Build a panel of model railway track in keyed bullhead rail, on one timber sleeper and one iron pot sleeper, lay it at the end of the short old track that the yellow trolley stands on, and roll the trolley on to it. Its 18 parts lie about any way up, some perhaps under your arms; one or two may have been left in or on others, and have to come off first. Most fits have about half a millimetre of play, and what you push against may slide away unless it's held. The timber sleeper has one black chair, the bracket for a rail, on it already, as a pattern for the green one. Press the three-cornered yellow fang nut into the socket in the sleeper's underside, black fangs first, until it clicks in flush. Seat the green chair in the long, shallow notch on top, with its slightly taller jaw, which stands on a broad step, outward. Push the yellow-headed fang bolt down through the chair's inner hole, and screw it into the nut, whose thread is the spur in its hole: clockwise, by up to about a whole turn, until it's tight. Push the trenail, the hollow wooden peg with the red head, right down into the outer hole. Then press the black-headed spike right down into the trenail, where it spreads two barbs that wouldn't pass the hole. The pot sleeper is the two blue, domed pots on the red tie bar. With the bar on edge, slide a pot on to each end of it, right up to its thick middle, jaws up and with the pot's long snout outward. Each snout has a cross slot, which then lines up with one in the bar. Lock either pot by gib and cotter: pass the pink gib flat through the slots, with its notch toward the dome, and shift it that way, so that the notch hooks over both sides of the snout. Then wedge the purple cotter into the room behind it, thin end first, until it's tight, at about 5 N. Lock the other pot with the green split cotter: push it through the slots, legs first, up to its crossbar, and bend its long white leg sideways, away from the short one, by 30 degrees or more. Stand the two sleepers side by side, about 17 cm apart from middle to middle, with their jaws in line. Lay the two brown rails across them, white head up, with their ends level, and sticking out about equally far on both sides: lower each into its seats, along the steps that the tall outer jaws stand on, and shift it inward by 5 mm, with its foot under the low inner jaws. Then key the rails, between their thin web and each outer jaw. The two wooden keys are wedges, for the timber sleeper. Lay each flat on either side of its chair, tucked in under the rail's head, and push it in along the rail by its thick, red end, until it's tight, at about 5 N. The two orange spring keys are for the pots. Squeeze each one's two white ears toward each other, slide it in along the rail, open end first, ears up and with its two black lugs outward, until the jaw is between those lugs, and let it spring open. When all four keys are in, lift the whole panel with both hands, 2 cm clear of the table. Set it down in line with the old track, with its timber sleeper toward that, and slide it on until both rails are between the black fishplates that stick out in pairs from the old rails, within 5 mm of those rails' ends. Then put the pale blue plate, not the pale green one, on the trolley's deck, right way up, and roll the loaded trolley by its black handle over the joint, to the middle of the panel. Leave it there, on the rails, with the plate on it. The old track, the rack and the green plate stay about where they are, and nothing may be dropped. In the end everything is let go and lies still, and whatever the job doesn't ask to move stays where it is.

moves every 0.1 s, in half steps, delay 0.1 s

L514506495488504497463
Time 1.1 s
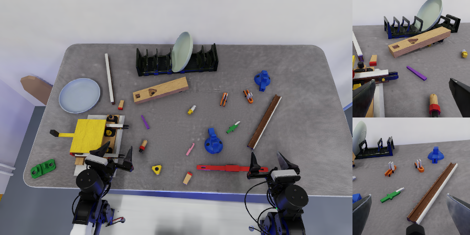C565 R574691303490522597599512507088 L441695313527525593596496474088

L525510490476508493463
L535510486465508492476
L537508484462508494494
L537512480460508496500
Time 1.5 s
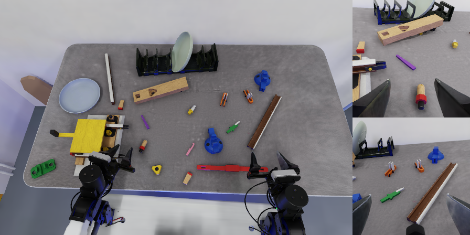C565 R574691303490522597599512507088 L446697311533539586595488470052

L537512478458508499500
L537512476458506503500
L537512476458506507500
L535514476461506510500
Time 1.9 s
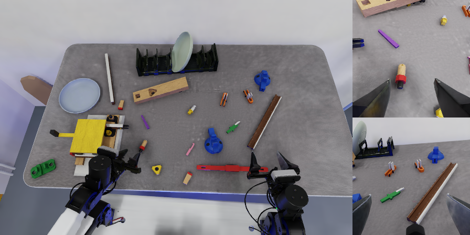C565 R574691303490522597599512507088 L454700306537561570593479469051

L534514474461504512500
L532514472463504516500
L532514472463504520500
L532518472465504524500
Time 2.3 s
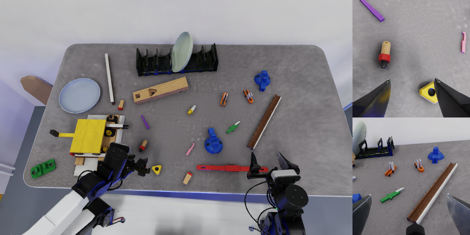C565 R574691303490522597599512507088 L461703301534579550593480469051

L532522472468506528500
L529526474476506528500
L523526479481504525500
L519522485485502523500
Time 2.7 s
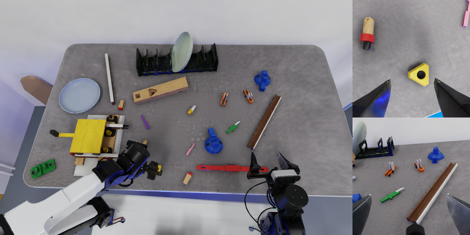C565 R574691303490522597599512507088 L467708295521592532594489468051

L510512493493500514500
L506510498497500510500
L504512498498502508500
L506514500496502508500
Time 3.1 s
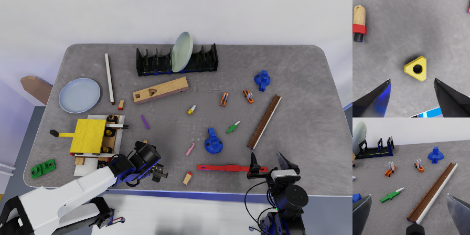C565 R574691303490522597599512507088 L469711293513596526594496467051

L506514500498502508500
L508512502500500506500
L508510502500500506500
L508510502500500506500
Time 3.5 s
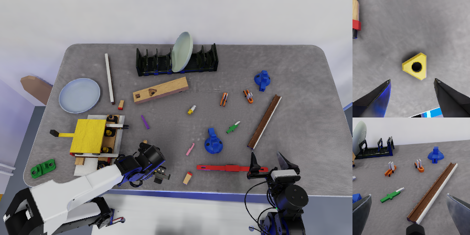C565 R574691303490522597599512507088 L470715292509597523594499466051

L506506504
L504500506
L502498506
L502498506
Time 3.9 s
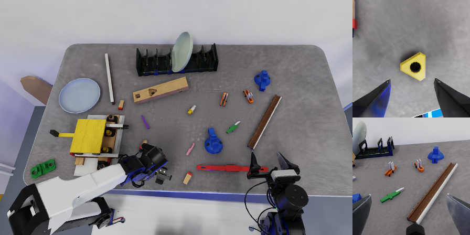C565 R574691303490522597599512507088 L470716292507597523594501465051

L502498506
L500498504
L500498504
hold
hold
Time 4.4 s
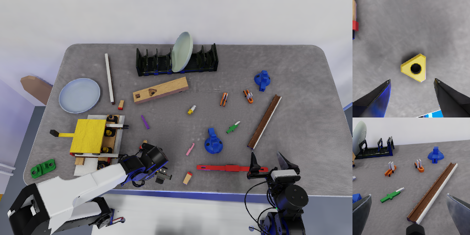C565 R574691303490522597599512507088 L470716292507597524594502466051

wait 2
L502506502
L502510504
L502514506
L500516504
L500512502
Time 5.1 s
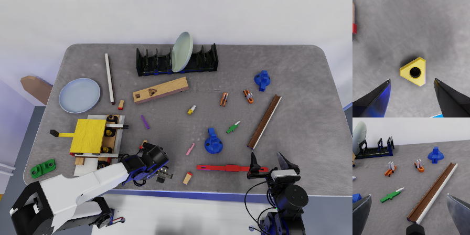C565 R574691303490522597599512507088 L471717293507597524594502466051

L500512502
L500514504
L500518502
L502518502
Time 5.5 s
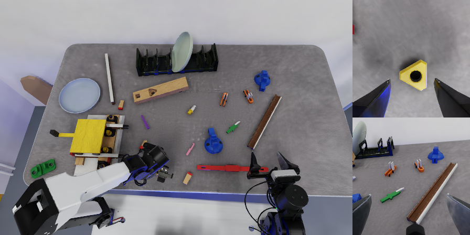C565 R574691303490522597599512507088 L471719294507597524594502467051

L502514502
L502512502
L500514502
L500518502
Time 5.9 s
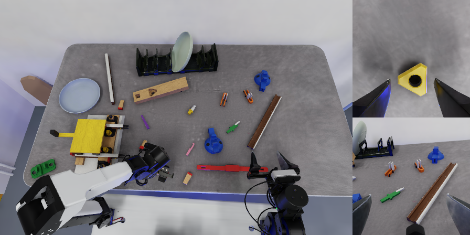C565 R574691303490522597599512507088 L472722295507597524594502467051

L500516502
L500510500
L500504500
hold
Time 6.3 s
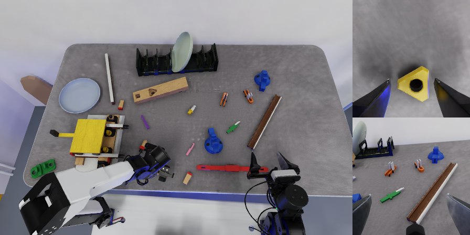C565 R574691303490522597599512507088 L472724295507597524594502467051

L500504496
L500502496
L500502496
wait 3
L500500498498500500460
L500500500500500500460
L500500500500500500462
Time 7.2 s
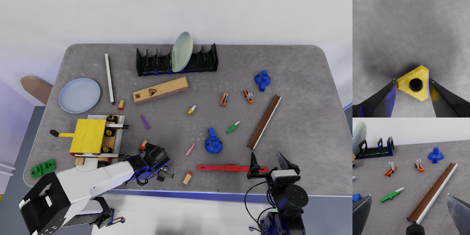C565 R574691303490522597599512507088 L472724295507597524594501466038

L500500500500500500464
L500500500500500500464
L500500500500500500464
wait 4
L500478500
L500454500
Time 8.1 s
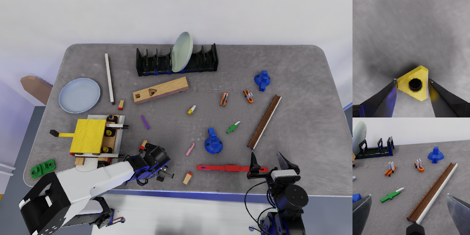C565 R574691303490522597599512507088 L472724295507597524594501466036

L515430523498504498490
L527422544496508500490
L534424568494512500490
L535432578494516500490
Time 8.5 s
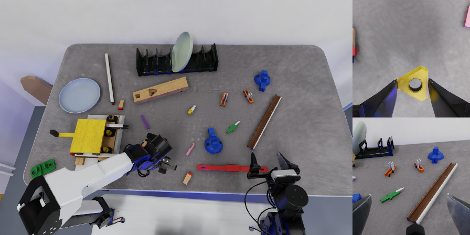C565 R574691303490522597599512507088 L476711302509597523593500464036

L527448575494516500490
L520460565494514500490
L516468559494514500490
L510480537496510500490
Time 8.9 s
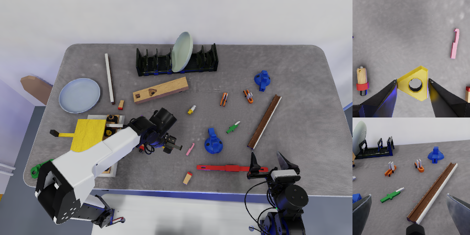C565 R574691303490522597599512507088 L481701316511597520590498457036

L507484542498510498490
L507484556496510496490
L508478574498512496490
L507486546498510498490
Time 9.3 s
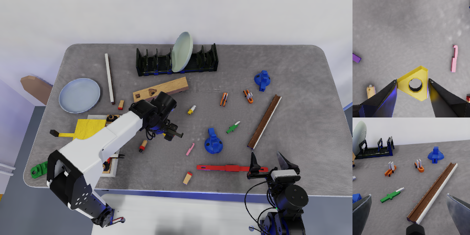C565 R574691303490522597599512507088 L483697327514597518588497452036

L503492544498510498490
L499494558498510496490
L497492576500512494490
L497496548498510496490
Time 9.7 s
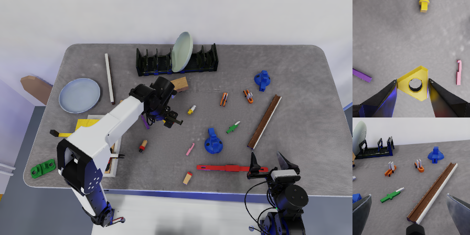C565 R574691303490522597599512507088 L484694338517597518585495447036

L497502544498512496490
L493504556500512496490
L486506575502512496490
L489506549500508496490
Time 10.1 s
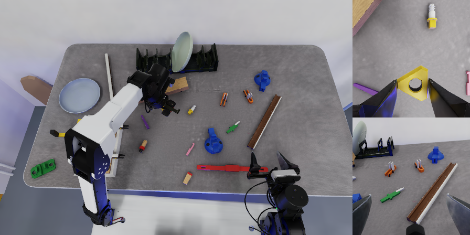C565 R574691303490522597599512507088 L482694350520597517581494442036

L489510543500510496490
L483514553500512494490
L476520570502512494490
L481516545500510496490
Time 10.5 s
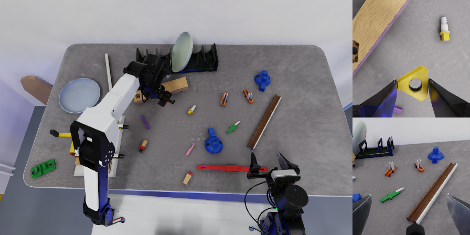C565 R574691303490522597599512507088 L479695361523596518578493438036

L482518539502510496490
L479522547502512494490
L468532562504512494490
L476526539502508496490
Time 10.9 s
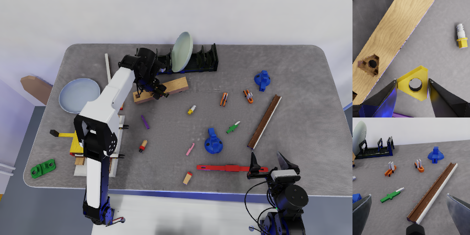C565 R574691303490522597599512507088 L474699370526595519574493433036

L482526531502510494490
L484528535504510494490
L476534539504510494490
L476532534502508496490
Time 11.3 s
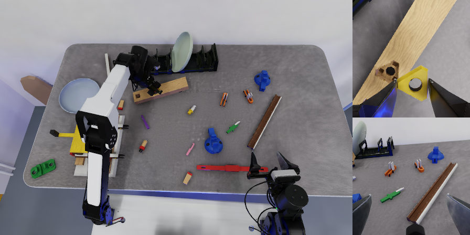C565 R574691303490522597599512507088 L469703377528594519571493430036

L491520523502506494490
L495518514502506494490
L497518512502504496490
L497520512
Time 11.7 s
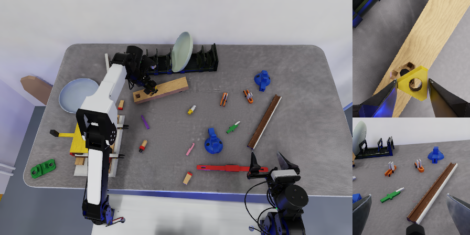C565 R574691303490522597599512507088 L466707381530593520569494428036

L497522510500502496490
L497522510
L495520510500504496490
L496520508
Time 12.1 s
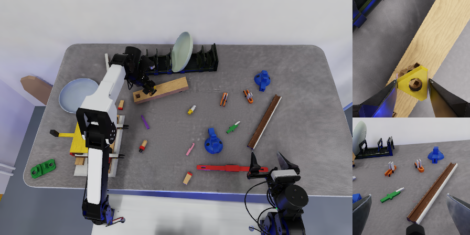C565 R574691303490522597599512507088 L464709383530593520568494427036

L500514506
L502508504
L504506504
L506506504
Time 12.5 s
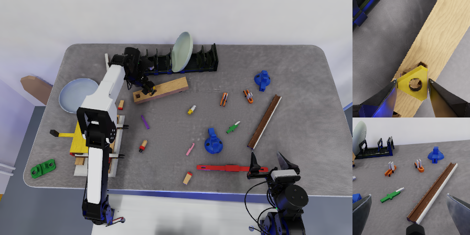C565 R574691303490522597599512507088 L463711384530593520567494426036

L504506502
L504504500
hold
hold
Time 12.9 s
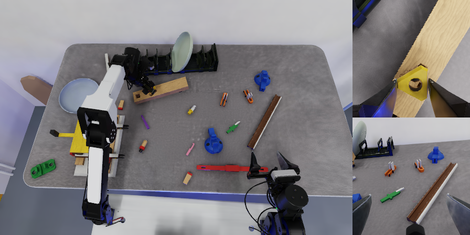C565 R574691303490522597599512507088 L464711384532593520567493426036

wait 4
L500506498
L502512496500502502490
L502508496
L502504500
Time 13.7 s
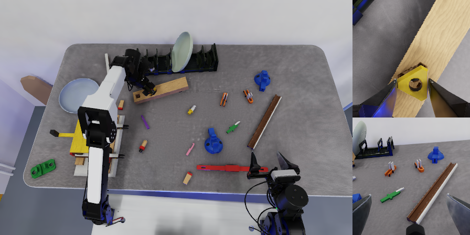C565 R574691303490522597599512507088 L464714383532593518567492426036

L502506502
hold
hold
L500496500
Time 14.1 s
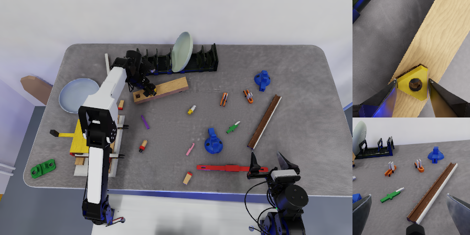C565 R574691303490522597599512507088 L464715384532593519566492426036

L498496500
L498496500
L498494500
hold
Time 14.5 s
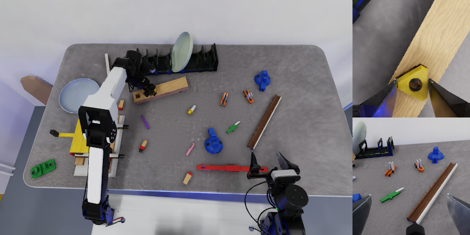C565 R574691303490522597599512507088 L464715384531593519566493426036

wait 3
L500504500
L500506502500500498490
L502508502
L502508502
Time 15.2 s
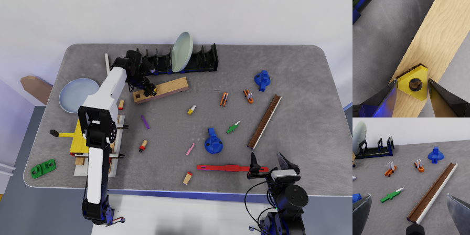C565 R574691303490522597599512507088 L464715384531593519566493426036

L502508502
L502508502
L502508500
L502506500
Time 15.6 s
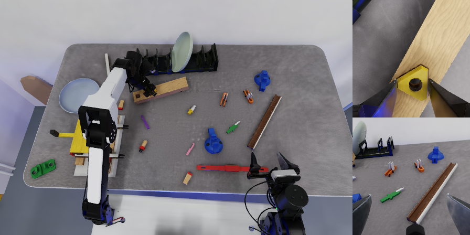C565 R574691303490522597599512507088 L464716384531593520566493425036

L502506500
L502506500
L502504500
L502504500
L502504500
L502504500
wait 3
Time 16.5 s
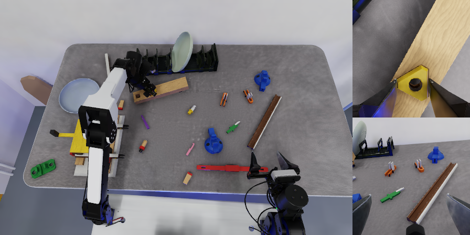C565 R574691303490522597599512507088 L464716384532593520566493425036

L500500500500500500514
L500498500500502500506
L498494498
L498488496
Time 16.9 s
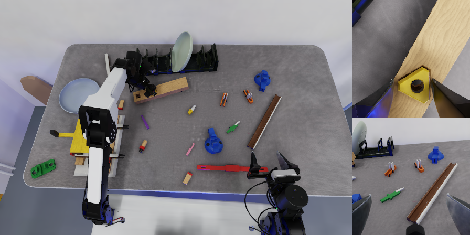C565 R574691303490522597599512507088 L465716384532593520566493425043

L496480496
L494472496
L494480496
L494488496
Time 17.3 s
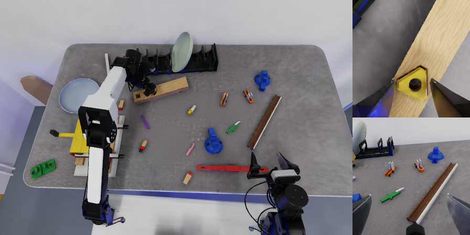C565 R574691303490522597599512507088 L465714384532593519566493425042

L494490498
L496490498
L496490500
L496490500
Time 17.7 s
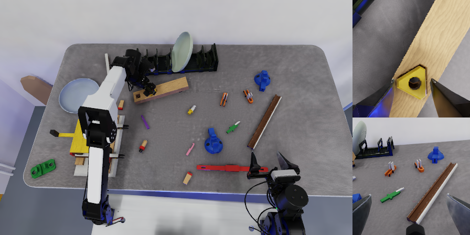C565 R574691303490522597599512507088 L464714384532593519566492425042

L496492500
L498496498
L498496500
hold
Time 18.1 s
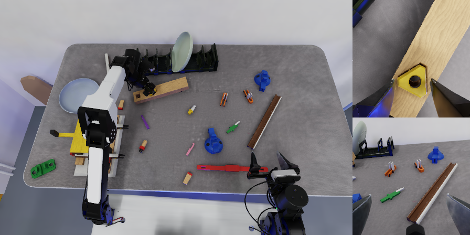C565 R574691303490522597599512507088 L464713384532593519566492425042

hold
hold
L500498500498484500477
L500498500496470500477
L502498502496460498487
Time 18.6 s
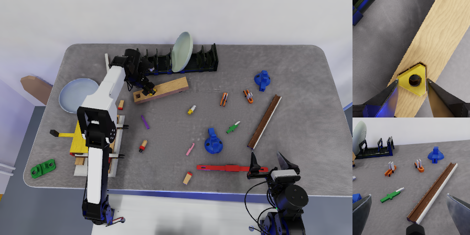C565 R574691303490522597599512507088 L464713383531593519569492428027

L504500504494456498500
L502500504494454498500
L500500504494452498500
L500500504494454498500
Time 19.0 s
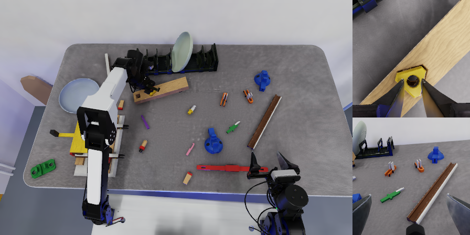C565 R574691303490522597599512507088 L464713383526594523585489448020

L500500504496456500500
L500502502498472500500
L500500504500486500500
L498500506
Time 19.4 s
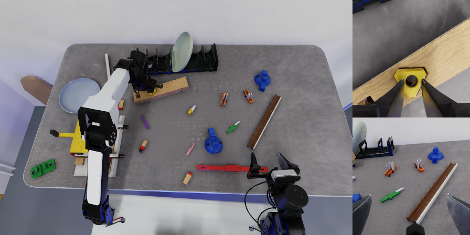C565 R574691303490522597599512507088 L464713383522594525594487467020

L498500504
L498502502
L496502502
L498502502
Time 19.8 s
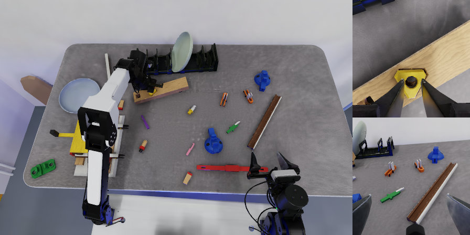C565 R574691303490522597599512507088 L464712383522594526594487468020

hold
hold
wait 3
L502506500
L502510500
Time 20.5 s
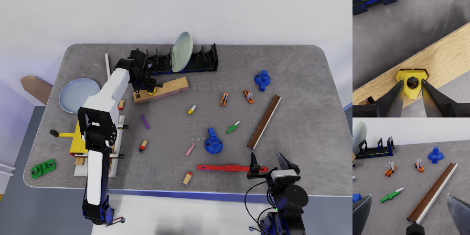C565 R574691303490522597599512507088 L464712383521594526594488469020

L502512500
L504512500
L504514500
L504516500
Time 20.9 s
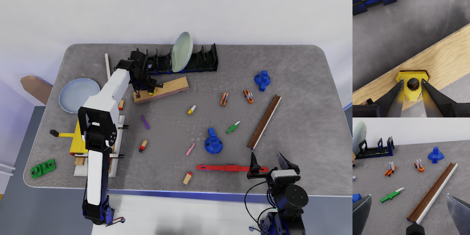C565 R574691303490522597599512507088 L464713384521594527594488469020

L504520498
L502522496
L502526494
L502530492
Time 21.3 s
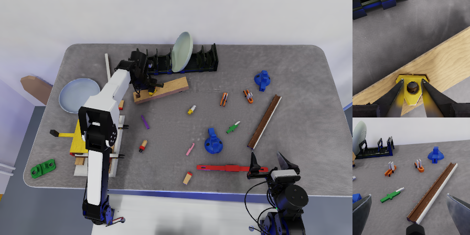C565 R574691303490522597599512507088 L465713385522593529594488469020

L503528490494500502500
L503528486492500502500
L503528482490502501500
L503528480488502501500
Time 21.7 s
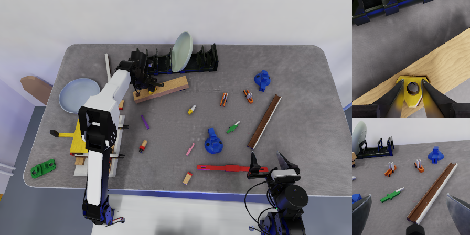C565 R574691303490522597599512507088 L464713387521592532594489469020

L503528478488502501500
L503528478488502501500
L503528478488502501500
L503528478488502501500
L505528476488502501500
L504526472488502501500
L504526470488502501500
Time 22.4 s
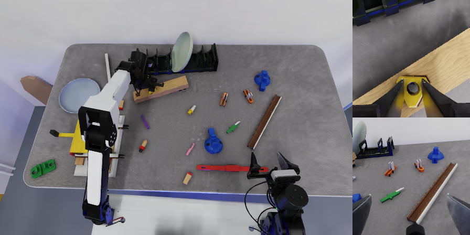C565 R574691303490522597599512507088 L465713387521592533594490469020

L504526470488502501500
L504526472488502501500
L504524474490500501500
L505524476490500501500
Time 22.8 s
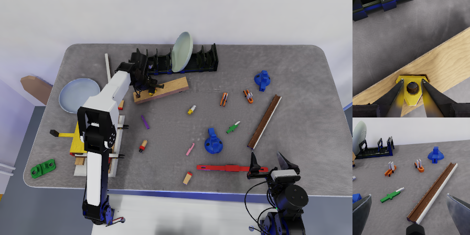C565 R574691303490522597599512507088 L465713385521592532594489468020

L505524476488502501500
L505524476488502501500
L505524476486502501500
L505524476486502501500
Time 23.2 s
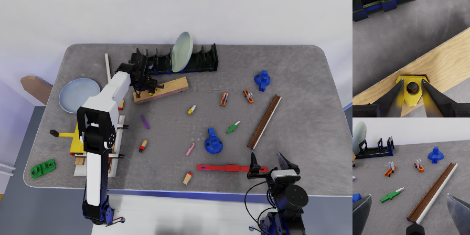C565 R574691303490522597599512507088 L465713385521592533594490469020

L505524476488502501500
L505524476488502501500
L505524478488502501500
L503522478488502501500
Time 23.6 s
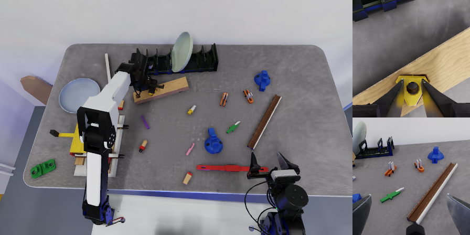C565 R574691303490522597599512507088 L465713385521592533594490469020

L503522478488502501500
L511524475488502501500
L516524473488502499500
L514524473488502499500
L520526473488502499500
L524526472488504499500
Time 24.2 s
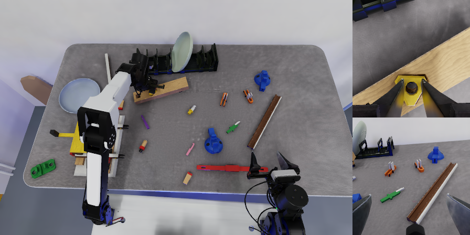C565 R574691303490522597599512507088 L465713385520592533595491469020

L524526472488504499500
L524526470488504497500
L517520481492502498500
L515518485492502498500
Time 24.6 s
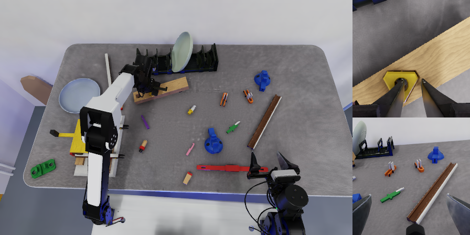C565 R574691303490522597599512507088 L468715382520593530594490469020

L515516485494502498500
L515516485494502496500
L515516485494504496500
L515516487492504496500
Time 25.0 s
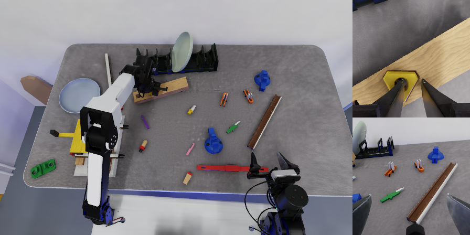C565 R574691303490522597599512507088 L468715382519593531595491469020

L515516485492504496500
L515516485492504496500
L515516487494504496500
L515516487494504496500
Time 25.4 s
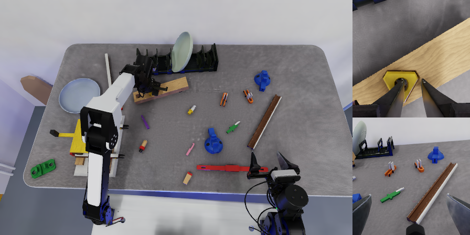C565 R574691303490522597599512507088 L468715382519593530595491470020

L508508492496502498500
L502502496498502500500
L500494496
L498484498
L492480500
L488478505
L485484509500502498500
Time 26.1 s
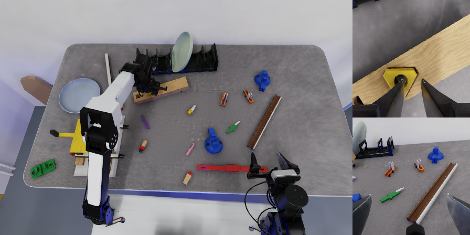C565 R574691303490522597599512507088 L467714381519594528595490470020

L485488513500502496500
L487494513498504496500
L489494511
L496494506
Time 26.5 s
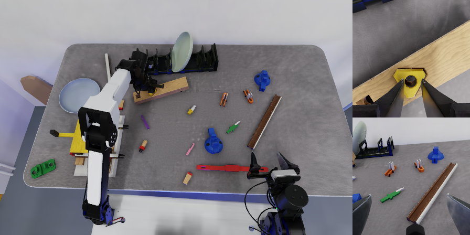C565 R574691303490522597599512507088 L464713383520594526595489470020

L500492504
L502492506
L500492506
L500492506
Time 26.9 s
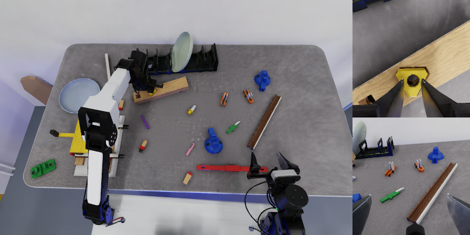C565 R574691303490522597599512507088 L464713383520595525594488469020

L500496504
L500496504
L500496504
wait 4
L500500500502512504522
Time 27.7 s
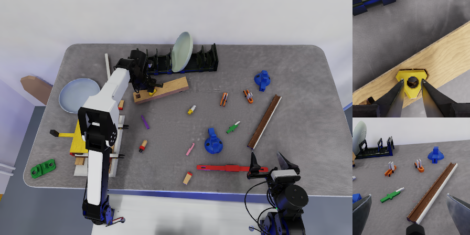C565 R574691303490522597599512507088 L464712383521594526594488468020

L500498500502524508522
L500500500503534512513
L500506496501538514500
L500510492501540516500
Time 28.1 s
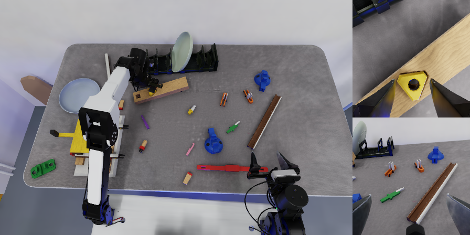C565 R574691303490522597599512507088 L464711385521594526589493455041

L502508492503540516500
L502508494503540516500
L500508496503540516500
L498516494501530514500
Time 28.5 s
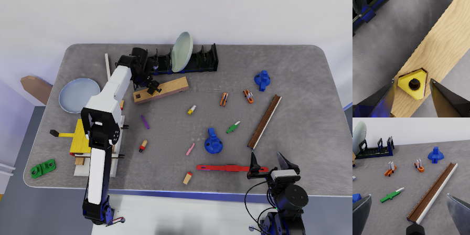C565 R574691303490522597599512507088 L465711385519595524575501434041

L496520494499520510500
L498516494498510506500
L498512496
L500506496
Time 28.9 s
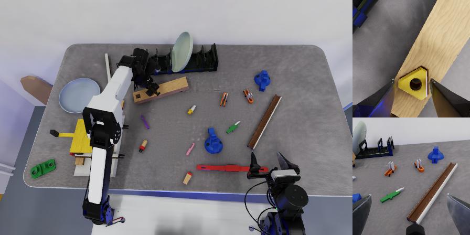C565 R574691303490522597599512507088 L465713384518596523567505426041

L500504498
L500504498
L500504498
L500504496
L500504496
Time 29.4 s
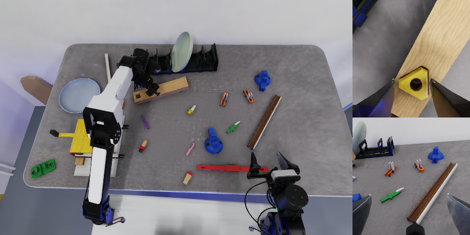C565 R574691303490522597599512507088 L465713384517596523567505426041

L500504498
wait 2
L498504500
L498506500
L498510500
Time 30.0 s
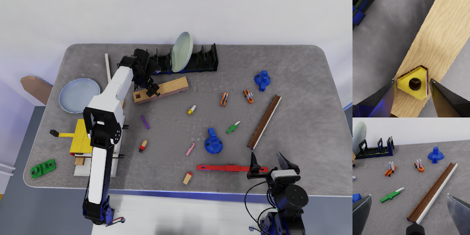C565 R574691303490522597599512507088 L465714384517596522567505426041

L498508502
L498504502
hold
L498498504
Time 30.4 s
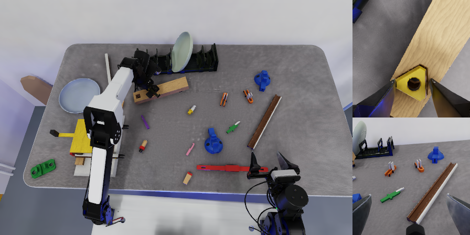C565 R574691303490522597599512507088 L464716383517596521567505426041

L498498504
hold
hold
hold
hold
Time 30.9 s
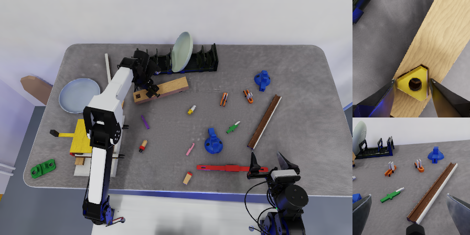C565 R574691303490522597599512507088 L464715384517596522567505426041

hold
L500500500500500500460
L500500500500500500460
L502500500500500500464
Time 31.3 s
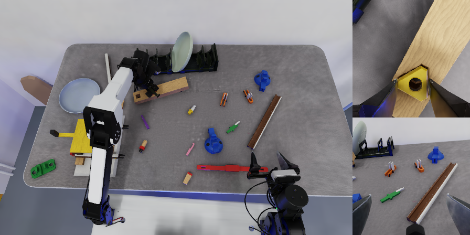C565 R574691303490522597599512507088 L464715384517596522567505426036

L500500500500500500465
L500500500500500500465
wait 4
L500498500500500496490
L500494500500500492490
L500492500501500482490
L500492500504498474490
L502492500504498470490
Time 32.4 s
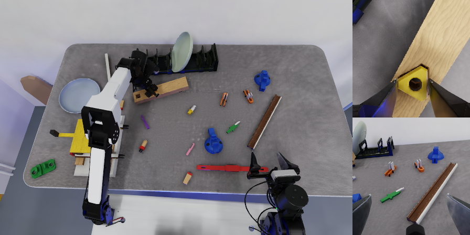C565 R574691303490522597599512507088 L464715384523595522567501426036

L502492502504498470490
L502494502503498482490
L504494502502498492490
L504496500
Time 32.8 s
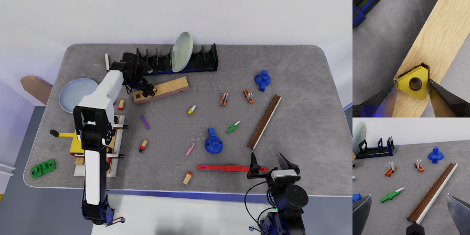C565 R574691303490522597599512507088 L464715384536590524568493427036

L504496498
L504496498
L504496498
L504496500
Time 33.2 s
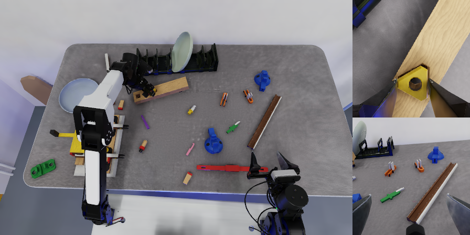C565 R574691303490522597599512507088 L464715384536590525568493427036

L502496500
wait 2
L502502500498502500490
L502508500
L500514496
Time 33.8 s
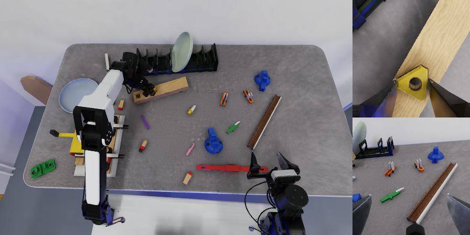C565 R574691303490522597599512507088 L464713384537590525568493427036

L499522490494502502490
L500520492494502502490
L500518492494502502490
L498520492494502502490
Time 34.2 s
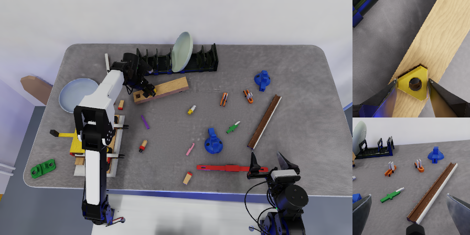C565 R574691303490522597599512507088 L464715384536590524568492427036

L497522490494502504490
L497524488492502504490
L497528486492502504490
L497528486492502504490
L497526486492502504490
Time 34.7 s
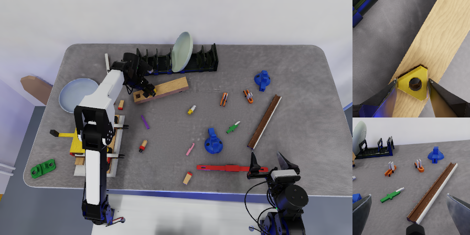C565 R574691303490522597599512507088 L465715384536590523568492427036

L495524486492500504490
L495524486492500504490
L495522486492502504490
L495522486492500504490
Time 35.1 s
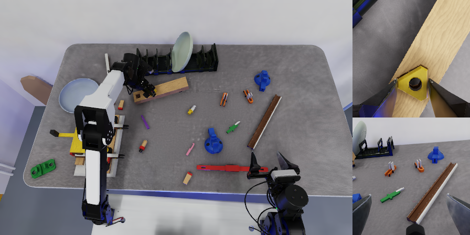C565 R574691303490522597599512507088 L465716384537590524567492427036

L495522486492500504490
L495520488492500504490
L495518488492500504490
L495516488492500504490
L495514488494500502490
L495514488494500502490
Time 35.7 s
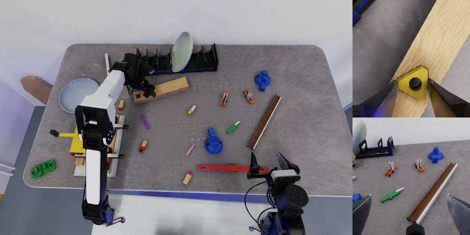C565 R574691303490522597599512507088 L465716384536590523567492426036

L495514488494500502490
L495514488494500502490
L495514488494500502490
L498502498498500500490
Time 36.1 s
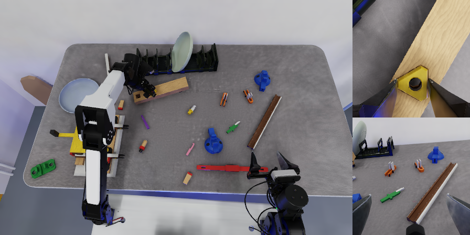C565 R574691303490522597599512507088 L465716384536590523567492426036

L500490508504500496490
L498492506
L498494506
L498494506
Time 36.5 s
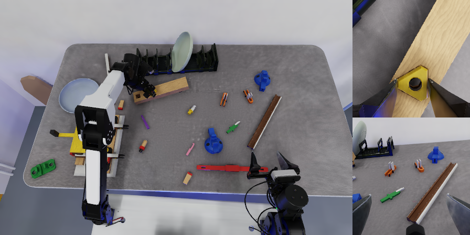C565 R574691303490522597599512507088 L465716384537590523567492426036

L498494506
L498494506
L498494506
L498494506
L500494504
L500494504
L500496502
L500496502
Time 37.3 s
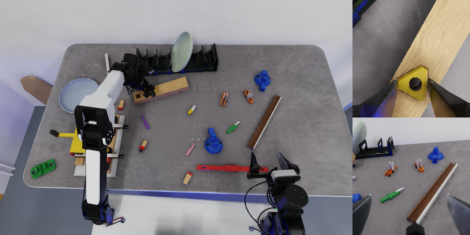C565 R574691303490522597599512507088 L465716384537590523567491426036

L500496502
L500496502
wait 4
L498498502500498502514
L498498502500498502506
L496492502
L498486502
L500482502
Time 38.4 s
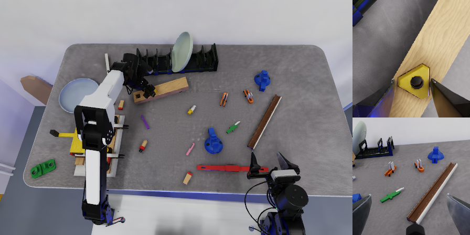C565 R574691303490522597599512507088 L464715384536590523568492427042

L502480500
L502484500
L502490500
L502492502
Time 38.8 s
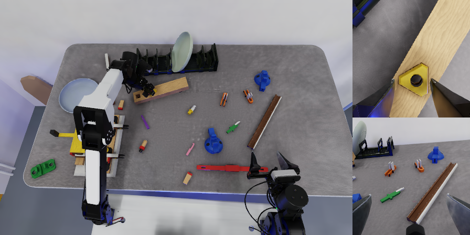C565 R574691303490522597599512507088 L464714384536590523568491427042

L502494502
L502494502
L504494502
L504494502
L504496502
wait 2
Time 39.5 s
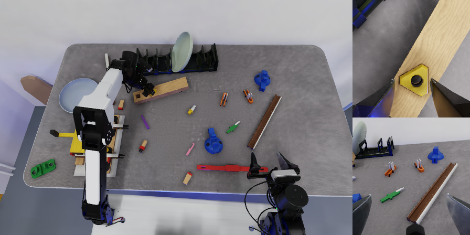C565 R574691303490522597599512507088 L464713384536590524568492427042

hold
L502498500498488500478
L502500500494476500478
L502500500492464500487
L500502500490458503500
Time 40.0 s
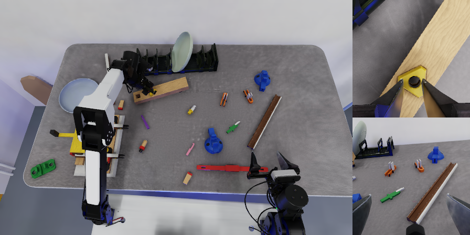C565 R574691303490522597599512507088 L464712384534591525574490434021

L498502502488456503500
L498502502488456503500
L496504500488458503500
L496510498488460503500
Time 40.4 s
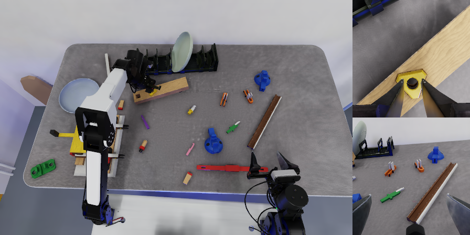C565 R574691303490522597599512507088 L465711384526593527589488455020

L496512498492474502500
L496510498494488502500
L496510498
L496510498
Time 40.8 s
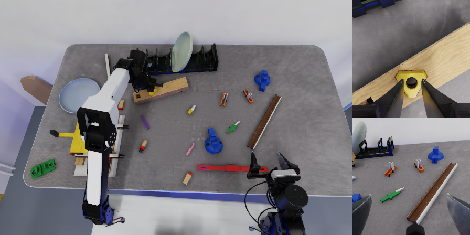C565 R574691303490522597599512507088 L464711384522594527594487468020

L496510500
L496510500
L498508500
hold
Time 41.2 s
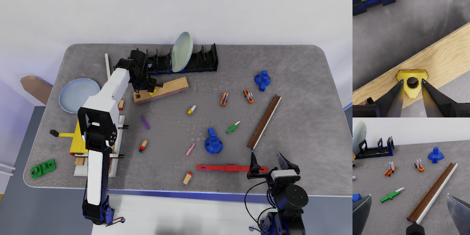C565 R574691303490522597599512507088 L464712383521594526594487469020

hold
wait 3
L502506500
L504510500
L504514500
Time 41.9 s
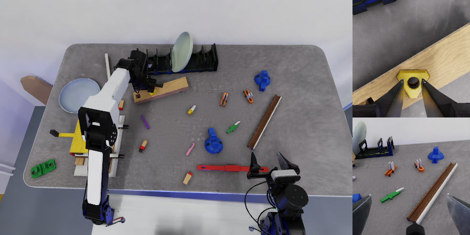C565 R574691303490522597599512507088 L464713383521594526594488469020

L504516500
L504516498
L504514498498500500500
L504510496
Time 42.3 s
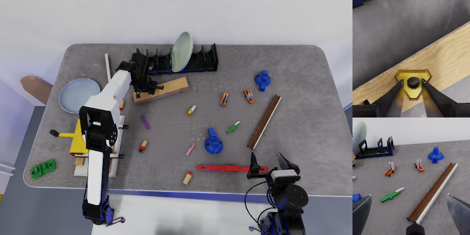C565 R574691303490522597599512507088 L464716383521595525594488469020

L504512494496502500500
L502512494
L502510492
L502510492
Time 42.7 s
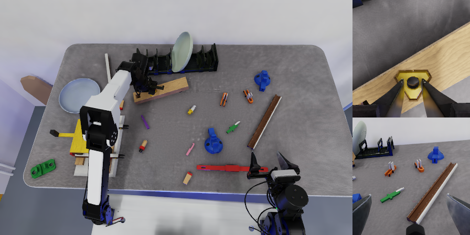C565 R574691303490522597599512507088 L464716383521595525594488469020

L502510494
L502510494
L502510494
L502510494
L502508494
L502508494
L498478500502500500540
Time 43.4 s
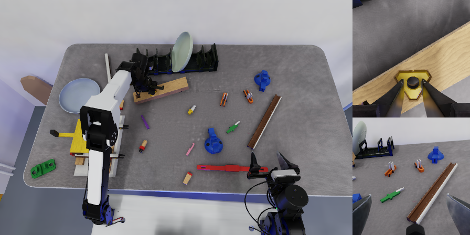C565 R574691303490522597599512507088 L464716383521595525594488469020

L494448504504500498540
L498444506506514498535
L505446512510526495515
L511464509510536493505
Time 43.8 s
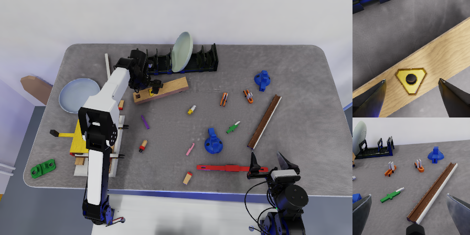C565 R574691303490522597599512507088 L464711383522594525592487464064

L514478505510542491500
L516482505511544491500
L518482507513544491500
L519484509515544489500
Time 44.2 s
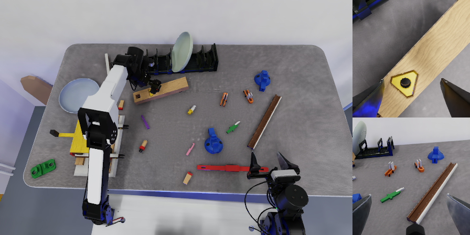C565 R574691303490522597599512507088 L467709383532592521580485442067

L519486509517544489500
L519488509519542489500
L521486509519542489500
L523488511521542487500
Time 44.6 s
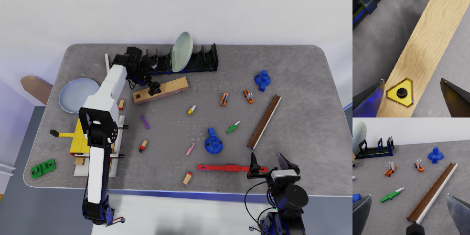C565 R574691303490522597599512507088 L471709384543589518561486422067

L521492509521542487500
L523494511523540487500
L525492513523538487500
L519488511519526489500
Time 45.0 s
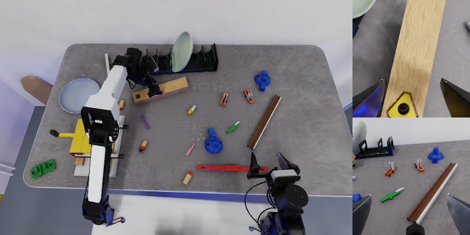C565 R574691303490522597599512507088 L475711384553584514539491408067

L515490509515518491500
L515490509514512493500
L517490509514512493500
L516492507512512493500
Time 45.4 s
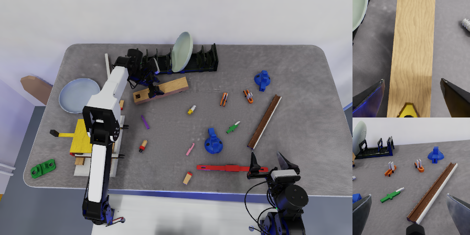C565 R574691303490522597599512507088 L477712385557581514528496404067

L519492509511514491500
L513490509508510494500
L506488508506504496500
L504484502
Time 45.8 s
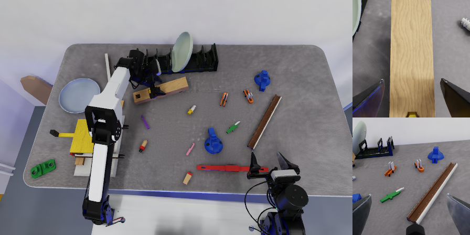C565 R574691303490522597599512507088 L479713386560579513522499402067

L504482504
L504476506506500496500
L504474508506500496500
L502482504
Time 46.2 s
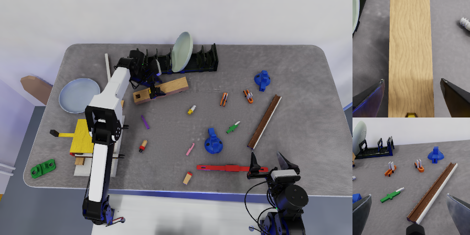C565 R574691303490522597599512507088 L480713386560579513522499402067

L502492502
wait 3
L502504502
L506508502
L508514504
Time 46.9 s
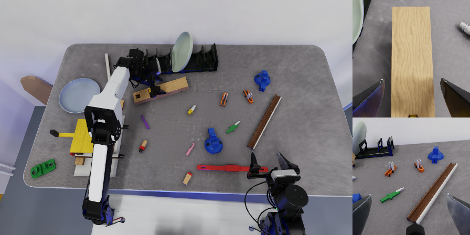C565 R574691303490522597599512507088 L480711386561578514522501402067

L512518501
L508516502
L508518502
L508520502
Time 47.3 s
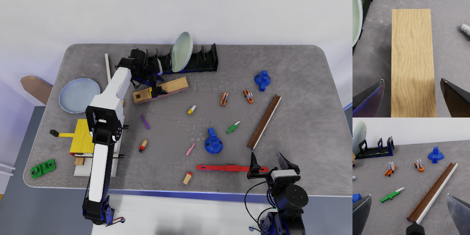C565 R574691303490522597599512507088 L482712387561578514521501402067

L510522503
L512522503
L508520502
L506518502
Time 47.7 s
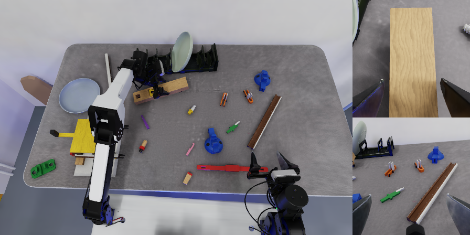C565 R574691303490522597599512507088 L484715387562577514521501402067

L506520504
L508524504
L510524501
L506518502
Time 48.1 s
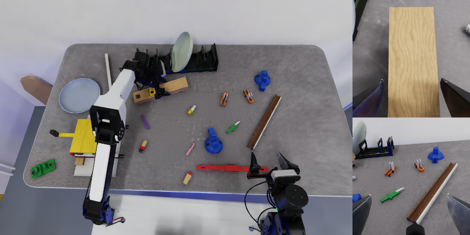C565 R574691303490522597599512507088 L485717387562577514521500402067

L500512502
L496512502
L496514502
L496514500
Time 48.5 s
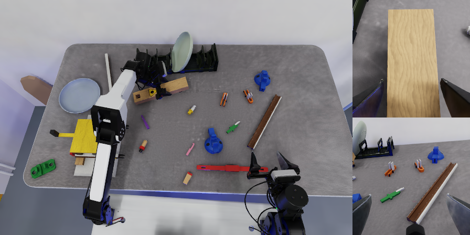C565 R574691303490522597599512507088 L486717387562577514521501402067

L496512500
L496510500
L498504500
hold
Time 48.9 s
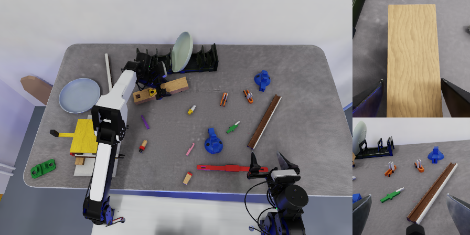C565 R574691303490522597599512507088 L486718388561578514521501402067

hold
L500502500500498500460
L500502500500498500460
L500498502500500500460
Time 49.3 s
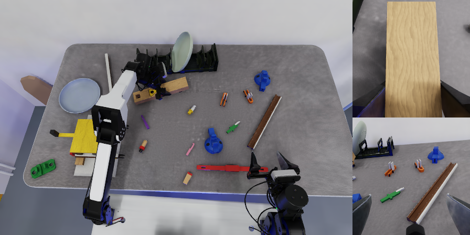C565 R574691303490522597599512507088 L486719387561578514522500402054

L500496502502500500460
L500496500502500500460
hold
hold
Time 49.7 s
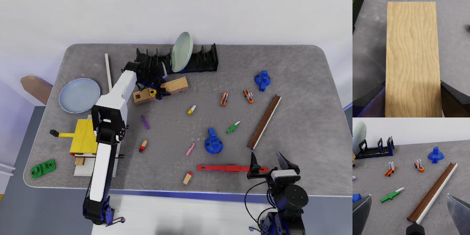C565 R574691303490522597599512507088 L486719387561578514522500403054

hold
hold
R492484508503498488478 L500476500
R483466519506494474478 L500454500
R476454532508494461487 L517434485492496492490
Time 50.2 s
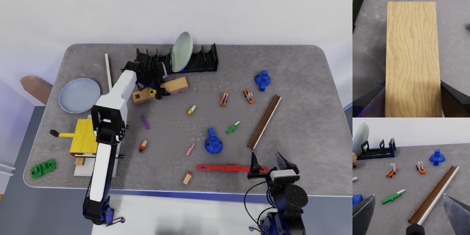C565 R572689304489520597599508509074 L485718387560579514523500403054

R472456538507494457500 L532430468481492483490
R462456542507494457500 L543442447469490478490
R457458545509496455500 L551442443466490474490
R472478530504498470500 L538456462477494479490
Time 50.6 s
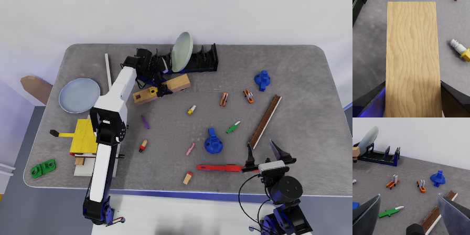C565 R565679310488517598597483515067 L489709382562578509529487405054

R470484528504500472500 L532466464477492483490
R454484535504498468500 L532470458471490484490
R456488531504498472500 L530468462477494483490
R454488527506500472500 L534466462477494481490
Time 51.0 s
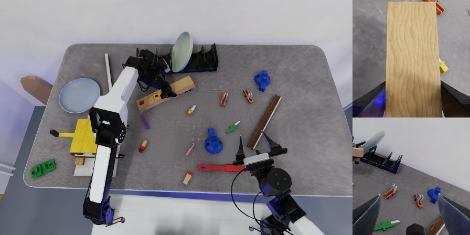C565 R557674315488514598592465516067 L493706375566575501535471411054

R442492528506498470500 L532468460473492484490
R442496528504498470500 L530468462475494483490
R439500522504498472500 L530468460475494483490
R431506518504500470500 L530470458473494484490
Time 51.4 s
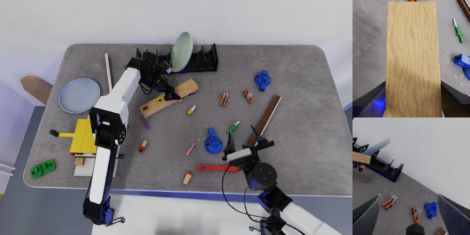C565 R547670319488510599585449516067 L496704369570572494538456418054

R425510517506498468500 L528470460473492484490
R424514511506500470500 L528470458473494484490
R422518505506500472500 L528468460473494486490
R422522501504500472500 L528468460473494486490
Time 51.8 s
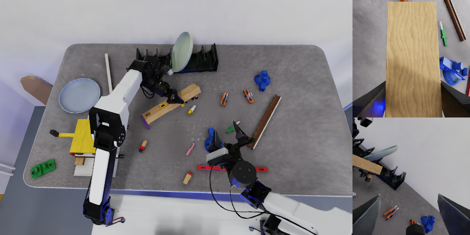C565 R533670320487507599574435514067 L499703362572568487541443429054

R448520501503500478500 L520472469481496487490
R450526495503500480500 L520472469479496487490
R437536492503502476500 L520470469477494487490
R423542487502500472500 L524470461473494486490
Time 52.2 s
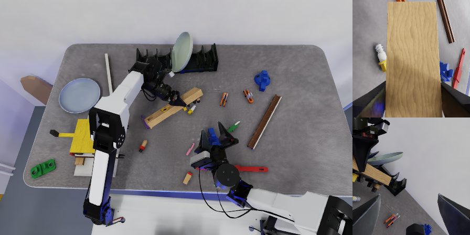C565 R522671319487505599566426512067 L502702356574565482543433439054

R449534491501500480500 L520472469481496487490
R453536491501500482500 L520470471481496487490
R443546487503502478500 L518470467477494487490
R431558480502500472500 L522468461471494486490
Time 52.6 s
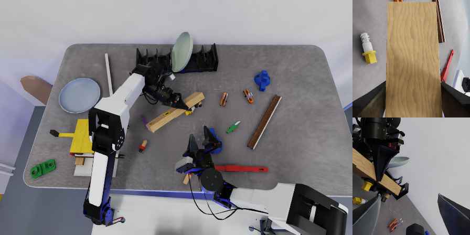C565 R511675317487504599557419510067 L503701351576561477545426450054

R439558488502500474500 L523468451465494486490
R444558495503500476500 L525466444459492488490
R466546500501500484500 L522464439455490489490
R486532499497500490500 L520462441455490489490
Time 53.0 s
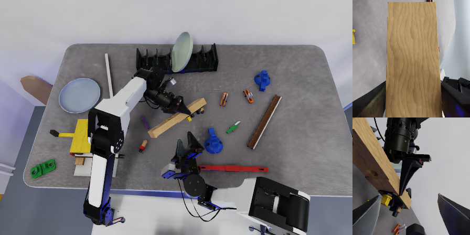C565 R500681315486502599547412508067 L506700342578555469546417469054

R496524500498502494500 L516466461471494490490
R496528500498502492500 L514468467475494489490
R496530500498500492500 L512470467473494490490
R496528498496500492500 L514468465473494490490
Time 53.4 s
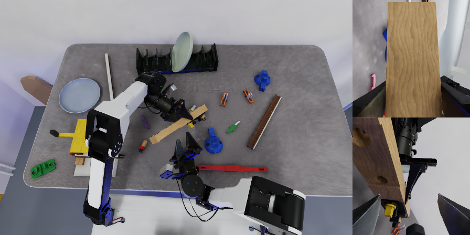C565 R499682315487502599546411508067 L507698334579549464548413487054

R498520498 L512470473479496489490
R498514500 L513470479483498489490
R500508500 L511470481483498489490
L509470479483496489490
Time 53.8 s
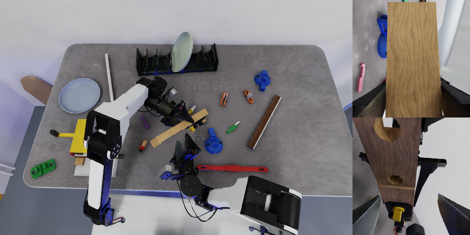C565 R499684315487504599543410509067 L508697330580546461549413497054

L509470477483496491490
L511470481483498489490
L511470485485498489490
L509474489489498489490
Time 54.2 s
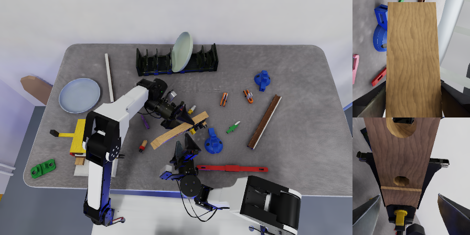C565 R499684315487504599543410509067 L508696327580543459549413505054

L508476492491498490490
L508474496495500488490
L508474496497500488490
L508474498497500488490
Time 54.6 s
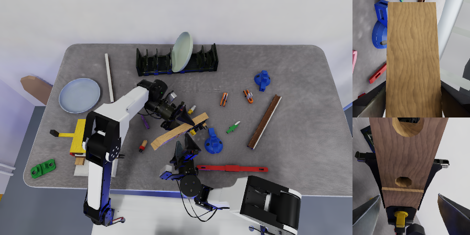C565 R499685315487504599543410509067 L508696326580542458550413508054

L508476498497500488490
L506480498497500490490
L502488498
L500494498
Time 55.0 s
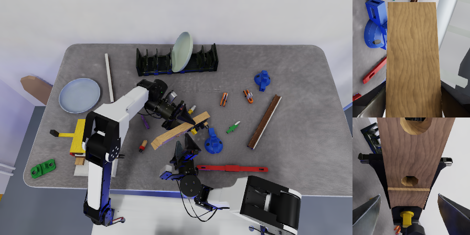C565 R499685315487504599543410509067 L509693326582538458546411509054

L500498500
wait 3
R500500506
R501500512500500502500
R501500518
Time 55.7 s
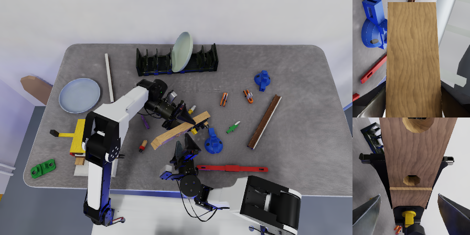C565 R499684315488504599543410509067 L509693326583537458545411509054

R499500518
R499500518
R499500516
R497502518500500502500
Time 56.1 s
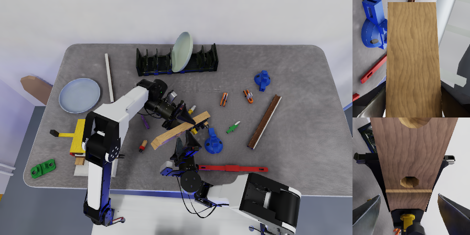C565 R499684318488504599544411509067 L509693326583537458545411509054

R497502518
R497500518
R497498516
R497502516
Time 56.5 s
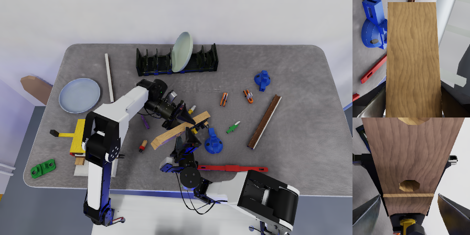C565 R499684321489504599545411509067 L509693326583537458545411509054

R497504516
R497502516
R495500518
R497502514
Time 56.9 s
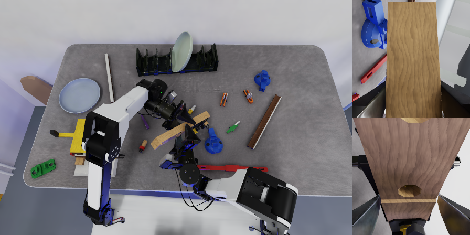C565 R499684324489504599545411509067 L509693326583537458545411509054

R498502508
R498502504
hold
hold
R498500502500498500460
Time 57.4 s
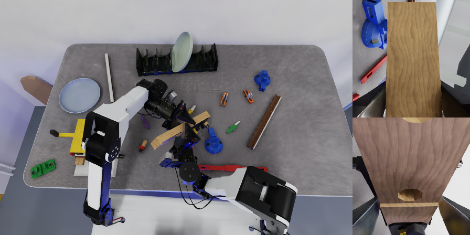C565 R499685325488504599545411509067 L509693326583537458545411509054

R500500502500500500460
R500500500500500500460
R500500500500500500460
R500500500500500500460
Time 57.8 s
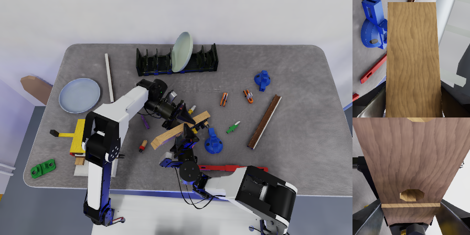C565 R498685325488504599545411509054 L509693326583537458545411509054

hold
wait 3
L500500500500500500514
L500500500500500500511
L500500500500500502509
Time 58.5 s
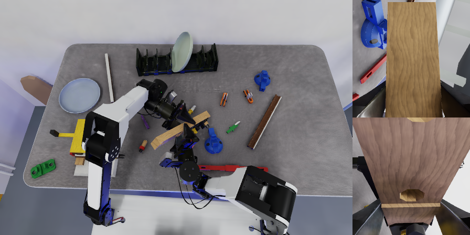C565 R498685325488504599544411509054 L510692326583536458544411509059

R500494500 L498506500
R500494500 L498506500
R500496500 L498506500
R500496500 L482498507
R500496500 L469492516502500502500
L447484523504498502500
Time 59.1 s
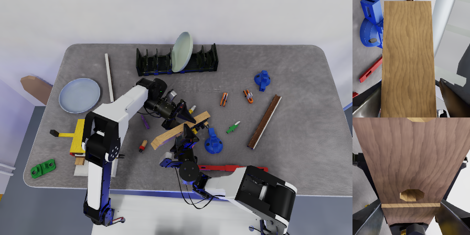C565 R498685325488504599544411509054 L508691326583537458545411509064

L435480526504498502500
L455488515
R490504503499498490490 L452492507509496510500
R482510507497496480490 L442492505515492515500
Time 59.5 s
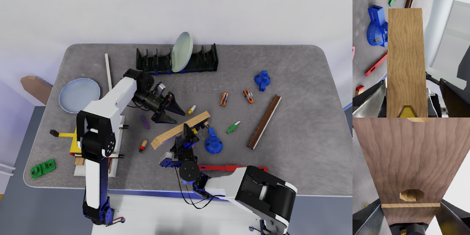C565 R498685325488505599544411509054 L499686331584538461544411508064

R480512507497494478490 L441488512517490513500
R477516509494492472490 L438486510519490515500
R473518512494492466490 L434492502521490519500
R479514509494494472490 L444494503519492517500
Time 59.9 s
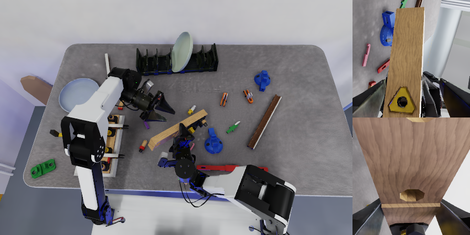C565 R495688327485509598530406514054 L488683332583548471551414502064

R477518509494492470490 L442494503519490519500
R475520512494492464490 L434496498521490523500
R471522512492488460490 L430492498523488523500
R473524510491488458490 L438494498521488521500
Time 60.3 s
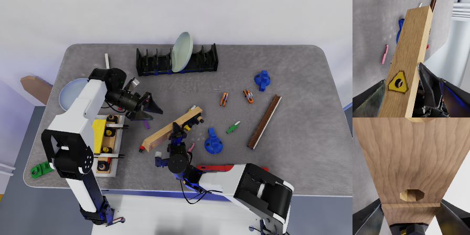C565 R490691328482517597510402519054 L477679332579559483559420496064

R477524509489488459490 L464504500513494515500
R479524509489488457490 L482508503507498510500
R482524507491488456490 L494510502
R482524505491486458490 L496508502
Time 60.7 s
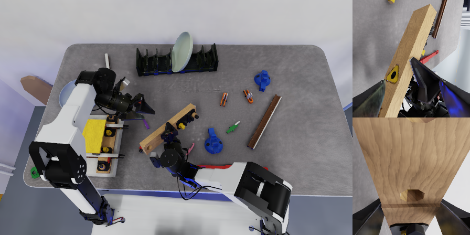C565 R485696330480528594484405525054 L471678332575565491565424493064

R484524505489486459490 L496508502
R486522505489486459490 L496508502
R492522502489486459490 L498506502
R494524500489484459490 L498504502
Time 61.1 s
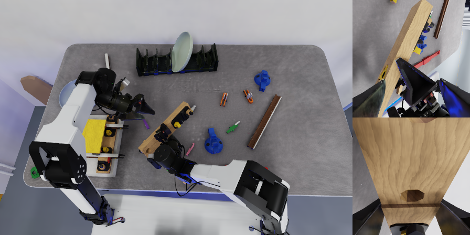C565 R481700330479540589459414529054 L470679332575566491566425492064

R496524500489484459490
R496524500489484459490
R500522498488482461490
R504522496488482461490
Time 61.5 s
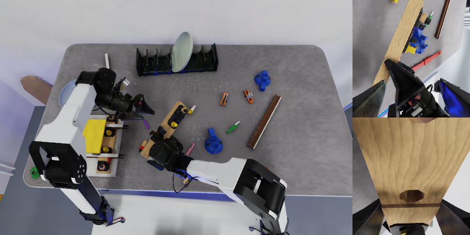C565 R480705329480552583437428529054 L470679332574566491566425492064

R506522494488482461490
R508522492488482461490
R510522491486480461490
R513522491486480461490
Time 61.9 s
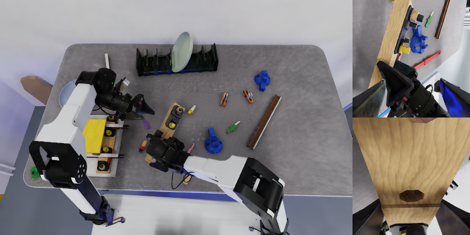C565 R480709328483563576419447526054 L470679332574566491566425492064

R515522489484480461490
R517522485484480461490
R521522483484478461490
R523524483484478461490
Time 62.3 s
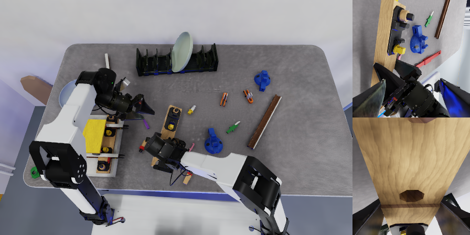C565 R482713325488574567407467519054 L470679332574566491566425492064

R525526482482478463490
R525526482484482467490
R523520487486486473490
R517518491491488479490
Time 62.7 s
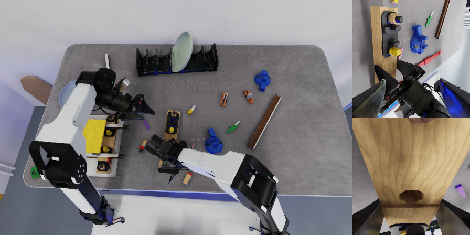C565 R485717321495582557401486510054 L470679332574566491566425492064

R516516493493490482490
R516516493493492484490
R516516493493494486490
R516514493495494486490
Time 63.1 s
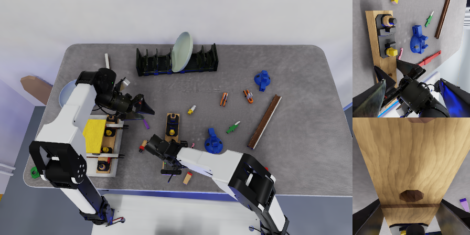C565 R487720320498585553400494505054 L470679332574566491566425492064

R514514495495494486490
R512510497497496490490
R510506497498498492490
R510502499500498494490
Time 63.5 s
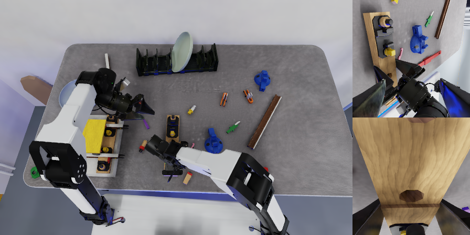C565 R487722319499586551400497503054 L470679332574566491566425492064

R510502499500498494490
R510502499500500494490
R508502500500500494490
R508500500
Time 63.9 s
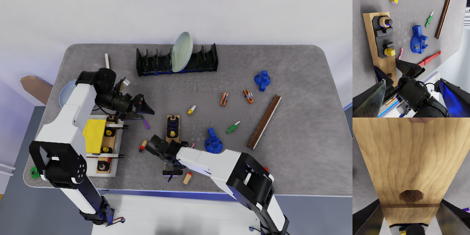C565 R488722319500586550400498502054 L470679332574566491566425492064

R504500502
R504500502
hold
hold
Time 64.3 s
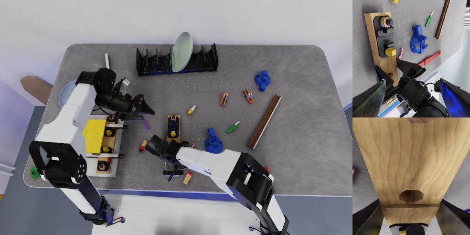C565 R488722319501586551400500502054 L470679332574566491566425492064

hold
R500506500
R500510500502502500490
R500514500
R500516498
R498518498
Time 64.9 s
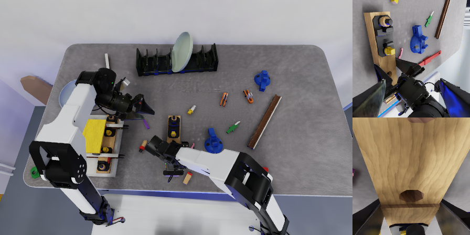C565 R489723319502586551400501503054 L470679332574566491566425492064

R498516498
R498510498
R498508496
R500508496
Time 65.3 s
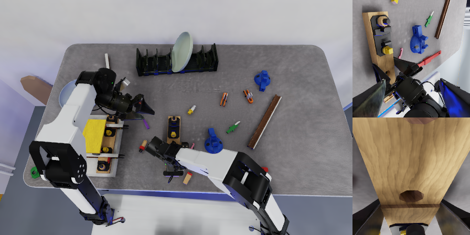C565 R489725319502586552400500503054 L470679332574566491566425492064

R500508496
R500508496
R500508496
R500500500500500500490
hold
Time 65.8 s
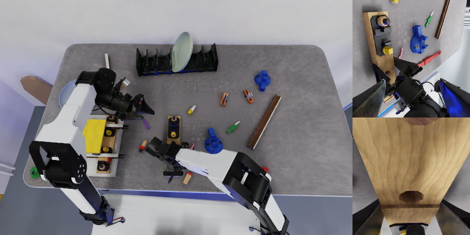C565 R489725319502585553400500503054 L470679332574566491566425492064

hold
hold
R500500500500500500514 L479498509502496504460
R500500500500500500512 L457496519504492508460
R500492494500500500510 L435496524507490512473
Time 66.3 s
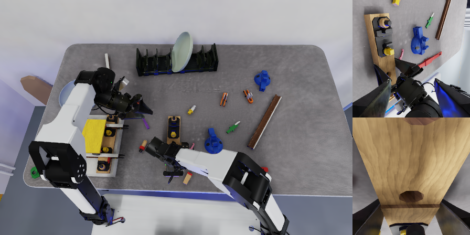C565 R488725320502585553400500503059 L468679334574567493567426492041

R501486486 L429498522507488514493
R501480482 L431500520507490516500
R501476480 L429500516507490516500
R501476480 L425502513505490516500
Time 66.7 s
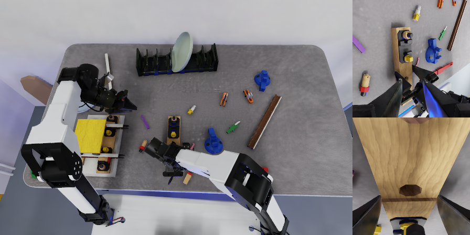C565 R488722318502585553400500503064 L455678339568574503574433493025

R501476480 L421504513505488516500
R499484486 L450502507503492510500
R500490492 L450502503503492510500
R502496494 L438504502503492512500
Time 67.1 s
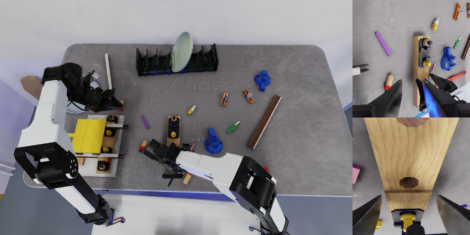C565 R488719316502585553400500503064 L442678342561579510579439496025

R502498494 L420504503503488516500
R502498494 L448502501501492512500
R502498494 L450504497501494512500
R500500496 L440504494501492512500
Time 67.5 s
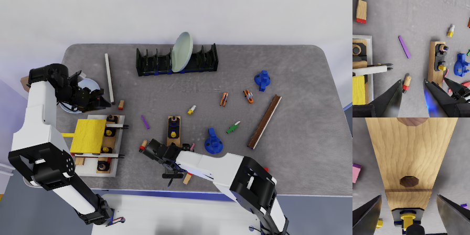C565 R488719316502585553400500503064 L430679343554583515584446500025

R500500496 L419506493501488516500
L448504495499492510500
L449504491499494510500
L441506488499492512500
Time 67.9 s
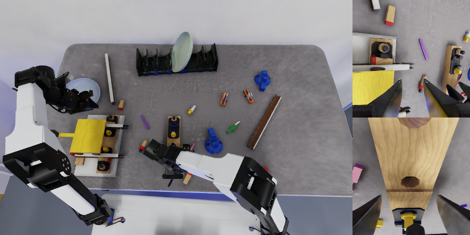C565 R489718316502585553400501503064 L418680342546587519588453505025

L423508485499488516500
L449506489499494510500
L449504487499494510500
L441506482497492512500
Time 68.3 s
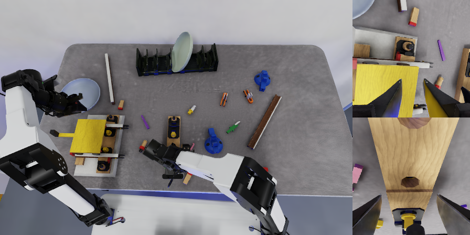C565 R489718316502585553400501503064 L407681340538590521591459510025

L424510475497488516500
L451506483497492510500
L453508481497494510500
L444508475497494510500
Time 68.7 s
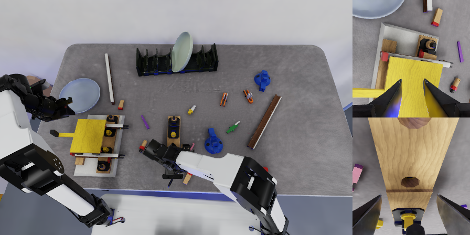C565 R489718316502585553400501503064 L395682336529593522593467516025

L428512468495490514500
L451510479497492510500
L455512477496494508500
L448514469494492508500
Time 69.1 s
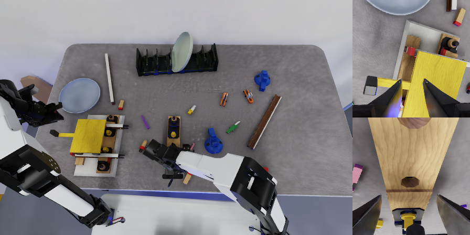C565 R489718316502585553400501503064 L384683332522595521594474521025

L433518460493490512500
L454512473494494508500
L458514472494494508500
L452518465494492508500
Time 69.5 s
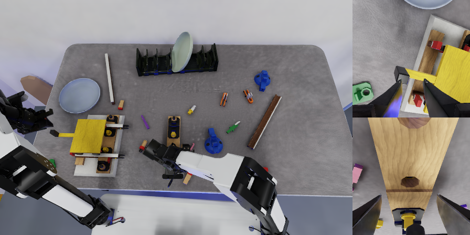C565 R488718316502585553400501503064 L374686326515597519594480527025

L439522454493490510500
L458514468494494508500
L462518468492494506500
L460526462492492506500
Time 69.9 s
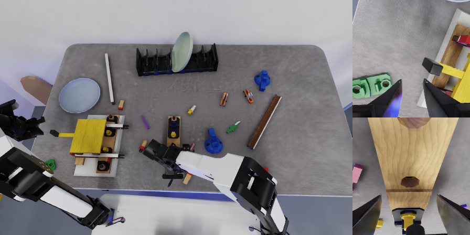C565 R488718316502585553400501503064 L365689319509598515594487532025

L447534449490490509500
L464522466492494506500
L470526466492496504500
L469536458492494504500
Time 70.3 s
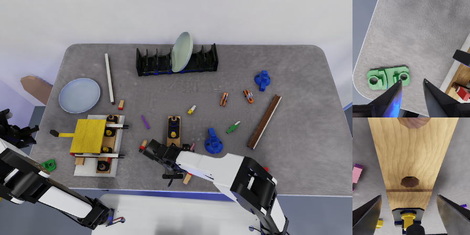C565 R488718316502585553400501503064 L357693311504599511593493537025

L461544446490490507500
L472528466494494504500
L480532469494496502500
L486540469494496500500
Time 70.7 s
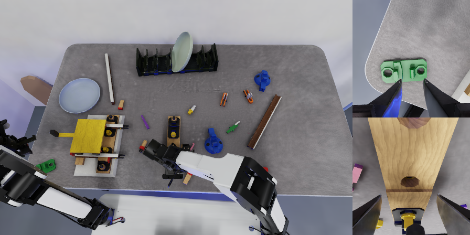C565 R488718316502585553400501503064 L352700303501600506591497541025

L486544463492494502500
L486536471494496502500
L491524483
L495520488498498500500
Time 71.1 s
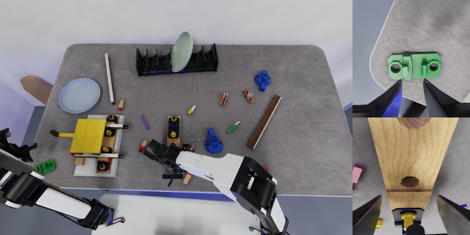C565 R488718316502585553400501503064 L349707297500600502590499543025

L499520488
L501520488498498500500
L501518490
L502516492498498500500
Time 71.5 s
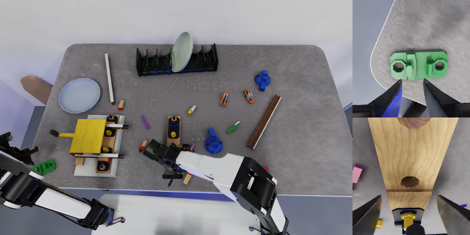C565 R488718316502585553400501503064 L349710295500600501590500544025

L500514492
L500514492
L502512492498498498500
L502508496
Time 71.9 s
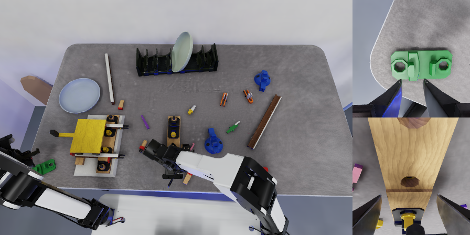C565 R488718316502585553400501503064 L349712293500600500590500544025

L502504498
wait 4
L502508500
L500514500
L500516502
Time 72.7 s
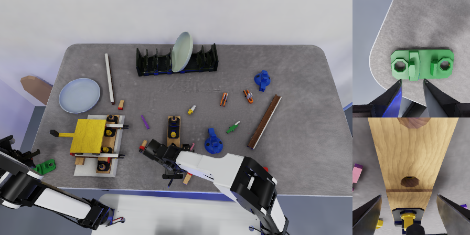C565 R488718316502585553400501503064 L349714293501600499590500544025

L498516502
L498512502
L498514502
L498514502
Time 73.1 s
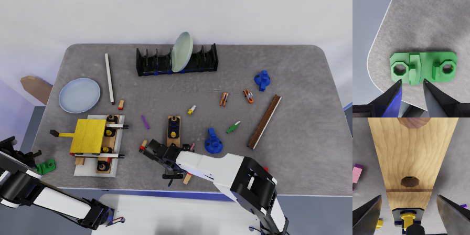C565 R488718316502585553400501503064 L349716293501600499590500544025

L500516502
L500516502
L500514502
L500514502
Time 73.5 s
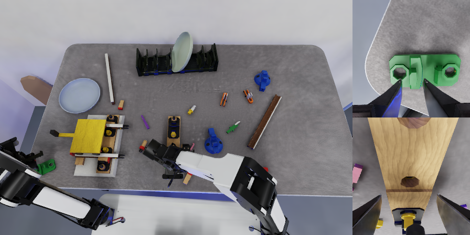C565 R488718316502585553400501503064 L349719293501600499590500544025

L500516502
L500516502
L500516502
L500510502
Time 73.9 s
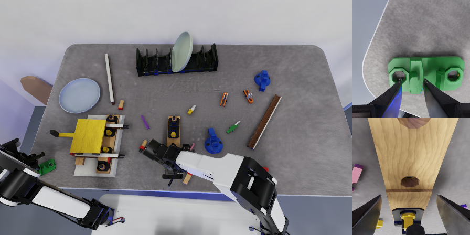C565 R488718316502585553400501503064 L349722293501600499590500544025

L500506502
hold
hold
hold
L500502502500498502475
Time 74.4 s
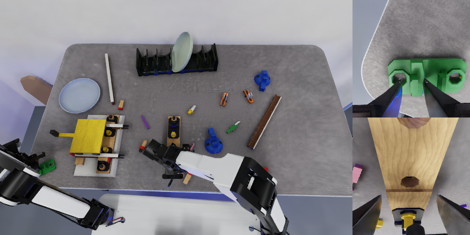C565 R488718316502585553400501503064 L349723293501600499590500544025

L500502502500498502475
L500500502500500500488
L500500500500500500491
L500498500500500500491
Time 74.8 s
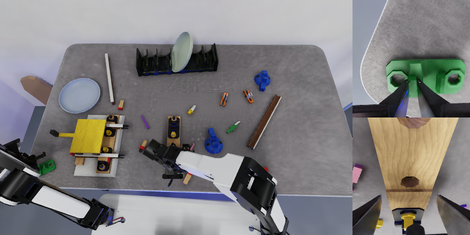C565 R488718316502585553400501503064 L349723293500600499590500545010

L500500500500500500491
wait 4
R506480508498506504500 L500478500
R511458517498512506500 L500456500
R526434529499524512500 L495426518502498506491
R540426534499530516500 L492410535507496510491
R552428533497536518500 L499402552509492511491
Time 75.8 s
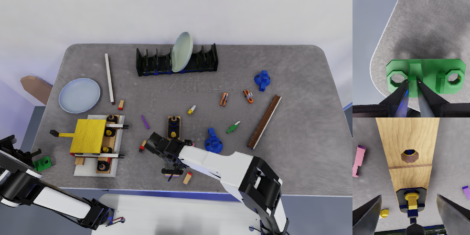C565 R491709319502585552401495512064 L347714296497600500589502545010

R554434531497536518500 L507400558511490509491
R549450523497532516500 L521414553510490507491
R543462517497528514500 L527430544508490506491
R539468516497526514500 L529438542508490504491
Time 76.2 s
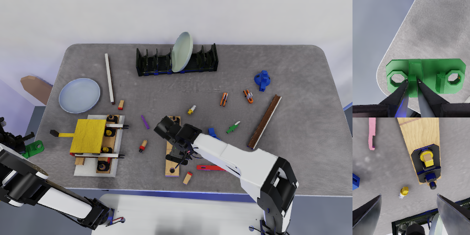C565 R499698325503586552406485531064 L347698305490599506587506548010

R539470516499526514500 L533440544510490503491
R541470516499526514500 L537442542510488503491
R541470514499526514500 L541444544510488501491
R541472512499526514500 L545448543510488501491
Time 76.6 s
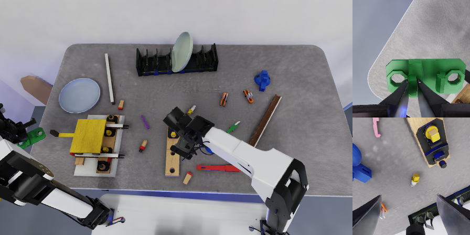C565 R507691328504586550415477547064 L354686315486598511584506554010

R539474512501526514500 L549452541510488499491
R539474512501526514500 L550452539510488499491
R541476510501526514500 L554456537510488497491
R541478508499526514500 L558460537512488497491
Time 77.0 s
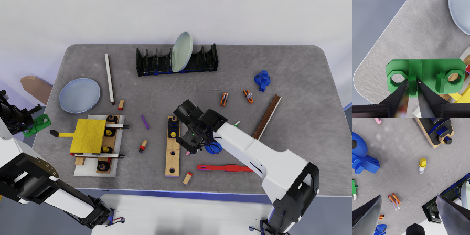C565 R515686330505587550425470560064 L363677323485598516581503559010

R541478508499526514500 L560460536512486497491
R540482506499526514500 L562462534512486495491
R540480506501526516500 L564466532510486493491
R538480506501526516500 L566468530510486493491
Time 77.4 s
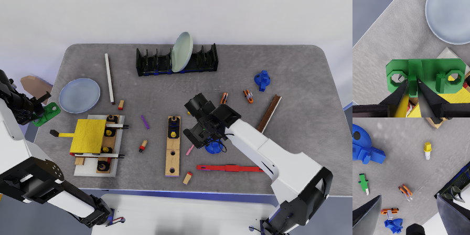C565 R522681332506587549438465570064 L374671330485597521576497565010

R538484504501526514500 L570470528510486493491
R538484502501526514500 L570472524510486493491
R540484500501524514500 L569474522510486491491
R540486500501526514500 L571478520510486491491
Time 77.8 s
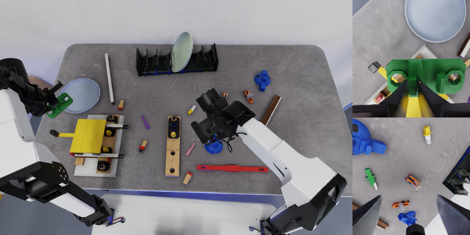C565 R530678333507587549453459579064 L388666336488596525571490570010

R538486500501526516500 L573480518507486490491
R538488500501526516500 L573480516507486490491
R538486500501526516500 L573484512505486488491
R538488498503526514500 L575486510505486488491
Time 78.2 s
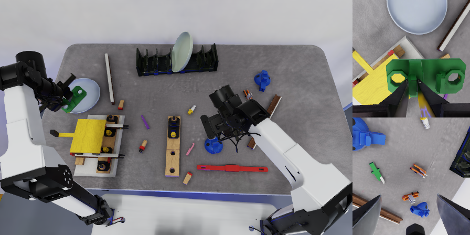C565 R537674333507587549470455584064 L402663339492596528565483574010

R536488496503526514500 L577488507505484488491
R536488496503524514500 L576490503503484488491
R536488498503526516500 L576492501503484488491
R536490496503526516500 L574496500501484488491
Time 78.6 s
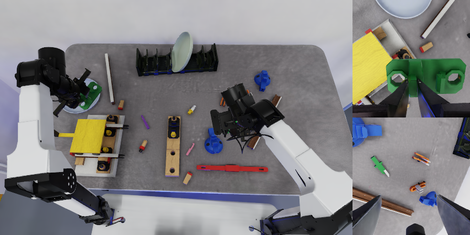C565 R545672332508587549487452587064 L417662341498595530558477578010

R534490494503524516500 L574498496501484488491
R532492494503524514500 L574500494499484488491
R530492494503522514500 L574500492499486488491
R518496497501514510500 L572504490499486490491
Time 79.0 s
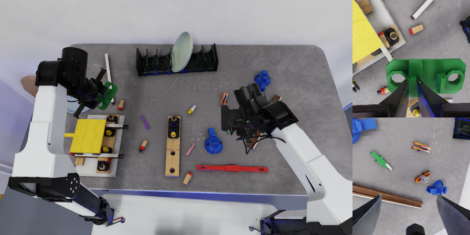C565 R551670331508587549504450587064 L432662340504596529550473583010

R506498500500508506500 L571508488497484490491
L571508488497484490491
R500498504 L569512484497484490491
R498498504 L567516480495484490491
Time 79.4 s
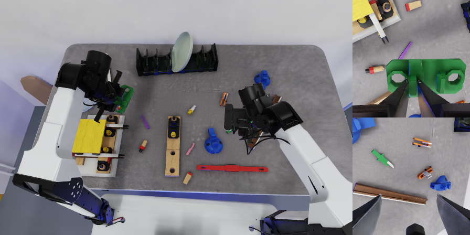C565 R553669330508587548509451587064 L448664337509596526541472587010

R498498504 L565514480496484492491
R498498504 L565518478496484492491
L563522474494484494491
L561524474494484494491
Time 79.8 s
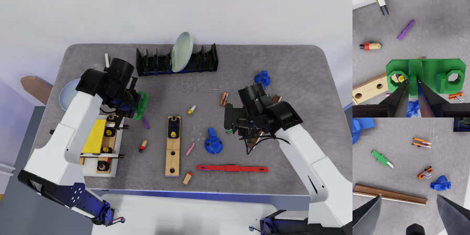C565 R553669330508587549510451587064 L461668332513597522533475591010

L556528473494484496491
L554532469492484496491
L552534467492484498491
L548538467492484498491
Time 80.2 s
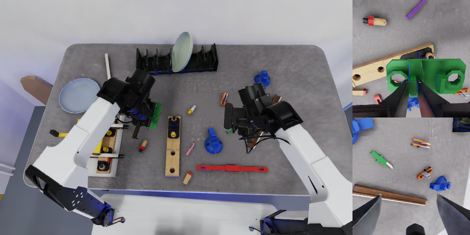C565 R553669331508587549510450586064 L473674325514597517525480595010

L544542465492486500491
L542544465490486503491
L538548462492486504491
L532552462492486504491
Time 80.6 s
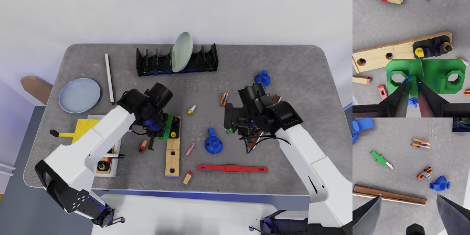C565 R553669331508587549510450586064 L483682317514598511518487597010

L528554460492486504491
L524556463492488506491
L518560461492490508491
L514560461492490508491
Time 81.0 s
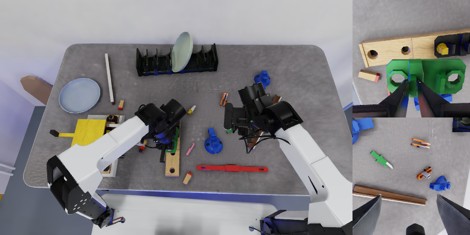C565 R553669331508587549510450586064 L489693308510599505512494599010

L506560464492490508491
L498556468495490510491
L496546474496492508491
L495538480496494508491
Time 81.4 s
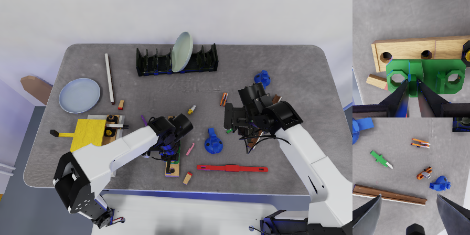C565 R553669331508587549510450586064 L490704301506600500507500600010

L495524490498496506491
L493520490
L491518490500498504491
L489518491498498506491
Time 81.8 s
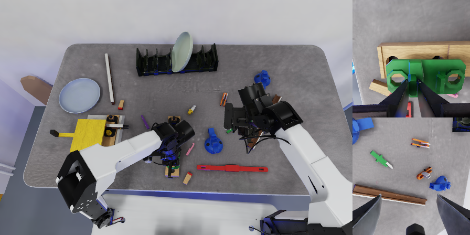C565 R553669331508587549510450586064 L490709298503600498506502600010

L492514494
L492514494
L492514492500500506491
L492514492
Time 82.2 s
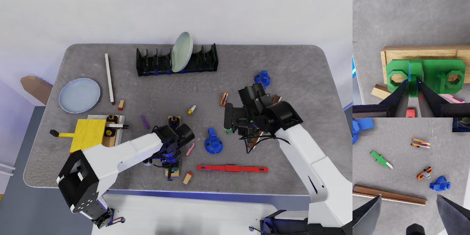C565 R553669331508587549510450586064 L489712296502600497505503600010

L492512494500500506491
L492506498
L494502500
L492500502
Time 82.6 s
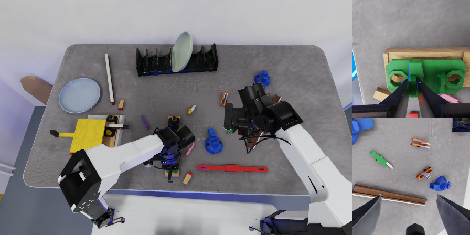C565 R553669331508587549510450586064 L489714295501600496505504600010

L492500502
L492500502
L494500500
L496500500
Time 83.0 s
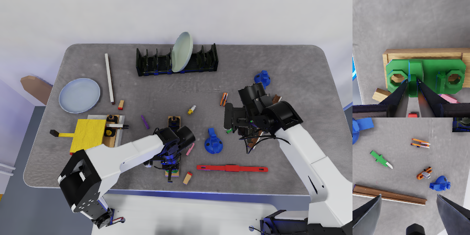C565 R553669331508587549510450586064 L489714296500600497505503600010

hold
hold
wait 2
L500506500500498498491
L502512500
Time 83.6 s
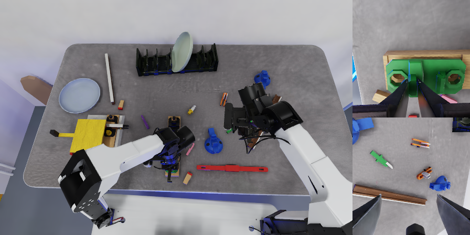C565 R553669331508587549510450586064 L488714296499600497505503600010

L504512500
L506512502
L506516500
L504514500
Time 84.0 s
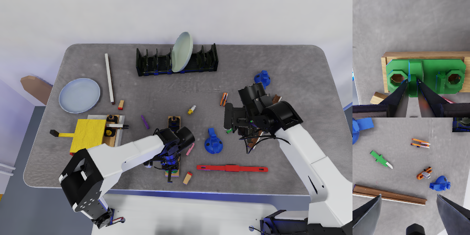C565 R553669331508587549510450586064 L488716296499600497504503600010

L504508500
L504504500
L502504498
L502504498
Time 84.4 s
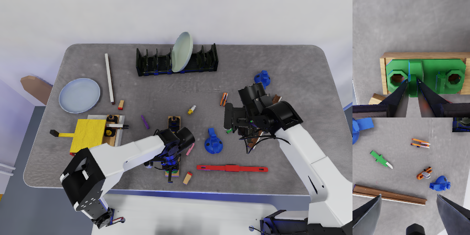C565 R553669331508587549510450586064 L489717296500600497504503600010

L500500500
hold
hold
hold
R485502515498490492461 L500500500500500500514
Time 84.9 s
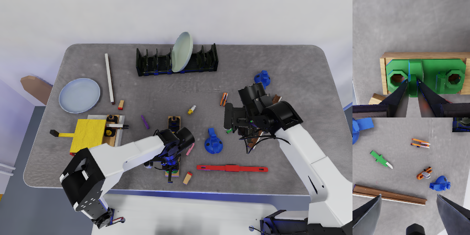C565 R553669331508587549510450586064 L489717296500600497503503600010

R470504532495480486462 L500500500500500500512
R452512541491470481475 L500480500500500500509
R449514543489466477494 L500458500
R464512528491474483500 L498460498
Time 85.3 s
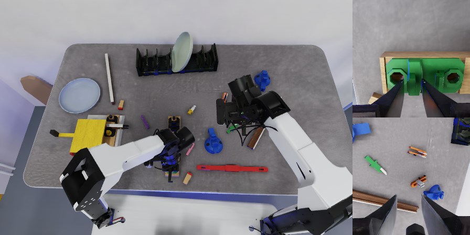C565 R546670337508588547496453588027 L489715296500600497503503600020

R467516522491476483500 L485456509502506500500
R461516524491474481500 L473446522504512498500
R457520525493476482500 L473442526506514496500
R461526520491476483500 L464448528508520496500
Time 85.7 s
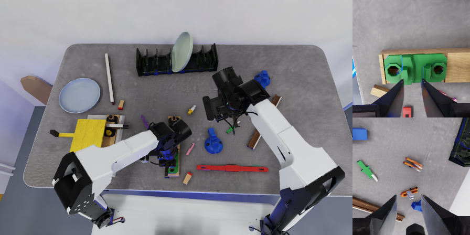C565 R538673343509589544478458588027 L487706299503600499506500600020

R461526520491476483500 L454454531508524496500
R457530521491474481500 L448452537512526493500
R455536519491472479500 L446456535514528495500
R455540519491472479500 L442458532516530495500
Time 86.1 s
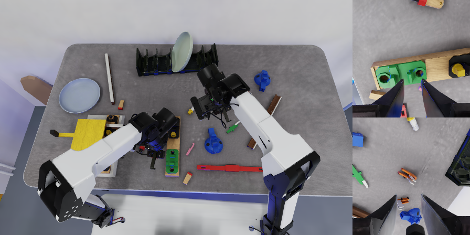C565 R529678348511590542462465586027 L478698306507600505518494598020

R459540515491474481500 L444464527514528497500
R459548513489472481500 L441466526516530499500
R455552513489470481500 L439468524518530501500
R460552508489474481500 L445470519518528501500
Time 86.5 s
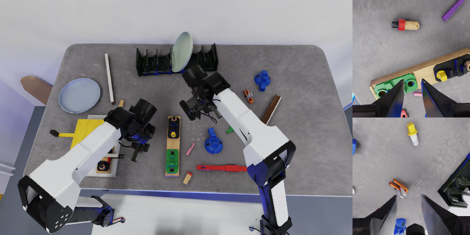C565 R520685352513591540446473580027 L467691312511599513533484593020

R462556504489474481500 L455474515514524503500
R462560504491472481500 L461478512514522503500
R462562504491472481500 L465482510512518503500
R466566504491476483500 L480486507510512501500
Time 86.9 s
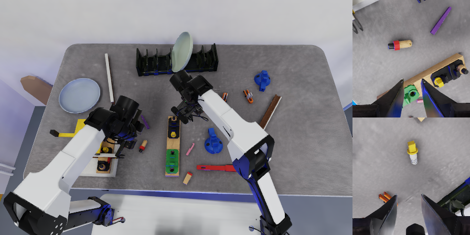C565 R512695354515591537432482571027 L458687315511597520545477587020

R474562502491480483500 L496492504506508500500
R480556501493482484500 L502494502
R486548499493484486500 L502496502
R490534499495488490500 L502496504
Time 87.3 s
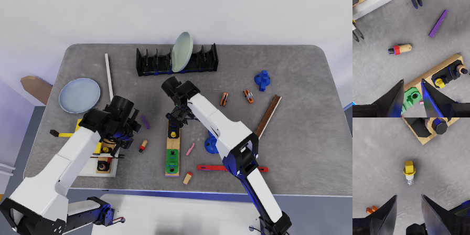C565 R507706355518592535423490564027 L456687315512597521548476584020

R494530498496490492500 L502494504
R496528498496492492500 L500496504
R498528498496494492500 L500496502
R500526496496494492500
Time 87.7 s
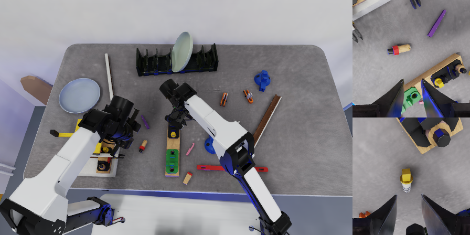C565 R505710356518592535421493560027 L456687315512597522548475584020

R500524496498494494500
R500524496498494494500
R498522496498494494500
R498514496498496494500
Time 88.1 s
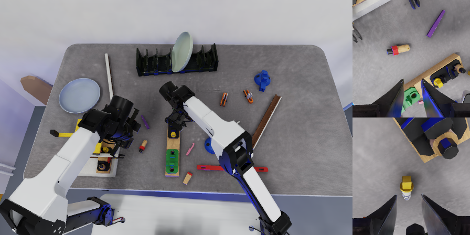C565 R505713356519592535419494559027 L456686315512597523548474584020

R502514494496496494500
R504512494496498494500
R506510494496498494500
R506510494496498494500
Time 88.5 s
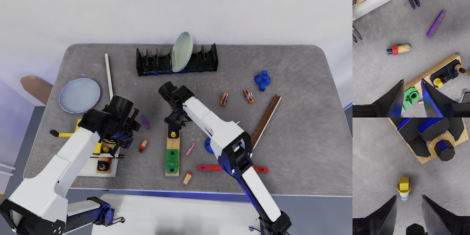C565 R504714356519592535419494558027 L456686316512597523549474584020

R506510492496498494500
R504508494
R502504496
hold
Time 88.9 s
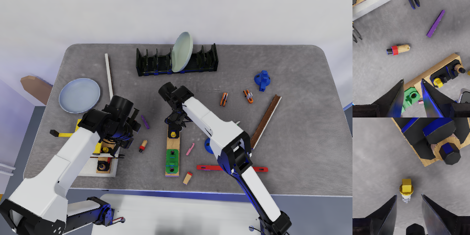C565 R505715356520592534419496558027 L456686316512597523549474584020

hold
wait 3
R502506502
R502510504
R502512508
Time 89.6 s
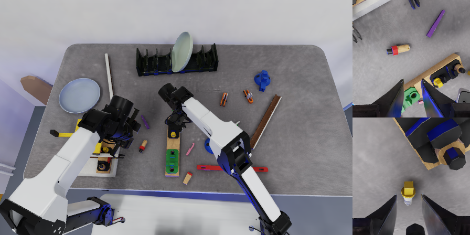C565 R505716355521592533418498558027 L456686316512597523549474584020

R505512510
R504510508
R505508510
R503508510
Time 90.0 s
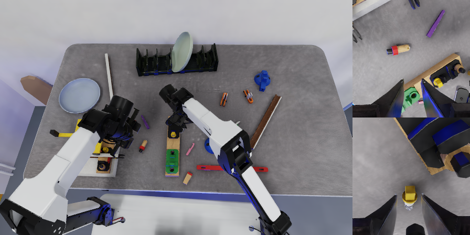C565 R506719356521592533418498558027 L456686316512597523549474584020

R505512510
R505514510
R503510510
R504510508
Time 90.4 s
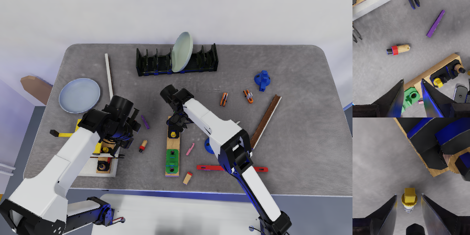C565 R506721357521592534418498558027 L456686316512597523549474584020

R504512508
R505514510
R503512512
R502510508
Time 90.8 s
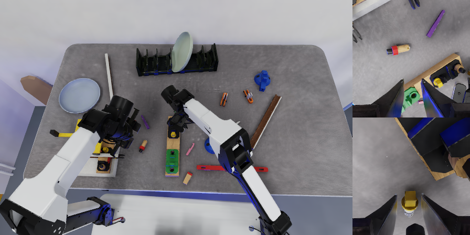C565 R507723358521592534418497558027 L456686316512597523549474584020

R502504506
R500500504
R500500504
R500500504
R502500504
R500498504
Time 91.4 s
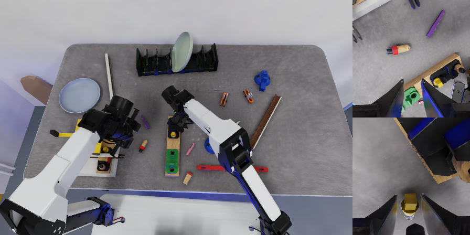C565 R507724358521592534418497558027 L456686316512597523549474584020

hold
hold
hold
hold
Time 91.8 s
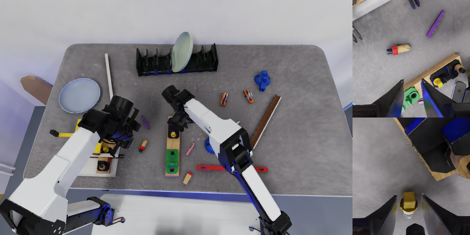C565 R507724359521592534418497558027 L456686316512597523549474584020

R500500500500500498473
R500500500500500498473
R502502498500500498486
R500502498500500500488
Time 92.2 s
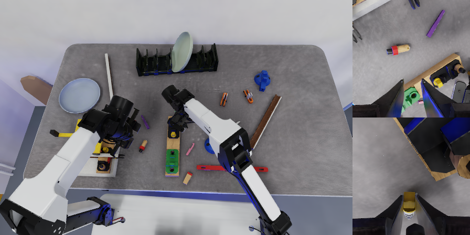C565 R507724359521592534418497558013 L456686316512597523549474584020

R500502498500500500488
R500500500498500500488
hold
hold
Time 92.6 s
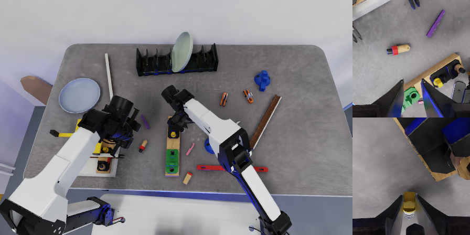C565 R507724359521592534418498558012 L456686316512597523549474584020

hold
hold
R502478500
R502456500
R493430486497498510490
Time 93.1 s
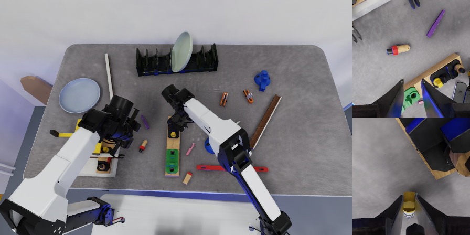C565 R507722358521592533418498558012 L456686316512597523549474584020

R486420473491496519490
R477430457482494527490
R477442449476494532490
R476464439468494530490
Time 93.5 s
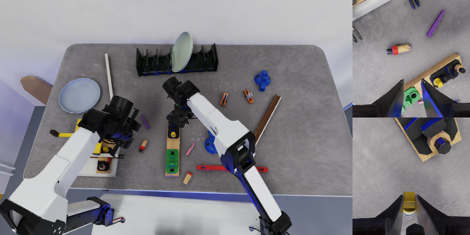C565 R504709353509596527418492557012 L456686316512597523549474584020

R476474437468494528490
R476482435466494528490
R476482437466496528490
R476482437466496528490
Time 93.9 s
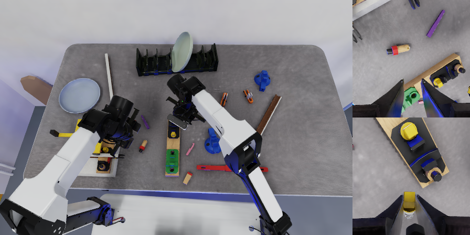C565 R500705342490599506418489556012 L456686316512597523549474584020

R476484437466498528490
R476482437466498528490
R476482441466500528490
R477482443464500526490
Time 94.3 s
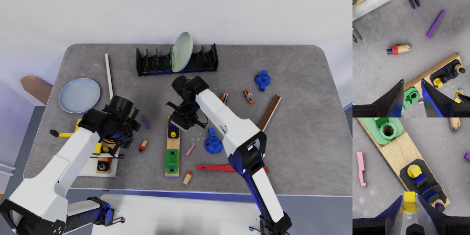C565 R496703331474595484420488558012 L456686316512597523549474584020

R477482443464502526490
R479484445464502526490
R481484449464504526490
R479482453464506526490
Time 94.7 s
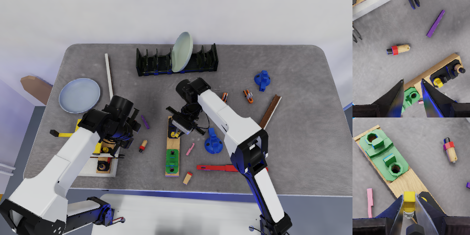C565 R492702321460584463422490562012 L456686316512597523549474584020

R479482455464506526490
R482490459465508524490
R486494467469508520490
R489494481477506515490
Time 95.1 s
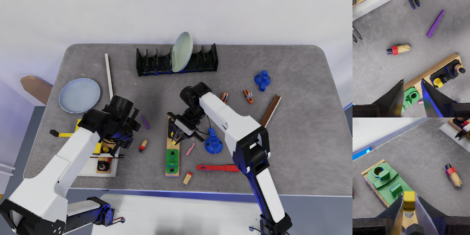C565 R489701313447567448427495568012 L456686316512597523549474584020

R491498487485504511490
R493506488486504507490
R495510490488504507490
R496510492490504507490
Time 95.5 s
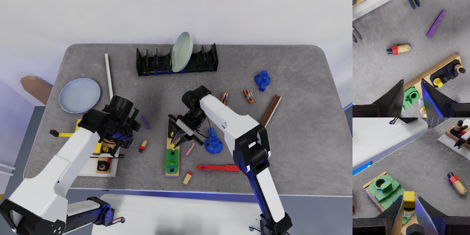C565 R488702311442558443429498571012 L456686316512597523549474584020

R496510492490502507490
R496508494490502505490
R496504496494502502490
hold
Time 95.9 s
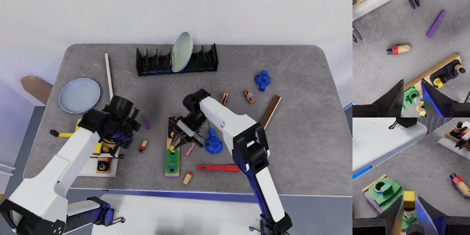C565 R488704310439553441430500572012 L456686316512597523549474584020

R498496498
R498494498
R498494498
R498494498
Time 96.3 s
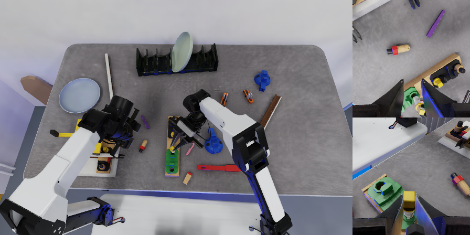C565 R488705310439553441431500572012 L456686316512597523549474584020

R500494498
R500496498
hold
hold
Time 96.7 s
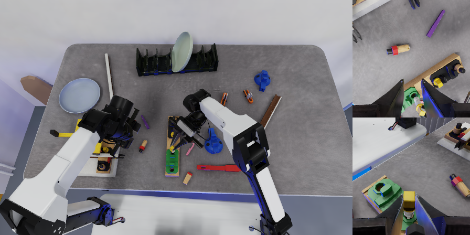C565 R488704310439553441431500572012 L456686316512597523549474584020

hold
R498506498498500502490
R498510498
R498508500
R498508500
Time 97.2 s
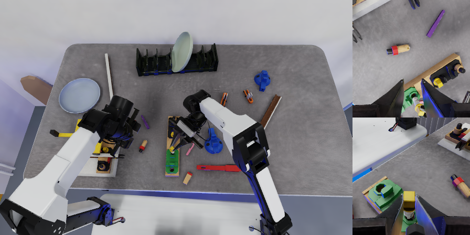C565 R488704309438552441431501572012 L456686316512597523549474584020

R498506500
R498506500
R498504502
R500504502
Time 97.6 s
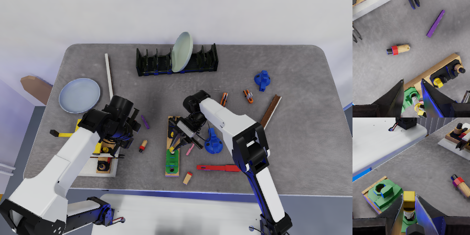C565 R487705309438552441431500572012 L456686316512597523549474584020

hold
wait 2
R498506502
R498512502
R498510502
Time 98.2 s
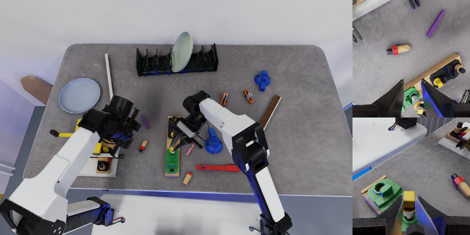C565 R487706309438552441431500572012 L456686316512597523549474584020

R500512500
R502514498
R502512498
R500512500
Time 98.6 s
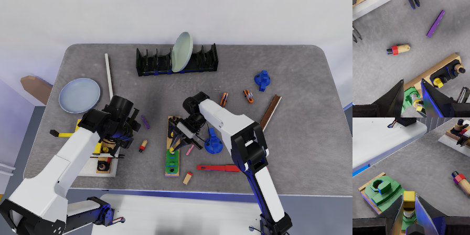C565 R487708309438552441431500572012 L456686316512597523549474584020

R500516500
R500514500
R502514500
R502516500
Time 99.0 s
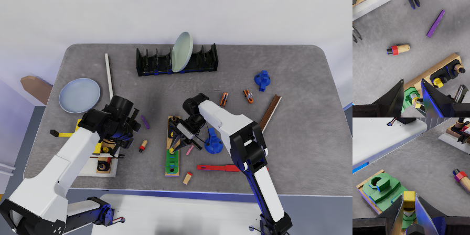C565 R487710309438551441431500572012 L456686316512597523549474584020

R502514500
R502516500
R502516500
R502516500
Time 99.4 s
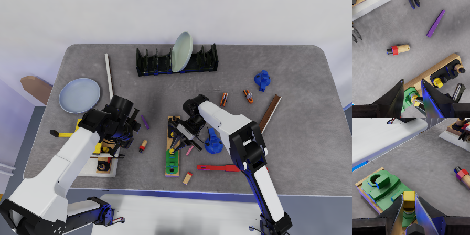C565 R487711309438551441431500572012 L456686316512597523549474584020

R500520500
R500526500
R502526500
R504526500504496498490
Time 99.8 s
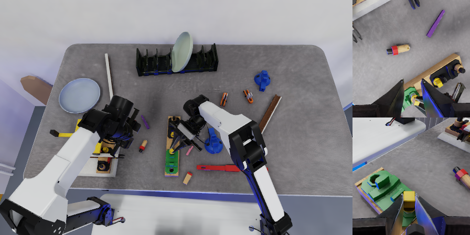C565 R487712309436549441432500573012 L456686316512597523549474584020

R500500500500500500490
hold
hold
hold
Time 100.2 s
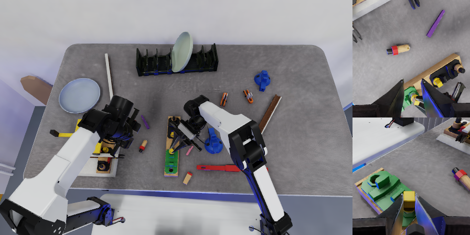C565 R487712309435547440432500574012 L456686316512597523549474584020

R500504500502500500514 L520504501494504502506
R500504500502500500510 L540508500490510505506
R511496509502498498507 L560514496486516507500
R523486517 L566516492485518509500
R527484518 L558514493487516509500
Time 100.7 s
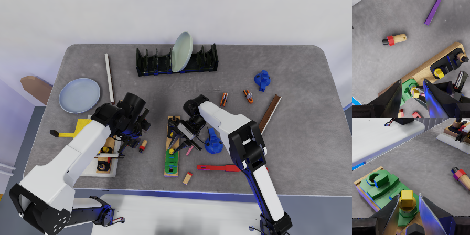C565 R487711310436549441432499573021 L465687315512598516556481580025

R533484522498506496500 L553520489489514511500
R537478524498510492500 L557526485489516513500
R542472528498512492500 L559530482489516513500
R548464527497518488500 L555540481489514513500
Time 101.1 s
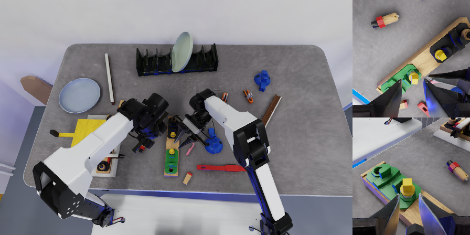C565 R493708315435550443434501575021 L477691313508599507567490574025

R554464529499522484500 L549548481491514513500
R550468525499520484500 L541546484493512510500
R554468525499524482500 L529544488494508506500
R561468522497528478500 L520546493498504506500
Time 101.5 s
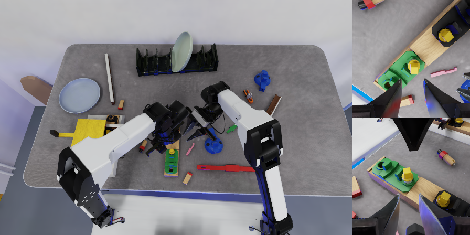C565 R502702320433556451444506583021 L486699309502600500574499567025

R545474517499522484500 L510536495
R547474515499522484500 L504518498
R551476513497524482500 L498506502
R543478513499520486500 L496504500
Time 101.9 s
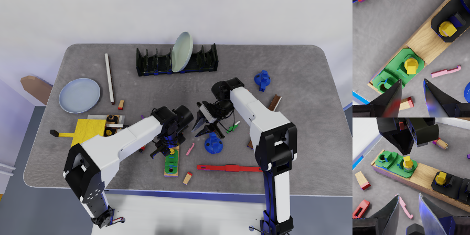C565 R511697323434564460457512590021 L488704309501600499575500566025

R539480512499520488500 L496504500
R534484506497520488500 L496504500
R537482508499520490500 L498504500
R529484508500516492500
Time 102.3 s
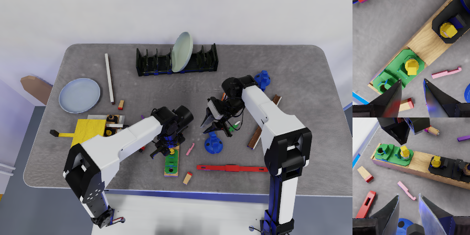C565 R518693325435569468470515594021 L488704309500600499575501566025

R524490505500512494500
R520490503500512494500
R520490503500510496500
R516490505500510496500
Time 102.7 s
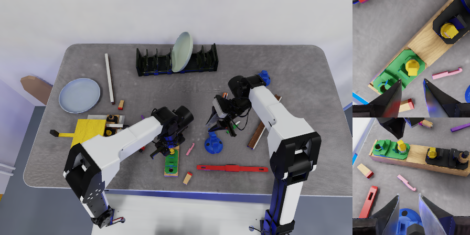C565 R522691326436572473478517596021 L488704309499600499575501567025

R518492503500510496500
R518492503500510496500
R514492503500508498500
R508496504
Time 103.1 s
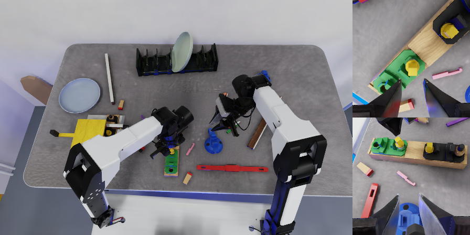C565 R525690326437574476483518597021 L488704309499600499575501566025

R504498502
R504498502
R504496502
R502496502
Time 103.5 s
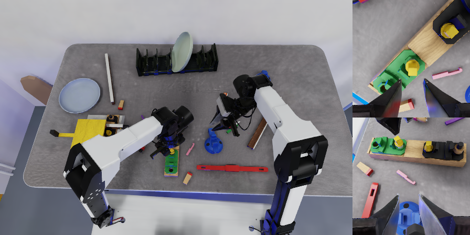C565 R526690326437574476485518597021 L488704309499600499575501566025

hold
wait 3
L500506502
L500512502
L500516502
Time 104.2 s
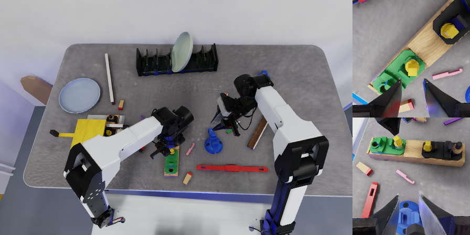C565 R526690326437574477485518597021 L488705309499600499575501566025

L500514504
L500510504
L498510504
L498514502
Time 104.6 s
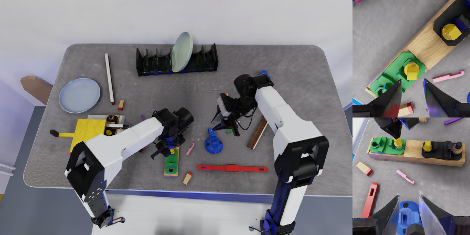C565 R526690326437574477485518597021 L488708309499600499575501567025

L498516502
L500516502
L500512502
L500512502
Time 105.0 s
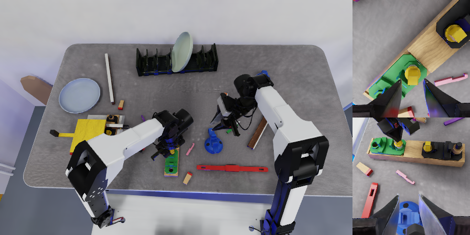C565 R526690326436574477485518597021 L488710309499600499574501567025

L500512502
L500514502
L500516502
L500510502
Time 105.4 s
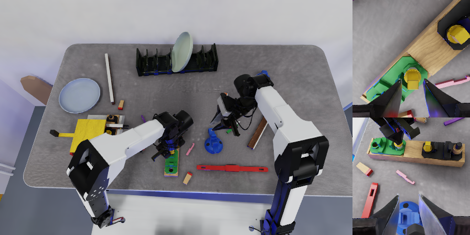C565 R526690326436574477485518597021 L488713309499600499574501567025

L500504502
hold
hold
hold
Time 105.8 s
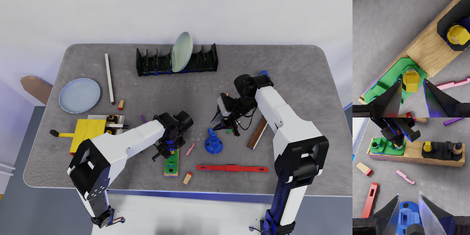C565 R526690326436574477485518597021 L488714309500600499574501567025

L498500502500502498474
L500500502500502498474
L500498500500502498487
L500498500500500500488
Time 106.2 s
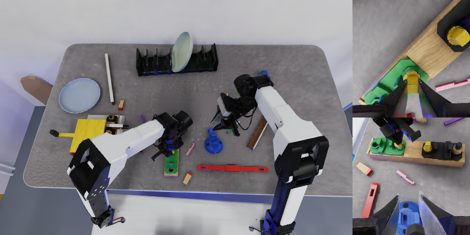C565 R526690326436574477485518597021 L488714309500600499575501566012

L500498500500500500488
L502498500500500500488
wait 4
L500500500500544500490
L500504500500586500490
L500508500500614500490
L500510500500622500490
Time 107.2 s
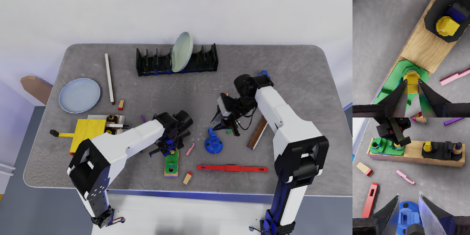C565 R526690326436574477485518597021 L488714310500600499592500540012

L500512500500626500490
L500514500500626502490
L500516500502626502490
L500516500502626502490
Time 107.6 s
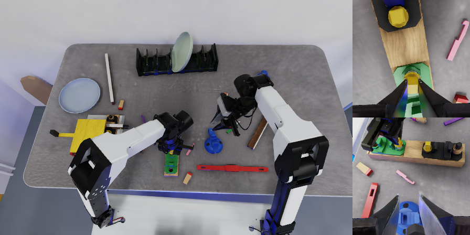C565 R526690326436574477485518597021 L488714310500600499597500475012

L502516500500624500490
L502516502500624502490
L502516500500626502490
L502516500500626500490
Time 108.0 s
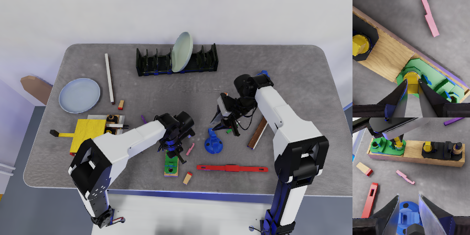C565 R526690326436574477485518597021 L489715310499600500545501411012

L502516500500626500490
L502516500500626500490
L502516500500626500490
L502516500498626502490
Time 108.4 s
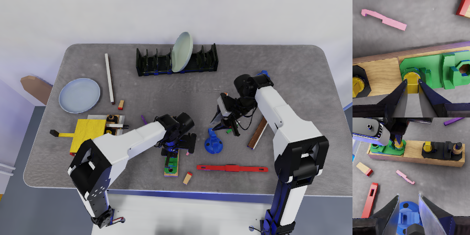C565 R526690326436574477485518597021 L489715310499600501471501404012

L502514500498624502490
L502516498498624502490
L502516498498626500490
L502516498500626500490
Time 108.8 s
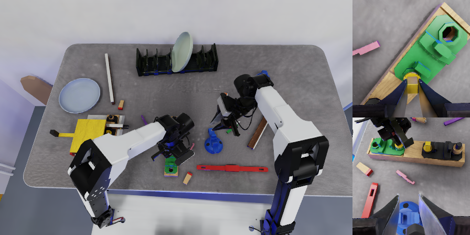C565 R526690326436574477485518597021 L489715310500600501413500450012

L502516498498626500490
L502514500498626502490
L500514498498626502490
L500516498498624500490
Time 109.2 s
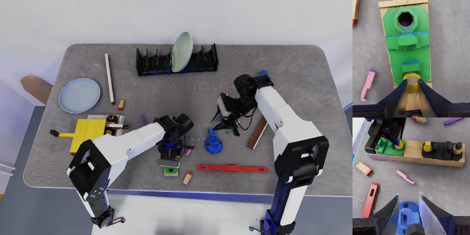C565 R526690326436574477485518597021 L489715309500600501403500524012

L500516498498582500490
L500516498498538500490
L500516498498510500490
L500516498
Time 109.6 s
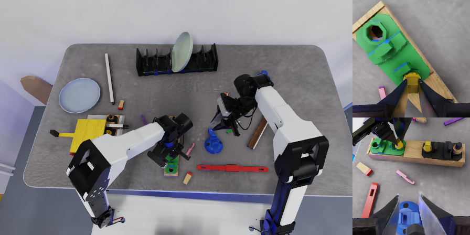C565 R526690326436574477485518597021 L489716309501600501423500563012

L500516498
L500516498
L500500500500500500490
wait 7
L500502500500500500514
L500502500500500500512
L500502498500500500510
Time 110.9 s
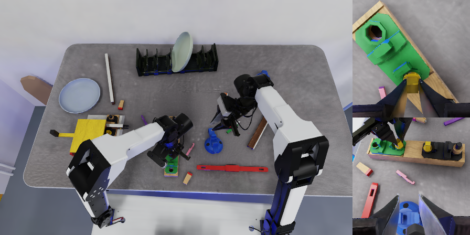C565 R526690326436574477485518597021 L489716309501600502423499564018

L498498496
L500498496
L500498496
L500494498
L500492498
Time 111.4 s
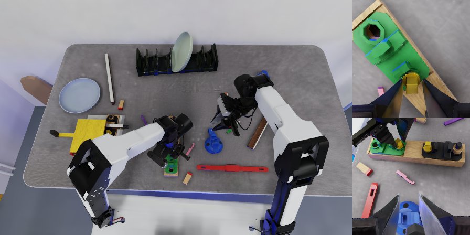C565 R526690326436574477485518597021 L489716309500600502423499564023

L500494498498456498500
L502496500498410498500
L502496498498380496500
L502498498498372496500
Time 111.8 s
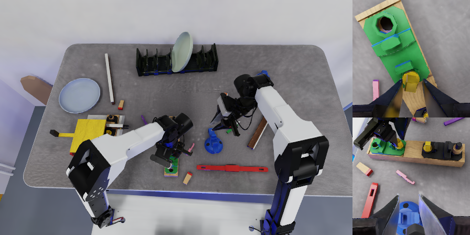C565 R526690326436574477485518597021 L489715309500600502407500536023

L502500498498372496500
L502500498498372496500
L502500498498370496500
L502500500498370496500
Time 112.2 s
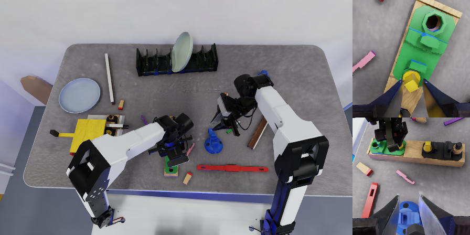C565 R526690326436574477485518597021 L489715310500600502408501460023

L504502500498370496500
L504502500498370496500
L504500500498370496500
L504500502498372496500
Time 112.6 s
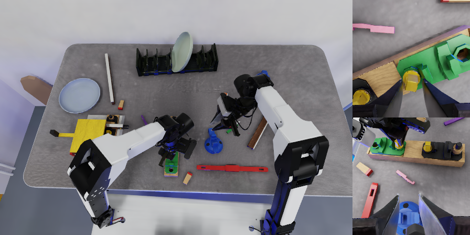C565 R526690326436574477485518597021 L489715310499600502464501407023

L504500502500372496500
L504500502500370496500
L506500504500370496500
L506500504500370494500
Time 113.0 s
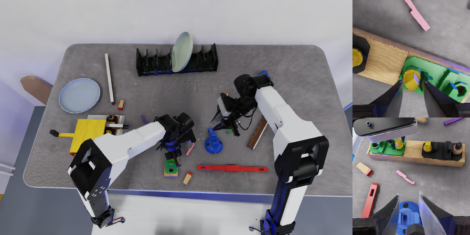C565 R526690326436574477485518597021 L488715310499600501539502408023

L504500504500370494500
L504500504500370494500
L506498504502370496500
L506498506502370496500
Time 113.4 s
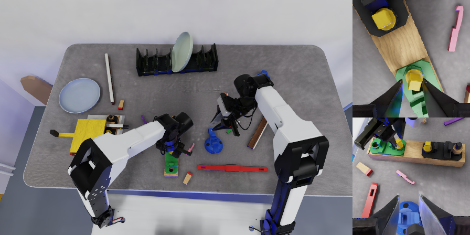C565 R526690326436574477485518597021 L487716310498600500593501463023

L506498506502370496500
L504498506502370496500
L504498506502370496500
L504498506502370496500
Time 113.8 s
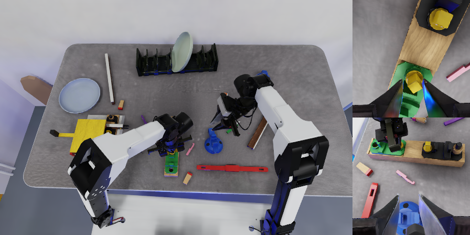C565 R526690326436574477485518597021 L487716309499600500592501539023

L502502506502414496500
L502504506502460498500
L502504506502488498500
L502502504
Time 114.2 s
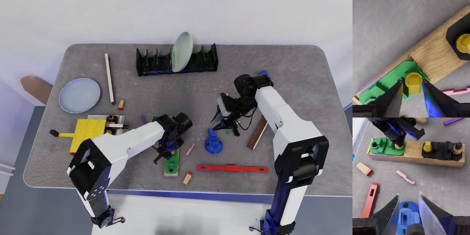C565 R526690326436574477485518597021 L488716309500600500565500576023

L502502504
L502500504
L502500506
L502500506
L502500504
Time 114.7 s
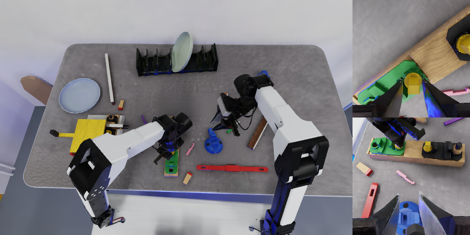C565 R526690326436574477485518597021 L488716309500600500564500577023

hold
hold
hold
L500500502500500500476
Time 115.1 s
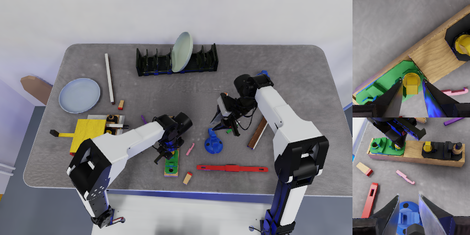C565 R526690326436574477485518597021 L488716309500600500564499577023

L500500502500500500476
L500500502500500500488
L500500500500500500488
L500500500500500500488
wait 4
L500500500502548502490
L500502500502594502490
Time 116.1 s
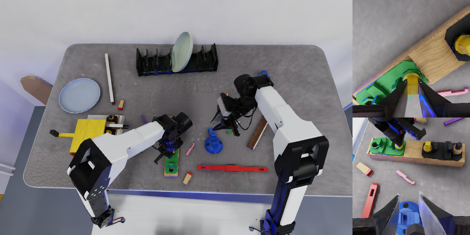C565 R526690326436574477485518597021 L488716309500600500566499575012

L500506500502624502490
L500508500502632502490
L500512500502636504490
L500512500502636504490
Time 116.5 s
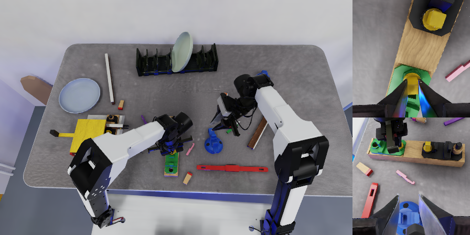C565 R526690326436574477485518597021 L488716310500600501599500514012

L500514500502636504490
L500514500502636502490
L500514502502610502490
L500514502500584502490
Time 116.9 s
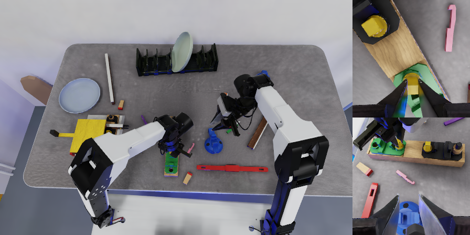C565 R526690326436574477485518597021 L488717310500600501579500439012

L500514502502568502490
L500514500502562502490
L500514502502560502490
L500514502500562502490
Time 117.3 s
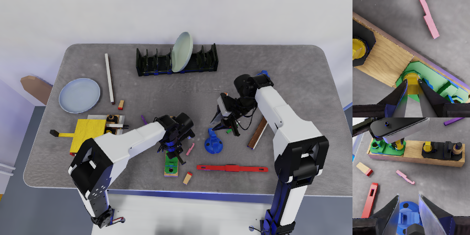C565 R526690326436574477485518597021 L489717311501600501547501412012

L500514502500562502490
L500514500502562502490
L500514500502562502490
L500512502502562502490
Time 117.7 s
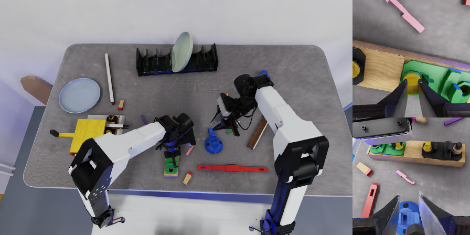C565 R526690326436574477485518597021 L489717310501600501513501401012

L500512502500562502490
L500514500500562502490
L500500500500500500490
L500500500500500500490
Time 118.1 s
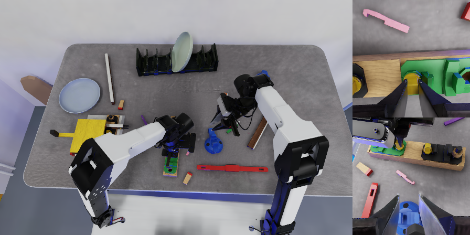C565 R526689326436574477485518597021 L490717311501600501483501401012

hold
hold
hold
L500502498500504500514
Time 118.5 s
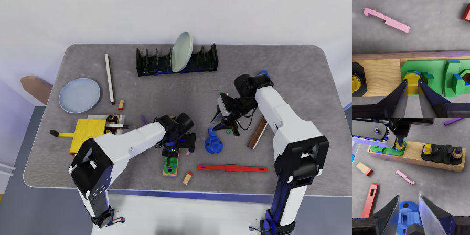C565 R526689326436574477485518597021 L490717311501600501485501401012

L500502500500502500510
L500502498500502500507
L504500498
L504498498
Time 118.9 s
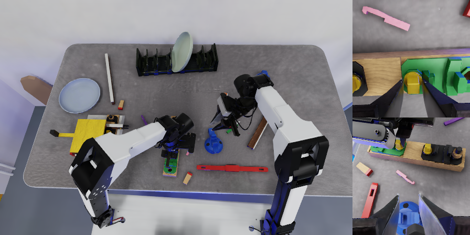C565 R526689326436574477485518597021 L489717311500600502483502401022

L504498498
L502478496
L502458496
L494442502496490500500
L488440505494482502500
L477454509492470506500
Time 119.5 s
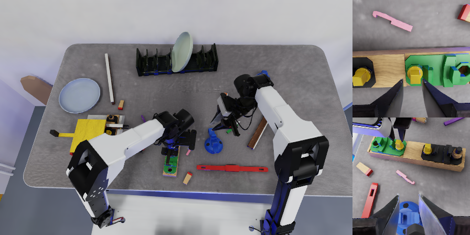C565 R526689326436574477485518597021 L490710312501600502485502401022

L471466512490462509500
L467480516490458509500
L467488514490458509500
L469494514490458509500
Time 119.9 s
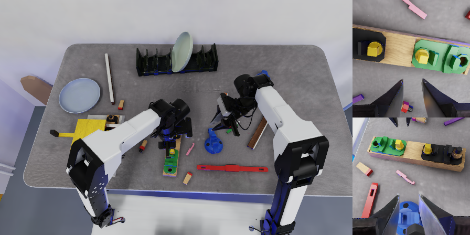C565 R526689326436574477485518597021 L485704316498600498508498400022

L469496514490458509500
L467500514490458509500
L467502514492458508500
L469504514492456508500
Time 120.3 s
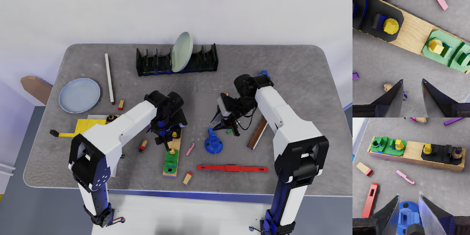C565 R526689326436574477485518597021 L479703319494600492533494406022

L469506512492456508500
L469508512493458510500
L469510510493458510500
L467514510493458510500
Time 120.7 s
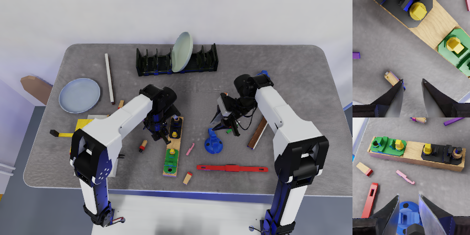C565 R526689326436574477485518597021 L473705322492599487556493418022

L465516510493458510500
L464520508493458510500
L464522506493458510500
L466526504493460510500
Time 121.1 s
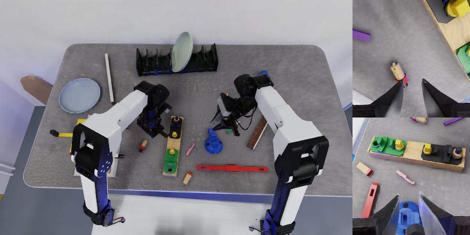C565 R526689326436574477485518597021 L466708324490598481576494435022

L470528500493466510500
L476524499494472508500
L484520499496480506500
L488518499498484504500
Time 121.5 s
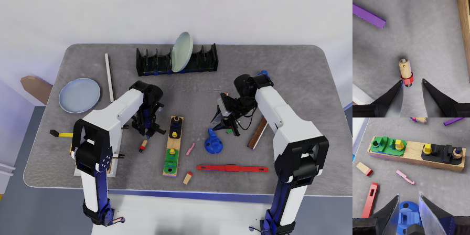C565 R526689326436574477485518597021 L461712324490596475587496451022

L490518497498488504500
L490516497498490504500
L490516497498492504500
L488514497498492504500
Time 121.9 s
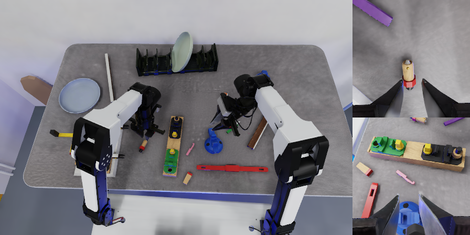C565 R526689326436574477485518597021 L460715324490596473590497457022

L490512499498492504500
L494508498500494504500
L496504498
L496502498
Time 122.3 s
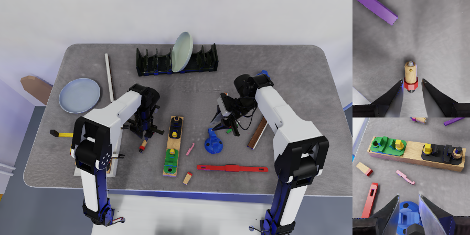C565 R526689326436574477485518597021 L459717323490596472592498460022

hold
hold
hold
hold
L496502498500500502509
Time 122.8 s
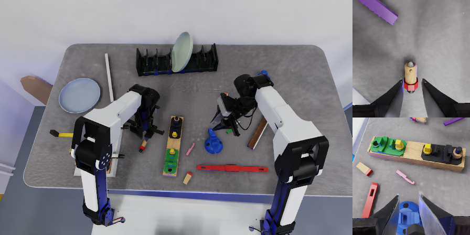C565 R526689326436574477485518597021 L459717323490596472592498461022

L496508496500500502509
L498510496500500502506
L498512498
L498512498
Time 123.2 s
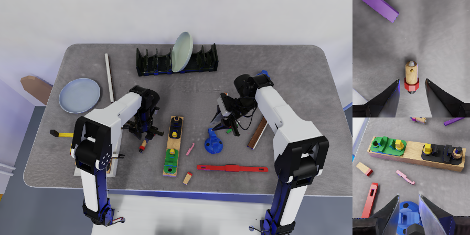C565 R526689326436574477485518597021 L458719322489595472592499461030

L498514498
L498508500
hold
hold
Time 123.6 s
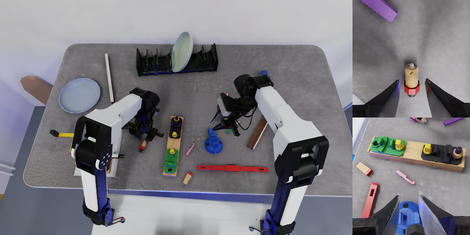C565 R526689326436574477485518597021 L458721322489595472592499461030

hold
L498506500
L498512498
L498516498
L498516498
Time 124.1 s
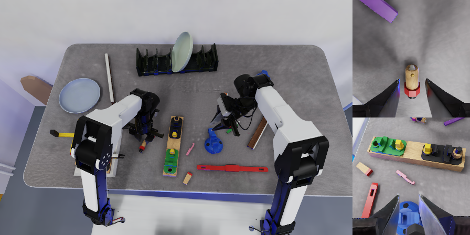C565 R526689326436574477485518597021 L458722322489595472592499461030

L498516498
L498516498
L498518496
L498516498
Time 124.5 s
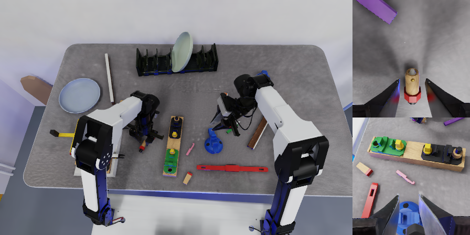C565 R526689326436574477485518597021 L457724321489596473592499461030

L498510500
L498504500
hold
hold
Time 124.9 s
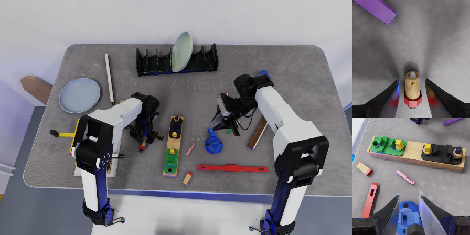C565 R526689326436574477485518597021 L457726321489596473592499461030

hold
L500500500500500500470
L500500500500500500470
L500500500500500500482
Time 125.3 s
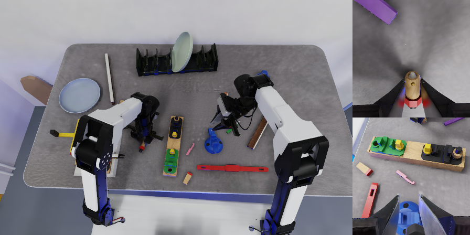C565 R526689326436574477485518597021 L457726321489596473592499461017

L500500500500500500485
L500500500500500500485
L500500500500500500485
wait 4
R490510497507504490504 L500480500
R479520491515506481500 L500458500
R467522492523510475500 L510440499500490496490
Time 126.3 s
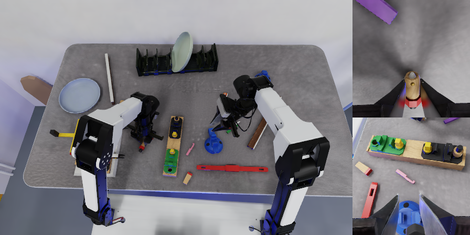C565 R525691325438576479486516598023 L457724321489596473592499461016

R464520494527516474500 L520434501498480492490
R464514500531522478500 L532446498495468486490
R462508502533524482500 L538456498493462482490
R464500506533528488500 L542464497491460483490
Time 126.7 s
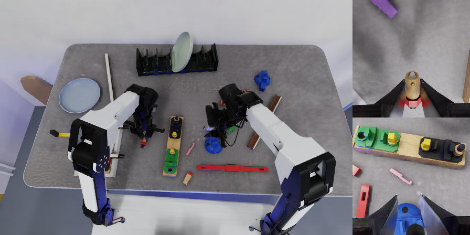C565 R518694322450586496495502600025 L461714322497596472596495473016

R464496508532530494500 L542466499491460483490
R465488510532532502500 L542470501489460483490
R464484508532534506500 L542474501489460483490
R464478508531534512500 L542476503487460483490
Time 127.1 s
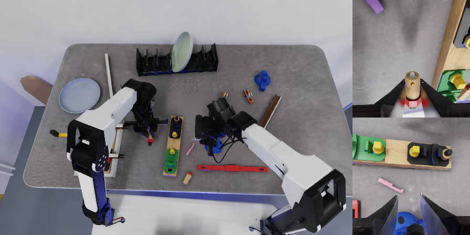C565 R512694320454587520510483598025 L468709323514594469599484497016

R466472508531534516500 L542476505487460483490
R468470508527532522500 L543474507485460481490
R470466506528532524500 L543474507483462481490
R470464506524532529500 L541474510483462481490
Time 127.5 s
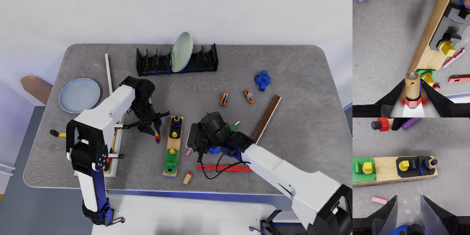C565 R507691319453579539527471592025 L474706323529590467595476519016

R472462506524530531500 L541474512483464481490
R474462506520530535500 L541472514481464481490
R474462506520528535500 L541472514479466481490
R483468509514520525500 L527480508485478487490
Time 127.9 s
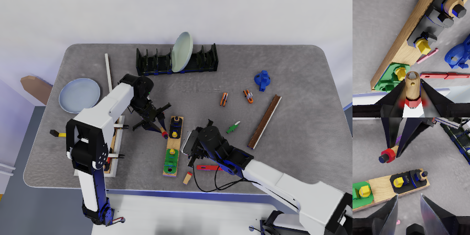C565 R502687317449564557548466581025 L482701325548581466584469545016

R485474513511516521500 L522480507487480489490
R485480513509514521500 L521480509487480489490
R483482511509514521500 L523478509487480487490
R489482511509512515500 L516484507489486491490
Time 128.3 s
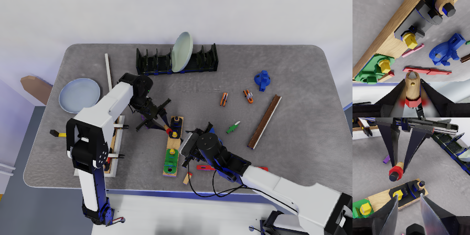C565 R499684318446555564558469575025 L486698326557575467575469558016

R495484510507508510500 L514486505491490490490
R498488508504506506500 L514484505492490492490
R498490506504504506500 L514482505489488491490
R498490506504504504500 L514482505489488491490
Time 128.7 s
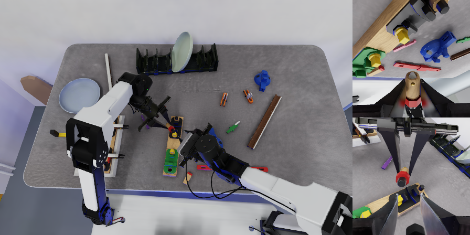C565 R499684318446552566561470574025 L488696327561572467571469564016

R498488506504504504500 L514484505491490490490
R498490506 L510488503496494494490
R498492504 L506492504
R498494502 L504494502
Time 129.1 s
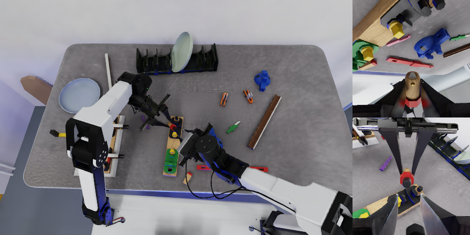C565 R499683319446551567562470572025 L490694328566568467566470569016

L504496502
L504496500
L504496500
L504496500
hold
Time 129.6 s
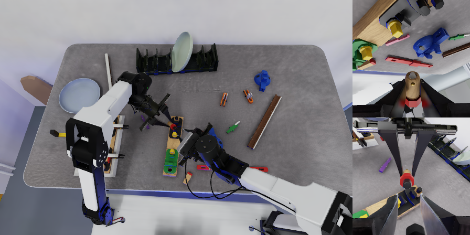C565 R498682319446550568563470572025 L490694328566567467565469569016

hold
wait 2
R496504504
R492506508
R491508511
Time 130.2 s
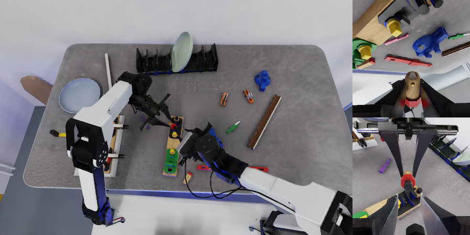C565 R498683319446550568563470572025 L490694328567567467565469569016

R491506511
R492504508
R494506508
R495506510500500502500
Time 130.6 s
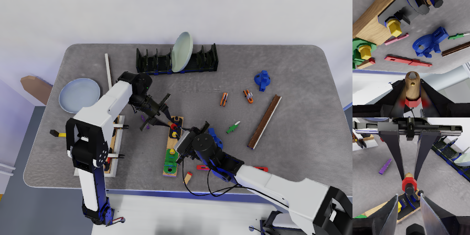C565 R496684321446550568563470572025 L490694328567567467565469569016

R493508512
R491508513
R493506510
R492506508
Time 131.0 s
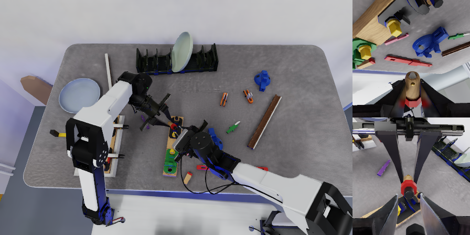C565 R495685323447550568563470571025 L490694328567567467565469569016

R493508510
R493510510
R493510512
R494506508
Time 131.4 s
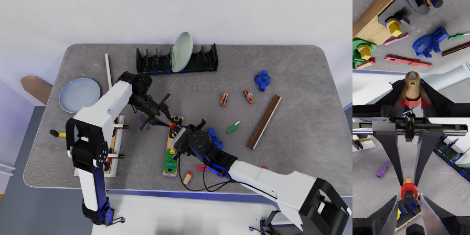C565 R493686325447550569564470571025 L490694328567567467565469569016

R498502504
hold
hold
hold
R500502500502498500475
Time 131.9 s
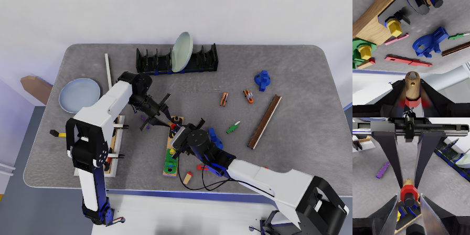C565 R493687325446549568564470571025 L490694328567567467565469569016

R500502500502498500475
R500502500500500498487
R500502500500500498489
R500504500500500498489
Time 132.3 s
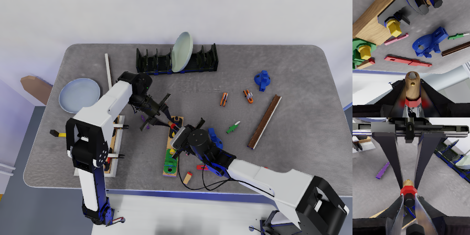C565 R493686325446549568563470571012 L490694328567567467565469569016

R500502498500500500489
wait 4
R508498494 L496502502
R513492487 L494504506
R517490481 L491508511
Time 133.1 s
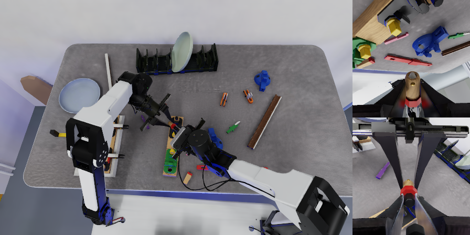C565 R493686325446548569563470571012 L491693328567566467565469570016

R519490477 L485514515
R517490477 L479520521506500506490
R515492481 L481518519506500506490
R513496485 L491510511
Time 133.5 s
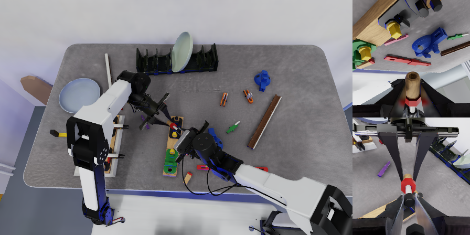C565 R496683321446548569563470571012 L489694329568566467564469570016

R508498492 L494508506
R508498492 L492508506
R509496489 L492508506
R509494487 L490510507
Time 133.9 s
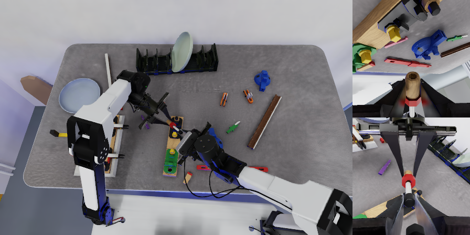C565 R498683320446549568563470572012 L489695330567566467565468569016

R509492489 L492510506
R506496494 L494508504
R504498498 L494506502
L494506500
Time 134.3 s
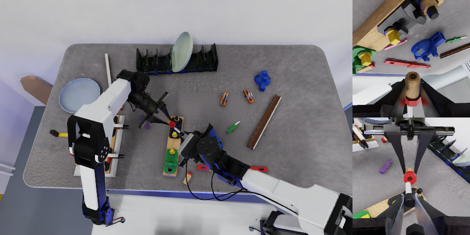C565 R498682318445549568563470572012 L489695331567566467565468569016

L494506500
L496506500
L498504500
hold
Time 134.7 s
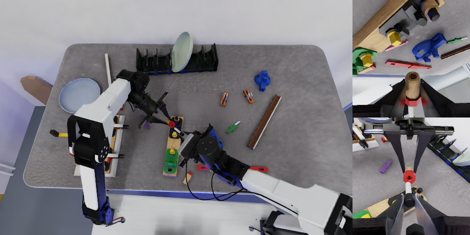C565 R499682318446549568563470572012 L488696331567567467565469569016

hold
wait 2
R515498509498504500490 L495512486504508506490
R527496516496508500490 L490524473507516514490
R544494525494514500490 L486530463511526519490
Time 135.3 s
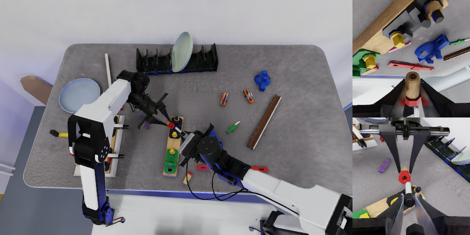C565 R500682319447550569564470571012 L487698330564569466568470567016

R552492529492516500490 L482526459515530521490
R552490529494516500490 L475526457515532521490
R545490523494512500490 L473526458515532521490
R525494513496506500490 L472526462513534519490
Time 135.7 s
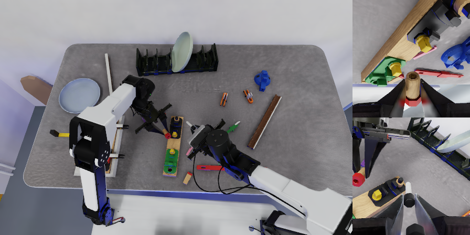C565 R510681324455552572571472565012 L483703322547579461582476551016

R508496504 L472526464513534519490
L468528464511534519490
R498496500 L468528466511534519490
R498496500 L466530470511536517490
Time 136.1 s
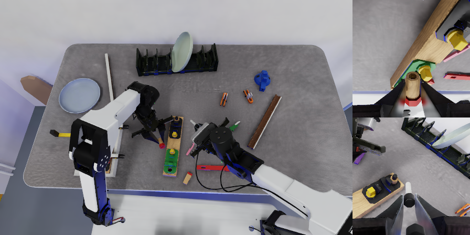C565 R512680325457554572573473563012 L477709315528586458594484531016

R498496500 L466530472511536517490
R498496502 L468532476511532515490
R498496502 L475530483509528511490
L479526489507522510490
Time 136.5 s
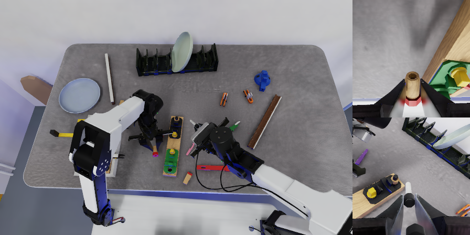C565 R512680325456553572572473564012 L471715309510590458599494510016

L488518495506514506490
L492518494504510504490
L494516496504508504490
L494514498504506504490
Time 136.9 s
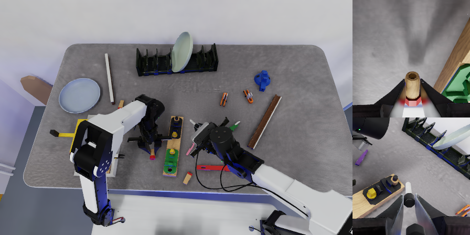C565 R512680325456553572572473564012 L468719307502591459600498501016

L496514498504506502490
L496514498502506502490
L496514496502506502490
L496512498
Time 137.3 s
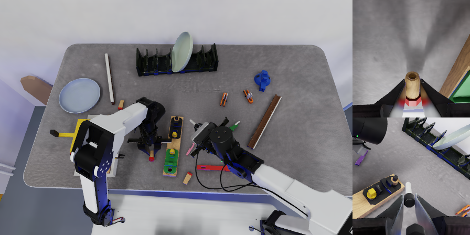C565 R512680325456553572572473564012 L467721307500592460600499497016

L498508500
hold
hold
hold
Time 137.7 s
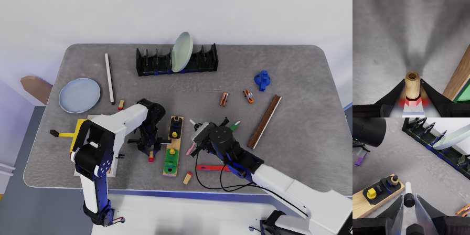C565 R512680325456553572572473564012 L467722307499592460600500496016

hold
L500506500
L502512500
L502514500
L502514502
L500514502
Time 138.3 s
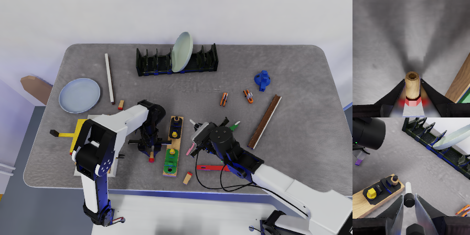C565 R512680325456553572572473564012 L467724307499592461600500496016

L500514500
L500508500
L500500500
hold
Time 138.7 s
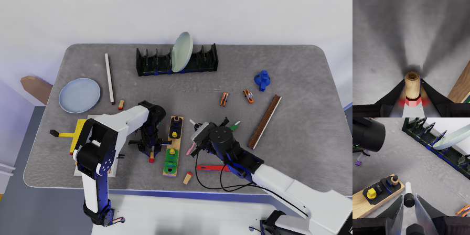C565 R512680325456553572572473564012 L467726307499592461600500496016

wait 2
R516498505498504500490 L500500500500500500514
R531496512496510500490 L500500500500500500512
R555492519494516500490 L500480508500500500510
R567492520494520500490 L499460518
R577492517492522500490 L499454512504502506500
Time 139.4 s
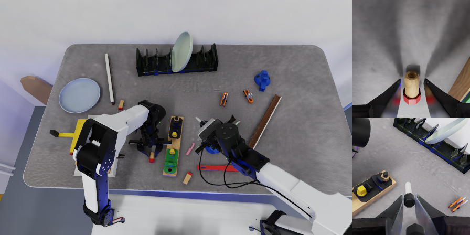C565 R519679327461555574577475559012 L467724308499592461600499496027

R575492516490522501490 L498460500511506513500
R549496507492514500490 L502474496509504511500
R538498504494510500490 L503486488515506515500
R540498502494510502490 L501492478521506523500
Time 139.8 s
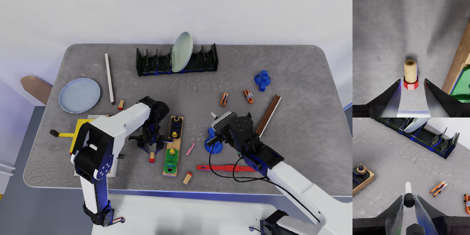C565 R532677330470558576584478550012 L467718308492594466600506492027

R530496502498508502490 L504494474532508524500
R510498499 L505498478535506522500
L501500482539506520500
L503500482541506518500
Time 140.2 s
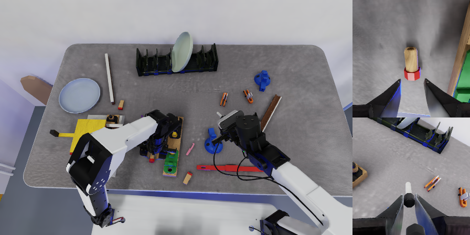C565 R536677331473559576586480547012 L467718303477596484597521487027

L501500486543504511500
L501500488545502507500
L502498492546502503500
L504498492546504501500
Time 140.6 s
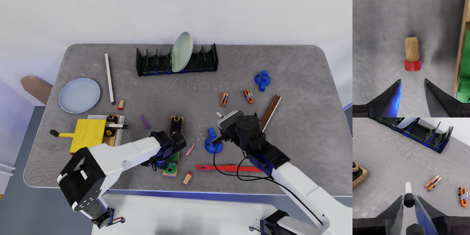C565 R536677330473559576586480547012 L467718299469595510594532489027

L506498494546504497500
L506496496546502493500
L504496498545502487500
L504494498545502485500
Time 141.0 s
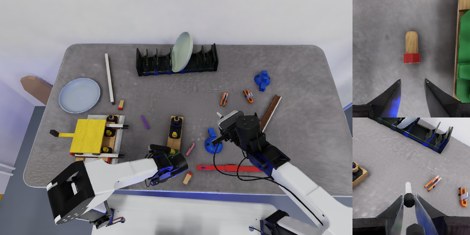C565 R536677330473559576586480547012 L467719296471589536594533493027

L506494500543504481500
L506494502543504479500
L506492502543502475500
L506492502540502474500
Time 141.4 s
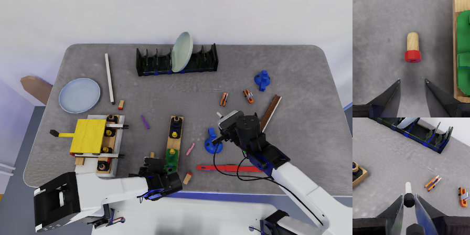C565 R536677330473559576586480547012 L467719294481579558596526496027

L504490506538502472500
L502490508538504470500
L501490512534502470500
L501492516530502472500
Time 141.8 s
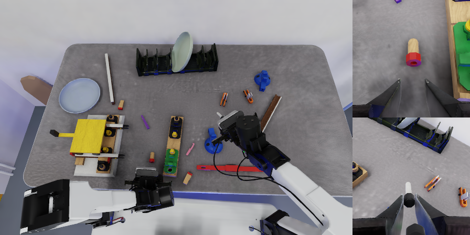C565 R536677330473559576586480547012 L466719294494567574599512497027

L505490516521500479500
L509490510511500487500
L508490506506500496500
L504492504
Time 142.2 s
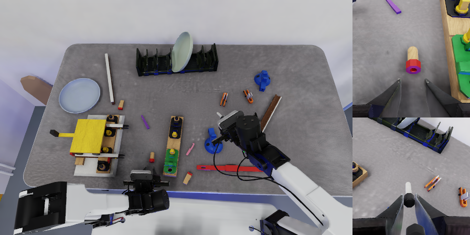C565 R536677330473559576586480547012 L466719296501559580600502497027

L502494504
L502494504
L502494502
L502496502
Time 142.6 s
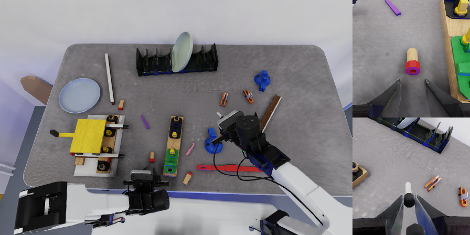C565 R536677330473559576586480547012 L466718296501559581600502497027

hold
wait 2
L500504504500500500508
L501506510500500498508
L501508512500500498505
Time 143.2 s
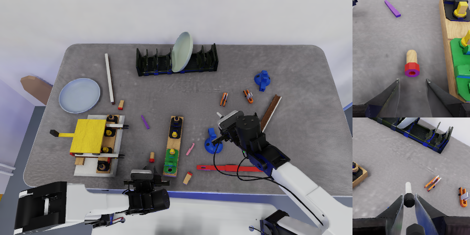C565 R536677330472559576586480547012 L466718297501558582600502497032

L503510510
L504510508
L504512508
L504508504
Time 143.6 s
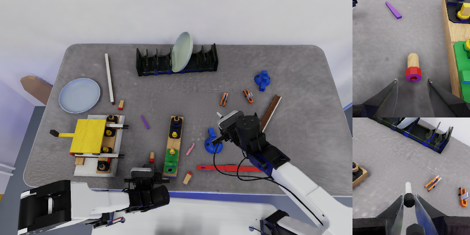C565 R536677330472559576586480547012 L466719299501557582600502498035

L504506500
L502506498
L502506498
L502506498
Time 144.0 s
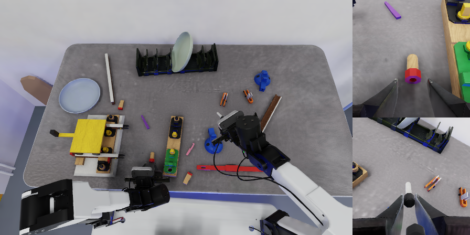C565 R536677330472559576586480547012 L466720300501557582600502498035

L502504498
L502504498
hold
hold
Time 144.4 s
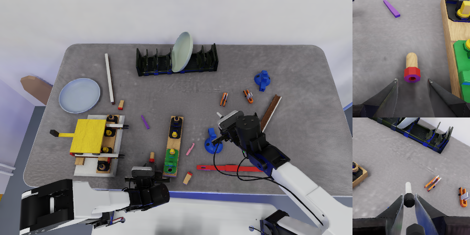C565 R536677330472559576586480547012 L466720300502558581600501497035

L500504504
L501506510
L503508512
L503508512
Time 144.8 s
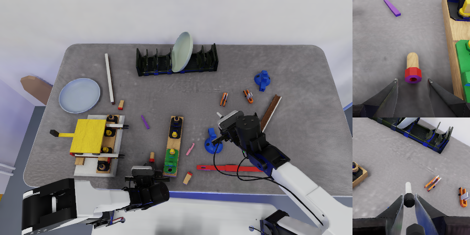C565 R536677330472559576586480547012 L466721301501558581600501498035

L503508512
L503508514
L503508514
L503506512
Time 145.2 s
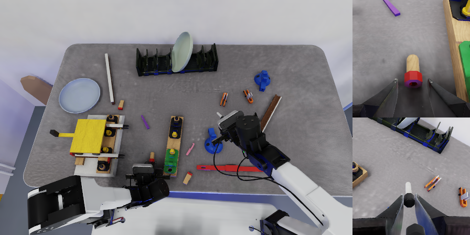C565 R536677330472559576586480547012 L466723303501558581600501498035

L504502506
hold
hold
hold
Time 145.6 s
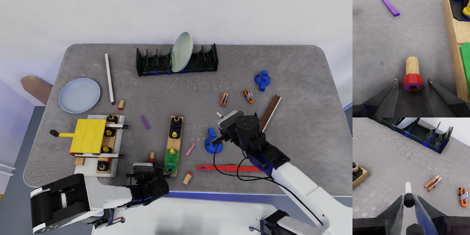C565 R536677330472559576586480547012 L466724304502558581600501497035

L502500500502500500465
L500500500502500500465
L500498500502500500479
L498498502500500500480
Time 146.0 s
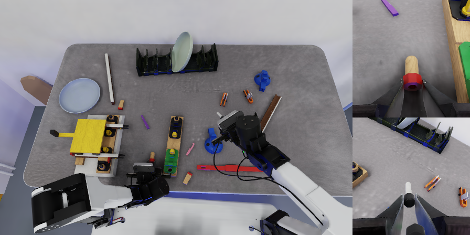C565 R536677330472559576586480547012 L467724304502558581600501497021

L498498502500500500480
L498500500500500500480
hold
hold
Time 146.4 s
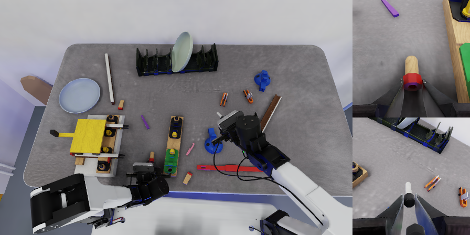C565 R536677330472559576586480547012 L467723304502558582600501497021

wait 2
L500478500
L500454500
L522432507498504506490
L541424512497506514490
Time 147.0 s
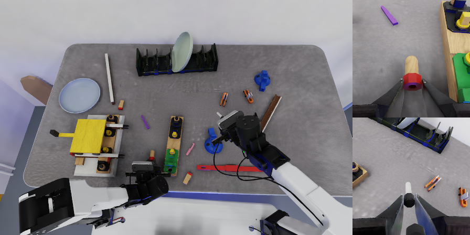C565 R536677330472559576586480547012 L468717305503557582600499497021

L551412513495512522490
L549406511496514526490
L541398508496520530490
L534396504494522532490
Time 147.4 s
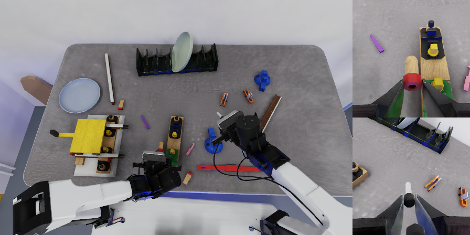C565 R536677330472559576586480547012 L479699308503558581599508490021

L522398499494526536490
L516402495494530538490
L507414490494532540490
L503422490494532538490
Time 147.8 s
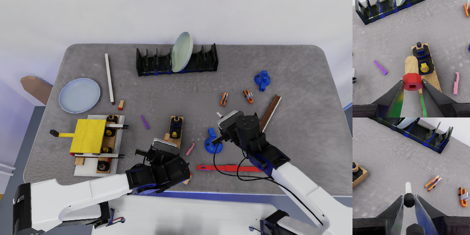C565 R536677330472559576586480547012 L485678308505561579593526474021

L499436488494532538490
L497444488494532538490
L497452486494532538490
L497458486494532536490
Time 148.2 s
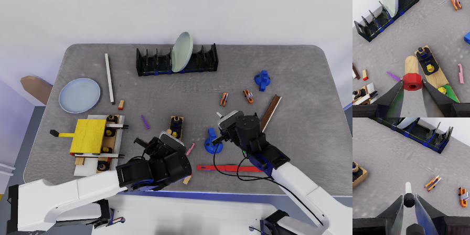C565 R536677330472559576586480547012 L486665307506564577579544457021

L499466488496532536490
L499470488496534536490
L501476488496534534490
L501478488496534534490
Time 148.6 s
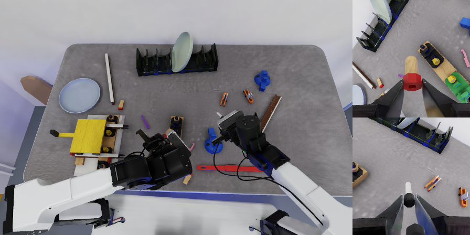C565 R536677330472559576586480547012 L486659305507566575561557444021

L503484488496532534490
L503488488496532534490
L503494490496534532490
L505498490496534532490
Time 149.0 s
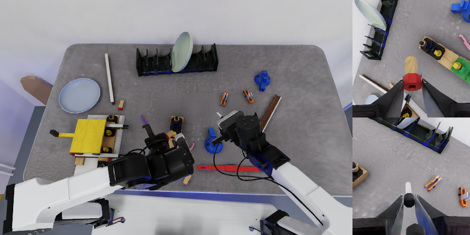C565 R536677330472559576586480547012 L487655303508569572533566433021

L509502489494534532490
L509504489494534532490
L509508489494534532490
L511512491496534530490
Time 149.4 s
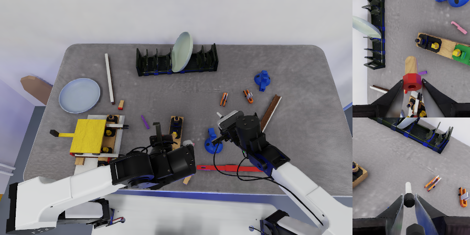C565 R536677330472559576586480547012 L488655302508572569505568427021

L513518491496534530490
L513520491494534530490
L515526491494534532490
L515528491494534532490
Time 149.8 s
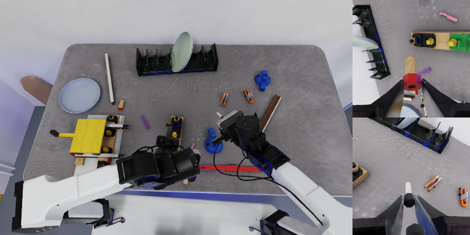C565 R536677330472559576586480547012 L491658301507575565477565428021

L515534491494534530490
L515538491492532531490
L517544489492532531490
L515550489490532531490
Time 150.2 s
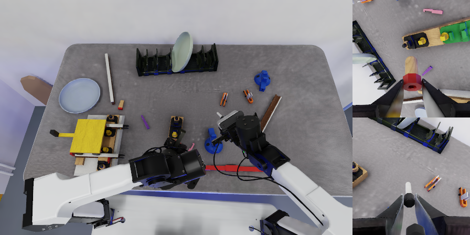C565 R536677330472559576586480547012 L493665300504578562451556433021

L513556489490532531490
L511560491490532533490
L507568490488530533490
L505574488488530533490
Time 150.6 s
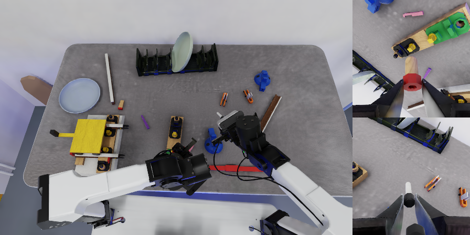C565 R536677330472559576586480547012 L495676298499582558429540442021

L499576486486528531490
L493578486486526529490
L493558488489518521490
L489556491491514519490
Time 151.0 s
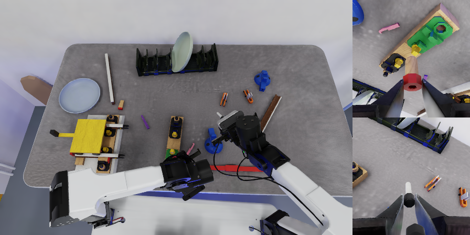C565 R536677330472559576586480547012 L494689296491584553415521452021

L487554491491512519490
L483556489489510519490
L487546489491508517490
L492526492493506510490
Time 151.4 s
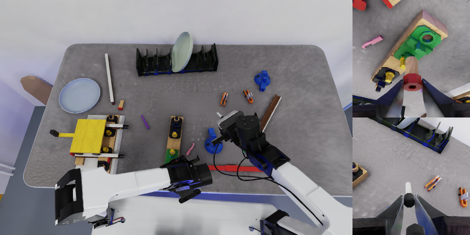C565 R536677330472559576586480547012 L491699295485585550410509458021

L492522492494504508490
L490522493494504506490
L487524491492502508490
L492520492492502506490
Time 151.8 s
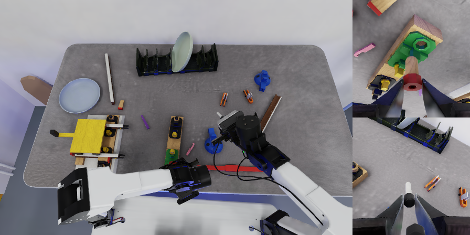C565 R536677330472559576586480547012 L490703294483585550409505460021

L492518492494502506490
L490518493494502506490
L490518493494502506490
L492516492494502506490
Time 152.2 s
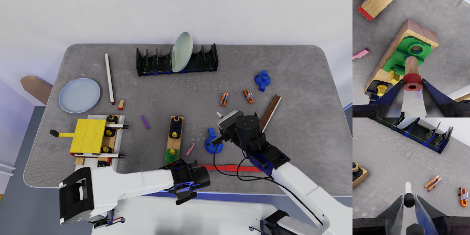C565 R536677330472559576586480547012 L488706294481585549408502461021

L494512492494502504490
L496508494494502504490
L498504494
L498504494
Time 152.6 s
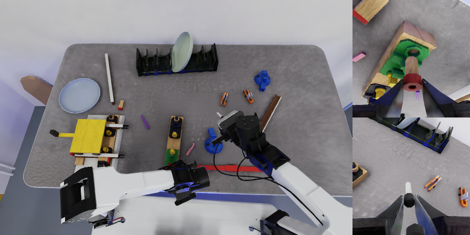C565 R536677330472559576586480547012 L488707294480585548408500462021

L498502494
L498502494
L498502496
L498502498
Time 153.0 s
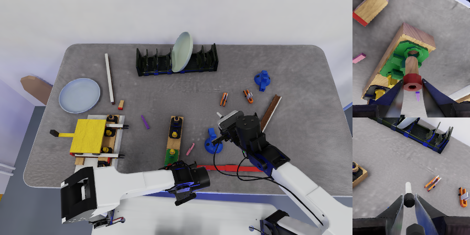C565 R536677330472559576586480547012 L488707293480586547408499462021

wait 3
L498506500
L496512500
L498512502502500498490
L502512502
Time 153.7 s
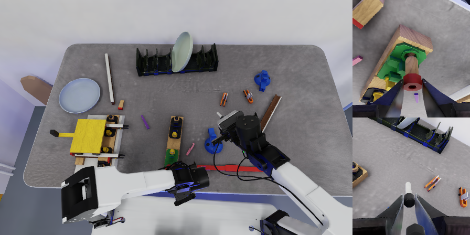C565 R536677330472559576586480547012 L487709293479586547408498462021

L504514502
L502512500
L502512500
L502514498
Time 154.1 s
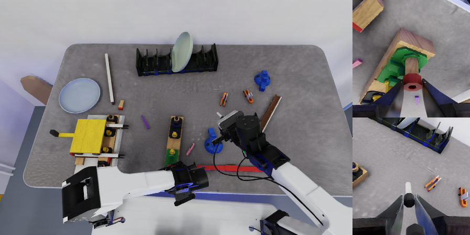C565 R536677330472559576586480547012 L487711293479586547408499462021

L502512498
L502514498
L502516498
L502514498
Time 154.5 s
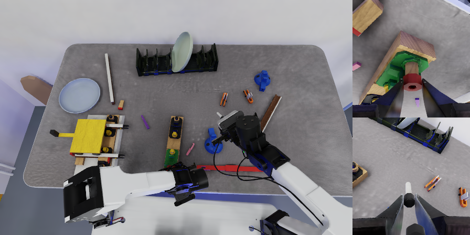C565 R536677330472559576586480547012 L487713293479586547408499462021

L502512498
L502516500
L502514500
L502516500
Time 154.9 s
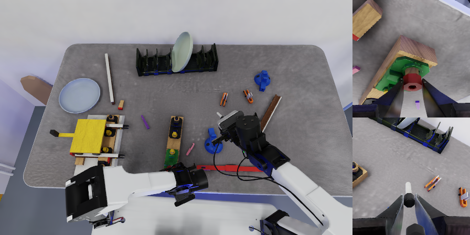C565 R536677330472559576586480547012 L487715293479585548408499462021

L500500500
hold
hold
hold
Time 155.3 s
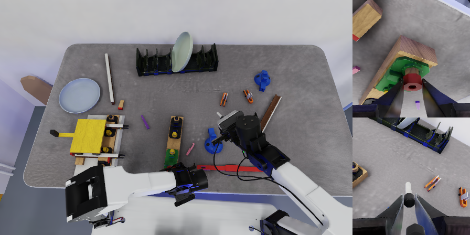C565 R536677330472559576586480547012 L487715293479586548407499462021

hold
L500508500
L500514500
L500518500
L500522500
L502528500
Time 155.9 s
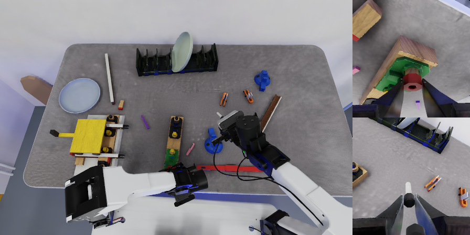C565 R536677330472559576586480547012 L487715293480585548407499462021

L500500500500500500490
L500500500
hold
L500504500
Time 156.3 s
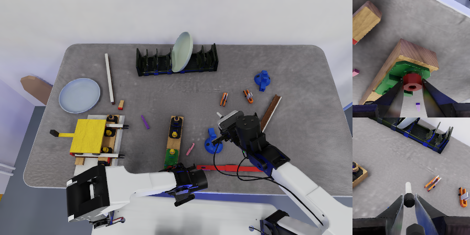C565 R536677330472559576586480547012 L487717294480585548407499462021

hold
hold
L500502500500500500514
L500500500500500500512
L500500500500500500510
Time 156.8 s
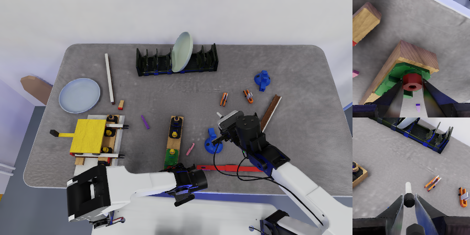C565 R536677330472559576586480547012 L487717293480585548407499462026

hold
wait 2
L505480488
L509460477
L503450482500488494500
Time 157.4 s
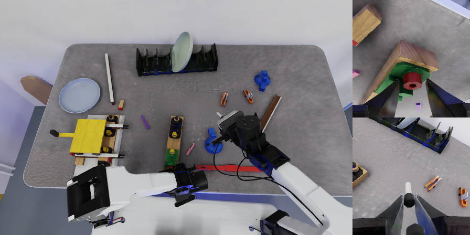C565 R536677330472559576586480547012 L488715292480585548407499463032

L492452494499478490500
L481460511499468486500
L475464522499462482500
L471468526499458480500
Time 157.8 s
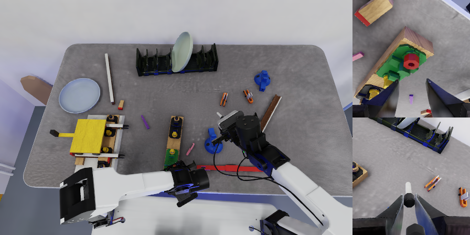C565 R536677330472559576586480547012 L487707293480587545413505451032

L471472526499458480500
L471474526499458480500
L470476526501460480500
L470476526501460478500
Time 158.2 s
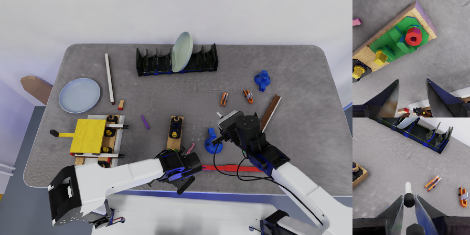C565 R536677330472559576586480547012 L481702298479589540429515431032

L467478524501458478500
L465480522501458480500
L465480522503458480500
L465480522503460480500
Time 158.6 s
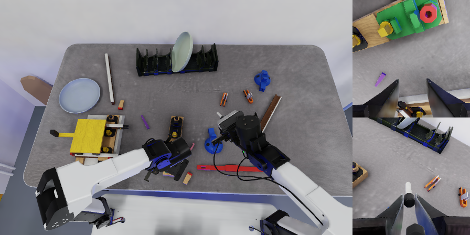C565 R536677330472559576586480547012 L475698303481592535452523415032

L465482522503460480500
L465482520505458480500
L463482520505458478500
R480504499488500503490 L463482518505458478500
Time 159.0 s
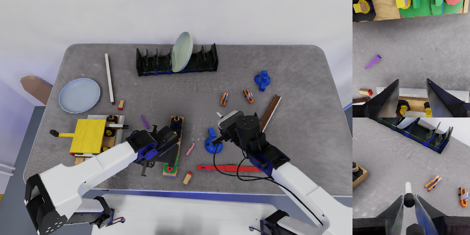C565 R536677330472559576586480547012 L467695308484593533477529407032

R458508497476500507490 L463482518505458480500
R437510490467502510490 L463484516507460480500
R429514482459504511490 L463484516507460480500
R453510485470504508490 L479488511505474484500
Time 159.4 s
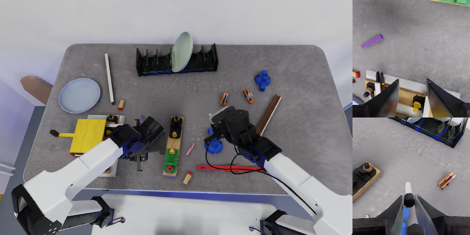C565 R527678330470568567586489549012 L459692311486594532505533406032

R457514479470506506490 L481488511505474484500
R446514475464506504490 L473484514507468482500
R455512479472504504490 L479486511507474486500
R458518472470508502490 L479486511507474486500
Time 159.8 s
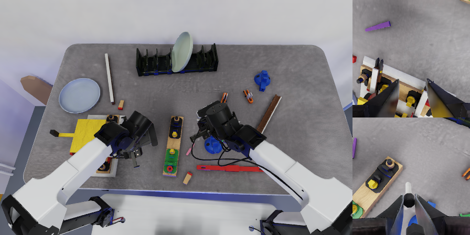C565 R517679327468578554587502549012 L454689313489594532524534409032

R450516467466510498490 L473486512507468484500
R456514471472508498490 L479486511509474485500
R462520462470510496490 L479486509509474485500
R457520458468512494490 L473486510509468483500
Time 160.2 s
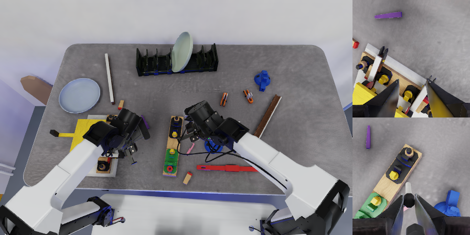C565 R508682322470586540589511544012 L449688314490594533541534415032

R462518464472510496490 L477486509509474487500
R467522458471512492490 L479486509509474485500
R465524452469514488490 L473484510511470483500
R469524454473512488490 L477486509509474485500
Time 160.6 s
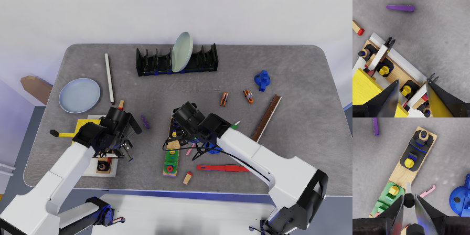C565 R499684316474593527592515537012 L443686314491593535557534425032

R475528449473514486490 L476486507509474485500
R473530446473516484490 L472484508511470485500
R475530447477512485490 L474484508511472487500
R483536445477514481490 L476484505511474487500
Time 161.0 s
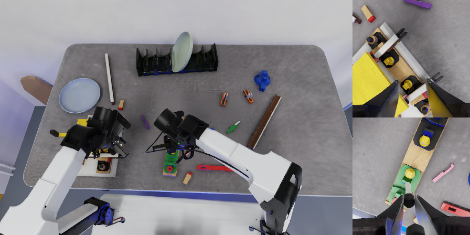C565 R492689306482598513595513528012 L437684315492592538571532437032

R485536451481516479490 L476484505511474485500
R485540449481514479490 L476484505511474485500
R496526466487510487490 L486488507510484491500
R503524476491508489490 L486490505510482491500
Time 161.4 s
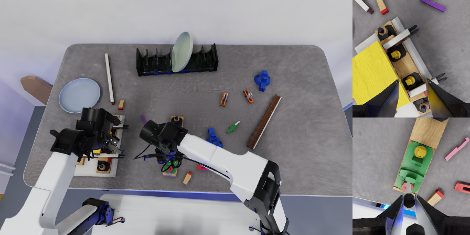C565 R488695298492600503598507520012 L432682315492591541582529450032

R505526482493508490490 L482488505511480489500
R503530478493506488490 L480486505511478489500
R503526480493504488490 L484486505511482491500
R505518488495504490490 L490488507508488494500
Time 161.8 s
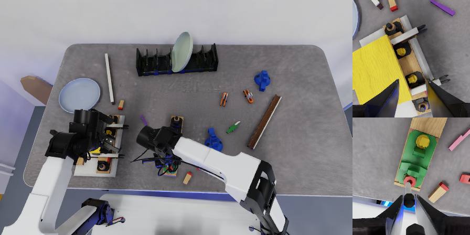C565 R487699294496600500599504516012 L429681314492590543588527461032

R508510494498502494490 L490488507508488494500
R508506498 L488488505510488493500
R508504498 L486486505510486493500
R506502498 L486486505510486493500
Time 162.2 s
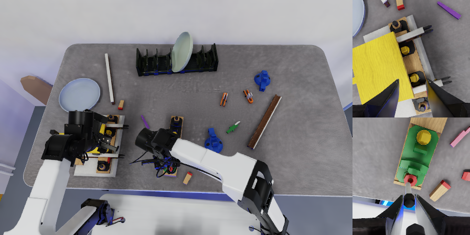C565 R487700293497600499599503515012 L427680314492589544591525466032

R508502498 L486488505510484493500
R506502498 L492488504510488495500
R504502500 L496492506508494496500
L498492506506498498500
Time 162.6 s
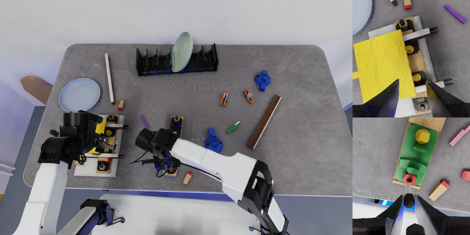C565 R487700293498600498599502515012 L424679314491588546594523474032

L500492508
L500492508
L500492508
L500492506
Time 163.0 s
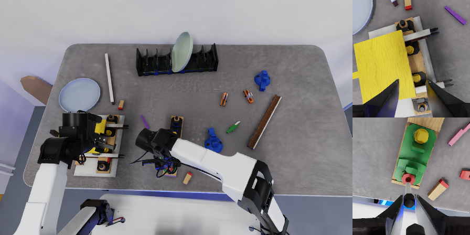C565 R488700293499600498599501515012 L424679314491588547594523475032

L500494504
hold
hold
hold
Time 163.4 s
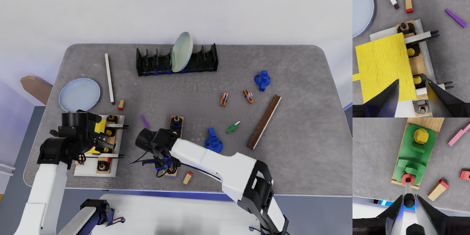C565 R488701293499600498599501515012 L424678314491587548594523476032

R500502502
R498506504502500498490
R498506504
hold
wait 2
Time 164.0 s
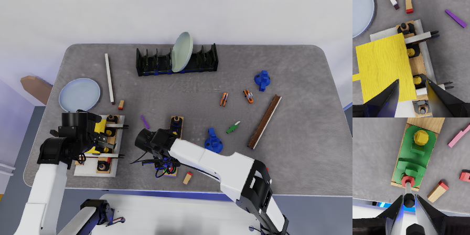C565 R487701293500600499599500515012 L424678315491587548594523476032

R500504500
R500510498
R500514498
R500514500
R498514500
R500514500
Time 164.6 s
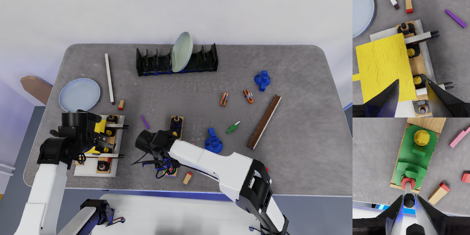C565 R487704293500600499599500515012 L424678315491587548594523476032

R500514498
R500516498
R500514498
R500512500
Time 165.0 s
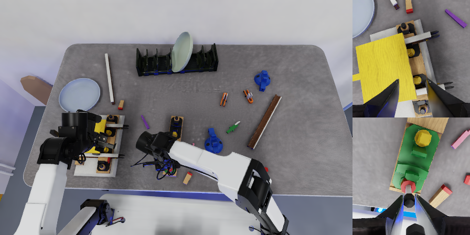C565 R487706293500600500599500515012 L424678315491587548594523476032

R500514500
R500514500
R500516500
R500518500
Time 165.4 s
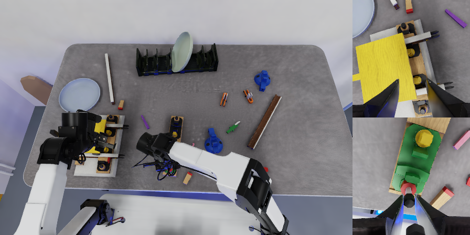C565 R487708293500600500599500515012 L424678315491587548594523476032

R500516500
R500516500
R500518500
R500516500
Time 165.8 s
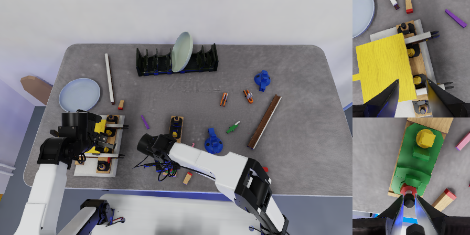C565 R487711293500600500599500515012 L424678315491587548594523476032

R500516500
R500518500
R500518500
R500514500
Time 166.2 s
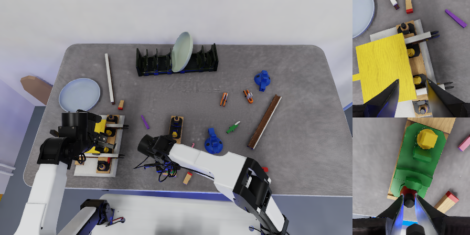C565 R487713293500600500599500515012 L424678315491587548594523476032

R500510500
R500510500
R500508500
R500508500
R500508500
R500508500
R500508500
R500504500498500500527
R502498502500502500527
R502476500500502500521
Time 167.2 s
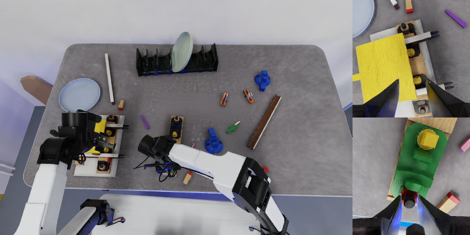C565 R487714294500600500599500515025 L424678315491587548594523476032

R502450500
R519434509498490500500
R537430516496478502500
R558444525494468502500
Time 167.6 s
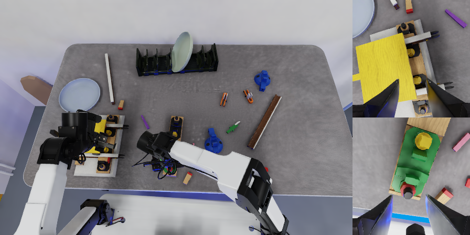C565 R487708294500600500599500516037 L424678315491587548594523476032

R566456528494464504500
R553472521496470502500
R553480517496466504500
R561482516496462506500
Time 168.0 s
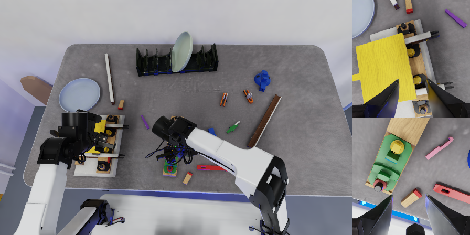C565 R499699300498600497594503534037 L424678315491587548594523476032

R549484515496470506500
R551486515498468508500
R559492508499460510500
R547490507500470508500
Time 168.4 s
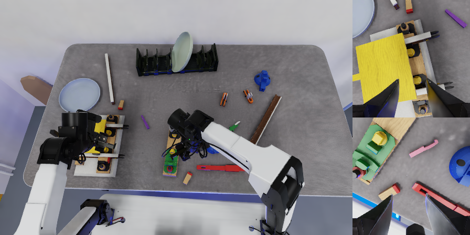C565 R510697304496600495585506552037 L424678315491587548594523476032

R547494509503468510500
R554498505501460512500
R570500504503456514500
R570504502505454514500
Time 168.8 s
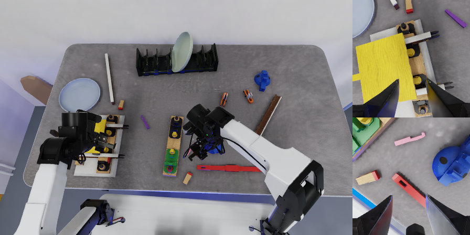C565 R522697305493600494573509567037 L424678315491587548594523476032

R562510494505452516500
R562512492507452516500
R555516487509452515500
R553520483511452515500
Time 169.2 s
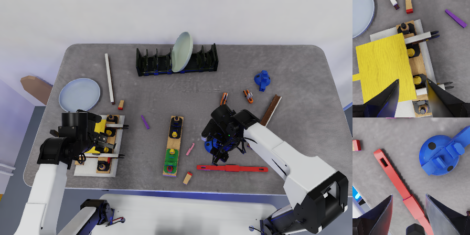C565 R535700305488599494553511584037 L424678315491587548594523476032

R549526479511452515500
R545530479513452517500
R521516487509468513500
R513516487509472511500
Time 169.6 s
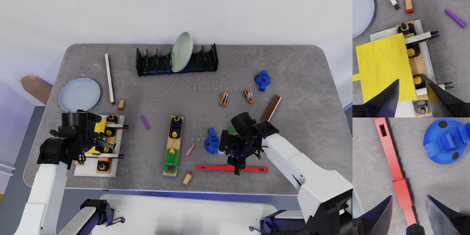C565 R546706301484599496529508595037 L424678315491587548594523476032

R511522485509474511500
R517524481509474511500
R507514488509480511500
R501512490507484510500
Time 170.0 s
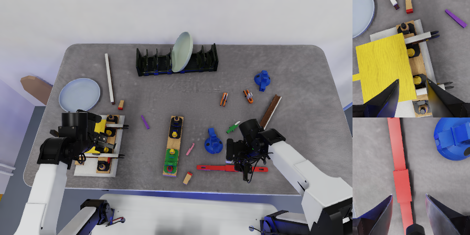C565 R550711298481598499515504599037 L424678315491587548594523476032

R498512492505488510500
R496512492503490510500
R494508492502490508500
R496508492502490508500
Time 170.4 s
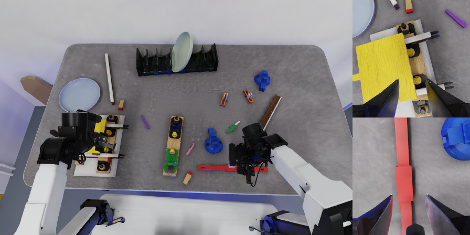C565 R551714297480598500509502600037 L424678315491587548594523476032

R496508492502492508500
R496508492502492508500
R494502492502494508500
R492496494502496508500
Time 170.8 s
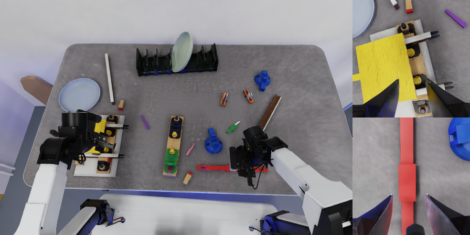C565 R552716296479598500504501600037 L424678315491587548594523476032

R490494497500498508500
R490494497500498508500
R492496496498498506500
R492496496498498506500
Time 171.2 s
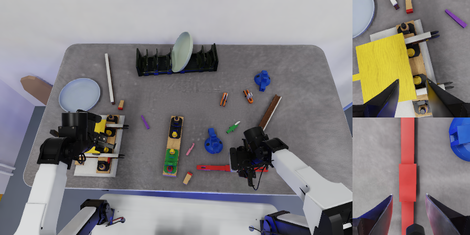C565 R552716296478598501504500600037 L424678315491587548594523476032

R494496496
R496496498
hold
hold
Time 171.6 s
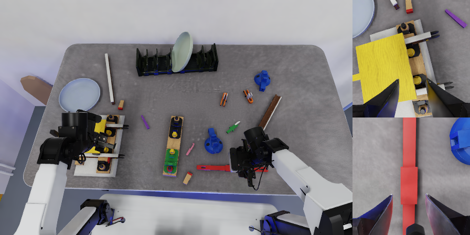C565 R551716295476597500503500600037 L424678315491587548594523476032

hold
R498506500
R498512502
R496516502
R496518500
R496512500
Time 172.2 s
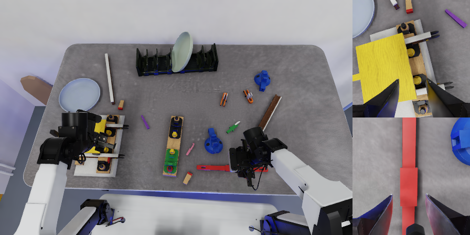C565 R551718295476597500503500600037 L424678315491587548594523476032

R496512500
R494514500
R494518500
R494518500
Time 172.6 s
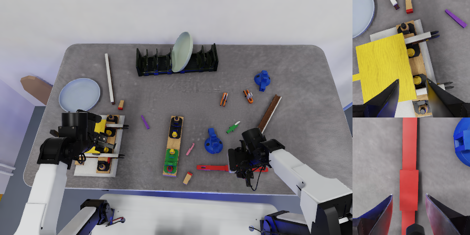C565 R550720295476597500502500600037 L424678315491587548594523476032

R496514500
R496514500
R496516500
R496518500
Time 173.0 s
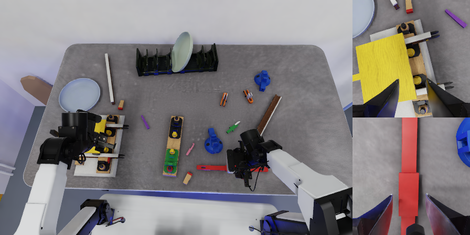C565 R549722296476597500502500600037 L424678315491587548594523476032

R496518500
R496512500
R498506500
hold
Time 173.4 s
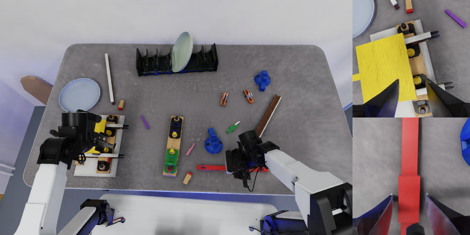C565 R549725296476597500502500600037 L424678315491587548594523476032

hold
hold
R500502498500502500462
R500502498500502500462
R500500500500502500476
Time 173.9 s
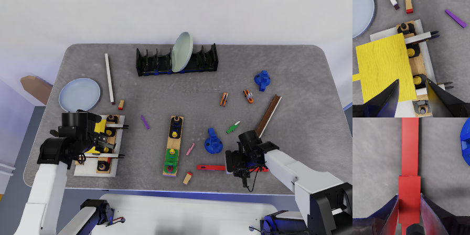C565 R549725296476597500503500600024 L424678315491587548594523476032

R500500500500500500477
R500500500500500500477
R500500500500500500477
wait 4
R500478500 L519500509498510496494
R500456500 L539500518494520492494
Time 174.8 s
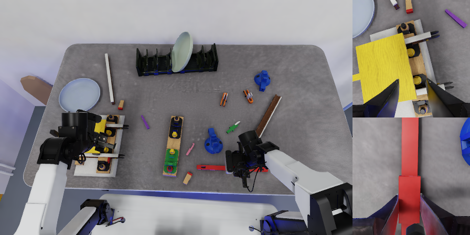C565 R549724296476597500503500600023 L425678315492587548594523475031

R495438514506498498490 L551502519491526487500
R489434525510496497490 L553502517491528487500
R488438529510496497490 L547500511493526488500
R484444537516494497490 L549500511493528488500
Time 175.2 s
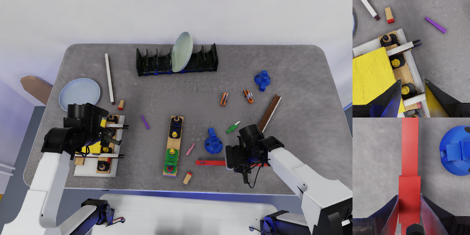C565 R547713299476597505501495600023 L433678319504589545591515461026

R479446543522490497490 L551500511491528487500
R477452545526490496490 L549502509491526487500
R471458550530488496490 L555502509491528487500
R463462556536488496490 L563500510491532485500
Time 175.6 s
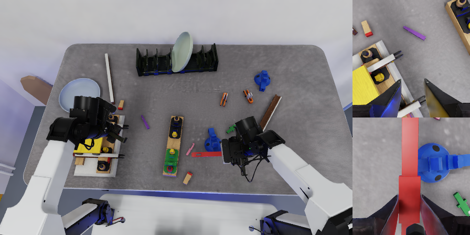C565 R542704306476596516495483598023 L442678322518590539585507447026

R473472546528492498490 L549500507493526486500
R467474548530492500490 L550500505493526486500
R459474555536490500490 L562498506491532483500
R444470562546488503490 L579500507491536479500
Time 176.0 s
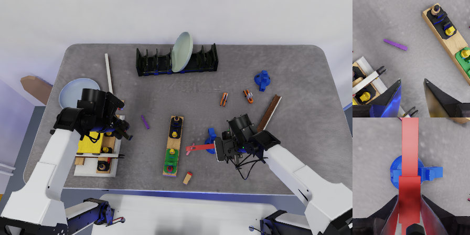C565 R536700314476592531488466593023 L452677324531589532575498434026

R442470562548490505490 L580502505491538477500
R439472554546492505490 L582502503491538477500
R439470552547494507490 L582502503491536477500
R462478536530498506490 L554500499493524484500
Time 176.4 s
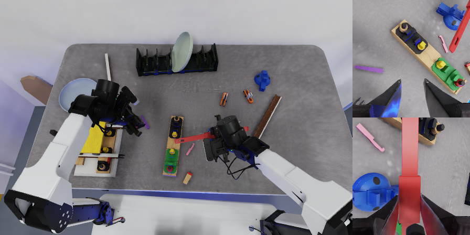C565 R525696322470580552483442580023 L467678326548586519558485420026

R464478530531498508490 L554502497495522484500
R456476527535498508490 L566506498495526480500
R459478522530498506490 L558508497495524482500
R463474522531500510490 L558510497495522482500
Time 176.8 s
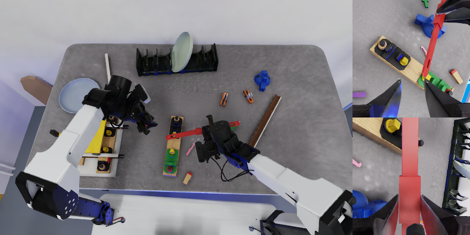C565 R517694326466569564483429568024 L478679327558581508544477413026

R465476518531500510490 L562510494495522484500
R461476514531498512490 L566512492495522482500
R477476513523500509490 L538506494495512488500
R479476511523502511490 L530506496497508490500
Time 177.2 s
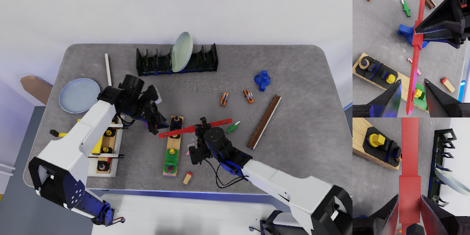C565 R510692327461557572485419556024 L488681326565576499531471409026

R476478505525502511490 L530512494496508492500
R474478504525502513490 L532514492496508492500
R480476505523502511490 L526514492494506494500
R489478509515504509490 L516508495496504496500
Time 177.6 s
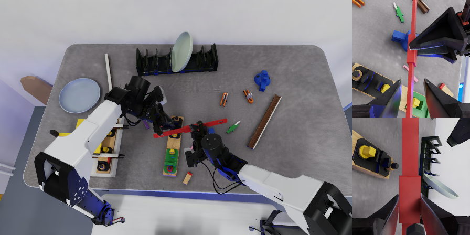C565 R506690327457546578489412546024 L493682325568573496527470408026

R490482505512504507490 L508506496
R490486503515504509490 L504502496
R488486499517502511490 L504502496
R488484501517502511490 L504502496
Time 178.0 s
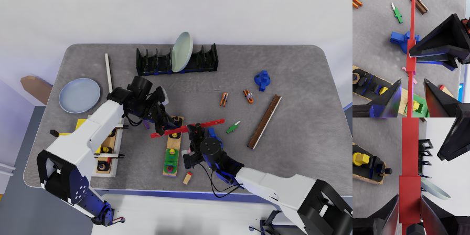C565 R504690326456540580492409541024 L494683325568573495526470408026

R486480501517502511490 L504502496
R492482502513504509490 L502502496
R498484506508504506490
R502486508506504504490
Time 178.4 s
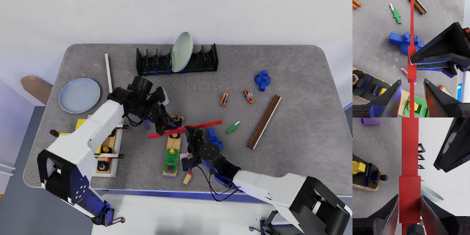C565 R501689325454533582496406535024 L494683325569572494525469408026

R502490506504504504490
R502490506504504504490
R504490506504504502490
R502492504
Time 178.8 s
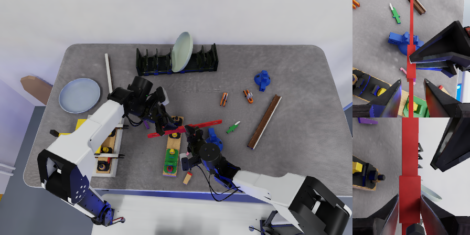C565 R502688325454531583497406534024 L494683325569572494525468409026

R502496502
R500496502
hold
hold
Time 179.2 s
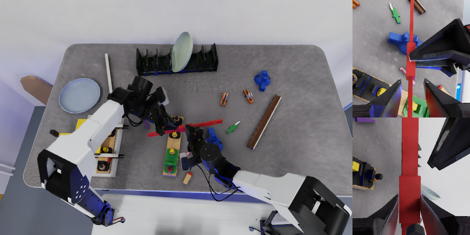C565 R502687326455530584497406533024 L494683325569572494525468409026

hold
L504504500
L508508502500502498500
L512512501502504498500
L512510503
L510506503
L510506503502502498500
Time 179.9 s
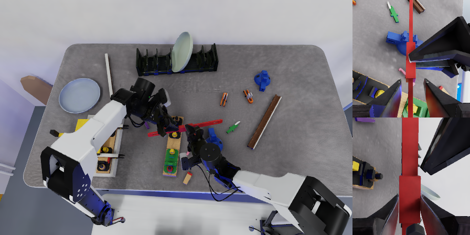C565 R502687326455530584497406533024 L496685324569572492523467408026

L512508503
L514510501
L514510501
L510508503
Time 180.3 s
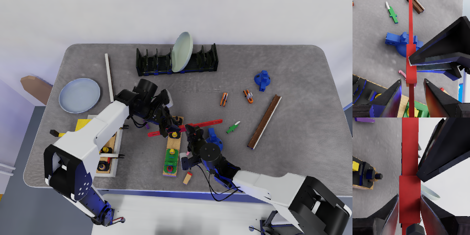C565 R502687326455530584497406533024 L498687324569571491522467408026

L510508503
L510510503
L512510503
L512510503
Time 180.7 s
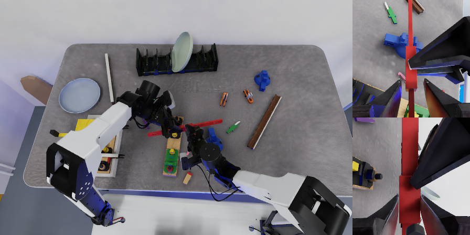C565 R502687326455530584497406533024 L500689324570571491522467408026

L508506504
L504504504
L500502506
L500502506
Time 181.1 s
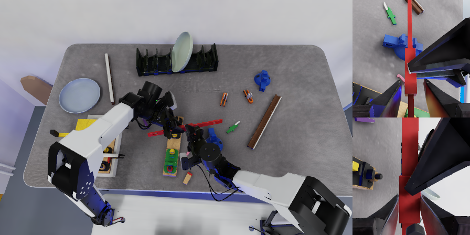C565 R502687326455530584497406533024 L501689324570571491522467408026

L500502506
L500500504
hold
hold
hold
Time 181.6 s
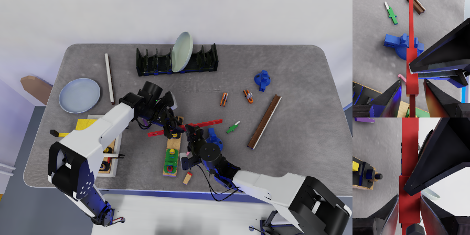C565 R502687326455530584497406533024 L501690324570571492522467408026

hold
hold
L500500500502502500473
L500500500502502500473
L500500500502502500487
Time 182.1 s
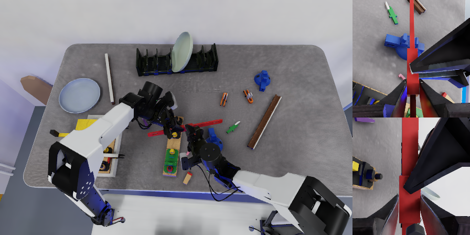C565 R502687326455530584497406533024 L501690324569571492522468408013

L500500500500500500488
L500500500500500500488
L500500500500500500488
L500500500
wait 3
R500500500500500500514
R500500500500500500511
R500500500500500500509
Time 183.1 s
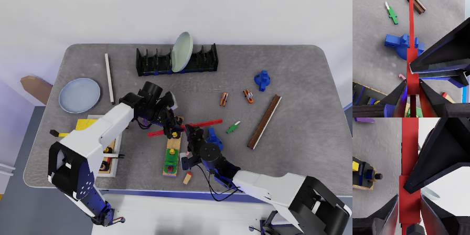C565 R502687326455530584497405533029 L501690324569572492522468408013

hold
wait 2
R511496481
R522488463
R527490452492502502500
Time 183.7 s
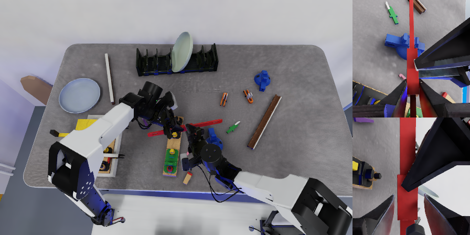C565 R503686324454529584498405532034 L501690324569572492522468408013

R529498452484504505500
R522512471470510508500 L481492509500492502490
R515524487460514508500 L459486516502484504490
R512528499460516508500 L437482524502474508490
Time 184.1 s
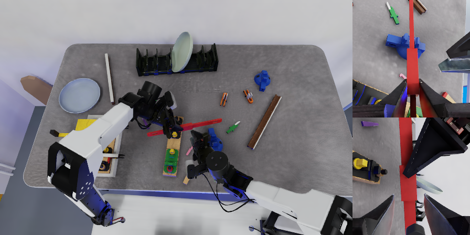C565 R507684317456536582502409541034 L499689325569572494524469408013

R512526503463516510500 L427482524503468510490
R510520503470514508500 L439488518501472510490
R508520504470514508500 L439488514501472510490
R510520503468516508500 L431488512501470510490
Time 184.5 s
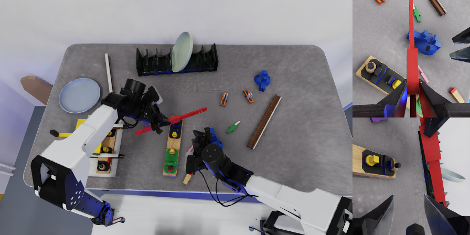C565 R509687318462550578512419558034 L488685330566575508541473413013

R510518503472514508500 L437488512501472510490
R510520503471516510500 L440490510500474508490
R512522505467520510500 L440492506500472508490
R514522505463524510500 L456494505500480506490
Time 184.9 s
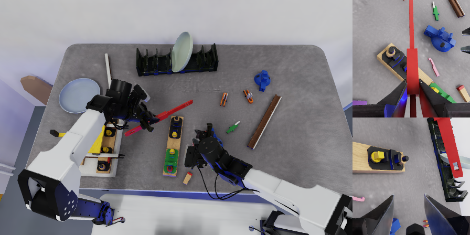C565 R510690320467561572522430568034 L476682332561577519556476421013

R518522503463526510500 L482498503498490504490
R520524503463528510500 L496504500
R520524501462530508500 L496504500
R520522499464530508500
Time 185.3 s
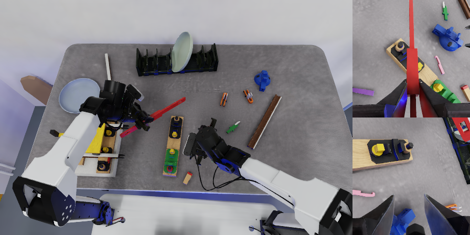C565 R513693322474573563537447576034 L473682332558578522561477424013

R522522499464530508500
R524520499464532508500
R524520497464532508500
R526520492466534506500
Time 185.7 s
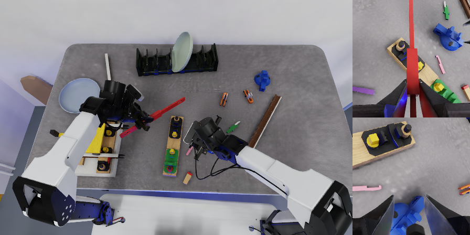C565 R517695323480582553552463577034 L472682332557579523561477425013

R526520492466534504500
R526518492468534504500
R526518492468536504500
R525518490468536504500
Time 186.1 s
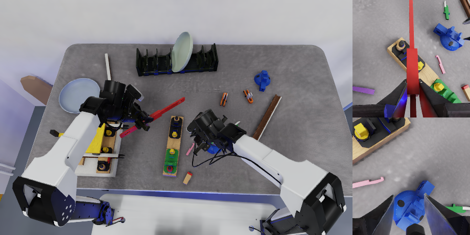C565 R521698323488591539570481568034 L472682332557579523562477425013

R527518488470536502500
R527518486470538502500
R527516486470538500500
R527518486470538500500
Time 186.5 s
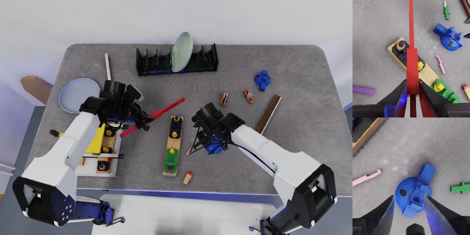C565 R526701323493597525584492553034 L472682332557579523562477425013

R527518486472538500500
R527520484472538498500
R523518485476534497500
R519516485480526497500
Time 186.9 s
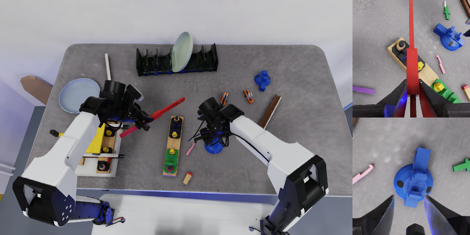C565 R530704321497599511594499533034 L472682332557579523562477425013

R515514487486518497500
R513514487488516497500
R513516487488514497500
R513516489488514497500
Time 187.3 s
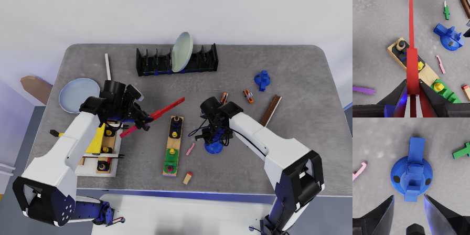C565 R532706320498600504598501522034 L472682332557579523562477425013

R513514489488514497500
R510508491492508498500
R508504492494504498500
R506502494
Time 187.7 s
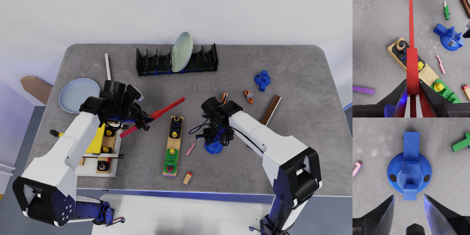C565 R533708319499600500599501516034 L472682332557579523562477425013

R506502494
R506502494
R506502494
R504502496
hold
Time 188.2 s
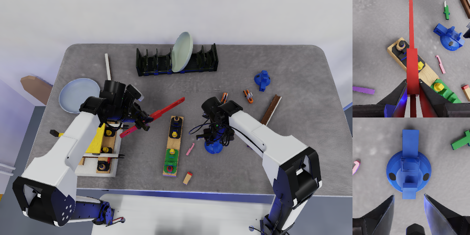C565 R534708318500600498599501515034 L472682332557579523562477425013

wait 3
R502506500
R502512500
R502518500
R500518500
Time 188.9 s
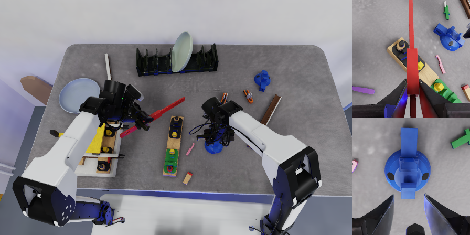C565 R534710318500600498599500515034 L472682332557579523562477425013

R500514502
R500514502
R500516500
R500518500
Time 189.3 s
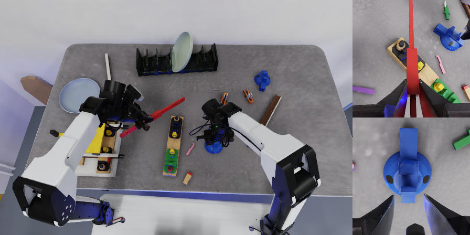C565 R534712318500600498599500515034 L472682332557579523562477425013

R500518500
R500514500
R500514500
R498516502
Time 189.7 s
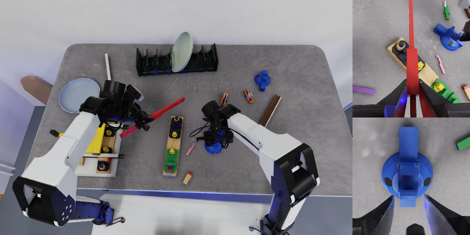C565 R534715318500600498599500515034 L472682332557579523562477425013

R500518500
R500518500
R500512500
R498506500
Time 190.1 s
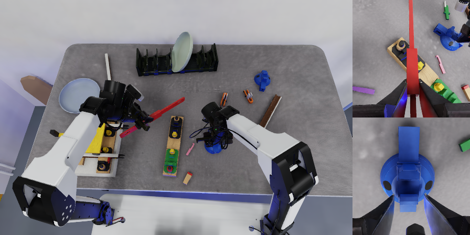C565 R534717318500600498599500514034 L472682332557579523562477425013

hold
hold
R500502500502498500466
R500502500502498500466
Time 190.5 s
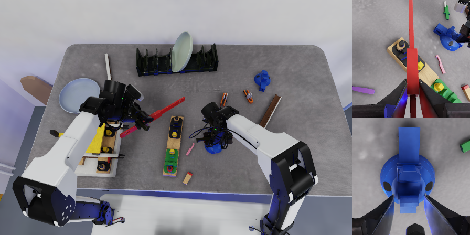C565 R534718318500600498599501514027 L472682332557579523562477425013

R500502500500498500480
R500500500500500500481
R500500500500500500481
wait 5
R502478500 L518512499504504502490
R502456500 L538524498508508504490
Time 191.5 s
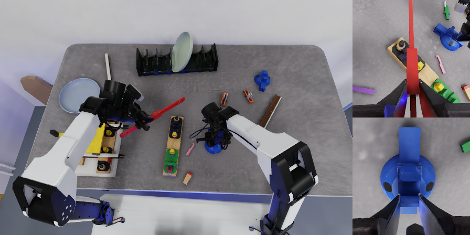C565 R534718318500600498599501515020 L473682332557579523561477424013

R512448501500510500490 L558532493514512503490
R522450503502518500490 L566534492516512503490
R528462502500522500490 L562528494516510501490
R532468502500526500490 L562526492518510499490
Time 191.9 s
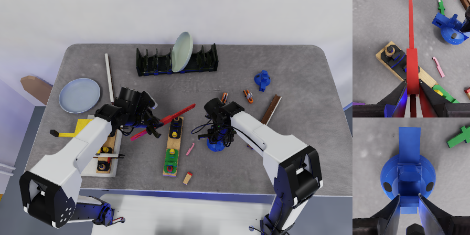C565 R536710319500600498600501509020 L483688330557579523556484418013

R536472504500528500490 L563530486518510499490
R538474502500530500490 L569530480518510499490
R524482501500520500490 L544516491514504499490
R522484501500522502490 L539516490514504497490
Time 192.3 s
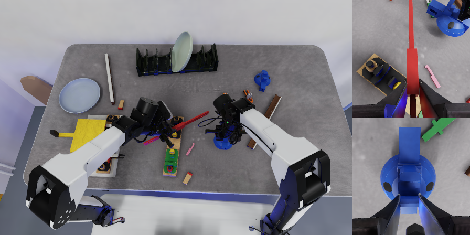C565 R543706319500600497600500494020 L494694326558577526549492413013

R528486500500526502490 L547524481516506495490
R538482500502530500490 L562532468516510495490
R526488496500520500490 L541518485512506495490
R526490496500522500490 L535522486512504493490
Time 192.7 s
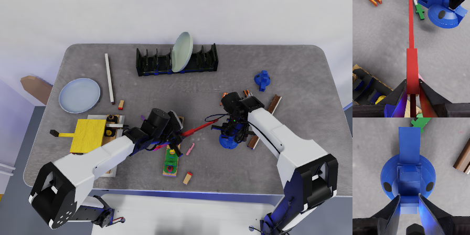C565 R548704319499600498598501480020 L503699321561574528544498410013

R532492496500526500490 L539532476514504493490
R536488496500530500490 L546540467512506493490
R542488493500536500490 L536538474512504493490
R547490489500542500490 L527540480511502491490
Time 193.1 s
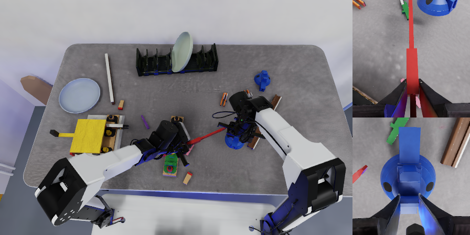C565 R553703318498600498594501465020 L509706315564571530540502408013

R553492487500546500490 L515524489508502494490
R551494487500546500490 L510504499504500496490
R549496487500546500490 L506492506
R549498485500546500490 L504494504
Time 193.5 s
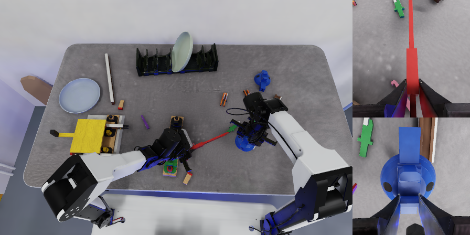C565 R563702316498600498581500441020 L512711313566569531539504408013

R547500483500546500490 L502496502
R545502483502546500490 L502498502
R543504481502546500490
R545506481502546500490
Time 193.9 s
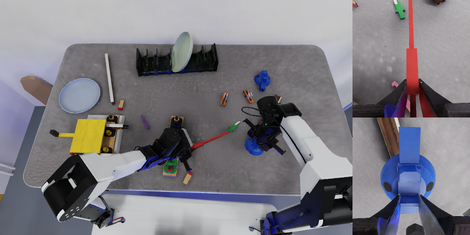C565 R572703312498600498561500421020 L512710313566568532539504408013

R543510481502546500490
R543512479502546500490
R541514478502546500490
R539516478500546500490
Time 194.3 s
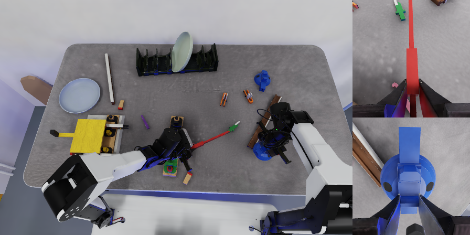C565 R579706307497600499537500407020 L512710314566568532540505408013

R535520478500542500490
R529520480502536500490
R523516483502530500490
R513506491502518500490
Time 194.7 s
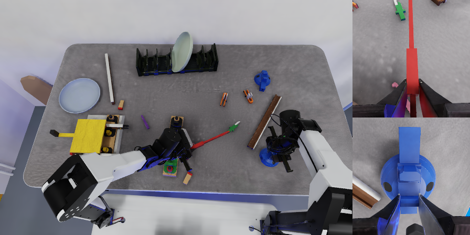C565 R585710303497600499514499401020 L512710314566568532540505408013

R510508493502514500490
R508510494502512500490
R510510491500514498490
R510508493500512498490
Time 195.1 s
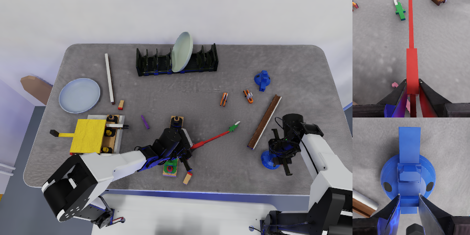C565 R587713301496600500506500400020 L512710314566568532540505408013

R510508493500512498490
R511510491500512498490
R510508493502510498490
R508502496502506498490
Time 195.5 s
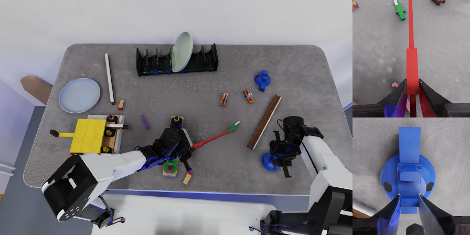C565 R588715300496600500500500400020 L512710314566568532540505408013

R504498500
R504498498
R504498498
R504496498
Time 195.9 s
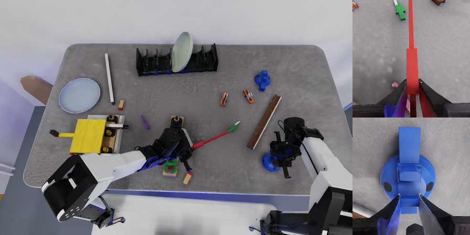C565 R588715300497600501499501400020 L512710314566568532540505408013

R504496498
hold
hold
hold
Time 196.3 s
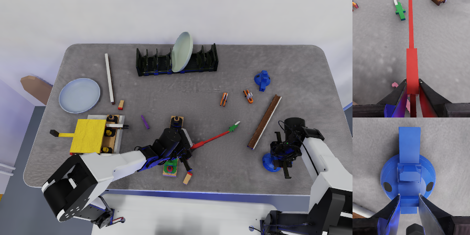C565 R588715300497600501498500400020 L512710314566568532540505408013

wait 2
R500500502 L500506500
R500502500 L500512500
R500504500 L500516502502500498490
L500516502
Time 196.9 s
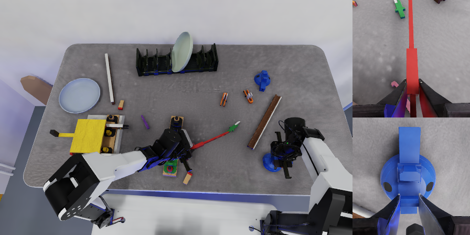C565 R589715300497600501498500400020 L512712313566568532540504408013

R500504500 L500516502
R500506498 L498518504
R500506498 L498516504
R500504500 L498520504502500498490
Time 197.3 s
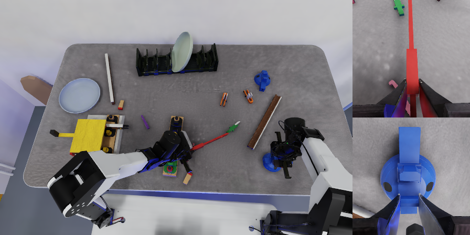C565 R589715300497600501498501400020 L512715313567567532540504408013

R500504500 L498520504
R500504500 L498520502
L496520502
R500504500 L496520502
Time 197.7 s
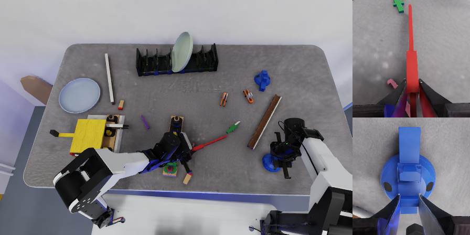C565 R589716300497600501498501400020 L513718313568566532540504408013

L496514502
L496514502502500500490
L494520500
L492520500
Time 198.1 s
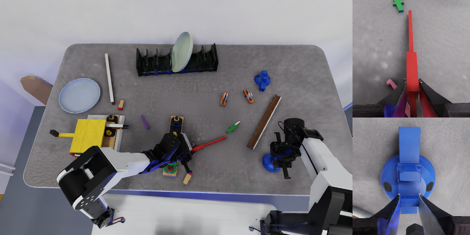C565 R589716300497600501498501400020 L513719314569564533539504408013

R500502500 L490526499
R500502500 L488532499498500506490
R500502500 L486532499496498506490
L484530495497498510490
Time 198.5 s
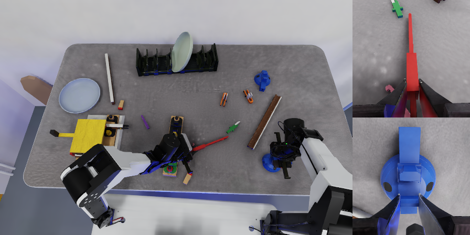C565 R589717300497600501498501400020 L515719314572561533539505408013

L480530495495498512490
L480530495495498512490
L480530495495498512490
L480530495495498512490
L480530495495498512490
L480530495495498512490
L480530495495498512490
R496500504 L480530495495498512490
R492500508500498500490 L480530495495498512490
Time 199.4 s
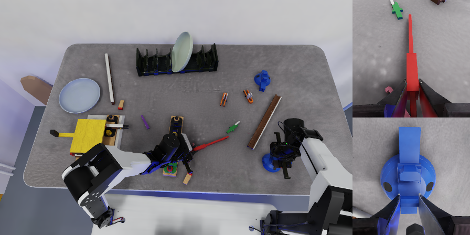C565 R589717300497600500498500400020 L515719314573560533538505408013

R489500513500496500490 L480530495495498512490
R487498515 L480530495495498512490
R493498510 L480530495495498512490
R493496510500498500490 L480530495495498512490
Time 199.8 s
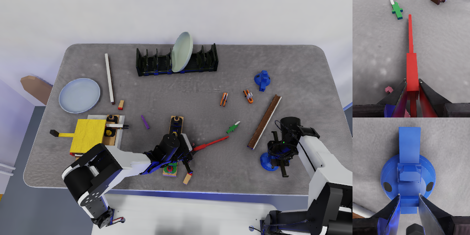C565 R587717301497600500500500400020 L515719314573560533538505408013

R491496513 L480530495495498512490
R493498510 L480530495495498512490
R492498508500498500490 L480530495495498512490
R490498509500496500490 L480530495495498512490
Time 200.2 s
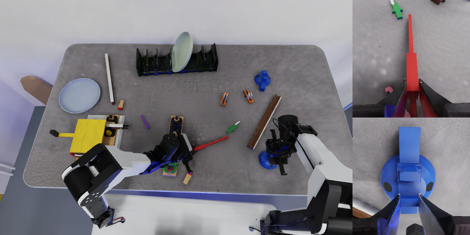C565 R586717303497600500502500400020 L515719314573560533538505408013

R490498509 L480530495495498512490
R490498509 L480530495495498512490
R491498511502498500490 L480530495495498512490
R492496508 L480530495495498512490
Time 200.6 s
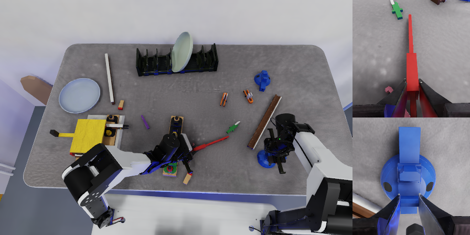C565 R584717304497600500504500400020 L515719314573560533538505408013

R493498510500498500490 L480530495495498512490
R489498513500496500490 L480530495495498512490
R490498509 L480530495495498512490
R492498508 L480530495495498512490
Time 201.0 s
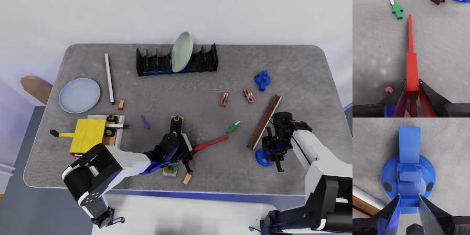C565 R583717306497600500506500400020 L515719314573560533538505408013

R491498511500498500490 L480530495495498512490
R492498508 L480530495495498512490
R490498509500498500490 L480530495495498512490
R491498511500496500490 L480530495495498512490
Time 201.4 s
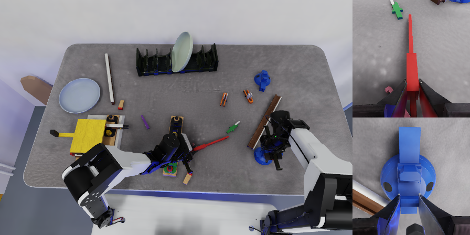C565 R582717307497600500507500400020 L515719314573560533538505408013

R490496509 L480530495495498512490
R490496509 L480530495495498512490
R489498509500498500490 L480530495495498512490
R490498507 L480530495495498512490
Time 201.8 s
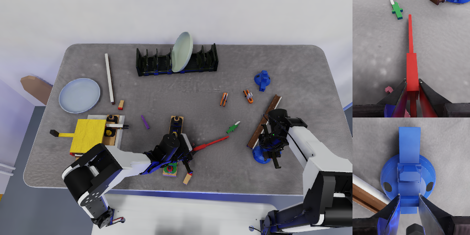C565 R580717308498600500509500400020 L515719314573560533538505408013

R492498508500498500490 L480530495495498512490
R491498513500496500490 L480530495495498512490
R490498509 L480530495495498512490
R490498509 L480530495495498512490
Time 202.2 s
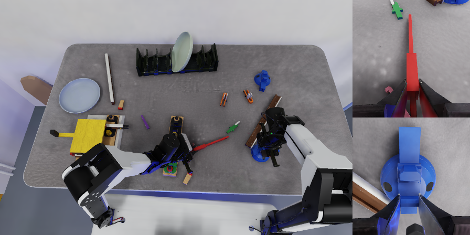C565 R579717310498600499511500401020 L515719314573560533538505408013

R489498511500496502490 L480530495495498512490
R490498509 L480530495495498512490
R489498509 L480530495495498512490
R487498511500496502490 L480530495495498512490
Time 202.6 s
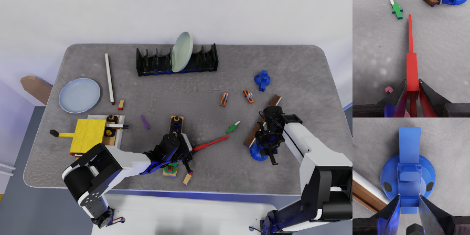C565 R578717311498600499513500401020 L515719314573560533538505408013

R489498509 L480530495495498512490
R488498507 L480530495495498512490
R487498509500496502490 L480530495495498512490
R489498509 L480530495495498512490
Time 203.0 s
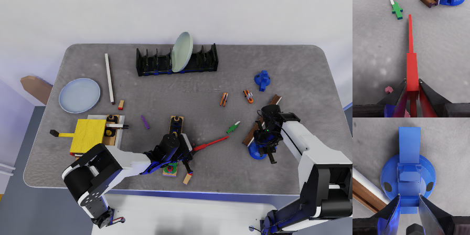C565 R576717313498600499515500401020 L515719314573560533538505408013

R489498509 L480530495495498512490
R487498511500496500490 L480530495495498512490
R487498509 L480530495495498512490
R488498507500496500490 L480530495495498512490
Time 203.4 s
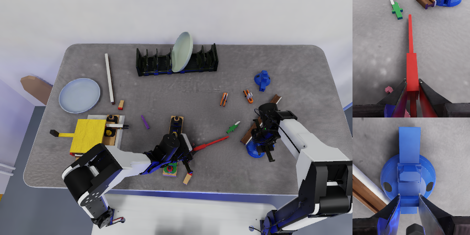C565 R575717314498600499517500401020 L515719314573560533538505408013

R489498509500496500490 L480530495495498512490
R490498509 L480530495495498512490
R490498509 L480530495495498512490
R489498509500496502490 L480530495495498512490
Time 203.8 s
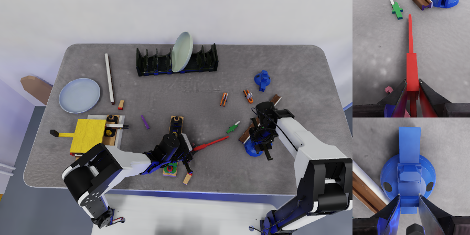C565 R573717316498600499519500402020 L515719314573560533538505408013

R487498511 L480530495495498512490
R485498513500494502490 L480530495495498512490
R489498509 L480530495495498512490
R489498509 L480530495495498512490
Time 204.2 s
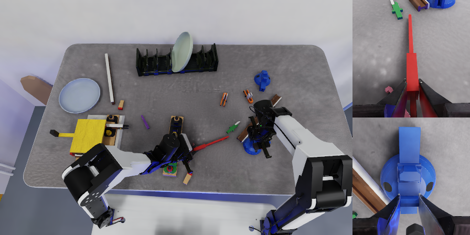C565 R572717318498600500521500402020 L515719314573560533538505408013

R487498509500496502490 L480530495495498512490
R486498507 L480530495495498512490
R488498507 L480530495495498512490
R487498511500496500490 L480530495495498512490
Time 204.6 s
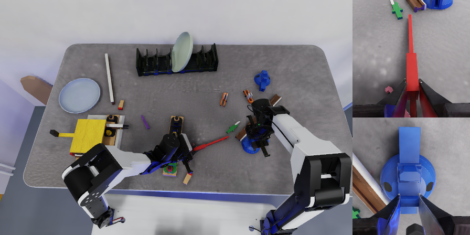C565 R571717319498600500522500403020 L515719314573560533538505408013

R489498509 L480530495495498512490
R489498509500496500490 L480530495495498512490
R489498509498496500490 L480530495495498512490
R490498509 L480530495495498512490
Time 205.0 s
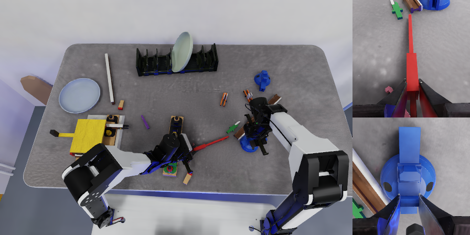C565 R569717320498600500524500403020 L515719314573560533538505408013

R490500507500496502490 L480530495495498512490
R489500509 L480530495495498512490
R489498509 L480530495495498512490
R487498511500496502490 L480530495495498512490
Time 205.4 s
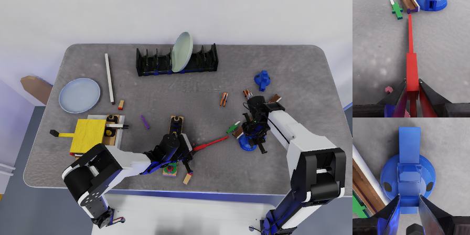C565 R568717322498600499526500403020 L515719314573560533538505408013

R487498511500494502490 L480530495495498512490
R485500511500494502490 L480530495495498512490
R485498511500494500490 L480530495495498512490
R486498507 L480530495495498512490
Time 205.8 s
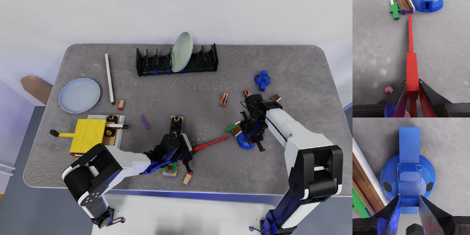C565 R566717324498600500528500404020 L515719314573560533538505408013

R488498507 L480530495495498512490
R489500509498496500490 L480530495495498512490
R490500509 L480530495495498512490
R490498509 L480530495495498512490
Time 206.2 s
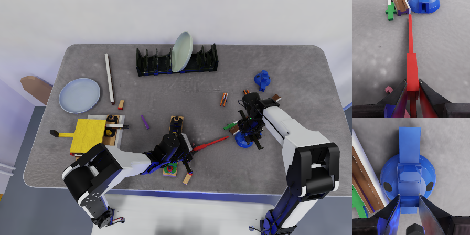C565 R564718325498600499530500405020 L515719314573560533538505408013

R489498509500496502490 L480530495495498512490
R490498507 L480530495495498512490
R488500507500496502490 L480530495495498512490
R485500511500494502490 L480530495495498512490
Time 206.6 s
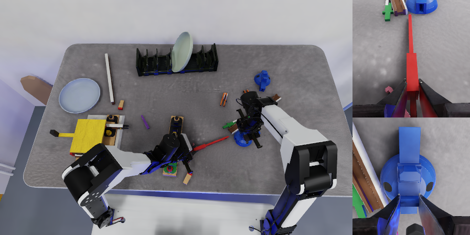C565 R563717326498600499531500405020 L515719314573560533538505408013

R487500509 L480530495495498512490
R486498507 L480530495495498512490
R487498509500496500490 L480530495495498512490
R485498511500494500490 L480530495495498512490
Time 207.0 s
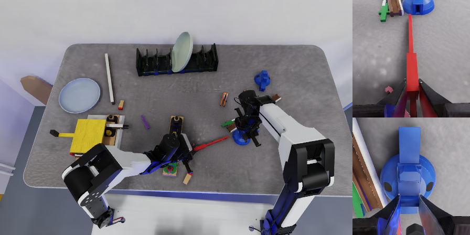C565 R562717328498600499534500406020 L515719314573560533538505408013

R485500513 L480530495495498512490
R490500507 L480530495495498512490
R490500507498496500490 L480530495495498512490
R489498509498494500490 L480530495495498512490
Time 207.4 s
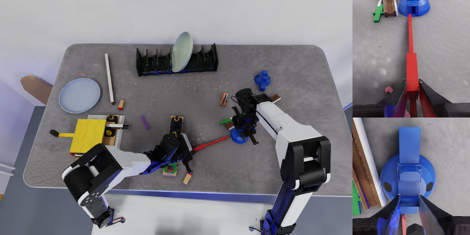C565 R560718330498600499536500407020 L515719314573560533538505408013

R490498507 L480530495495498512490
R492504504 L480530495495498512490
R494510504 L480530495495498512490
R494508502 L480530495495498512490
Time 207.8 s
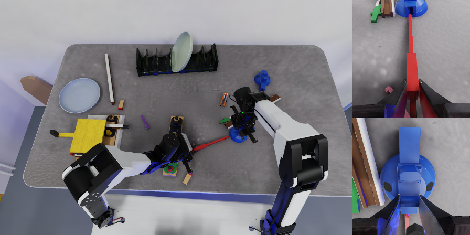C565 R559718331498600499537499407020 L515719314573560533538505408013

R500500500 L480530495495498512490
L480530495495498512490
L480530495495498512490
L480530495495498512490
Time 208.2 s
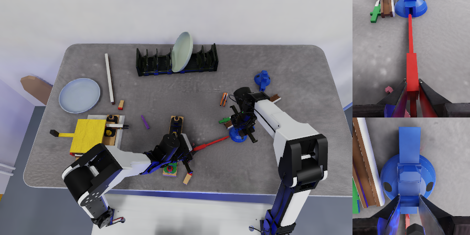C565 R559718331498600499538499407020 L515719314573560533538505408013

R494502498 L480530495495498512490
R490500499500502502490 L480530495495498512490
R486500497 L480530495495498512490
R482500495 L480530495495498512490
R482500495 L480530495495498512490
R482500493 L480530495495498512490
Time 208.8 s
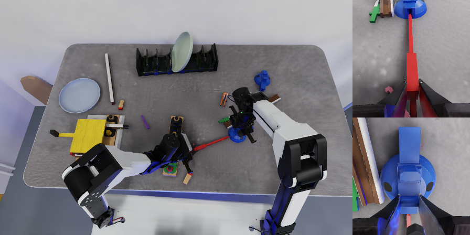C565 R557718331498600499538500407020 L515719314573560533538505408013

R484500493 L480530495495498512490
R484500493 L480530495495498512490
R486500495 L480530495495498512490
R488500495 L480530495495498512490
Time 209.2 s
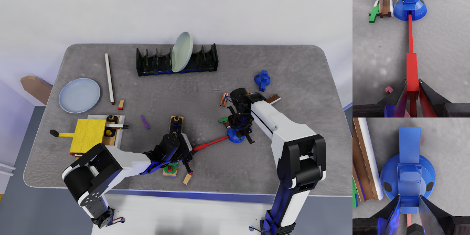C565 R556718330499600500537500407020 L515719314573560533538505408013

R488500495 L480530495495498512490
R488502495 L480530495495498512490
R488502495 L480530495495498512490
R488500495 L480530495495498512490
R490502495 L480530495495498512490
R490502495 L480530495495498512490
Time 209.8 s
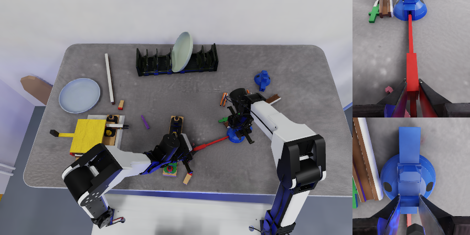C565 R556718330500600500537500407020 L515719314573560533538505408013

R490500495 L480530495495498512490
R500500500500500500490 L480530495495498512490
L480530495495498512490
L480530495495498512490
L480530495495498512490
R514492505 L480530495495498512490
R531486510 L480530495495498512490
R551466507 L480530495495498512490
R566448504 L480530495495498512490
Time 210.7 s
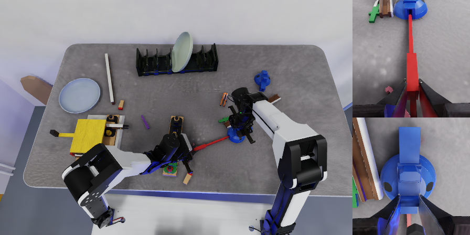C565 R557717330497600499537500407020 L515719314573560533538505408013

R566450502504498492490 L480530495495498512490
R574466500502498492490 L484514495497498510490
R586482497502500492490 L488498497496498508490
R594486496502502492490 L490486499496498506490
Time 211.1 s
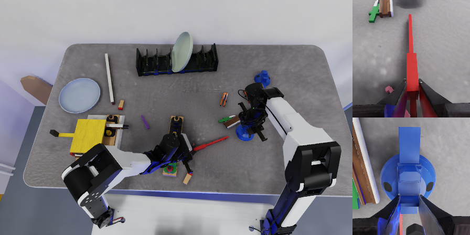C565 R566710330495600498537500407020 L515719314572561533539505408013

R594498494502500492490 L508466500500500500490
R589514489502498492490 L528446504502502494490
R581518489502500494490 L534442506504502492490
R564518496504500492490 L550468499502502492490
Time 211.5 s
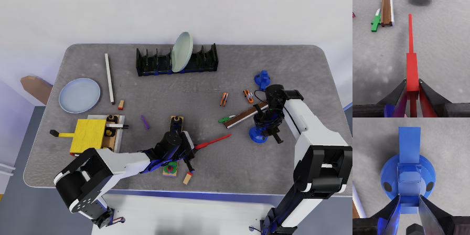C565 R580711327494600497536499407020 L518712315573560534538505408013

R548520499504498492490 L564496492502502494490
R542524499504498492490 L576506491504504492490
R538516502504500492490 L550500499504502492490
R528506504504500492490 L544510497503500490490
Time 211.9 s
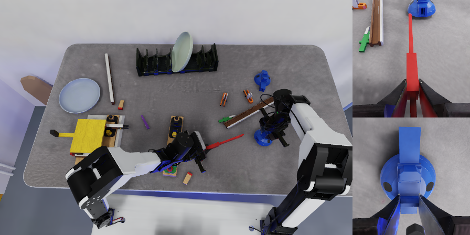C565 R585715326494600498536500407020 L529711313576556532536505407013

R522498505502500492490 L542522495502500492490
R522498503502502492490 L545528489502502492490
R522498503502502492490 L538520494502500492490
R522498503502502492490 L528510498504500494490
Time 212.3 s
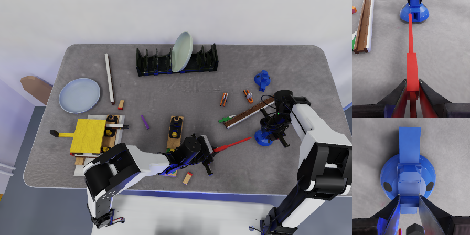C565 R586716326494600499536501407020 L537715312579553532535504406013

R520498501502500492490 L518512499
R512498501502500494490 L514514499502500496490
R506498502 L510516499
R504498500 L510512499
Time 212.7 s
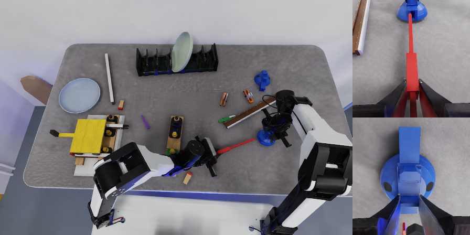C565 R588716326497600499536500407020 L540718311580551532535504406013

L510510499
L508512500500500496490
L508514500
L506508500
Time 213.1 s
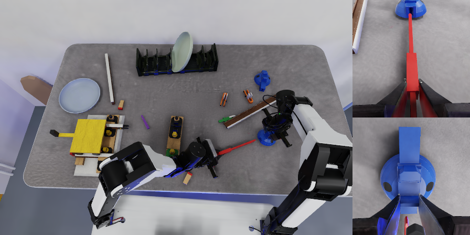C565 R589716326497600499536500407020 L541721311581550532535504406013

L504502500
hold
hold
hold
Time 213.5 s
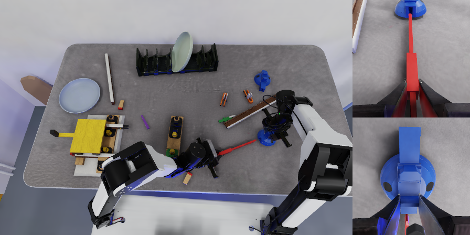C565 R589716326497600499536500407020 L542722311581549532535504406013

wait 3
R494502500 L500504500
R490506499 L500508500
R486508499 L500510500
R484508499498502500490 L500510500
R490504501 L500506500
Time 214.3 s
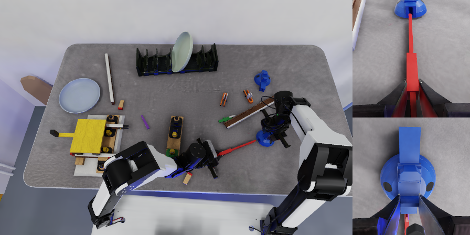C565 R587717326497600499536500407020 L542723311581549532535504406013

R494502500
hold
hold
L498504500
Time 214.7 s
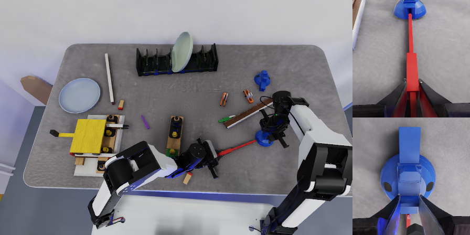C565 R586717326498600499536500407020 L542723311581548532535504406013

L498508500
L498506500
L498506500
L498506500
L496508498
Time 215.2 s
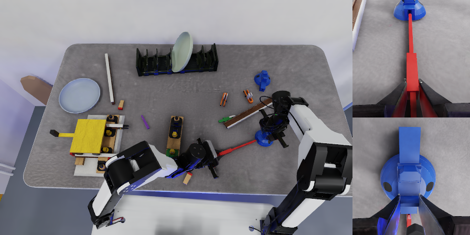C565 R586717326497600499535500406020 L543723311582548532535504406013

L496508498
L496506500
L496506500
L496506498
L496506498
L498506500
L498506500
L498504498
L498504498
L498504498
L498504498
hold
R498500498502500498490
R494500496
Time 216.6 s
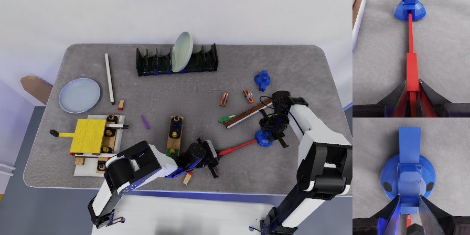C565 R586717326498600499535500406020 L543723311582548532535503406013

R490500497
R490500497504500498490
R490500497
R492500496
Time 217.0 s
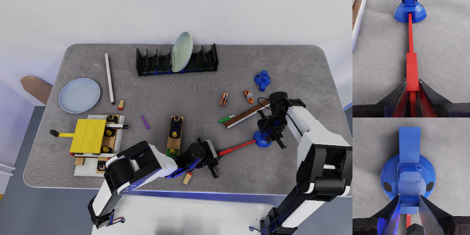C565 R584717325499600499536500407020 L543723311582548532535503406013

R492500498
R492500496
R490498497
R490498497
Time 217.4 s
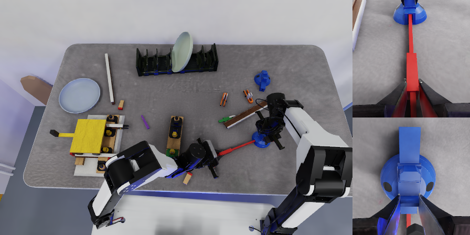C565 R582717325499600500536500407020 L542723311582548532535503406013

R494500498
R498500498
hold
hold
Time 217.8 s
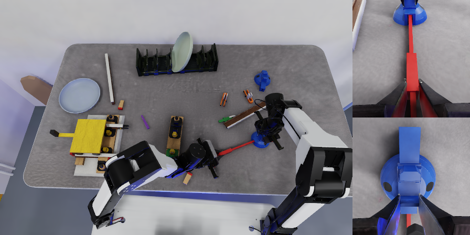C565 R582717324500600500536500407020 L542723311582548532535503406013

R494500496
R488500495
R486500495
R486500497
R486500495
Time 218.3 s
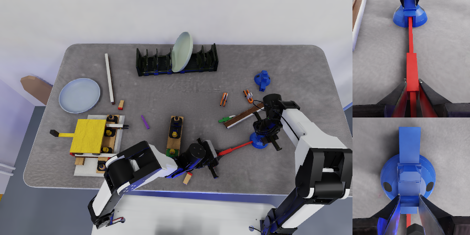C565 R580717324499600500536500407020 L542723311582548532535503406013

R488500495
R488500495
R488500495
R488500495
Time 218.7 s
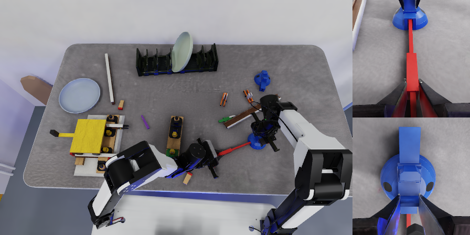C565 R578717323499600500536500407020 L542723311582548532535503406013

R486500495
R486500495
R488500495
R490500495
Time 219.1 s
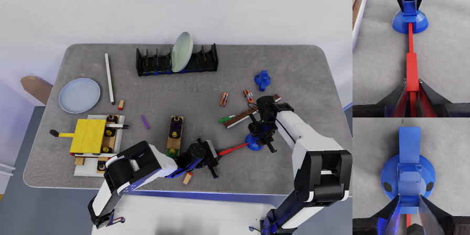C565 R575718322499600500536500407020 L542723311582548532535503406013

R488500495
R488500497
R488500497
R488500495
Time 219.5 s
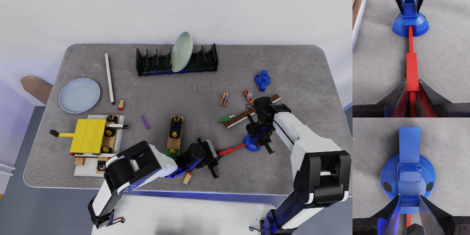C565 R573718321500600500536500407020 L542723311582548532535503406013

R486500495
R486500495
R486500495
R488500495
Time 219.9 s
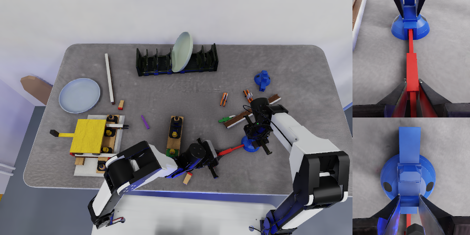C565 R570718320500600500536500407020 L542723311582548532535503406013

R488500495
R486500495
R484500495
R480500493
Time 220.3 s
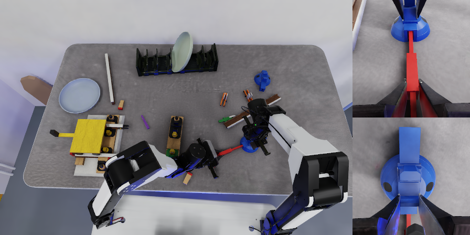C565 R569718320502600501536500407020 L542723311582548532535503406013

R475500491
R473500490496500506490
R467500488496500508490
R463500486497500510490
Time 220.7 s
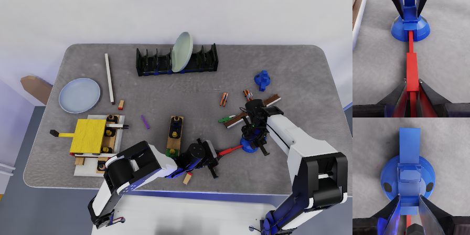C565 R569717319505600502536500407020 L542723311582548532535503406013

R461502484497500512490
R455502483495500516490
R451502481495500518490
R447504481493500518490
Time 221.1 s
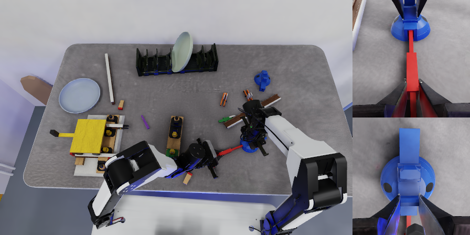C565 R569717319509600503535500406020 L542723311582548532535503406013

R443504479493498520490
R439504478491498523490
R434504476491498525490
R441504478493498522490
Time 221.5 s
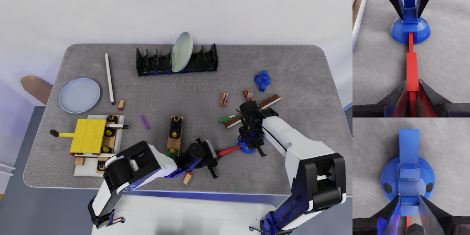C565 R566717318508600503536500407020 L542723311582548532535503406013

R461502484495500514490
R469500488497500510490
R467500488497500510490
R467500486497500510490
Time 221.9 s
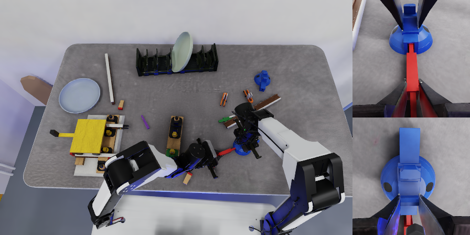C565 R561718316505600502536500407020 L542723311581548532535504406013

R469500488497500510490
R469500488497500510490
R467500486497500510490
R467500486497500510490
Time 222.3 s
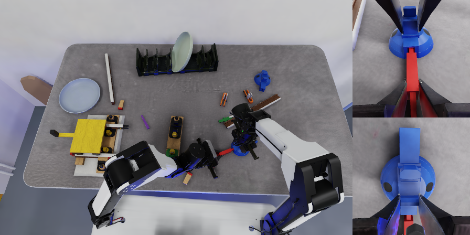C565 R559718316505600502536500407020 L542723311581548532535504406013

R473500490497500510490
R479500491497500510490
R481500491497500510490
R481500491497500510490
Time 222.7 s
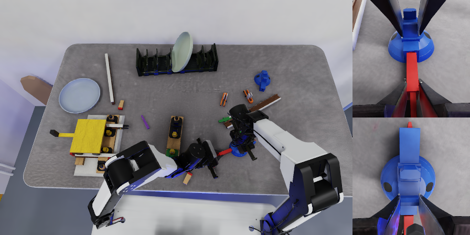C565 R558718315504600502536500407020 L542723311581548532535504406013

R481500491497500510490
R484500493497500510490
R486500493496500508490
R488500495496500508490
R488500495496500506490
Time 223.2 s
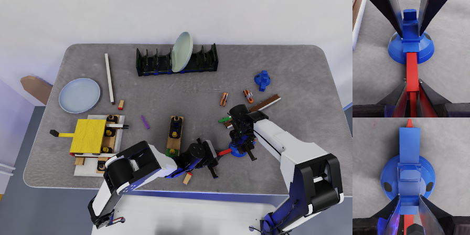C565 R557718315503600502536500407020 L542723311581548532535504406013

R494500496498500504490
R498500500500498500490 L500498500500500500490
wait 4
L500498500500500500514
L500498500502500500512
L492478496502500500510
R520500507503502490490 L488450495
R522486507503500490490 L473432492
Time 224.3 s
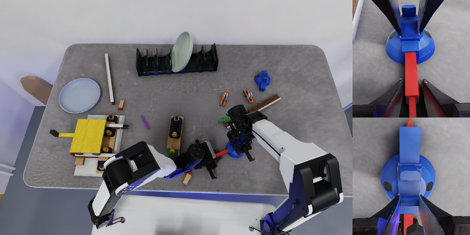C565 R554718314498600500537501407020 L539725309579553532535503407024

R520472507503500490490 L472410494505500490500
R516466505502498494490 L476410495505500488500
R510474503502488494490 L472416506505498490500
R508482502502478494490 L463418516504494492500
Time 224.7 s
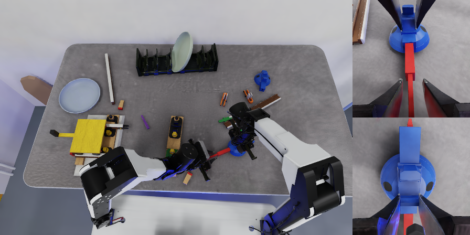C565 R555714314500600500538500408020 L532715307578554532536503407024

R506486502502474496490 L463420520506494492500
R506484502504472496490 L464430532504490492500
R504484502504470496490 L461440546504484494500
R502484502502470496490 L455440557504480494500
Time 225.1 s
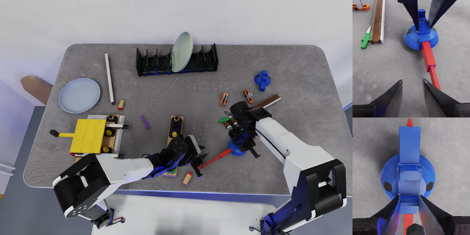C565 R555711314500600500552500414020 L523707310575555535541503409024

R502490504502480496490 L476450539504486492500
R502490504502480496490 L474450542504486492500
R500488504504476496490 L463448546504484492500
R500486504504470496490 L451438557506478492500
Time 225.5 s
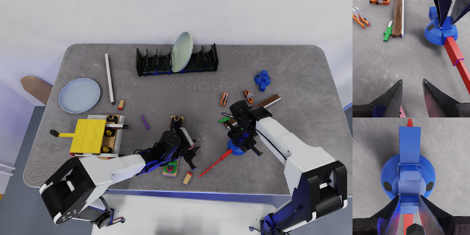C565 R555710314500600500563500423020 L514703316570558541549502413024

R502490504504480496490 L474448540506486492500
R502490504502478496490 L472452538506486494500
R500488504504474496490 L458450543506482494500
R498488504504470496490 L445442553506476494500
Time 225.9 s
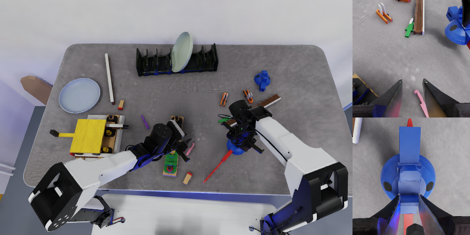C565 R554708314500600501574500433020 L505700322564560547558502418024

R500492504504480498490 L468450538508484492500
R500492504504480498490 L466452536508484494500
R500490504504474498490 L454450539506482494500
R498488504502470496490 L445444543506478494500
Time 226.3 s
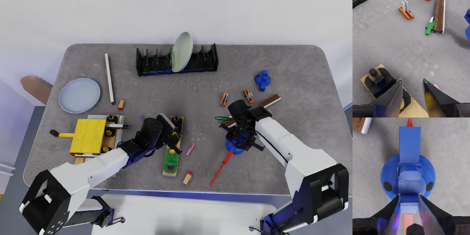C565 R553707314500600501583501444020 L496697328558562553566502425024

R494486504502464496490 L446446539506478494500
R492488504504458496490 L444448537508478494500
R492492502504454498490 L466456528510486493500
R492490502504454498490 L491460521510494493500
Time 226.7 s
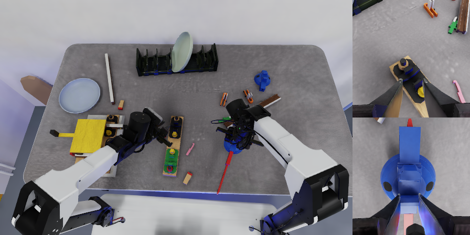C565 R551705314500600501593501464020 L484693332550565558575501434024

R490490503504454498490 L507464516510498491500
R488490503504454498490 L507464516511498491500
R488492503504454498490 L507464516511498491500
R488492505504454498490 L507464516513500491500
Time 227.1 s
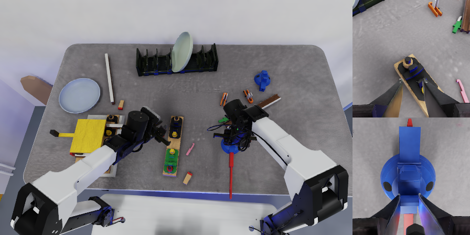C565 R549704314499600501600501492020 L483693333549565558576501435024

R488494505504452498490 L507470514512500493500
R486496505504452498490 L505480510506500496500
R486498503502452498490 L502490504
R486500503502454498490 L502496500
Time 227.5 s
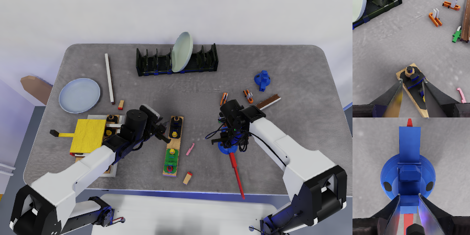C565 R546704313499600501598501521020 L484689335550561562577502436024

R488500505504454498490
R486502505504454500490
R486502505504454500490
R484504505504452500490
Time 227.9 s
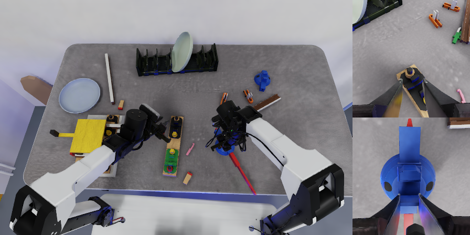C565 R543704313499600500588500547020 L484689335550561562577502436024

R484506505504452500490
R484508505504452500490
R486508505502454500490
R486510503502454500490
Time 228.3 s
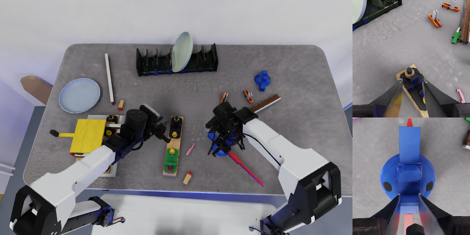C565 R540705313499600501571500570020 L484689335551560562576502436024

R486512503502454500490
R486512503504452500490
R486514503502452500490
R488514503502452500490
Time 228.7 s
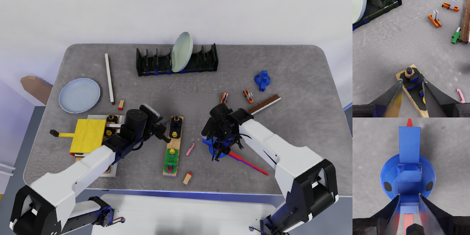C565 R538708313499600500549500587020 L484689335551561561576502436024

R488516503502454500490
R488516503502454502490
R490518503502456502490
R490516503502460502490
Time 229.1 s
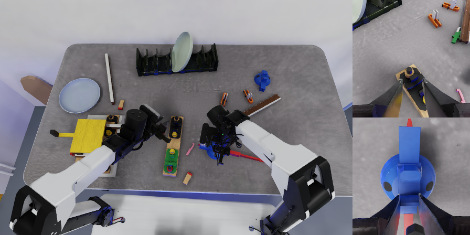C565 R536711312499600500523500597020 L484689335551561561576502436024

R492514502502468502490
R492514502502470502490
R492514502502468500490
R494512502502474500490
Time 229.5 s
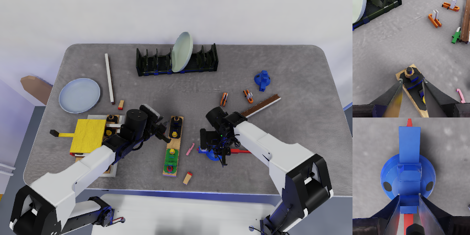C565 R535713312499600500502500600020 L484689335551561561576502436024

R496506502502484500490
hold
hold
hold
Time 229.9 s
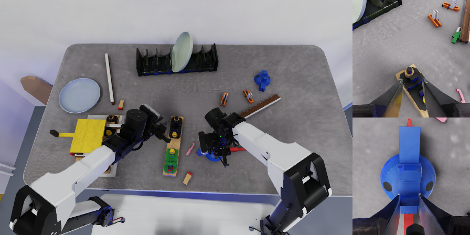C565 R534714312499600500493500600020 L484689335551561561576502436024

hold
hold
hold
hold
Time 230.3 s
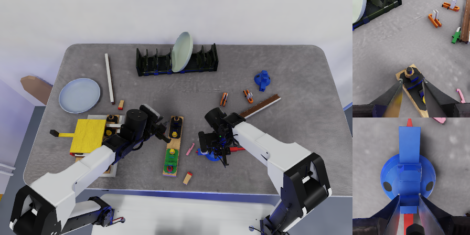C565 R534714313499600501493499600020 L484689335551561561576502436024

hold
R500506500498502498490
R502512500
R502514500500502496490
R500512502
R500514502
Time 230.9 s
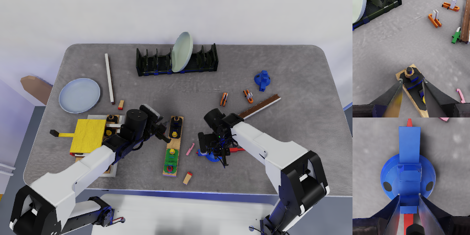C565 R534716312501600500493500600020 L484689335551561561576502436024

R500514502
R500508500
R500500500
R500500500500500500490
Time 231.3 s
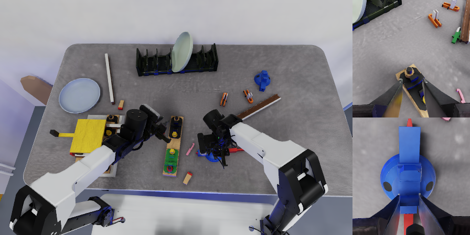C565 R534718313501600500493500600020 L484689335551561561576502436024

hold
hold
R500500500500500500515
R500500500500500500515
R500500500500500500512
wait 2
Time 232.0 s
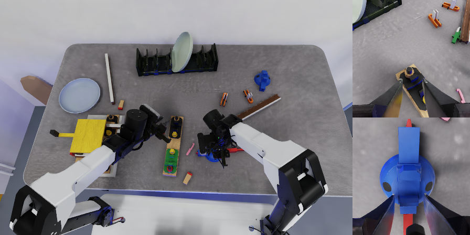C565 R534718313501600501493500600033 L484689335551561561576502436024

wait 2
R502478498
R502456498
R501434518504510502500
R500430538506520504500
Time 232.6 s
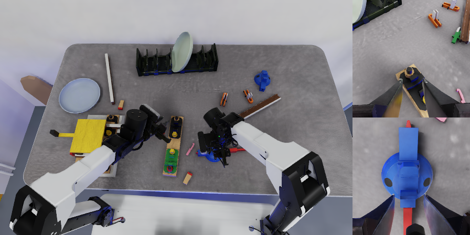C565 R534713313501600501493499600033 L484689335551561561576502436024

R509442556508532506500
R514458561510538505500
R513478541506528504500
R513484545508528506500
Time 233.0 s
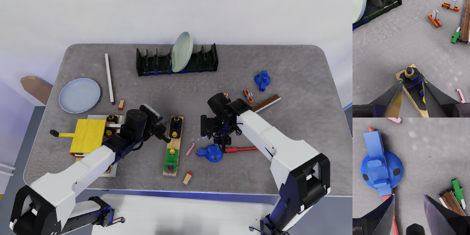C565 R535702323498600508510492599033 L484689335551561561576502436024

R517482557510534507500
R522482573515542509500
R525484575517544509500
R527488575517544509500
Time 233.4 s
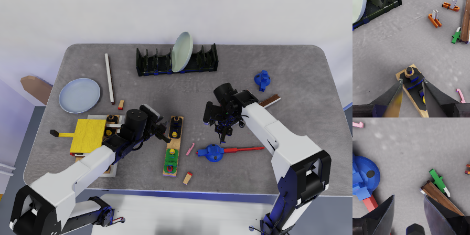C565 R539699334496599515531487594033 L484689335551561561576502436024

R529488574517542511500
R533490576517542511500
R535492576517542513500
R539494576517544513500
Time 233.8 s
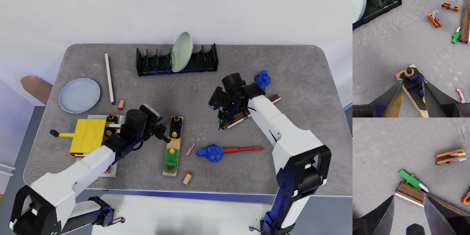C565 R544698347496597525554481582033 L484689335551561561576502436024

R541494576517544513500
R545496575519542513500
R547496575519542513500
R531496552513528509500
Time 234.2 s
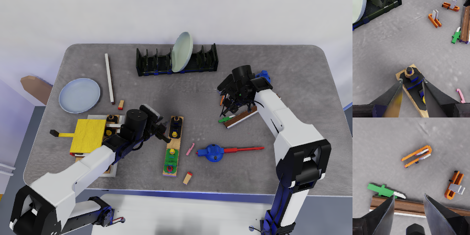C565 R552698359496594535574479563033 L484689335551561561576502436024

R531496550515528509500
R540498558515532509500
R535498550514526507500
R541500550515528509500
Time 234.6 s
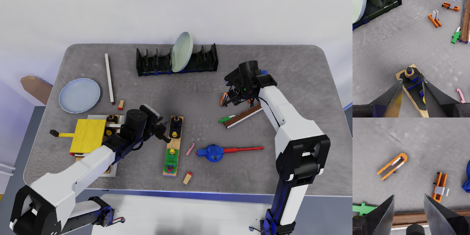C565 R559698368498591542585479548033 L484689335551561561576502436024

R543500555517530511500
R537502548513526509500
R543500548515526509500
R549500553517530511500
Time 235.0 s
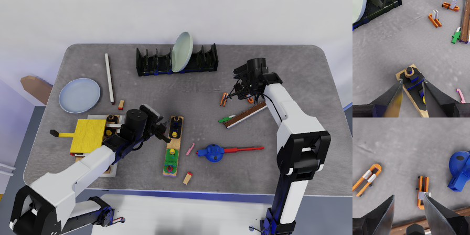C565 R566699375501588548593481533033 L484689335551561561576502436024

R545500549517526511500
R549504549517528511500
R551504553517530511500
R547504547515526509500
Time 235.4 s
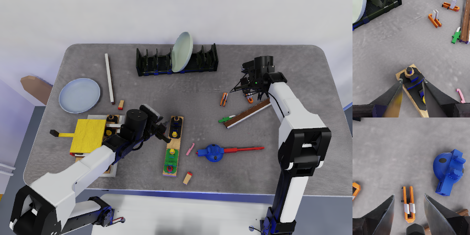C565 R574700383504584555598485516033 L484689335551561561576502436024

R553508545517526509500
R557508549519528511500
R555508547517526509500
R555512543517524509500
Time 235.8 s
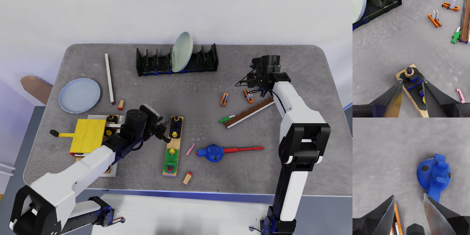C565 R584702390508580560600490500033 L484689335551561561576502436024

R549514541517522509500
R546514539514520507500
R540512534512518505500
R526504525510512503500
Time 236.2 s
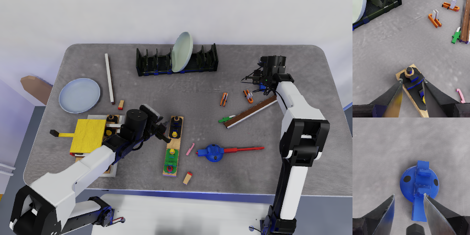C565 R592706396512576564599496487033 L484689335551561561576502436024

R523504521508510504500
R523504519508508502500
R523508517506508502500
R519508515506508502500
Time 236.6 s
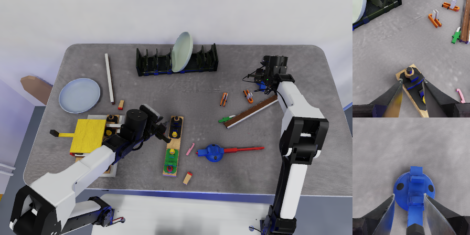C565 R595707398513574566599498483033 L484689335551561561576502436024

R517506515506506502500
R517506515506506502500
R519506517506506502500
R515504513506506502500
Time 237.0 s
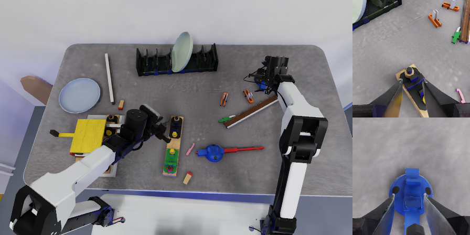C565 R597709400514573566598499480033 L484689335551561561576502436024

R511500509506504500500
R508498508
R506500506
R506498506
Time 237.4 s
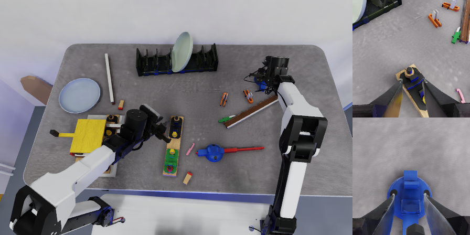C565 R598710401514573567598500479033 L484689335551561561576502436024

R506498506
R506500504
R506500502
R504502502
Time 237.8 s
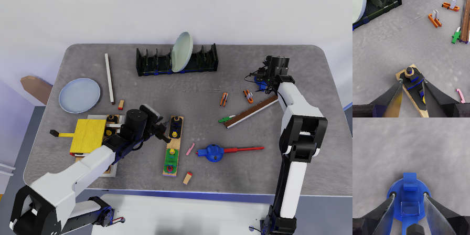C565 R598710401515572568598500479033 L484689335551561561576502436024

hold
hold
hold
hold
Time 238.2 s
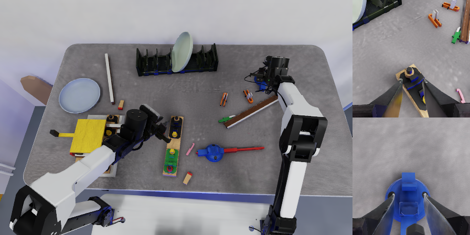C565 R599710401515572568598500478033 L484689335551561561576502436024

hold
R500502504
R502506508
R503512510
R503514510498500502500
R502510508
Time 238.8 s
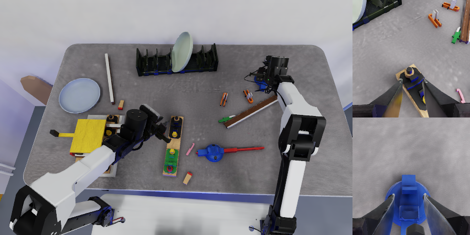C565 R599711403515571568598500478033 L484689335551561561576502436024

R502510506
R500512508
R500514508
R500516508
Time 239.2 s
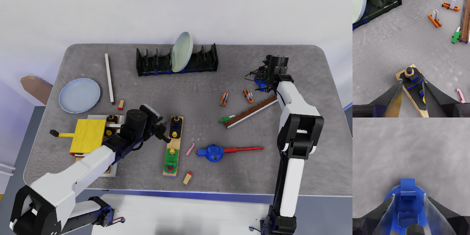C565 R600713405516571568597500478033 L484689335551561561576502436024

R500512506
R500512506
R500512506
R500514508
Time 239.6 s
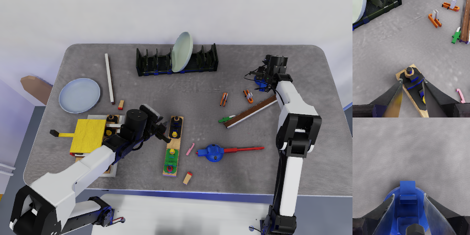C565 R600714406516571568597500477033 L484689335551561561576502436024

R500516508
R498512504
R498508500
R498504498
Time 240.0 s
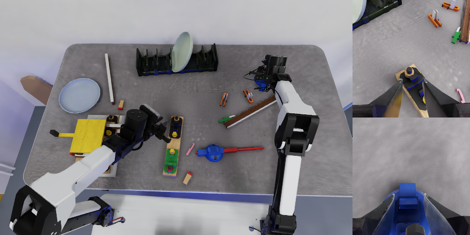C565 R601716408516572568597500477033 L484689335551561561576502436024

hold
R498504498
R498502498
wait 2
R500502500500500500467
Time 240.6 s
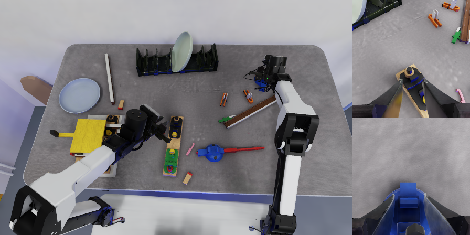C565 R600716408515572568598500478033 L484689335551561561576502436024

R500500500500500498467
R500500500500500498480
R498500500500500500481
R498500500500500500481
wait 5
R500478500 L522506495500512502510
R500456498 L541514487498522506510
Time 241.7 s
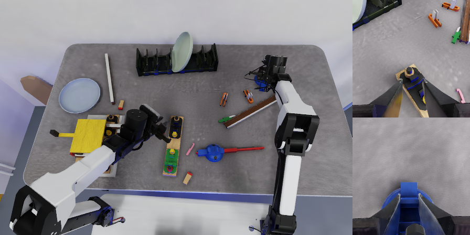C565 R600716408515572568598500478020 L484689334551561561576501435026

R507446490494492494490 L563518478496534508506
R515438485489484489490 L570518472497540510500
R520446473485474485490 L572522466497544510500
R526462460481470485490 L570526464496544508500
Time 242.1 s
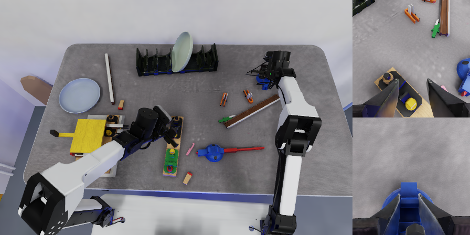C565 R601710405514576563599495484020 L496692330559565548562503421033

R516480471485478491490 L545518475498530506500
R512482471487478491490 L543518475498528504500
R510480465487472491490 L552520471498532506500
R510480469490476493490 L546518471498528504500
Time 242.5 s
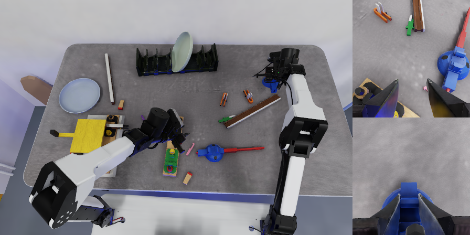C565 R604708399510582556599487500020 L506696325565568534544503410033

R514482469490476493490 L546522469498528504500
R516486463488474493490 L554526469498530504500
R508486465490476495490 L552526469498530502500
R508484465492476496490 L550530469498528502500
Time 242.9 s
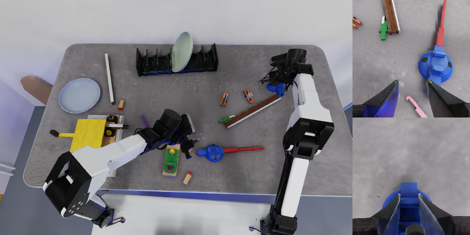C565 R606707393506587549597483517020 L515701320568570521528502404033

R506486464490474497490 L554534469498528502500
R506490462490472497490 L558536466498528502500
R507490451488468497490 L552536473500522500500
R507490445486462499490 L549536479500518498500
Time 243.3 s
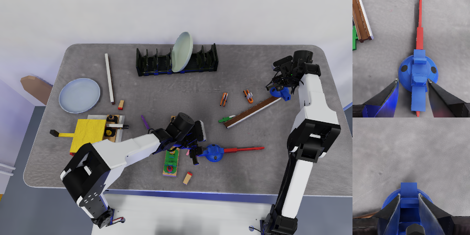C565 R607707386502590543593482533020 L525707314569572509512501401033

R506490438484458501490 L531524488500510498500
R504492434486458501490 L514508495
R498494430486456505490 L506498502
R496492430488456507490 L504500500
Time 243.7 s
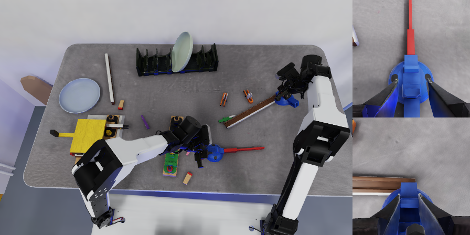C565 R609708374494595532582487556020 L530711312569572505507501400033

R494492430490456509490
R492494428491456511490
R486492429493454514490
R483494425493454516490
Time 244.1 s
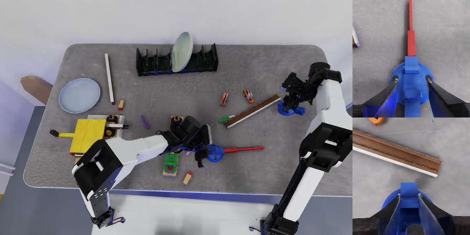C565 R609708361483596521565495576020 L530711312570571506507501400033

R481492425495456518490
R479492425497458520490
R475492425499458524490
R473492425502458526490
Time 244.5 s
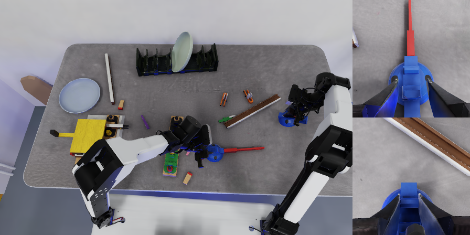C565 R607709348471595511543503590020 L530711312570571505507501400033

R471492426504460528490
R469492426506462530490
R468492428508464532490
R464494430508466534490
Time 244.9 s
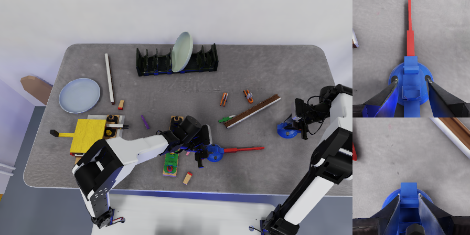C565 R603710335456590503519506598020 L530711312570571505507501400033

R471490456506478526490
R474494462505482524490
R474496462508484526490
R473500458506486526490
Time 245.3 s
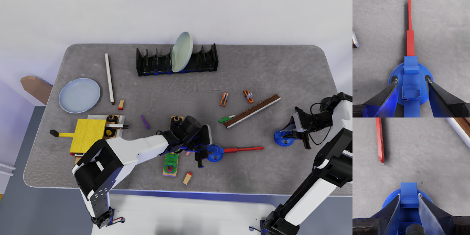C565 R599712326445584498502504600020 L530711312570571505507501400033

R478492469505490522490
R479492477503494518490
R479494481501498518490
R481498483499498516490
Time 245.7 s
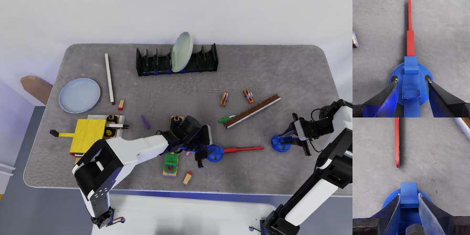C565 R597714321438579496494501600020 L530711312570571505507501400033

R483496485499500516490
R483496485499500514490
R485496485499500514490
R485498485499500514490
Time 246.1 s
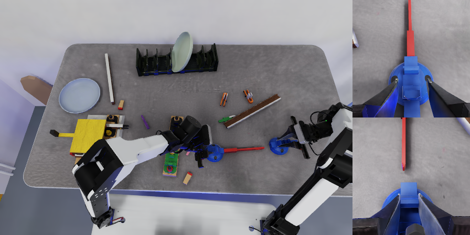C565 R596716319435576495492500600020 L530711312570571505507501400033

R487494489499502514490
R489492491499502510490
R492492492496502506490
R492492492496502506490
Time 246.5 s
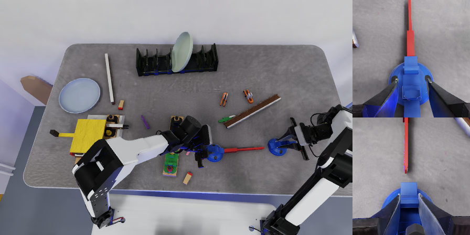C565 R595716318432574495491498600020 L530711312570571505507501400033

R492492492496502504490
R492492492496502504490
R494492494
R496492498
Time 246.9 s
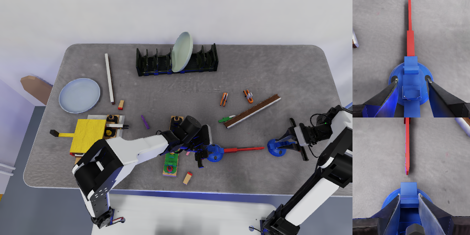C565 R594716317432573495491499600020 L530711312570571505507501400033

R496492498
R498494500
R498494500
hold
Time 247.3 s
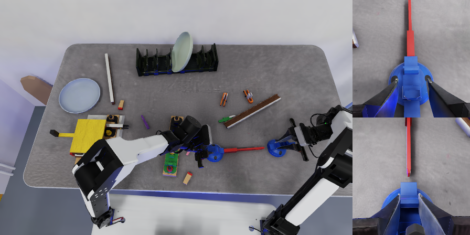C565 R594716317431572494491500600020 L530711312570571505507501400033

hold
hold
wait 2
L504504502
L508508502
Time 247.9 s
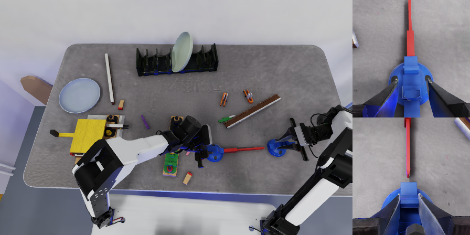C565 R594715317431572495492500600020 L530711312570571505507501400033

L512510501
L512510501
L510506503
L508508504
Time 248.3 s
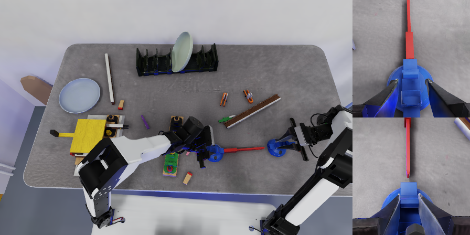C565 R594715317431572495492500600020 L532713312570571504505501400033

L508510506
L510512503
L510512505
L508508506
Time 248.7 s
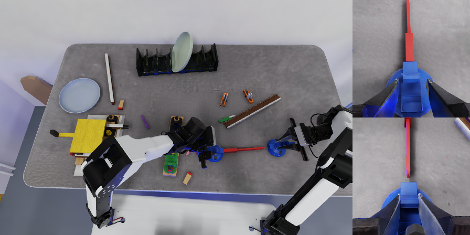C565 R594715317431572495492500600020 L534715312570571504505501400033

L506510506
L508512506
L510512503
L510512503
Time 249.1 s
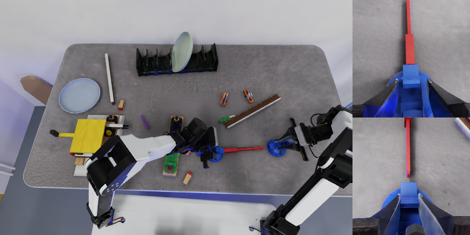C565 R594715317431572495492500600020 L536717312570571504505501400033

L506508506
L502504506
L498502504
L498502504
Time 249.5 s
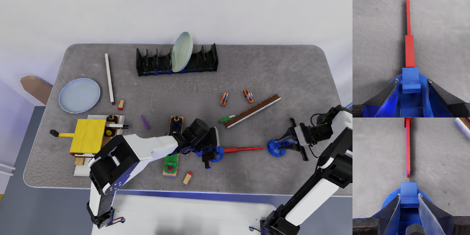C565 R594715317431572495492500600020 L537718312570571504505501400033

L498502504
L496502504
hold
hold
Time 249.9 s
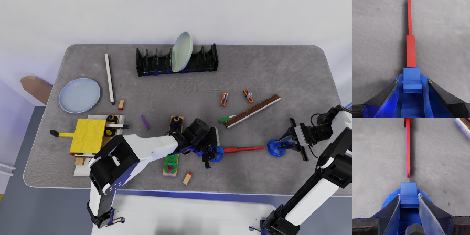C565 R594715317431572495492500600020 L537718312570571505506501400033

L498502500500498500466
L498502500500498500466
L500500500500500500480
L500500500500500500481
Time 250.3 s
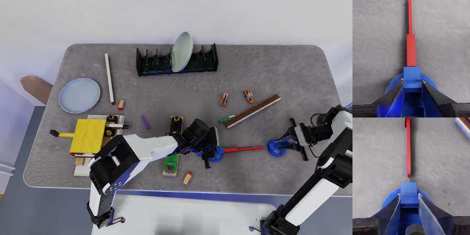C565 R594715317431572495492500600020 L537718312570571505507501400020

L500500500500500500481
L500500500500500500481
hold
hold
hold
hold
L500502500
L500504500
L500504500
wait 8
R496502500
R492504502
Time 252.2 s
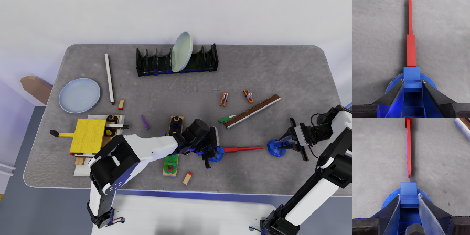C565 R594715317431572495492500600020 L537718313570571506507501400020

R488504503
R486504505
R490508505
R494512506
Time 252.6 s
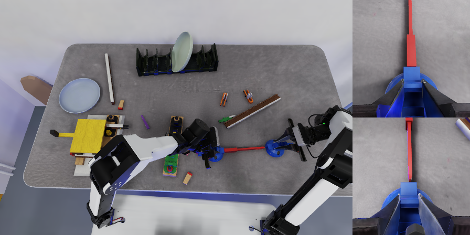C565 R592716317431572494492501600020 L537718313570571506507501400020

R498510506
R498506504
R498506502
R498504502
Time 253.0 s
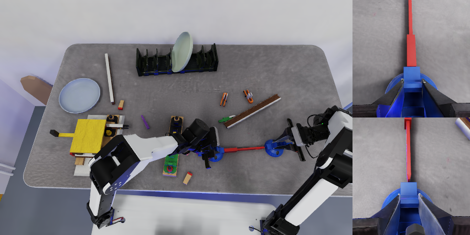C565 R592716317431572495492500600020 L537718313570571506507501400020

R500500500
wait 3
R496500500
R492500500
R490500503
R488500503
R488500503
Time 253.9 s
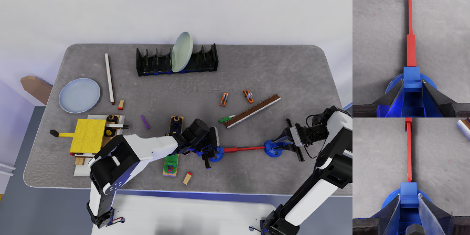C565 R590716317431572494492500600020 L537718313570571506507501400020

R490500503
R490500503
R490500503
R494500502
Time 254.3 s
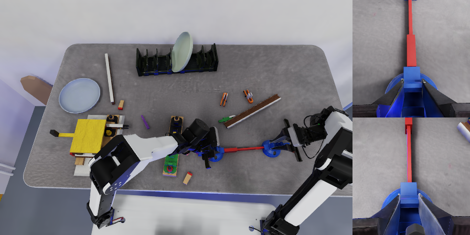C565 R588716317431572494492500600020 L537718313570571506507501400020

hold
hold
hold
R494500502
R488500501
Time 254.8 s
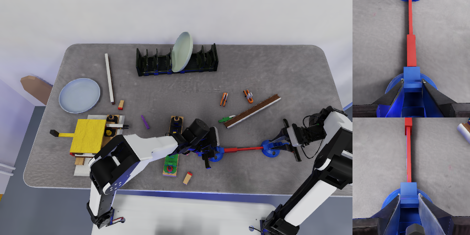C565 R588716317431572494492500600020 L537718313570571506507501400020

R486500499
R486500499
R486500499
R486500501
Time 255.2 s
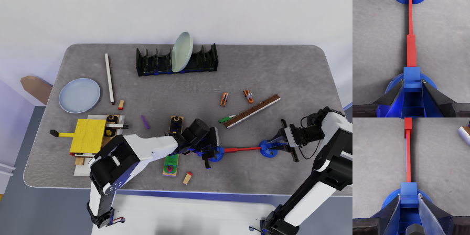C565 R586716316431572495492500600020 L537718313570571505507501400020

R486500501
R484500501
R486500501
R486500501
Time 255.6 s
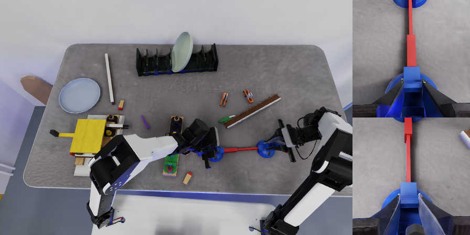C565 R582716316431572494492500600020 L537718313570571505506501400020

R486500501
R486500501
R486500501
R486500501
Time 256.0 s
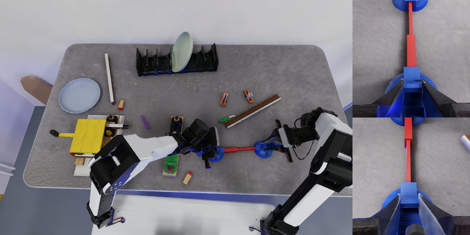C565 R580716316431572494492500600020 L537718313570571505506501400020

R488500501
R486500501
R486500501
R486500501
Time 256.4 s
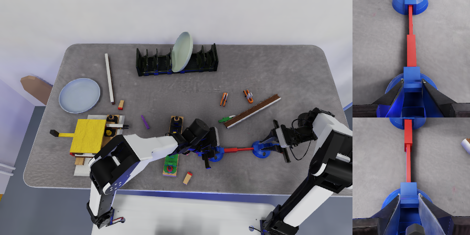C565 R577716316431572494492500600020 L537718313570571505506501400020

R486500501
R486500501
R486500501
R486500501
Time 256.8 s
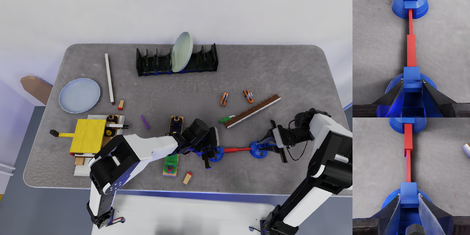C565 R575716316431572494492500600020 L537718312570571505506501400020

R484500501
R486500501
R486500501
R486500501
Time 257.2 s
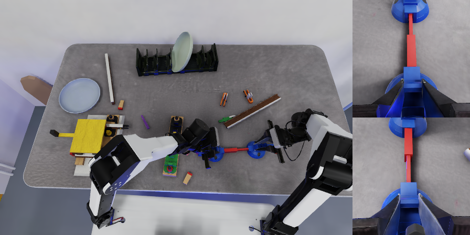C565 R572716315431572494492500600020 L537718312570571505506501400020

R486500501
R486500501
R486500501
R486500501
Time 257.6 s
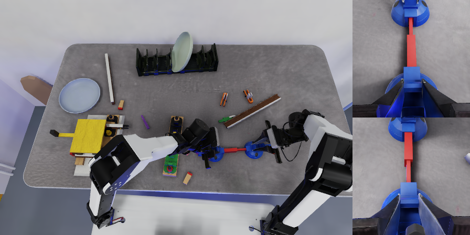C565 R570716315431572494492500600020 L537718312570571505506501400020

R486500501
R484500501
R486500501
R486500501
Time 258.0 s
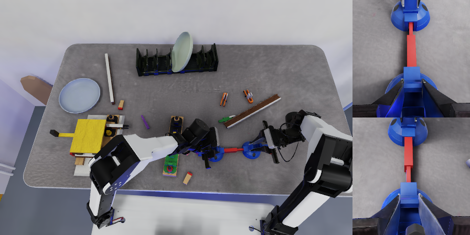C565 R567716315431572494492500600020 L537718312570571505506501400020

R486500501
R486500501
R484500501
R484500501
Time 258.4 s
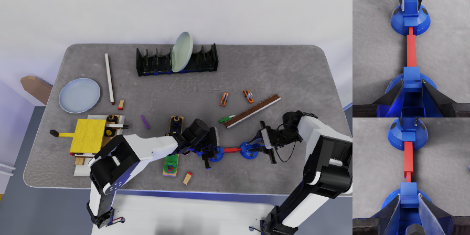C565 R565716315431572494492500600020 L537718312570571505506501400020

R486500501
R486500501
R484500501
R486500501
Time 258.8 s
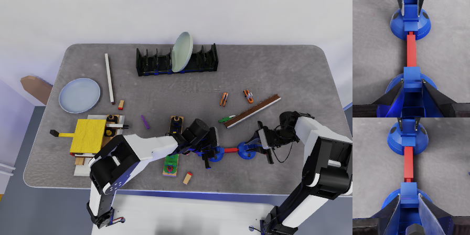C565 R562716315431572494492500600020 L537718312570571505506501400020

R486500501
R484500501
R484500501
R484500501
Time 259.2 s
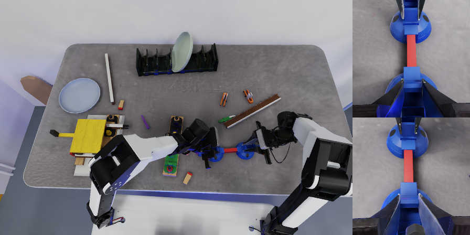C565 R561716315432573495493500600020 L537718312570571505506501400020

R486500501
R486500501
R486500501
R486500501
R486500501
R486500501
R486500501
R492500500
R498500500500500500490 L500498500
R498500500
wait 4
R498500500500500500514 L500498500500500500514
R498500500500500500512 L500498500500500500512
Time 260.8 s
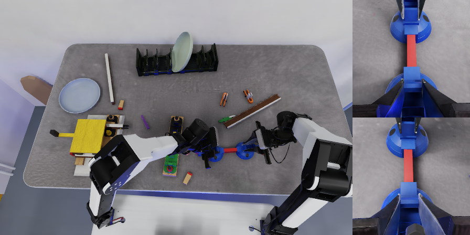C565 R560716315433574495493500600020 L537718313570571505506501400020

R514484501500500500510 L484482499500500500510
R536468504 L472466496
R538468506496502496500 L469442510502500496500
R532478504489504491500 L477420523504498492500
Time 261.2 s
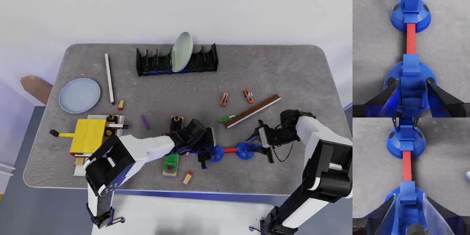C565 R563713315432573495494501600030 L532717312567574506509500400030

R522488501485506489500 L483424523504498492500
R520496503481510487500 L480424527502494494500
R516500503479512485500 L476424530502490494500
R514502505477514483500 L472420536502488494500
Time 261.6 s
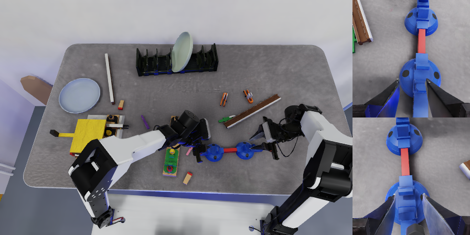C565 R566710316435575492499510600030 L526707317567574509514500401030

R512502505477514483500 L466422536502486494500
R510502505477516483500 L460426536502484496500
R510504505477516483500 L456430535502484496500
R508504508479516481500 L454432535502482496500
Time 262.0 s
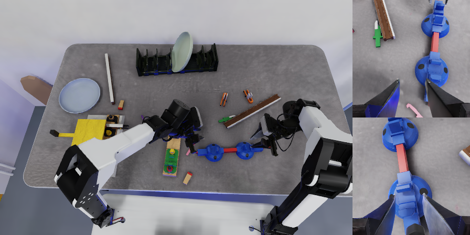C565 R567709318440579487509523597030 L518696323565575515523500403030

R508504508479516481500 L450434533504480496500
R508504508479516481500 L448436531504480496500
R508504508479516481500 L446438529504480494500
R506506508481516481500 L442442528504478496500
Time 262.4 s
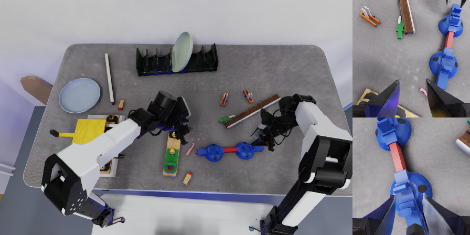C565 R567710319446582482521534592030 L507687329561576523536500407030

R506504508483516481500 L441442526504478496500
R507506510483518479500 L439444524504478496500
R507506510483520477500 L437448522504478496500
R507506510485518479500 L441452520504478496500
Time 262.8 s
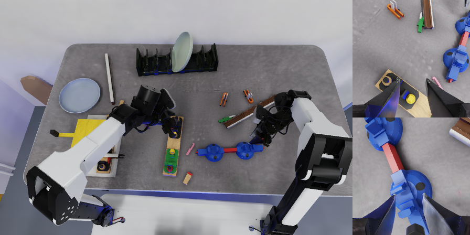C565 R567710320452585478535541584030 L494681333556577532550500413030

R507506512482522475500 L443454517504478496500
R505506514482526471500 L443454515504478496500
R503506514482528469500 L467464510506486494500
R503506516482530469500 L490472507508496494500
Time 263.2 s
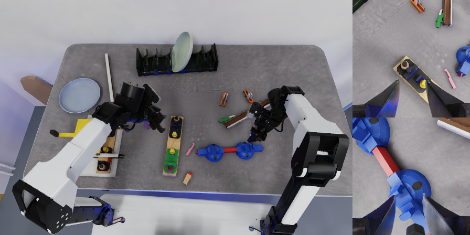C565 R566711322461588474552544573030 L482676335550578539562499422031

R503506518484530469500 L506478504508502494500
R503506516486532467500 L506478506508502494500
R501506516488532467500 L508478508508502494500
R501506518490532467500 L508476508508502494500
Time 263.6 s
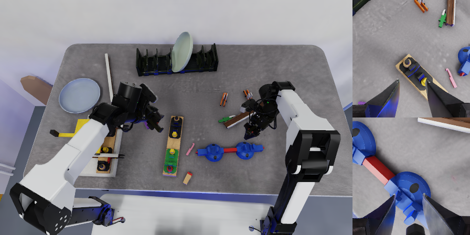C565 R565711324472591471571540557030 L481676335549578539564499423031

R501508520492534466500 L506480506506502496500
R501506520494534464500 L504486504
R499506522496534464500 L504494502
R499506522500534466500 L502498500
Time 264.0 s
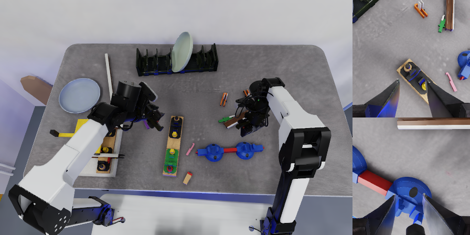C565 R563712327483594469588528539030 L481673336551576541563500423031

R499506522502534466500
R499506524504536466500
R497506524504536466500
R497506524506536468500
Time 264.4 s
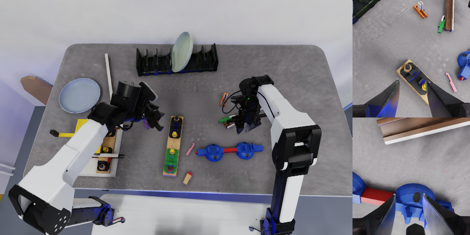C565 R561712330495596471597511519030 L482673336551575541563500422031

R497504524508536467500
R495504524510536467500
R495504524514536467500
R493504524514536469500
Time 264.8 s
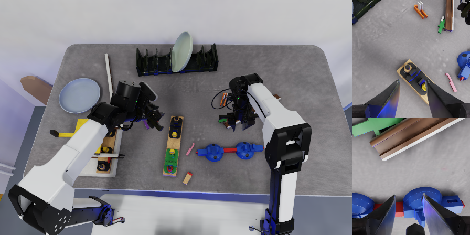C565 R557712332505596474600495498030 L482673336551575541563500422031

R494504528518536469500
R494504528518536469500
R494504526520536471500
R494502526522536473500
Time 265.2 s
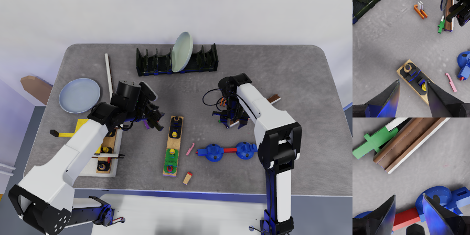C565 R554712335515597479595480475030 L482673336551575541563500422031

R494502528524536472500
R492502531526536472500
R490504531529536474500
R492502529529536476500
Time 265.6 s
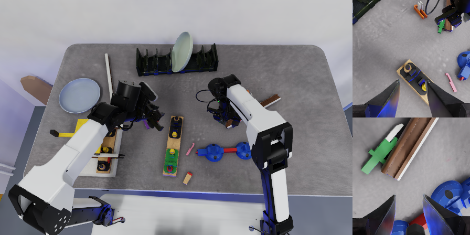C565 R549713337523596486584473453030 L482673336551575541563500422031

R490502531531536478500
R490502531533536478500
R490502531535534478500
R490502531535534480500
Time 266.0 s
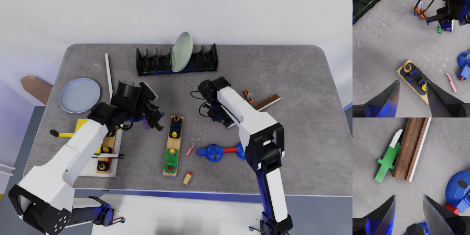C565 R545713339531595494569473433030 L482673336551575541563500422031

R490502531535534482500
R490502531535532484500
R497500524527522486500
R501502524525518488500
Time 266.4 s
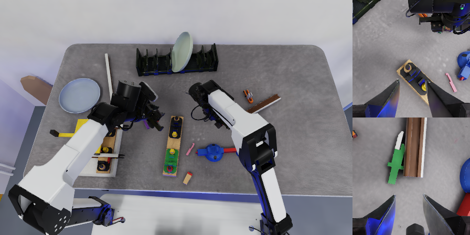C565 R540714341537593503553481417030 L482673336551575541563500422031

R503502524525518488500
R501504524525520488500
R503504520519514489500
R505506520521512491500
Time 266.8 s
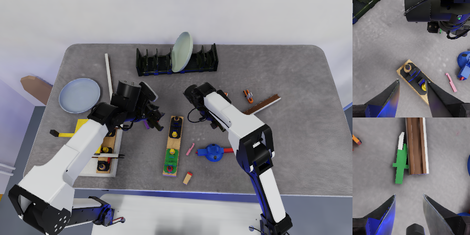C565 R538715342540591508542489410030 L482673336551575541563500422031

R505506524523514491500
R503504524525516490500
R507500522519510491500
R511500517511504491500
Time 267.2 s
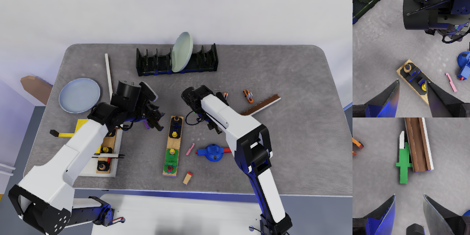C565 R537716343542590513534497406030 L482673336551575541563500422031

R513498515508500492500
R513498515506500492500
R513498515506500492500
R515498513506500492500
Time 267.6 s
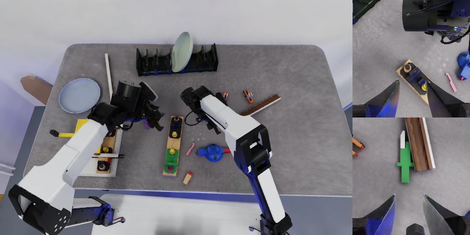C565 R537716344543589514533499406030 L482673336551575541563500422031

R511498509506500494500
R506498508
R502498504
hold
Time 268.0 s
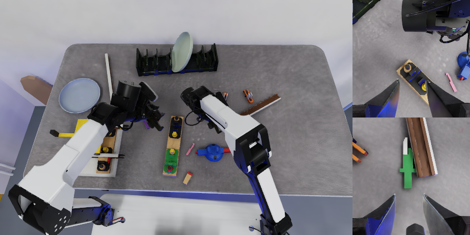C565 R538716345546588516533500406030 L482673336551575541563500422031

hold
R504504502500500500494
R506510502500498500494
R508512504
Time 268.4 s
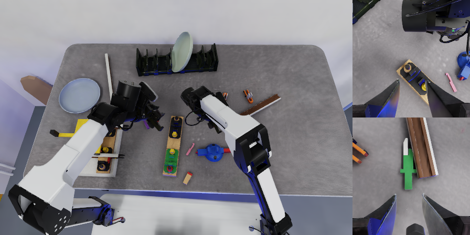C565 R539717345546587516533500406027 L482673336551575541563500422031

R508510506
R506506506
R508508506
R504504504
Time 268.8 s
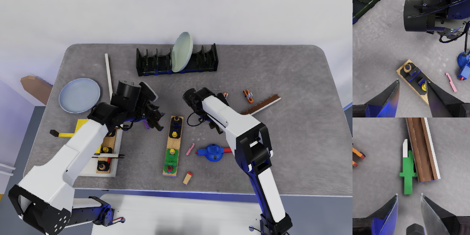C565 R540719346546587516533500406025 L482673336551575541563500422031

hold
hold
hold
hold
hold
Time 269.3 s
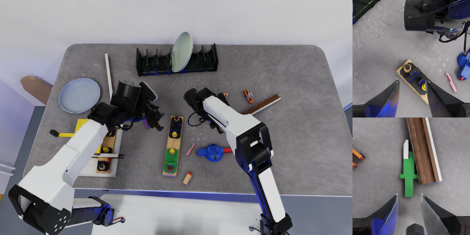C565 R541720346546587516533500406025 L482673336551575541563500422031

hold
hold
R502504500
R504510502
R506514502
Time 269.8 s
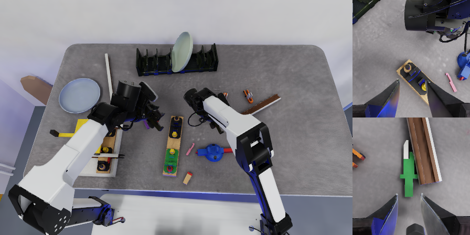C565 R541720346546587517534500406025 L482673336551575541563500422031

R508514504
R508512504
R506512506
R506514504
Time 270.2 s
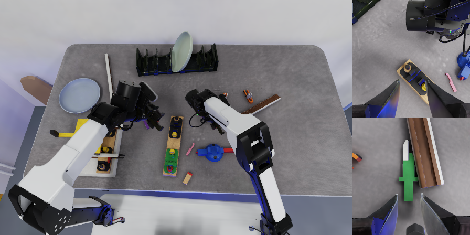C565 R542722347546587516534500406025 L482673336551575541563500422031

R506512504
R504508502
R502504502
hold
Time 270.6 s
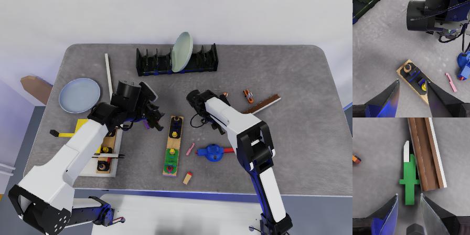C565 R543724347545587517534500406025 L482673336551575541563500422031

hold
hold
R502502500498500500475
R502502500498500500475
R500502500498500500487
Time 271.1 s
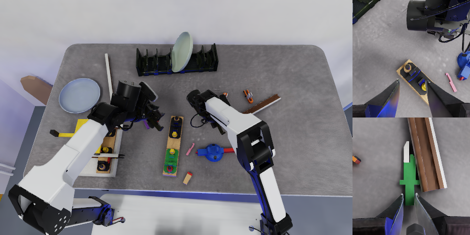C565 R543724347546587517534500406011 L482673336551575541563500422031

R500502498498500500491
R500502498500500500491
R498502498500500500491
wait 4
R500480498 L522508501498506502500
R500458498 L544516499498514502500
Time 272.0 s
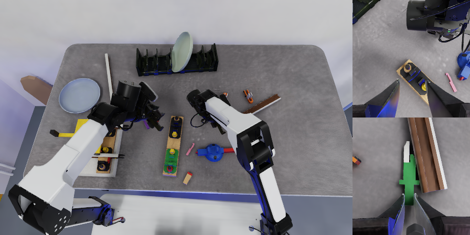C565 R543724347546587516534500406010 L482673336551575541563500422031

R509438487498498502491 L562528496496518506500
R517426479496496504491 L568530496498520506500
R523428475494494504491 L570530496498520506500
R532436470492492504491 L568532494498520506500
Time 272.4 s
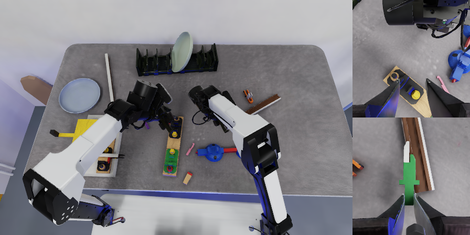C565 R545714345544588516535499406010 L494678334553578533553499415031

R538440466492490504491 L568534490498520506500
R540438468492490506491 L567534486500520506500
R527456480494494504491 L546524491500512504500
R529462476494492504491 L546524491500512504500
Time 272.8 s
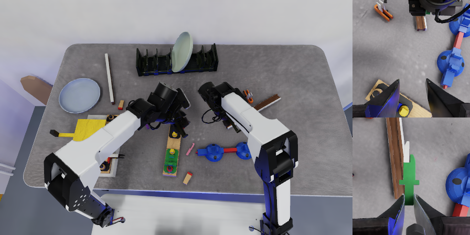C565 R551703339541590514540496408010 L506684332554581524542500409031

R534460468492490506491 L553530489500514506500
R544444465492488508491 L565540480498518506500
R533458478496492506491 L543530485500514504500
R530466472494490506491 L541530485500512504500
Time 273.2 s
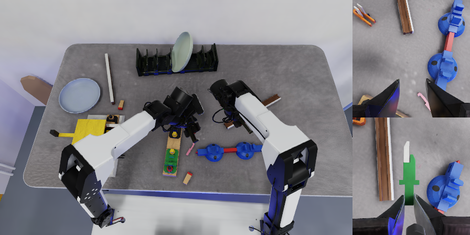C565 R558696334537592512545493411010 L516690328553583518533500406031

R536466464492486508491 L551534483500514504500
R546454457493484510491 L563546474498518506500
R532466470496488506491 L541532482500512504500
R530474466496486506491 L537532482500510504500
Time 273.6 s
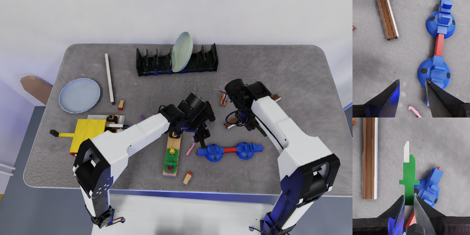C565 R565689327531594510552492415010 L525696324553584513524500403031

R536474458495482510491 L545538479502512504500
R543464453497480512491 L556552471500516506500
R530472470498486508491 L539538480500510504500
R526480464498482508491 L535538484500508504500
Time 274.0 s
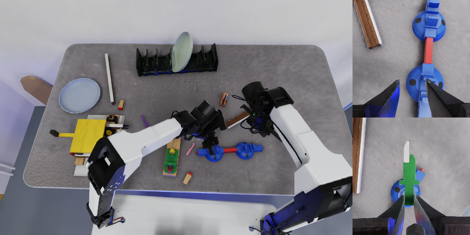C565 R572685320525596509560492421010 L534702319551586508516500401031

R529482452499478512491 L541544482500510504500
R537476444501474514491 L550558471500512504500
R535482442505468514491 L544558471500510504500
R532490438505464514491 L539550480500508502500
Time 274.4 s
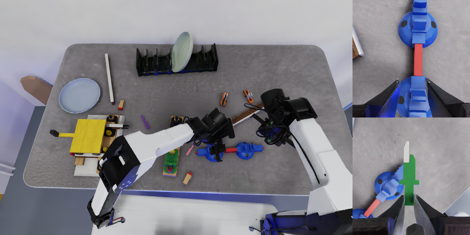C565 R578682310517598509570494429010 L541710315550587505509500400031

R520490459507472510491 L525536490
R514498463511468509491 L512520497
R513508457515464509491 L504508502
R513514455518458507491 L502506502
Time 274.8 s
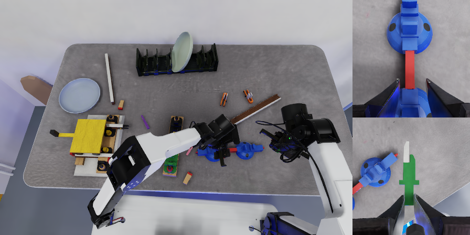C565 R583683299509599514582501443010 L545715312549587504506501400031

R508520465520456505491 L500508502
R505530478524456503491 L500508502
R501534486526456500491 L498508500
R500542498528458496491 L498506500
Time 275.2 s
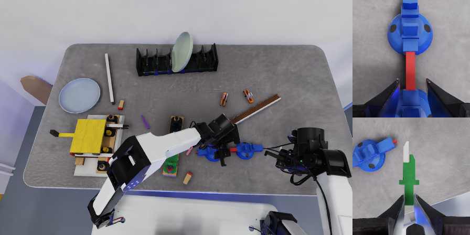C565 R585690291501597523593507465010 L546715313550587504506501400031

R498548506530458494491 L500504500
R497556514530462492491 L498504500
R495558522529464490491
R495540524526474492491
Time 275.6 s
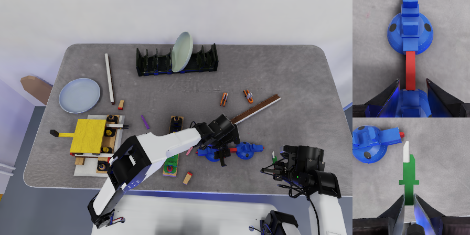C565 R584702289498594534599507489010 L545716313549587504506501400031

R494536526524478493491
R492536527524482495491
R491536523520484495491
R491524525520488497491
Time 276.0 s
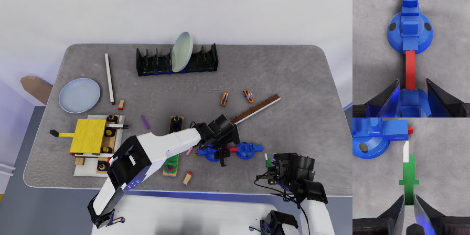C565 R583713290497591541600503501010 L545716313549587504506501400031

R493512522518490497491
R493508520514494499491
R493504518514494499491
R493504516512496499491
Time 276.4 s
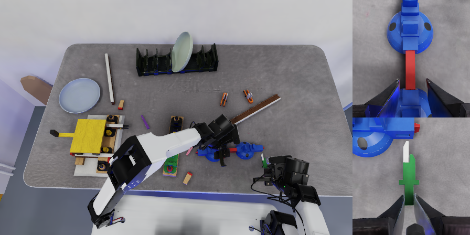C565 R583718291497590544600501506010 L545716313549587504506501400031

R495502516512496499491
R497502516512498499491
R497502514510498499491
R495502514510498499491
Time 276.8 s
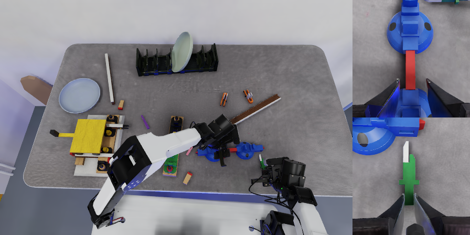C565 R582721291496589546600500508010 L545716313549587504506501400031

R497498516510498499491
R499492516510498501491
R499488516510500501491
R497488514508500502491
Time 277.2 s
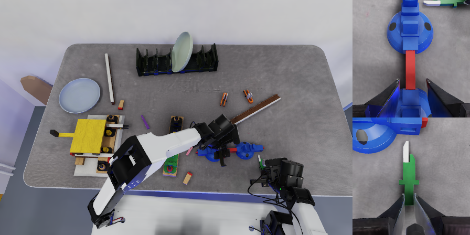C565 R582723291497589546600499509010 L545716313549587504506501400031

R497488512508498502491
R499488514508500502491
R499490512506500502491
R498492508
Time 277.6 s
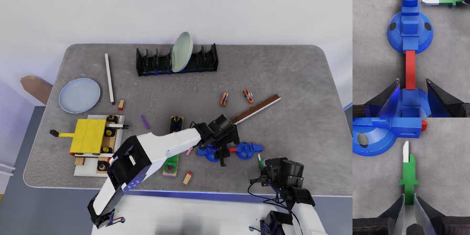C565 R581722292496588548600499509010 L545716313549587504506501400031

R498496504
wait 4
L504504502
L506510502
L510514501
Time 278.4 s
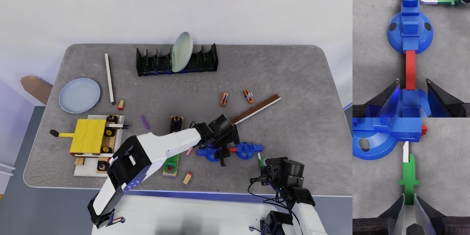C565 R581722293496587549600500509010 L546716313549587504506501400031

L510518501500502502500
L508512502
L508512500
L508514500
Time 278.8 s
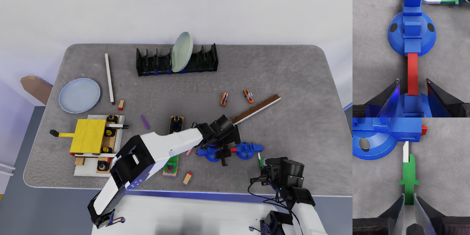C565 R581722293496587549600500509010 L547718313549587504506501400031

L510518499
L510518499
L510512499
L510512497
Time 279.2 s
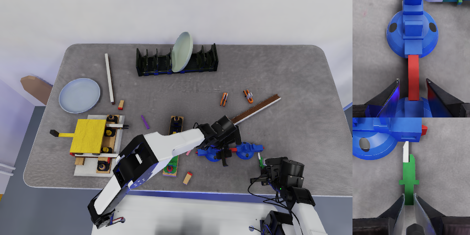C565 R581722293496587549600500509010 L548721314549587504506501400031

L510514497
L510518497
L510518499
L508512500
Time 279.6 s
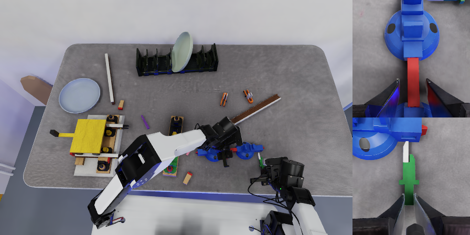C565 R581722293496587549600500509010 L549723314549587504506501400031

L506506498
L504502498
hold
hold
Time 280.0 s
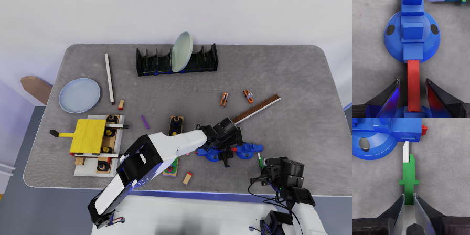C565 R581722293496587549600500509010 L550724314549587504506501400031

hold
L500500500500500500469
L500500500500500500469
L500500500500500500482
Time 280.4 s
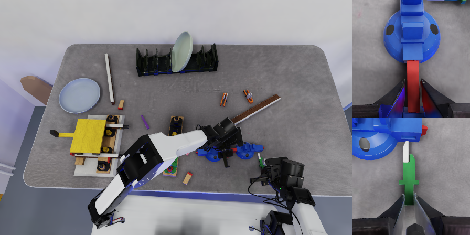C565 R581722293496587549600500509010 L550724314549587504505501400015

L500500500500500500488
L500500500500500500488
L500500500500500500488
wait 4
L500504500
L500508500
L500508500
L500506500
L500506500
L500506500
L500506500
L500506500
L500506500
L498506500
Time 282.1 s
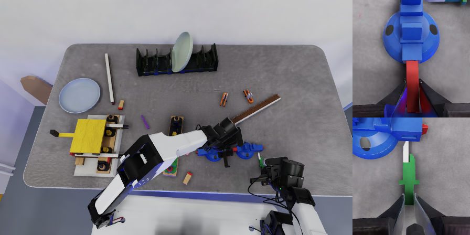C565 R581722293496587549600500509010 L550724314549587504506501400013

L498506500
L498506498
R498498504 L498506498
R496498506502502500491 L498504498
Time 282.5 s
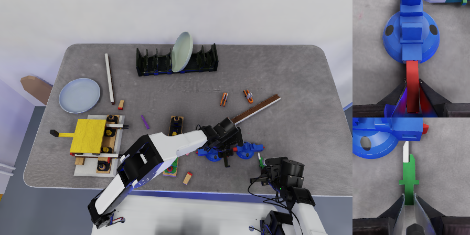C565 R581722293496587549600500509010 L551724314549587504506501400013

R496498508 L498506498
R500500508 L496506498
R502502508 L498504498
R503500510 L498504498
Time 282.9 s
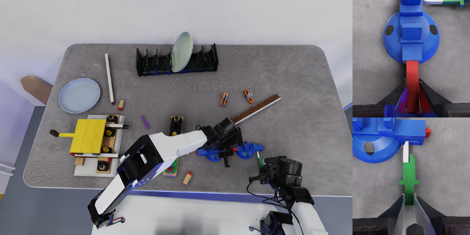C565 R580722294495586550600500509010 L551724314550587504506501400013

R503498510 L498504498
R503498510 L496504498
R502500508 L496504498
R502500504 L498504498
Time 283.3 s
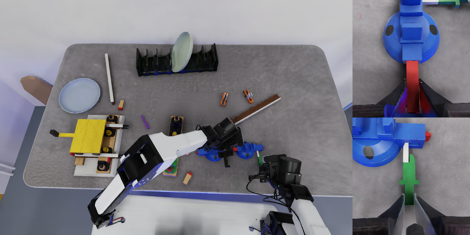C565 R580722296496587550600500508010 L551724314550587504506501400013

L498504498
L498504498
L498504498
L496504498
L496504498
L498504498
R500500506 L498504498
R499500512 L496504498
R499500512 L498504498
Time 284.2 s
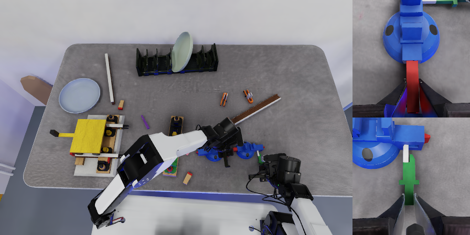C565 R580722297497587550600499508010 L551724314550587504506501400013

R497498514 L498506498
R495500514 L496506498
R497500512 L498504498
R497500514 L498504498
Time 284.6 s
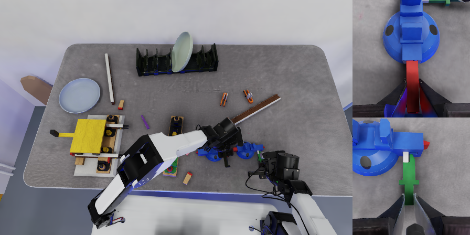C565 R580721299497587550600499508010 L551724314550587504506501400013

R495500514 L496504498
R495500512 L496504498
R497500512 L498504498
R497500514 L498506498
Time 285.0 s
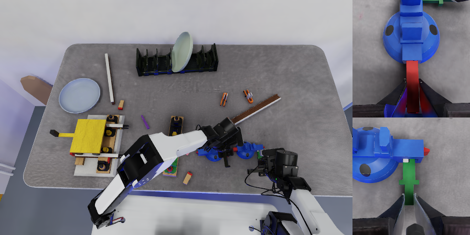C565 R580721301497587550600499508010 L551724314550587504506501400013

R497500512 L496506498
R497500512 L496504498
R495500514 L498504498
R495500514 L498504498
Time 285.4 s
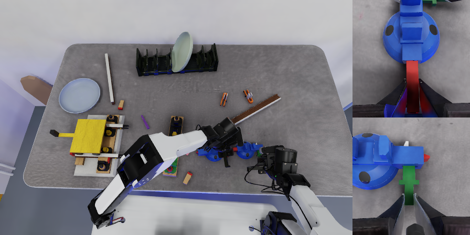C565 R580721304497587550600499508010 L551724314550587504506501400013

R495500512 L496504498
R495500514 L496506498
R495500512 L496506498
R495500512 L498504498
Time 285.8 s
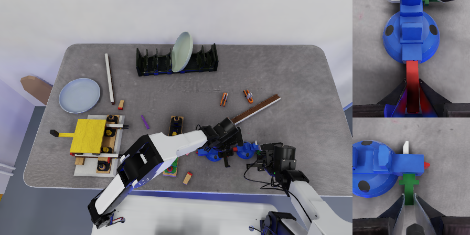C565 R580721306497587550600499507010 L551724314550587504506501400013

R495500514 L498504498
R495500512 L496504498
R496500508 L496504498
R496500504 L496504496
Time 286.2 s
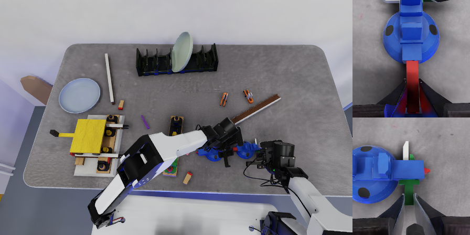C565 R580721308497587549600499507010 L551724314550587504506501400013

R496500502 L498504496
R496500502 L498504496
R496500502 L498504496
R496500502 L498504496
R496500502 L498504496
R496500502 L498504496
R496500500 L498504496
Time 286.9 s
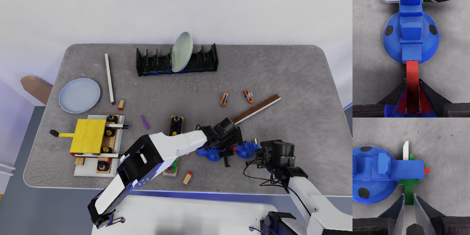C565 R580721309497587550600499507010 L551724314550587505507502400013

L498504496
L498504496
L498504496
L498504494
L498504494
L498504496
L498504496
L498504494
L498504496
L498504496
R498500502500498500491 L498504494
L498504494
L498504496
L498504496
L498504494
L498504494
L498504494
L498504494
L498504494
R498500500500500500514 L498504494
R498500500500500500512 L498504494
R500500500500500498509 L498504494
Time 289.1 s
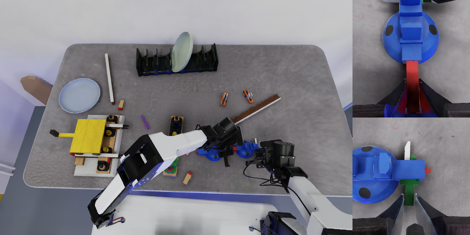C565 R579721309496587550600500509016 L551724314550587505507502400013

R510500499500504494500 L498504494
R510500499500504494500 L498504494
R510500499 L498504494
R509480487 L498504494
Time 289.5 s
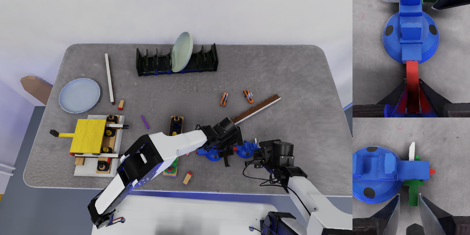C565 R578721309495587550600500509021 L551724314550587505507502400013

R511462475 L498504494
R519462453488500495500 L498504494
R530472434475496491500 L498504494
R533468418463490490500 L498504494
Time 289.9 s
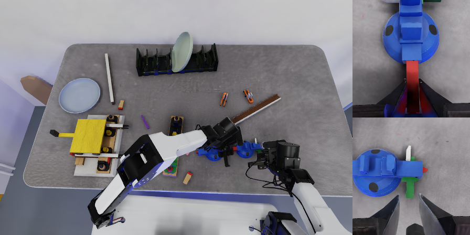C565 R580714305496587550600499510021 L551724314550587505507502400013

R533462408455488493500 L498504494
R525442414452492497500 L498504494
R517428421450496501500 L498504494
R514430461454510503500 L498504494
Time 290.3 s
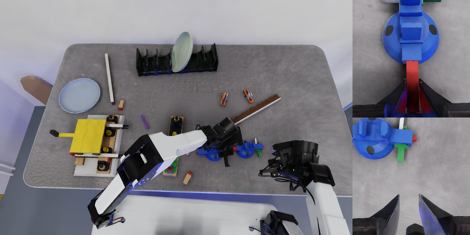C565 R585703294496596529599499515021 L551724314550587505507502400013

R511442491456522503500 L498504494
R512468527462532498500 L498504494
R511486545466538494500 L498504494
R509510554469538490500 L498504494
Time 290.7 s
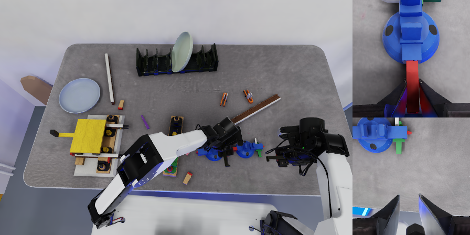C565 R586693297496600508600504504021 L551724314550587505507502400013

R509524554473536488500 L498504494
R508524540479528489500 L498504494
R506534536483520489500 L498504494
R504544536483516487500 L498504494
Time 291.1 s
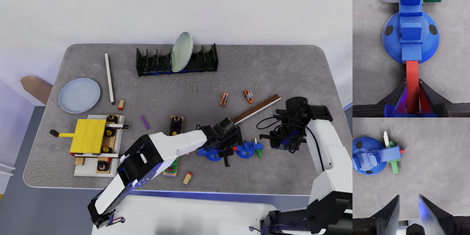C565 R586697308499600495599500486021 L551724314550587505507502400013

R501556542483514487500 L498504494
R505536524489510489500 L498504494
R503538522496500492500 L498504494
R501542522496492496500 L498504494
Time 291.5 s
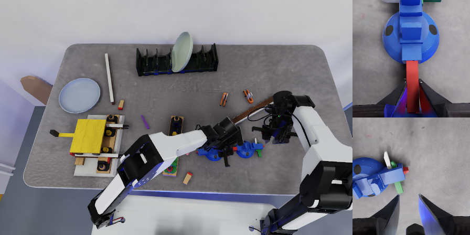C565 R584705316502599489598496480021 L551724314550587505507502400013

R498550526496488496500 L498504494
R499540518498488496500 L498504494
R499530514502484498500 L498504494
R499526510502480500500 L498504494
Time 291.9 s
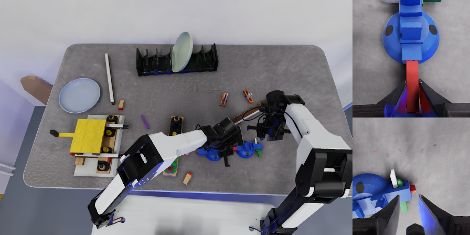C565 R583712322502599490599496486021 L551724314550587505507502400013

R498524506502480500500 L498504494
R498520502500484500500 L498504494
R502516498498488500500 L498504494
R502514498500488500500 L498504494
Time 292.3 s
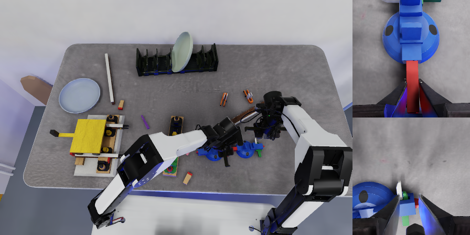C565 R581716325501600495600499497021 L551724314550587505507502400013

R500514498502486498500 L498504494
R500512500502484498500 L498504494
R500510502502482500500 L498504494
R504508498500490498500 L498504494
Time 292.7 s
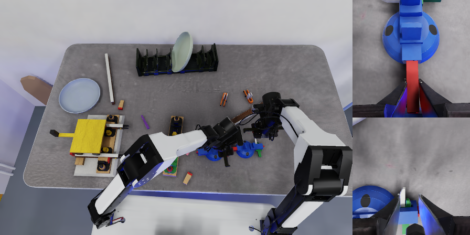C565 R580717327499600499600501506021 L551724314550587505507502400013

R506506492 L498504494
R507506488 L498504494
R507504488 L498504494
R507504490 L498504494
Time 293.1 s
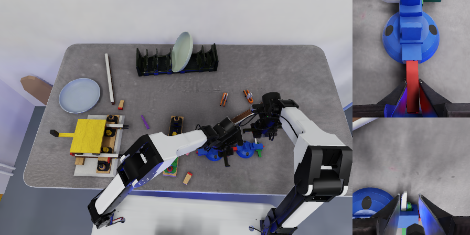C565 R579718327499600500600501509021 L551724314550587505507502400013

R507504490 L498504494
R507504490 L498504494
R506504492 L498504494
R504502496 L498504494
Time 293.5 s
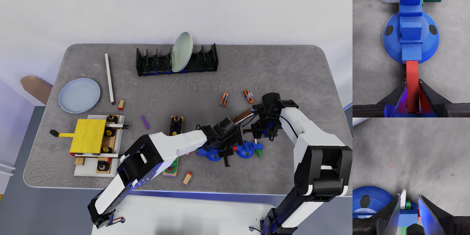C565 R580718326500600499600500509021 L551724314550587505507502400013

L498504494
L498504494
L498504494
R502500500500500500479 L498504494
R500500500500500500479 L498504494
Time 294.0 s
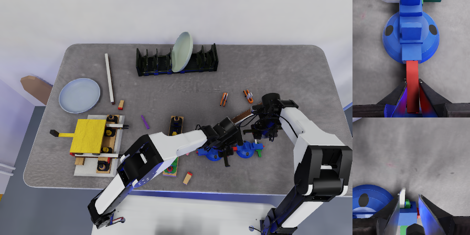C565 R580718326500600498600500509015 L551724314550587505507502400013

R500500500500500500491 L498504494
L498504494
L498504494
L498504494
R500506500 L498504494
R500512500 L498504494
R500516500 L498504494
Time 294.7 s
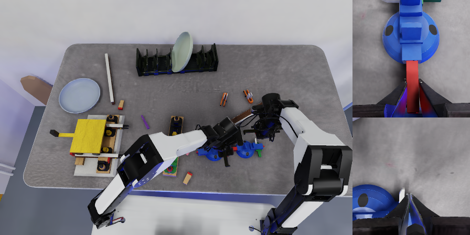C565 R580719326500600498600500509000 L551724314550587505507501400013

R502516502 L498504494
R502516502 L498504494
R502516502 L498504494
R500514502 L498504494
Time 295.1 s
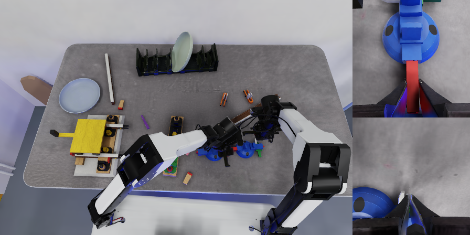C565 R580722325500600498600500509000 L551724314550587505507501400013

R498514502 L498504494
R492508504 L498504494
R486504505500500502500 L498504494
R482502507 L498504494
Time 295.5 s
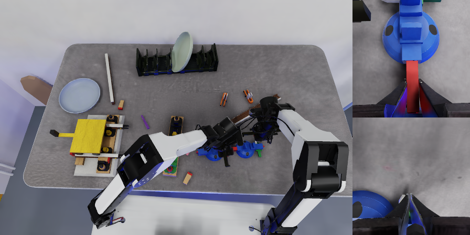C565 R580724325500600497600500510000 L551724314550587505507501400013

R482500507 L498504494
R478500501 L498504494
R476500497 L498504494
R478500493 L498504494
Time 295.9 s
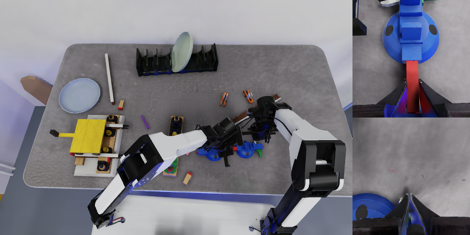C565 R578724326502600497600499510000 L551724314550587505507501400013

R479500489 L498504494
R483498491 L498504494
R488500493 L498504494
R490500495 L498504494
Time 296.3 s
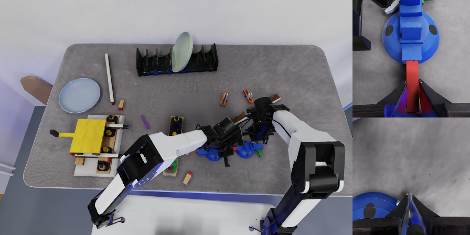C565 R576724325502600499600499510000 L551724314550587505507501400013

R490500495 L498504494
R492500494 L498504494
R492500494 L498504494
R492500496 L498504494
R494500496 L498504494
R496500496 L498504494
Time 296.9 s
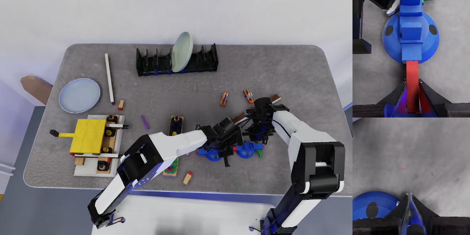C565 R575724325500600498600500509000 L551724314550587505507501400013

L498504494
L498504494
L498504494
R498500500498500502500 L498504494
R496500500 L498504494
R496500498 L498504494
R496502494 L498504494
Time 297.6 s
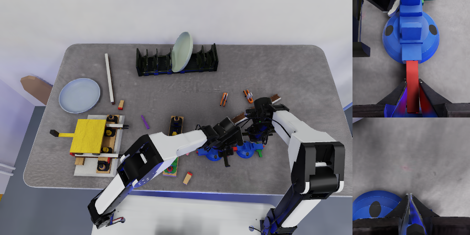C565 R575724325499600498600501509000 L551724314550587505507502400013

R496502494 L498504494
R498502494 L498504494
R498502496 L498504496
R498502496 L498504496
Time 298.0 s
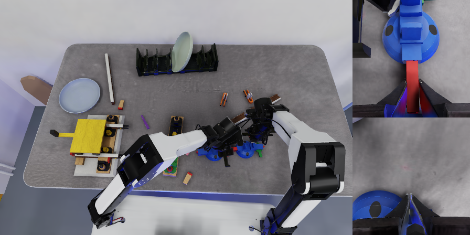C565 R575724325499600498600501509000 L551724314550587504506501400013

R496502494 L498504494
R498502494 L498504494
R498502496 L498504496
R498502496 L498504496
R498502496 L498504496
R498502496 L498504496
R498500496 L498504496
R498500496 L498504496
L498504496
L498504496
L498500498
R498500500 L500498502500500500490
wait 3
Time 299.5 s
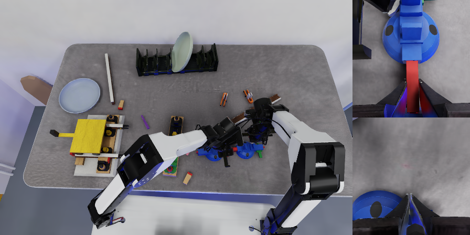C565 R575724324500600497600501509000 L551724314550587504506501400013

hold
R500488504 L500500502500498500514
R502476508502498500500 L500500502500500500512
R504466508 L488480501500500500510
R517456517508500494500 L480450503
R521468521510502491500 L470428504500494500500
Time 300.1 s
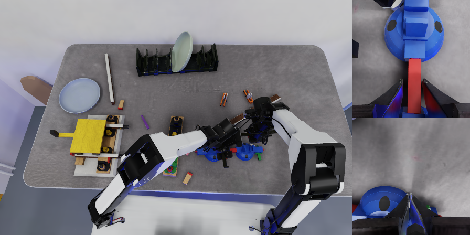C565 R572722322496600493599505510000 L549726313548588503505500400023

R521482521509502489500 L466418506498488502500
R521492521509502489500 L468430504496486504500
R521492523509500489500 L458438507490478509500
R521494523511500489500 L448438505487470513500
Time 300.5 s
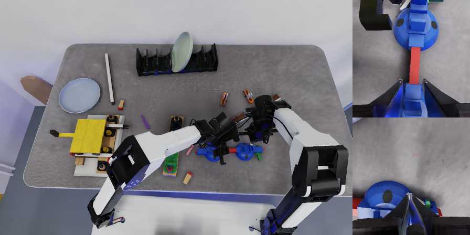C565 R572718322495600493599506510000 L542714314545589504511498401024

R523494523511500489500 L442444503485464515500
R519496519510502491500 L444452501485462515500
R513496511506502496500 L444466499485462517500
R506498506 L446472499487460517500
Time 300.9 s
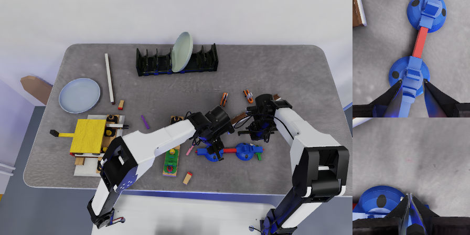C565 R574718324498600496600502510000 L532707314534594503532491406024

R502498504 L448476501489460517500
L450480501491460517500
L448488501491460517500
L450492499493460518500
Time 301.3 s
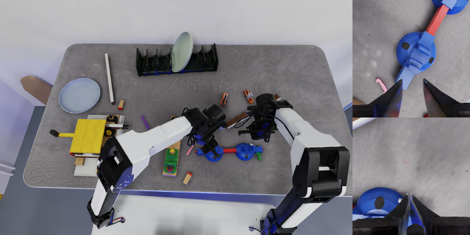C565 R575718325499600498600501510000 L522705313522598502554490417024

L450500501493460518500
L450508499495460518500
L452518501497462516500
L460522500499468514500
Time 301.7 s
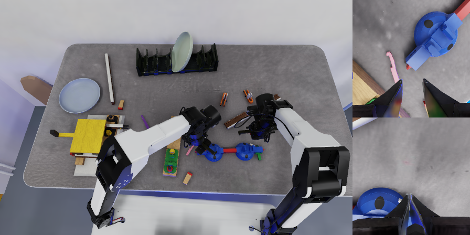C565 R575718325499600498600501510000 L513708312508600500573494432024

L470518502501474510500
L482510503502482506500
L488508505502488502500
L492508506504492502500
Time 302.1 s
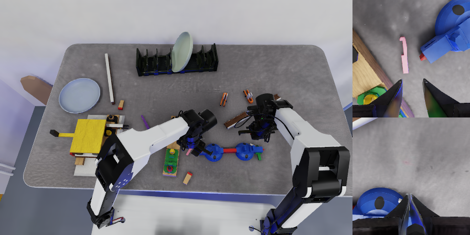C565 R575718325499600498600501510000 L507713311501600498582498442024

L492508506504492500500
L494506504504494500500
L494504504504494500500
L496502506504494500500
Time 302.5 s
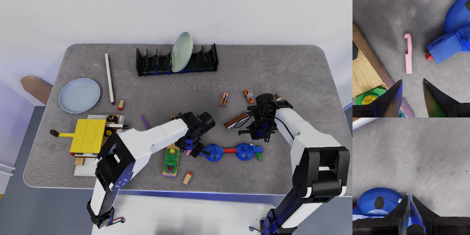C565 R575718325499600498600501510000 L505716310499600498584500445024

L496504506504494500500
L496500508
L498496508
L500492508
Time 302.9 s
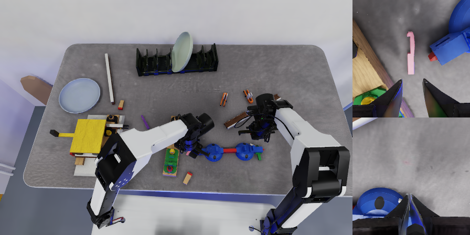C565 R575718325499600498600501510000 L504718310499600498585500447024

L500490506
L500492506
L502492506
L502492504
L500494502
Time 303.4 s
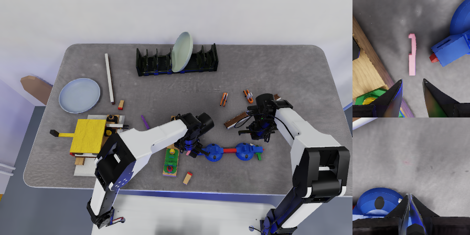C565 R575718325499600498600501510000 L504718311499600499585501447024

hold
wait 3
L500506500
L500510500
L500514500
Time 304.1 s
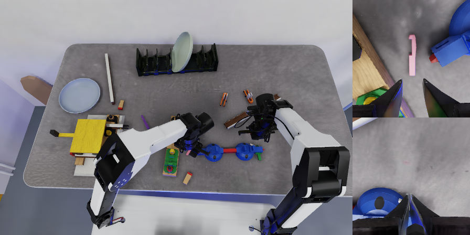C565 R575718325499600498600501510000 L504717311499600500585500448024

L500518500
L502518500
L500520500
L500514500
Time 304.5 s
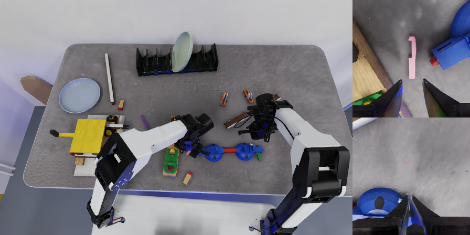C565 R575718325499600498600501510000 L504719311500600500585500448024

L500508498
L500506498
L500506498
L500504500
L500504498
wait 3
L500508500
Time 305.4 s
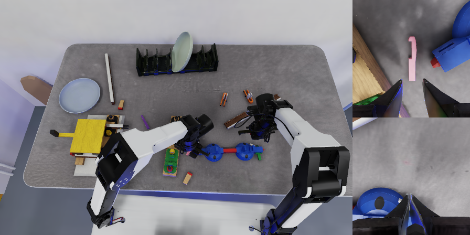C565 R575718325499600498600501510000 L504721311499600500585500448024

L500514500
L500516500
L500514500
L502514502
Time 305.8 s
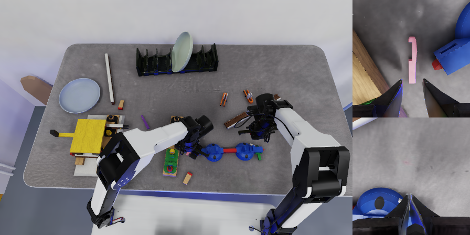C565 R575718325499600498600501510000 L504723311499600500585501448024

L500516502
L500516500
L500512500
L502506502
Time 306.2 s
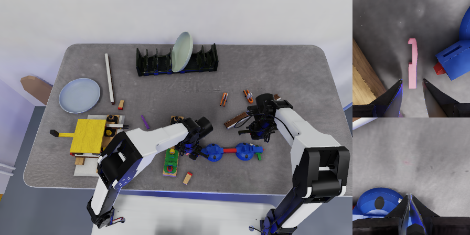C565 R575718325499600498600501510000 L504726311499600500585501448024

hold
hold
hold
hold
L500498502500500500476
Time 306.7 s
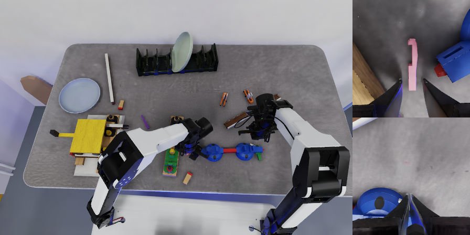C565 R575718325499600498600501510000 L504727311499600500585501448024

L500498502500500500476
L500500500500500500488
L498500498500500500493
L498500500500500500493
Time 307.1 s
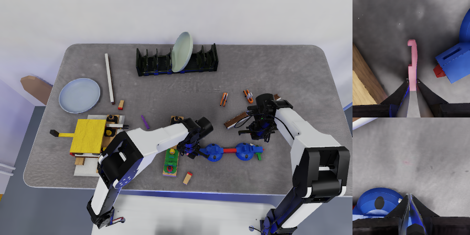C565 R575718325499600498600501510000 L505726311499600500585500448008

L498500500500500500493
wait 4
R494484498498512502527 L500478500
R488470497498526504527 L500454498
R481466491498536506519 L508432506500512500493
R477470487498540508500 L515422511500524500493
R481482491496530506500 L508448506500522500493
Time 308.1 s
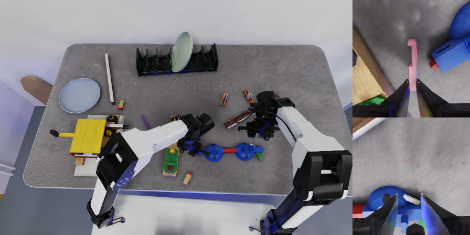C565 R573713325497600498600503495026 L506718313500600500583500445008

R483484491496532506500 L506458504500528502493
R481482489496538506500 L508454508500536502493
R477480487494544508500 L515446513502544498493
R475480487494544508500 L511454509502548500493
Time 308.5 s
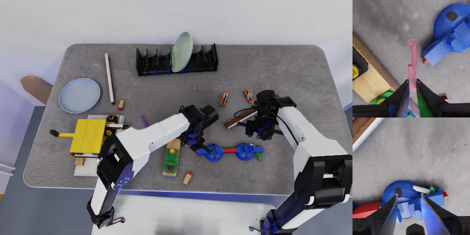C565 R570709323493600498596506474026 L508708315501600502572500430008

R477484487494546508500 L508462508502548500493
R477486487494546506500 L508464508502546500493
R479488487492546506500 L509468510504546500493
R477492485492546508500 L508470508504546500493
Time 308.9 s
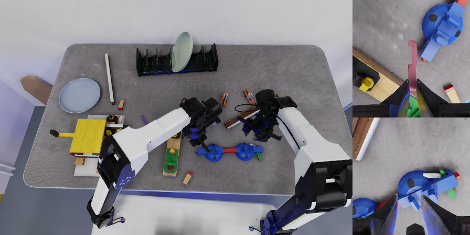C565 R566706321488599499585510448026 L511700317503600504549502413008

R479494485492546508500 L508474508504548500493
R477496485490544507500 L510478507504548500493
R477498487490544507500 L510480507504546500493
R479500485490544507500 L510482507504546500493
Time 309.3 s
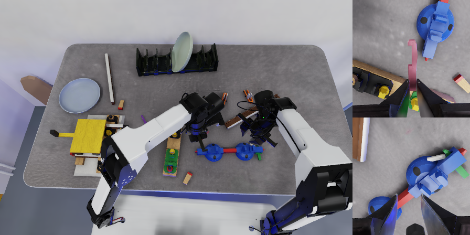C565 R562705319482598499568511427026 L512695320505600506523505403008

R479504485488546507500 L508484508504546500493
R477508487488546507500 L508486508504546500493
R477514487488546507500 L510490507502548502493
R477516485488544507500 L510492505504548502493
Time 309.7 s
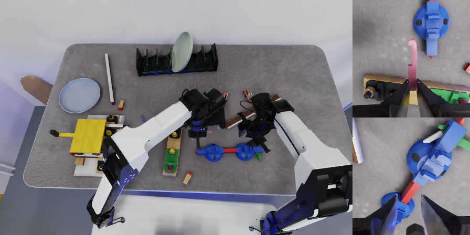C565 R558705317478597498545509411026 L514691322507599508496508400008

R477524485488544505500 L508496506504546502493
R475532485486544505500 L510494505504546500493
R477544485488540505500 L512496507504546500493
R479552483490534505500 L510500505502548502493
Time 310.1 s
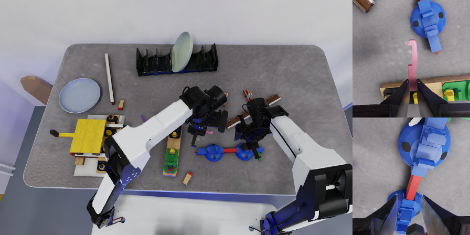C565 R553710314473596498520504402026 L516690324509599510469512406008

R487536489494520502500 L512504505502548502493
R494514496496510500500 L512508505502546504493
L512512505502546504493
R500504496 L510514505502546504493
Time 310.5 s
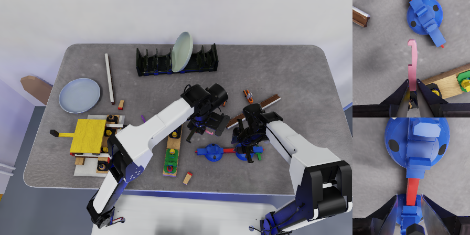C565 R551715313471596499509502400026 L518690326509599510443514419008

R500502494 L510516505502548504493
R500502494 L512518507502548502493
R502502496 L514526507502548502493
R502502496 L514532507502546504493
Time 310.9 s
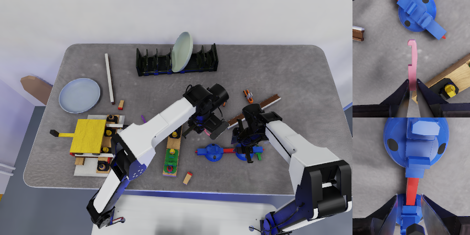C565 R551715313472596498509501400026 L519693327509599510423513438008

L514540507500546504493
L512546505498546506493
L510558505496546508493
L510568501496546508493
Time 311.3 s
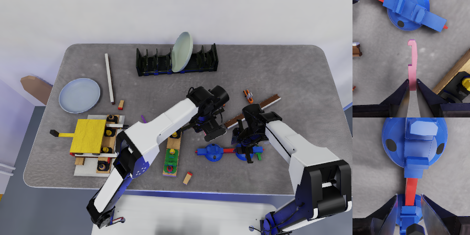C565 R551715312472596498508500400026 L520700329508599509408511462008

L504574498494540508493
L502566496492532506493
L502556496492524504493
L502546494494518504493
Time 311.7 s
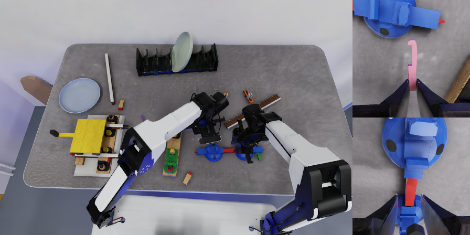C565 R551715312472596498508500400026 L520713329504600506402505483008

L504528494494510502493
L502524492494508500493
L499524490494506500493
L499524490494506502493
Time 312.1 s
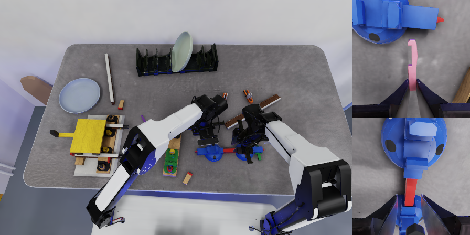C565 R551715312472596498508500400026 L520718329502600504401502489008

L504520492494506500493
L501520490494506500493
L499520490494504500493
L499520490494504500493
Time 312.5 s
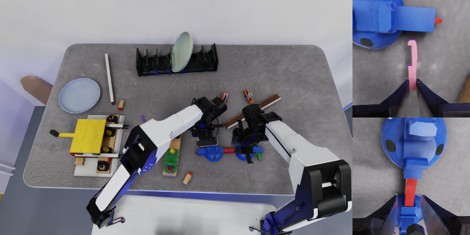C565 R551715312472596498508500400026 L519721329501600503400501492008

L502518492494504500493
L502514492
L503508490
L504504492
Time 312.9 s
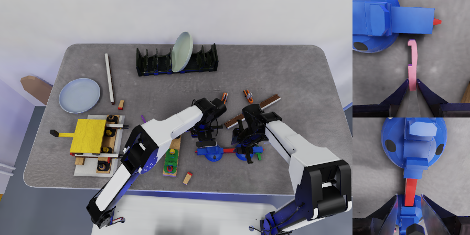C565 R551715312472596498508500400026 L519723329500600502400500493008

L504504492
L504504492
L504506492
L502504492
L500502494
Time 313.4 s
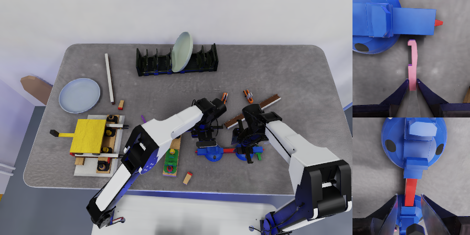C565 R551715312472596498508500400026 L519724328500600501400500494008

L500500496
hold
hold
hold
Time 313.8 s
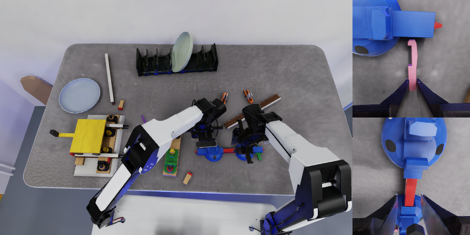C565 R551715312472596498508500400026 L519724328500600500400500494008

hold
R498506500500502500500
R496510498
R494514498502506500500
R494514500502506500500
R494512502
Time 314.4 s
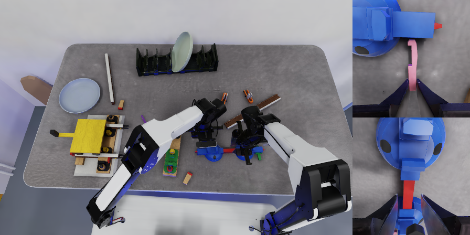C565 R550717311472596498507500400026 L519724328500600500400500494008

R494512504502504500500
R494514502
R494516502
R494516502500502500500
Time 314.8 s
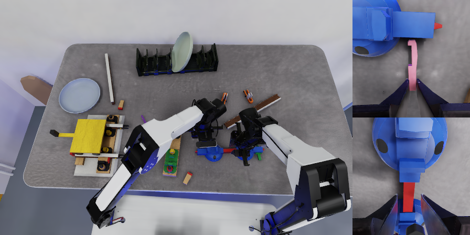C565 R549719311472596499505500400026 L519724328500600500400500494008

R496514502
R496514502
R496514502
R496516502
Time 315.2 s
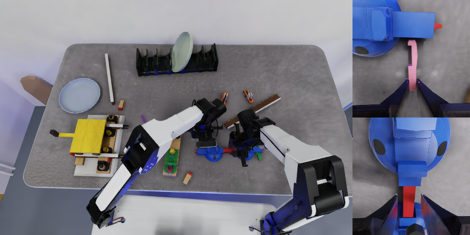C565 R549722311472596499504500400026 L519724328500600500400500494008

R496516502
R496512502
R498506502
R500502502
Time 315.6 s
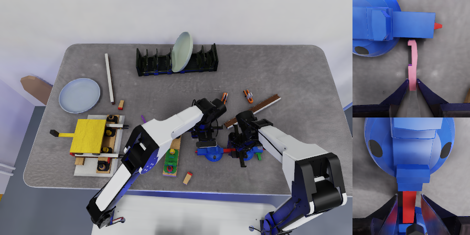C565 R548724311472596499504500400026 L519724328500600500400500494008

hold
hold
hold
R500502502500502500474
R500502502500502500474
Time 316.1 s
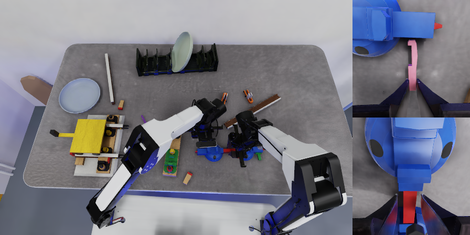C565 R548724311472596499504500400020 L519724328500600500400500494008

R500502502500500500486
R500500500500500500488
R500500500500500500488
R500500502500500500488
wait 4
R500504500
R500506500
R500506500
R500506500
R500504500
R500504500
R500506500
R500506500
R500504500
R500504500
R500506500 L502500496500506500493
R500506500 L504502494500512500493
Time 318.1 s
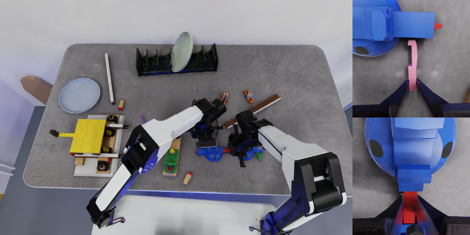C565 R548724311472596499503500400013 L519724328500600500400500494008

R500504500 L502502492500508500493
R500504500 L502500492
R500506500 L502498492
R500506500 L501498490
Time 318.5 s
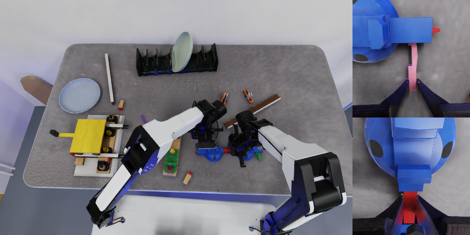C565 R548724311472596499503500400013 L520724327500600500400500498008

R500504500 L501498490
R500504500 L501498490
R500506500 L502500492
R500506500 L502500492
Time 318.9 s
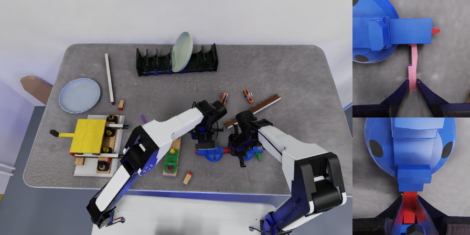C565 R548724311472596499503500400013 L520724326500600501400500499008

R500506500 L500500494
R500506500
R500504500 L498498504
R500504500 L498498506
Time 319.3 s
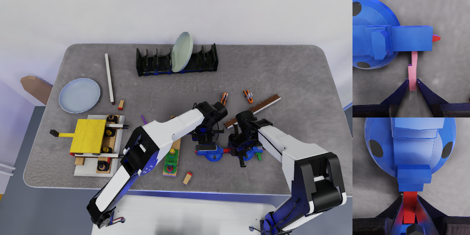C565 R548724311472596499503500400013 L520724325500600500400500499008

R500506500 L498500504
R500506500 L500500504
R500506500
R500504500
R500504500
R500504500
R500506500 L500500496
R500506500 L499500490
R500506500 L499500488
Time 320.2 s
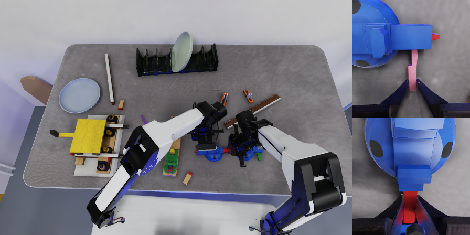C565 R548724311472596499503500400013 L520724325500600500400500498008

R500504500 L501500484
R500504500 L501500484
R500506500 L501500486
R500506500 L501500486
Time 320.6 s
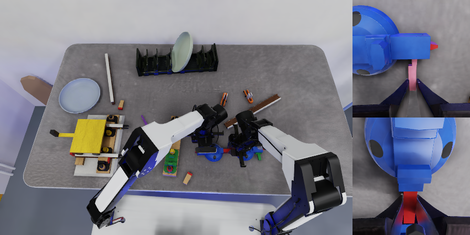C565 R548724311472596499503500400013 L520724322500600500400500499008

R500504500 L501500486
R500504500 L501500486
R500506500 L501500490
R500506500 L500500496
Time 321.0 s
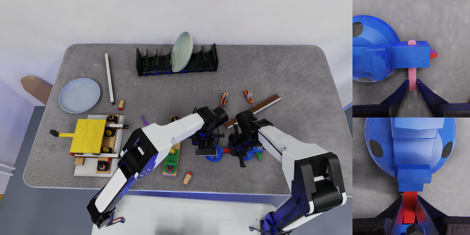C565 R548724311472596499503500400013 L520724320500600500400500499008

R500506500
R500506500
R500504500
R500504500
R500506500
R500506500
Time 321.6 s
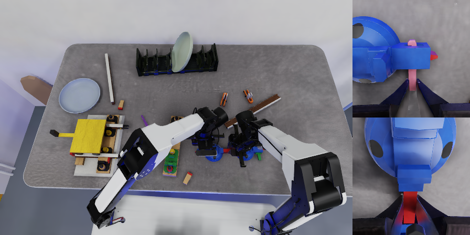C565 R548724311472596499503500400013 L520724320500600500400500498008

R500504500 L504500498
R500504500 L506500500
R500506500 L508500500
R500506500 L508500500
R500504500 L508500500
R500506500 L510500499
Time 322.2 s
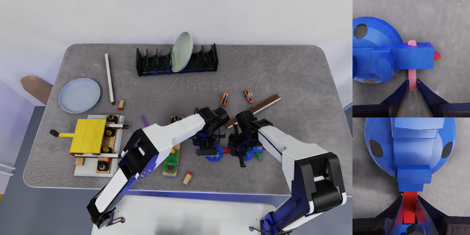C565 R548724311472596499503500400013 L521724320500600500400500499008

R500506500 L508500500
R500504500 L506500500
R500504500
R500506500
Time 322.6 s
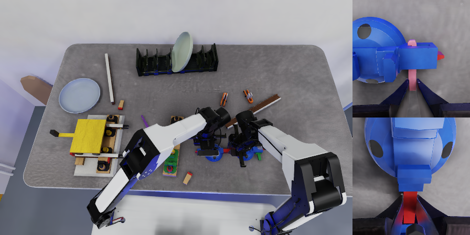C565 R548724311472596499503500400013 L522724320500600500400500499008

R500506500
R500504500
R500504500
R500506500
R500506500 L502500500500502498514
R500504500 L502500498500502498507
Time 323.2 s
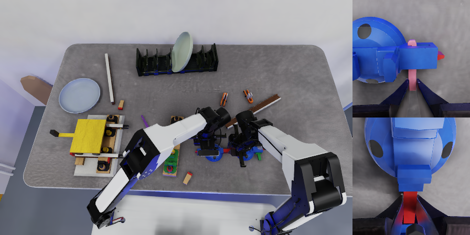C565 R548724311472596499503500400013 L522724320500600500400500499009

R500504500
R500506500
R500506500
R500504500
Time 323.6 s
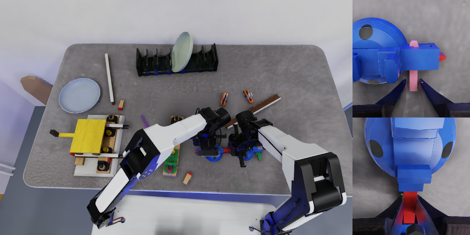C565 R548724311472596499503500400013 L522724320501600500400501499015

R500504500
R500506500 L500480500
R500506500 L500458500
R500504500 L483434513506494502500
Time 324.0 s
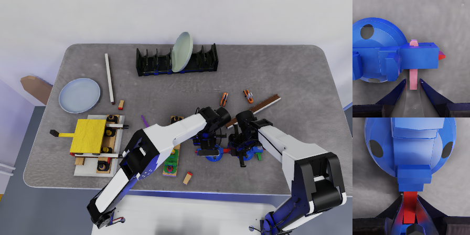C565 R548724311472596499503500400013 L522722320501600500400501499015

R500504500 L463422524510490503500
R500506500 L442438538516484507500
R500506500 L430458542521482509500
R500504500 L430474538521482509500
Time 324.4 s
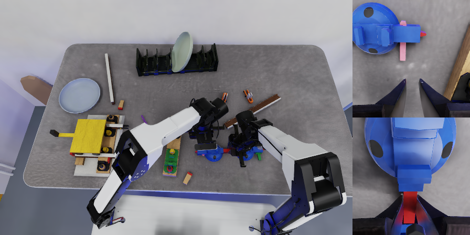C565 R548724311472596499503500400013 L516709324500600507400501493015

R500504500 L432482536522480507500
R500506500 L428488536522480507500
R500506500 L428492536522480507500
R500504500 L428498532522480505500
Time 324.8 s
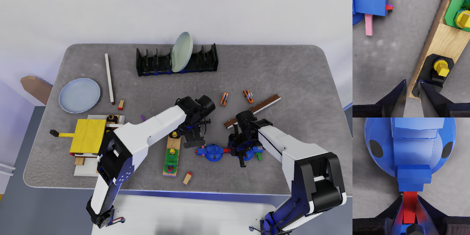C565 R548724311472596499503500400013 L503707330494598519402498482015

R500504500 L425502527524480505500
R500506500 L427504526524480505500
R500506500 L427508524522480505500
R500504500 L427514522522480505500
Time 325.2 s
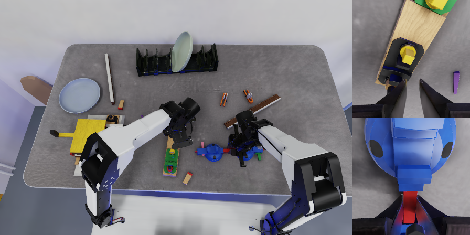C565 R548724311472596499503500400013 L488708333488595529405497470015

R500504500 L425516519522482505500
R500506500 L433518516520484505500
R500506500 L443518515518486503500
R500506500 L453516515514488503500
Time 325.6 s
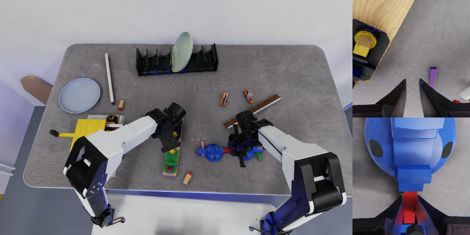C565 R548724311472596499503500400013 L475712335482591537408498461015

R500506500 L461512512512490503500
R500504500 L473506512510494503500
R500504500 L479506509508496502500
R500506500 L481506511508496502500
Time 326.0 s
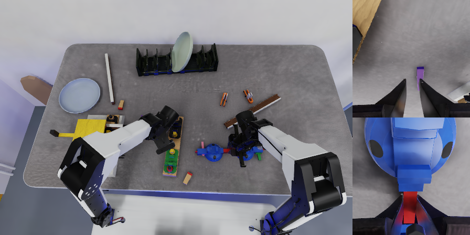C565 R548724311472596499503500400013 L469715335479589541410499456015

R500506500 L481506509506496502500
R500506500 L485506509506496504500
R500504500 L485504509506498504500
R500504500 L485506509506498502500
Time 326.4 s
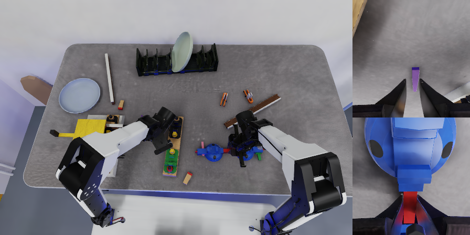C565 R548724311472596499503500400013 L466717336478588542411499454015

R500506500 L483506509506498502500
R500506500 L489500509
R500506500 L494496506
R500506500 L496494506
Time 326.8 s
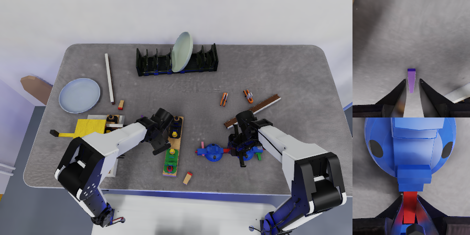C565 R548724311472596499503500400013 L464718337477587543411500454015

R500504500 L496496506
R500504500 L496496504
R500506500 L496496504
R500506500 L496498504
R500504500
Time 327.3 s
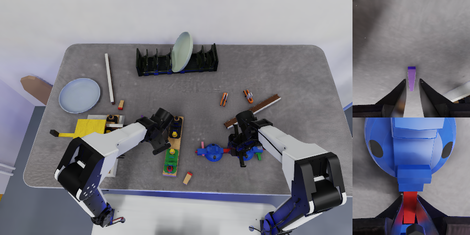C565 R548724311472596499503500400013 L464718337477587544411500454015

R500506500
R500506500
R500504500
R500506500 L500504502500500500511
R500506500 L498508506500500500511
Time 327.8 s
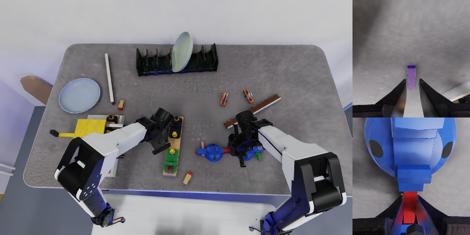C565 R548724311472596499503500400013 L464718337477586545411500454017

R500504500 L496512506498500500507
R500504500 L496514506
R500506500 L498516506
R500506500 L500516506
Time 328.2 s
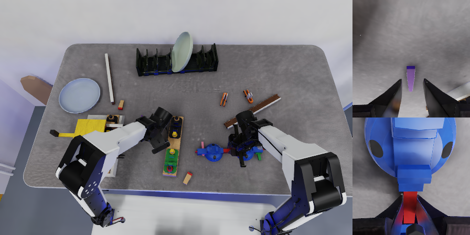C565 R548724311472596499503500400013 L463719339476586544412499453025

R500506500 L502510504
R500504500 L502506500
R500504500 L502504500
R500506500 L502504500
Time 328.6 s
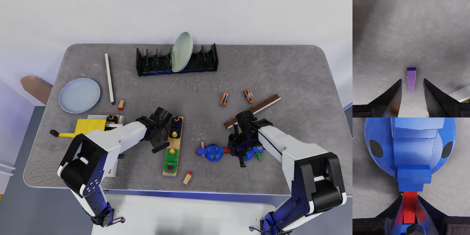C565 R548724311472596499503500400013 L462720339476586545412499453025

R500506500 L502504498
R500504500 L504504498
R500504500 L504504498
R500506500
R500506500
R500504500
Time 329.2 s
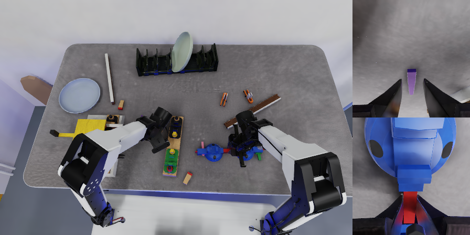C565 R548724311472596499503500400013 L463721339476587544411499454025

R500504500 L498504502
R500506500 L496510506
R500506500 L496514508
R500504500 L494514506
R500504500 L494514506
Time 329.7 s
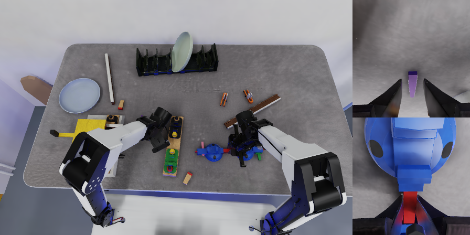C565 R548724311472596499503500400013 L462723340476587544412500453025

R500506500 L494514508
R500506500 L494514508
R500506500 L496510506
R500506500 L498506502
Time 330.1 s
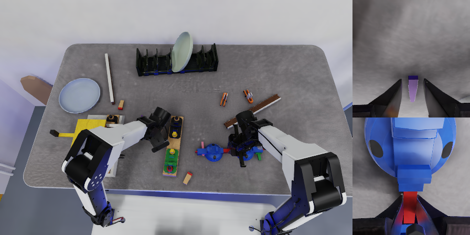C565 R548724311472596499503500400013 L462725341476587544412500453025

R500504500
R500504500
R500506500
R500506500
R500504500
R500504500
R500506500
R500506500 L498500502500500500475
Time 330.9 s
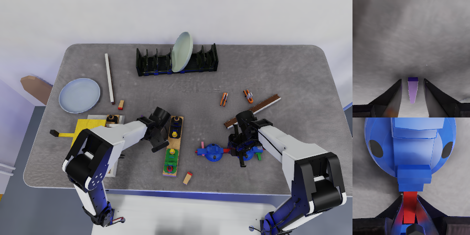C565 R548724311472596499503500400013 L462726342476587544411500454025

R500506500 L500500500500500500475
R500504500 L500500500502500500487
R500504500 L500500500502500500490
R500506500 L500500500500500500490
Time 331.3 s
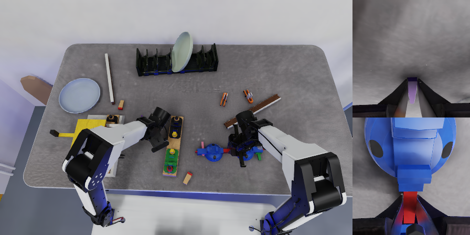C565 R548724311472596499503500400013 L461726342476586544411500454011

R500506500 L500500500500500500490
R500504500
R500504500
R500506500
R500506500
R500504500
R500504500
R500506500
R500506500
R500506500 L500478500
R500504500 L502458500
R500506500 L509430483
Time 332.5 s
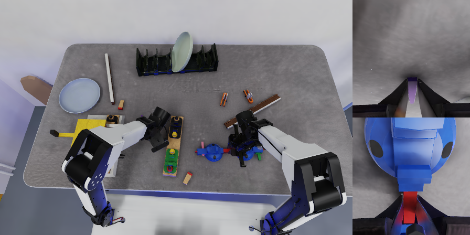C565 R548724311472596499503500400013 L461724342476587544411500454011

R500506500 L516416465500502500490
R500504500 L525412444498506502490
R500504500 L530414434498508502490
R500506500 L540424425498512502490
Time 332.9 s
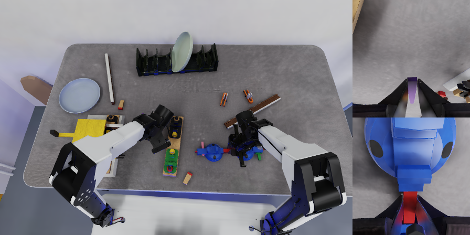C565 R548724311472596499503500400013 L466709335479587545410501457011

R500506500 L545432421500512502490
R500504500 L546450429500512502490
R500506500 L542464437500510502490
R500504500 L539472446502510502490
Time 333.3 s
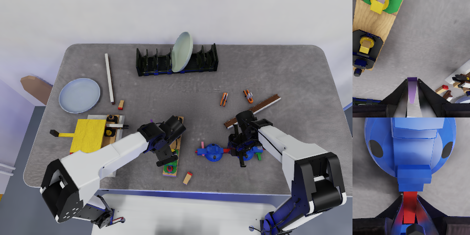C565 R548724311472596499503500400013 L476698321484587546406500467011

R500504500 L543480449502512500490
R500506500 L549486451502512500490
R500506500 L551490451502512500490
R500504500 L553500453504512500490
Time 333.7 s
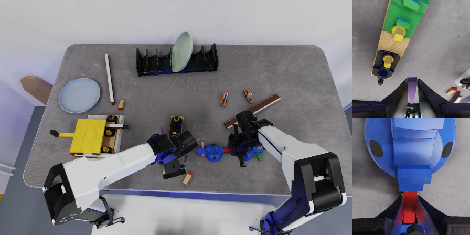C565 R548724311472596499503500400013 L486695311488587547403500476011

R500504500 L553508457504512500490
R500506500 L556512459504510500490
R500506500 L558518462504510498490
R500504500 L558526464504510498490
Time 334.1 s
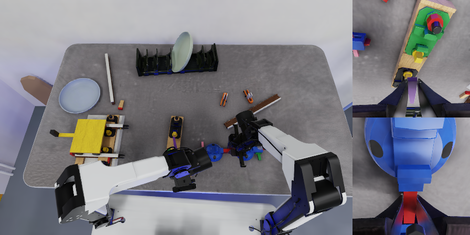C565 R548724311472596499503500400013 L496698301492587548401499486011

R500504500 L556528469504510498490
R500506500 L556534473504508498490
R500506500 L555540477504506498490
R500506500 L553544479504506496490
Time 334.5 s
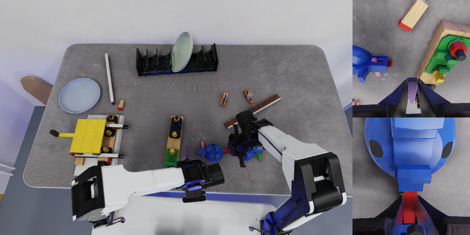C565 R548724311472596499503500400013 L506705295495587549400498493011

R500504500 L547546483504506496490
R500504500 L541542489504504496490
R500506500 L534538494
R500506500 L528530496504502498490
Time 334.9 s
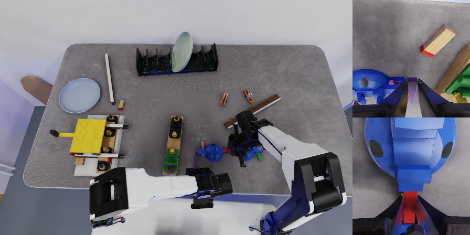C565 R548724311472596499503500400013 L514715291497587549400498497011

R500504500 L520518499
R500504500 L516514501
R500506500 L514512503
R500506500 L512514503
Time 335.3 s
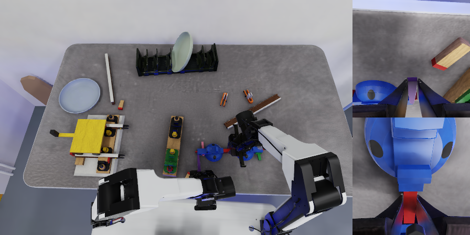C565 R548724311472596499503500400013 L517719290498587549400499499011

R500506500 L510512503504502498490
R500504500 L510510503
R500504500 L510510501
R500506500 L508512502
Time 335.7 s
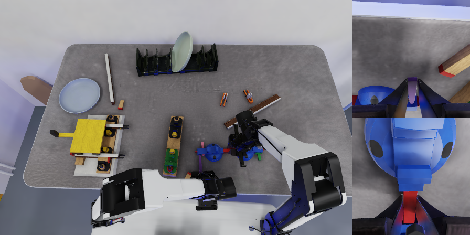C565 R548724311472596499503500400013 L518722290499587550400500499011

R500506500 L506508502
R500504500 L506502504
R500504500 L504498504
R500506500 L502496504
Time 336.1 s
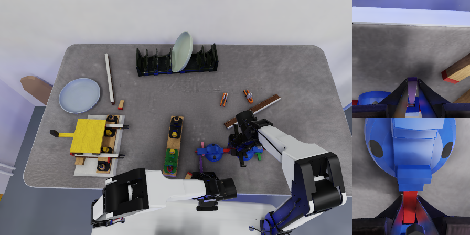C565 R548724311472596499503500400013 L519724290499587550400499499011

R500506500 L502496502
R500506500 L502496502
R500504500 L502496502
R500506500
R500506500
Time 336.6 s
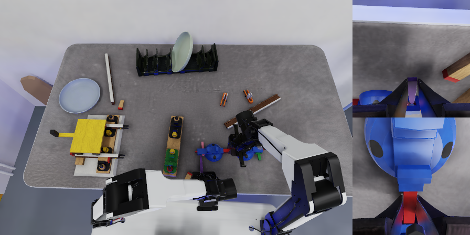C565 R548724311472596499503500400013 L519724290499586551400499500011

R500504500
R500504500
R500506500 L500500504
R500506500 L500502508
R500506500 L501502512
R500504500 L501502512
R500504500 L501502510
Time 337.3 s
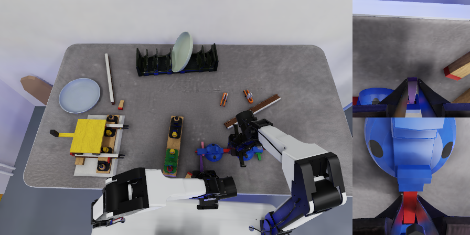C565 R548724311472596499503500400013 L519723292500586551400500499011

R500506500 L501502510
R500506500 L501500510
R500504500 L500500506
R500504500
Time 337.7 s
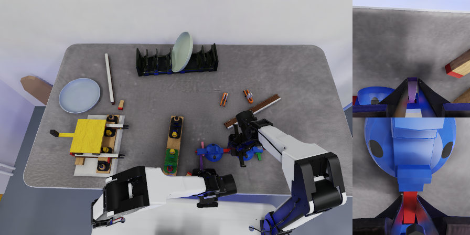C565 R548724311472596499503500400013 L519723293499586551400500499011

R500506500
R500506500
R500504500
R500504500
R500506500
R500506500
R500504500 L500500506
R500506500 L501500512
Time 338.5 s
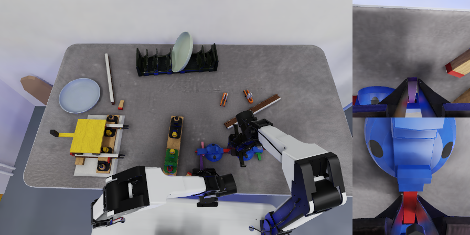C565 R548724311472596499503500400013 L520723293499586551400500499011

R500506500 L499500512
R500504500 L499500510
R500504500 L499500512
R500506500 L499500510
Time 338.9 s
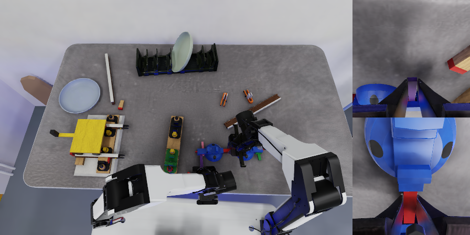C565 R548724311472596499503500400013 L520723295499586551400500499011

R500506500 L501500512
R500504500 L501500512
R500504500 L501500512
R500506500 L499500512
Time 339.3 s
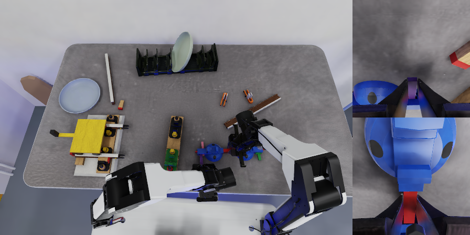C565 R548724311472596499503500400013 L519723298499586551400500499011

R500506500 L501500512
R500504500 L501500510
R500504500 L501500510
R500506500 L501500512
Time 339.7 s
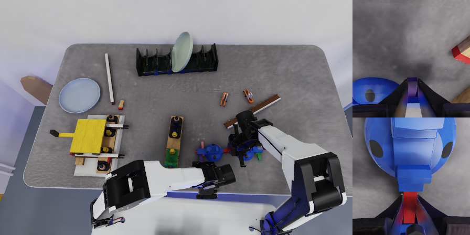C565 R548724311472596499503500400013 L519723300499586551400499499011

R500506500 L501500510
R500506498 L501498512500498500490
R500506496 L499496514504498500490
R500506496 L499496512
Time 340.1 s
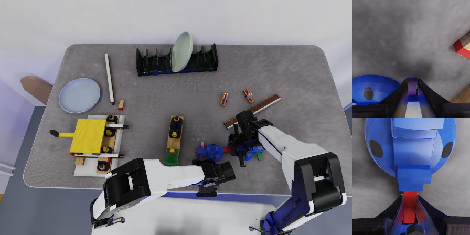C565 R548724311472596500502500400013 L519723302499586551400499499011

R500506492496498500490 L497494514506498500490
R499506490 L497492520508496500490
R499506490 L497492520510496499490
R499506490 L497490516508496500490
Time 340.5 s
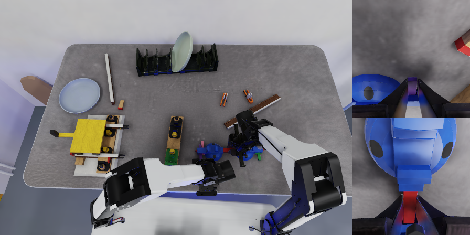C565 R548724312472596500502501400013 L519723302499586551400499499011

R499506490 L497490516508496500490
R499506488 L497492516508496500490
R499506488 L497492516508496500490
R499506488 L497492514508496500490
R499506488 L497492514508498502490
R499506488496496500490 L497492512508498502490
R501506486496496500490 L497492510508498502490
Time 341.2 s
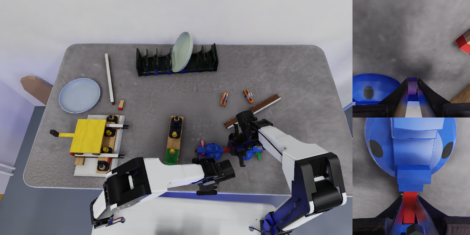C565 R548724312472596501501501400013 L519723303499586552400500498011

R501506486494496500490 L496492508506498500490
R501506484494496498490 L496494508
R501508484494494498490 L498494506
R503508482494494498490 L498494504
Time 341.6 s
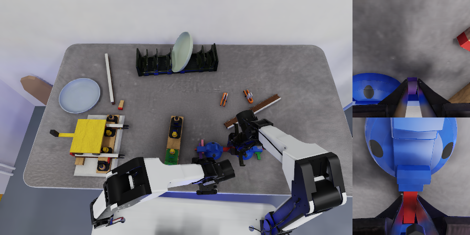C565 R548724313471596501501502400013 L519723304498585553400500498011

R503508482494494498490 L498494502
R503508482494494498490 L498496502
R503508482494494496490 L500502504496502500490
R503508482494494496490 L504506504492504500490
R503508480494494496490 L502504508494502500490
R505508476492494496490 L503502510498500500490
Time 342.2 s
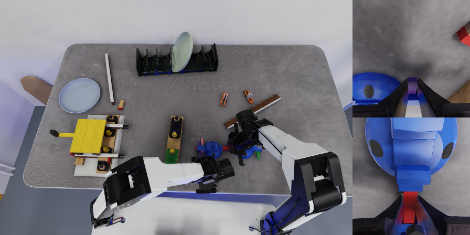C565 R547724314470595502500503400013 L519723305498585553400499498011

R506508474492492496490 L502502506
R506508474492492496490 L500500508500500498490
R504510472492492496490 L501498514504498498490
R504510472490492497490 L501498512
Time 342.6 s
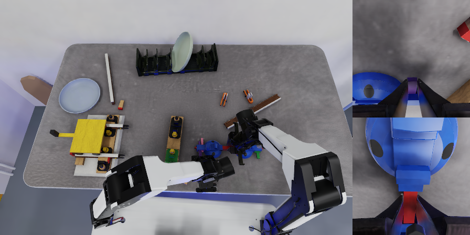C565 R547724314470595503500504400013 L519723306498585553400499498011

R506508472490492497490 L501498510
R506508470490492497490 L501498510
R506510470490492497490 L501498510
R506510470490492497490 L501498510
R506508470490492497490 L500498508
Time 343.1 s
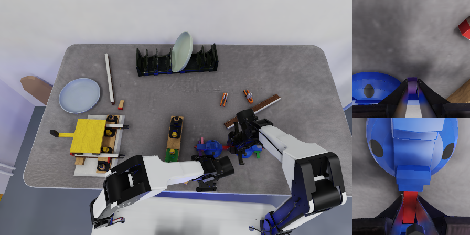C565 R547724315470595504500504400013 L519723306498585553400499498011

R504510468490492495490 L500500506
R504510468490492495490 L500500506
R506510466488492495490 L500498504
R506510466488492495490
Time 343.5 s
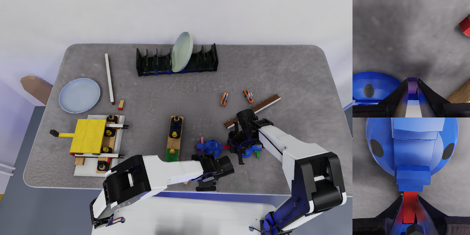C565 R547724315470595505499505400013 L519723307498584554400499498011

R506510464488492495490
R506510464488492495490
R506510466488492495490 L500498506
R506510464488492495490 L499498510504498500490
R506510464488492495490 L499496514
R506510462486492495490 L499496516506498500490
R506510460486492495490 L497496518506496500490
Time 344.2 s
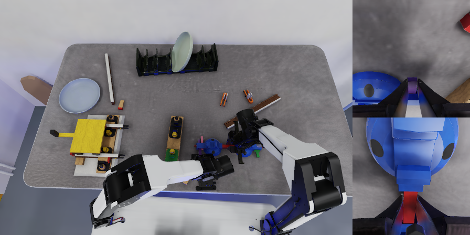C565 R547724316470595506499506400013 L519722308498584554400499498011

R507512457484490495490 L497496520508496500490
R507512455484490495490 L497496516506496500490
R507512453484490495490 L497496514506496500490
R507512451484490495490 L497496512506496500490
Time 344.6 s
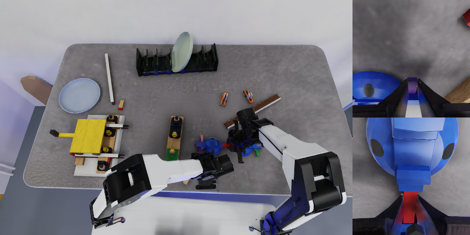C565 R547724317470595507499507400013 L518722309498583555400499498011

R507512451484490495490 L497496512506496500490
R507512451482490495490 L497496512
R507512451482490495490 L497496512
R507512451482490495490 L497496510
R507512451482490495490 L497496510
R507512451482490495490 L497496510
R507512453482490495490 L498500504504498500490
R507512457484490495490 L500502498
R508512459484490493490 L500504492502498500490
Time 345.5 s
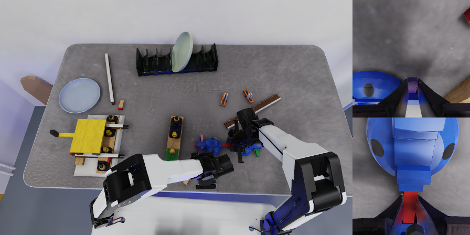C565 R547723317470595507499507400013 L518722309498583556400499497011

R508512461486490495490 L499504486
R508510465486492495490 L501506484498500500490
R508510467488492495490 L501508482
R508510467488494495490 L501508484
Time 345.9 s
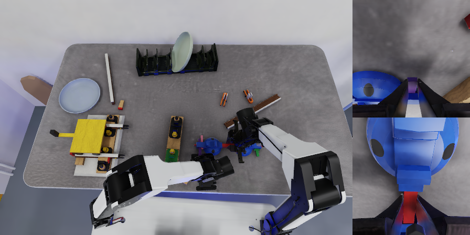C565 R547724317470595506500506400013 L518722308498582558400500496011

R508510469488494495490 L501508486
R508510469490494495490 L501508486494502500490
R508510469490494495490 L501508486494502500490
R508510469490494495490 L501508488494504500490
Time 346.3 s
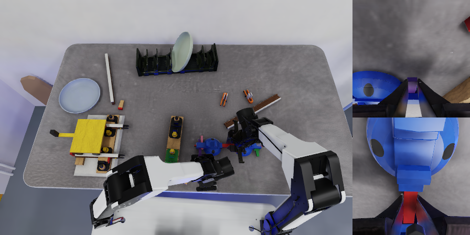C565 R547724316470595505501506400013 L519722308498582558400500496011

R506510474490496495490 L499506490494504500490
R506510474490496495490 L500506492
R506508474490496495490 L500504492
R506508474490496495490 L500504492
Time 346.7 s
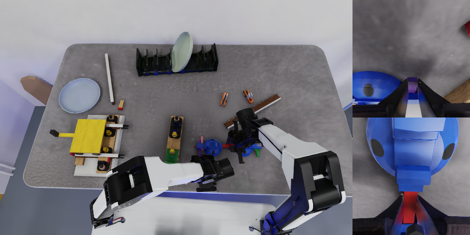C565 R547724316470595505502506400013 L519723307498582558400500496011

R507508476490496497490 L500504494
R505506480492496496490 L498502498
R503506482492496496490
R503506482494496496490
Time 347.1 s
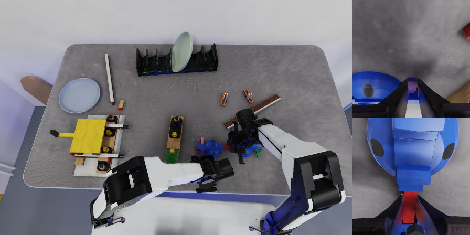C565 R547724315471596503502504400013 L519723307499583556400500497011

R505506482494496498490
R505504482494496498490
R503504482494496498490
R503504482494496498490
R503504482494496498490
R503504482494496498490 L500500502
R503506482494496498490
R503506482494496498490
R503504482494496498490
R503504482494498496490
R503506482494498498490
R505506482494496498490
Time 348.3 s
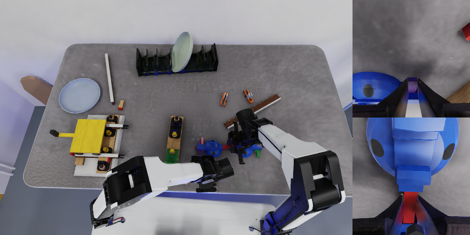C565 R547724315471596504502504400013 L519723307499583556400500497011

R503504484494496498490
R503504484494496496490
R503504482494496496490 L500500500502500500514
R505506482494496498490 L502498500502500500512
R505506484494496498490 L501482488502500500509
R503504490 L511474453490504497500
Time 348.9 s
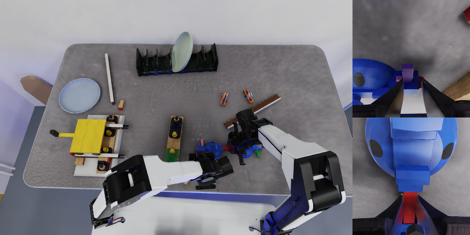C565 R548724314471596502504503400013 L517721310496580560400499495021

R504504494 L503462456487496491500
R504504494 L490460475487488487500
R504504494 L474466496485476483500
R504504494 L468470506483470479500
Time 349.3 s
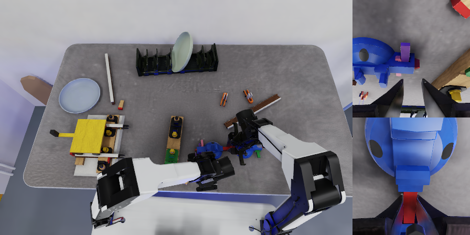C565 R548724314471596502504503400013 L516712308496580560401504488021

R502486502500504498490 L465474510483466477500
R499466512502506500490 L465478510484468475500
R491452523504492500490 L465480510484468475500
R478442541510478501490 L465482510486468475500
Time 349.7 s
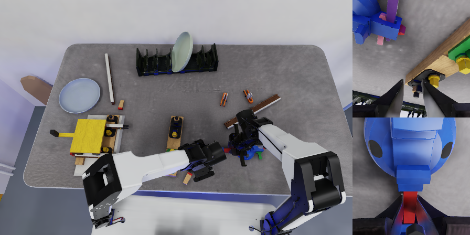C565 R549723312474597498504499400013 L507705315493582557407516466021

R464448542512464505490 L462484508486466473500
R464460530508460504490 L462486508486466473500
R465468522506460504490 L464486506486468473500
R467470522508460504490 L464488506486468473500
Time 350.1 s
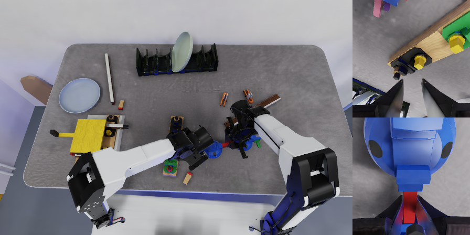C565 R545716316477597493526500403013 L496699321491583554421527445021

R467472522508460506490 L464488502488468473500
R467474520508460506490 L462488502488468473500
R465478518508460506490 L464488500490468471500
R465480516506460506490 L464488502490466471500
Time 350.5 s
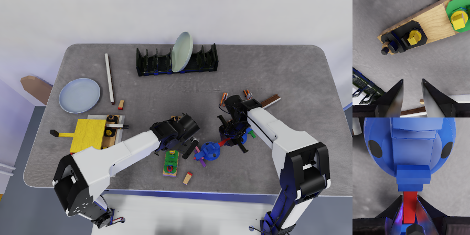C565 R542714317480597488550499413013 L485694326489585552441536428021

R465482516506458506490 L468490498490468471500
R467484514506460506490 L472492498492472472500
R467486512506460508490 L493498490493486478500
R467486512504460508490 L513504485491498485500
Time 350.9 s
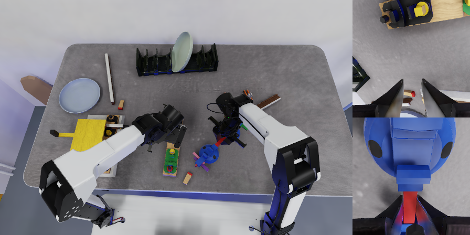C565 R538713318485597482571498429013 L475690329488586550463543418021

R467490512504460508490 L523510483491504489500
R467492512504460508490 L523510483491504490500
R465494510505460510490 L523508485491506490500
R464494508505460510490 L523508485491506490500
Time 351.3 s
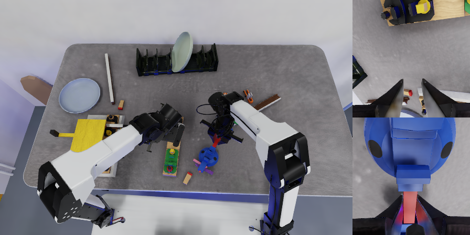C565 R534714318489597477587498450013 L475690329489586549466543417021

R466498508503460510490 L517506489494504492500
R466502508503460510490 L512504493
R466506506503462510490 L508502498
R468506506503466510490 L504502498
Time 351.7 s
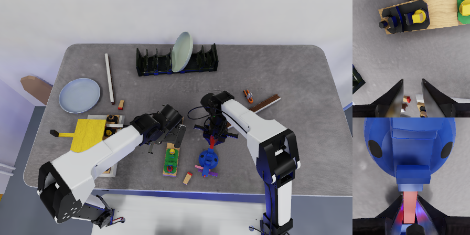C565 R531716317494596473597498475013 L477691327492588547465542416021

R472502508503476510490
R477502509503484510490
R479502509505488510490
R479504509504490508490
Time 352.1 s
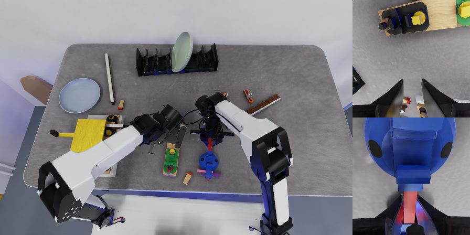C565 R528719317498595470600499491013 L478691327493588546466542416021

R477504511504490508490
R477506511505490510490
R479500511505494510490
R481496513507498510490
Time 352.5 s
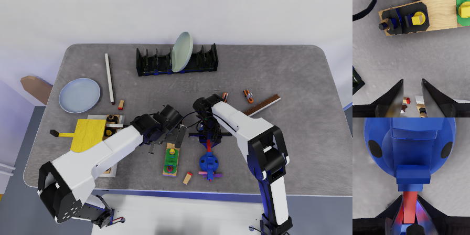C565 R527722316500595469600500499013 L478691327493588546466542416021

R483494511504502508490
R483492513504504508490
R483492513504504508490
R483490511504504508490
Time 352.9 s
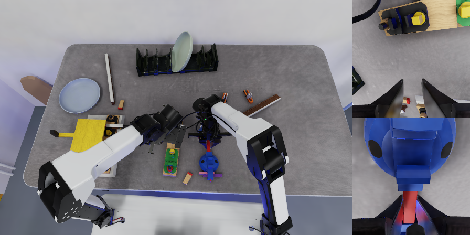C565 R527722316500595469600500500013 L478691327493588546466542416021

R485492509504502508490
R490494507502502506490
R494494504
R496496502
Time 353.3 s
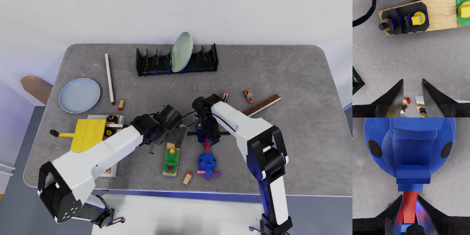C565 R525722317497595470600503500013 L478691327493588546466542416021

hold
hold
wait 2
R500504502502502498490
R502512502504506498490
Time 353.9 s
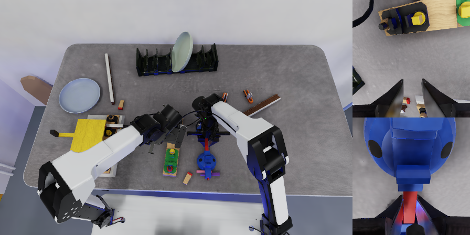C565 R525721318497596471600503499013 L478691327493588546466542416021

R502514502504506498490
R502516502
R502516502
R504518500
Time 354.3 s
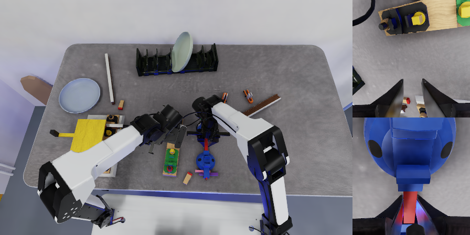C565 R525723318495596473600504496013 L478691327493588546466542416021

R506514498
R504510498
R504510498
R504510498
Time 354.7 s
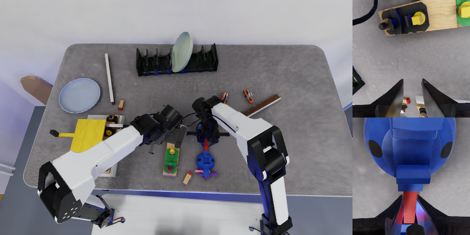C565 R525724318495596473600504496013 L478691327493588546466542416021

R504510498
R504510498
R504508500
R502506500
R502504502
R502504502
R502502502
R502502502
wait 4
R500500500
hold
hold
hold
R500500500500500500540 L482494505502490494500
R500500500500500500540 L465488510501478488500
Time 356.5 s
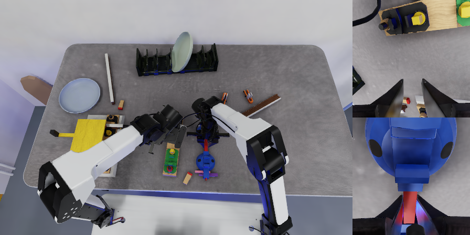C565 R525724318496596473600503496016 L477691327493588546466542416021

R498478502498500502540 L449482513501466484500
R496458504498500504527 L445482511501464482500
R487440513500502502514 L444486505501464482500
R477430519502504502506 L446486503501464482500
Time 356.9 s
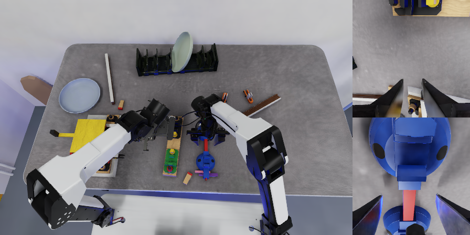C565 R525721320498597474600502497064 L468688330493588547488546412021

R481446513 L464492502501474488500
R464464504502504498500 L466492500501478488500
R446470505508506496500 L464492500501476486500
R436472508510506495500 L462488502501474486500
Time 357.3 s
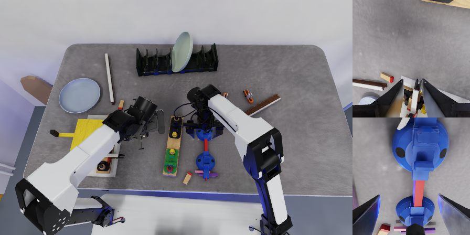C565 R519712324498598479600501496068 L460686330493588547508547412021

R432480502512506497500 L464490500501474488500
R434492500512508497500 L462490496501474488500
R434494498512508499500 L464490496501476488500
R432506494512510501500 L462490494503474486500
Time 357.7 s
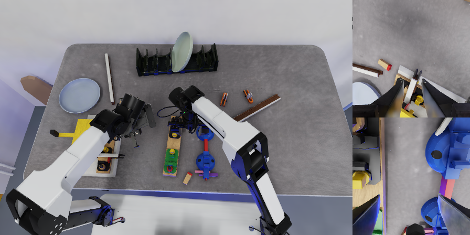C565 R506709326500599488600499494068 L453683331493588547526547416021

R431516492512510501500 L458490495503470484500
R442518494510508501500 L466490496503474486500
R455524493508506502500 L464490494503472486500
R470528496508508502500 L457490491503470484500
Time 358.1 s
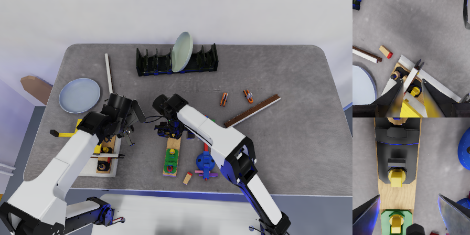C565 R495712324500600495600499491068 L446681330493587548544546423021

R480522499504506504500 L467492492503478488500
R488510501 L473494492503480490500
R496500500 L473494492501478488500
L472490494503478488500
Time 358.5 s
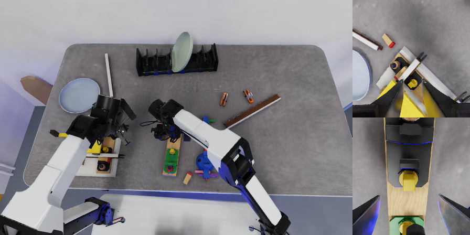C565 R492716324500600499599500489068 L440679328492587549558544432021

L480494493502484492500
L484496493502486494500
L484498493502488494500
L484496495502488494500
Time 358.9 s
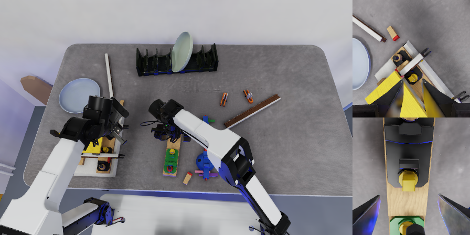C565 R492716323500600498599500489068 L436678327492586550568541439021

L486496495502488494500
L486496495502488494500
L486496495502490496500
L492498496502494498500
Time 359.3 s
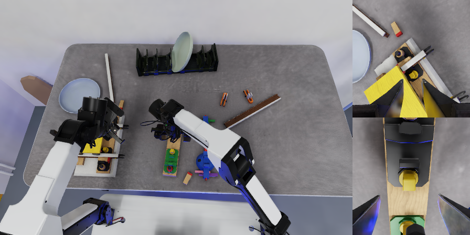C565 R492716323499600498599501489068 L433677326491586550573540445021

L496500498
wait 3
R498506502
R498512502
R498516502
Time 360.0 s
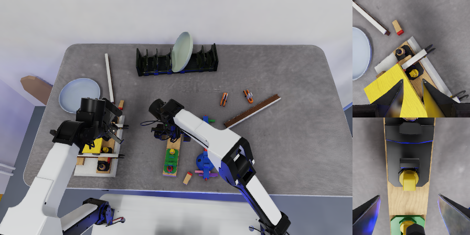C565 R491716323499600498599501488068 L432677326491586550574539446021

R500520500
R500518500
R500518500
R498518500502500498500
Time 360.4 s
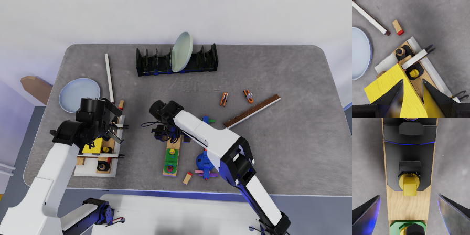C565 R492718323499600498599501488068 L432677326491586550574539446021

R498518502
R498520502
R500518500
R500520500
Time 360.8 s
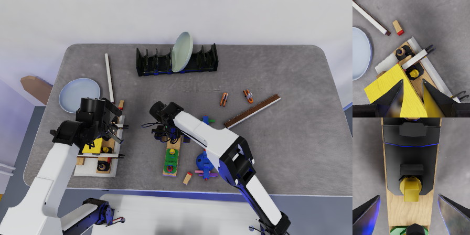C565 R491721324498600498599501488068 L432677326491586551574539446021

R500520500
R500522500
R500522500
R500516500
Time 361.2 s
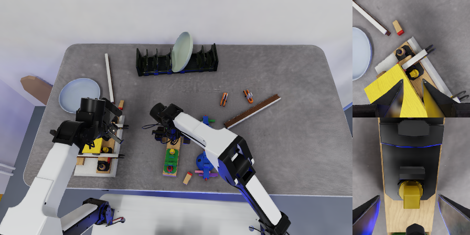C565 R491723324499600498599501488068 L432677326491586551574539446021

R500512500
R502508500
R502508500
R502506500
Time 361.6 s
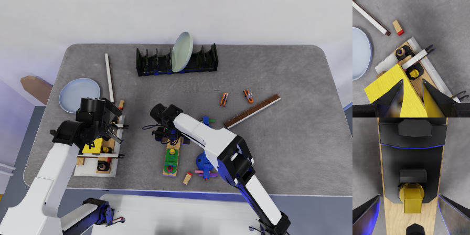C565 R491724324499600498599501488068 L432677326491586551574539446021

R500506500
R500504500
hold
hold
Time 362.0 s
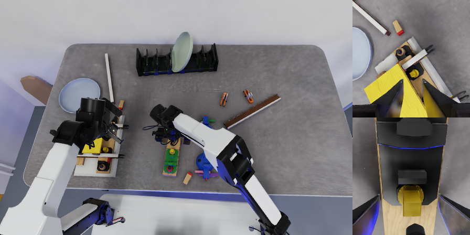C565 R491725324500600498599500488068 L432677326491586551574539446021

hold
hold
R500500500500498500460
R500500500500498500460
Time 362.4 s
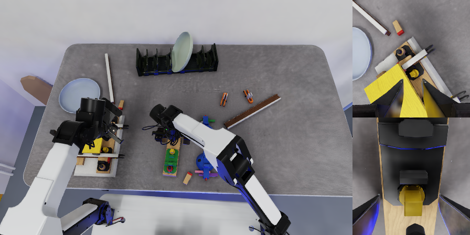C565 R491725324500600499599500488061 L432677326491586551574539446021

R500500500500498500460
R500500500500500500460
R500500500500500500460
R500500500500500500460
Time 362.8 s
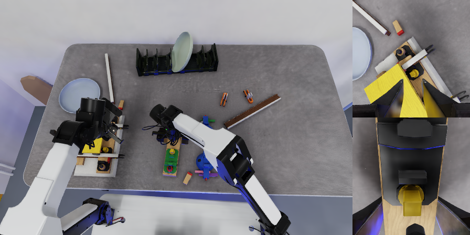C565 R491725324500600499599500488054 L432677326491586551574539446021

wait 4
R500482498
R500464498
R484460501500496500490
R472464502500492502490
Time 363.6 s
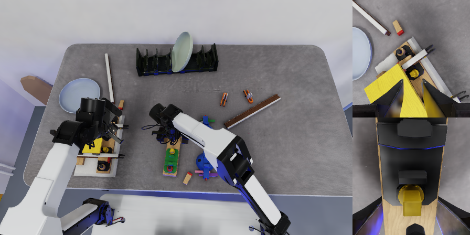C565 R491722324501600499599499489054 L432677326491586551574539446021

R470476498500490500490
R480484493498492498490
R486492495
R490498499500496500490
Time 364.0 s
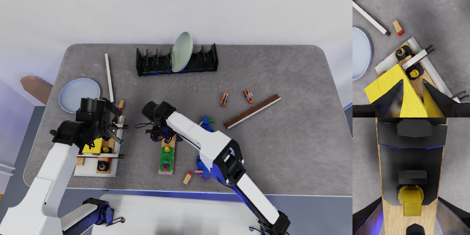C565 R486719324501600499600499494054 L432677326491586551574539446021

R490502499
R488502499
R488502499500496502490
R488502499
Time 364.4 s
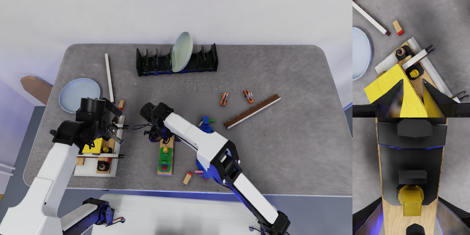C565 R484721324501600499600499495054 L432677326491586551574539446021

R492498498
R494494498
R498490498
R498490500
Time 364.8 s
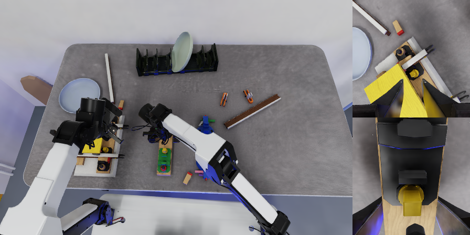C565 R483723324501600499600499496054 L432677326491586551574539446021

R498490500
R498490500
R498492500
R498494498
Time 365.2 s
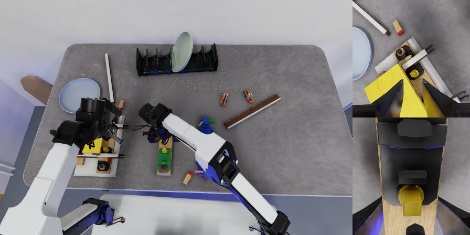C565 R483722324501600499600499496054 L432677326491586551574539446021

R498494498
hold
hold
hold
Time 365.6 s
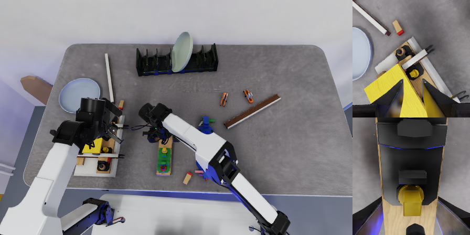C565 R483722324501600499600499496054 L432677326491586551574539446021

hold
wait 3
R500506500
R500512500
R498514500
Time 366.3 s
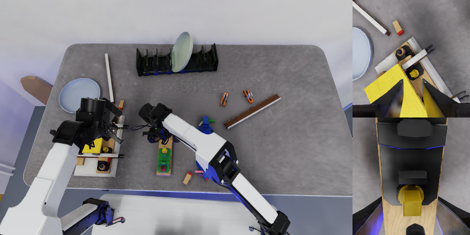C565 R483722324501600499600499497054 L432677326491586551574539446021

R498514502
R498514502
R496514502
R496508504
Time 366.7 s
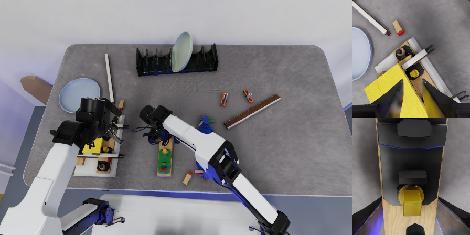C565 R483725324501600498600499497054 L432677326491586551574539446021

R498506502
R498506502
R500506502
R500506502
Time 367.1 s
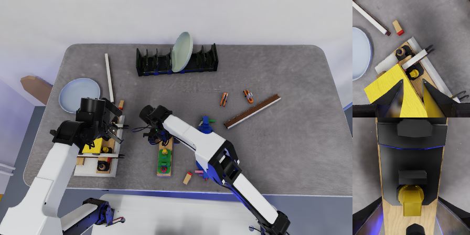C565 R483725324500600499600500497054 L432677326491586551574539446021

R500506502
R500506502
R500504504
R498504504
R500504502
R500504502
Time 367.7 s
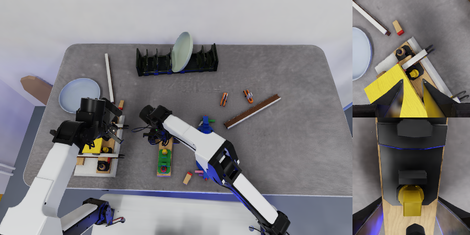C565 R483725324500600499600500497054 L432677326491586551574539446021

R500504502
hold
hold
hold
hold
hold
R500500500
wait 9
R500500500500500500514 L499498520500494496506
R500500500500500500512 L499494542500488494506
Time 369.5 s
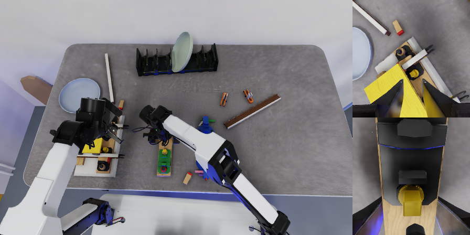C565 R483725324500600499600500497054 L432677327491586551575539447022

R500488500500500500510 L498492564501482490500
R504474492 L498494574503478486500
R505472490494498500500 L498494566503480486500
R505472490494498498500 L496500566503480486500
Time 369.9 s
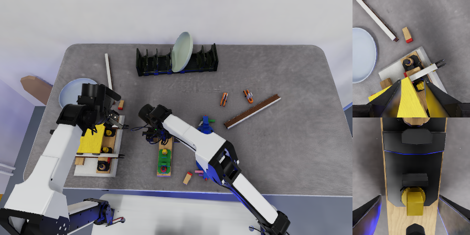C565 R482723325500600501600500496064 L431676338490586550582535455027

R505470488494498498500 L494502572503478486500
R505468488494498498500 L493506577503478486500
R505480488494498498500 L490510575503478486500
R507492488494498498500 L488516575503478486500
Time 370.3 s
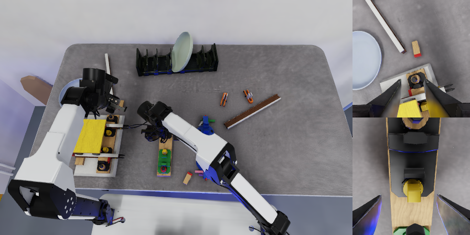C565 R482718325499600502600501496064 L429677351489586549590529468027

R505498488494498498500 L488518575501478488500
R503496490 L486522573501478488500
R502492492 L484526571503480488500
R503496490 L482530569503480488500
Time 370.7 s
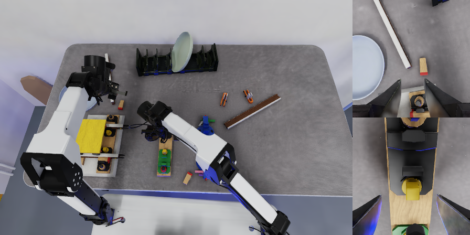C565 R482718325500600501600500496064 L426681365488586549595523481027

R502498492 L482534567503480488500
R502498496 L482538567501480488500
L482540565501480488500
L480544561501482488500
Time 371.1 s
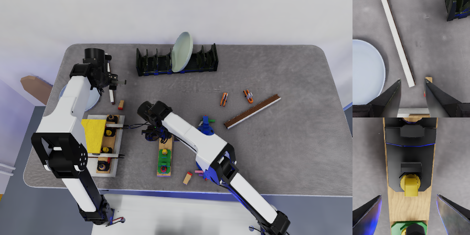C565 R482718324500600499600499496064 L422687377488587549598517494027

L478548559503482488500
L477548557503482488500
L477552555501482490500
L477556553501484490500
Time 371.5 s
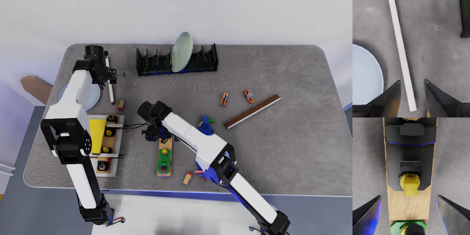C565 R482718324501600499600499497064 L418696388488587549599511506027

L477558551501484490500
L479558545502486492500
L482554537502488492500
L486548531502490494500
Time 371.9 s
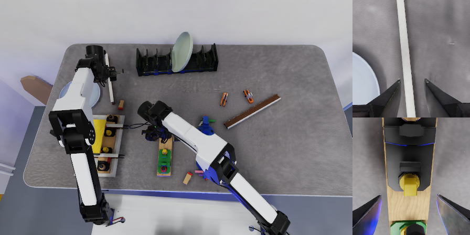C565 R483718324500600499600499497064 L413705397488587548599506515027

L487540525500492494500
L491528519500494496500
L493526512
L494526508
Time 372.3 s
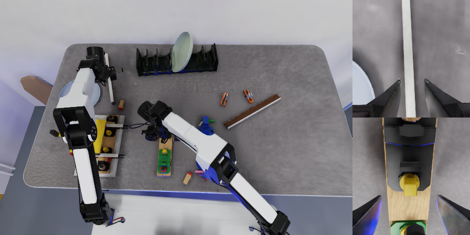C565 R483718324500600499600499497064 L411711401488586549598503520027

L494528508500498498500
L497526510
L497524510500498498500
L496524508
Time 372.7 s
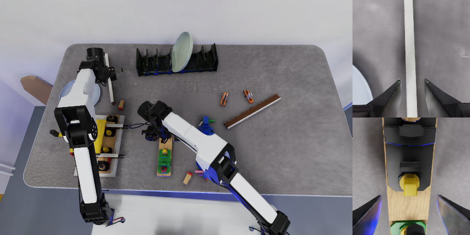C565 R483718324500600499600499497064 L410714402488586549598502521027

L494524508498496498500
L496518506
L498516500
L500512498
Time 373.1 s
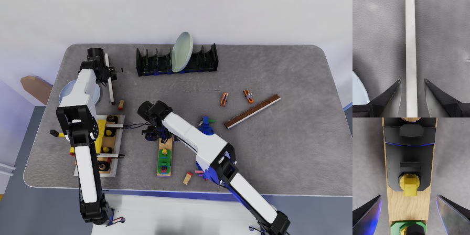C565 R483718324500600499600499497064 L410715404488586549597501523027

L500512498
L500512498
L500514496
L500510498
L500506498
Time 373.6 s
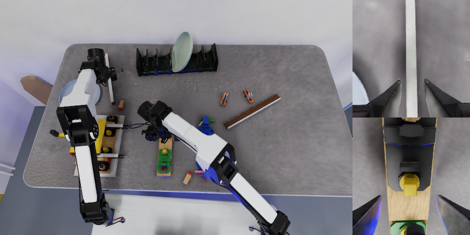C565 R483718324500600499600499497064 L410716404488587548597501523027

hold
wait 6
L500504504
L498510506
L499514510
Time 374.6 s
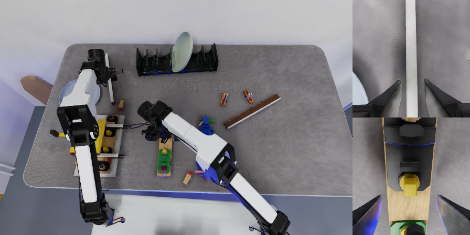C565 R483718324500600499600499497064 L410717404488587548597501523027

L497514510
L496508508
L498508508
L499508510
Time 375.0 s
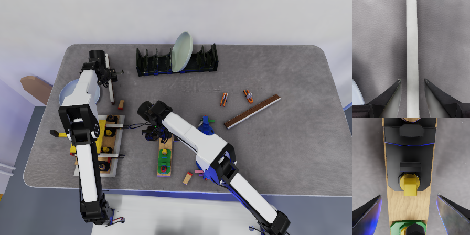C565 R483718324500600499600499497064 L409720405488587547597501523027

L499512512
L499514512
L498510508
L498510508
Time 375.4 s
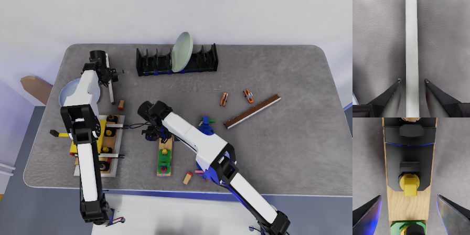C565 R483718324500600499600499497064 L409722406488587548597501523027

L496510508
L496514508
L497514510
L498508508
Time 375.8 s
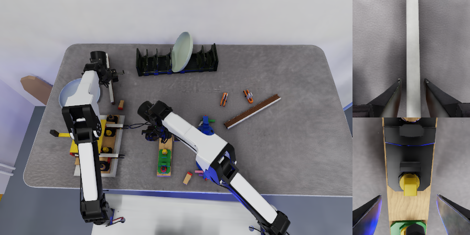C565 R483718324500600499600499497064 L408724408487587548597501524027

hold
hold
hold
L502500500500502500473
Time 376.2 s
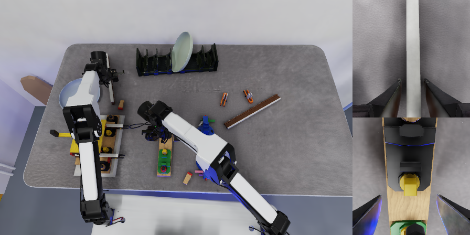C565 R483718324500600499600499497064 L408725408487587548597501524027

L502500500500502500473
L502500500500502500486
L500500500500502500487
L500500500500502500487
L502500500500502500487
L502500500
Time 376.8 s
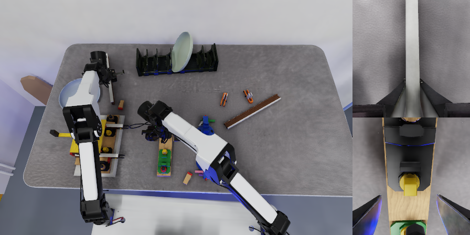C565 R483718324500600499600499497064 L408725408488587548597501523014

L502500500
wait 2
R504480506502500504500 L500480498
R509458513504500508500 L500458498
R522432527509502511500 L520426499502506502490
R532422534511504511500 L536400506508514504490
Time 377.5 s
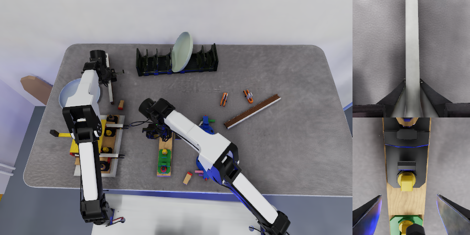C565 R484712325497600500600503496064 L409722408489588547598501522014

R546416539513504511500 L564394500510526503490
R556416539513504509500 L582398493508532502490
R556428533512502507500 L579420487504532502490
R552442527510502505500 L571442482502530504490
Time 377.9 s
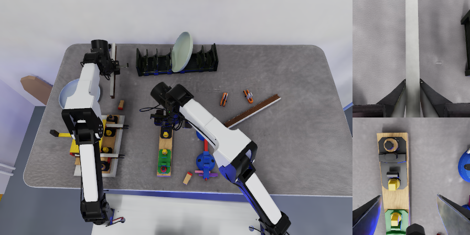C565 R493696332490599508599511493064 L421706407496585552600502505014

R545454523508502506500 L561452482500526504490
R549456523510502503500 L559454482502526502490
R553454523510502503500 L563456478502528502490
R551454521510502503500 L561462478500528502490
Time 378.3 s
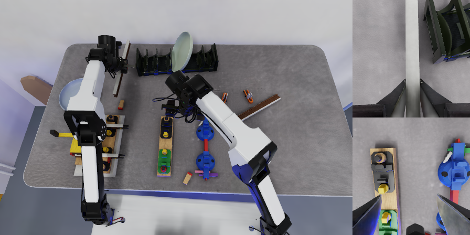C565 R503686336487598514599514492064 L433699404504586551599503487014

R555458519510502503500 L561464476500528502490
R559462516510502503500 L560468472500528502490
R559460516510502503500 L558470472502526502490
R559462514510504503500 L560470472502526502490
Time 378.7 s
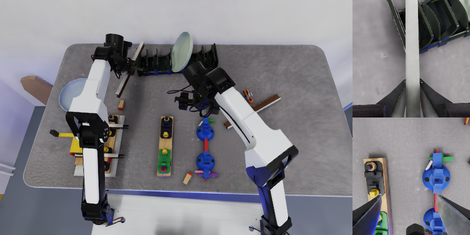C565 R514677339485597520598517490064 L445695399512587548595504469014

R561464508510504501500 L560472472502528500490
R558466506510502501500 L558476470500528500490
R562466506512502501500 L558478466500528500490
R566468504512504501500 L560478462500530500490
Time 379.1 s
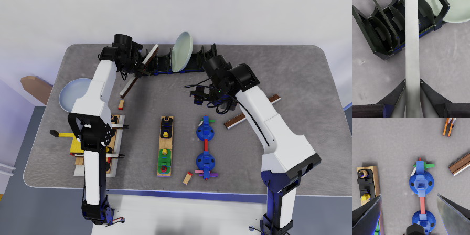C565 R526670340485595526598519488064 L456692393519588544588505452014

R558472503510504501500 L556478465502528500490
R548476501508502500500 L556480463502528500490
R544480499508500500500 L560482458500530500490
R534486498506500500500 L552484467502526500490
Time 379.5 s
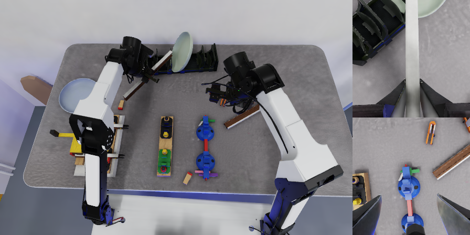C565 R537664340486594531597519487064 L467691386526589538578505437014

R516492501 L552488461500528498490
L553490455500530498490
R496502504 L546488461502526498490
R498500504 L551488457502528498490
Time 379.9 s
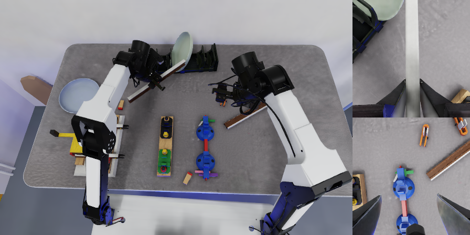C565 R541663339486593533597519487064 L476691378532589531565504424014

R498500504 L551492455502530498490
R498500504 L546492461502526496490
L548494457502528496490
L547498453502530496490
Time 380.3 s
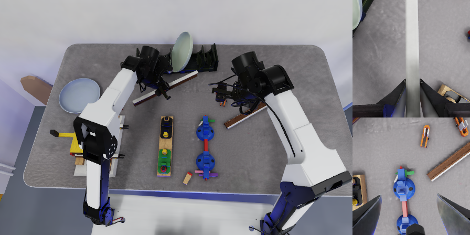C565 R541663339486593533597520487064 L485692370537590524550503414014

L544496457502526496490
L545500455502528494490
L543506449502530494490
L541504453502528494490
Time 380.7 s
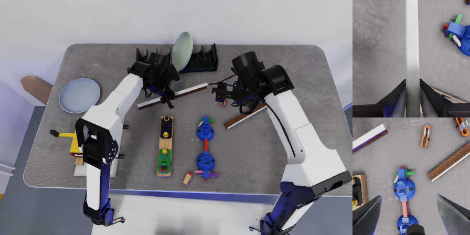C565 R541663339485593534597520487064 L492695361541590516534501406014

L541508451502528494490
L539514450504528494490
L537518448502526492490
L533522452502524492490
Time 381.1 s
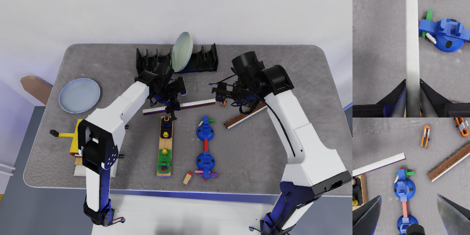C565 R541663340485593534597520487064 L499700350544590508517500401014

L526522458504520492490
L522518465504518494490
L520512473504514492490
L517502483502510492490
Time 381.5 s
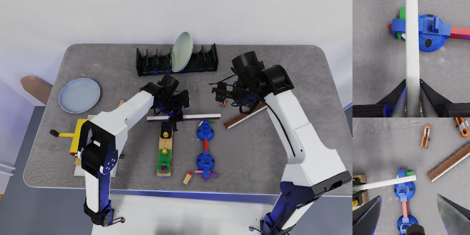C565 R541663340485593534597520487064 L502707342546589502504500400014

L511500487502506494490
L509502489502506494490
L509504487502504496490
L509500489502504494490
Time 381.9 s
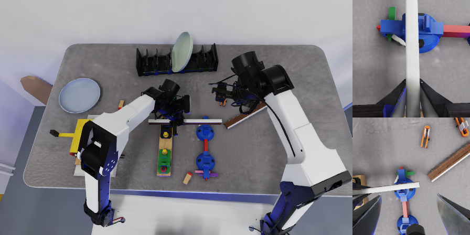C565 R541663340485593534597520487064 L503710339547588500499500400014

L510498491502504494490
L508498492502504494490
L508498492
L510494493
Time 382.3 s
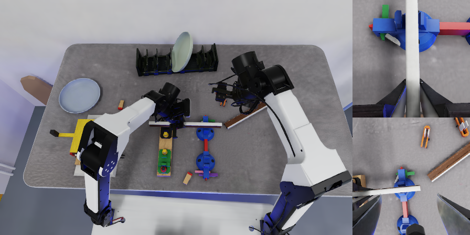C565 R541663340485593534597520487064 L504712337547588499497501400014

L510488497
L508486500
L506486500
L506486500
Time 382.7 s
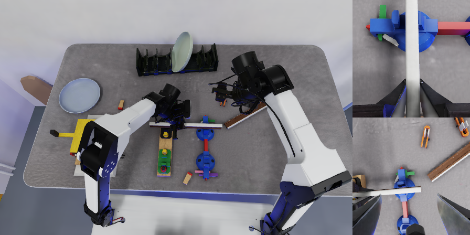C565 R541663340485593534597520487064 L504713337547588499496501400014

L506488500
L504490500
L502494500
L502496500
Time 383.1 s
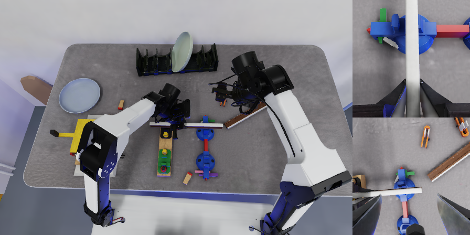C565 R541663340485593534597520487064 L505712336549587499496501400014

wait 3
L500504502
L498510504
L498516502
L498520500
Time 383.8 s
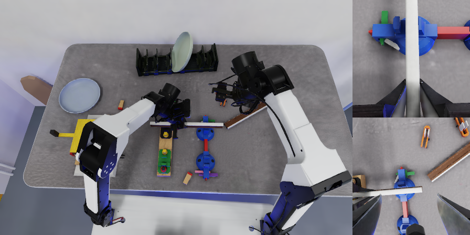C565 R541663340485593534597520487064 L505711337550587500496502400014

L498524500
L498522500
L498522500
L498522500
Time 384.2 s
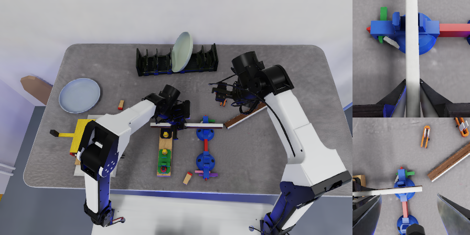C565 R541663340485593534597520487064 L505714337550587500496502400014

L498524500
L498524500
L498518500
L498510500
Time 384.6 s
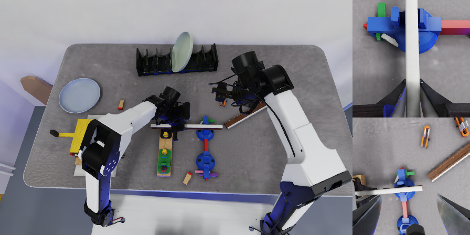C565 R541663340485593534597520487064 L505717337550587500496502400014

L496508502
L496508500
L496508502
L496506502
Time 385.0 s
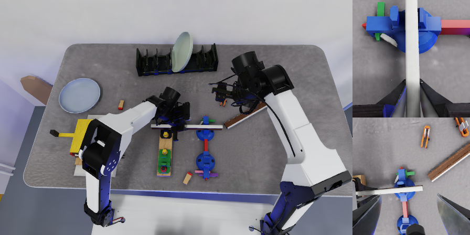C565 R541663340485593534597520487064 L505717337550587499496501400014

L496506502
L496506500
L498504500
L498504502
L496504502
L500500500
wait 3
L498500498
L496500494
L496500492498498500490
L495500488
L495500488
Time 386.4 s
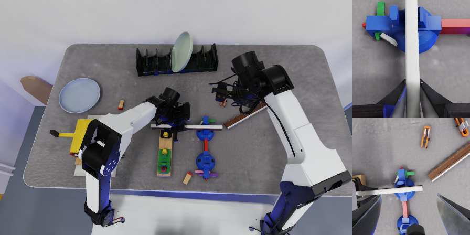C565 R541663340485593534597520487064 L505718337550587500496502400014

L497500490
L498500492
L498500492
L498500492
L498500492
L498500492
L500500494
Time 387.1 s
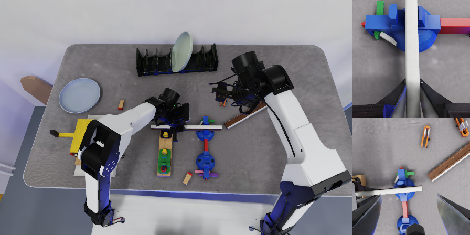C565 R541663340485593534597520487064 L505718336550587500497502400014

L500500494
hold
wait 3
L500500496498504502490
L500500494
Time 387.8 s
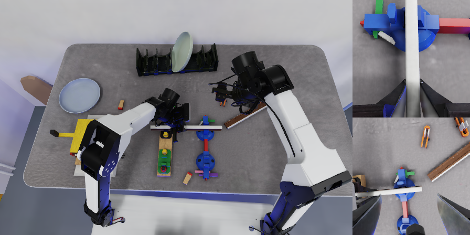C565 R541663340485593534597520487064 L504718336550587500497501400014

L500500496
hold
hold
hold
hold
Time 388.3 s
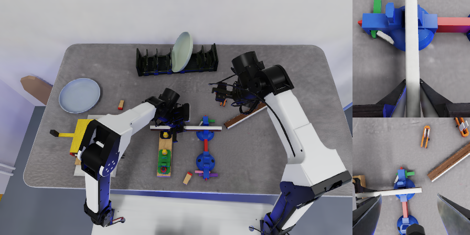C565 R541663340485593534597520487064 L504718335549587499497500400014

hold
R509516510498512498479 L502500498502502500514
R519534521494522498479 L502500498500502500510
R532552532492534496488 L494486500500500498507
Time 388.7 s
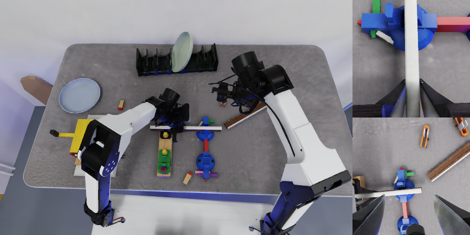C565 R541664340487593533597520484051 L504718334549587498496500400019

R538560538490540495500 L484468507
R526538527496528496500 L486472507
R527538522496528496500 L486466507
R534544526496534496500 L482462507
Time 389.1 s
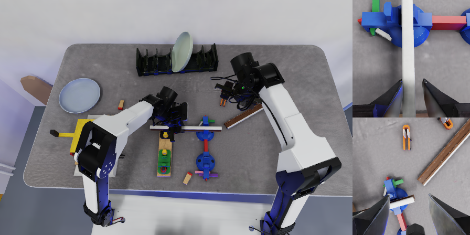C565 R547674345495596529592516465044 L502715334549587497496499400023

R529540522496528496500 L484468507
R531544520494528494500 L494482506
R533548522496532494500 L500494506
R533542520496528494500 L502496508
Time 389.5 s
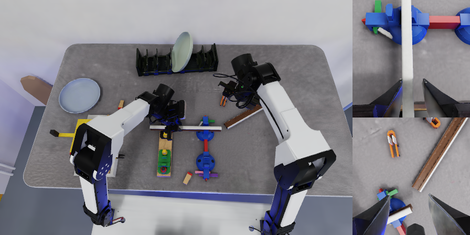C565 R552681349502597526585512449044 L499711334549587497496499400023

R535546518496528494500 L502494508
R537552518498532494500 L502496508
R535550516498530494500 L502496508
R537552514498528494500 L502496506
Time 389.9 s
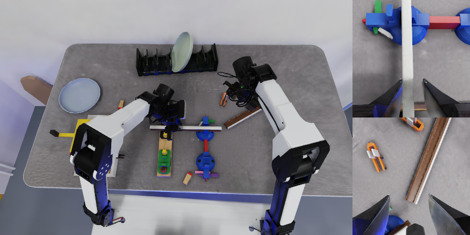C565 R558690352509597522575508434044 L500710334549587497496499400023

R539556516498530492500 L500498504
R541558514496530492500
R539558510496526492500
R535552508498522494500
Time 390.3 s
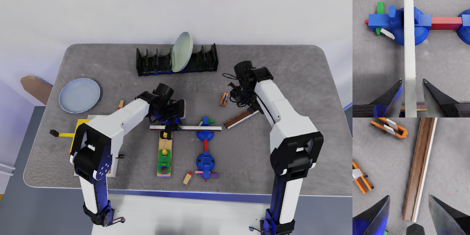C565 R565701354515597517563504423044 L500710335550587498496500400023

R532548506500520494500
R526542504500516494500
R518528505500512494500
R516524503500508494500
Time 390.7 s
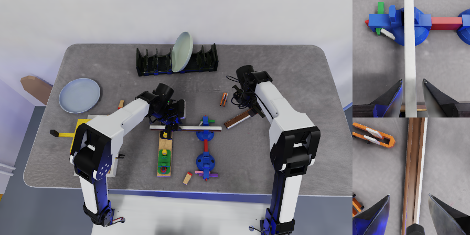C565 R569709355518597514555502417044 L500710335550587498496500400023

R516522499500508496500
R514520499500506496500
R512518499500506496500
R512518499498506496500
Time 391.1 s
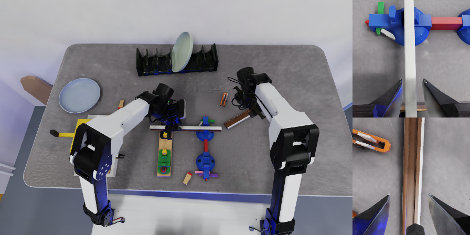C565 R571712355519597514552502415044 L500710335550587498496500400023

R514520499498506496500
R514520499498506496500
R510512499
R508508498
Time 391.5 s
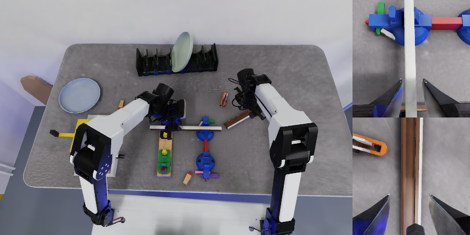C565 R572715355520597513550501414044 L500710335550587498496500400023

R506504496
R506504496
R506504496
R506504498
R504502498
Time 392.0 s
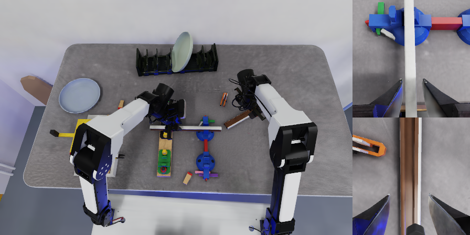C565 R573715355521597513550501413044 L500710335550587498496500400023

hold
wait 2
R502506500
R502512500
R504516502500498500500
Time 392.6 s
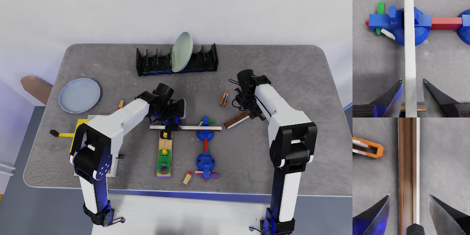C565 R573716355522597512549500413044 L500710335550587498496500400023

R504516504
R504512504
R502512504
R504512504
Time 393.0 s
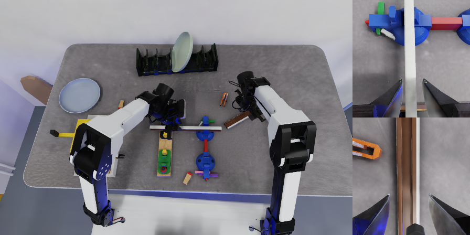C565 R574718355522597512549500413044 L500710335550587498496500400023

R504514504
R504516504
R502512504
R502512504
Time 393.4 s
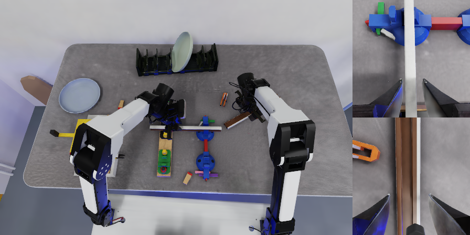C565 R575721355522597512549500413044 L500710335550587498496500400023

R502514504
R504516504
R504516504
R502510504
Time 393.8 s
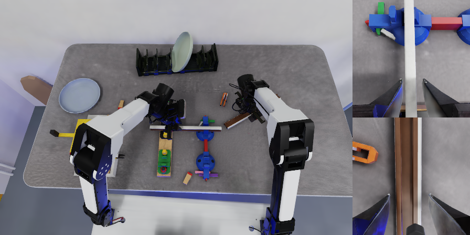C565 R575724356522597512549500413044 L500710335550587498496500400023

R498504502
hold
hold
R498500502500496500460
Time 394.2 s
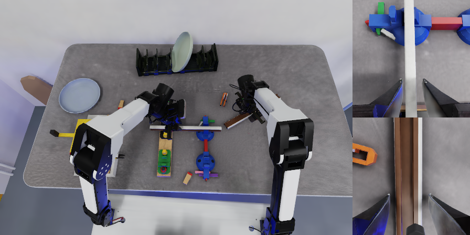C565 R575724356522597512549500413044 L500710335550587498496500400023

R498500502500496500460
R498500502500498500469
R498500500500500500471
R498500500500500500471
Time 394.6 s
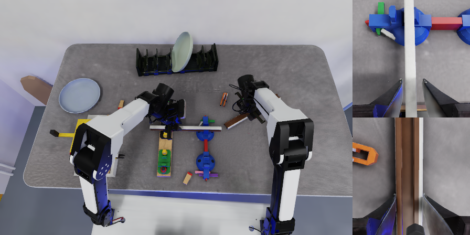C565 R575724356522597512550500413030 L500710335550587498496500400023

R500500500500498500471
hold
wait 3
R500478500 L500480498498506502500
R500456500500502500490 L502462498494510502500
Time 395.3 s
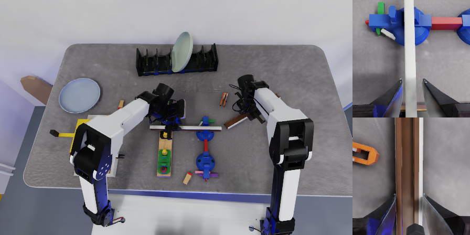C565 R575724356522597512550500414030 L500710335550587498496500400023

R492420494504492496490 L499438490488516501500
R481396491508482494490 L493430478482520501500
R475388483507470486490 L490422465480522501500
R477396477507466480490 L489420455478522501500
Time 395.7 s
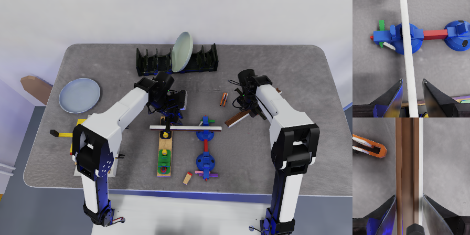C565 R573711355523596516557500418030 L501696335550586490487496401023

R484414473507464476490 L497446448480520501500
R488426475507464476490 L505472446482518499500
R497438478506466474490 L504496462488512501500
R501446480508466473490 L503502480494506500500
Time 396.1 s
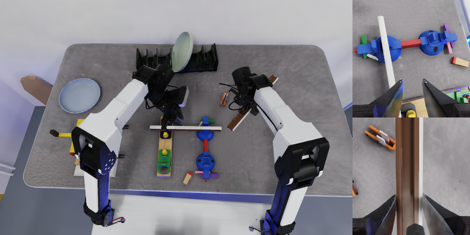C565 R568696350530592525574494433030 L501685328549584477477487404023

R507452484508466471490 L498504494
R511456489510466471490 L498506496
R516462493510468471490 L500504496
R516464497510468473490 L500504496
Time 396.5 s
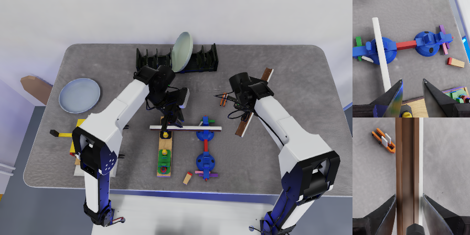C565 R569689346537586535586482451030 L501686327549583475476486404023

R518468501510468471490 L500502496
R518470501510468471490
R516474503510468471490
R516474507510468471490
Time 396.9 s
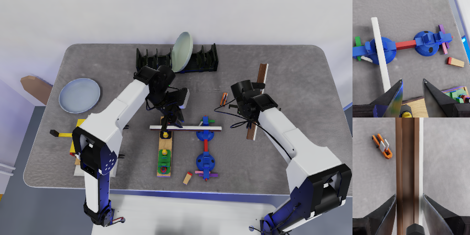C565 R572686344542578545590469470030 L501686326549583475475485404023

R513476509510468469490
R511476509510468469490
R505478512508470471490
R499478514510470471490
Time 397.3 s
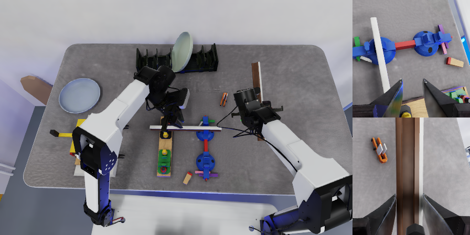C565 R574685344545569556587452488030 L501686326549583474475485404023

R493480514510470471490
R487480515510470471490
R481478515510470471490
R475478514512470471490
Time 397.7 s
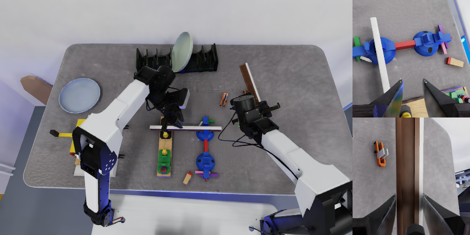C565 R572685345545560566577437505030 L501686326549583474475485404023

R465478514512470471490
R459478515512470471490
R451480511512470473490
R444480507512472473490
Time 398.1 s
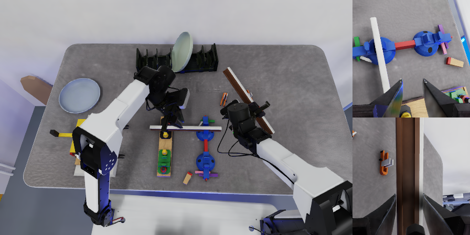C565 R565685346541550576561423518030 L501686326549583474475485404023

R434480504515472475490
R428482502515470475490
R424484497515470477490
R421484493515472479490
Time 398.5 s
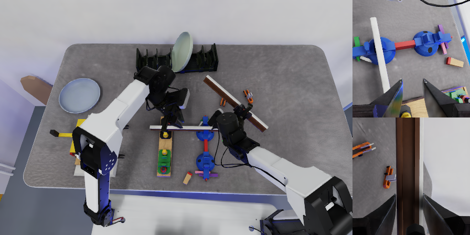C565 R553685345533540585541412525030 L501686326549583474475485404023

R442482494513482487490
R443484491513484491490
R437486486513482489490
R431490482511480489490
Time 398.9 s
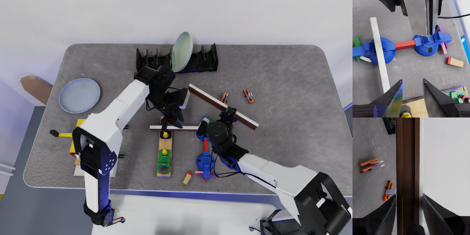C565 R541685343525533591526407526030 L501686326549583474475485404023

R431488478511480491490
R432488474514482493490
R428490468514480493490
R455488481510488497490
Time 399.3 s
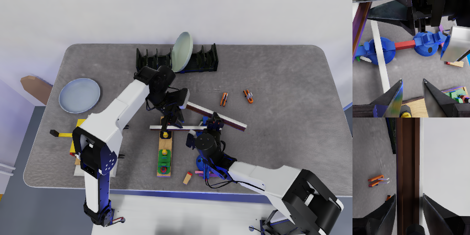C565 R527687337515527595512404525030 L501686326549583474475485404023

R457486479510488499490
R454488475510488499490
R444492469508484500490
R461490480508490502490
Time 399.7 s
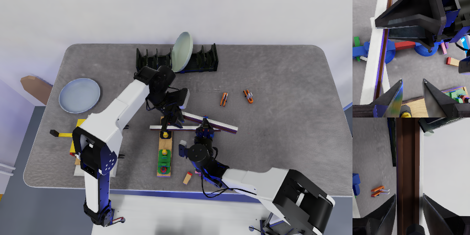C565 R518688332507523597504403523030 L501686326549583474475485404023

R471488484508494504490
R475488485506494504490
R475488485506494506490
R479488489504494506490
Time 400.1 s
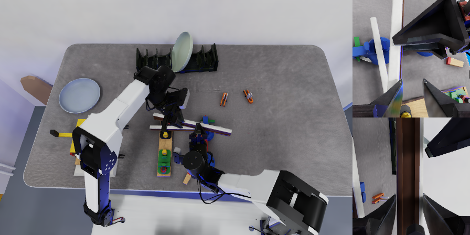C565 R513688328503521598500402521030 L501686326549583474475485404023

R483490491504496506490
R484490493504496506490
R483490491504496506490
R483488491504496506490
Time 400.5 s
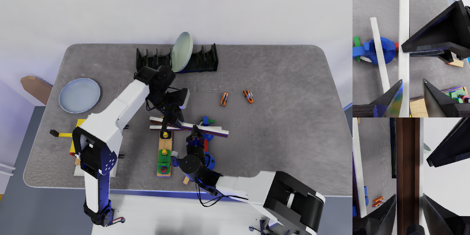C565 R510688326500520598497402520030 L501686326549583474475485404023

R488488493504498506490
R492488498504498508490
R496486502504500508490
R496486502503500510490
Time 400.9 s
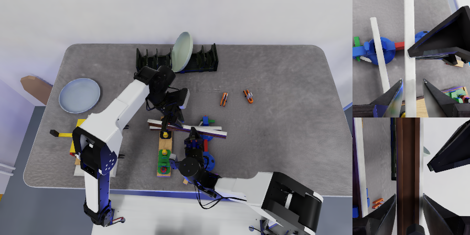C565 R508689324499520598496402520030 L501686326549583474475485404023

R496488502503500510490
R496488502502500508490
R496488502502500508490
R496490502502500506490
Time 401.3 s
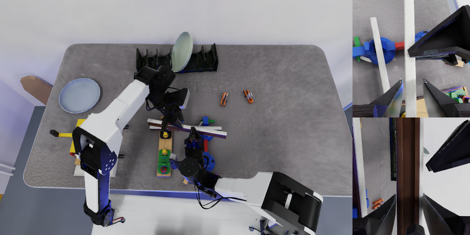C565 R508688324499519598497402519030 L501686326549583474475485404023

R498494502
hold
hold
hold
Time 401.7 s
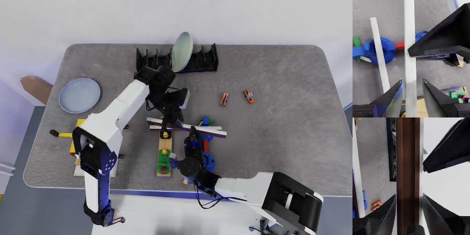C565 R508687325498518598499402518030 L501686326549583474475485404023

hold
L502506500
L506510500
L510512499
L510514499500498500500
L508510500
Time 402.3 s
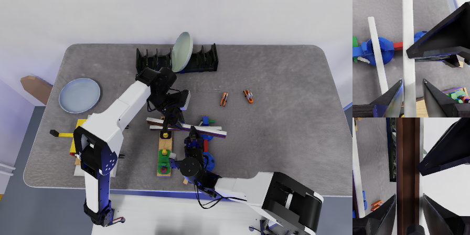C565 R508687325498518598499402518030 L502688325548583473475484405023

L508510502
L508510502
L510514499
L510512499
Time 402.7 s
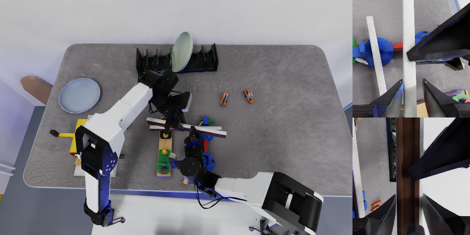C565 R508687325498518598499402518030 L503690325548583473475484405023

L508510502
L508508502
L508510500
L510512499
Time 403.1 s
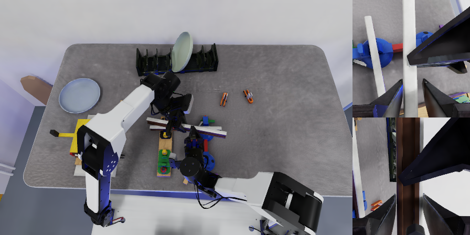C565 R508687325498518598499402518030 L504692324548583473475483405023

L510512499
L506506502
L502502504
L500498504
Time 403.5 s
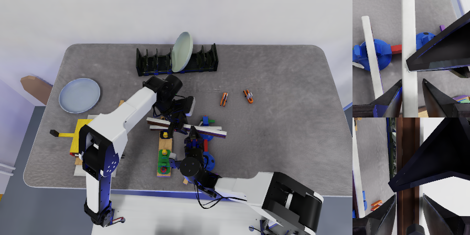C565 R508687325498518598499402518030 L506694323548583473475483405023

L500498504
L500498504
L500498504
L500498504
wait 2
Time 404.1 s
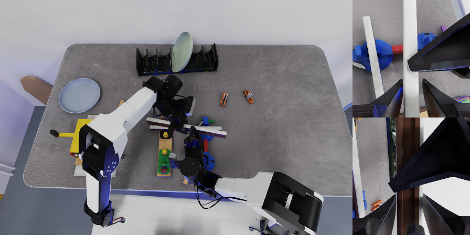C565 R508687325498518598499402518030 L506694323548583473475484404023

L498498502500500500477
L498498502500500500477
L500500500500500500487
L500500500500500500487
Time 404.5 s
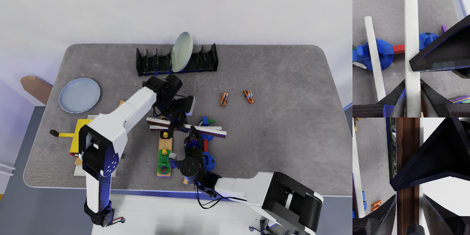C565 R508687325498518598500402518030 L506694324549583474476484404014

L500500500500500500487
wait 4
R500500500500500500514
R500500498500500500511
R500500498500500500509
hold
hold
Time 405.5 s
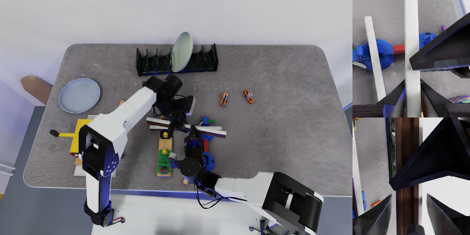C565 R508687325498518598500402518040 L506694324549583474476484404014

hold
R501498476
R501494454
R513490453494504504500
R528488466490508509500
R550488499487514515500
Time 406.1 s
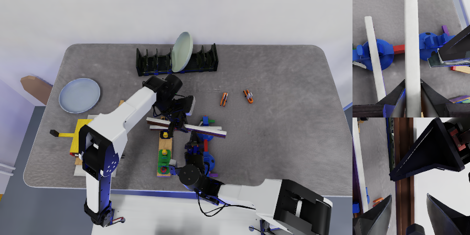C565 R509684318498519598503402519040 L506694324549583474476484404014

R561492522485516519500
R558494533485516517500
R554494533485514519500
R558494533485514521500
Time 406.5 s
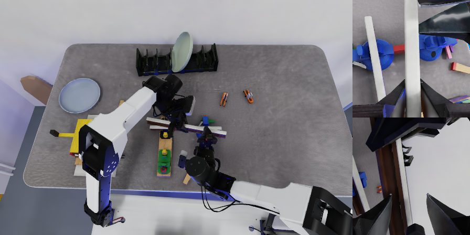C565 R520682321506527596516405526040 L506694324549583474476484404014

R562494530487514519500
R576492529489520519500 L500508474498500502490
R586490531489526517500 L503514454500498506490
R592486531491532515500 L505514446500498506490
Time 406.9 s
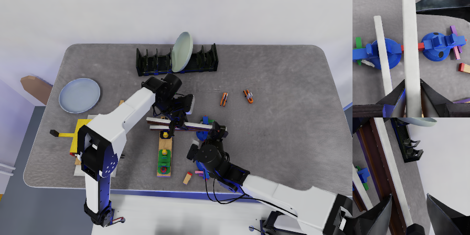C565 R527682325503539592530412536040 L506695326550584480480489403015

R606478530497538514500 L500526428500496508490
R618474529499544514500 L494538406500494508490
R618468529501544512500 L494540404500494508484
R610462525505542514500 L494548408498496506481
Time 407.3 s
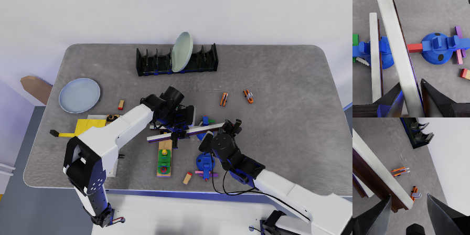C565 R540683328508550586543420542041 L507698319549587493489498401020

R591458519505536520500 L497556412500496500480
R560482504497520522500 L503544454510488493487
R562498494489518523500 L508534492517484491487
R568496490490520527500 L508536502515486491487
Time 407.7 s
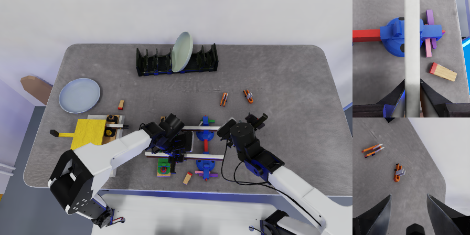C565 R558677331522551583560426529040 L504709301546588490490494401014

R552494491493516520500 L506526508512488493490
R543496487493514520500 L509506515510492493490
R541496485493514518500 L511494517508494494490
R541496484493514518500 L511494513506496494490
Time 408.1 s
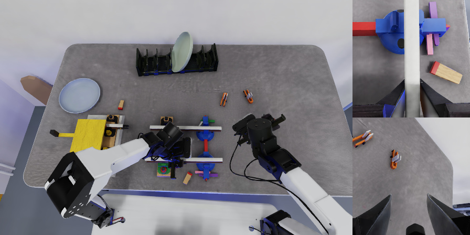C565 R569676329525557578573436524040 L503714300547588495493498400014

R529496488497510514500 L509494513506496496490
R521498489497508512500 L509494513506496496490
R517496489497506510500 L509494513506496496490
R515496491497506510500 L507494512504496496490
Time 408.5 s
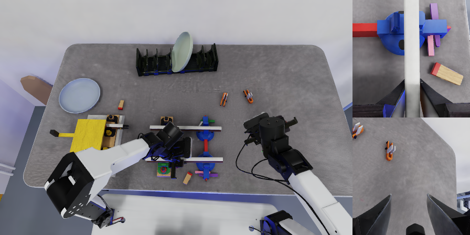C565 R575675327526560575580443519040 L504714300548588496494499400014

R513498491498506508500 L504496508
R511498491498504508500 L502498506
R512496493498504508500 L500498504
R514498493496504506500
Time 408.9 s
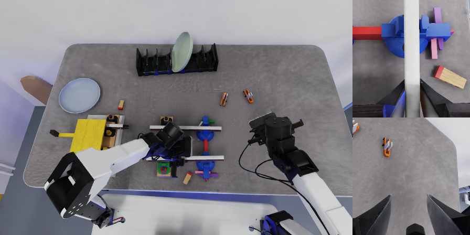C565 R578675325526562574583447516040 L504714301549587498495500400014

R510496495498502506500
R504498496
hold
hold
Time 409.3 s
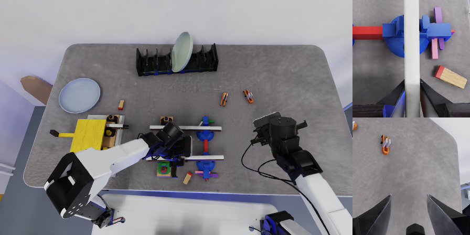C565 R580675325526564573585449514040 L504714301549587498495500400014

hold
hold
hold
hold
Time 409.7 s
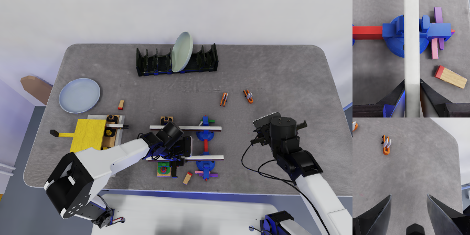C565 R579675324525564573585450515040 L504714301549587498495500400014

hold
L502506502500502508490
L504512502501502516490
L502512500501502514490
L500512500503502510490
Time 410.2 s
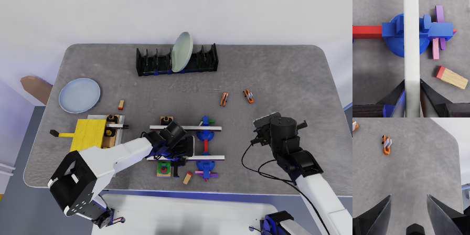C565 R579675324525564573585450515040 L505714301545589497495500400014

L500514502502502508490
L500514502502502506490
L500514502
L500516502
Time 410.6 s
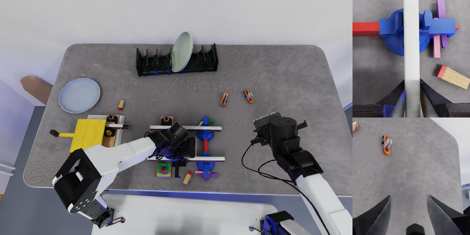C565 R579675324525564573585450515040 L505716301541591498495500400014

L500514502
L500514504
L498516502
L498516502
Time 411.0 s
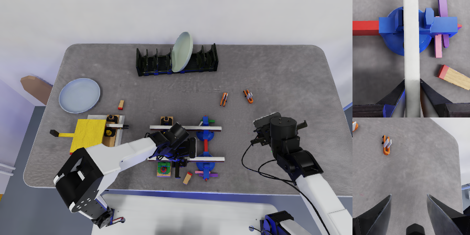C565 R579675324525564573585450515040 L505718301541591498495500400014

L500516502
L498520502
L498516502
L498510500
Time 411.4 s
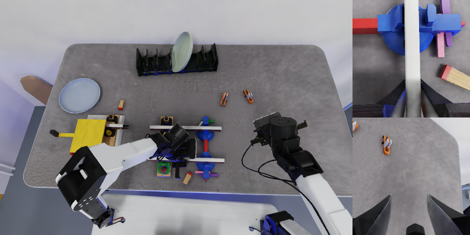C565 R579675324525564573585450515040 L505720302542591498495501400014

L498510498
L500500500500500500490
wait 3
L500498500
L500494500
L500496500
L498496498
hold
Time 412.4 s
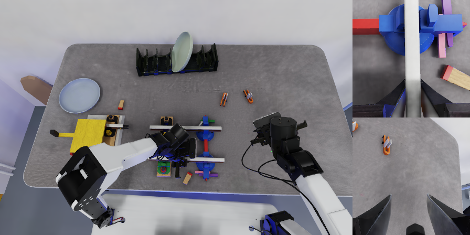C565 R579675324525564573585450515040 L505720302542591498495501400014

hold
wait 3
L498502500
L496504500498498498490
L496510500
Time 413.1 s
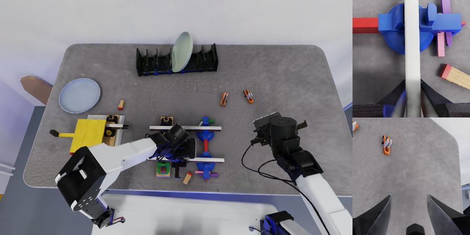C565 R579675324525564573585450515040 L505720302541591498495500400014

L500514500
L502512500
L500512498
L498512496
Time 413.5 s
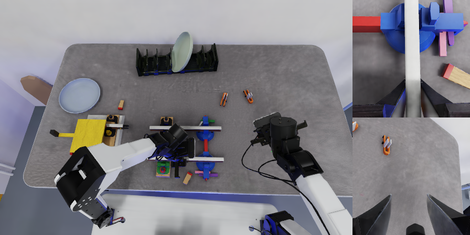C565 R579675324525564573585450515040 L505720302543590499496501400014

L500500500500500500490
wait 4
L500500500
L500496500
L498496500
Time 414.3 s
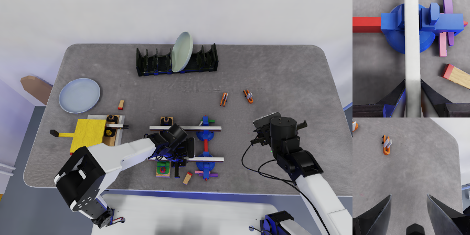C565 R579675324525564573585450515040 L505720302543590499496501400014

hold
L502496500
L502496500
hold
hold
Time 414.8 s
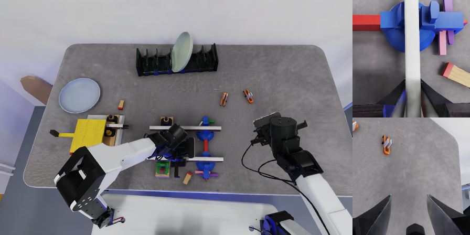C565 R579675324525564573585450515040 L504720302542591499496500400014

L502498500
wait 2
L502502498
L502506496496500498490
L502510498
L502514498
L502514498
L502512498
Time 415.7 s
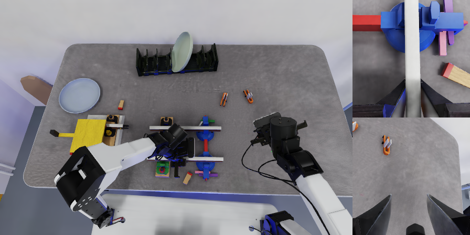C565 R579675324525564573585450515040 L504720302542591498496500400014

L500500500500500500490
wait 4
L500500500
L500496500
L500496500
hold
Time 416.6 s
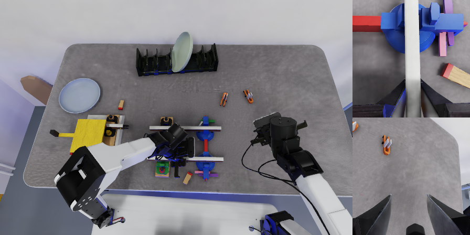C565 R579675324525564573585450515040 L504720302542591498496500400014

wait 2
L500502500
L500506500
L502512500
L502514500
L500512500
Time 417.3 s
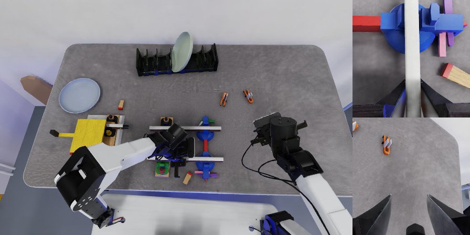C565 R579675324525564573585450515040 L504720302543590498496499400014

L500512500
L500500500
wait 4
L498500500
L498496500
L498496500
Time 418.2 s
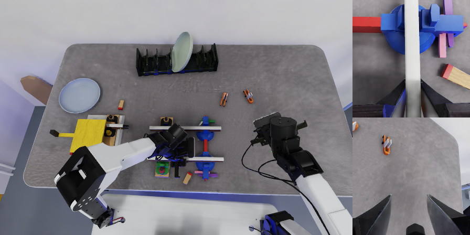C565 R579675324525564573585450515040 L505720302543590498496500400014

hold
hold
hold
hold
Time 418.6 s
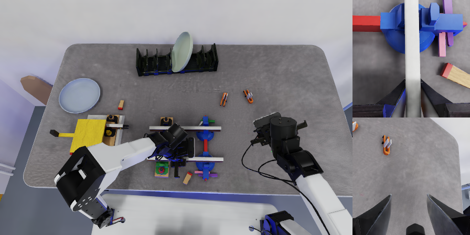C565 R579675324525564573585450515040 L504720302542591498496499400014

L502502498
L502506494
L502510494
L502514496
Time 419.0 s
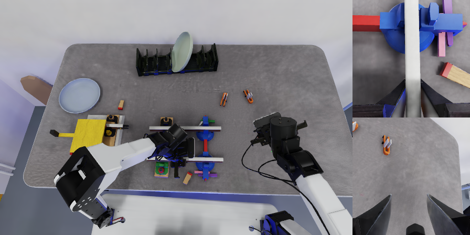C565 R579675324525564573585450515040 L504720302542591498496500400014

L502512498
L500512498
L500512496
L498512496
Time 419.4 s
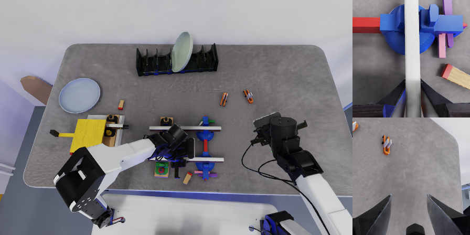C565 R579675324525564573585450515040 L505720302543590499496501400014

L498512496
L498512496
L500500500500500500490
L500500500
hold
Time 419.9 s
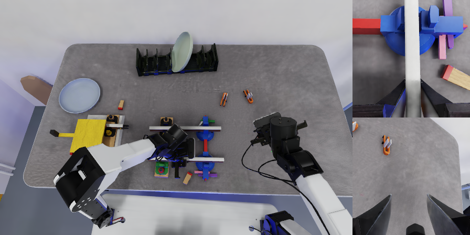C565 R579675324525564573585450515040 L505720302544590499496501400014

hold
L500498500
L498494500
L498496500
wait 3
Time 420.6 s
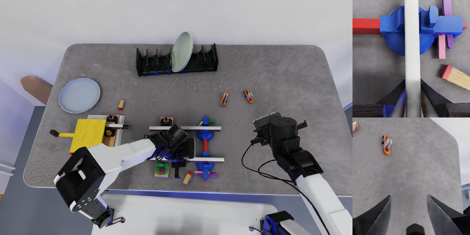C565 R579675324525564573585450515040 L505720302543590499496501400014

hold
hold
hold
hold
L498500500
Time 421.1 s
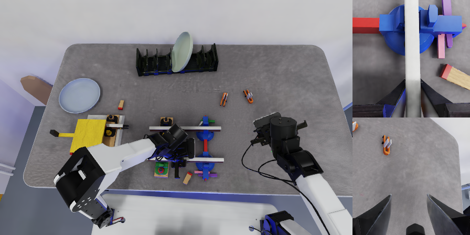C565 R579675324525564573585450515040 L505720302543590499496500400014

L496502500498498498490
L498506500
L500510500
L502510498
L502508498
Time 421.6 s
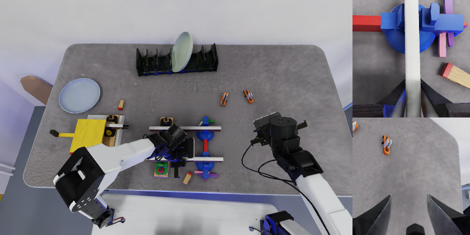C565 R579675324525564573585450515040 L504720302543590499497500400014

L500500500500500500490
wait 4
L498502502500504500490
L494502504500506500490
L492502506500510500490
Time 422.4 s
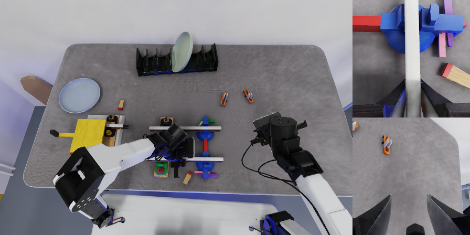C565 R579675324525564573585450515040 L504720302543590498496500400014

L493504510502510500490
L497504510504506500490
L498502508
L498502508
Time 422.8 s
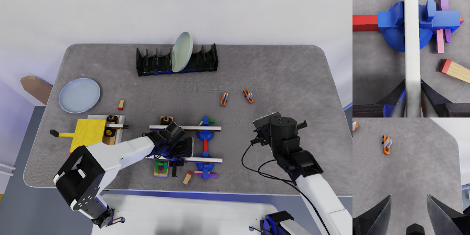C565 R579675324525564573585450515040 L503720302544590495493499400014

L498502508
L498502506
L500502506
L500502506
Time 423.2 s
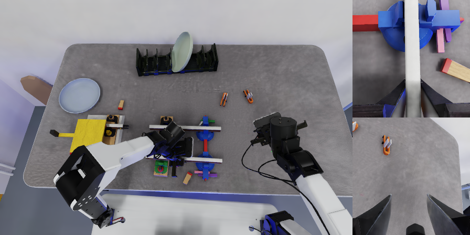C565 R579675324525564573585450515040 L503720302544590496492499400014

L500502506
L500502504
hold
hold
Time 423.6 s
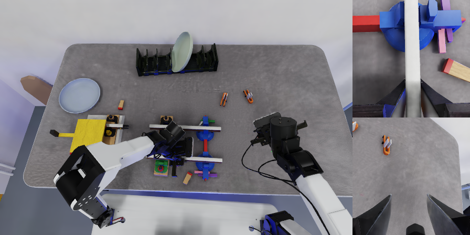C565 R579675324525564573585450515040 L503720303544590496492500400014

hold
hold
hold
L500502502500496500490
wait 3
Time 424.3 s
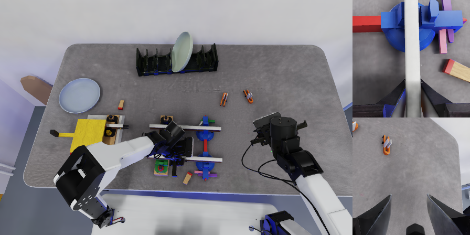C565 R579675324525564573585450515040 L503720303544590497492500400014

hold
R495492518494500502488 L498502500500498502514
R492486537490500505488 L498502500500498502510
R489486557485498509493 L490486501498498502507
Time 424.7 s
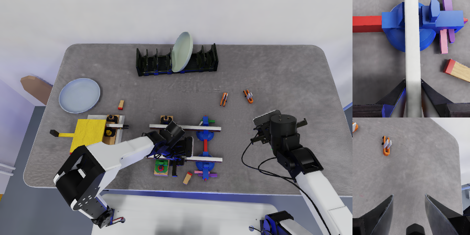C565 R579673327525565572585450516032 L503720304544590498493502400019

R490492565479498511500 L484470493
R489496555481498509500 L481466491
R491504555479500511500 L483462491
R492508561477500511500 L483462491
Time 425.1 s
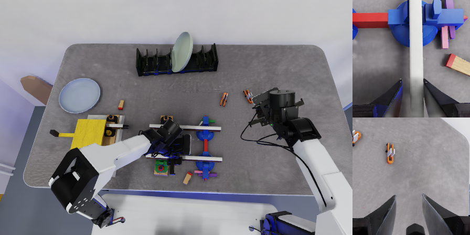C565 R577671339520574564588457522029 L501716305543590499494502400023

R494514564477500513500 L481460491
R496526560477500513500 L489474489
R498534562477500515500 L495488484494504498500
R496538558477500515500 L499496484494504498500
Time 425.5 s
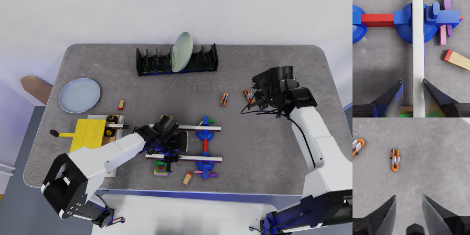C565 R577673352515583554591467526029 L498711306543590500494503400023

R497546552477502515500 L499496484494502498500
R499554550477502515500 L501496484494502498500
R501558546477502515500 L501496486494502498500
R502564538477502515500 L501498488494502498500
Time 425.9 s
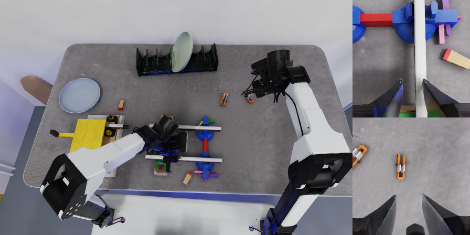C565 R577681364507590543593479529029 L498710305543590499494503400023

R502570534479504515500 L502498492
R502570532481504515500 L502498496
R501568524483502513500
R499562516485502511500
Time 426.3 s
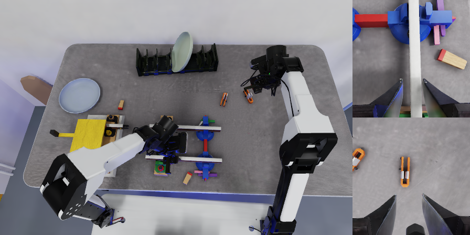C565 R578692372500594533595490528029 L498710304544590497493500400023

R499554512487502509500
R499548510488502507500
R500536504492502506500
R500530502494502504500
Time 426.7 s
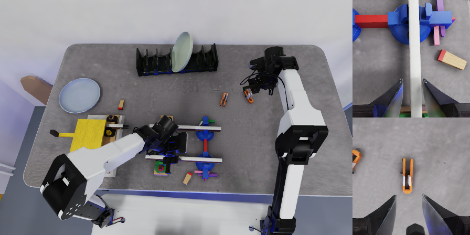C565 R579700375496596527596496527029 L498710304544590497493500400023

R498528502494500504500
R496530502494500504500
R498530502494500504500
R498526502
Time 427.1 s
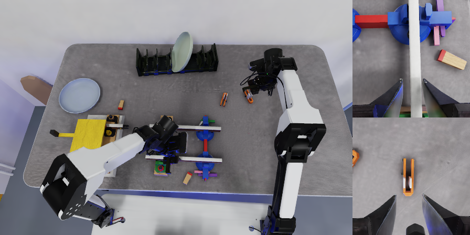C565 R579704376495596526596498527029 L498710304544590497493500400023

R498526502
R498524502494500502500
R498522500494500502500
R498518496494500502500
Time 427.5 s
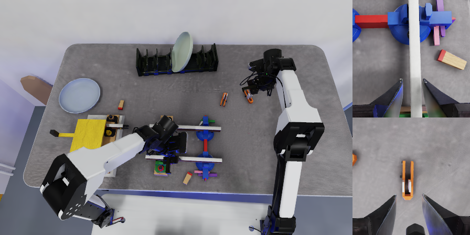C565 R579706377494597525596499527029 L498710304544590497493500400023

R498512494
R498512494
R498512494
R498512496
R498508496
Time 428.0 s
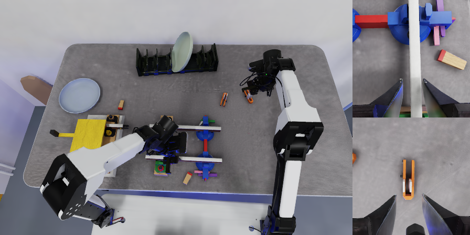C565 R579707376493597525596500527029 L498710304544590497493500400023

R500508498
R500506498
hold
hold
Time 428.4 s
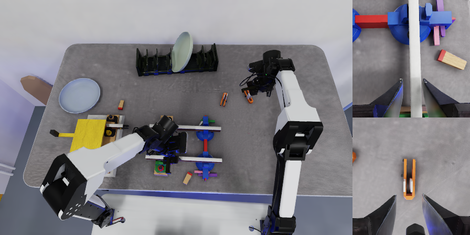C565 R579708376493597524596500527029 L498710304544590497493500400023

hold
R498506500
R498512502
R498514504
R498514506
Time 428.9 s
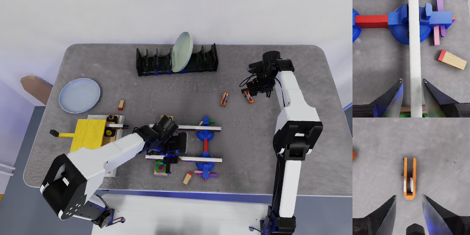C565 R579709376493597523596501527029 L498710304544590497493500400023

R498510506
R498510508
R498512506
R498514508
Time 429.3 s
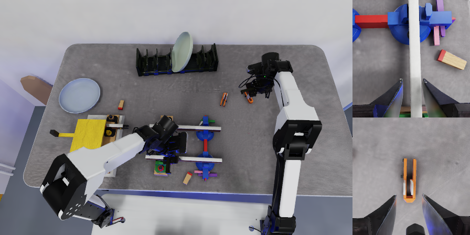C565 R579712376493597523596501527029 L498710304544590497493500400023

R496516508
R496512506
R496512506
R496512506
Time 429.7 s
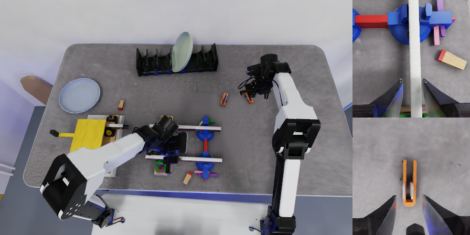C565 R579714377493597523596501526029 L498710304544590497493500400023

R496514508
R496514506
R496508506
R496502504
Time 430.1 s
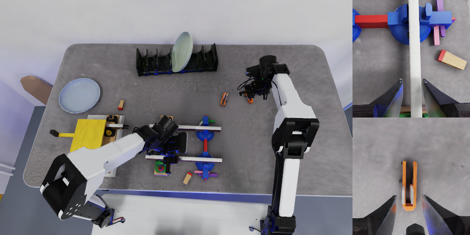C565 R579717378493597523596501526029 L498710304544590497493500400023

R496500504
R496498504
R496500504
R496498504
R496498502
hold
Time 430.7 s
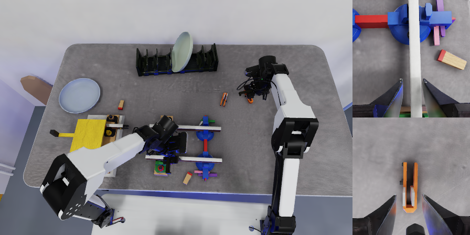C565 R578717378493597523596501527029 L498710304544590497493500400023

hold
hold
hold
R500498500500502500471
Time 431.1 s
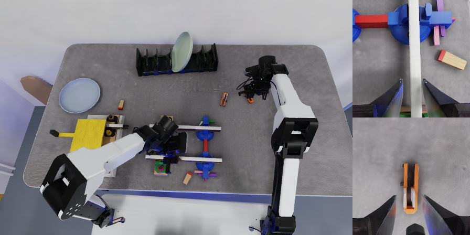C565 R578717378493597523596501527029 L498710304544590497493500400023

R502498500500502500471
R502498500500500500484
R502498500500500498489
R500498500500500498489
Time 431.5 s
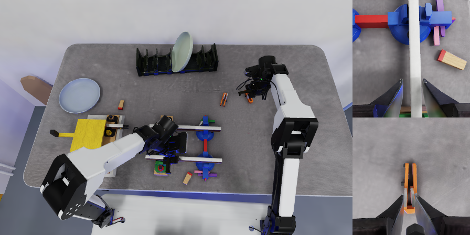C565 R578717378493597523597501526011 L498710304544590497493500400023

R500500500500500500489
hold
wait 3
R500476500
R500452500
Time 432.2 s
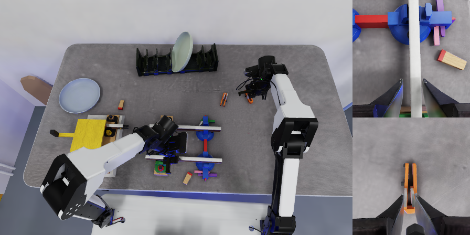C565 R578717378493597523597500526011 L498710304544590497493500400023

R477432485500488500490
R452428469498478498490
R425428448496466498490
R414424441498460500490
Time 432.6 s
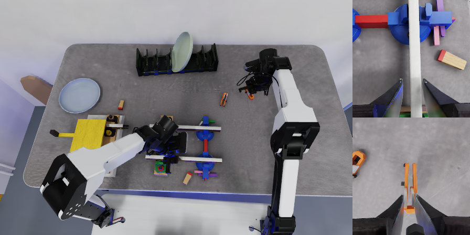C565 R573704376492597523594500533011 L498710304544590497493500400023

R428444438498464500490
R442464441498470498490
R451472445498472498490
R466480466500480498490
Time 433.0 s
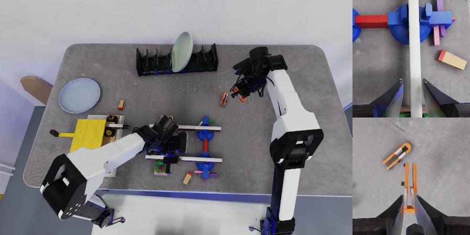C565 R560693365488597521585500552011 L498710304544590497493500400023

R468482462500480500490
R465486448498476500490
R454478439498472500490
R464482460500480500490
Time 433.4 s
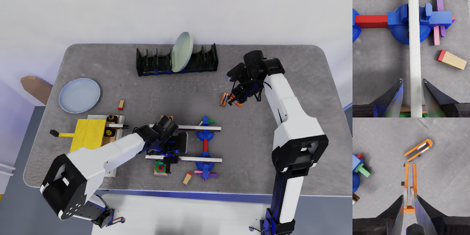C565 R553690357486597518577499563011 L498710304544590497493500400023

R469490456500480500490
R470494442498476500490
R462488432500470500490
R469488456500478502490
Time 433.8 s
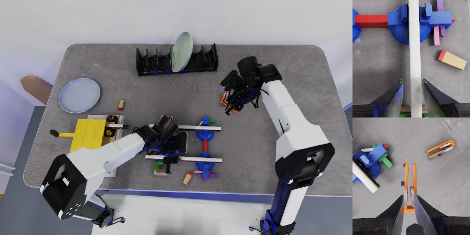C565 R547687347484597516568500574011 L498710304544590497493500400023

R475496453500480500490
R476504437498476500490
R469500424500470500490
R477498451502478502490
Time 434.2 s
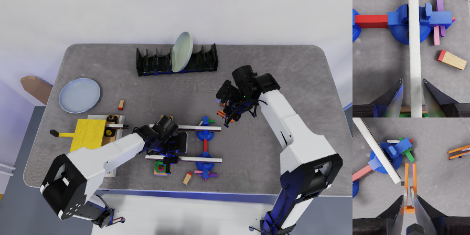C565 R542686336482597513556500583011 L498710304544590497493500400023

R483504451500480502490
R484512441500478500490
R477512423500472500490
R483506449500478502490
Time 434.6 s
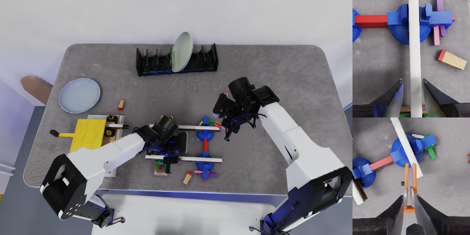C565 R538687325480598510544500590011 L498710304544590497493500400023

R489512451500480502490
R490522440500478502490
R487526425500472502490
R489516451500480502490
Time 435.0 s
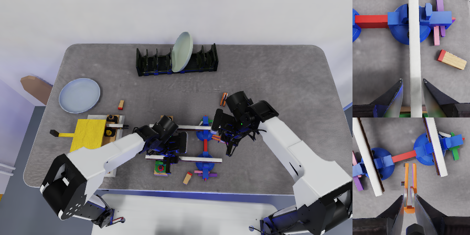C565 R536690314479597507532500595011 L498710304544590497493500400023

R493520456500482502490
R497528454500482502490
R497528448500482502490
R495522458500484502490
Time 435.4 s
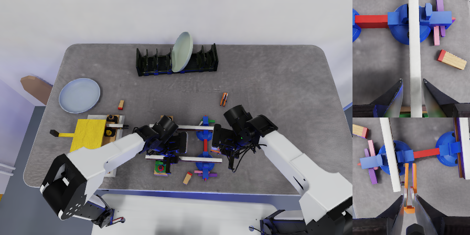C565 R536695305478598505521500598011 L498710304544590497493500400023

R494514472500488502490
R497514478500490502490
R497514480500492502490
R497514482500494502490
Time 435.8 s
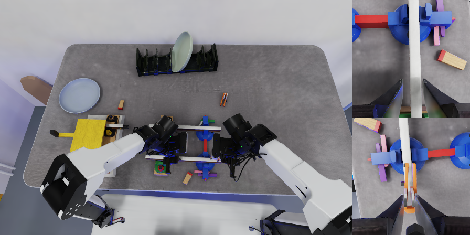C565 R536698300478597504514500599011 L498710304544590497493500400023

R497512484500494504490
R499510484500494502490
R497510484498494502490
R497510484
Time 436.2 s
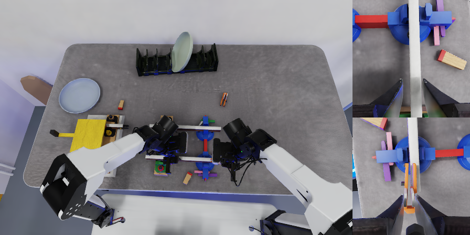C565 R536701297478597503512499599011 L498710304544590497493500400023

R497508488
R498504492
R498500494
R498500494
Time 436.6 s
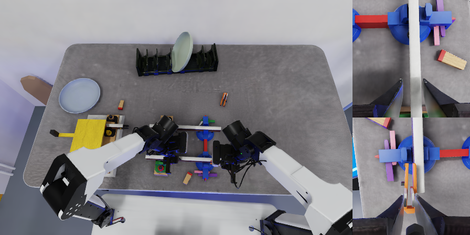C565 R536702296478597503511500599011 L498710304544590497493500400023

R498500494
R498500494
R498500496
hold
hold
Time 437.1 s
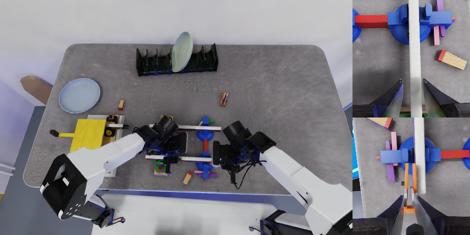C565 R535702296477597502510500599011 L498710304544590497493500400023

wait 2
R502506498500498500490
R502512500
R502508502
R500510504
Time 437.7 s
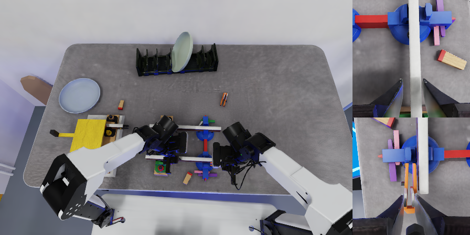C565 R535703295477597502509500600011 L498710304544590497493500400023

R500514504
R500510504
R500510504
R500512504
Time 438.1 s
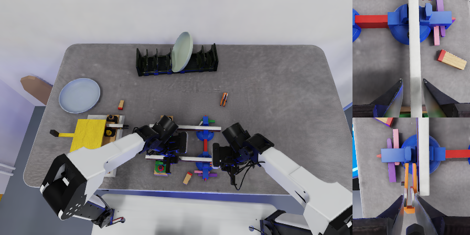C565 R535705295477597502509500600011 L498710304544590497493500400023

R502510504
R500510504
R500512504
R500510504
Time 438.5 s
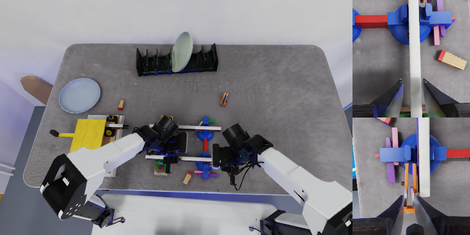C565 R536707295477597502509500600011 L498710304544590497493500400023

R500504504
hold
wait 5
R502500504
R503502510
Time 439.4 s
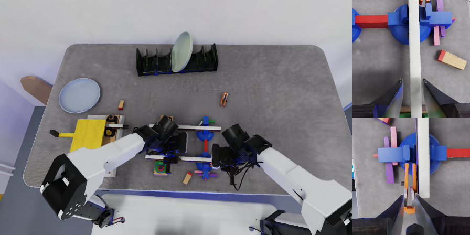C565 R536708296477597502509500600011 L498710304544590497493500400023

R503500512
R499498514
R497496514
R495498512
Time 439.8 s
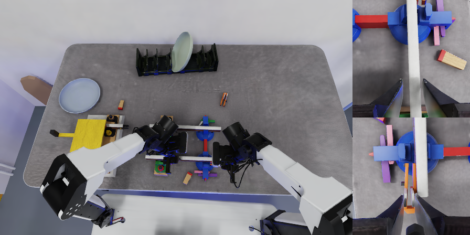C565 R536708297477597501509501600011 L498710304544590497493500400023

R496498508
R498498508
R500498508
R500498508
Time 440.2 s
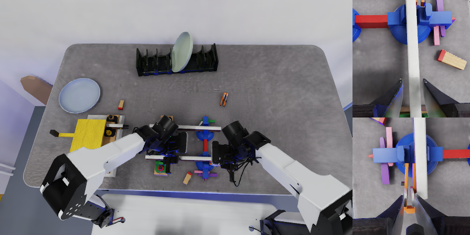C565 R535708298476597501509502600011 L498710304544590497493500400023

R500498508
R500498508
R500498506
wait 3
R498500504502500500490
R496500506502498502490
R494500508
R492498508500496502490
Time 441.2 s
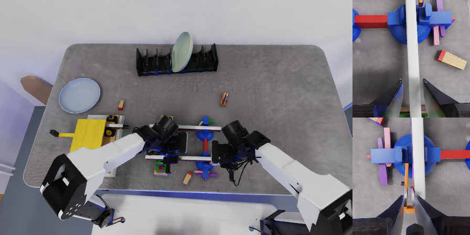C565 R535708299476597502508500600011 L498710304544590497493500400023

R490498509
R490498505
R488500501
R488500501
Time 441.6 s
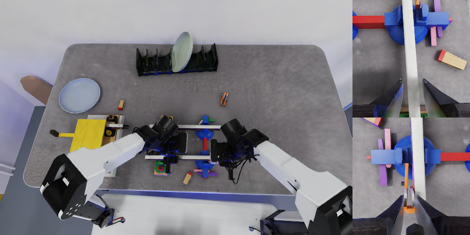C565 R534708300476597501507500600011 L498710304544590497493500400023

R490500501
R494500500
R496498500
R496498500
R496500500
R496500498
R496500498
hold
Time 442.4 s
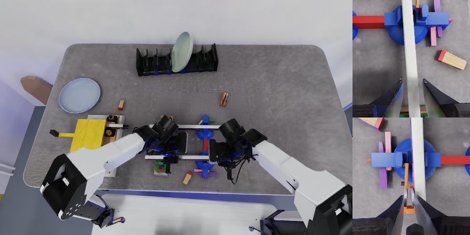C565 R533708300476597501507500600011 L498710304544590497493500400023

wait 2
R498500502500496500490
R496500506500492500490
R494500506500494500490
R492500504
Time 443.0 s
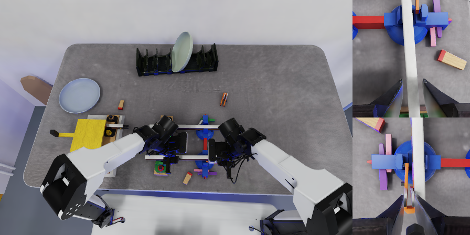C565 R532708300475597501505501600011 L498710304544590497493500400023

R490500501
R488500501
R490500499
R490500497
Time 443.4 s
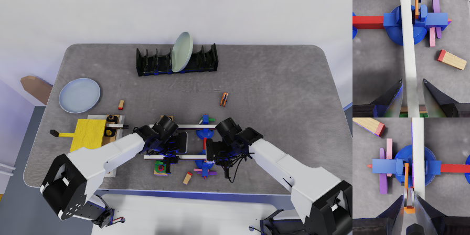C565 R530708301475597501504500600011 L498710304544590497493500400023

R490500497
R490500495
R494500496
hold
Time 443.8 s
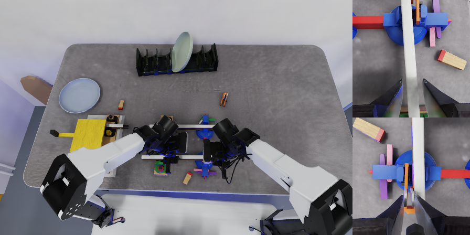C565 R528708300475597501504500600011 L498710304544590497493500400023

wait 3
R504500498
R504500498
hold
hold
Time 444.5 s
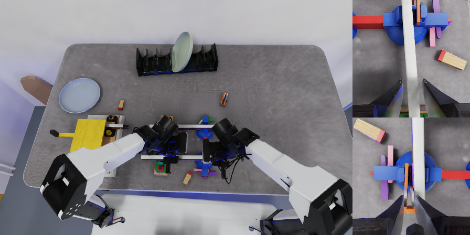C565 R528708300475597501504500600011 L498710304544590497493500400023

hold
hold
hold
R502500500
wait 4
L498506498500498498500
L494512498500496498500
L494514500500494496500
L494514502500494494500
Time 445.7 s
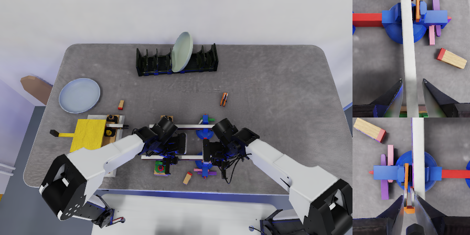C565 R528708300476597501504500600011 L497712303544590498494500400023

L496510502500496494500
L498510502
L500510502502498496500
L498514502500496496500
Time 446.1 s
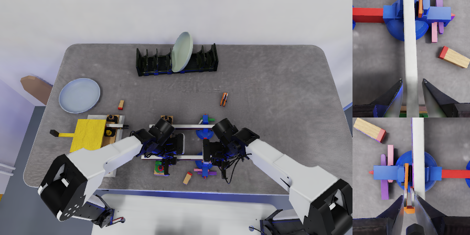C565 R528708300476597501504500600011 L497714304546589499496500400023

L498516502500496494500
L500512502
L504512500
L508512502
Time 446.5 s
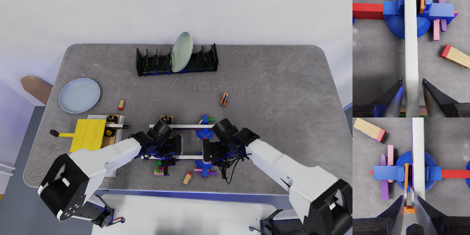C565 R528708300476597501504500600011 L496716304548588500498501400023

L508516500
L508516500
L504512500
L502506500
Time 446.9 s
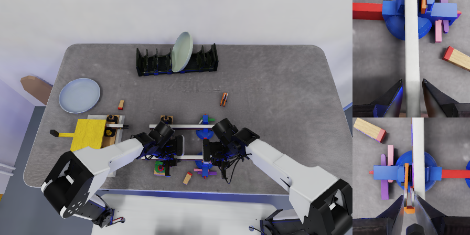C565 R528708300476597501504500600011 L498718304549587499498500400023

hold
hold
hold
L500502500500498500477
L500502500500500500477
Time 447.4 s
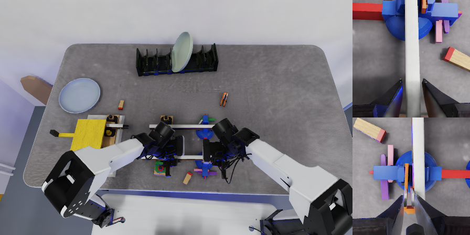C565 R528708300476597501504500600011 L498719304549587500498501400018

L500502500500500500487
L500502500500500500487
L500500500500500500487
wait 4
L506500502
R500502498500502500490 L512500501500504500490
R500500498500504500490 L516500503
L514500503500504500490
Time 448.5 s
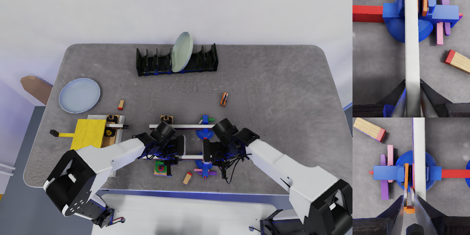C565 R528708300476597501504500600011 L499719304549587499498500400014

R498502498500506500490 L514500503500504500490
L514500503502506502490
L510500503
L502500504
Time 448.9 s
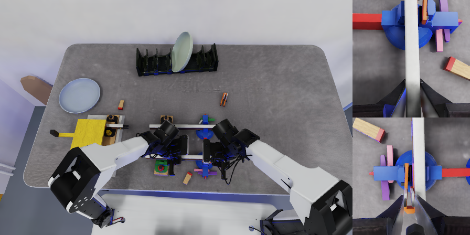C565 R528708300476597501507500600011 L502719304549587497496499400014

L498500504
L498500504
L498500504
L498500504
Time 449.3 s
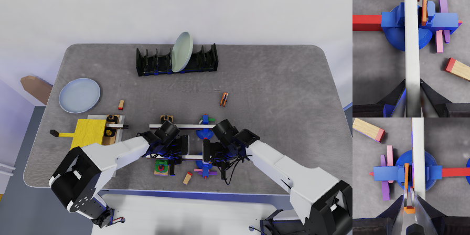C565 R528708300476597502507500600011 L502719304549587497495499400014

L498500504
L498502504
hold
hold
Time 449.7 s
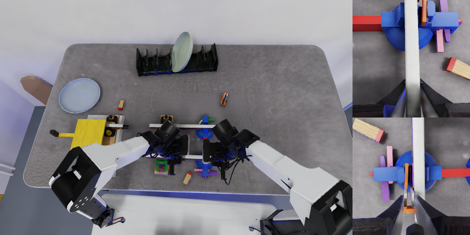C565 R528708300476597502507500600011 L502719304549587498494500400014

hold
R500500500500500500517 L500500502500500500514
R500500500500500500517 L500500502500500500510
R500500500500500500514 L500500500498498500507
L502498496
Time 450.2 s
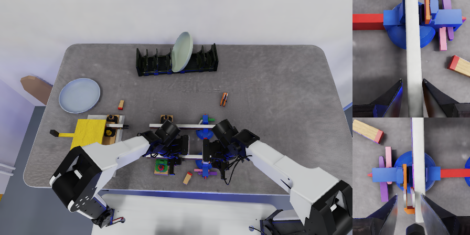C565 R528708300476597502507499600026 L502719305548588499494502400023

L502498496
L502498496
L502498496
R506478498 L492482496
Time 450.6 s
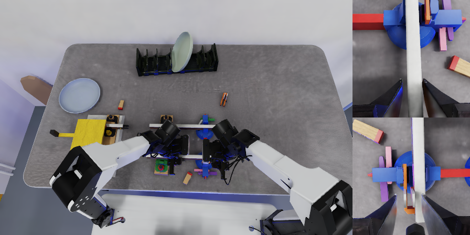C565 R528708300476597502507500600027 L502719305548588498494501400023

R512458497 L480466499
R513438515500510500500 L474454500
R512434533498518498500 L474452500
R509442550496530496500 L482472497
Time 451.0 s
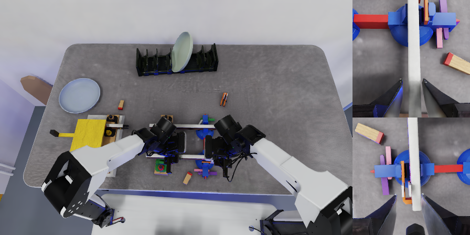C565 R529700302476597503511500599027 L499713305549587499496501400023

R507454558496536494500 L492488496
R509472542498528494500 L498500496
R509476546498530496500
R507474556498536496500
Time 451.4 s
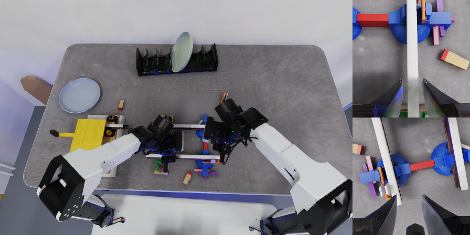C565 R530692311478597505528501596027 L497710305548587498496500400023

R508474572500544496500
R508476570500546494500
R512482567498546494500
R512488567498546496500
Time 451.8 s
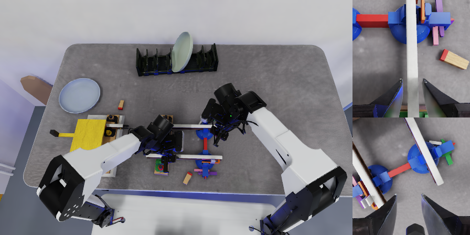C565 R531687324482598509551501586027 L497710305549587498495500400023

R516492567500546496500
R514494567500546496500
R516498565500546496500
R518504565500546496500
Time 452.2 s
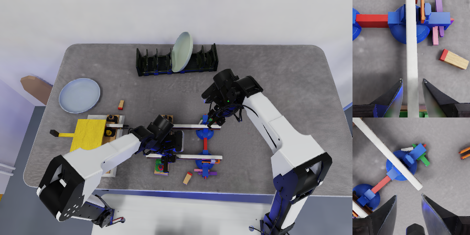C565 R532686336486598513573501569027 L497710305549587498495500400023

R520508563502546496500
R522510563502546498500
R524512563502546498500
R526516563502546498500
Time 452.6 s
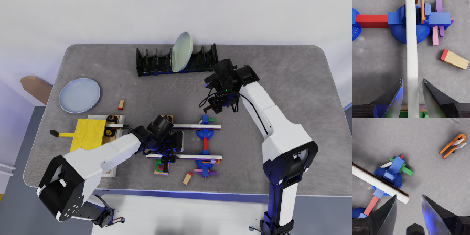C565 R535687347490598516588501547027 L497710305549587498495500400023

R526520561504546498500
R528524558504546498500
R530528558504546498500
R532532558504546498500
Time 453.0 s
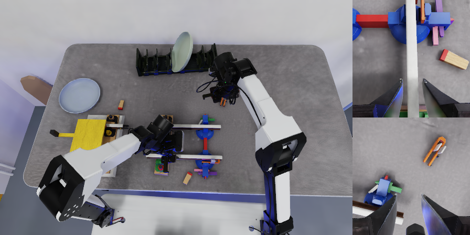C565 R538691358495598519598501521027 L497710305549587498495500400023

R533536556504546498500
R535538554504546496500
R535542546504542496500
R532540536504536496500
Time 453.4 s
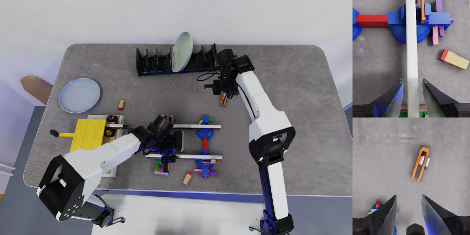C565 R543697367500598521600501494027 L497710305549587498495500400023

R528532532504530498500
R522522529506522498500
R519520521504516496500
R517518519504512496500
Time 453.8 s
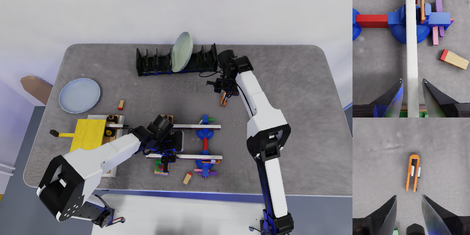C565 R546703371503598522598502479027 L497710305549587498495500400023

R517520517502512496500
R519518517504510496500
R519518513502510494500
R517514515504510494500
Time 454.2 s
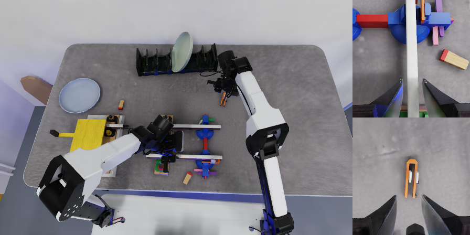C565 R548706373504598522596502473027 L497710305549587498495500400023

R517514515504510494500
R515512511502508496500
R513508509502504496500
R512504505
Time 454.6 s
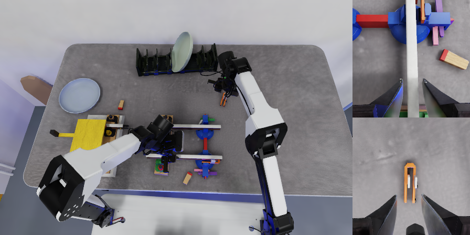C565 R549708375505597522595502470027 L497710305549587498495500400023

R510504503
R510502505
R510498507
R508498506
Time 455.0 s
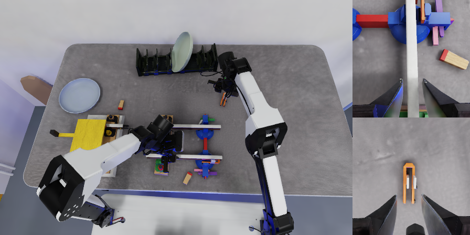C565 R549708375506597522595502469027 L497710305549587498495500400023

R506504502
hold
hold
hold
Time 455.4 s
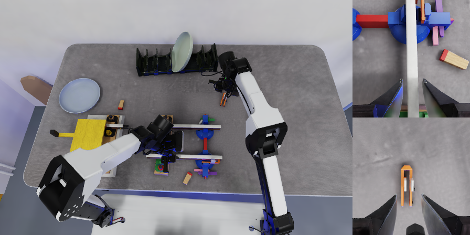C565 R550708375507597523595500469027 L497710305549587498495500400023

hold
R500504502
R502510504
R502514504
R502516504
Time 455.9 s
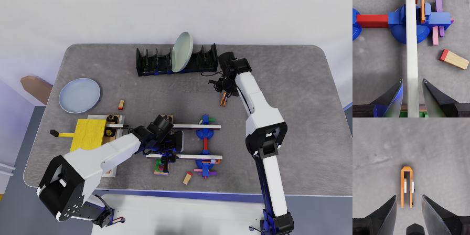C565 R550709375507597523595500469027 L497710305549587498495500400023

R500510504
R500508504
R500512504
R500514504
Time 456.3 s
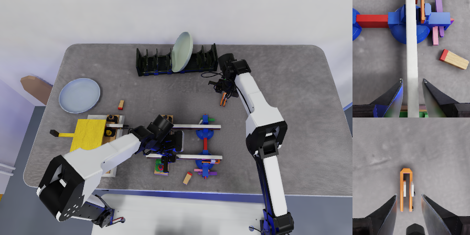C565 R550712376507597523595500469027 L497710305549587498495500400023

R500514506
R500514504
R500516504
R500520502
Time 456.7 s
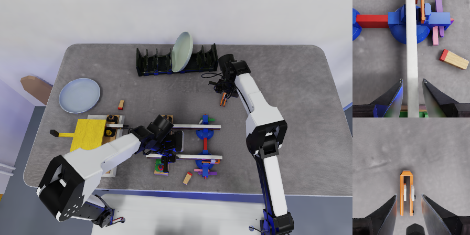C565 R551713377507597524595501469027 L497710305549587498495500400023

R500522502
R500522504
R500516504
R500510500
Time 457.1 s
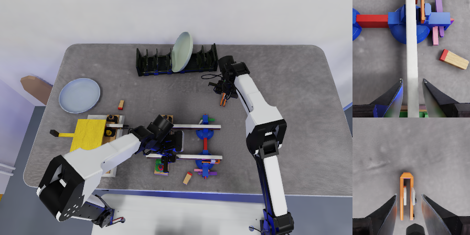C565 R551716377507597523595500469027 L497710305549587498495500400023

R500506500
R498504500
hold
hold
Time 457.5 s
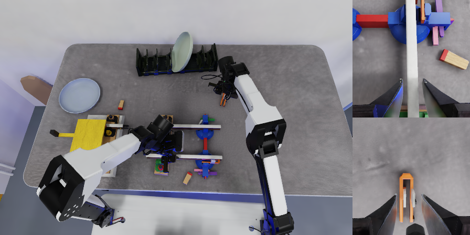C565 R551717378507597523595500469027 L497710305549587498495500400023

R500506496
R500504498
hold
hold
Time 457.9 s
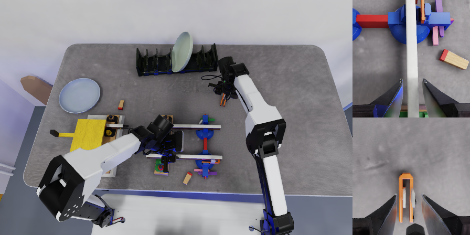C565 R551717377507597523595500469027 L497710305549587498495500400023

hold
hold
R500500498500500500472
R500500500500500500472
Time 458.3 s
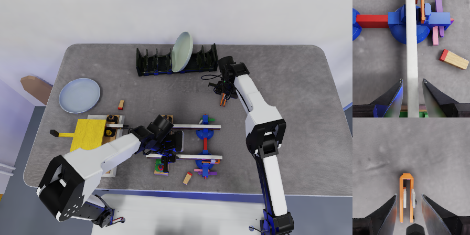C565 R551717377507597523595500469021 L497710305549587498495500400023

R500500500500500500485
R500498500500500500489
R500500500500500500490
R500500500500500500490
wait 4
R500478500
R500456500
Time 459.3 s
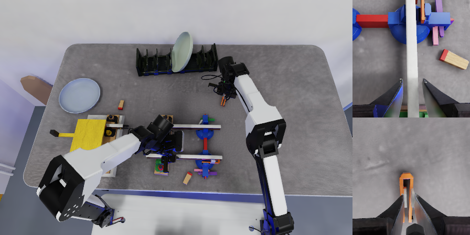C565 R551717378507597523595500469011 L497710305549587498495500400023

R489446491500488500490
R481450479498478498490
R468460476496466498490
R459458476498458498490
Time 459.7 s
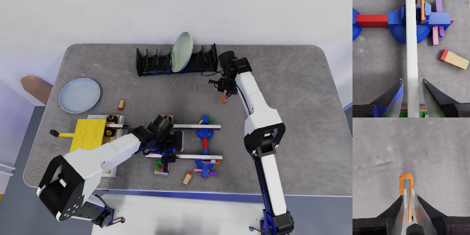C565 R549708377505597524597500476011 L497710305549587498495500400023

R458466474498456498490
R460470472496456498490
R460472474498456498490
R462476472498454498490
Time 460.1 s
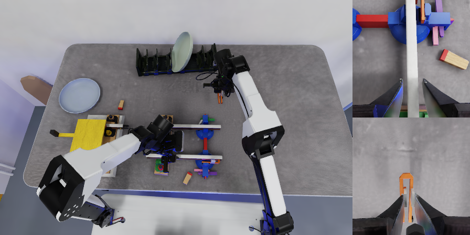C565 R542702373500597523600499502011 L497710305549587498495500400023

R462480472498454498490
R461478476500454500490
R460482474498456500490
R460484472498456500490
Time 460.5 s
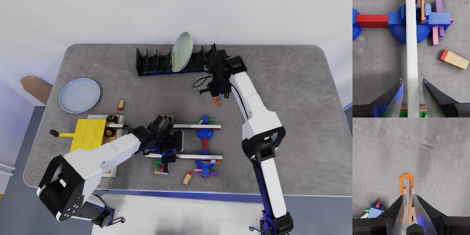C565 R536699369496598521596498529011 L497710305549587498495500400023

R462484468498454500490
R462484470498454500490
R460486472500454502490
R462490468498456500490
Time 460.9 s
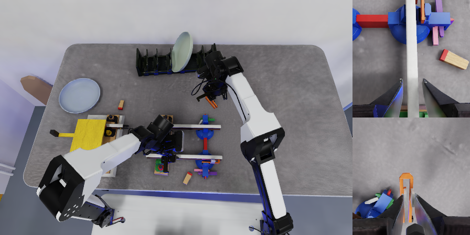C565 R529697364491598517584498554011 L497710305549587498495500400023

R462492468498456502490
R462488468498454502490
R464490466498454504490
R464492464498454504490
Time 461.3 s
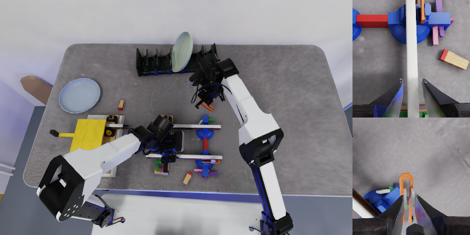C565 R523697359488598513567499575011 L497710305549587498495500400023

R464496466500454504490
R462494468502454504490
R462498466500456506490
R464500464500456506490
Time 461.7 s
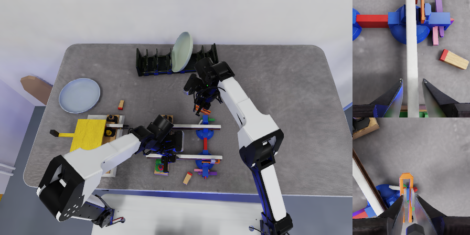C565 R518697353484598508544500590011 L497710305549587498495500400023

R466504466500458506490
R470504470502462508490
R474506473500468508490
R481504481500476506490
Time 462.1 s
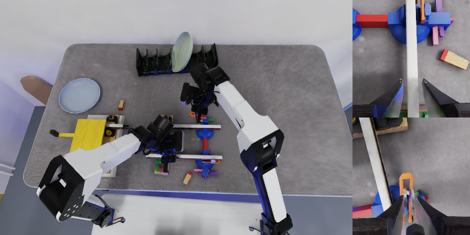C565 R513699347481598504522500598011 L497710305549587498495500400023

R483504483500484506490
R485506483500486506490
R485504485500488506490
R485504487500488506490
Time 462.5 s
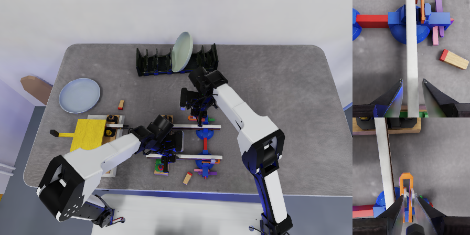C565 R512701345480598502512500599011 L497710305549587498495500400023

R485504485498488506490
R487500487498490506490
R489494491498494506490
R492492492
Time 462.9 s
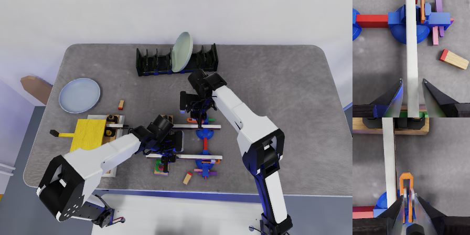C565 R511703344479598501506500600011 L497710305549587498495500400023

R492492492
R492492492
R492494492
R494494494
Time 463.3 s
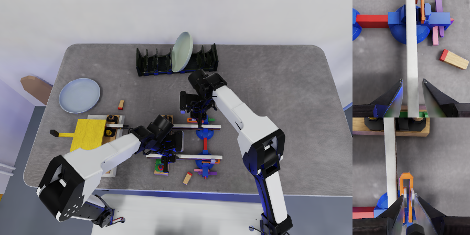C565 R510703343478598501506500600011 L497710305549587498495500400023

R496498496
hold
hold
hold
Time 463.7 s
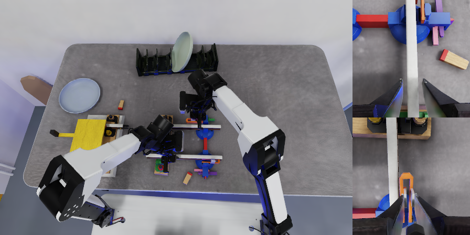C565 R510702343477597501505501600011 L497710305549587498495500400023

R500506500500502498490
R500512500
R500516500502504500490
R500516504
R500514504
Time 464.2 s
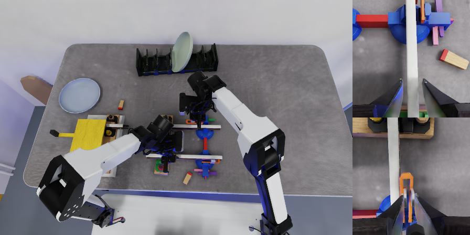C565 R509704342477597500506501600011 L497710305549587498495500400023

R500516504
R502516504
R500516504
R500508504
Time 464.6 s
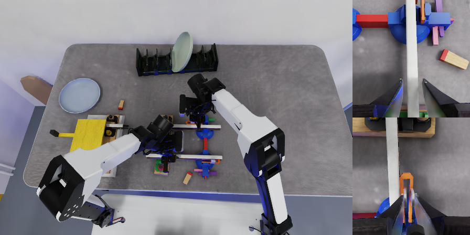C565 R509707342477597501506501600011 L497710305549587498495500400023

R502502504
hold
hold
hold
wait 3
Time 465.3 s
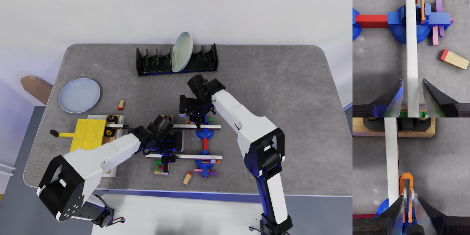C565 R509708342477597501506500600011 L497710305549587498495500400023

hold
hold
R498502496
R498502492
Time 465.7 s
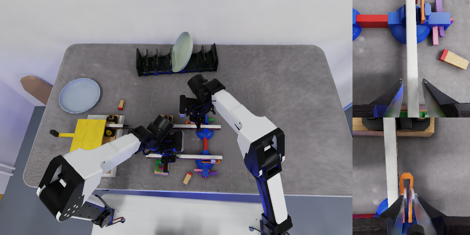C565 R510708342477597502507500600011 L497710305549587498495500400023

R499500490
R502498492500498500490
R502498494
R502500496
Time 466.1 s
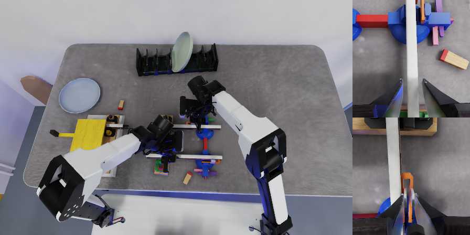C565 R510708341477597502507500600011 L497710305549587498495500400023

hold
hold
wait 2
R500500494
R500500492
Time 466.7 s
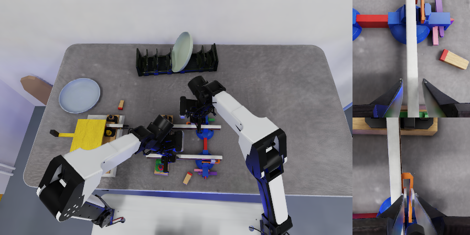C565 R510708341477597502507500600011 L497710305549587498495500400023

R500500494
R498500494
R498500494
R498500496
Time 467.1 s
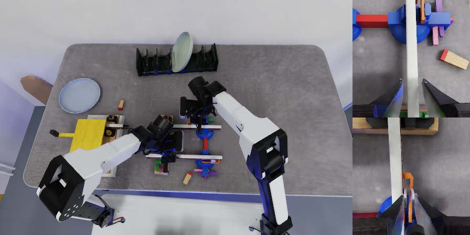C565 R510708341477597502507499600011 L497710305549587498495500400023

R498500496
R498500494
R498500494
R498500496
R498500496
R498500496
R500500496
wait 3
R502500496
R506500496498502500490
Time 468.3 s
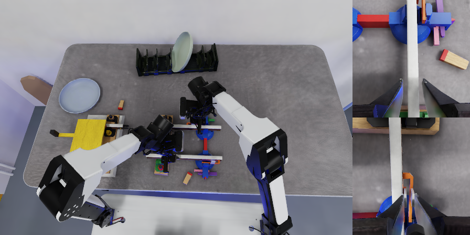C565 R510708340478597502507500600011 L497710305549587498495500400023

R508500498
R510500499
R512500499
R514500501
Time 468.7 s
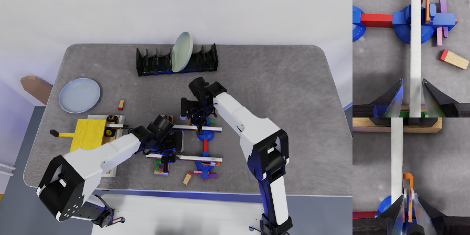C565 R511708339478597501507500600011 L497710305549587498495500400023

R510500503
R506500506
R506500506
R506500506
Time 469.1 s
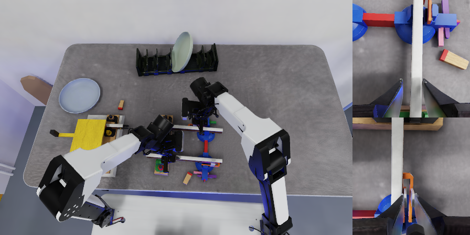C565 R512708339477597501507501600011 L497710305549587498495500400023

R506500506
R506500506
R504500506
R504500506
R504500504
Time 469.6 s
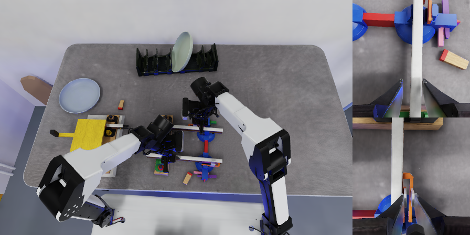C565 R512708339477597500507501600011 L497710305549587498495500400023

R504500504
R502500504
R500500506
R500500504
R502500504
R500500504
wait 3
R496500500
R492500498
R492500498
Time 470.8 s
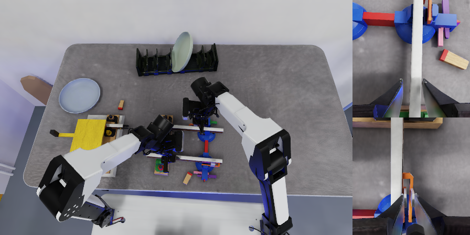C565 R512708339478598501507501600011 L497710305549587498495500400023

R494500498
R494500498
R494500498
R494500496
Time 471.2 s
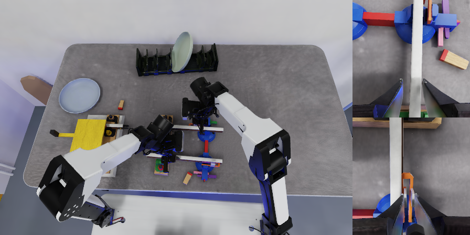C565 R512708340479598502507499600011 L497710305549587498495500400023

R494502494
R494502494
R494502496
R494502496
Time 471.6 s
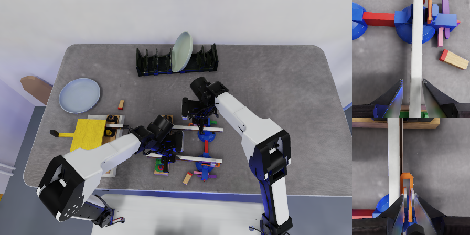C565 R512708340478598502507500600011 L497710305549587498495500400023

R496502496
hold
hold
R498500496498506500490
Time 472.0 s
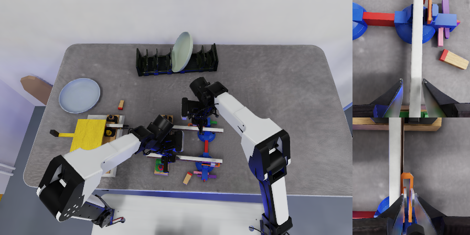C565 R512708339478597502507500600011 L497710305549587498495500400023

R498500494500510500490
R502500494500510500490
R504496496502508500490
R504496496
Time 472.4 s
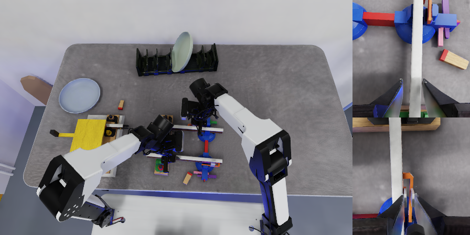C565 R511708339477597502512500599011 L497710305549587498495500400023

R504496496
R504496498
R504496498
R504496498
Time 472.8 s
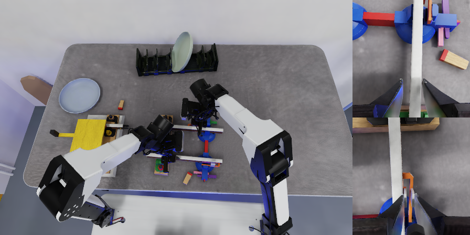C565 R512708339477597503513500599011 L497710305549587498495500400023

R504496498
R504496498
R502498498
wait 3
R504498498
R508498496
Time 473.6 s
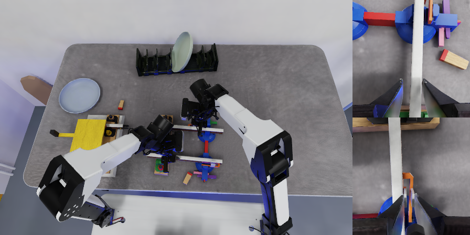C565 R512708339478597503514500599011 L497710305549587498495500400023

R510500495
R510498495
R510500499
R510500501
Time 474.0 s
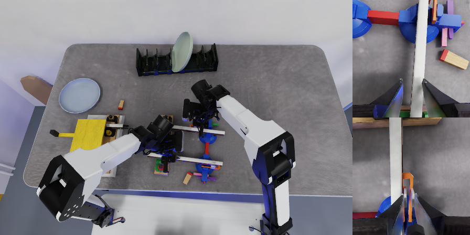C565 R513708337478598503514500599011 L497710305549587498495500400023

R506500502
hold
hold
hold
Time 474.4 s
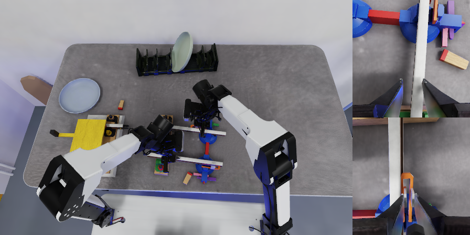C565 R514708337478598503514500599011 L497710305549587498495500400023

R496500502
R492500500500500500490
R494500500
R494500500
R494502500
R494502500
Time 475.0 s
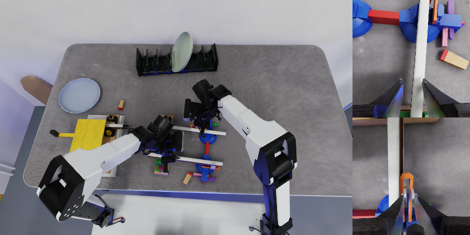C565 R514707337479598503514500599011 L497710305549587498495500400023

R494502500
R494502500
R496502500
R498502500
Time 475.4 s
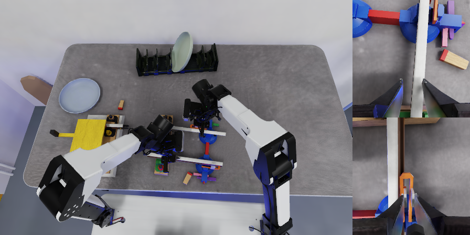C565 R514707337478598503514500599011 L497710305549587498495500400023

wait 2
R496504502500504502490
R494506504500506504490
R494506502500506502490
R498504498
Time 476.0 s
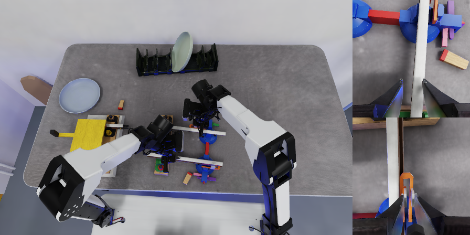C565 R513708338478597504516500599011 L497710305549587498495500400023

R500502494
R502502492
R506500492
R508500492
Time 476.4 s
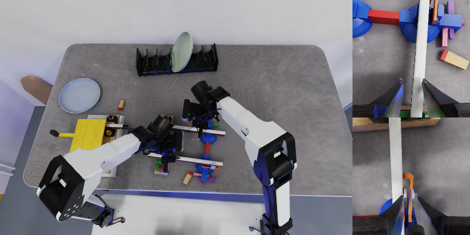C565 R513708337477597505517499598011 L497710305549587498495500400023

R508500492
R506500492
R506500492
R508500492
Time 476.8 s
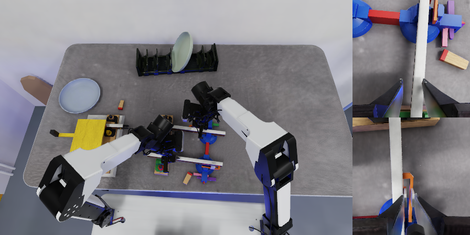C565 R513708337477597505517499598011 L497710305549587498495500400023

R506500492
R506500494
R504500494
R504500496
hold
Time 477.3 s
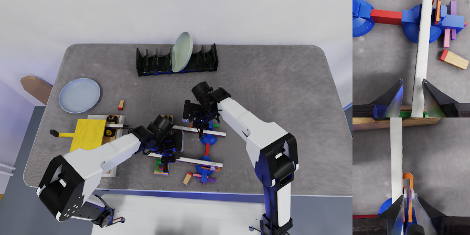C565 R513708336478597505517499598011 L497710305549587498495500400023

hold
hold
hold
R502500498
R506500496500504502490
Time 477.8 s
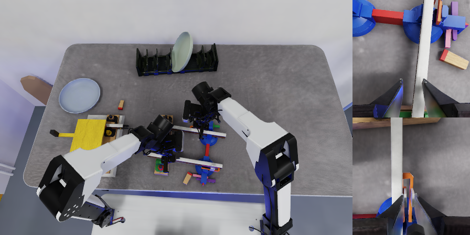C565 R514708336478597504518500598011 L497710305549587498495500400023

R508500494
R506500496500506502490
R504500498502506502490
R504500500
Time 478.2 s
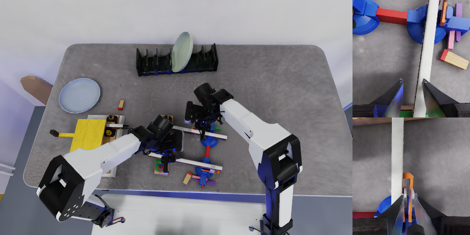C565 R515708335478597504520500598011 L497710305549587498495500400023

R506500502
R506500504
R504498504
R502500504
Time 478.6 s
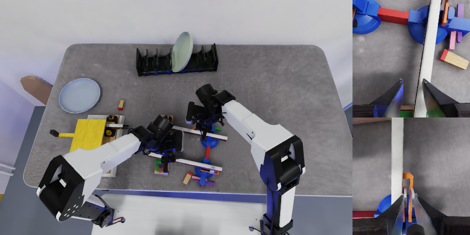C565 R516708334477597505521500598011 L497710305549587498495500400023

R500500506
R500500506
R500500506
R500500506
R500500506
R500500506
R500500504
R500500504
R500498504
R500500504
R500500504
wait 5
R496500502
R492500502
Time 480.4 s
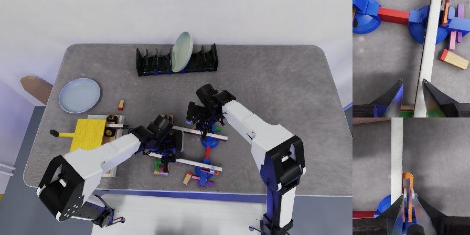C565 R517708334477597505521500598011 L497710305549587498495500400023

R488500501
R486500499
R490500497
R494500496
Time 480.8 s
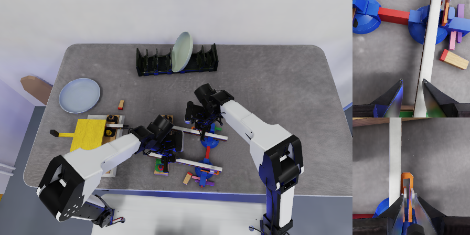C565 R515708335477597506521499598011 L497710305549587498495500400023

R496500496
R496500496
R496500496
R496500496
R498500496
R498500496
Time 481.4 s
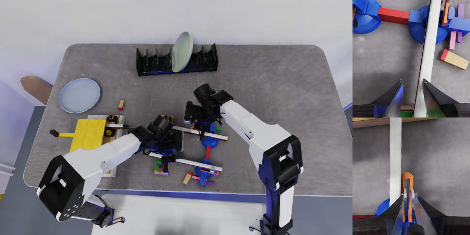C565 R515708335477597506521499598011 L497710305549587498495500400023

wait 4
R502500504
R503500510
R503500512
R505494512
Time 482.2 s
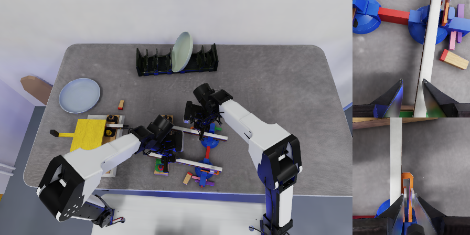C565 R515708335477597505521500598011 L497710305549587498495500400023

R504488508
R502488506
R502488504
R502486504
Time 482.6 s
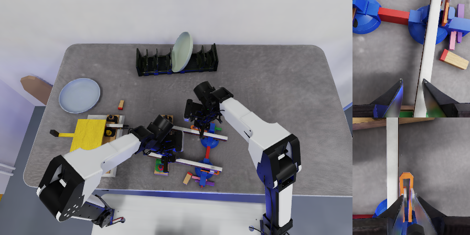C565 R515707336477597505522500598011 L497710305549587498495500400023

R502488504
R502488504
R502486502
R502488502
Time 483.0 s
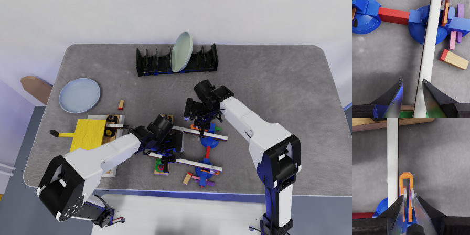C565 R515705336477597505522500598011 L497710305549587498495500400023

R502486502
R502482504
R502484504
R502490504
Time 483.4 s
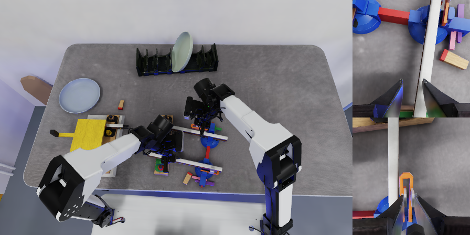C565 R515703336477597505522500598011 L497710305549587498495500400023

R502494502
R502496504
R502496504
R502496504
R502496504
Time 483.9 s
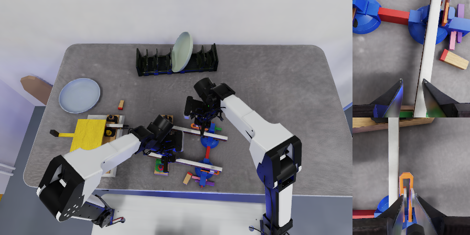C565 R515702336478597505522500598011 L497710305549587498495500400023

R500496502
hold
hold
hold
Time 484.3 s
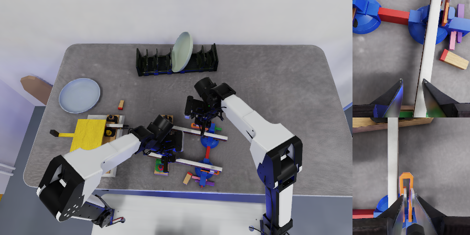C565 R515702336477597505521500598011 L497710305549587498495500400023

hold
L508488494494490504513
L517478489489478511513
L521476483483468517508
L519482479481462519500
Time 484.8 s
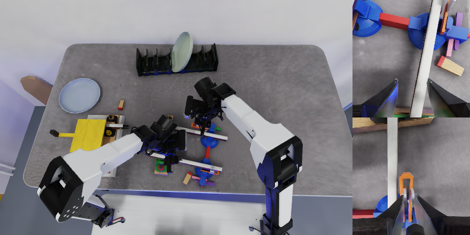C565 R515702336477597505521500598011 L500707304546589498501497400035

L517488477481458521500
L519490477483458521500
L519490477485456521500
L517492475487456521500
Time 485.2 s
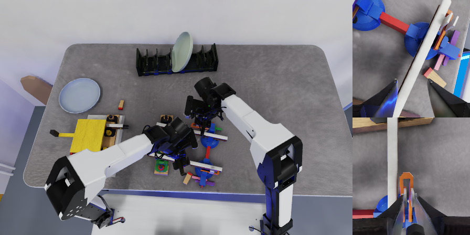C565 R515702337477597505521500598011 L504704299536593498525488404035

L515494475491454521500
L515494475493454518500
L517496475495452518500
L517496477497452516500
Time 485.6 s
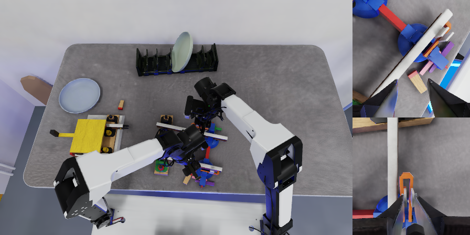C565 R515702336477597505521500598011 L508702294526597501550487414035

L517500475499452516500
L515500477503452514500
L517504475505452514500
L517506477507452512500
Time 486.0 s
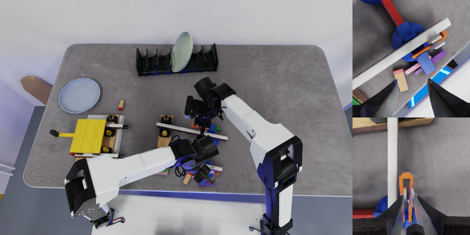C565 R515702336477597505521500598011 L512701288517598506572491431035

L515512477511450509500
L515516477512450507500
L515524481512454505500
L513530485512458503500
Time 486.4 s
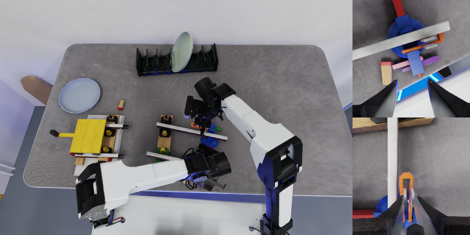C565 R515702336477597505521500598011 L516703282510599514588497453035

L510526493512466501500
L506524500512476499500
L500524504510484501500
L500522506508488502500
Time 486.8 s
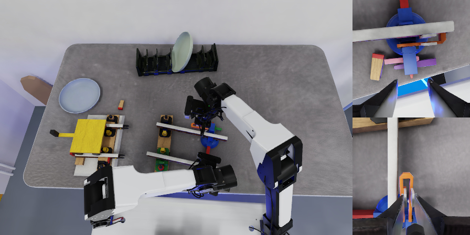C565 R515702336477597505521500598011 L518707279507598519595499469035

L500520506508490502500
L500518506508492502500
L498518506508492502500
L498518506506492502500
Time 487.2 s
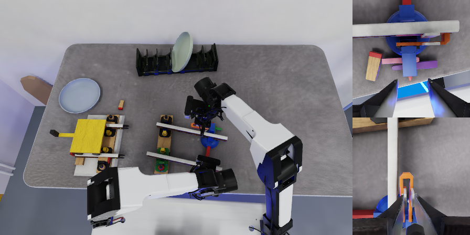C565 R515702336477597505521500598011 L518711279506597521596500474035

L498514506506494502500
L496508506506496502500
L496504508506498502500
L496502508506498502500
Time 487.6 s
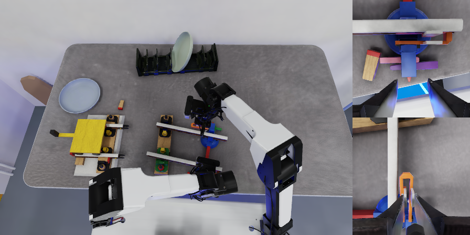C565 R515702336477597505521500598011 L518712278506597522597499476035

L497502510506498502500
L496502508506498504500
L496502506
L498502502
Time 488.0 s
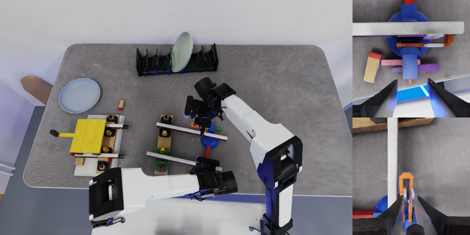C565 R515702336477597505521500598011 L518712279505597524597500476035

L498500502
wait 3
L500506502
L498512504
L498516504
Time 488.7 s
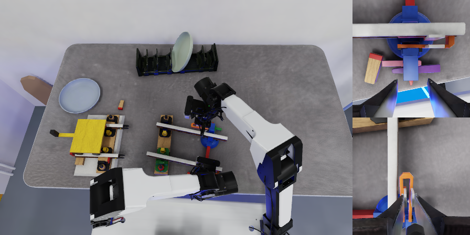C565 R515702336477597505521500598011 L518713280504597525597502477035

L500516506
L502512504
L502512504
L502514506
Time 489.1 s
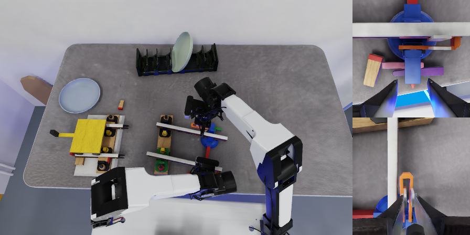C565 R515702336477597505521500598011 L517715280504597525597502477035

L500516506
L500518506
L502514504
L502514504
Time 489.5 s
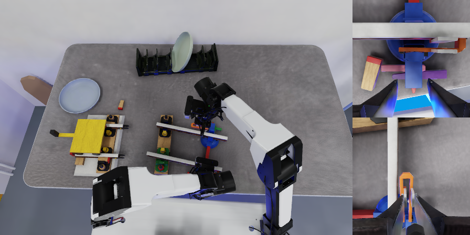C565 R515702336477597505521500598011 L517718281504597525597502478035

L502514504
L502516506
L504516506
L502510504
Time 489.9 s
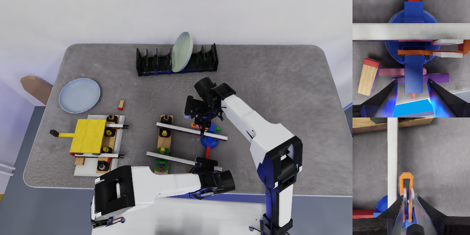C565 R515702336477597505521500598011 L518721282504597525597502478035

L502504502
hold
hold
L502500500500502498465
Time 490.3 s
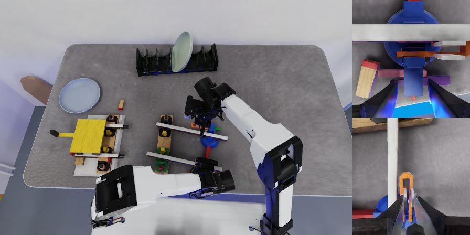C565 R515702336477597505521500598011 L518722282504597525597502478035

L502502500500502498465
L500500500500502500478
L500500500498502500479
L500500500498502500479
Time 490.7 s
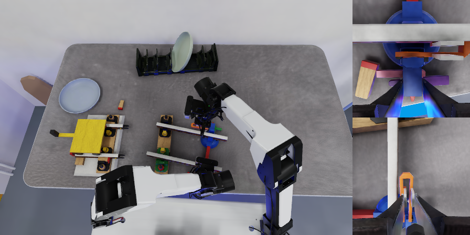C565 R515702336477597505521500598011 L518722282505597525597501477022

hold
hold
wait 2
R496500504502496500490 L502500504500496500490
R492500508502492500490 L503500510500492500490
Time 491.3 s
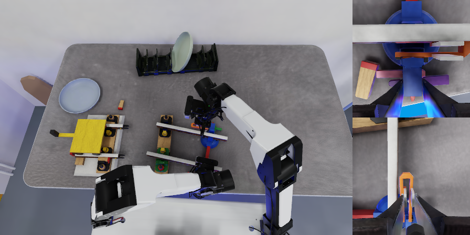C565 R515702337477597505521500598011 L518722282505597524597501476022

R489500511500490500490 L505500514502490500490
R489504509498492500490 L505500516502488500490
R488506507498492500490 L503500516502488500490
R486504507498490500490 L501500518502488500490
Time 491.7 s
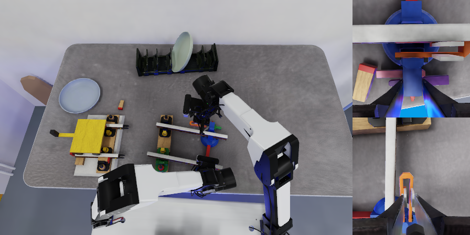C565 R513701339477597506517498599011 L519722283504597524598501479022

R486502507498490500490 L501500518502486500490
R486504505496490500490 L501500520502486502490
R486504505496492500490 L501500518502486502490
R486504505496490500490 L499500518504486502490
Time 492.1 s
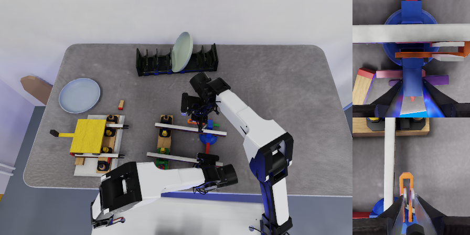C565 R511701341477597505511498599011 L520722285503597523599501484022

R486504505496490502490 L499500520504486500490
R488504503496490502490 L497500520504486500490
R492504498496494500490 L497500516504490502490
R496504496 L497500510504492502490
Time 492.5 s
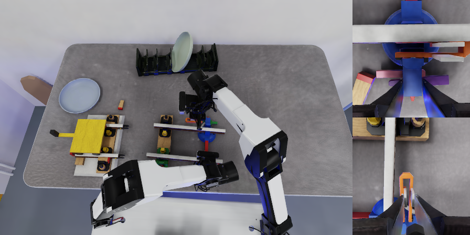C565 R509701343477597503506498600011 L521722287502597523599500489022

R498506496 L496500508504494502490
R498506498 L496500508504494502490
R498506498 L496500508504494502490
R498504498 L496500506
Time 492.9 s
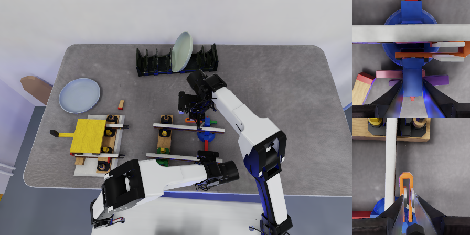C565 R509701342477597503505498600011 L521722288502597524600501490022

R500502498 L496500506
R498502498 L496500506
L496500504
L498500504
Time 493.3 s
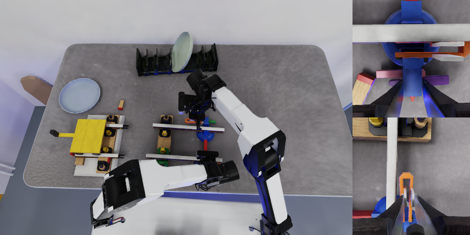C565 R509701342477597502505499600011 L521722288501597524600501492022

hold
hold
hold
hold
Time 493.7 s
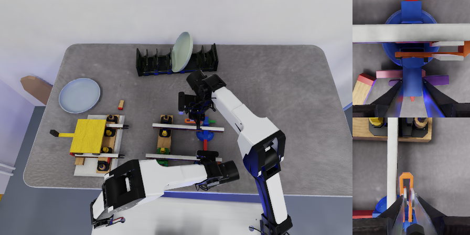C565 R508702342477597502505499600011 L520722288501597525600501492022

R504506498500506500490
R506510498500512500490
R504506500502512500490
R504502504504512500490
R506506502504512498490
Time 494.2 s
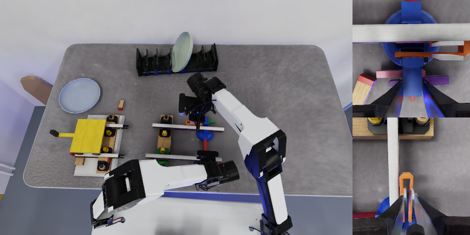C565 R509704341477597502509500600011 L520722288501597525600501492022

R506506502502510498490
R502506504502506498490
R502508504
R502508502
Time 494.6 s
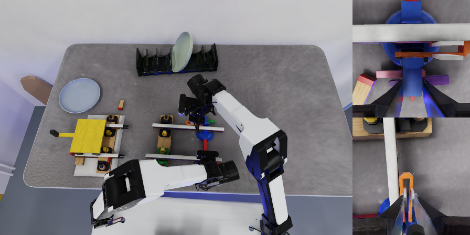C565 R509706341477597503513500599011 L520722288501597525600501492022

R502510502
R502510502
R502508502
hold
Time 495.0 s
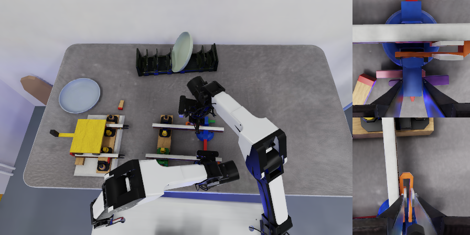C565 R510708341478597503514500599011 L520722288501597525600501492022

R502496504
R502496504
R502496502
R502496502
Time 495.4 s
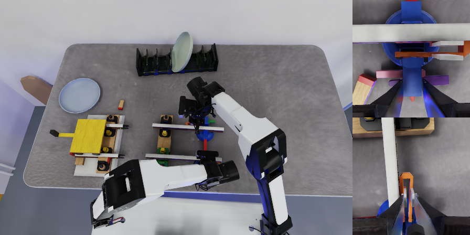C565 R510708341478597503514500599011 L520722288501597525600501492022

hold
hold
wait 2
R500500498
R498500496
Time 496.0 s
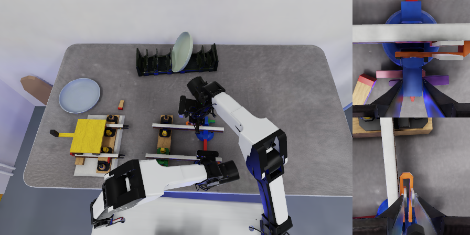C565 R510708341478598504514499599011 L520722288501597525600501492022

R498500494
R498500492
R500500494
hold
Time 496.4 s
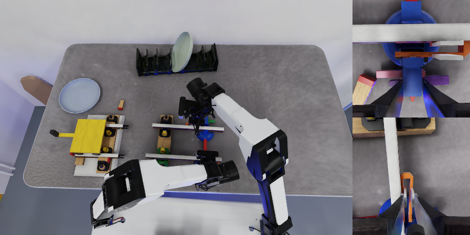C565 R510708340478598504514499599011 L520722288501597525600501492022

hold
hold
R502498498
R506498496500498500490
R510498495
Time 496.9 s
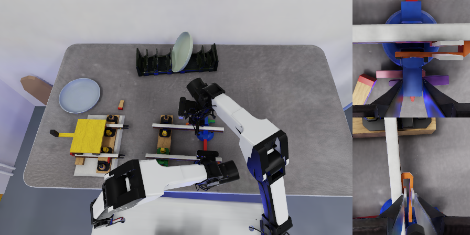C565 R510708340478598504514499599011 L520722289501597525600501492022

R512500497
R514500497
R514500497
R508498498
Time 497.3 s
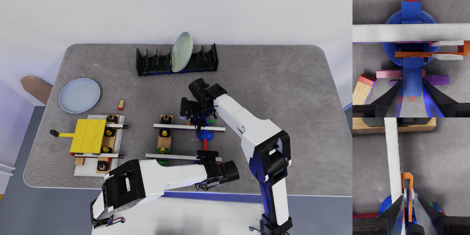C565 R511708340478598505514499599011 L520722289501597525600501492022

R504500498
R502500498
hold
hold
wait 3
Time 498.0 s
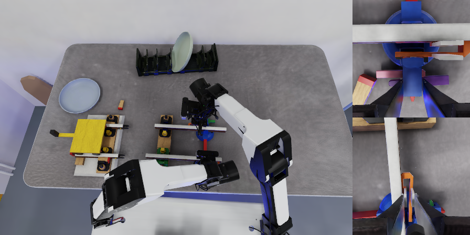C565 R512708340478598504514499599011 L520722289501597525600501492022

hold
R504500498
R508500498
R512500497
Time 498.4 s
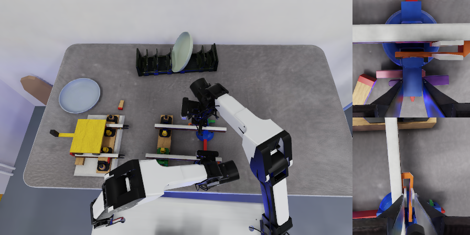C565 R512708340478598504513499599011 L520722289501597525600501492022

R512500497
R512500497
R512500497
R512500497
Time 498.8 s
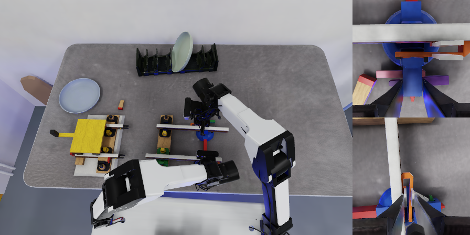C565 R515708339478598504514499599011 L520722289501597525600501492022

R510500497
R510500497
R510500499
R508500500
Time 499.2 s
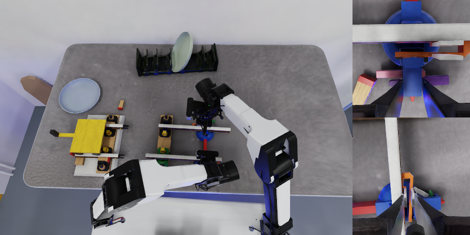C565 R517708339478598504514499599011 L520722289501597525600501492022

hold
hold
hold
hold
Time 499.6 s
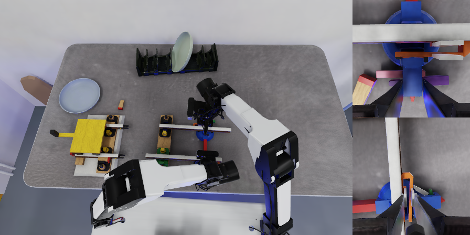C565 R517708339478597504513499599011 L520722289501597525600501492022

R502500498500500500517
R502500498500500500517
R500500498500500500513
hold
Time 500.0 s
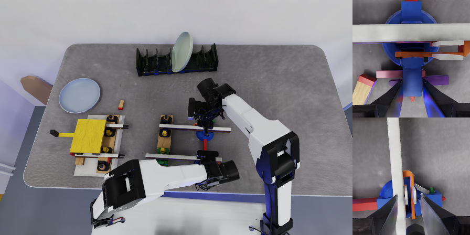C565 R518707339478598504513499599026 L520722289501597525600501492022

R498502502
hold
hold
R502486500
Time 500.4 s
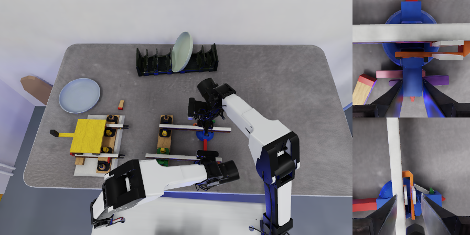C565 R518708339478597504513499599027 L520722289501597525600501492022

R506472500
R498458494500498500500
R489452491500496502500
R475480487498494502500
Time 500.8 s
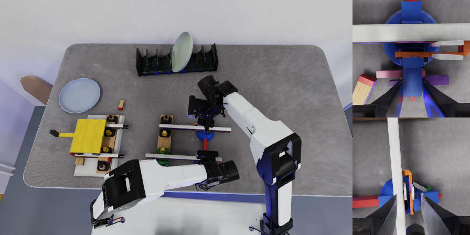C565 R518703339478597504513499599027 L520722289501597525600501492022

R469506486498492502500
R469520490498494500500
R474522494
R482516497500498502500
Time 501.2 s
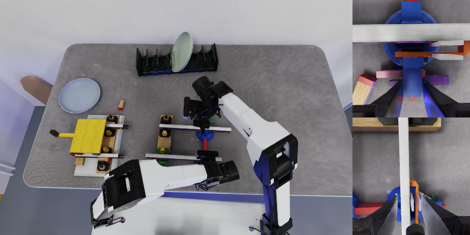C565 R512703337477597502509500600027 L520722289501597525600501492022

R486512499
R490514499
R488514497
R488516497498498500500
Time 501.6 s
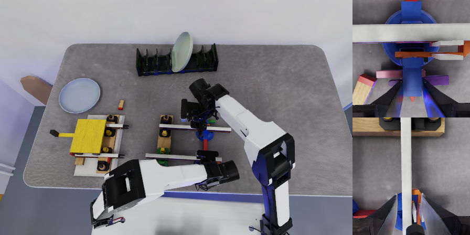C565 R510705336476597503508499600027 L520722289501597525600501492022

R488516499
R492512498
R494506500
R496504500
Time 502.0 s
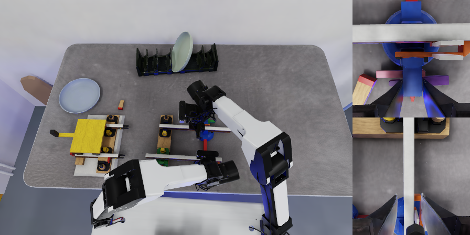C565 R509707336476597502507500600027 L520722289501597525600501492022

hold
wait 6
R496504500
R492508500
R490512501
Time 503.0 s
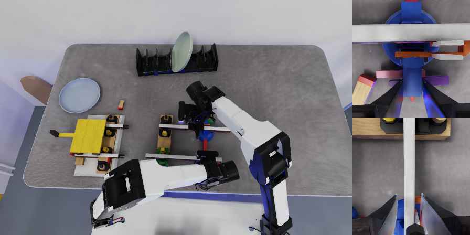C565 R508708336476597502507500600027 L520722289501597525600501492022

R490512503
R492510502
R494512502
R494512502
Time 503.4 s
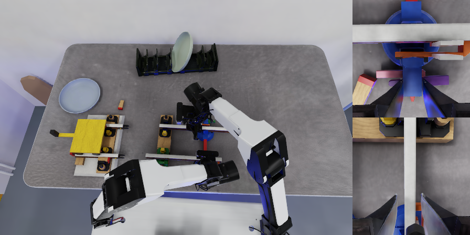C565 R506710336476597501507500600027 L520722289501597525600501492022

R494514502502498500500
R494516500
R494516500
R496516500
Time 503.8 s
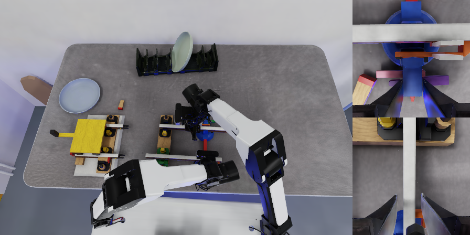C565 R505713336475597502507500600027 L520722289501597525600501492022

R498516500
R498518500
R498518502
R498514502
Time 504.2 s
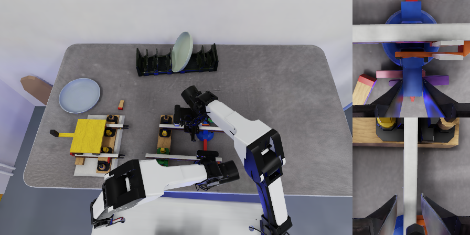C565 R504715336475597502506500600027 L520722289501597525600501492022

R502508500
R502504500
hold
hold
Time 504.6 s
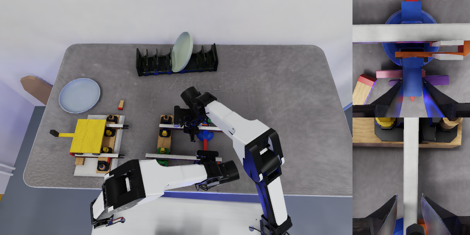C565 R503717336475597502506500600027 L520722289501597525600501492022

hold
R502500500500500498473
R502500500500500498473
R502500500500500498486
R502500500500500498487
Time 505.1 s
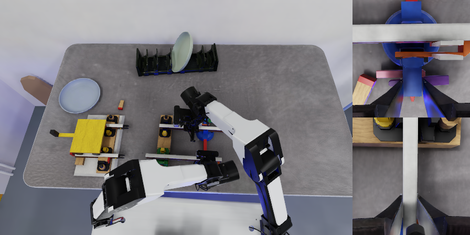C565 R503717337475597502506499600014 L520722289501597525600501492022

R502500500500500498487
R502500500500500498487
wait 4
R496500500
R490500501
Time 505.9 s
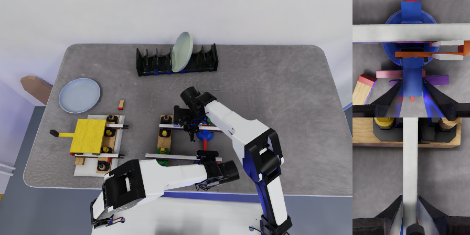C565 R503717337476597502506500600014 L520722289501597525600501492022

R488500501
R484500499
R480500499
R480500501
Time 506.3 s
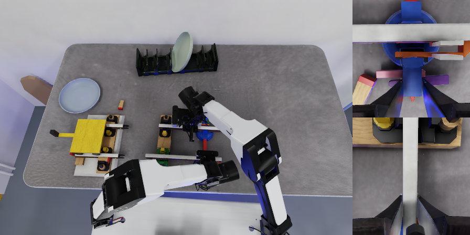C565 R503717337478598502506499600014 L520722289501597525600501493022

R482500499
R486500499498500506490
R486500499498500506490
R486500499498500506490
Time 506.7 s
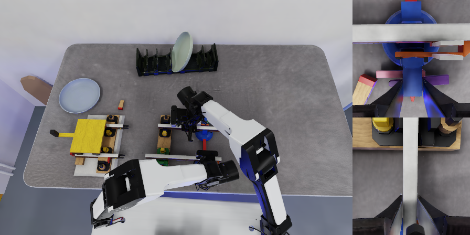C565 R502717337479598502507499600014 L520722289501597525600501493022

R486500499498500506490
R488500499498500506490
R488500499500498506490
R488500499500498506490
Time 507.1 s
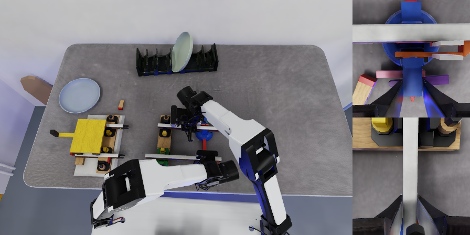C565 R502717337479598502507499600014 L520722289501597525600501493022

R488500499500498506490
R490500499
R494500498
R500500500500500500490
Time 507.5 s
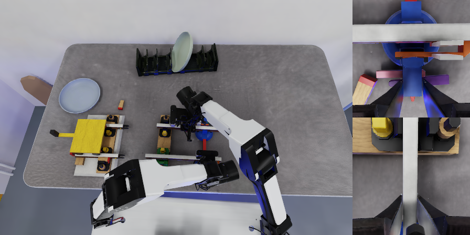C565 R501717337476597502507499600014 L520722289501597525600501493022

R500500500
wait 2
R494500500
R488500501
R490500499
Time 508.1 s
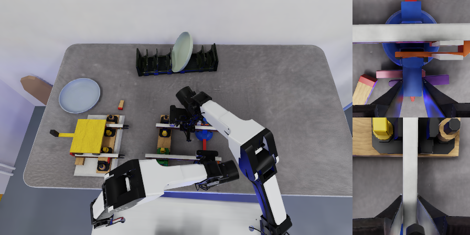C565 R499717337476597502507499600014 L520722289501597525600501493022

R494500500
R492500500
R492500500
R492500498
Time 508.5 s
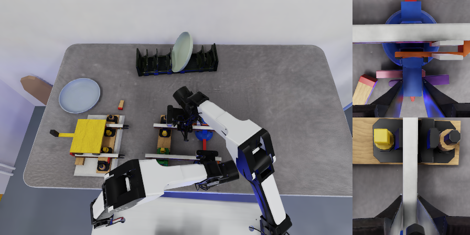C565 R497717337475597502506499600014 L520722289501597526600501493022

R492500500
R494500500
R494500498
R494500498
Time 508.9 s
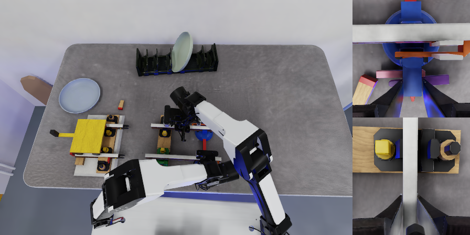C565 R494717337475597502506499600014 L520722289501597526600501493022

R496500498
R494500498498502498490
R494500498
R494500498
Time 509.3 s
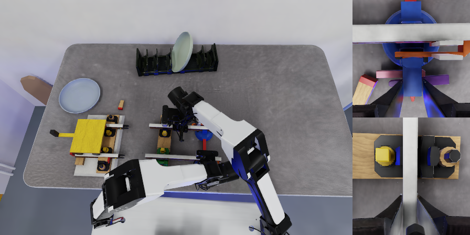C565 R492717337475597502506499600014 L520722289500597526600501493022

hold
hold
R504500498
R504500498
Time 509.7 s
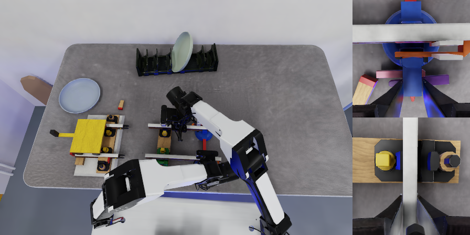C565 R491717337475597502506500600014 L520722289500597526600501493022

R504500498
R504500498
R504500500
R504500500
R504500500
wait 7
R508500500
R512500499
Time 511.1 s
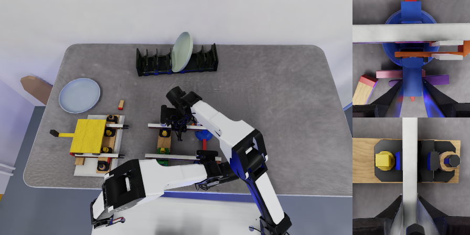C565 R491717337475597502506500600014 L520722289500597525600501493022

R514500499
R516500499
R516500499
R512500499
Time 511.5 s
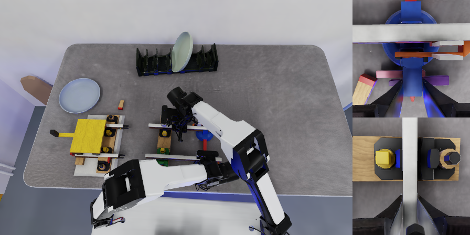C565 R492717337475597503507499600014 L520722288501597525600501492022

R510500499
R510500501
R510500501
R510500499
R510500499
R508500502
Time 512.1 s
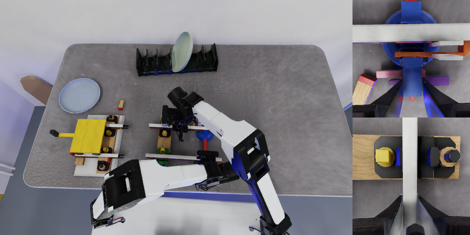C565 R493717337475597502507500600014 L520722288501597525600501492022

R506500502
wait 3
R502500500
R502500498500502500490
hold
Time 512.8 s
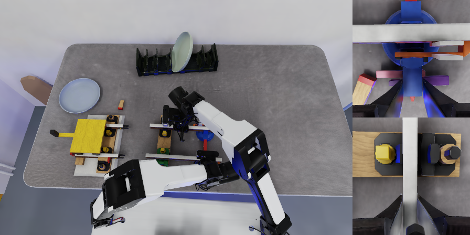C565 R493717337475597501507500600014 L520722288501597525600501492022

hold
hold
hold
R500500500498500500514 L500500502500500500514
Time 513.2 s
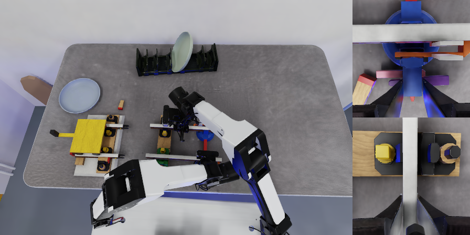C565 R493717337475597502507500600014 L520722288501597525600501492022

R500500500498500500510 L500500502500500500510
R498500500500500500507 L500500502500500500508
R490500509 L502498496
R490500509 L502498496
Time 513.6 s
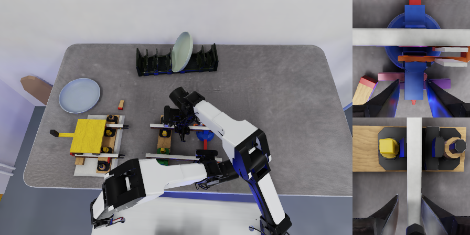C565 R495717336477597500507502600023 L520722289500597525600501494031

R492500506 L502500496
R498480504
R506462502
R522442503502502502500
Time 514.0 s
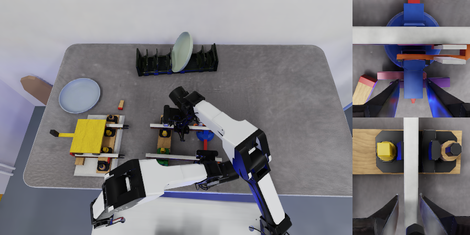C565 R494715336476597501507501600023 L520722289501597525600501493031

R535430508502508502500
R533442510502508500500
R539450510502512500500 L500484494
R551454511502518500500 L499470490
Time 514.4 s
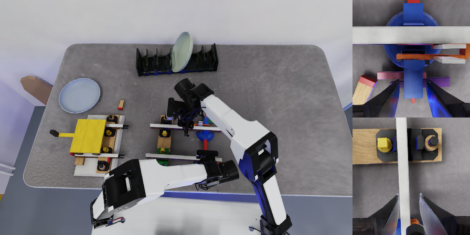C565 R499705338475597503511500599023 L520722289500597525600501493031

R557452517502520502500 L499462490
R567448518504526502500 L499448486500502500500
R575446514504528502500 L497436482498506502500
R573450510504528502500 L491444487496518504500
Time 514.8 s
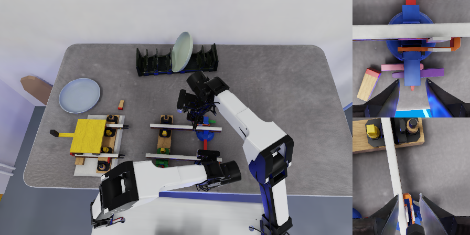C565 R510695340474596508524498597023 L520714287501597525600502490031

R563458508504524500500 L486462493496530508500
R534480504502514500500 L484478497495538512500
R516494501502506498500 L486482499495540512500
R504500500 L486484501495542510500
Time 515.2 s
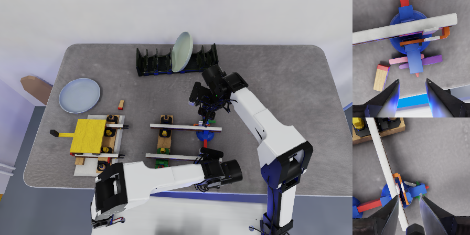C565 R519689342475596513536497593023 L518707285500597523596507473031

R502498502 L486486501494542508500
R500496504 L486490501494542508500
R502496504 L486494501494542508500
R502496502 L486496501494542508500
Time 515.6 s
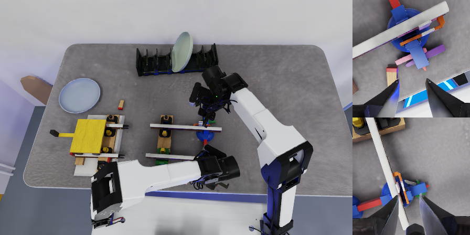C565 R519689342476596513537497593023 L516705286499598520585511449031

R500496502 L486496501492542508500
L488496501492542508500
L488496501492544506500
L488498501494544506500
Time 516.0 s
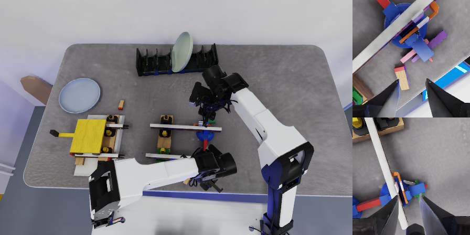C565 R519689342476596514537496593023 L513705286498599516568513428031

L488498501494544504500
L488500499492542504500
L490500501492542504500
L490502501492542502500
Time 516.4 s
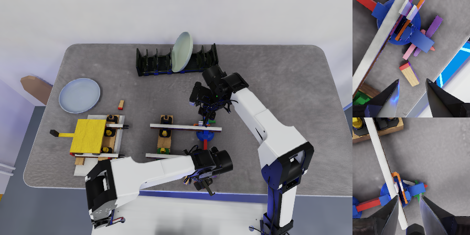C565 R519688342476596514537496593023 L511705286497599513547513412031

L488504499492544502500
L492504498494544502500
L494504500494544500500
L494506500492544500500
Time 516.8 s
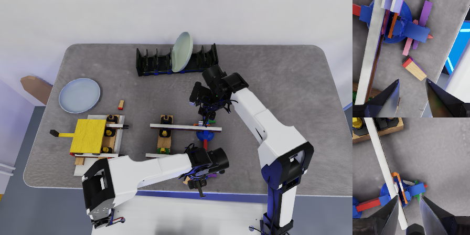C565 R519689342476596514537496593023 L508707286496599511521511403031

L494506500492542498500
L494508498492542498500
L494508498492544498500
L494510498492544498500
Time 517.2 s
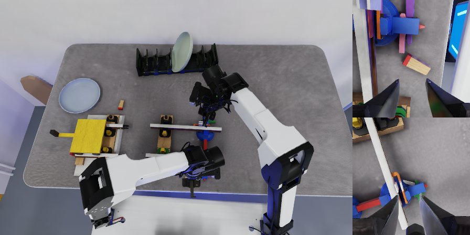C565 R519689342476596514537496593023 L506708287497600507495507400031

L496512498492544496500
L496516496492542496500
L496516496492540496500
L500512496494528496500
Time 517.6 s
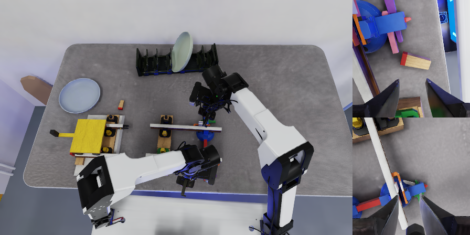C565 R519689342476596514537496593023 L504711287497600504469503405031

L502510496494520494500
L504510496496516494500
L502512496494516496500
L502512496494516496500
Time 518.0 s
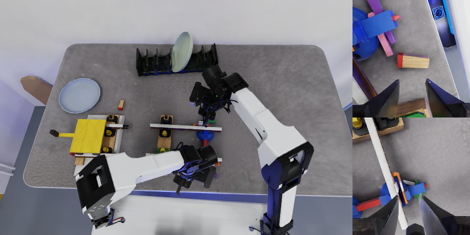C565 R519689342476596514537496593023 L503714287497600503457502410031

L502512496494512496500
L504508494496508496500
L506502494496502496500
L506500496
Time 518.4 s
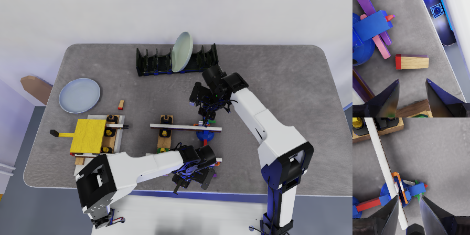C565 R519689342476596514537496593023 L502716287498600502451501413031

L506500496
L506500494
L504500496
hold
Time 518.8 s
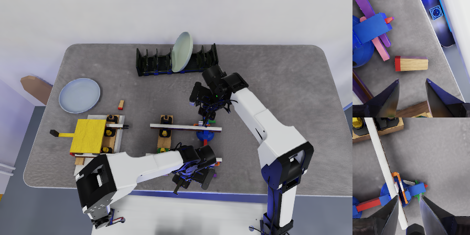C565 R519689342476596514537496593023 L503716286499600501451500413031

hold
hold
hold
L500504500500500500531
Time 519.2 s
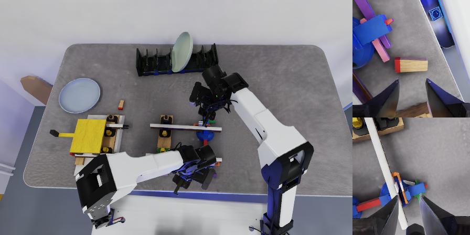C565 R519689342476596514537496593023 L503716286499600501451500413031

L500510500500500500531
L500514500500500500519
L500516500
L502516500
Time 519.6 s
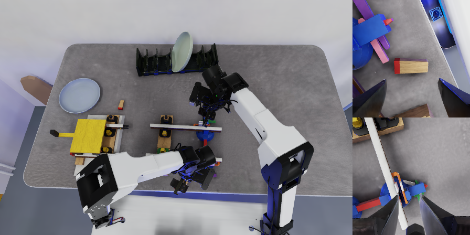C565 R519689342476596514537496593023 L503717286499600501451500413061

L502516502
L502510500
L500506500
hold
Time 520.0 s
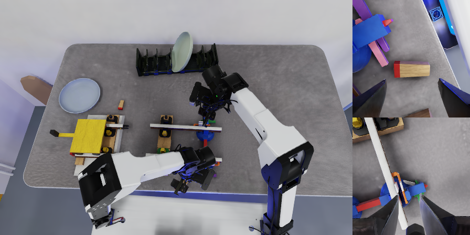C565 R519689342476596514537496593023 L503720286499600501451500413061

hold
hold
L500506500
L500512500
L500516500
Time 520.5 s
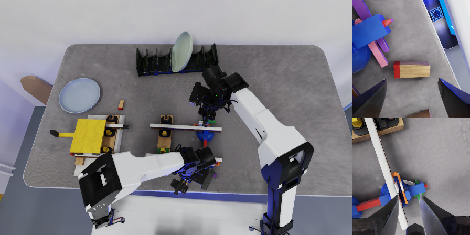C565 R519689342476596514537496593023 L503720286499600501451500413061

L500516500
L500516500
L502516500
L502516502
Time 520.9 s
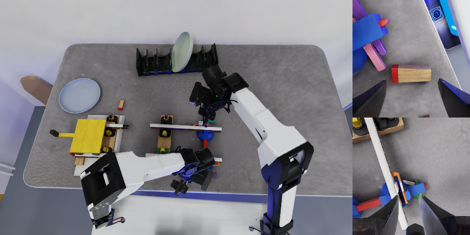C565 R519689342476596514537496593023 L503723286499600500451500413061

L502514502
L500508500
hold
hold
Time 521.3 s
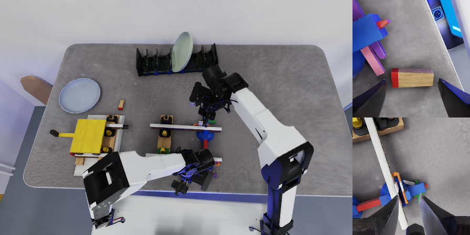C565 R519689342476596514537496593023 L503725286499600500451500413061

hold
hold
L500500500500502500460
L500500500500502500460
L500500500500500500460
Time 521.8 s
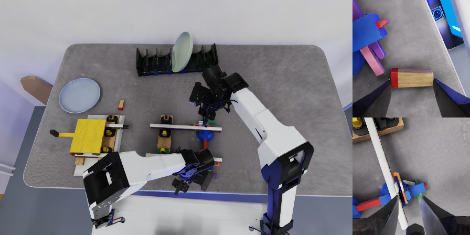C565 R519689342476596514537496593023 L503725286499600500451500413048

L500500500500500500460
L500500500500500500460
L500500500500500500460
hold
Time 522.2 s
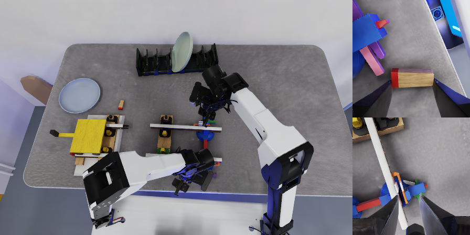C565 R519689342476596514537496593023 L503725286499600500451500413047

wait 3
R500500500500500500540 L500476500
R500500500500500500540 L500454500
R500500500500500500532 L492442504500488500490
R500500500500500500512 L485444509500474500490
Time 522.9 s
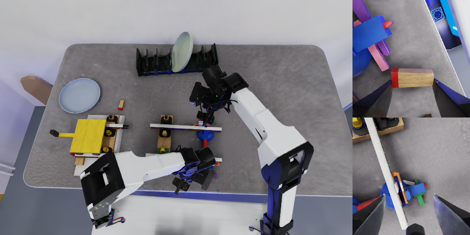C565 R519689342476596514537496593060 L504720286500600501451501413047

L475454514498462502490
L473460516498456502490
L471466516498454502490
L473468516500454500490
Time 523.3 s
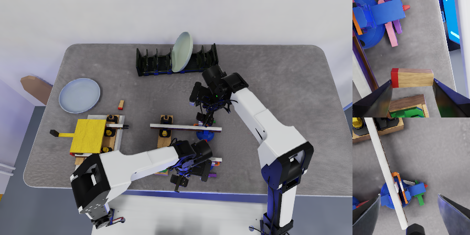C565 R519689342476596514537496593067 L500712289500600501471501404047

L473472516500454500490
L473476514500454500490
L473480514500454500490
L473480514500454500490
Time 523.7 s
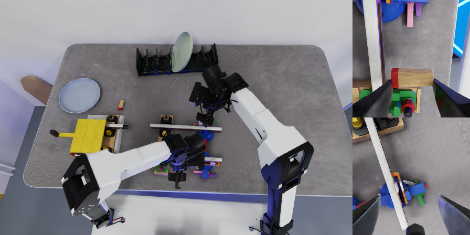C565 R519689342476596514537496593067 L495708292500600501498501400047

L471484512498452500490
L471486512498452500490
L471488510500454502490
L473488510500454502490
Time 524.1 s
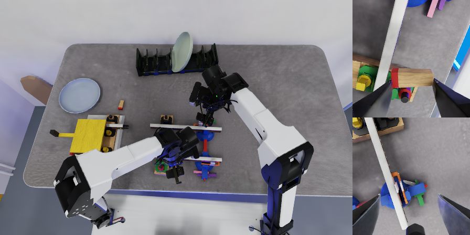C565 R519689342476596514537496593067 L490705295500600500526500404047

L471488510500454502490
L471490512500454500490
L471492510500454500490
L471494510502454500490
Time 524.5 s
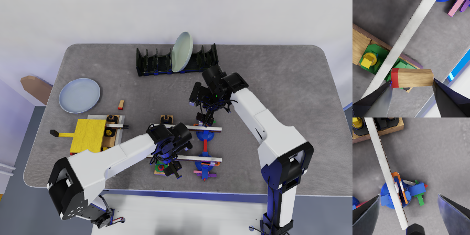C565 R519689342476596514537496593067 L485704296500600500552500414047

L471494510502454502490
L473494510502452502490
L471498510500452502490
L471500510502454502490
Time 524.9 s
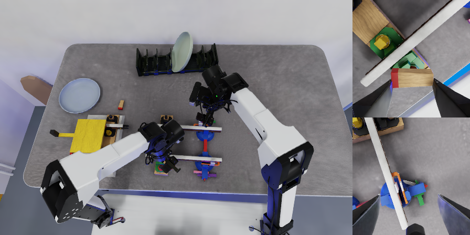C565 R519689342476596514537496593067 L480703298500600499574499432047

R499488480502494498500 L470502508502454502490
R498474462504486494500 L472502508502454502490
R487464443507476490500 L473504510502454500490
R480462437511468485500 L475506510502456500490
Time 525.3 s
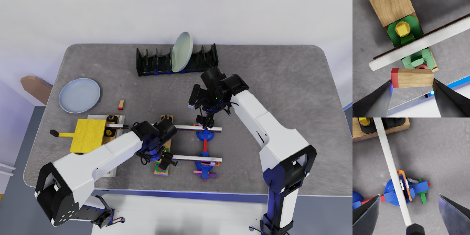C565 R518686338477596514532494594067 L474704298499600498589500455047

R485478453507476488500 L483504509504468500490
R483478457509474489500 L482508507504468500490
R481476451513470487500 L478514507504462500490
R468468442519464487500 L474524508502458502490
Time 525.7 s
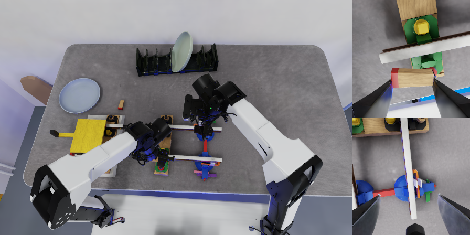C565 R514680328482597517515486598067 L470706298500600498597499475047

R465466444519462487500 L476530507502460502490
R467466452521464489500 L484518507504474502490
R467466452521464489500 L492504506504488500490
R465462452523464491500 L498496508506496500490
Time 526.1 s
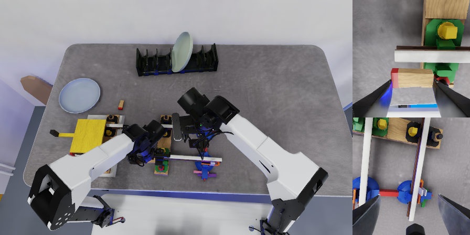C565 R507674317484596525490473596067 L467710298500600498600500495047

R463464454524464493500 L498498506
R465462454524464493500 L496498506
R463458454526466494500 L496498506
R461456454526466496500 L496498504
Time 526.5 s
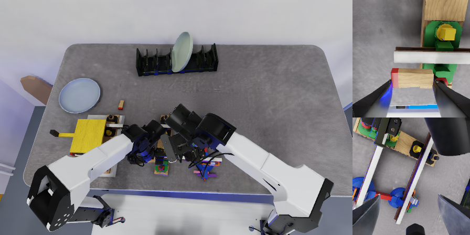C565 R499667308482592534466462586067 L467710298501600498600499496047

R461452454528466498500 L496500504
R461452454528466500500
R461450452528466502500
R476466471518478501500
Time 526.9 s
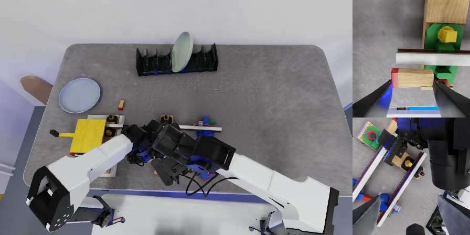C565 R491659298474586544448449569067 L467710299500600500600500496047

R476466471518480501500
R472462464520476503500
R474468466516480503500
R476462465518480505500
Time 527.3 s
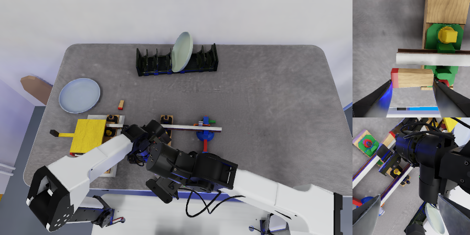C565 R486653290466581548439442554067 L466710299500600500600500496047

R472458462522476505500
R476464465518478505500
R476462463518480505500
R472458460522478505500
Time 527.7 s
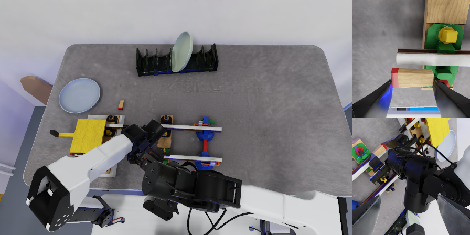C565 R481647283458575551433436539067 L466710299500600500600500496047

R474464462518480505500
R474466462520480505500
R469462456524478505500
R472468460520480505500
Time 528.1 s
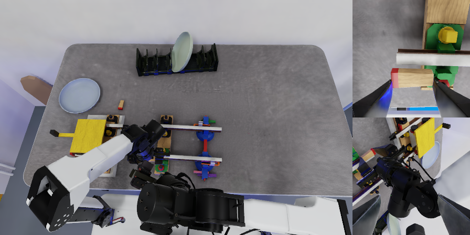C565 R476642274450568553430432521067 L466710299500600500600500496047

R468478462520480503500
R457488456526478498500
R466494464520482497500
R467520482515488491500
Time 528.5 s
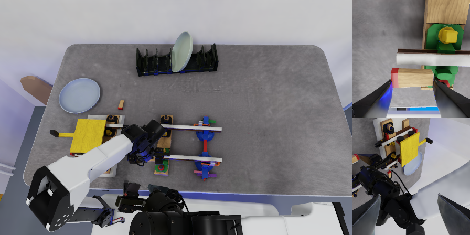C565 R469639265442561554428430502067 L466710299500600500600500496047

R464542494517490485500
R457550491517490485500
R466558502511492483500
R477560513509498483500
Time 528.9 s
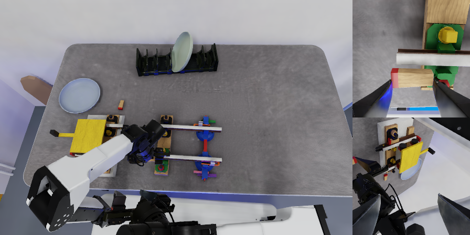C565 R463647262444562555422438490067 L466710299500600500600500496047

R479568521507500480500
R487544515505500488500
R493544518501500488500
R493552522501502486500
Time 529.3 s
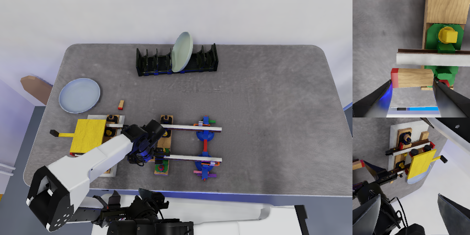C565 R459658265451566557416448488067 L466710299500600500600500496047

R494574528501504480500
R497554518501502486500
R501546520499502488500
R504552526499502486500
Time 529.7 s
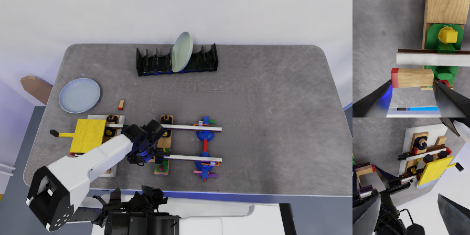C565 R459669269459570558411457489067 L466710299500600500600500496047

R506574532499504480500
R505552520499502486500
R507548520497504488500
R512554525495504486500
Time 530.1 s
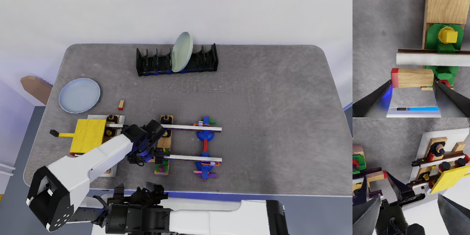C565 R460680273467574558407466491067 L466710299500600500600500496047

R518574533495506480500
R513550521497504486500
R515546519497504488500
R521554523495504484500
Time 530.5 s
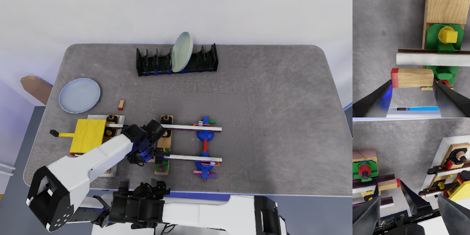C565 R463690277476578558404474495067 L466710299500600500600500496047

R530572530495506480500
R523550521495504486500
R523546519495504486500
R527550518495506486500
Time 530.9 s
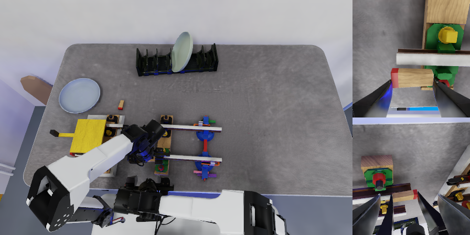C565 R467700282485581556401483499067 L466710299500600500600500496047

R533560522493506482500
R525542515495504486500
R521532513495504490500
R521530509495504490500
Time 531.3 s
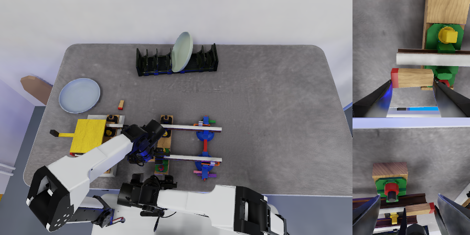C565 R471708285494584554400491503067 L466710299500600500600500496047

R523532511495504490500
R519528509495502490500
R516522507498502492500
R514518507498502492500
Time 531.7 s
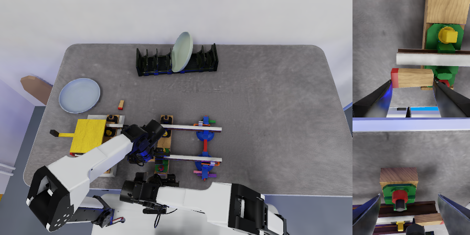C565 R474712287499585553400495505067 L466710299500600500600500496047

R514518505498502494500
R514518505498502494500
R514518505498502494500
R510514505498500494500
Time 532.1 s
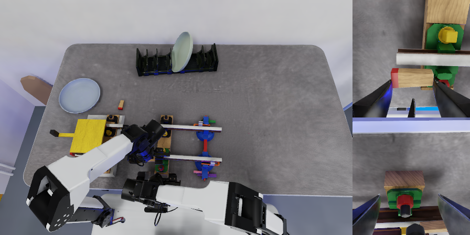C565 R476715288502585552400498506067 L466710299500600500600500496047

R508510504
R508506502
R506504500
R506504500
R504502500
R504502500
R504502500
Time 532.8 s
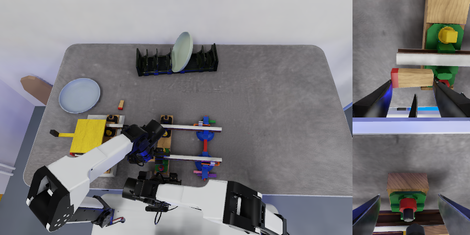C565 R476716288503585552400500506067 L466710299500600500600500496047

hold
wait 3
R500504504
R500510506
R498514508
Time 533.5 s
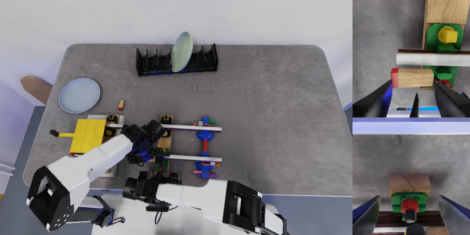C565 R477717288504586552400501506067 L466710299500600500600500496047

R496516508
R496512506
R496510506
R496512508
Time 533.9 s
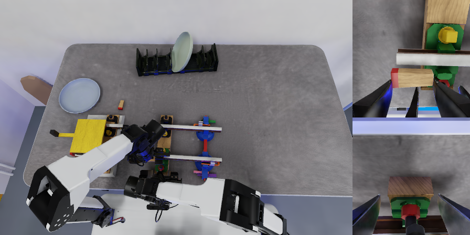C565 R477719290504586552400501506067 L466710299500600500600500496047

R498514508
R498514508
R496512506
R496512508
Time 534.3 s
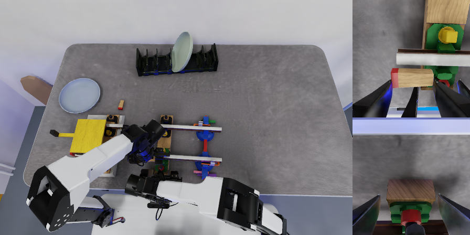C565 R477721291504586552400501507067 L466710299500600500600500496047

R498514508
R498514508
R498514508
R496510506
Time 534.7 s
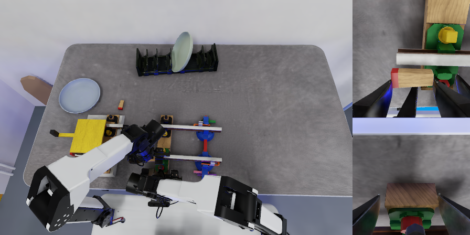C565 R477724292504586551400501507067 L466710299500600500600500496047

R496504502
hold
hold
hold
R498500500500500502460
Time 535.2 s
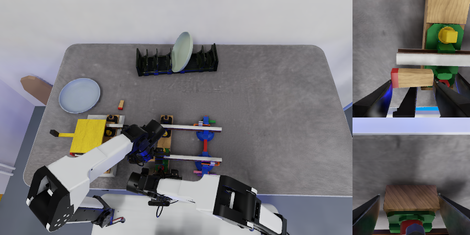C565 R477725293504586551400501507067 L466710299500600500600500496047

R498500500500500502460
R498500500500500500460
R500500500500500500460
R500500500500500500460
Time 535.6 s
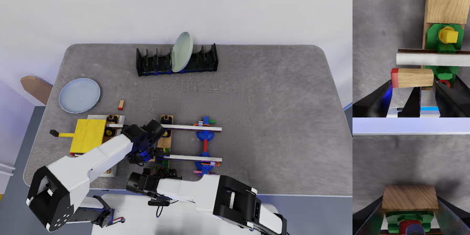C565 R477725293504586552400500507054 L466710299500600500600500496047

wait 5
R500504500
R500508500
R500508500
R500506500
R500506500
R500506500
R500506500
R500506500
R498506500
R500506500
R500506500 L500506500
R498506500 L500512500498502500490
R500506500 L500514502
R500506500 L502516502
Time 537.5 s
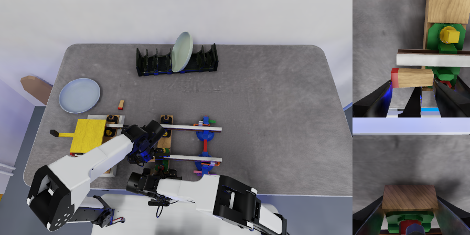C565 R477725293504585552400500507054 L466711299499600500600501496047

R500506500 L502516502
R500506500 L502516502
R498506500 L502516502
R500506500 L502516502
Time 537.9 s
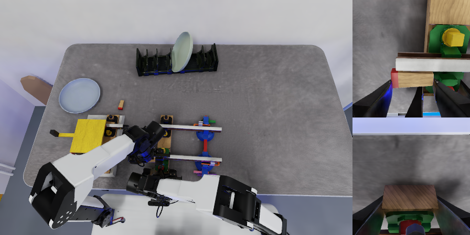C565 R477725293504585552400500507054 L466714299499600499600501495047

R500506500 L502510500
R500506500 L502506500
R500506500
R500506500
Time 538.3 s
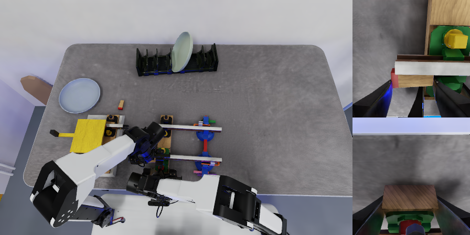C565 R477725293504585552400500507054 L466715299499600499600501495047

R500506500
R498506500
R500506500
R500506500
R500506500 L502500502
R500506500 L502500506
R498506500 L503498510
R500506500 L503498510
R500506500 L504498508
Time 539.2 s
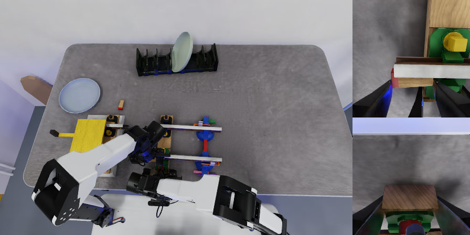C565 R477725293504585552400500507054 L467716300500600499600500495047

R500506500 L508498506
R500506500 L508500504
R498506500 L508502502
R500506500 L506502502
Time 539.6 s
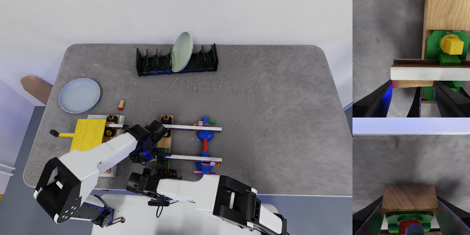C565 R477725293504585552400500507054 L467716301500600499600500495047

R500506500 L504500502
R500506500 L504500502
R498506500 L504500502
R500506500 L504500502
R500506500 L504500502
R500506500 L504500502
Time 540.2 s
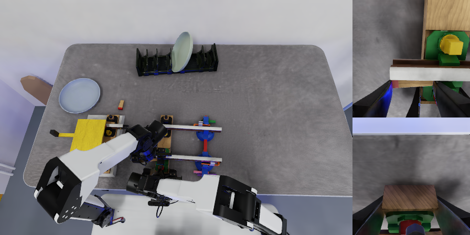C565 R477725293504585552400500507054 L468716301499600499600501495047

R500506500
R500506500
R500506500
R498506500 L502500502500500500514
R500506500 L502500502500500500506
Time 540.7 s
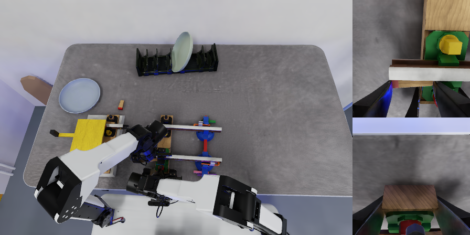C565 R477725293504585552400500507054 L468716301499600499600501495047

R500506500
R500506500 L504498500
R500506500
R500506500
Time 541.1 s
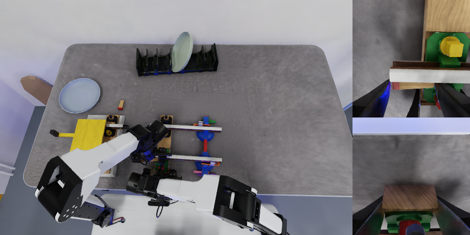C565 R477725293504585552400500507054 L468716301498600499600502495053

R498506500
R500506500 L500498498497500490500
R500506500 L496496496497500482500
R500506500 L496494498499502476500
R500506500 L492496496498504474500
R500506500 L490498497497504476500
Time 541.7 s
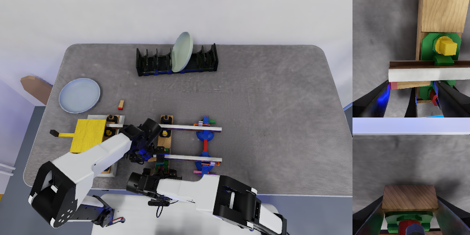C565 R477725293504585552400500507054 L468715301512599498599488496052

R500506500 L490498497496502474500
R498506500 L496498496497502478500
R500506500 L500498494499504480500
R500506500 L506500494499504490500
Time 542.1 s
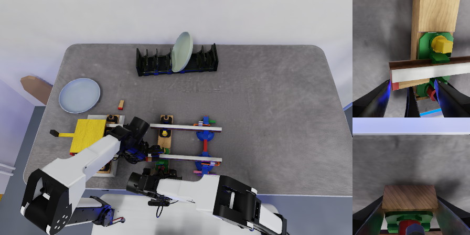C565 R477725293504585552400500507054 L469715301529596497595470497052

R500506500 L508502494
R500506500 L504504494
R500506500 L504504494
R500506500 L506502494
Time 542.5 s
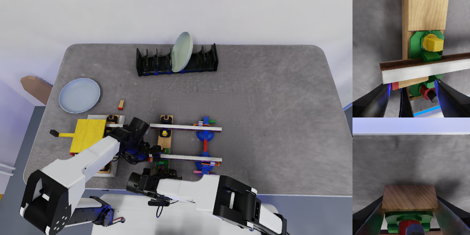C565 R477725293504585552400500507054 L471714301533594496594466495052

R500506500 L504502496
R500506500 L504504496
R500506500 L506504496
R500506500 L504504496498498506500
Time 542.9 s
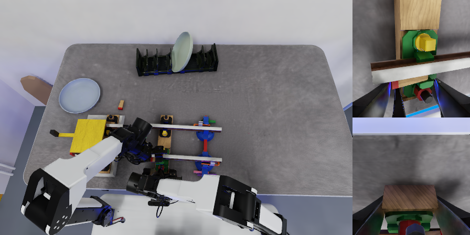C565 R477725293504585552400500507054 L474714301534594496594466495052

R500506500 L502504498498496506500
R498506500 L502506498500498506500
R500506500 L500506498
R500506500 L502504498
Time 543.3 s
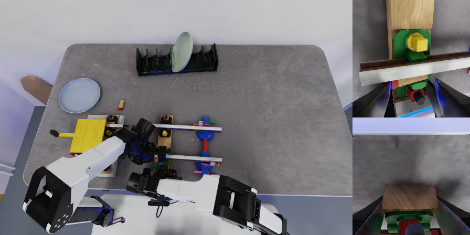C565 R477725293504585552400500507054 L476714300534594496594466495052

R500506500 L504504498500498506500
R500506500 L502504498
R498506498 L504502498498498502500
R496506498 L508500496498500498500
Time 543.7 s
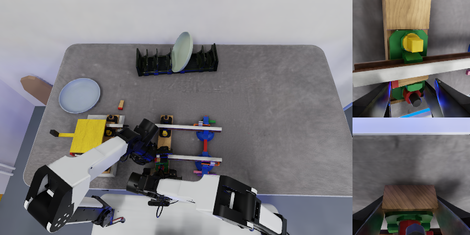C565 R477725293504585552400500507054 L477714300533594496594467496052

R496506498 L510500495
R494504498498500502490 L516498495498504494500
R492504498 L520494495498504492500
R490504499498500504490 L522492493497504490500
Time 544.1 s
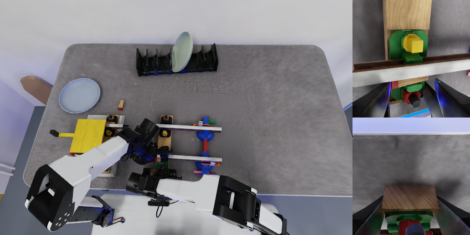C565 R477725293504585552400500507054 L478714300532595496595468496052

R492504498 L522494493499504490500
R490504499 L520494493499504490500
R490504499 L520492495497504490500
R490504499 L520492493497504490500
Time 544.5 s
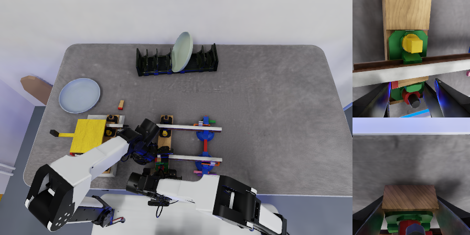C565 R477725293504585552400500507054 L478714300532595496595468496053

R492504498 L520494493497504490500
R492504498 L520494493497504488500
R490504499 L520494493497504490500
R490504499 L520492495497504490500
R494502498 L514496495498502492500
R496500498500500502490 L508498498500502496500
R498498500 L502498500500500498500
R500498500500502500490 L500500502500500500500
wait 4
R500498500500500500514 L496482498500500500509
R500498500500500500512 L492464496500502500509
R500488494500500500510 L489444511498494502506
R499476486 L479442525494484508500
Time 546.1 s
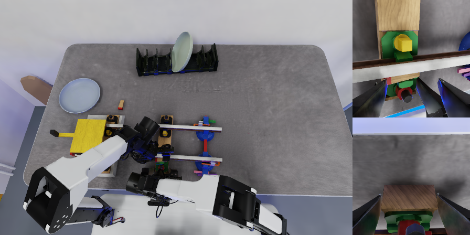C565 R477725293504585552400500507064 L480709301535593497593465496061

R499478486 L473464520495484512500
R499474486 L472476528491480515500
R501472488 L469476544489472517500
R503472488 L471474550491472517500
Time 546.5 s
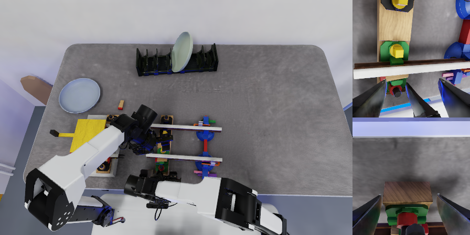C565 R477721290504586552400501507064 L479700308536593498593465506061

R502480492 L465480550491470517500
R502490496 L459484557489466517500
R502494500 L459490549491470517500
R502494500 L457494547489470517500
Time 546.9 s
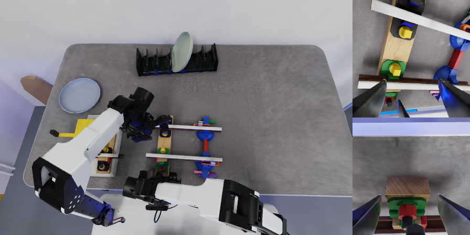C565 R477719289504586551400501507064 L477694320534594501591467523061

R502496500 L455496553489468517500
R502496500 L457500547489470517500
R502496500 L453504545489470517500
L447504549487466517500
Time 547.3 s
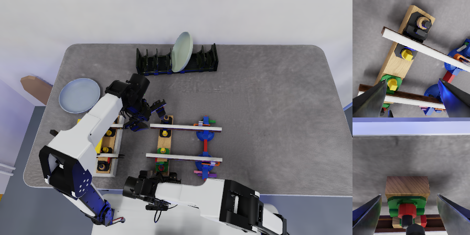C565 R476718289504586551400500507064 L474691331531595502587471540061

L448508541489472517500
L444512539489470517500
L441512544487468515500
L444514537489470515500
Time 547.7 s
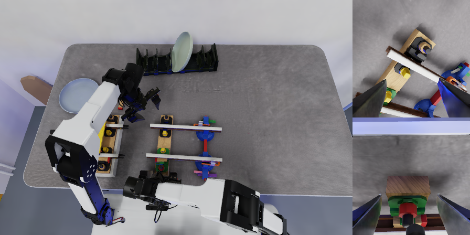C565 R477718289504586551400500507064 L468691341529596503579474556061

L440518534487470517500
L438520538487468515500
L438522534487472515500
L434526530485470515500
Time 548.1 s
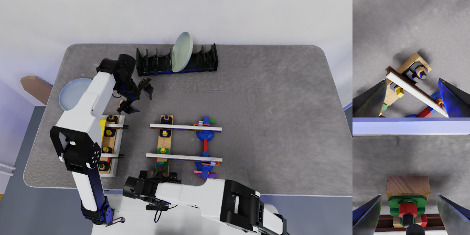C565 R477718289504586551400500507064 L461692351526596505568478570061

L432528530485468515500
L435530524487472515500
L431534522485472515500
L429536524485470515500
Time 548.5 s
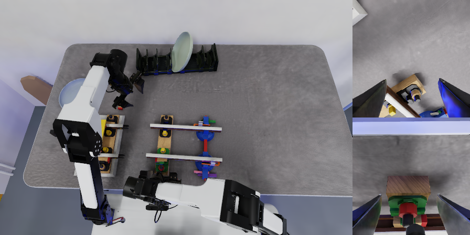C565 R477718289504586551400500507064 L453695359524597505556482581061

L429536518485470515500
L427540514485470515500
L427544512485470513500
L426546510483470513500
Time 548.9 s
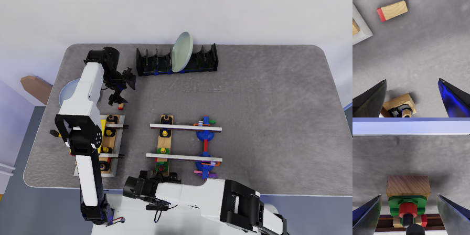C565 R477718289504586551400500507064 L444700366521598505541486590061

L428548506483472513500
L436546500485476513500
L442544496485480513500
L448538495487482513500
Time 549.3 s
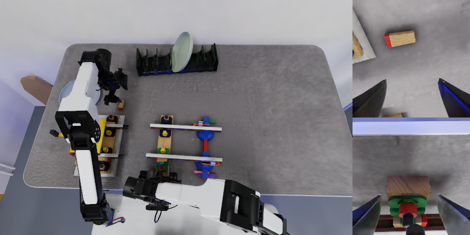C565 R477718289504586551400500507064 L434707370519598503527491596061

L459530490487488513500
L465528488489490511500
L467528486489492511500
L467528484489492511500
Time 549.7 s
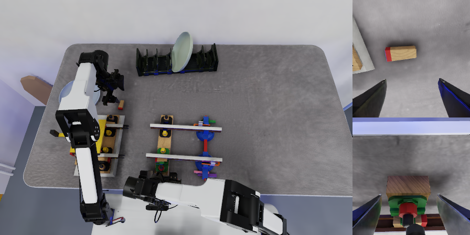C565 R477718289504586551400500507064 L430711371518598503521493598061

L469528484487492511500
L471526484487492511500
L471526482489492511500
L469524482489492511500
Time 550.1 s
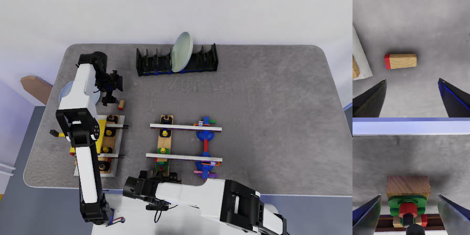C565 R477718289504586551400500507064 L429714372518598502517495598061

L473518484491496511500
L475512483491496511500
L479512481489498511500
L479512481489498511500
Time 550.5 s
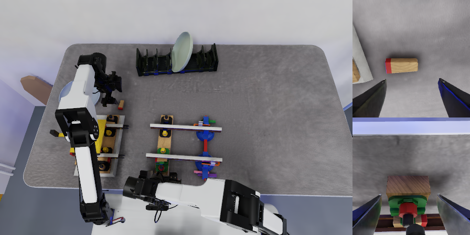C565 R477718289504586552400500507064 L428715372518598502515495599061

L479514479489498511500
L479514477489498511500
L485510483490498509500
L491504490494500504500
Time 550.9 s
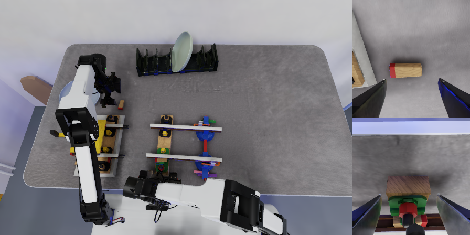C565 R477718289504586552400500507064 L426716371515599499515498599061

L498502496
hold
hold
hold
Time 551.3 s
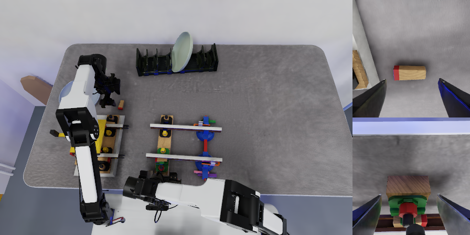C565 R477718289504586552400500507064 L425716370514599498515500599061

L500506500
L500512498
L500516498
L500514502
L500506504
L502506504
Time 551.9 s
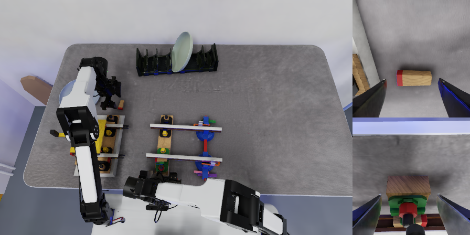C565 R477718289504586552400500507064 L425720369514599496515502599061

L502506504
L502510504
L502510506
L502506506
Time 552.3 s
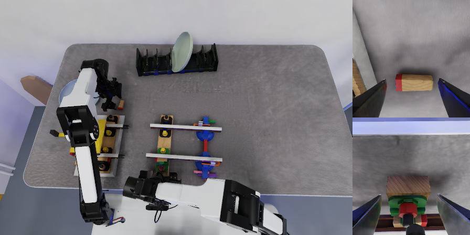C565 R477718289504586552400500507064 L425723369514599496515502599061

L502506506
L504510504
L504512504
L504512504
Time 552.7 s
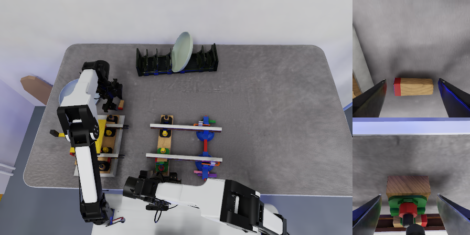C565 R477718289504586552400500507064 L425725369514599496515502599062

L502506504
L502502504
L502498504
L502498504
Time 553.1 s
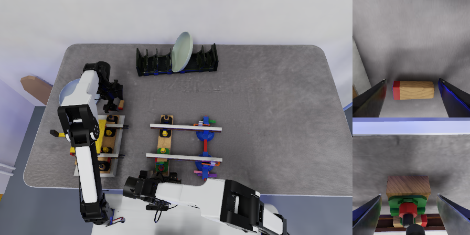C565 R477718289504586552400500507064 L426726369514599497515501599062

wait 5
L500498500502500500460
L500498500502500500460
L500498500502500500460
L500498500500500500460
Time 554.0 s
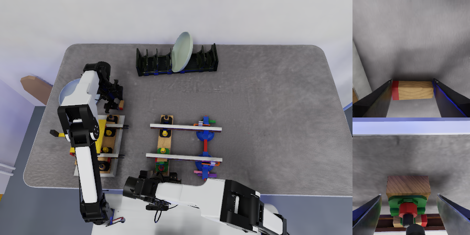C565 R477718289504586552400500507064 L426726369513599498515500599047

L500498500500500500460
L500498500500500500460
hold
hold
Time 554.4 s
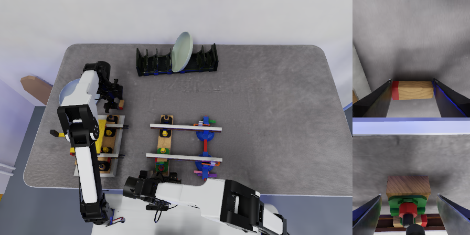C565 R477718289504586552400500507064 L426726369513599498515500599047

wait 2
R512482495 L500480498
R524464493498500500500 L500458498
R542438495494500498500 L514442499500512502490
R552424499490500499500 L528438496502522502490
R551428517484500497500 L537452490500530502490
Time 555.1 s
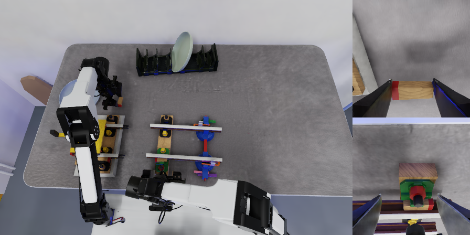C565 R482710288504586551400500507064 L427719370513599498518499598047

R542440532482500495500 L537466486500532500490
R534450536480500495500 L529472488500530502490
R515472547480498499500 L529476490500530502490
R498492560480498501500 L531478488500532502490
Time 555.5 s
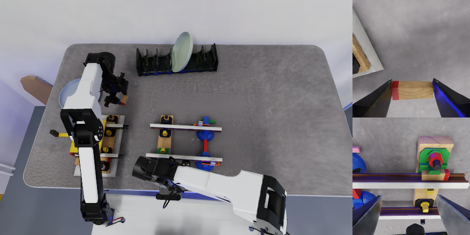C565 R488698295505591542400502508064 L434712368512599496536499593047

R488506569482498501500 L531482486500530500490
R484524563486498501500 L529484486500530500490
R477536557488496501500 L529482488502530502490
R473544556490496503500 L529484488502530502490
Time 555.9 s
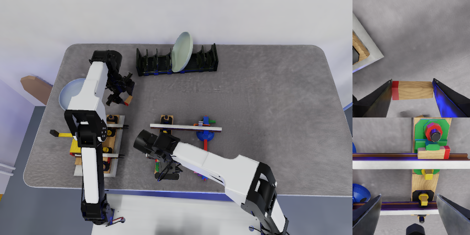C565 R486699307504594533400501508064 L439709366510599494552500585047

R473550554492498502500 L531486486502532500490
R473554550494498502500 L531486484502532500490
R475554544494498502500 L527488486500530500490
R478552537 L533488484500534500490
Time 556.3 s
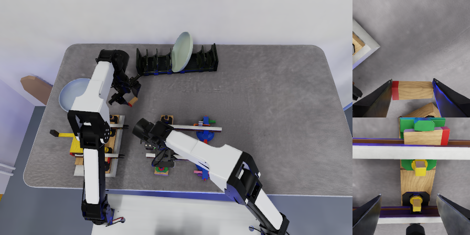C565 R482708317504596529400501507064 L445706363509599493567500574047

R480550533 L537490480500540502490
R487534521 L543492475500544502490
R492516508 L543490475502546500490
R496504502 L541492476502544500490
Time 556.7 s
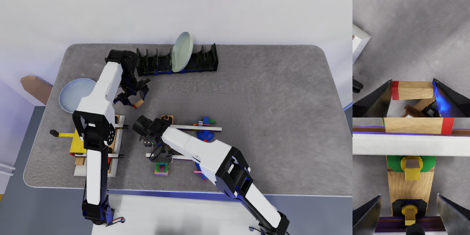C565 R480716322503596528400501507064 L452705359506599490583501556047

R496504502 L539494478502544500490
R498504500 L539498478502544500490
R498504500 L539500476500544498490
R500504500 L537504476500544498490
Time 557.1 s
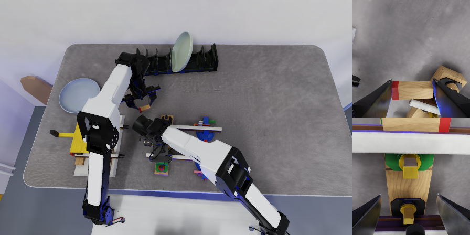C565 R479716322503596528400501507064 L460704354503599488595501533047

R500504502 L537506476502546498490
L535510478502542498490
L531510482502536498490
L523512487502530498490
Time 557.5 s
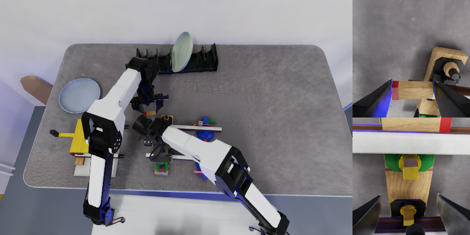C565 R479716322503596528400501507064 L466706348500599486600501507047

L514506493502518498490
L510506497502514498490
L510508497502512498490
L512510495502512498490
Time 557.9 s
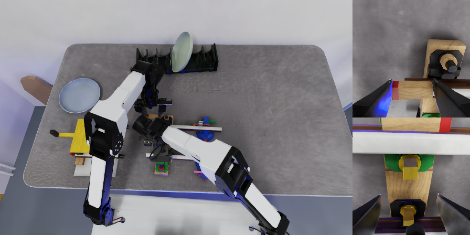C565 R479716322502596528400501507064 L468708346498599486600501496047

L512510495502512498490
L510508497502510498490
L510508497502510498490
L510506499502508498490
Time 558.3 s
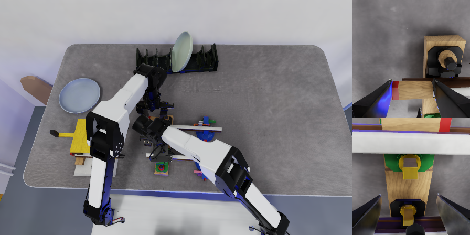C565 R479716322502596528400501507064 L469710345497599485599502490047

L508502502502506498490
L504498504
L502498504
L504500504
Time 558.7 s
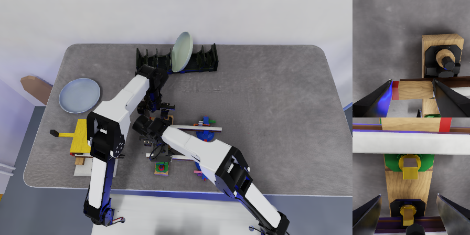C565 R479716322502596528400501507064 L470711344497599486599502487047

L504500504
L502498504
hold
hold
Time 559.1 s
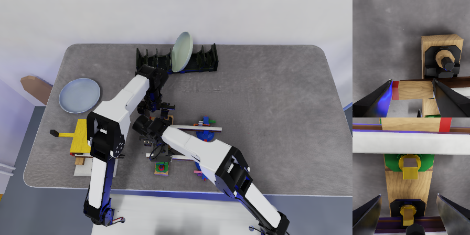C565 R479716322502596528400501507064 L470711345497599486599501487047

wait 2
R500506502
R500512502
R500516504
R502520502
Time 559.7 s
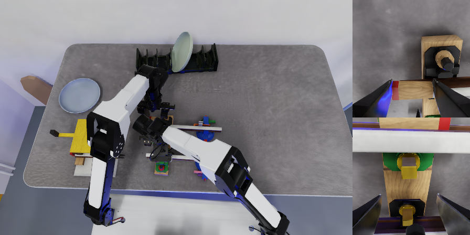C565 R479717323502596528400500507064 L470711345497599486599501486047

R502514502
R502514502
R502516502
R502518502
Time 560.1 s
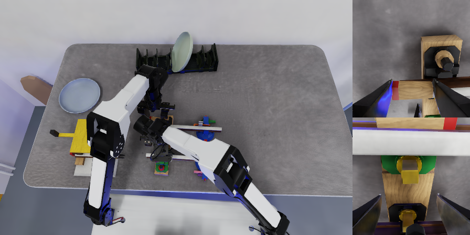C565 R479719323502596528400500507064 L470711345497599486599501487047

R500520504
R500514502
R502516502
R502516502
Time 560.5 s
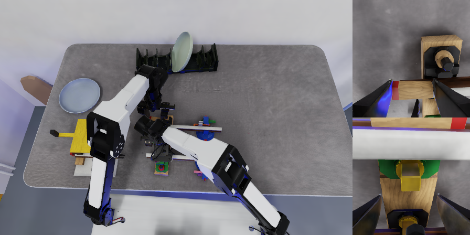C565 R479722324502596528400500507064 L470711345497599486599501487047

R502518502
R502518502
R502512502
R502508500
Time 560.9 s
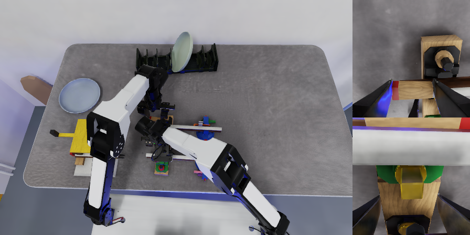C565 R479724325502596528400500507064 L470711345497599486599501487047

R502504498
R502504498
R502504498
R502504498
R502504498
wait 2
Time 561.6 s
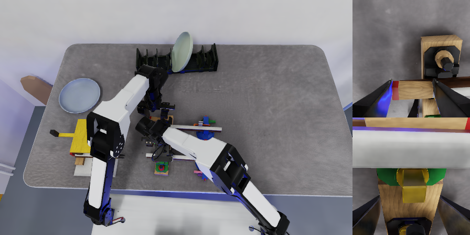C565 R479725325502596528400500507064 L470711345497599486599501486047

hold
hold
R500500500498500500460
R500500500498500500460
R500500500500500500460
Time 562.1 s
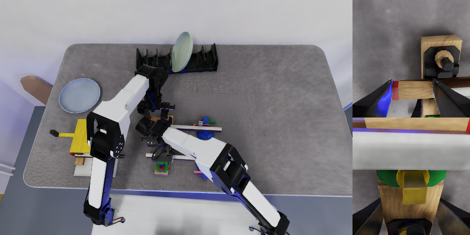C565 R479725325502596528400501507054 L470711345497599486599501486047

R500500500500500502460
R500500500500500502460
hold
hold
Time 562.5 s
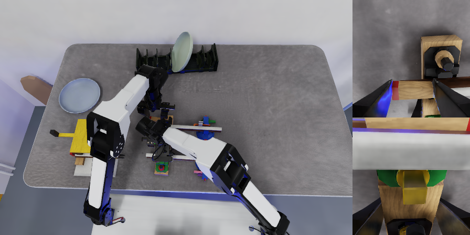C565 R479725325502596528400500507054 L470711345497599486599501486047

hold
hold
R500502500
R500506500
R500504500
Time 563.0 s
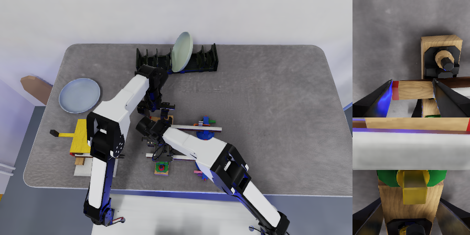C565 R479725325502596528400500507054 L470711345497599486599501486047

R500504500
R500504500
R500504500
R500504500
R500504500
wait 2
L500506500
L500512500
L500516500
L498518500
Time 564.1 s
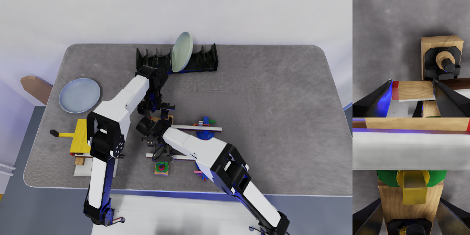C565 R479725325502596528400500507054 L470712345497599486599501486047

L500518500
L500518500
L500518500
L500518500
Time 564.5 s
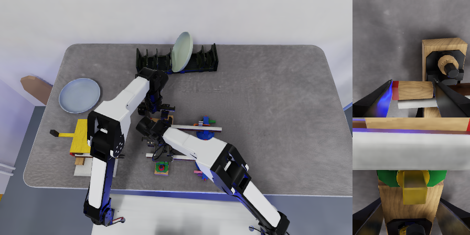C565 R479725325502596528400500507054 L470714345497599487599501487047

L500512500
L500508498
L500506498
L500504498
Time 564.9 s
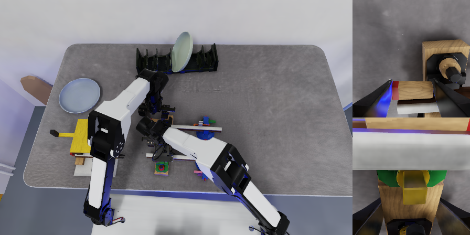C565 R479725325502596528400500507054 L470716345497599487599501487047

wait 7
L500500496
L502500494498498500490
L502498492
L504496492
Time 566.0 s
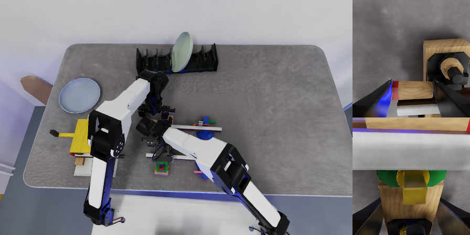C565 R479725325502596528400500507054 L470717344497599486599501487047

L506496494
L508494496
L508496498
L506498500
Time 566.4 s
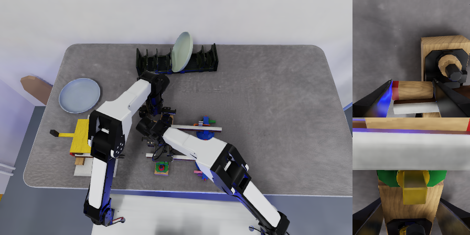C565 R479725325502596528400500507054 L471717343497599485599501487047

L504498500
L504498500
L504498500
L504498500
L504498500
L504498500
L504498500
L504498500
hold
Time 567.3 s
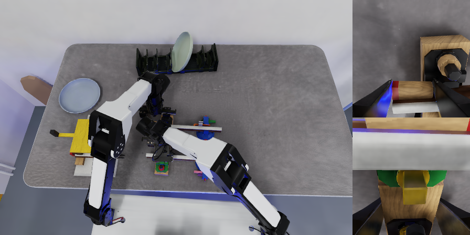C565 R479725325502596528400500507054 L471717343497599485599501487047

hold
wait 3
L502498500500500498514
L502498500500500498505
hold
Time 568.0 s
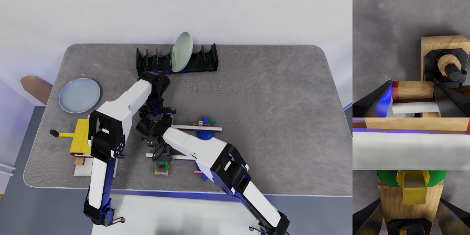C565 R479725325502596528400500507054 L471717343496599485599502487051

L508500500
L506500500
L506500500
L506500500
L502498500499500488500
L500496502499502480500
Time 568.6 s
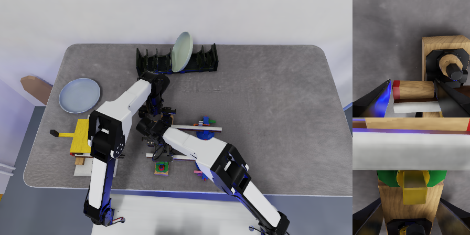C565 R479725325502596528400500507054 L471717343497599485599501488051

L498494502498502472500
L496492502498502472500
L492492502498502472500
L490492503498502472500
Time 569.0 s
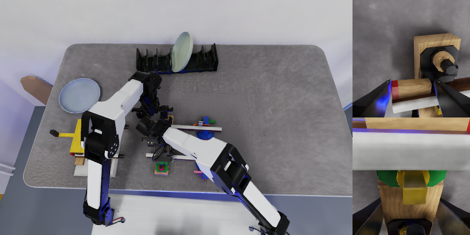C565 R479725325502596528400500507054 L472716343515598484598483488051

L492494500499502476500
L490496501499502484500
L490500501
L492504500
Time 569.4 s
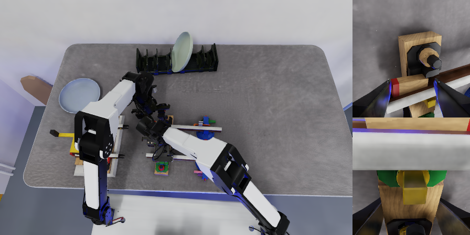C565 R479725325502596528400500507054 L475714343534592482593464488051

L490506501501500510500
L490506501501498510500
L490508503501498512500
L488508503501498512500
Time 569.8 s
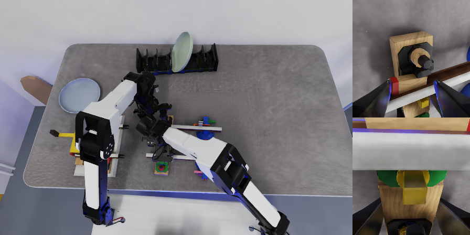C565 R479725325502596528400500507054 L477714342535592482592462487051

L490510501501498512500
L492512500499498510500
L492512500501498510500
L490510503501498512500
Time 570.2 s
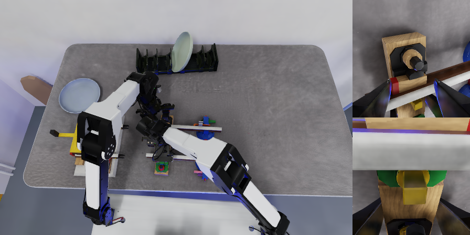C565 R479725325502596528400500507054 L480713342535592483592462487051

L488510503501498512500
L488510503499498512500
L494510500499498510500
L498510500500500508500
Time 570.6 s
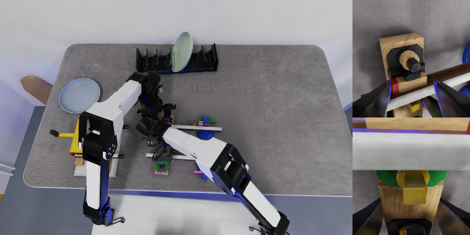C565 R479725325502596528400500507054 L481713342534592483592464488051

L502508500500500508500
R496502498 L506506500500500504500
R494502498 L510504497500502500500
R494502498 L512504497
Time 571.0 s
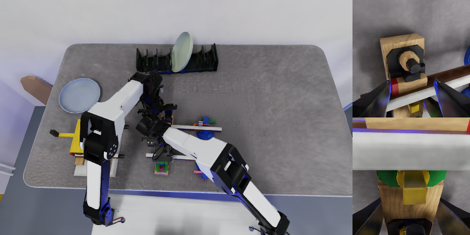C565 R479725325502596528400500507054 L481714342531593483594467489052

R492502498498498502490 L518502497498502494500
R488500497 L522500495498502492500
R488500497498498504490 L526500494497504490500
R488502497 L524498495497504490500
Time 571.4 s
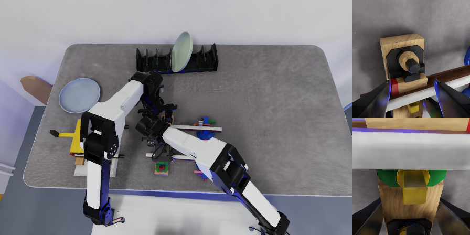C565 R480725325502596528400501507054 L481714342531594483594467488052

R488502497 L524498495497502490500
R488500497 L524498495499502490500
R488500497 L524500495499502490500
R488502497 L524498495497504490500
R488502497 L524498495497504490500
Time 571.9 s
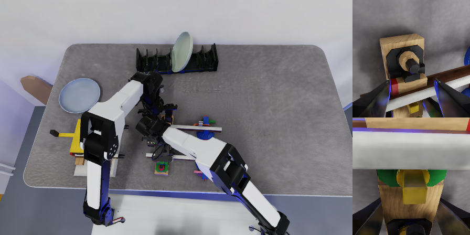C565 R480725325502596527400501507054 L481714342531594483594467489052

R488500497 L524498495497504490500
R488500497 L524500495497504490500
R488502497 L524498495497504490500
R490500499 L518500497500502492500
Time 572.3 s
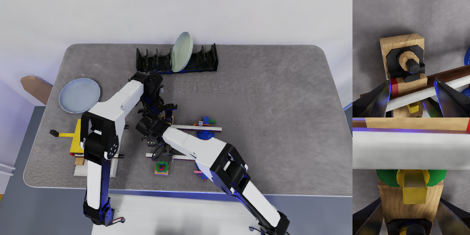C565 R480725325502596527400501507054 L481714342531593483594467489052

R494500498500500502490 L512500497500502494500
R496498500 L506500500500500496500
R500498500 L500500502500500500500
hold
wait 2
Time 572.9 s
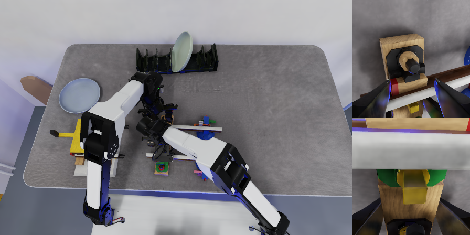C565 R480725325502596528400500507054 L481714342531593483594467489052

hold
hold
R500498500500500498514 L496486502500500500516
R500498500500502498512 L492472504500502500516
R500478494500502500510 L488444501498500506509
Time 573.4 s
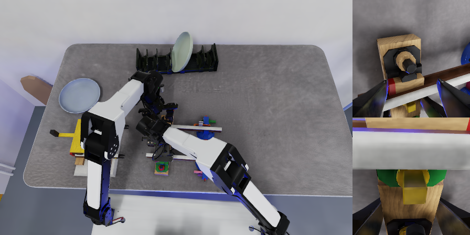C565 R479725325502596527400500507059 L483712343534593483593464488062

R503456488 L480430493497498516500
R511432485 L476446471494498528500
R517418485 L473470456490496539500
R519430487504500500500 L470488460490496539500
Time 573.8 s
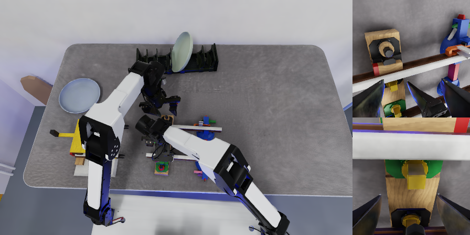C565 R481719323502596527400500507064 L486699341532593482593466488067

R535442488 L468508466494494536500
R553448487506500498500 L466530468494494538500
R560446490508500498500 L468540468496496540500
R564456494510500499500 L468548474498498536500
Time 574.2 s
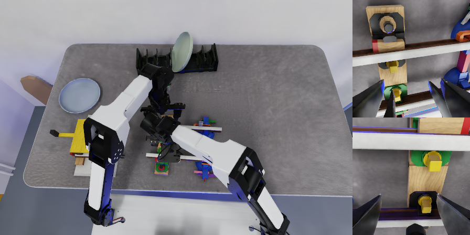C565 R486710320502596527400500507064 L485700334519595477597478490067

R570470490508500500500 L467560480500498532500
R572476490508502498500 L465560486502498530500
R570486492510502499500 L468550494501498524500
R570500490510500499500 L468542498501500522500
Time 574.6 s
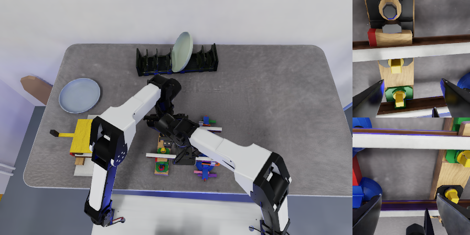C565 R501705317502595530400500507064 L485710328507596474599491491067

R568504490510500499500 L466540500501500520500
R558510495508500500500 L468528500503500518500
R548514497508500500500 L470514504503500516500
R540516498508500500500 L470506508505500514500
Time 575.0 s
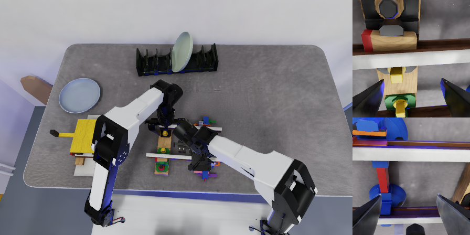C565 R513708313502595532400500507064 L485715326504596472599493491067

R530510500508500500500 L468504508505500514500
R520502503508502500500 L468504506503500514500
R516502505506502500500 L468502506503500514500
R514504505 L474500504503500512500
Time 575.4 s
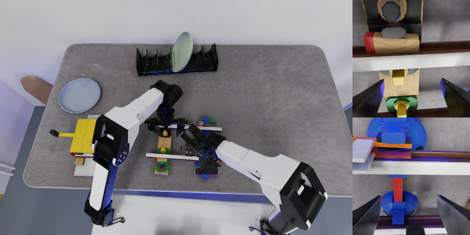C565 R519712312502594533400500506064 L483716327502596473599495491067

R512504505 L484500503502500508500
R510502505 L492500500
R510500505506500500500 L496498500
R510502505
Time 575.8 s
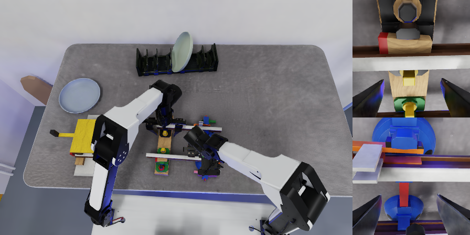C565 R521715312503594533400500506064 L481716327498597474600499491067

R508500506
R504496506
R502490506
R502490506
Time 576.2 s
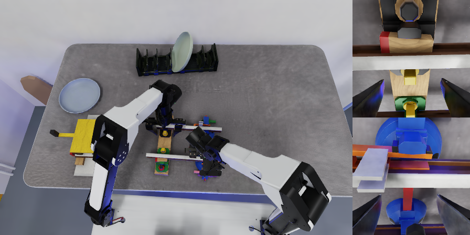C565 R522716312502594534400500506064 L481716327498597474600500491067

R502490506
R502490506
R502492504
R500494502
R500496502
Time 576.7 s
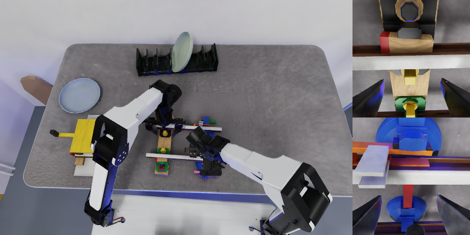C565 R522715312502594535400500506064 L481716327498597474600500491067

hold
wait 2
R500504502 L498506498
R500510506 L498512496
R500514508 L498518498
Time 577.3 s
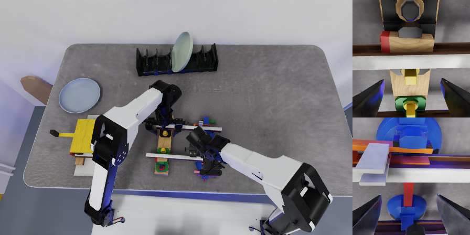C565 R522715313503593535400500506064 L480716327498597474600500491067

R500518508500502500500 L500518498
R500514504 L500514500
R500514504 L500514500
R502516506 L502514498
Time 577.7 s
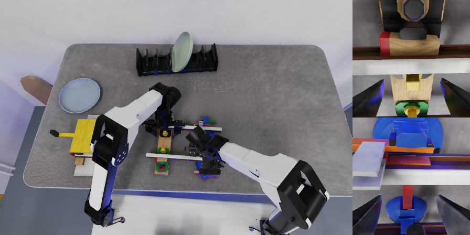C565 R522717314503593536400500507064 L480719326498597474600500491067

R502520508 L502516498
R502520506 L502518498
R500514504 L502514498
R500514504 L502514498
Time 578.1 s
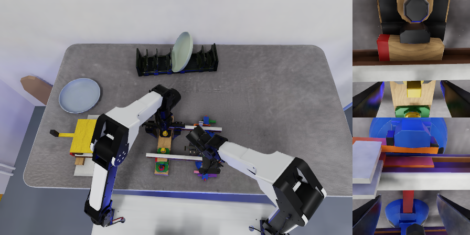C565 R522720315503593536400500507064 L480721326498597474600500491067

R502518504 L502516496
R502520506 L504518496
R502520506 L504518496
R500514504 L504512498
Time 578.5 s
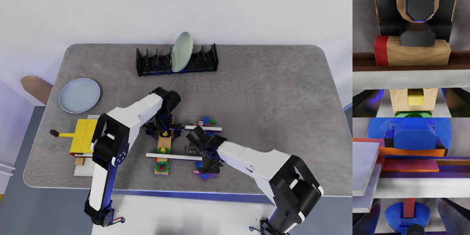C565 R522722316503593536400501507064 L480723325498597474600500491067

R500508500 L502506500
R500504498 L502504500
R502504498 L502504500
R502504498 L502504500
R500504498
hold
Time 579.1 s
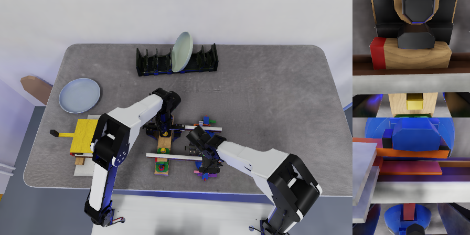C565 R522723317503593536400501507064 L480724325498597475600500491067

hold
R500502500500500502460 L502502498498500500460
R500502500500500500460 L500502500498500500460
R500500500500500500460 L500500500498500500460
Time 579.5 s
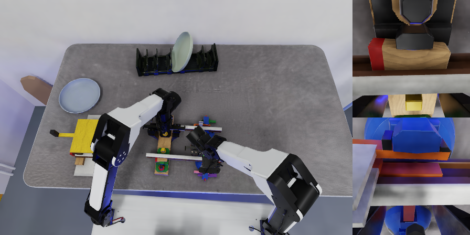C565 R522723316503593536400500507042 L480724325498597475600500491054

R500500500500500500468 L500500500498500500460
R500500500502500500480 L500500500498500500460
R500500500502500500488 L500500500500500500460
R500500500500500500488
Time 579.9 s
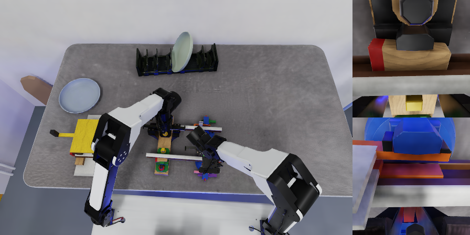C565 R522723316503593536400500507013 L480724325497597474600500491054

R500500500500500500488
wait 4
R500486500 L500488500
R500474500 L500474500
R500452498 L498454498
R498436502 L496434500
R474446506 L470444502
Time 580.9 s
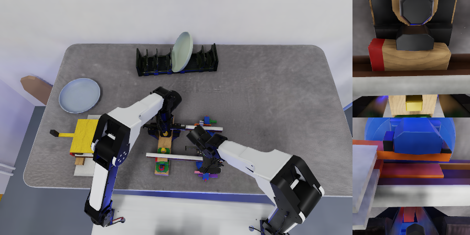C565 R523720316504594534400501507013 L480721324498596473600500491054

R450464507 L448462501502498502490
R434482506502496504490 L432480500500496502490
R438488506 L438486500
R460490506 L460488502
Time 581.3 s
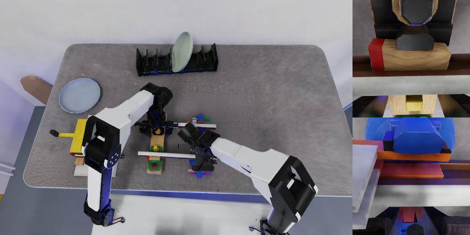C565 R514715316503594534400501505013 L472717324498596472600500493054

R468490506 L466488504
R472488508504500500490 L470490504504498500490
R468488508 L468488504
R474488508 L472488504
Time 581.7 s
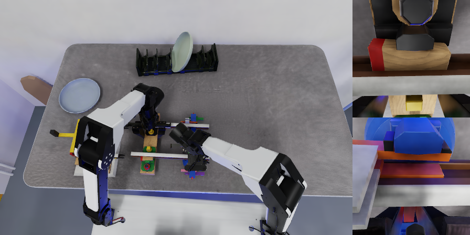C565 R509715316502594534400500505013 L466717324498596472600500493054

R482488507 L480488505
R484488507 L484488503
R485488509504500500490 L482488503
R482488507 L480488503
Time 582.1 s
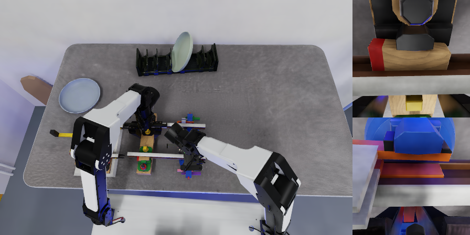C565 R505715316502594534400501504013 L462717324499596473600500494054

R482488507 L480486503502498500490
R486488507 L484486503
R492490506 L490488503
R496490506 L496488502
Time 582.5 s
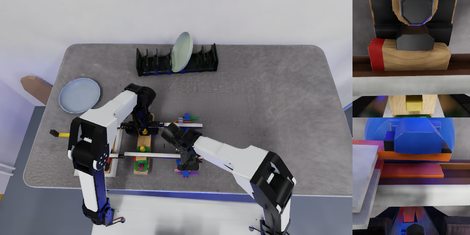C565 R502715317502594534400500504013 L460717324499596473600500494054

R498488506 L498488502
R498488506 L498486502
R498488506 L498486502
R498488506 L498488502
R500492506 L500492500
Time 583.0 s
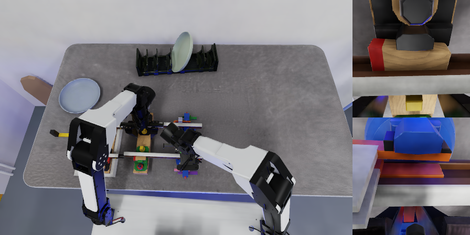C565 R502715317502594535400500504013 L459716324498596474600500494054

R502494504 L500496500
R502496502
R502496502
hold
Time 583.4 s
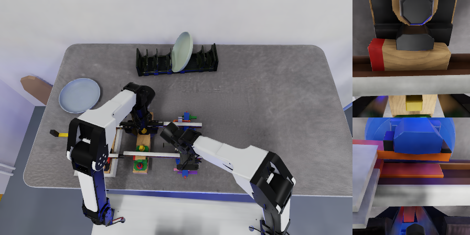C565 R502714317502594535400500504013 L459716325498596474600500494054

hold
R500508502502498500490 L500510498
R500518502 L500518500
R498526502 L500526500
R498530504 L498530502
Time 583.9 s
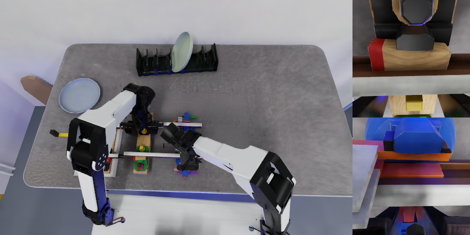C565 R502715317501593536400500504013 L459717324499597474600500494054

R498524502 L498524500
R498522502 L500522500
R500520502 L500520500500498500490
R500524502 L500524500
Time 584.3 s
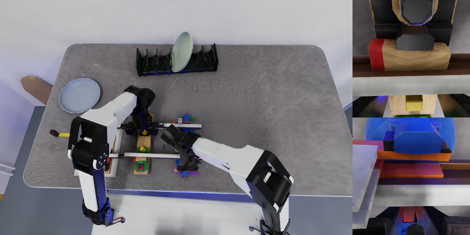C565 R502719317501593536400500504013 L459720325499597474600500495054

R500518502 L500518500
R498518500 L500518500
R498520500 L500520500
R498522500 L500522500
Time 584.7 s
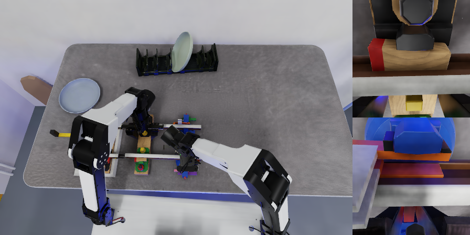C565 R501721318501593536400500503013 L459722325499597474600500495054

R498516500 L500516500
R498510500 L500510500
R498508500 L500506500
R498508500 L500506500
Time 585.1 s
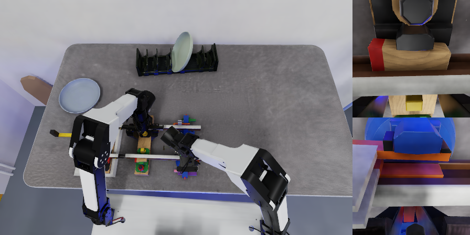C565 R501723318502593536400500503013 L459724325499597474600500495054

R498506500 L500506500
R500504500 L500504500
hold
hold
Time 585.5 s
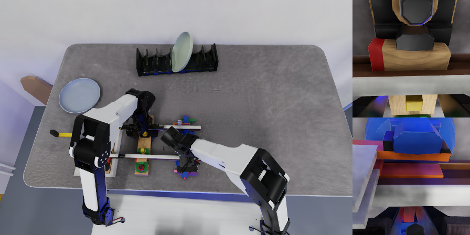C565 R501723318502593536400500503013 L459724325499597474600500495054

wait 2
R494502498 L496502500
R488504499 L490504501
R488504499 L490504501
R484502499 L484504501
R480502497 L482504501
R482504497 L484504503
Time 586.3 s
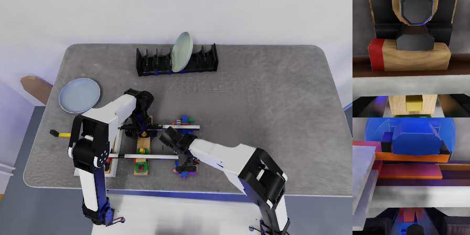C565 R500723318502593537400501503013 L457724325500596474600499496054

R482504497 L482504503
R480504495 L480504503
R480502495 L482504501
R480502495 L482504501
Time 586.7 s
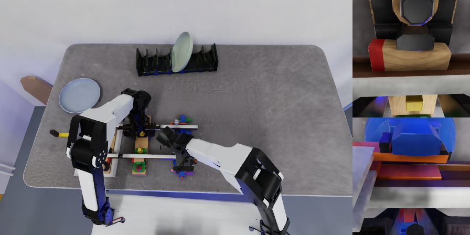C565 R498723318503593537400502503013 L455724325500597474600499497054

R478504495 L478504501
R478504495 L478504499
R474504496496500506490 L474504500
R471504492496500506490 L470504500498504504490
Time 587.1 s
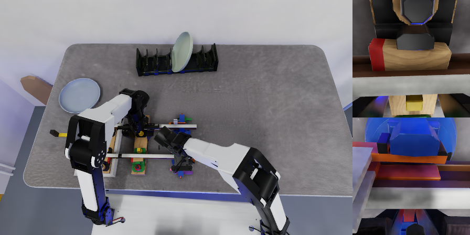C565 R497723319504593538400504503013 L455724325502597474600498497054

R471506492496500506490 L470504500498504506490
R500500500500500500490 L500500500500500500490
R500500500 L500500500
hold
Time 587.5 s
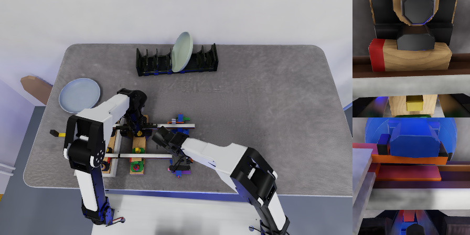C565 R495723319504592538400503503013 L453724325502597474600498498054

hold
hold
hold
hold
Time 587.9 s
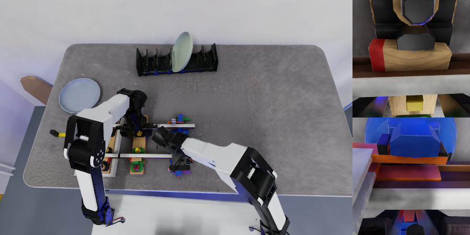C565 R495723319504592538400503503013 L453724325502597474600498498054

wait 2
R498502494498500504490 L500502500500502502490
R499504490 L500502498498504504490
R499504486494500506490 L500504498498506504490
R499504484494500506490 L500504498498508504490
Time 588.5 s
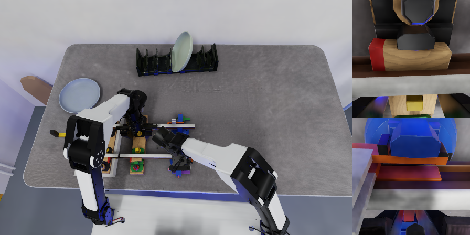C565 R495723319504592538400503503013 L453724325502597474600498498054

R495504486494500504490 L496504498500506504490
R493504488494498502490 L492504498500506504490
R491502489494498502490 L490504499500506504490
R487502489 L486504501500506504490
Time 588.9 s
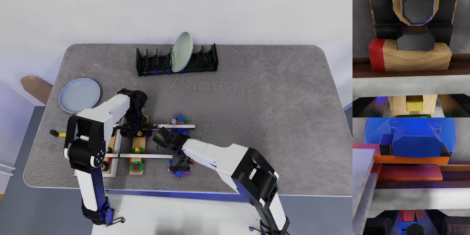C565 R495723319502592538400501504013 L453724325501597474600498497054

R483504491 L484504501500506504490
R481504491 L480504501500504504490
R483504491 L482504501
R483504491496498504490 L482504501500504506490
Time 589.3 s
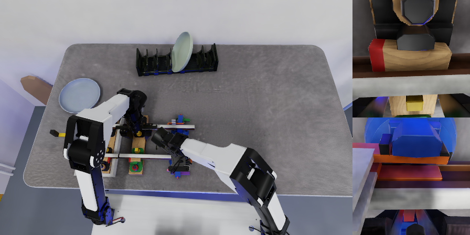C565 R494723318504593537400502504013 L452724325501597474600498496054

R486504493496498504490 L484504501500504506490
R488504493496498506490 L486504501500504506490
R488504493496496506490 L486504501500504506490
R486504493496496506490 L486504501500504506490
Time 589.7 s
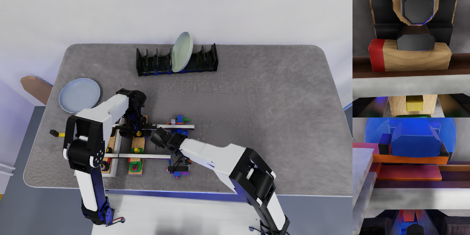C565 R494723318504593538400503504013 L452724325501597474600497496054

R488504493496498506490 L486504501500504506490
R488504493494498506490 L486504501500504506490
R488504493496498506490 L486504501500504506490
R488504493496498504490 L484504501500504506490
R488502493496498504490 L482504501500504506490
R488502493496498504490 L482502501500504506490
R488502493496498504490 L480502501500504506490
R488502493496498504490 L480502501500504506490
R488500493496498504490 L480502501500504506490
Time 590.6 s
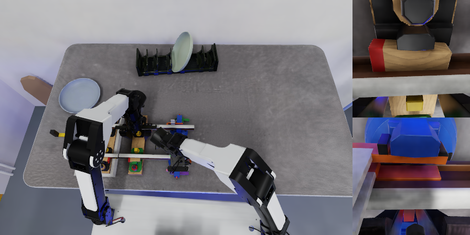C565 R494723318504593538400502504013 L452724325501597474600497496054

R490502495 L480502501498504506490
R492502494 L480502501498502506490
R492500494 L480502501500502506490
R492502494 L482502501500502506490
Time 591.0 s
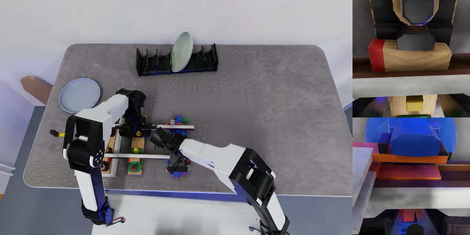C565 R493723318503593537400502504013 L452724325501597474600497495054

R492502496 L482502501500502506490
R492502496 L482502501500502506490
R492500496 L482502501500502506490
R494500496 L482502501500502506490
R494500496 L488502501500502504490
R496500498498500502490 L494500500500500502490
R498500498500500500490 L500500500500500500490
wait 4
R498500498500500500514 L498500500500500500514
R498500498500500500512 L498500500500500500512
R499478490500500500510 L496480506500500500510
R509456487 L501458512
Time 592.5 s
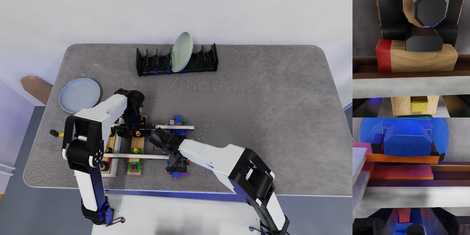C565 R491723317501593536400500503024 L451724325502596474600497496064

R524438495502512500500 L498430528506504502500
R537432508504522504500 L492414539510504503500
R553444521506530502500 L483420543514506505500
R572462530506534496500 L475436544514508507500
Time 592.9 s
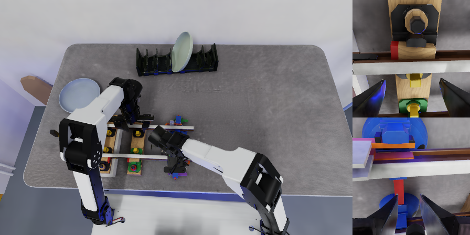C565 R490712315495594534401492508024 L450711332501598479600498495064

R574468532504536496500 L471446544515510509500
R574470530504536498500 L465456550517512513500
R574472526504536498500 L459468553515512515500
R574474526504534496500 L453476557515512517500
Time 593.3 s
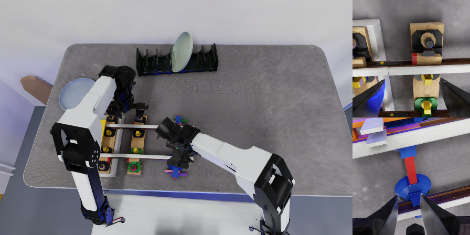C565 R496706318495594535404485525024 L444701341495599490599504490064

R574476526504534496500 L449486557515514519500
R576476524504536496500 L447496559513514521500
R575476522504536498500 L446500561513514521500
R575478522504536498500 L446508561511512523500
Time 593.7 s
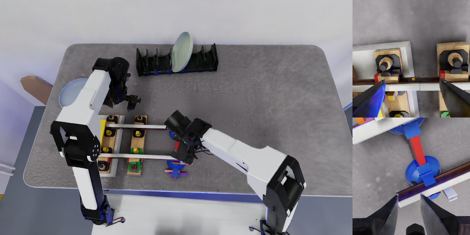C565 R503701321495593535411480541024 L434698352484599499597516483064

R575480522504536498500 L443514560511512523500
R573480520504536498500 L443518558509510523500
R575480518504536498500 L441524556509510521500
R575482516504536498500 L441528554509510521500
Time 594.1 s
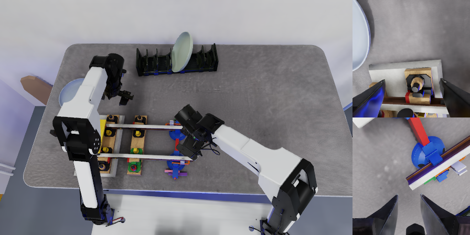C565 R510696324494593536421474556024 L423700361470595506593530479064

R575482516504536498500 L443530554507510522500
R575482514502536498500 L443538548505508520500
R577482511502538498500 L445542543505506520500
R575486510502536498500 L448540539505506518500
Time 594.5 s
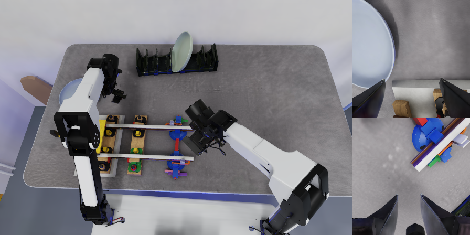C565 R517692326494593537434469568024 L412706369460591510587542475064

R581484509502540500500 L454542533505504514500
R589480509504546502500 L460542526505504512500
R593476508504550504500 L475528520504502508500
R591478507502550504500 L493512514
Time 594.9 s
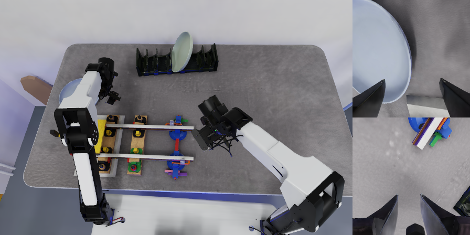C565 R526688327495592539452464580024 L403713373453587512583549474064

R590480503502550504500 L505504510
R592482498502550504500 L504504508
R590482495502550504500 L504502508
R590484495502550506500 L504504504
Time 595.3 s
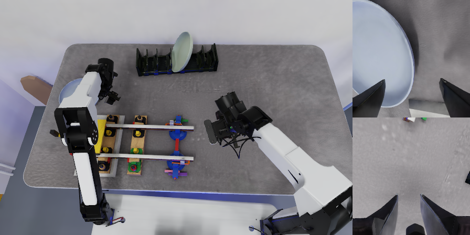C565 R537683328495591541478459589024 L402714374452587513583550474064

R588486493502550506500 L502502502
R588486491502550506500
R585486487502550506500
R585486485502552506500
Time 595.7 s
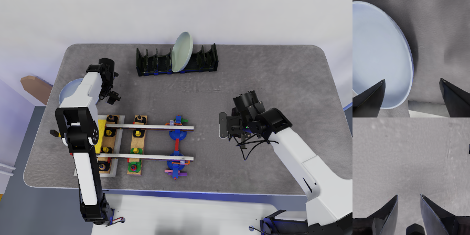C565 R547680327496590543506457590024 L402714374452587514582550474064

R583488483502552506500
R583490481502550506500
R583490479502550506500
R581490477502550508500
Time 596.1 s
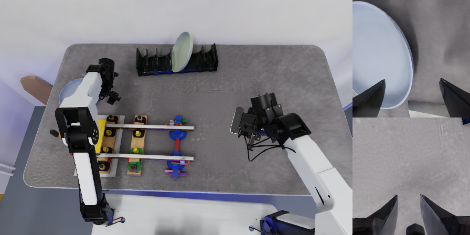C565 R557676325497589546533457584024 L402714375452586514582550474064

R579492475502552508500
R577494473502552508500
R576494471502550506500
R574494469504550506500
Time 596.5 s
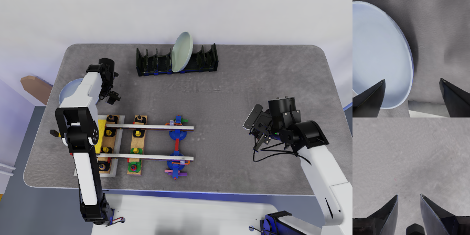C565 R567674322499587549558461571024 L402714375452586514582550474064

R572494468504552508500
R572494468504552508500
R570496466504552508500
R568498464502550508500
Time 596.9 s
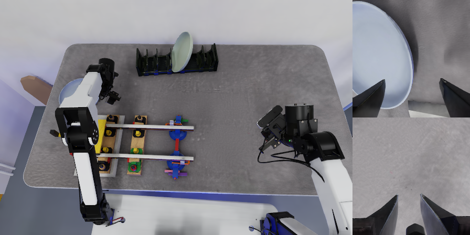C565 R575671318502585553578465552024 L402714375452586514582550474064

R566498462503550510500
R566498462505552510500
R564500460505552510500
R562500458504552508500
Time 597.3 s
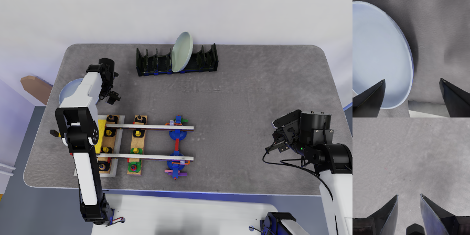C565 R582670313505583556592474530024 L402714375452586514582550474064

R560500458504550508500
R559500456505550510500
R557502454507552510500
R553504455507550510500
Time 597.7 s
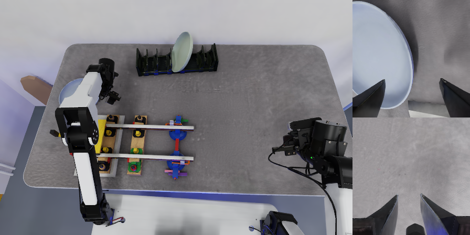C565 R589669308509581559599485506024 L402714375452586514582550474064

R544504465502538504500
R540504470500534502500
R540506468500534500500
R540506464500534500500
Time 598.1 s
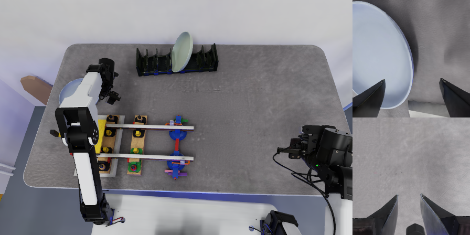C565 R592668304512579561599494488024 L402714375452586514582550474064

R536506468500530498500
R534506470500528498500
R534506470498528498500
R536506470498530498500
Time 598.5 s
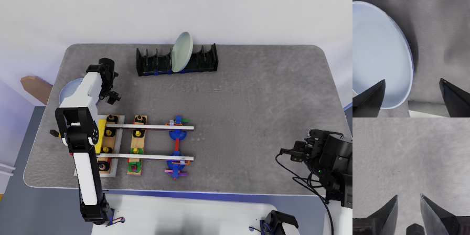C565 R594668301514577562598500478024 L402714375452586514582550474064

R536506468500530498500
R532506472498524496500
R529506478496518494500
R527508480494514492500
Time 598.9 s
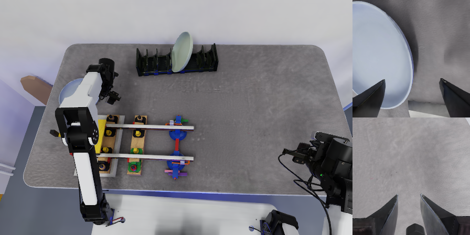C565 R596668299516576562595504470024 L402714375452586514582550474064

R527506480493514490500
R527508480493514490500
R527508480493514490500
R523506485494512492500
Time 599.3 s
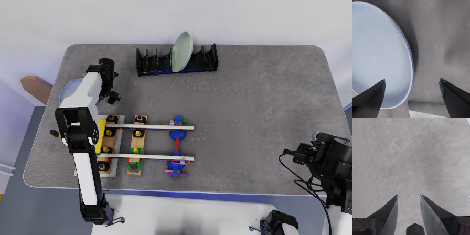C565 R596669298517577562595504469024 L402714375452586514582550474064

R515502491496508494500
R508500496498504496500
R504500498
hold
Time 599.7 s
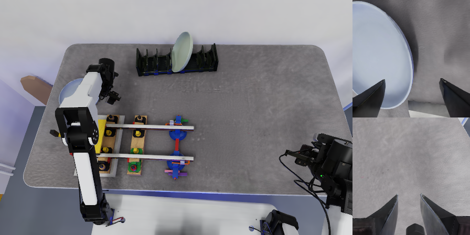C565 R599669297522578559594500465024 L402714375452586514582550474064

hold
hold
L498504502500500500460
L496508502500500500460
L496510502500500500468
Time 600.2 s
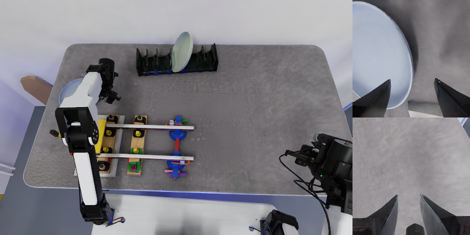C565 R599669297522578559594500465024 L402715375452586514582550474042

L494508502500500500487
L494510500
L494510500
L494510502
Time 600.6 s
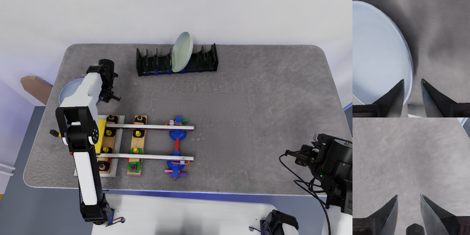C565 R599669297522578559594500465024 L401716375452586514583550474020

L494510502
L496506500
hold
hold
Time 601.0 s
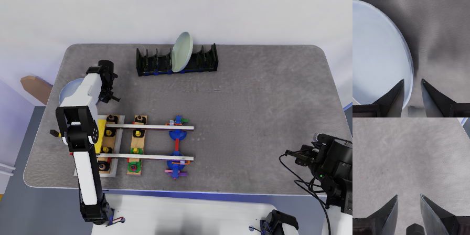C565 R599669297522578559594500465024 L401717375452586514582550474020

hold
L498506500
L494512502
L492514502
L494516502
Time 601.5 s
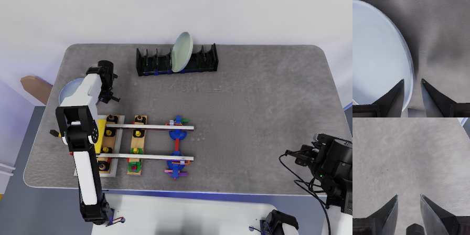C565 R599669297522578559594500465024 L400719375451586514582550474020

L494514502
L494516504
L492516502
L494514502
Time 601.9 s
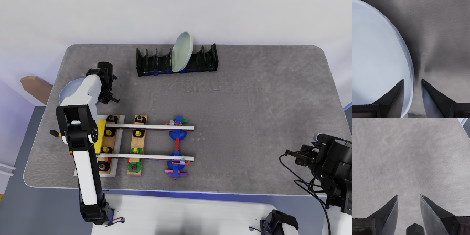C565 R599669297522578559594500465024 L398721376451586514582551474020

L498506502
hold
hold
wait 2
L502500502500500500480
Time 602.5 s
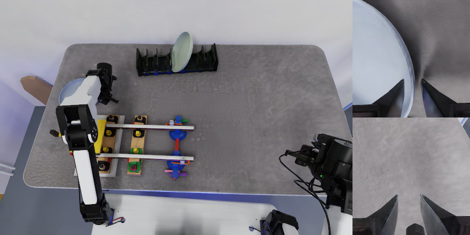C565 R599669297522578559594500465024 L398722376451586513582551474020

L502500500500500500480
L502502500500500500492
L502502498500500500495
L502502498500500500495
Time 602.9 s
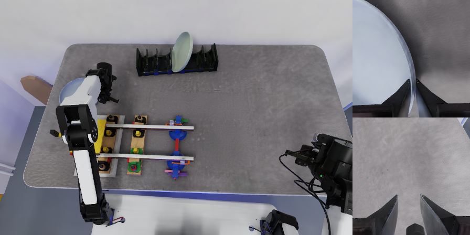C565 R599669297522578559594500465024 L398722376451586514582551474006

L502502498500500498495
hold
hold
hold
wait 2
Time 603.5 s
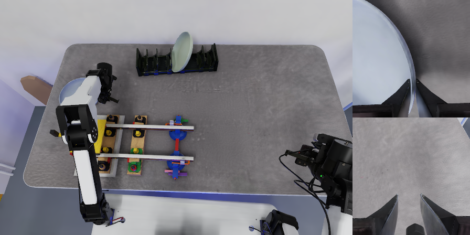C565 R599669297522578559594500465024 L398722376451586514582551475006

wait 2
L502484500
L502466500
L512436493
L517410487
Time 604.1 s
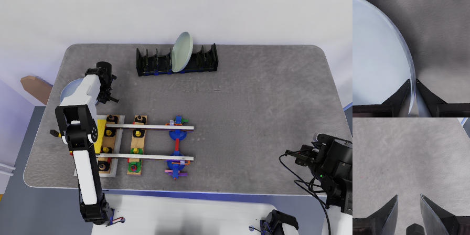C565 R599669297522578559594500465024 L399720375454588512584548473006

L532392472504498508495
L544392457504496508495
L550404437502496508495
L548414427502496508495
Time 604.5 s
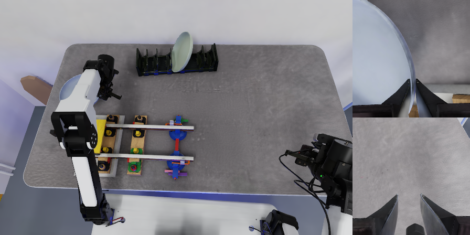C565 R599669297522578559594500465024 L408704369456589513584546472006

L536430432503494510495
L524442440505494510495
L519450445505496510495
L506460468505496510495
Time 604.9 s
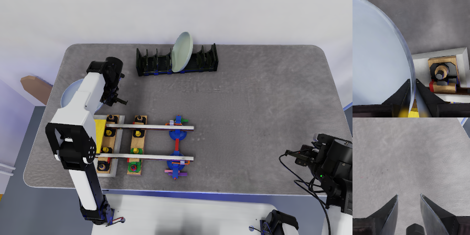C565 R599669297522578559594500465024 L417694357456589511585545472006

L506464464505496512495
L509468451505496512495
L516460439507498512495
L506464464509498510495
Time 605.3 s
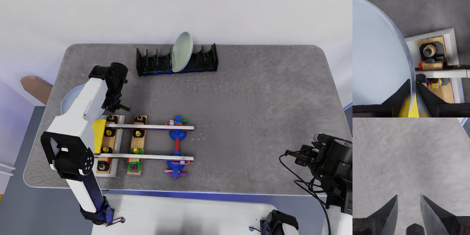C565 R599669297522578559594500465024 L423690346456589510585545472006

L500474460507496512495
L499480448507496512495
L506476434507498512495
L500476460509498510495
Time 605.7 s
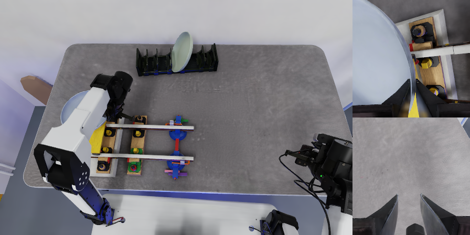C565 R599669297522578559594500465024 L426687335455589510585546473006

L494488464509498511495
L492498460509498511495
L493496458509498510495
L490492471511498509495
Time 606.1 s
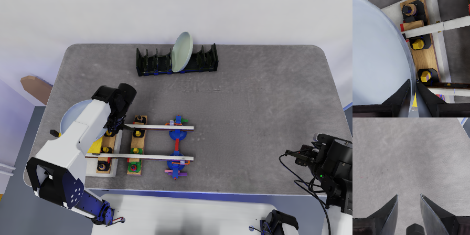C565 R599669297522578559594500465024 L428688324454588509584546472006

L489490483511498509495
L489494491511500509495
L488496495511500509495
L488498499509500510495
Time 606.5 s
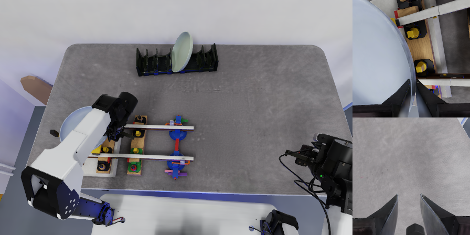C565 R599669297522578559594500465024 L428690319454588509584547473006

L488496501511500509495
L488494501511500509495
L488492501511500509495
L486494503511498511495
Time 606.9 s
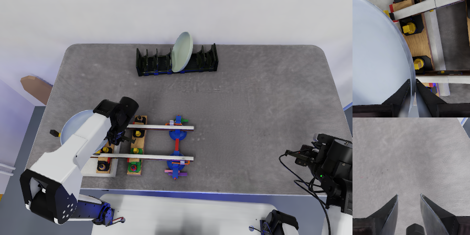C565 R599669297522578559594500465024 L428692316454588509584547473006

L486492507511498509495
L487488511511500509495
L487484513511500509495
L487484511509500510495
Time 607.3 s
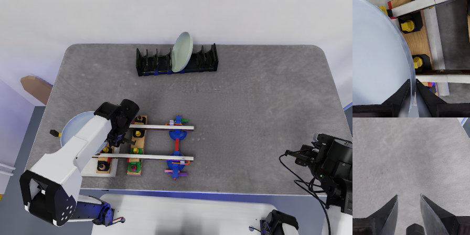C565 R599669297522578559594500465024 L428693315454588509584547474006

L487484511509500510495
L489484513509500510495
L491488511506500508495
L494492506
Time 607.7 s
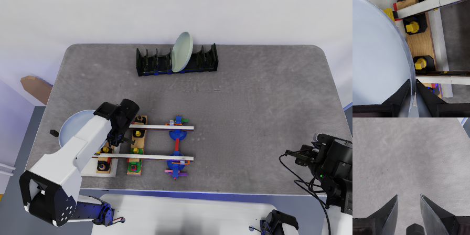C565 R599669297522578559594500465024 L427692316451587511583550475006

L496496502
hold
hold
hold
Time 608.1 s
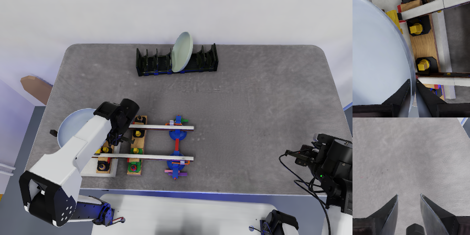C565 R599669297522578559594500465024 L427691317450586512582552475006

L500506502502500500495
L500512502
L500510500
L500512500
L500514502502500500495
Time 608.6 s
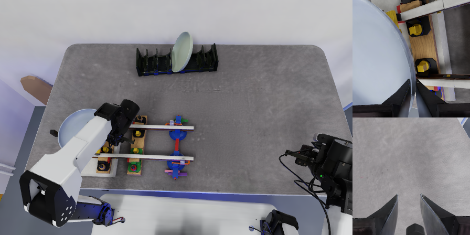C565 R599669297522578559594500465024 L427692317450586513582552476006

L500512502
L500512502
L500514500
L500512500
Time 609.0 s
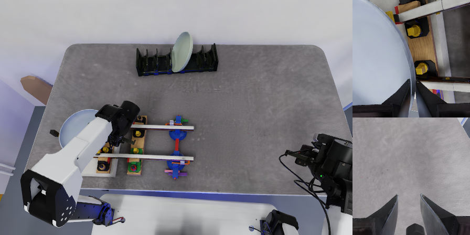C565 R599669297522578559594500465024 L427694317450585514582552476006

L500512500
L500516500
L500514500
L500508500
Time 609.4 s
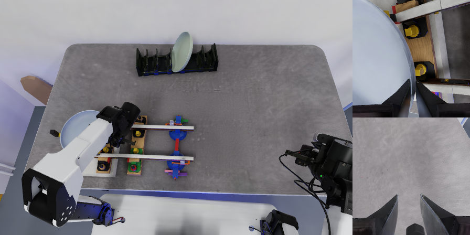C565 R599669297522578559594500465024 L427696317450585514582552476006

L504506500
L504506500
L504506500
L504506500
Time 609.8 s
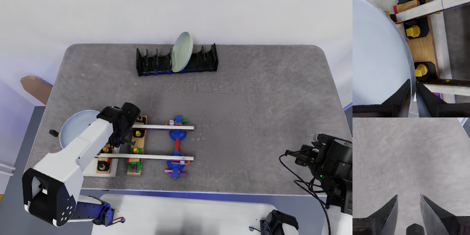C565 R599669297522578559594500465024 L426696317449585514581553477006

L500500500500500500495
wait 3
L500500500500500500526
L500500500500500500526
L500500500500500500519
hold
hold
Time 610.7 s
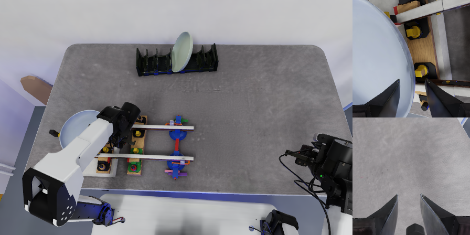C565 R599669297522578559594500465024 L426696317449585515581553477030

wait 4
L510484495
L520468493
L522448497496496496500
L516438499490494495500
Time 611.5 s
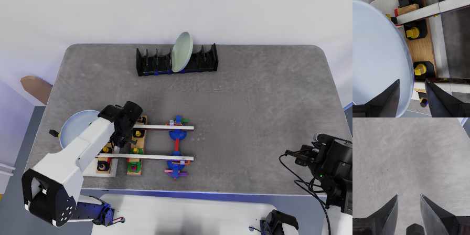C565 R599669297522578559594500465024 L429692317449585515582553477030

L487444511481488485500
L459456520475484479500
L439472524478486475500
L439484520480492473500
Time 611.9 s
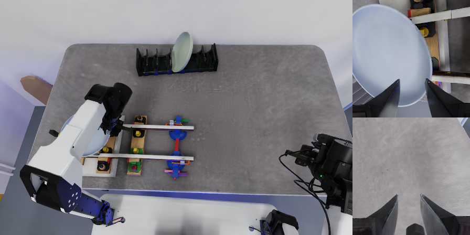C565 R599669297522578559594500465024 L425682321456590503588543482030

L447488517485494477500
L445494515491496479500
L439496514493496476500
L437496514495496478500
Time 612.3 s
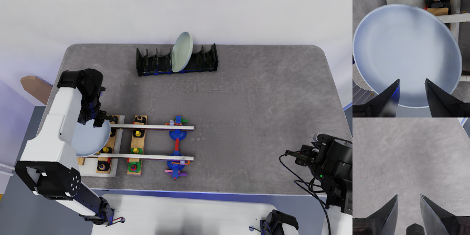C565 R599669297522578559594500465024 L413680325469595494594529486030

L439500512499498478500
L436502508501500478500
L434502508503500480500
L436506504505500482500
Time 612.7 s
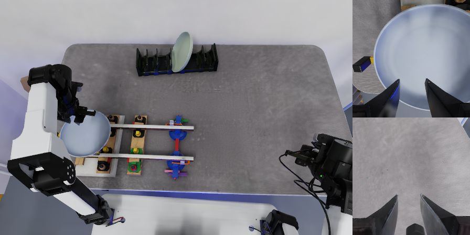C565 R599669297522578559594500465024 L399680327481598492598518490030

L436510502507500482500
L436510502507500484500
L442514501507502486500
L452516499507502488500
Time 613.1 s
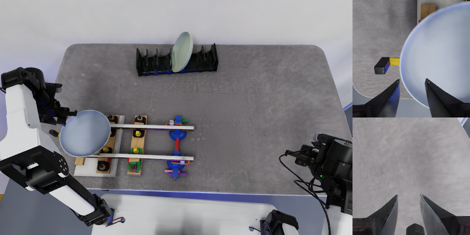C565 R599669297522578559594500465024 L386682326490599494599509494030

L460514500507502488500
L468512502507502490500
L480508503506502492500
L486510503506502494500
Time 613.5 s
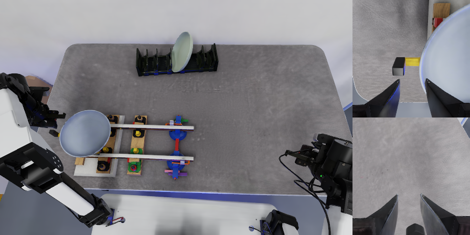C565 R599669297522578559594500465024 L378684325496600496600504496030

L490512503506502494500
L490514503504502494500
L490512503504502494500
L492512502504502494500
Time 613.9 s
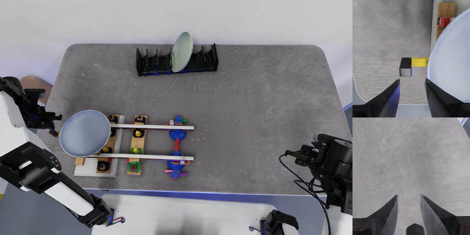C565 R599669297522578559594500465024 L375686324497600498600503496030

L492512502504502494500
L494510502504502494500
L498508504
L502504506
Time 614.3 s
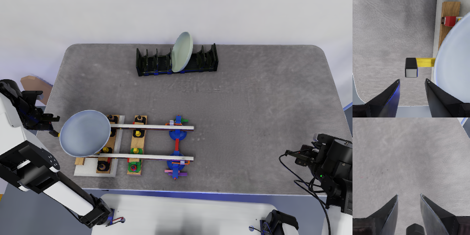C565 R599669297522578559594500465024 L373687323499600498600501496030

L504504506
L504502506
L504502506
L504502506
L504502504
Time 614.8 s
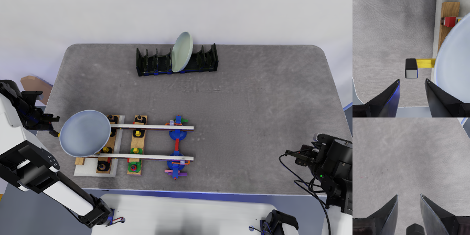C565 R599669297522578559594500465024 L373688324500600499600500496030

hold
hold
hold
hold
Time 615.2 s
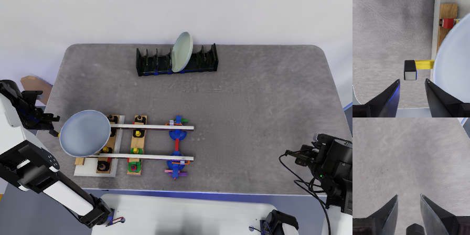C565 R599669297522578559594500465024 L374688324501600500600499495030

L500506500
L500512500
L500514500
L500514502
L500508502
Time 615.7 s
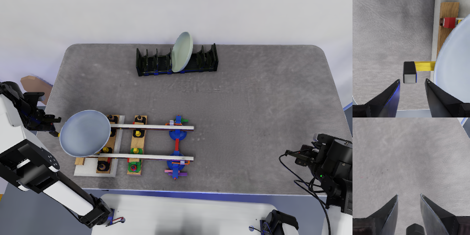C565 R599669297522578559594500465024 L374690324501600499600499495030

L500508502
L500510502
L500512502
L500512502
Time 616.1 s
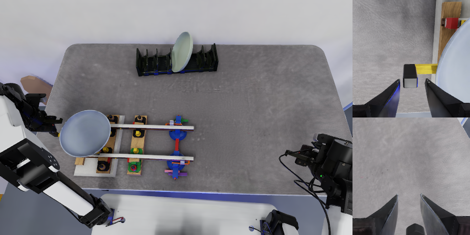C565 R599669297522578559594500465024 L374693324501600499600499495030

L500510502
L500510502
L500510502
L500512500
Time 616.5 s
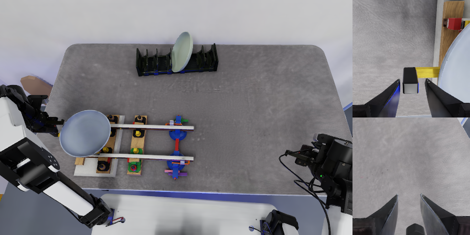C565 R599669297522578559594500465024 L374695324501600499600499495030

L500512502
L500506502
hold
hold
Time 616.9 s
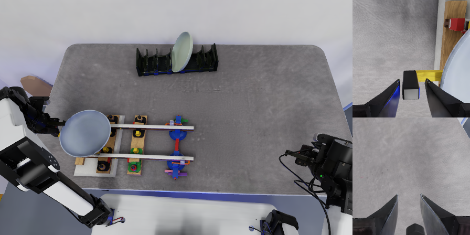C565 R599669297522578559594500465024 L374698324501600499600499495030

hold
L500498500500500502470
L500498500500500502470
L500500500500500500483
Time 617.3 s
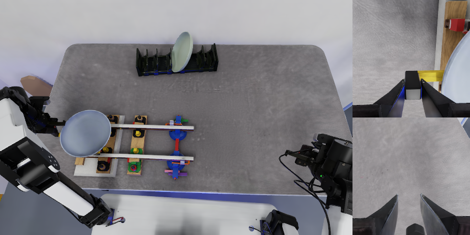C565 R599669297522578559594500465024 L374697324501600500600499495018

L500500500500500500483
L500500498500500500483
L500500498
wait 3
L516500499
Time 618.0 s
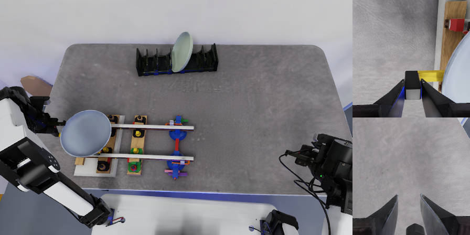C565 R599669297522578559594500465024 L374697324501600500600499495018

L532500498
L552500499
L560500498
L564500498
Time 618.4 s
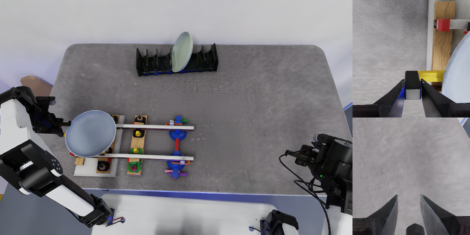C565 R599669297522578559594500465024 L380697324500600500600500494018

L564498498
L564498498
L564500498
L564500498
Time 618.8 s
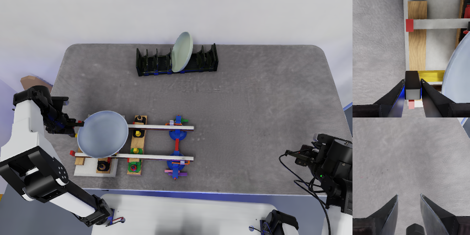C565 R599669297522578559594500465024 L392697324500600500600500494018

L564498500
L564498498
L564498498
L564498498
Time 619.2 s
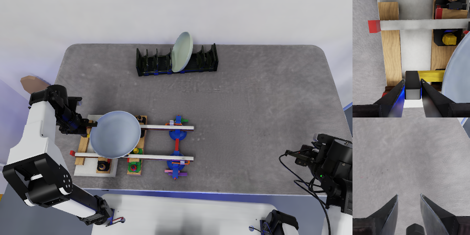C565 R599669297522578559594500465024 L404697323500600500600500494018

L564498498
L564498498
L562500498
L564500498
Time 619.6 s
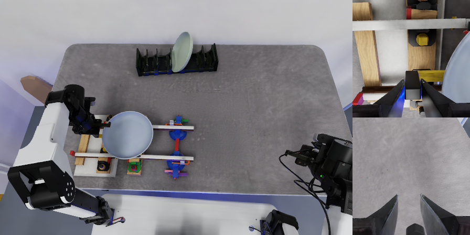C565 R599669297522578559594500465024 L416697323499600500600501494018

L564498498
L564498498
L560498498
L540498500
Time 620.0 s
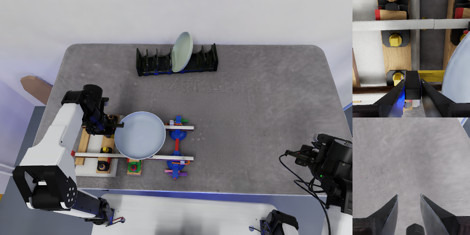C565 R599669297522578559594500465024 L428697322499600500600501493018

L532498500
L532498500
L534498500
L528498500
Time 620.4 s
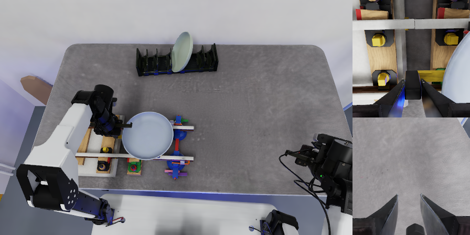C565 R599669297522578559594500465024 L434697322499600500600501494018

L516498501
L514498501
L514498503
L518498503
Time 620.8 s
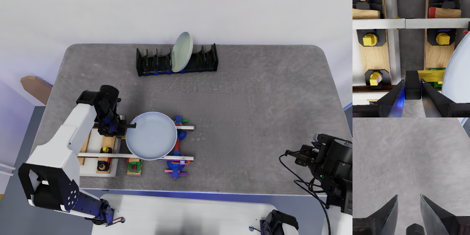C565 R599669297522578559594500465024 L437697321499600500600501494018

L518498503
L518498501
L514498501
L506498502
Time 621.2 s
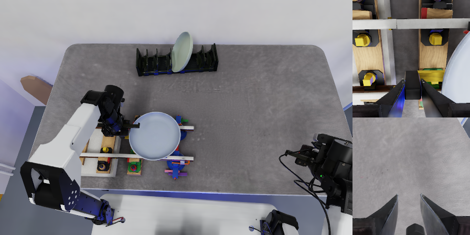C565 R599669297522578559594500465024 L440697321499600500600501494018

L502498504
L502498504
hold
hold
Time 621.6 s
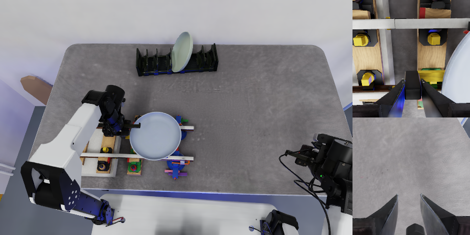C565 R599669297522578559594500465024 L441697321499600499600501494018

hold
hold
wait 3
L500500500500500498514
L500500500500500498514
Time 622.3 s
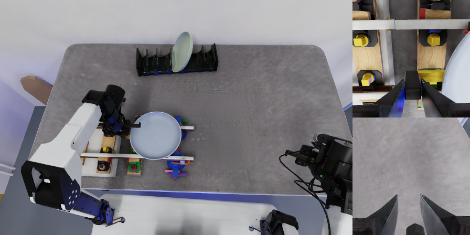C565 R599669297522578559594500465024 L441697322499600500600501495018

L500500500500500500512
hold
L496500500
hold
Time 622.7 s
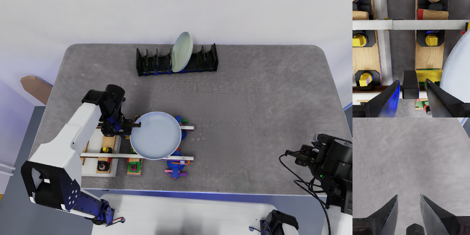C565 R599669297522578559594500465024 L442697322501600500600499495030

hold
L498488498
L498474498
L500458498
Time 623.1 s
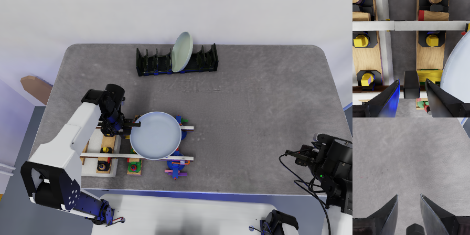C565 R599669297522578559594500465024 L441697322500600500600500495030

L500448496
L498450494
L498458492
L498478492
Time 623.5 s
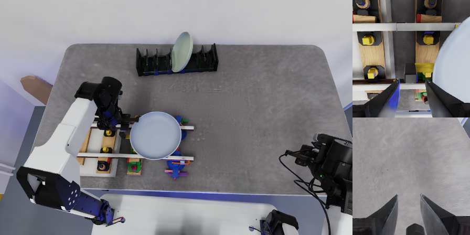C565 R599669297522578559594500465024 L441686323500600501600500495030

L498494494
hold
hold
hold
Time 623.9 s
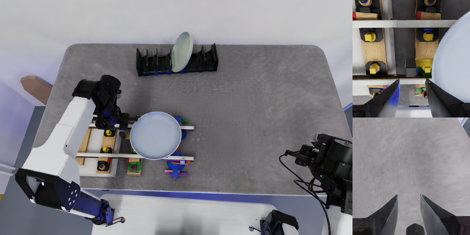C565 R599669297522578559594500465024 L441684322500600500600500495030

hold
hold
hold
hold
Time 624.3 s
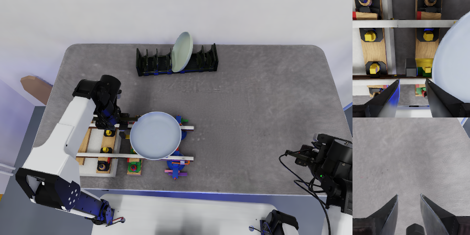C565 R599669297522578559594500465024 L441685322500600500600500495030

hold
hold
hold
hold
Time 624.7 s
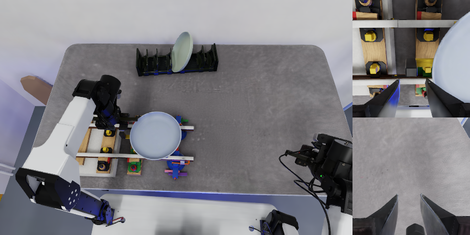C565 R599669297522578559594500465024 L441685322500600500600500495030

hold
hold
hold
hold
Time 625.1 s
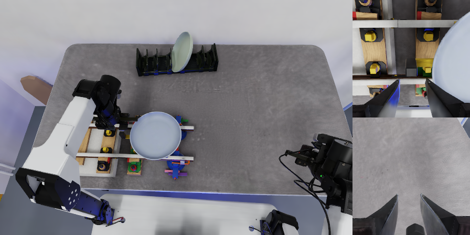C565 R599669297522578559594500465024 L441685322500600500600500495030

done
